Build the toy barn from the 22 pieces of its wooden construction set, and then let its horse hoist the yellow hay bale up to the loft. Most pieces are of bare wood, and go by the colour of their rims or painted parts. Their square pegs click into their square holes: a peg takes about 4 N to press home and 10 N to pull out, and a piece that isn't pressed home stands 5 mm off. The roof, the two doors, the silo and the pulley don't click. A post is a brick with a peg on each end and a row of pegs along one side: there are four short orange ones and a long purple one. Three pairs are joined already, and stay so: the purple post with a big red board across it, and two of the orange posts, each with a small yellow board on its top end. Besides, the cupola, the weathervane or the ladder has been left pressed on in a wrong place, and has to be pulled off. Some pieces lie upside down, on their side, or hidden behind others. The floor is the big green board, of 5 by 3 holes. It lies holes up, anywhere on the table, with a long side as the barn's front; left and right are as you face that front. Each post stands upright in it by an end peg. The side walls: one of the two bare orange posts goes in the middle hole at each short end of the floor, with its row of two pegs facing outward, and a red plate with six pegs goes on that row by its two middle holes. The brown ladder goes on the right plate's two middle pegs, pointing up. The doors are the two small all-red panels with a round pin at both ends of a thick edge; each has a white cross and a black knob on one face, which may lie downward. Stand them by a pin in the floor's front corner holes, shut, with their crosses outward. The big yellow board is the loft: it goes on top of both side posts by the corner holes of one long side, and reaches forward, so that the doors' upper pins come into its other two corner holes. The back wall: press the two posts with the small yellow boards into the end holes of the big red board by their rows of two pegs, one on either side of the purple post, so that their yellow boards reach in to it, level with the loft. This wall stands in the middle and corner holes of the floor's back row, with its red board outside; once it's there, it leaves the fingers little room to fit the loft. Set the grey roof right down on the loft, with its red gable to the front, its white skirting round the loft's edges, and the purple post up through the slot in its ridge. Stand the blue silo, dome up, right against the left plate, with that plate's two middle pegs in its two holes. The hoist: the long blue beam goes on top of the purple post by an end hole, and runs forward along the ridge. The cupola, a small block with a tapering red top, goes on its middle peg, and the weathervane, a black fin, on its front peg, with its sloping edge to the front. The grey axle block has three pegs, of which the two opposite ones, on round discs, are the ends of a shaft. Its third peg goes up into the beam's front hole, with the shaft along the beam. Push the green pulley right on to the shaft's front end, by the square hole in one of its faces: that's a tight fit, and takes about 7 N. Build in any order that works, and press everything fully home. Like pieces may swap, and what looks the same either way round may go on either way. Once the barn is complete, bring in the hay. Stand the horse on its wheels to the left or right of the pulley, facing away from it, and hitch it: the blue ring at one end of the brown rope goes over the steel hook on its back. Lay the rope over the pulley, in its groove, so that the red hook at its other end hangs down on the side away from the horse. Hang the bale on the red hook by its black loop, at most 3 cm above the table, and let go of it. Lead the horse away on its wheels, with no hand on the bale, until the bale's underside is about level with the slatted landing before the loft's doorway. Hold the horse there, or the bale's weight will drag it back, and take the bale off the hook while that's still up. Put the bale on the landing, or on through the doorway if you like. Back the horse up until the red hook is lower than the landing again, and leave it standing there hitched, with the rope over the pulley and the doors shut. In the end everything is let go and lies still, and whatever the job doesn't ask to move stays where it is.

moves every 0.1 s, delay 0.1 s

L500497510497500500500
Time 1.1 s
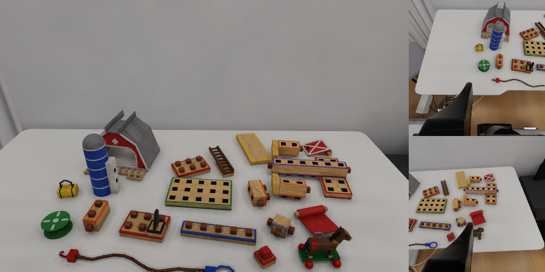C530 R575534323502557582600504495100 L423540320498568573600500503100

L500495520494500500500
L500495542489501500500
L500494559486501500500
L500504572485501500500
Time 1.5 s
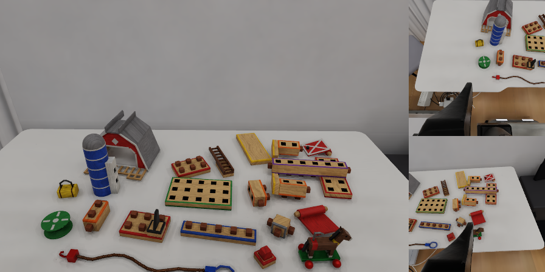C530 R575534323502557582600504495100 L423540329498578563600501503100

L500513577486500500500
L508529571486502500500
L515541564485503500500
L530550550483504500500
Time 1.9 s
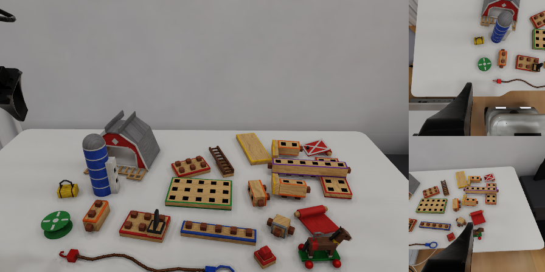C530 R575534323502557582600504495100 L426549352498589545600502500100

L540555541482504500500
L548556533481505500494
L551556529480505500494
L554556527480505500500
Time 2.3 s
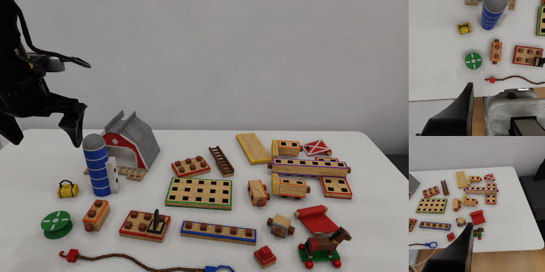C530 R575534323502557582600504495100 L440569362498598521600503493095

L555556525480505500500
L556558523479504500500
L555559519478504500500
L549560513477505501500
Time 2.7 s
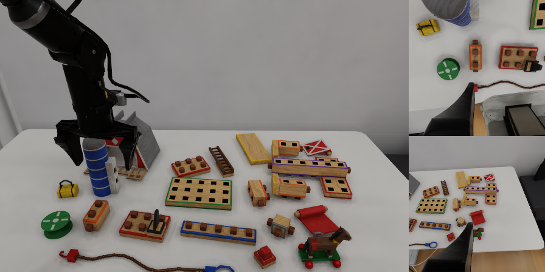C530 R575534323502557582600504495100 L458589372497600499599502487094

L544559509477505501500
L532548503482504500500
L521537498486503500500
L511520495491502500500
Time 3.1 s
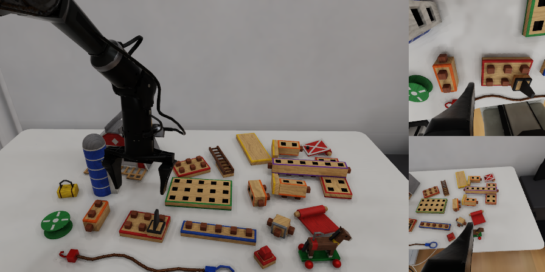C530 R575534323502557582600504495100 L469607375495598479598501482094

L505508495495502500500
L503502495497501500500
L503500496
L503500496
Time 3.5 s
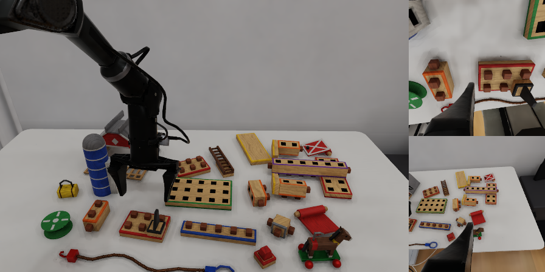C530 R575534323502557582600504495100 L470609374495597477598500481094

L503500495
L502501495
L501501497
hold
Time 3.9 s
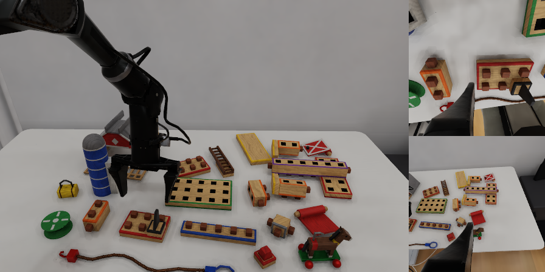C530 R575534323502557582600504495100 L470609373495597475598500481094

hold
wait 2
L501508497
L502516494
L503523492
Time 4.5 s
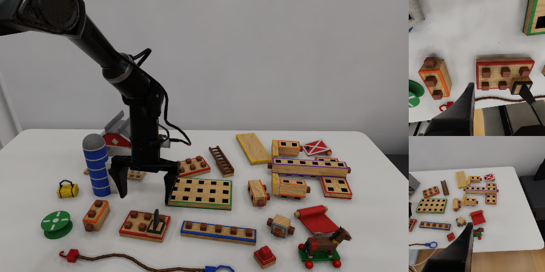C530 R575534323502557582600504495100 L470611372494596473598500480094

L502528491
L501525493
L499519495
L499511498
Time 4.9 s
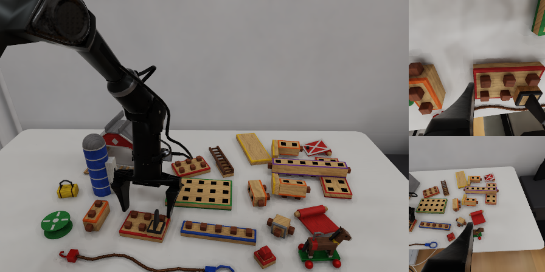C530 R575534323502557582600504495100 L471618370495596474598500480094

L499506499
L500504500501500500460
L499503500501500500460
L499502500501500500460
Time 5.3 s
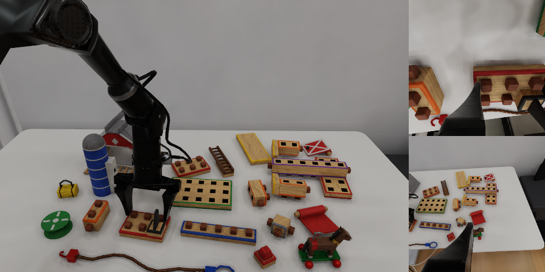C530 R575534323502557582600504495100 L471619370495596474598500480077

L499502499500500500460
L499502499500500500460
L499502499500500500460
L499502499
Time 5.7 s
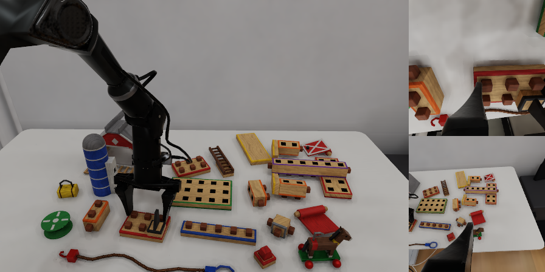C530 R575534323502557582600504495100 L471619370495596474598500480077

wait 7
R500499510495500500500 L498499499500494500490
R500498519491500500500 L498497498500488500490
R500500537484500500500 L495497496499474500490
R500501551481500500500 L492497494499463500490
R500510561479501500500 L490497493499454499490
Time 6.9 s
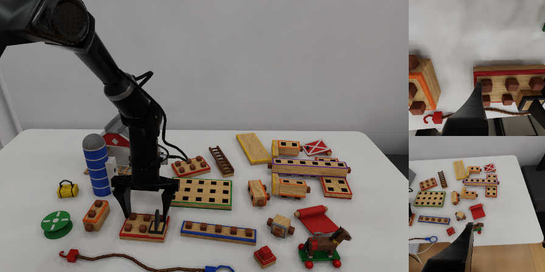C530 R576536331501572570600504495100 L470619368500597474600500500077

R501518565480501500500 L489497494499449499490
R490530559484494497490 L489497495500447499490
R480539552488485495490 L489497497500447500490
R460542537494474493478 L489498498500449500490
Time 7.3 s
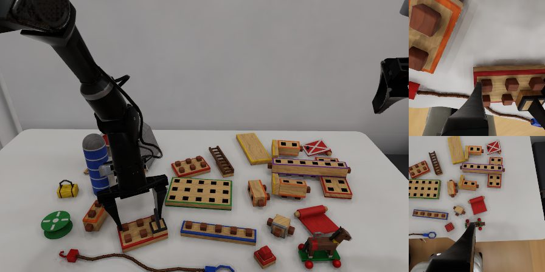C530 R573546350498586551600502500091 L467619364514596477585501553077

R447542525498467492482 L489499500500451500490
R437542515500464492475 L491500501501461500490
R435543510501464493482 L492501502501469500490
R433542508501467495477 L494500503500481500490
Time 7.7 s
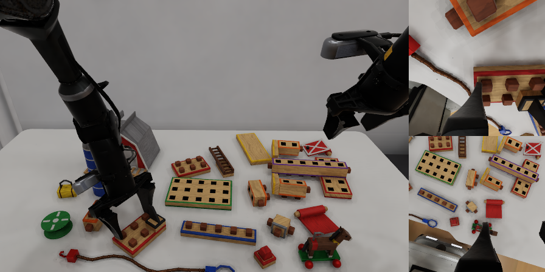C530 R554561357487589544592494539057 L465619363522596485555501584077

R432541506501469497485 L495500504500489500490
R431539505502473500481 L495500504500494500490
R430537507502477503487 L496500504500495500490
R427535509503481507487 L496500504500496500490
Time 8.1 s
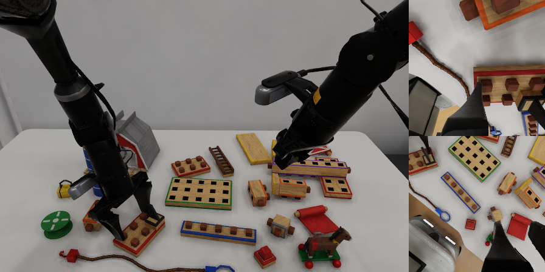C530 R532575358476590537574493566031 L464619363523596486549501587077

R427535508503483509492 L496500504500497500490
R427535508503485511494 L496500504500497500490
R426535507504487511500 L497500503
R426535508505487513500
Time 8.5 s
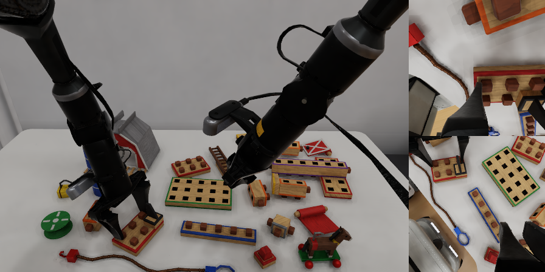C530 R509588360461586533562498579021 L463619364523596487547501588077

R427536508506487513500
R431535509507487514500
R435533509507487515500
R449526508506490513500
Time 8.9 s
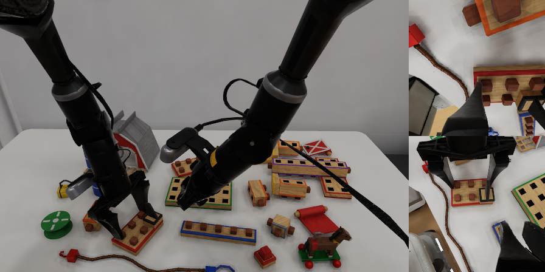C530 R487602364445578532550500586021 L463619364523596487547501588077

R462520507505492511500
R478509504503496507500
R488503503502498504500
R494499502
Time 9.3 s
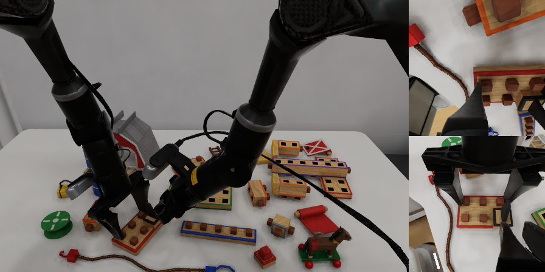C530 R478607365438572531545501589021 L463619364523596487547501588077

R496499501
R496499501
R497499501
R497499501
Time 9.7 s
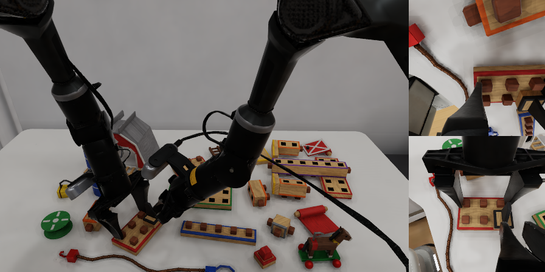C530 R478607365437571531545501589021 L463619364523596487546501589077

R498499500
hold
hold
hold
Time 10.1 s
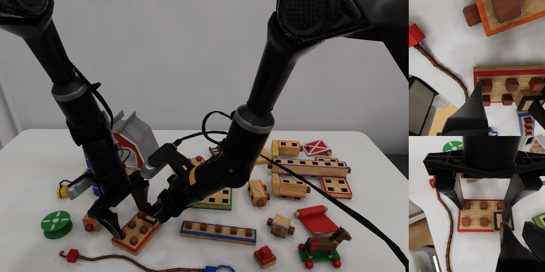C530 R477607366436571531545501589021 L463619364523596487546501589077

hold
R495505502
R489510504500501500500
R485514506
R485516507
R490514506
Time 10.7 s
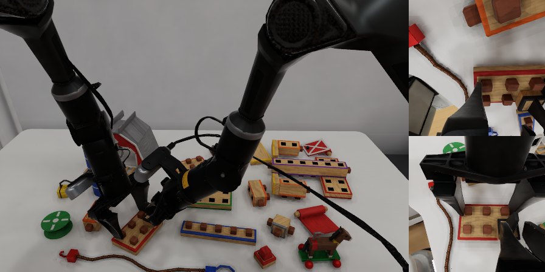C530 R472610367435569532544501590021 L463619364523596487546501589077

R495512505
R499508503
R501505502
R503503501499502498478
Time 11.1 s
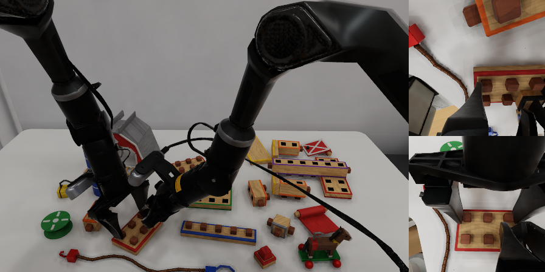C530 R470613368435569532544500590021 L463619364523596487546501589077

R503503500499502498478
R503503500499501498492
R502503497500500498495
R502503497500500498495
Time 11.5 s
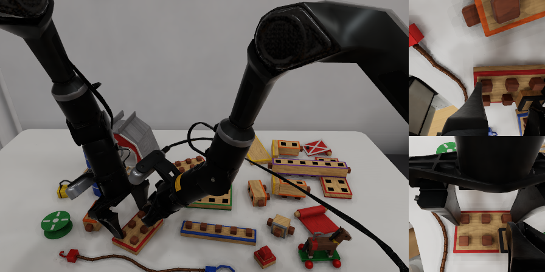C530 R470613369436569533546501589005 L463619364523596487546501589077

R502502498500499498495
R502503497
R502503498
R502502498
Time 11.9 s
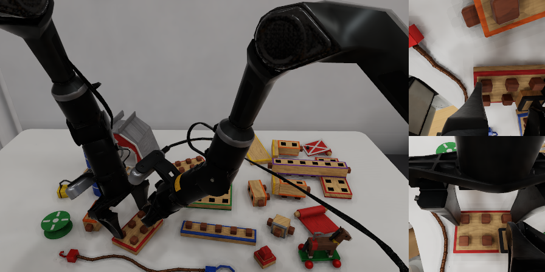C530 R470613369436569533546501589005 L463619364523596487546501589077

R502502498
R502502498
R502502498
R502502498
R501501499
R501501499
R501501499
R501501499
R501501499
R501501499
R501501499
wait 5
L496507495499500502490
R499500499 L493514490497500503490
R496495501501500502495 L491518487496501504490
R493489504502500504495 L489521484496501505490
R489481506504500506495 L489520485496500504490
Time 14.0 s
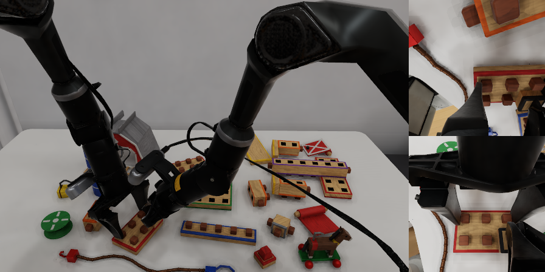C530 R470613369436570533546500589005 L463619364523596487546501589077

R489482506503500506495 L489520486496500504490
R490483505503500505495 L490519488497501504490
R490483505503500505495 L491519488497501504490
R490483505503500505495 L491519487497501504490
R490483505503500505495 L491519488497501504490
R490483505503500505495 L490519488497501504490
R490483505503500505495 L490519488497500504490
R490483505503500505495 L490519488497500504490
R491485505503500505495 L492518490497500503490
R492487504502500504495 L493516492498500503490
R492486505503500504495 L493516492498500503490
R491486505503500504495 L492517490497501503490
R491486505503500504495 L492517490497500503490
R492486505503500504495 L492517489497500503490
R492486505503500504495 L492517489497500503490
R492486505503500504495 L492517489497501503490
R492486505503500504495 L492517489497501503490
R491486505503500504495 L492517489497501503490
R491486505503500504495 L492517489497500503490
R492486505503500504495 L492517489497500503490
R492486505502500504514 L492517489497501503490
R491486505503500505513 L492517489497501503490
R491486505503500505509 L492517489497500503490
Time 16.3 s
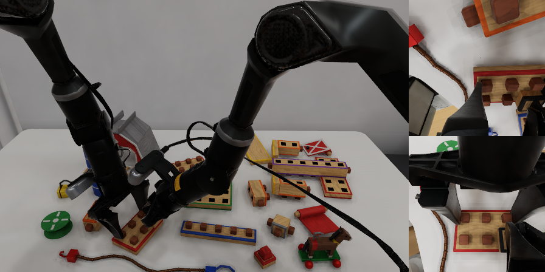C530 R470612368436570532544499590017 L463619364523596487546501589077

R493488507502501505500 L492517489497500503490
R495490508501502505500 L492517489497500503490
R496492507501502504500 L492517489497500503490
R498495506501502503500 L492517489497500503490
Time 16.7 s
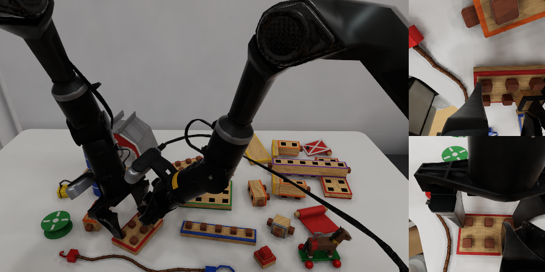C530 R468610369434568533543499590017 L463619364523596487547501588077

R499497504 L492517489497500503490
R499499503 L492517489497500503490
R499499503 L492517489497500503490
R499499502 L492517490497500503490
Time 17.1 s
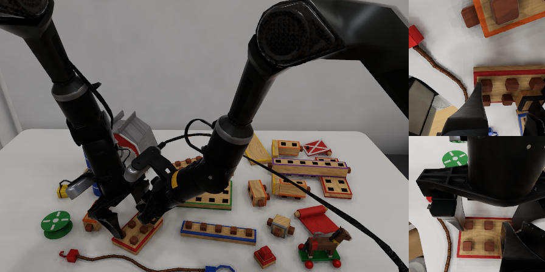C530 R468610369434567533544499590017 L463619364523596487547501588077

R499499502 L492517490497500503490
R499499502 L492517489497500503490
R499499502 L492517489497500503490
R500499502 L492517489497500503490
R500499502 L492517489497500503490
R500499502 L492517489497500503490
R500499502 L492517489497500503490
L492517489497500503490
L492517489497500503490
L492517490497500503490
L492517489497500503490
L492517489497500503490
L492517489497500503490
L492517489497500503490
L492517489497500503490
R500500501500500500483 L492517489497500503490
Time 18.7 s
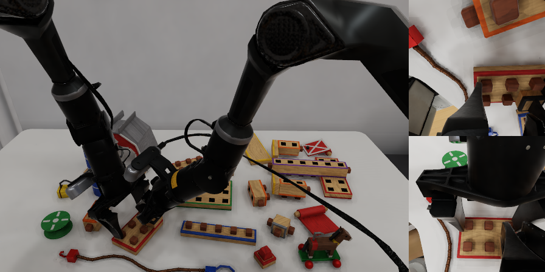C530 R468610369434567533544499590017 L463619364523596487547501588077

R500500501500500500483 L492516489497500503490
R500502497499499499495 L492517489497500504490
R499502496499499499496 L493516490497500503490
R499502496499499499496 L493516489497499503490
R500502496 L492517489497499503490
R500502496 L492517489497500503490
R500502497 L492516489497500503490
R500502497 L492516490497500503490
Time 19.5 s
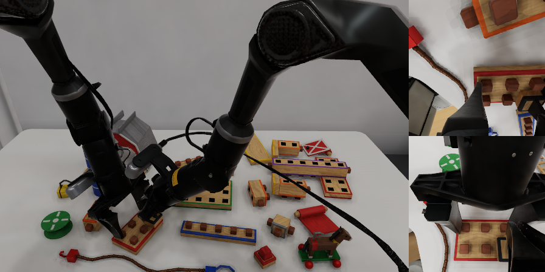C530 R468609370433566534545499589005 L463619364523596487547500588077

R500502498 L493517489497500503490
R501502499 L492517489497500503490
R501501499 L492517489497500504490
L492516489497500503490
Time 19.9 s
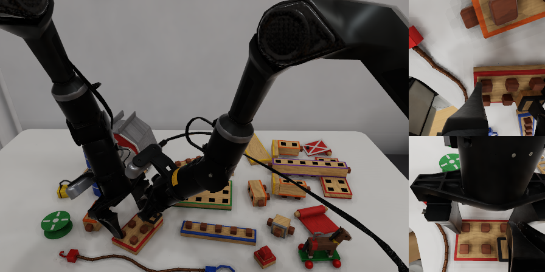C530 R468609370433566534545500589005 L463619364523596487547500588077

R501501499 L492516489497499503490
R501501499 L492517489497499503490
L493516490497500503490
L493516490497500503490
L492517489497500503490
L492517489497500503490
L492516489497500503490
L492517489497500503490
L487525483495500505490
L483533476494501507490
R496493502502500502496 L480536474493501508490
R492485504503500505496 L479538474493501508490
R486473507505499508496 L479537474494501508490
R481462510507499512496 L480536475494501508490
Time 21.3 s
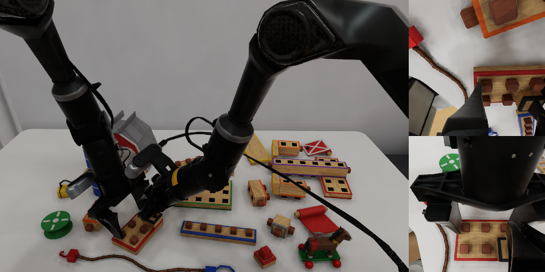C530 R468609370434567534545500589005 L463619364523596487547500588077

R477451513508500514496 L480536475494501508490
R474441515510499517496 L480536475494501508490
R475441515510499517496 L480536475494501508490
R475440514509500517496 L480536475494501508490
R482452510507500512496 L480536475494501508490
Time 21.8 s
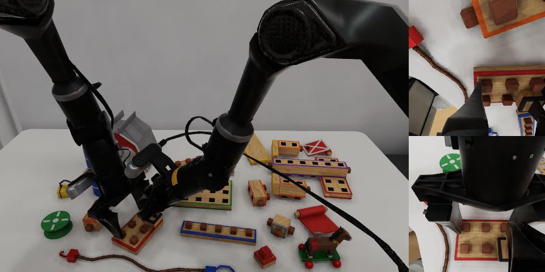C530 R467606370433565534545499589005 L463619364523597487547501588077

R489472507504500507495 L480536475494501508490
R503498500499501500496 L484529480495500506490
R510512496496501495496 L488523486497500505490
R510509496497501496496 L491517490498500503490
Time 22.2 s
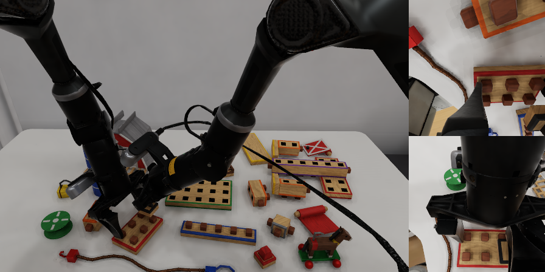C530 R466602371432564535544498590005 L463619364523597487547501588077

R508506497497501497496 L495511495499500502490
R505502498 L495512494
R503500499 L493515491498500503490
R502499500 L493516489497500503490
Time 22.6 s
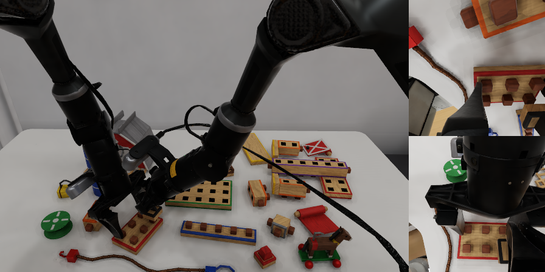C530 R468604370434567534544498590005 L463619364523597487547501588077

R503500500 L493516489497500503490
R503500500 L493516490497500503490
L492516490497500503490
L492516489497500503490
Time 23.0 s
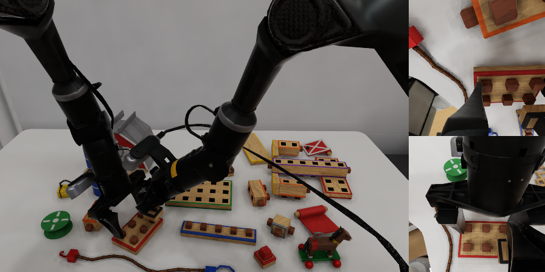C530 R468604369434567533544499590005 L463619364523597487547501588077

L493516489497500503490
R499498501 L493516489497500503490
R499498501 L493516489497500503490
L492516489497500503490
L492517489497500503490
L493516489497500503490
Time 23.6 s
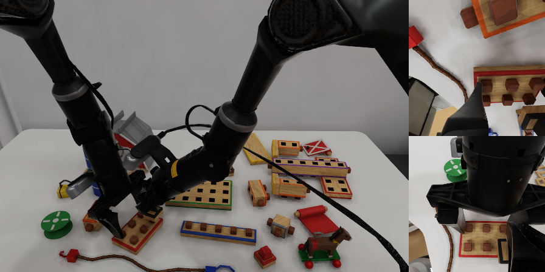C530 R468604369434567533545500590005 L463619364523597487547501588077

L493516489497500503490
R496492502502500502496 L492518488497500503514
R492484504503500505496 L490520488497501504513
R493486504502500504496 L491519488497501504510
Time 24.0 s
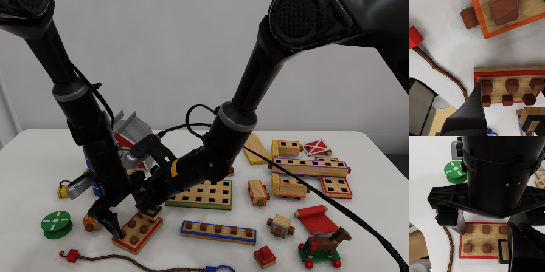C530 R467602370432565534544499590005 L463620364522597487547501588087

R496492502 L492517491497500504500
R498498501 L490508493498500503500
R498498501 L491508493498499503500
R498497501 L492509492497499503500
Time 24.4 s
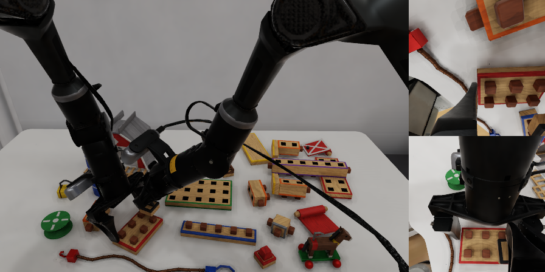C530 R467601370431564534544499590005 L462620363522597486548502588088

R498497501 L492509493497499503500
R498498501 L492510492497498503500
R498498501 L493510492497498503500
R498498501 L493509492497498502500
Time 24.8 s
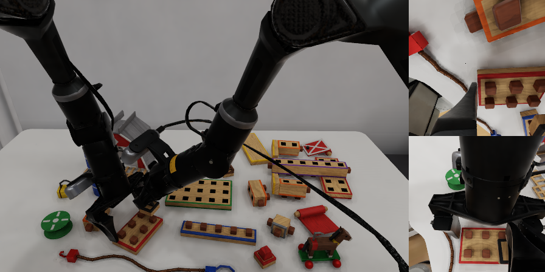C530 R467601370431564534544499590005 L462620364521597486549502587088

R499498501 L493509492497498502500
R499498502 L493510492497498502500
R499498501 L493510492497498502500
R499498501 L493509492497498502500
R499498501 L493509492497498502500
R499498501 L493510491497498502500
R499498501 L493509492497498502500
R499499501 L493509492497498502500
R499499501 L493509492497498502500
R499499501 L493510492497498502500
L493509492497498502500
L493509492497498502500
L493510492497498502500
L493509492497498502500
L493509492497498502500
L493510492497498502500
L493510492497498502500
L493509492497498502500
L493509492497498502500
R507499498 L493510491497498502500
R516498497 L493510491497498502500
R535499492502497501495 L493509492497498502500
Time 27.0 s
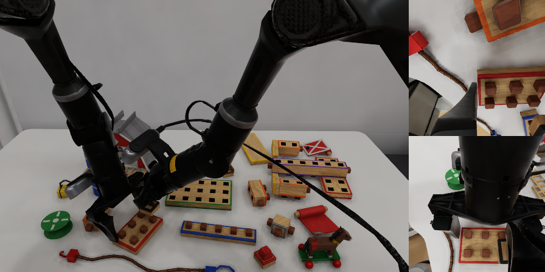C530 R468600371431564535545500589005 L462620364521597486549502587088

R552502488504494501495 L493509492497498502500
R571508481505490500495 L493509492497498502500
R581512476506487499495 L493509492497498502500
R584511473506485499495 L493509492497498502500
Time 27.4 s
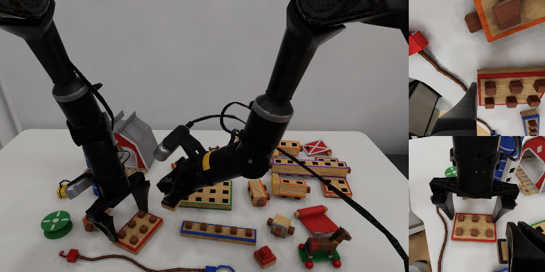C530 R486597368426557534539496592005 L462620364521597486549502587088

R583509471506484500495 L493509492497498502500
R578512469506484500495 L493510492497498502500
R573515468505484500495 L493509492497498502500
R553523470503487500495 L493509492497498502500
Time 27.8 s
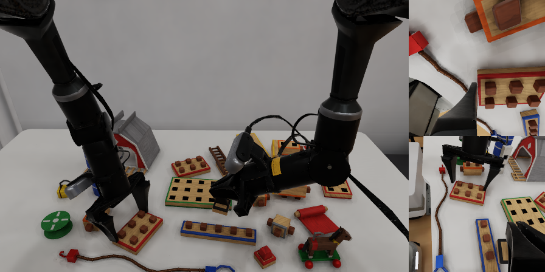C530 R511597365419551529526486596005 L462620364521597486549502587088

R535528471500490499495 L493510492497498502500
R517522474498493499495 L493510492497498502500
R508515477496495498495 L493509492497498502500
R505510481496497498495 L492503493497498502500
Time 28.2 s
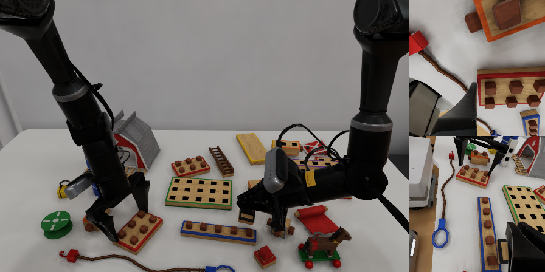C530 R519601361417549525519482597005 L462620364521597486549502587088

R504510483495498498495 L490497493497498502500
R504510483495498498495 L488486495497498502500
R504510483495499498495 L487476498498498502500
R504508486496499498495 L492472499
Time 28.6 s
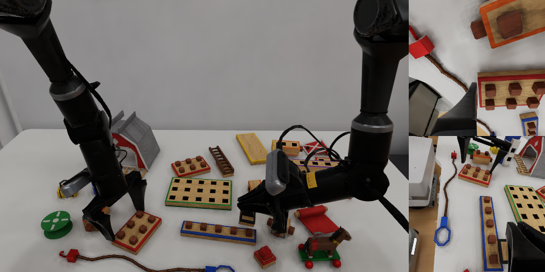C530 R519602360417550524517483597005 L459618364519597486546504589088

R502505490497499499495 L495472499
R501503495 L497481498
R501502497 L499489497
L500494496
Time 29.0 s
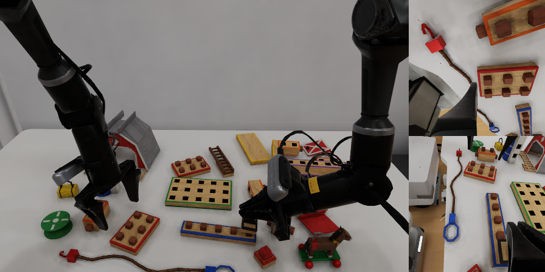C530 R519603357417551522517485597005 L458612364518597486546504589088

L500495497
L501495497
L501495497
L500496497
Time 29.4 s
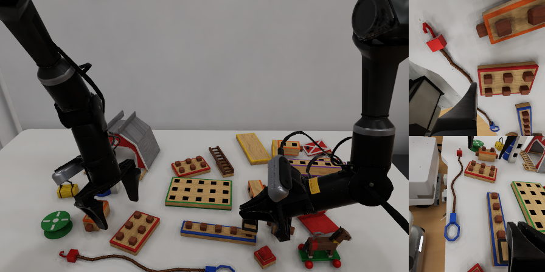C530 R519604357417551522517485598005 L458611364519597485546504588088

L500498498
hold
hold
hold
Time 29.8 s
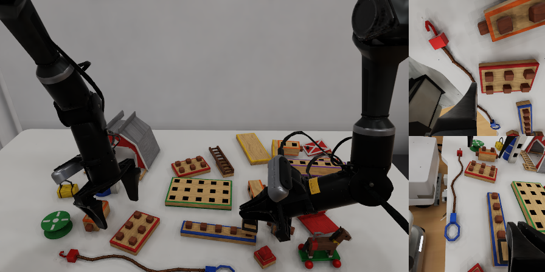C530 R520604357417551522517486598005 L458611364519597485547505588088

hold
R502502499
R504503498
R503504498
R502503499
R500502500
hold
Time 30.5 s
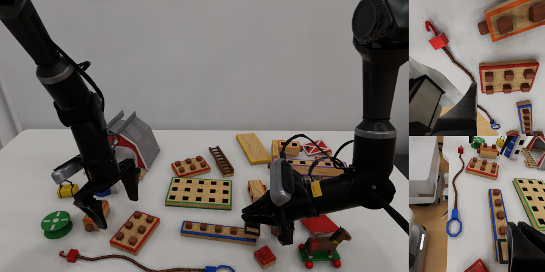C530 R521605356417552521516486598005 L458611364519597485547505588088

hold
R499499502
R499499502
R499499502
R499498502
R499498502
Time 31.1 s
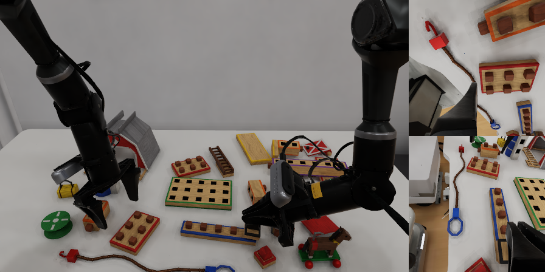C530 R521606356417552521516486598005 L458611364519597485547505588088

R499499502
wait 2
R500501502
R499502502
R499502502
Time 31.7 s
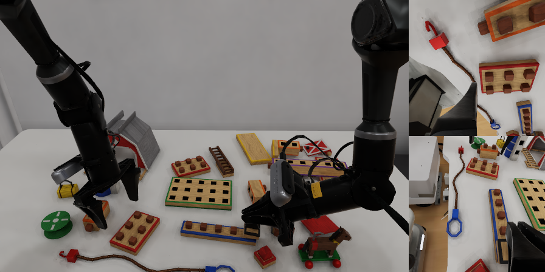C530 R520605356417551521516486598005 L458611364519597485547505588088

R500503501
R500503500
R500503500
R499503501
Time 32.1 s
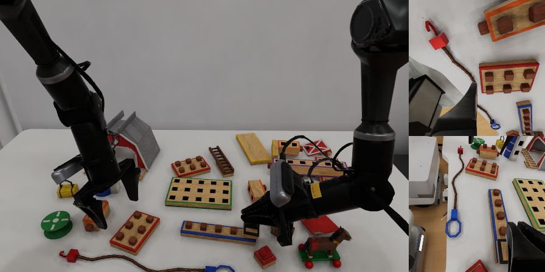C530 R520606357416551522517486598005 L458611364519597485547505588088

R499504502
R498504503
R498504504
R498504504
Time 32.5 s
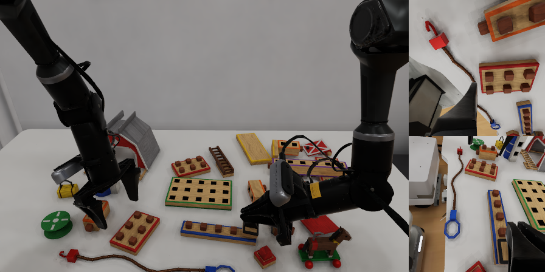C530 R520606358416550522517485597005 L458611364519597485547505588088

R498504503
R499505502
R499505501498500498495
R500506500498500498495
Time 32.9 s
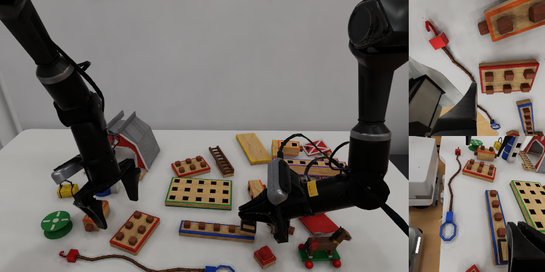C530 R519606359416550522517485597005 L458611364519597485547505588088

R500506500498500498495
R500505499
R501505499
R501505498
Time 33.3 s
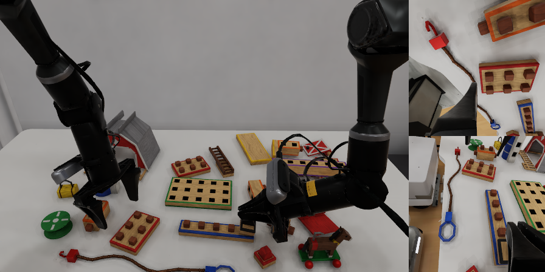C530 R519606359416550522517485597005 L458611364519597485547505588088

R501505498
R501504498
R501504498
R501503499
R501503499
R501503499
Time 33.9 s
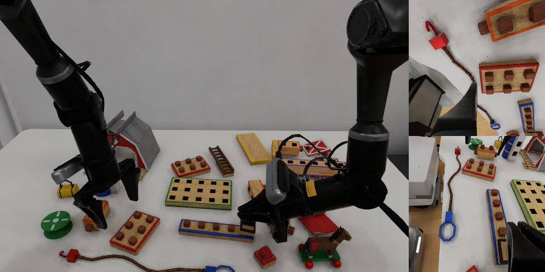C530 R519606359416550522517485597005 L458611364519597485547505588088

R500504500496500496495
R498505503493500494495
R498505504492500492495
R498505504492500492495
R499505503492499492495
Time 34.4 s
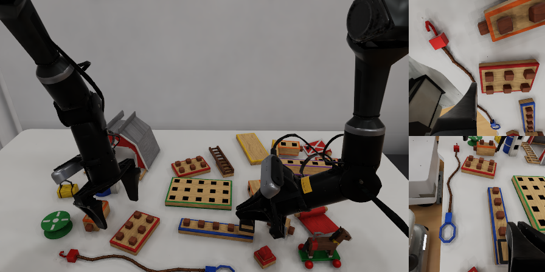C530 R518607360419556518517493598005 L458611364519597485547505588088

R499505503492499492495
R502507500494499493495
R504508498497499495495
R507511495498499495495
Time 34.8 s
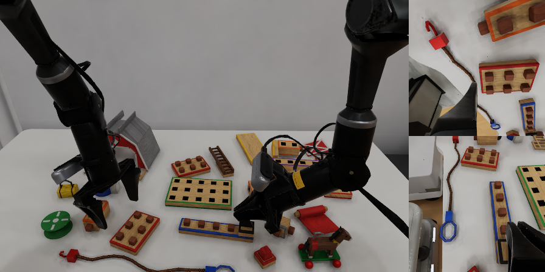C530 R517609361423562514517500598005 L458611364519597485547505588088

R510515492497498494495
R512520490496498492495
R515525487495498490495
R514525487496498490495
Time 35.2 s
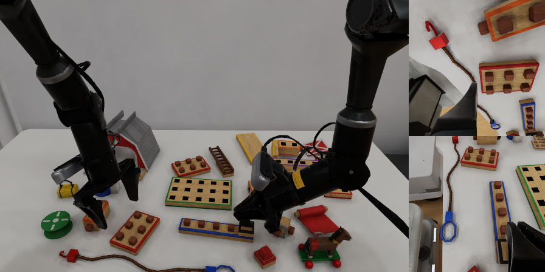C530 R517609361423562514518500598005 L458611364519597485547505588088

R514524487496498490495
R514524487496498490495
R515524488496498490496
R510517491498498493496
R506509495500498497496
R503504498501498499496
R500500500502498500496
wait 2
R501502499
R501502499
R501502499
R501502499
R501502499
R501502499
R501502499502498499525
R501502499502498499525
R501501500502499500517
R499496502
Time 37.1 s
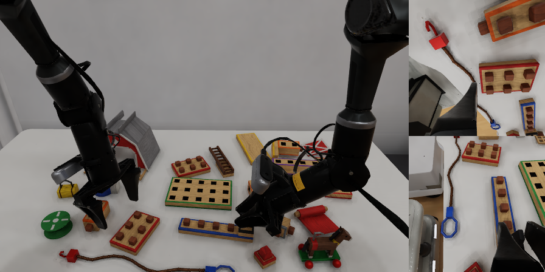C530 R518611360425564513516499599029 L458611364519597485547505588088

R498495502
R498495501
R498496501
R498497501
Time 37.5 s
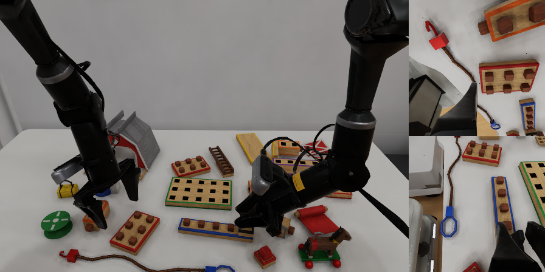C530 R518610361424563513516498599029 L458611364519597485547505588088

R499498500
hold
hold
hold
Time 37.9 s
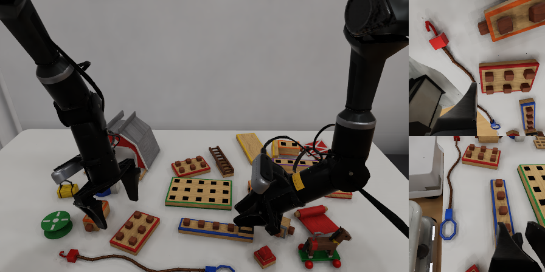C530 R518610361423563514516498599029 L458611364519597485547505588088

hold
R508494499
R516488498
R525481496499503497500
R529478493498505493500
R524487490495514481500
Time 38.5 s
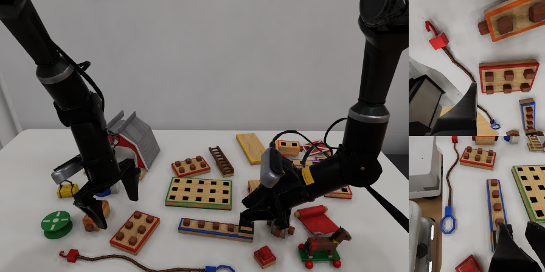C530 R523604361424563517519497598029 L458611364519597485547505588088

R519498489491522471500
R513507488488529467500
R512510488485533468500
R511512486487521466509
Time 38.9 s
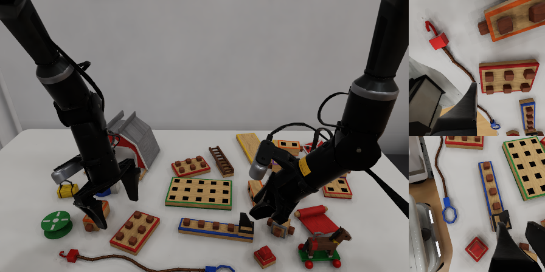C530 R526604358454585524542496591029 L458611364519597485547505588088

R511512483488509463509
R508511486488504463511
R507509487487506464507
R508509487483522473506
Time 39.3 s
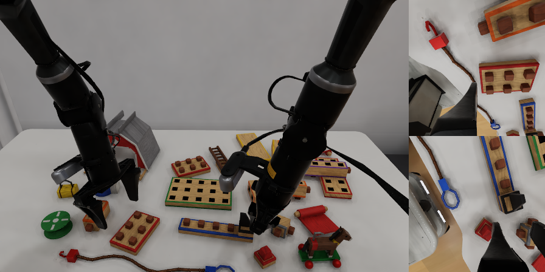C530 R527607354491599515546491588044 L458611364519597485547505588088

R510510486480535479500
R509510486479543486500
R507509486478544489500
R508508488481536491500
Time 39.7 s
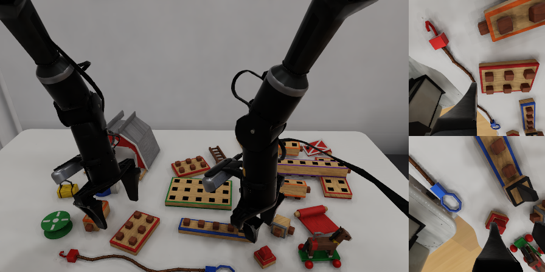C530 R528611351509599493576498565046 L458611364519597485547505588088

R507507490485527493500
R506504492490516495500
R504501495494508497500
R504500496497504498500
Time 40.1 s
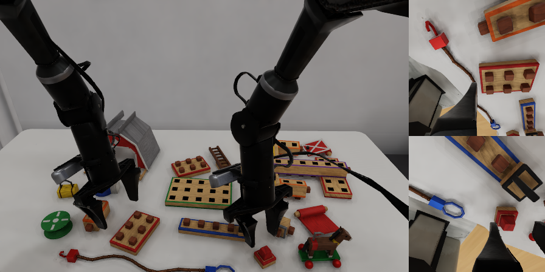C530 R529613349510597479588501547046 L458611364519597485547505588088

R504499497498502498500
R504499497498502498500
R504499497498502498500
R504499497498501498500
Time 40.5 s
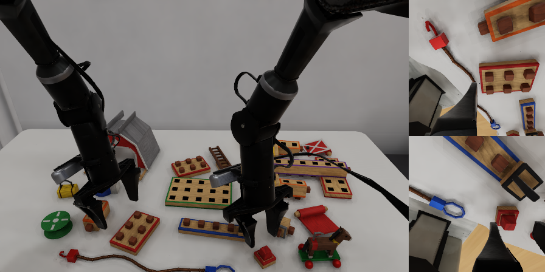C530 R529613349510597479589501546046 L458611364519597485547505588088

R503500498
hold
hold
hold
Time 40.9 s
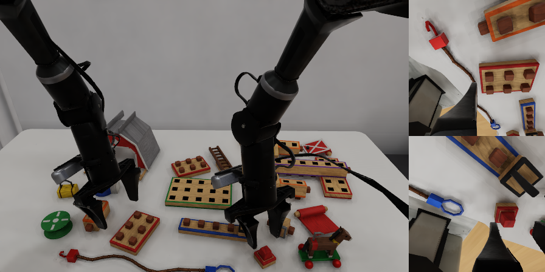C530 R530613348511597477589500546046 L458611364519597485547505588088

hold
R501508498
R502516496499500499500
R502522495
R501525496
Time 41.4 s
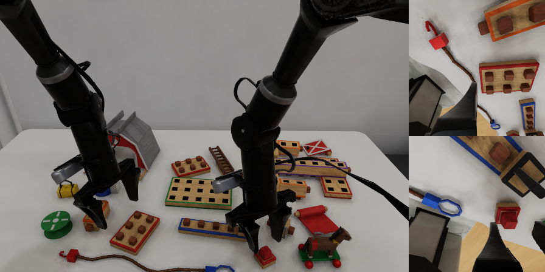C530 R531617346513596475589500546046 L458611364519597485547505588088

R499521498
R499517498
R499510499
R498505499
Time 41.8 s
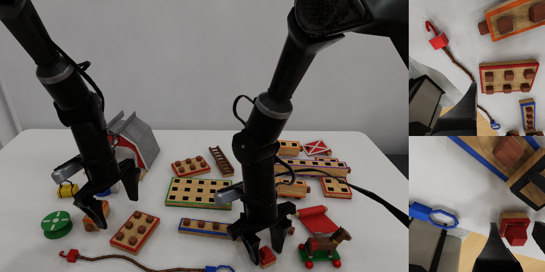C530 R531622346513596475589499545046 L458611364519597485547505588088

R498502499501500501460
R499501499501500501460
R499501499501500501468
R499501499501500501470
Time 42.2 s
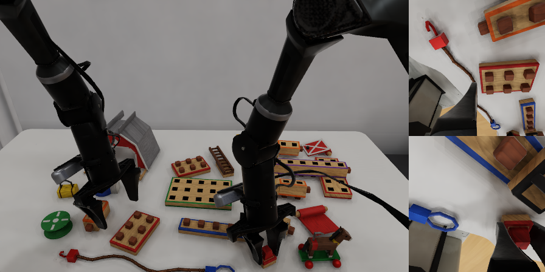C530 R531623346513596476589500545030 L458611364519597485547505588088

R500501499501500501470
R500501499500500501470
hold
hold
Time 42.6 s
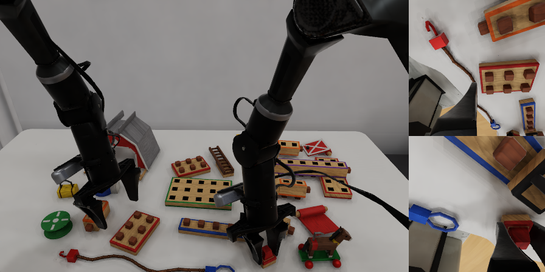C530 R531623346512596476590500545030 L458611364519597485547505588088

hold
hold
R500491500
R500481500500499500490
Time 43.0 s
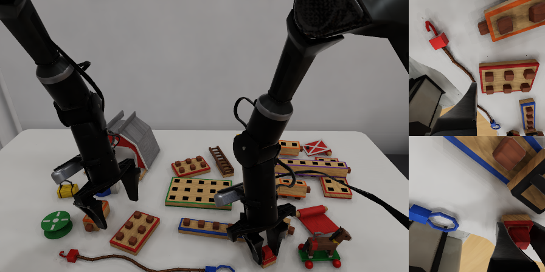C530 R531622346512596476590500544030 L458611364519597485547505588088

R498461502501494500490
R497445503501489499490
R488436508503477499490
R480434514505467498490
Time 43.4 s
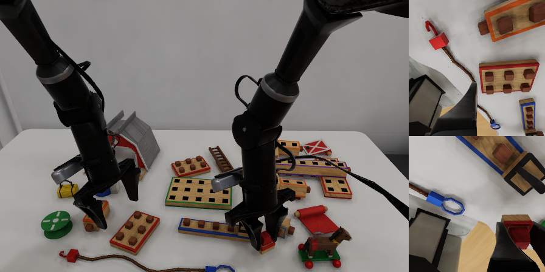C530 R529609347512597479586500552030 L458611364519597485547505588088

R467450525507459499490
R458466533509454500490
R458497534509454500490
R462522531509454499490
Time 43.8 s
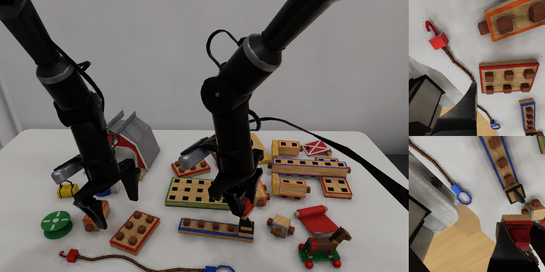C530 R516597356516599496553495585030 L458611364519597485547505588088

R475537522507465498490
R483540516506474499490
R489531511505484500490
R492523509504490501490
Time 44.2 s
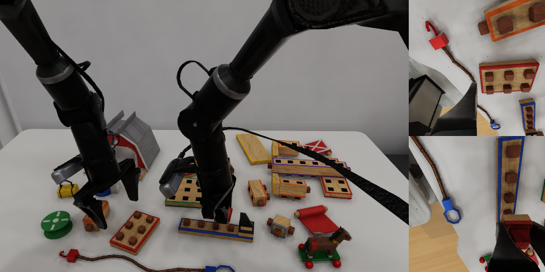C530 R511611360519598506523490597030 L458611364519597485547505588088

R494511508503494501490
R495503507502496501490
R496499505501497500490
R497498505
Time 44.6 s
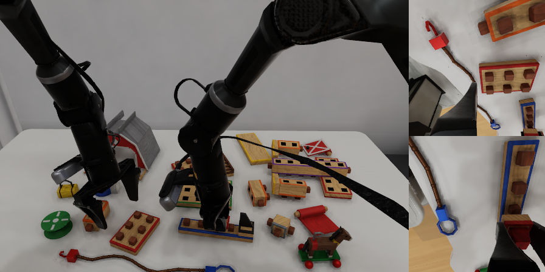C530 R510614361518598507520489597030 L458611364519597485547505588088

R497497505
R497497505
R497498504
R499499503
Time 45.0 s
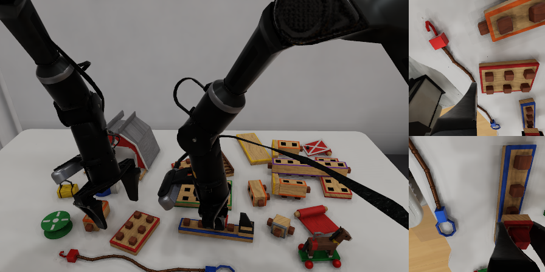C530 R509614362517598508519488598031 L458611364519597485547505588088

hold
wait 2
R500501500
R499502499
R500503499
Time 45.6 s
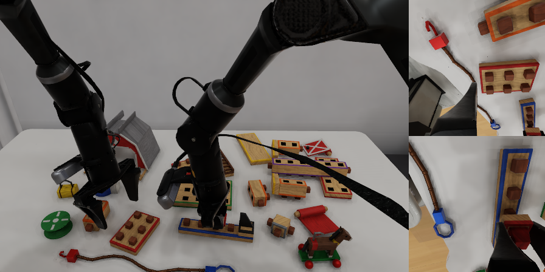C530 R509614362517598509518488598031 L458611364519597485547505588088

R500503499
R500502499
R500502499
hold
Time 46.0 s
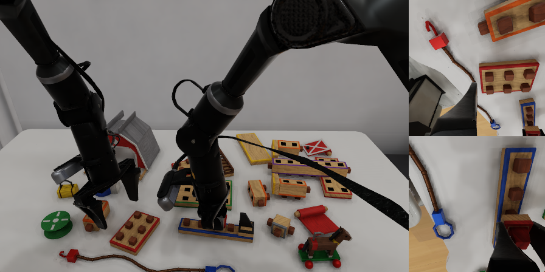C530 R509615362518598509517488598031 L458611364519597485547505588088

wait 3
R499501499
R498502499
R499503500
R499503500
R499502501
R498502501
R498502502
R497502503
R496502504
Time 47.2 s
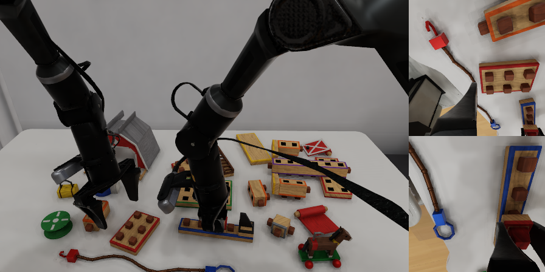C530 R509616362518598508517488598031 L458611364519597485547505588088

R496502504
R497503504
R497503505
R497503504
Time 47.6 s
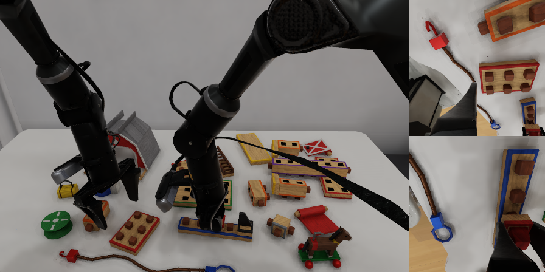C530 R508616363518598509517488598031 L458611364519597485547505588088

R498504503
R499503502
R499502502
R499502501
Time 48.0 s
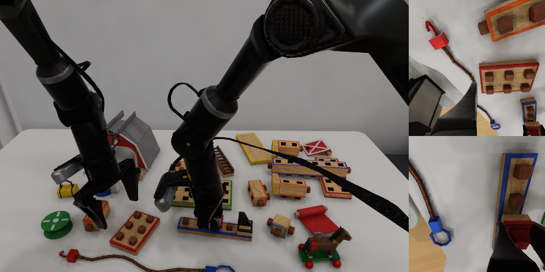C530 R507617363518598509517488598031 L458611364519597485547505588088

R500502501
R500502501
hold
hold
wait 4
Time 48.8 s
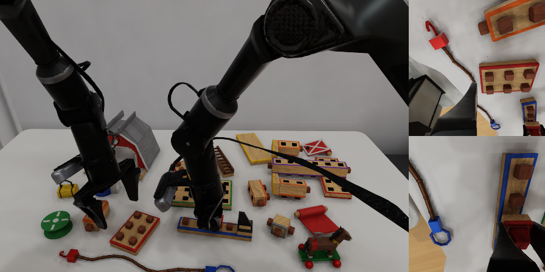C530 R507617363518598509517488598031 L458611364519597485547505588088

R500502500497500498490
R501502500494500495490
R501502500493500494490
R501502499492500494490
R501502499492500494490
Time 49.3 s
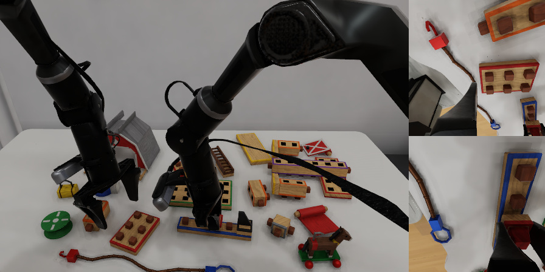C530 R507617364523597502517494598031 L458611364519597485547505588088

R501502499491500494490
R502504498494500496490
R503506497496501498490
R504510495
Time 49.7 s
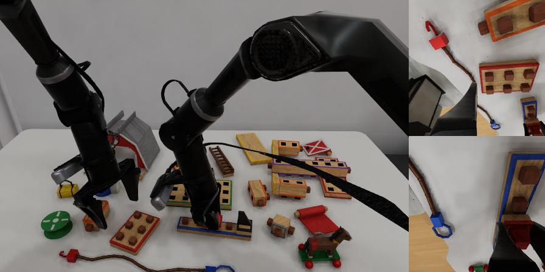C530 R507618364528596496516500599031 L458611364519597485547505588088

R505513494498501498490
R506515492498501498490
R507519491497501498490
R507519491497501498490
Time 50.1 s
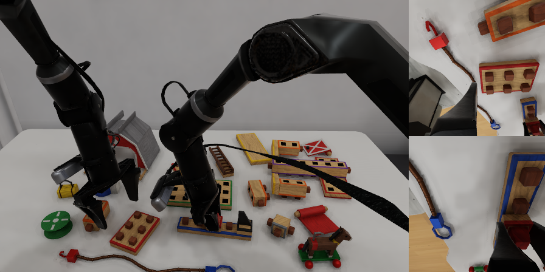C530 R507618364528596495516500599031 L458611364519597485547505588088

R506519491497501498490
R506519491498501498490
R506519491
R505513494
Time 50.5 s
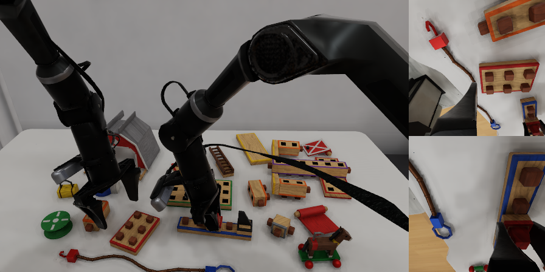C530 R507618364528596495516501599031 L458611364519597485547505588088

R503507497499500500490
R502503498
R501500499500500500490
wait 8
R501501499500500500525
R501501499500500500525
R501501499500500500521
R502498499
R502497499
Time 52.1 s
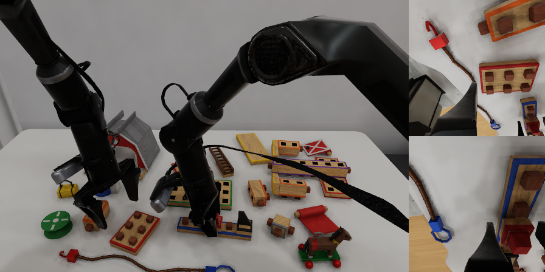C530 R507620364527596495516500599055 L458611364519597485547505588088

R501497499
R501497500
R501497500
R501497500
R500498500
R500498500
R499498500
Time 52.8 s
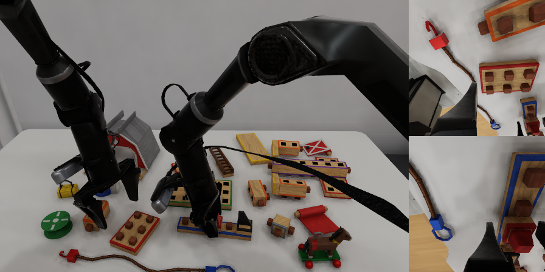C530 R507620364528596495516501599055 L458611364519597485547505588088

R499498501
hold
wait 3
R500500500 L499491501503505500500
L498483501507510499500
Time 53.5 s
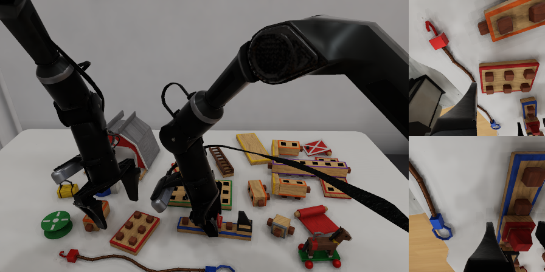C530 R507619364528596495516501599055 L458610364519597485547504588088

L496473502514521500500
L495467504518529501500
L493466507522537503500
L493468509524542505500
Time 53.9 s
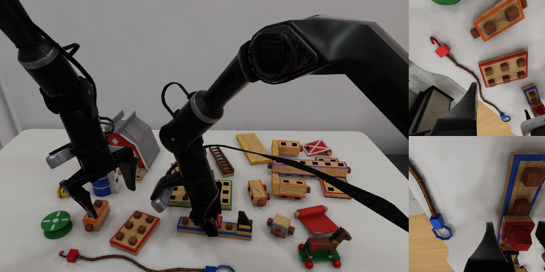C530 R507619364528596495516501599055 L456600364517599496569491572088

L492471508525545507500
L491473508525545508500
L487472510526544510500
L485470512528543511500
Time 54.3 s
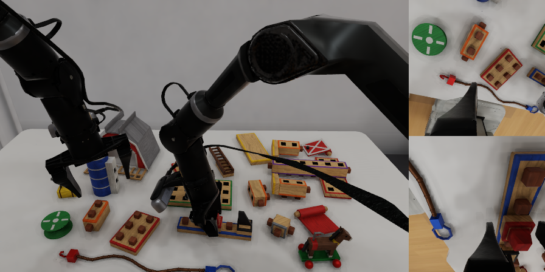C530 R507619364528596495516501599055 L452590365513598515595484526088

L467469517533524510500
L451468521538506507500
L448491521531499507500
L453512520523501509500
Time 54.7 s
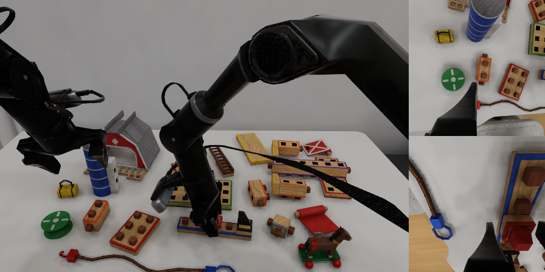C530 R507619364528596495516501599055 L438583369509589545599488504088

L472522516512508510500
L487524510504513510500
R497490501 L497515507501510507500
R495480501 L500507505501506504500
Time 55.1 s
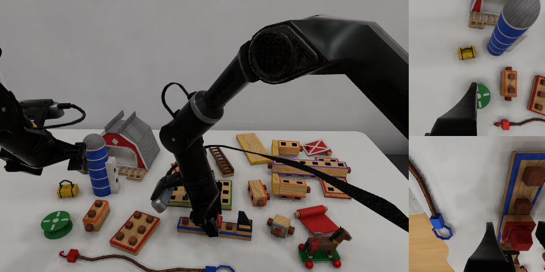C530 R507619364528596495516501599055 L431590372505586551600499493088

R493468500500504500500 L501501506502502501500
R492461499501508500500 L500499506
R503464497501524501500 L500499506
R514470494502538501500 L500499506
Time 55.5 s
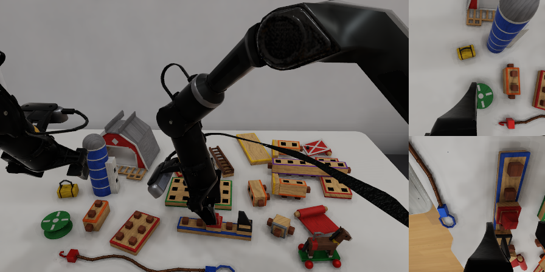C530 R505608364526596494525499597055 L431591372505586551600500491088

R528479495501548499500 L501499505
R538486499499552497500 L500499504
R542491503499553496495 L500499503
R542492506499553496495 L500499502
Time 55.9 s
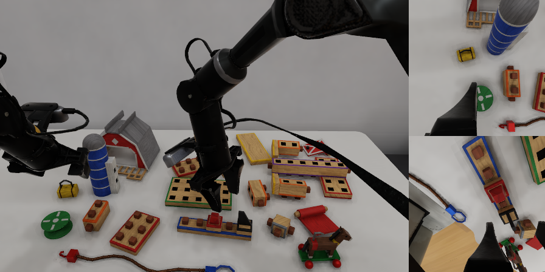C530 R516602364520596482573497569053 L431591373505585552600500491088

R541494509499553495500
R539495512499553495500
R539497514499553495500
R538498516499553496500
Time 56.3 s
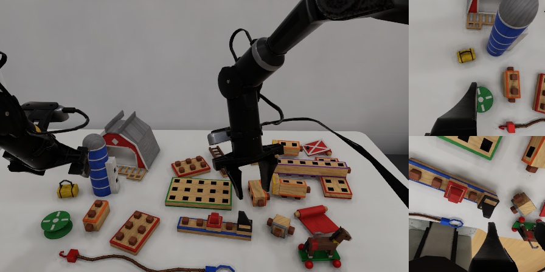C530 R530600368511595472599493515051 L431591373505585552600500491088

R537499518499552496500
R536500521499552496500
R534501524499552496500
R533502525499553496500
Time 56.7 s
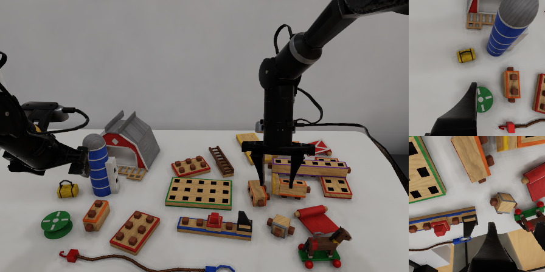C530 R543599374498595468589487457051 L431591373505585552600500491088

R531504529499553496500
R529506533499553497500
R526509535498552497500
R523511535497552498500
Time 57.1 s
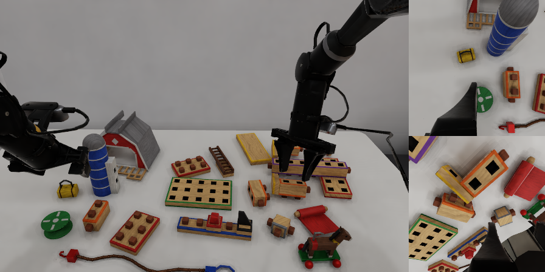C530 R554600383484595472549483414051 L431591373505585552600500491088

R517515534496550498500
R511518533495549499500
R503520524494539500500
R498519516493529500500
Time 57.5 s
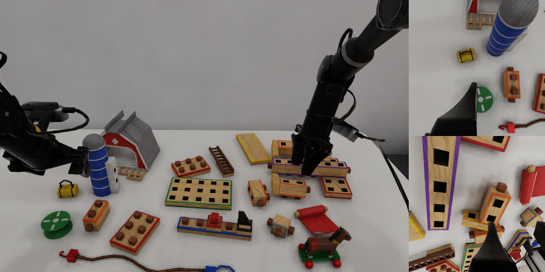C530 R559604393473594479497478403051 L431591373505585552600500491088

R496514508495516500500
R497508504497508500500
R499504502499503500500
R499503502
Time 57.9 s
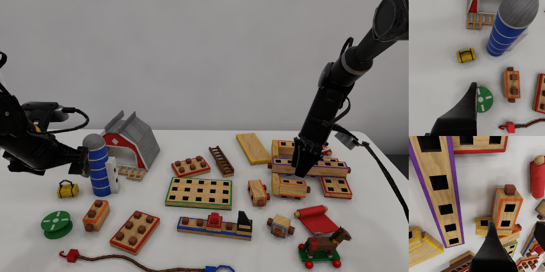C530 R558607394471593480485474405051 L431591373505585552600500491088

R499503502
R500503502
R500503501
R500502500
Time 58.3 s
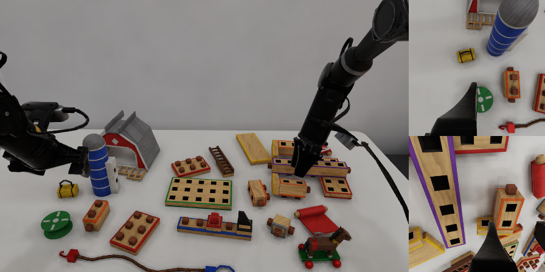C530 R558608394470593480484474405051 L431591373505585552600500491088

hold
hold
hold
R498508497500500500494
R496516494499500500494
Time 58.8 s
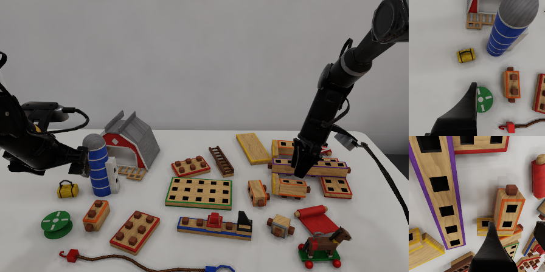C530 R558608394470593480484474405048 L431591373505585552600500491088

R493523492
R491527489
R492524490
R492519491
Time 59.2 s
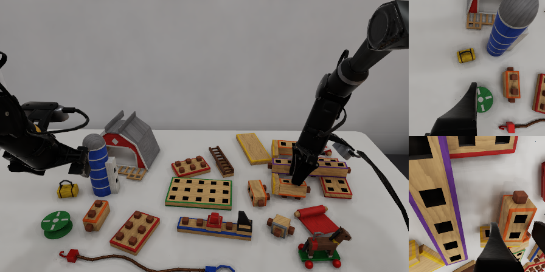C530 R557616393470593480482474405045 L431591373505585552600500491088

R495511493
R497506494
R498503494500499501460
R498502494499499501460
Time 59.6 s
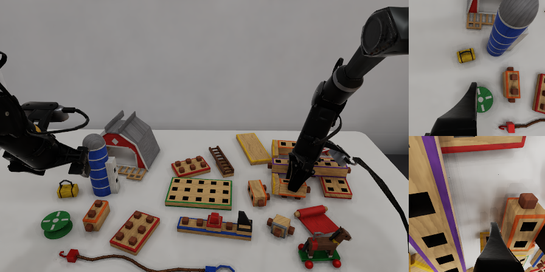C530 R556618393470593480482474405031 L431591373505585552600500491088

R499502495499498500469
R499502495499498500469
R499501496499499500469
R500501496
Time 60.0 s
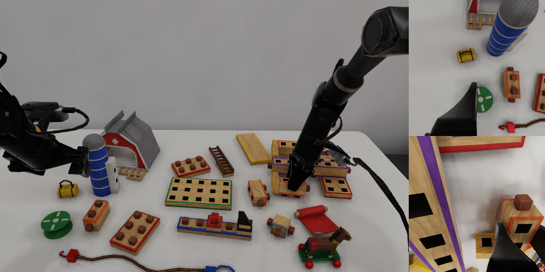C530 R556618393470593480483474405031 L431591373505585552600500491088

R500501496
R500501497
R500501497
R500501497
R500501497
R500501497
R500501498
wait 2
R499501498
R501491499500500500490
R503481501501500499490
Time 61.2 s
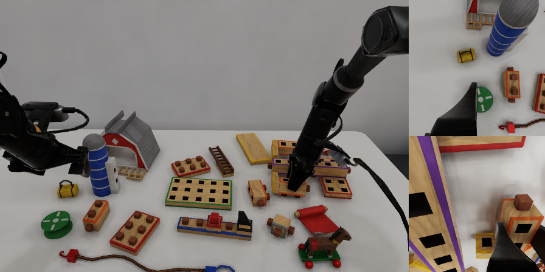C530 R556618392470593480483474405031 L431591373505585552600500491088

R523472502506499495490
R543464508512499491490
R559468515518499489490
R568476520521499488490
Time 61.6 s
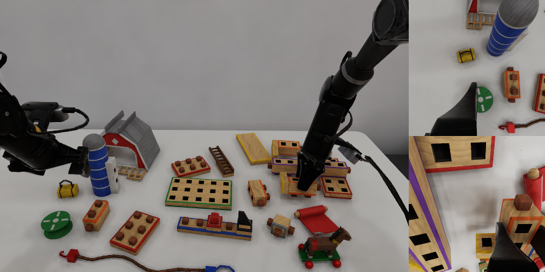C530 R564611388476595482483478404031 L431591373505585552600500491088

R560487520519498489490
R549494519517498491490
R534500519514498493490
R524503518512499495490
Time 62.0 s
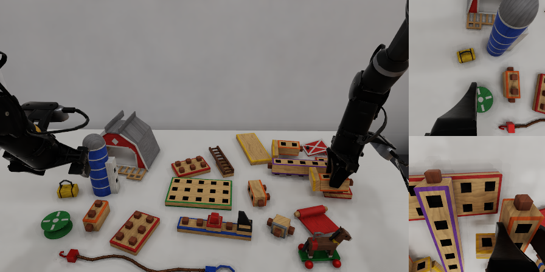C530 R580612388486599493483491402031 L431591373505585552600500491088

R515499518510499496490
R510497516508499497490
R508495514506500498490
R507494514505500499490
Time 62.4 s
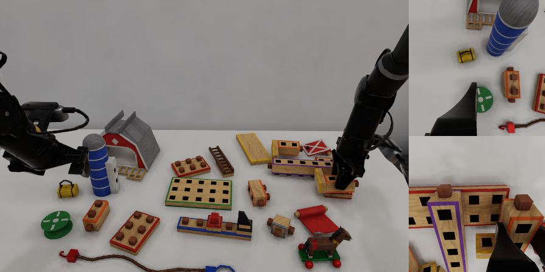C530 R582613389488599497484495401031 L431591373505585552600500491088

R506494514505500499490
R506494514505500499490
R505494513505500499490
R504494511504500499490
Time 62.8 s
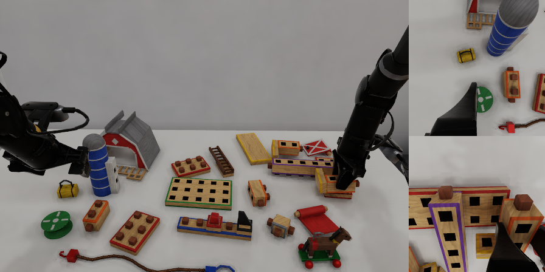C530 R583613390488599498484496401031 L431591373505585552600500491088

R503495509503500499490
R502496506
R501497503
R500498501
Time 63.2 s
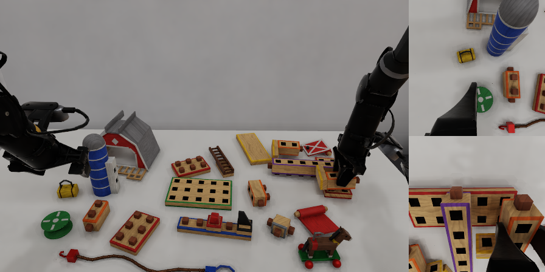C530 R584612392489599500484499401031 L431591373505585552600500491088

R500498501
hold
hold
hold
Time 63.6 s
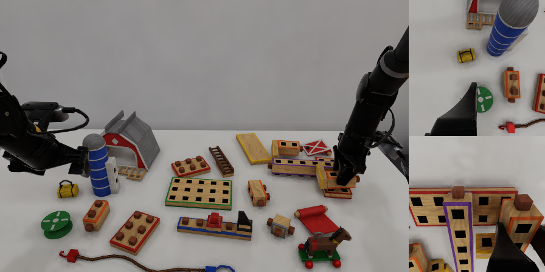C530 R584612392489599501484499401031 L431591373505585552600500491088

hold
R500501502
R501502505
R501503504
R501505501
R500506498
R500506498
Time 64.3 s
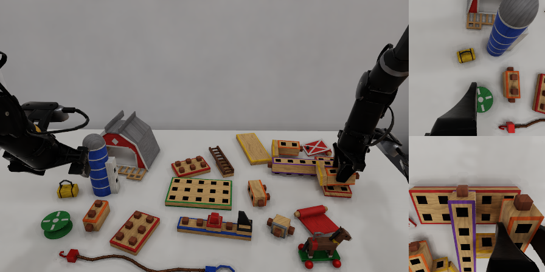C530 R585611394490599503485501401031 L431591373505585552600500491088

R500506498
R500506498
R500506498
R500504498
R500503498
R500501498
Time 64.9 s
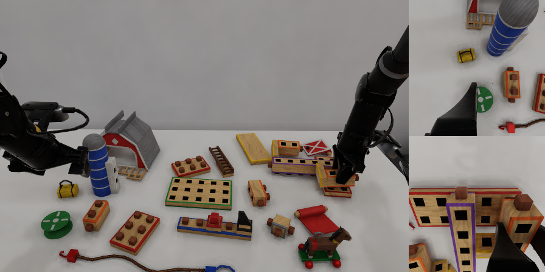C530 R585613394490599502484500401031 L431591373505585552600500491088

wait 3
R500502500
R500503502
R500504502
R500503502
R500502501
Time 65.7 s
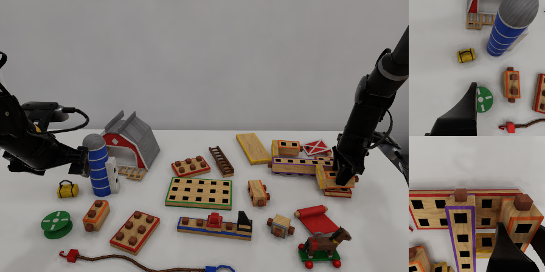C530 R585614394490599501484500401031 L431591373505585552600500491088

R500502501
R499502501
R498502501
R497502501
R496502501
R495502501
R494503501
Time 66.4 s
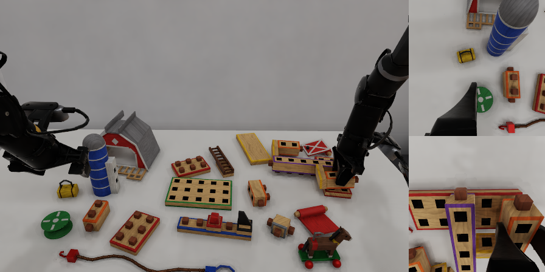C530 R585614394490599501484500401031 L431591373505585552600500491088

R494503501
R494503501
R495504501
R495504501
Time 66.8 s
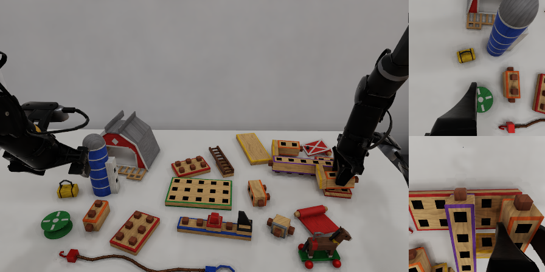C530 R585614394490599501483499401031 L431591373505585552600500491088

R495504501
R495504501
R495504501
R498502500
hold
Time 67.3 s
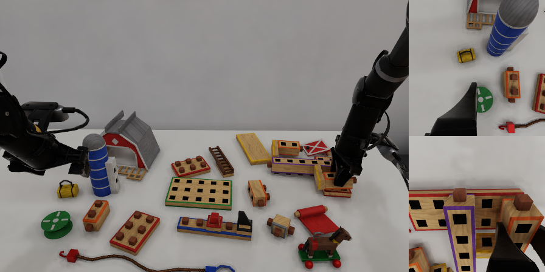C530 R584614394490599501484499401031 L431591373505585552600500491088

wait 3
R500502499501500502490
R501502498501500504490
R502503498501500506490
R502504497501499507490
R502504496500499508490
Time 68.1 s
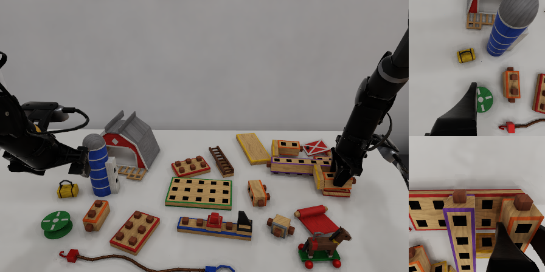C530 R584615395485599502484500401031 L431591373505585552600500491088

R502504496500499508490
R502509492498499505490
R502514488497499503490
R502519484495499501490
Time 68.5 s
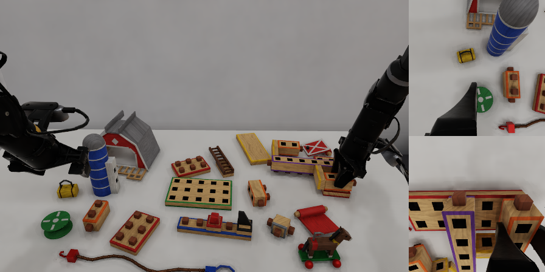C530 R584616394479598503484500401031 L431591373505585552600500491088

R501524479493498501490
R501526477492498499490
R501529475490498497490
R500529475492499496490
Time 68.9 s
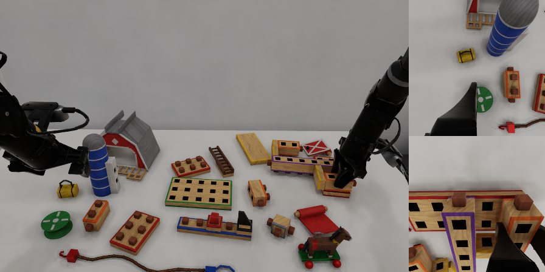C530 R584616395479598503484499401031 L431591373505585552600500491088

R501528474494499496490
R501528474496498499490
R502528475498498501490
R503528476498498503490
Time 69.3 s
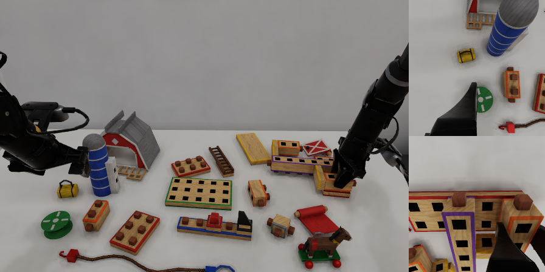C530 R584616394480598504484501401031 L431591373505585552600500491088

R503527476496498504490
R502525477493498504490
R503525479491498504490
R502525478489499503490
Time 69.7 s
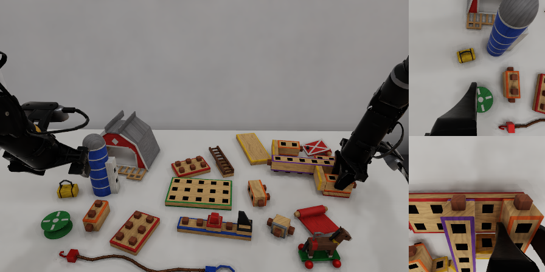C530 R584617394476597506484502401031 L431591373505585552600500491088

R502525478488499501490
R502525478488499498490
R501525478488499496490
R502525477490499494490
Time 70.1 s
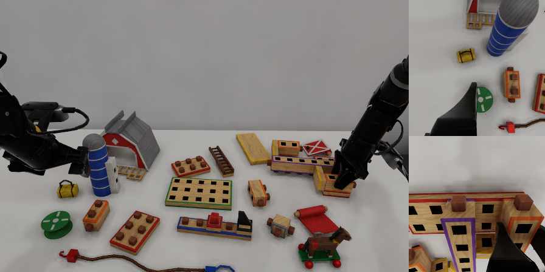C530 R585617395475597501485497401031 L431591373505585552600500491088

R501525476491500493490
R501525476494500496490
R501524476495500498490
R501516484499500500490
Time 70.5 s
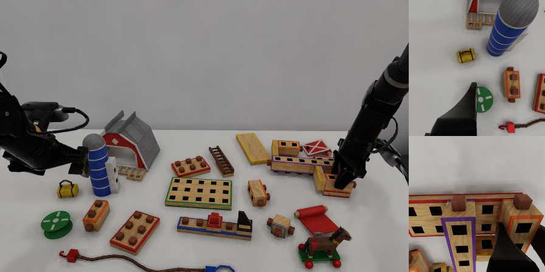C530 R585617394480598500485497401031 L431591373505585552600500491088

R501508490501501502490
R500503495501501502490
R499497499502501502490
R499498498
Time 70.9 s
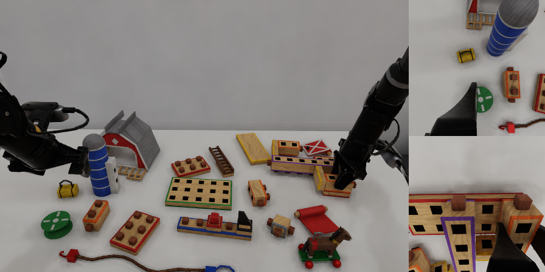C530 R585617394479598502484499401031 L431591373505585552600500491088

R499499497
R499499497
R500499497
R500499497
R500499497
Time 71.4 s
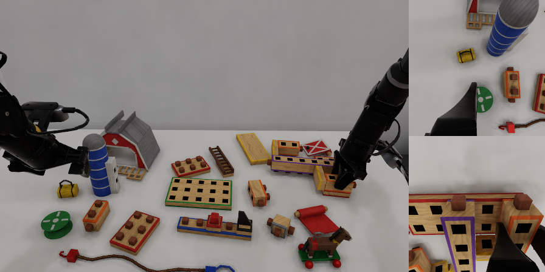C530 R585617394478598503484499401031 L431591373505585552600500491088

R499499497
R499499497
R499500497
R499500498
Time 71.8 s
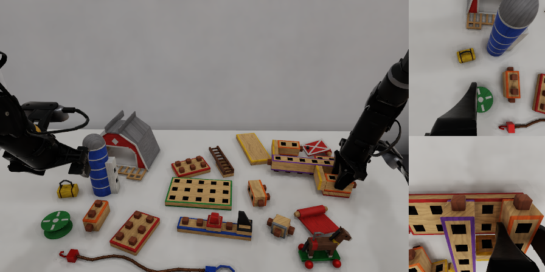C530 R585617394478598504484500401031 L431591373505585552600500491088

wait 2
R500500499499500500525
R500500499499500500525
R500500499499500500520
hold
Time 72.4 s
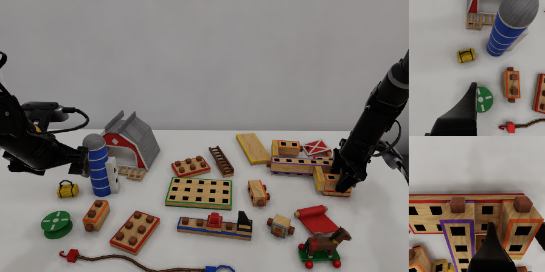C530 R584617394478598504484500401055 L431591373505585552600500491088

hold
hold
hold
hold
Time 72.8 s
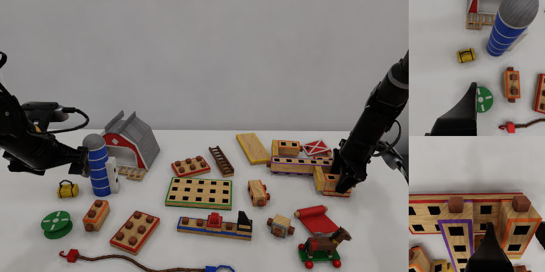C530 R584617394478597503484499401055 L431591373505585552600500491088

hold
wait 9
R502490499
R504480498
R507466500501497499500
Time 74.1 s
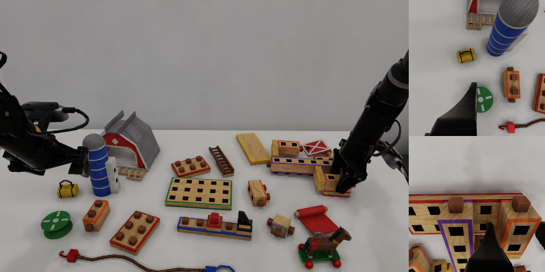C530 R584616394478598502484499401055 L431591373505585552600500491088

R509457501502493498500
R500464513505479493500
R491473527508466490500
R481484540511455487509
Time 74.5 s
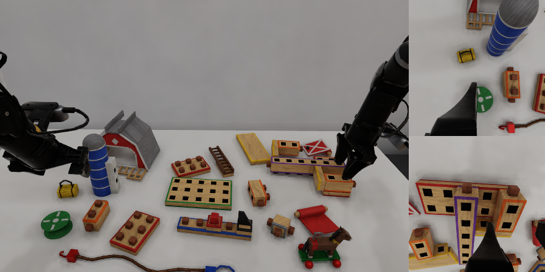C530 R585605398483598503502503400055 L431591373505585552600500491088

R473490544511451486509
R471498544511450485519
R471502544510450485515
R471504545510450485521
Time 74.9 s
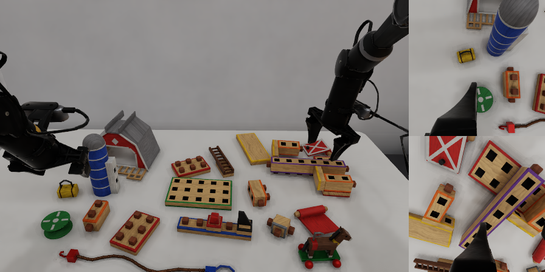C530 R575603414495599510556511418077 L431591373505585552600500491088

R472504547511450485515
R475507545510452485515
R476510543510454486508
R484513533508463489500
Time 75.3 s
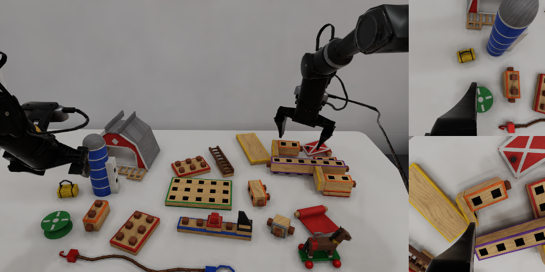C530 R566606429503598520592506460099 L431591373505585552600500491088

R490515524506472491500
R497509514504484495500
R499502510504492498500
R500497508504496499500
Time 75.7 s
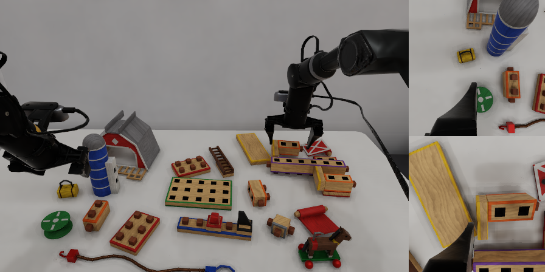C530 R564611433504597522598500482099 L431591373505585552600500491088

R500495508504498500500
R500495507503498500500
R499495507503498500500
R500496506503499500500
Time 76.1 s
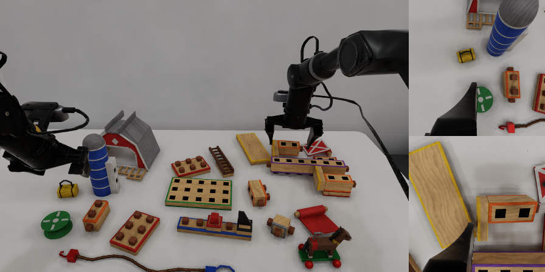C530 R564611434504597524599499484099 L431591373505585552600500491088

R500497504
R500498502
hold
hold
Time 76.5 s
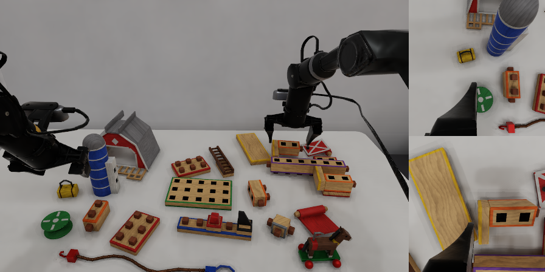C530 R564610435504597526599500484099 L431591373505585552600500491088

hold
R501507502
R502515503500499501500
R502522505
R503528506
R502524505
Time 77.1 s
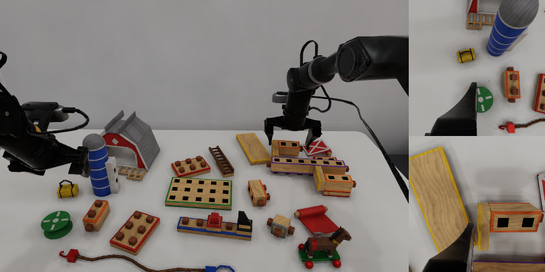C530 R564615436504596526599499486099 L431591373505585552600500491088

R501519504
R501511502
R501506501
R501504500499501501460
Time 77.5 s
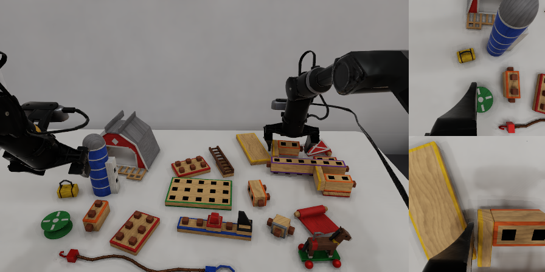C530 R564619437504596526599500486099 L431591373505585552600500491088

R501504500499501501460
R501504498499501501460
R501504498499501500460
R501504497499501500460
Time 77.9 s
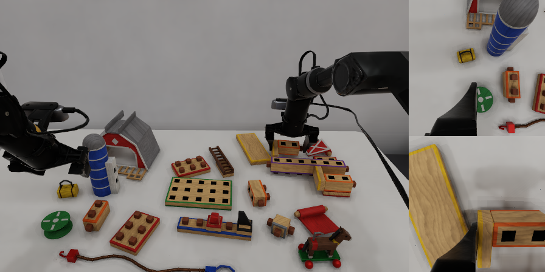C530 R564619438504596527599500486090 L431591373505585552600500491088

R501504498
R500504498
R501503498
R501503498
R501503498
R501503498
R500503498
R500503498
R500502498
R500502498
R500502498
R500502498
R500502499
R500502499
R500502499
R500502499
R500502499
R500502499
R500502499
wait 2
R501492499
R502483499
R513476494495501498490
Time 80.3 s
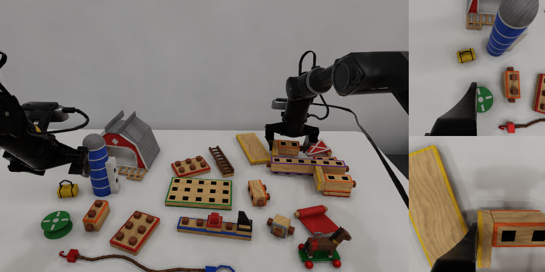C530 R564619438504596527599500485090 L431591373505585552600500491088

R524467491492501496490
R544464485487502494490
R558461483485501492490
R557466488488500493490
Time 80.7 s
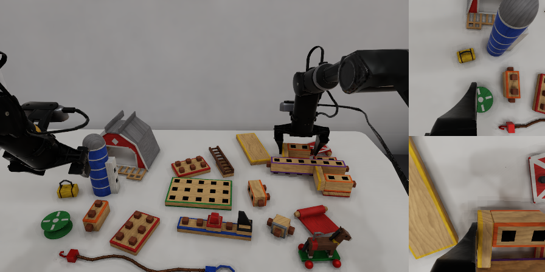C530 R575616429508599509598493482090 L431591373505585552600500491088

R550474492491500493490
R533488497494499495490
R519497500496498496490
R508494503499498497490
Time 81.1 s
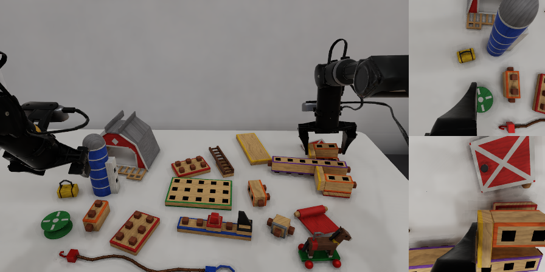C530 R588614425513599497597487482090 L431591373505585552600500491088

R504491504501498498490
R504491504
R503492504
R503492504
R503491504
R503492504
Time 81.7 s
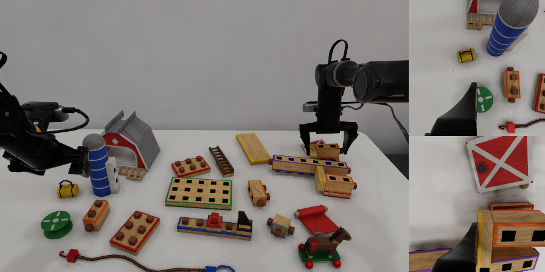C530 R589614426514599497597486483090 L431591373505585552600500491088

R502493504
R501493504
R500493503
R500494503
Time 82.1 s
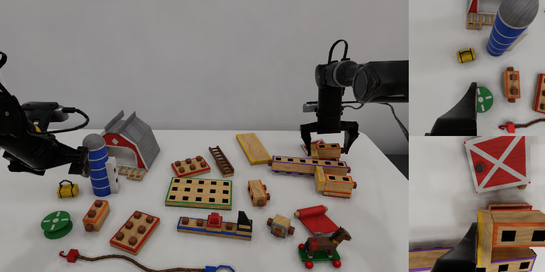C530 R589614426515599497598485484090 L431591373505585552600500491088

R500494503
R500494503
R500495503
R500497502
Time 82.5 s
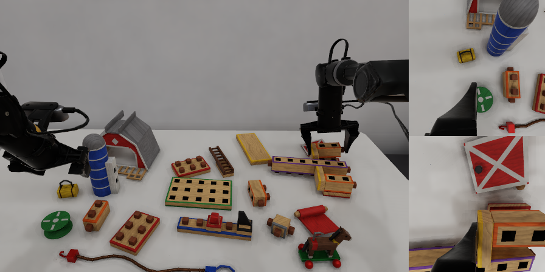C530 R589613426515599497598485484090 L431591373505585552600500491088

R500498501
hold
hold
hold
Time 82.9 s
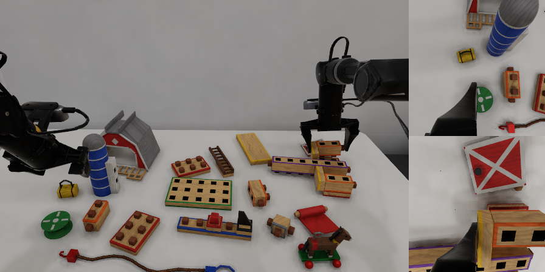C530 R589612426515599498598485484090 L431591373505585552600500491088

hold
hold
hold
hold
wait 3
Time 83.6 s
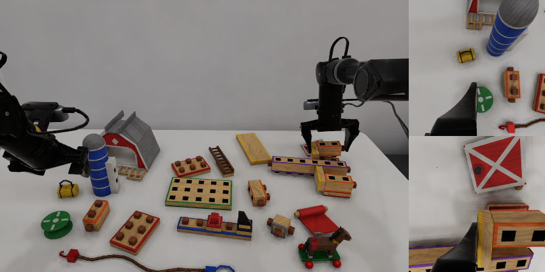C530 R589613426515599497598485484090 L431591373505585552600500491088

hold
R501500497500502500490
R503501494500503499490
R503501496500503499490
R502502498
R501502500
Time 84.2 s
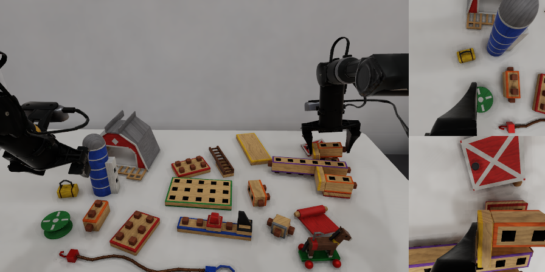C530 R590613425515599497597484482090 L431591373505585552600500491088

R501502500
R501502500
R501502500
R501502500
R500502500
R500502500
R500502500
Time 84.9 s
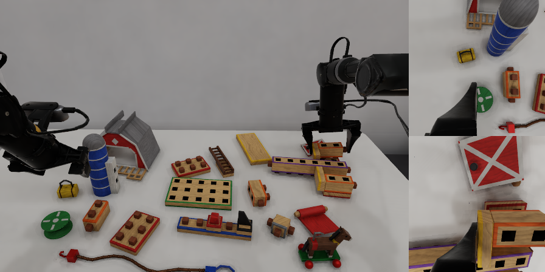C530 R590613425516599497597484481090 L431591373505585552600500491088

hold
hold
hold
hold
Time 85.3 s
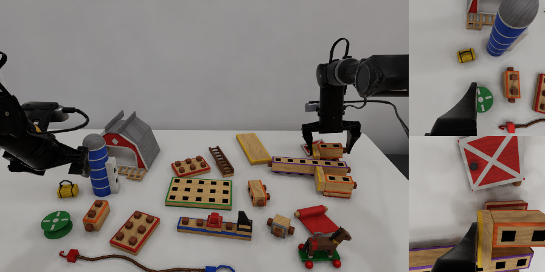C530 R590613425516599497597484481090 L431591373505585552600500491088

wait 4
R500502498
R500504497
R500505497
R500503498
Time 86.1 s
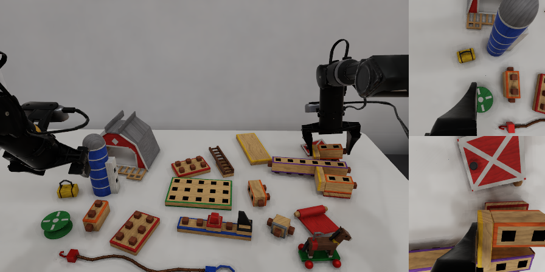C530 R590614424516599497597484481090 L431591373505585552600500491088

R500502498
R500502498
R499502498
R498503498
R497503499
R496502499
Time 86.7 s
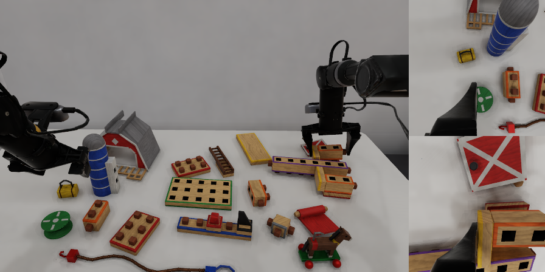C530 R590615424516599497597484481090 L431591373505585552600500491088

R495502499
R494502499
R494503499
R494503499
R495503499
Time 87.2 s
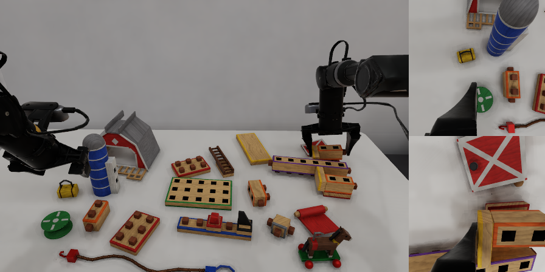C530 R590615424516599497597484480090 L431591373505585552600500491088

R496504499
R496504499
R496503499
R497503499
R497501500
R497501500
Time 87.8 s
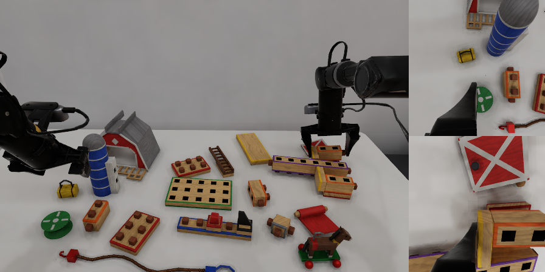C530 R590615424516599497597484481090 L431591373505585552600500491088

R498501500
R498501500
R498501500
R498501500
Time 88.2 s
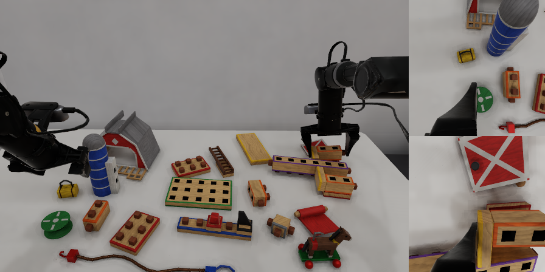C530 R590615424516599497597484481090 L431591373505585552600500491088

R498501499
R498501499
R498501499
R498501499
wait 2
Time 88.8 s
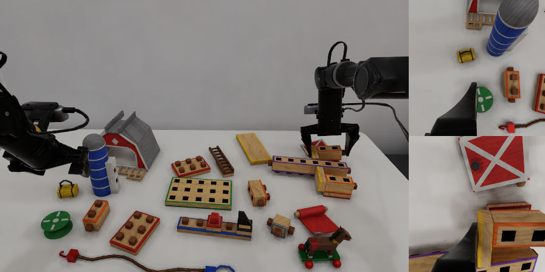C530 R589615424516599497597483481090 L431591373505585552600500491088

hold
hold
R500502499499500502490
R501504498499500505490
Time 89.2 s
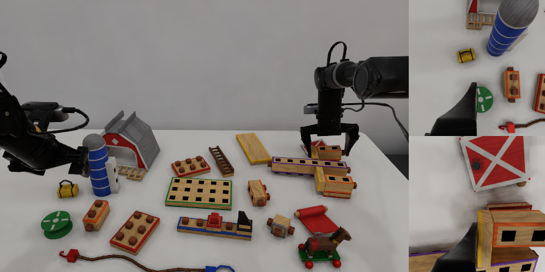C530 R589615424516599497597483481090 L431591373505585552600500491088

R502504498500500507490
R502505497500500508490
R503505497500501508490
R503505497500501508490
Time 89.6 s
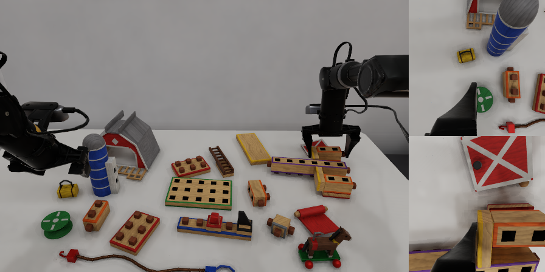C530 R590616424509600498598491481090 L431591373505585552600500491088

R502514491497501506490
R501523485494501504490
R501532478492500502490
R500541472489500502490
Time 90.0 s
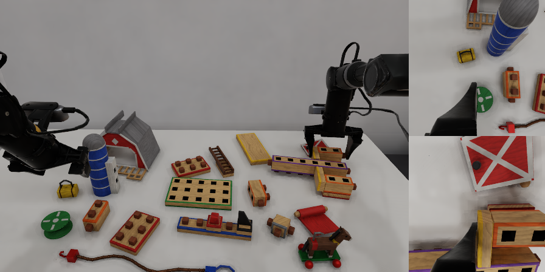C530 R590617424505600498598495481090 L431591373505585552600500491088

R500545469487501500490
R499548468486501499490
R499548466487501498490
R499547465489501497490
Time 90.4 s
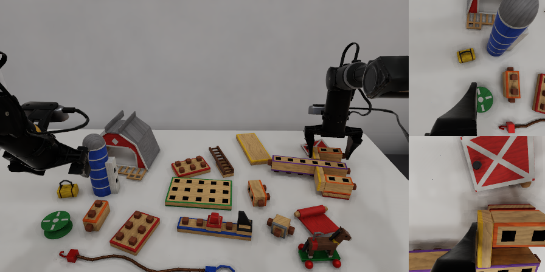C530 R590617424505600498598495481090 L431591373505585552600500491088

R499547465491501499490
R499547464492501501490
R501547465491501504490
R501547465489500506490
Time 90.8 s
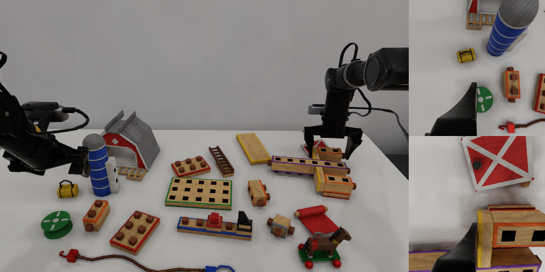C530 R590617424506600502598494481090 L431591373505585552600500491088

R502546466486500506490
R502546467485500506490
R501543469483501504490
R501543470482501502490
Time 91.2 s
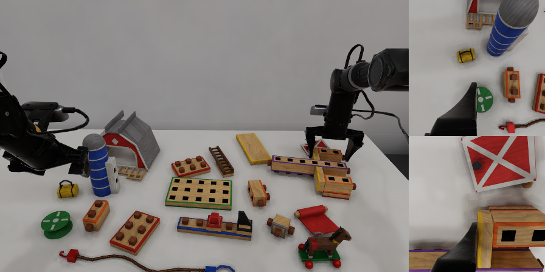C530 R590618424500600500598500480090 L431591373505585552600500491088

R500543470482500499490
R500544470483500497490
R499544470486500495490
R498543471488500494490
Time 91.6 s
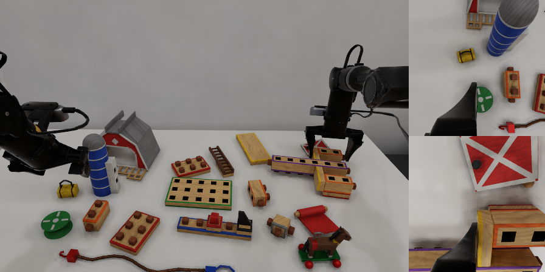C530 R590618424502600495598497480090 L431591373505585552600500491088

R499543469490500496490
R499544468491500499490
R500530479495500500490
R501517488498500501490
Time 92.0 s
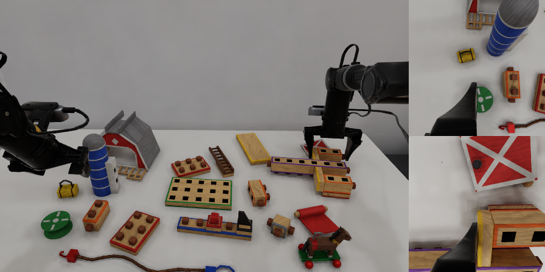C530 R590617424504600497598495480090 L431591373505585552600500491088

R501507495500499501490
R502497502502499500490
hold
hold
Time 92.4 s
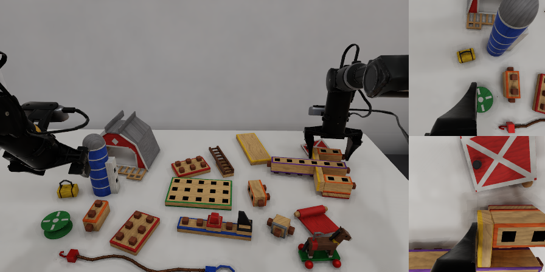C530 R590617424504600498598495480090 L431591373505585552600500491088

hold
hold
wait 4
R501501499499500500514
R500501499499500500510
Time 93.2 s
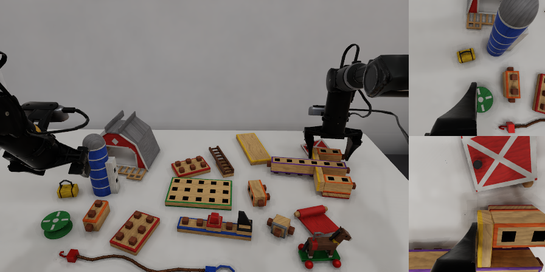C530 R590618424504600498598496481091 L431591373505585552600500491088

R500500499499500500508
R501497502
R501495503
R502495503
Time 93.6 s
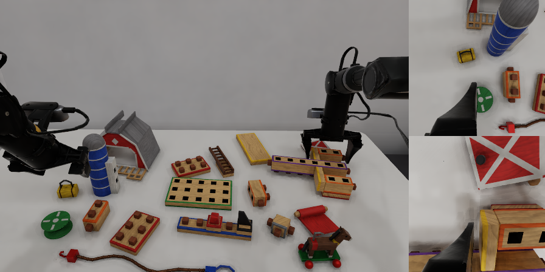C530 R589619423504600497598496481099 L431591373505585552600500491088

R502495503
R501496503
R501497501
hold
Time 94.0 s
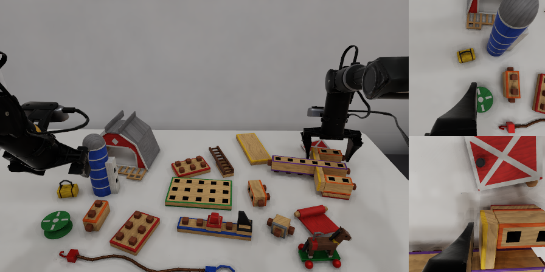C530 R589618424504600498598496481099 L431591373505585552600500491088

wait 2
R500489500 L506504499495503501500
R499479500 L512507499489505501500
R499471499 L526515497478510504495
R499467499 L539521493470515506495
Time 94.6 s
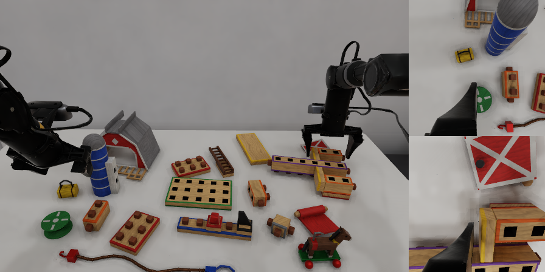C530 R589613424504600498598496481099 L435592374506589545599500487087

R499478498 L548525489464518509494
R499490498 L553527487461518510500
R499498497 L553527485459516512500
R499500498 L553526484459514513500
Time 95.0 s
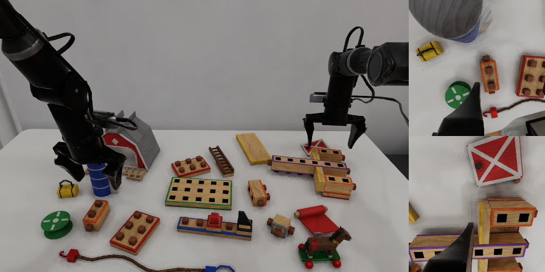C530 R589608425504600498598496481099 L452601374500600506594502467081

R499500498 L548527481460512514500
L543528478460511514500
L528525478467507512500
L515521478474505510500
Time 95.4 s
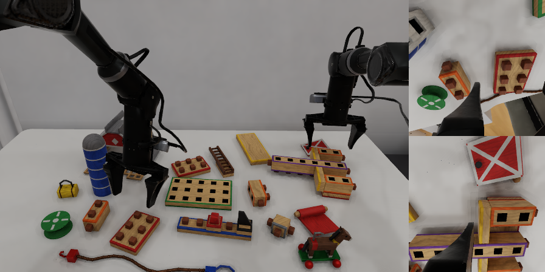C530 R589608424504600498598496481099 L467611370482593467589501455081

L505511483484502506500
L502504489491501503500
L502499492496501501500
L502498494
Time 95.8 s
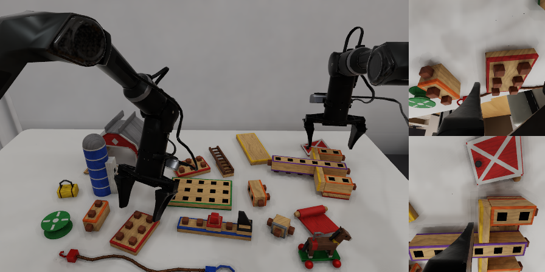C530 R589608424504600498598496481099 L467615367477588457589501454081

L501498494
L501498494
L501498495
L501498496
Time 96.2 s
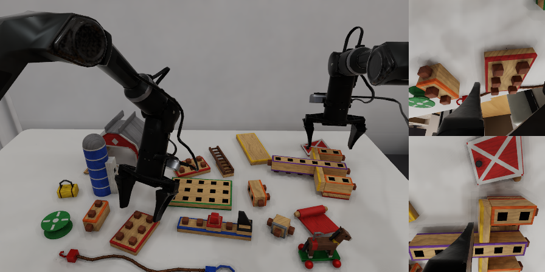C530 R589608424504600498598496481099 L468615366477587457588500453081

L500499497
hold
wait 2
L497507496500496500500
L494513491499492500500
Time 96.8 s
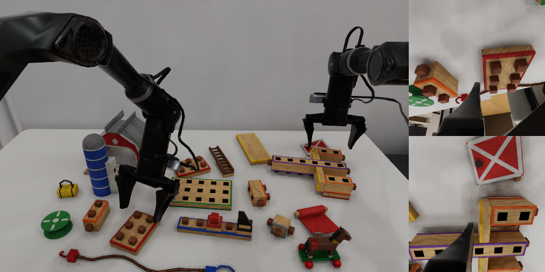C530 R589608424504600498598496481099 L468615365476586455588500453081

L493520490500492500500
L494524491501493500500
L495523494502495500500
L496519496502496500500
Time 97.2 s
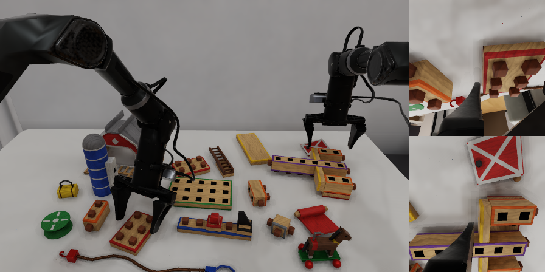C530 R589608424504600498598496481099 L466620361479586453591499458081

L497512499502497500500
L498508501
L498505502502498500460
L498504502501498500460
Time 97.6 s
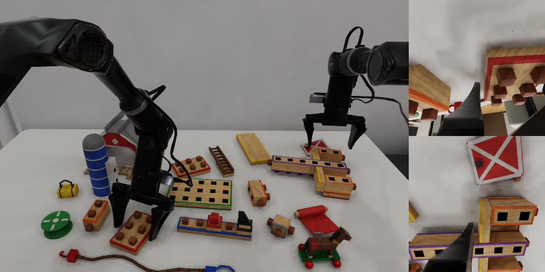C530 R589608424504600498598496481099 L465622360479586453591499459066

L498504502501498500460
L498504503501498500460
L499504502501498500460
L500504502501499500460
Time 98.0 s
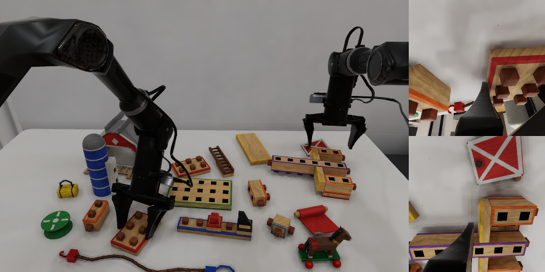C530 R589608424504600498598496481099 L465622360479586453591499459063

L500504502
L500503501
L499503501
L499503501
L500502501
L500502501
L499502501
L499502501
L499491500500503501490
L498479500500506501490
L489466502501521503490
L480454507502536505490
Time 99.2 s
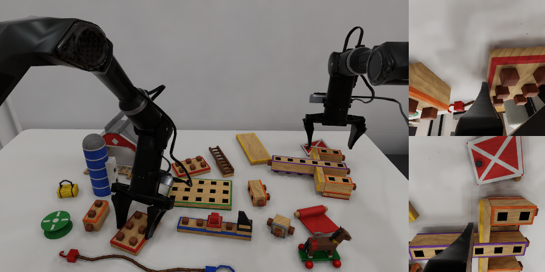C530 R589608424504600498598496481099 L464620361478586455590500456063

L470452510501549508490
L462455512501554510490
L456465513501555510490
L455471516501556510490
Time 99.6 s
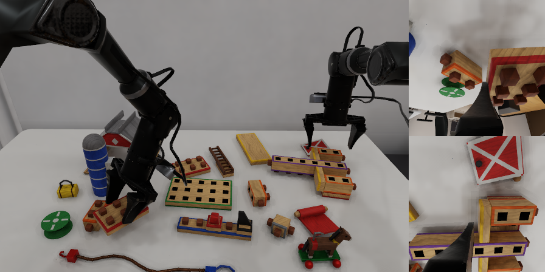C530 R589608424504600498598496481099 L453608364452584476554507416063

L462485518502554509490
L469494519503553508490
L482504516503542506490
L492509513503532504490
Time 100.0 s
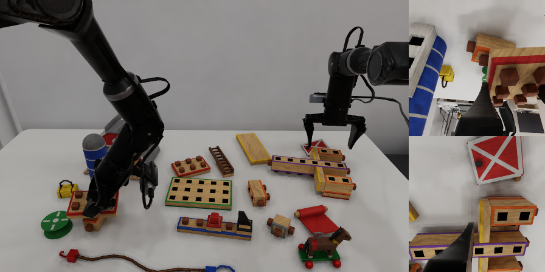C530 R589608424504600498598496481099 L441608368441580507501509400063

L500504510503519502490
L501500506502510502490
L501496504501505502490
L500494503501503502490
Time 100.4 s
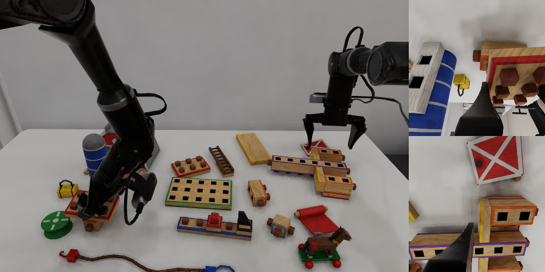C530 R589608424504600498598496481099 L441610370443580517487511401063

L501494503501503502490
L500494502501503502490
L500494502501502502490
L499495501
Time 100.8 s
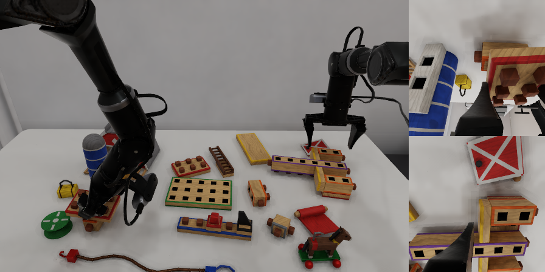C530 R589608424504600498598496481099 L441610370443580518485511402063

L499495501
L499496501
L499497501
L500498501
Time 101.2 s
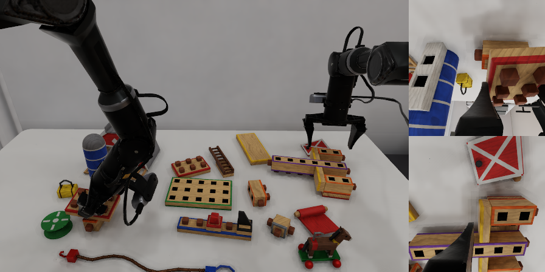C530 R589608424504600498598496481099 L441609370442579519484511402063

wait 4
L501501501
L502501502
L501502502
L501502502
L501502502
L501503502
L501503502
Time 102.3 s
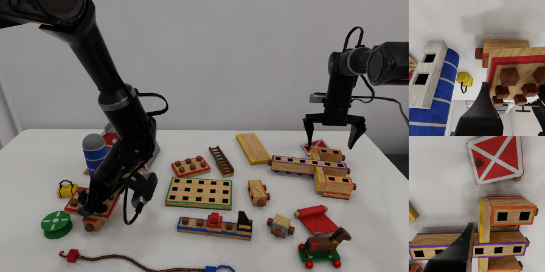C530 R589608424504600498598496481099 L441609370442579519484512402063

L501503501
L500503500
L499502499
hold
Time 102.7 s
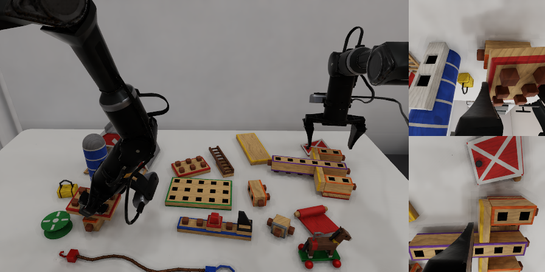C530 R589608424504600498598496481099 L441609371442579519484512402063

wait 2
L500502500
L500503500
L500503500
L501503500
L501503501
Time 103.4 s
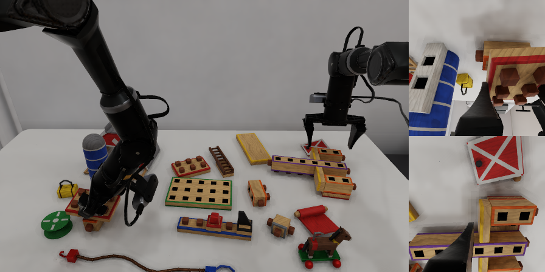C530 R589608424504600498598496481099 L441610370441579519484511402063

L501503501
L501502502
L500502503
L499502504
L499502505
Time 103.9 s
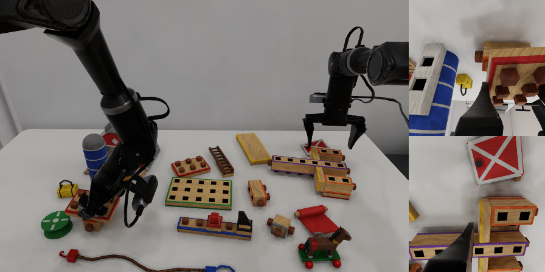C530 R589608424504600498598496481099 L441611370441578519484511402063

L499502506
L498502506
L498503506
L499503505
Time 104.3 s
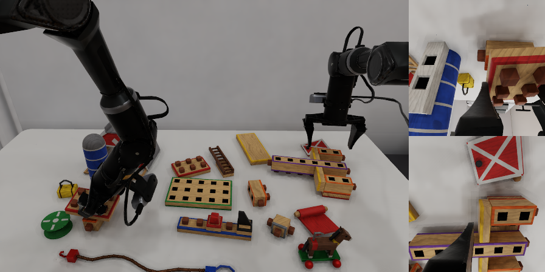C530 R589608424504600498598496481099 L440611372441578519484512402063

L500503503
L501503502
L501503502
L502502502
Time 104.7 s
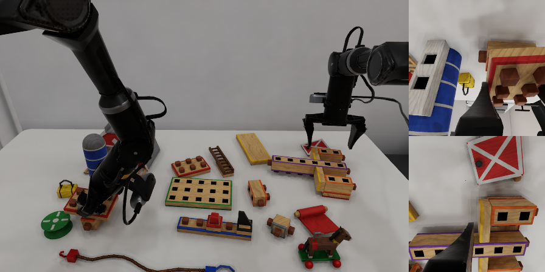C530 R589608424504600498598496481099 L439611372441578519485512402063

L502502502
L502502501
L502502501
L501501501
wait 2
L502501501
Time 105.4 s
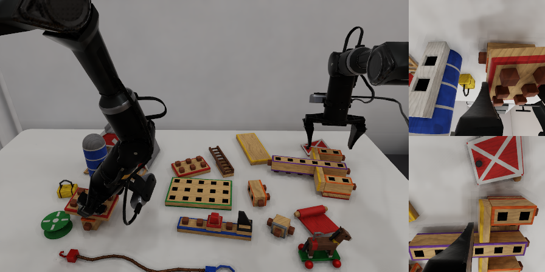C530 R589608424504600498598496481099 L439611372441578519484512402063

L502501501
hold
hold
L500502500497500497490
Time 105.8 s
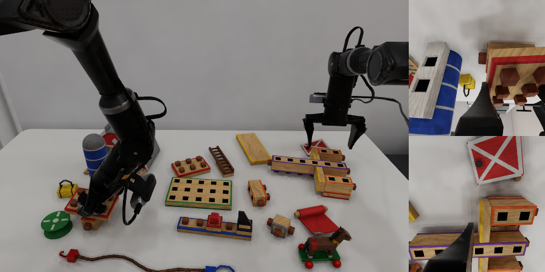C530 R589608424504600498598496481099 L439611372441579519484511402063

L500503500495500495490
L500503500493500493490
L499503500492499493490
L499503500492499493490
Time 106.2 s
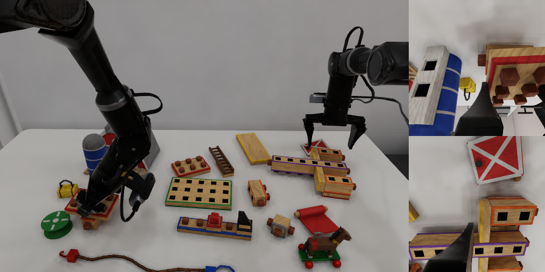C530 R589608424504600498598496481099 L439612373445582514483506402063

L500503500492499493490
L501505498494499494490
L502507496496499496490
L504512493498498496490
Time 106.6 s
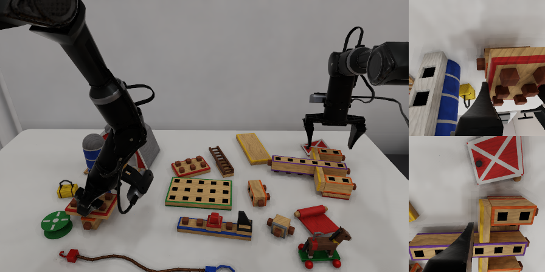C530 R589608424504600498598496481099 L439613373449586508483500401063

L505516492498498496490
L506520490497498495490
L507523488497498494490
L506519489497498495490
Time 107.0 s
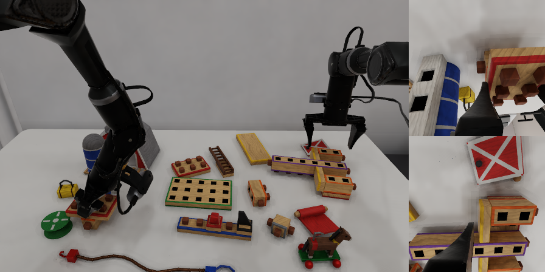C530 R589608424504600498598496481099 L439614373450586508484499401063

L506519489497498495490
L507519489497498495490
L507519489497499495490
L505513492498499497490
L502506495499499499490
L501502497500499500490
L499498499
L499499499
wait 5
R498491499500504503500 L502491500501502499490
R496482497501509506500 L503481501502505497490
R486466489501519514486 L515471503505517490490
R478454482501527520486 L527463503508528485490
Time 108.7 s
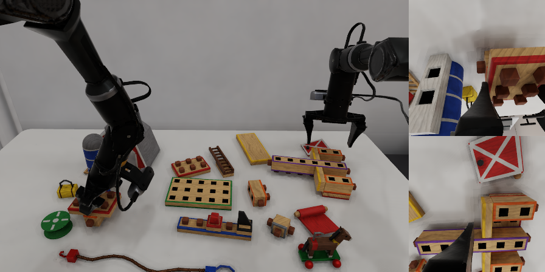C530 R586603422498600497596501473092 L441610374456589512480503402063

R466450474498533525480 L542461505511538480490
R457452469495535527487 L553461508513544478490
R450459465491535527483 L563460509515539473490
R446465462488535526489 L570458508516533468490
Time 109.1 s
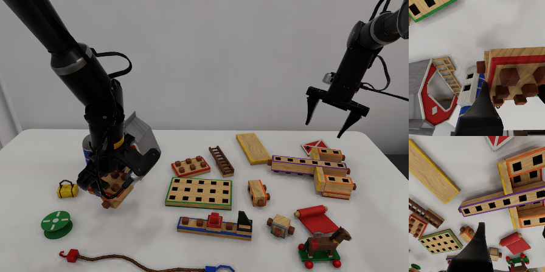C530 R573586411469595497576523440068 L456598377491593535446526420063

R444470460485534525486 L575456508515525463490
R442474459483533524491 L576455508514520460490
R440478459480531524491 L575456508513524463490
R437481459477531523495 L574457507515530467490
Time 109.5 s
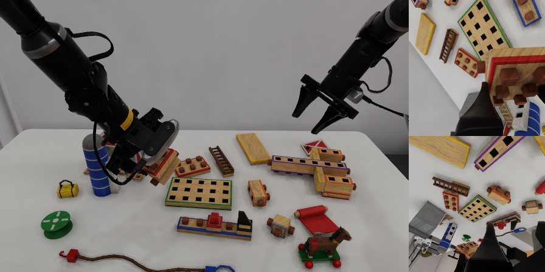C530 R554576397443582497540524412052 L482585379541580544447561441063

R437486461473530522500 L571462507517535474490
R437489462470530521500 L568467508519537478490
R442495468469529518500 L553479506516530484490
R447499474469527516500 L540489503512524489490
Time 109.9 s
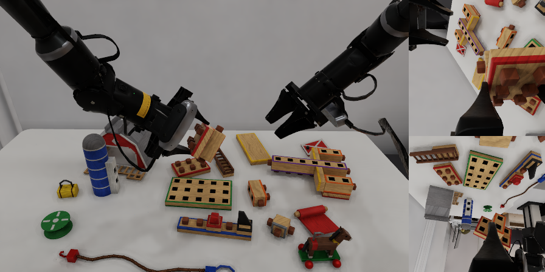C530 R532572383424565495506499400050 L504574382576556534451583474063

R460503485475521511500 L522496501507514494490
R471506494481516508500 L510498500504507497490
R485506499489510504500 L503498499502503499490
R494508501493506502500 L502498500
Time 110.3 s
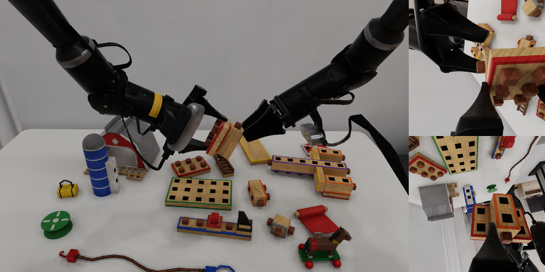C530 R521571379416554496490477403050 L509574382582550528453587484063

R499507501496503500500 L502498500
R500507500497502500500 L501498500
R500507500 L501498499
R500507500
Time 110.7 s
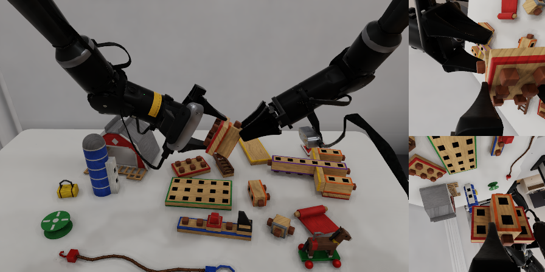C530 R520572379416554497488476404050 L509574383582550528453587484063

R501506500
R501504500
hold
hold
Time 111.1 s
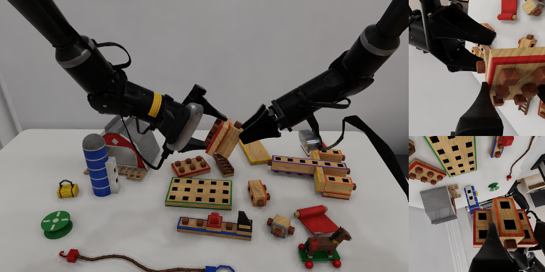C530 R520573379416554497487474404050 L509574383582550527453587484063

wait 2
R493505501
R486509502
R480513502500501501500
R476513502
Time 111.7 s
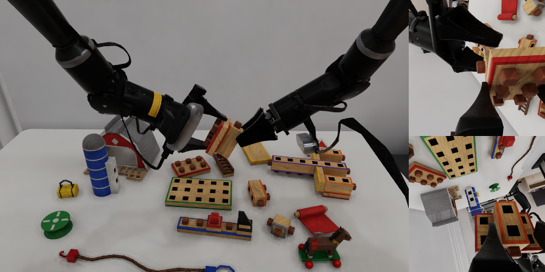C530 R517576379416554497486472405050 L509574383582550527453587484063

R479510503
R483507503
R490502504503499501500
R495498505503499501500
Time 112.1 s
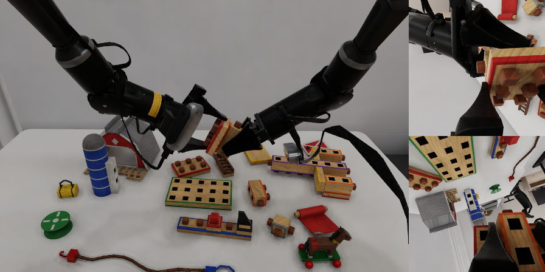C530 R512580378416553497485471406050 L509574383582550527453587484063

R497497505503499500460
R498496505503499500460
R498496504503499500465
R498496503502499501469
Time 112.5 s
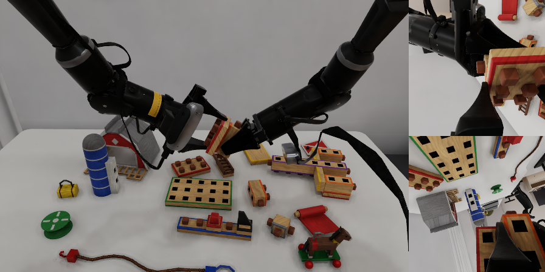C530 R512581379416554498485472405031 L509574382583549527453587484063

R498496503502499501469
R498496502502499501469
R498497501
R499497501
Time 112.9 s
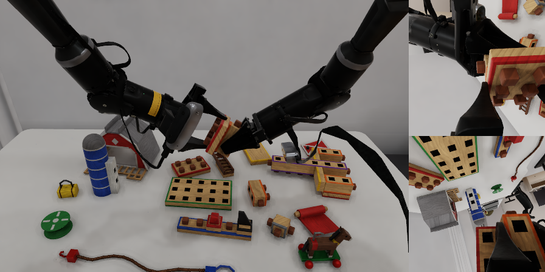C530 R512580379416554498485473405031 L509573383582549528453587485063

R499497501 L501501499
R499498501 L501501499
R499498500 L501501498
R499498500 L501502498
L501502498
L501501498
L501501498
L501502498
L501502498
hold
L500501498
L500501498
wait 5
L500500500499500500514
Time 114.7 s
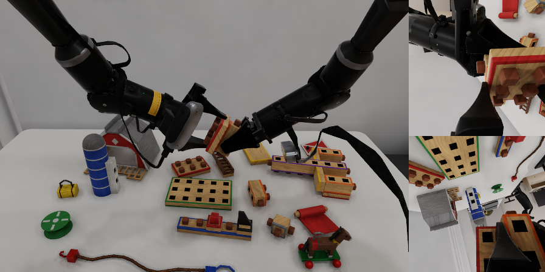C530 R512580379416554498485473405031 L509573383582549528453587485063

R500499500 L500500500500500500513
L500500500500500500510
R503502501 L497500504
R504503501498502498490 L488494503
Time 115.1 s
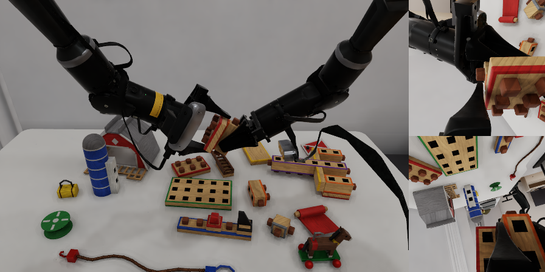C530 R511579379415552497488475404031 L510573381583550527454587483074

R504503501 L481490500
R503503501 L472484495501498500500
R503503500 L466480492499496499500
R507501502500500496490 L461487492491484494500
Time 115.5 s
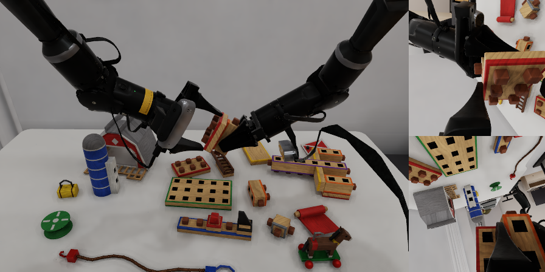C530 R511579379415552497487473404031 L503570379582550528454587482074

R512500504501499493490 L459495493484474490500
R496512512502497486490 L458504496479465487500
R478525519503496480490 L458508500477461486500
R460538522504495477490 L458511502476459486500
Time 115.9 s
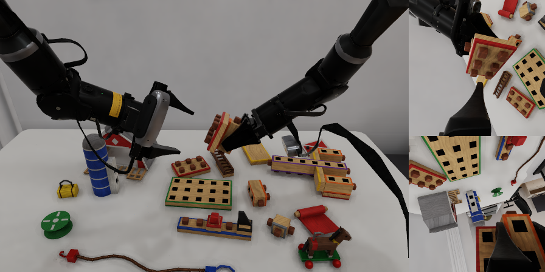C530 R510581383422562496487477404031 L490571376575550542473583451074

R452548519503495476490 L458513503476458485500
R450552519502496476490 L458514502476458485500
R451553521503497476490 L458516502476458485500
R457552519503497478490 L459516501476459485500
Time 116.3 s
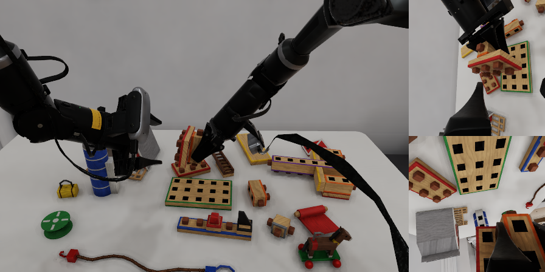C530 R493596390441581493489483402031 L477576375559555559514565425074

R463550518503497480490 L460518499476460486500
R478543512502498485490 L460521497475460487500
R489535505500499489490 L460522495474460487500
R497523500500499493490 L461522494473460486500
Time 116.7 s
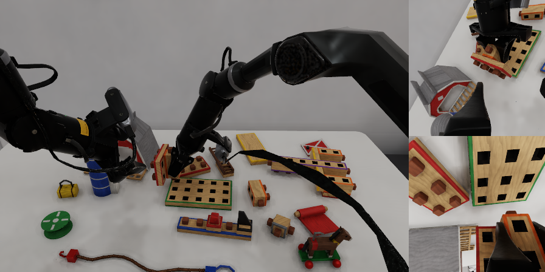C530 R482610394457590493490488401031 L465582375539565565556539427074

R500512500500500496490 L461522493473460486500
R501506500 L463520494474462487500
R500503500 L466517495476463488500
R500504500 L476511499482471490500
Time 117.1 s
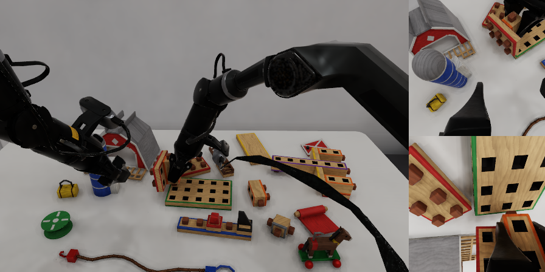C530 R483612395459591494488488401031 L454589372523580556586510451074

R500504499 L484506500487478493500
R500503499 L491501502493487496500
R500502499 L495499503496493498500
L497498504499497499500
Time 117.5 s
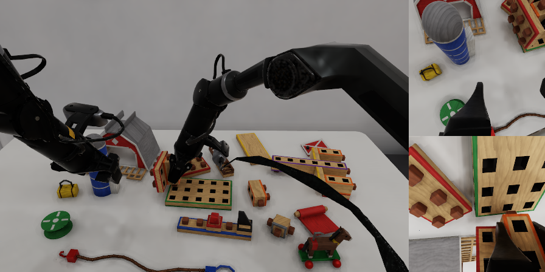C530 R483612395460591494489488401031 L450591371518585550594500467074

L497497505
L497497504
L498497504
L499498503
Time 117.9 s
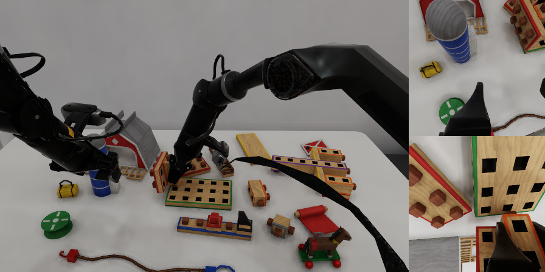C530 R483612395460591494489488401031 L450591372517585550595499469074

L499499502
hold
hold
hold
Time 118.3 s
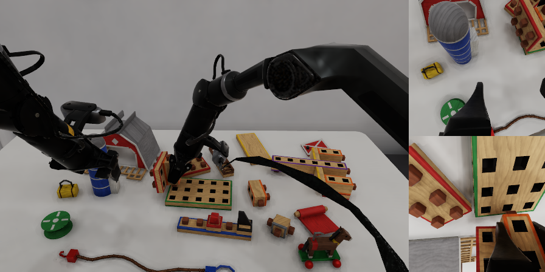C530 R483612395460591494489488401031 L450591372517585550595499469074

hold
R501502498
R502504496
R502505497
R501504498
R499502500
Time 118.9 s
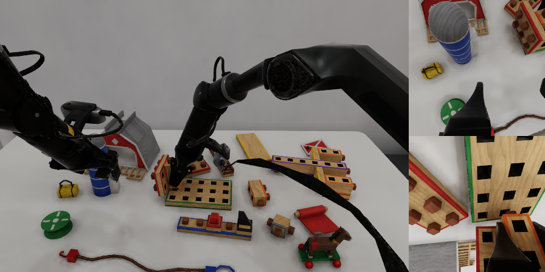C530 R484614394461592492489487402031 L450591372517585550595499469074

R499502501
R499502500
hold
hold
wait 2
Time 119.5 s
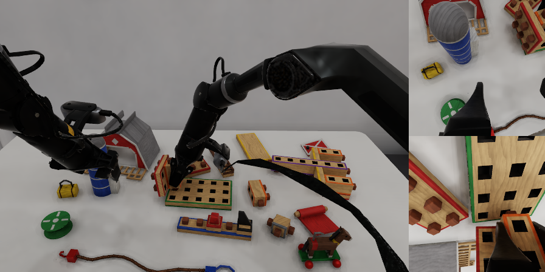C530 R484614394461592492489487401031 L450591372517585550595499469074

hold
hold
hold
hold
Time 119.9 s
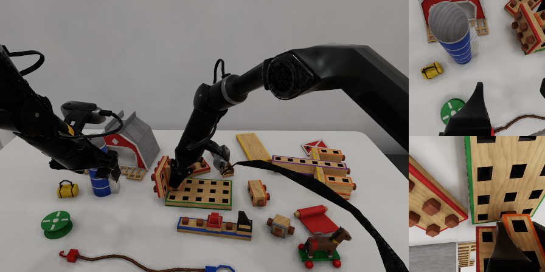C530 R483615393460591493489487401031 L450591372517585550595499469074

hold
R500499502
R499500503499500499490
R499501503
R500502502
R502504499
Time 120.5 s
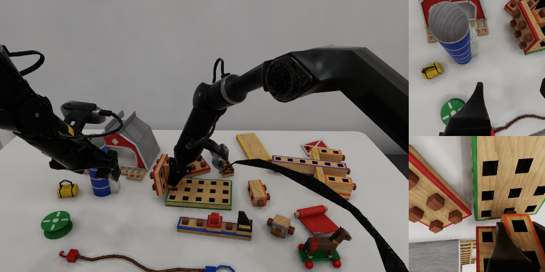C530 R482614395459591494489488401031 L450591372517585550595499469074

R503505498
R502503500
R500503501
R500502502
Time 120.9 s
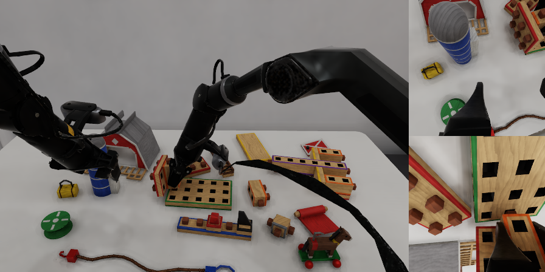C530 R482615395460591494489488401031 L450591372517585550595499469074

R499502503
R499501503
R498501503
R499502503
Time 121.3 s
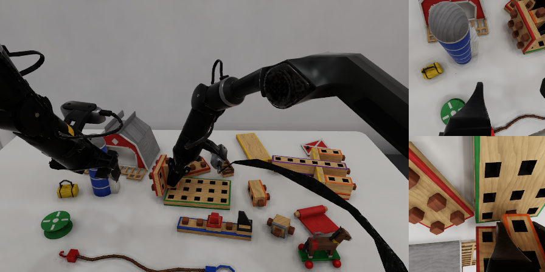C530 R482615396460591493489488401031 L450591372517585550595499469074

R499503502
R500503501
R501503501
R502503500
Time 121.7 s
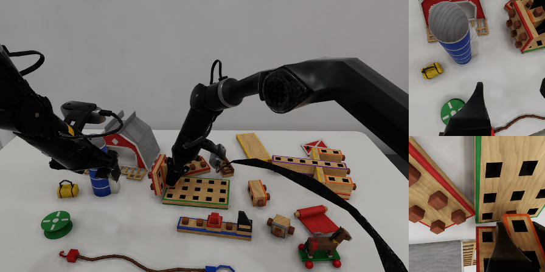C530 R481616396460591493489488401031 L450591372517585550595499469074

R502503500
R502503500
R502503500
R502502500
R501502500
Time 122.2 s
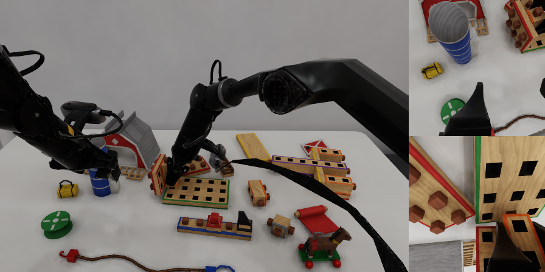C530 R481616397460591493489487401031 L450591372517585550595499469074

R501502500
R501502500
R501502500
R501502500
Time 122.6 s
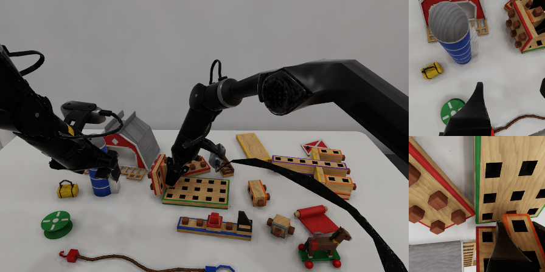C530 R481616397460591493488487402031 L450591372517585550595499469074

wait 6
R502503499503500502490
R503503497505499504490
R504505496507499505490
R503506495507498506490
R503506494507499506490
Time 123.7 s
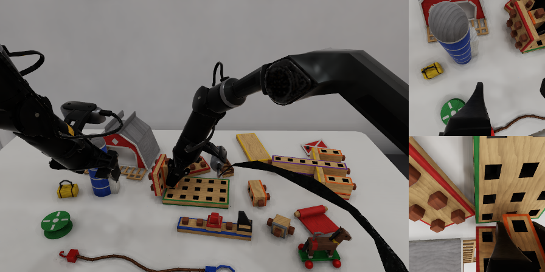C530 R481616396456590499489493401031 L450591372517585550595499469074

R503506494507499506490
R505510492503499503490
R507514491500499500490
R510521487497499497490
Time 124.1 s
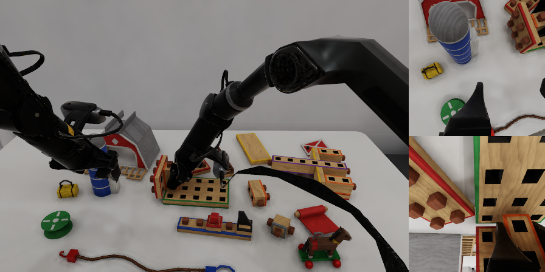C530 R481617396451587504490500400031 L450591372517585550595499469074

R513528483495498495490
R517536477493497494490
R521543473492497492490
R520542474492497492490
R519540476493497493490
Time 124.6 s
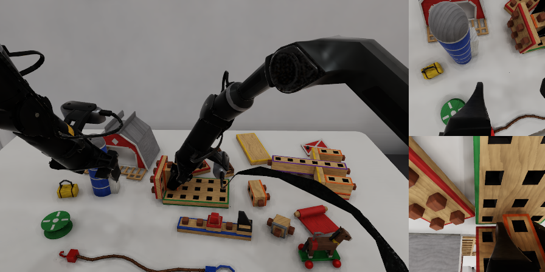C530 R482618396451587505490500400031 L450591372517585550595499469074

R519540476493497493490
R519539476493497493490
R512526484495498496490
R506513491497499498490
R503506495499500499490
R500499499500501501490
R500500498
R501501497
R501501497
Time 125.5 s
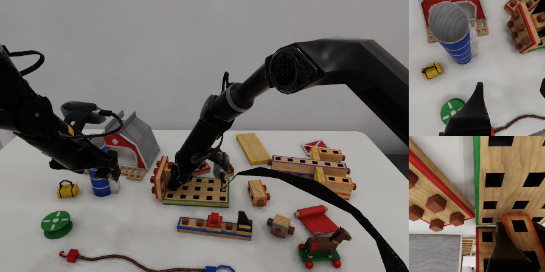C530 R482618396451587504490500400031 L450591372517585550595499469074

R501501497
R501501497
R501501497
R502501498
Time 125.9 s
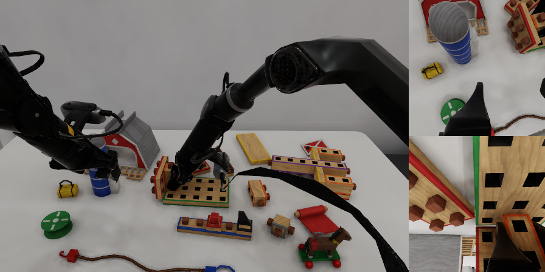C530 R482618396451587505490500401031 L450591372517585550595499469074

R501501498
R501501498
R501501498
R501501499
R501501499500499500514
R501501499500499500513
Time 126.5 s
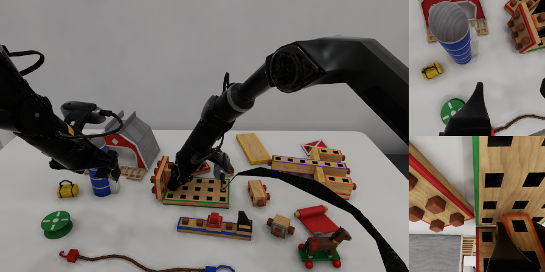C530 R482618396451587505489500401032 L450591372517585550595499469074

R500501499500499500510
R498497502
R497496503
R497496503
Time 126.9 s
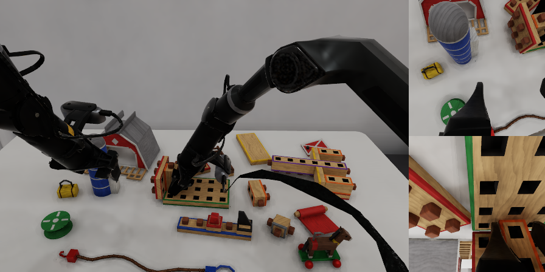C530 R482619394451587504490499400043 L450591372517585550595499469074

R497496503
R498496503
R498497503
R498498501
R499498501
hold
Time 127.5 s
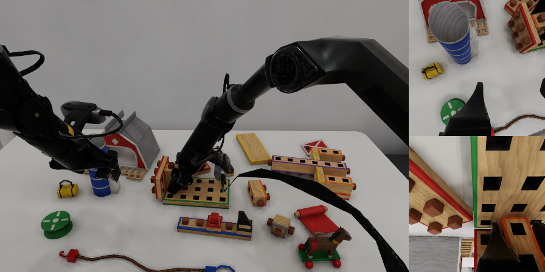C530 R482618395451587505490500400043 L450591372517585550595499469074

hold
R504492499
R509484498
R512480498500499499500
R514479500
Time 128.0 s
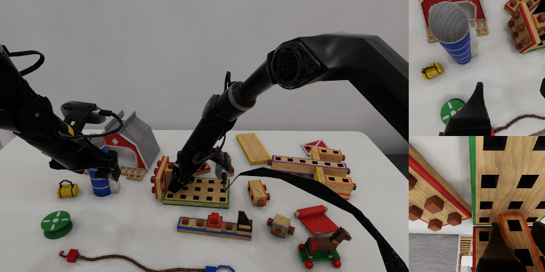C530 R483615395451587504491500400043 L450591372517585550595499469074

R515482501503494497500
R517485501506488494500
R523488505512478489500
R528489508517470486500
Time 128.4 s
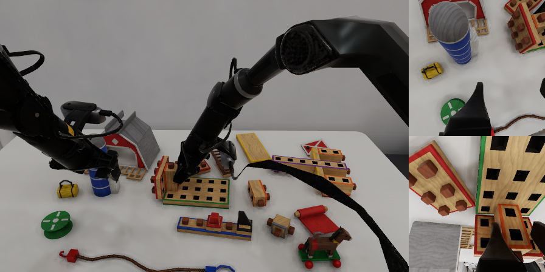C530 R487610395454589504502506400043 L450591372517585550595499469074

R531491512520464483500
R532491516522461482500
R531493518523460482500
R530493520524459483500
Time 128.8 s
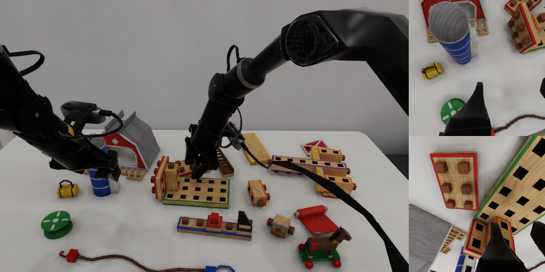C530 R497608399469595507545521414043 L450591372517585550595499469074

R529494520525459483500
R530496520525459482500
R529497521525459482500
R527497522525459483500
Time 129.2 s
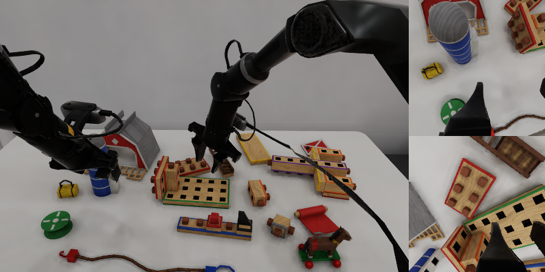C530 R506608403482597519583525450043 L450591372517585550595499469074

R526497523525459483500
R525498524525459483500
R521500524524460484500
R518502523523462485500
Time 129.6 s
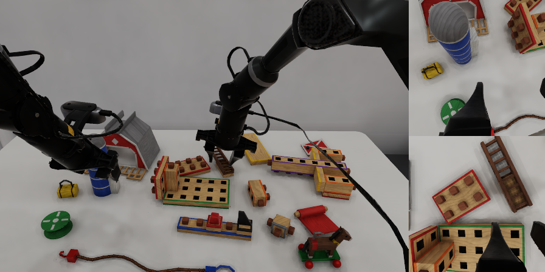C530 R514609409488593535599513498043 L450591372517585550595499469074

R511504520519470489500
R505506516514477492500
R500505509508487497500
R500506502503493499500
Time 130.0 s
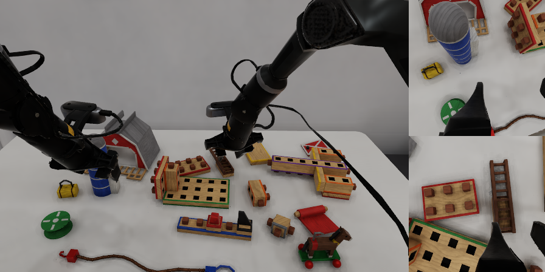C530 R517610416487587547596499528043 L450591372517585550595499469074

R500504499
R500503498
R500503498
R500504498
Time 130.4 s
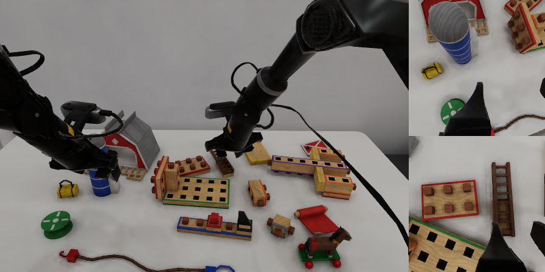C530 R517610416486587548596499529043 L450591372517585550595499469074

R500503499
R501502499
hold
hold
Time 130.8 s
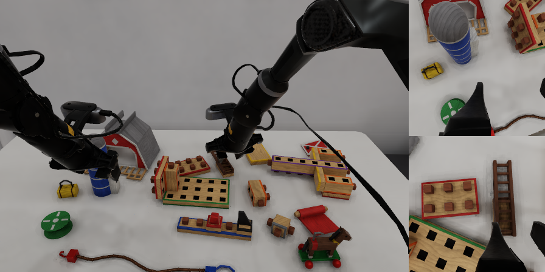C530 R517611415485587547595500530043 L450591372517585550595499469074

hold
hold
R498506504500500500508
R496513509500500501508
R494518513
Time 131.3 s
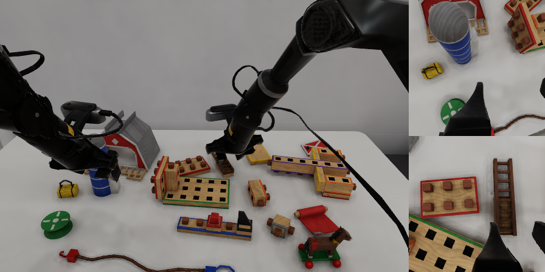C530 R517613415485587547595500531050 L450591372517585550595499469074

R493519516
R493514514
R494510512
R496503508
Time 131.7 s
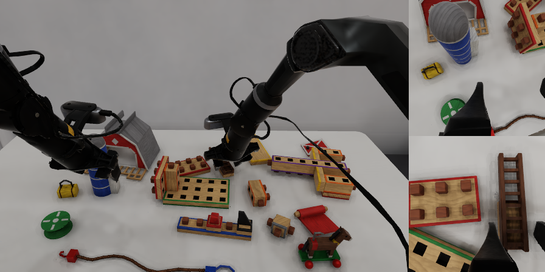C530 R516620419485587546595500531050 L450591372517585550595499469074

R498499506
R499497505501500500460
R499496505501500500460
R498497505501500500464
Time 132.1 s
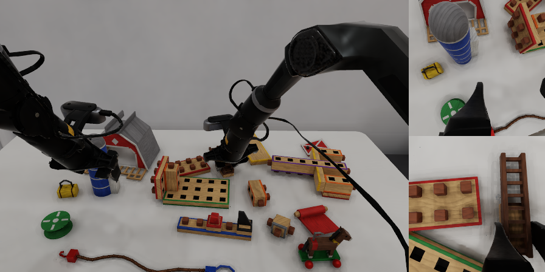C530 R516620419485587547595500531031 L450591372517585550595499469074

R499498503501501500469
R500499502500501500469
R500499500500501500469
hold
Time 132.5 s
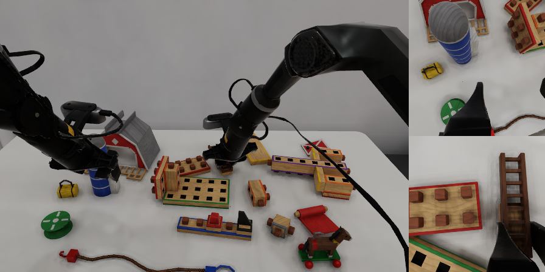C530 R515620420484587547595501530031 L450591372517585550595499469074

hold
hold
hold
R499490500
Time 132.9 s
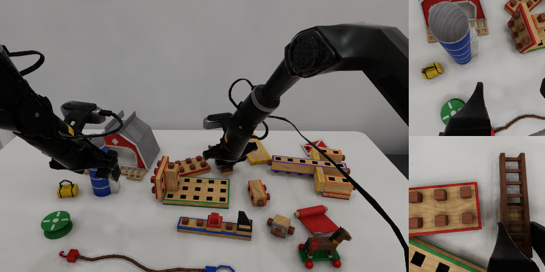C530 R515620420485587547595500530031 L450591372517585550595499469074

R499480500500500501490
R483464499502498505490
R466452498504496508490
R447462497505494510490
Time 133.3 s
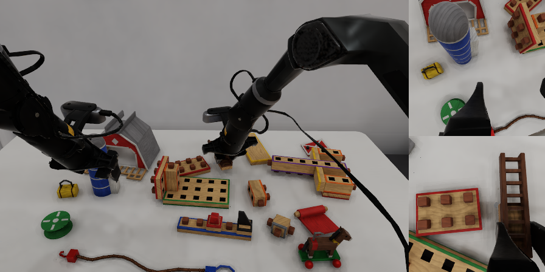C530 R512612421481585549595503530031 L450591372517585550595499469074

R434476494505492511490
R447497496504493510490
R466514498504495508490
R485516500502498505490
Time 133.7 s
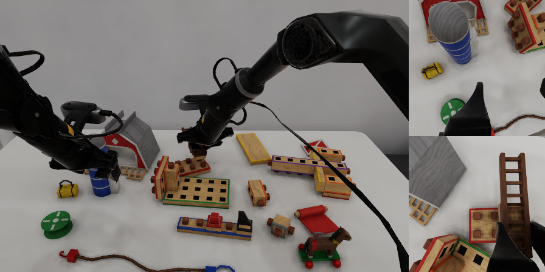C530 R494608420469581550592511538031 L450591372517585550595499469074

R495508502502499503490
R496499504
R495494505503499502490
R496495504502500502490
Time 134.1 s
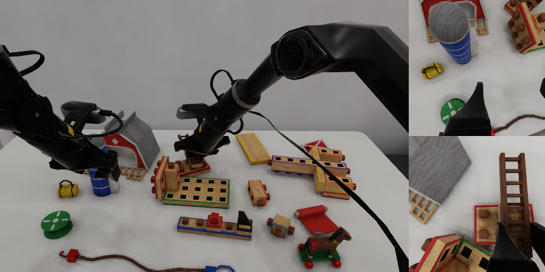C530 R494611419469581550592512538031 L450591372517585550595499469074

R496495504
R497496503
R498498502
hold
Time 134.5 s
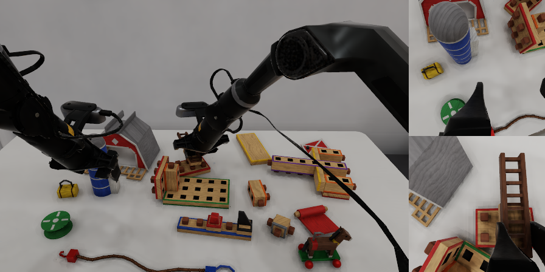C530 R493610420468580551591512539031 L450591372517585550595499469074

hold
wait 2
R501503498
R502506496
R502507496
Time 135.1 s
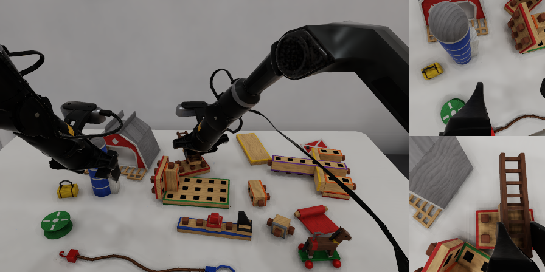C530 R493610421467579552591513538031 L450591372517585550595499469074

R502509495
R503510495
R503509495
R503507495
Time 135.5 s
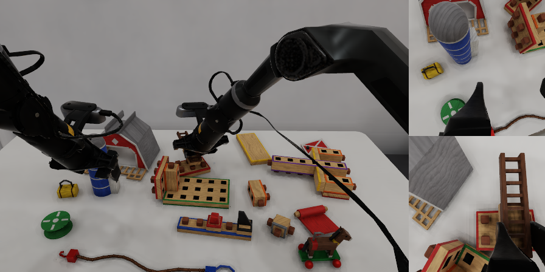C530 R493611420467578552591513538031 L450591372517585550595499469074

R502506496
R502506496
R502506496
R502505496
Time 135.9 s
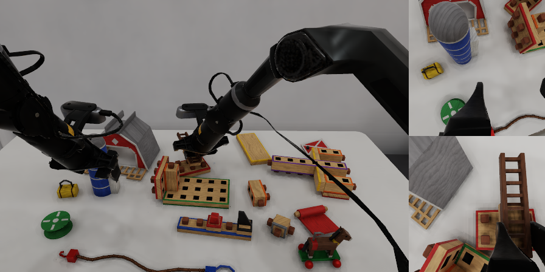C530 R493612420467579552591513538031 L450591372517585550595499469074

R502503497
R501502498
hold
hold
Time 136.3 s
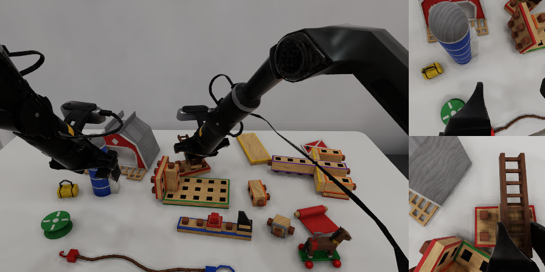C530 R494613419468579551591513538031 L450591372517585550595499469074

hold
hold
R500502499
R500503499
R500503500
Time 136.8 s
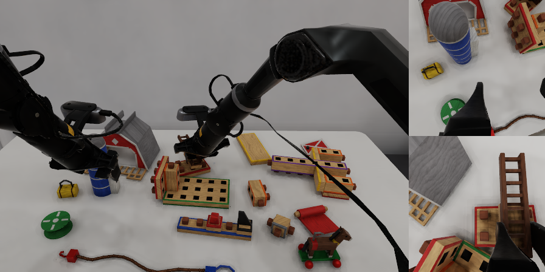C530 R494613419467579552592513538031 L450591372517585550595499469074

R500503500
R500502500
R498501501
R497501501
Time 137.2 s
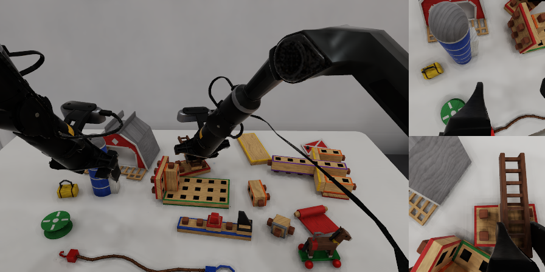C530 R494614419468579551592513538031 L450591372517585550595499469074

R496501502
R495501503
R494502503
R494502502
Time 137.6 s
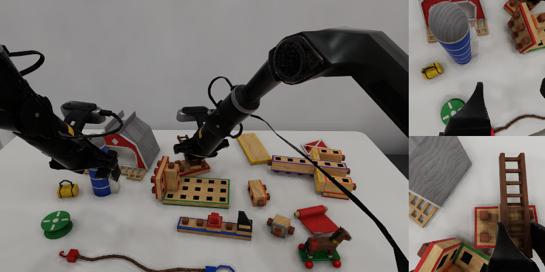C530 R493613420467579552591513538031 L450591372517585550595499469074

R495503500
R497503499
R498504499
R499502500
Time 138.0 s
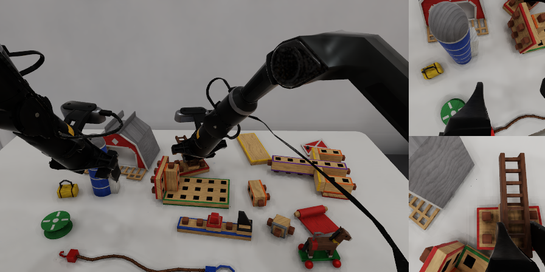C530 R492614420467579552591513538031 L450591372517585550595499469074

hold
hold
hold
hold
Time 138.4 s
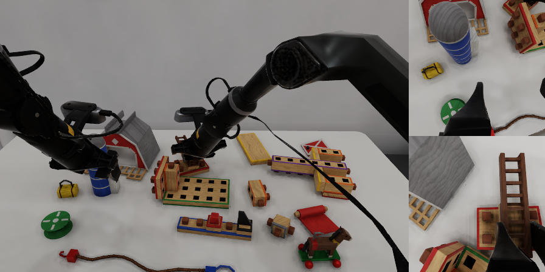C530 R492614421467579552592513538031 L450591372517585550595499469074

hold
hold
hold
hold
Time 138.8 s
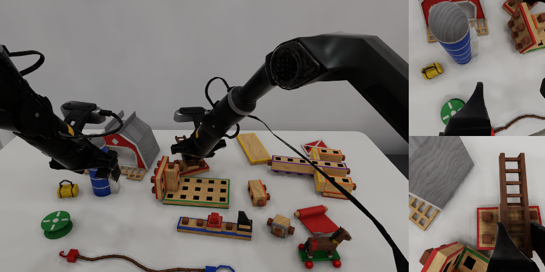C530 R492614421468579552592513538031 L450591372517585550595499469074

R500503499498500496490
R501506498497500493490
R501506498496500490490
R502507497495500490490
R502507497495500489490
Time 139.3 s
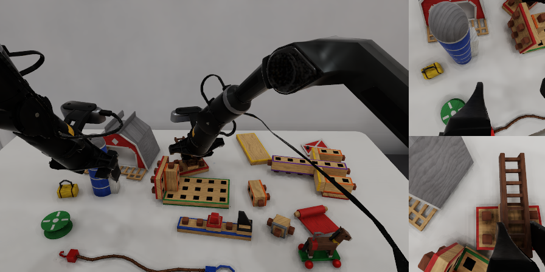C530 R491615421474583549592506538031 L450591372517585550595499469074

R503507497495500490490
R507516492494501491490
R512525487493501492490
R519538480490502492490
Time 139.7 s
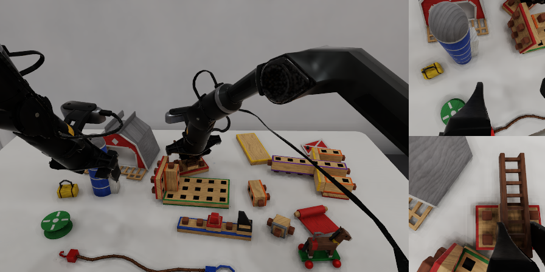C530 R491615421480586547593501538031 L450591372517585550595499469074

R525550472487502490490
R531561465485503488490
R538572457482503485490
R537568458483503486490
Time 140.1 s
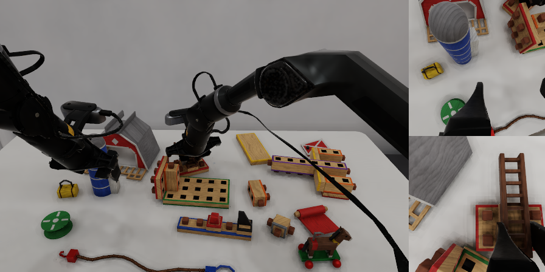C530 R491617421481587546593501538031 L450591372517585550595499469074

R537566459483503486490
R536565460484503486490
R536565460484503486490
R524544473489502491490
R513524486495501495490
R506510494498500498490
R500498500501500500490
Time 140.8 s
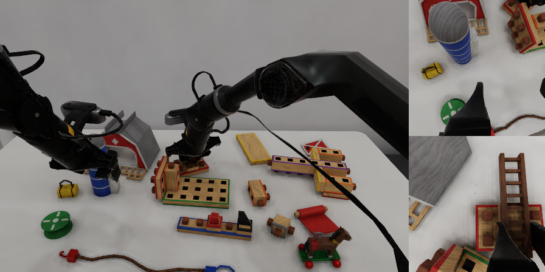C530 R491617421481587546593500537031 L450591372517585550595499469074

hold
R502502498
R502503498
R502502498
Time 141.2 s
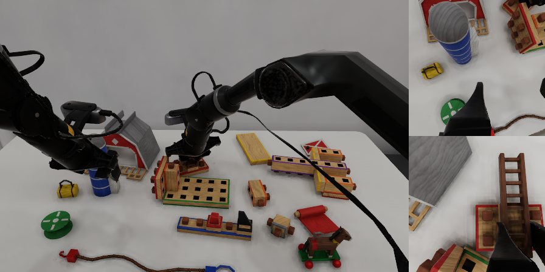C530 R491617421481587546593500538031 L450591372517585550595499469074

R503502498
R502503498
R502503498
R502502498
R501493499 L491500500500496500500
R500484500500499500490 L483500500500492500500
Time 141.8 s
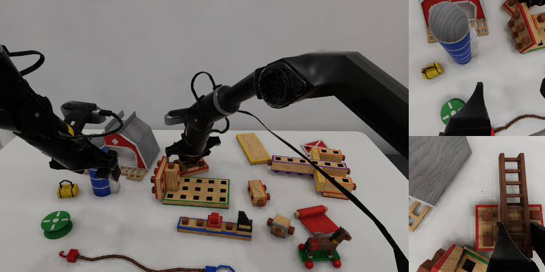C530 R491617421482587546593500537031 L449590373517585551595499469074

R500470500500496500490 L463500500500486500500
R499458500501494500490 L447501498499481500500
R495437499502489501490 L433502497499477500500
R492421497503484502490 L429501497500476500500
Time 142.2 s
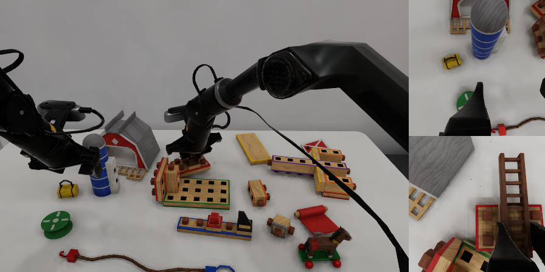C530 R491610418481588543590498543031 L433590374506585552599500489074

R486415487503476503490 L426501497500476500500
R481416479502471503490 L426500497500476500500
R475427466502465502490 L430500498501476500500
R470436456502461502490 L434500499500477500500
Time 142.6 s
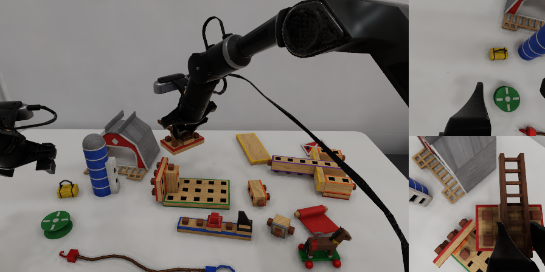C530 R486586411468588535573499568031 L408590375490584553599501517074

R465453445502456502490 L450503498499481499500
R459465437502453502490 L464504497499484498500
R457485435502452502490 L481505496498491499500
R457499435501452502490 L492505497498495499500
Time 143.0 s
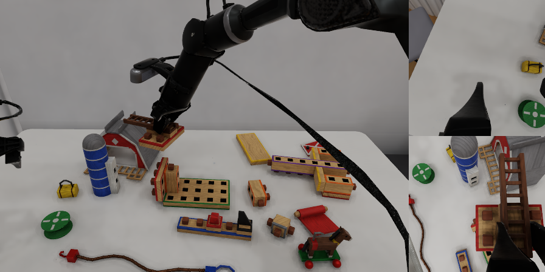C530 R473577392455588514530500595031 L394589375481584551594500534074

R462517442501455503490 L498505497498497499500
R465533448501457503490 L499505497
R471546461501462503490 L500505497
R475553471501466503490 L500505497
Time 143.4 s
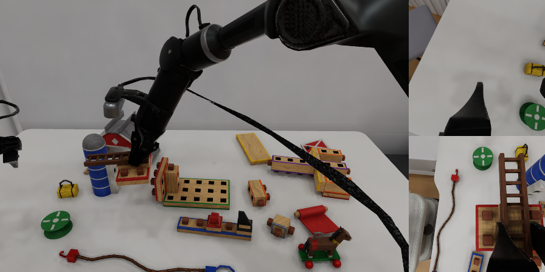C530 R462590373454588490481501598031 L394589375480584551593500536074

R482554483501473504490 L500504498
R487554490501479504490 L500502499
R490540498501487504490
R491527502501492504490
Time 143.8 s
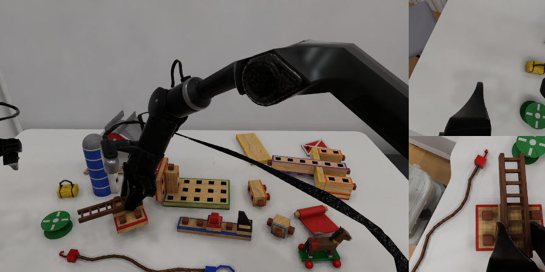C530 R460613367459588477456502590031 L394590375480585549593500537074

R491511504501496504490
R491503505501498504490
R494501504501500503490
R496500503
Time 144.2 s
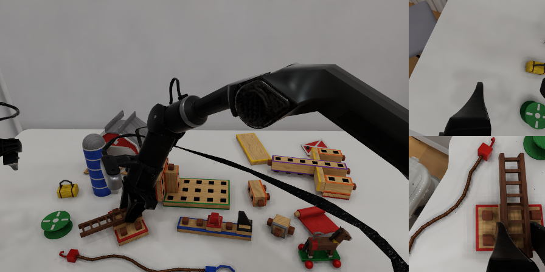C530 R458616368458588477452500588031 L394590375480585549593500537074

R497500502
R497500502
R497500502
R498500501
R498500501
R498500501
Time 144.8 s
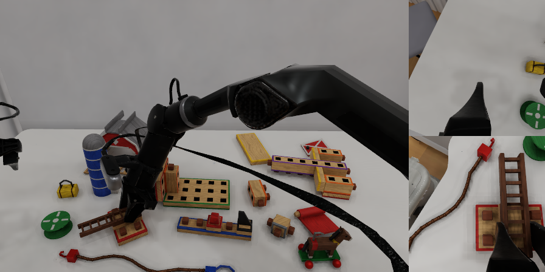C530 R458616368457587477452500588031 L394590375480585549593500537074

R498499502
R499499502
hold
hold
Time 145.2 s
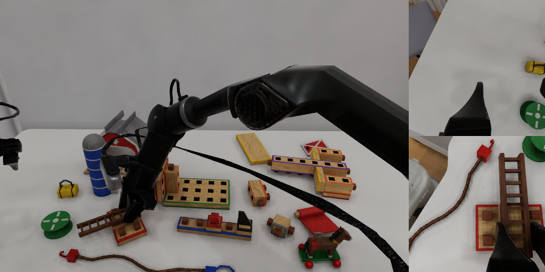C530 R458616368457587477452500588031 L394590375480585549593500537074

R500500501500500500514
R500500501500500500510
R500500500500500500507
R499496501
R503486504 L511502501497503499500
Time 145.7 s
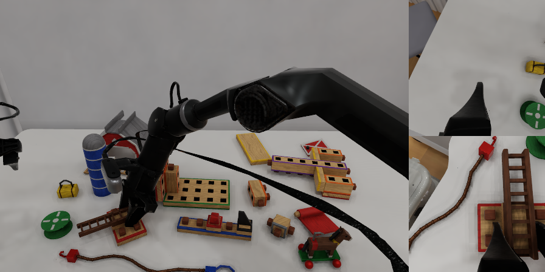C530 R458618367457587476452501588040 L394590375480585549593500537074

R507478507 L522504501495506498500
R514465509 L544507502490514497500
R518455512 L562509503488520497500
R534449510 L575510503486526498494
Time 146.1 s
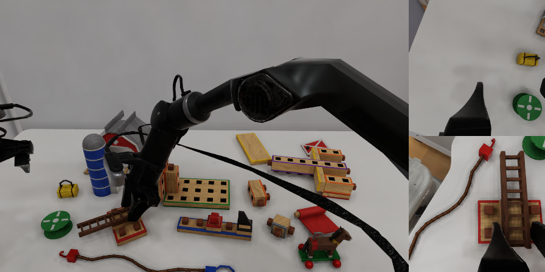C530 R461611369457587477453500588040 L405592375488589543597501525074

R549447505 L580510503486529499494
R563453500500503500500 L583511502486529500493
R569458499500508501500 L583511501487529501500
R572466498501516502500 L583511500488526502500
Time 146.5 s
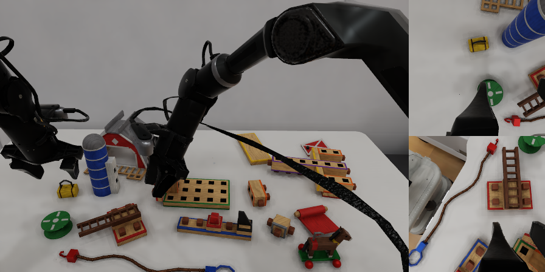C530 R480597369457587477456502590040 L433596376501595531600502490066

R573471499502522502500 L582510500490524503500
R574475498502528502500 L582510500491517503500
R575478498502532502500 L581510500493512503500
R576480497501535503500 L580510501496506504494
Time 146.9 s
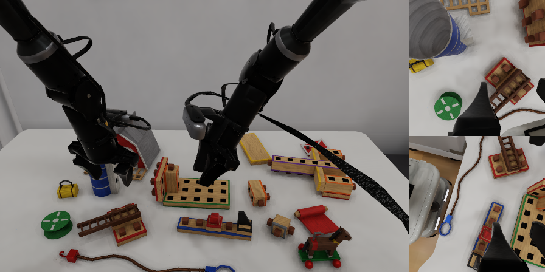C530 R505589367451587491484501599040 L461599376505598520594502467066

R576483497502536503500 L579509501498502505494
R577485496502537502500 L578509502501498505500
R577487495502538502500 L578509502503495504500
R578488495501538502500 L577510503506491503500
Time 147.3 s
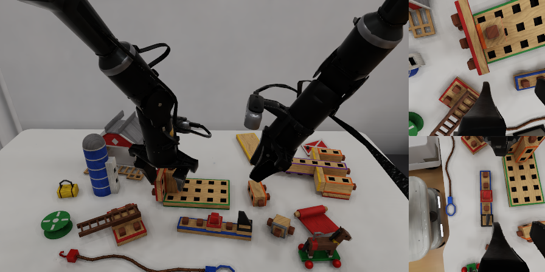C530 R532584366451586514528501596040 L489603377501598520594506466060

R578489494500538501500 L577510504508489502500
R551492495500525501500 L549506502507492502500
R524495496501512500500 L521502500504495501500
R505496497 L502499500502498501500
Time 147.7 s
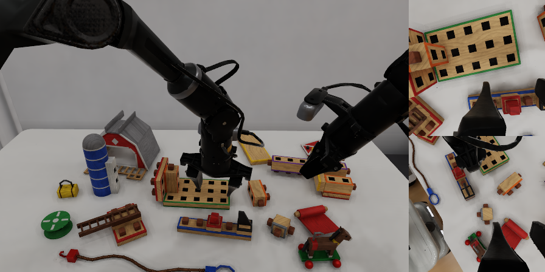C530 R551582364458586528558501582040 L509606376499596527596509474060

R500497497 L498499502
R500497497 L497499503
R500498497 L497499502
R500498497 L498499502
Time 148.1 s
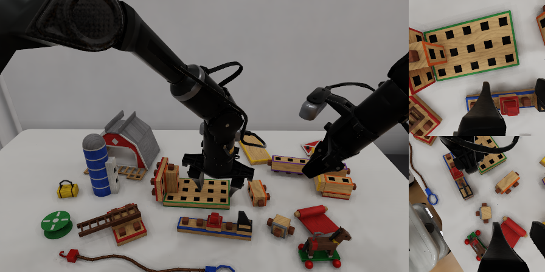C530 R551581364459586529558500582040 L509606377498596528596509475060

R499499498 L498499501
hold
hold
hold
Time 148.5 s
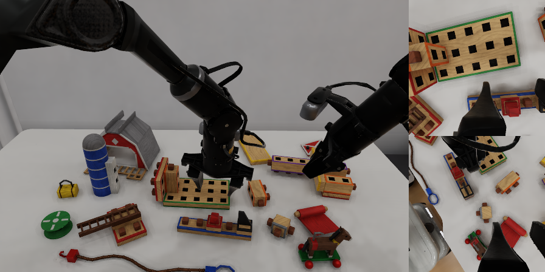C530 R551581364459586529558500582040 L508606377497596528596510475060

hold
R510500501499504500500
R521501502499508500500
R528501502495515498500
R529502501491519497500
R526502501489522495500
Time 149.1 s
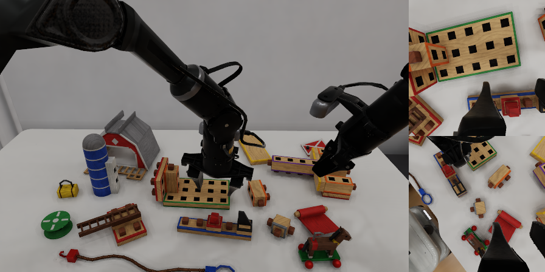C530 R558582364463588530568504573040 L508606377497596528596510475060

R524501505490522493500
R523500508493523492500
R521499509495523492500
R520499509497523492500 L510501501502496499500
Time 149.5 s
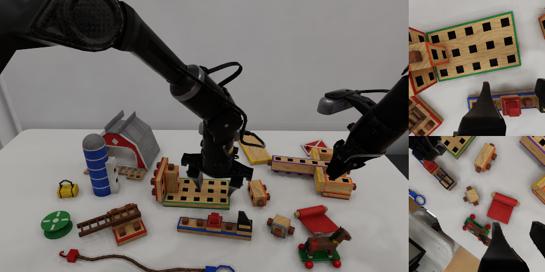C530 R565583363476594526585507553040 L508606377497596528596510475060

R520498510500523492500 L519502502505493498500
R521498511502524493500 L542502504510487495500
R522497512504525494500 L561504503513483494500
R533499512509527495500 L568508504515481493500
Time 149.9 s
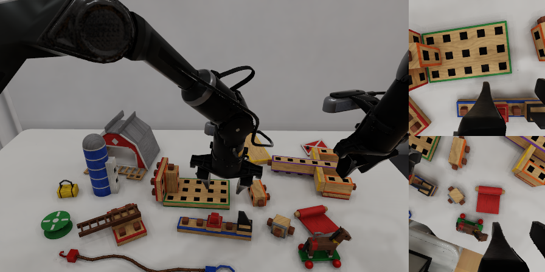C530 R572583364492596528596500528040 L519607379497593536599507489060

R544502511512529496500 L566512505515481493500
R561506512517530495500 L545517508511485495500
R574508514520531494500 L525521510508489497500
R571511513518532499500 L510516507504494499500
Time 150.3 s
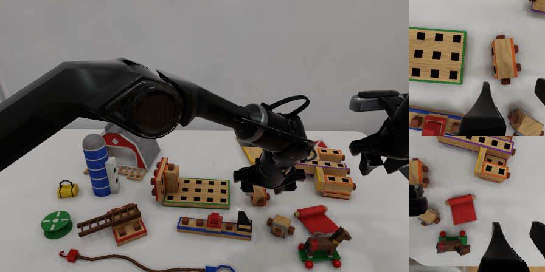C530 R590585366510590542599492494040 L536612381496588548600501507060

R563513512517533505500 L504509503502497500500
R545514510511525507500 L502503500
R533515507505518506500 L503500500
R518510506502509504500 L503500499
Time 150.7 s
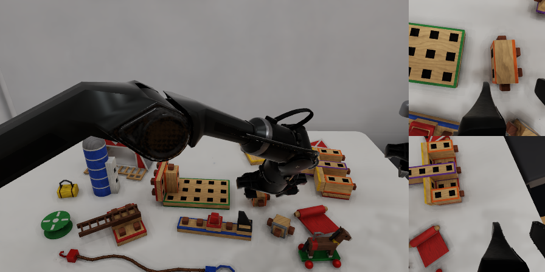C530 R608590367521586547592499461040 L536614382494587549600501510060

R510503508502504501500 L503501499
R504500508 L502501499
R503499508 L502501498
R503499508 L501501498
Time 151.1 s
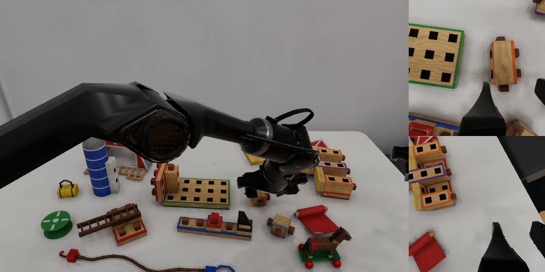C530 R609591366521586546591500458040 L537614382495587550600501510060

R502499508
R502499506
R501499504
R500500502
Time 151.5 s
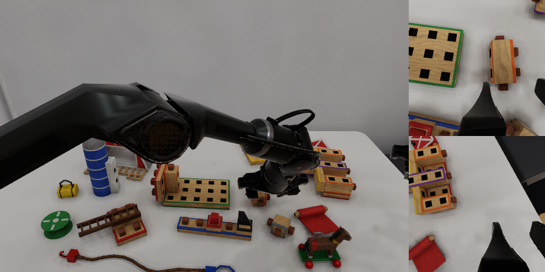C530 R610591368522585547591500458040 L537614382495587550600500510060

hold
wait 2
L500507504
L500514509
L500520513
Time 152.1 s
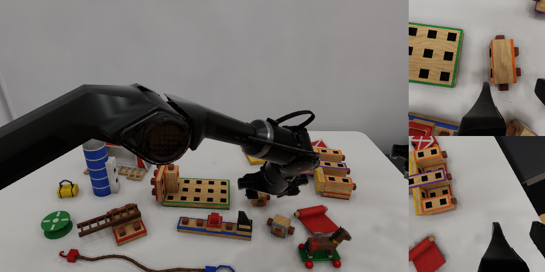C530 R610591368522585548591500458040 L537616382495587550600500510060

L498522516500501500500
L496518515
L497513512
L500505508
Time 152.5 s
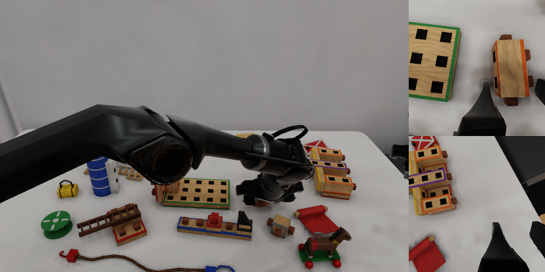C530 R610591368521585548591500459040 L536623386494586550600501509060

L501501504
L500499502499500499460
L499499502499500499460
L499499502499500499460
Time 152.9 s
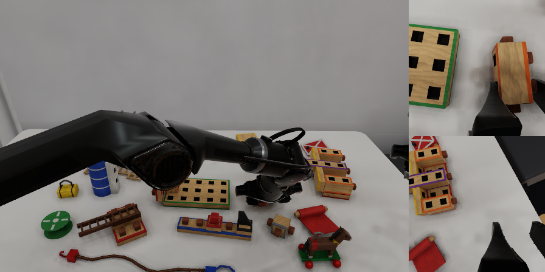C530 R610591368522585548591500459040 L537623387495586551600501509042

L500499502499500499460
L499500502499499500460
L499499502500499500460
hold
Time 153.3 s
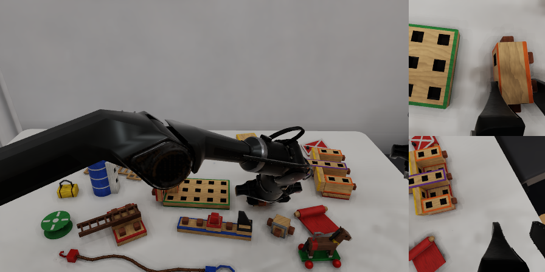C530 R610591368522585548591500459040 L537623387495587550600500509042

hold
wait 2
R490499500497496501500 L500491500500503501490
R480498500493493501500 L501482500501506502490
R458494499487485502500 L504466503504520503490
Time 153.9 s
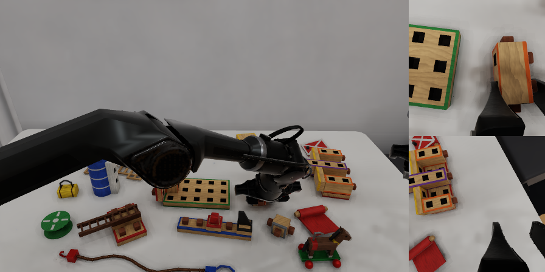C530 R608591369519586546592500461040 L535622387494587549600503508042

R442489498483479502500 L509451507507532504490
R430486497481476503500 L512443509510543503490
R424485495479474504500 L511441508512548503490
R423485494480479513504 L504447503512550503490
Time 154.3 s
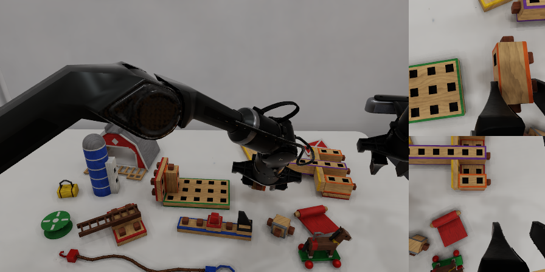C530 R586588371506594533599498488040 L537607388510584554595509469042

R426484493481484521500 L500453499512551503490
R427484493482488531505 L491457491507543492490
R424485493483489539500 L485458485500535482490
R424487493485490545500 L479465476494527474490
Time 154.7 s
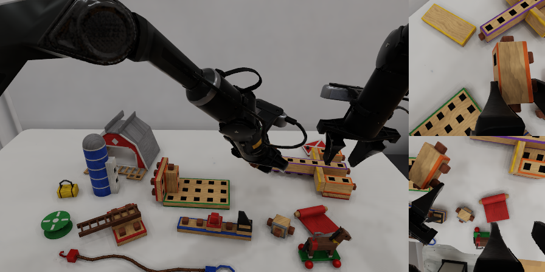C530 R562583372475596515597525502046 L533594386540579547569508428042

R425486494487492549500 L475470472491524472490
R430486496490495550500 L474480468498530478490
R434486498493497549500 L475487464506539483490
R449489499496499540500 L481494463513543484490
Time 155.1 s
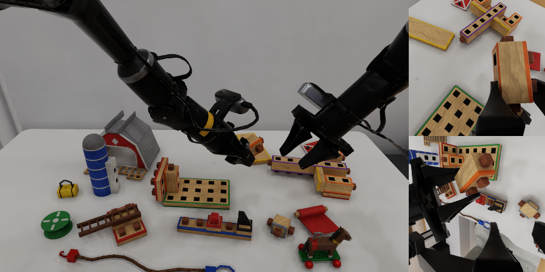C530 R539581371429570501570571501046 L522588379568568526545489411042

R461491500498500531500 L486498464514543483490
R477492500499500518500 L496501471512535485490
R488492499500499510500 L504504477508526487490
R494492498500499506500 L506502484504516491490
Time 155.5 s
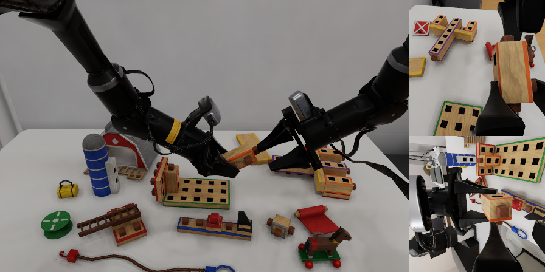C530 R531581372415553502553585498046 L518589371584555503504499400042

R496493497500499505500 L506497492502508494490
R496493497500499504500 L504495496500503496490
R496493496500498504500 L503495497499502497490
R497495496499499503500 L503495497499502497490
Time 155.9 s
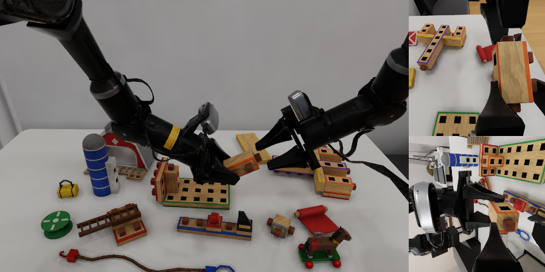C530 R530580372414551502551586499046 L519589369585552499499500400042

R498496497 L503495497499501497490
R499498498 L502497498
L501498499
L501499499
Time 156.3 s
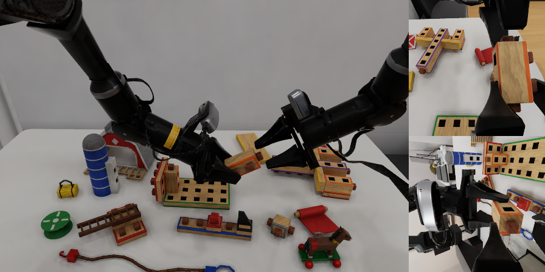C530 R529579371413549501549587499046 L519588369586550497497500400042

hold
hold
hold
hold
hold
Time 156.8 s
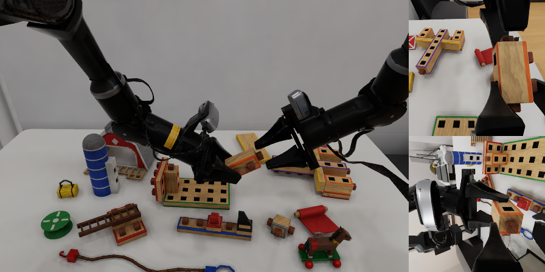C530 R529579371413549501549587499046 L519588369587550498498500400042

hold
R493503502500499500505
R485506503500499500505
R479510504
R477514506
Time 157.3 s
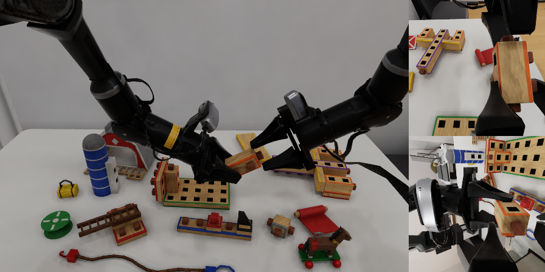C530 R525580370412548500548588498051 L519588369587550498498500400042

R482514507
R487513507
R494509506
R499507506
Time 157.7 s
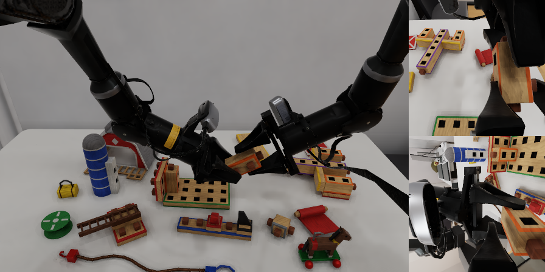C530 R519582370412548499548588497051 L519588369587550498498500400042

R501506506502499498460
R501506506502499498460
R501503505502499499464
R500501505502499500469
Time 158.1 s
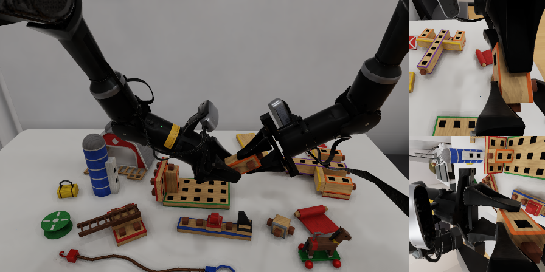C530 R520584371413549500549587497031 L519588369587550498498500400042

R500501505502499500469
R500501504502500500469 L500501498
R500500503 L500501498
R500500502 L501500498
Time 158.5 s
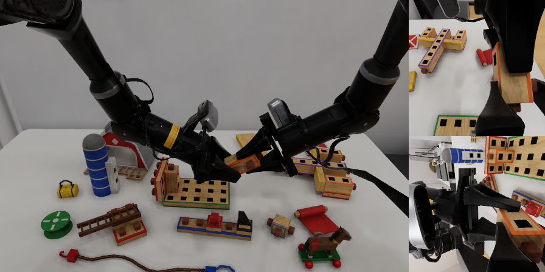C530 R520584371413549499549587498031 L519588370587550499499500400042

R500500502 L501500498
R500500502 L501501498
R500500502 L500500498
R500500502 L500500498
L501500498
hold
hold
hold
hold
L501500498
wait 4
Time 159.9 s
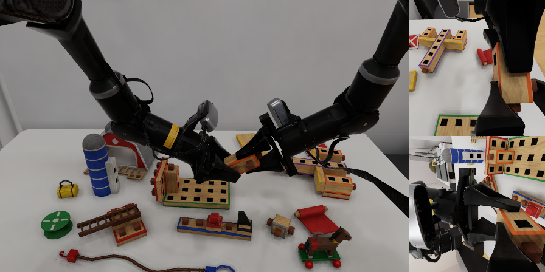C530 R520584372413549500549587499031 L519588370587550499499500400042

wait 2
L500500500500500500514
L500500500500500500513
L500500500500500500511
R500499499496501500490 L499500503
R500498499496501500490 L489495503
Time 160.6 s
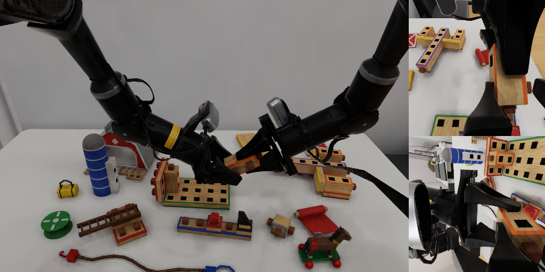C530 R520584372413550500550587502031 L519588369586550498499498400055

R500498499496501500490 L480490503
L465484503502499501500
R503500501 L453481504502497501500
R504501501 L436494503501491504500
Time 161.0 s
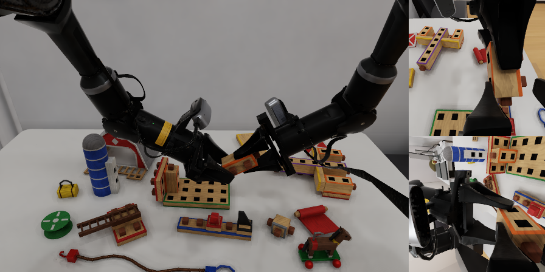C530 R518583371413549498549587500031 L512585368586551498498498400055

R504502502 L424509501500485507500
R502502499 L417523501500481510494
R499500496 L415529504501478511494
R498500495 L415534506502477512495
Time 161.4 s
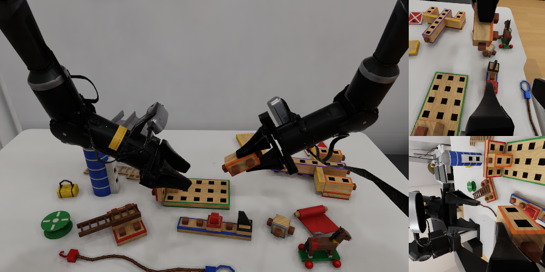C530 R520584373413550501550587499031 L489589363582556506512493401050

R498500496 L414538505502477513500
R499500496 L416542504501477514500
R499500496 L419547502500478514500
R499500496 L440543504499482513500
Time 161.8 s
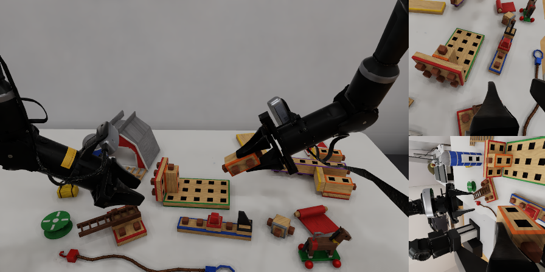C530 R520584373413550501550587499031 L465600364573564525534497406048

R499500496 L459539505499485511500
R499500496 L476526505499490508500
R499500497 L482516504499494506500
R499500498 L486508504499496504500
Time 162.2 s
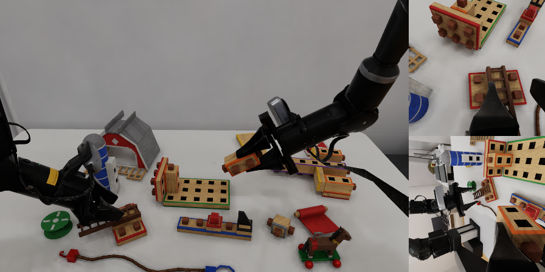C530 R520584373413550500550587499031 L458608365566568532544499410048

L487506502499497504500
L488506502499497504500
L488506502499497503500
L490506502499498503500
L492505501499498502500
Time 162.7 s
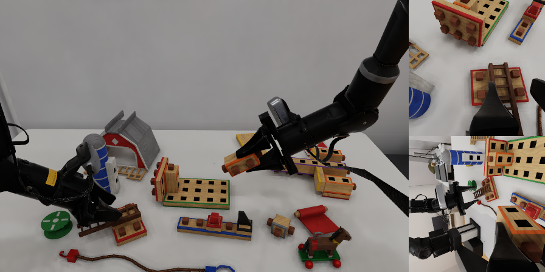C530 R520584372413550500550587499031 L456609365564569532546499411048

L496503501
L498501502
hold
hold
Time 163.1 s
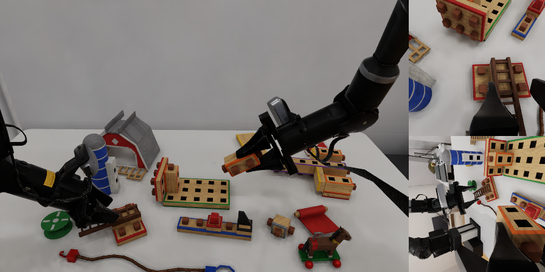C530 R520584372413550500550587499031 L455610365563570532546499411048

hold
L504506504
L509511507501500501500
L513515509
L517516511
L515512510
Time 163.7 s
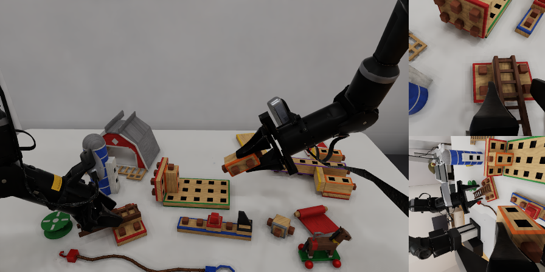C530 R520584372413550500550587499031 L457615366561572532547499412048

L513507509
L509502506
L506499504
L505498502501500499460
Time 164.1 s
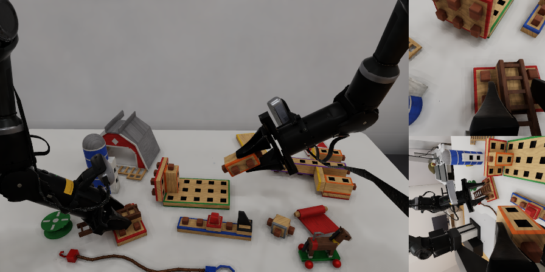C530 R520584372413550500550587499031 L460618368561572532547499412048

L504498502501500499460
L504498502501500499467
L504497502501501499469
L503498501501501499469
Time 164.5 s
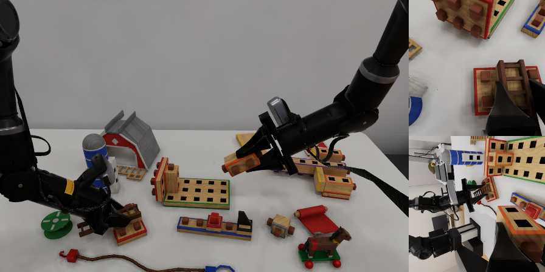C530 R520584372413550500550587499031 L460618368561572532547500412031

L503498501501500499469
L502498501
L502498501
L501498501
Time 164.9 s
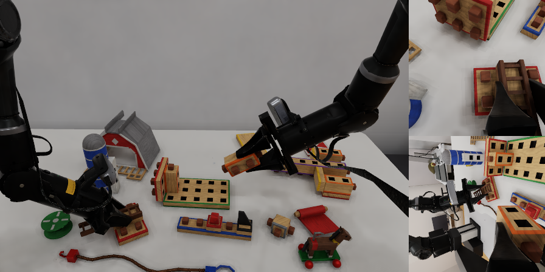C530 R520584372413550500550587499031 L460617368561572533547500412031

hold
hold
hold
R499492501500501499490 L500492501502502502490
R498483502500502498490 L500484502504504504490
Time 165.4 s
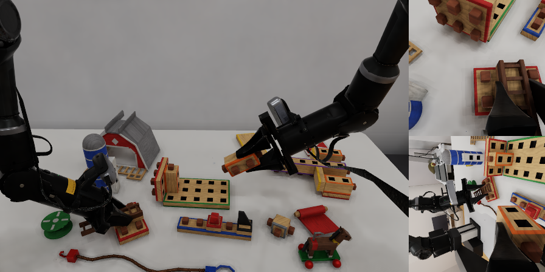C530 R520584372413550500550587498031 L461617369562571533547500412031

R493470513499507494490 L501472503511513511490
R489461525499511490490 L502465499517522519490
R486460536499514486490 L504462495522529525490
R485460543500516485490 L505461493524533527490
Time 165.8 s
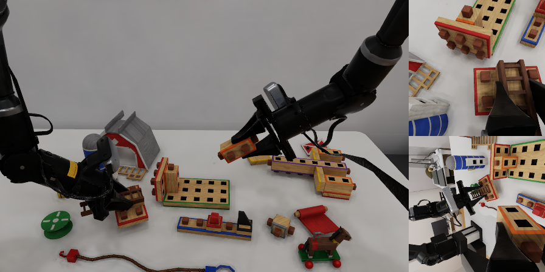C530 R516573377418557504556582492031 L462605372558573536528524407031

R485464544500517485490 L506463493525534528490
R486467544501517486490 L507464494526534528490
R485471543501516487490 L508466494526533529490
R484474543502516487490 L509467495526533529490
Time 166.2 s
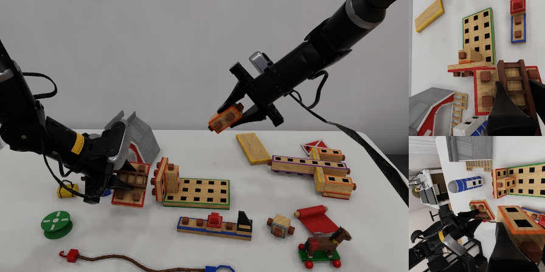C530 R511564389429569514567572480031 L467592371552576539481554418031

R484483537502514490490 L514463496525531531490
R484494530502512492490 L518458498525529533490
R490500521502508496490 L526453503524523534490
R496499516503506498490 L531450508524517534490
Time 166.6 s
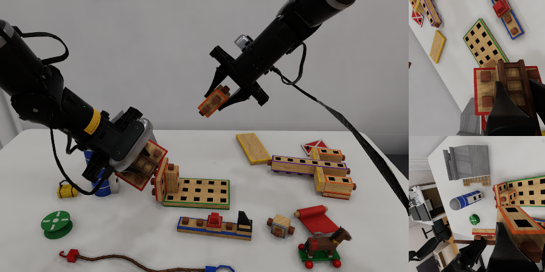C530 R506562395439577518572564473031 L475579369542579545437561451031

R499495513504504500490 L527459509523518535490
R500493513505504500490 L522467510522520537490
R500493513505503501490 L516477510520523540490
R500493513505503501490 L513483510518524542490
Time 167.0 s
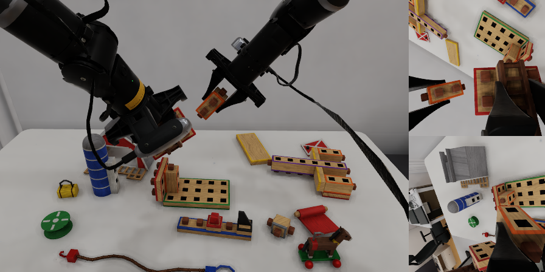C530 R506563396440577520572563472031 L487567371526578557410541486031

R500493510504502501490 L511488511516523544490
R499495506 L511488512516522546490
R499497503 L510489514515520548490
R499498501 L510489516514519549490
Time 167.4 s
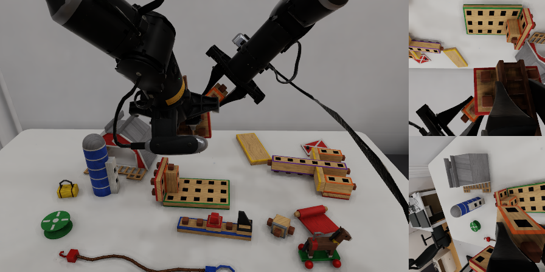C530 R505561398440576523571564473031 L495564373509575566402497517031

L508490519512515549490
L506490520511511548490
L501490520508506540490
L498490519507502532490
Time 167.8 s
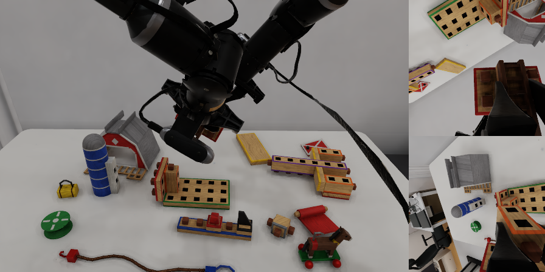C530 R505561399440576523571565473031 L500564378488566574419450531031

L494491513505499520490
L492491508504498511490
L492492504503498506490
L492492503503498505490
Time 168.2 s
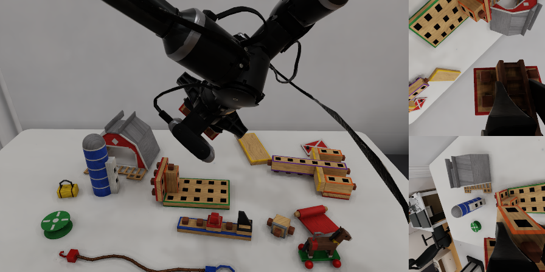C530 R505561399439576523571565473031 L501563381480562576427439531031

L492492503503498504490
L492492503503498504490
L494493503502498503490
L496495502
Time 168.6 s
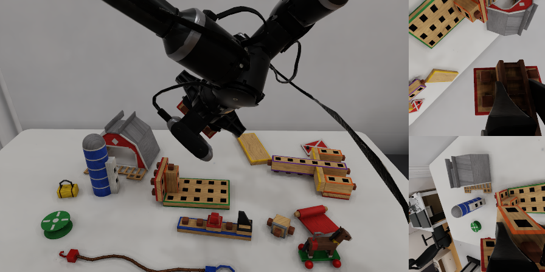C530 R505561399439576523571565473031 L500562381478560577428437529031

L498497501
hold
hold
hold
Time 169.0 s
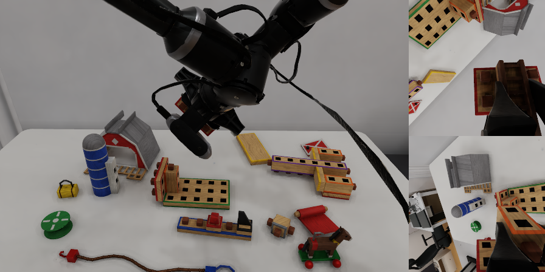C530 R505561399439576523571565473031 L499561382477560577429436528031

L503498505502500500490
L506496509504499501490
L505497509503499501490
L502500507
L500501504
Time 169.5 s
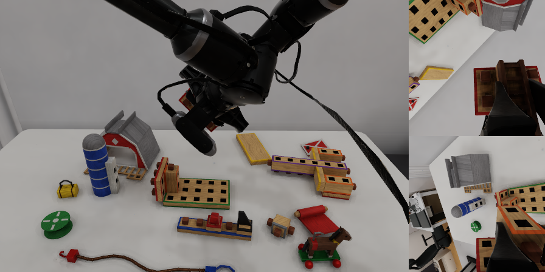C530 R505561399439576523571565473031 L501560384477557579429435526031

L499502503
L499501502
L499501502
L498501502
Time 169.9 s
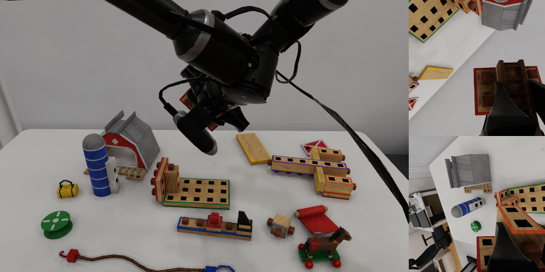C530 R505561399439576523571565473031 L502560384477557579429435526031

L498501501
L498501501
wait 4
L501501500
L501501501
L501501502
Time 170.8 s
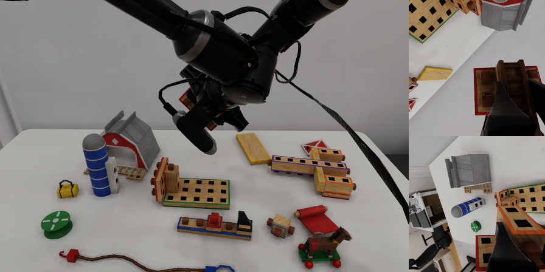C530 R505561399439576523571565473031 L501561385476557578429434526031

L501500503
L502499503
L502499503
L502499502
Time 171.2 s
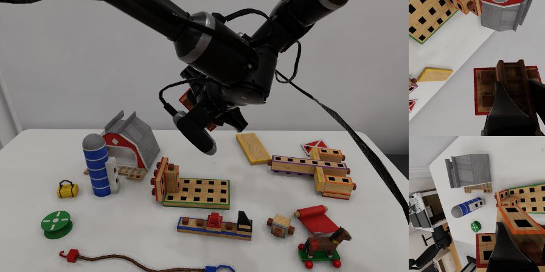C530 R505561399440576523571565473031 L501561385475557578429434526031

L501500502
L500501503
L500502503
L500502503
L500503502
L500503503
L500503503
L500503503
L501503503
L501503503
L501503502
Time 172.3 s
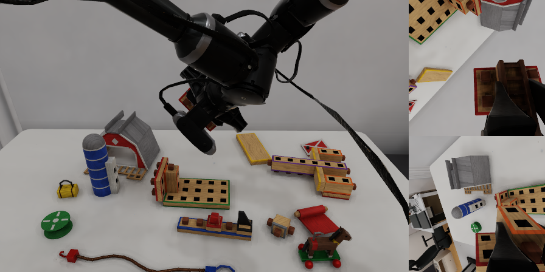C530 R506561399440576524571565473031 L501561386475557578429434526031

L501502501
hold
hold
hold
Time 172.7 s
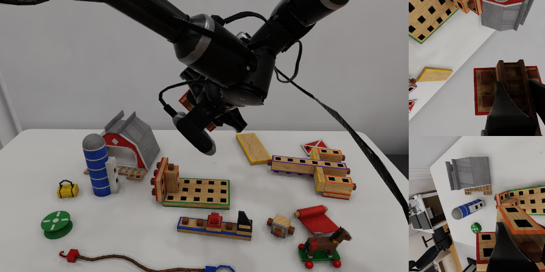C530 R506561400440576524571565472031 L501562386476557578429435526031

hold
L502499497
L502498494
L501498493
L500498493
L500497493
L501495493
L502493493
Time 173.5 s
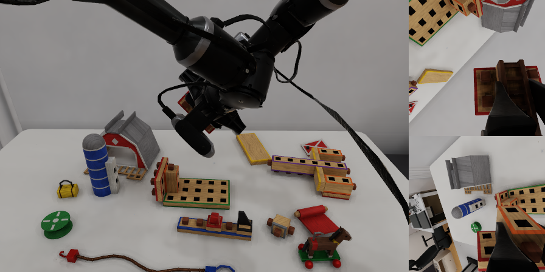C530 R505561399440576524571565473031 L500563386475557578429434526031

L503492494
R501500502 L502492494
R501500502 L502492495
R501500502 L501492495
L501492495
L501493495
L501494496
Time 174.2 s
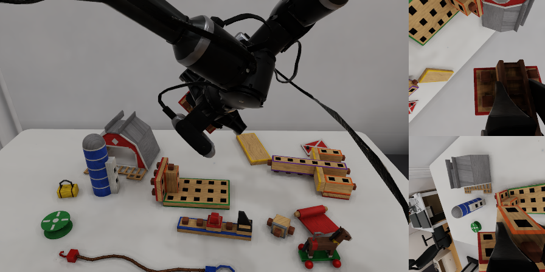C530 R505561399440576523571565473031 L501562385477557579429435526031

L499497497
L498498498
L498499499
hold
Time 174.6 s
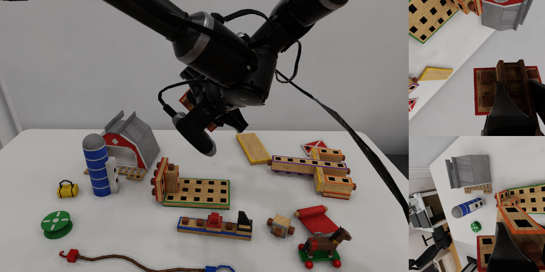C530 R505561399440576523571565473031 L501561384476557579429435526031

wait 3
L501499501
L501499502
L501498503
L501499502
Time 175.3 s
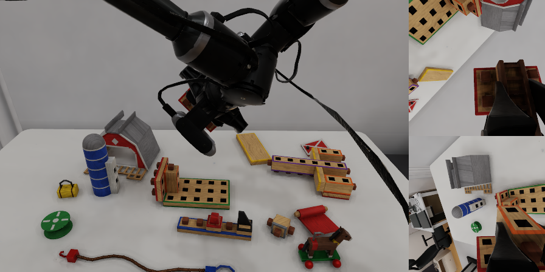C530 R505561399439576524571565473031 L501561384476557579429434526031

hold
hold
hold
hold
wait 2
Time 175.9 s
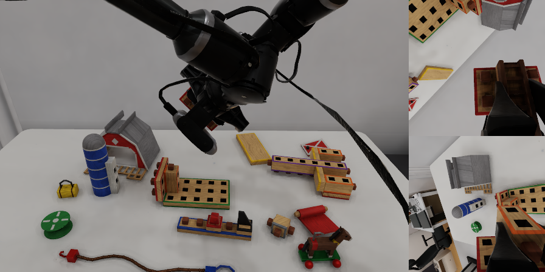C530 R505561399439576524571565473031 L501560385476557579429435526031

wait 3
L499501502
L500501503
L501501503
L501501503
L501502502
L501502502
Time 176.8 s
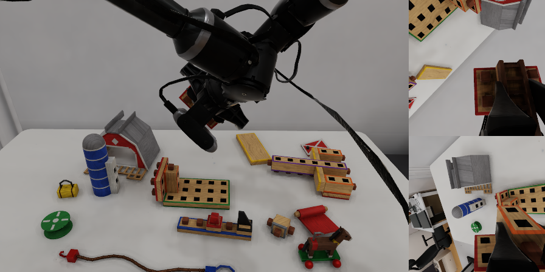C530 R505561399439576524571565473031 L501560386476557579429435525031

L501503502
L500504502
L499504502
L498505503
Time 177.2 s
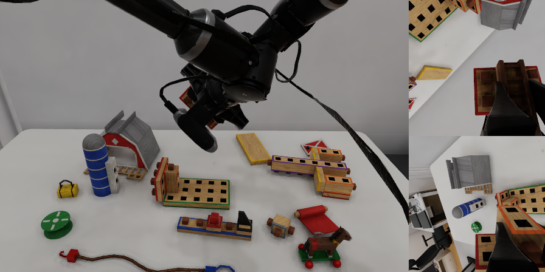C530 R505561399439576524571565473031 L501560386476557578429435526031

L498505503
L499506502
L499506502
L499506503
L499506503
L499506503
L499506503
L499506502
L499506502
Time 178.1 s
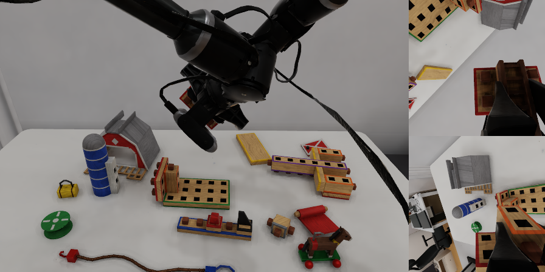C530 R505561399439576524571565473031 L501560386476557579429435526031

L499506502
L499505501
L498505500
L498504500
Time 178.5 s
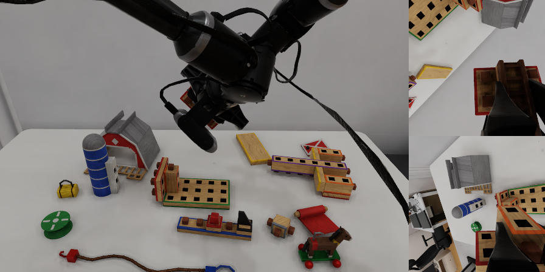C530 R505561399440576523571565473031 L502561387477557579428435526031

L498503500
L498502500
L499502499
L499502499
L499502500
L499502500
L499502500
L499502500
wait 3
R499499497 L500500501502502500490
R498499495499499500490 L501499503504504499490
R498499495 L500499503506505499490
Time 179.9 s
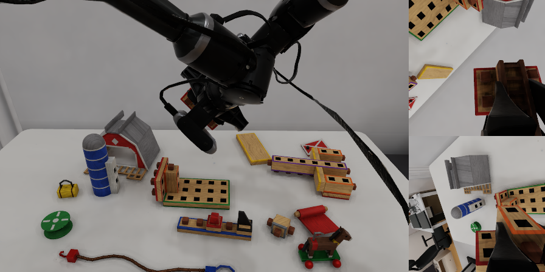C530 R506562399440576524571565472031 L502562387479556580429435526031

R498498495 L499497503506505499490
R497498494498498501490 L499497503506505499490
R497498494 L500497503506505499490
R494499486496496501490 L501494505506505499490
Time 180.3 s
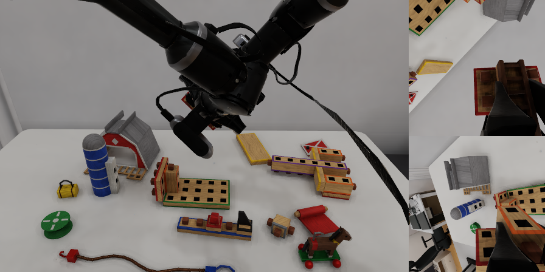C530 R506562399440576524571564472031 L502562388484552584428435526031

R490501479494493501490 L503491507505504499490
R486503467490490502490 L506486511505505500490
R481505454486487502490 L508482514506506500490
R481505455487487502490 L508483513505505500490
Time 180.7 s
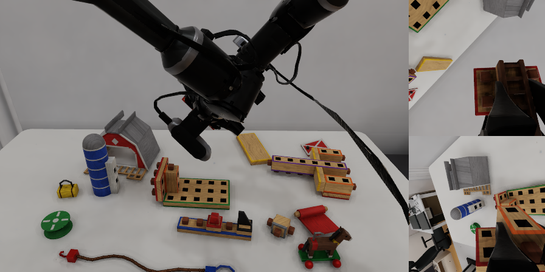C530 R506562399440576524571565472031 L502562388486550586428435526031

R481505456487487502490 L507484512505505500490
R481505457487487501490 L507484512505504500490
R481505457487487501490 L507484512504504500490
R481505456487487501490 L507484512504504500490
R481505456487487501490 L507484512504504500490
R481505456487487501490 L507484512505504500490
R481505457487487501490 L507484512505504500490
R481505457487487501490 L507484512504504500514
R481505456487488501490 L507484512504504500513
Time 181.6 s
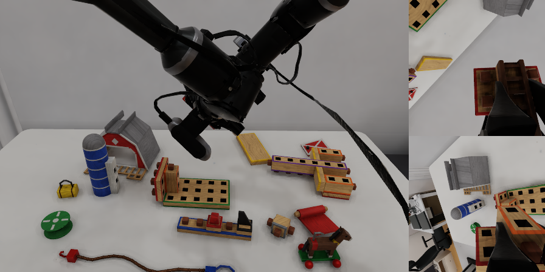C530 R506562399440576524571565472031 L502562388486550586429435526032

R481505457487488501490 L507484512505504500510
R483505461489489501490 L507484511505504498507
R483505461489489501490 L507484511505503498507
R483505461489489501490 L507484511504503498507
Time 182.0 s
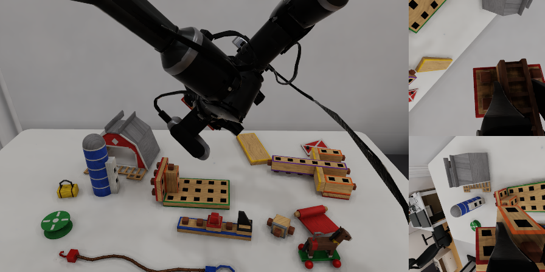C530 R505562398439576522571564472031 L502562389486549586430434527036

R483505461489489501490 L507484511504503498507
R483505461489489501490 L507484511504503498507
R483505461489489501490 L507484511504503498507
R483505461489489501490 L507484511504503498507
R483505461489489501490 L507484511504503498507
R483505461489489501490 L507484511504503498507
R483505461489489501490 L507484511504503498507
R483505461489489501490 L507484511504503498507
R486505468492490501490 L508484509506505496500
R489505476494492500490 L509483507508506494500
R491504478494492501490 L509485505507506495500
R493503480494493502490 L508486502505505495500
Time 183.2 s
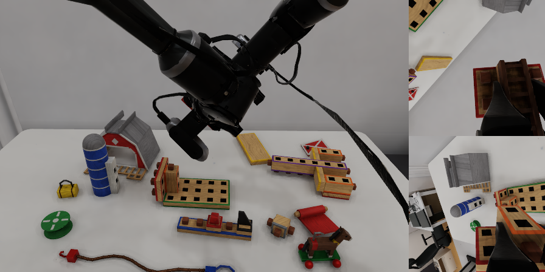C530 R506562398440576523571565473031 L502563389489547588431433527038

R494503478491493504490 L509485498505505496496
R496503475489492506490 L509484495505506497495
R498504472486492507490 L509483492506507498500
R498504472485492509490 L511483490506509499500
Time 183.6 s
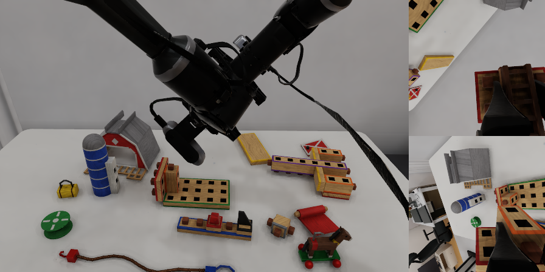C530 R506561396436575517569566472031 L501564387492546588433432529036

R497504472485491509490 L513482489506510498500
R497505471485491509490 L515482488506511498500
R497505472486491509490 L515483488505510498500
R497504473486492509490 L515483489505510497500
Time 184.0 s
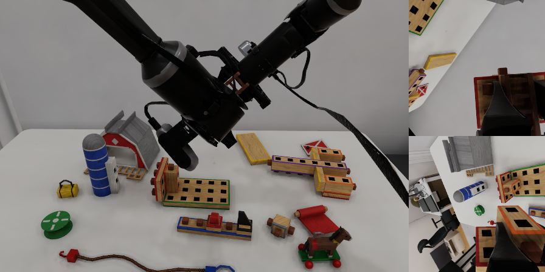C530 R507561392429570507565569468031 L502563383498543590438429533036

R496504476488493507490 L515483492504508496500
R495503478490494506490 L514484494503506496500
R495503481492494504490 L513484497503505496500
R494503482493494503490 L512485498503504495500
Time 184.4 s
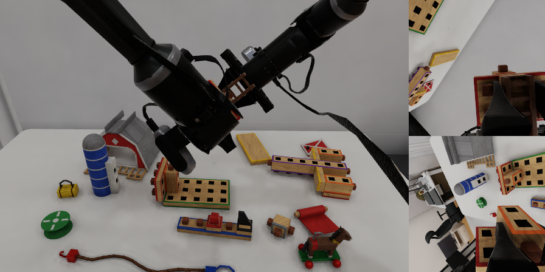C530 R508562390426567502562570466031 L503562381502542591440428534036

R493503482493494503490 L511485498503504495500
R493502483494495503490 L511484499503503495500
R493502483494495502490 L511484499502503495500
R494503485495495502490 L510486500502502496500
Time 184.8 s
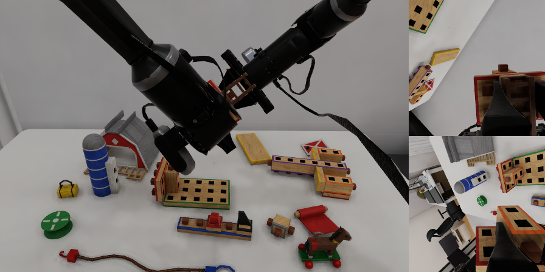C530 R508561390425566501561571465031 L503562381503542591440428535036

R494503486495495501490 L508488501502502496500
R494503487496496501490 L507490501502501497500
R494502488497496501490 L506491502502501498500
R495502490498497500490 L505492502
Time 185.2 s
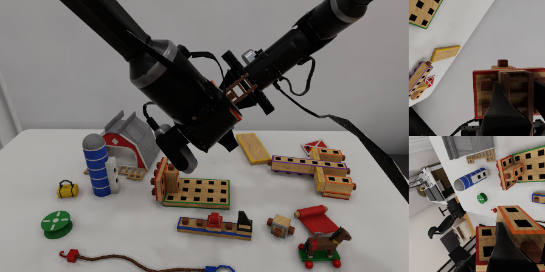C530 R508562389424565499561571464031 L504561380504542591439429536036

R495502490498497500490 L505492503
R492500482496494501490 L505492504
R489499475494492502490 L505492506
R487497467492489503490 L505492507503501499500
R484496460491487503490 L504491509503501499500
R483495455490485504490 L504491510503501499500
R482493449488483504490 L503491512503501499500
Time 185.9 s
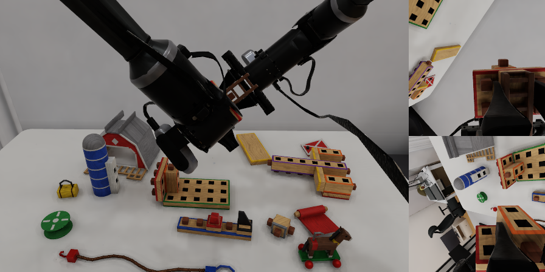C530 R508562388424565498561571464031 L504561380505542591439429536036

R482493450488483504490 L503491512503501499500
R482493451489484504490 L503492511503501499500
R482494451489484504490 L503492512503500499500
R481494451489484504490 L502492512503500499500
R485496465492488503490 L503492509
R489498479496493502490 L504492506502500499500
R493501489498496500490 L504493503
R497504498500500499490 L504493501502501498500
R498504503501501499490 L504493501
R500505507502503498490 L504493500
R500504506502502498490 L504494500
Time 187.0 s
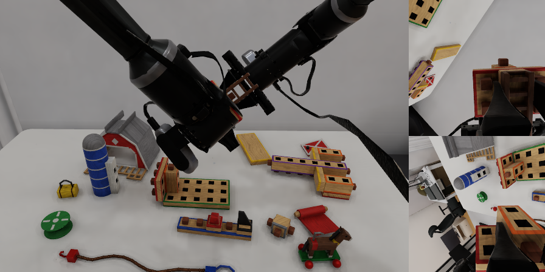C530 R508562388424565498561571464031 L505561380505541591439429536036

R500504506502502498490 L503494500
R500504506502502498490 L502495501
R500503504 L502495501
R500503504 L501495502
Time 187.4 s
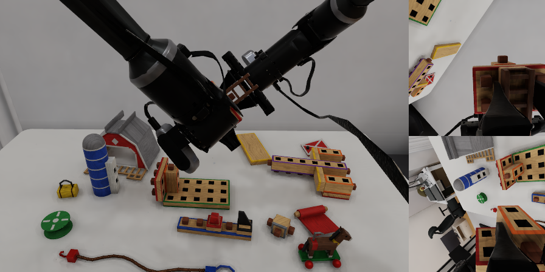C530 R508562389424565499561570464031 L505560380506541591439430536036

R500503504 L501495502
R500502504 L501496501
R500502504 L501497501
R501502504 L500497501
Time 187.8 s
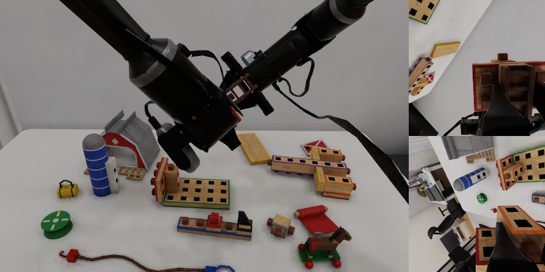C530 R508563389424565499561570464031 L505560380507541591439430536036

R501501503 L500497501
R502501503 L500498501
R502500503
R502500503
R501500503
R501500502
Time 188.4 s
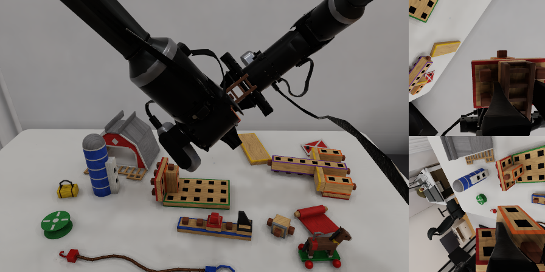C530 R507563389425566499562570464031 L506559380507540591438430536036

R501500502
R501500502
R504497508502503501490 L498502494499499501500
R506494513504505501490 L496505488
R505494512504504501490 L495505484
R505495512504504501490 L494505481
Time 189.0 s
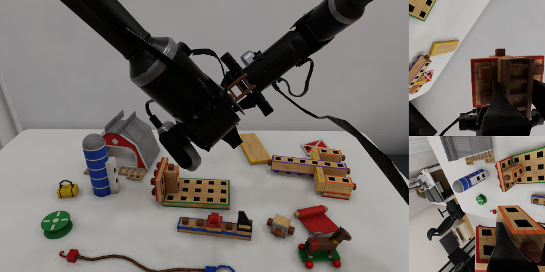C530 R508563389425566500562570464031 L506558379507539592438429534036

R505494511504504501490 L490511474497500501520
R504494510503504501490 L487516468496500502520
R502495507498507501490 L477518461493500503520
R500495505493509500490 L468517457491500503511
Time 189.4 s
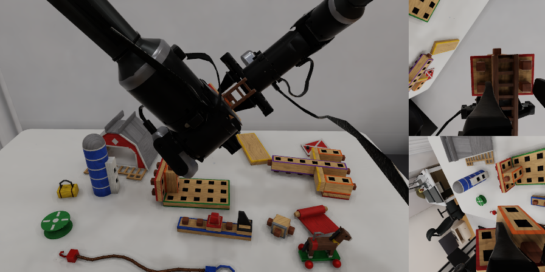C530 R508563390425566501562570464031 L503558372507539592438430535061

R493496496481515500490 L461511456489500504515
R486497489473518499490 L458506456489500504511
R480498482468520499490 L456502458488501505515
R477499478466520499490 L455500459488501506510
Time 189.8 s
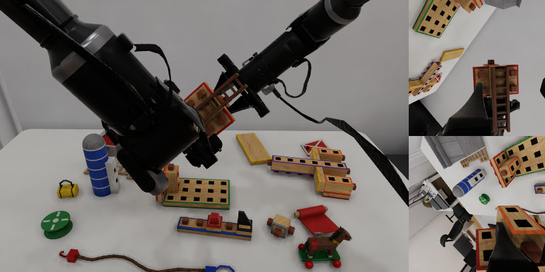C530 R504564386426567497554557437031 L492556359508546588439432541080

R477500476465520499490 L453501461488502507514
R477501475464520499490 L452502462488502507510
R477503474463520499490 L458505469489502507510
R476504473462520499490 L465507475490502507505
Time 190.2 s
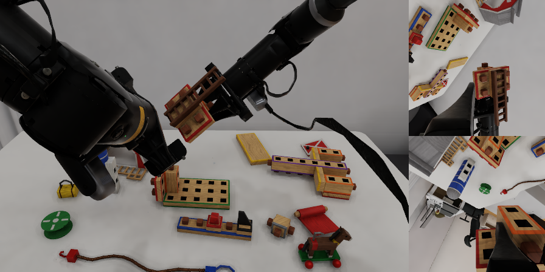C530 R496564378425565488538528412031 L478551349508554584441435548096

R476503473462520499490 L478510483493502506500
R476503473462521499490 L487512489495502505500
R476502473462521499490 L492512492496501504500
R475502474462521499490 L494512493496501504500
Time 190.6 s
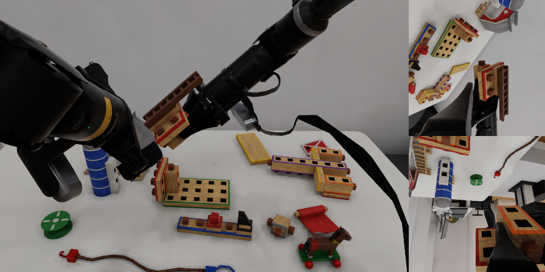C530 R487565368422560479518490402031 L474551347507557582442435550098

R476502476462521499490 L494512493496501504500
R477502478462521499490 L495512494497501504500
R484501485469518499490 L496510495497501503500
R489500492475514500490 L498507497
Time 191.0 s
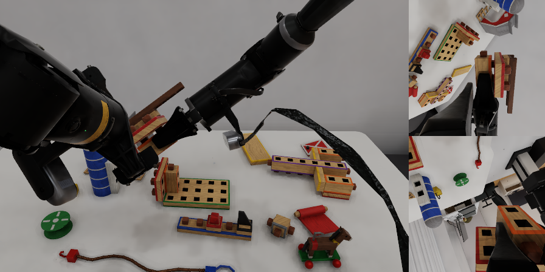C530 R479566360418551474498453412031 L472552346506559581444435551098

R495500498485509500490 L500505498
R498499501491506500490 L501503498
R500499501495503501490 L502502499
R500499501497502501490 L501502499
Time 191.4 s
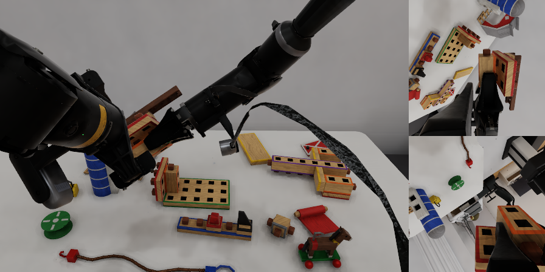C530 R478567359417549475492444417031 L472553345506560580445435553098

R500499501497502501490
R501499501497502501490
hold
hold
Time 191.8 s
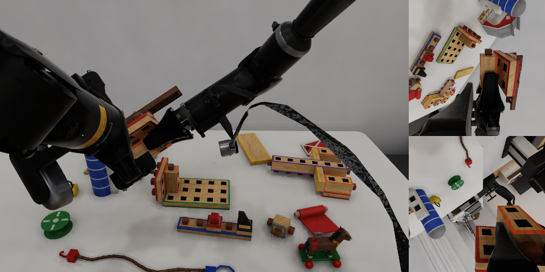C530 R478567359416548475492443418031 L472553345506560580445435553098

hold
hold
hold
hold
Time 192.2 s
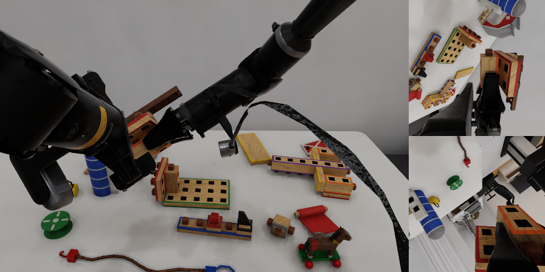C530 R478566359416547475492442419031 L472554345506560580445435553098

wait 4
L501503506501501500500
L503505512502501500500
L504508519504502500500
L505509524505502499500
L504511526504502499500
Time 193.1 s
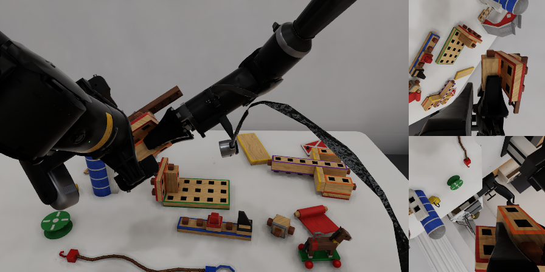C530 R478566359416547475492442419031 L473557349507558581447434552098

L504512526503501499500
L504512525
L503513525
L503511523
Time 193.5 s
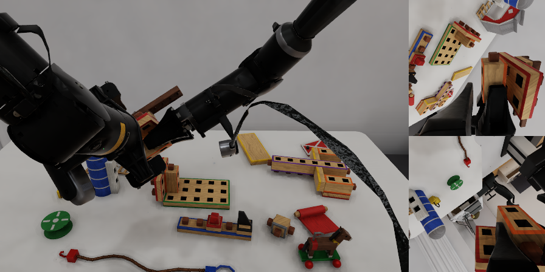C530 R478566359416547475492442419031 L474562357507557582446433551098

L503510521
L502505514
L503500508
L503497505
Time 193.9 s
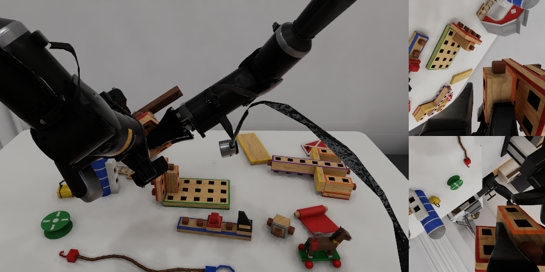C530 R478566359416547475492442419031 L474565362507557582447433552098

L502497504
L502497504
L502496504
L502497503
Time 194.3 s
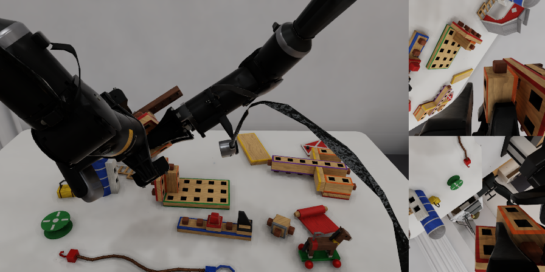C530 R478566359416547475492442419031 L475565362508557582447433552098

L502497502
L501498501
hold
hold
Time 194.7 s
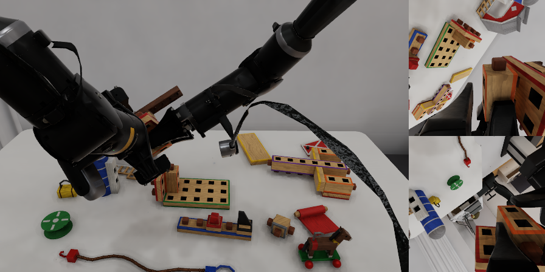C530 R478566359416547475492442419031 L475565362508556582446433551098

hold
L501501503
L501503506
L501504509499500500500
L501505509
L501504506
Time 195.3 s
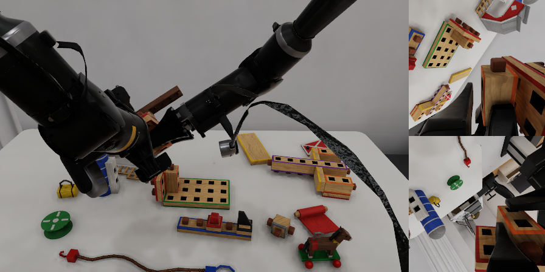C530 R478566359416547475492442419031 L475565365508557582446433551098

L501503502
L501502500499500501460
L501502500499500501460
L500502500499500501460
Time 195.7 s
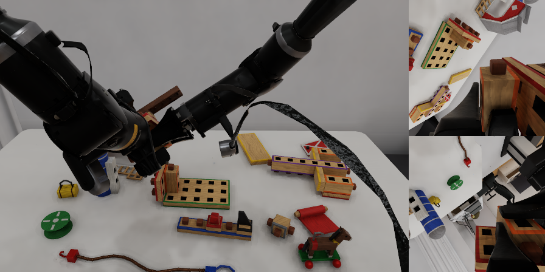C530 R478566359415547475490440420031 L476566366508557582445434552074

R500502499 L499501500500500501460
R500502498 L499501499500500501460
L499501500500500501460
hold
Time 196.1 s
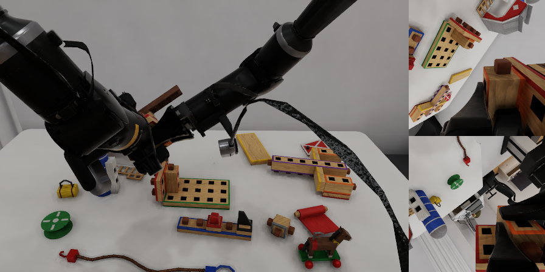C530 R478566359415547475490440420031 L476566366508557582445434552073

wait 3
R500500500500500500514
R501499501498501501511
R502499501498501501508
R503498502496503500500 L500499499500499499460
R505498502495504500500 L500499499500499499460
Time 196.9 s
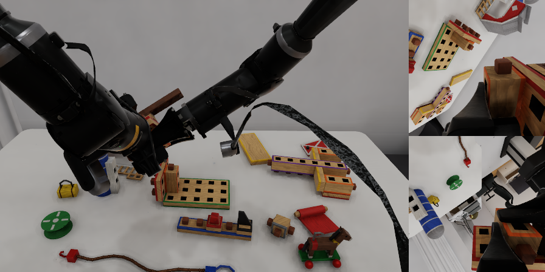C530 R478566358416547474494443418042 L475566366507557582447433552071

R507498502495504499500 L500499499500499499460
R506497502495504500500
R504496503496504500500
R502496503496504500500
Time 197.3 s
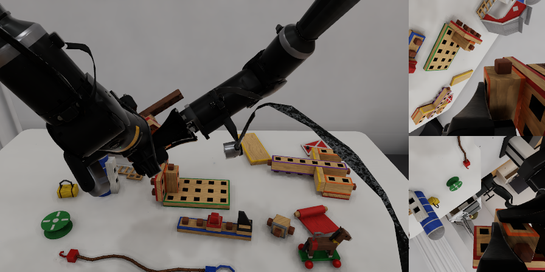C530 R480567358416547473494442419042 L475566365507558581447433552071

R501497503496504499500 L500498501
R501497503495504499500 L500498501
R501497503495504499500 L500498501
R501497502496504499500 L500498501
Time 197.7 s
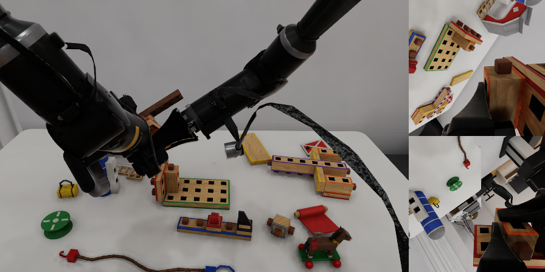C530 R480567359416547474493441419042 L475567365507558581447433552071

R500497501497503500500 L500498501
R499497501
R499498502
R499499502
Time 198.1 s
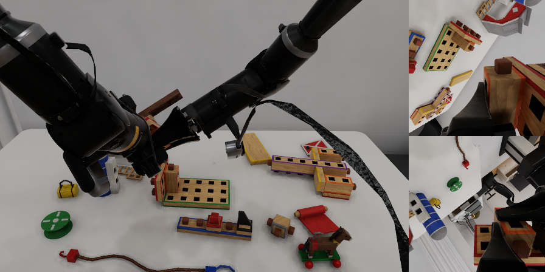C530 R480566358415546474491439421042 L475566365507558581447433552071

hold
hold
hold
R500500501501500500460
R500500500501500500460
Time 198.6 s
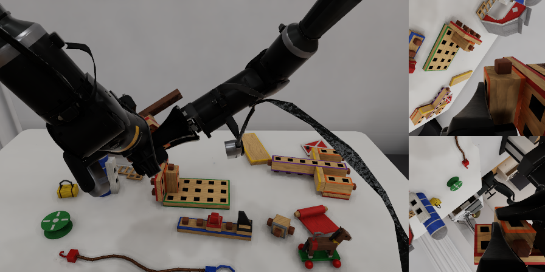C530 R481566359415546475490439421031 L475566365507558581447433552071

R499499499500499500469
R499499499500499500469
R499499499500499500469
hold
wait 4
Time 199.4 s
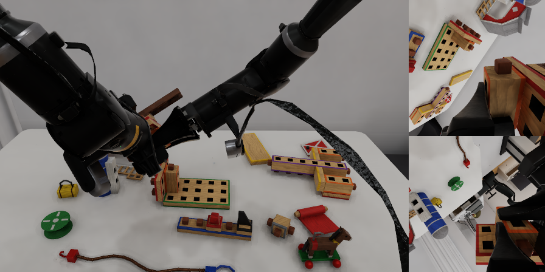C530 R481566359415547475490439421031 L475566366507558581446433552071

hold
L500500500500500500529
R500499501499501501490 L501500500500500500529
L501500500500500500523
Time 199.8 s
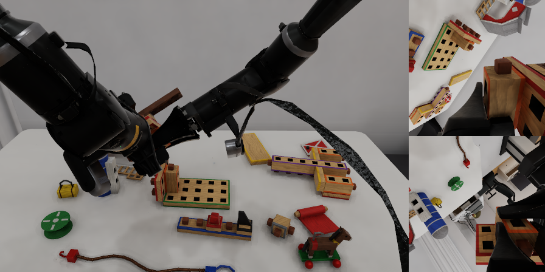C530 R480566359415546475490439421031 L475566366506557582446433551094

L501501499500501500505
L500496491
L499490483
L497484471
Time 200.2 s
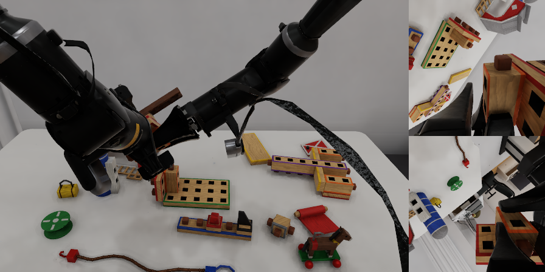C530 R480566359415546475490439422031 L477563364509556582446433551099

L494482463
R501494500503498500490 L492482461497498501500
R501488500505497501490 L491482462497498501500
R504488503517490502490 L491488471492492488500
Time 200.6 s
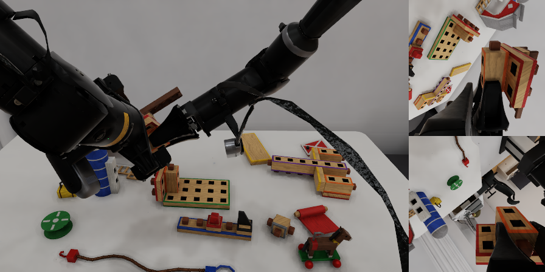C530 R480565359415546475491439421031 L475556353509556582444434551099

R506489507529483503490 L492493479488487476500
R510497512538476504490 L493497486485480466500
R514504516542472504490 L494501489483477461500
R516510518543470503490 L494504491482474460500
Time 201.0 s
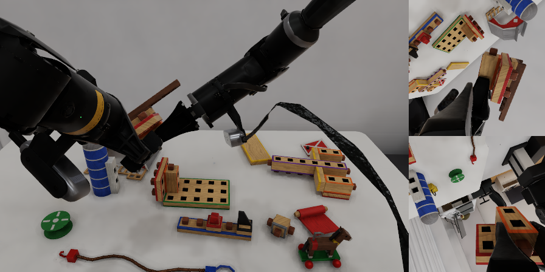C530 R483563362419552473513470406031 L472552348512563577419462544099

R517517518542469502490 L493505494481472461500
R518521518541467501490 L491506495482470462500
R518523519540466500490 L491506496482469462500
R519523520539465500490 L490506498483467463500
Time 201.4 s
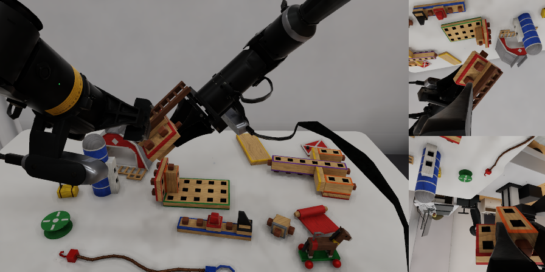C530 R488568367428563471547513413031 L467552348515571569401506514099

R519524521538464500490 L490507498484467464500
R519525522536462500490 L489508499485466465500
R519525522535461499490 L488509500485465465500
R520525522534460499490 L488509501486464466500
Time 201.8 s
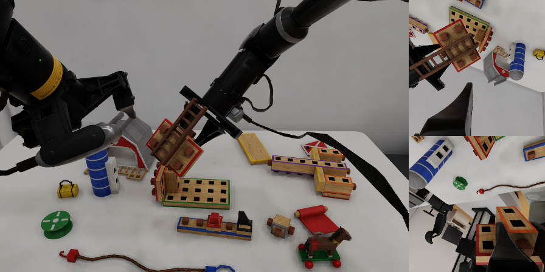C530 R493576373440574470576541450031 L461553350515576563413541471099

R520525523533459498490 L488508502487463466500
R520526524531457498490 L488508503489462466500
R520526524530456497490 L488508504490462466500
R520526523528455497490 L487508505490461466500
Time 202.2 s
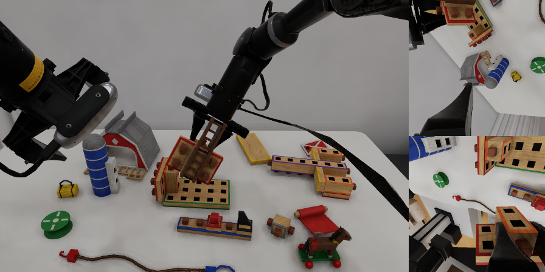C530 R499584379455585472587548506031 L455555352514579560452558435099

R519526523527454496490 L487508506491461467500
R518526523524453495490 L488508507492460467500
R518526523523452495490 L488508508493459467500
R517526522520451494490 L487508509494459467500
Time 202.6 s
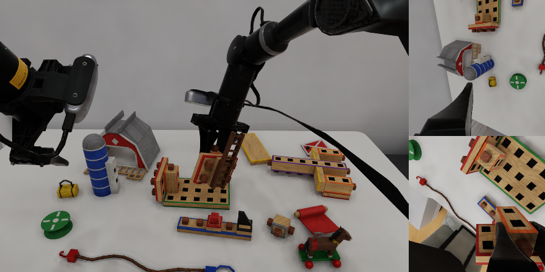C530 R506592386472593476572537559031 L448557354512581558507558419099

R517526522519450493490 L486508509495459468500
R515526520516452493490 L485508510496458468500
R513526519514453492490 L485509512497457468500
R509522515511463494490 L481512514497457469500
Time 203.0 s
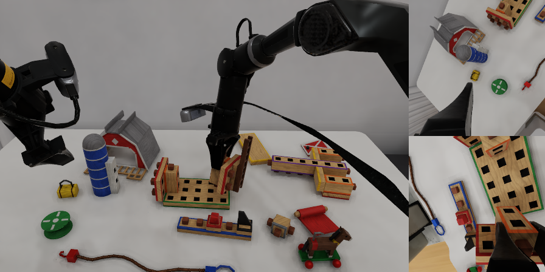C530 R511601390490598481533521592031 L441559357509581558560542432099

R506518511508471495490 L478514516498456470500
R502510508505483497490 L467523521499458475500
R499503508505491499490 L457531526499459480500
R499500507504496500490 L451541529499465486500
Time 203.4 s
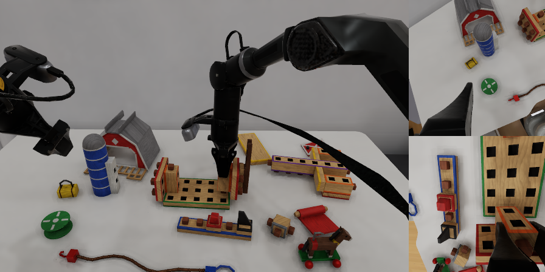C530 R512606391498598483511517598031 L430566363502582557593519470099

R499499507504497500490 L448547531499471491500
R499499506504498500490 L454552528500474491500
R499499506503498500490 L461553526502476490500
R498499506503499500490 L475537521505479489500
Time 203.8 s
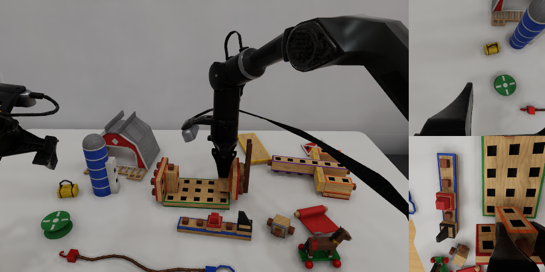C530 R513606391499599483510517598031 L414585370492587549600509500099

R498499505 L487521516506482490500
R498499504 L495507511506488493500
R499500503 L498502509505494497500
R499499502 L498499507504496498500
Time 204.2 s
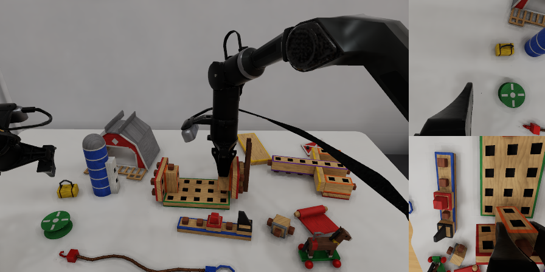C530 R512606392499599485509515598031 L411591372492586550599501514099

L498499506504497499500
L499499506503498499500
L499499506503498499500
L499499505503498499500
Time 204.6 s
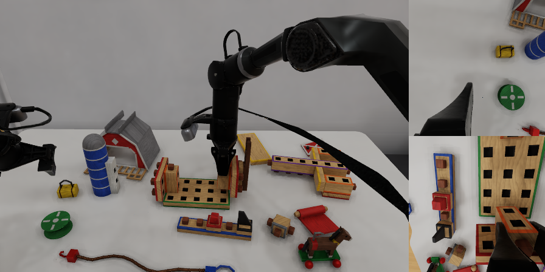C530 R512605393499599485509515599031 L411591373492585551599500515099

L499499503
L499499502
hold
hold
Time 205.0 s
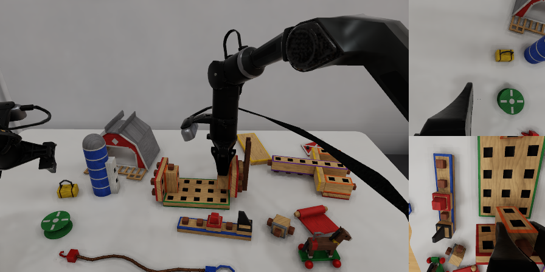C530 R512605393499599485509515599031 L411590374492584553599500516099

hold
R501502499501499499490
R501503499501498499490
R501504498
R502505497
R502505496
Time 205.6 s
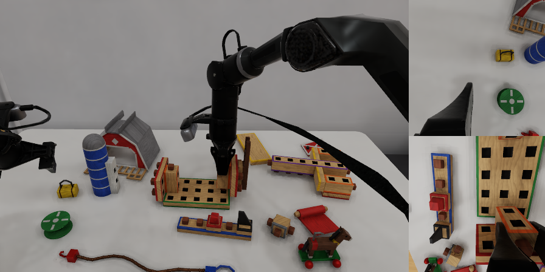C530 R512606394499599487508513599031 L411590374492584553599499516099

R502506496
R503505495
R503505495
R502504496
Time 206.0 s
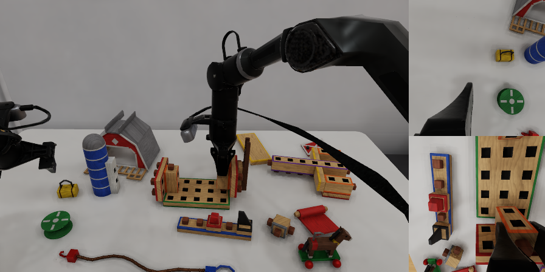C530 R512606393499599487508513599031 L411590374492584553599499516099

R502503496
R502503496
R501502497
hold
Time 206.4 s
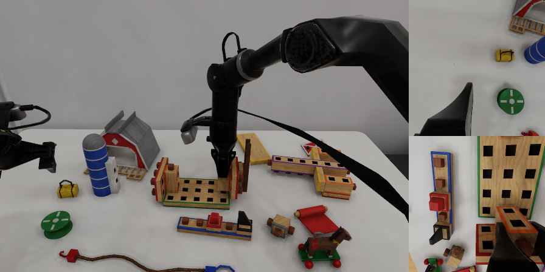C530 R512607392500599486508514599031 L411590374492584553599499516099

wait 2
R501501500
R501502501
R501503501
R500503501
R500503501
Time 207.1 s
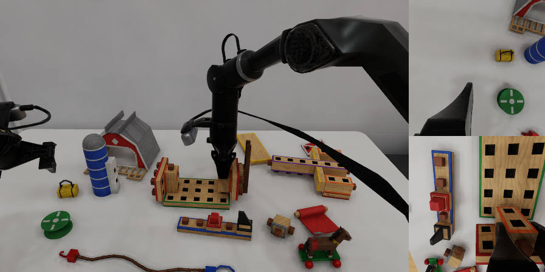C530 R512607392500599486508514599031 L411590374492584553599499516099

R501504501
R501503502
R501503502
R501503503
R501503504
R501503506
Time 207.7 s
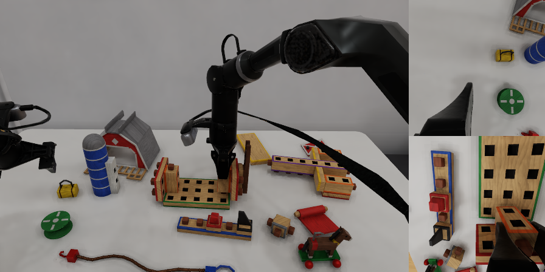C530 R512607392500599486508514599031 L411590374492584553599499516099

R501503506
R500504505
R500504505
R501504505
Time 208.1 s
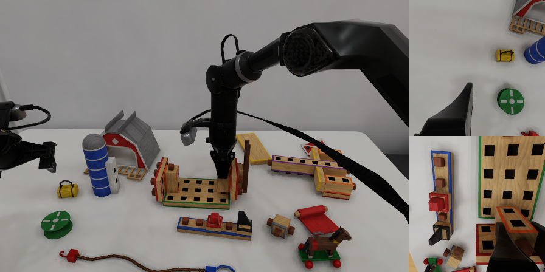C530 R512608393500599485507515599031 L411590374492584553599499516099

R501505505
R501505505
R501505505
R501505505
R501505505
R501504505
R501504505
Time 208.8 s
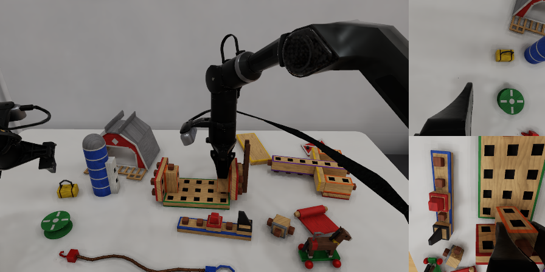C530 R512608393500599485507515599031 L411590374492584553599499516099

R501504505
R500504504
R501503505
R501502505
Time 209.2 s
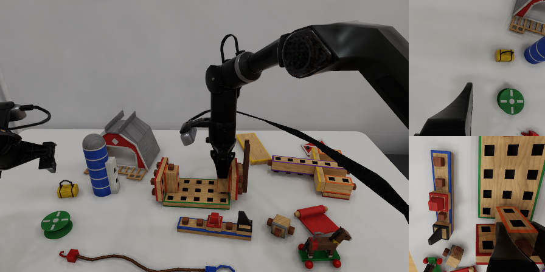C530 R512608393500599485507515599031 L411590374492584553599499516099

R501502506
R501502507
R501502507
R501502508
R501502508
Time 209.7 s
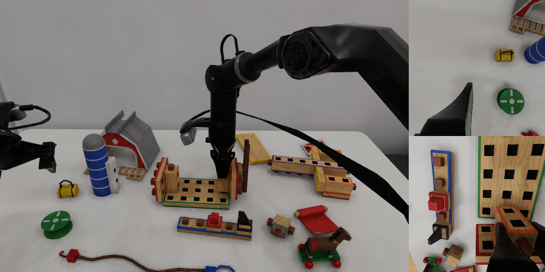C530 R512608393501599485506515599031 L411591374492584553599499516099

R501503507
R501501504
R501501504
R501501504
R501501504
R501501504
R501501503
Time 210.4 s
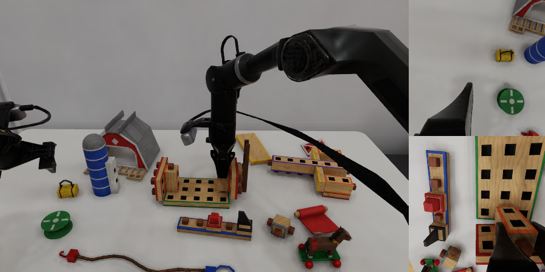C530 R512608394500599485507515599031 L411591374492584553599499516099

R501501503
R501501503
R501501503
R501501502
R501501502
R501501502
R501502499502501500490
R501503496504501500490
R501504495506501500490
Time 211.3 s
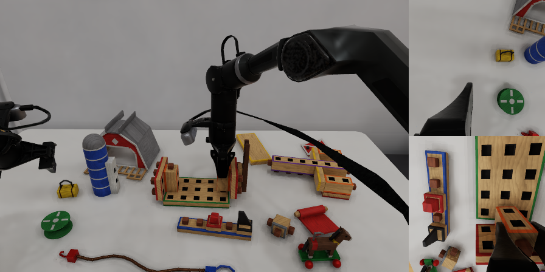C530 R512608394499599487507513599031 L411591374492584553599499516099

R500504495507501499490
R500505494508501498490
R500505494508501498490
R502507493504501498490
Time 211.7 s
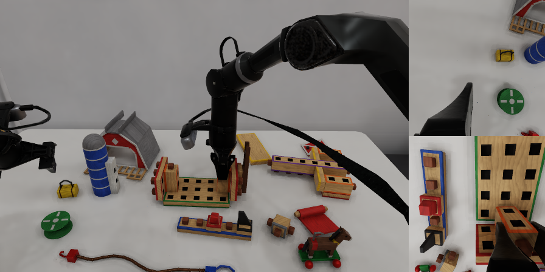C530 R512609394500600495507505600031 L411591374492584553599499516099

R503509493
R505513490498501498490
R507518487496501497490
R510523484495501496490
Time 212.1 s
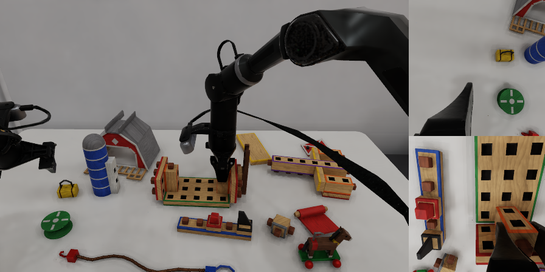C530 R512610393501600498507502600031 L411591374492584553599499516099

R511529481494501495490
R511528481494501496490
R511528481494501496490
R511528482494501496490
R510527483494501496490
R507518488496501497490
R504510492498501499490
R502505495499501499490
R501500498500501500490
R501501498
R501501497
R501501497
R501502497
R501501497
R501501497
R501501497
R501501497
R502500502
R504499508500503500490
R506499511500504500490
R507499513499505500490
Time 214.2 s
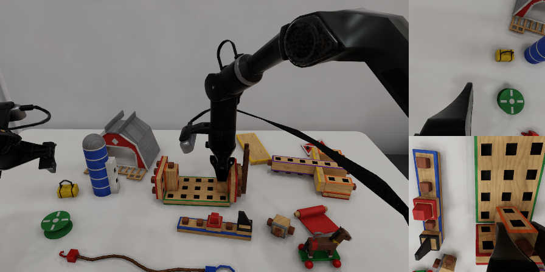C530 R512610395500600499508501600031 L411591374492584553599499516099

R509500512499505500490
R510500510498505499490
R508500505498504499490
R506500501498503499490
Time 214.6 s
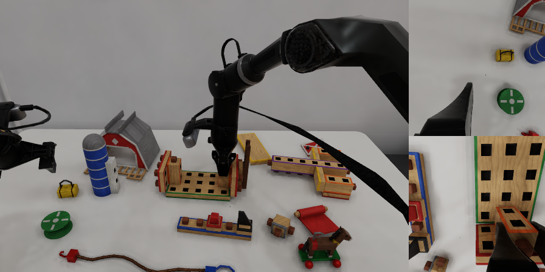C530 R513610400500600500511500599031 L411591374492584553599499516099

R505500498498502499490
R505500497498502499490
R505500497498502499490
R505500497498502499490
R505500497498502499490
R504500497
R504500498
R504500498498502499514
R503500498498501499511
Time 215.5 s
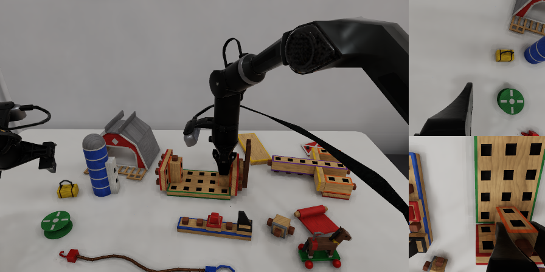C530 R514610400499600499513501599032 L411591374492584553599499516099

R502500498499500499509
R496498498
R495497498
R495497498
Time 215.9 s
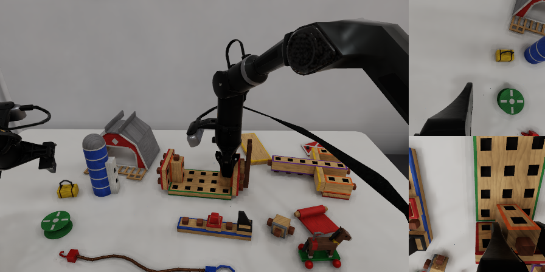C530 R516611400500600498514502599041 L411591374492584553599499516099

R496498498
R497498499
R497498499
R498498500
R499498500
hold
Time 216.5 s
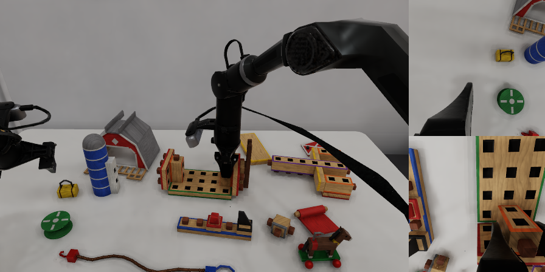C530 R515611400500600498514502599041 L411591374492584553599499516099

hold
hold
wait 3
R501491500499501500500
R501481499
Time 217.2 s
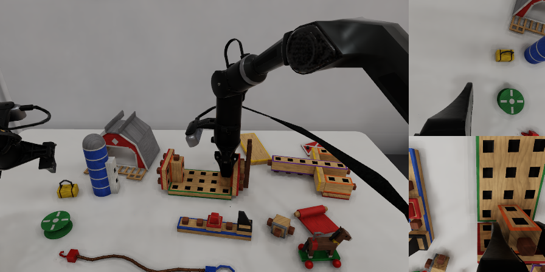C530 R515610400500600498514502599041 L411591374492584553599499516099

R502466502500503500500
R502455505501505501500
R515455525504516505500
R527458545508526508500
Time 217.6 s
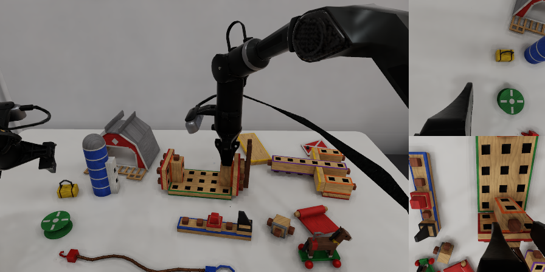C530 R516598401500600499518501598041 L411591374492584553599499516099

R546469559509533509500
R556479562509534510500
R562488559509533510512
R563494556510531510512
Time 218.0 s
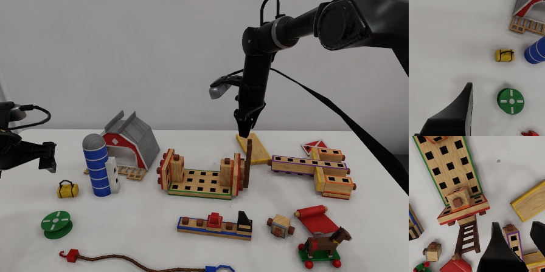C530 R534589419493599510552495585047 L411591374492584553599499516099

R565501554510530509517
R567506551510530509511
R570512547510531510516
R572515544511532510512
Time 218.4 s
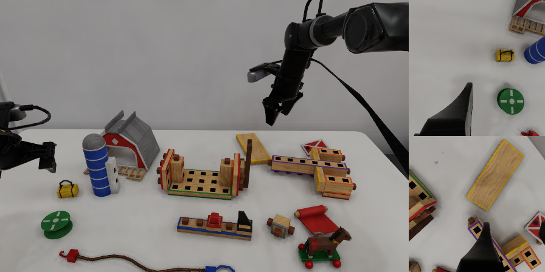C530 R557590434491597523578492563069 L411591374492584553599499516099

R573523538512533510517
R573528534512534510512
R563541524512533510509
R554554513511532510500
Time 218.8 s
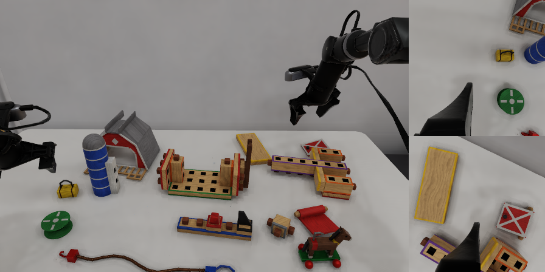C530 R581598444494593537595495529087 L411591374492584553599499516099

R534552507509524508500
R518545504506517505500
R507525504504509503500
R502511505503505502500
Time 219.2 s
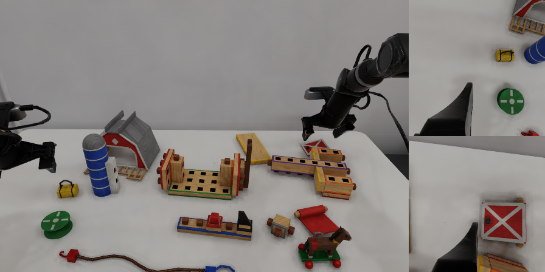C530 R589613444497590544600499508089 L411591374492584553599499516099

R501504504502502501500
R501503504
R501503503
R501503503
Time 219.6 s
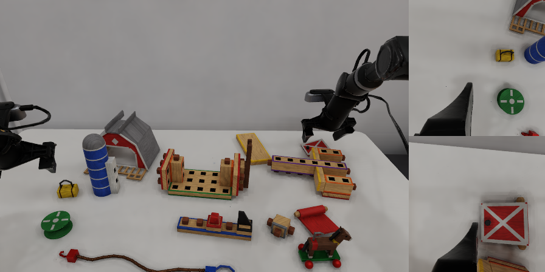C530 R589614444497590544600499507089 L411591374492584553599499516099

R501502504
R501501503
R501499503
R501498502
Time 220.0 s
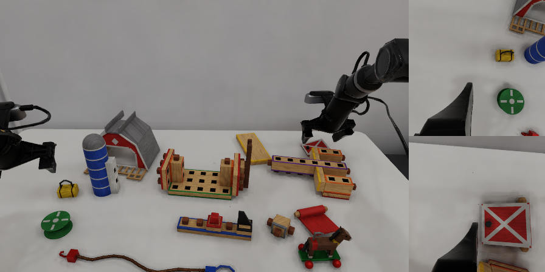C530 R589615444497589545600500507089 L411591374492584553599499516099

R501498501
hold
hold
R500507504
R499515507501501500500
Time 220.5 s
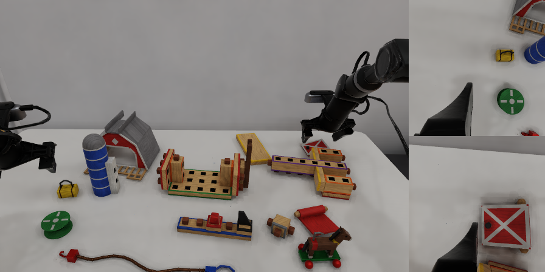C530 R590614445497589546600500507089 L411591374492584553599499516099

R499521509
R498525509
R497520508
R496516504
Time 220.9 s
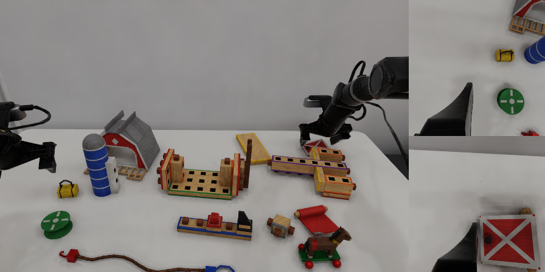C530 R590621450498588548600500504089 L411591374492584553599499516099

R496510499498498500500
R496506497
R496503497498498500460
R497503497498498500460
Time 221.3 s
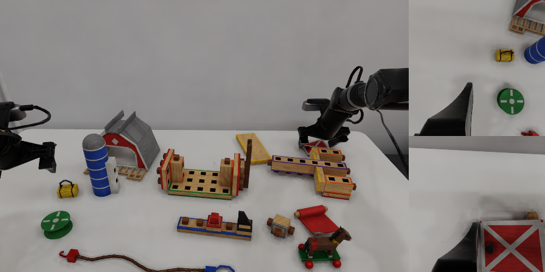C530 R590623450498587548600500504074 L411591374492584553599499516099

R497503497498498500460
R496508493496498500460
R496511491496499500460
R495514489495499500473
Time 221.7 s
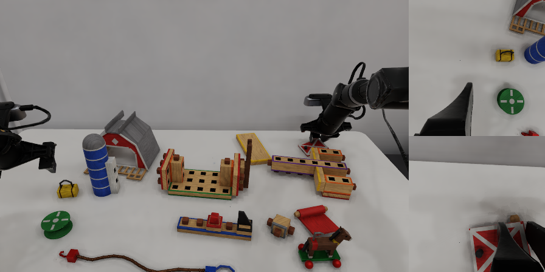C530 R592619453498586552600500504012 L411591374492584553599499516099

R494516488495498500489
R494520486494499500500
R494519487494499500500
R495519487494499500500
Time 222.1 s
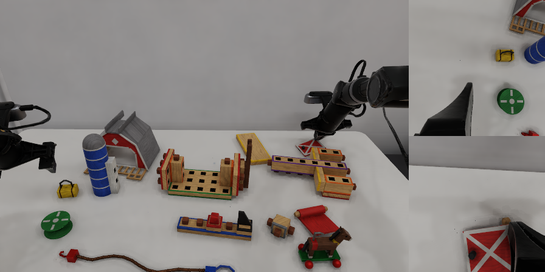C530 R592618453499585552600499505000 L411591374492584553599499516099

R494519487494499500500
R495518487494499501500
R495518487494499501500
R494519487494499501500
R495519487494499501500
R495519487494499501500
R495519487494499501500
R495519487494500501500
R495519487494500501540
R495519487494500501540
R496518488494500501540
R500512491496500500540
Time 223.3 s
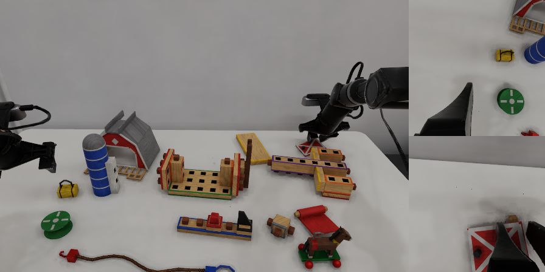C530 R590620452498587550600500506045 L411591374492584553599499516099

R500509493497500500540
R501506495498500500529
R501504497499500500513
R501502499
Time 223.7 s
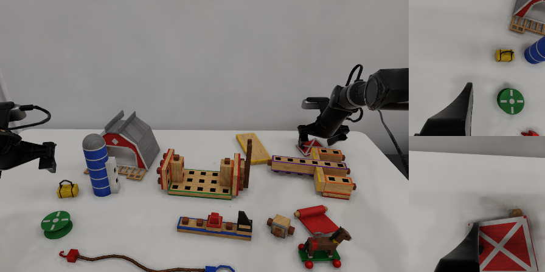C530 R589622451497588548600501505089 L411591374492584553599499516099

hold
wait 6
R501496496
R502490492
R502479489
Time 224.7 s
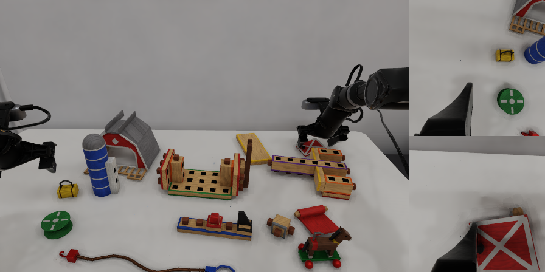C530 R589623448497589546600502504090 L411591374492584553599499516099

R504468489
R505465497504499498500
R507460510508500498500
R508460521511501498500
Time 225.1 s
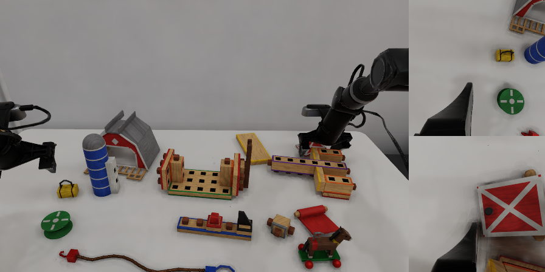C530 R587624438495593537600503507090 L411591374492584553599499516099

R508460526512501498500
R508461528513502498500
R508462528513502499500
R508462528513502499500
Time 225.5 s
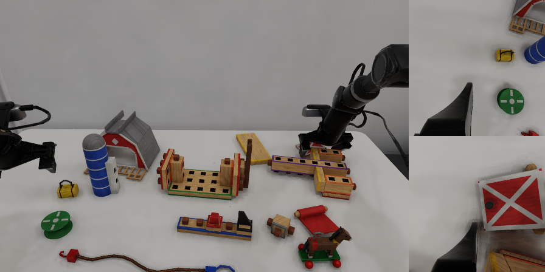C530 R587623437495593536600503507090 L411591374492584553599499516099

R508462528512501498500
R507468524511501499500
R505478516507501499500
R503489509504501500500
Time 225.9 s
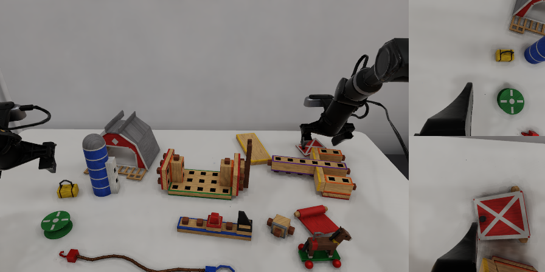C530 R589615443497589545600500506090 L411591374492584553599499516099

R501496503
hold
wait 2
R496504503500497500500
R493509506500493500500
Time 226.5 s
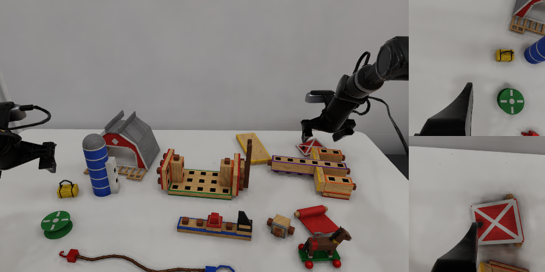C530 R589614445497588547600500506090 L411591374492584553599499516099

R489515508499490500500
R484524506497488500500
R486529502496491500500
R489530501496494500500
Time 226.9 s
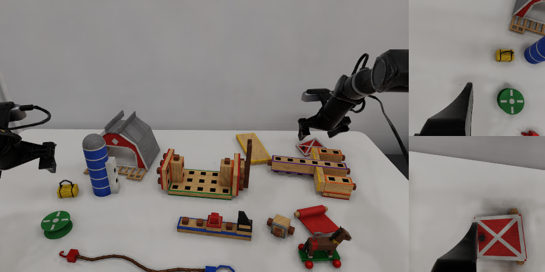C530 R587616450493587549599499516090 L411591374492584553599499516099

R490526499496497501500
R492521498496498501500
R493516495496498500500
R494512494496498500500
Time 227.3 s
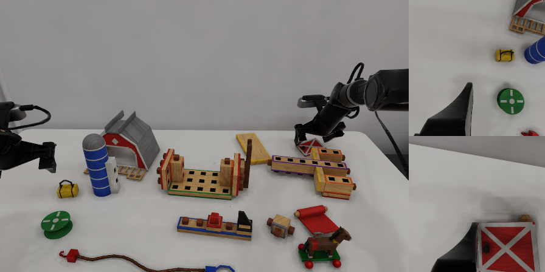C530 R586621452491587549598500517090 L411591374492584553599499516099

R495511493496499500500
R495511493496499500500
R495511493496499500500
R495511493496499500500
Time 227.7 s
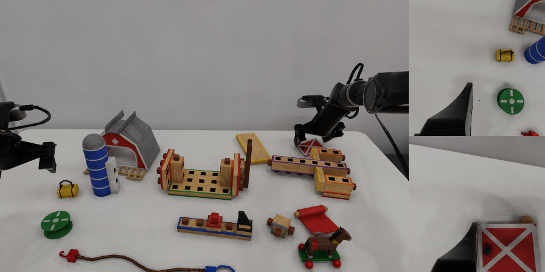C530 R586621452491587548598500518090 L411591374492584553599499517099

R496509494497499500500
R497505496
R499502498
hold
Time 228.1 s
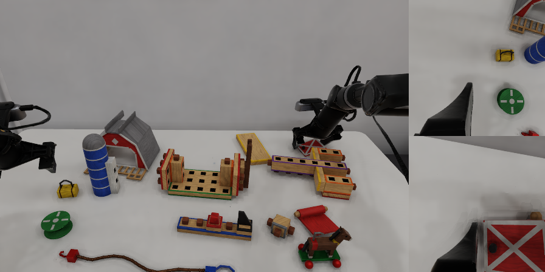C530 R585623451491588546598501518090 L411591374492584553599499517099

hold
R500501499500500500460
R500500500500500500460
R500499501500500500460
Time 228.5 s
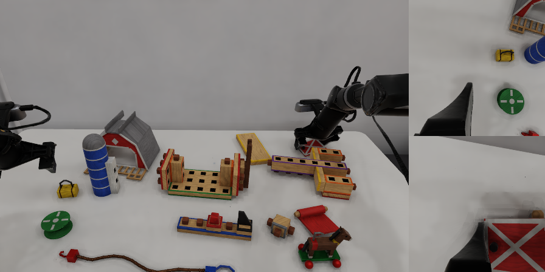C530 R585624450491589546598501518073 L411591374492584553599499517099

R500499501501500500460
R500499501501500500460
R500499501500500500460
hold
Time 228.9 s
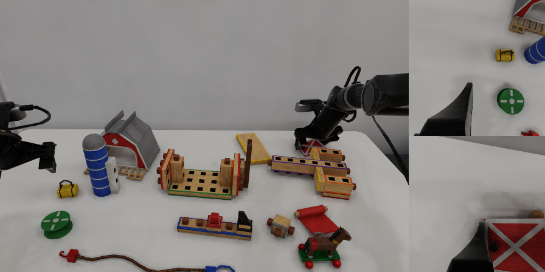C530 R585624450491589546598501518073 L411591374492584553599499517099

hold
hold
hold
hold
hold
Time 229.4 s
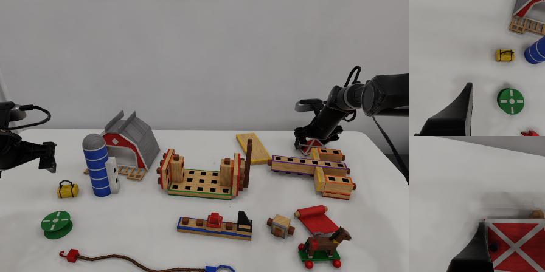C530 R585623450491588546598501519073 L411591374492584553599499517099

R500491498 L510498501497504501490
R500481497 L520495503494508501490
R491461489499499500490 L539488507490515502473
R482443484498498500490 L553481511489520502477
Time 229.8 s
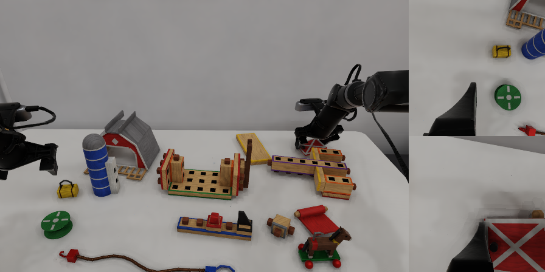C530 R584620448490590543598502519073 L416590374494588548600501510078

R469435475499495498490 L565476512488524501468
R459436468500493496490 L571474511487524500477
R452445459503490490490 L574472511485523492473
R450452456507488485490 L575471510484521484483
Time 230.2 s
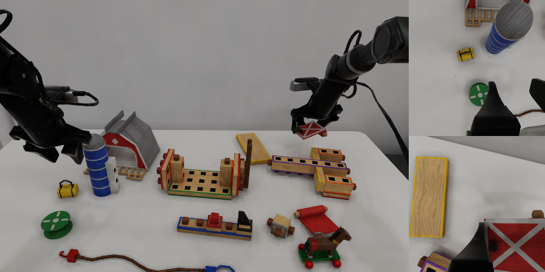C530 R572599438491591540597498526073 L438583378506594535599501483038

R448458455514484485490 L578472508483522473485
R445461454518481488490 L581475505483523465492
R442464453520480498490 L581476504487524458500
R441466453520481507490 L578475505490523453500
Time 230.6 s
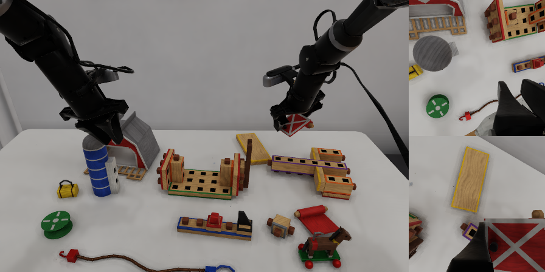C530 R553587422496586551587478544073 L463575381542590511586464465023

R439469453520481513490 L571476505495520451500
R437471452519480516490 L566477505498517451500
R436474451517476519490 L552482504501512460500
R435476450514473521490 L540486504502508469500
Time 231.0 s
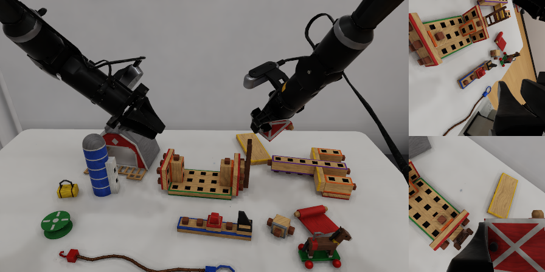C530 R533579406471572563579480559073 L484571381581558493551425458023

R433479449507468524490 L523489503502505482500
R432481448502465526490 L513491501502503490500
R431486449497465522490 L507491500502502495500
R431492450495467518490 L506492499502502496500
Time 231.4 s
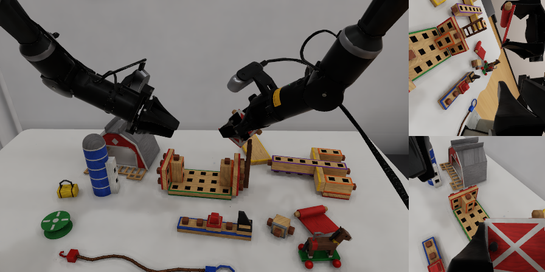C530 R512573392434556550556493582073 L488571382588548492540419457023

R444500465495477511490 L506492498502502496500
R456502479498485507490 L505493498502503497500
R475501491499493504490 L504494498501502497500
R488500496500497503490 L503496499
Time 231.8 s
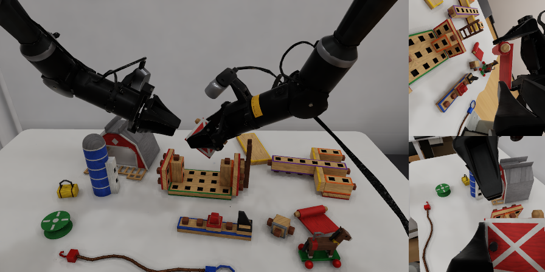C530 R496574383421552533538499592073 L489569382589546491538419456023

R495498498 L502498500
R497498498
R498497499
R498497499
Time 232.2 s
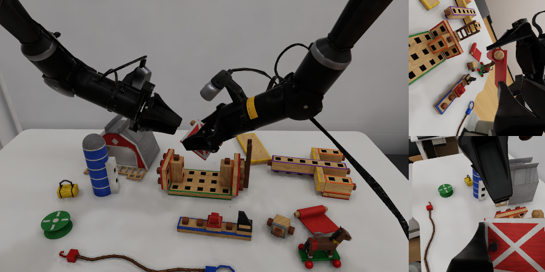C530 R495574383420551532537500593073 L490569382589545491537418455023

R498498499
hold
hold
hold
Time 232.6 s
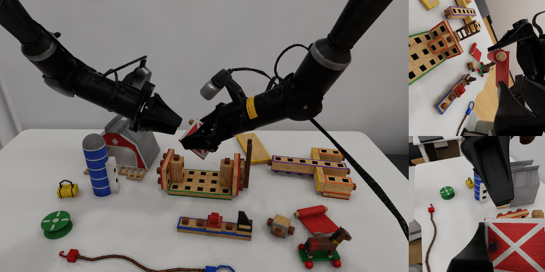C530 R495574383419550532537500593073 L490569382589545491537418455023

hold
L507504500500501500500
L515508500501502499500
L521510499
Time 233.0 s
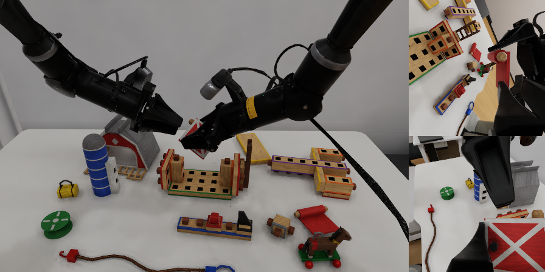C530 R495574383419550532537500593073 L492570382589544490535418455023

L523512499
L518511501
L513510503
L506507504
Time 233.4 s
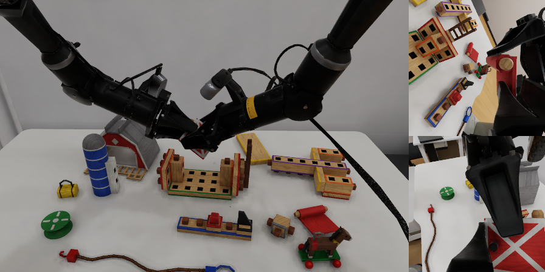C530 R495574383419550532537500593073 L499573380590542488533417455023

L502504504
L500503504501498501477
L499503504501498501477
L499503503501499501491
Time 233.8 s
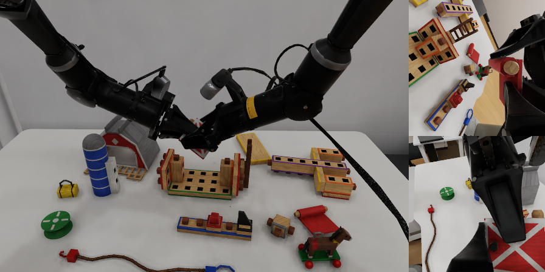C530 R495574383419550532537500593073 L499574381590543489534418455005

hold
hold
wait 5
R500500500500500500514 L500500500
R500500500500500500513
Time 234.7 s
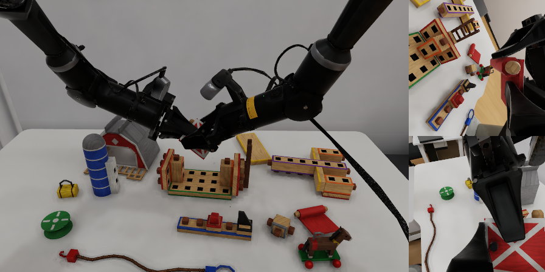C530 R495574383419550532537500593075 L499574381590543489534418454005

R500500500500500500510
hold
R508496497 L500501498
R516491494 L500501498
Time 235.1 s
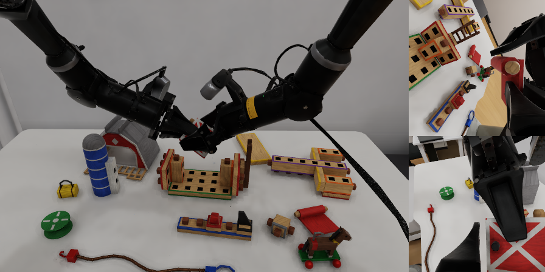C530 R495574383420550532537500593085 L499574381590543490534418454005

R527484490499501500500 L500501498
R535479489499503499500 L500501498
R550490488495513495500 L493499499502503502496
R561504487491523491500 L487497499504506504496
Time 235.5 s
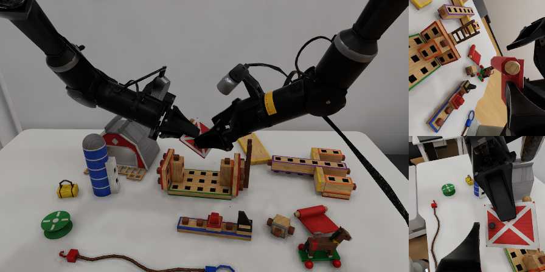C530 R506569378422552534541502591085 L499574381590543490534418454005

R571522489487531488500 L487503501512514511496
R575532493486536486500 L490508503518520516496
R576536494486538485500 L497516503524526521496
R576537494486538484500 L503525502527529524496
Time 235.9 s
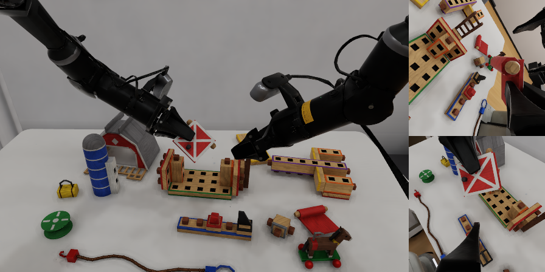C530 R528578373445568549572508569085 L496576382579558482534433434005

R571534494486536485500 L509532501528530525496
R565531493487533486500 L511536502528530526496
R549523494489526489500 L512539505529530526496
R536517494491521491500 L513539508530530525496
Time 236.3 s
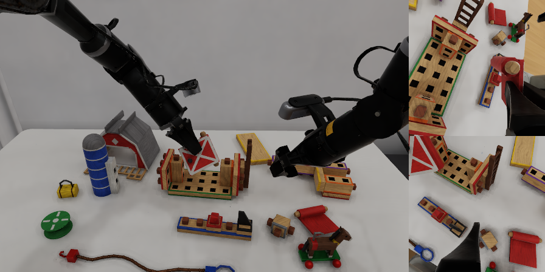C530 R549587371476581554593503536085 L501587381553582480517467407005

R521511495493512495500 L513539514528528524496
R511507495495505497500 L513538518527526522496
R503505496497501499500 L511533522519517515496
R501504497 L510528525512509509496
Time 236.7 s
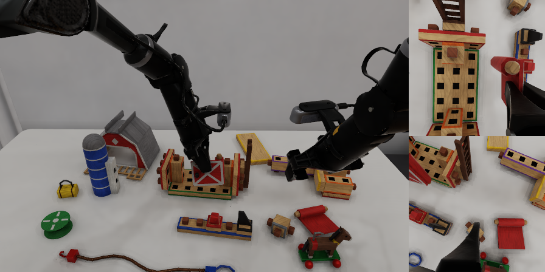C530 R554589370485584552596501527085 L505600383528596492488495401005

R501503497 L509522525506502503496
R501503497 L508518523503499501496
R501503498 L505511514
R501503498 L501505508
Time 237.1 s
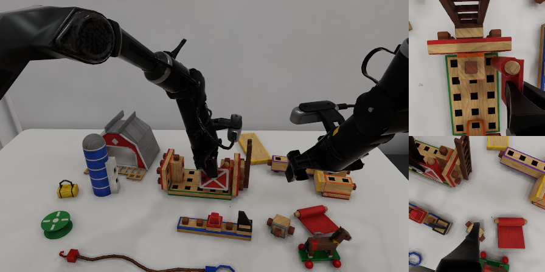C530 R554590370485584552596501527085 L509607389526597497486500401005

R501502499 L498501504
L498499504
L498499504
L498500502
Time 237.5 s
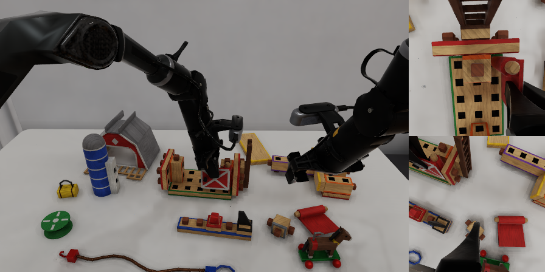C530 R554590370485585551596501526085 L509607390526597497486501401005

L498501501
L498501501
hold
hold
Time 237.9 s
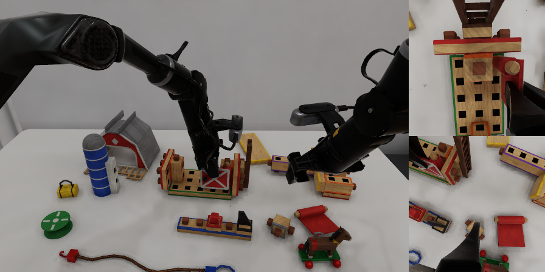C530 R554590370485585551596501527085 L509607390525597497487500401005

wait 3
L500502498
L500505497
L500505497
L500506497
L500506497
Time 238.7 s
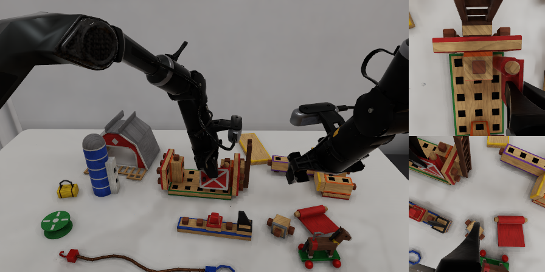C530 R554590370485585551596501527085 L509608390525597497487500401005

L501506498
L501506498
L501506498
L501505499
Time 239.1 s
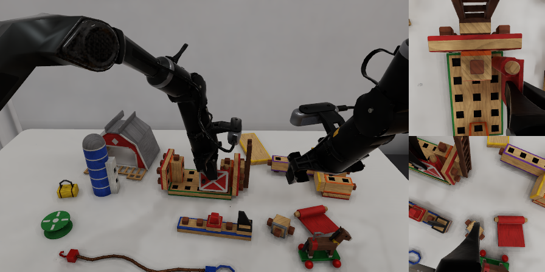C530 R554590370485585551596501527085 L508609390524597496487499401005

L501505499
L501505498
L501504499
L501505499
L501505498
L501505498
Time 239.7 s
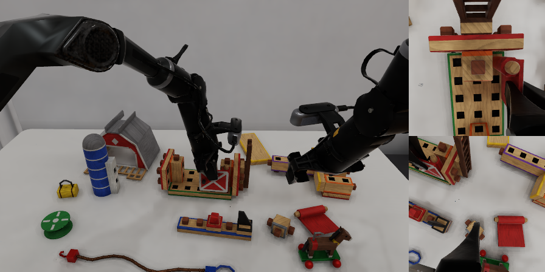C530 R554590370485585551596501527085 L509609390525597497487500401005

L500504498
L500502498
hold
hold
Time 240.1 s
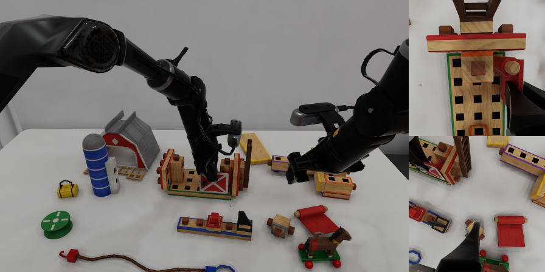C530 R554590370485585551596501527085 L508610390525597497487500401005

hold
L500500499500500501514
L499500500500500500512
L499500500500500500508
hold
R501500500498505502500 L498489502
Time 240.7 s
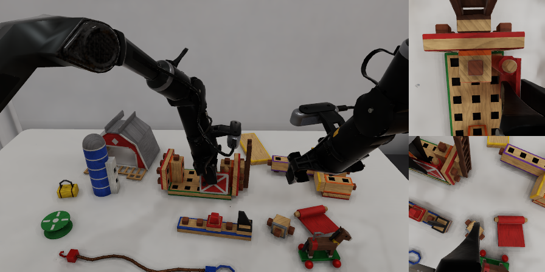C530 R554590370485585551596501527085 L508611389525597497487500401016

R502500500496510504500 L495478502
R515504502486517503500 L493470502
R527508505478522501500 L491463504
R534517504472528501500 L492472503
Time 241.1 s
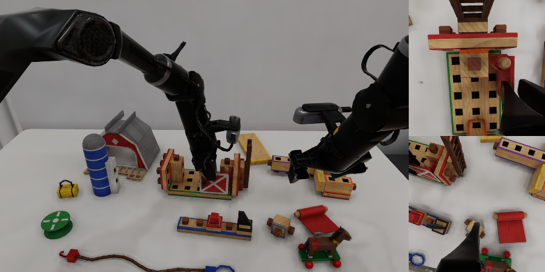C530 R558591371490590542599506511085 L507605390526597497487500401016

R535526500468531503500 L494483502
R526526499473537508500 L496492502
R516522498478542511500 L497495501
R508518498483546512500 L497494502
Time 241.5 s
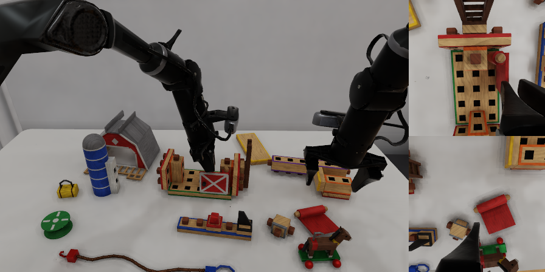C530 R569600371495599515595509471085 L507602390526597497487501401016

R505517499485548512500 L497494502
R502517499485548512505 L497494502
R501518499485548512505 L499495502
R498519498484546511500 L500497502
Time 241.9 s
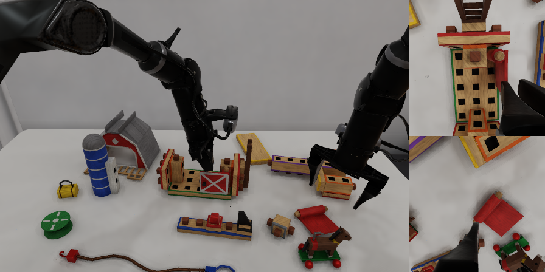C530 R571606371488599503566511425090 L506601390525597497487501401016

R497519498484543510500
R495516499487534508500
R495513499490526507500
R495507500494515504500
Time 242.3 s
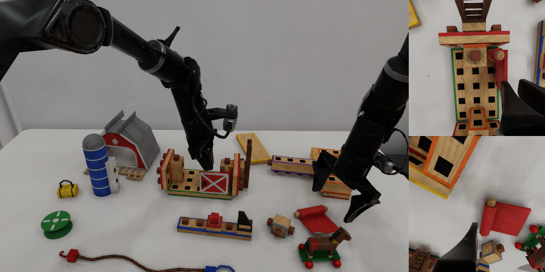C530 R570613370479598496530502405090 L506601390525597497487501401016

R496503500497508503500
R497500500499503502500
R498499500
R498499500
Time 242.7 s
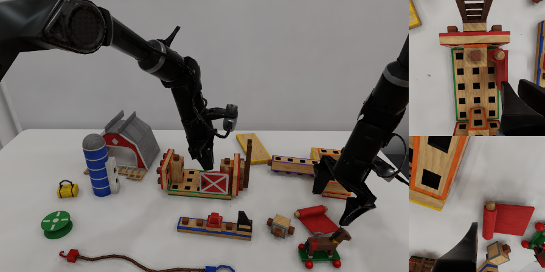C530 R570614370477597495524501403090 L506600390525597497487501401016

R498499500
R498499500
hold
hold
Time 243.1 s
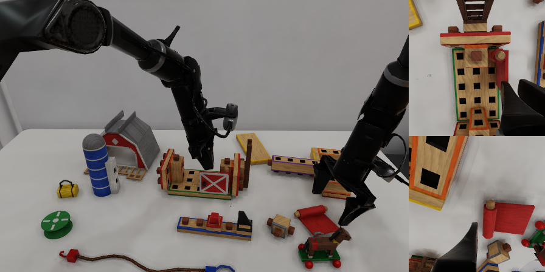C530 R570613370476597495523500403090 L506600390525597498487501401016

hold
hold
R497508499
R495516498499499499500
R493522499
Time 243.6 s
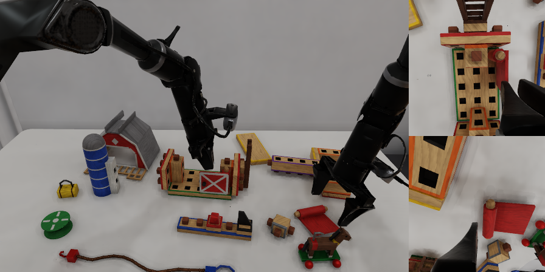C530 R569615369475597493523499403090 L506600390525597498487501401016

R493525501501498499500
R495521503
R497517503
R499509503
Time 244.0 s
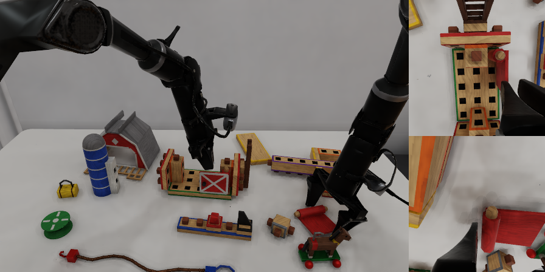C530 R567622368475596492525498403090 L506600390525597498487501401016

R499504503
R500502503502500498460
R500501503502500498460
R501501503502500498460
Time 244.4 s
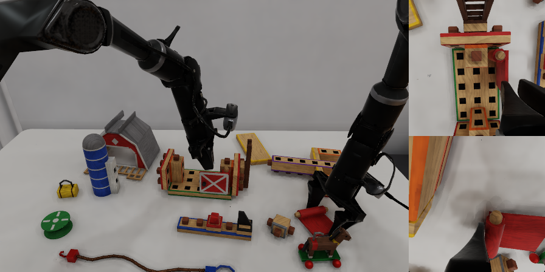C530 R567623368475597493524499403073 L506600390525597498487501401016

R500501502501500499460
R500501502501500499460
R500501501501500499460
hold
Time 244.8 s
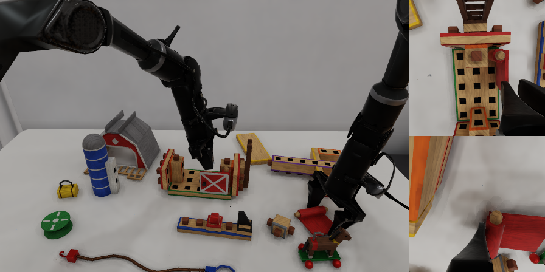C530 R567623368475597493524499403073 L506600390525597498487501401016

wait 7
R499492501501499500490 L497493498504502500500
R498482501501499501490 L495486497507505501500
R487466506503494504490 L492479495511508501500
R476454509505490507490 L493475495515509500500
R462446511506486510490 L493475492516511500500
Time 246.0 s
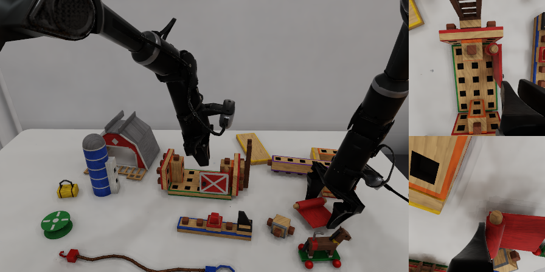C530 R564615372473596497528505404073 L502595389524597504482508402016

R454443514507484511490 L493475491517512500500
R450442519508483512490 L493476491517513500500
R449441522509483512490 L492476491518513500500
R449441522509483512490 L492476491518513500500
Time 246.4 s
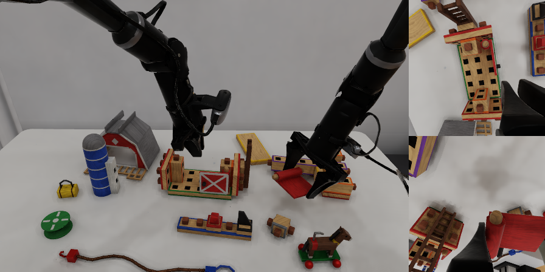C530 R549598379463593500543518412073 L499586386525595517470524408016

R448441522509483512490 L492477490519514500500
R448442522509483512490 L492477490520515500500
R447442522509483512490 L492476490521515499500
R447443521510483512490 L489469487526512494500
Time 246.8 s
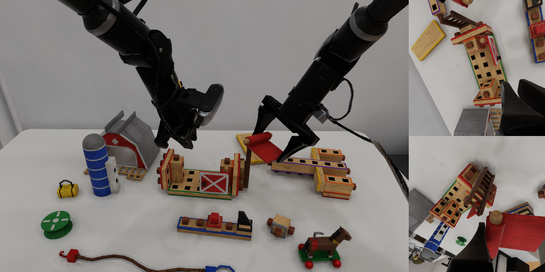C530 R532581389451587503555533423073 L495579382529590531457541420016

R446443521510483512490 L486462484530509489500
R447449519509483512490 L488460486534507484500
R448456517508483511490 L491460489535506481500
R459474510506486509490 L499466498539513487506
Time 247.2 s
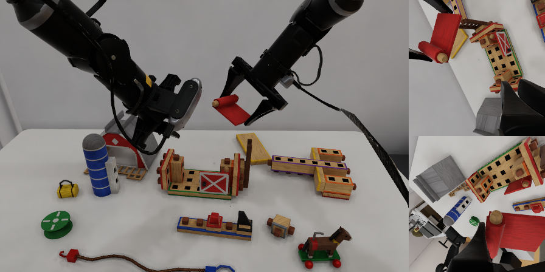C530 R514564398440580504562550439073 L489568377545571555460570441016

R468487505505488507490 L504470505542519494506
R482495500502493504490 L515476516544523499500
R492497499501496502490 L523482523544523501500
R498496498 L526491523534519500500
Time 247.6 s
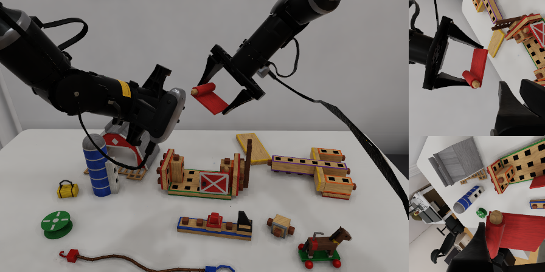C530 R506562400436576502564555447073 L492560382562539567456589488021

R499496499 L524495521526515499500
R500496499 L516494514516508498500
R500496499 L509495506509504498500
R500497498 L505496500504502498500
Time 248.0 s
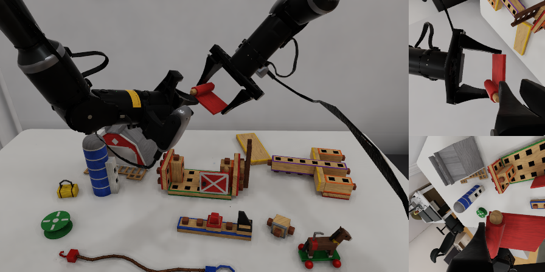C530 R505562400435576501565556448073 L498560387570525566457589511021

R500497499 L503497500502501498500
R500498500 L503497500
R500498500 L503497500
L502498499
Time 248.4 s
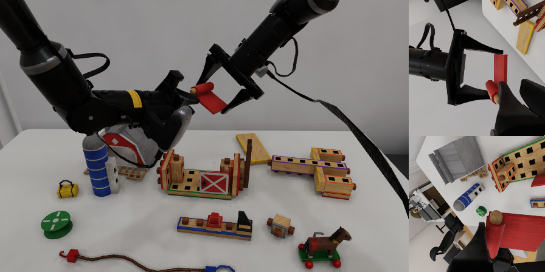C530 R505562399435576501565556448073 L498560388571524566458590512021

L502499499
hold
hold
hold
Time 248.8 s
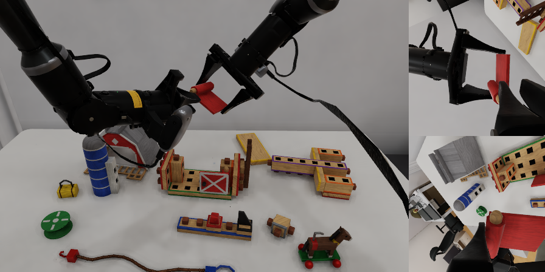C530 R505562399435576501565556448073 L498559387571523566459590513021

hold
L506501505500501502500
L512503511
L516505515499500503500
L517509516498500503500
L513509514498499503500
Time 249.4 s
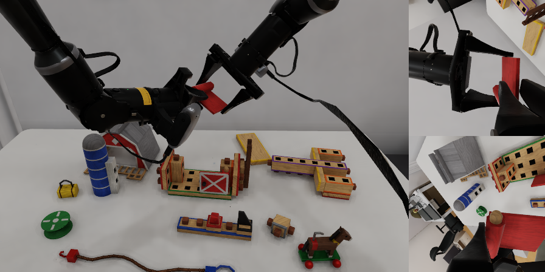C530 R505562399435576501565556448073 L504559391572523565458589516021

L508508512498499502500
L503506507498498502500
L500505504498498501500
L498504502498499501478
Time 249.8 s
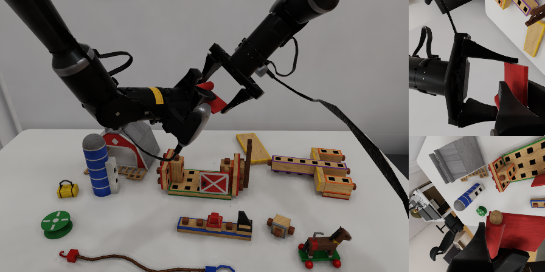C530 R505561399435576501565556448073 L507561394572523565457589515021

L498504502498499501478
L498502502498499501492
hold
L499501501
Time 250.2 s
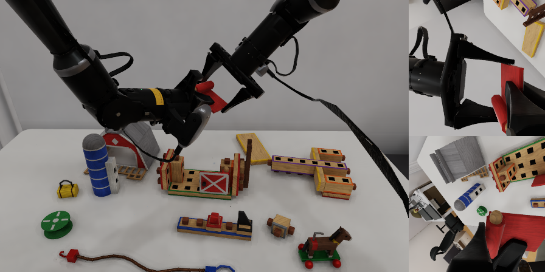C530 R505561399435576501565556448073 L506561394572524565457589515004

hold
L498501501
L498502500
L498501500
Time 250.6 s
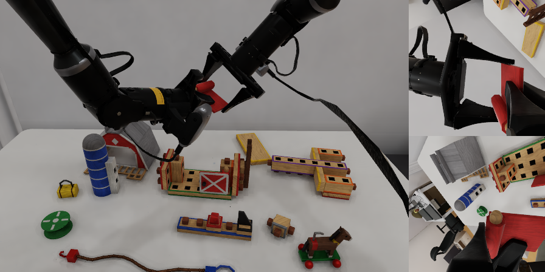C530 R506561400435576501564556448073 L506561394572525565456589514004

L498501500
L499501500
hold
hold
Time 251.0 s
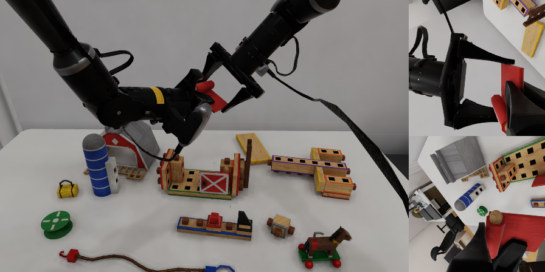C530 R506561400435576501564556448073 L506561394572525565456589514004

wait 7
R500500500500500500514
R500500500500500500513 L500500500
R500500500500500500511
L502496500
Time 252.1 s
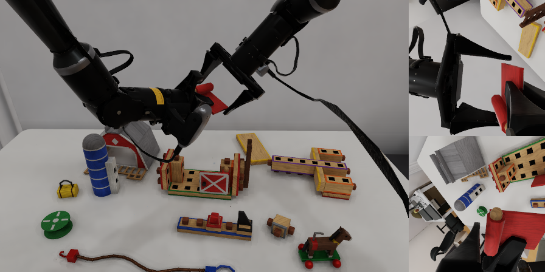C530 R506561399435576501565556448085 L506563394571528565454588512005

R505493500 L502494500502501498496
R511486500 L502495500
R519476499502500499500 L502494500
R527468500503500499500 L503494499
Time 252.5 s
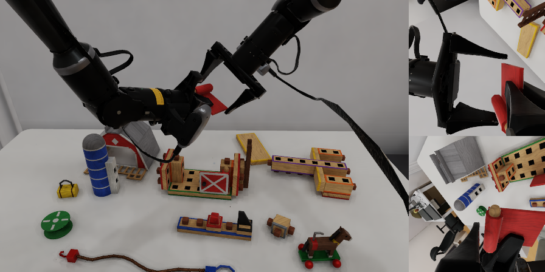C530 R508559399435576501565556448086 L506563394570528565454588511005

R534480494514496490500 L497495494498499499496
R538495488524493482500 L491496489494497499496
R540513483531487475500 L487507486482489500496
R539523484534482472500 L485520485470483501496
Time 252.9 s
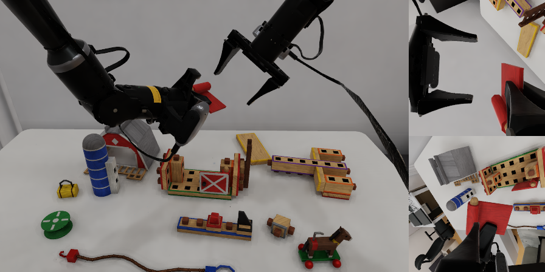C530 R520556395448585512577552463086 L503561392568531566455589505005

R537529483533477472500 L487533486460479502496
R537530483532473472500 L488540487456477502496
R536531482529470473500 L492544489458483510496
R535532482528467473500 L495546490462490517496
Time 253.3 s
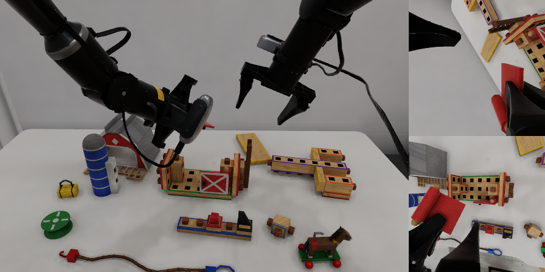C530 R533568386472592528596529501086 L499573389550562560455578457005

R537536479523475479500 L495549490460491517496
R539540476520484485500 L494552488458488515496
R539539476515495492500 L493547488457480508496
R538536478513502497500 L492542490457473502496
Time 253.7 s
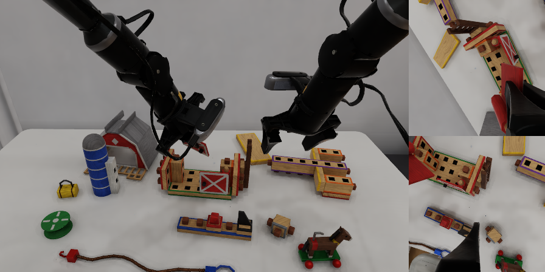C530 R546583374483590540596506526086 L498587387531590532452544424005

R529525487511502498500 L491538495459470498496
R521518492510499497500 L492535498461470497496
R512509499507497498500 L492531503471479497496
R506503502505499499500 L492527507481487498496
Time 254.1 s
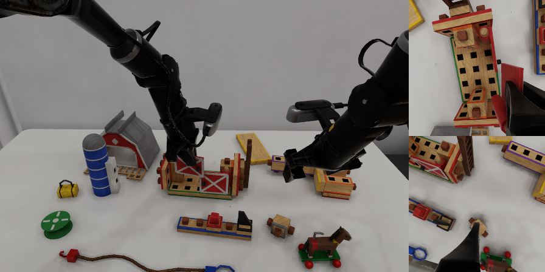C530 R554590369486586549596501526086 L495599389526597504482509402005

R502500503 L493523509490495499496
R501501502 L495521510494498500496
R501501502 L497514505496500500496
R501501502 L499507500497501500496
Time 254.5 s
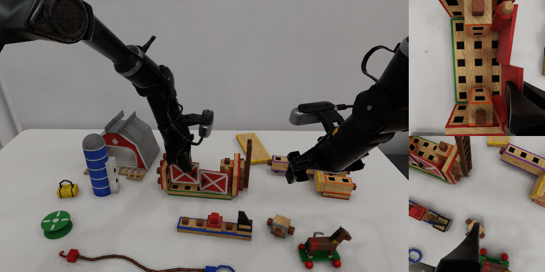C530 R554590369486585550596500527086 L493606394526597500489503401005

L500502496497502500496
L501501495497502500496
L501501495497502500496
L501502495
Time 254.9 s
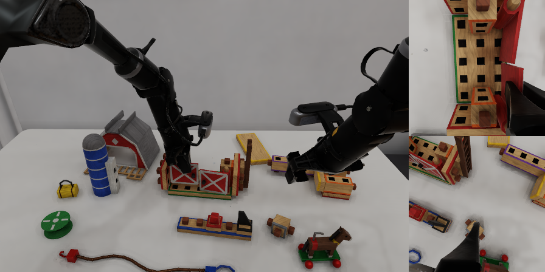C530 R554590370486585551596500527086 L493606394526597499488502401005

L500501496
L500501497
hold
hold
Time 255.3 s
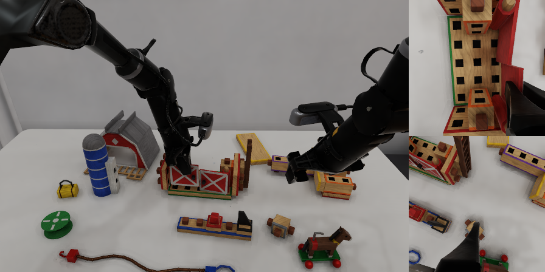C530 R554590370486585551596500527086 L493607393526597496487500401005

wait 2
L499501499
L499502498
L499504499
L499506499
L499506499
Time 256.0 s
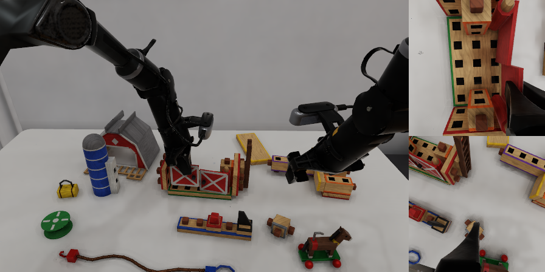C530 R554590370486585551596500527086 L493607392526596496486500401005

L499506499
L499505500
L499505500
L498505499
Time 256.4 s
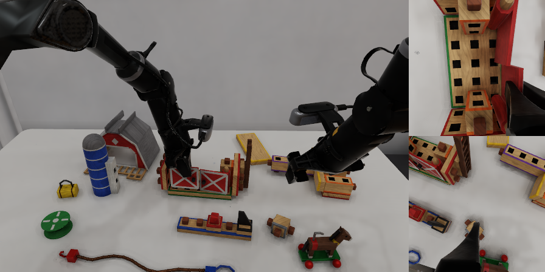C530 R554590370486585551596500527086 L493608392526596495486499401005

L498505500
L498505500
L499505500
L499504500
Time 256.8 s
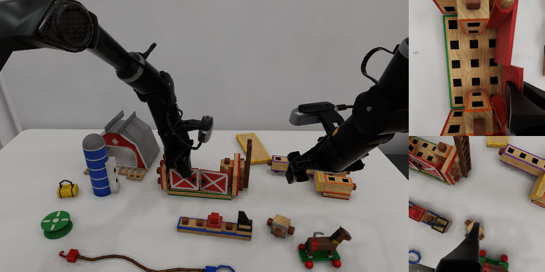C530 R554590370486585551596500527086 L493609392526596495486499401005

L499504500
L499504500
L499505500
L499504500
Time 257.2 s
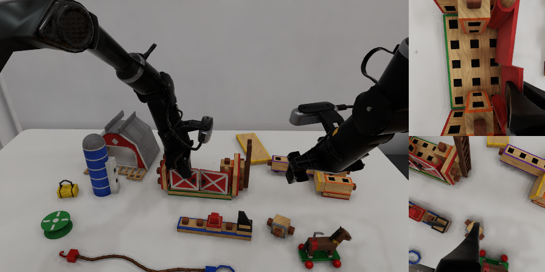C530 R554590370486585551596500527086 L493609392526596496486499401005

L499503500
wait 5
L500502500
L500502500
L500502500
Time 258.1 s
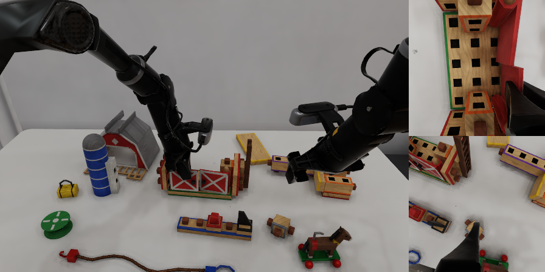C530 R554590370486585551596500527086 L493610392526596496487499401005

L500502499
L500502499
L500502499
hold
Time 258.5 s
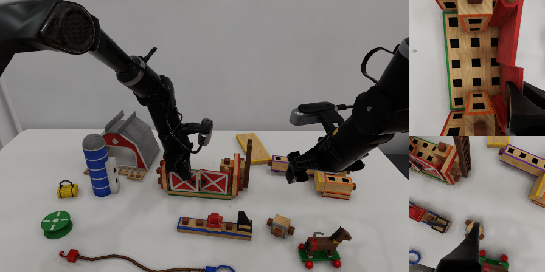C530 R554590370486585551596500527086 L493611392526596496487500401005

L500501500
L500500500
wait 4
L500500500500500500514
L500500500500500500512
L500500500500500500508
hold
R498500509 L497488501
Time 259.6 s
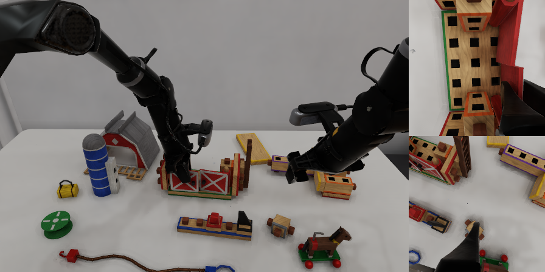C530 R554590370486585551596500527086 L493611392526597496487499401016

R496499518499501501500 L494478501
R491499538 L492470502
R486499553499502501500 L491465501
R484500565500502501500 L493474499
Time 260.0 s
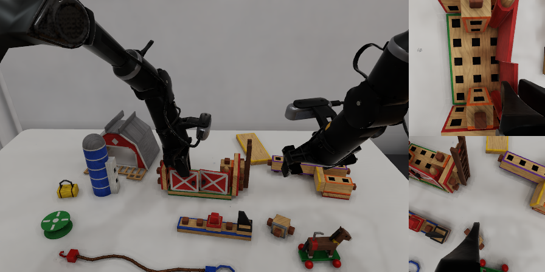C530 R552590380486585551597501525086 L491604393527596497487500401016

R483501569 L495485498
R484504572501502501495 L497493497
R484506572501501501495 L498496497
R484508572 L498495498
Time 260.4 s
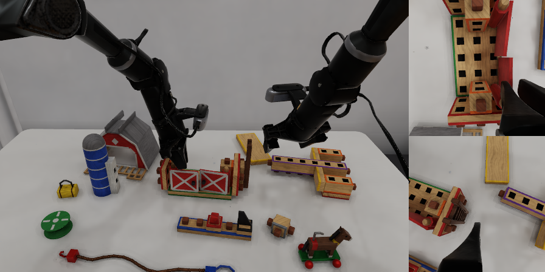C530 R547592405486584553597502523081 L490602393527596497487500401016

R484510571500501500500 L498495498
R485516569 L499496499
R486521567 L499497499
R490531557498502499500
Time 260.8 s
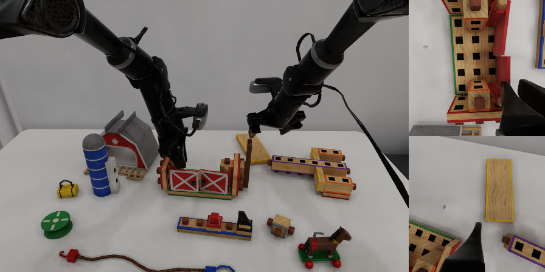C530 R542599429486583553598502522081 L490601393526596496487500401016

R493539547496503498500
R496536529495504497500
R499529516495503497500
R499513507497502498500
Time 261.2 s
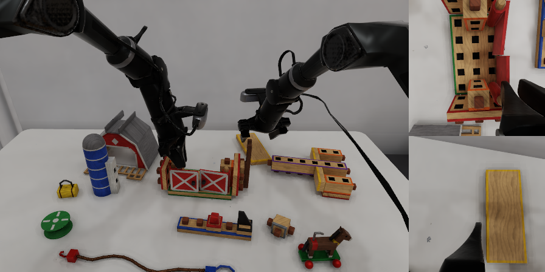C530 R541613441490586549598501518081 L490601393526596497487500401016

R498501505
R497495504
R497493503
R497494502
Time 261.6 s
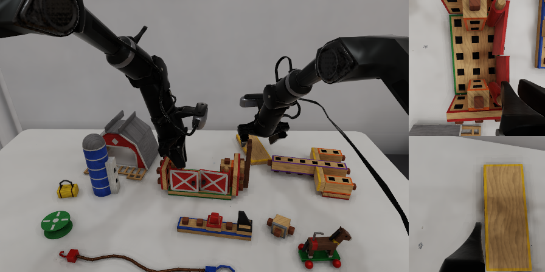C530 R541615441491587549598501517081 L490601393526596496487500401016

R497494502
R498494502
R498495502
R499496501
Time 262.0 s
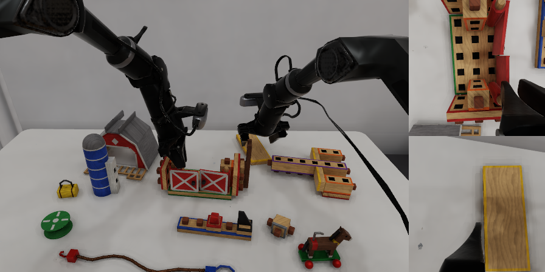C530 R541614442491587548599501517081 L490601393526596496487500401016

R499497501
R499497501
R499497501
R499497501
R500498501
R500498501
hold
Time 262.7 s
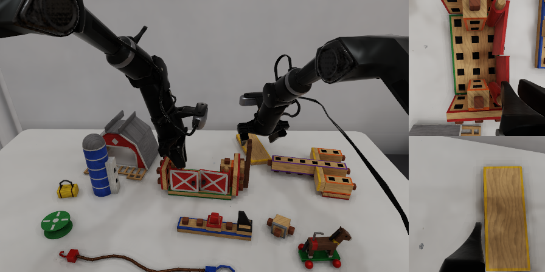C530 R541614442491587549598501517081 L490601393526596496487500401016

hold
R498506505
R496513509
R496522510500499499500
R497530507
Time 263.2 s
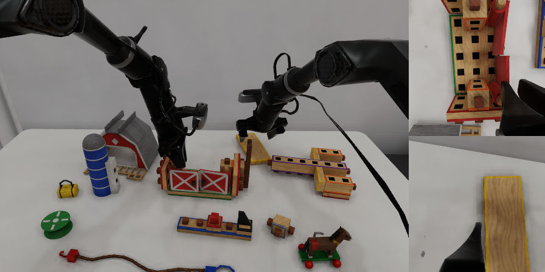C530 R540614446490585551598501517081 L490601393526596496487500401016

R498529504
R499524502
R500517499
R500512497
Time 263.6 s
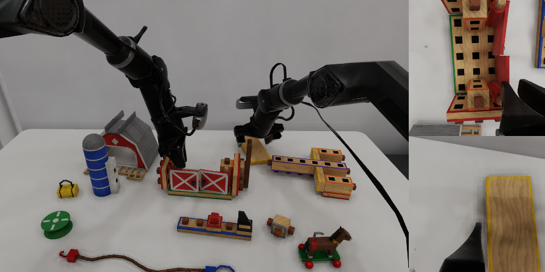C530 R539620448491586550599500517081 L490601393526596496487500401016

R500510496498499500460
R500509496498499500460
R500509496498499500460
R500510496498500500460
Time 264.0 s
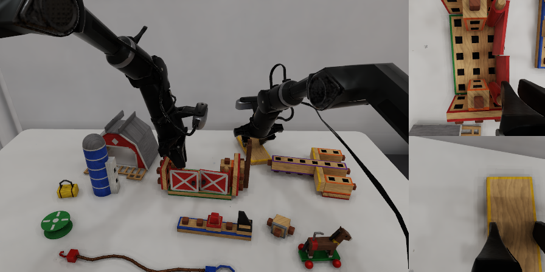C530 R539620448491586550598500518034 L490601393526596496487500401016

R501509496498500500466
R501509496498500500484
R501508496
R501508496
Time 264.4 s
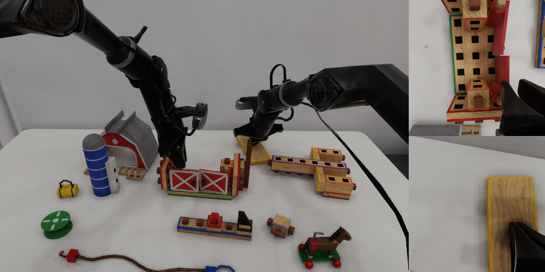C530 R539620448490586550598500518000 L490601393526596496487500401016

R501508496
R501507496
R501507496
R501507496
R501506496
R501506496
R501506497
R501505497
R501505497
R501505497499500499540
R501505497499500499540
R503505497499500499540
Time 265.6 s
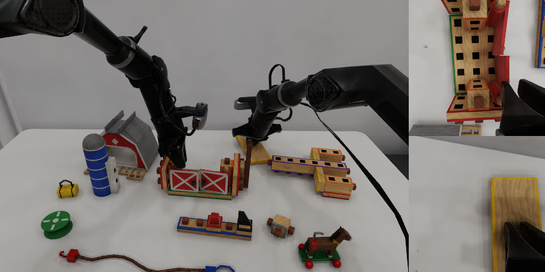C530 R536620448489586550598501520031 L490601393526596496487500401016

R511505499499502499540
R516506500499503499535
R516505500499503499519
R500500500500500500505
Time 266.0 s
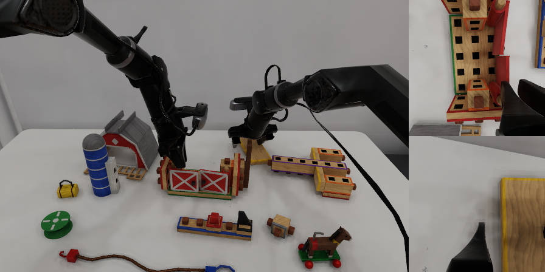C530 R534620448488585551598501521078 L490601393526596496487500401016

R500500500
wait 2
R505496497
R507491494
R512484488499502499500
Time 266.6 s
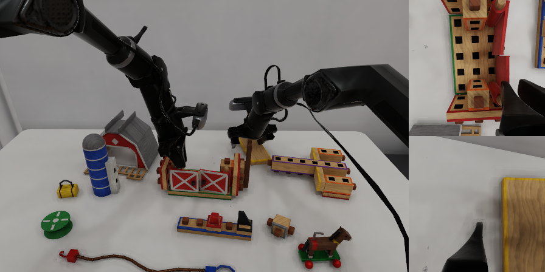C530 R535620447488585551597500523078 L490601393526596496487500401016

R516476486499504500500
R515475491500504500500
R511473499502503500500
R504473507505502501500
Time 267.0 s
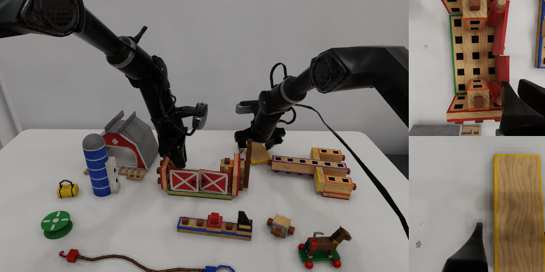C530 R541621438492590544598500519078 L490601393526596496487500401016

R499471513507500501500
R495469516508500502500
R494469517508499502500
R494469518508499502500
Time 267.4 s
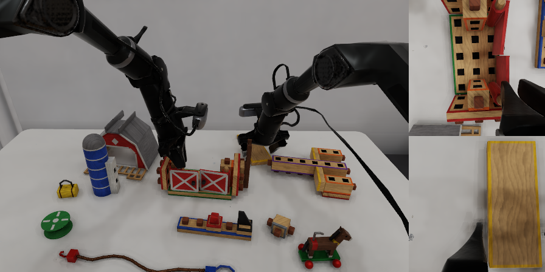C530 R542621437493590543598500518078 L490601393526596496487500401016

R494469518508499502500
R494473515507500502500
R495482511506500501500
R497490507503500501500
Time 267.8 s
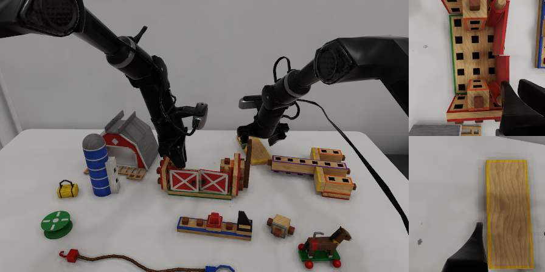C530 R541614441491587548598500518078 L490601393526596496487500401016

R498496503
R498499501
hold
R499501499
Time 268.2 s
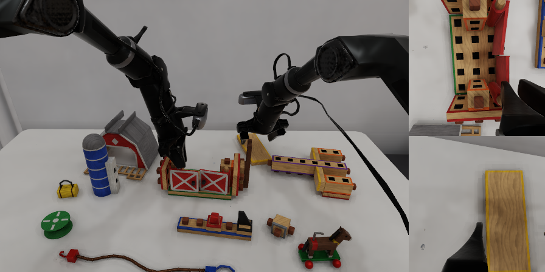C530 R541613442491586550598500518078 L490601393526596496487500401016

R499503498
R500503497
R500503497
R500503498
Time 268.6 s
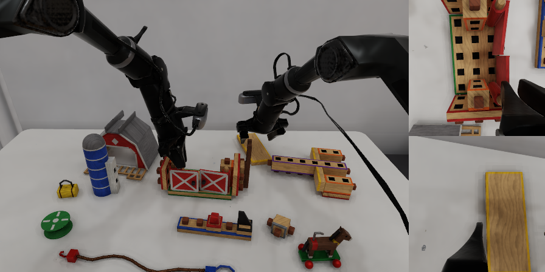C530 R540613442491586550598500518078 L490601393526596496487500401016

R500502498
R500502498
R500502499
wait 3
R500509502
R500516506
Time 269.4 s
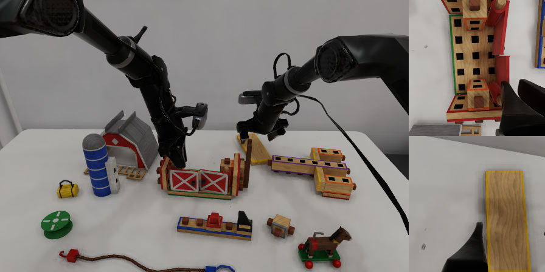C530 R540613442491587549598500518078 L490601393526596496487500401016

R499522509
R499524510
R499519509
R500514508
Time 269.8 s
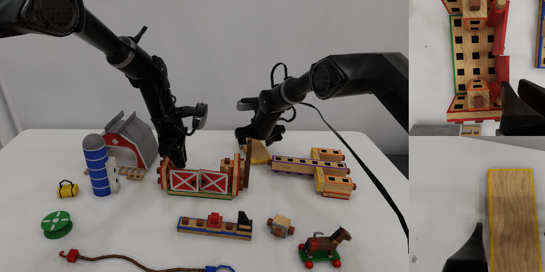C530 R540621445491587549598500518078 L490601393526596496487500401016

R501507505
R501502503
R502500502
R502499502
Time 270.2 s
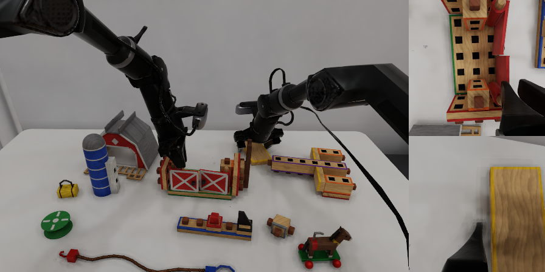C530 R539623446491587549598500518078 L490601393526596496487500401016

R502500501
R502500501
R502500501
R502500501
hold
R501500500500500500460
R501500500500500500460
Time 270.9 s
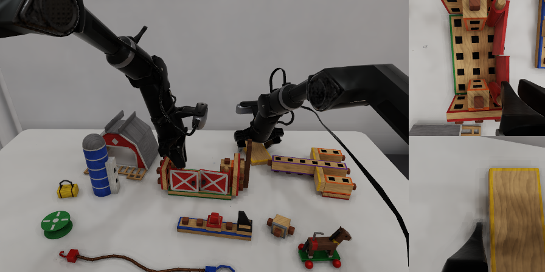C530 R540623446491587549598500518064 L490601393526596496487500401016

R500500500500500500460
R500500500500500500460
R500500500500500500460
R500500500500500500460
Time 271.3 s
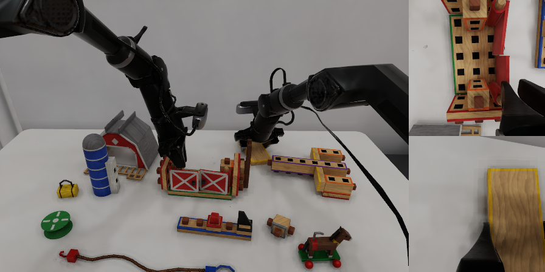C530 R540623446491587549598500518063 L490601393526596496487500401016

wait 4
L510498500
L519496500
L531497500
L539501499
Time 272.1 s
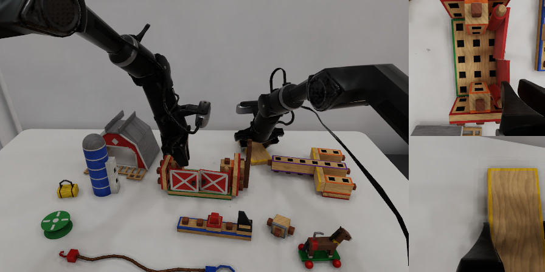C530 R540623446491587549598500518063 L494599393527596498487501401016

L537509497
L532514497
L519512498
L509508499
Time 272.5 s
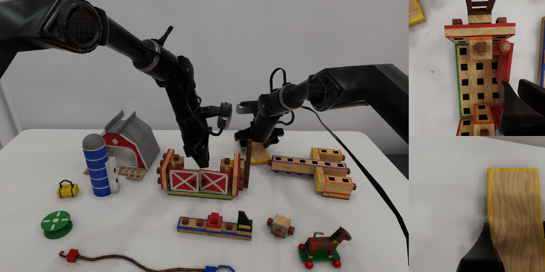C530 R540623446491587549598500518063 L505601392526596497486501401016

L503505499
L502503500
L502503500
L502503500
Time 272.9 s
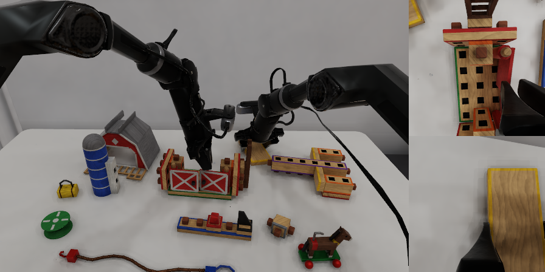C530 R540623446491587549598500518063 L505602392526596497487501401016

L501503500
L501502499
hold
hold
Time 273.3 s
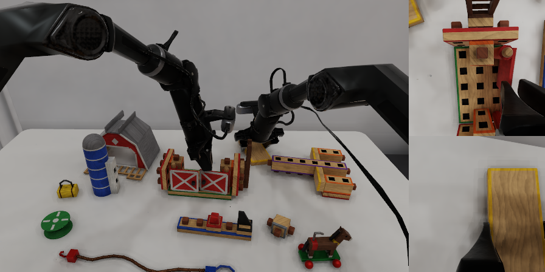C530 R540623446491587549598500518063 L505603392526597497487500401016

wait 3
L500503500
L500507500
L500510500
L501511500
L501510499
L502509498
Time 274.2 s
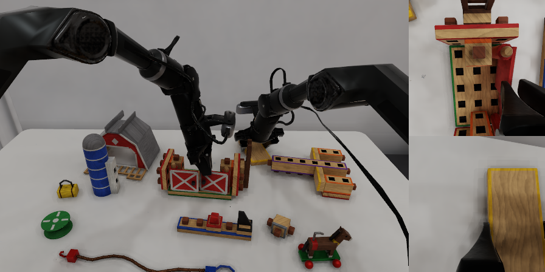C530 R540623446491587549598500518063 L505606391525597495487498401016

L501507495
L501506491
L501504493
L502499498
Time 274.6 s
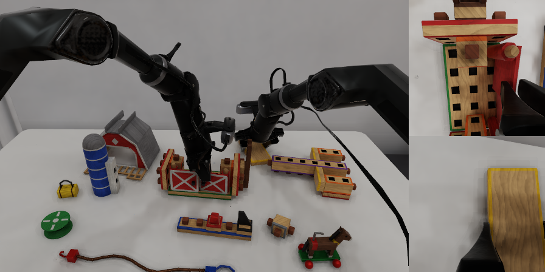C530 R540623446491587549598500518063 L504609388524597494487497401016

L503495502502500498500
L503494503502500498500
L503494503502500498500
L503495503502500498500
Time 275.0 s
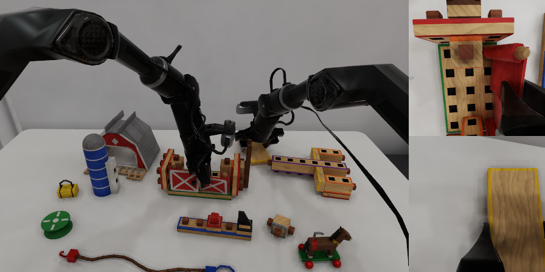C530 R540623446491587549598500518063 L504609388524597494486498401016

L503496502
L501498501
hold
hold
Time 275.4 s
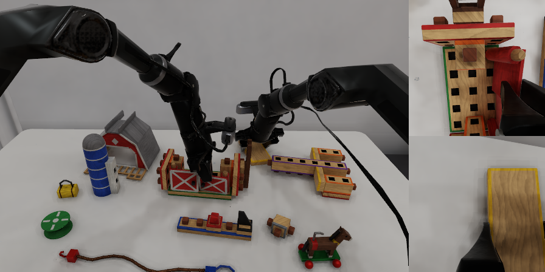C530 R540623446491587549598500518063 L505608389525597496486499401016

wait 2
L501500502
L501500504
L501500506501500499496
L501500507
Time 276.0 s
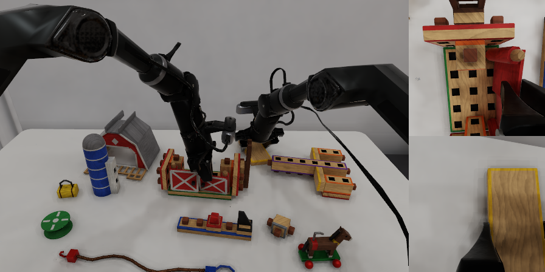C530 R540623446491587549598500518063 L506607389526597496486500401014

L500501505
L499502505
L498504503499499501487
L498504502499499501487
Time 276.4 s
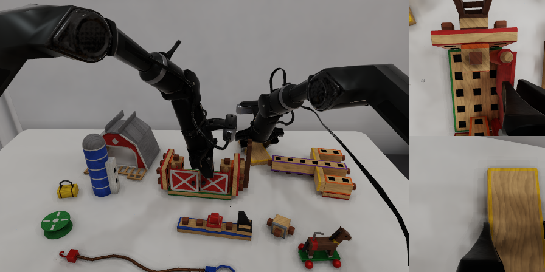C530 R540623446491587549598500518063 L506607390527596498486501401004

L497504501
L497504501
L498504501
L498504501
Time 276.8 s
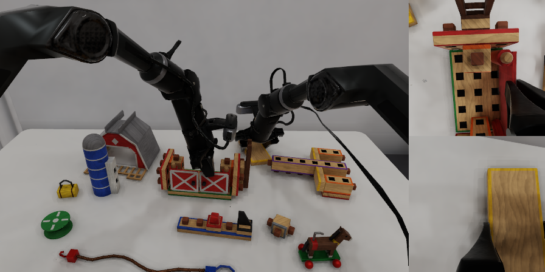C530 R540623446491587549598500518063 L506607390527596497486501401005

L498503501
L497503500
L498503500
L498503499
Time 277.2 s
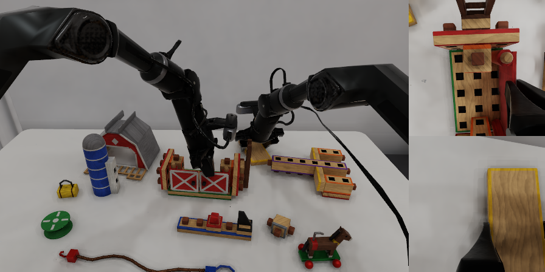C530 R540623446491587549598500518063 L506607391527596497486501401005

L499503499
L499503499
L499503499
L499502500
L499502500
L499502499
L499502499
L499502500
L499502500
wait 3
L500501500
L500501500500500500514
L500501500500500500512
L500500500500500500508
L502493502
L504489503
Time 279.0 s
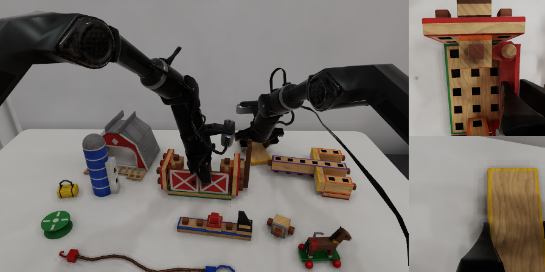C530 R540623446491587549598500518063 L505610390525597496487499401016

L504490502
L504491502
L503493501
L503493500
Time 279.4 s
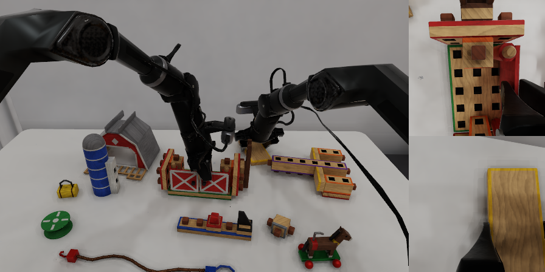C530 R540623446491587549598500518063 L505608391525597497487500401016

L502492499
L501487498
L501483498
L501481497
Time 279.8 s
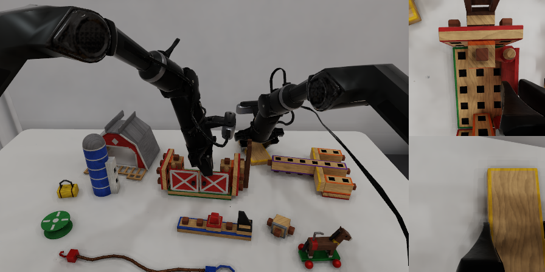C530 R540623446491587549598500518063 L506604392527596499487503401016

L500482495
L499488495
L500494496
L500498497
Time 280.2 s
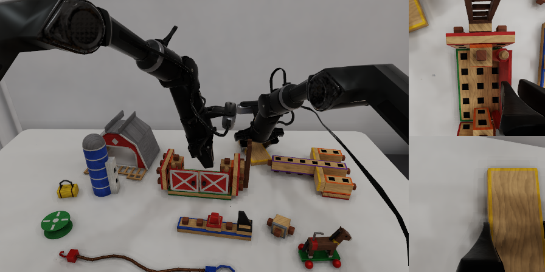C530 R540623446491587549598500518063 L506600392527596499488502401016

L500500497
L500500497
L500500497
L500500498
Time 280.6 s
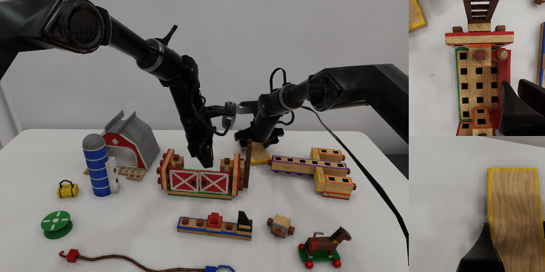C530 R540623446491587549598500518063 L506600391527596498487501401016

hold
hold
hold
hold
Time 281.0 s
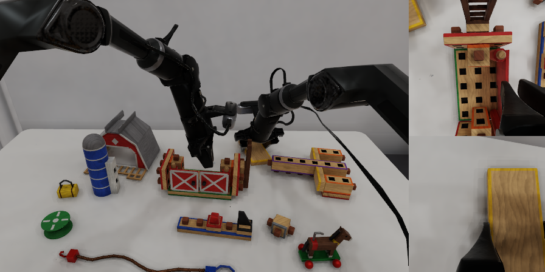C530 R540623446491587549598500518063 L506600391526596498487501401016

R500491500500498500490 L497494496500494500500
R500482501500497500490 L493488493501488501500
R487466500501487500490 L479484483501474502500
R475451501501478500490 L467482476502464503500
R459444491502470500490 L453486472502455501500
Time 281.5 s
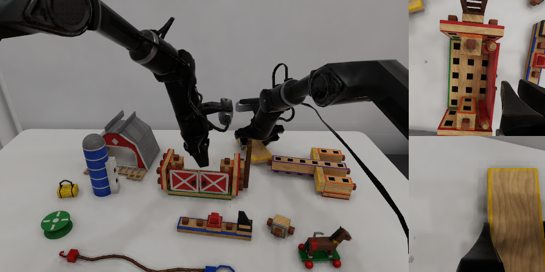C530 R537617446486588546596500529063 L500595385523597502510500400016

R448443480502465500490 L445489470502450500500
R443450466502464500490 L440493472503448497500
R440459454501464500490 L437496476504448494500
R444470444501465500490 L432498479507452492500
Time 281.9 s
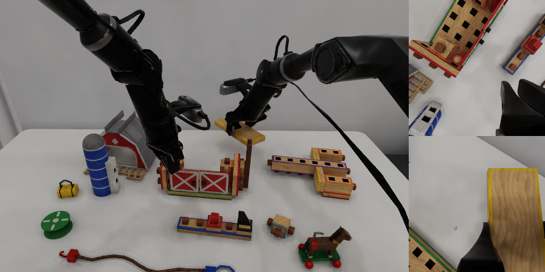C530 R521601438469587538578500563063 L481591373517598514561501421016

R449475440501466501490 L428499481510456490500
R455481435501466501490 L427500489516464490500
R459484433501466501490 L428501497521471491500
R467493433501467501490 L452500508521479491500
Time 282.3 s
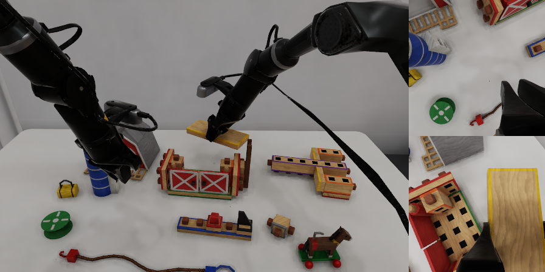C530 R506596418457587523548500588063 L456591368515593534589501455016

R473500433501467501490 L473497515519484492500
R484507450500473501490 L490496514512491494500
R491511466500479501490 L495497509507495497500
R495506482500488501490 L496501502502497499500
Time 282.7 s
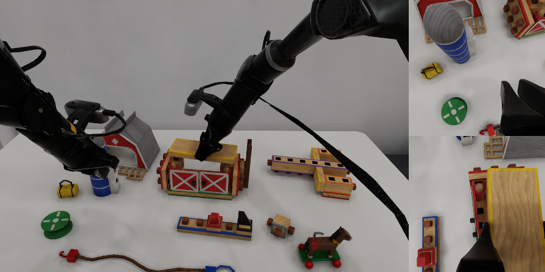C530 R499597401451587509517500599063 L451590372517585549594501467016

R498503490500495500490 L496503499
R499502493 L496503499
R499502494 L496504498
R499501495 L497503499
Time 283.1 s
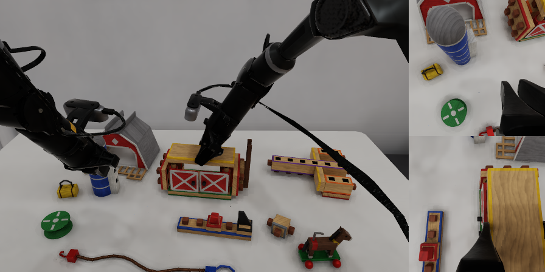C530 R499598400450586508513499599063 L450590372517585550595500468016

R499501495 L498502500
R499500496
R499499498
R499499499
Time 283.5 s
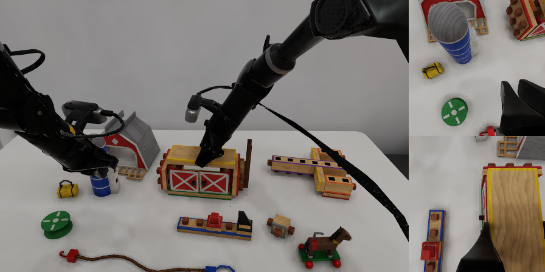C530 R499599399451587507513500599063 L450590372516585550595501468016

R499498500
R499498500
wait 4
R499501499500499501490
R499503498
R499503498
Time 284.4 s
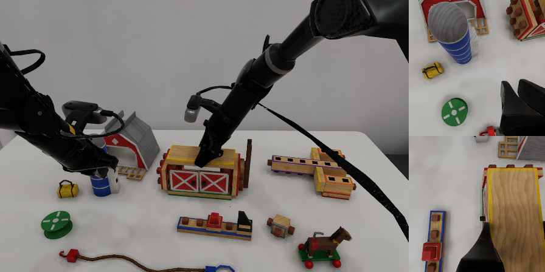C530 R498598398450586507513500599063 L450590372516585550595501468016

R500503498
R500503499
R501502500
R501502500
R501502500
R501502500
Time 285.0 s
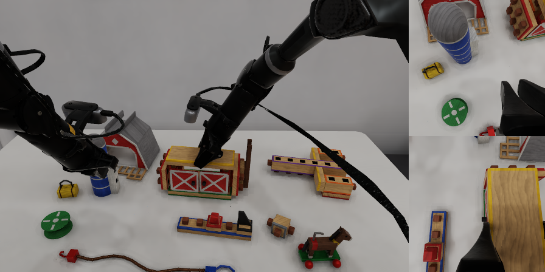C530 R498599398450586506512500599063 L450590372516585550595501468016

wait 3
R500503501
R500505501
R500505501
R500505500
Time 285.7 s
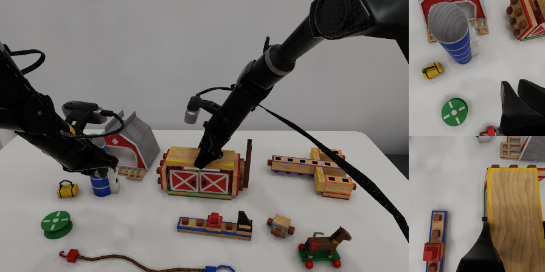C530 R498599398450586506512500599063 L450590372516585550595501468016

R500505501
R500505501
R501506501
R501507501
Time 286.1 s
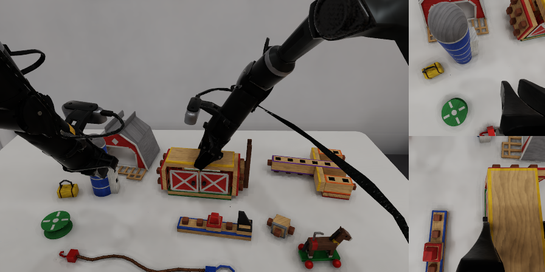C530 R498599398449586506512500599063 L450590372516585550595501468016

R501507501
R501507501
R501508501
R501508501
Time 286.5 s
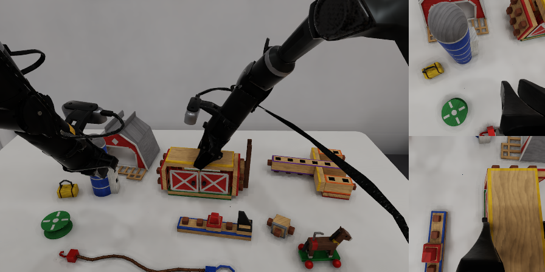C530 R498599398449586506512500599063 L450590372516585550595501468016

R500508500
R500505499
hold
hold
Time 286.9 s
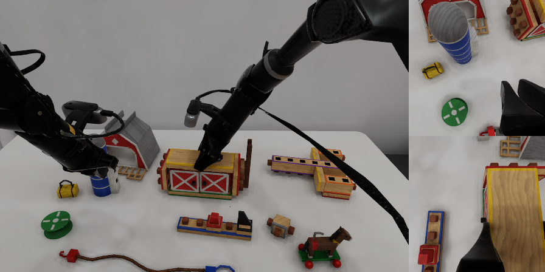C530 R498601398449586507512499599063 L450590372516585550595501468016

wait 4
R502509496498499498490
R505517492496498497490
R509526488495498496490
R512534483494497494490
R515541477492497493490
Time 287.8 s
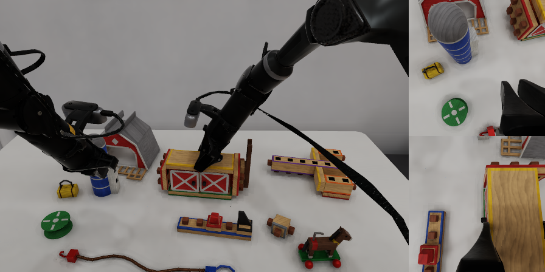C530 R498602398450586505512501599063 L450590372516585550595501468016

R518546472490496492490
R518545473491497492490
R517545473491497492490
R517545473491497492490
R517544474491497492490
R511530483494498495490
R506516491497499497490
R503508496499500499490
R499499501501501501490
hold
R501502499
R501502499
R501502498
R500502498
R500502498
R501502499
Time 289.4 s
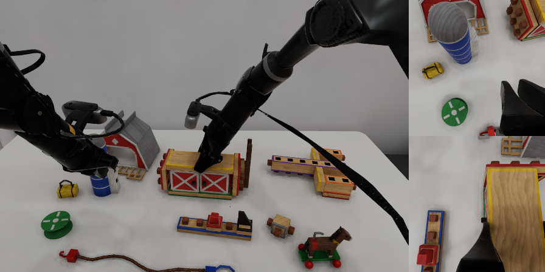C530 R498602398449586505512501599063 L450590372516585550595501468016

R501502499
R501502499500500499525
R500502499500500499525
R500502499500500500520
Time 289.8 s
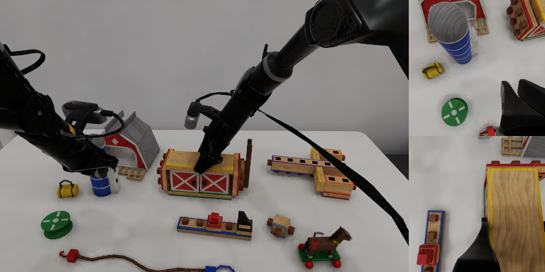C530 R498604398450586505512502599084 L450590372516585550595501468016

R500497500
R499495501
R499495502
R499495502
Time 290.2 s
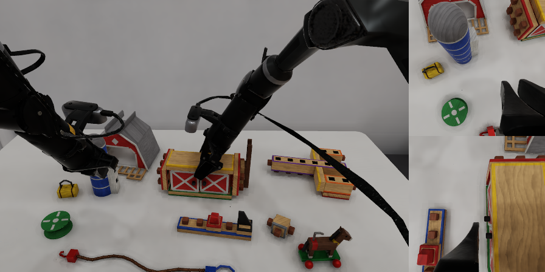C530 R498604397450586504512502599087 L450590372516585550595501468016

R499495502
R499495502
R499496502
R500498501
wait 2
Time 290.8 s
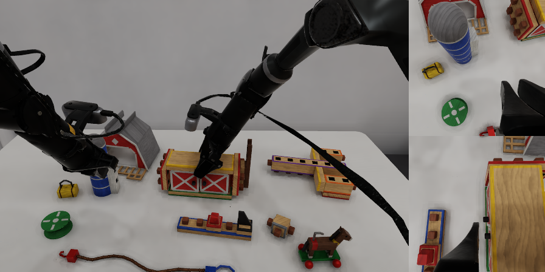C530 R498604398450586505512501599087 L450590372516585550595501468016

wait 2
R505492499
R510485498
R516475498498503500500
R522470499497505500500
R528471506490518500493
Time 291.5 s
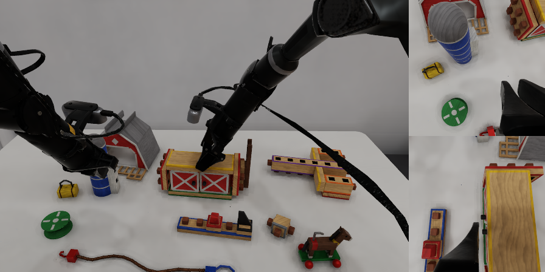C530 R501595399449586507514500599087 L450590372516585550595501468016

R532475512484531501493
R538482517480540501489
R542487519478544502492
R547491519478545502490
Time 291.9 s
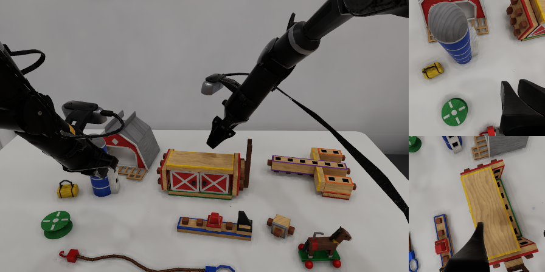C530 R512587405451586513551516585074 L450590372516585550595501468016

R550493518478546502493
R552495517479546503490
R553497516479546503493
R555499513479545504492
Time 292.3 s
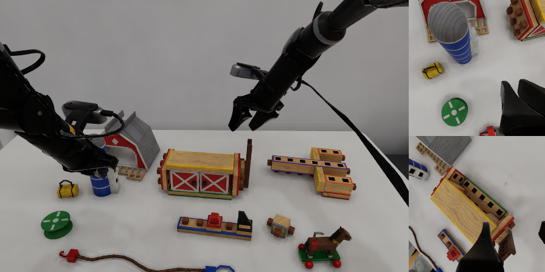C530 R529585411455587519584534542061 L450590372516585550595501468016

R556501511479545504494
R556502510480545504493
R556503509481546504495
R555504508481546504495
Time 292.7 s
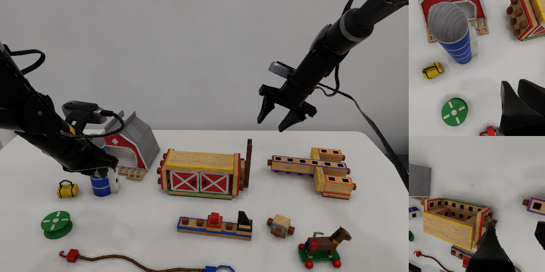C530 R547585414461590521590542486052 L450590372516585550595501468016

R556506507481546504500
R555509504481546504500
R555515501481546505500
R553521497480546505500
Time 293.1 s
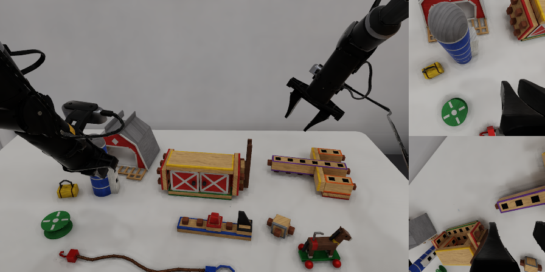C530 R565586416468592523566539436049 L450590372516585550595501468016

R551525494479546505500
R547529491478545505500
R544532488478545504500
R536539486478543504500
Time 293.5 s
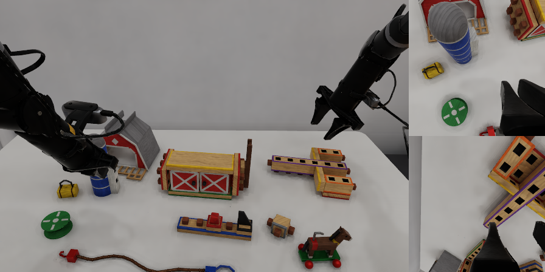C530 R580593415472594518522525406049 L450590372516585550595501468016

R529544484477541503500
R518543487481530502500
R510538489485521502500
R505525493491510501500
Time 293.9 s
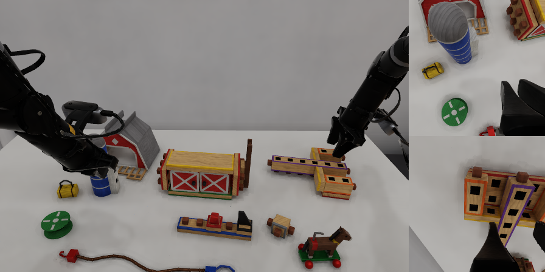C530 R586606411474596510484506401049 L450590372516585550595501468016

R503514495494505500500
R503507495496502500500
R503505496497501500500
R503506495497501500500
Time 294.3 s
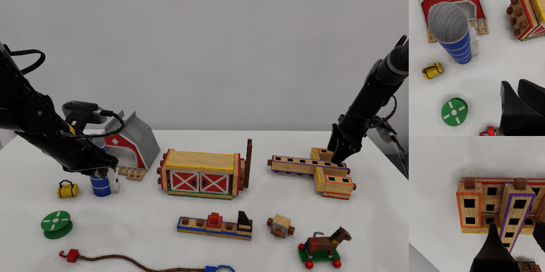C530 R587608411474596508481503402049 L450590372516585550595501468016

R503506495497500500500
R503505496
R502503497
R501501499
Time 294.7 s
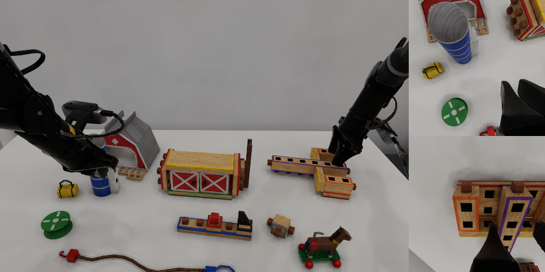C530 R587609410474596506481501402049 L450590372516585550595501468016

hold
hold
R498509499
R495517498499500500500
R493523499
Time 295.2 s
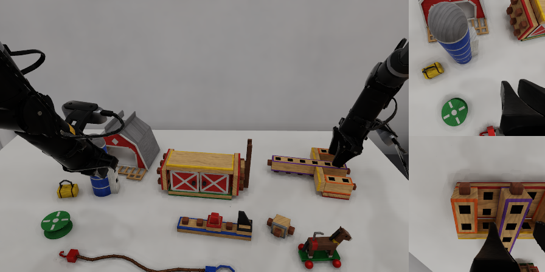C530 R587611409474596504480499402049 L450590372516585550595501468016

R491526501
R492521504
R493516506
R494508507
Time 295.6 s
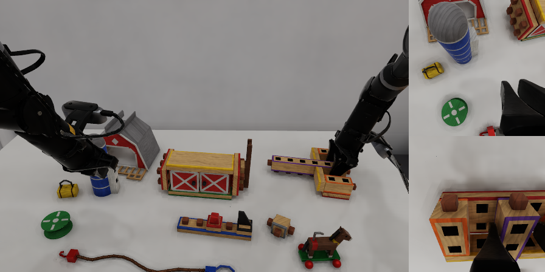C530 R585619407474597502481497402049 L450590372516585550595501468016

R496502507
R496500506
R497499506
R497499506
R496499505
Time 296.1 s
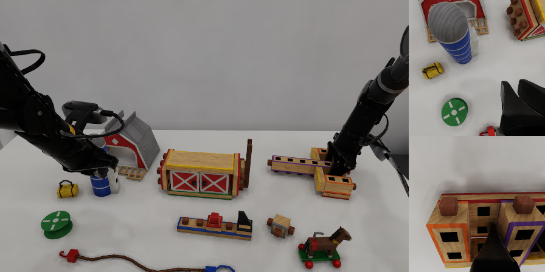C530 R585620408474597503480497402049 L450590372516585550595501468016

R497500504
R498500503
hold
hold
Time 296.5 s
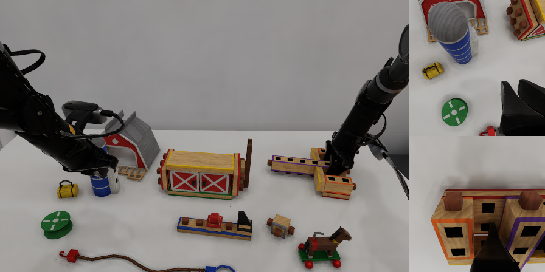C530 R584620409474596504480499402049 L450590372516585550595501468016

R500500500500500500460
R500500500500500500460
R500500500500500500466
R500500499499500500469
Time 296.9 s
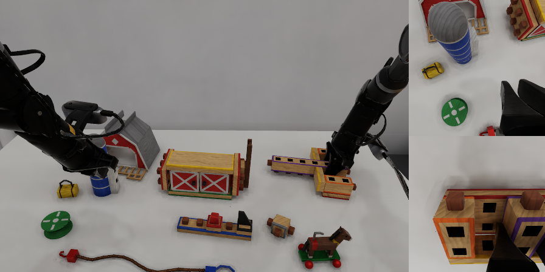C530 R584620409474596504480499402031 L450590372516585550595501468016

R500500499499500500469
R500500499499501500469
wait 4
R499490500501502500490
R499479500502503499490
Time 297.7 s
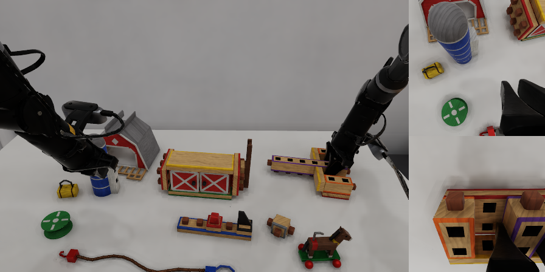C530 R584620409474596505480499402031 L450590372516585550595501468016

R491459496507507498490
R483440495512511496490
R471430493518512496490
R459428491521512497490
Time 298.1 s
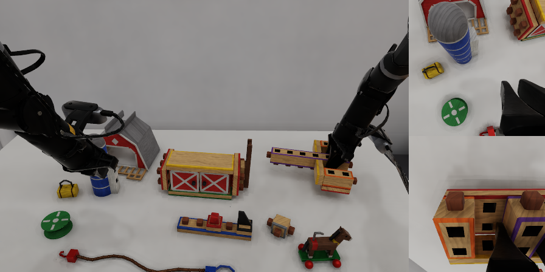C530 R580606406479597514471507405031 L450590372516585550595501468016

R449435485521509499490 L499494496502504502500
R444441481521507500490 L499488493505509503500
R440449478522501501490 L501472486512518507500
R437453478523497500490 L504458483518526509500
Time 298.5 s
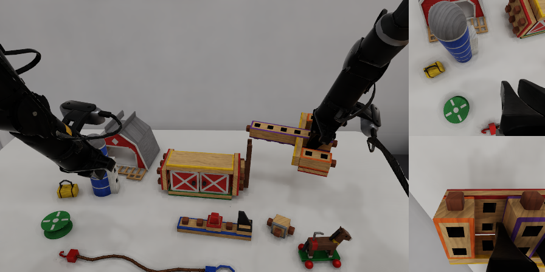C530 R561588399482592534465527410031 L449588369517584552592504462016

R435459478525490500490 L510451483524532512500
R433462478526486500490 L515450484526536514500
R431466478526482499490 L522454489527538516512
R430469478526481500490 L528459493526538517512
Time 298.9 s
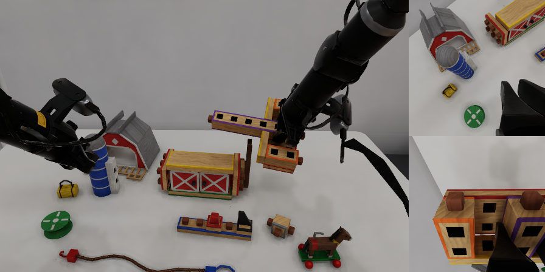C530 R537578390476582552479548415031 L452573364529571564571529436021

R428473480526484503490 L534466500524539519515
R426476481525487507490 L537469505523539519510
R427481487522494512490 L542474515522539520514
R430489491520499516490 L546476523522539521510
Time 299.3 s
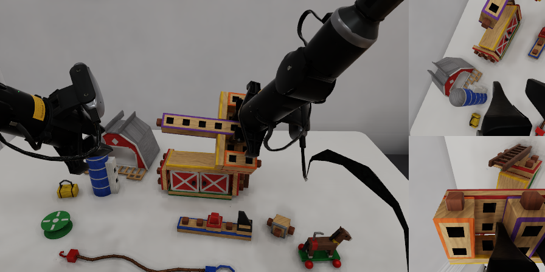C530 R511573382462567564492566426031 L462564364543563564530557424041

R448495502516505516490 L547486531520537521508
R463494514514508515490 L546494535518535520500
R481489517511507510490 L537500531513527515500
R492485515508505507490 L529503524509520511500
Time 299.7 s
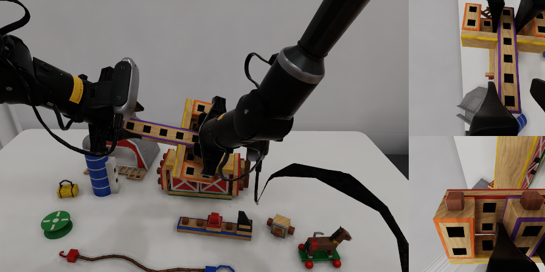C530 R496577382458555572481572433031 L475563374553562558487573433048

R497484510506503504490 L518502513505512506500
R498485509506502503490 L511499506503506503500
R499485508506502503490 L507496503502503500500
R499485508506501503490 L506495502502502500500
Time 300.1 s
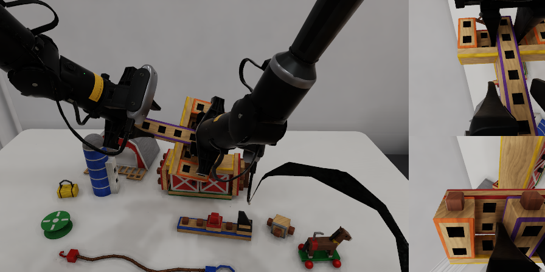C530 R496577383458554573478572435031 L479565377554564555477574436048

R498487506505501502490 L505495502
R499490504503500502490 L505495502
R499493502 L503496502
R500495501 L502498501
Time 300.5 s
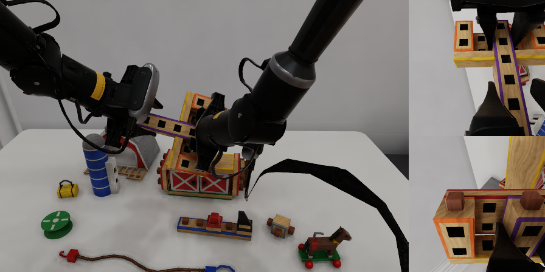C530 R496575384458551575477574437031 L480564377555563555477575438048

R500496501
hold
hold
hold
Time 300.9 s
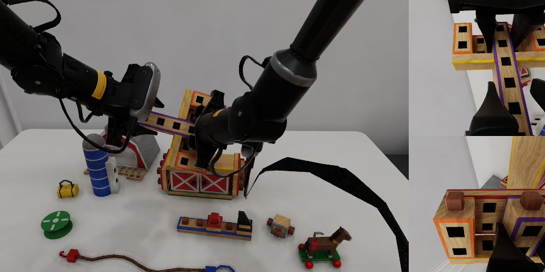C530 R496574384457550576477575438031 L480563377555563555477575438048

hold
hold
L504505505
L508510510
L511513513500499500500
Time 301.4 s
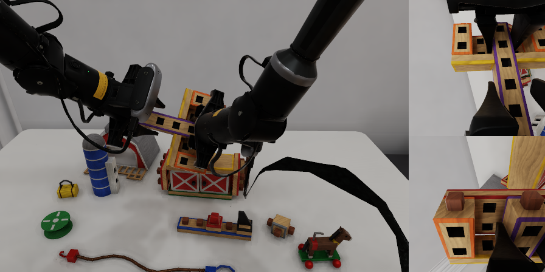C530 R495573384457550576477575438031 L481565379555563555476575438048

L513514515
L511510512
L509507510
L506502505
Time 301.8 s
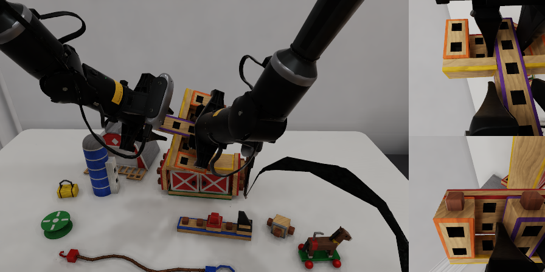C530 R496573384457550576477575438031 L484570382554564555475574438048

L504500503
L503498501
L503498501
L502498501
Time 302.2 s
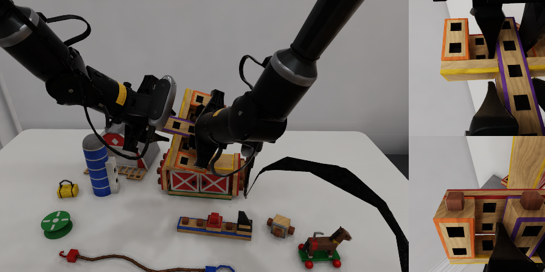C530 R496573384457550576477575438031 L485570383554564555475574438048

L502498501
L502498500
hold
L500499500501500500460
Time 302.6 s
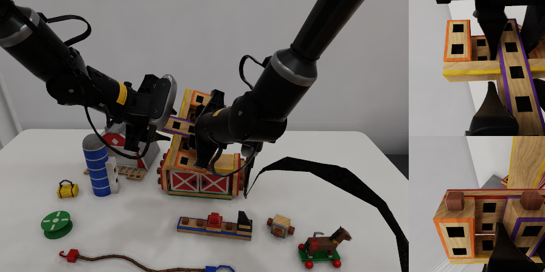C530 R496573384457550576477575438031 L486570383555563555476575438048

L500500500501500500460
L500500500500500500466
L500501499500500501469
L500501499500500500469
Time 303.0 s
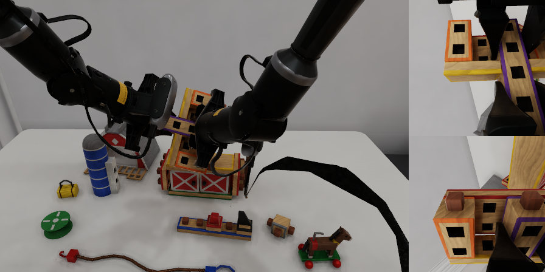C530 R496573385457549576477575438031 L486570383555563556477575438031

L500501499500500501469
hold
hold
hold
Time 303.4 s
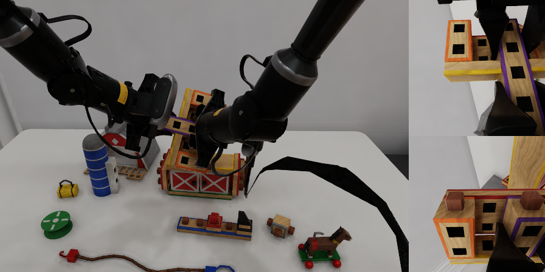C530 R496573385457549576477575438031 L486570383555563556477575438031

hold
R500501500500500500514 L500499500500500500490
R500501500500500500513 L501497501501500499490
R500501500500500500511 L501497501
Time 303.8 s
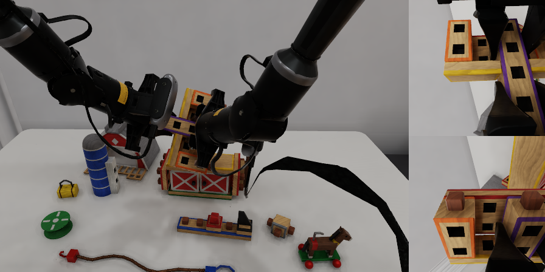C530 R496573385457549576475575438043 L486570383554563555476575438031

R500503500 L501495502
R504499493 L501495502
R508494486 L501494502
R515488477500498497500 L501494502
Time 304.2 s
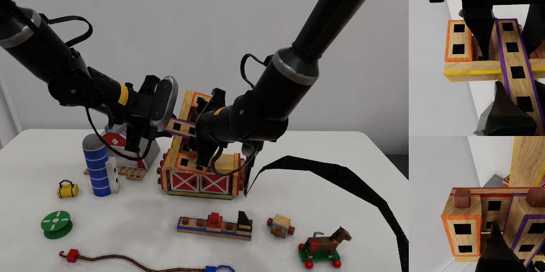C530 R496572383457549576476575438043 L486570383554563555475575439031

R519485471501498496500 L501495502
R527492474505490484500 L496490497503502501490
R534501478509483474500 L491484492506504504490
R540514484511478464500 L486465487513507512490
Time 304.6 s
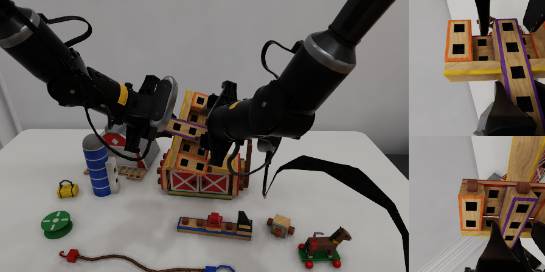C530 R503566375456549575489580441043 L485569381554563555473575440031

R544523487510476459500 L483448486520509518490
R546528490509474457500 L499449511517505522490
R547530491508473456500 L517457536512500522490
R548531491507472456500 L529479554510502527490
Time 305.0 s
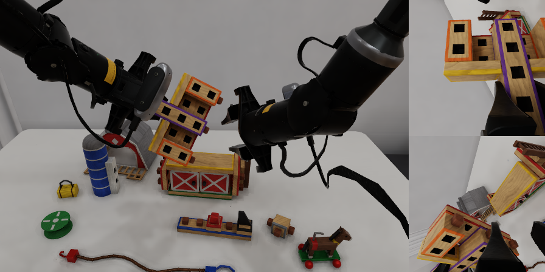C530 R518571373461559571539580455043 L484556383544564562453576455031

R549532492505472457500 L533497561511506531490
R550533492504471457500 L529515554513514538490
R550533492502471458500 L523522546514519542490
R550533491500469458500 L519525539514522542490
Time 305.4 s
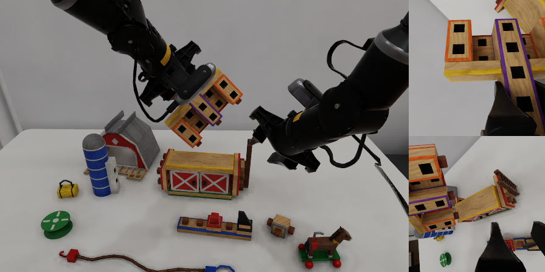C530 R534579373470570565581554479043 L495560400528570566422557473031

R551533491498468459500 L517525537514523542490
R548532489497468462500 L513524531512521537490
R544532487495469464500 L510524526510518533490
R532526487494475472500 L505520519507513525490
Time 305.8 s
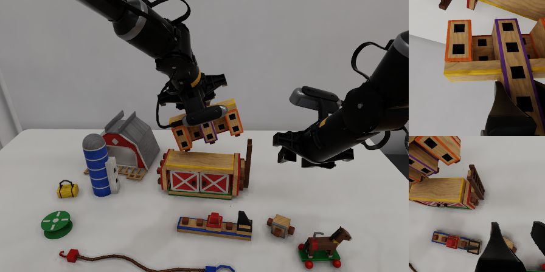C530 R549585373481579558598516510043 L501573409517571568402522500031

R522521487494480480500 L503517515506510520490
R512515489495488488500 L498519510503506517490
R507512491495494494500 L496515508503505514490
R504510491495497496500 L493511506502502510490
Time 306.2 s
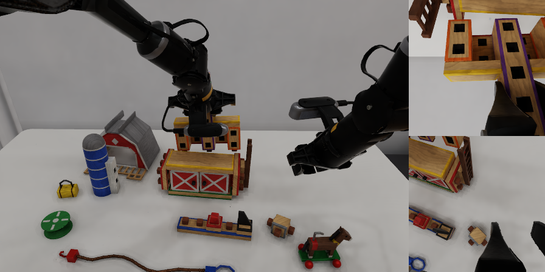C530 R553588372484582555597501526043 L504579412513571569401506513031

R504510491495499498500 L493504505502500507490
R504510492495500498500 L494497505502499505490
R504510492495500498500 L494497505502499505490
R503508493496500498500 L493497504502500505490
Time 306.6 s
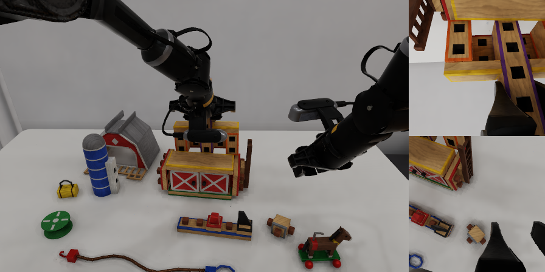C530 R553589371485584552596501527043 L504580412512571569401504513031

R502505495 L493497504502499504490
R501503497 L495497503502499503490
R501501498 L497495503
L500494502
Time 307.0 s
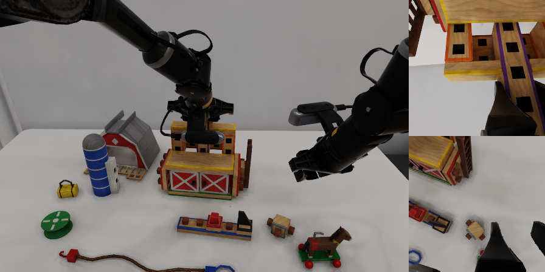C530 R554590370486585551596500527043 L502581413509571570401500512031

L501495502
L501496501
L501496501
L501497501
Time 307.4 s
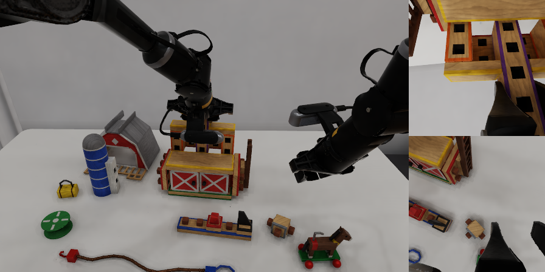C530 R554590369486585551596500527043 L502581413509571570401499513031

L501497500
L501497500
L501497500
L501498500
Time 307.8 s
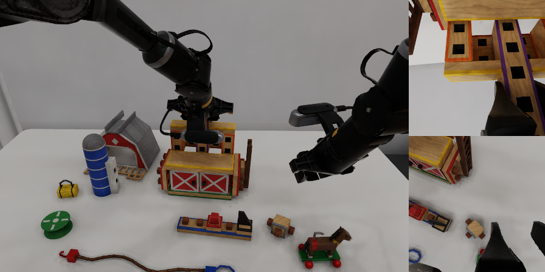C530 R554590369486585550596500527043 L502581413509570570401500512031

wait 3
L500500501
L499500501
L499501501
L500503501
L500503501
L499503501
L499504501
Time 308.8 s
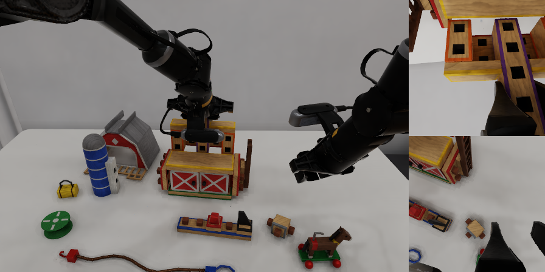C530 R554590369486585550596500527043 L502580413509570571401500512031

L499504501
L499504500
L499504500
L499504500
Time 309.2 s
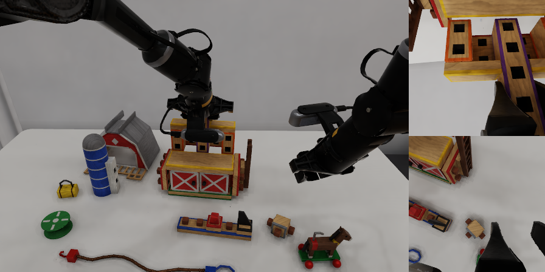C530 R554590369486585551596500527043 L502580414509570571401500512031

L499504500
L499504500
L499503500
L500503500
L500502499
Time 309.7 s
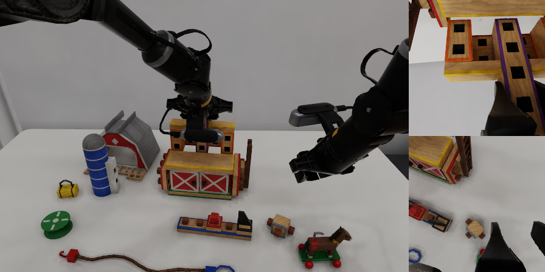C530 R554590369486585551596500527043 L501580414508570571401500512031

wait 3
L501500499
L501499499500501500490
L501500499
L501501499
L501501499
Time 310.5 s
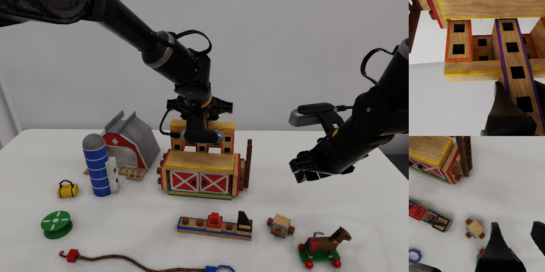C530 R554590369486585551596500527043 L502581414509570571401500513031

L500501499
L500501499
hold
hold
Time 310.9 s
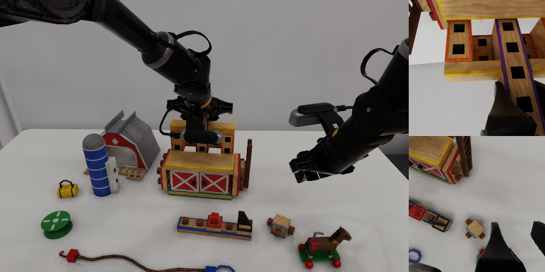C530 R554590369486585551596500527043 L502581414509570571401500513031

hold
hold
L500500499
L500501499
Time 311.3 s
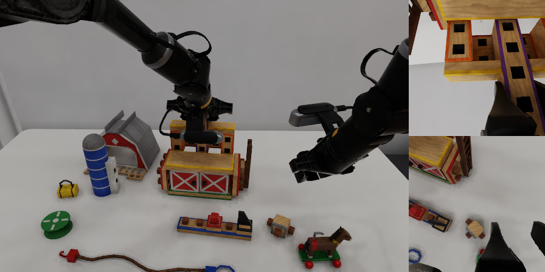C530 R554590369486585551596500527043 L501581413509570571401500513031

L500502499
L501503500
L501503500
L501504500
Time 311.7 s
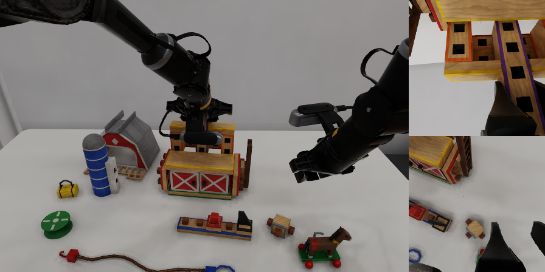C530 R554590369486585551596500527043 L501582413509570571401500513031

L500503500
L500503499
L500504499
L500504499
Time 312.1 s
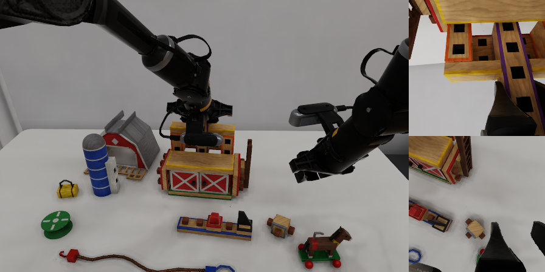C530 R554590369486585551596500527043 L502582413509570571401500513031

L500504499
L501504498
L501504498
L501505498
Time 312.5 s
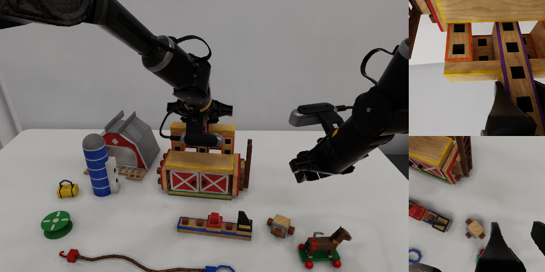C530 R554590369486585551596500527043 L502583413510570571401501513031

L501504498
L501502499
hold
hold
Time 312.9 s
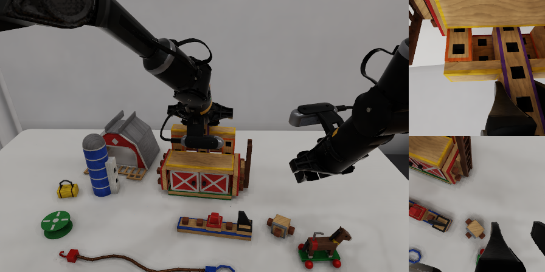C530 R554590369486585551596500527043 L502584413510570571401500513031

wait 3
L501503500
L501507500
L501513500
L500516500
L500517500498500500490
L500518500
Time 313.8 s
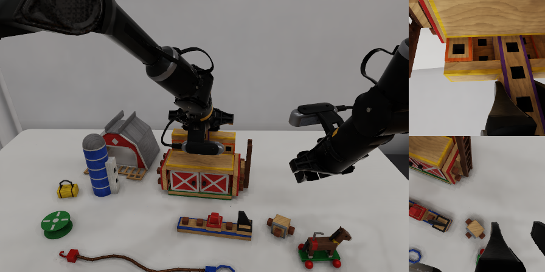C530 R554590369486585551596500527043 L502589413509570571401500513031

L500517501497500499490
L500515503497500499490
L500510503
L500505503
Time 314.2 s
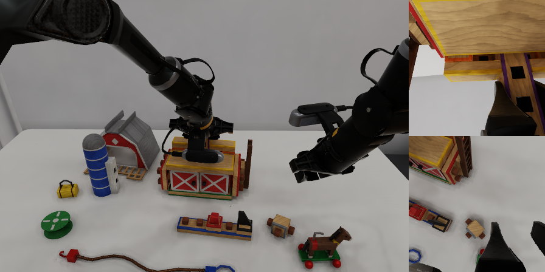C530 R554590369486585551596500527043 L502594412509572568401499514031

L500501502
L500500502
L499500502
L499500502
hold
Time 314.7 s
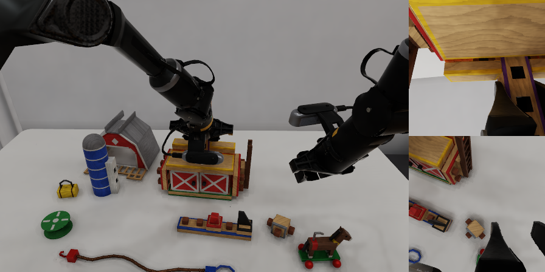C530 R554590369486585551596500527043 L502594412509573568401500514031

hold
hold
hold
hold
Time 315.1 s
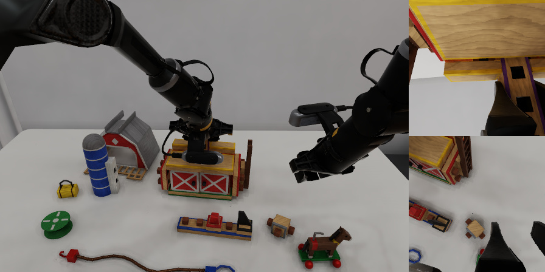C530 R554590369486585551596500527043 L502595413510573568401500514031

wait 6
L500501500
L500503499
L499504499
L499504498
L500505498
L500506497
L499506496
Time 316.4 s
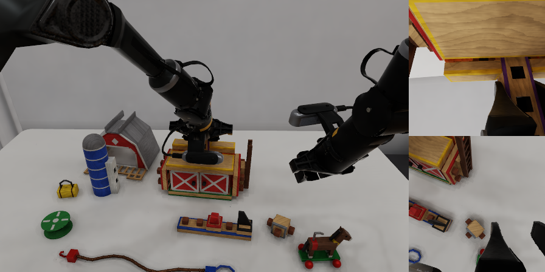C530 R554590369486585551596500527043 L502595413510572568401501513031

L499507496
L499507495
L499507495
L499507495
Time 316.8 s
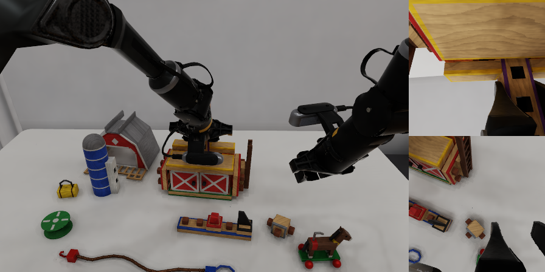C530 R554590369486585551596500527043 L502595413510572569401501513031

L499507495
L499507495
L499508495
L499507495
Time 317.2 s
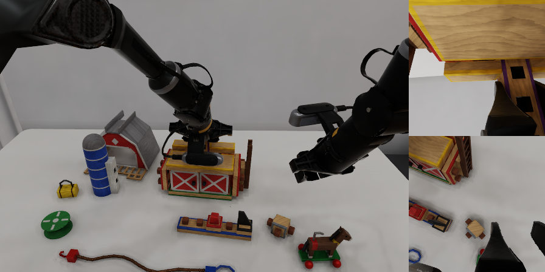C530 R554590369486585551596500527043 L502595413510572569401501514031

L500506496
L499505496
L499505497
L499505497
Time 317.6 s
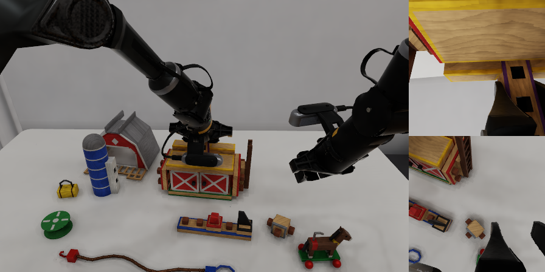C530 R554590369486585551596500527043 L502596413510572569401500514031

L499504497
L499504497
L499504497
L499504497
L499504498
L500503498
L500503498
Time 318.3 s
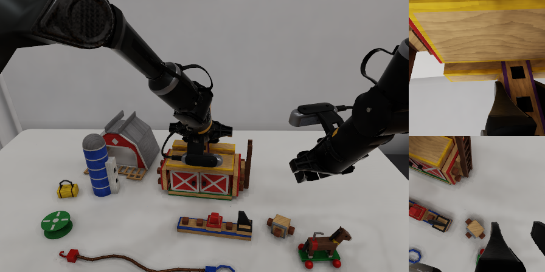C530 R554590369486585551596500527043 L502596412510572569401500515031

L499503498
L499503499
hold
L501497502
L501497502
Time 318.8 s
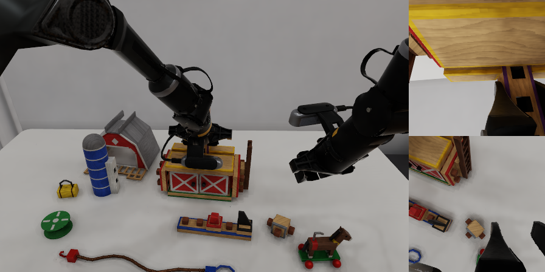C530 R554590369486585551596500527043 L502597411510573568401500514031

L501497502
L501498502
L501498502
L501498502
L501498502
L501498501
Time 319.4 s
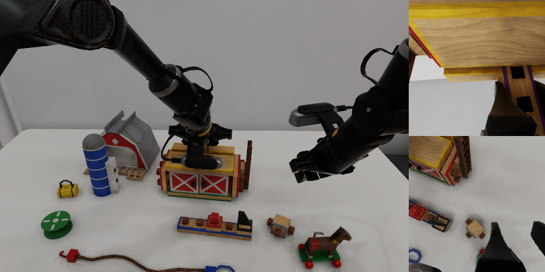C530 R554590369486585551596500527043 L502597412510573568401500514031

L501498501
L500498501
L500498501
hold
L498512496
L496524491500500501490
L493538484496500501490
L490552477491499503490
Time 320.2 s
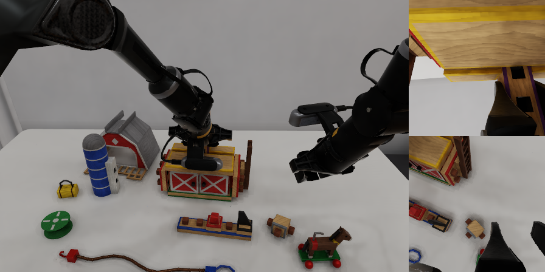C530 R554590369486585551596500527043 L502597411510571570401500514031

L486564471486499504490
L482576463482499505490
L483571464483499504490
L485567466484499503490
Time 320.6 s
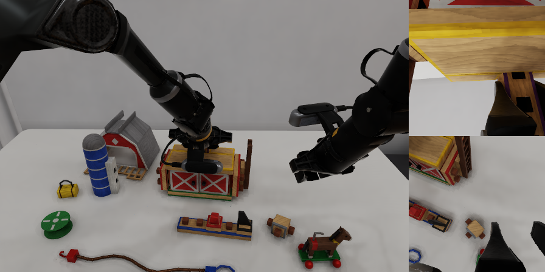C530 R554590369486585551596500527043 L502598411510570570401500514031

L485563467485499503490
L485563467485499503490
L491540480491500501490
L497516493497500500490
L499505499500500500490
L500493505502500500490
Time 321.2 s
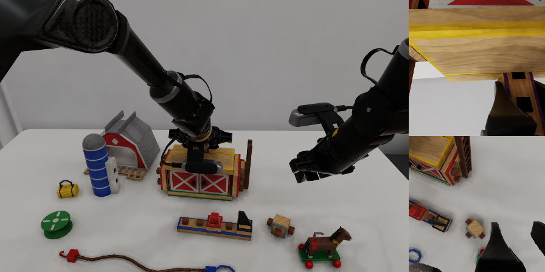C530 R554590369486585551596500527043 L502598411510570571401500514031

L499496504
L499499502
L500499502
L500499502
L500499502
L500499502
L500499502
L500499502
L500499502
L500499502
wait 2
L500499501501500500514
L500499501501500500513
L499499501500500500510
hold
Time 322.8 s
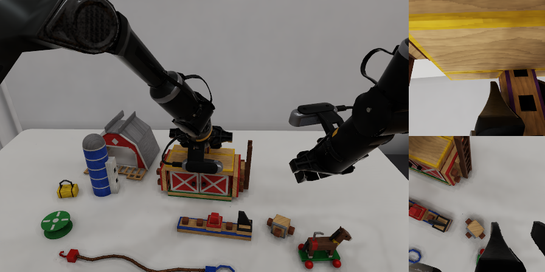C530 R554590369486585551596500527043 L502598412510569572401500514043

L498501498
L499501498
L499501498
L499500498
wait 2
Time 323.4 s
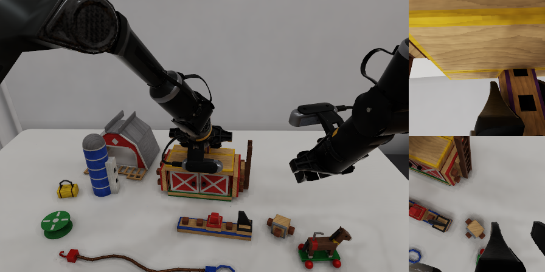C530 R554590369486585551596500527043 L502598412510569571401500514043

L499493492
L499486486
L498478478500497497500
L497471473501494495500
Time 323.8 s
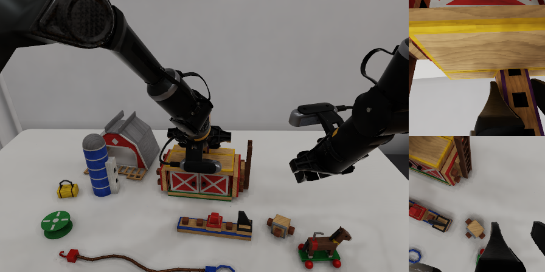C530 R554590369486585551596500527043 L502595408511570570401501515043

L488473472500483487500
L481477474498473480500
L471482480497464473500
L464484484496460469500
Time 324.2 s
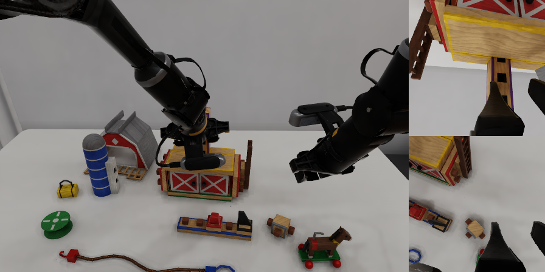C530 R554590369486585551596500527043 L497588399507571570402519491043

L458486490496458468500
L454487496496457468500
L452489502496457467500
L453490505495458466500
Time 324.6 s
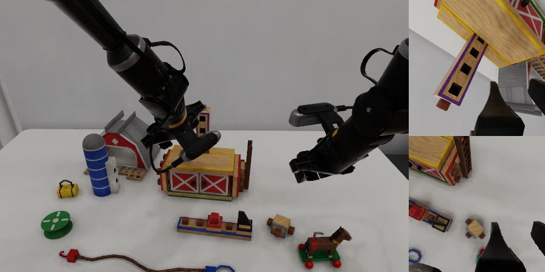C530 R554590369486585551596500527043 L483583397499574568429547448043

L455491509495459466505
L456492512495459466505
L457494516495459466505
L458495519496459465500
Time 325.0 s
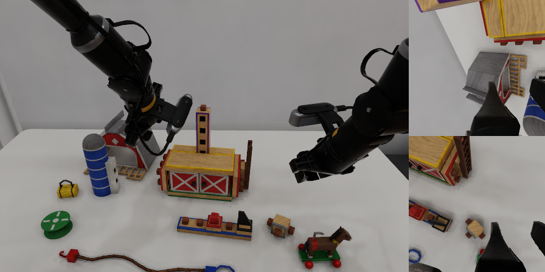C530 R554590369486585551596500527043 L467581402495579561480559422048

L462494523496459465505
L466492529497459465500
L469492534498459465500
L471494536498460466500
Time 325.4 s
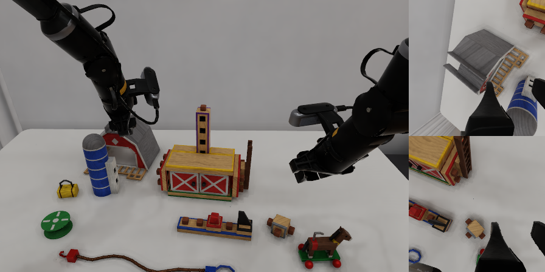C530 R554590369486585551596500527043 L454579410497584554540551424053

L474500537497460466500
L477504539497460466500
L483508538496462468505
L487511537495463469505
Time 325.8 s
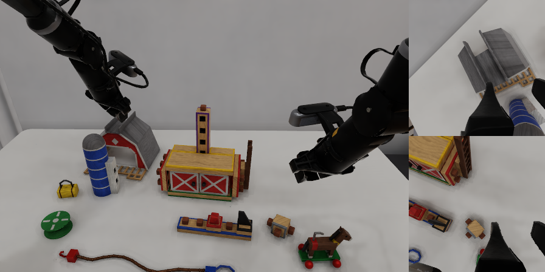C530 R554590369486585551596500527043 L446580423505586551584524452055

L493513528496470475500
L498513520497477481500
L501509511498486489500
L501504506499493494500
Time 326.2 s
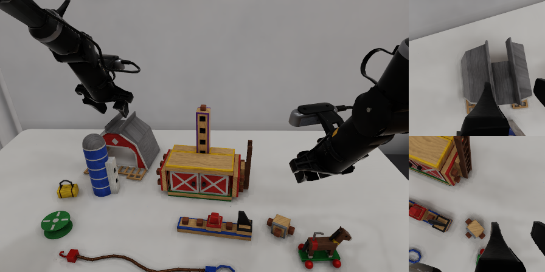C530 R554590369486585551596500527043 L444584430509587549597503477057

L500501503500497497500
L500499503
L499500503
L499500503
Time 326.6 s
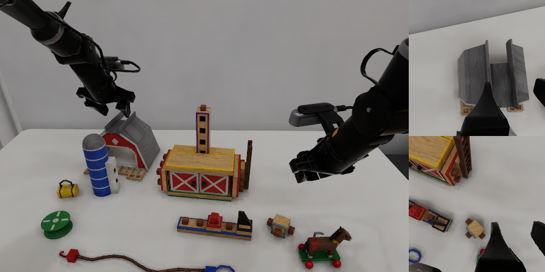C530 R554590369486585551596500527043 L445585430510587549598500479057

L500500502
hold
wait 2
L499506506
L499513510500499500500
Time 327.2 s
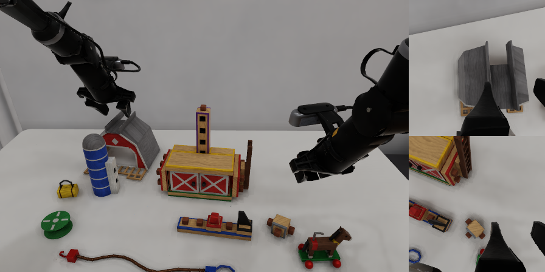C530 R554590369486585551596500527043 L445585431511586549598500479057

L499519513
L500521514
L500517512
L500512510
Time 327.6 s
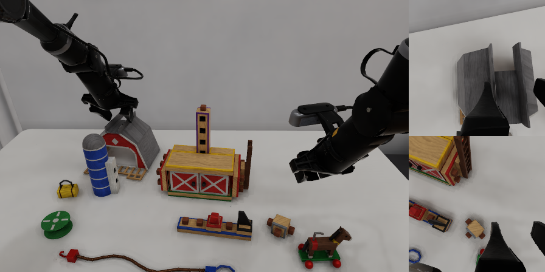C530 R554590369486585551596500527043 L445592435510587548598500479057

L499505507
L499501505
L499498504502499501460
L499498503502499501460
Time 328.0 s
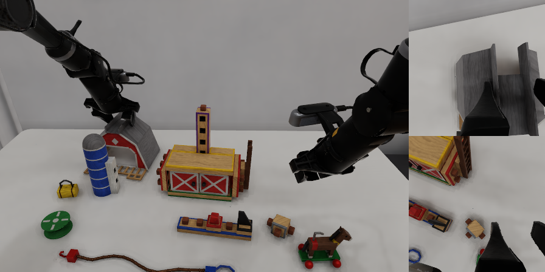C530 R554590369486585551596500527043 L445594436510587548598499480043

L499498503501499500460
L498498503501499500460
L499498503501500501460
L500498502501500501460
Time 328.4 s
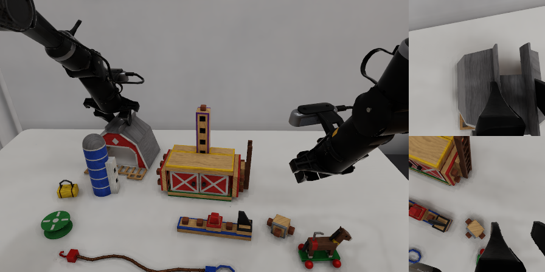C530 R554590369486585551596500527043 L445594436510587548598499481042

L500498502
L500498501
L500498501
hold
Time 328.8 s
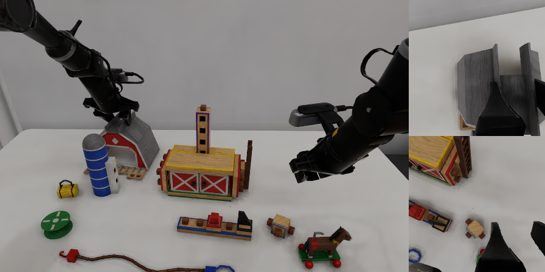C530 R554590369486585551596500527043 L444594436509587548598500482042

hold
hold
L500488501
L500478501
L502455500
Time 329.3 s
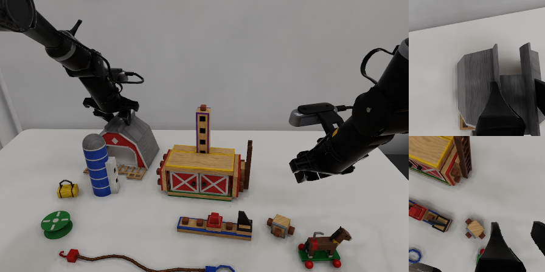C530 R554590369486585551596500527043 L444593436509587548598501481042

L504435500
L510420499
L516414498
L524416492499499498490
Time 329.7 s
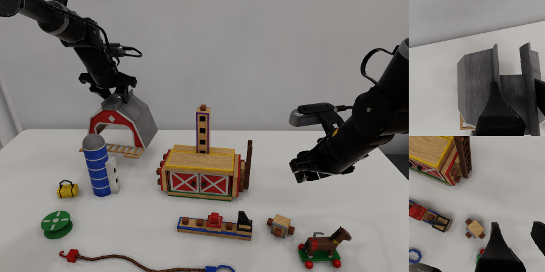C530 R554590369486585551596500527043 L446571439508586550598502481042

L529419488498498498490
L537425480497498499490
L542430474497498499490
L549440465497498499490
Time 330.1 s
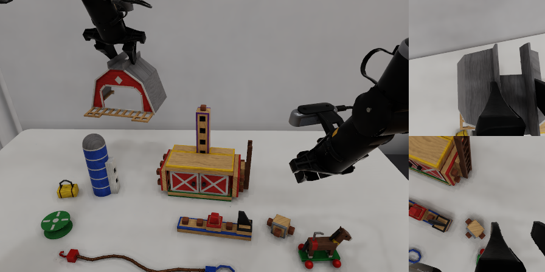C530 R554590369486585551596500527043 L456546436508586550598501482042

L553447458497498499490
L557461450498498499490
L558472445498498499490
L557491441498498499490
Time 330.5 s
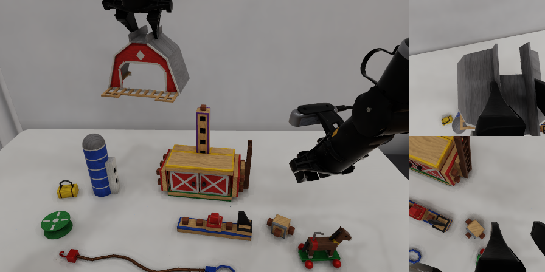C530 R554590369486585551596500527043 L475531423508586550598501482042

L554506438497497499490
L548525439497497499490
L544535443499497499490
L535549451
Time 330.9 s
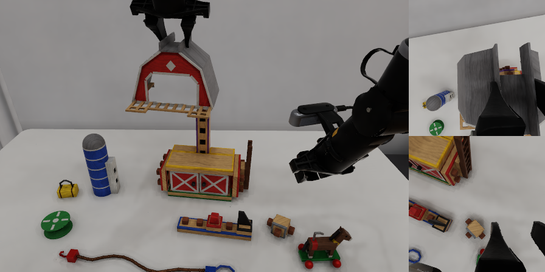C530 R554590369486585551596500527043 L492537402506588548599502484042

L527558458
L517565472501498498490
L510567483501498498490
L506550499
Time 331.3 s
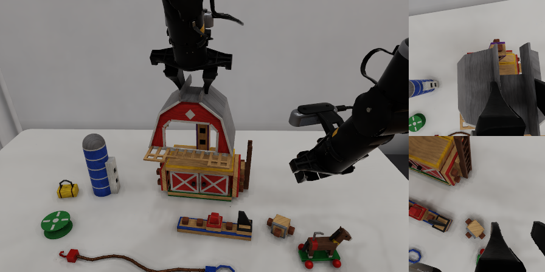C530 R554590369486585551596500527043 L499558391506587549599501485042

L504536510
L503517520
L501506527
L501499529
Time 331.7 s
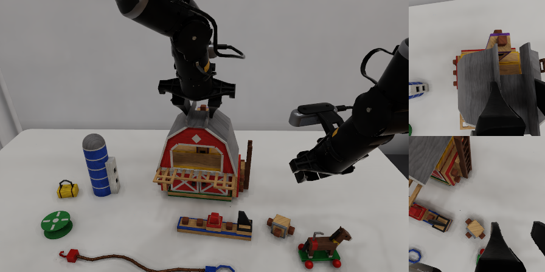C530 R554590369486585551596500527043 L501567396507587550599500485042

L501499526
L498501514
L497503503497499501490
L496503497497498502490
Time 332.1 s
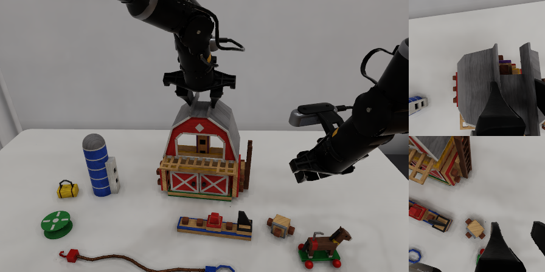C530 R554590369486585551596500527043 L502566403508586551599499485042

L496503497497498501490
L496502497498498501490
L496502497498498501490
L496502497
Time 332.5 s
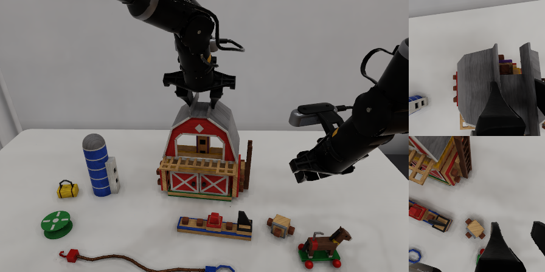C530 R554590369486585551596500527043 L502567403508586550599500485042

L497501498
L499501498
hold
hold
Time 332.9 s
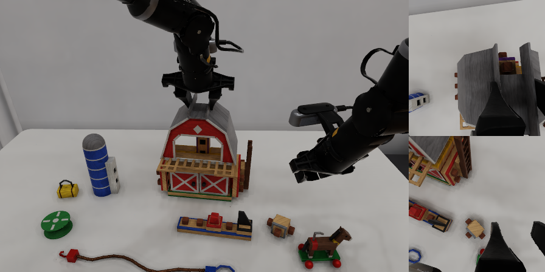C530 R554590369486585551596500527043 L501567403506587549599500486042

hold
L500503498
L500505497499500499490
L500508496
L501506497
L502503499
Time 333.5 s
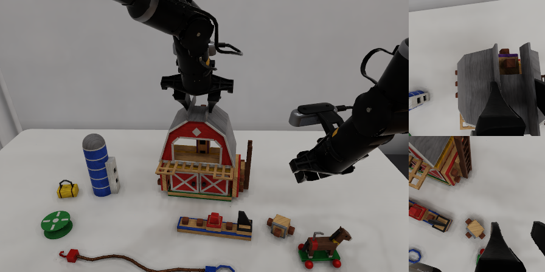C530 R554590369486585551596500527043 L500569402505588548599501487042

L503500501
L503500501
L503500501
L502500501
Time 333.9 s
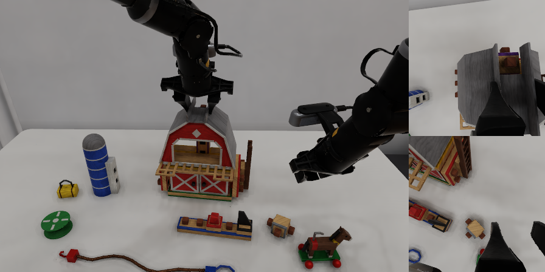C530 R554590369486585551596500527043 L501569402506588548599500487042

hold
hold
hold
hold
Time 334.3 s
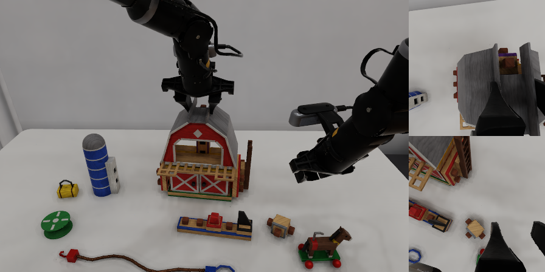C530 R554590369486585551596500527043 L501569402507587548599499486042

L500501500
L500502500
L500503500
L500505500
L500505501
L500505501
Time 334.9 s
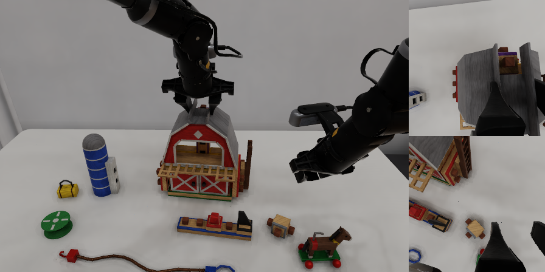C530 R554590369486585551596500527043 L501570401508587548599499487042

L500505501
L499505501
L499506500
L499506500
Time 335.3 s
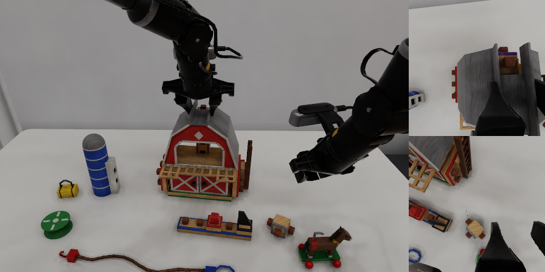C530 R554590369486585551596500527043 L501570402508587548599498487042

L499506500
L499505500
L499504501
L500504501
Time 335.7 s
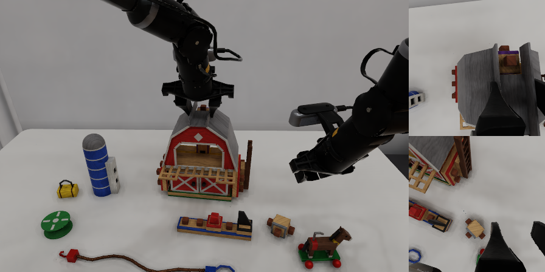C530 R554590369486585551596500527043 L501571401508587548599498487042

L500504501
L500504501
L500503501
L500502501
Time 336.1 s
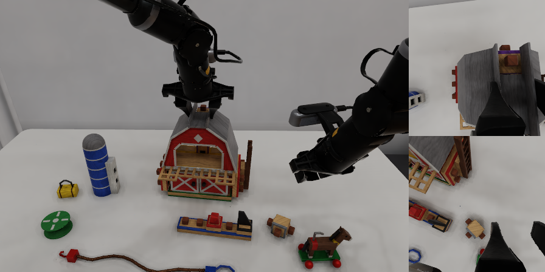C530 R554590369486585551596500527043 L501572402507587548599499487042

hold
hold
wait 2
L500500500500500500524
L500500500500500500524
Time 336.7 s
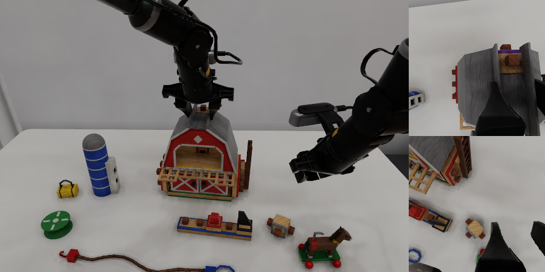C530 R554590369486585551596500527043 L501573402507587548599499486045

L500500500500500500520
hold
L499492495
L498484491
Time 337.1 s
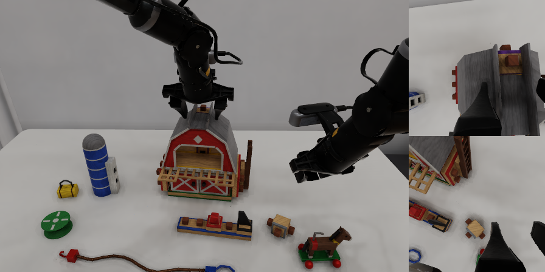C530 R554590369486585551596500527043 L501572402507587548599499486065

L497474484499498499500
L496468477498496499500
L488474474493484492500
L480482475489473486500
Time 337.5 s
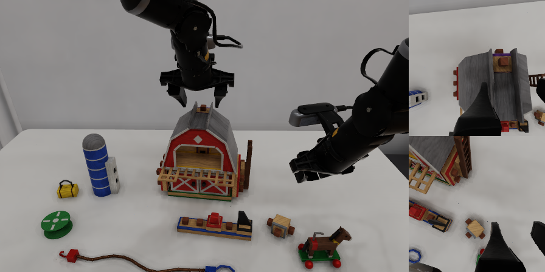C530 R554590369486585551596500527043 L500562399509586550599495491065

L468493479487464481500
L459499482486460479500
L451505486486458478500
L448507488486458477500
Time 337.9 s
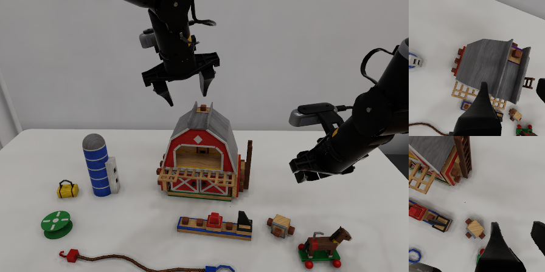C530 R554590369486585551596500527043 L489559394509590542591475534065

L448510490487458476500
L448512491488459475500
L447515492488459475500
L447516493489459475500
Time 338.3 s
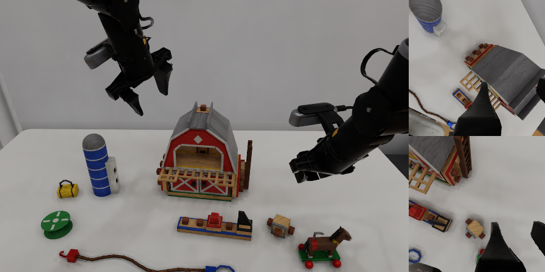C530 R554590369486585551596500527043 L470562393514593535555463575065

L448519494489459476500
L449521495489459476500
L451524496489459475500
L453526497489459475500
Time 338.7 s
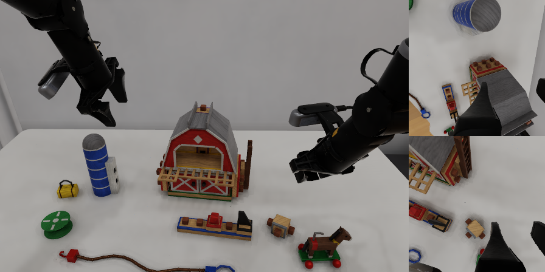C530 R554590369486585551596500527043 L451569393522592532503467594065

L458529499489460475500
L463534499489460475500
L472538500489462477500
L480539501489464478500
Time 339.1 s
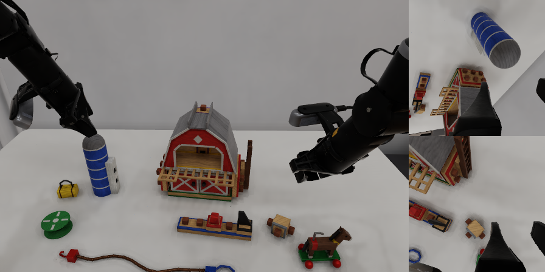C530 R554590369486585551596500527043 L437578394530589534452483586065

L491533502491472482500
L500528501493479486500
L503517499496489492500
L503511496497495496500
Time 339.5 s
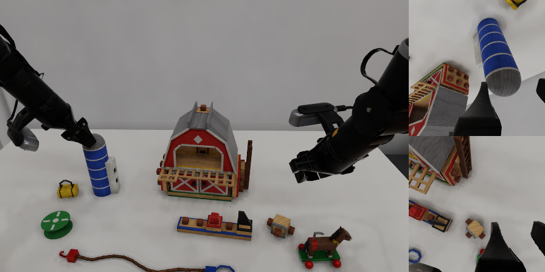C530 R554590369486585551596500527043 L434586397534586537429498570065

L503507495498499498500
L504506494498500498500
L504506494498500498500
L504506493497500498500
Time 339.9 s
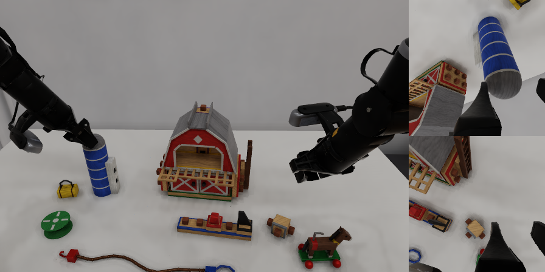C530 R554590369486585551596500527043 L434586397534586538428498570065

L503505494
L502503496
L501501498
hold
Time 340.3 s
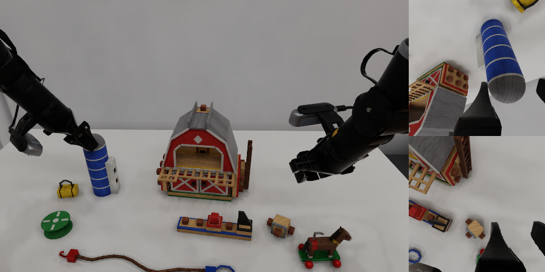C530 R554590369486585551596500527043 L434587396535586536428499570065

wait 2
L504507502500501500505
L506515505500502499505
L508520508
L509521512
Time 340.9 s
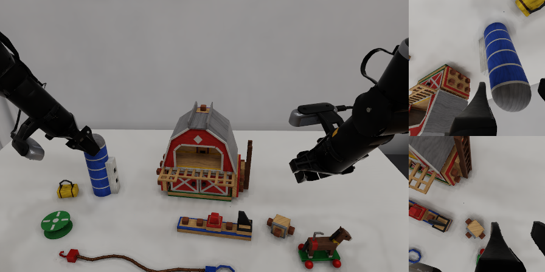C530 R554590369486585551596500527043 L436592395537587533429503570069

L507515514503501501500
L504510514503500502500
L502503512503500502500
L501499510503500502500
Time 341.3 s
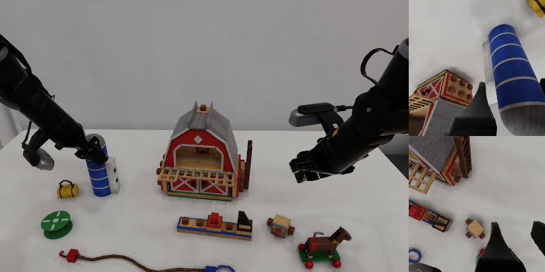C530 R554590369486585551596500527043 L438598397537587533429503571069

L500497508503500501460
L499497508503500501460
L500498506502500501460
L500498505502500501460
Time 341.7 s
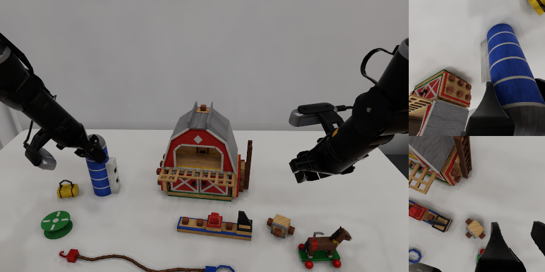C530 R554590369486585551596500527043 L438598397536587534429502570052

L500498505502500501460
L500498505501500501460
L500498504
L500498503
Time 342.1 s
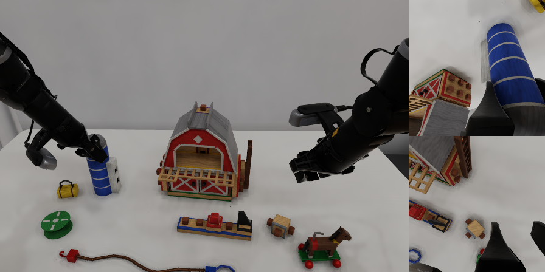C530 R554590369486585551596500527043 L439598398536587535429501571052

L499499501
hold
hold
hold
L501489501
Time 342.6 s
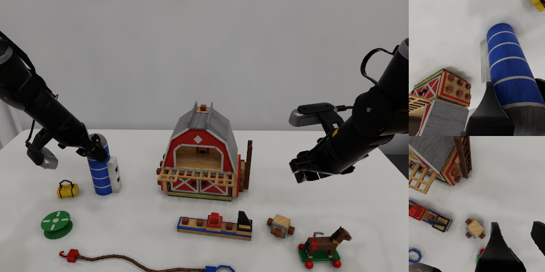C530 R554590369486585551596500527043 L439598398536587534429501571052

L503479502500501500490
L524475512501505500490
L545473523501509499490
L562487526501511498490
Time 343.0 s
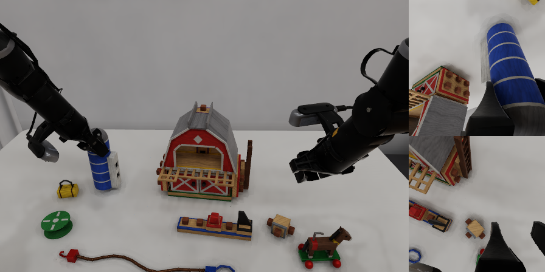C530 R554590369486585551596500527043 L443592403535587535432498573052

L567502523499512498490
L550517511498508498490
L532523502497504499490
L515515498
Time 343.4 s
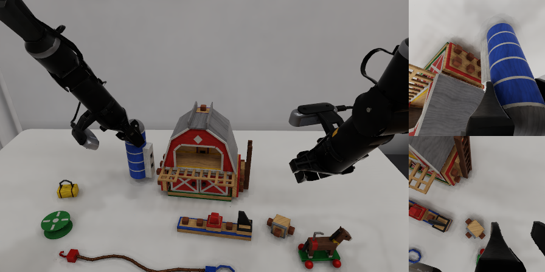C530 R554590369486585551596500527043 L462596408540587530440500580052

L505506500
L502499502
L501499502
L501499502
L501499501
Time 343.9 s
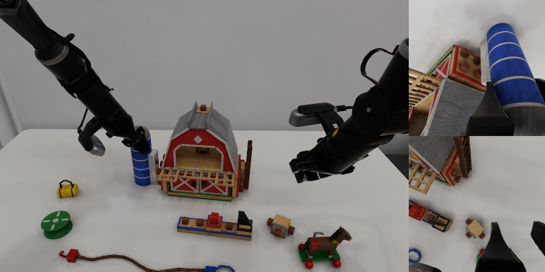C530 R554590369486585551596500527043 L463597407540587529440501580052

L501499501
hold
hold
hold
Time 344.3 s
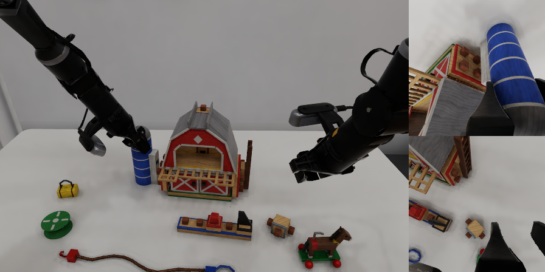C530 R554590369486585551596500527043 L463597408540587529440501580052

L501498497498500498490
L503497495496500497490
L504497495496500497490
L505498496497500498490
L503498497
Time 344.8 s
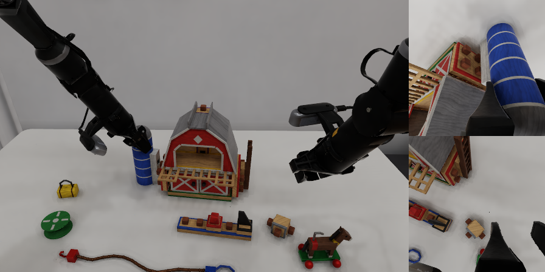C530 R554590369486585551596500527043 L464597407541587528439503579052

L502499497
L501499497
L501499497
L502499497
L502499497
L501499497
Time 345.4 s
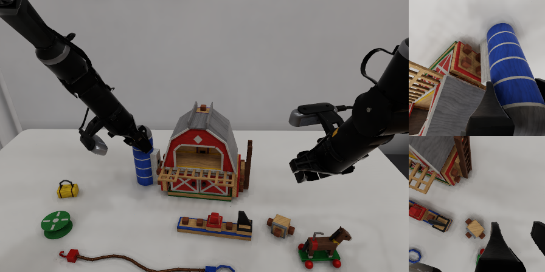C530 R554590369486585551596500527043 L464597407541587528439503579052

L501499498
hold
hold
hold
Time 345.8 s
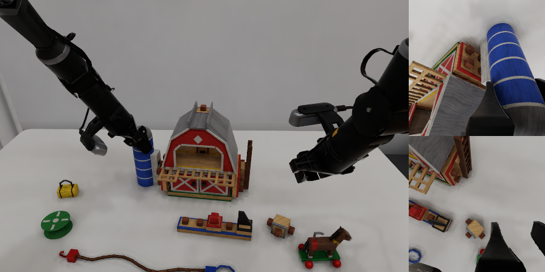C530 R554590369486585551596500527043 L464597406541587527440504580052

hold
L502499500
L504499499
L505499499
L505499500
L506499500
L507499500
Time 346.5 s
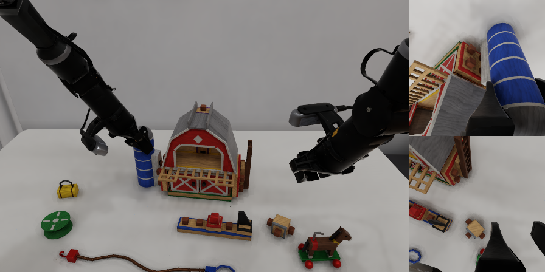C530 R554590369486585551596500527043 L465597406541587526440504580052

L508498500
L508498500
L508498500
L507498500
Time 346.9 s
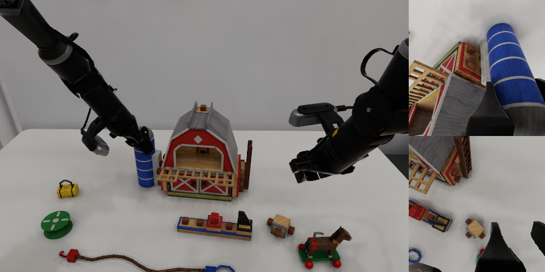C530 R554590369486585551596500527043 L465597406541587527439504580052

L507498500
L507498500
L507498500
L507498500
L505498500
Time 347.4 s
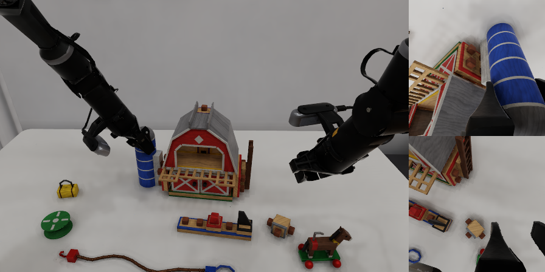C530 R554590369486585551596500527043 L466597406541587527440504580052

L503498501
L501499501
hold
hold
L500500501
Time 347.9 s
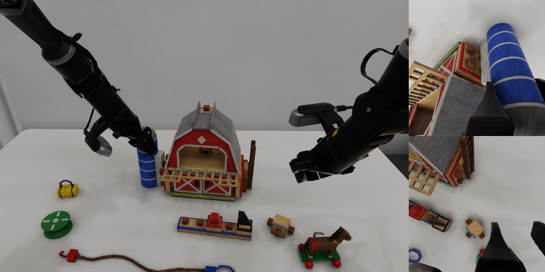C530 R554590369486585551596500527043 L467597406541587526440504580052

L500502502
L500502501
hold
hold
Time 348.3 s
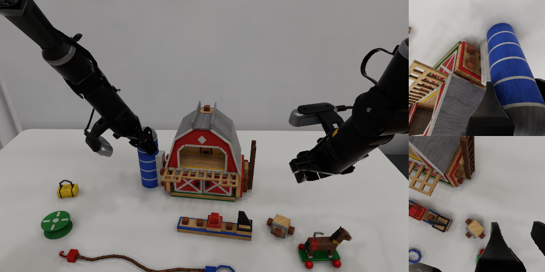C530 R554590369486585551596500527043 L467597406541587527440505580052

hold
hold
hold
L500500500500501500524
L500499500500500500524
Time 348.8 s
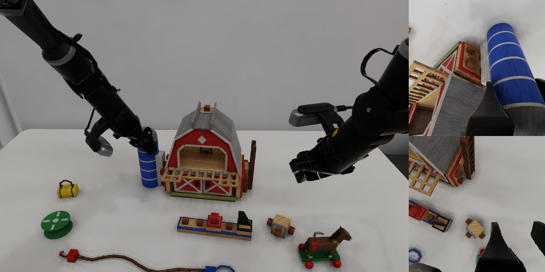C530 R554590369486585551596500527043 L467597406542587527440504580056

L500500500500500500520
L496504496
L490499492
L485491489
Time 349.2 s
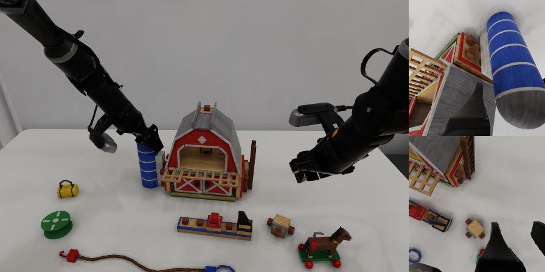C530 R554590369486585551596500527043 L469595408543586529440503580075

L479481484
L475476480497500501500
L473481482496500502480
L473488484496501502480
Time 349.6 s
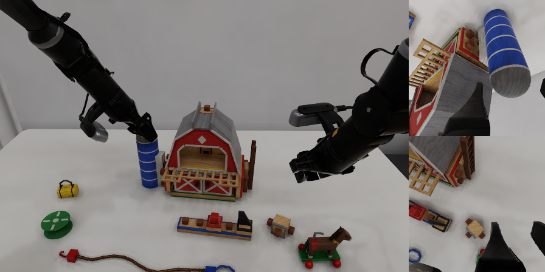C530 R554590369486585551596500527043 L465584405544585530440502580066

L474501488496505501471
L475510490497509500480
L477518494499518497472
L479523497501524494481
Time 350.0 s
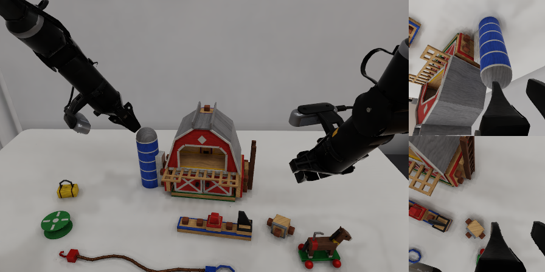C530 R554590369486585551596500527043 L459582405547584527447503585028

L480534500502533491479
L481542501504540489487
L486556501504543488488
L490566499504543487495
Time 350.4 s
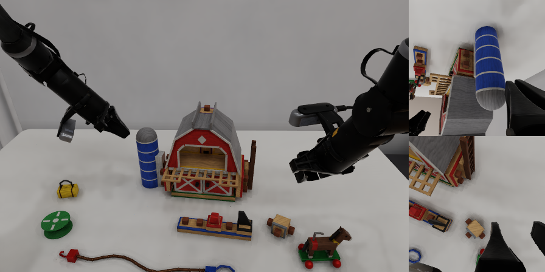C530 R554590369486585551596500527043 L454593409564577509484501599000

L498567495502532490500
L504564491500521494500
L509549489498510498500
L513537489498505500500
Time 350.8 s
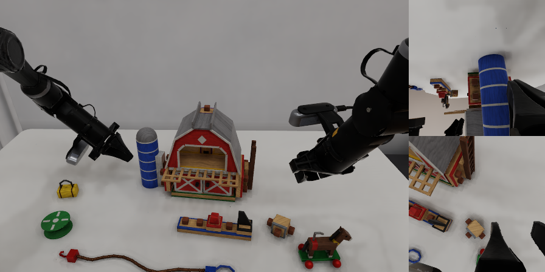C530 R554590369486585551596500527043 L455613410571570493511498599000

L509522490498503500500
L503514494
L497510496
L495510496
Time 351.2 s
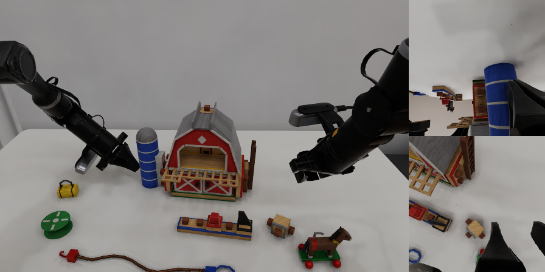C530 R554590369486585551596500527043 L458615408571570491514498599000

L495510495
L495509495
L496506496
L497504497
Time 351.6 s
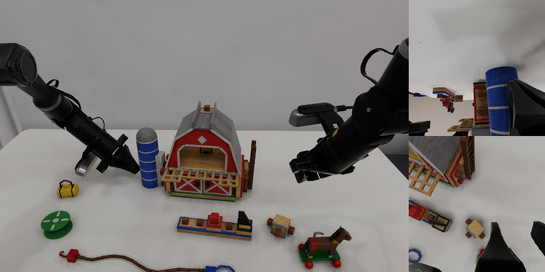C530 R554590369486585551596500527043 L458617408571570490514499599000

L498502497
L498502497
L499502497
L499501498
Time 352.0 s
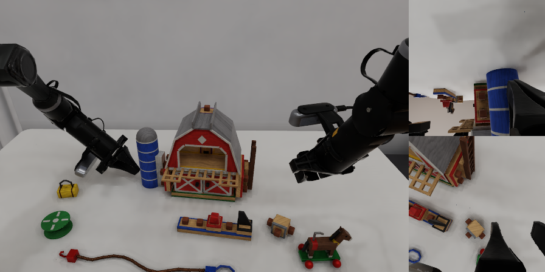C530 R554590369486585551596500527043 L458618407571570490514500599000

hold
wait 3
L503499501
L506500501500500501500
L508500500
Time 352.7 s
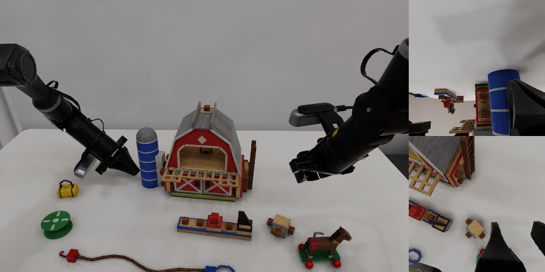C530 R554590369486585551596500527043 L458618407571570490514500599000

L508499500
L508498500
L507497501
L507497501
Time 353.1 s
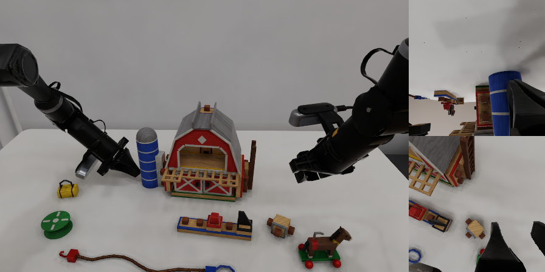C530 R554590369486585551596500527043 L459619407570571490515500599000

L508497501
L509496501
L509496502
L509495502
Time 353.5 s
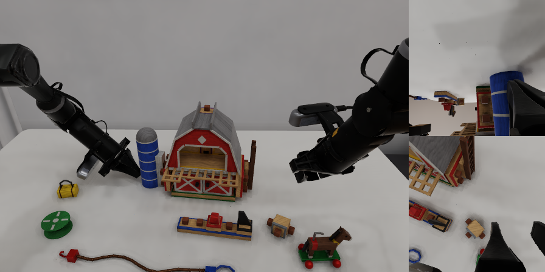C530 R554590369486585551596500527043 L460619406570571489515500599000

L509495503
L510495502
L511494502
L511494502
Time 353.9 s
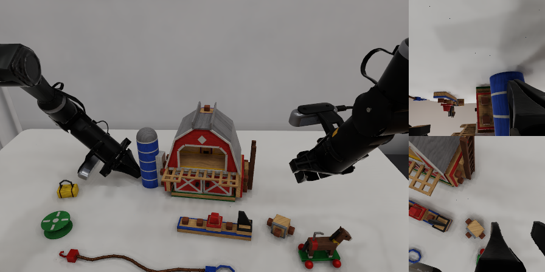C530 R554590369486585551596500527043 L460620406569571490515500599000

L510494502
L510493502
L509493502
L508494501
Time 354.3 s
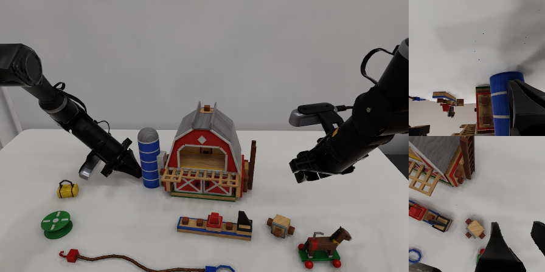C530 R554590369486585551596500527043 L462619406569571490514500599000

L505496501
L502497501
L502497501
L502497501
L502498501
L502498501
L502498500
L501498500
L501498500
hold
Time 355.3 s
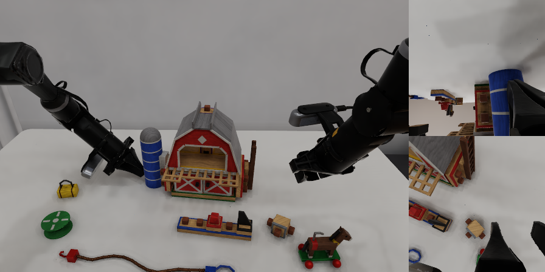C530 R554590369486585551596500527043 L462618407570571490514500599000

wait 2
R498504499499495499500 L495500500
R497507497498490498500 L489500501
R494515493496482497500 L485500501
R491522490494476495500 L480500502
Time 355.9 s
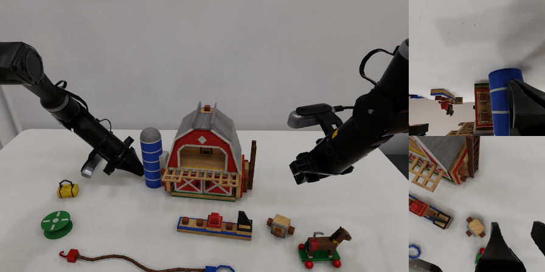C530 R553592368483586548593499536043 L462618406570570490514500599000

R487528487493469494509 L481502502
R485530487493465494509 L484503502
R484536488492463494511 L486505501
R482539489492463495507 L487506500
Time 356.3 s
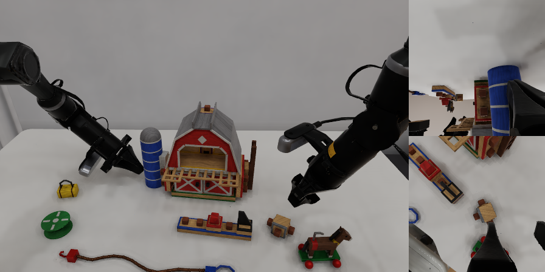C530 R549602363474592530573498568055 L461617407571569490514500599000

R485535493494472496500 L488506500
R487530497496480498500 L488506500
R491518501499490499500 L489505500
R494509502500494500500 L493505499
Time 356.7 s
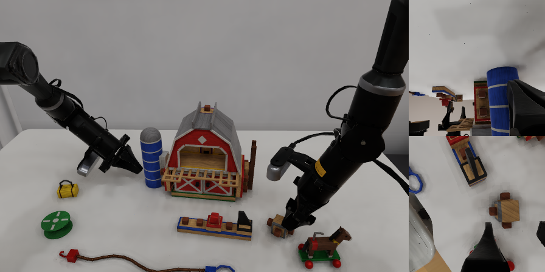C530 R545612361472594518554500584058 L459617407571570490514500599000

R496504502501497501500 L496505499
R497502502 L499504499
R498502502 L500503499
R498502501
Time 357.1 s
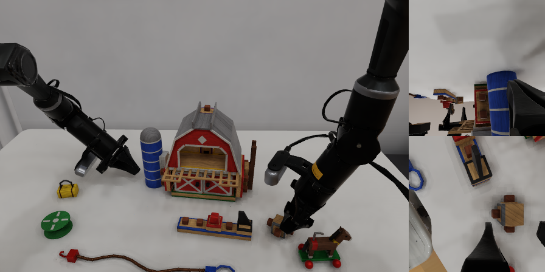C530 R545612361471594517551500586058 L458618407570571490514500599000

R498501501
hold
hold
hold
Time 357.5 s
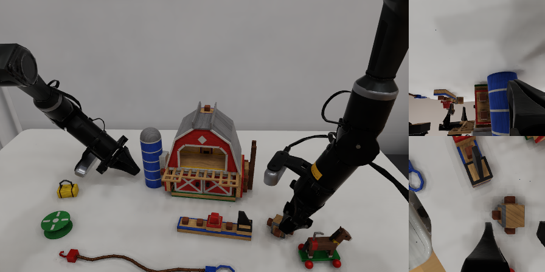C530 R544613361470594518551500586058 L458618407570571490514500599000

hold
R497508502
R495516503
R493521504
R492523505
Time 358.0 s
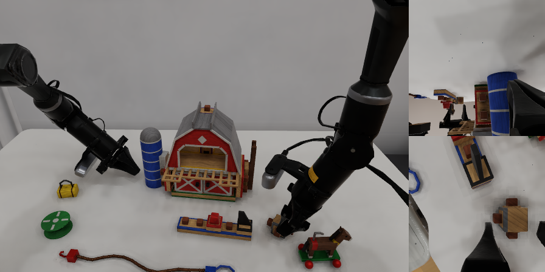C530 R543617362470594517552501586058 L458618407570571490514500599000

R493519504
R494514503
R497507502
R498503501
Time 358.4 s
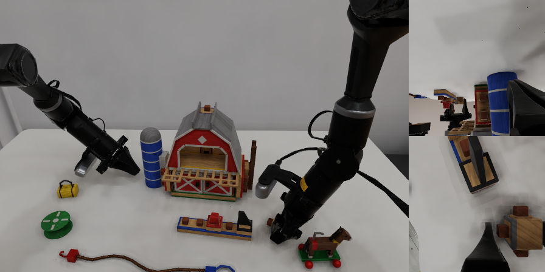C530 R541623363470594517552500586058 L458618407570571490514500599000

R499501500500499500460
R499500500500499500460
R500500500500499500460
R500500500500500500460
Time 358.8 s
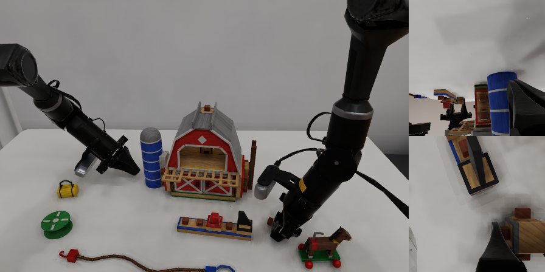C530 R541623363470594518552500586043 L458618407570571490514500599000

R500500499500500500460
R500500499500500500460
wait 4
R500490499501499498490 L496497499504504503500
R501481499502498497490 L493495499508507506500
R503460494506495493490 L489485494517516512500
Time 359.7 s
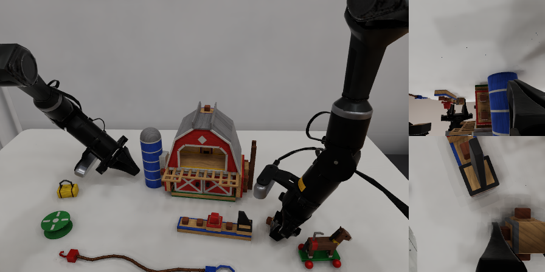C530 R540621364470594519550498587043 L457618407569572489518498598000

R507444486508493488490 L485475491524522518500
R502432481510489485490 L486468487529529521500
R497428480511486485490 L490466485531534522500
R487432485509485485490 L494467482531537522500
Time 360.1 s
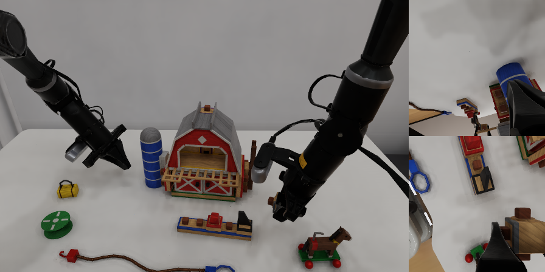C530 R538599360479594527538482591043 L453608402552585493547478586000

R479437490508485485490 L496469481530539522500
R474452497499490491490 L498471481529540521514
R472462503493495497490 L500471482529541520505
R469473505484498504490 L502473482528542519500
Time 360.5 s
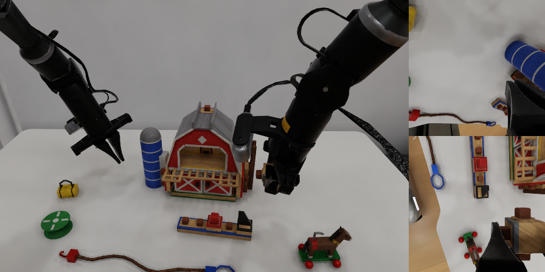C530 R529582360486595528521475595043 L452598394532595502583471547006

R467479505479498509490 L503474484527543519500
R464487506475497516490 L505475484527543518507
R463492507473496521490 L506475484526544518507
R460496507474494527490 L510475482527543517507
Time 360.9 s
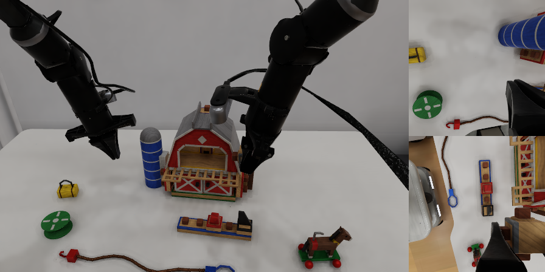C530 R517577364470595505521501598043 L454590387520597516598481494004

R458498508475493531490 L513474481528543516505
R465501504480494528490 L523468472534537510513
R472501501484496524490 L533462463538532504511
R484499498491497515490 L543463461540530498517
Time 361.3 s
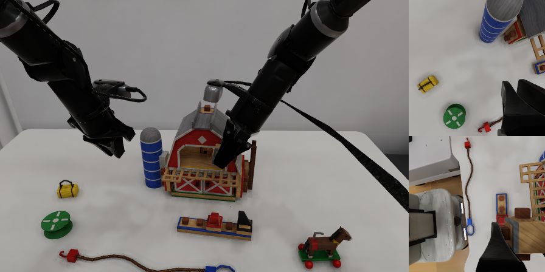C530 R506580367444581483512528595043 L460581376521590538585503448018

R492496498495498508490 L548465464539530495512
R497494499498499504490 L544473475536534500511
R498494499498499502490 L537478483533538507506
R499494499 L531483489532539512508
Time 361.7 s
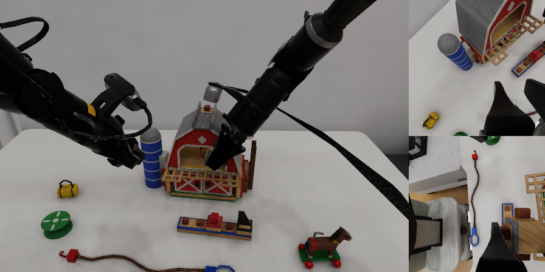C530 R504580367440578481510531595043 L473574365539572557561526425035

R499494498 L530487490532540515506
R500496498 L531490491533540515507
R500498499 L531494491533540515505
L532496493534539514506
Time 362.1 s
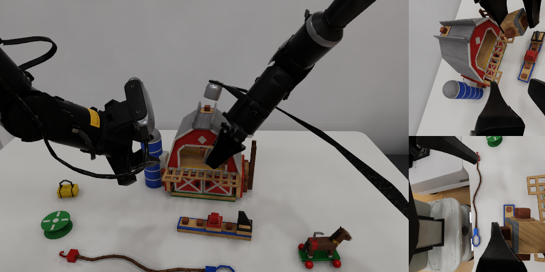C530 R504579366439576479508532594043 L482571362555560558517561422044

L534497495534539513500
L533499500535536511500
L533499505535534509500
L528497508529526504500
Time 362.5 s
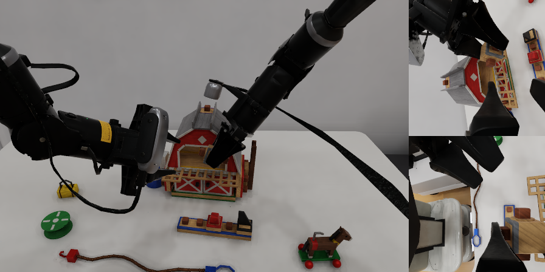C530 R504579366439576479508533594043 L492574361570550550476583450048

L523496509523520501500
L514495505514511499500
L508494502507505498500
L504494502503502497500
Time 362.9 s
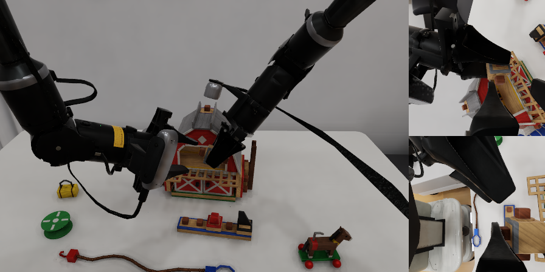C530 R504579366439576479508533594043 L497575363577544546467590470048

L504494501502501497500
L503494501502501497500
L503494500502500497500
L502495500501500497500
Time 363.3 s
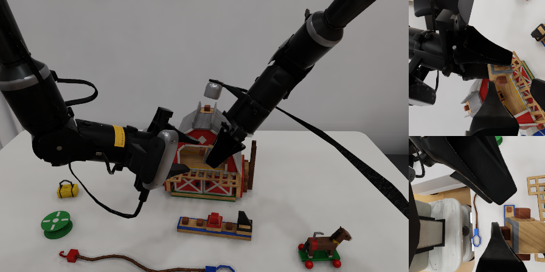C530 R504579366439576479508533594043 L497574363578542547468590472048

L501497500
hold
hold
hold
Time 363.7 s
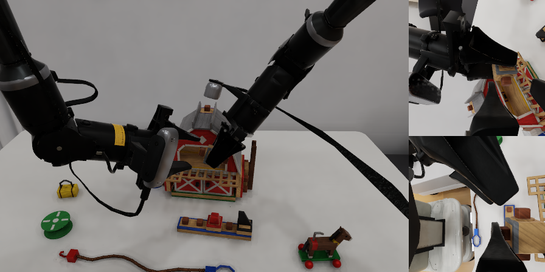C530 R504579366439576479508533594043 L498573363579540547470591473048

hold
L505504503
L512507507499499498500
L518509511
L520507513
L517505512
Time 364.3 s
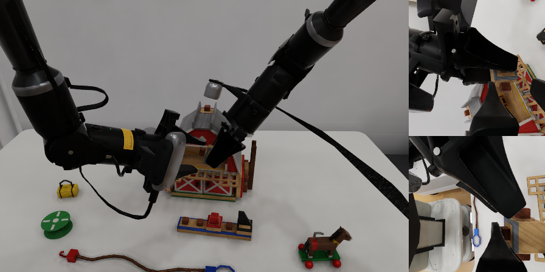C530 R504579366439576479508533594043 L502576365579540546470591471048

L513503510
L508501506
L505500503
L502500502500499500460
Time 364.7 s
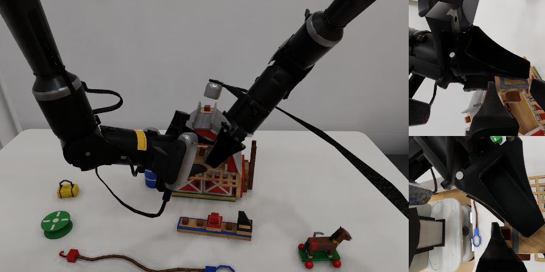C530 R504579366439576479508533594043 L505577367579539547471592472048

L502500501500499500460
L502500501500499500466
L501500501500499501470
L501500501500500500470
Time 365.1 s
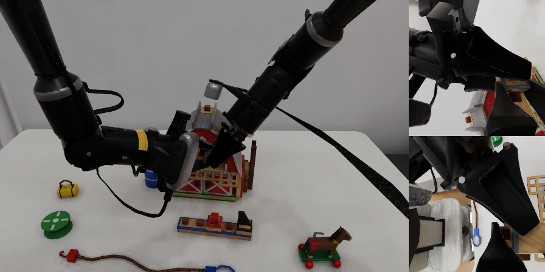C530 R504579366439576479508532594043 L505577368579539547472592472031

L501500501500500500470
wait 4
R500500500500500500514
R500500501500500500513
R500500501500500500511
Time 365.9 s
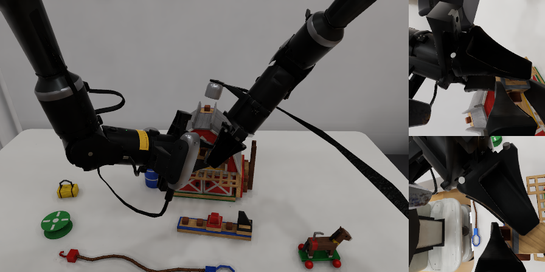C530 R504579367439576479509533594054 L505577368579539547472592472031

hold
R506494501
R511487503
R519477506501501499500
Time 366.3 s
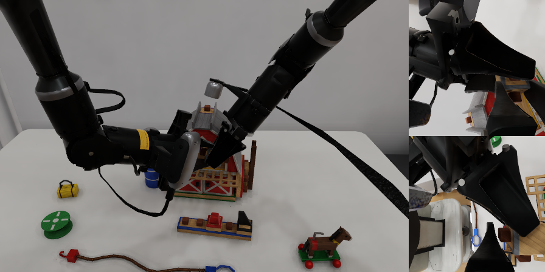C530 R505578367439576479509533594054 L506577368579539547472592472031

R526470509502503497500
R531477509504513488500 L491500495496499499490
R535488507505522480500 L482500490492498499490
R537502505506530476500 L469513489478493496490
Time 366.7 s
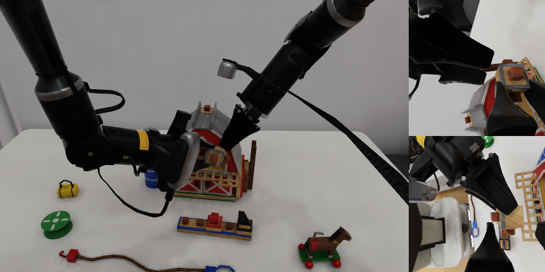C530 R514569369444582487523530593054 L504578367579540547472591468031

R538511505507534476500 L460525490467489494490
R537516505508535480500 L457539492458486492490
R537517506509535484500 L457548493453485491490
R536517506510534489500 L459555493450485491490
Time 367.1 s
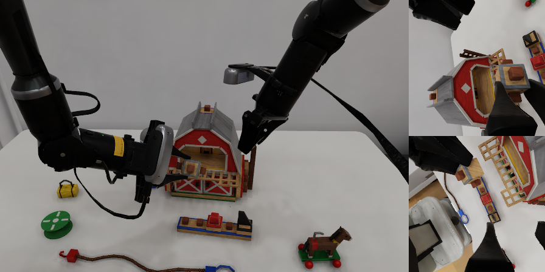C530 R525574369466594509562515577054 L490588365575553539486571431031

R535517505511533492500 L461556495450485491490
R540521505514532497500 L464557497452486491490
R545525505516530501500 L465558497453486491490
R549527505518524503500 L474550496464489493490
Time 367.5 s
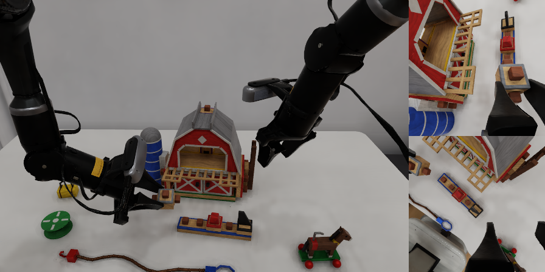C530 R538582368481594529587503550054 L478607365575563520507523403031

R551526506519520504500 L483542495474492495490
R539518506516516505500 L492529496487496497490
R528513505512514506500 L496520497494499498490
R514506504508508505500 L499509499
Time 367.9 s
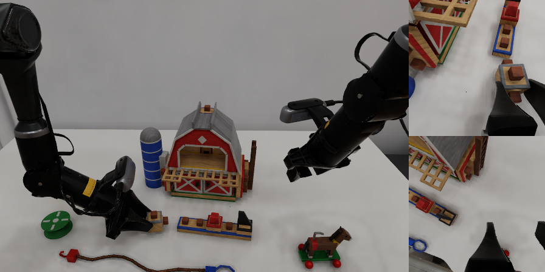C530 R553589369485587547596500529054 L473620364575565511515500401031

R506502502505503503500 L500502500
hold
hold
R501501498 L499501499
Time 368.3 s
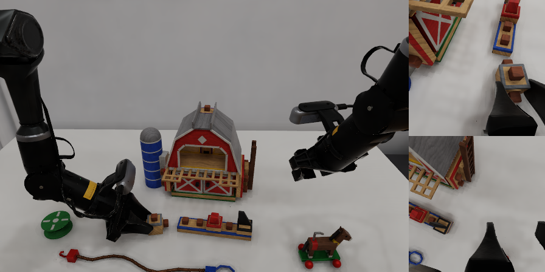C530 R554590370485585551597501526054 L474620365576564511515500401031

R501502498
hold
hold
hold
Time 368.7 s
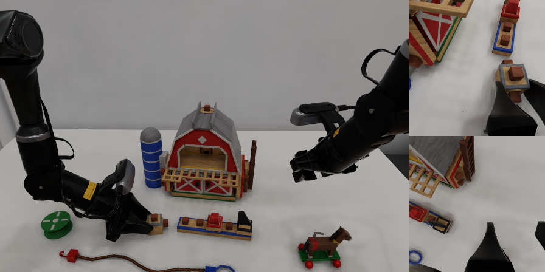C530 R554590370485584551596501527054 L474620365576564511515500401031

hold
hold
L499501499500500500525
L500500499500500500525
L500500499500500500520
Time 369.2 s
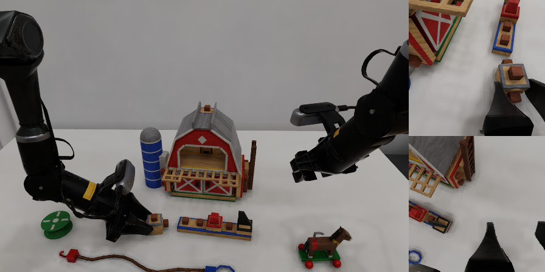C530 R554590370485584551596501527054 L474620364576564510515499401052

L500498501
R508500501500504500500 L492492501
R515500501500507500500 L485486499
R532500500500513500500 L477478498502500503500
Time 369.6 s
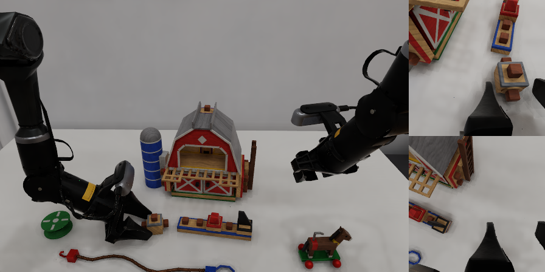C530 R556590370486585552597501524054 L472619365576563511515500401054

R545500501500517500500 L473473495502499506500
R558499501500520499500 L490475494508503519493
R564497502501522500500 L509479495514507530492
R562496502501521500500 L533482496518512536485
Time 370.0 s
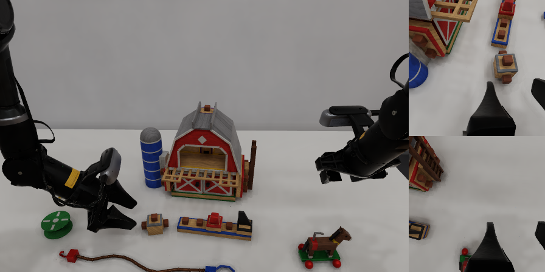C530 R574592369499586552600500502054 L467611364565575515510510401047

R558495503501520500500 L545483498520515538489
R544495503501516499500 L555483499519518536486
R533496504501512499500 L560483499517522534490
R518496504501507499500 L565482502515518532489
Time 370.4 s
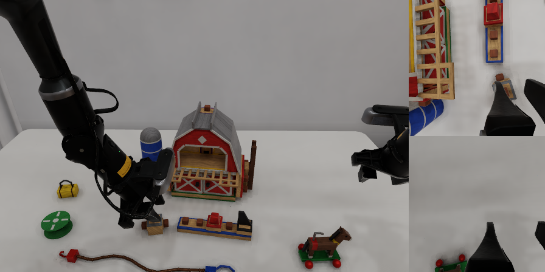C530 R590591368509585552598501481054 L485608362534591522478531408028

R509497504500503499500 L566482502513513530494
R503498503 L563485500503499524500
R502498503 L558490497493487518500
R502498503 L550496493481481511500
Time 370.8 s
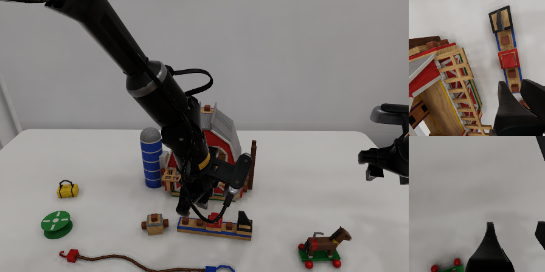C530 R592591368511585551598500479054 L509603364510595531462532413022

R502498503 L545500490473479506500
R501498503 L530506489474484503500
R501498502 L518510489476488501500
R501499501 L506508492485493501500
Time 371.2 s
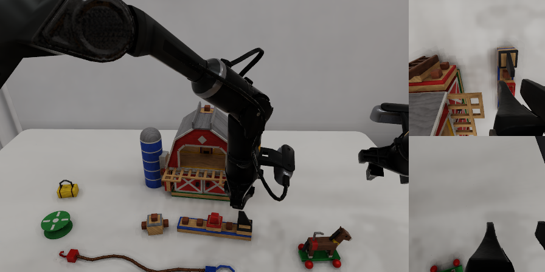C530 R592591369511585551598500479054 L521605362500600507480507402022

R500499501 L502503495492497500500
L501498496497500500500
L502496497
L502496498
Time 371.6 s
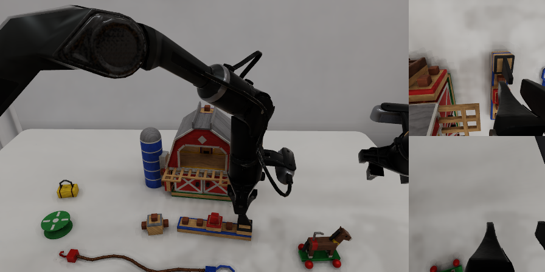C530 R592591369511585551598500479054 L521606362499600501483501401022

L502497498
L502497498
L502497499
L501498499
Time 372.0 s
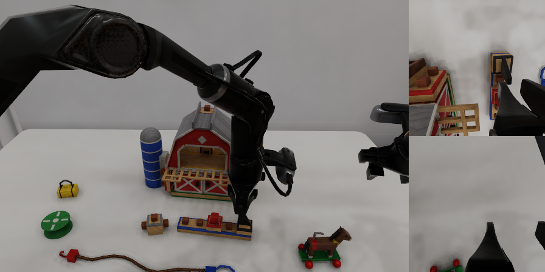C530 R592591369511585551598500479054 L521606361499600500483500401022

L501498499
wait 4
L501508500
L501517499
L501525500
L501531499
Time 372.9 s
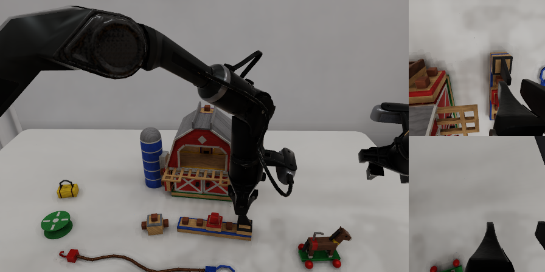C530 R592591369511585551598500479054 L521608361499600500483500401022

L501528500
L501523501
L501515501
L502509502
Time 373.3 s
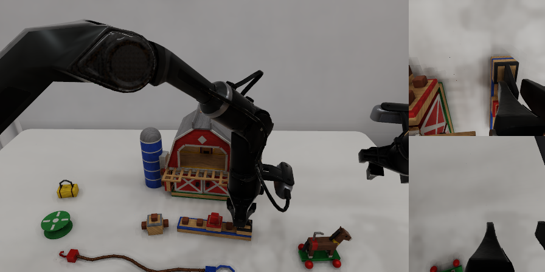C530 R592591369511585551598500479054 L521615360498600500483499401022

L501506502
L501506502
L501506502
L501506502
L501505502
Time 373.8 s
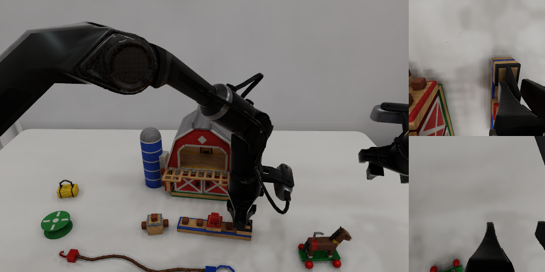C530 R592591369511585551598500479054 L521615360499600500483500401022

L501503502
hold
hold
L500500501500499500477
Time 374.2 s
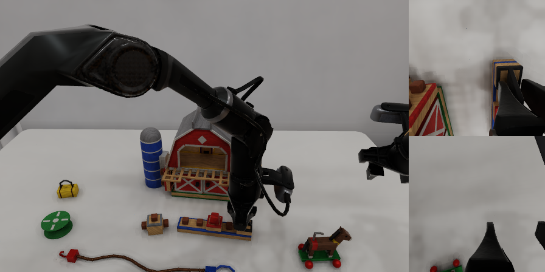C530 R592591369511585551598500479054 L521616361499600500483500401022

L499500500500499500477
L499500500500500500491
L499500500499500500495
L499500500499500500495
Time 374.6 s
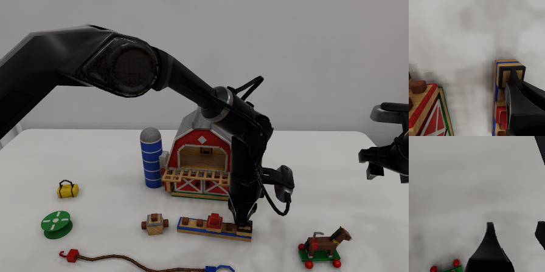C530 R592591369511585551598500479054 L521616361499600500483500401005

L499500500500500500495
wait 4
L499491500
L499481500
L492463500500497500495
L487447500500495500495
L466444499499492501495
L449448500499490501495
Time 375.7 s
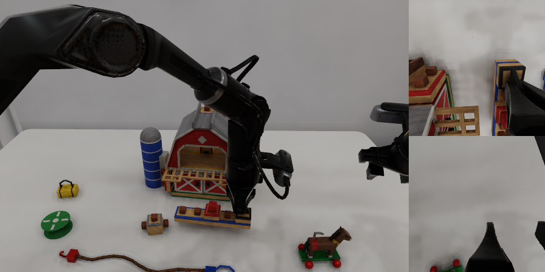C530 R592591369511585551598500479054 L518603362501600501486501401005

L434464500498489501495
L428476502499488501495
L428490503500489500495
L428497504501489500495
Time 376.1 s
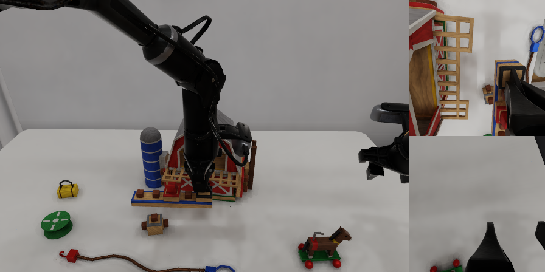C530 R592591369511585551598500479054 L494593363498600499501499400005

L438512504501490499495
L446523504501490499495
L467526503501493499495
L484525502501496499495
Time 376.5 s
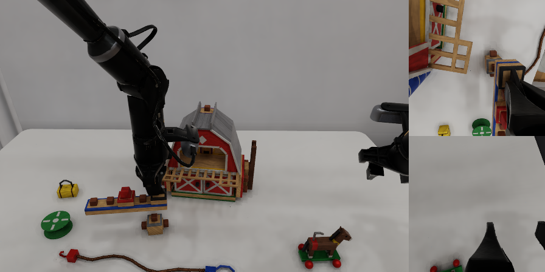C530 R592591369511585551598500479054 L474599364499600499513499401005

L497516501
L500509499
L500503498
L500502497
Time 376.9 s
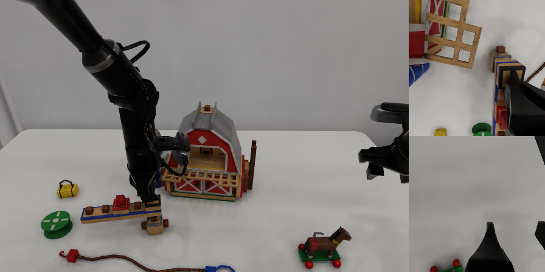C530 R592591369511585551598500479054 L474603365500600500514500401005

L499502497
L500502497
L500501498
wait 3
L500501499501501501495
L500502498
L501503499
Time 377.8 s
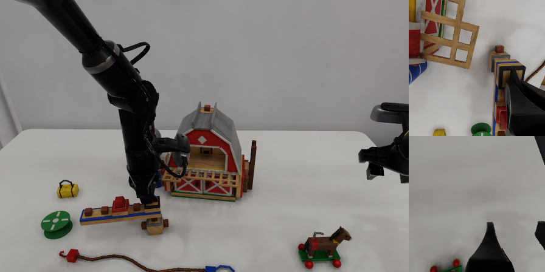C530 R592591369511585551598500479054 L474604364499600499514499401005

L500504500
L500503501
L500502501
hold
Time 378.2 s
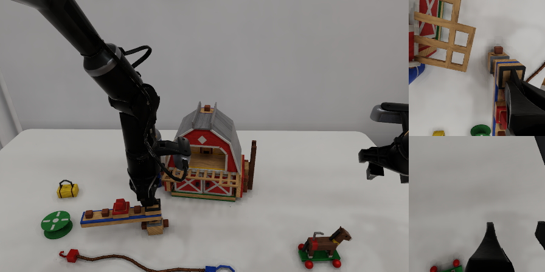C530 R592591369511585551598500479054 L474605364499600499514499401005

hold
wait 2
L499500501
L499500501
hold
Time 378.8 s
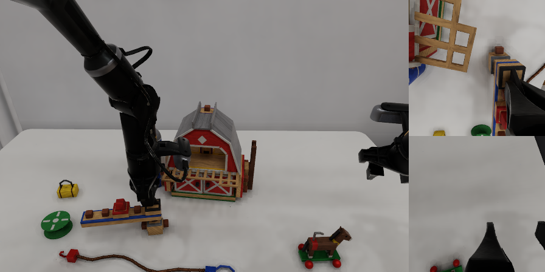C530 R592591369511585551598500479054 L474605364499600500513500401005

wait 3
L499501500
hold
L499502500
L499503501
L499503501
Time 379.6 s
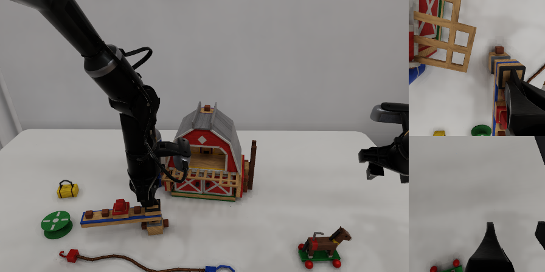C530 R592591369511585551598500479054 L474605364499600500513500401005

L499503501
L499503501
L499504501
L499504501
L499504501
L500504501
L500504501
L500504501
L500505501
L500505501
L500505501
L499505501
L499505501
L500505501
L500505501
L500504501
L500505501
L500505501
L500504501
L500501501
L500497501
L499495501
L499494500
L499495500
L499497501
L499497501
L499496501
L499496500
L499496500
L499497500
L499497501
L500497501
L500497501
L500498500
hold
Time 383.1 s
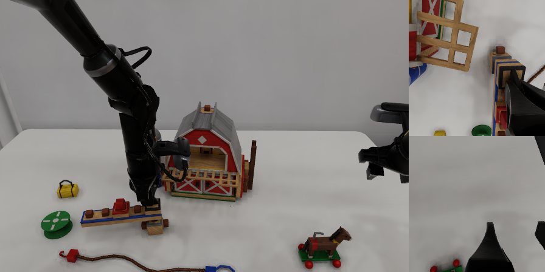C530 R592591369511585551598500479054 L474605364499600501514501401005

hold
hold
hold
hold
L499501499
L499501499
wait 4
L500501500
L499502500
L500502500
L500503501
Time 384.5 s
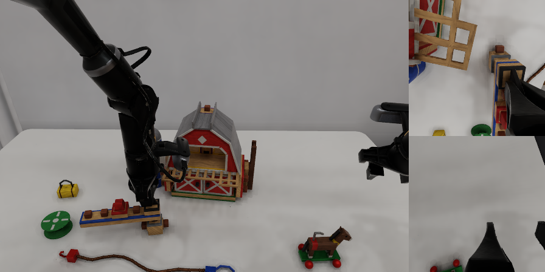C530 R592591369511585551598500479054 L473605364499600500514500401005

L501504501
L501504501
L500505501
L500505500
L500505500
L501506500
L501506501
L501504501
L501504501
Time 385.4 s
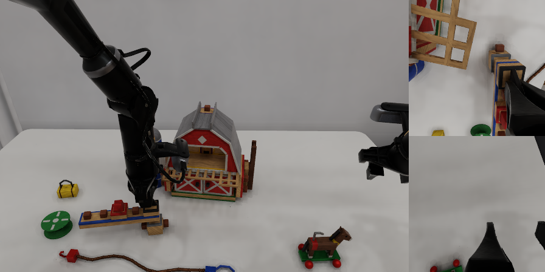C530 R592591369511585551598500479054 L473605364499600500514500401005

L501505501
L501505501
L501504501
L501504501
L501504501
L501504501
L501504501
L501504501
L501504501
L501504501
L501504501
L502500501
L502496501
L502495501
L501494500
L501495500
L502496501
L502496501
L502496501
L502496501
L501496501
L502496501
L502496501
L501497501
L501498500
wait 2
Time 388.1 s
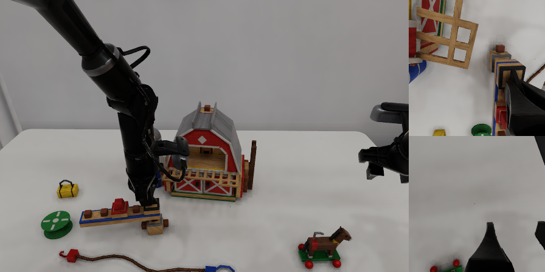C530 R592591369511585551598500479054 L473604364499600500514501401005

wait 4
L501500501
L502501501
hold
hold
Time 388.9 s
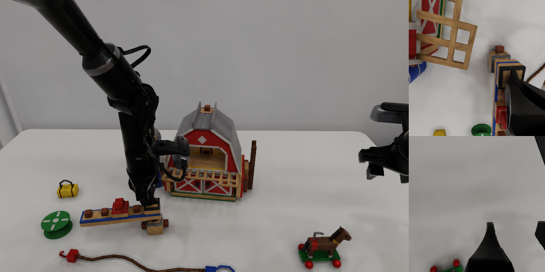C530 R592591369511585551598500479054 L474604364499600501513501401005

hold
hold
L499502500
L499502500
L499502500
L499502500
L499502500
L499502500
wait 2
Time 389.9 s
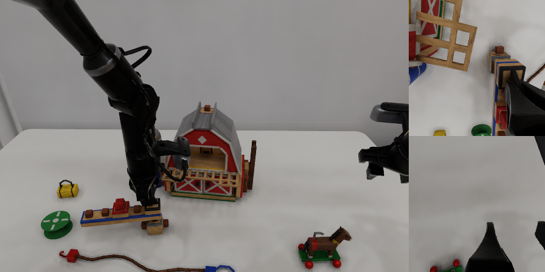C530 R592591369511585551598500479054 L473605364499600500514500401005

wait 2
L499501501
L498501501
L498502501
L499503500
L500503499
L500503500
L500503500
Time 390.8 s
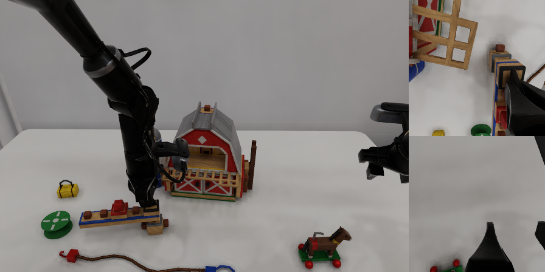C530 R592591369511585551598500479054 L473605364499600500514500401005

L500504500
L500504500
L500504500
L501504500
L501504500
L501504500
L501505500500501500495
L500504500
L500504500
L500504499
L500504499
L500504499
L500504499
L500504499
L500504499
L500504499
L499504499
L500500498
L501496498
L501495498
L500494497
L500495498
L501496498
L501496498
L501496498
L501496498
L501496498
L500496499
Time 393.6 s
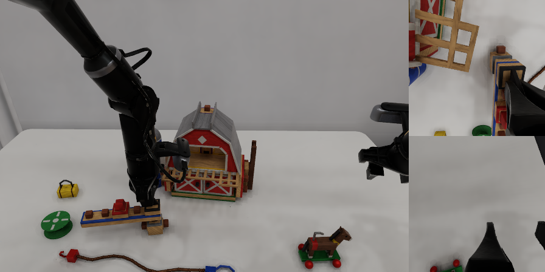C530 R592591369511585551598500479054 L473605364499600500513500401005

L499497499
L499498499
hold
hold
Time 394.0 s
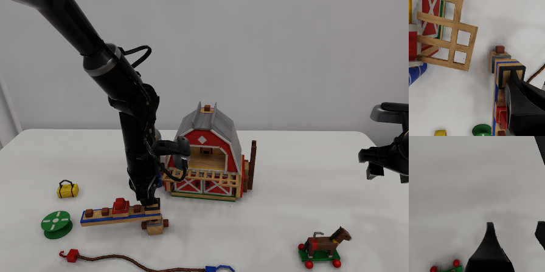C530 R592591369511585551598500479054 L473604364499600500513500401005

hold
hold
L500501500
L500502499
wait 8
L501501500
L501502500
L501503500
L501503500
L501504500
L501504500
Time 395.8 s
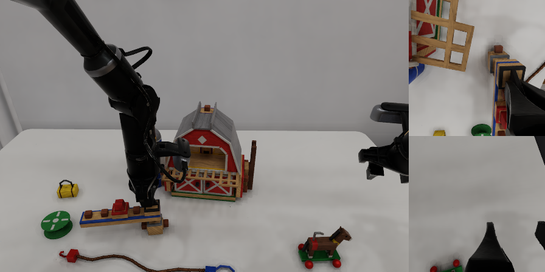C530 R592591369511585551598500479054 L473605363498600499512500401005

L501504501
L501503501
L501503501
L501503501500499500495
L501504501
L501504501
L501504502
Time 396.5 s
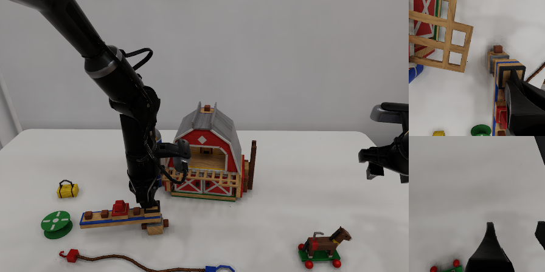C530 R592591369511585551598500479054 L473605363498600499513500401005

L501504502
L501503501
L501503502
L501504502
L501503502
L501503502
L501503502
L501504501
L501504501
L501503502
L501503502
L500500502
L499496503
L499494502
L499493502
L499494502
L500495503
L500495503
L500495503
L500495503
L500496503
L499496502
L499497502
L499498501
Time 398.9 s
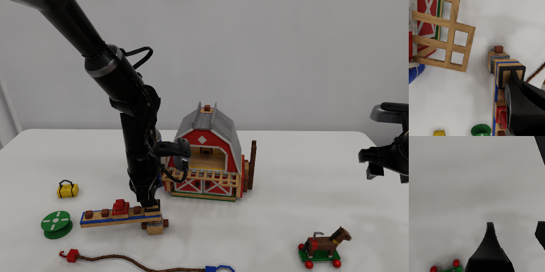C530 R592591369511585551598500479054 L473605364498600500513500401005

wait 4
L500501500
L500502501
L500502501
hold
hold
L500502500
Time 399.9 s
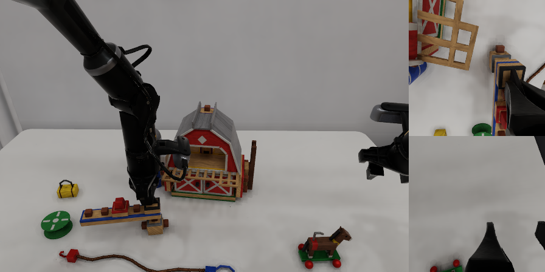C530 R592591369511585551598500479054 L473604364499600500513500401005

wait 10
L500501501
hold
L500502501
L500503500
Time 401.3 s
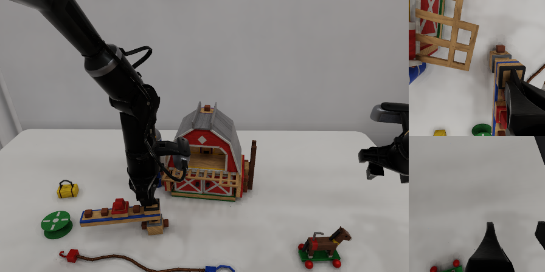C530 R592591369511585551598500479054 L473605364498600499513500401005

L500503500
L500502500
L500503500
L500503500
L500503500
L500503500
L500503500
L500504500
L500504500
L500503500
L500503500
L500504500
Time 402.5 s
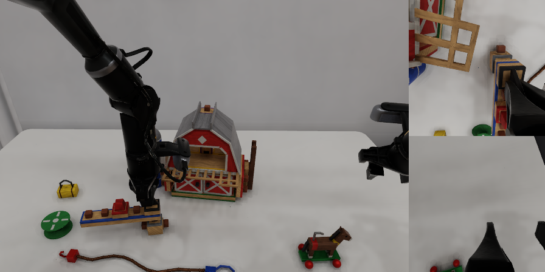C530 R592591369511585551598500479054 L473605365498600500513500401005

L500504500
L500503499
L499503498
hold
hold
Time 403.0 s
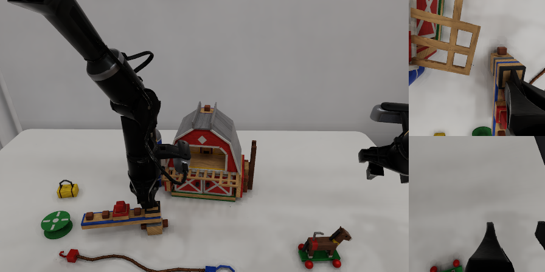C530 R592591369511585551598500479054 L473607365498600499513500401005

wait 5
L499502497499500501495
L498506496498500501495
L497508494497500502495
L495511492497500502495
L494514490496500503495
L493516488495501503495
L492515488495500504495
L493512489496500503495
L493512490496500503495
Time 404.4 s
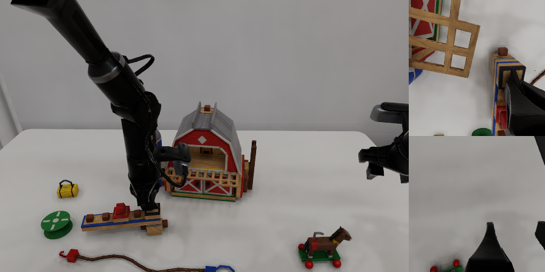C530 R592591369511585551598500479054 L473608364498600499513499401005

L494512489496500503495
L496507493497500502495
L499503497499500501495
L500501499500500500495
L502498501
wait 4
L500489500501501499495
L500479500503502499495
L501457501511507496495
L502442499517513494495
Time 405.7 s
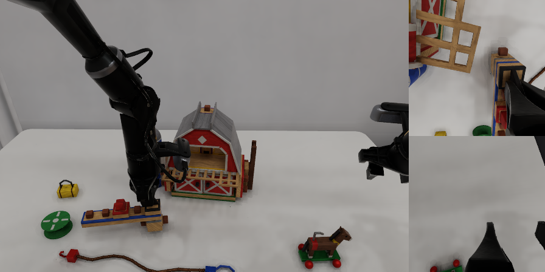C530 R592591369511585551598500479054 L473602365500600503511503401005

L506430498525521491495
L510424500531527489495
R494498501499503503500 L517423501535531488495
R488497502497506507500 L522424500537533488495
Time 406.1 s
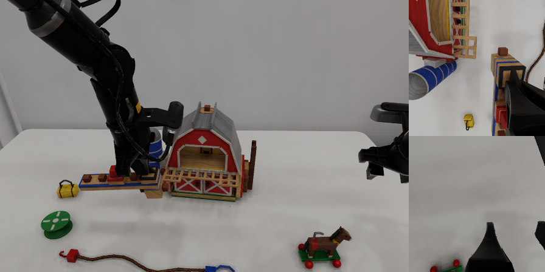C530 R592590369511585551598500478054 L475578364514594530488531406005

R468491506494499507490 L532426497537530484495
R451487507490490505490 L540426494536528478495
R437482508488482502487 L554434490530524472495
R431479508487480501492 L565440487525523467495
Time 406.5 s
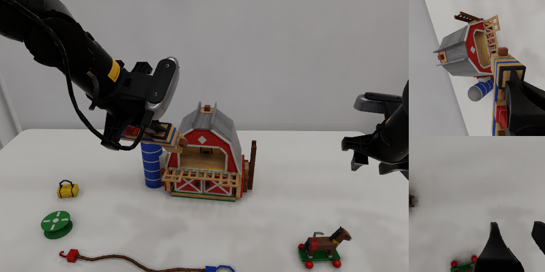C530 R578586373502589546599505486041 L485555362545572552471567432005

R435480506486498508492 L572462484521528473495
R441482505485516515495 L574480482521533481495
R451485502484533520500 L568506482522539493495
R459490500483540521500 L561524482524543500495
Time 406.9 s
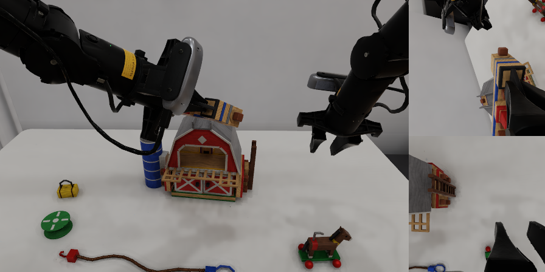C530 R557578378492593536596516479033 L507550357575550544469585457005

R464495499482543520500 L552539485521543502495
R466496499481544519500 L546551488517542502495
R467497499480544518500 L534557492510535501495
R467497499479543517500 L526559493504529500495
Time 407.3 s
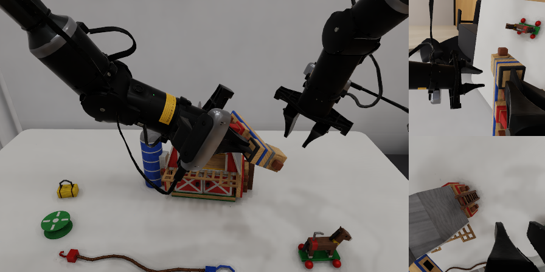C530 R546575380485595526569529434033 L522569352586550514451587493005

R467499498477543515500 L517546495500519499495
R467501498475543514500 L512533497499512498495
R471505496475540511500 L508514498499507496495
R474508495475538509500 L506501499499503495495
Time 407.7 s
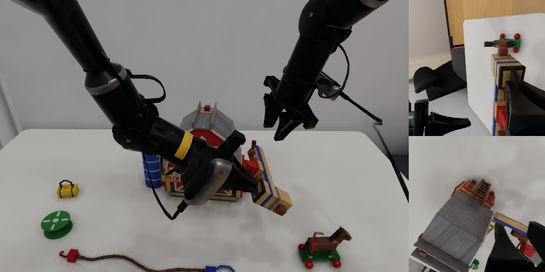C530 R535573383477596514525520405033 L525585351585553500447585501005

R482510494478529506500 L505494500500502495495
R488512494482522504500 L505492500500501495495
R494509493488512501500 L504492500500501496495
R497507493492506500500 L504493500499501496495
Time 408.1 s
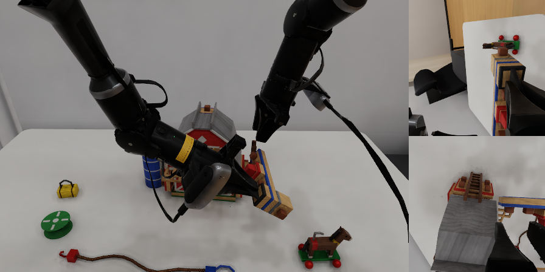C530 R530576383474596504497504400033 L525585351586551499449586501005

R499505494495502500500 L503494500499500497495
R500504494496500500500 L502496500
R500504494496500500500
R500504494496500499500
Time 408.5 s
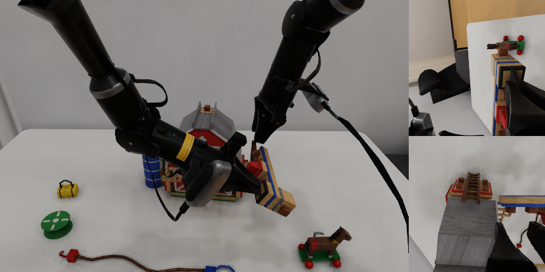C530 R530576382473596503496502400033 L526584351587549498451587501005

R500503495497500499500
R501502498
hold
hold
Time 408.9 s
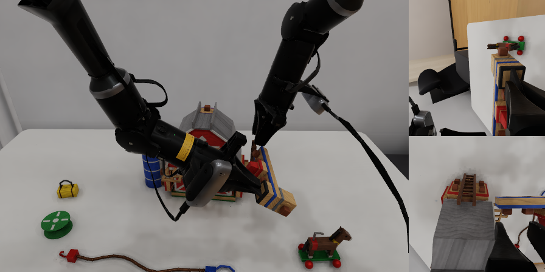C530 R530577381474596501496499400033 L526583351587549498451587501005

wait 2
R497508500
R494516501500499500500
R491523501
R491526503
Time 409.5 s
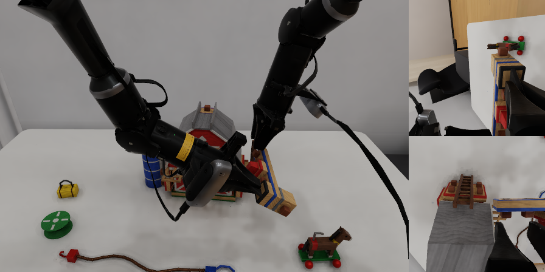C530 R529581380475597498496497400033 L526583351587549498451587501005

R492522503
R494518501
R497511500
R499506499
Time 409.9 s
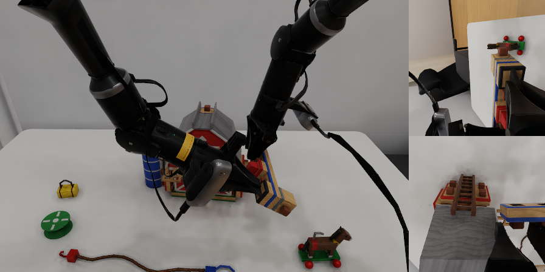C530 R526586381474597499496498400033 L526583351587549498451587501005

R500504499500499501467
R500503499500499501467
R500503499500500500482
R500503499501500500487
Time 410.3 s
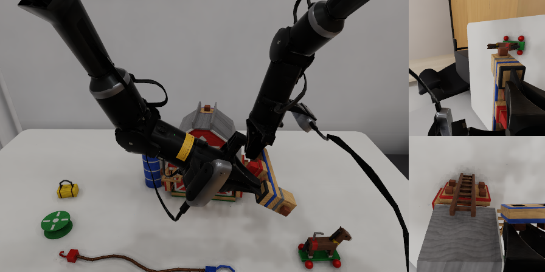C530 R526587381474597499497498400013 L526583351587549498451587500005

R500503499501500500487
R501502499500500500487
R501502499
hold
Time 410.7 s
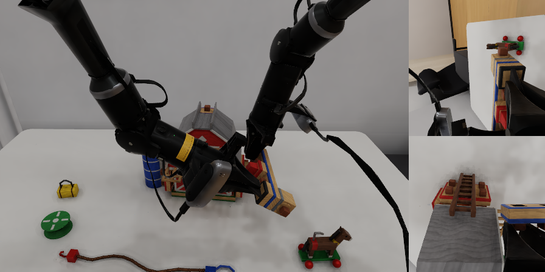C530 R526587381473596499497498400013 L526584351587550498450587500005

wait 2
R501500500 L501499500500500500514
R500500500 L500500500500500500512
L500500500500500500508
R499497501
R499496502 L491497500
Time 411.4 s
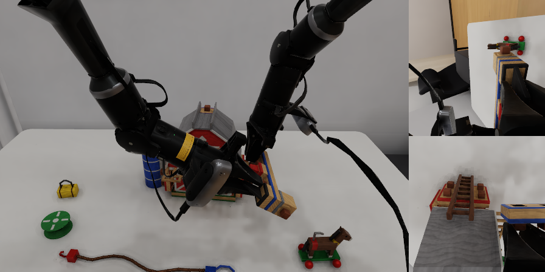C530 R526588381474597499496498400013 L526583351587549498451587500016

R499496502 L483493500
R499497502 L471488500498498500500
R499497503 L464484499497497500500
R500487503501501503490 L458488501489485497500
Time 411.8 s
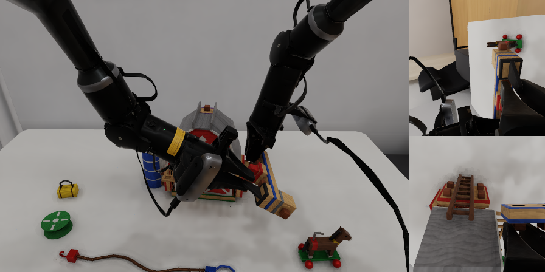C530 R526588381474597499496498400013 L519579352587549500451587499016

R502478503501501505490 L455495503482475495500
R496459509501501515490 L452504506476466493500
R490444515501502524490 L451507511474462492500
R475437526502502533490 L451509514473460492500
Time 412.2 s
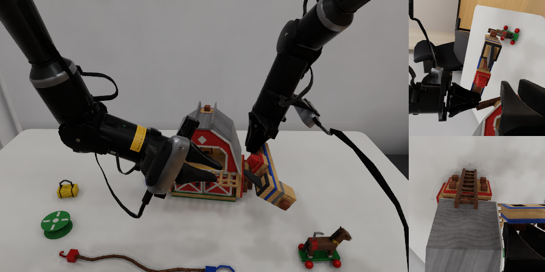C530 R526579384463593501495499400013 L505578354587545519463586464016

R463435534503503539490 L451510514473460492500
R453442541503503543490 L451512513473459491500
R449450545502503545490 L451513513473459491500
R451469543501502545490 L451513513473459491500
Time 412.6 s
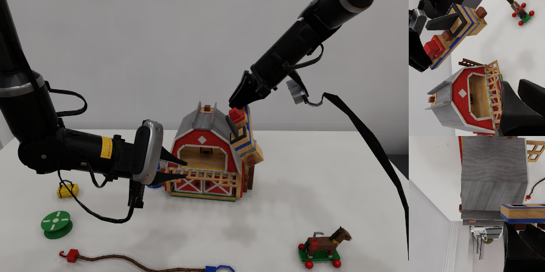C530 R513560398427568508490502400013 L490580360577547543495572430016

R456482539502502544490 L451513513473459491500
R471497526502502536490 L451514512473459491500
R483506516502502527490 L451517510472460492500
R493502508501501516490 L450520508470460493500
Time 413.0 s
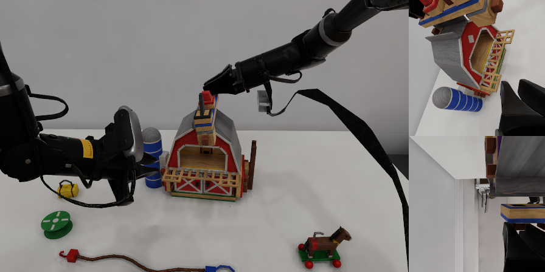C530 R501561408407534512487500401013 L476582366558554561537549421016

R498497504500501509490 L450521506469460493500
R500493501500500506490 L450520504469459492500
R500492501500500504490 L452519506470459492500
R500493500500500504490 L457516506472461492500
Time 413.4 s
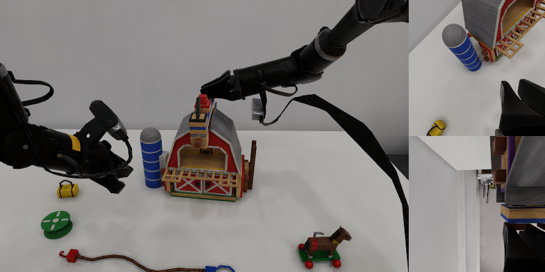C530 R501561409405529513486500401013 L461587370535570562574520436016

R501494500499500503490 L461515504473464493500
R501495500 L471512500478472495500
R500498500 L480510497483479496500
L489507495489488498500
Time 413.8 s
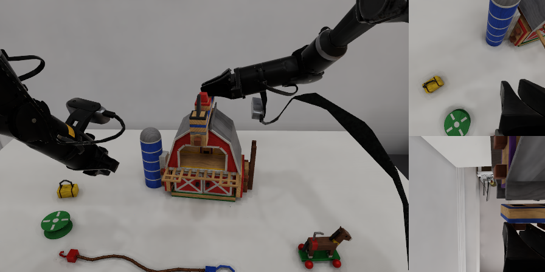C530 R501560409405527513487500401013 L451589373519582554593502464016

L494505495493494500500
L496504496496498501500
L497504496
L497503496
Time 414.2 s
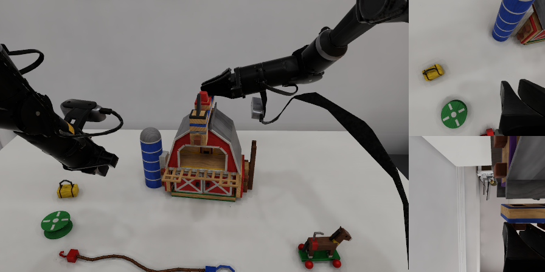C530 R501560409405527513486500401013 L450590373517584552595499469016

L498503496
L498503497
L499502498
hold
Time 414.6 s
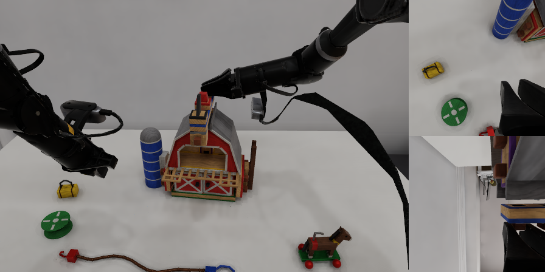C530 R501560409405527513486500401013 L449590372516585550595500469016

hold
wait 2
R502501499500500501490
R503502499500500502490
R503502499
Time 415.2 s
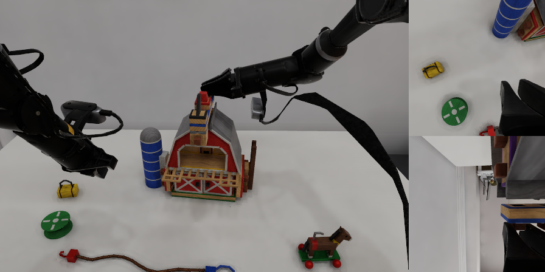C530 R501560409404526513486499401013 L449590372516585550595500469016

R503504499
R502505499
R502505498
R502504498
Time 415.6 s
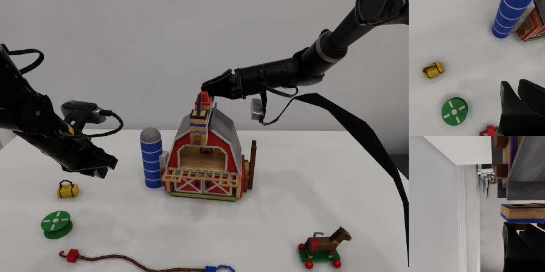C530 R501560409404525513486499401013 L449590372516585550595500469016

R502503498
R502503498
R502503498
R502503498
R501502499
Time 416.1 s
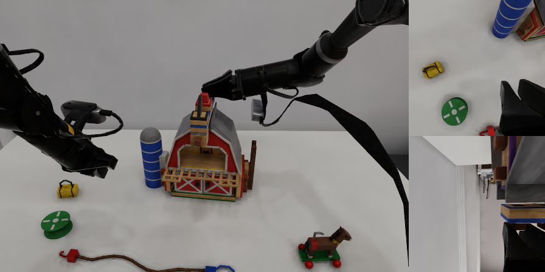C530 R501561409404525513486499401013 L449590372516585550595500469016

hold
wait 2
R500502500
R500504500
R500505500
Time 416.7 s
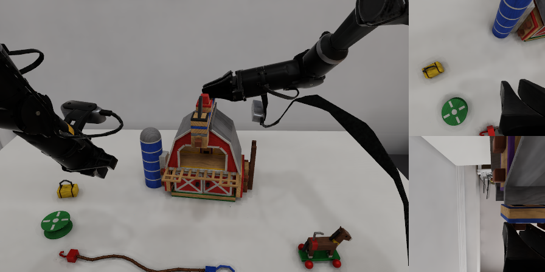C530 R501561409404525513486499401013 L449590372516585550595500469016

R500505500
R500504500
R500503500
R500504500
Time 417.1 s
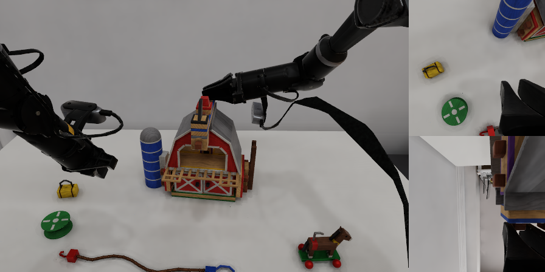C530 R501563409404525513486499401013 L449590372516585550595500469016

R500505500
R500505500
R500506500
R500506500
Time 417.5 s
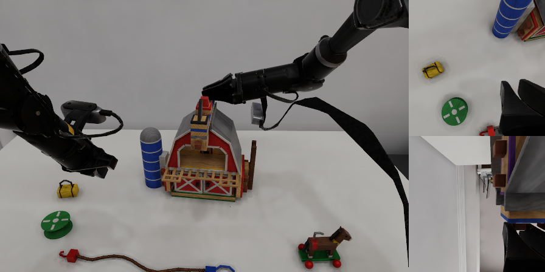C530 R501563409404524513486500401013 L449590372516585550595500469016

R500506500
R499506501
R499507501
R500506501
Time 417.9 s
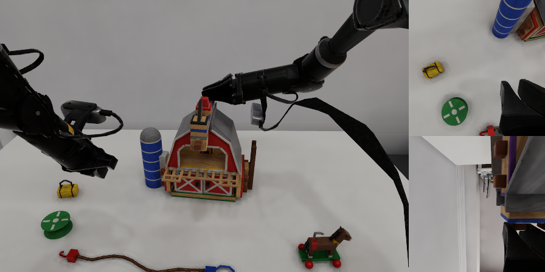C530 R501563409404524513486500401013 L449590372516585550595500469016

R500504500
R499502500
R499503500
R500502500
R500502500
R499502500
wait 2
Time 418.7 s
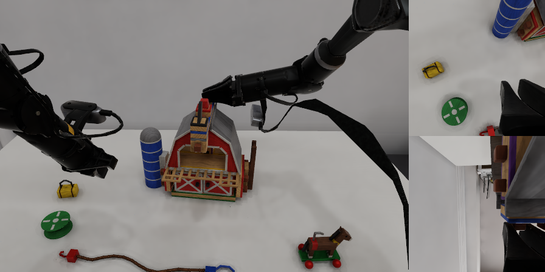C530 R501564409404524513486500401013 L449590372516585550595500469016

hold
R501510500499500497490
R503518499498500495490
R504528498497500493490
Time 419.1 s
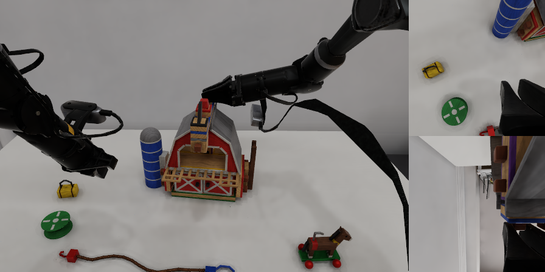C530 R501564409404525513487500401013 L449590372516585550595500469016

R506537496496501492490
R508546495495501490490
R510552493495501488490
R509550492494501489490
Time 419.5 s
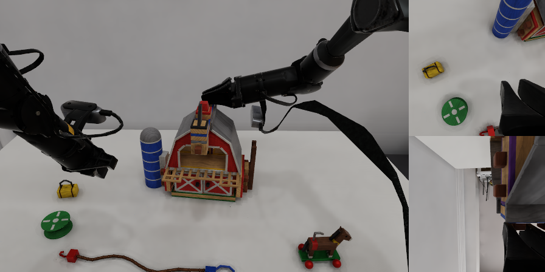C530 R501565409404526513487500401013 L449590372516585550595500469016

R509549493494501489490
R509549493494501489490
R509549493495501489490
R506533495496501493490
R503517498498501497490
R501507499499501500490
R500498500500501502490
hold
R500502500
R500502500
R500502500
R501502500
R501502500
R500502500
R500502500
R500502500
R500502500
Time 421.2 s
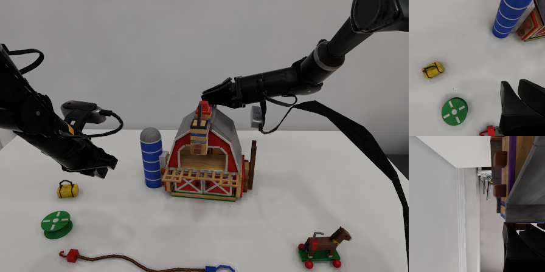C530 R501565409404525513486500401013 L449590372516585550595500469016

R500502500 L496501491494501502500
R501502500 L493502482488501504500
R501502500 L485505471477501509509
R500502500 L479507466468501512509
R500502500 L476511472466511518520
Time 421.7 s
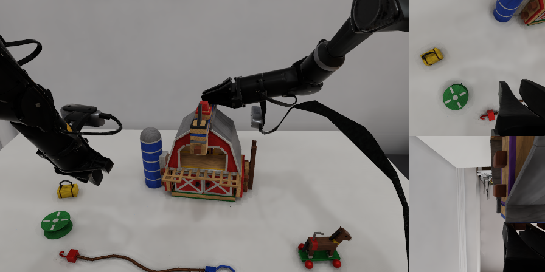C530 R501565409404525513486500401013 L446592365509595531595501468024

R500502500 L476514479467523523516
R500502500 L477519489468532526523
L475522495468535528516
L476525502469536529520
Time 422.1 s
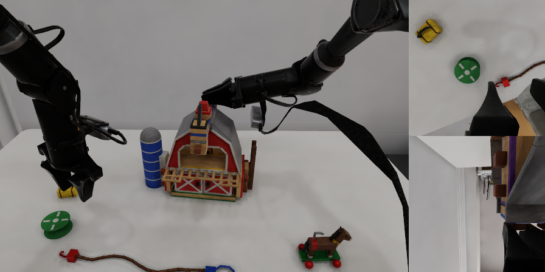C530 R501565409404525513486500401013 L438598363486599497581509442055

L477527506469535529514
R501502500 L477530511470533530512
R501502500 L476532513471530530506
L478527509476523526500
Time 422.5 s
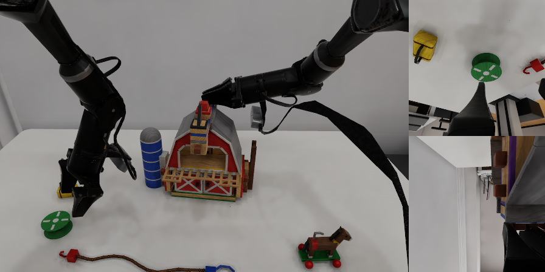C530 R501565409404525513486500401013 L432609367451585478550507414073

R500502500 L480521504481516521500
L487510500489509513500
L493502499494505507500
L496497499497503503500
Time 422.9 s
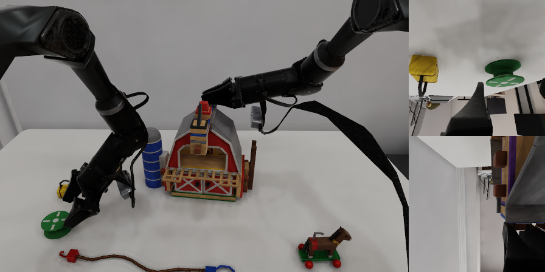C530 R501565409404525513486500401013 L428615368436572474539501408073

L498497499498503502500
L498497498498502502500
L498497498498502502500
L498497498
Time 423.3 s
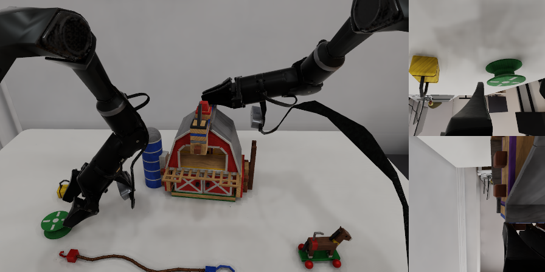C530 R501565409404525513486500401013 L427615368435571474537501407073

L498498499
L499499499
L494505496
L488511494
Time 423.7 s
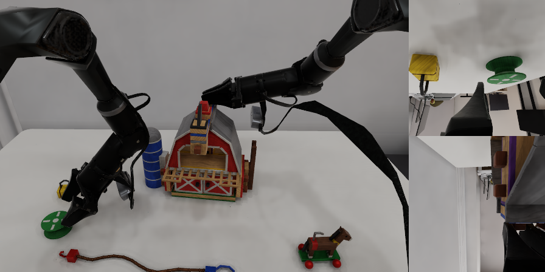C530 R501565409404525513486500401013 L427615368434570474536500407073

L483517492
L482522491500500500500
L484520493
L488516495
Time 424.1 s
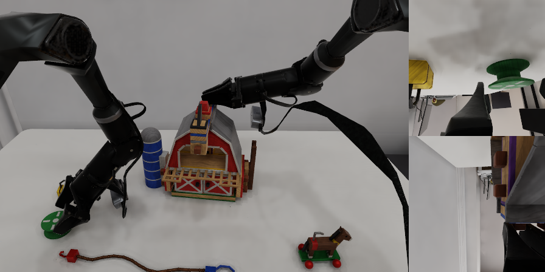C530 R501565409404525513486500401013 L422619366432569474535499406073

L493510497
L496507498
L498505498
L499504498
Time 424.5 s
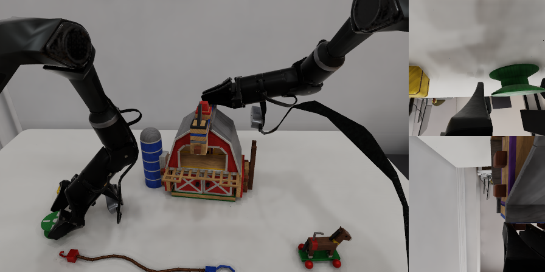C530 R501565409404525513486500401013 L420621365432569475534499406073

L499504498
L499504498
L499503499
L500502499
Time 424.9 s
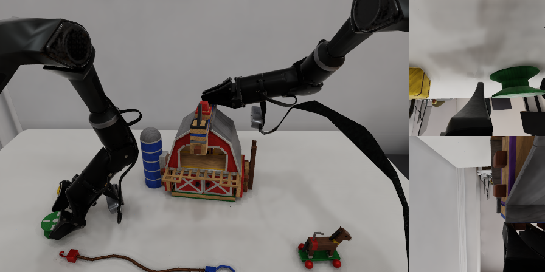C530 R501565409404525513486500401013 L421622366433570475535500406073

hold
hold
hold
L500500500500500500460
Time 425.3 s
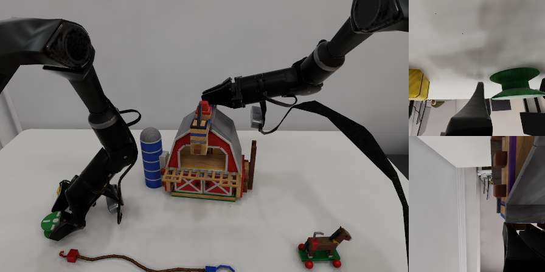C530 R501565409404525513486500401013 L420622366433570475535500406073

L500500500500500500460
L500500500500500500460
L500500500500500500460
L500500500500500500460
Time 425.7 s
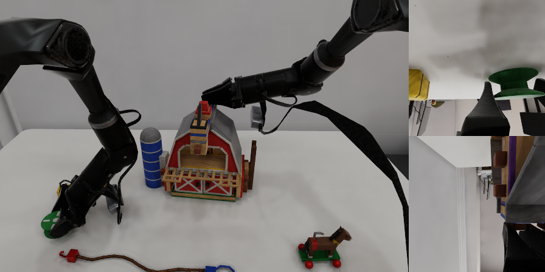C530 R501565409404525513486500401013 L420622366433570475535500406057

L500500500500500500460
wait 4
L500494500501498499490
L500487500502496497490
L504478502506486490490
L509471506511477483490
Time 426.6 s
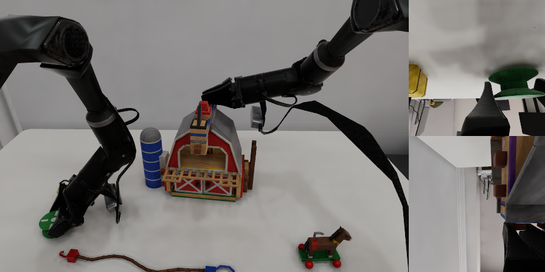C530 R501565409404525513486500401013 L420619365436572473540501408057

L517467508516471476490
L523464510519468473490
L529462511521467471490
L534461512522467470490
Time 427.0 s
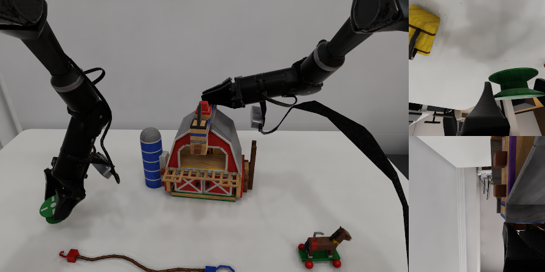C530 R501565409404525513486500401013 L425608366470590470570500429057

L539461513523467470490
L543461513524468470490
L548460513524468471490
L551460514524468472490
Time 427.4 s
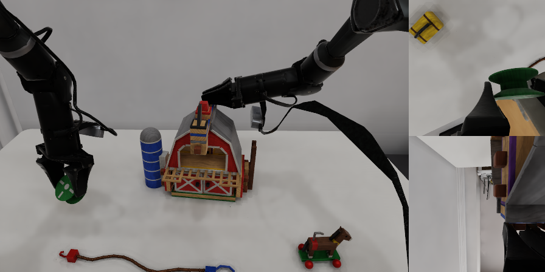C530 R501565409404525513486500401013 L438596368510599488590486460057

L553461513522469475490
L553463512521471477490
L556465509519475480490
L557467507517479483490
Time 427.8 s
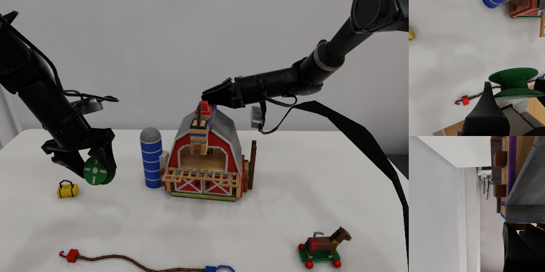C530 R501565409404525513486500401013 L456586369535592516593466487057

L563470503519490490490
L568471499521500497490
L571476494525511505490
L572481491527516511490
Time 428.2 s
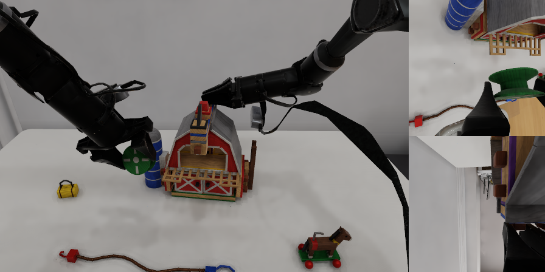C530 R501565409404525513486500401013 L478579366540585534591464482057

L563489493524510512490
L555495497521501511490
L534497505513491506490
L518496511507485502490
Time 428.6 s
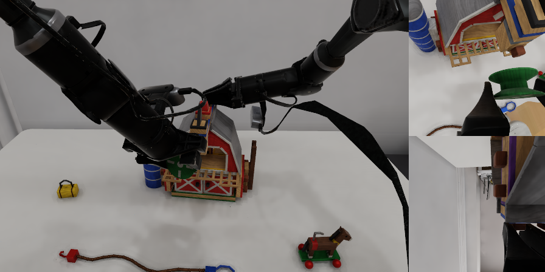C530 R501565409404525513486500401013 L496579362533580550593482468057

L507495511503488499490
L504494508502493499490
L505494504
L506493503
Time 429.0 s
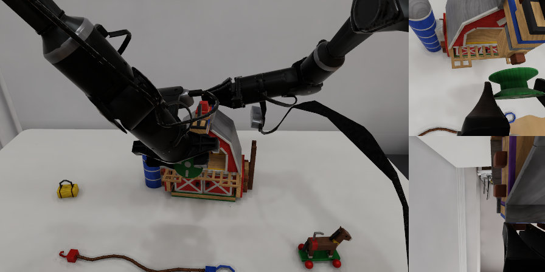C530 R501565409404525513486500401013 L496579364527580554596482478057

L506493504
L506493504
L505495503
L503497501
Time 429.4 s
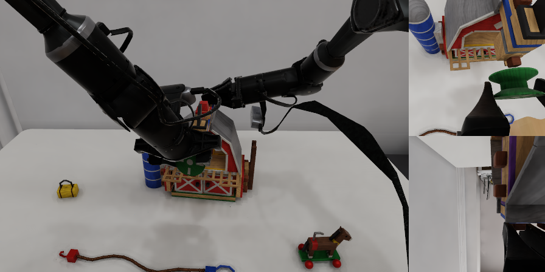C530 R501565409404525513486500401013 L497578365527579555596482478057

hold
hold
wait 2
L500498502
L500496503
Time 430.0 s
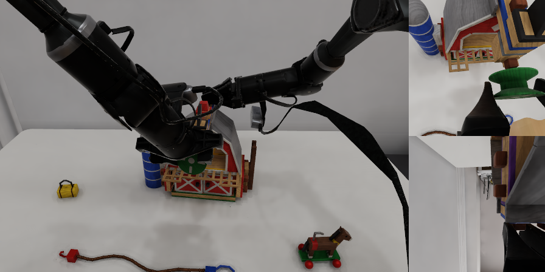C530 R501565409404525513486500401013 L498577365527579555596482478057

L499497504
L499497505
L499498505
L500498504
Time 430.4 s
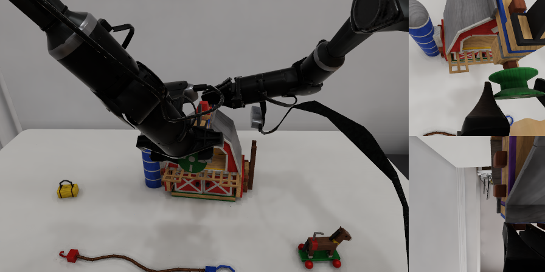C530 R501565409404525513486500401013 L498577366527579555596483478057

L500499502
hold
hold
hold
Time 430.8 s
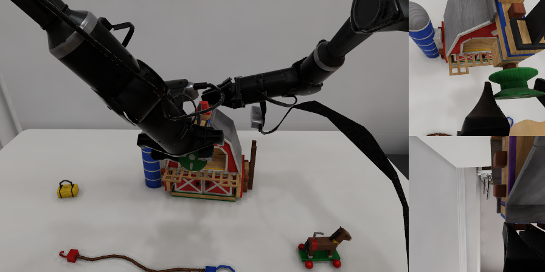C530 R501565409404525513486500401013 L498576366527579556596483478057

hold
hold
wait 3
L501501501
L501502503501500501490
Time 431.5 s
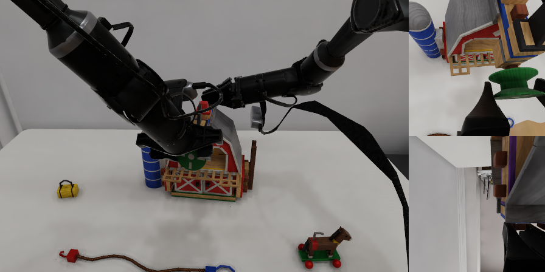C530 R501565409404525513486500401013 L497576367527579556596483478057

L501502504
L500502503
L500502503
L500502503
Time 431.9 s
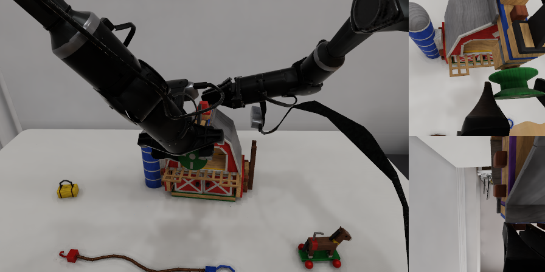C530 R501565409404525513486500401013 L498577367527579556596483479057

L501502502
L502503502
L502504501
L503504501
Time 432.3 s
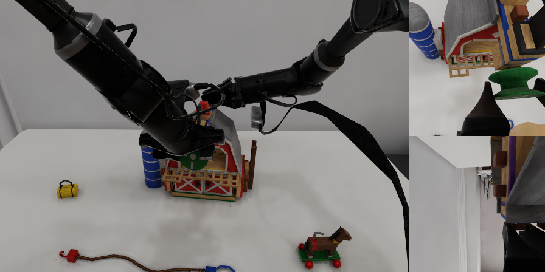C530 R501565409404525513486500401013 L498577368527579556596483478057

L503504501
L503505501
L503505501
L503505501
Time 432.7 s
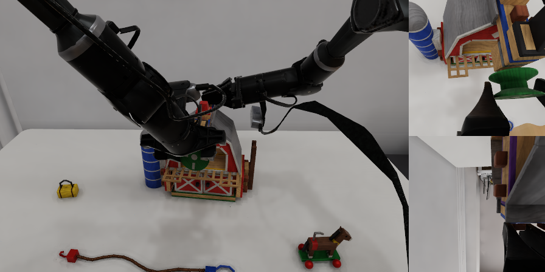C530 R501565409404525513486500401013 L499578368527579556596482479057

L503505501
L503504501
L503504501
L503504501
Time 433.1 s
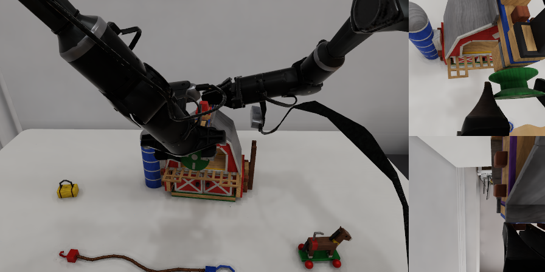C530 R501565409404525513486500401013 L499578368526578556596482479057

L503504500
L503504500
L503504500
L503504500
L503504500
L503504500
R499500498 L501502502503499501490
R499501496499499500490 L499499503506497500490
R499501496 L499499504508495500490
R499501496 L500500504509494500490
R499501497 L500499505510493500490
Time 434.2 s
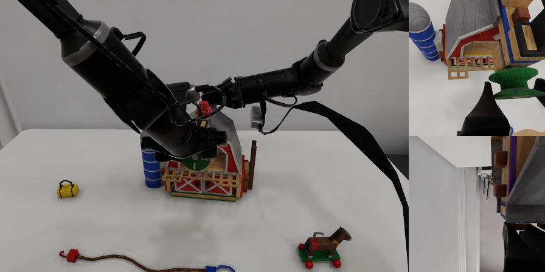C530 R501565409404525513486500401013 L499578369525575561597482483057

R499501496 L500499505510493500490
R498502492498497500490 L499497508509495501490
R496503489498496500490 L498495510507497501490
R493504481497493500490 L496492514507498501490
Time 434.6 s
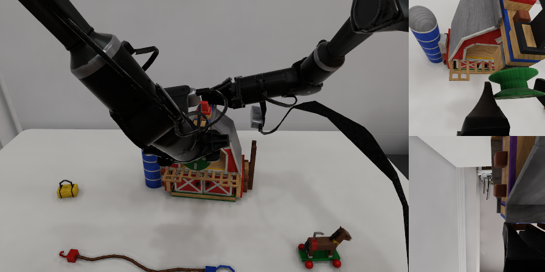C530 R501565409404525513486500401013 L499578369521571567598482488057

R491505474496490501490 L495488518508497501490
R488506467495487501490 L495485521510497501490
R486506460494484501490 L493482525511495501490
R486506461494485501490 L493483524510495501490
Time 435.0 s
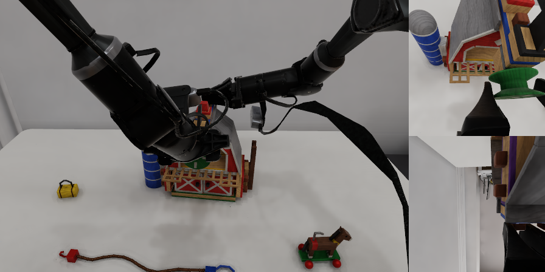C530 R501565409404525513486500401013 L499578370522570568598483486057

R487505462494485501490 L494483522509495501490
R486505462494485501490 L494483522509495500490
R486506462494485501490 L493483522509495500490
R491503474496490501490 L496489515506497500490
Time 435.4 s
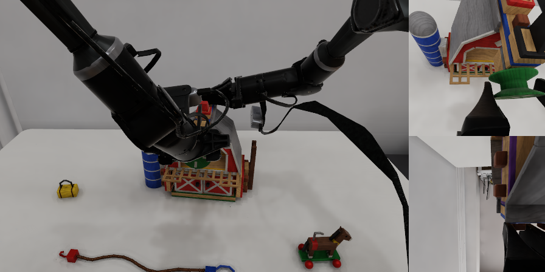C530 R501565409404525513486500401013 L499578370521570568598483487057

R495501487498495501490 L498495508504498500490
R498500494499498501490 L500498504502499500490
R501499501500501500490 L501501500500500500490
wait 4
R500501498
R500501498
R500501498
R500501498
R500501498 L500500501501500501526
R500501498 L501500501501500501526
R500501498 L500500501501500501521
R500501498 L498500500
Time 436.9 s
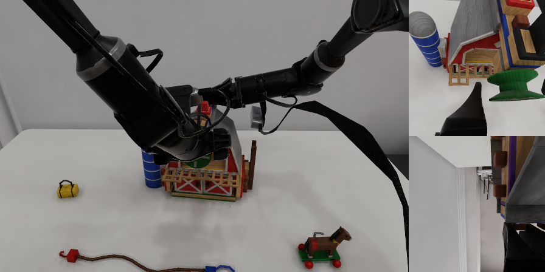C530 R501565409404525513486500401013 L500578371521570568598483487081

R500501498 L497500500
R500501498 L497500500
R500501498 L498500499
L498500499
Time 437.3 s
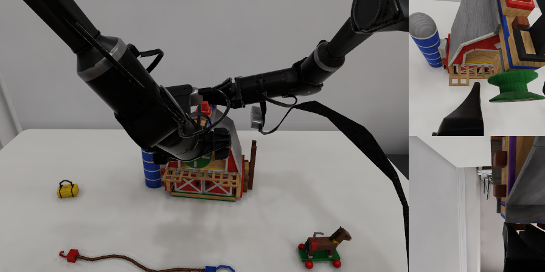C530 R501565409404525513486500401013 L500578371521570569598483487081

R500501498
R500501498 L499501498
R500501498
R500501498
R500501498
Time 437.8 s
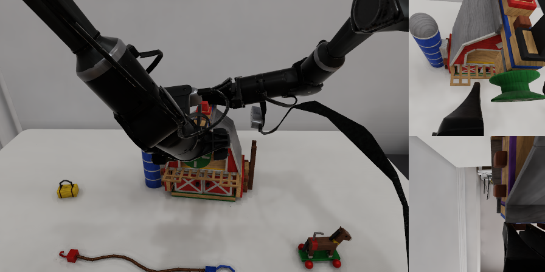C530 R501565409404525514486500401013 L499578371521570569598484487081

R500501498
R500501498
R500501498
R500501498
R500500499500500500514
R500500500500500500513 L499501500
R500500500500500500509
R500497501
R510495500 L499492494
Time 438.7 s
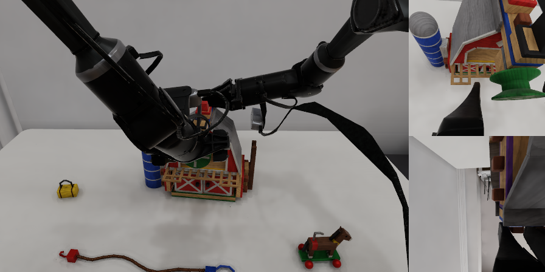C530 R501566409404525514486498401025 L499578370520570569598484487081

R520492499 L497485486
R533490495501499498500 L495480480
R546488492502498496500 L493478479
R556498478502497488500 L495485486
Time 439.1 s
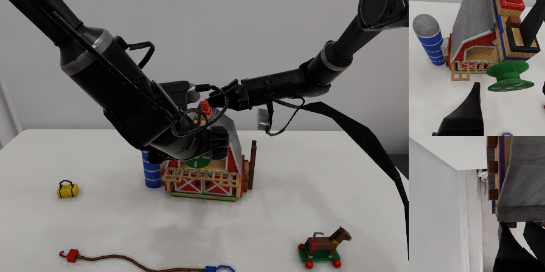C530 R509567407405529513485497401025 L498573365521569569598484486081

R560505464503496481500 L497492494
R557505454505494478500 L498498498
R556508452506493476500
R555513451506493476500
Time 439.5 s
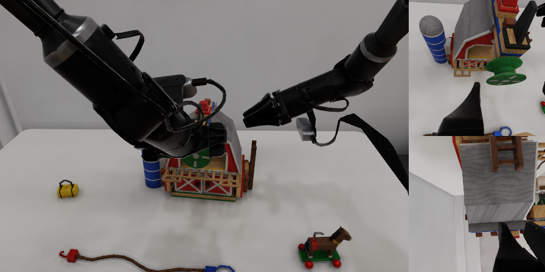C530 R529575390415552507488495401025 L497571363520569569598485487081

R555515451506493475500
R554517451506493475500
R554518452506493475500
R554521452505493474500
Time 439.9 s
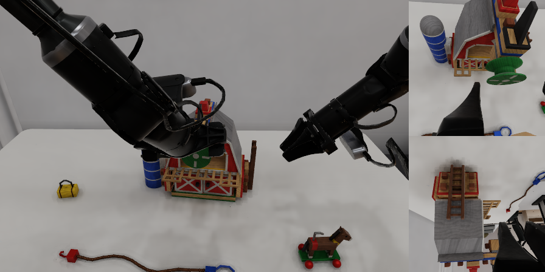C530 R547584370434575501494496400025 L497571363521569569598484487081

R554523453505493474500
R551526457505493474500
R548527460505493475500
R534524474505494479500
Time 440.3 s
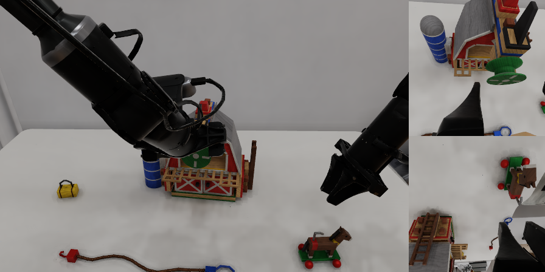C530 R563595350460592496500496400025 L497571363521569569598484487081

R522520487506495484500
R510509501506497492500
R503502506504497497500
R499497508503499500500
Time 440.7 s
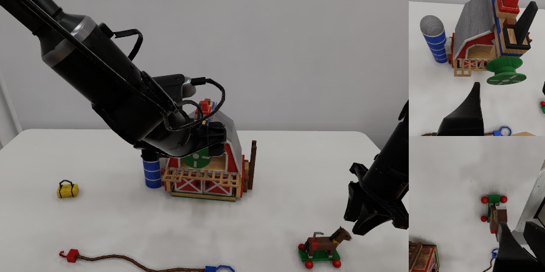C530 R569601345475597497503498400025 L497571363521569569598484487081

R498496508
R498496508
R497495508502499502500
R497496507
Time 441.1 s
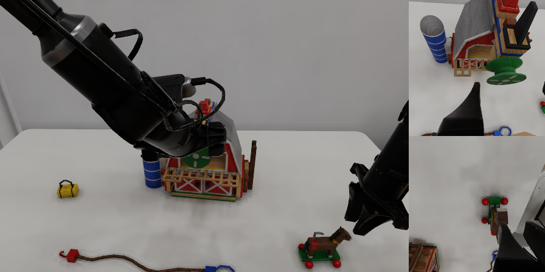C530 R570601345475597498503498400025 L497571363521569569598484487081

R497496507
R498496506
R498497504
R499498503
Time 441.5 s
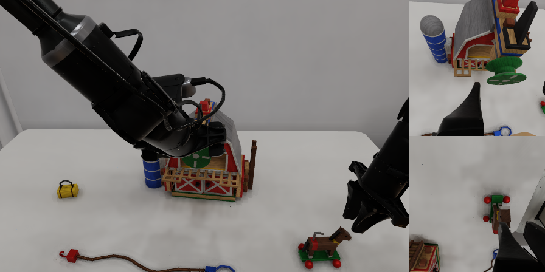C530 R569601346474596498504499400025 L497571363521569569598484487081

R500499502
hold
hold
hold
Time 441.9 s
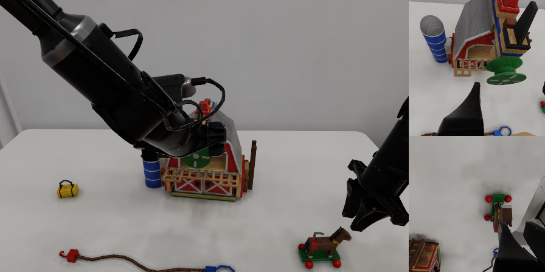C530 R569600347473596499504500400025 L497571363521569569598484487081

R497508500500500500508
R494516500500500500508
R494523500
R496527499
R499524498
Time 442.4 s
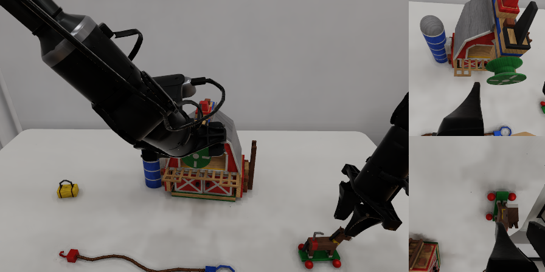C530 R566605348472596499504501400032 L497571363521569569598484487081

R500519497
R501512496
R503508496
R504506495499500498468
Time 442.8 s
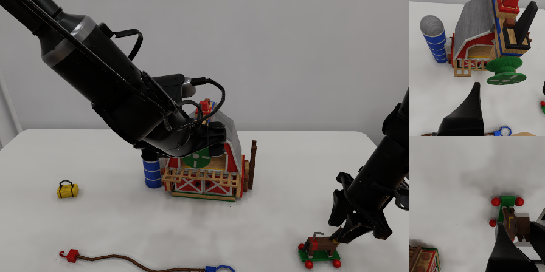C530 R565609348472596500504501400032 L497571363521569569598484487081

R504505495499500498468
R504505495499500498483
R504505494498500498486
R503504494498500499486
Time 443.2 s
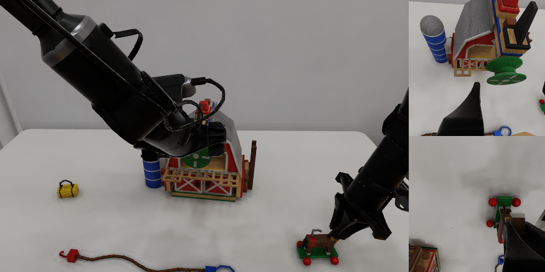C530 R565609348471596501504502400014 L497571363521569569598484487081

R503504494498500498486
R503504494
R503504494
R504504495
R504504495
R504504495
R504504495
R504504495
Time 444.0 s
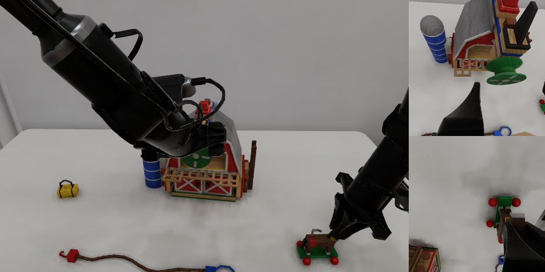C530 R565609348471596501503502400014 L497571363521569569598484487081

R504504495
R504504495498500498515
R503504495498500498515
R503504495498500499512
R502503496
R501501497
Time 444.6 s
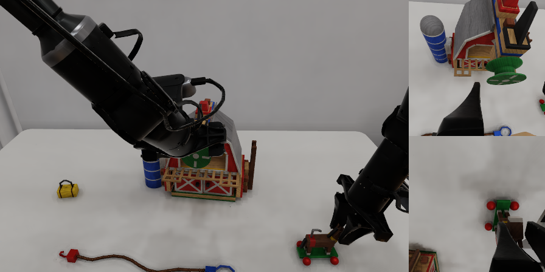C530 R566610347473596500504501400028 L497571363521569569598484487081

hold
hold
hold
hold
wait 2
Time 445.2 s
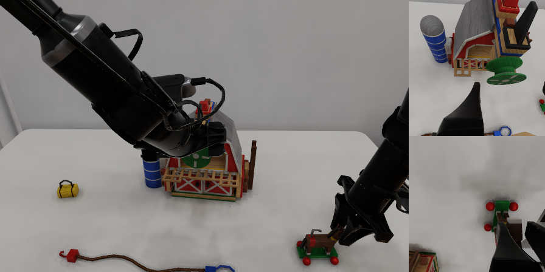C530 R566610347473596500503500400028 L497571363521569569598484487081

R499500500500499500471
R499500500500499500471
R499500500500500500486
R499500500500500500486
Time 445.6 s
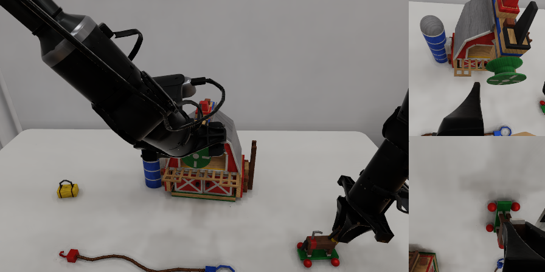C530 R566610347473596499504500400014 L497571363521569569598484487081

R499500500500500500486
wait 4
R499491500
R498483500
R484477508500503500490
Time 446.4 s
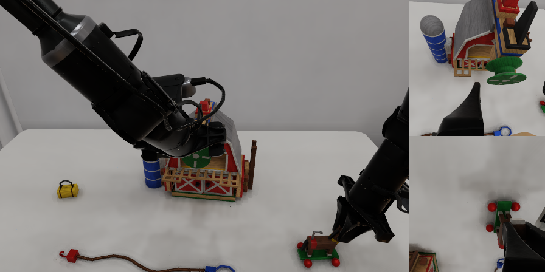C530 R566609348474597500503500400014 L497571363521569569598484487081

R470474514500505501490
R451479523499508502490
R439484534500510502490
R435493538501511502490
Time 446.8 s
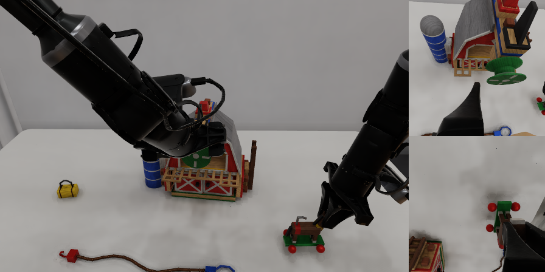C530 R554603354474597500498500400014 L497571363521569569598484487081

R435500537501512502490
R454511526500509501490
R472518518500507500490
R489518512501504500490
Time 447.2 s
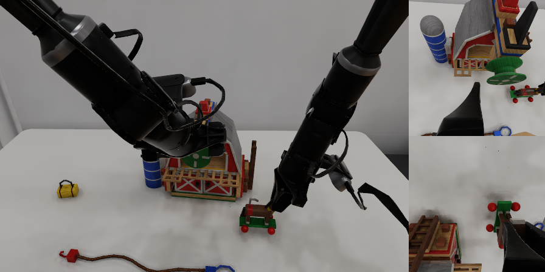C530 R537606361473596501489498401014 L497571363521569569598484487081

R495515510502503501490
R497507509503502501490
R497501509503501501490
R498499508
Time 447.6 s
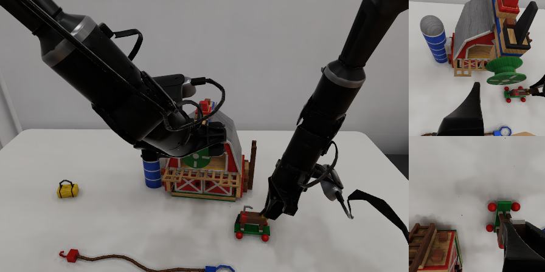C530 R536610362473596502487498401014 L497571363521569569598484487081

R499499508
R499499508
R499499507
R499499506
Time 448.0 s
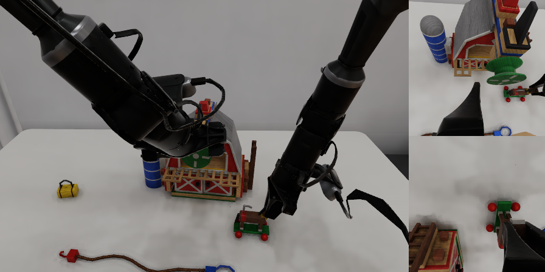C530 R535610363473596502487499401014 L497571363521569569598484487081

R500499504
R500499503
hold
hold
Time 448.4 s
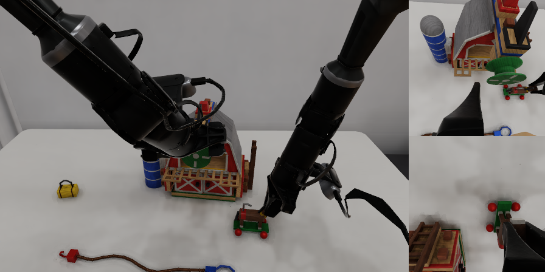C530 R535610364473596504486500401014 L497571363521569569598484487081

hold
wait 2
R500500499500500500524
R500500499500500500524
R500500499500500500517
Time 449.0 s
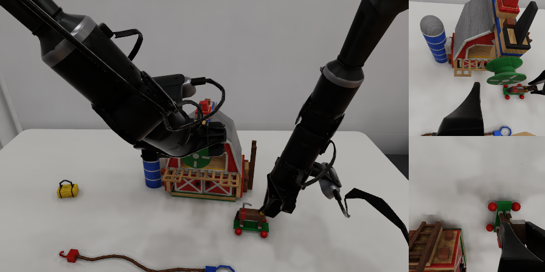C530 R536610364473596504486500401035 L497571363521569569598484487081

hold
R503491499 L498498497501506501500
R505482498 L496497493503512503500
R509471497501498499500 L490501490504523506492
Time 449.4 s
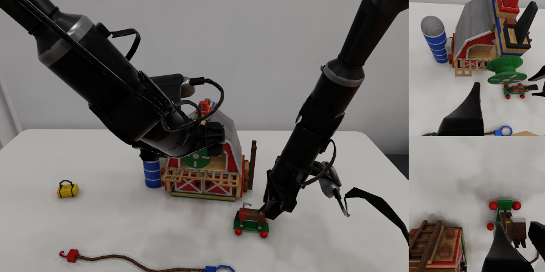C530 R536608366473596506486502401036 L496570362523569569597486482081

R512466493501495499500 L486506488505530509492
R512471488506482495500 L481512488503533511488
R512477485511471492500 L480515488501533513492
R510483482514461490500 L474522487496530515486
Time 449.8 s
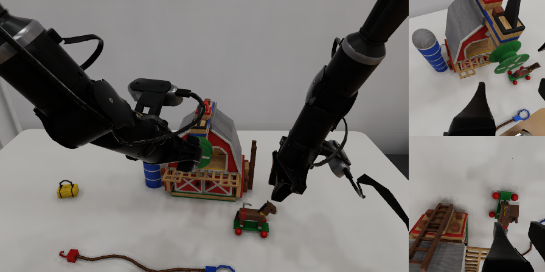C530 R539597365475596510501510401036 L490573359538570561586498449067

R509486481516456489500 L469527486492527517489
R507486477519455489500 L456539482479513517481
R504485472521455489500 L445548480468500518485
R489488457524457493494 L438554478459491518487
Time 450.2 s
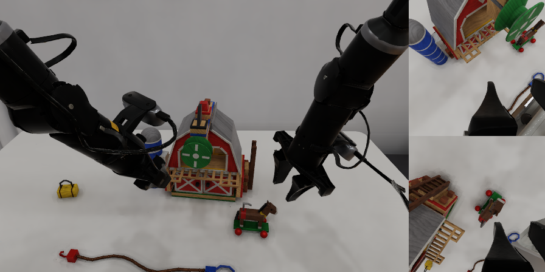C530 R540591358480596517549525417036 L476584354533585540574503433043

R475491445526460498494 L438556478455488518493
R464501449523459500500 L448547482464505523500
R459507461520458500500 L456539485473523526500
R463510477518456497500 L463530489483536527500
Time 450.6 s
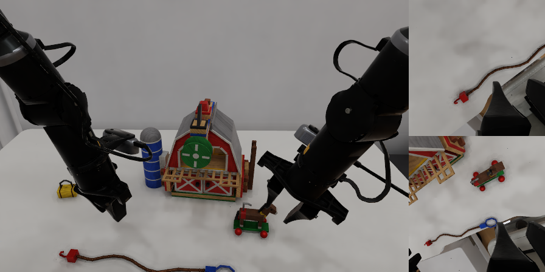C530 R529590342470591530581540457031 L458600349509600502574495433037

R471513484517454493500 L466525491487541528500
R479515489517452491500 L470522494490543528500
R482514492517452490500 L473521495491544528500
R482514494517452491500 L475519497492542527500
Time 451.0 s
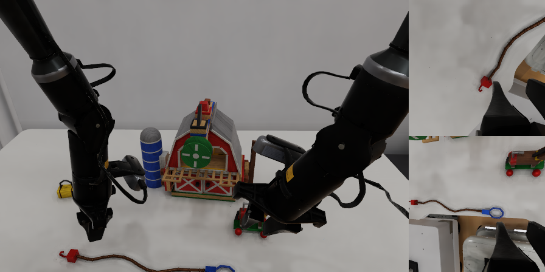C530 R521595338463589528593535510031 L449608346478597494534502406037

R480513495517451492500 L476518499493540527500
R480514497517451494500 L481514500495531522500
R480515498516451495500 L485511502497523517500
R481519500516451496500 L490506502498513510500
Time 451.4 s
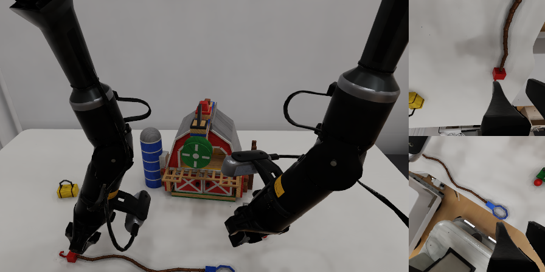C530 R515599337457588522575521562031 L443613346455590502494500400037

R481521501516451496500 L493503502499505506500
R482525501515454498500 L495501502500501504500
R483528502514456499500 L496500501500500503500
R487527501510465500500 L496500501500500503500
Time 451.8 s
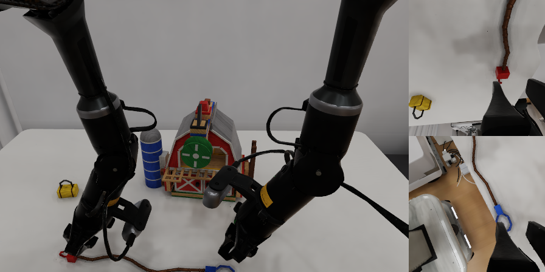C530 R510608338453587512535506594031 L443613346453588504489499401037

R491524500507472500500 L496501501500500503500
R495515499504484501500 L496501500
R497507498502492501500 L498500500
R498502498500497501500
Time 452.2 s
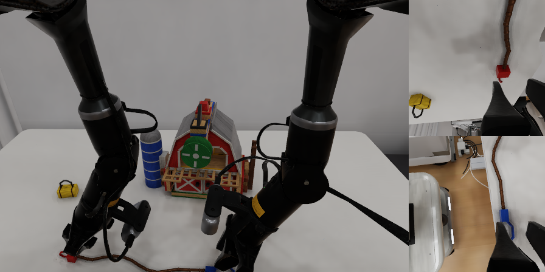C530 R508613338451587506513500599031 L442613346451587504490499401037

R498501499
R499501499
hold
hold
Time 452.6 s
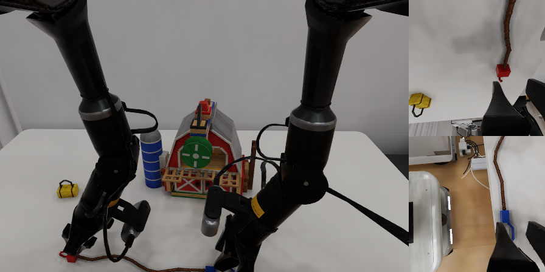C530 R508614338451587505511500599031 L442613346451587504489499401037

hold
hold
R496507500 L496507500500501500500
R492514501501500501500 L492515500500503501500
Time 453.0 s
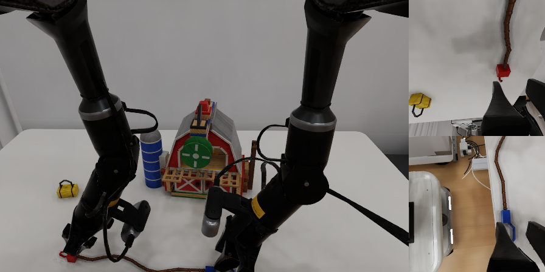C530 R507614338450587505511501599031 L442614346451587504489499401037

R488519502 L489521501
R486521502 L488524501
R488517501 L490520500
R491513501 L492516499
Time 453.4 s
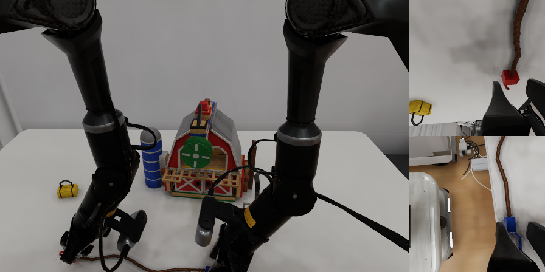C530 R504621339450586505512501599031 L438620348449586507486500401037

R495507500 L496510498
R497503500 L498505497
R498500499 L499503496
L499502496
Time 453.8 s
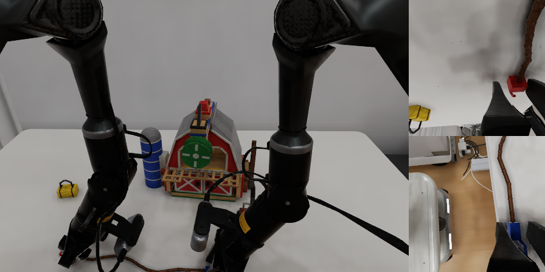C530 R503623339450586505512501599031 L437622348450586507486500401037

L499502496
L499502496
L499501496
L499501497
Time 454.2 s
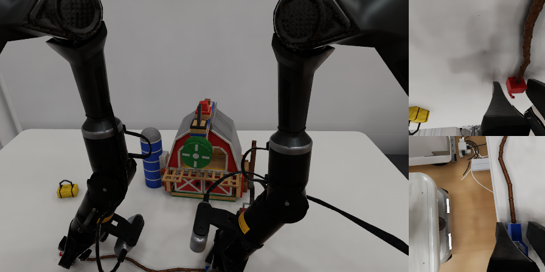C530 R503623339450586506511500599031 L437623347451587506486500401037

hold
hold
R500500501500500500469 L500500500500501500463
R500500501500500500469 L500500500500501500463
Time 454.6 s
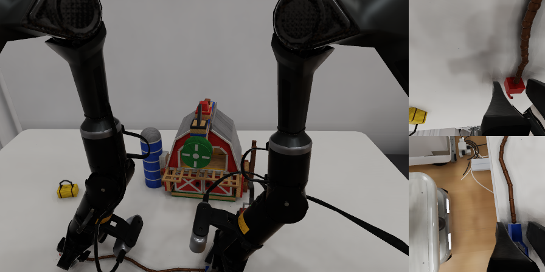C530 R503623339450586506511500599016 L437623347451587506487499401021

R500500500500500500484 L500500500500500500479
R500500500500500500489 L500500500500500500482
R500500500500500500489 L500500500500500500482
R500500500500500500489 L500500500500500500482
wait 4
R501490501502500501490 L501490501502501499490
R503479502504500502490 L503480502503501497490
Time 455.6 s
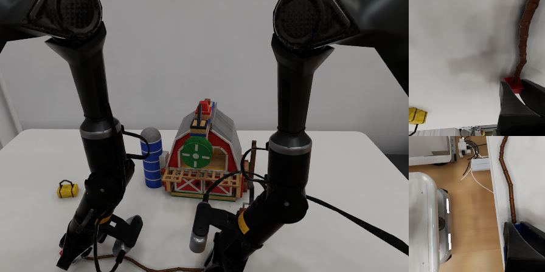C530 R502623339450586506511500599011 L437622347451587506486499401019

R506462504507499504490 L506463505506501495490
R510451503509499505490 L510451508508502493490
R513445504510499505490 L512444508510503492490
R515444506511499505490 L511442507510503493490
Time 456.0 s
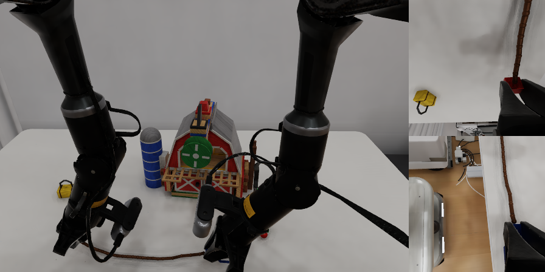C530 R503608341444582513509490599011 L440609349459590514485509401019

R521446509512499505490 L515443510511503493490
R527450511512499505490 L518444513511502493490
R531454512512499505490 L522446515511502492490
R532455512513498505490 L526447517512502491490
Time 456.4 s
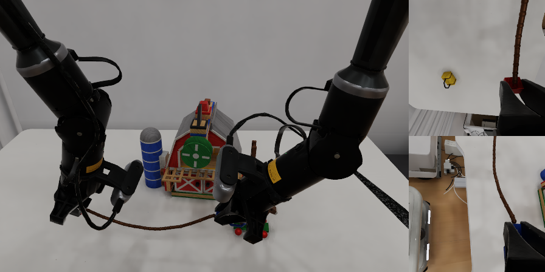C530 R510589345438574525511476597011 L446591352469591526484522404019

R532455513513497505490 L530447520512502490490
R531455513513497505490 L531447521513502490490
R531455513513498505490 L531446521513502490490
R530456512512498506490 L530446521513502490490
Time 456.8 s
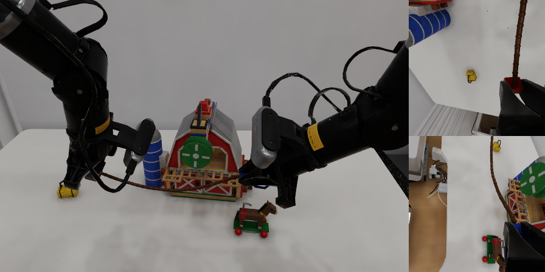C530 R520572352433565536511460591011 L456576359480590539484537408019

R526460514510498506490 L527450523511502491490
R522465515508497505490 L524454524510502492490
R514474520505498503490 L517465527507501494490
R509480526503499502490 L512473530504500496490
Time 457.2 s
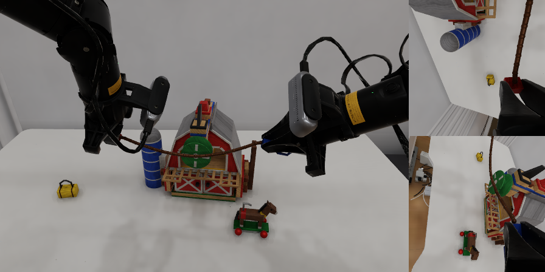C530 R528561358429557541510451586012 L464563366490587549486547413019

R505489525 L507483528502500498490
R504497522 L504492525
R503509514 L502503516
R502516509 L502509511
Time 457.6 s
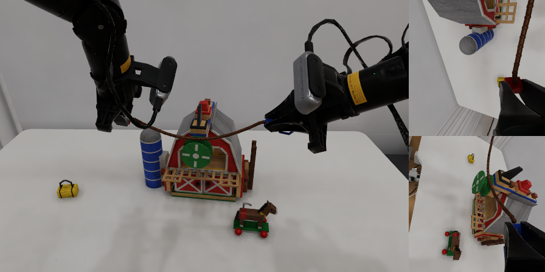C530 R529558365428556542511449586012 L465561373490586549486548413019

R501519505 L503513507
R501519504 L504515506
R501522501 L503518504
R501525498 L503519503502500497490
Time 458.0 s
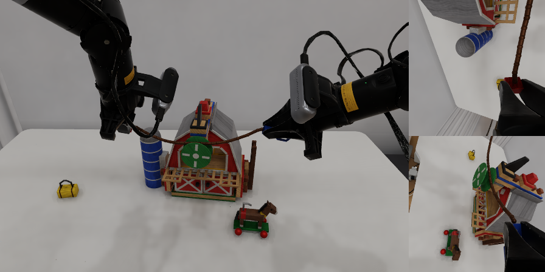C530 R529564367428556542510449585012 L465567374489587549486547413019

R497533498494501501490 L511523502499499487490
R493539498490501502490 L518528500497497477490
R490538498485501503490 L526529507498497467490
R487533500484500503490 L530528513501496462490
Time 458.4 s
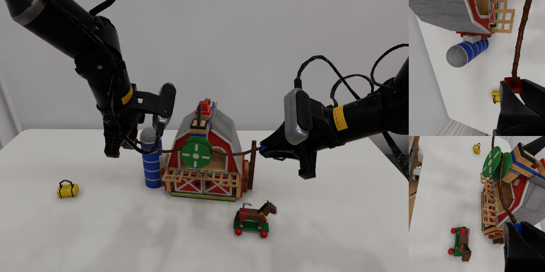C530 R528576366428559537511457590012 L468577374504589545496546411019

R485529501483500503490 L533522510499495458490
R484529500482500503490 L535516503496496456490
R483529498482500503490 L535509490490498455490
R484529497481500502490 L535503481486499454490
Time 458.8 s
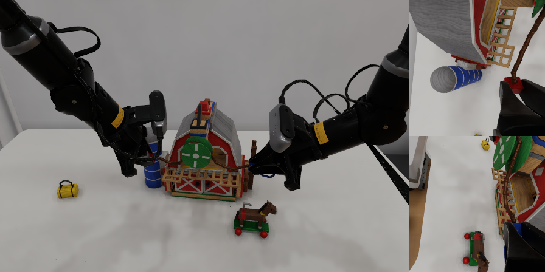C530 R523586367426562526513475596012 L477586374540582541522535409019

R485528497481500502490 L533503482487499455490
R486528498482500502490 L531504489490498457490
R489523497485500501490 L525502497495497465490
R491518497488500501490 L520499501498496472490
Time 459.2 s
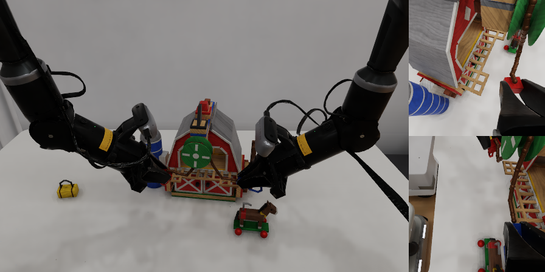C530 R518595368424564515513493599012 L486591368573562530534505406019

R494510497492500501490 L512495504501497483490
R497506497495500501490 L506493505502498491490
R499502497 L503493506503499496490
R499501497 L502494505502500497490
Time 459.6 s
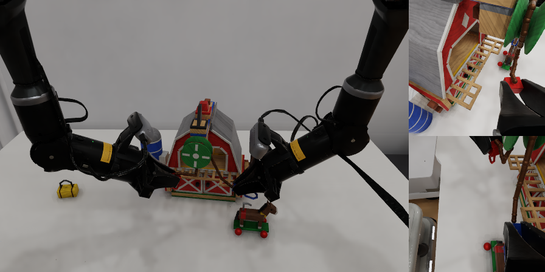C530 R517597368424564511514499599012 L489591367579553530536499407019

R499501497 L502494505502500497490
R499501498 L502494505502500498490
R499501498 L502495504502500498490
L502496503
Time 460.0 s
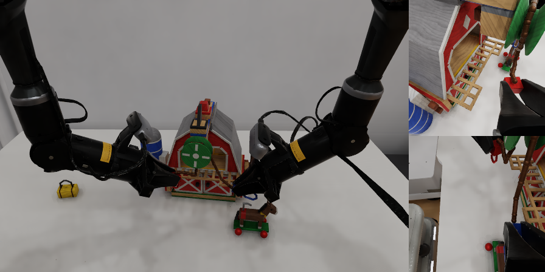C530 R517597367424564511514500599011 L489590368580552531537499407019

L502496503
L501498503
L500499502
hold
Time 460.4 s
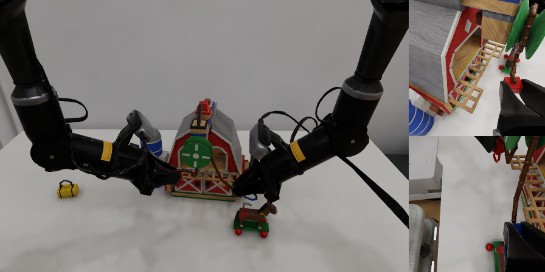C530 R517597367423564510514500599011 L489589368580551531537499407019

hold
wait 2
R500504500
R501508501
R501511501
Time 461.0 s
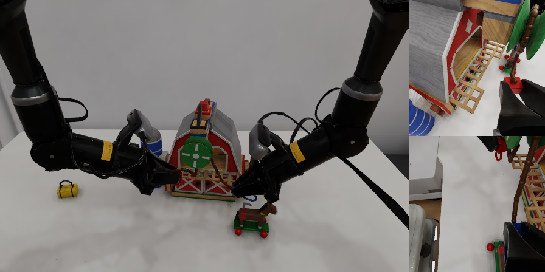C530 R517599366423564509513501599012 L489589369580551531537499407019

R500512502
R500512503
R500512504
R496510504
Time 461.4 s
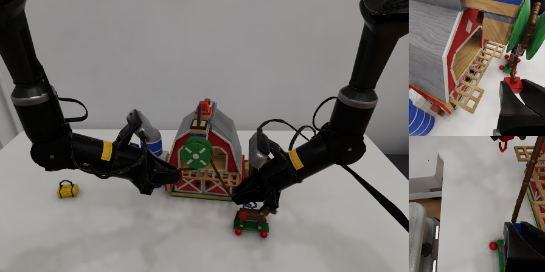C530 R517603366423564509513502599011 L489589369580551531537499407019

R493507504
R490504504
R489502505
R493501505
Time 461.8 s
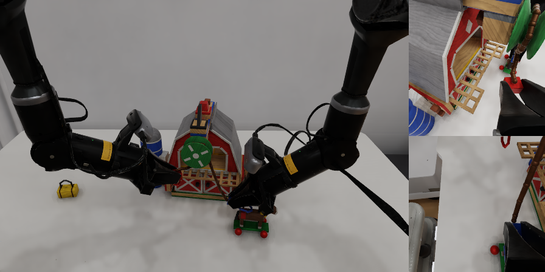C530 R514605366423563509513501599011 L489589369580551531537499407019

R497501504
R500501503
R501501503
R501501503
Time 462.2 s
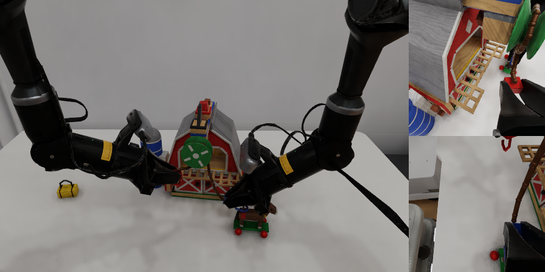C530 R513605367423563509513501599011 L489589369580551531537499407019

R501501503
R501501502
hold
hold
hold
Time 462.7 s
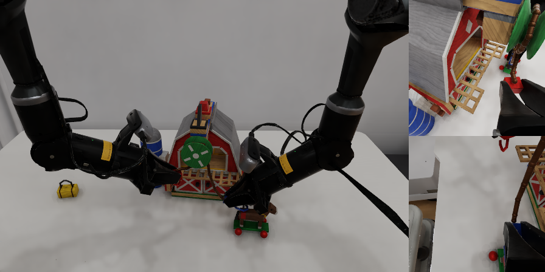C530 R513605367423563510513501599011 L489589369580551531537499407019

hold
hold
hold
hold
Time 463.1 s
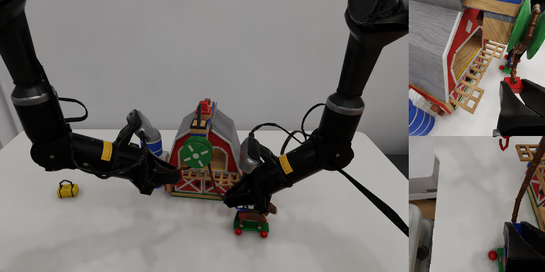C530 R513605367423563510513500599011 L489589369580551531537499407019

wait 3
R499499500500500500514
R499499499500500500511
R499499499500500501508
hold
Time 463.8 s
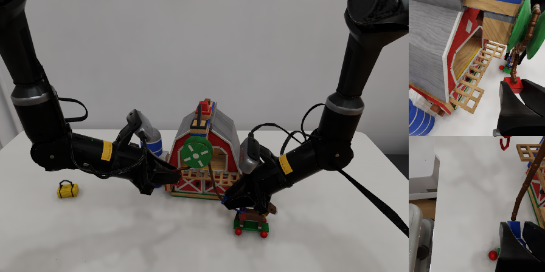C530 R513605367423564510513500599022 L489589369580551531537499407019

R507493499
R515487498
R524481495502502497500
R529478491504504493500
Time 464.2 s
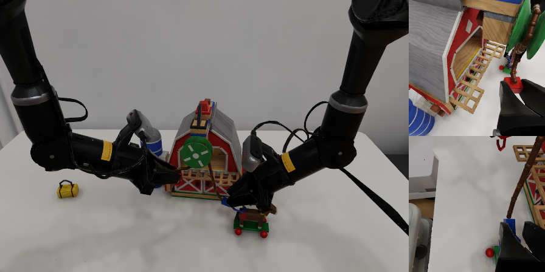C530 R516602368424564512514499599022 L489589369580551531537499407019

R533482483509506483500
R536487479514508474500
R536491479516506468500
R534493480515504466500
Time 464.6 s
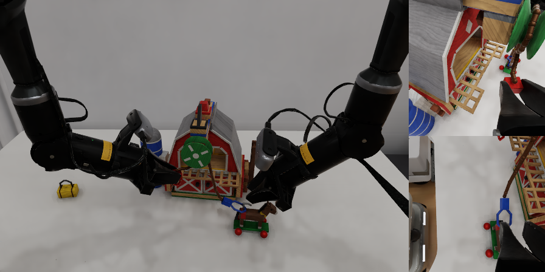C530 R526597361443578525518482597022 L489589369580551531537499407019

R533495485508500465500
R532495488502498465500
R525497496495497465508
R517498507493497465508
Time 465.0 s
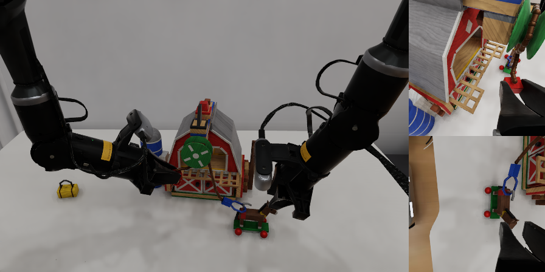C530 R536596357477593528505472596026 L489589369580551531537499407019

R506501516486504475505
R500506519480511483500
R497511512478512492500
R498512506479512498500
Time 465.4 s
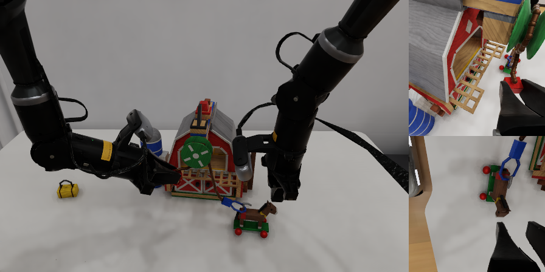C530 R535597364500599511507489599030 L489589369580551531537499407019

R501508501487507500500
R502504499493504500500
R503501498497501499500
R503501500
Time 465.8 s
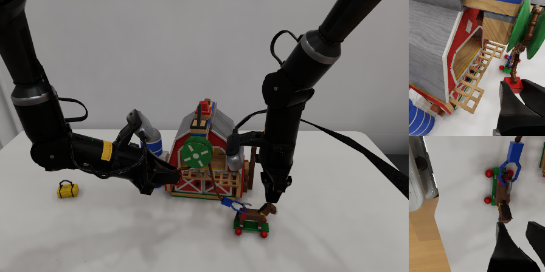C530 R535599365500600501512499599030 L489589369580551531537499407019

R502500500
R502500500
R502500500
R502500500
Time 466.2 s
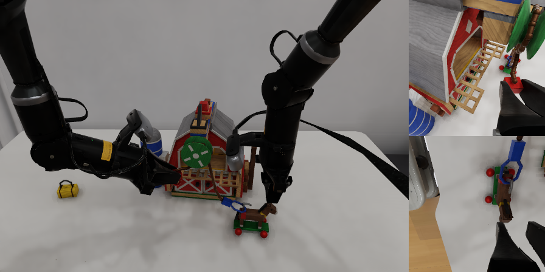C530 R535600364500600500512500599030 L489589369580551531537499407019

hold
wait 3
R500509500
R501517500501501500500
R500524501
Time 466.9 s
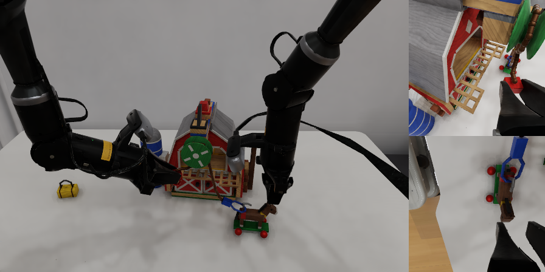C530 R536602364501600499513501599030 L489589369580551531537499407019

R500526502
R500523500
R501518499
R501510499
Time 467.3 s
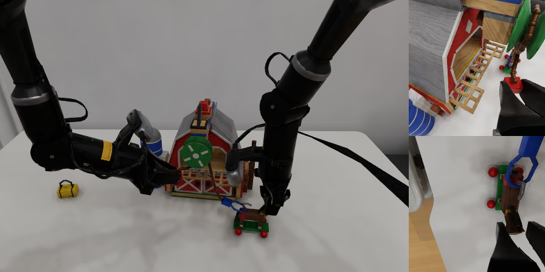C530 R535609365501600500513500599030 L489589369580551531537499407019

R501505499
R501503498
R502502498
R502502498
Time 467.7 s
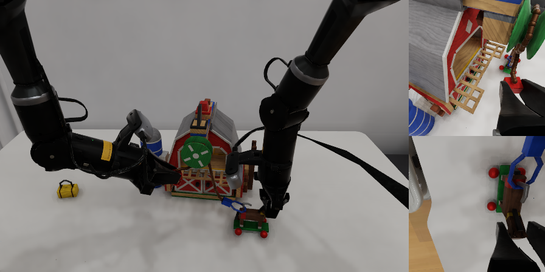C530 R535610364501600500513500599030 L489589369580551531537499407019

R501502499
hold
R500500500500501500495
R500500499500500500495
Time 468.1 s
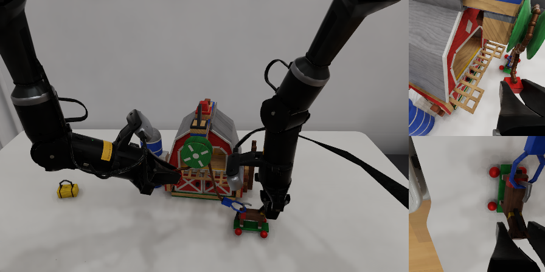C530 R536610364501600501514499599028 L489589369580551531537499407019

R500500499500500500495
R500500500500500500495
R500500500500500500495
R500500500500500500495
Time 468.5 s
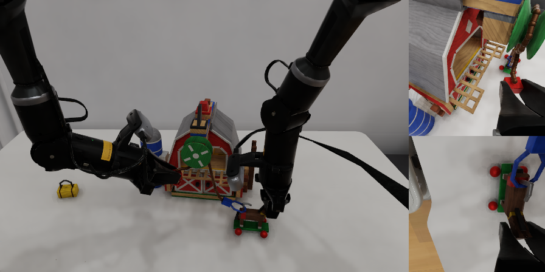C530 R536610364501600501514499599021 L489589369580551531537499407019

R500500500500500500495
R500499501500500500495
R500500500500500500495
R500500500500500500495
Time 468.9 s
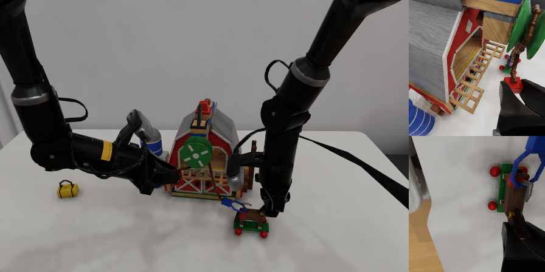C530 R536610364501600501514499599014 L489589369580551531537499407019

R500500500500500500495
R500500500500500500495
R500500500500500500495
R500500500500500500508
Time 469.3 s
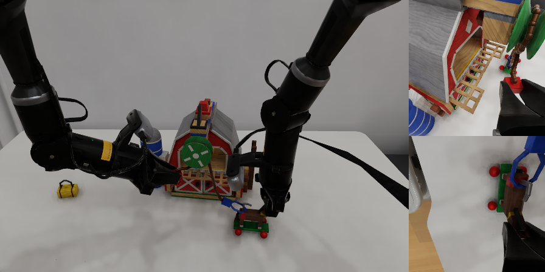C530 R536610364501600501514499599014 L489589369580551531537499407019

hold
hold
hold
L503507500
L505513501
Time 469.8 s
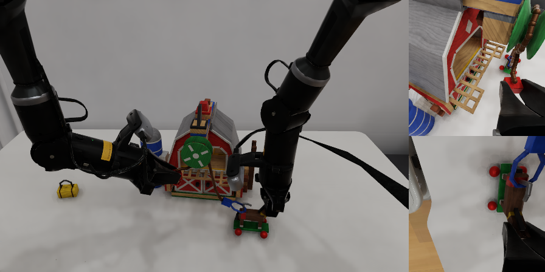C530 R536610364501600501514499599014 L489590369580551531537499407019

L508521502
L510524502
L512526502
L512526502501500499490
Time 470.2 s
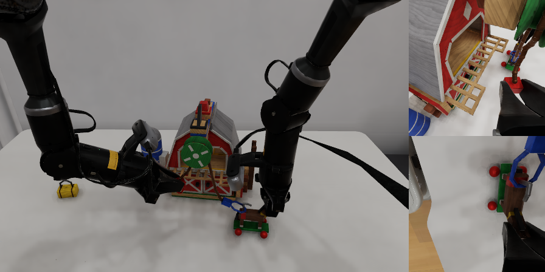C530 R536610364501600501514499599014 L491597369580551531536499407019

L511524502
L510522502
L506514501
L504507500
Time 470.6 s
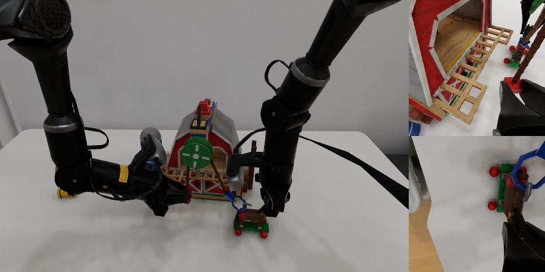C530 R536610364501600501514499599014 L494604370581550531536500407019

L502503499
L502502499
L502502499
L501502499
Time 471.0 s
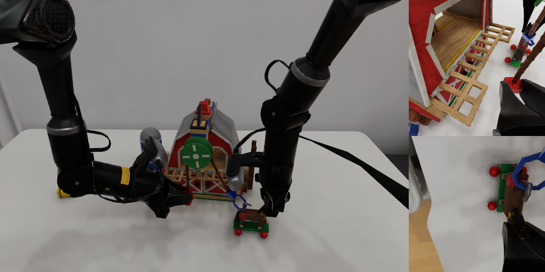C530 R536610364501600501514499599014 L494605370581550531536500407019

L501502499
hold
L500500499500500500516
L499500500500500500516
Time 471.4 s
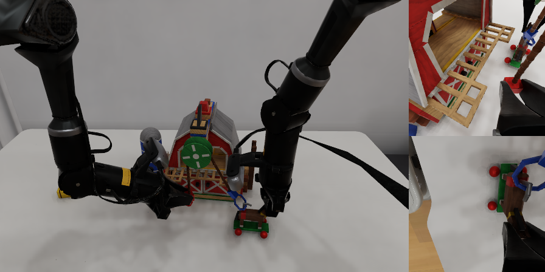C530 R536610364501600501514499599014 L495605370581550532537500407021

L499500500500500500512
hold
L494497497
L490494495
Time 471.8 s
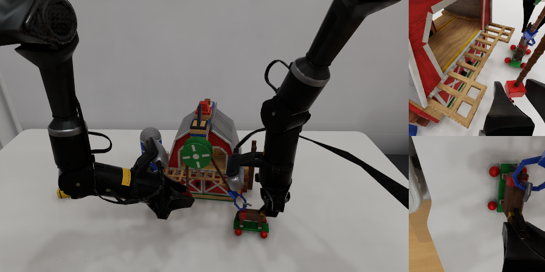C530 R536610364501600501514499599014 L495605370581550532536500407033

L482489492
L475485489
L477484489
L481485489
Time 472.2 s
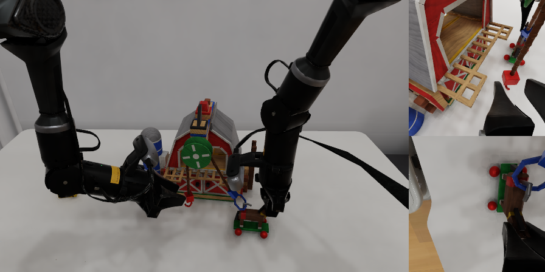C530 R536610364501600501514499599014 L488602368580550533538500407033

L489489493
L495493495
L498496497
L499497497
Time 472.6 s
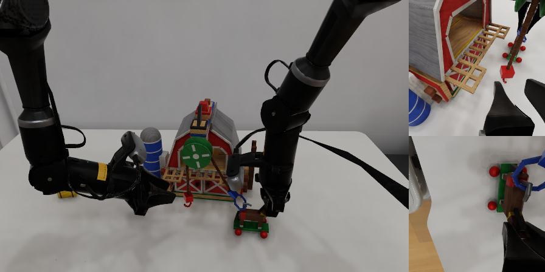C530 R536610364501600501514499599014 L485600368580550533538500407033

L499497497
L499497497
L500498498
hold
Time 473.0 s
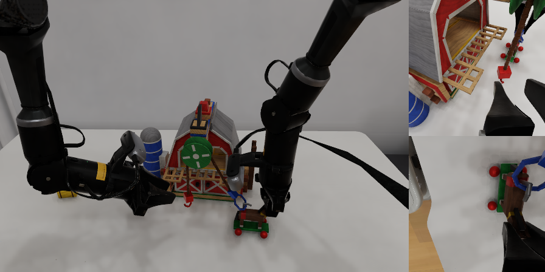C530 R536610364501600501514499599014 L485599366581550532536500407033

hold
hold
L491497503499494501500
L483494505498489501500
L464494517496477502500
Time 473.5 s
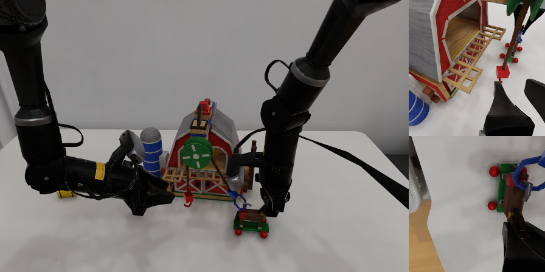C530 R536610364501600501514499599014 L484598366579550534540500408033

L449495530494468503500
L434500536493462504506
L426506535492459504506
L420515528490459504511
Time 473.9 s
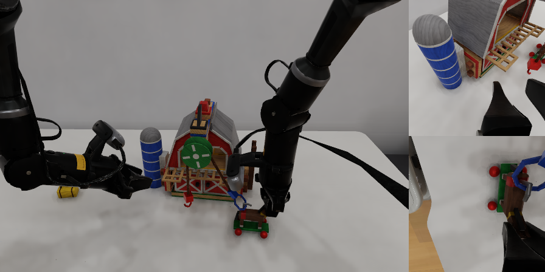C530 R536610364501600501514499599014 L466596377560555558570498429038

L418519522490459504508
L417523515490459504512
L417527508489459504509
L422535500489460503509
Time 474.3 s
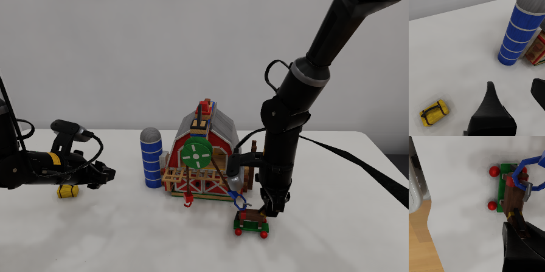C530 R536610364501600501514499599014 L439600386527561574594498467054

L427540494488460502505
L447537496491467502500
L464531501494474501500
L480520503497484501500
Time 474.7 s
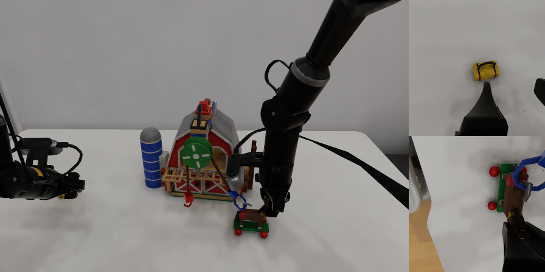C530 R536610364501600501514499599014 L420612384497570572600500505058

L492512502498492500500
L497507501498497499500
L499506501
L500506500
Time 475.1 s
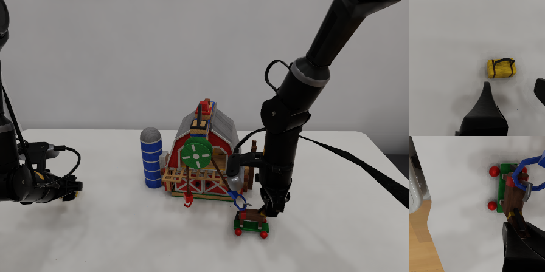C530 R536610364501600501514499599014 L418613385492570571599501510058

L500506500
L500506499
L500504499
L500502499
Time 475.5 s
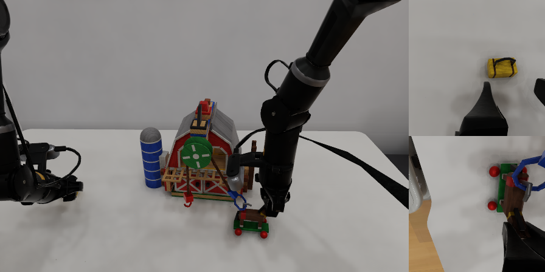C530 R536610364501600501514499599014 L418614385492571570599500511058

hold
hold
L499505506
L497510513500499501500
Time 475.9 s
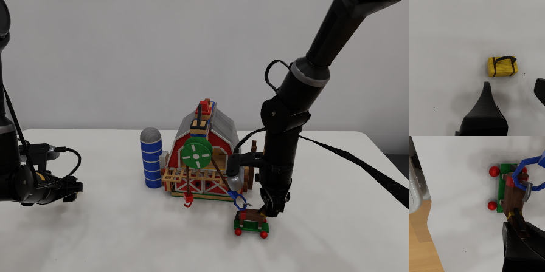C530 R536610364501600501514499599014 L418615386492571570599500511058

L497515517
L497517518
L498514514
L498511511
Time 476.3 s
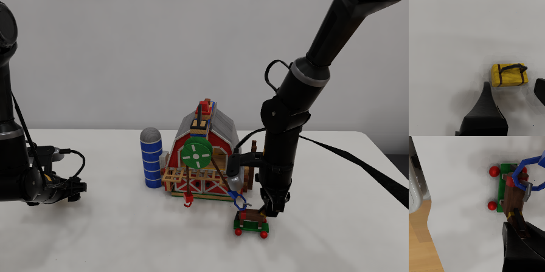C530 R536610364501600501514499599014 L417620391491571570599500513058

L499506506
L499503502
hold
hold
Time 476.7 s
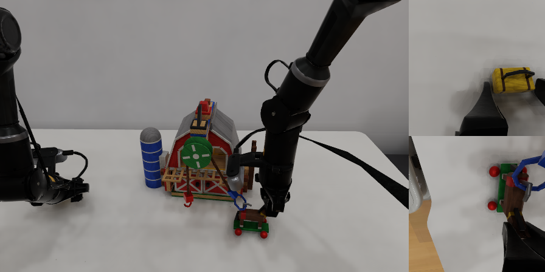C530 R536610364501600501514499599014 L417622393491571570599500513058

L499499500501500501460
L499499500501500501460
L500499501501500500460
L500499501501500500460
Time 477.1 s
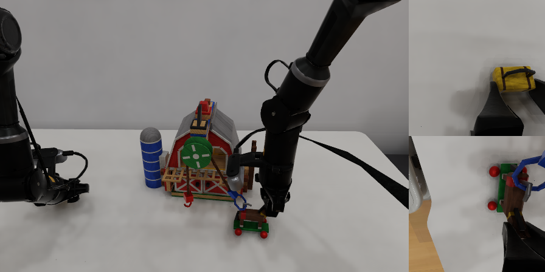C530 R536610364501600501514499599014 L417622393491571570599500513044

L500499501501500500460
L499499501501500500460
hold
hold
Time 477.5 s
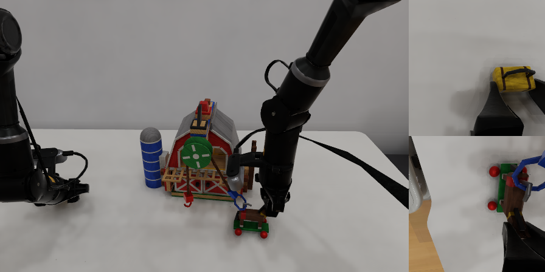C530 R536610364501600501514499599014 L417622393491571570599500513044

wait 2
L503490499500503500490
L506481497500505500490
L530478489499517498490
L552480479497528496490
L571489470496535495490
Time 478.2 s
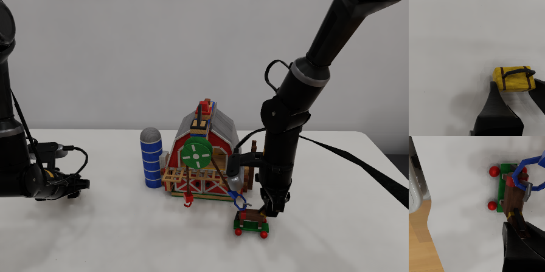C530 R536610364501600501514499599014 L423616390502571571600498500044

L581495465496538494490
L585498464496539494490
L585498464498539494490
L585499465498538494490
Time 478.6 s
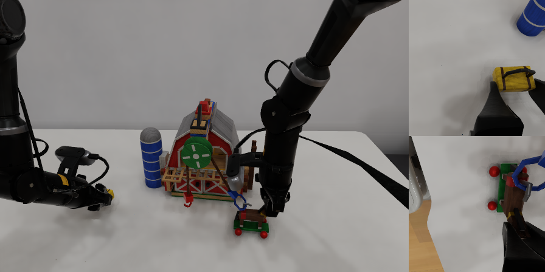C530 R536610364501600501514499599014 L449616379535573559591490459044

L584501465498538494490
L582502468497536494490
L580503473497535494490
L563502482497527496490
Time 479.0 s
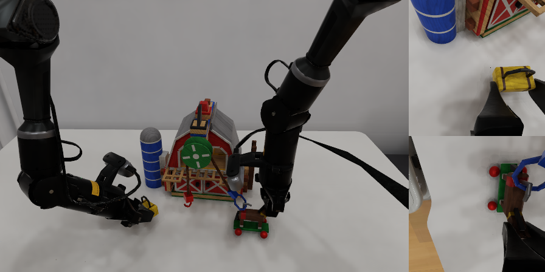C530 R536610364501600501514499599014 L477616368561570538565483426044

L547502489497520498490
L525502494497511500490
L510502496498505501490
L502502497
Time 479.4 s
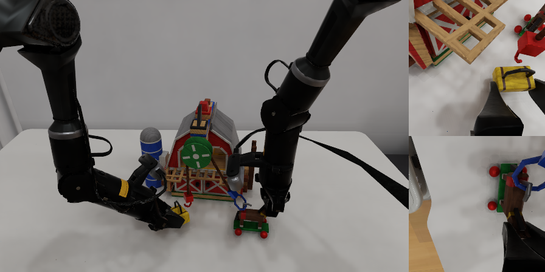C530 R536610364501600501514499599014 L488616365568569526552480417044

L501502498
L501502498
L501502498
L500501498
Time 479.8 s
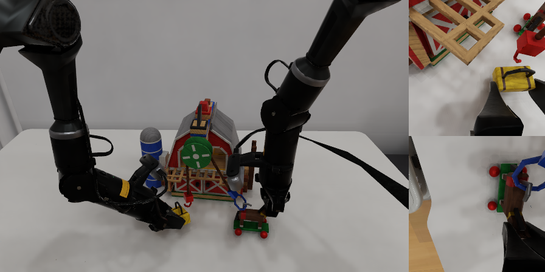C530 R536610364501600501514499599014 L488616365568569525552480417044

hold
hold
hold
hold
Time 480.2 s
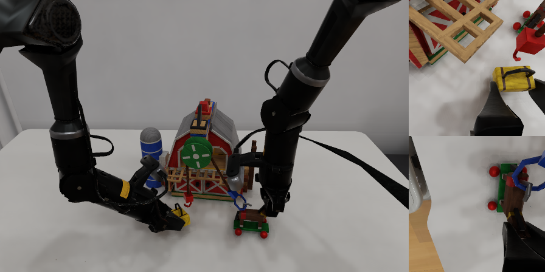C530 R536610364501600501514499599014 L488617365567570525551480417044

L503500502500499499490
L506500503500498498490
L508499504500497497490
L509499505500497497490
L510498507500497497490
L511497508500497498490
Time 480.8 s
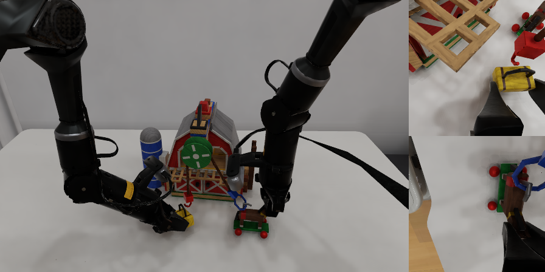C530 R536610364501600501514499599014 L491617365568569524551479417044

L510499508500497498490
L508501506
L503505505
L499509503
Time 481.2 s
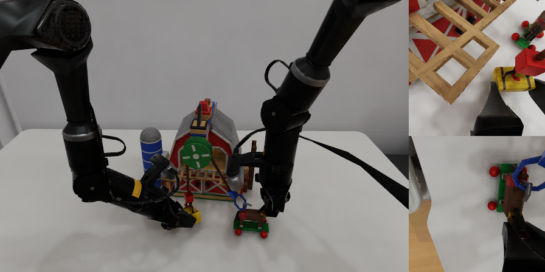C530 R536610364501600501514499599014 L494617366569568525552478417044

L498507502
L498504502
L499500504
L499499504
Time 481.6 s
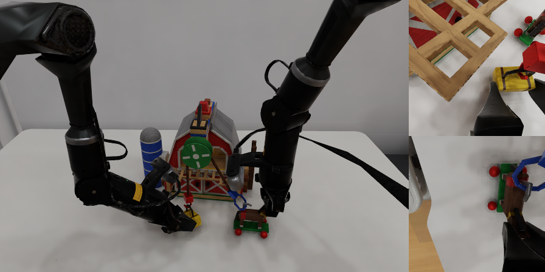C530 R536610364501600501514499599014 L494619366568569525552477418044

L499499504
L499499504
L500499503
L500499503
L500499502
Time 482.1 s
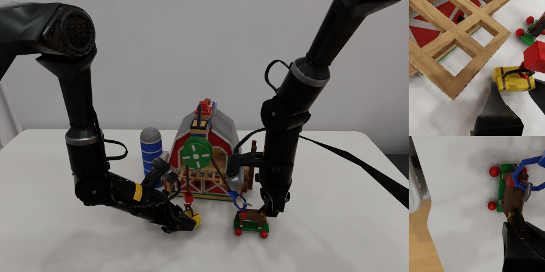C530 R536610364501600501514499599014 L494619366568569526553477419044

hold
hold
hold
hold
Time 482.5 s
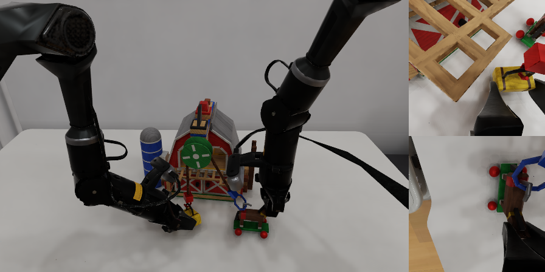C530 R536610364501600501514499599014 L494619367569568526553477418044

hold
L500500500500500500514
L500501499500500500512
L500501499500500500510
hold
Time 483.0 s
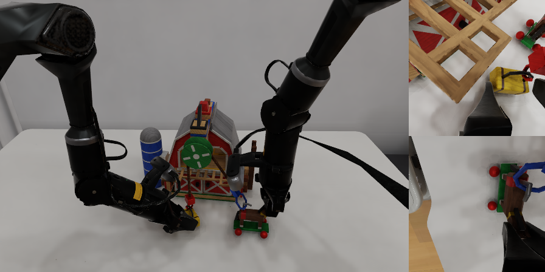C530 R536610364501600501514499599014 L494618367569567527553478418055

L493496496
L487489493
L482484491
L481480489
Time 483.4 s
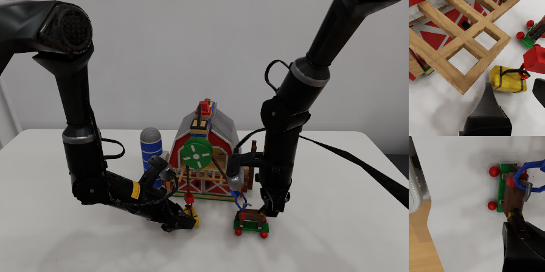C530 R536610364501600501514499599014 L491616367568568528555478419055

L488485491
L495491493
L499496495
L500497495
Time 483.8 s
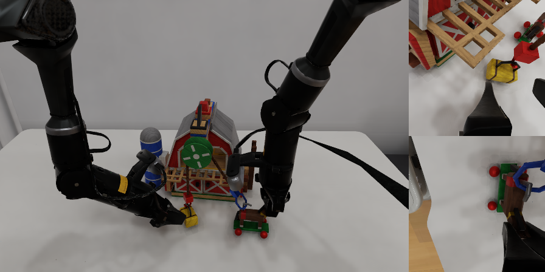C530 R536610364501600501514499599014 L488613366568568528555478419055

L500497496
L500497496
L500498497
L500499498
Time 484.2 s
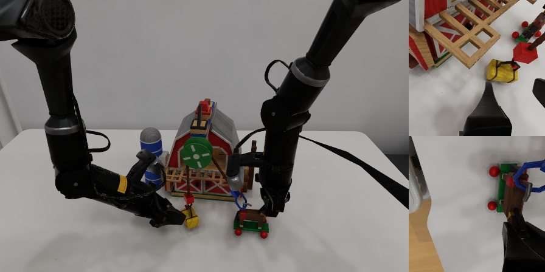C530 R536610364501600501514499599014 L488613365569567527554478419055

hold
hold
hold
hold
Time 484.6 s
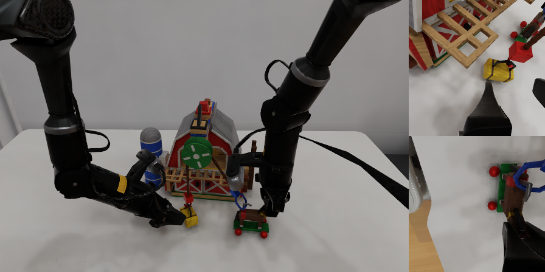C530 R536610364501600501514499599014 L488613365569567527554478419055

hold
hold
hold
hold
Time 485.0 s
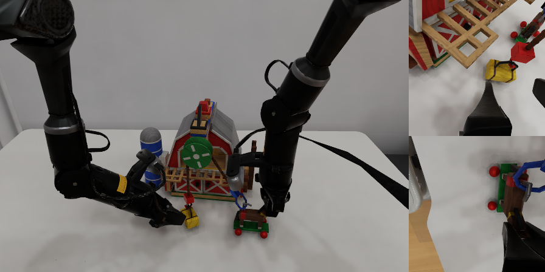C530 R536610364501600501514499599014 L488613365569567527554478419055

hold
hold
hold
hold
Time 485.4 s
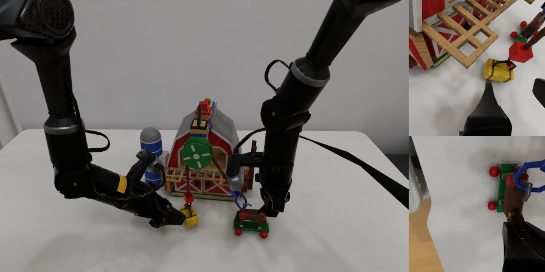C530 R536610364501600501514499599014 L488613365569567527554478419055

hold
hold
hold
hold
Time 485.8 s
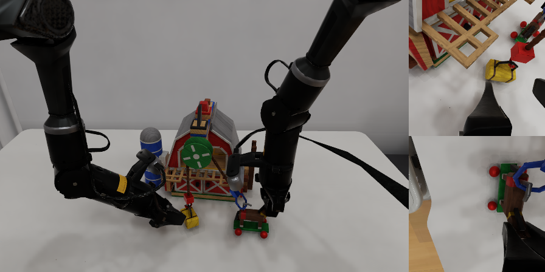C530 R536610364501600501514499599014 L488613365569567527554478419055

hold
hold
hold
hold
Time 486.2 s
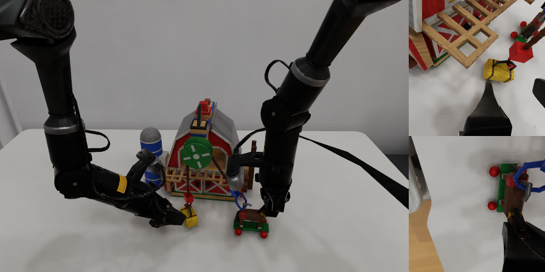C530 R536610364501600501514499599014 L488613365569567527554478419055

hold
hold
hold
hold
hold
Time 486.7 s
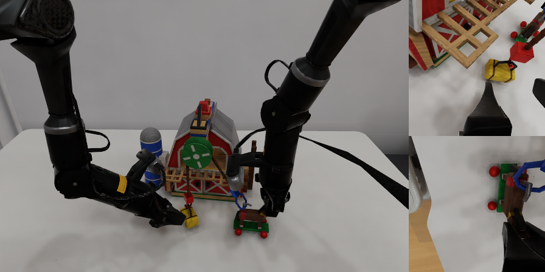C530 R536610364501600501514499599014 L488613365569567527554478419055

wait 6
R506500500 L495494498502501500500
R512501499 L491487496503501499500
R519501498 L488471495509504497500
R522501498 L486457495514506495500
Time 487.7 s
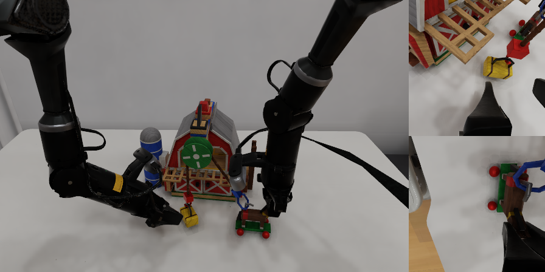C530 R538610364501600500514499599014 L485609364569567528553480418055

R522501497 L490447497519508493513
R522501498 L494443498522509492513
R522501497 L503458502519508493508
R522501497 L511474505515507495500
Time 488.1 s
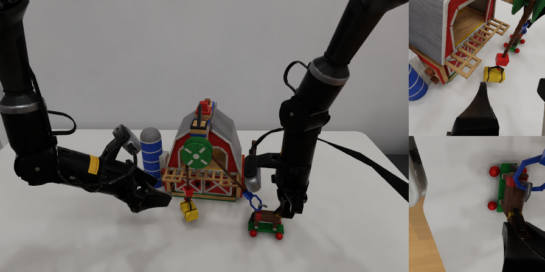C530 R545610363501600500514499599014 L482592364577554535545494411068

R522501497 L510489504509504497500
R522501497 L507495502505502498500
R522501497 L505497501
R522502497 L504498501
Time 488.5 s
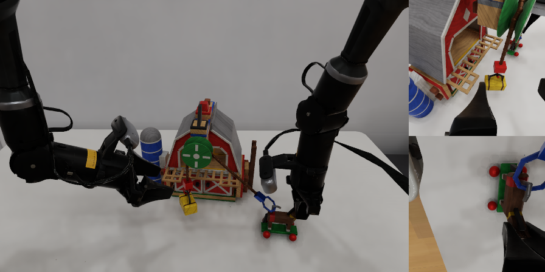C530 R552610362501600501514499599014 L484590364579550535541499409069

R522502497 L503499501
R522501497 L502499501
R521501497 L502500501
R521502498
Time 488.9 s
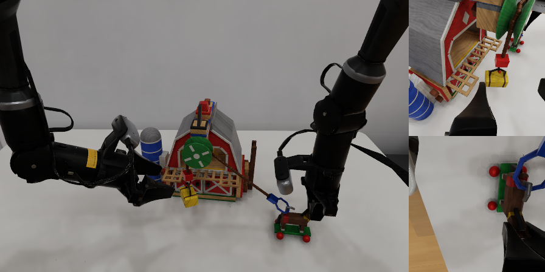C530 R559610361501600500514499599014 L484589364579549536541499409069

R520501498501500499500
R520501498
R513501499
R507501499
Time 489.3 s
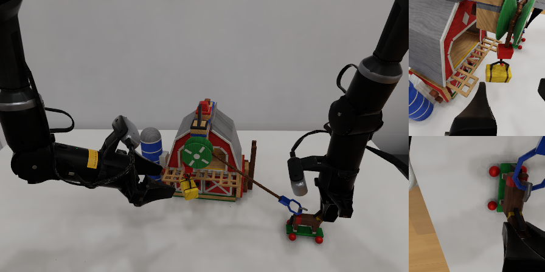C530 R565610360501600501515499599014 L484590364579549536541499409069

R503501500
R502501500
R502501500
R502501500
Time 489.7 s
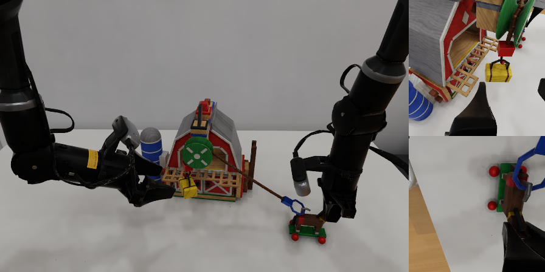C530 R565611360501600501515499599014 L484590364579549536541499409069

R502501500
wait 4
L505505505500504501500
L510509511500507501500
L514513511500507502500
L515516506498506502500
L515516503498503502500
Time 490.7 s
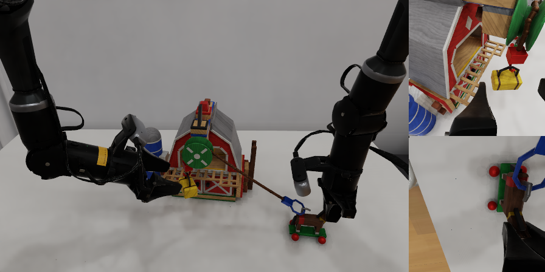C530 R565611360501600501515499599014 L489592369582548532536502407069

L515515503498502502500
L512512503498501502500
L508510504498499502500
L503508502498499502500
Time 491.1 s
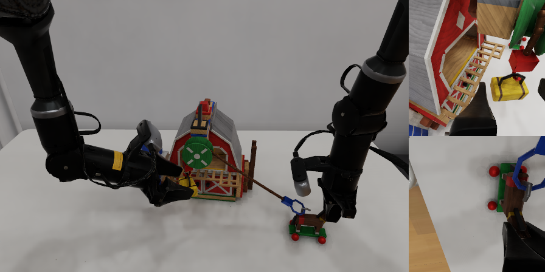C530 R565611360501600501515499599014 L494595369583548530533502406069

L500506501498499502500
L498505500498499502500
L498504500
L498504500
L498504499
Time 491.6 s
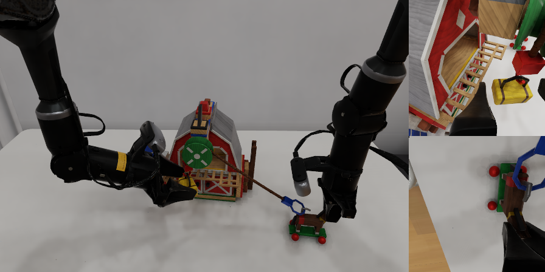C530 R565611360501600501515499599014 L495596370582549530533501406069

L498503500
L499502500
hold
hold
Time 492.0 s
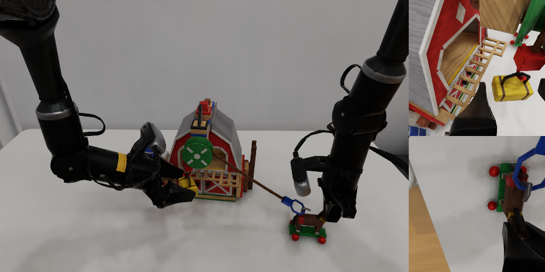C530 R565611360501600501515499599014 L494597369581550530534500406069

L500500500500500500460
L500500500500500500460
L500500500500500500460
L500500500500500500460
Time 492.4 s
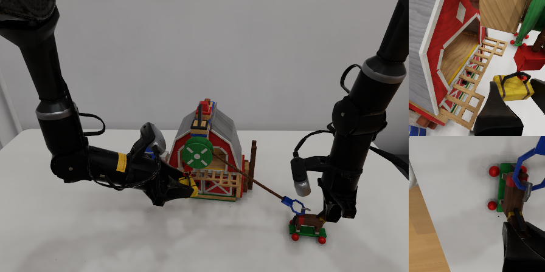C530 R565611360501600501515499599014 L494597369581550530534500406044

L500500500500500500460
L500499500500500500460
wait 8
L499496500
L499493500
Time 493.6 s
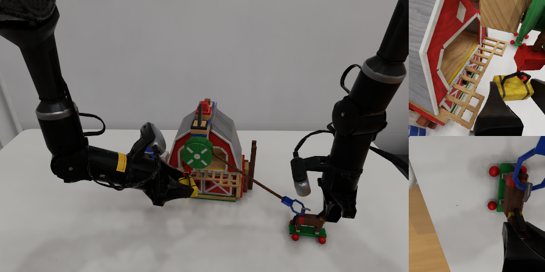C530 R565611360501600501515499599014 L494597370581550530534500406044

L497491499
L496489497
L494489495
L491491494
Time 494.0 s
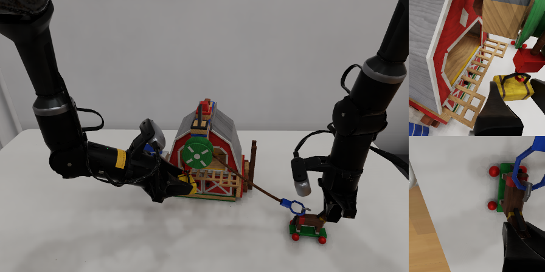C530 R566611360501600501515499599014 L493594369581551530534500406044

L490492495
L489493495
L490492495
L490491494
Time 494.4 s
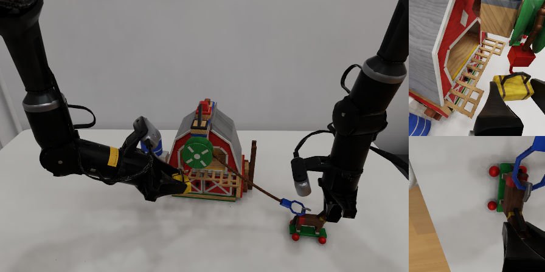C530 R566611360501600501515499599014 L490593368580552530535500406044

L491491494
L491491494
L494492496
L497493497
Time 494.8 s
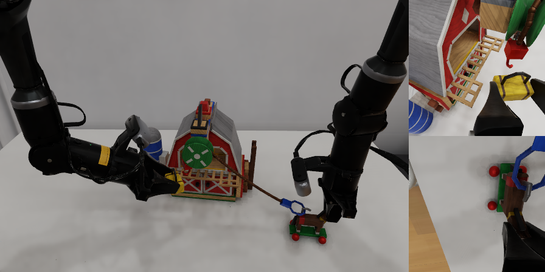C530 R566611360501600501515499599014 L487592367580552530535500406044

L500494498
L501494498
L501494498
L501494498
L501495498
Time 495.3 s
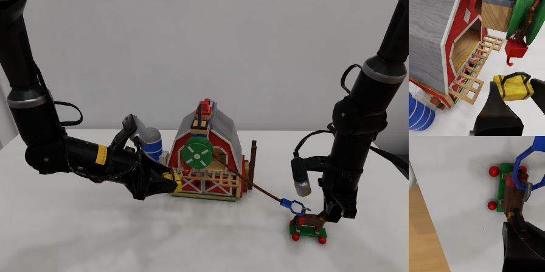C530 R566611360501600501515499599014 L486591367580552530535500406044

L501496499
L500498500
hold
hold
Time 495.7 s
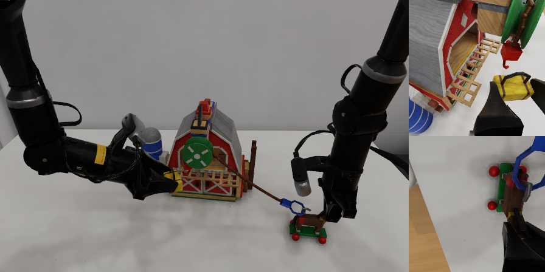C530 R566611360501600501515499599014 L487591367581550529534500406044

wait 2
L497500506500496500490
L494500512500491500490
L490499518499486500490
L487499523499483500490
L491499525499481500490
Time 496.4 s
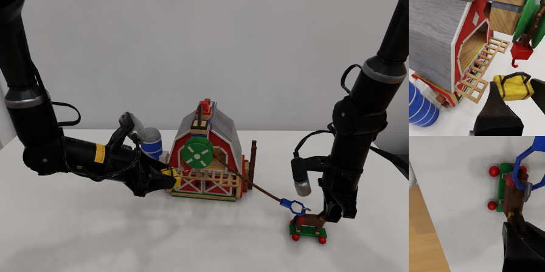C530 R566611360501600501515499599014 L484590371578550538544500410044

L496500526499479500490
L504500524499479499490
L509501522499480500490
L509504518499483500490
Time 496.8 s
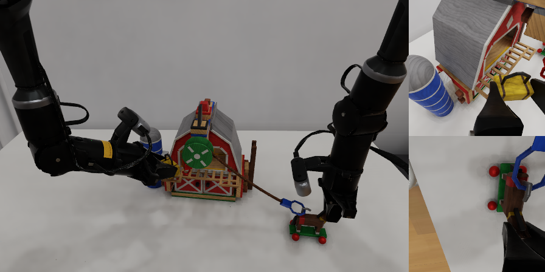C530 R566611360501600501515499599014 L485590378568550554563499422044

L508507516499487500490
L504512511498492501490
L502516506498495501490
L501517503498498501490
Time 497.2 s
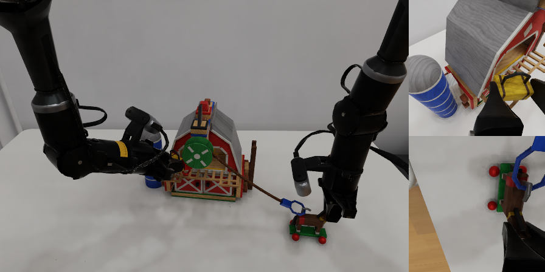C530 R566611360501600501515499599014 L487592382561550561571499429044

L502516502
L502510503
L502505504
L502502504
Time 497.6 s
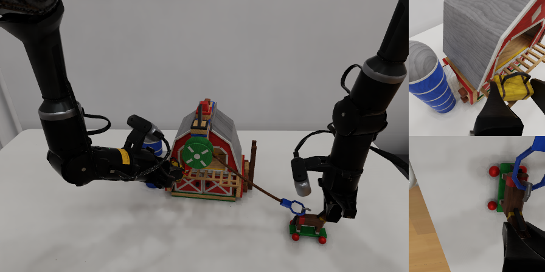C530 R566611360501600501515499599014 L487595382561552560571498430044

L502502504
L502502503
L501502503
L501502502
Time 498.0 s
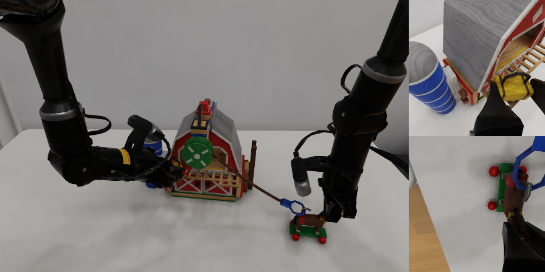C530 R566611360501600501515499599014 L487595382561551561571499430044

hold
hold
hold
hold
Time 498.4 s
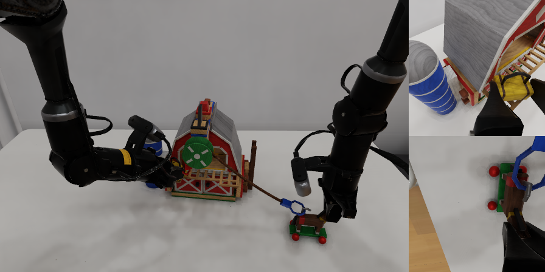C530 R566611360501600501515499599014 L487596383561551561571498430044

hold
L500500500500500500514
R501500500500500500500 L500500500500500500512
L500500500500500500510
hold
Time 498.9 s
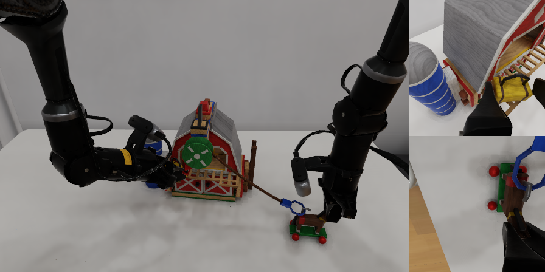C530 R566611360501600501515499599014 L487595383561551561571498430055

L494497494
R501501498 L489492489
R501501498 L479486481498498501500
L472482475497497502500
R495501499 L454483476490489505500
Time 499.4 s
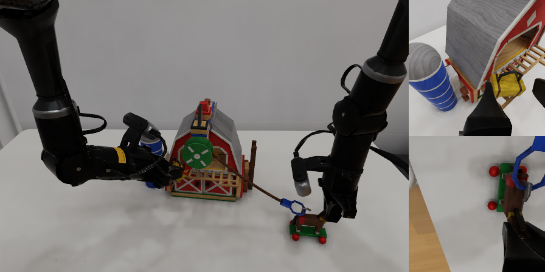C530 R566611360501600501515499599014 L483591379560551562573498431055

R489501500 L440486479485482508500
R482501501 L430494483479476511500
R478501502 L424500486475473512500
R477501503 L426504486474472512500
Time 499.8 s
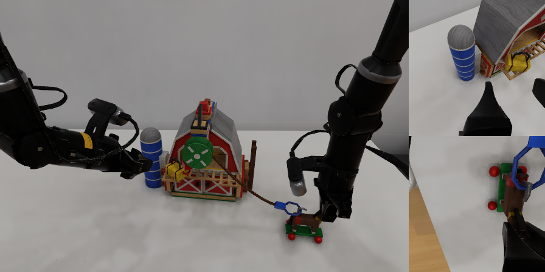C530 R562610361501600502515498599014 L463585376540565564586498449055

R477501503 L429505485474473512500
R477501503 L446504487479478509500
R476501503499499500500 L461501490483482507500
R477501503 L478501492490489504500
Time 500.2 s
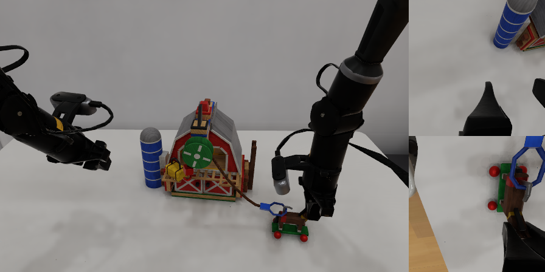C530 R555610362501600502515498599014 L444585374516582555596500473055

R477501503 L488501494494495502500
R477501503 L494501495497498501500
R476501503 L497501496
R476501502 L497500496
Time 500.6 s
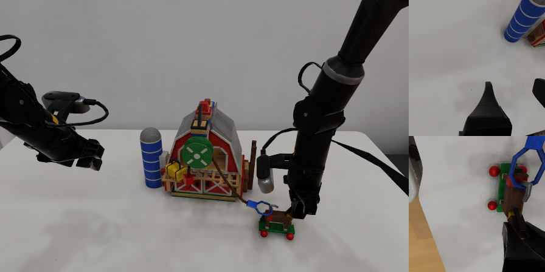C530 R548610363501600501514499599014 L442586373512584553597501477055

R476501502500500501500 L497500496
R477501502 L498501497
R477501502 L499501498
R477501502 L499501499
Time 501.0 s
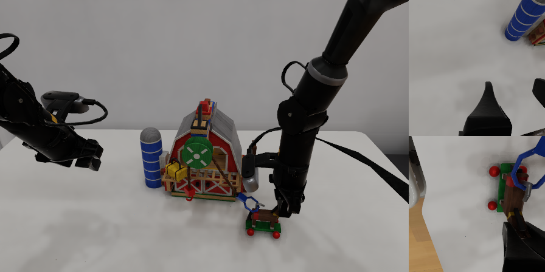C530 R541610364500600502513498599014 L442586372512585552597501477055

R478501502
R485501502
R491501501
R495501500
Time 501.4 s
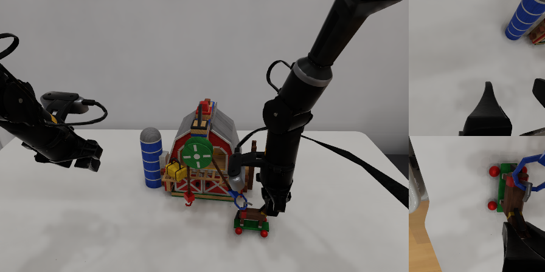C530 R536610365500600502513498599014 L442586372511585552597501477055

R497502500
R497502500
R497501500
R498501500
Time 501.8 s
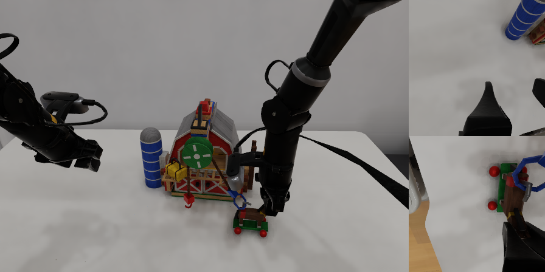C530 R536610365501600502514498599014 L442586372511585552597501477055

hold
hold
hold
hold
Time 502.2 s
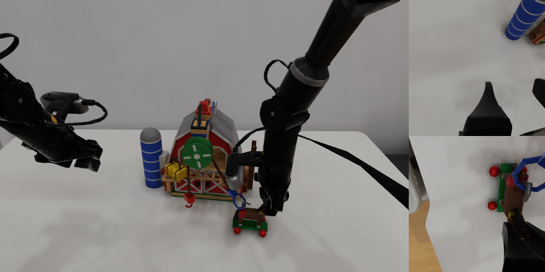C530 R535610365501600501514499599014 L442586372511585552597501477055

hold
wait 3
R501501499500500500515
R501501499500500500515
R501499500500500500508
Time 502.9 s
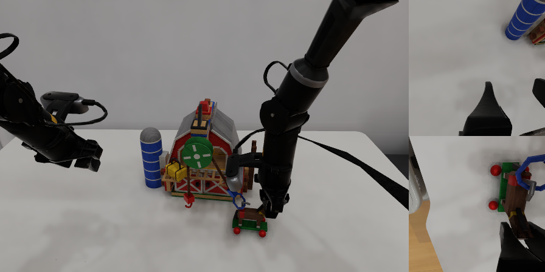C530 R536611364501600500514500599028 L442586372511585552597501477055

R500497501
R500488501
R500479501
R500466501
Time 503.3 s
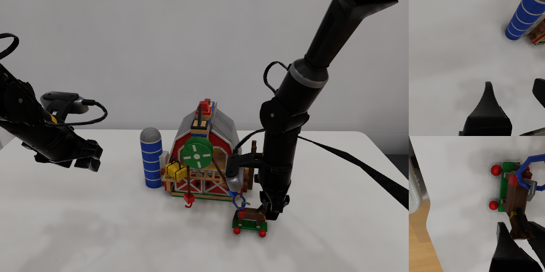C530 R535609365500600501514499599028 L442586372511585552597501477055

R501458498
R504461498503513503500
R507468499506526507500
R511477500506539509500
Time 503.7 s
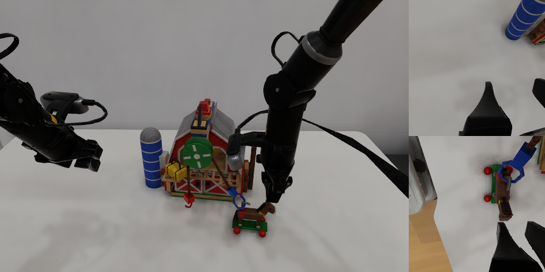C530 R536597364499600504525496597028 L442586372511585552597501477055

R513483503506545511500
R515486506506547512500
R516487506507548513500
R522487508509547514500
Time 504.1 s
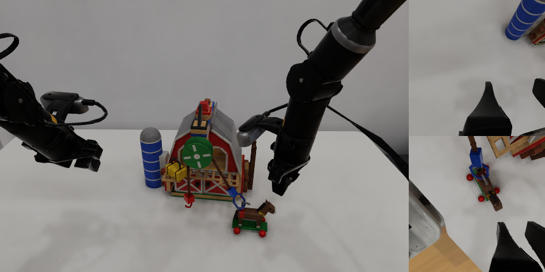C530 R541593365492599513570496572028 L442586372511585552597501477055

R527486509511546515500
R541484513519539515500
R553482516526532513500
R545483515525523509500
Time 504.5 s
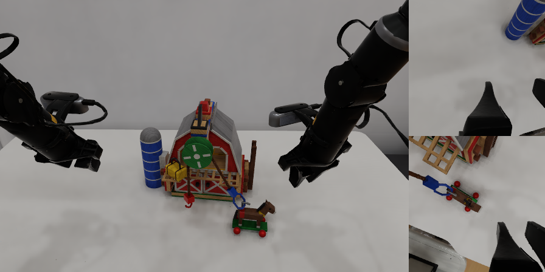C530 R554590366489593534595500531028 L442586372511585552597501477055

R532484513521515506500
R516488510513507503500
R508491506507503502500
R503494504504501501500
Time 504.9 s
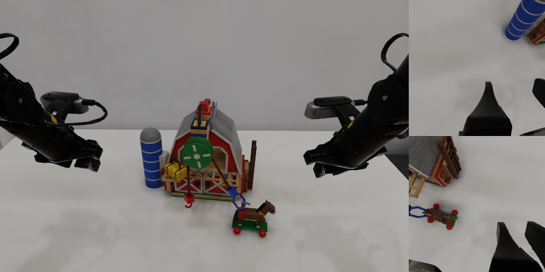C530 R561587369490586550598501518028 L442586372511585552597501477055

R502496502
R501496502
R501496502
R501497502
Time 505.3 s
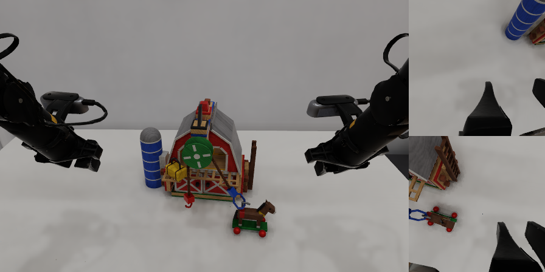C530 R562586369490585551598501517028 L442586372511585552597501477055

R501498501
hold
hold
hold
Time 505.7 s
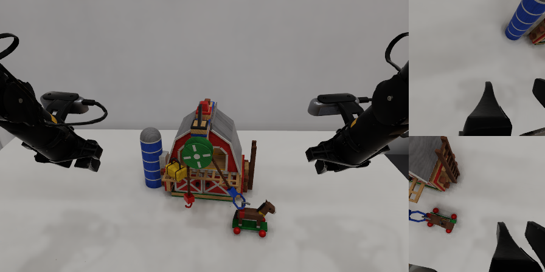C530 R562586370490585552598501517028 L442586372511585552597501477055

hold
hold
hold
hold
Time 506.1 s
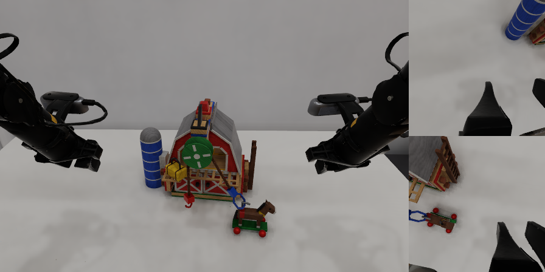C530 R562586370490585552598501518028 L442586372511585552597501477055

hold
hold
hold
hold
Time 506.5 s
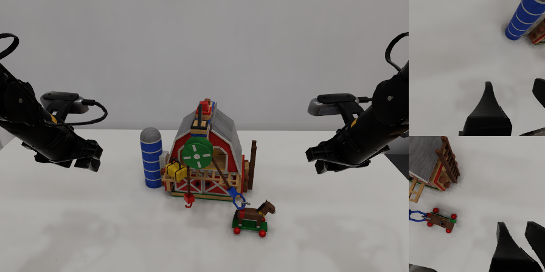C530 R562586370490585552598501518028 L442586372511585552597501477055

hold
hold
hold
hold
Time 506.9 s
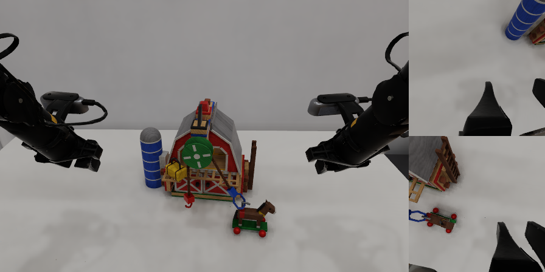C530 R562586370490585552598501518028 L442586372511585552597501477055

done
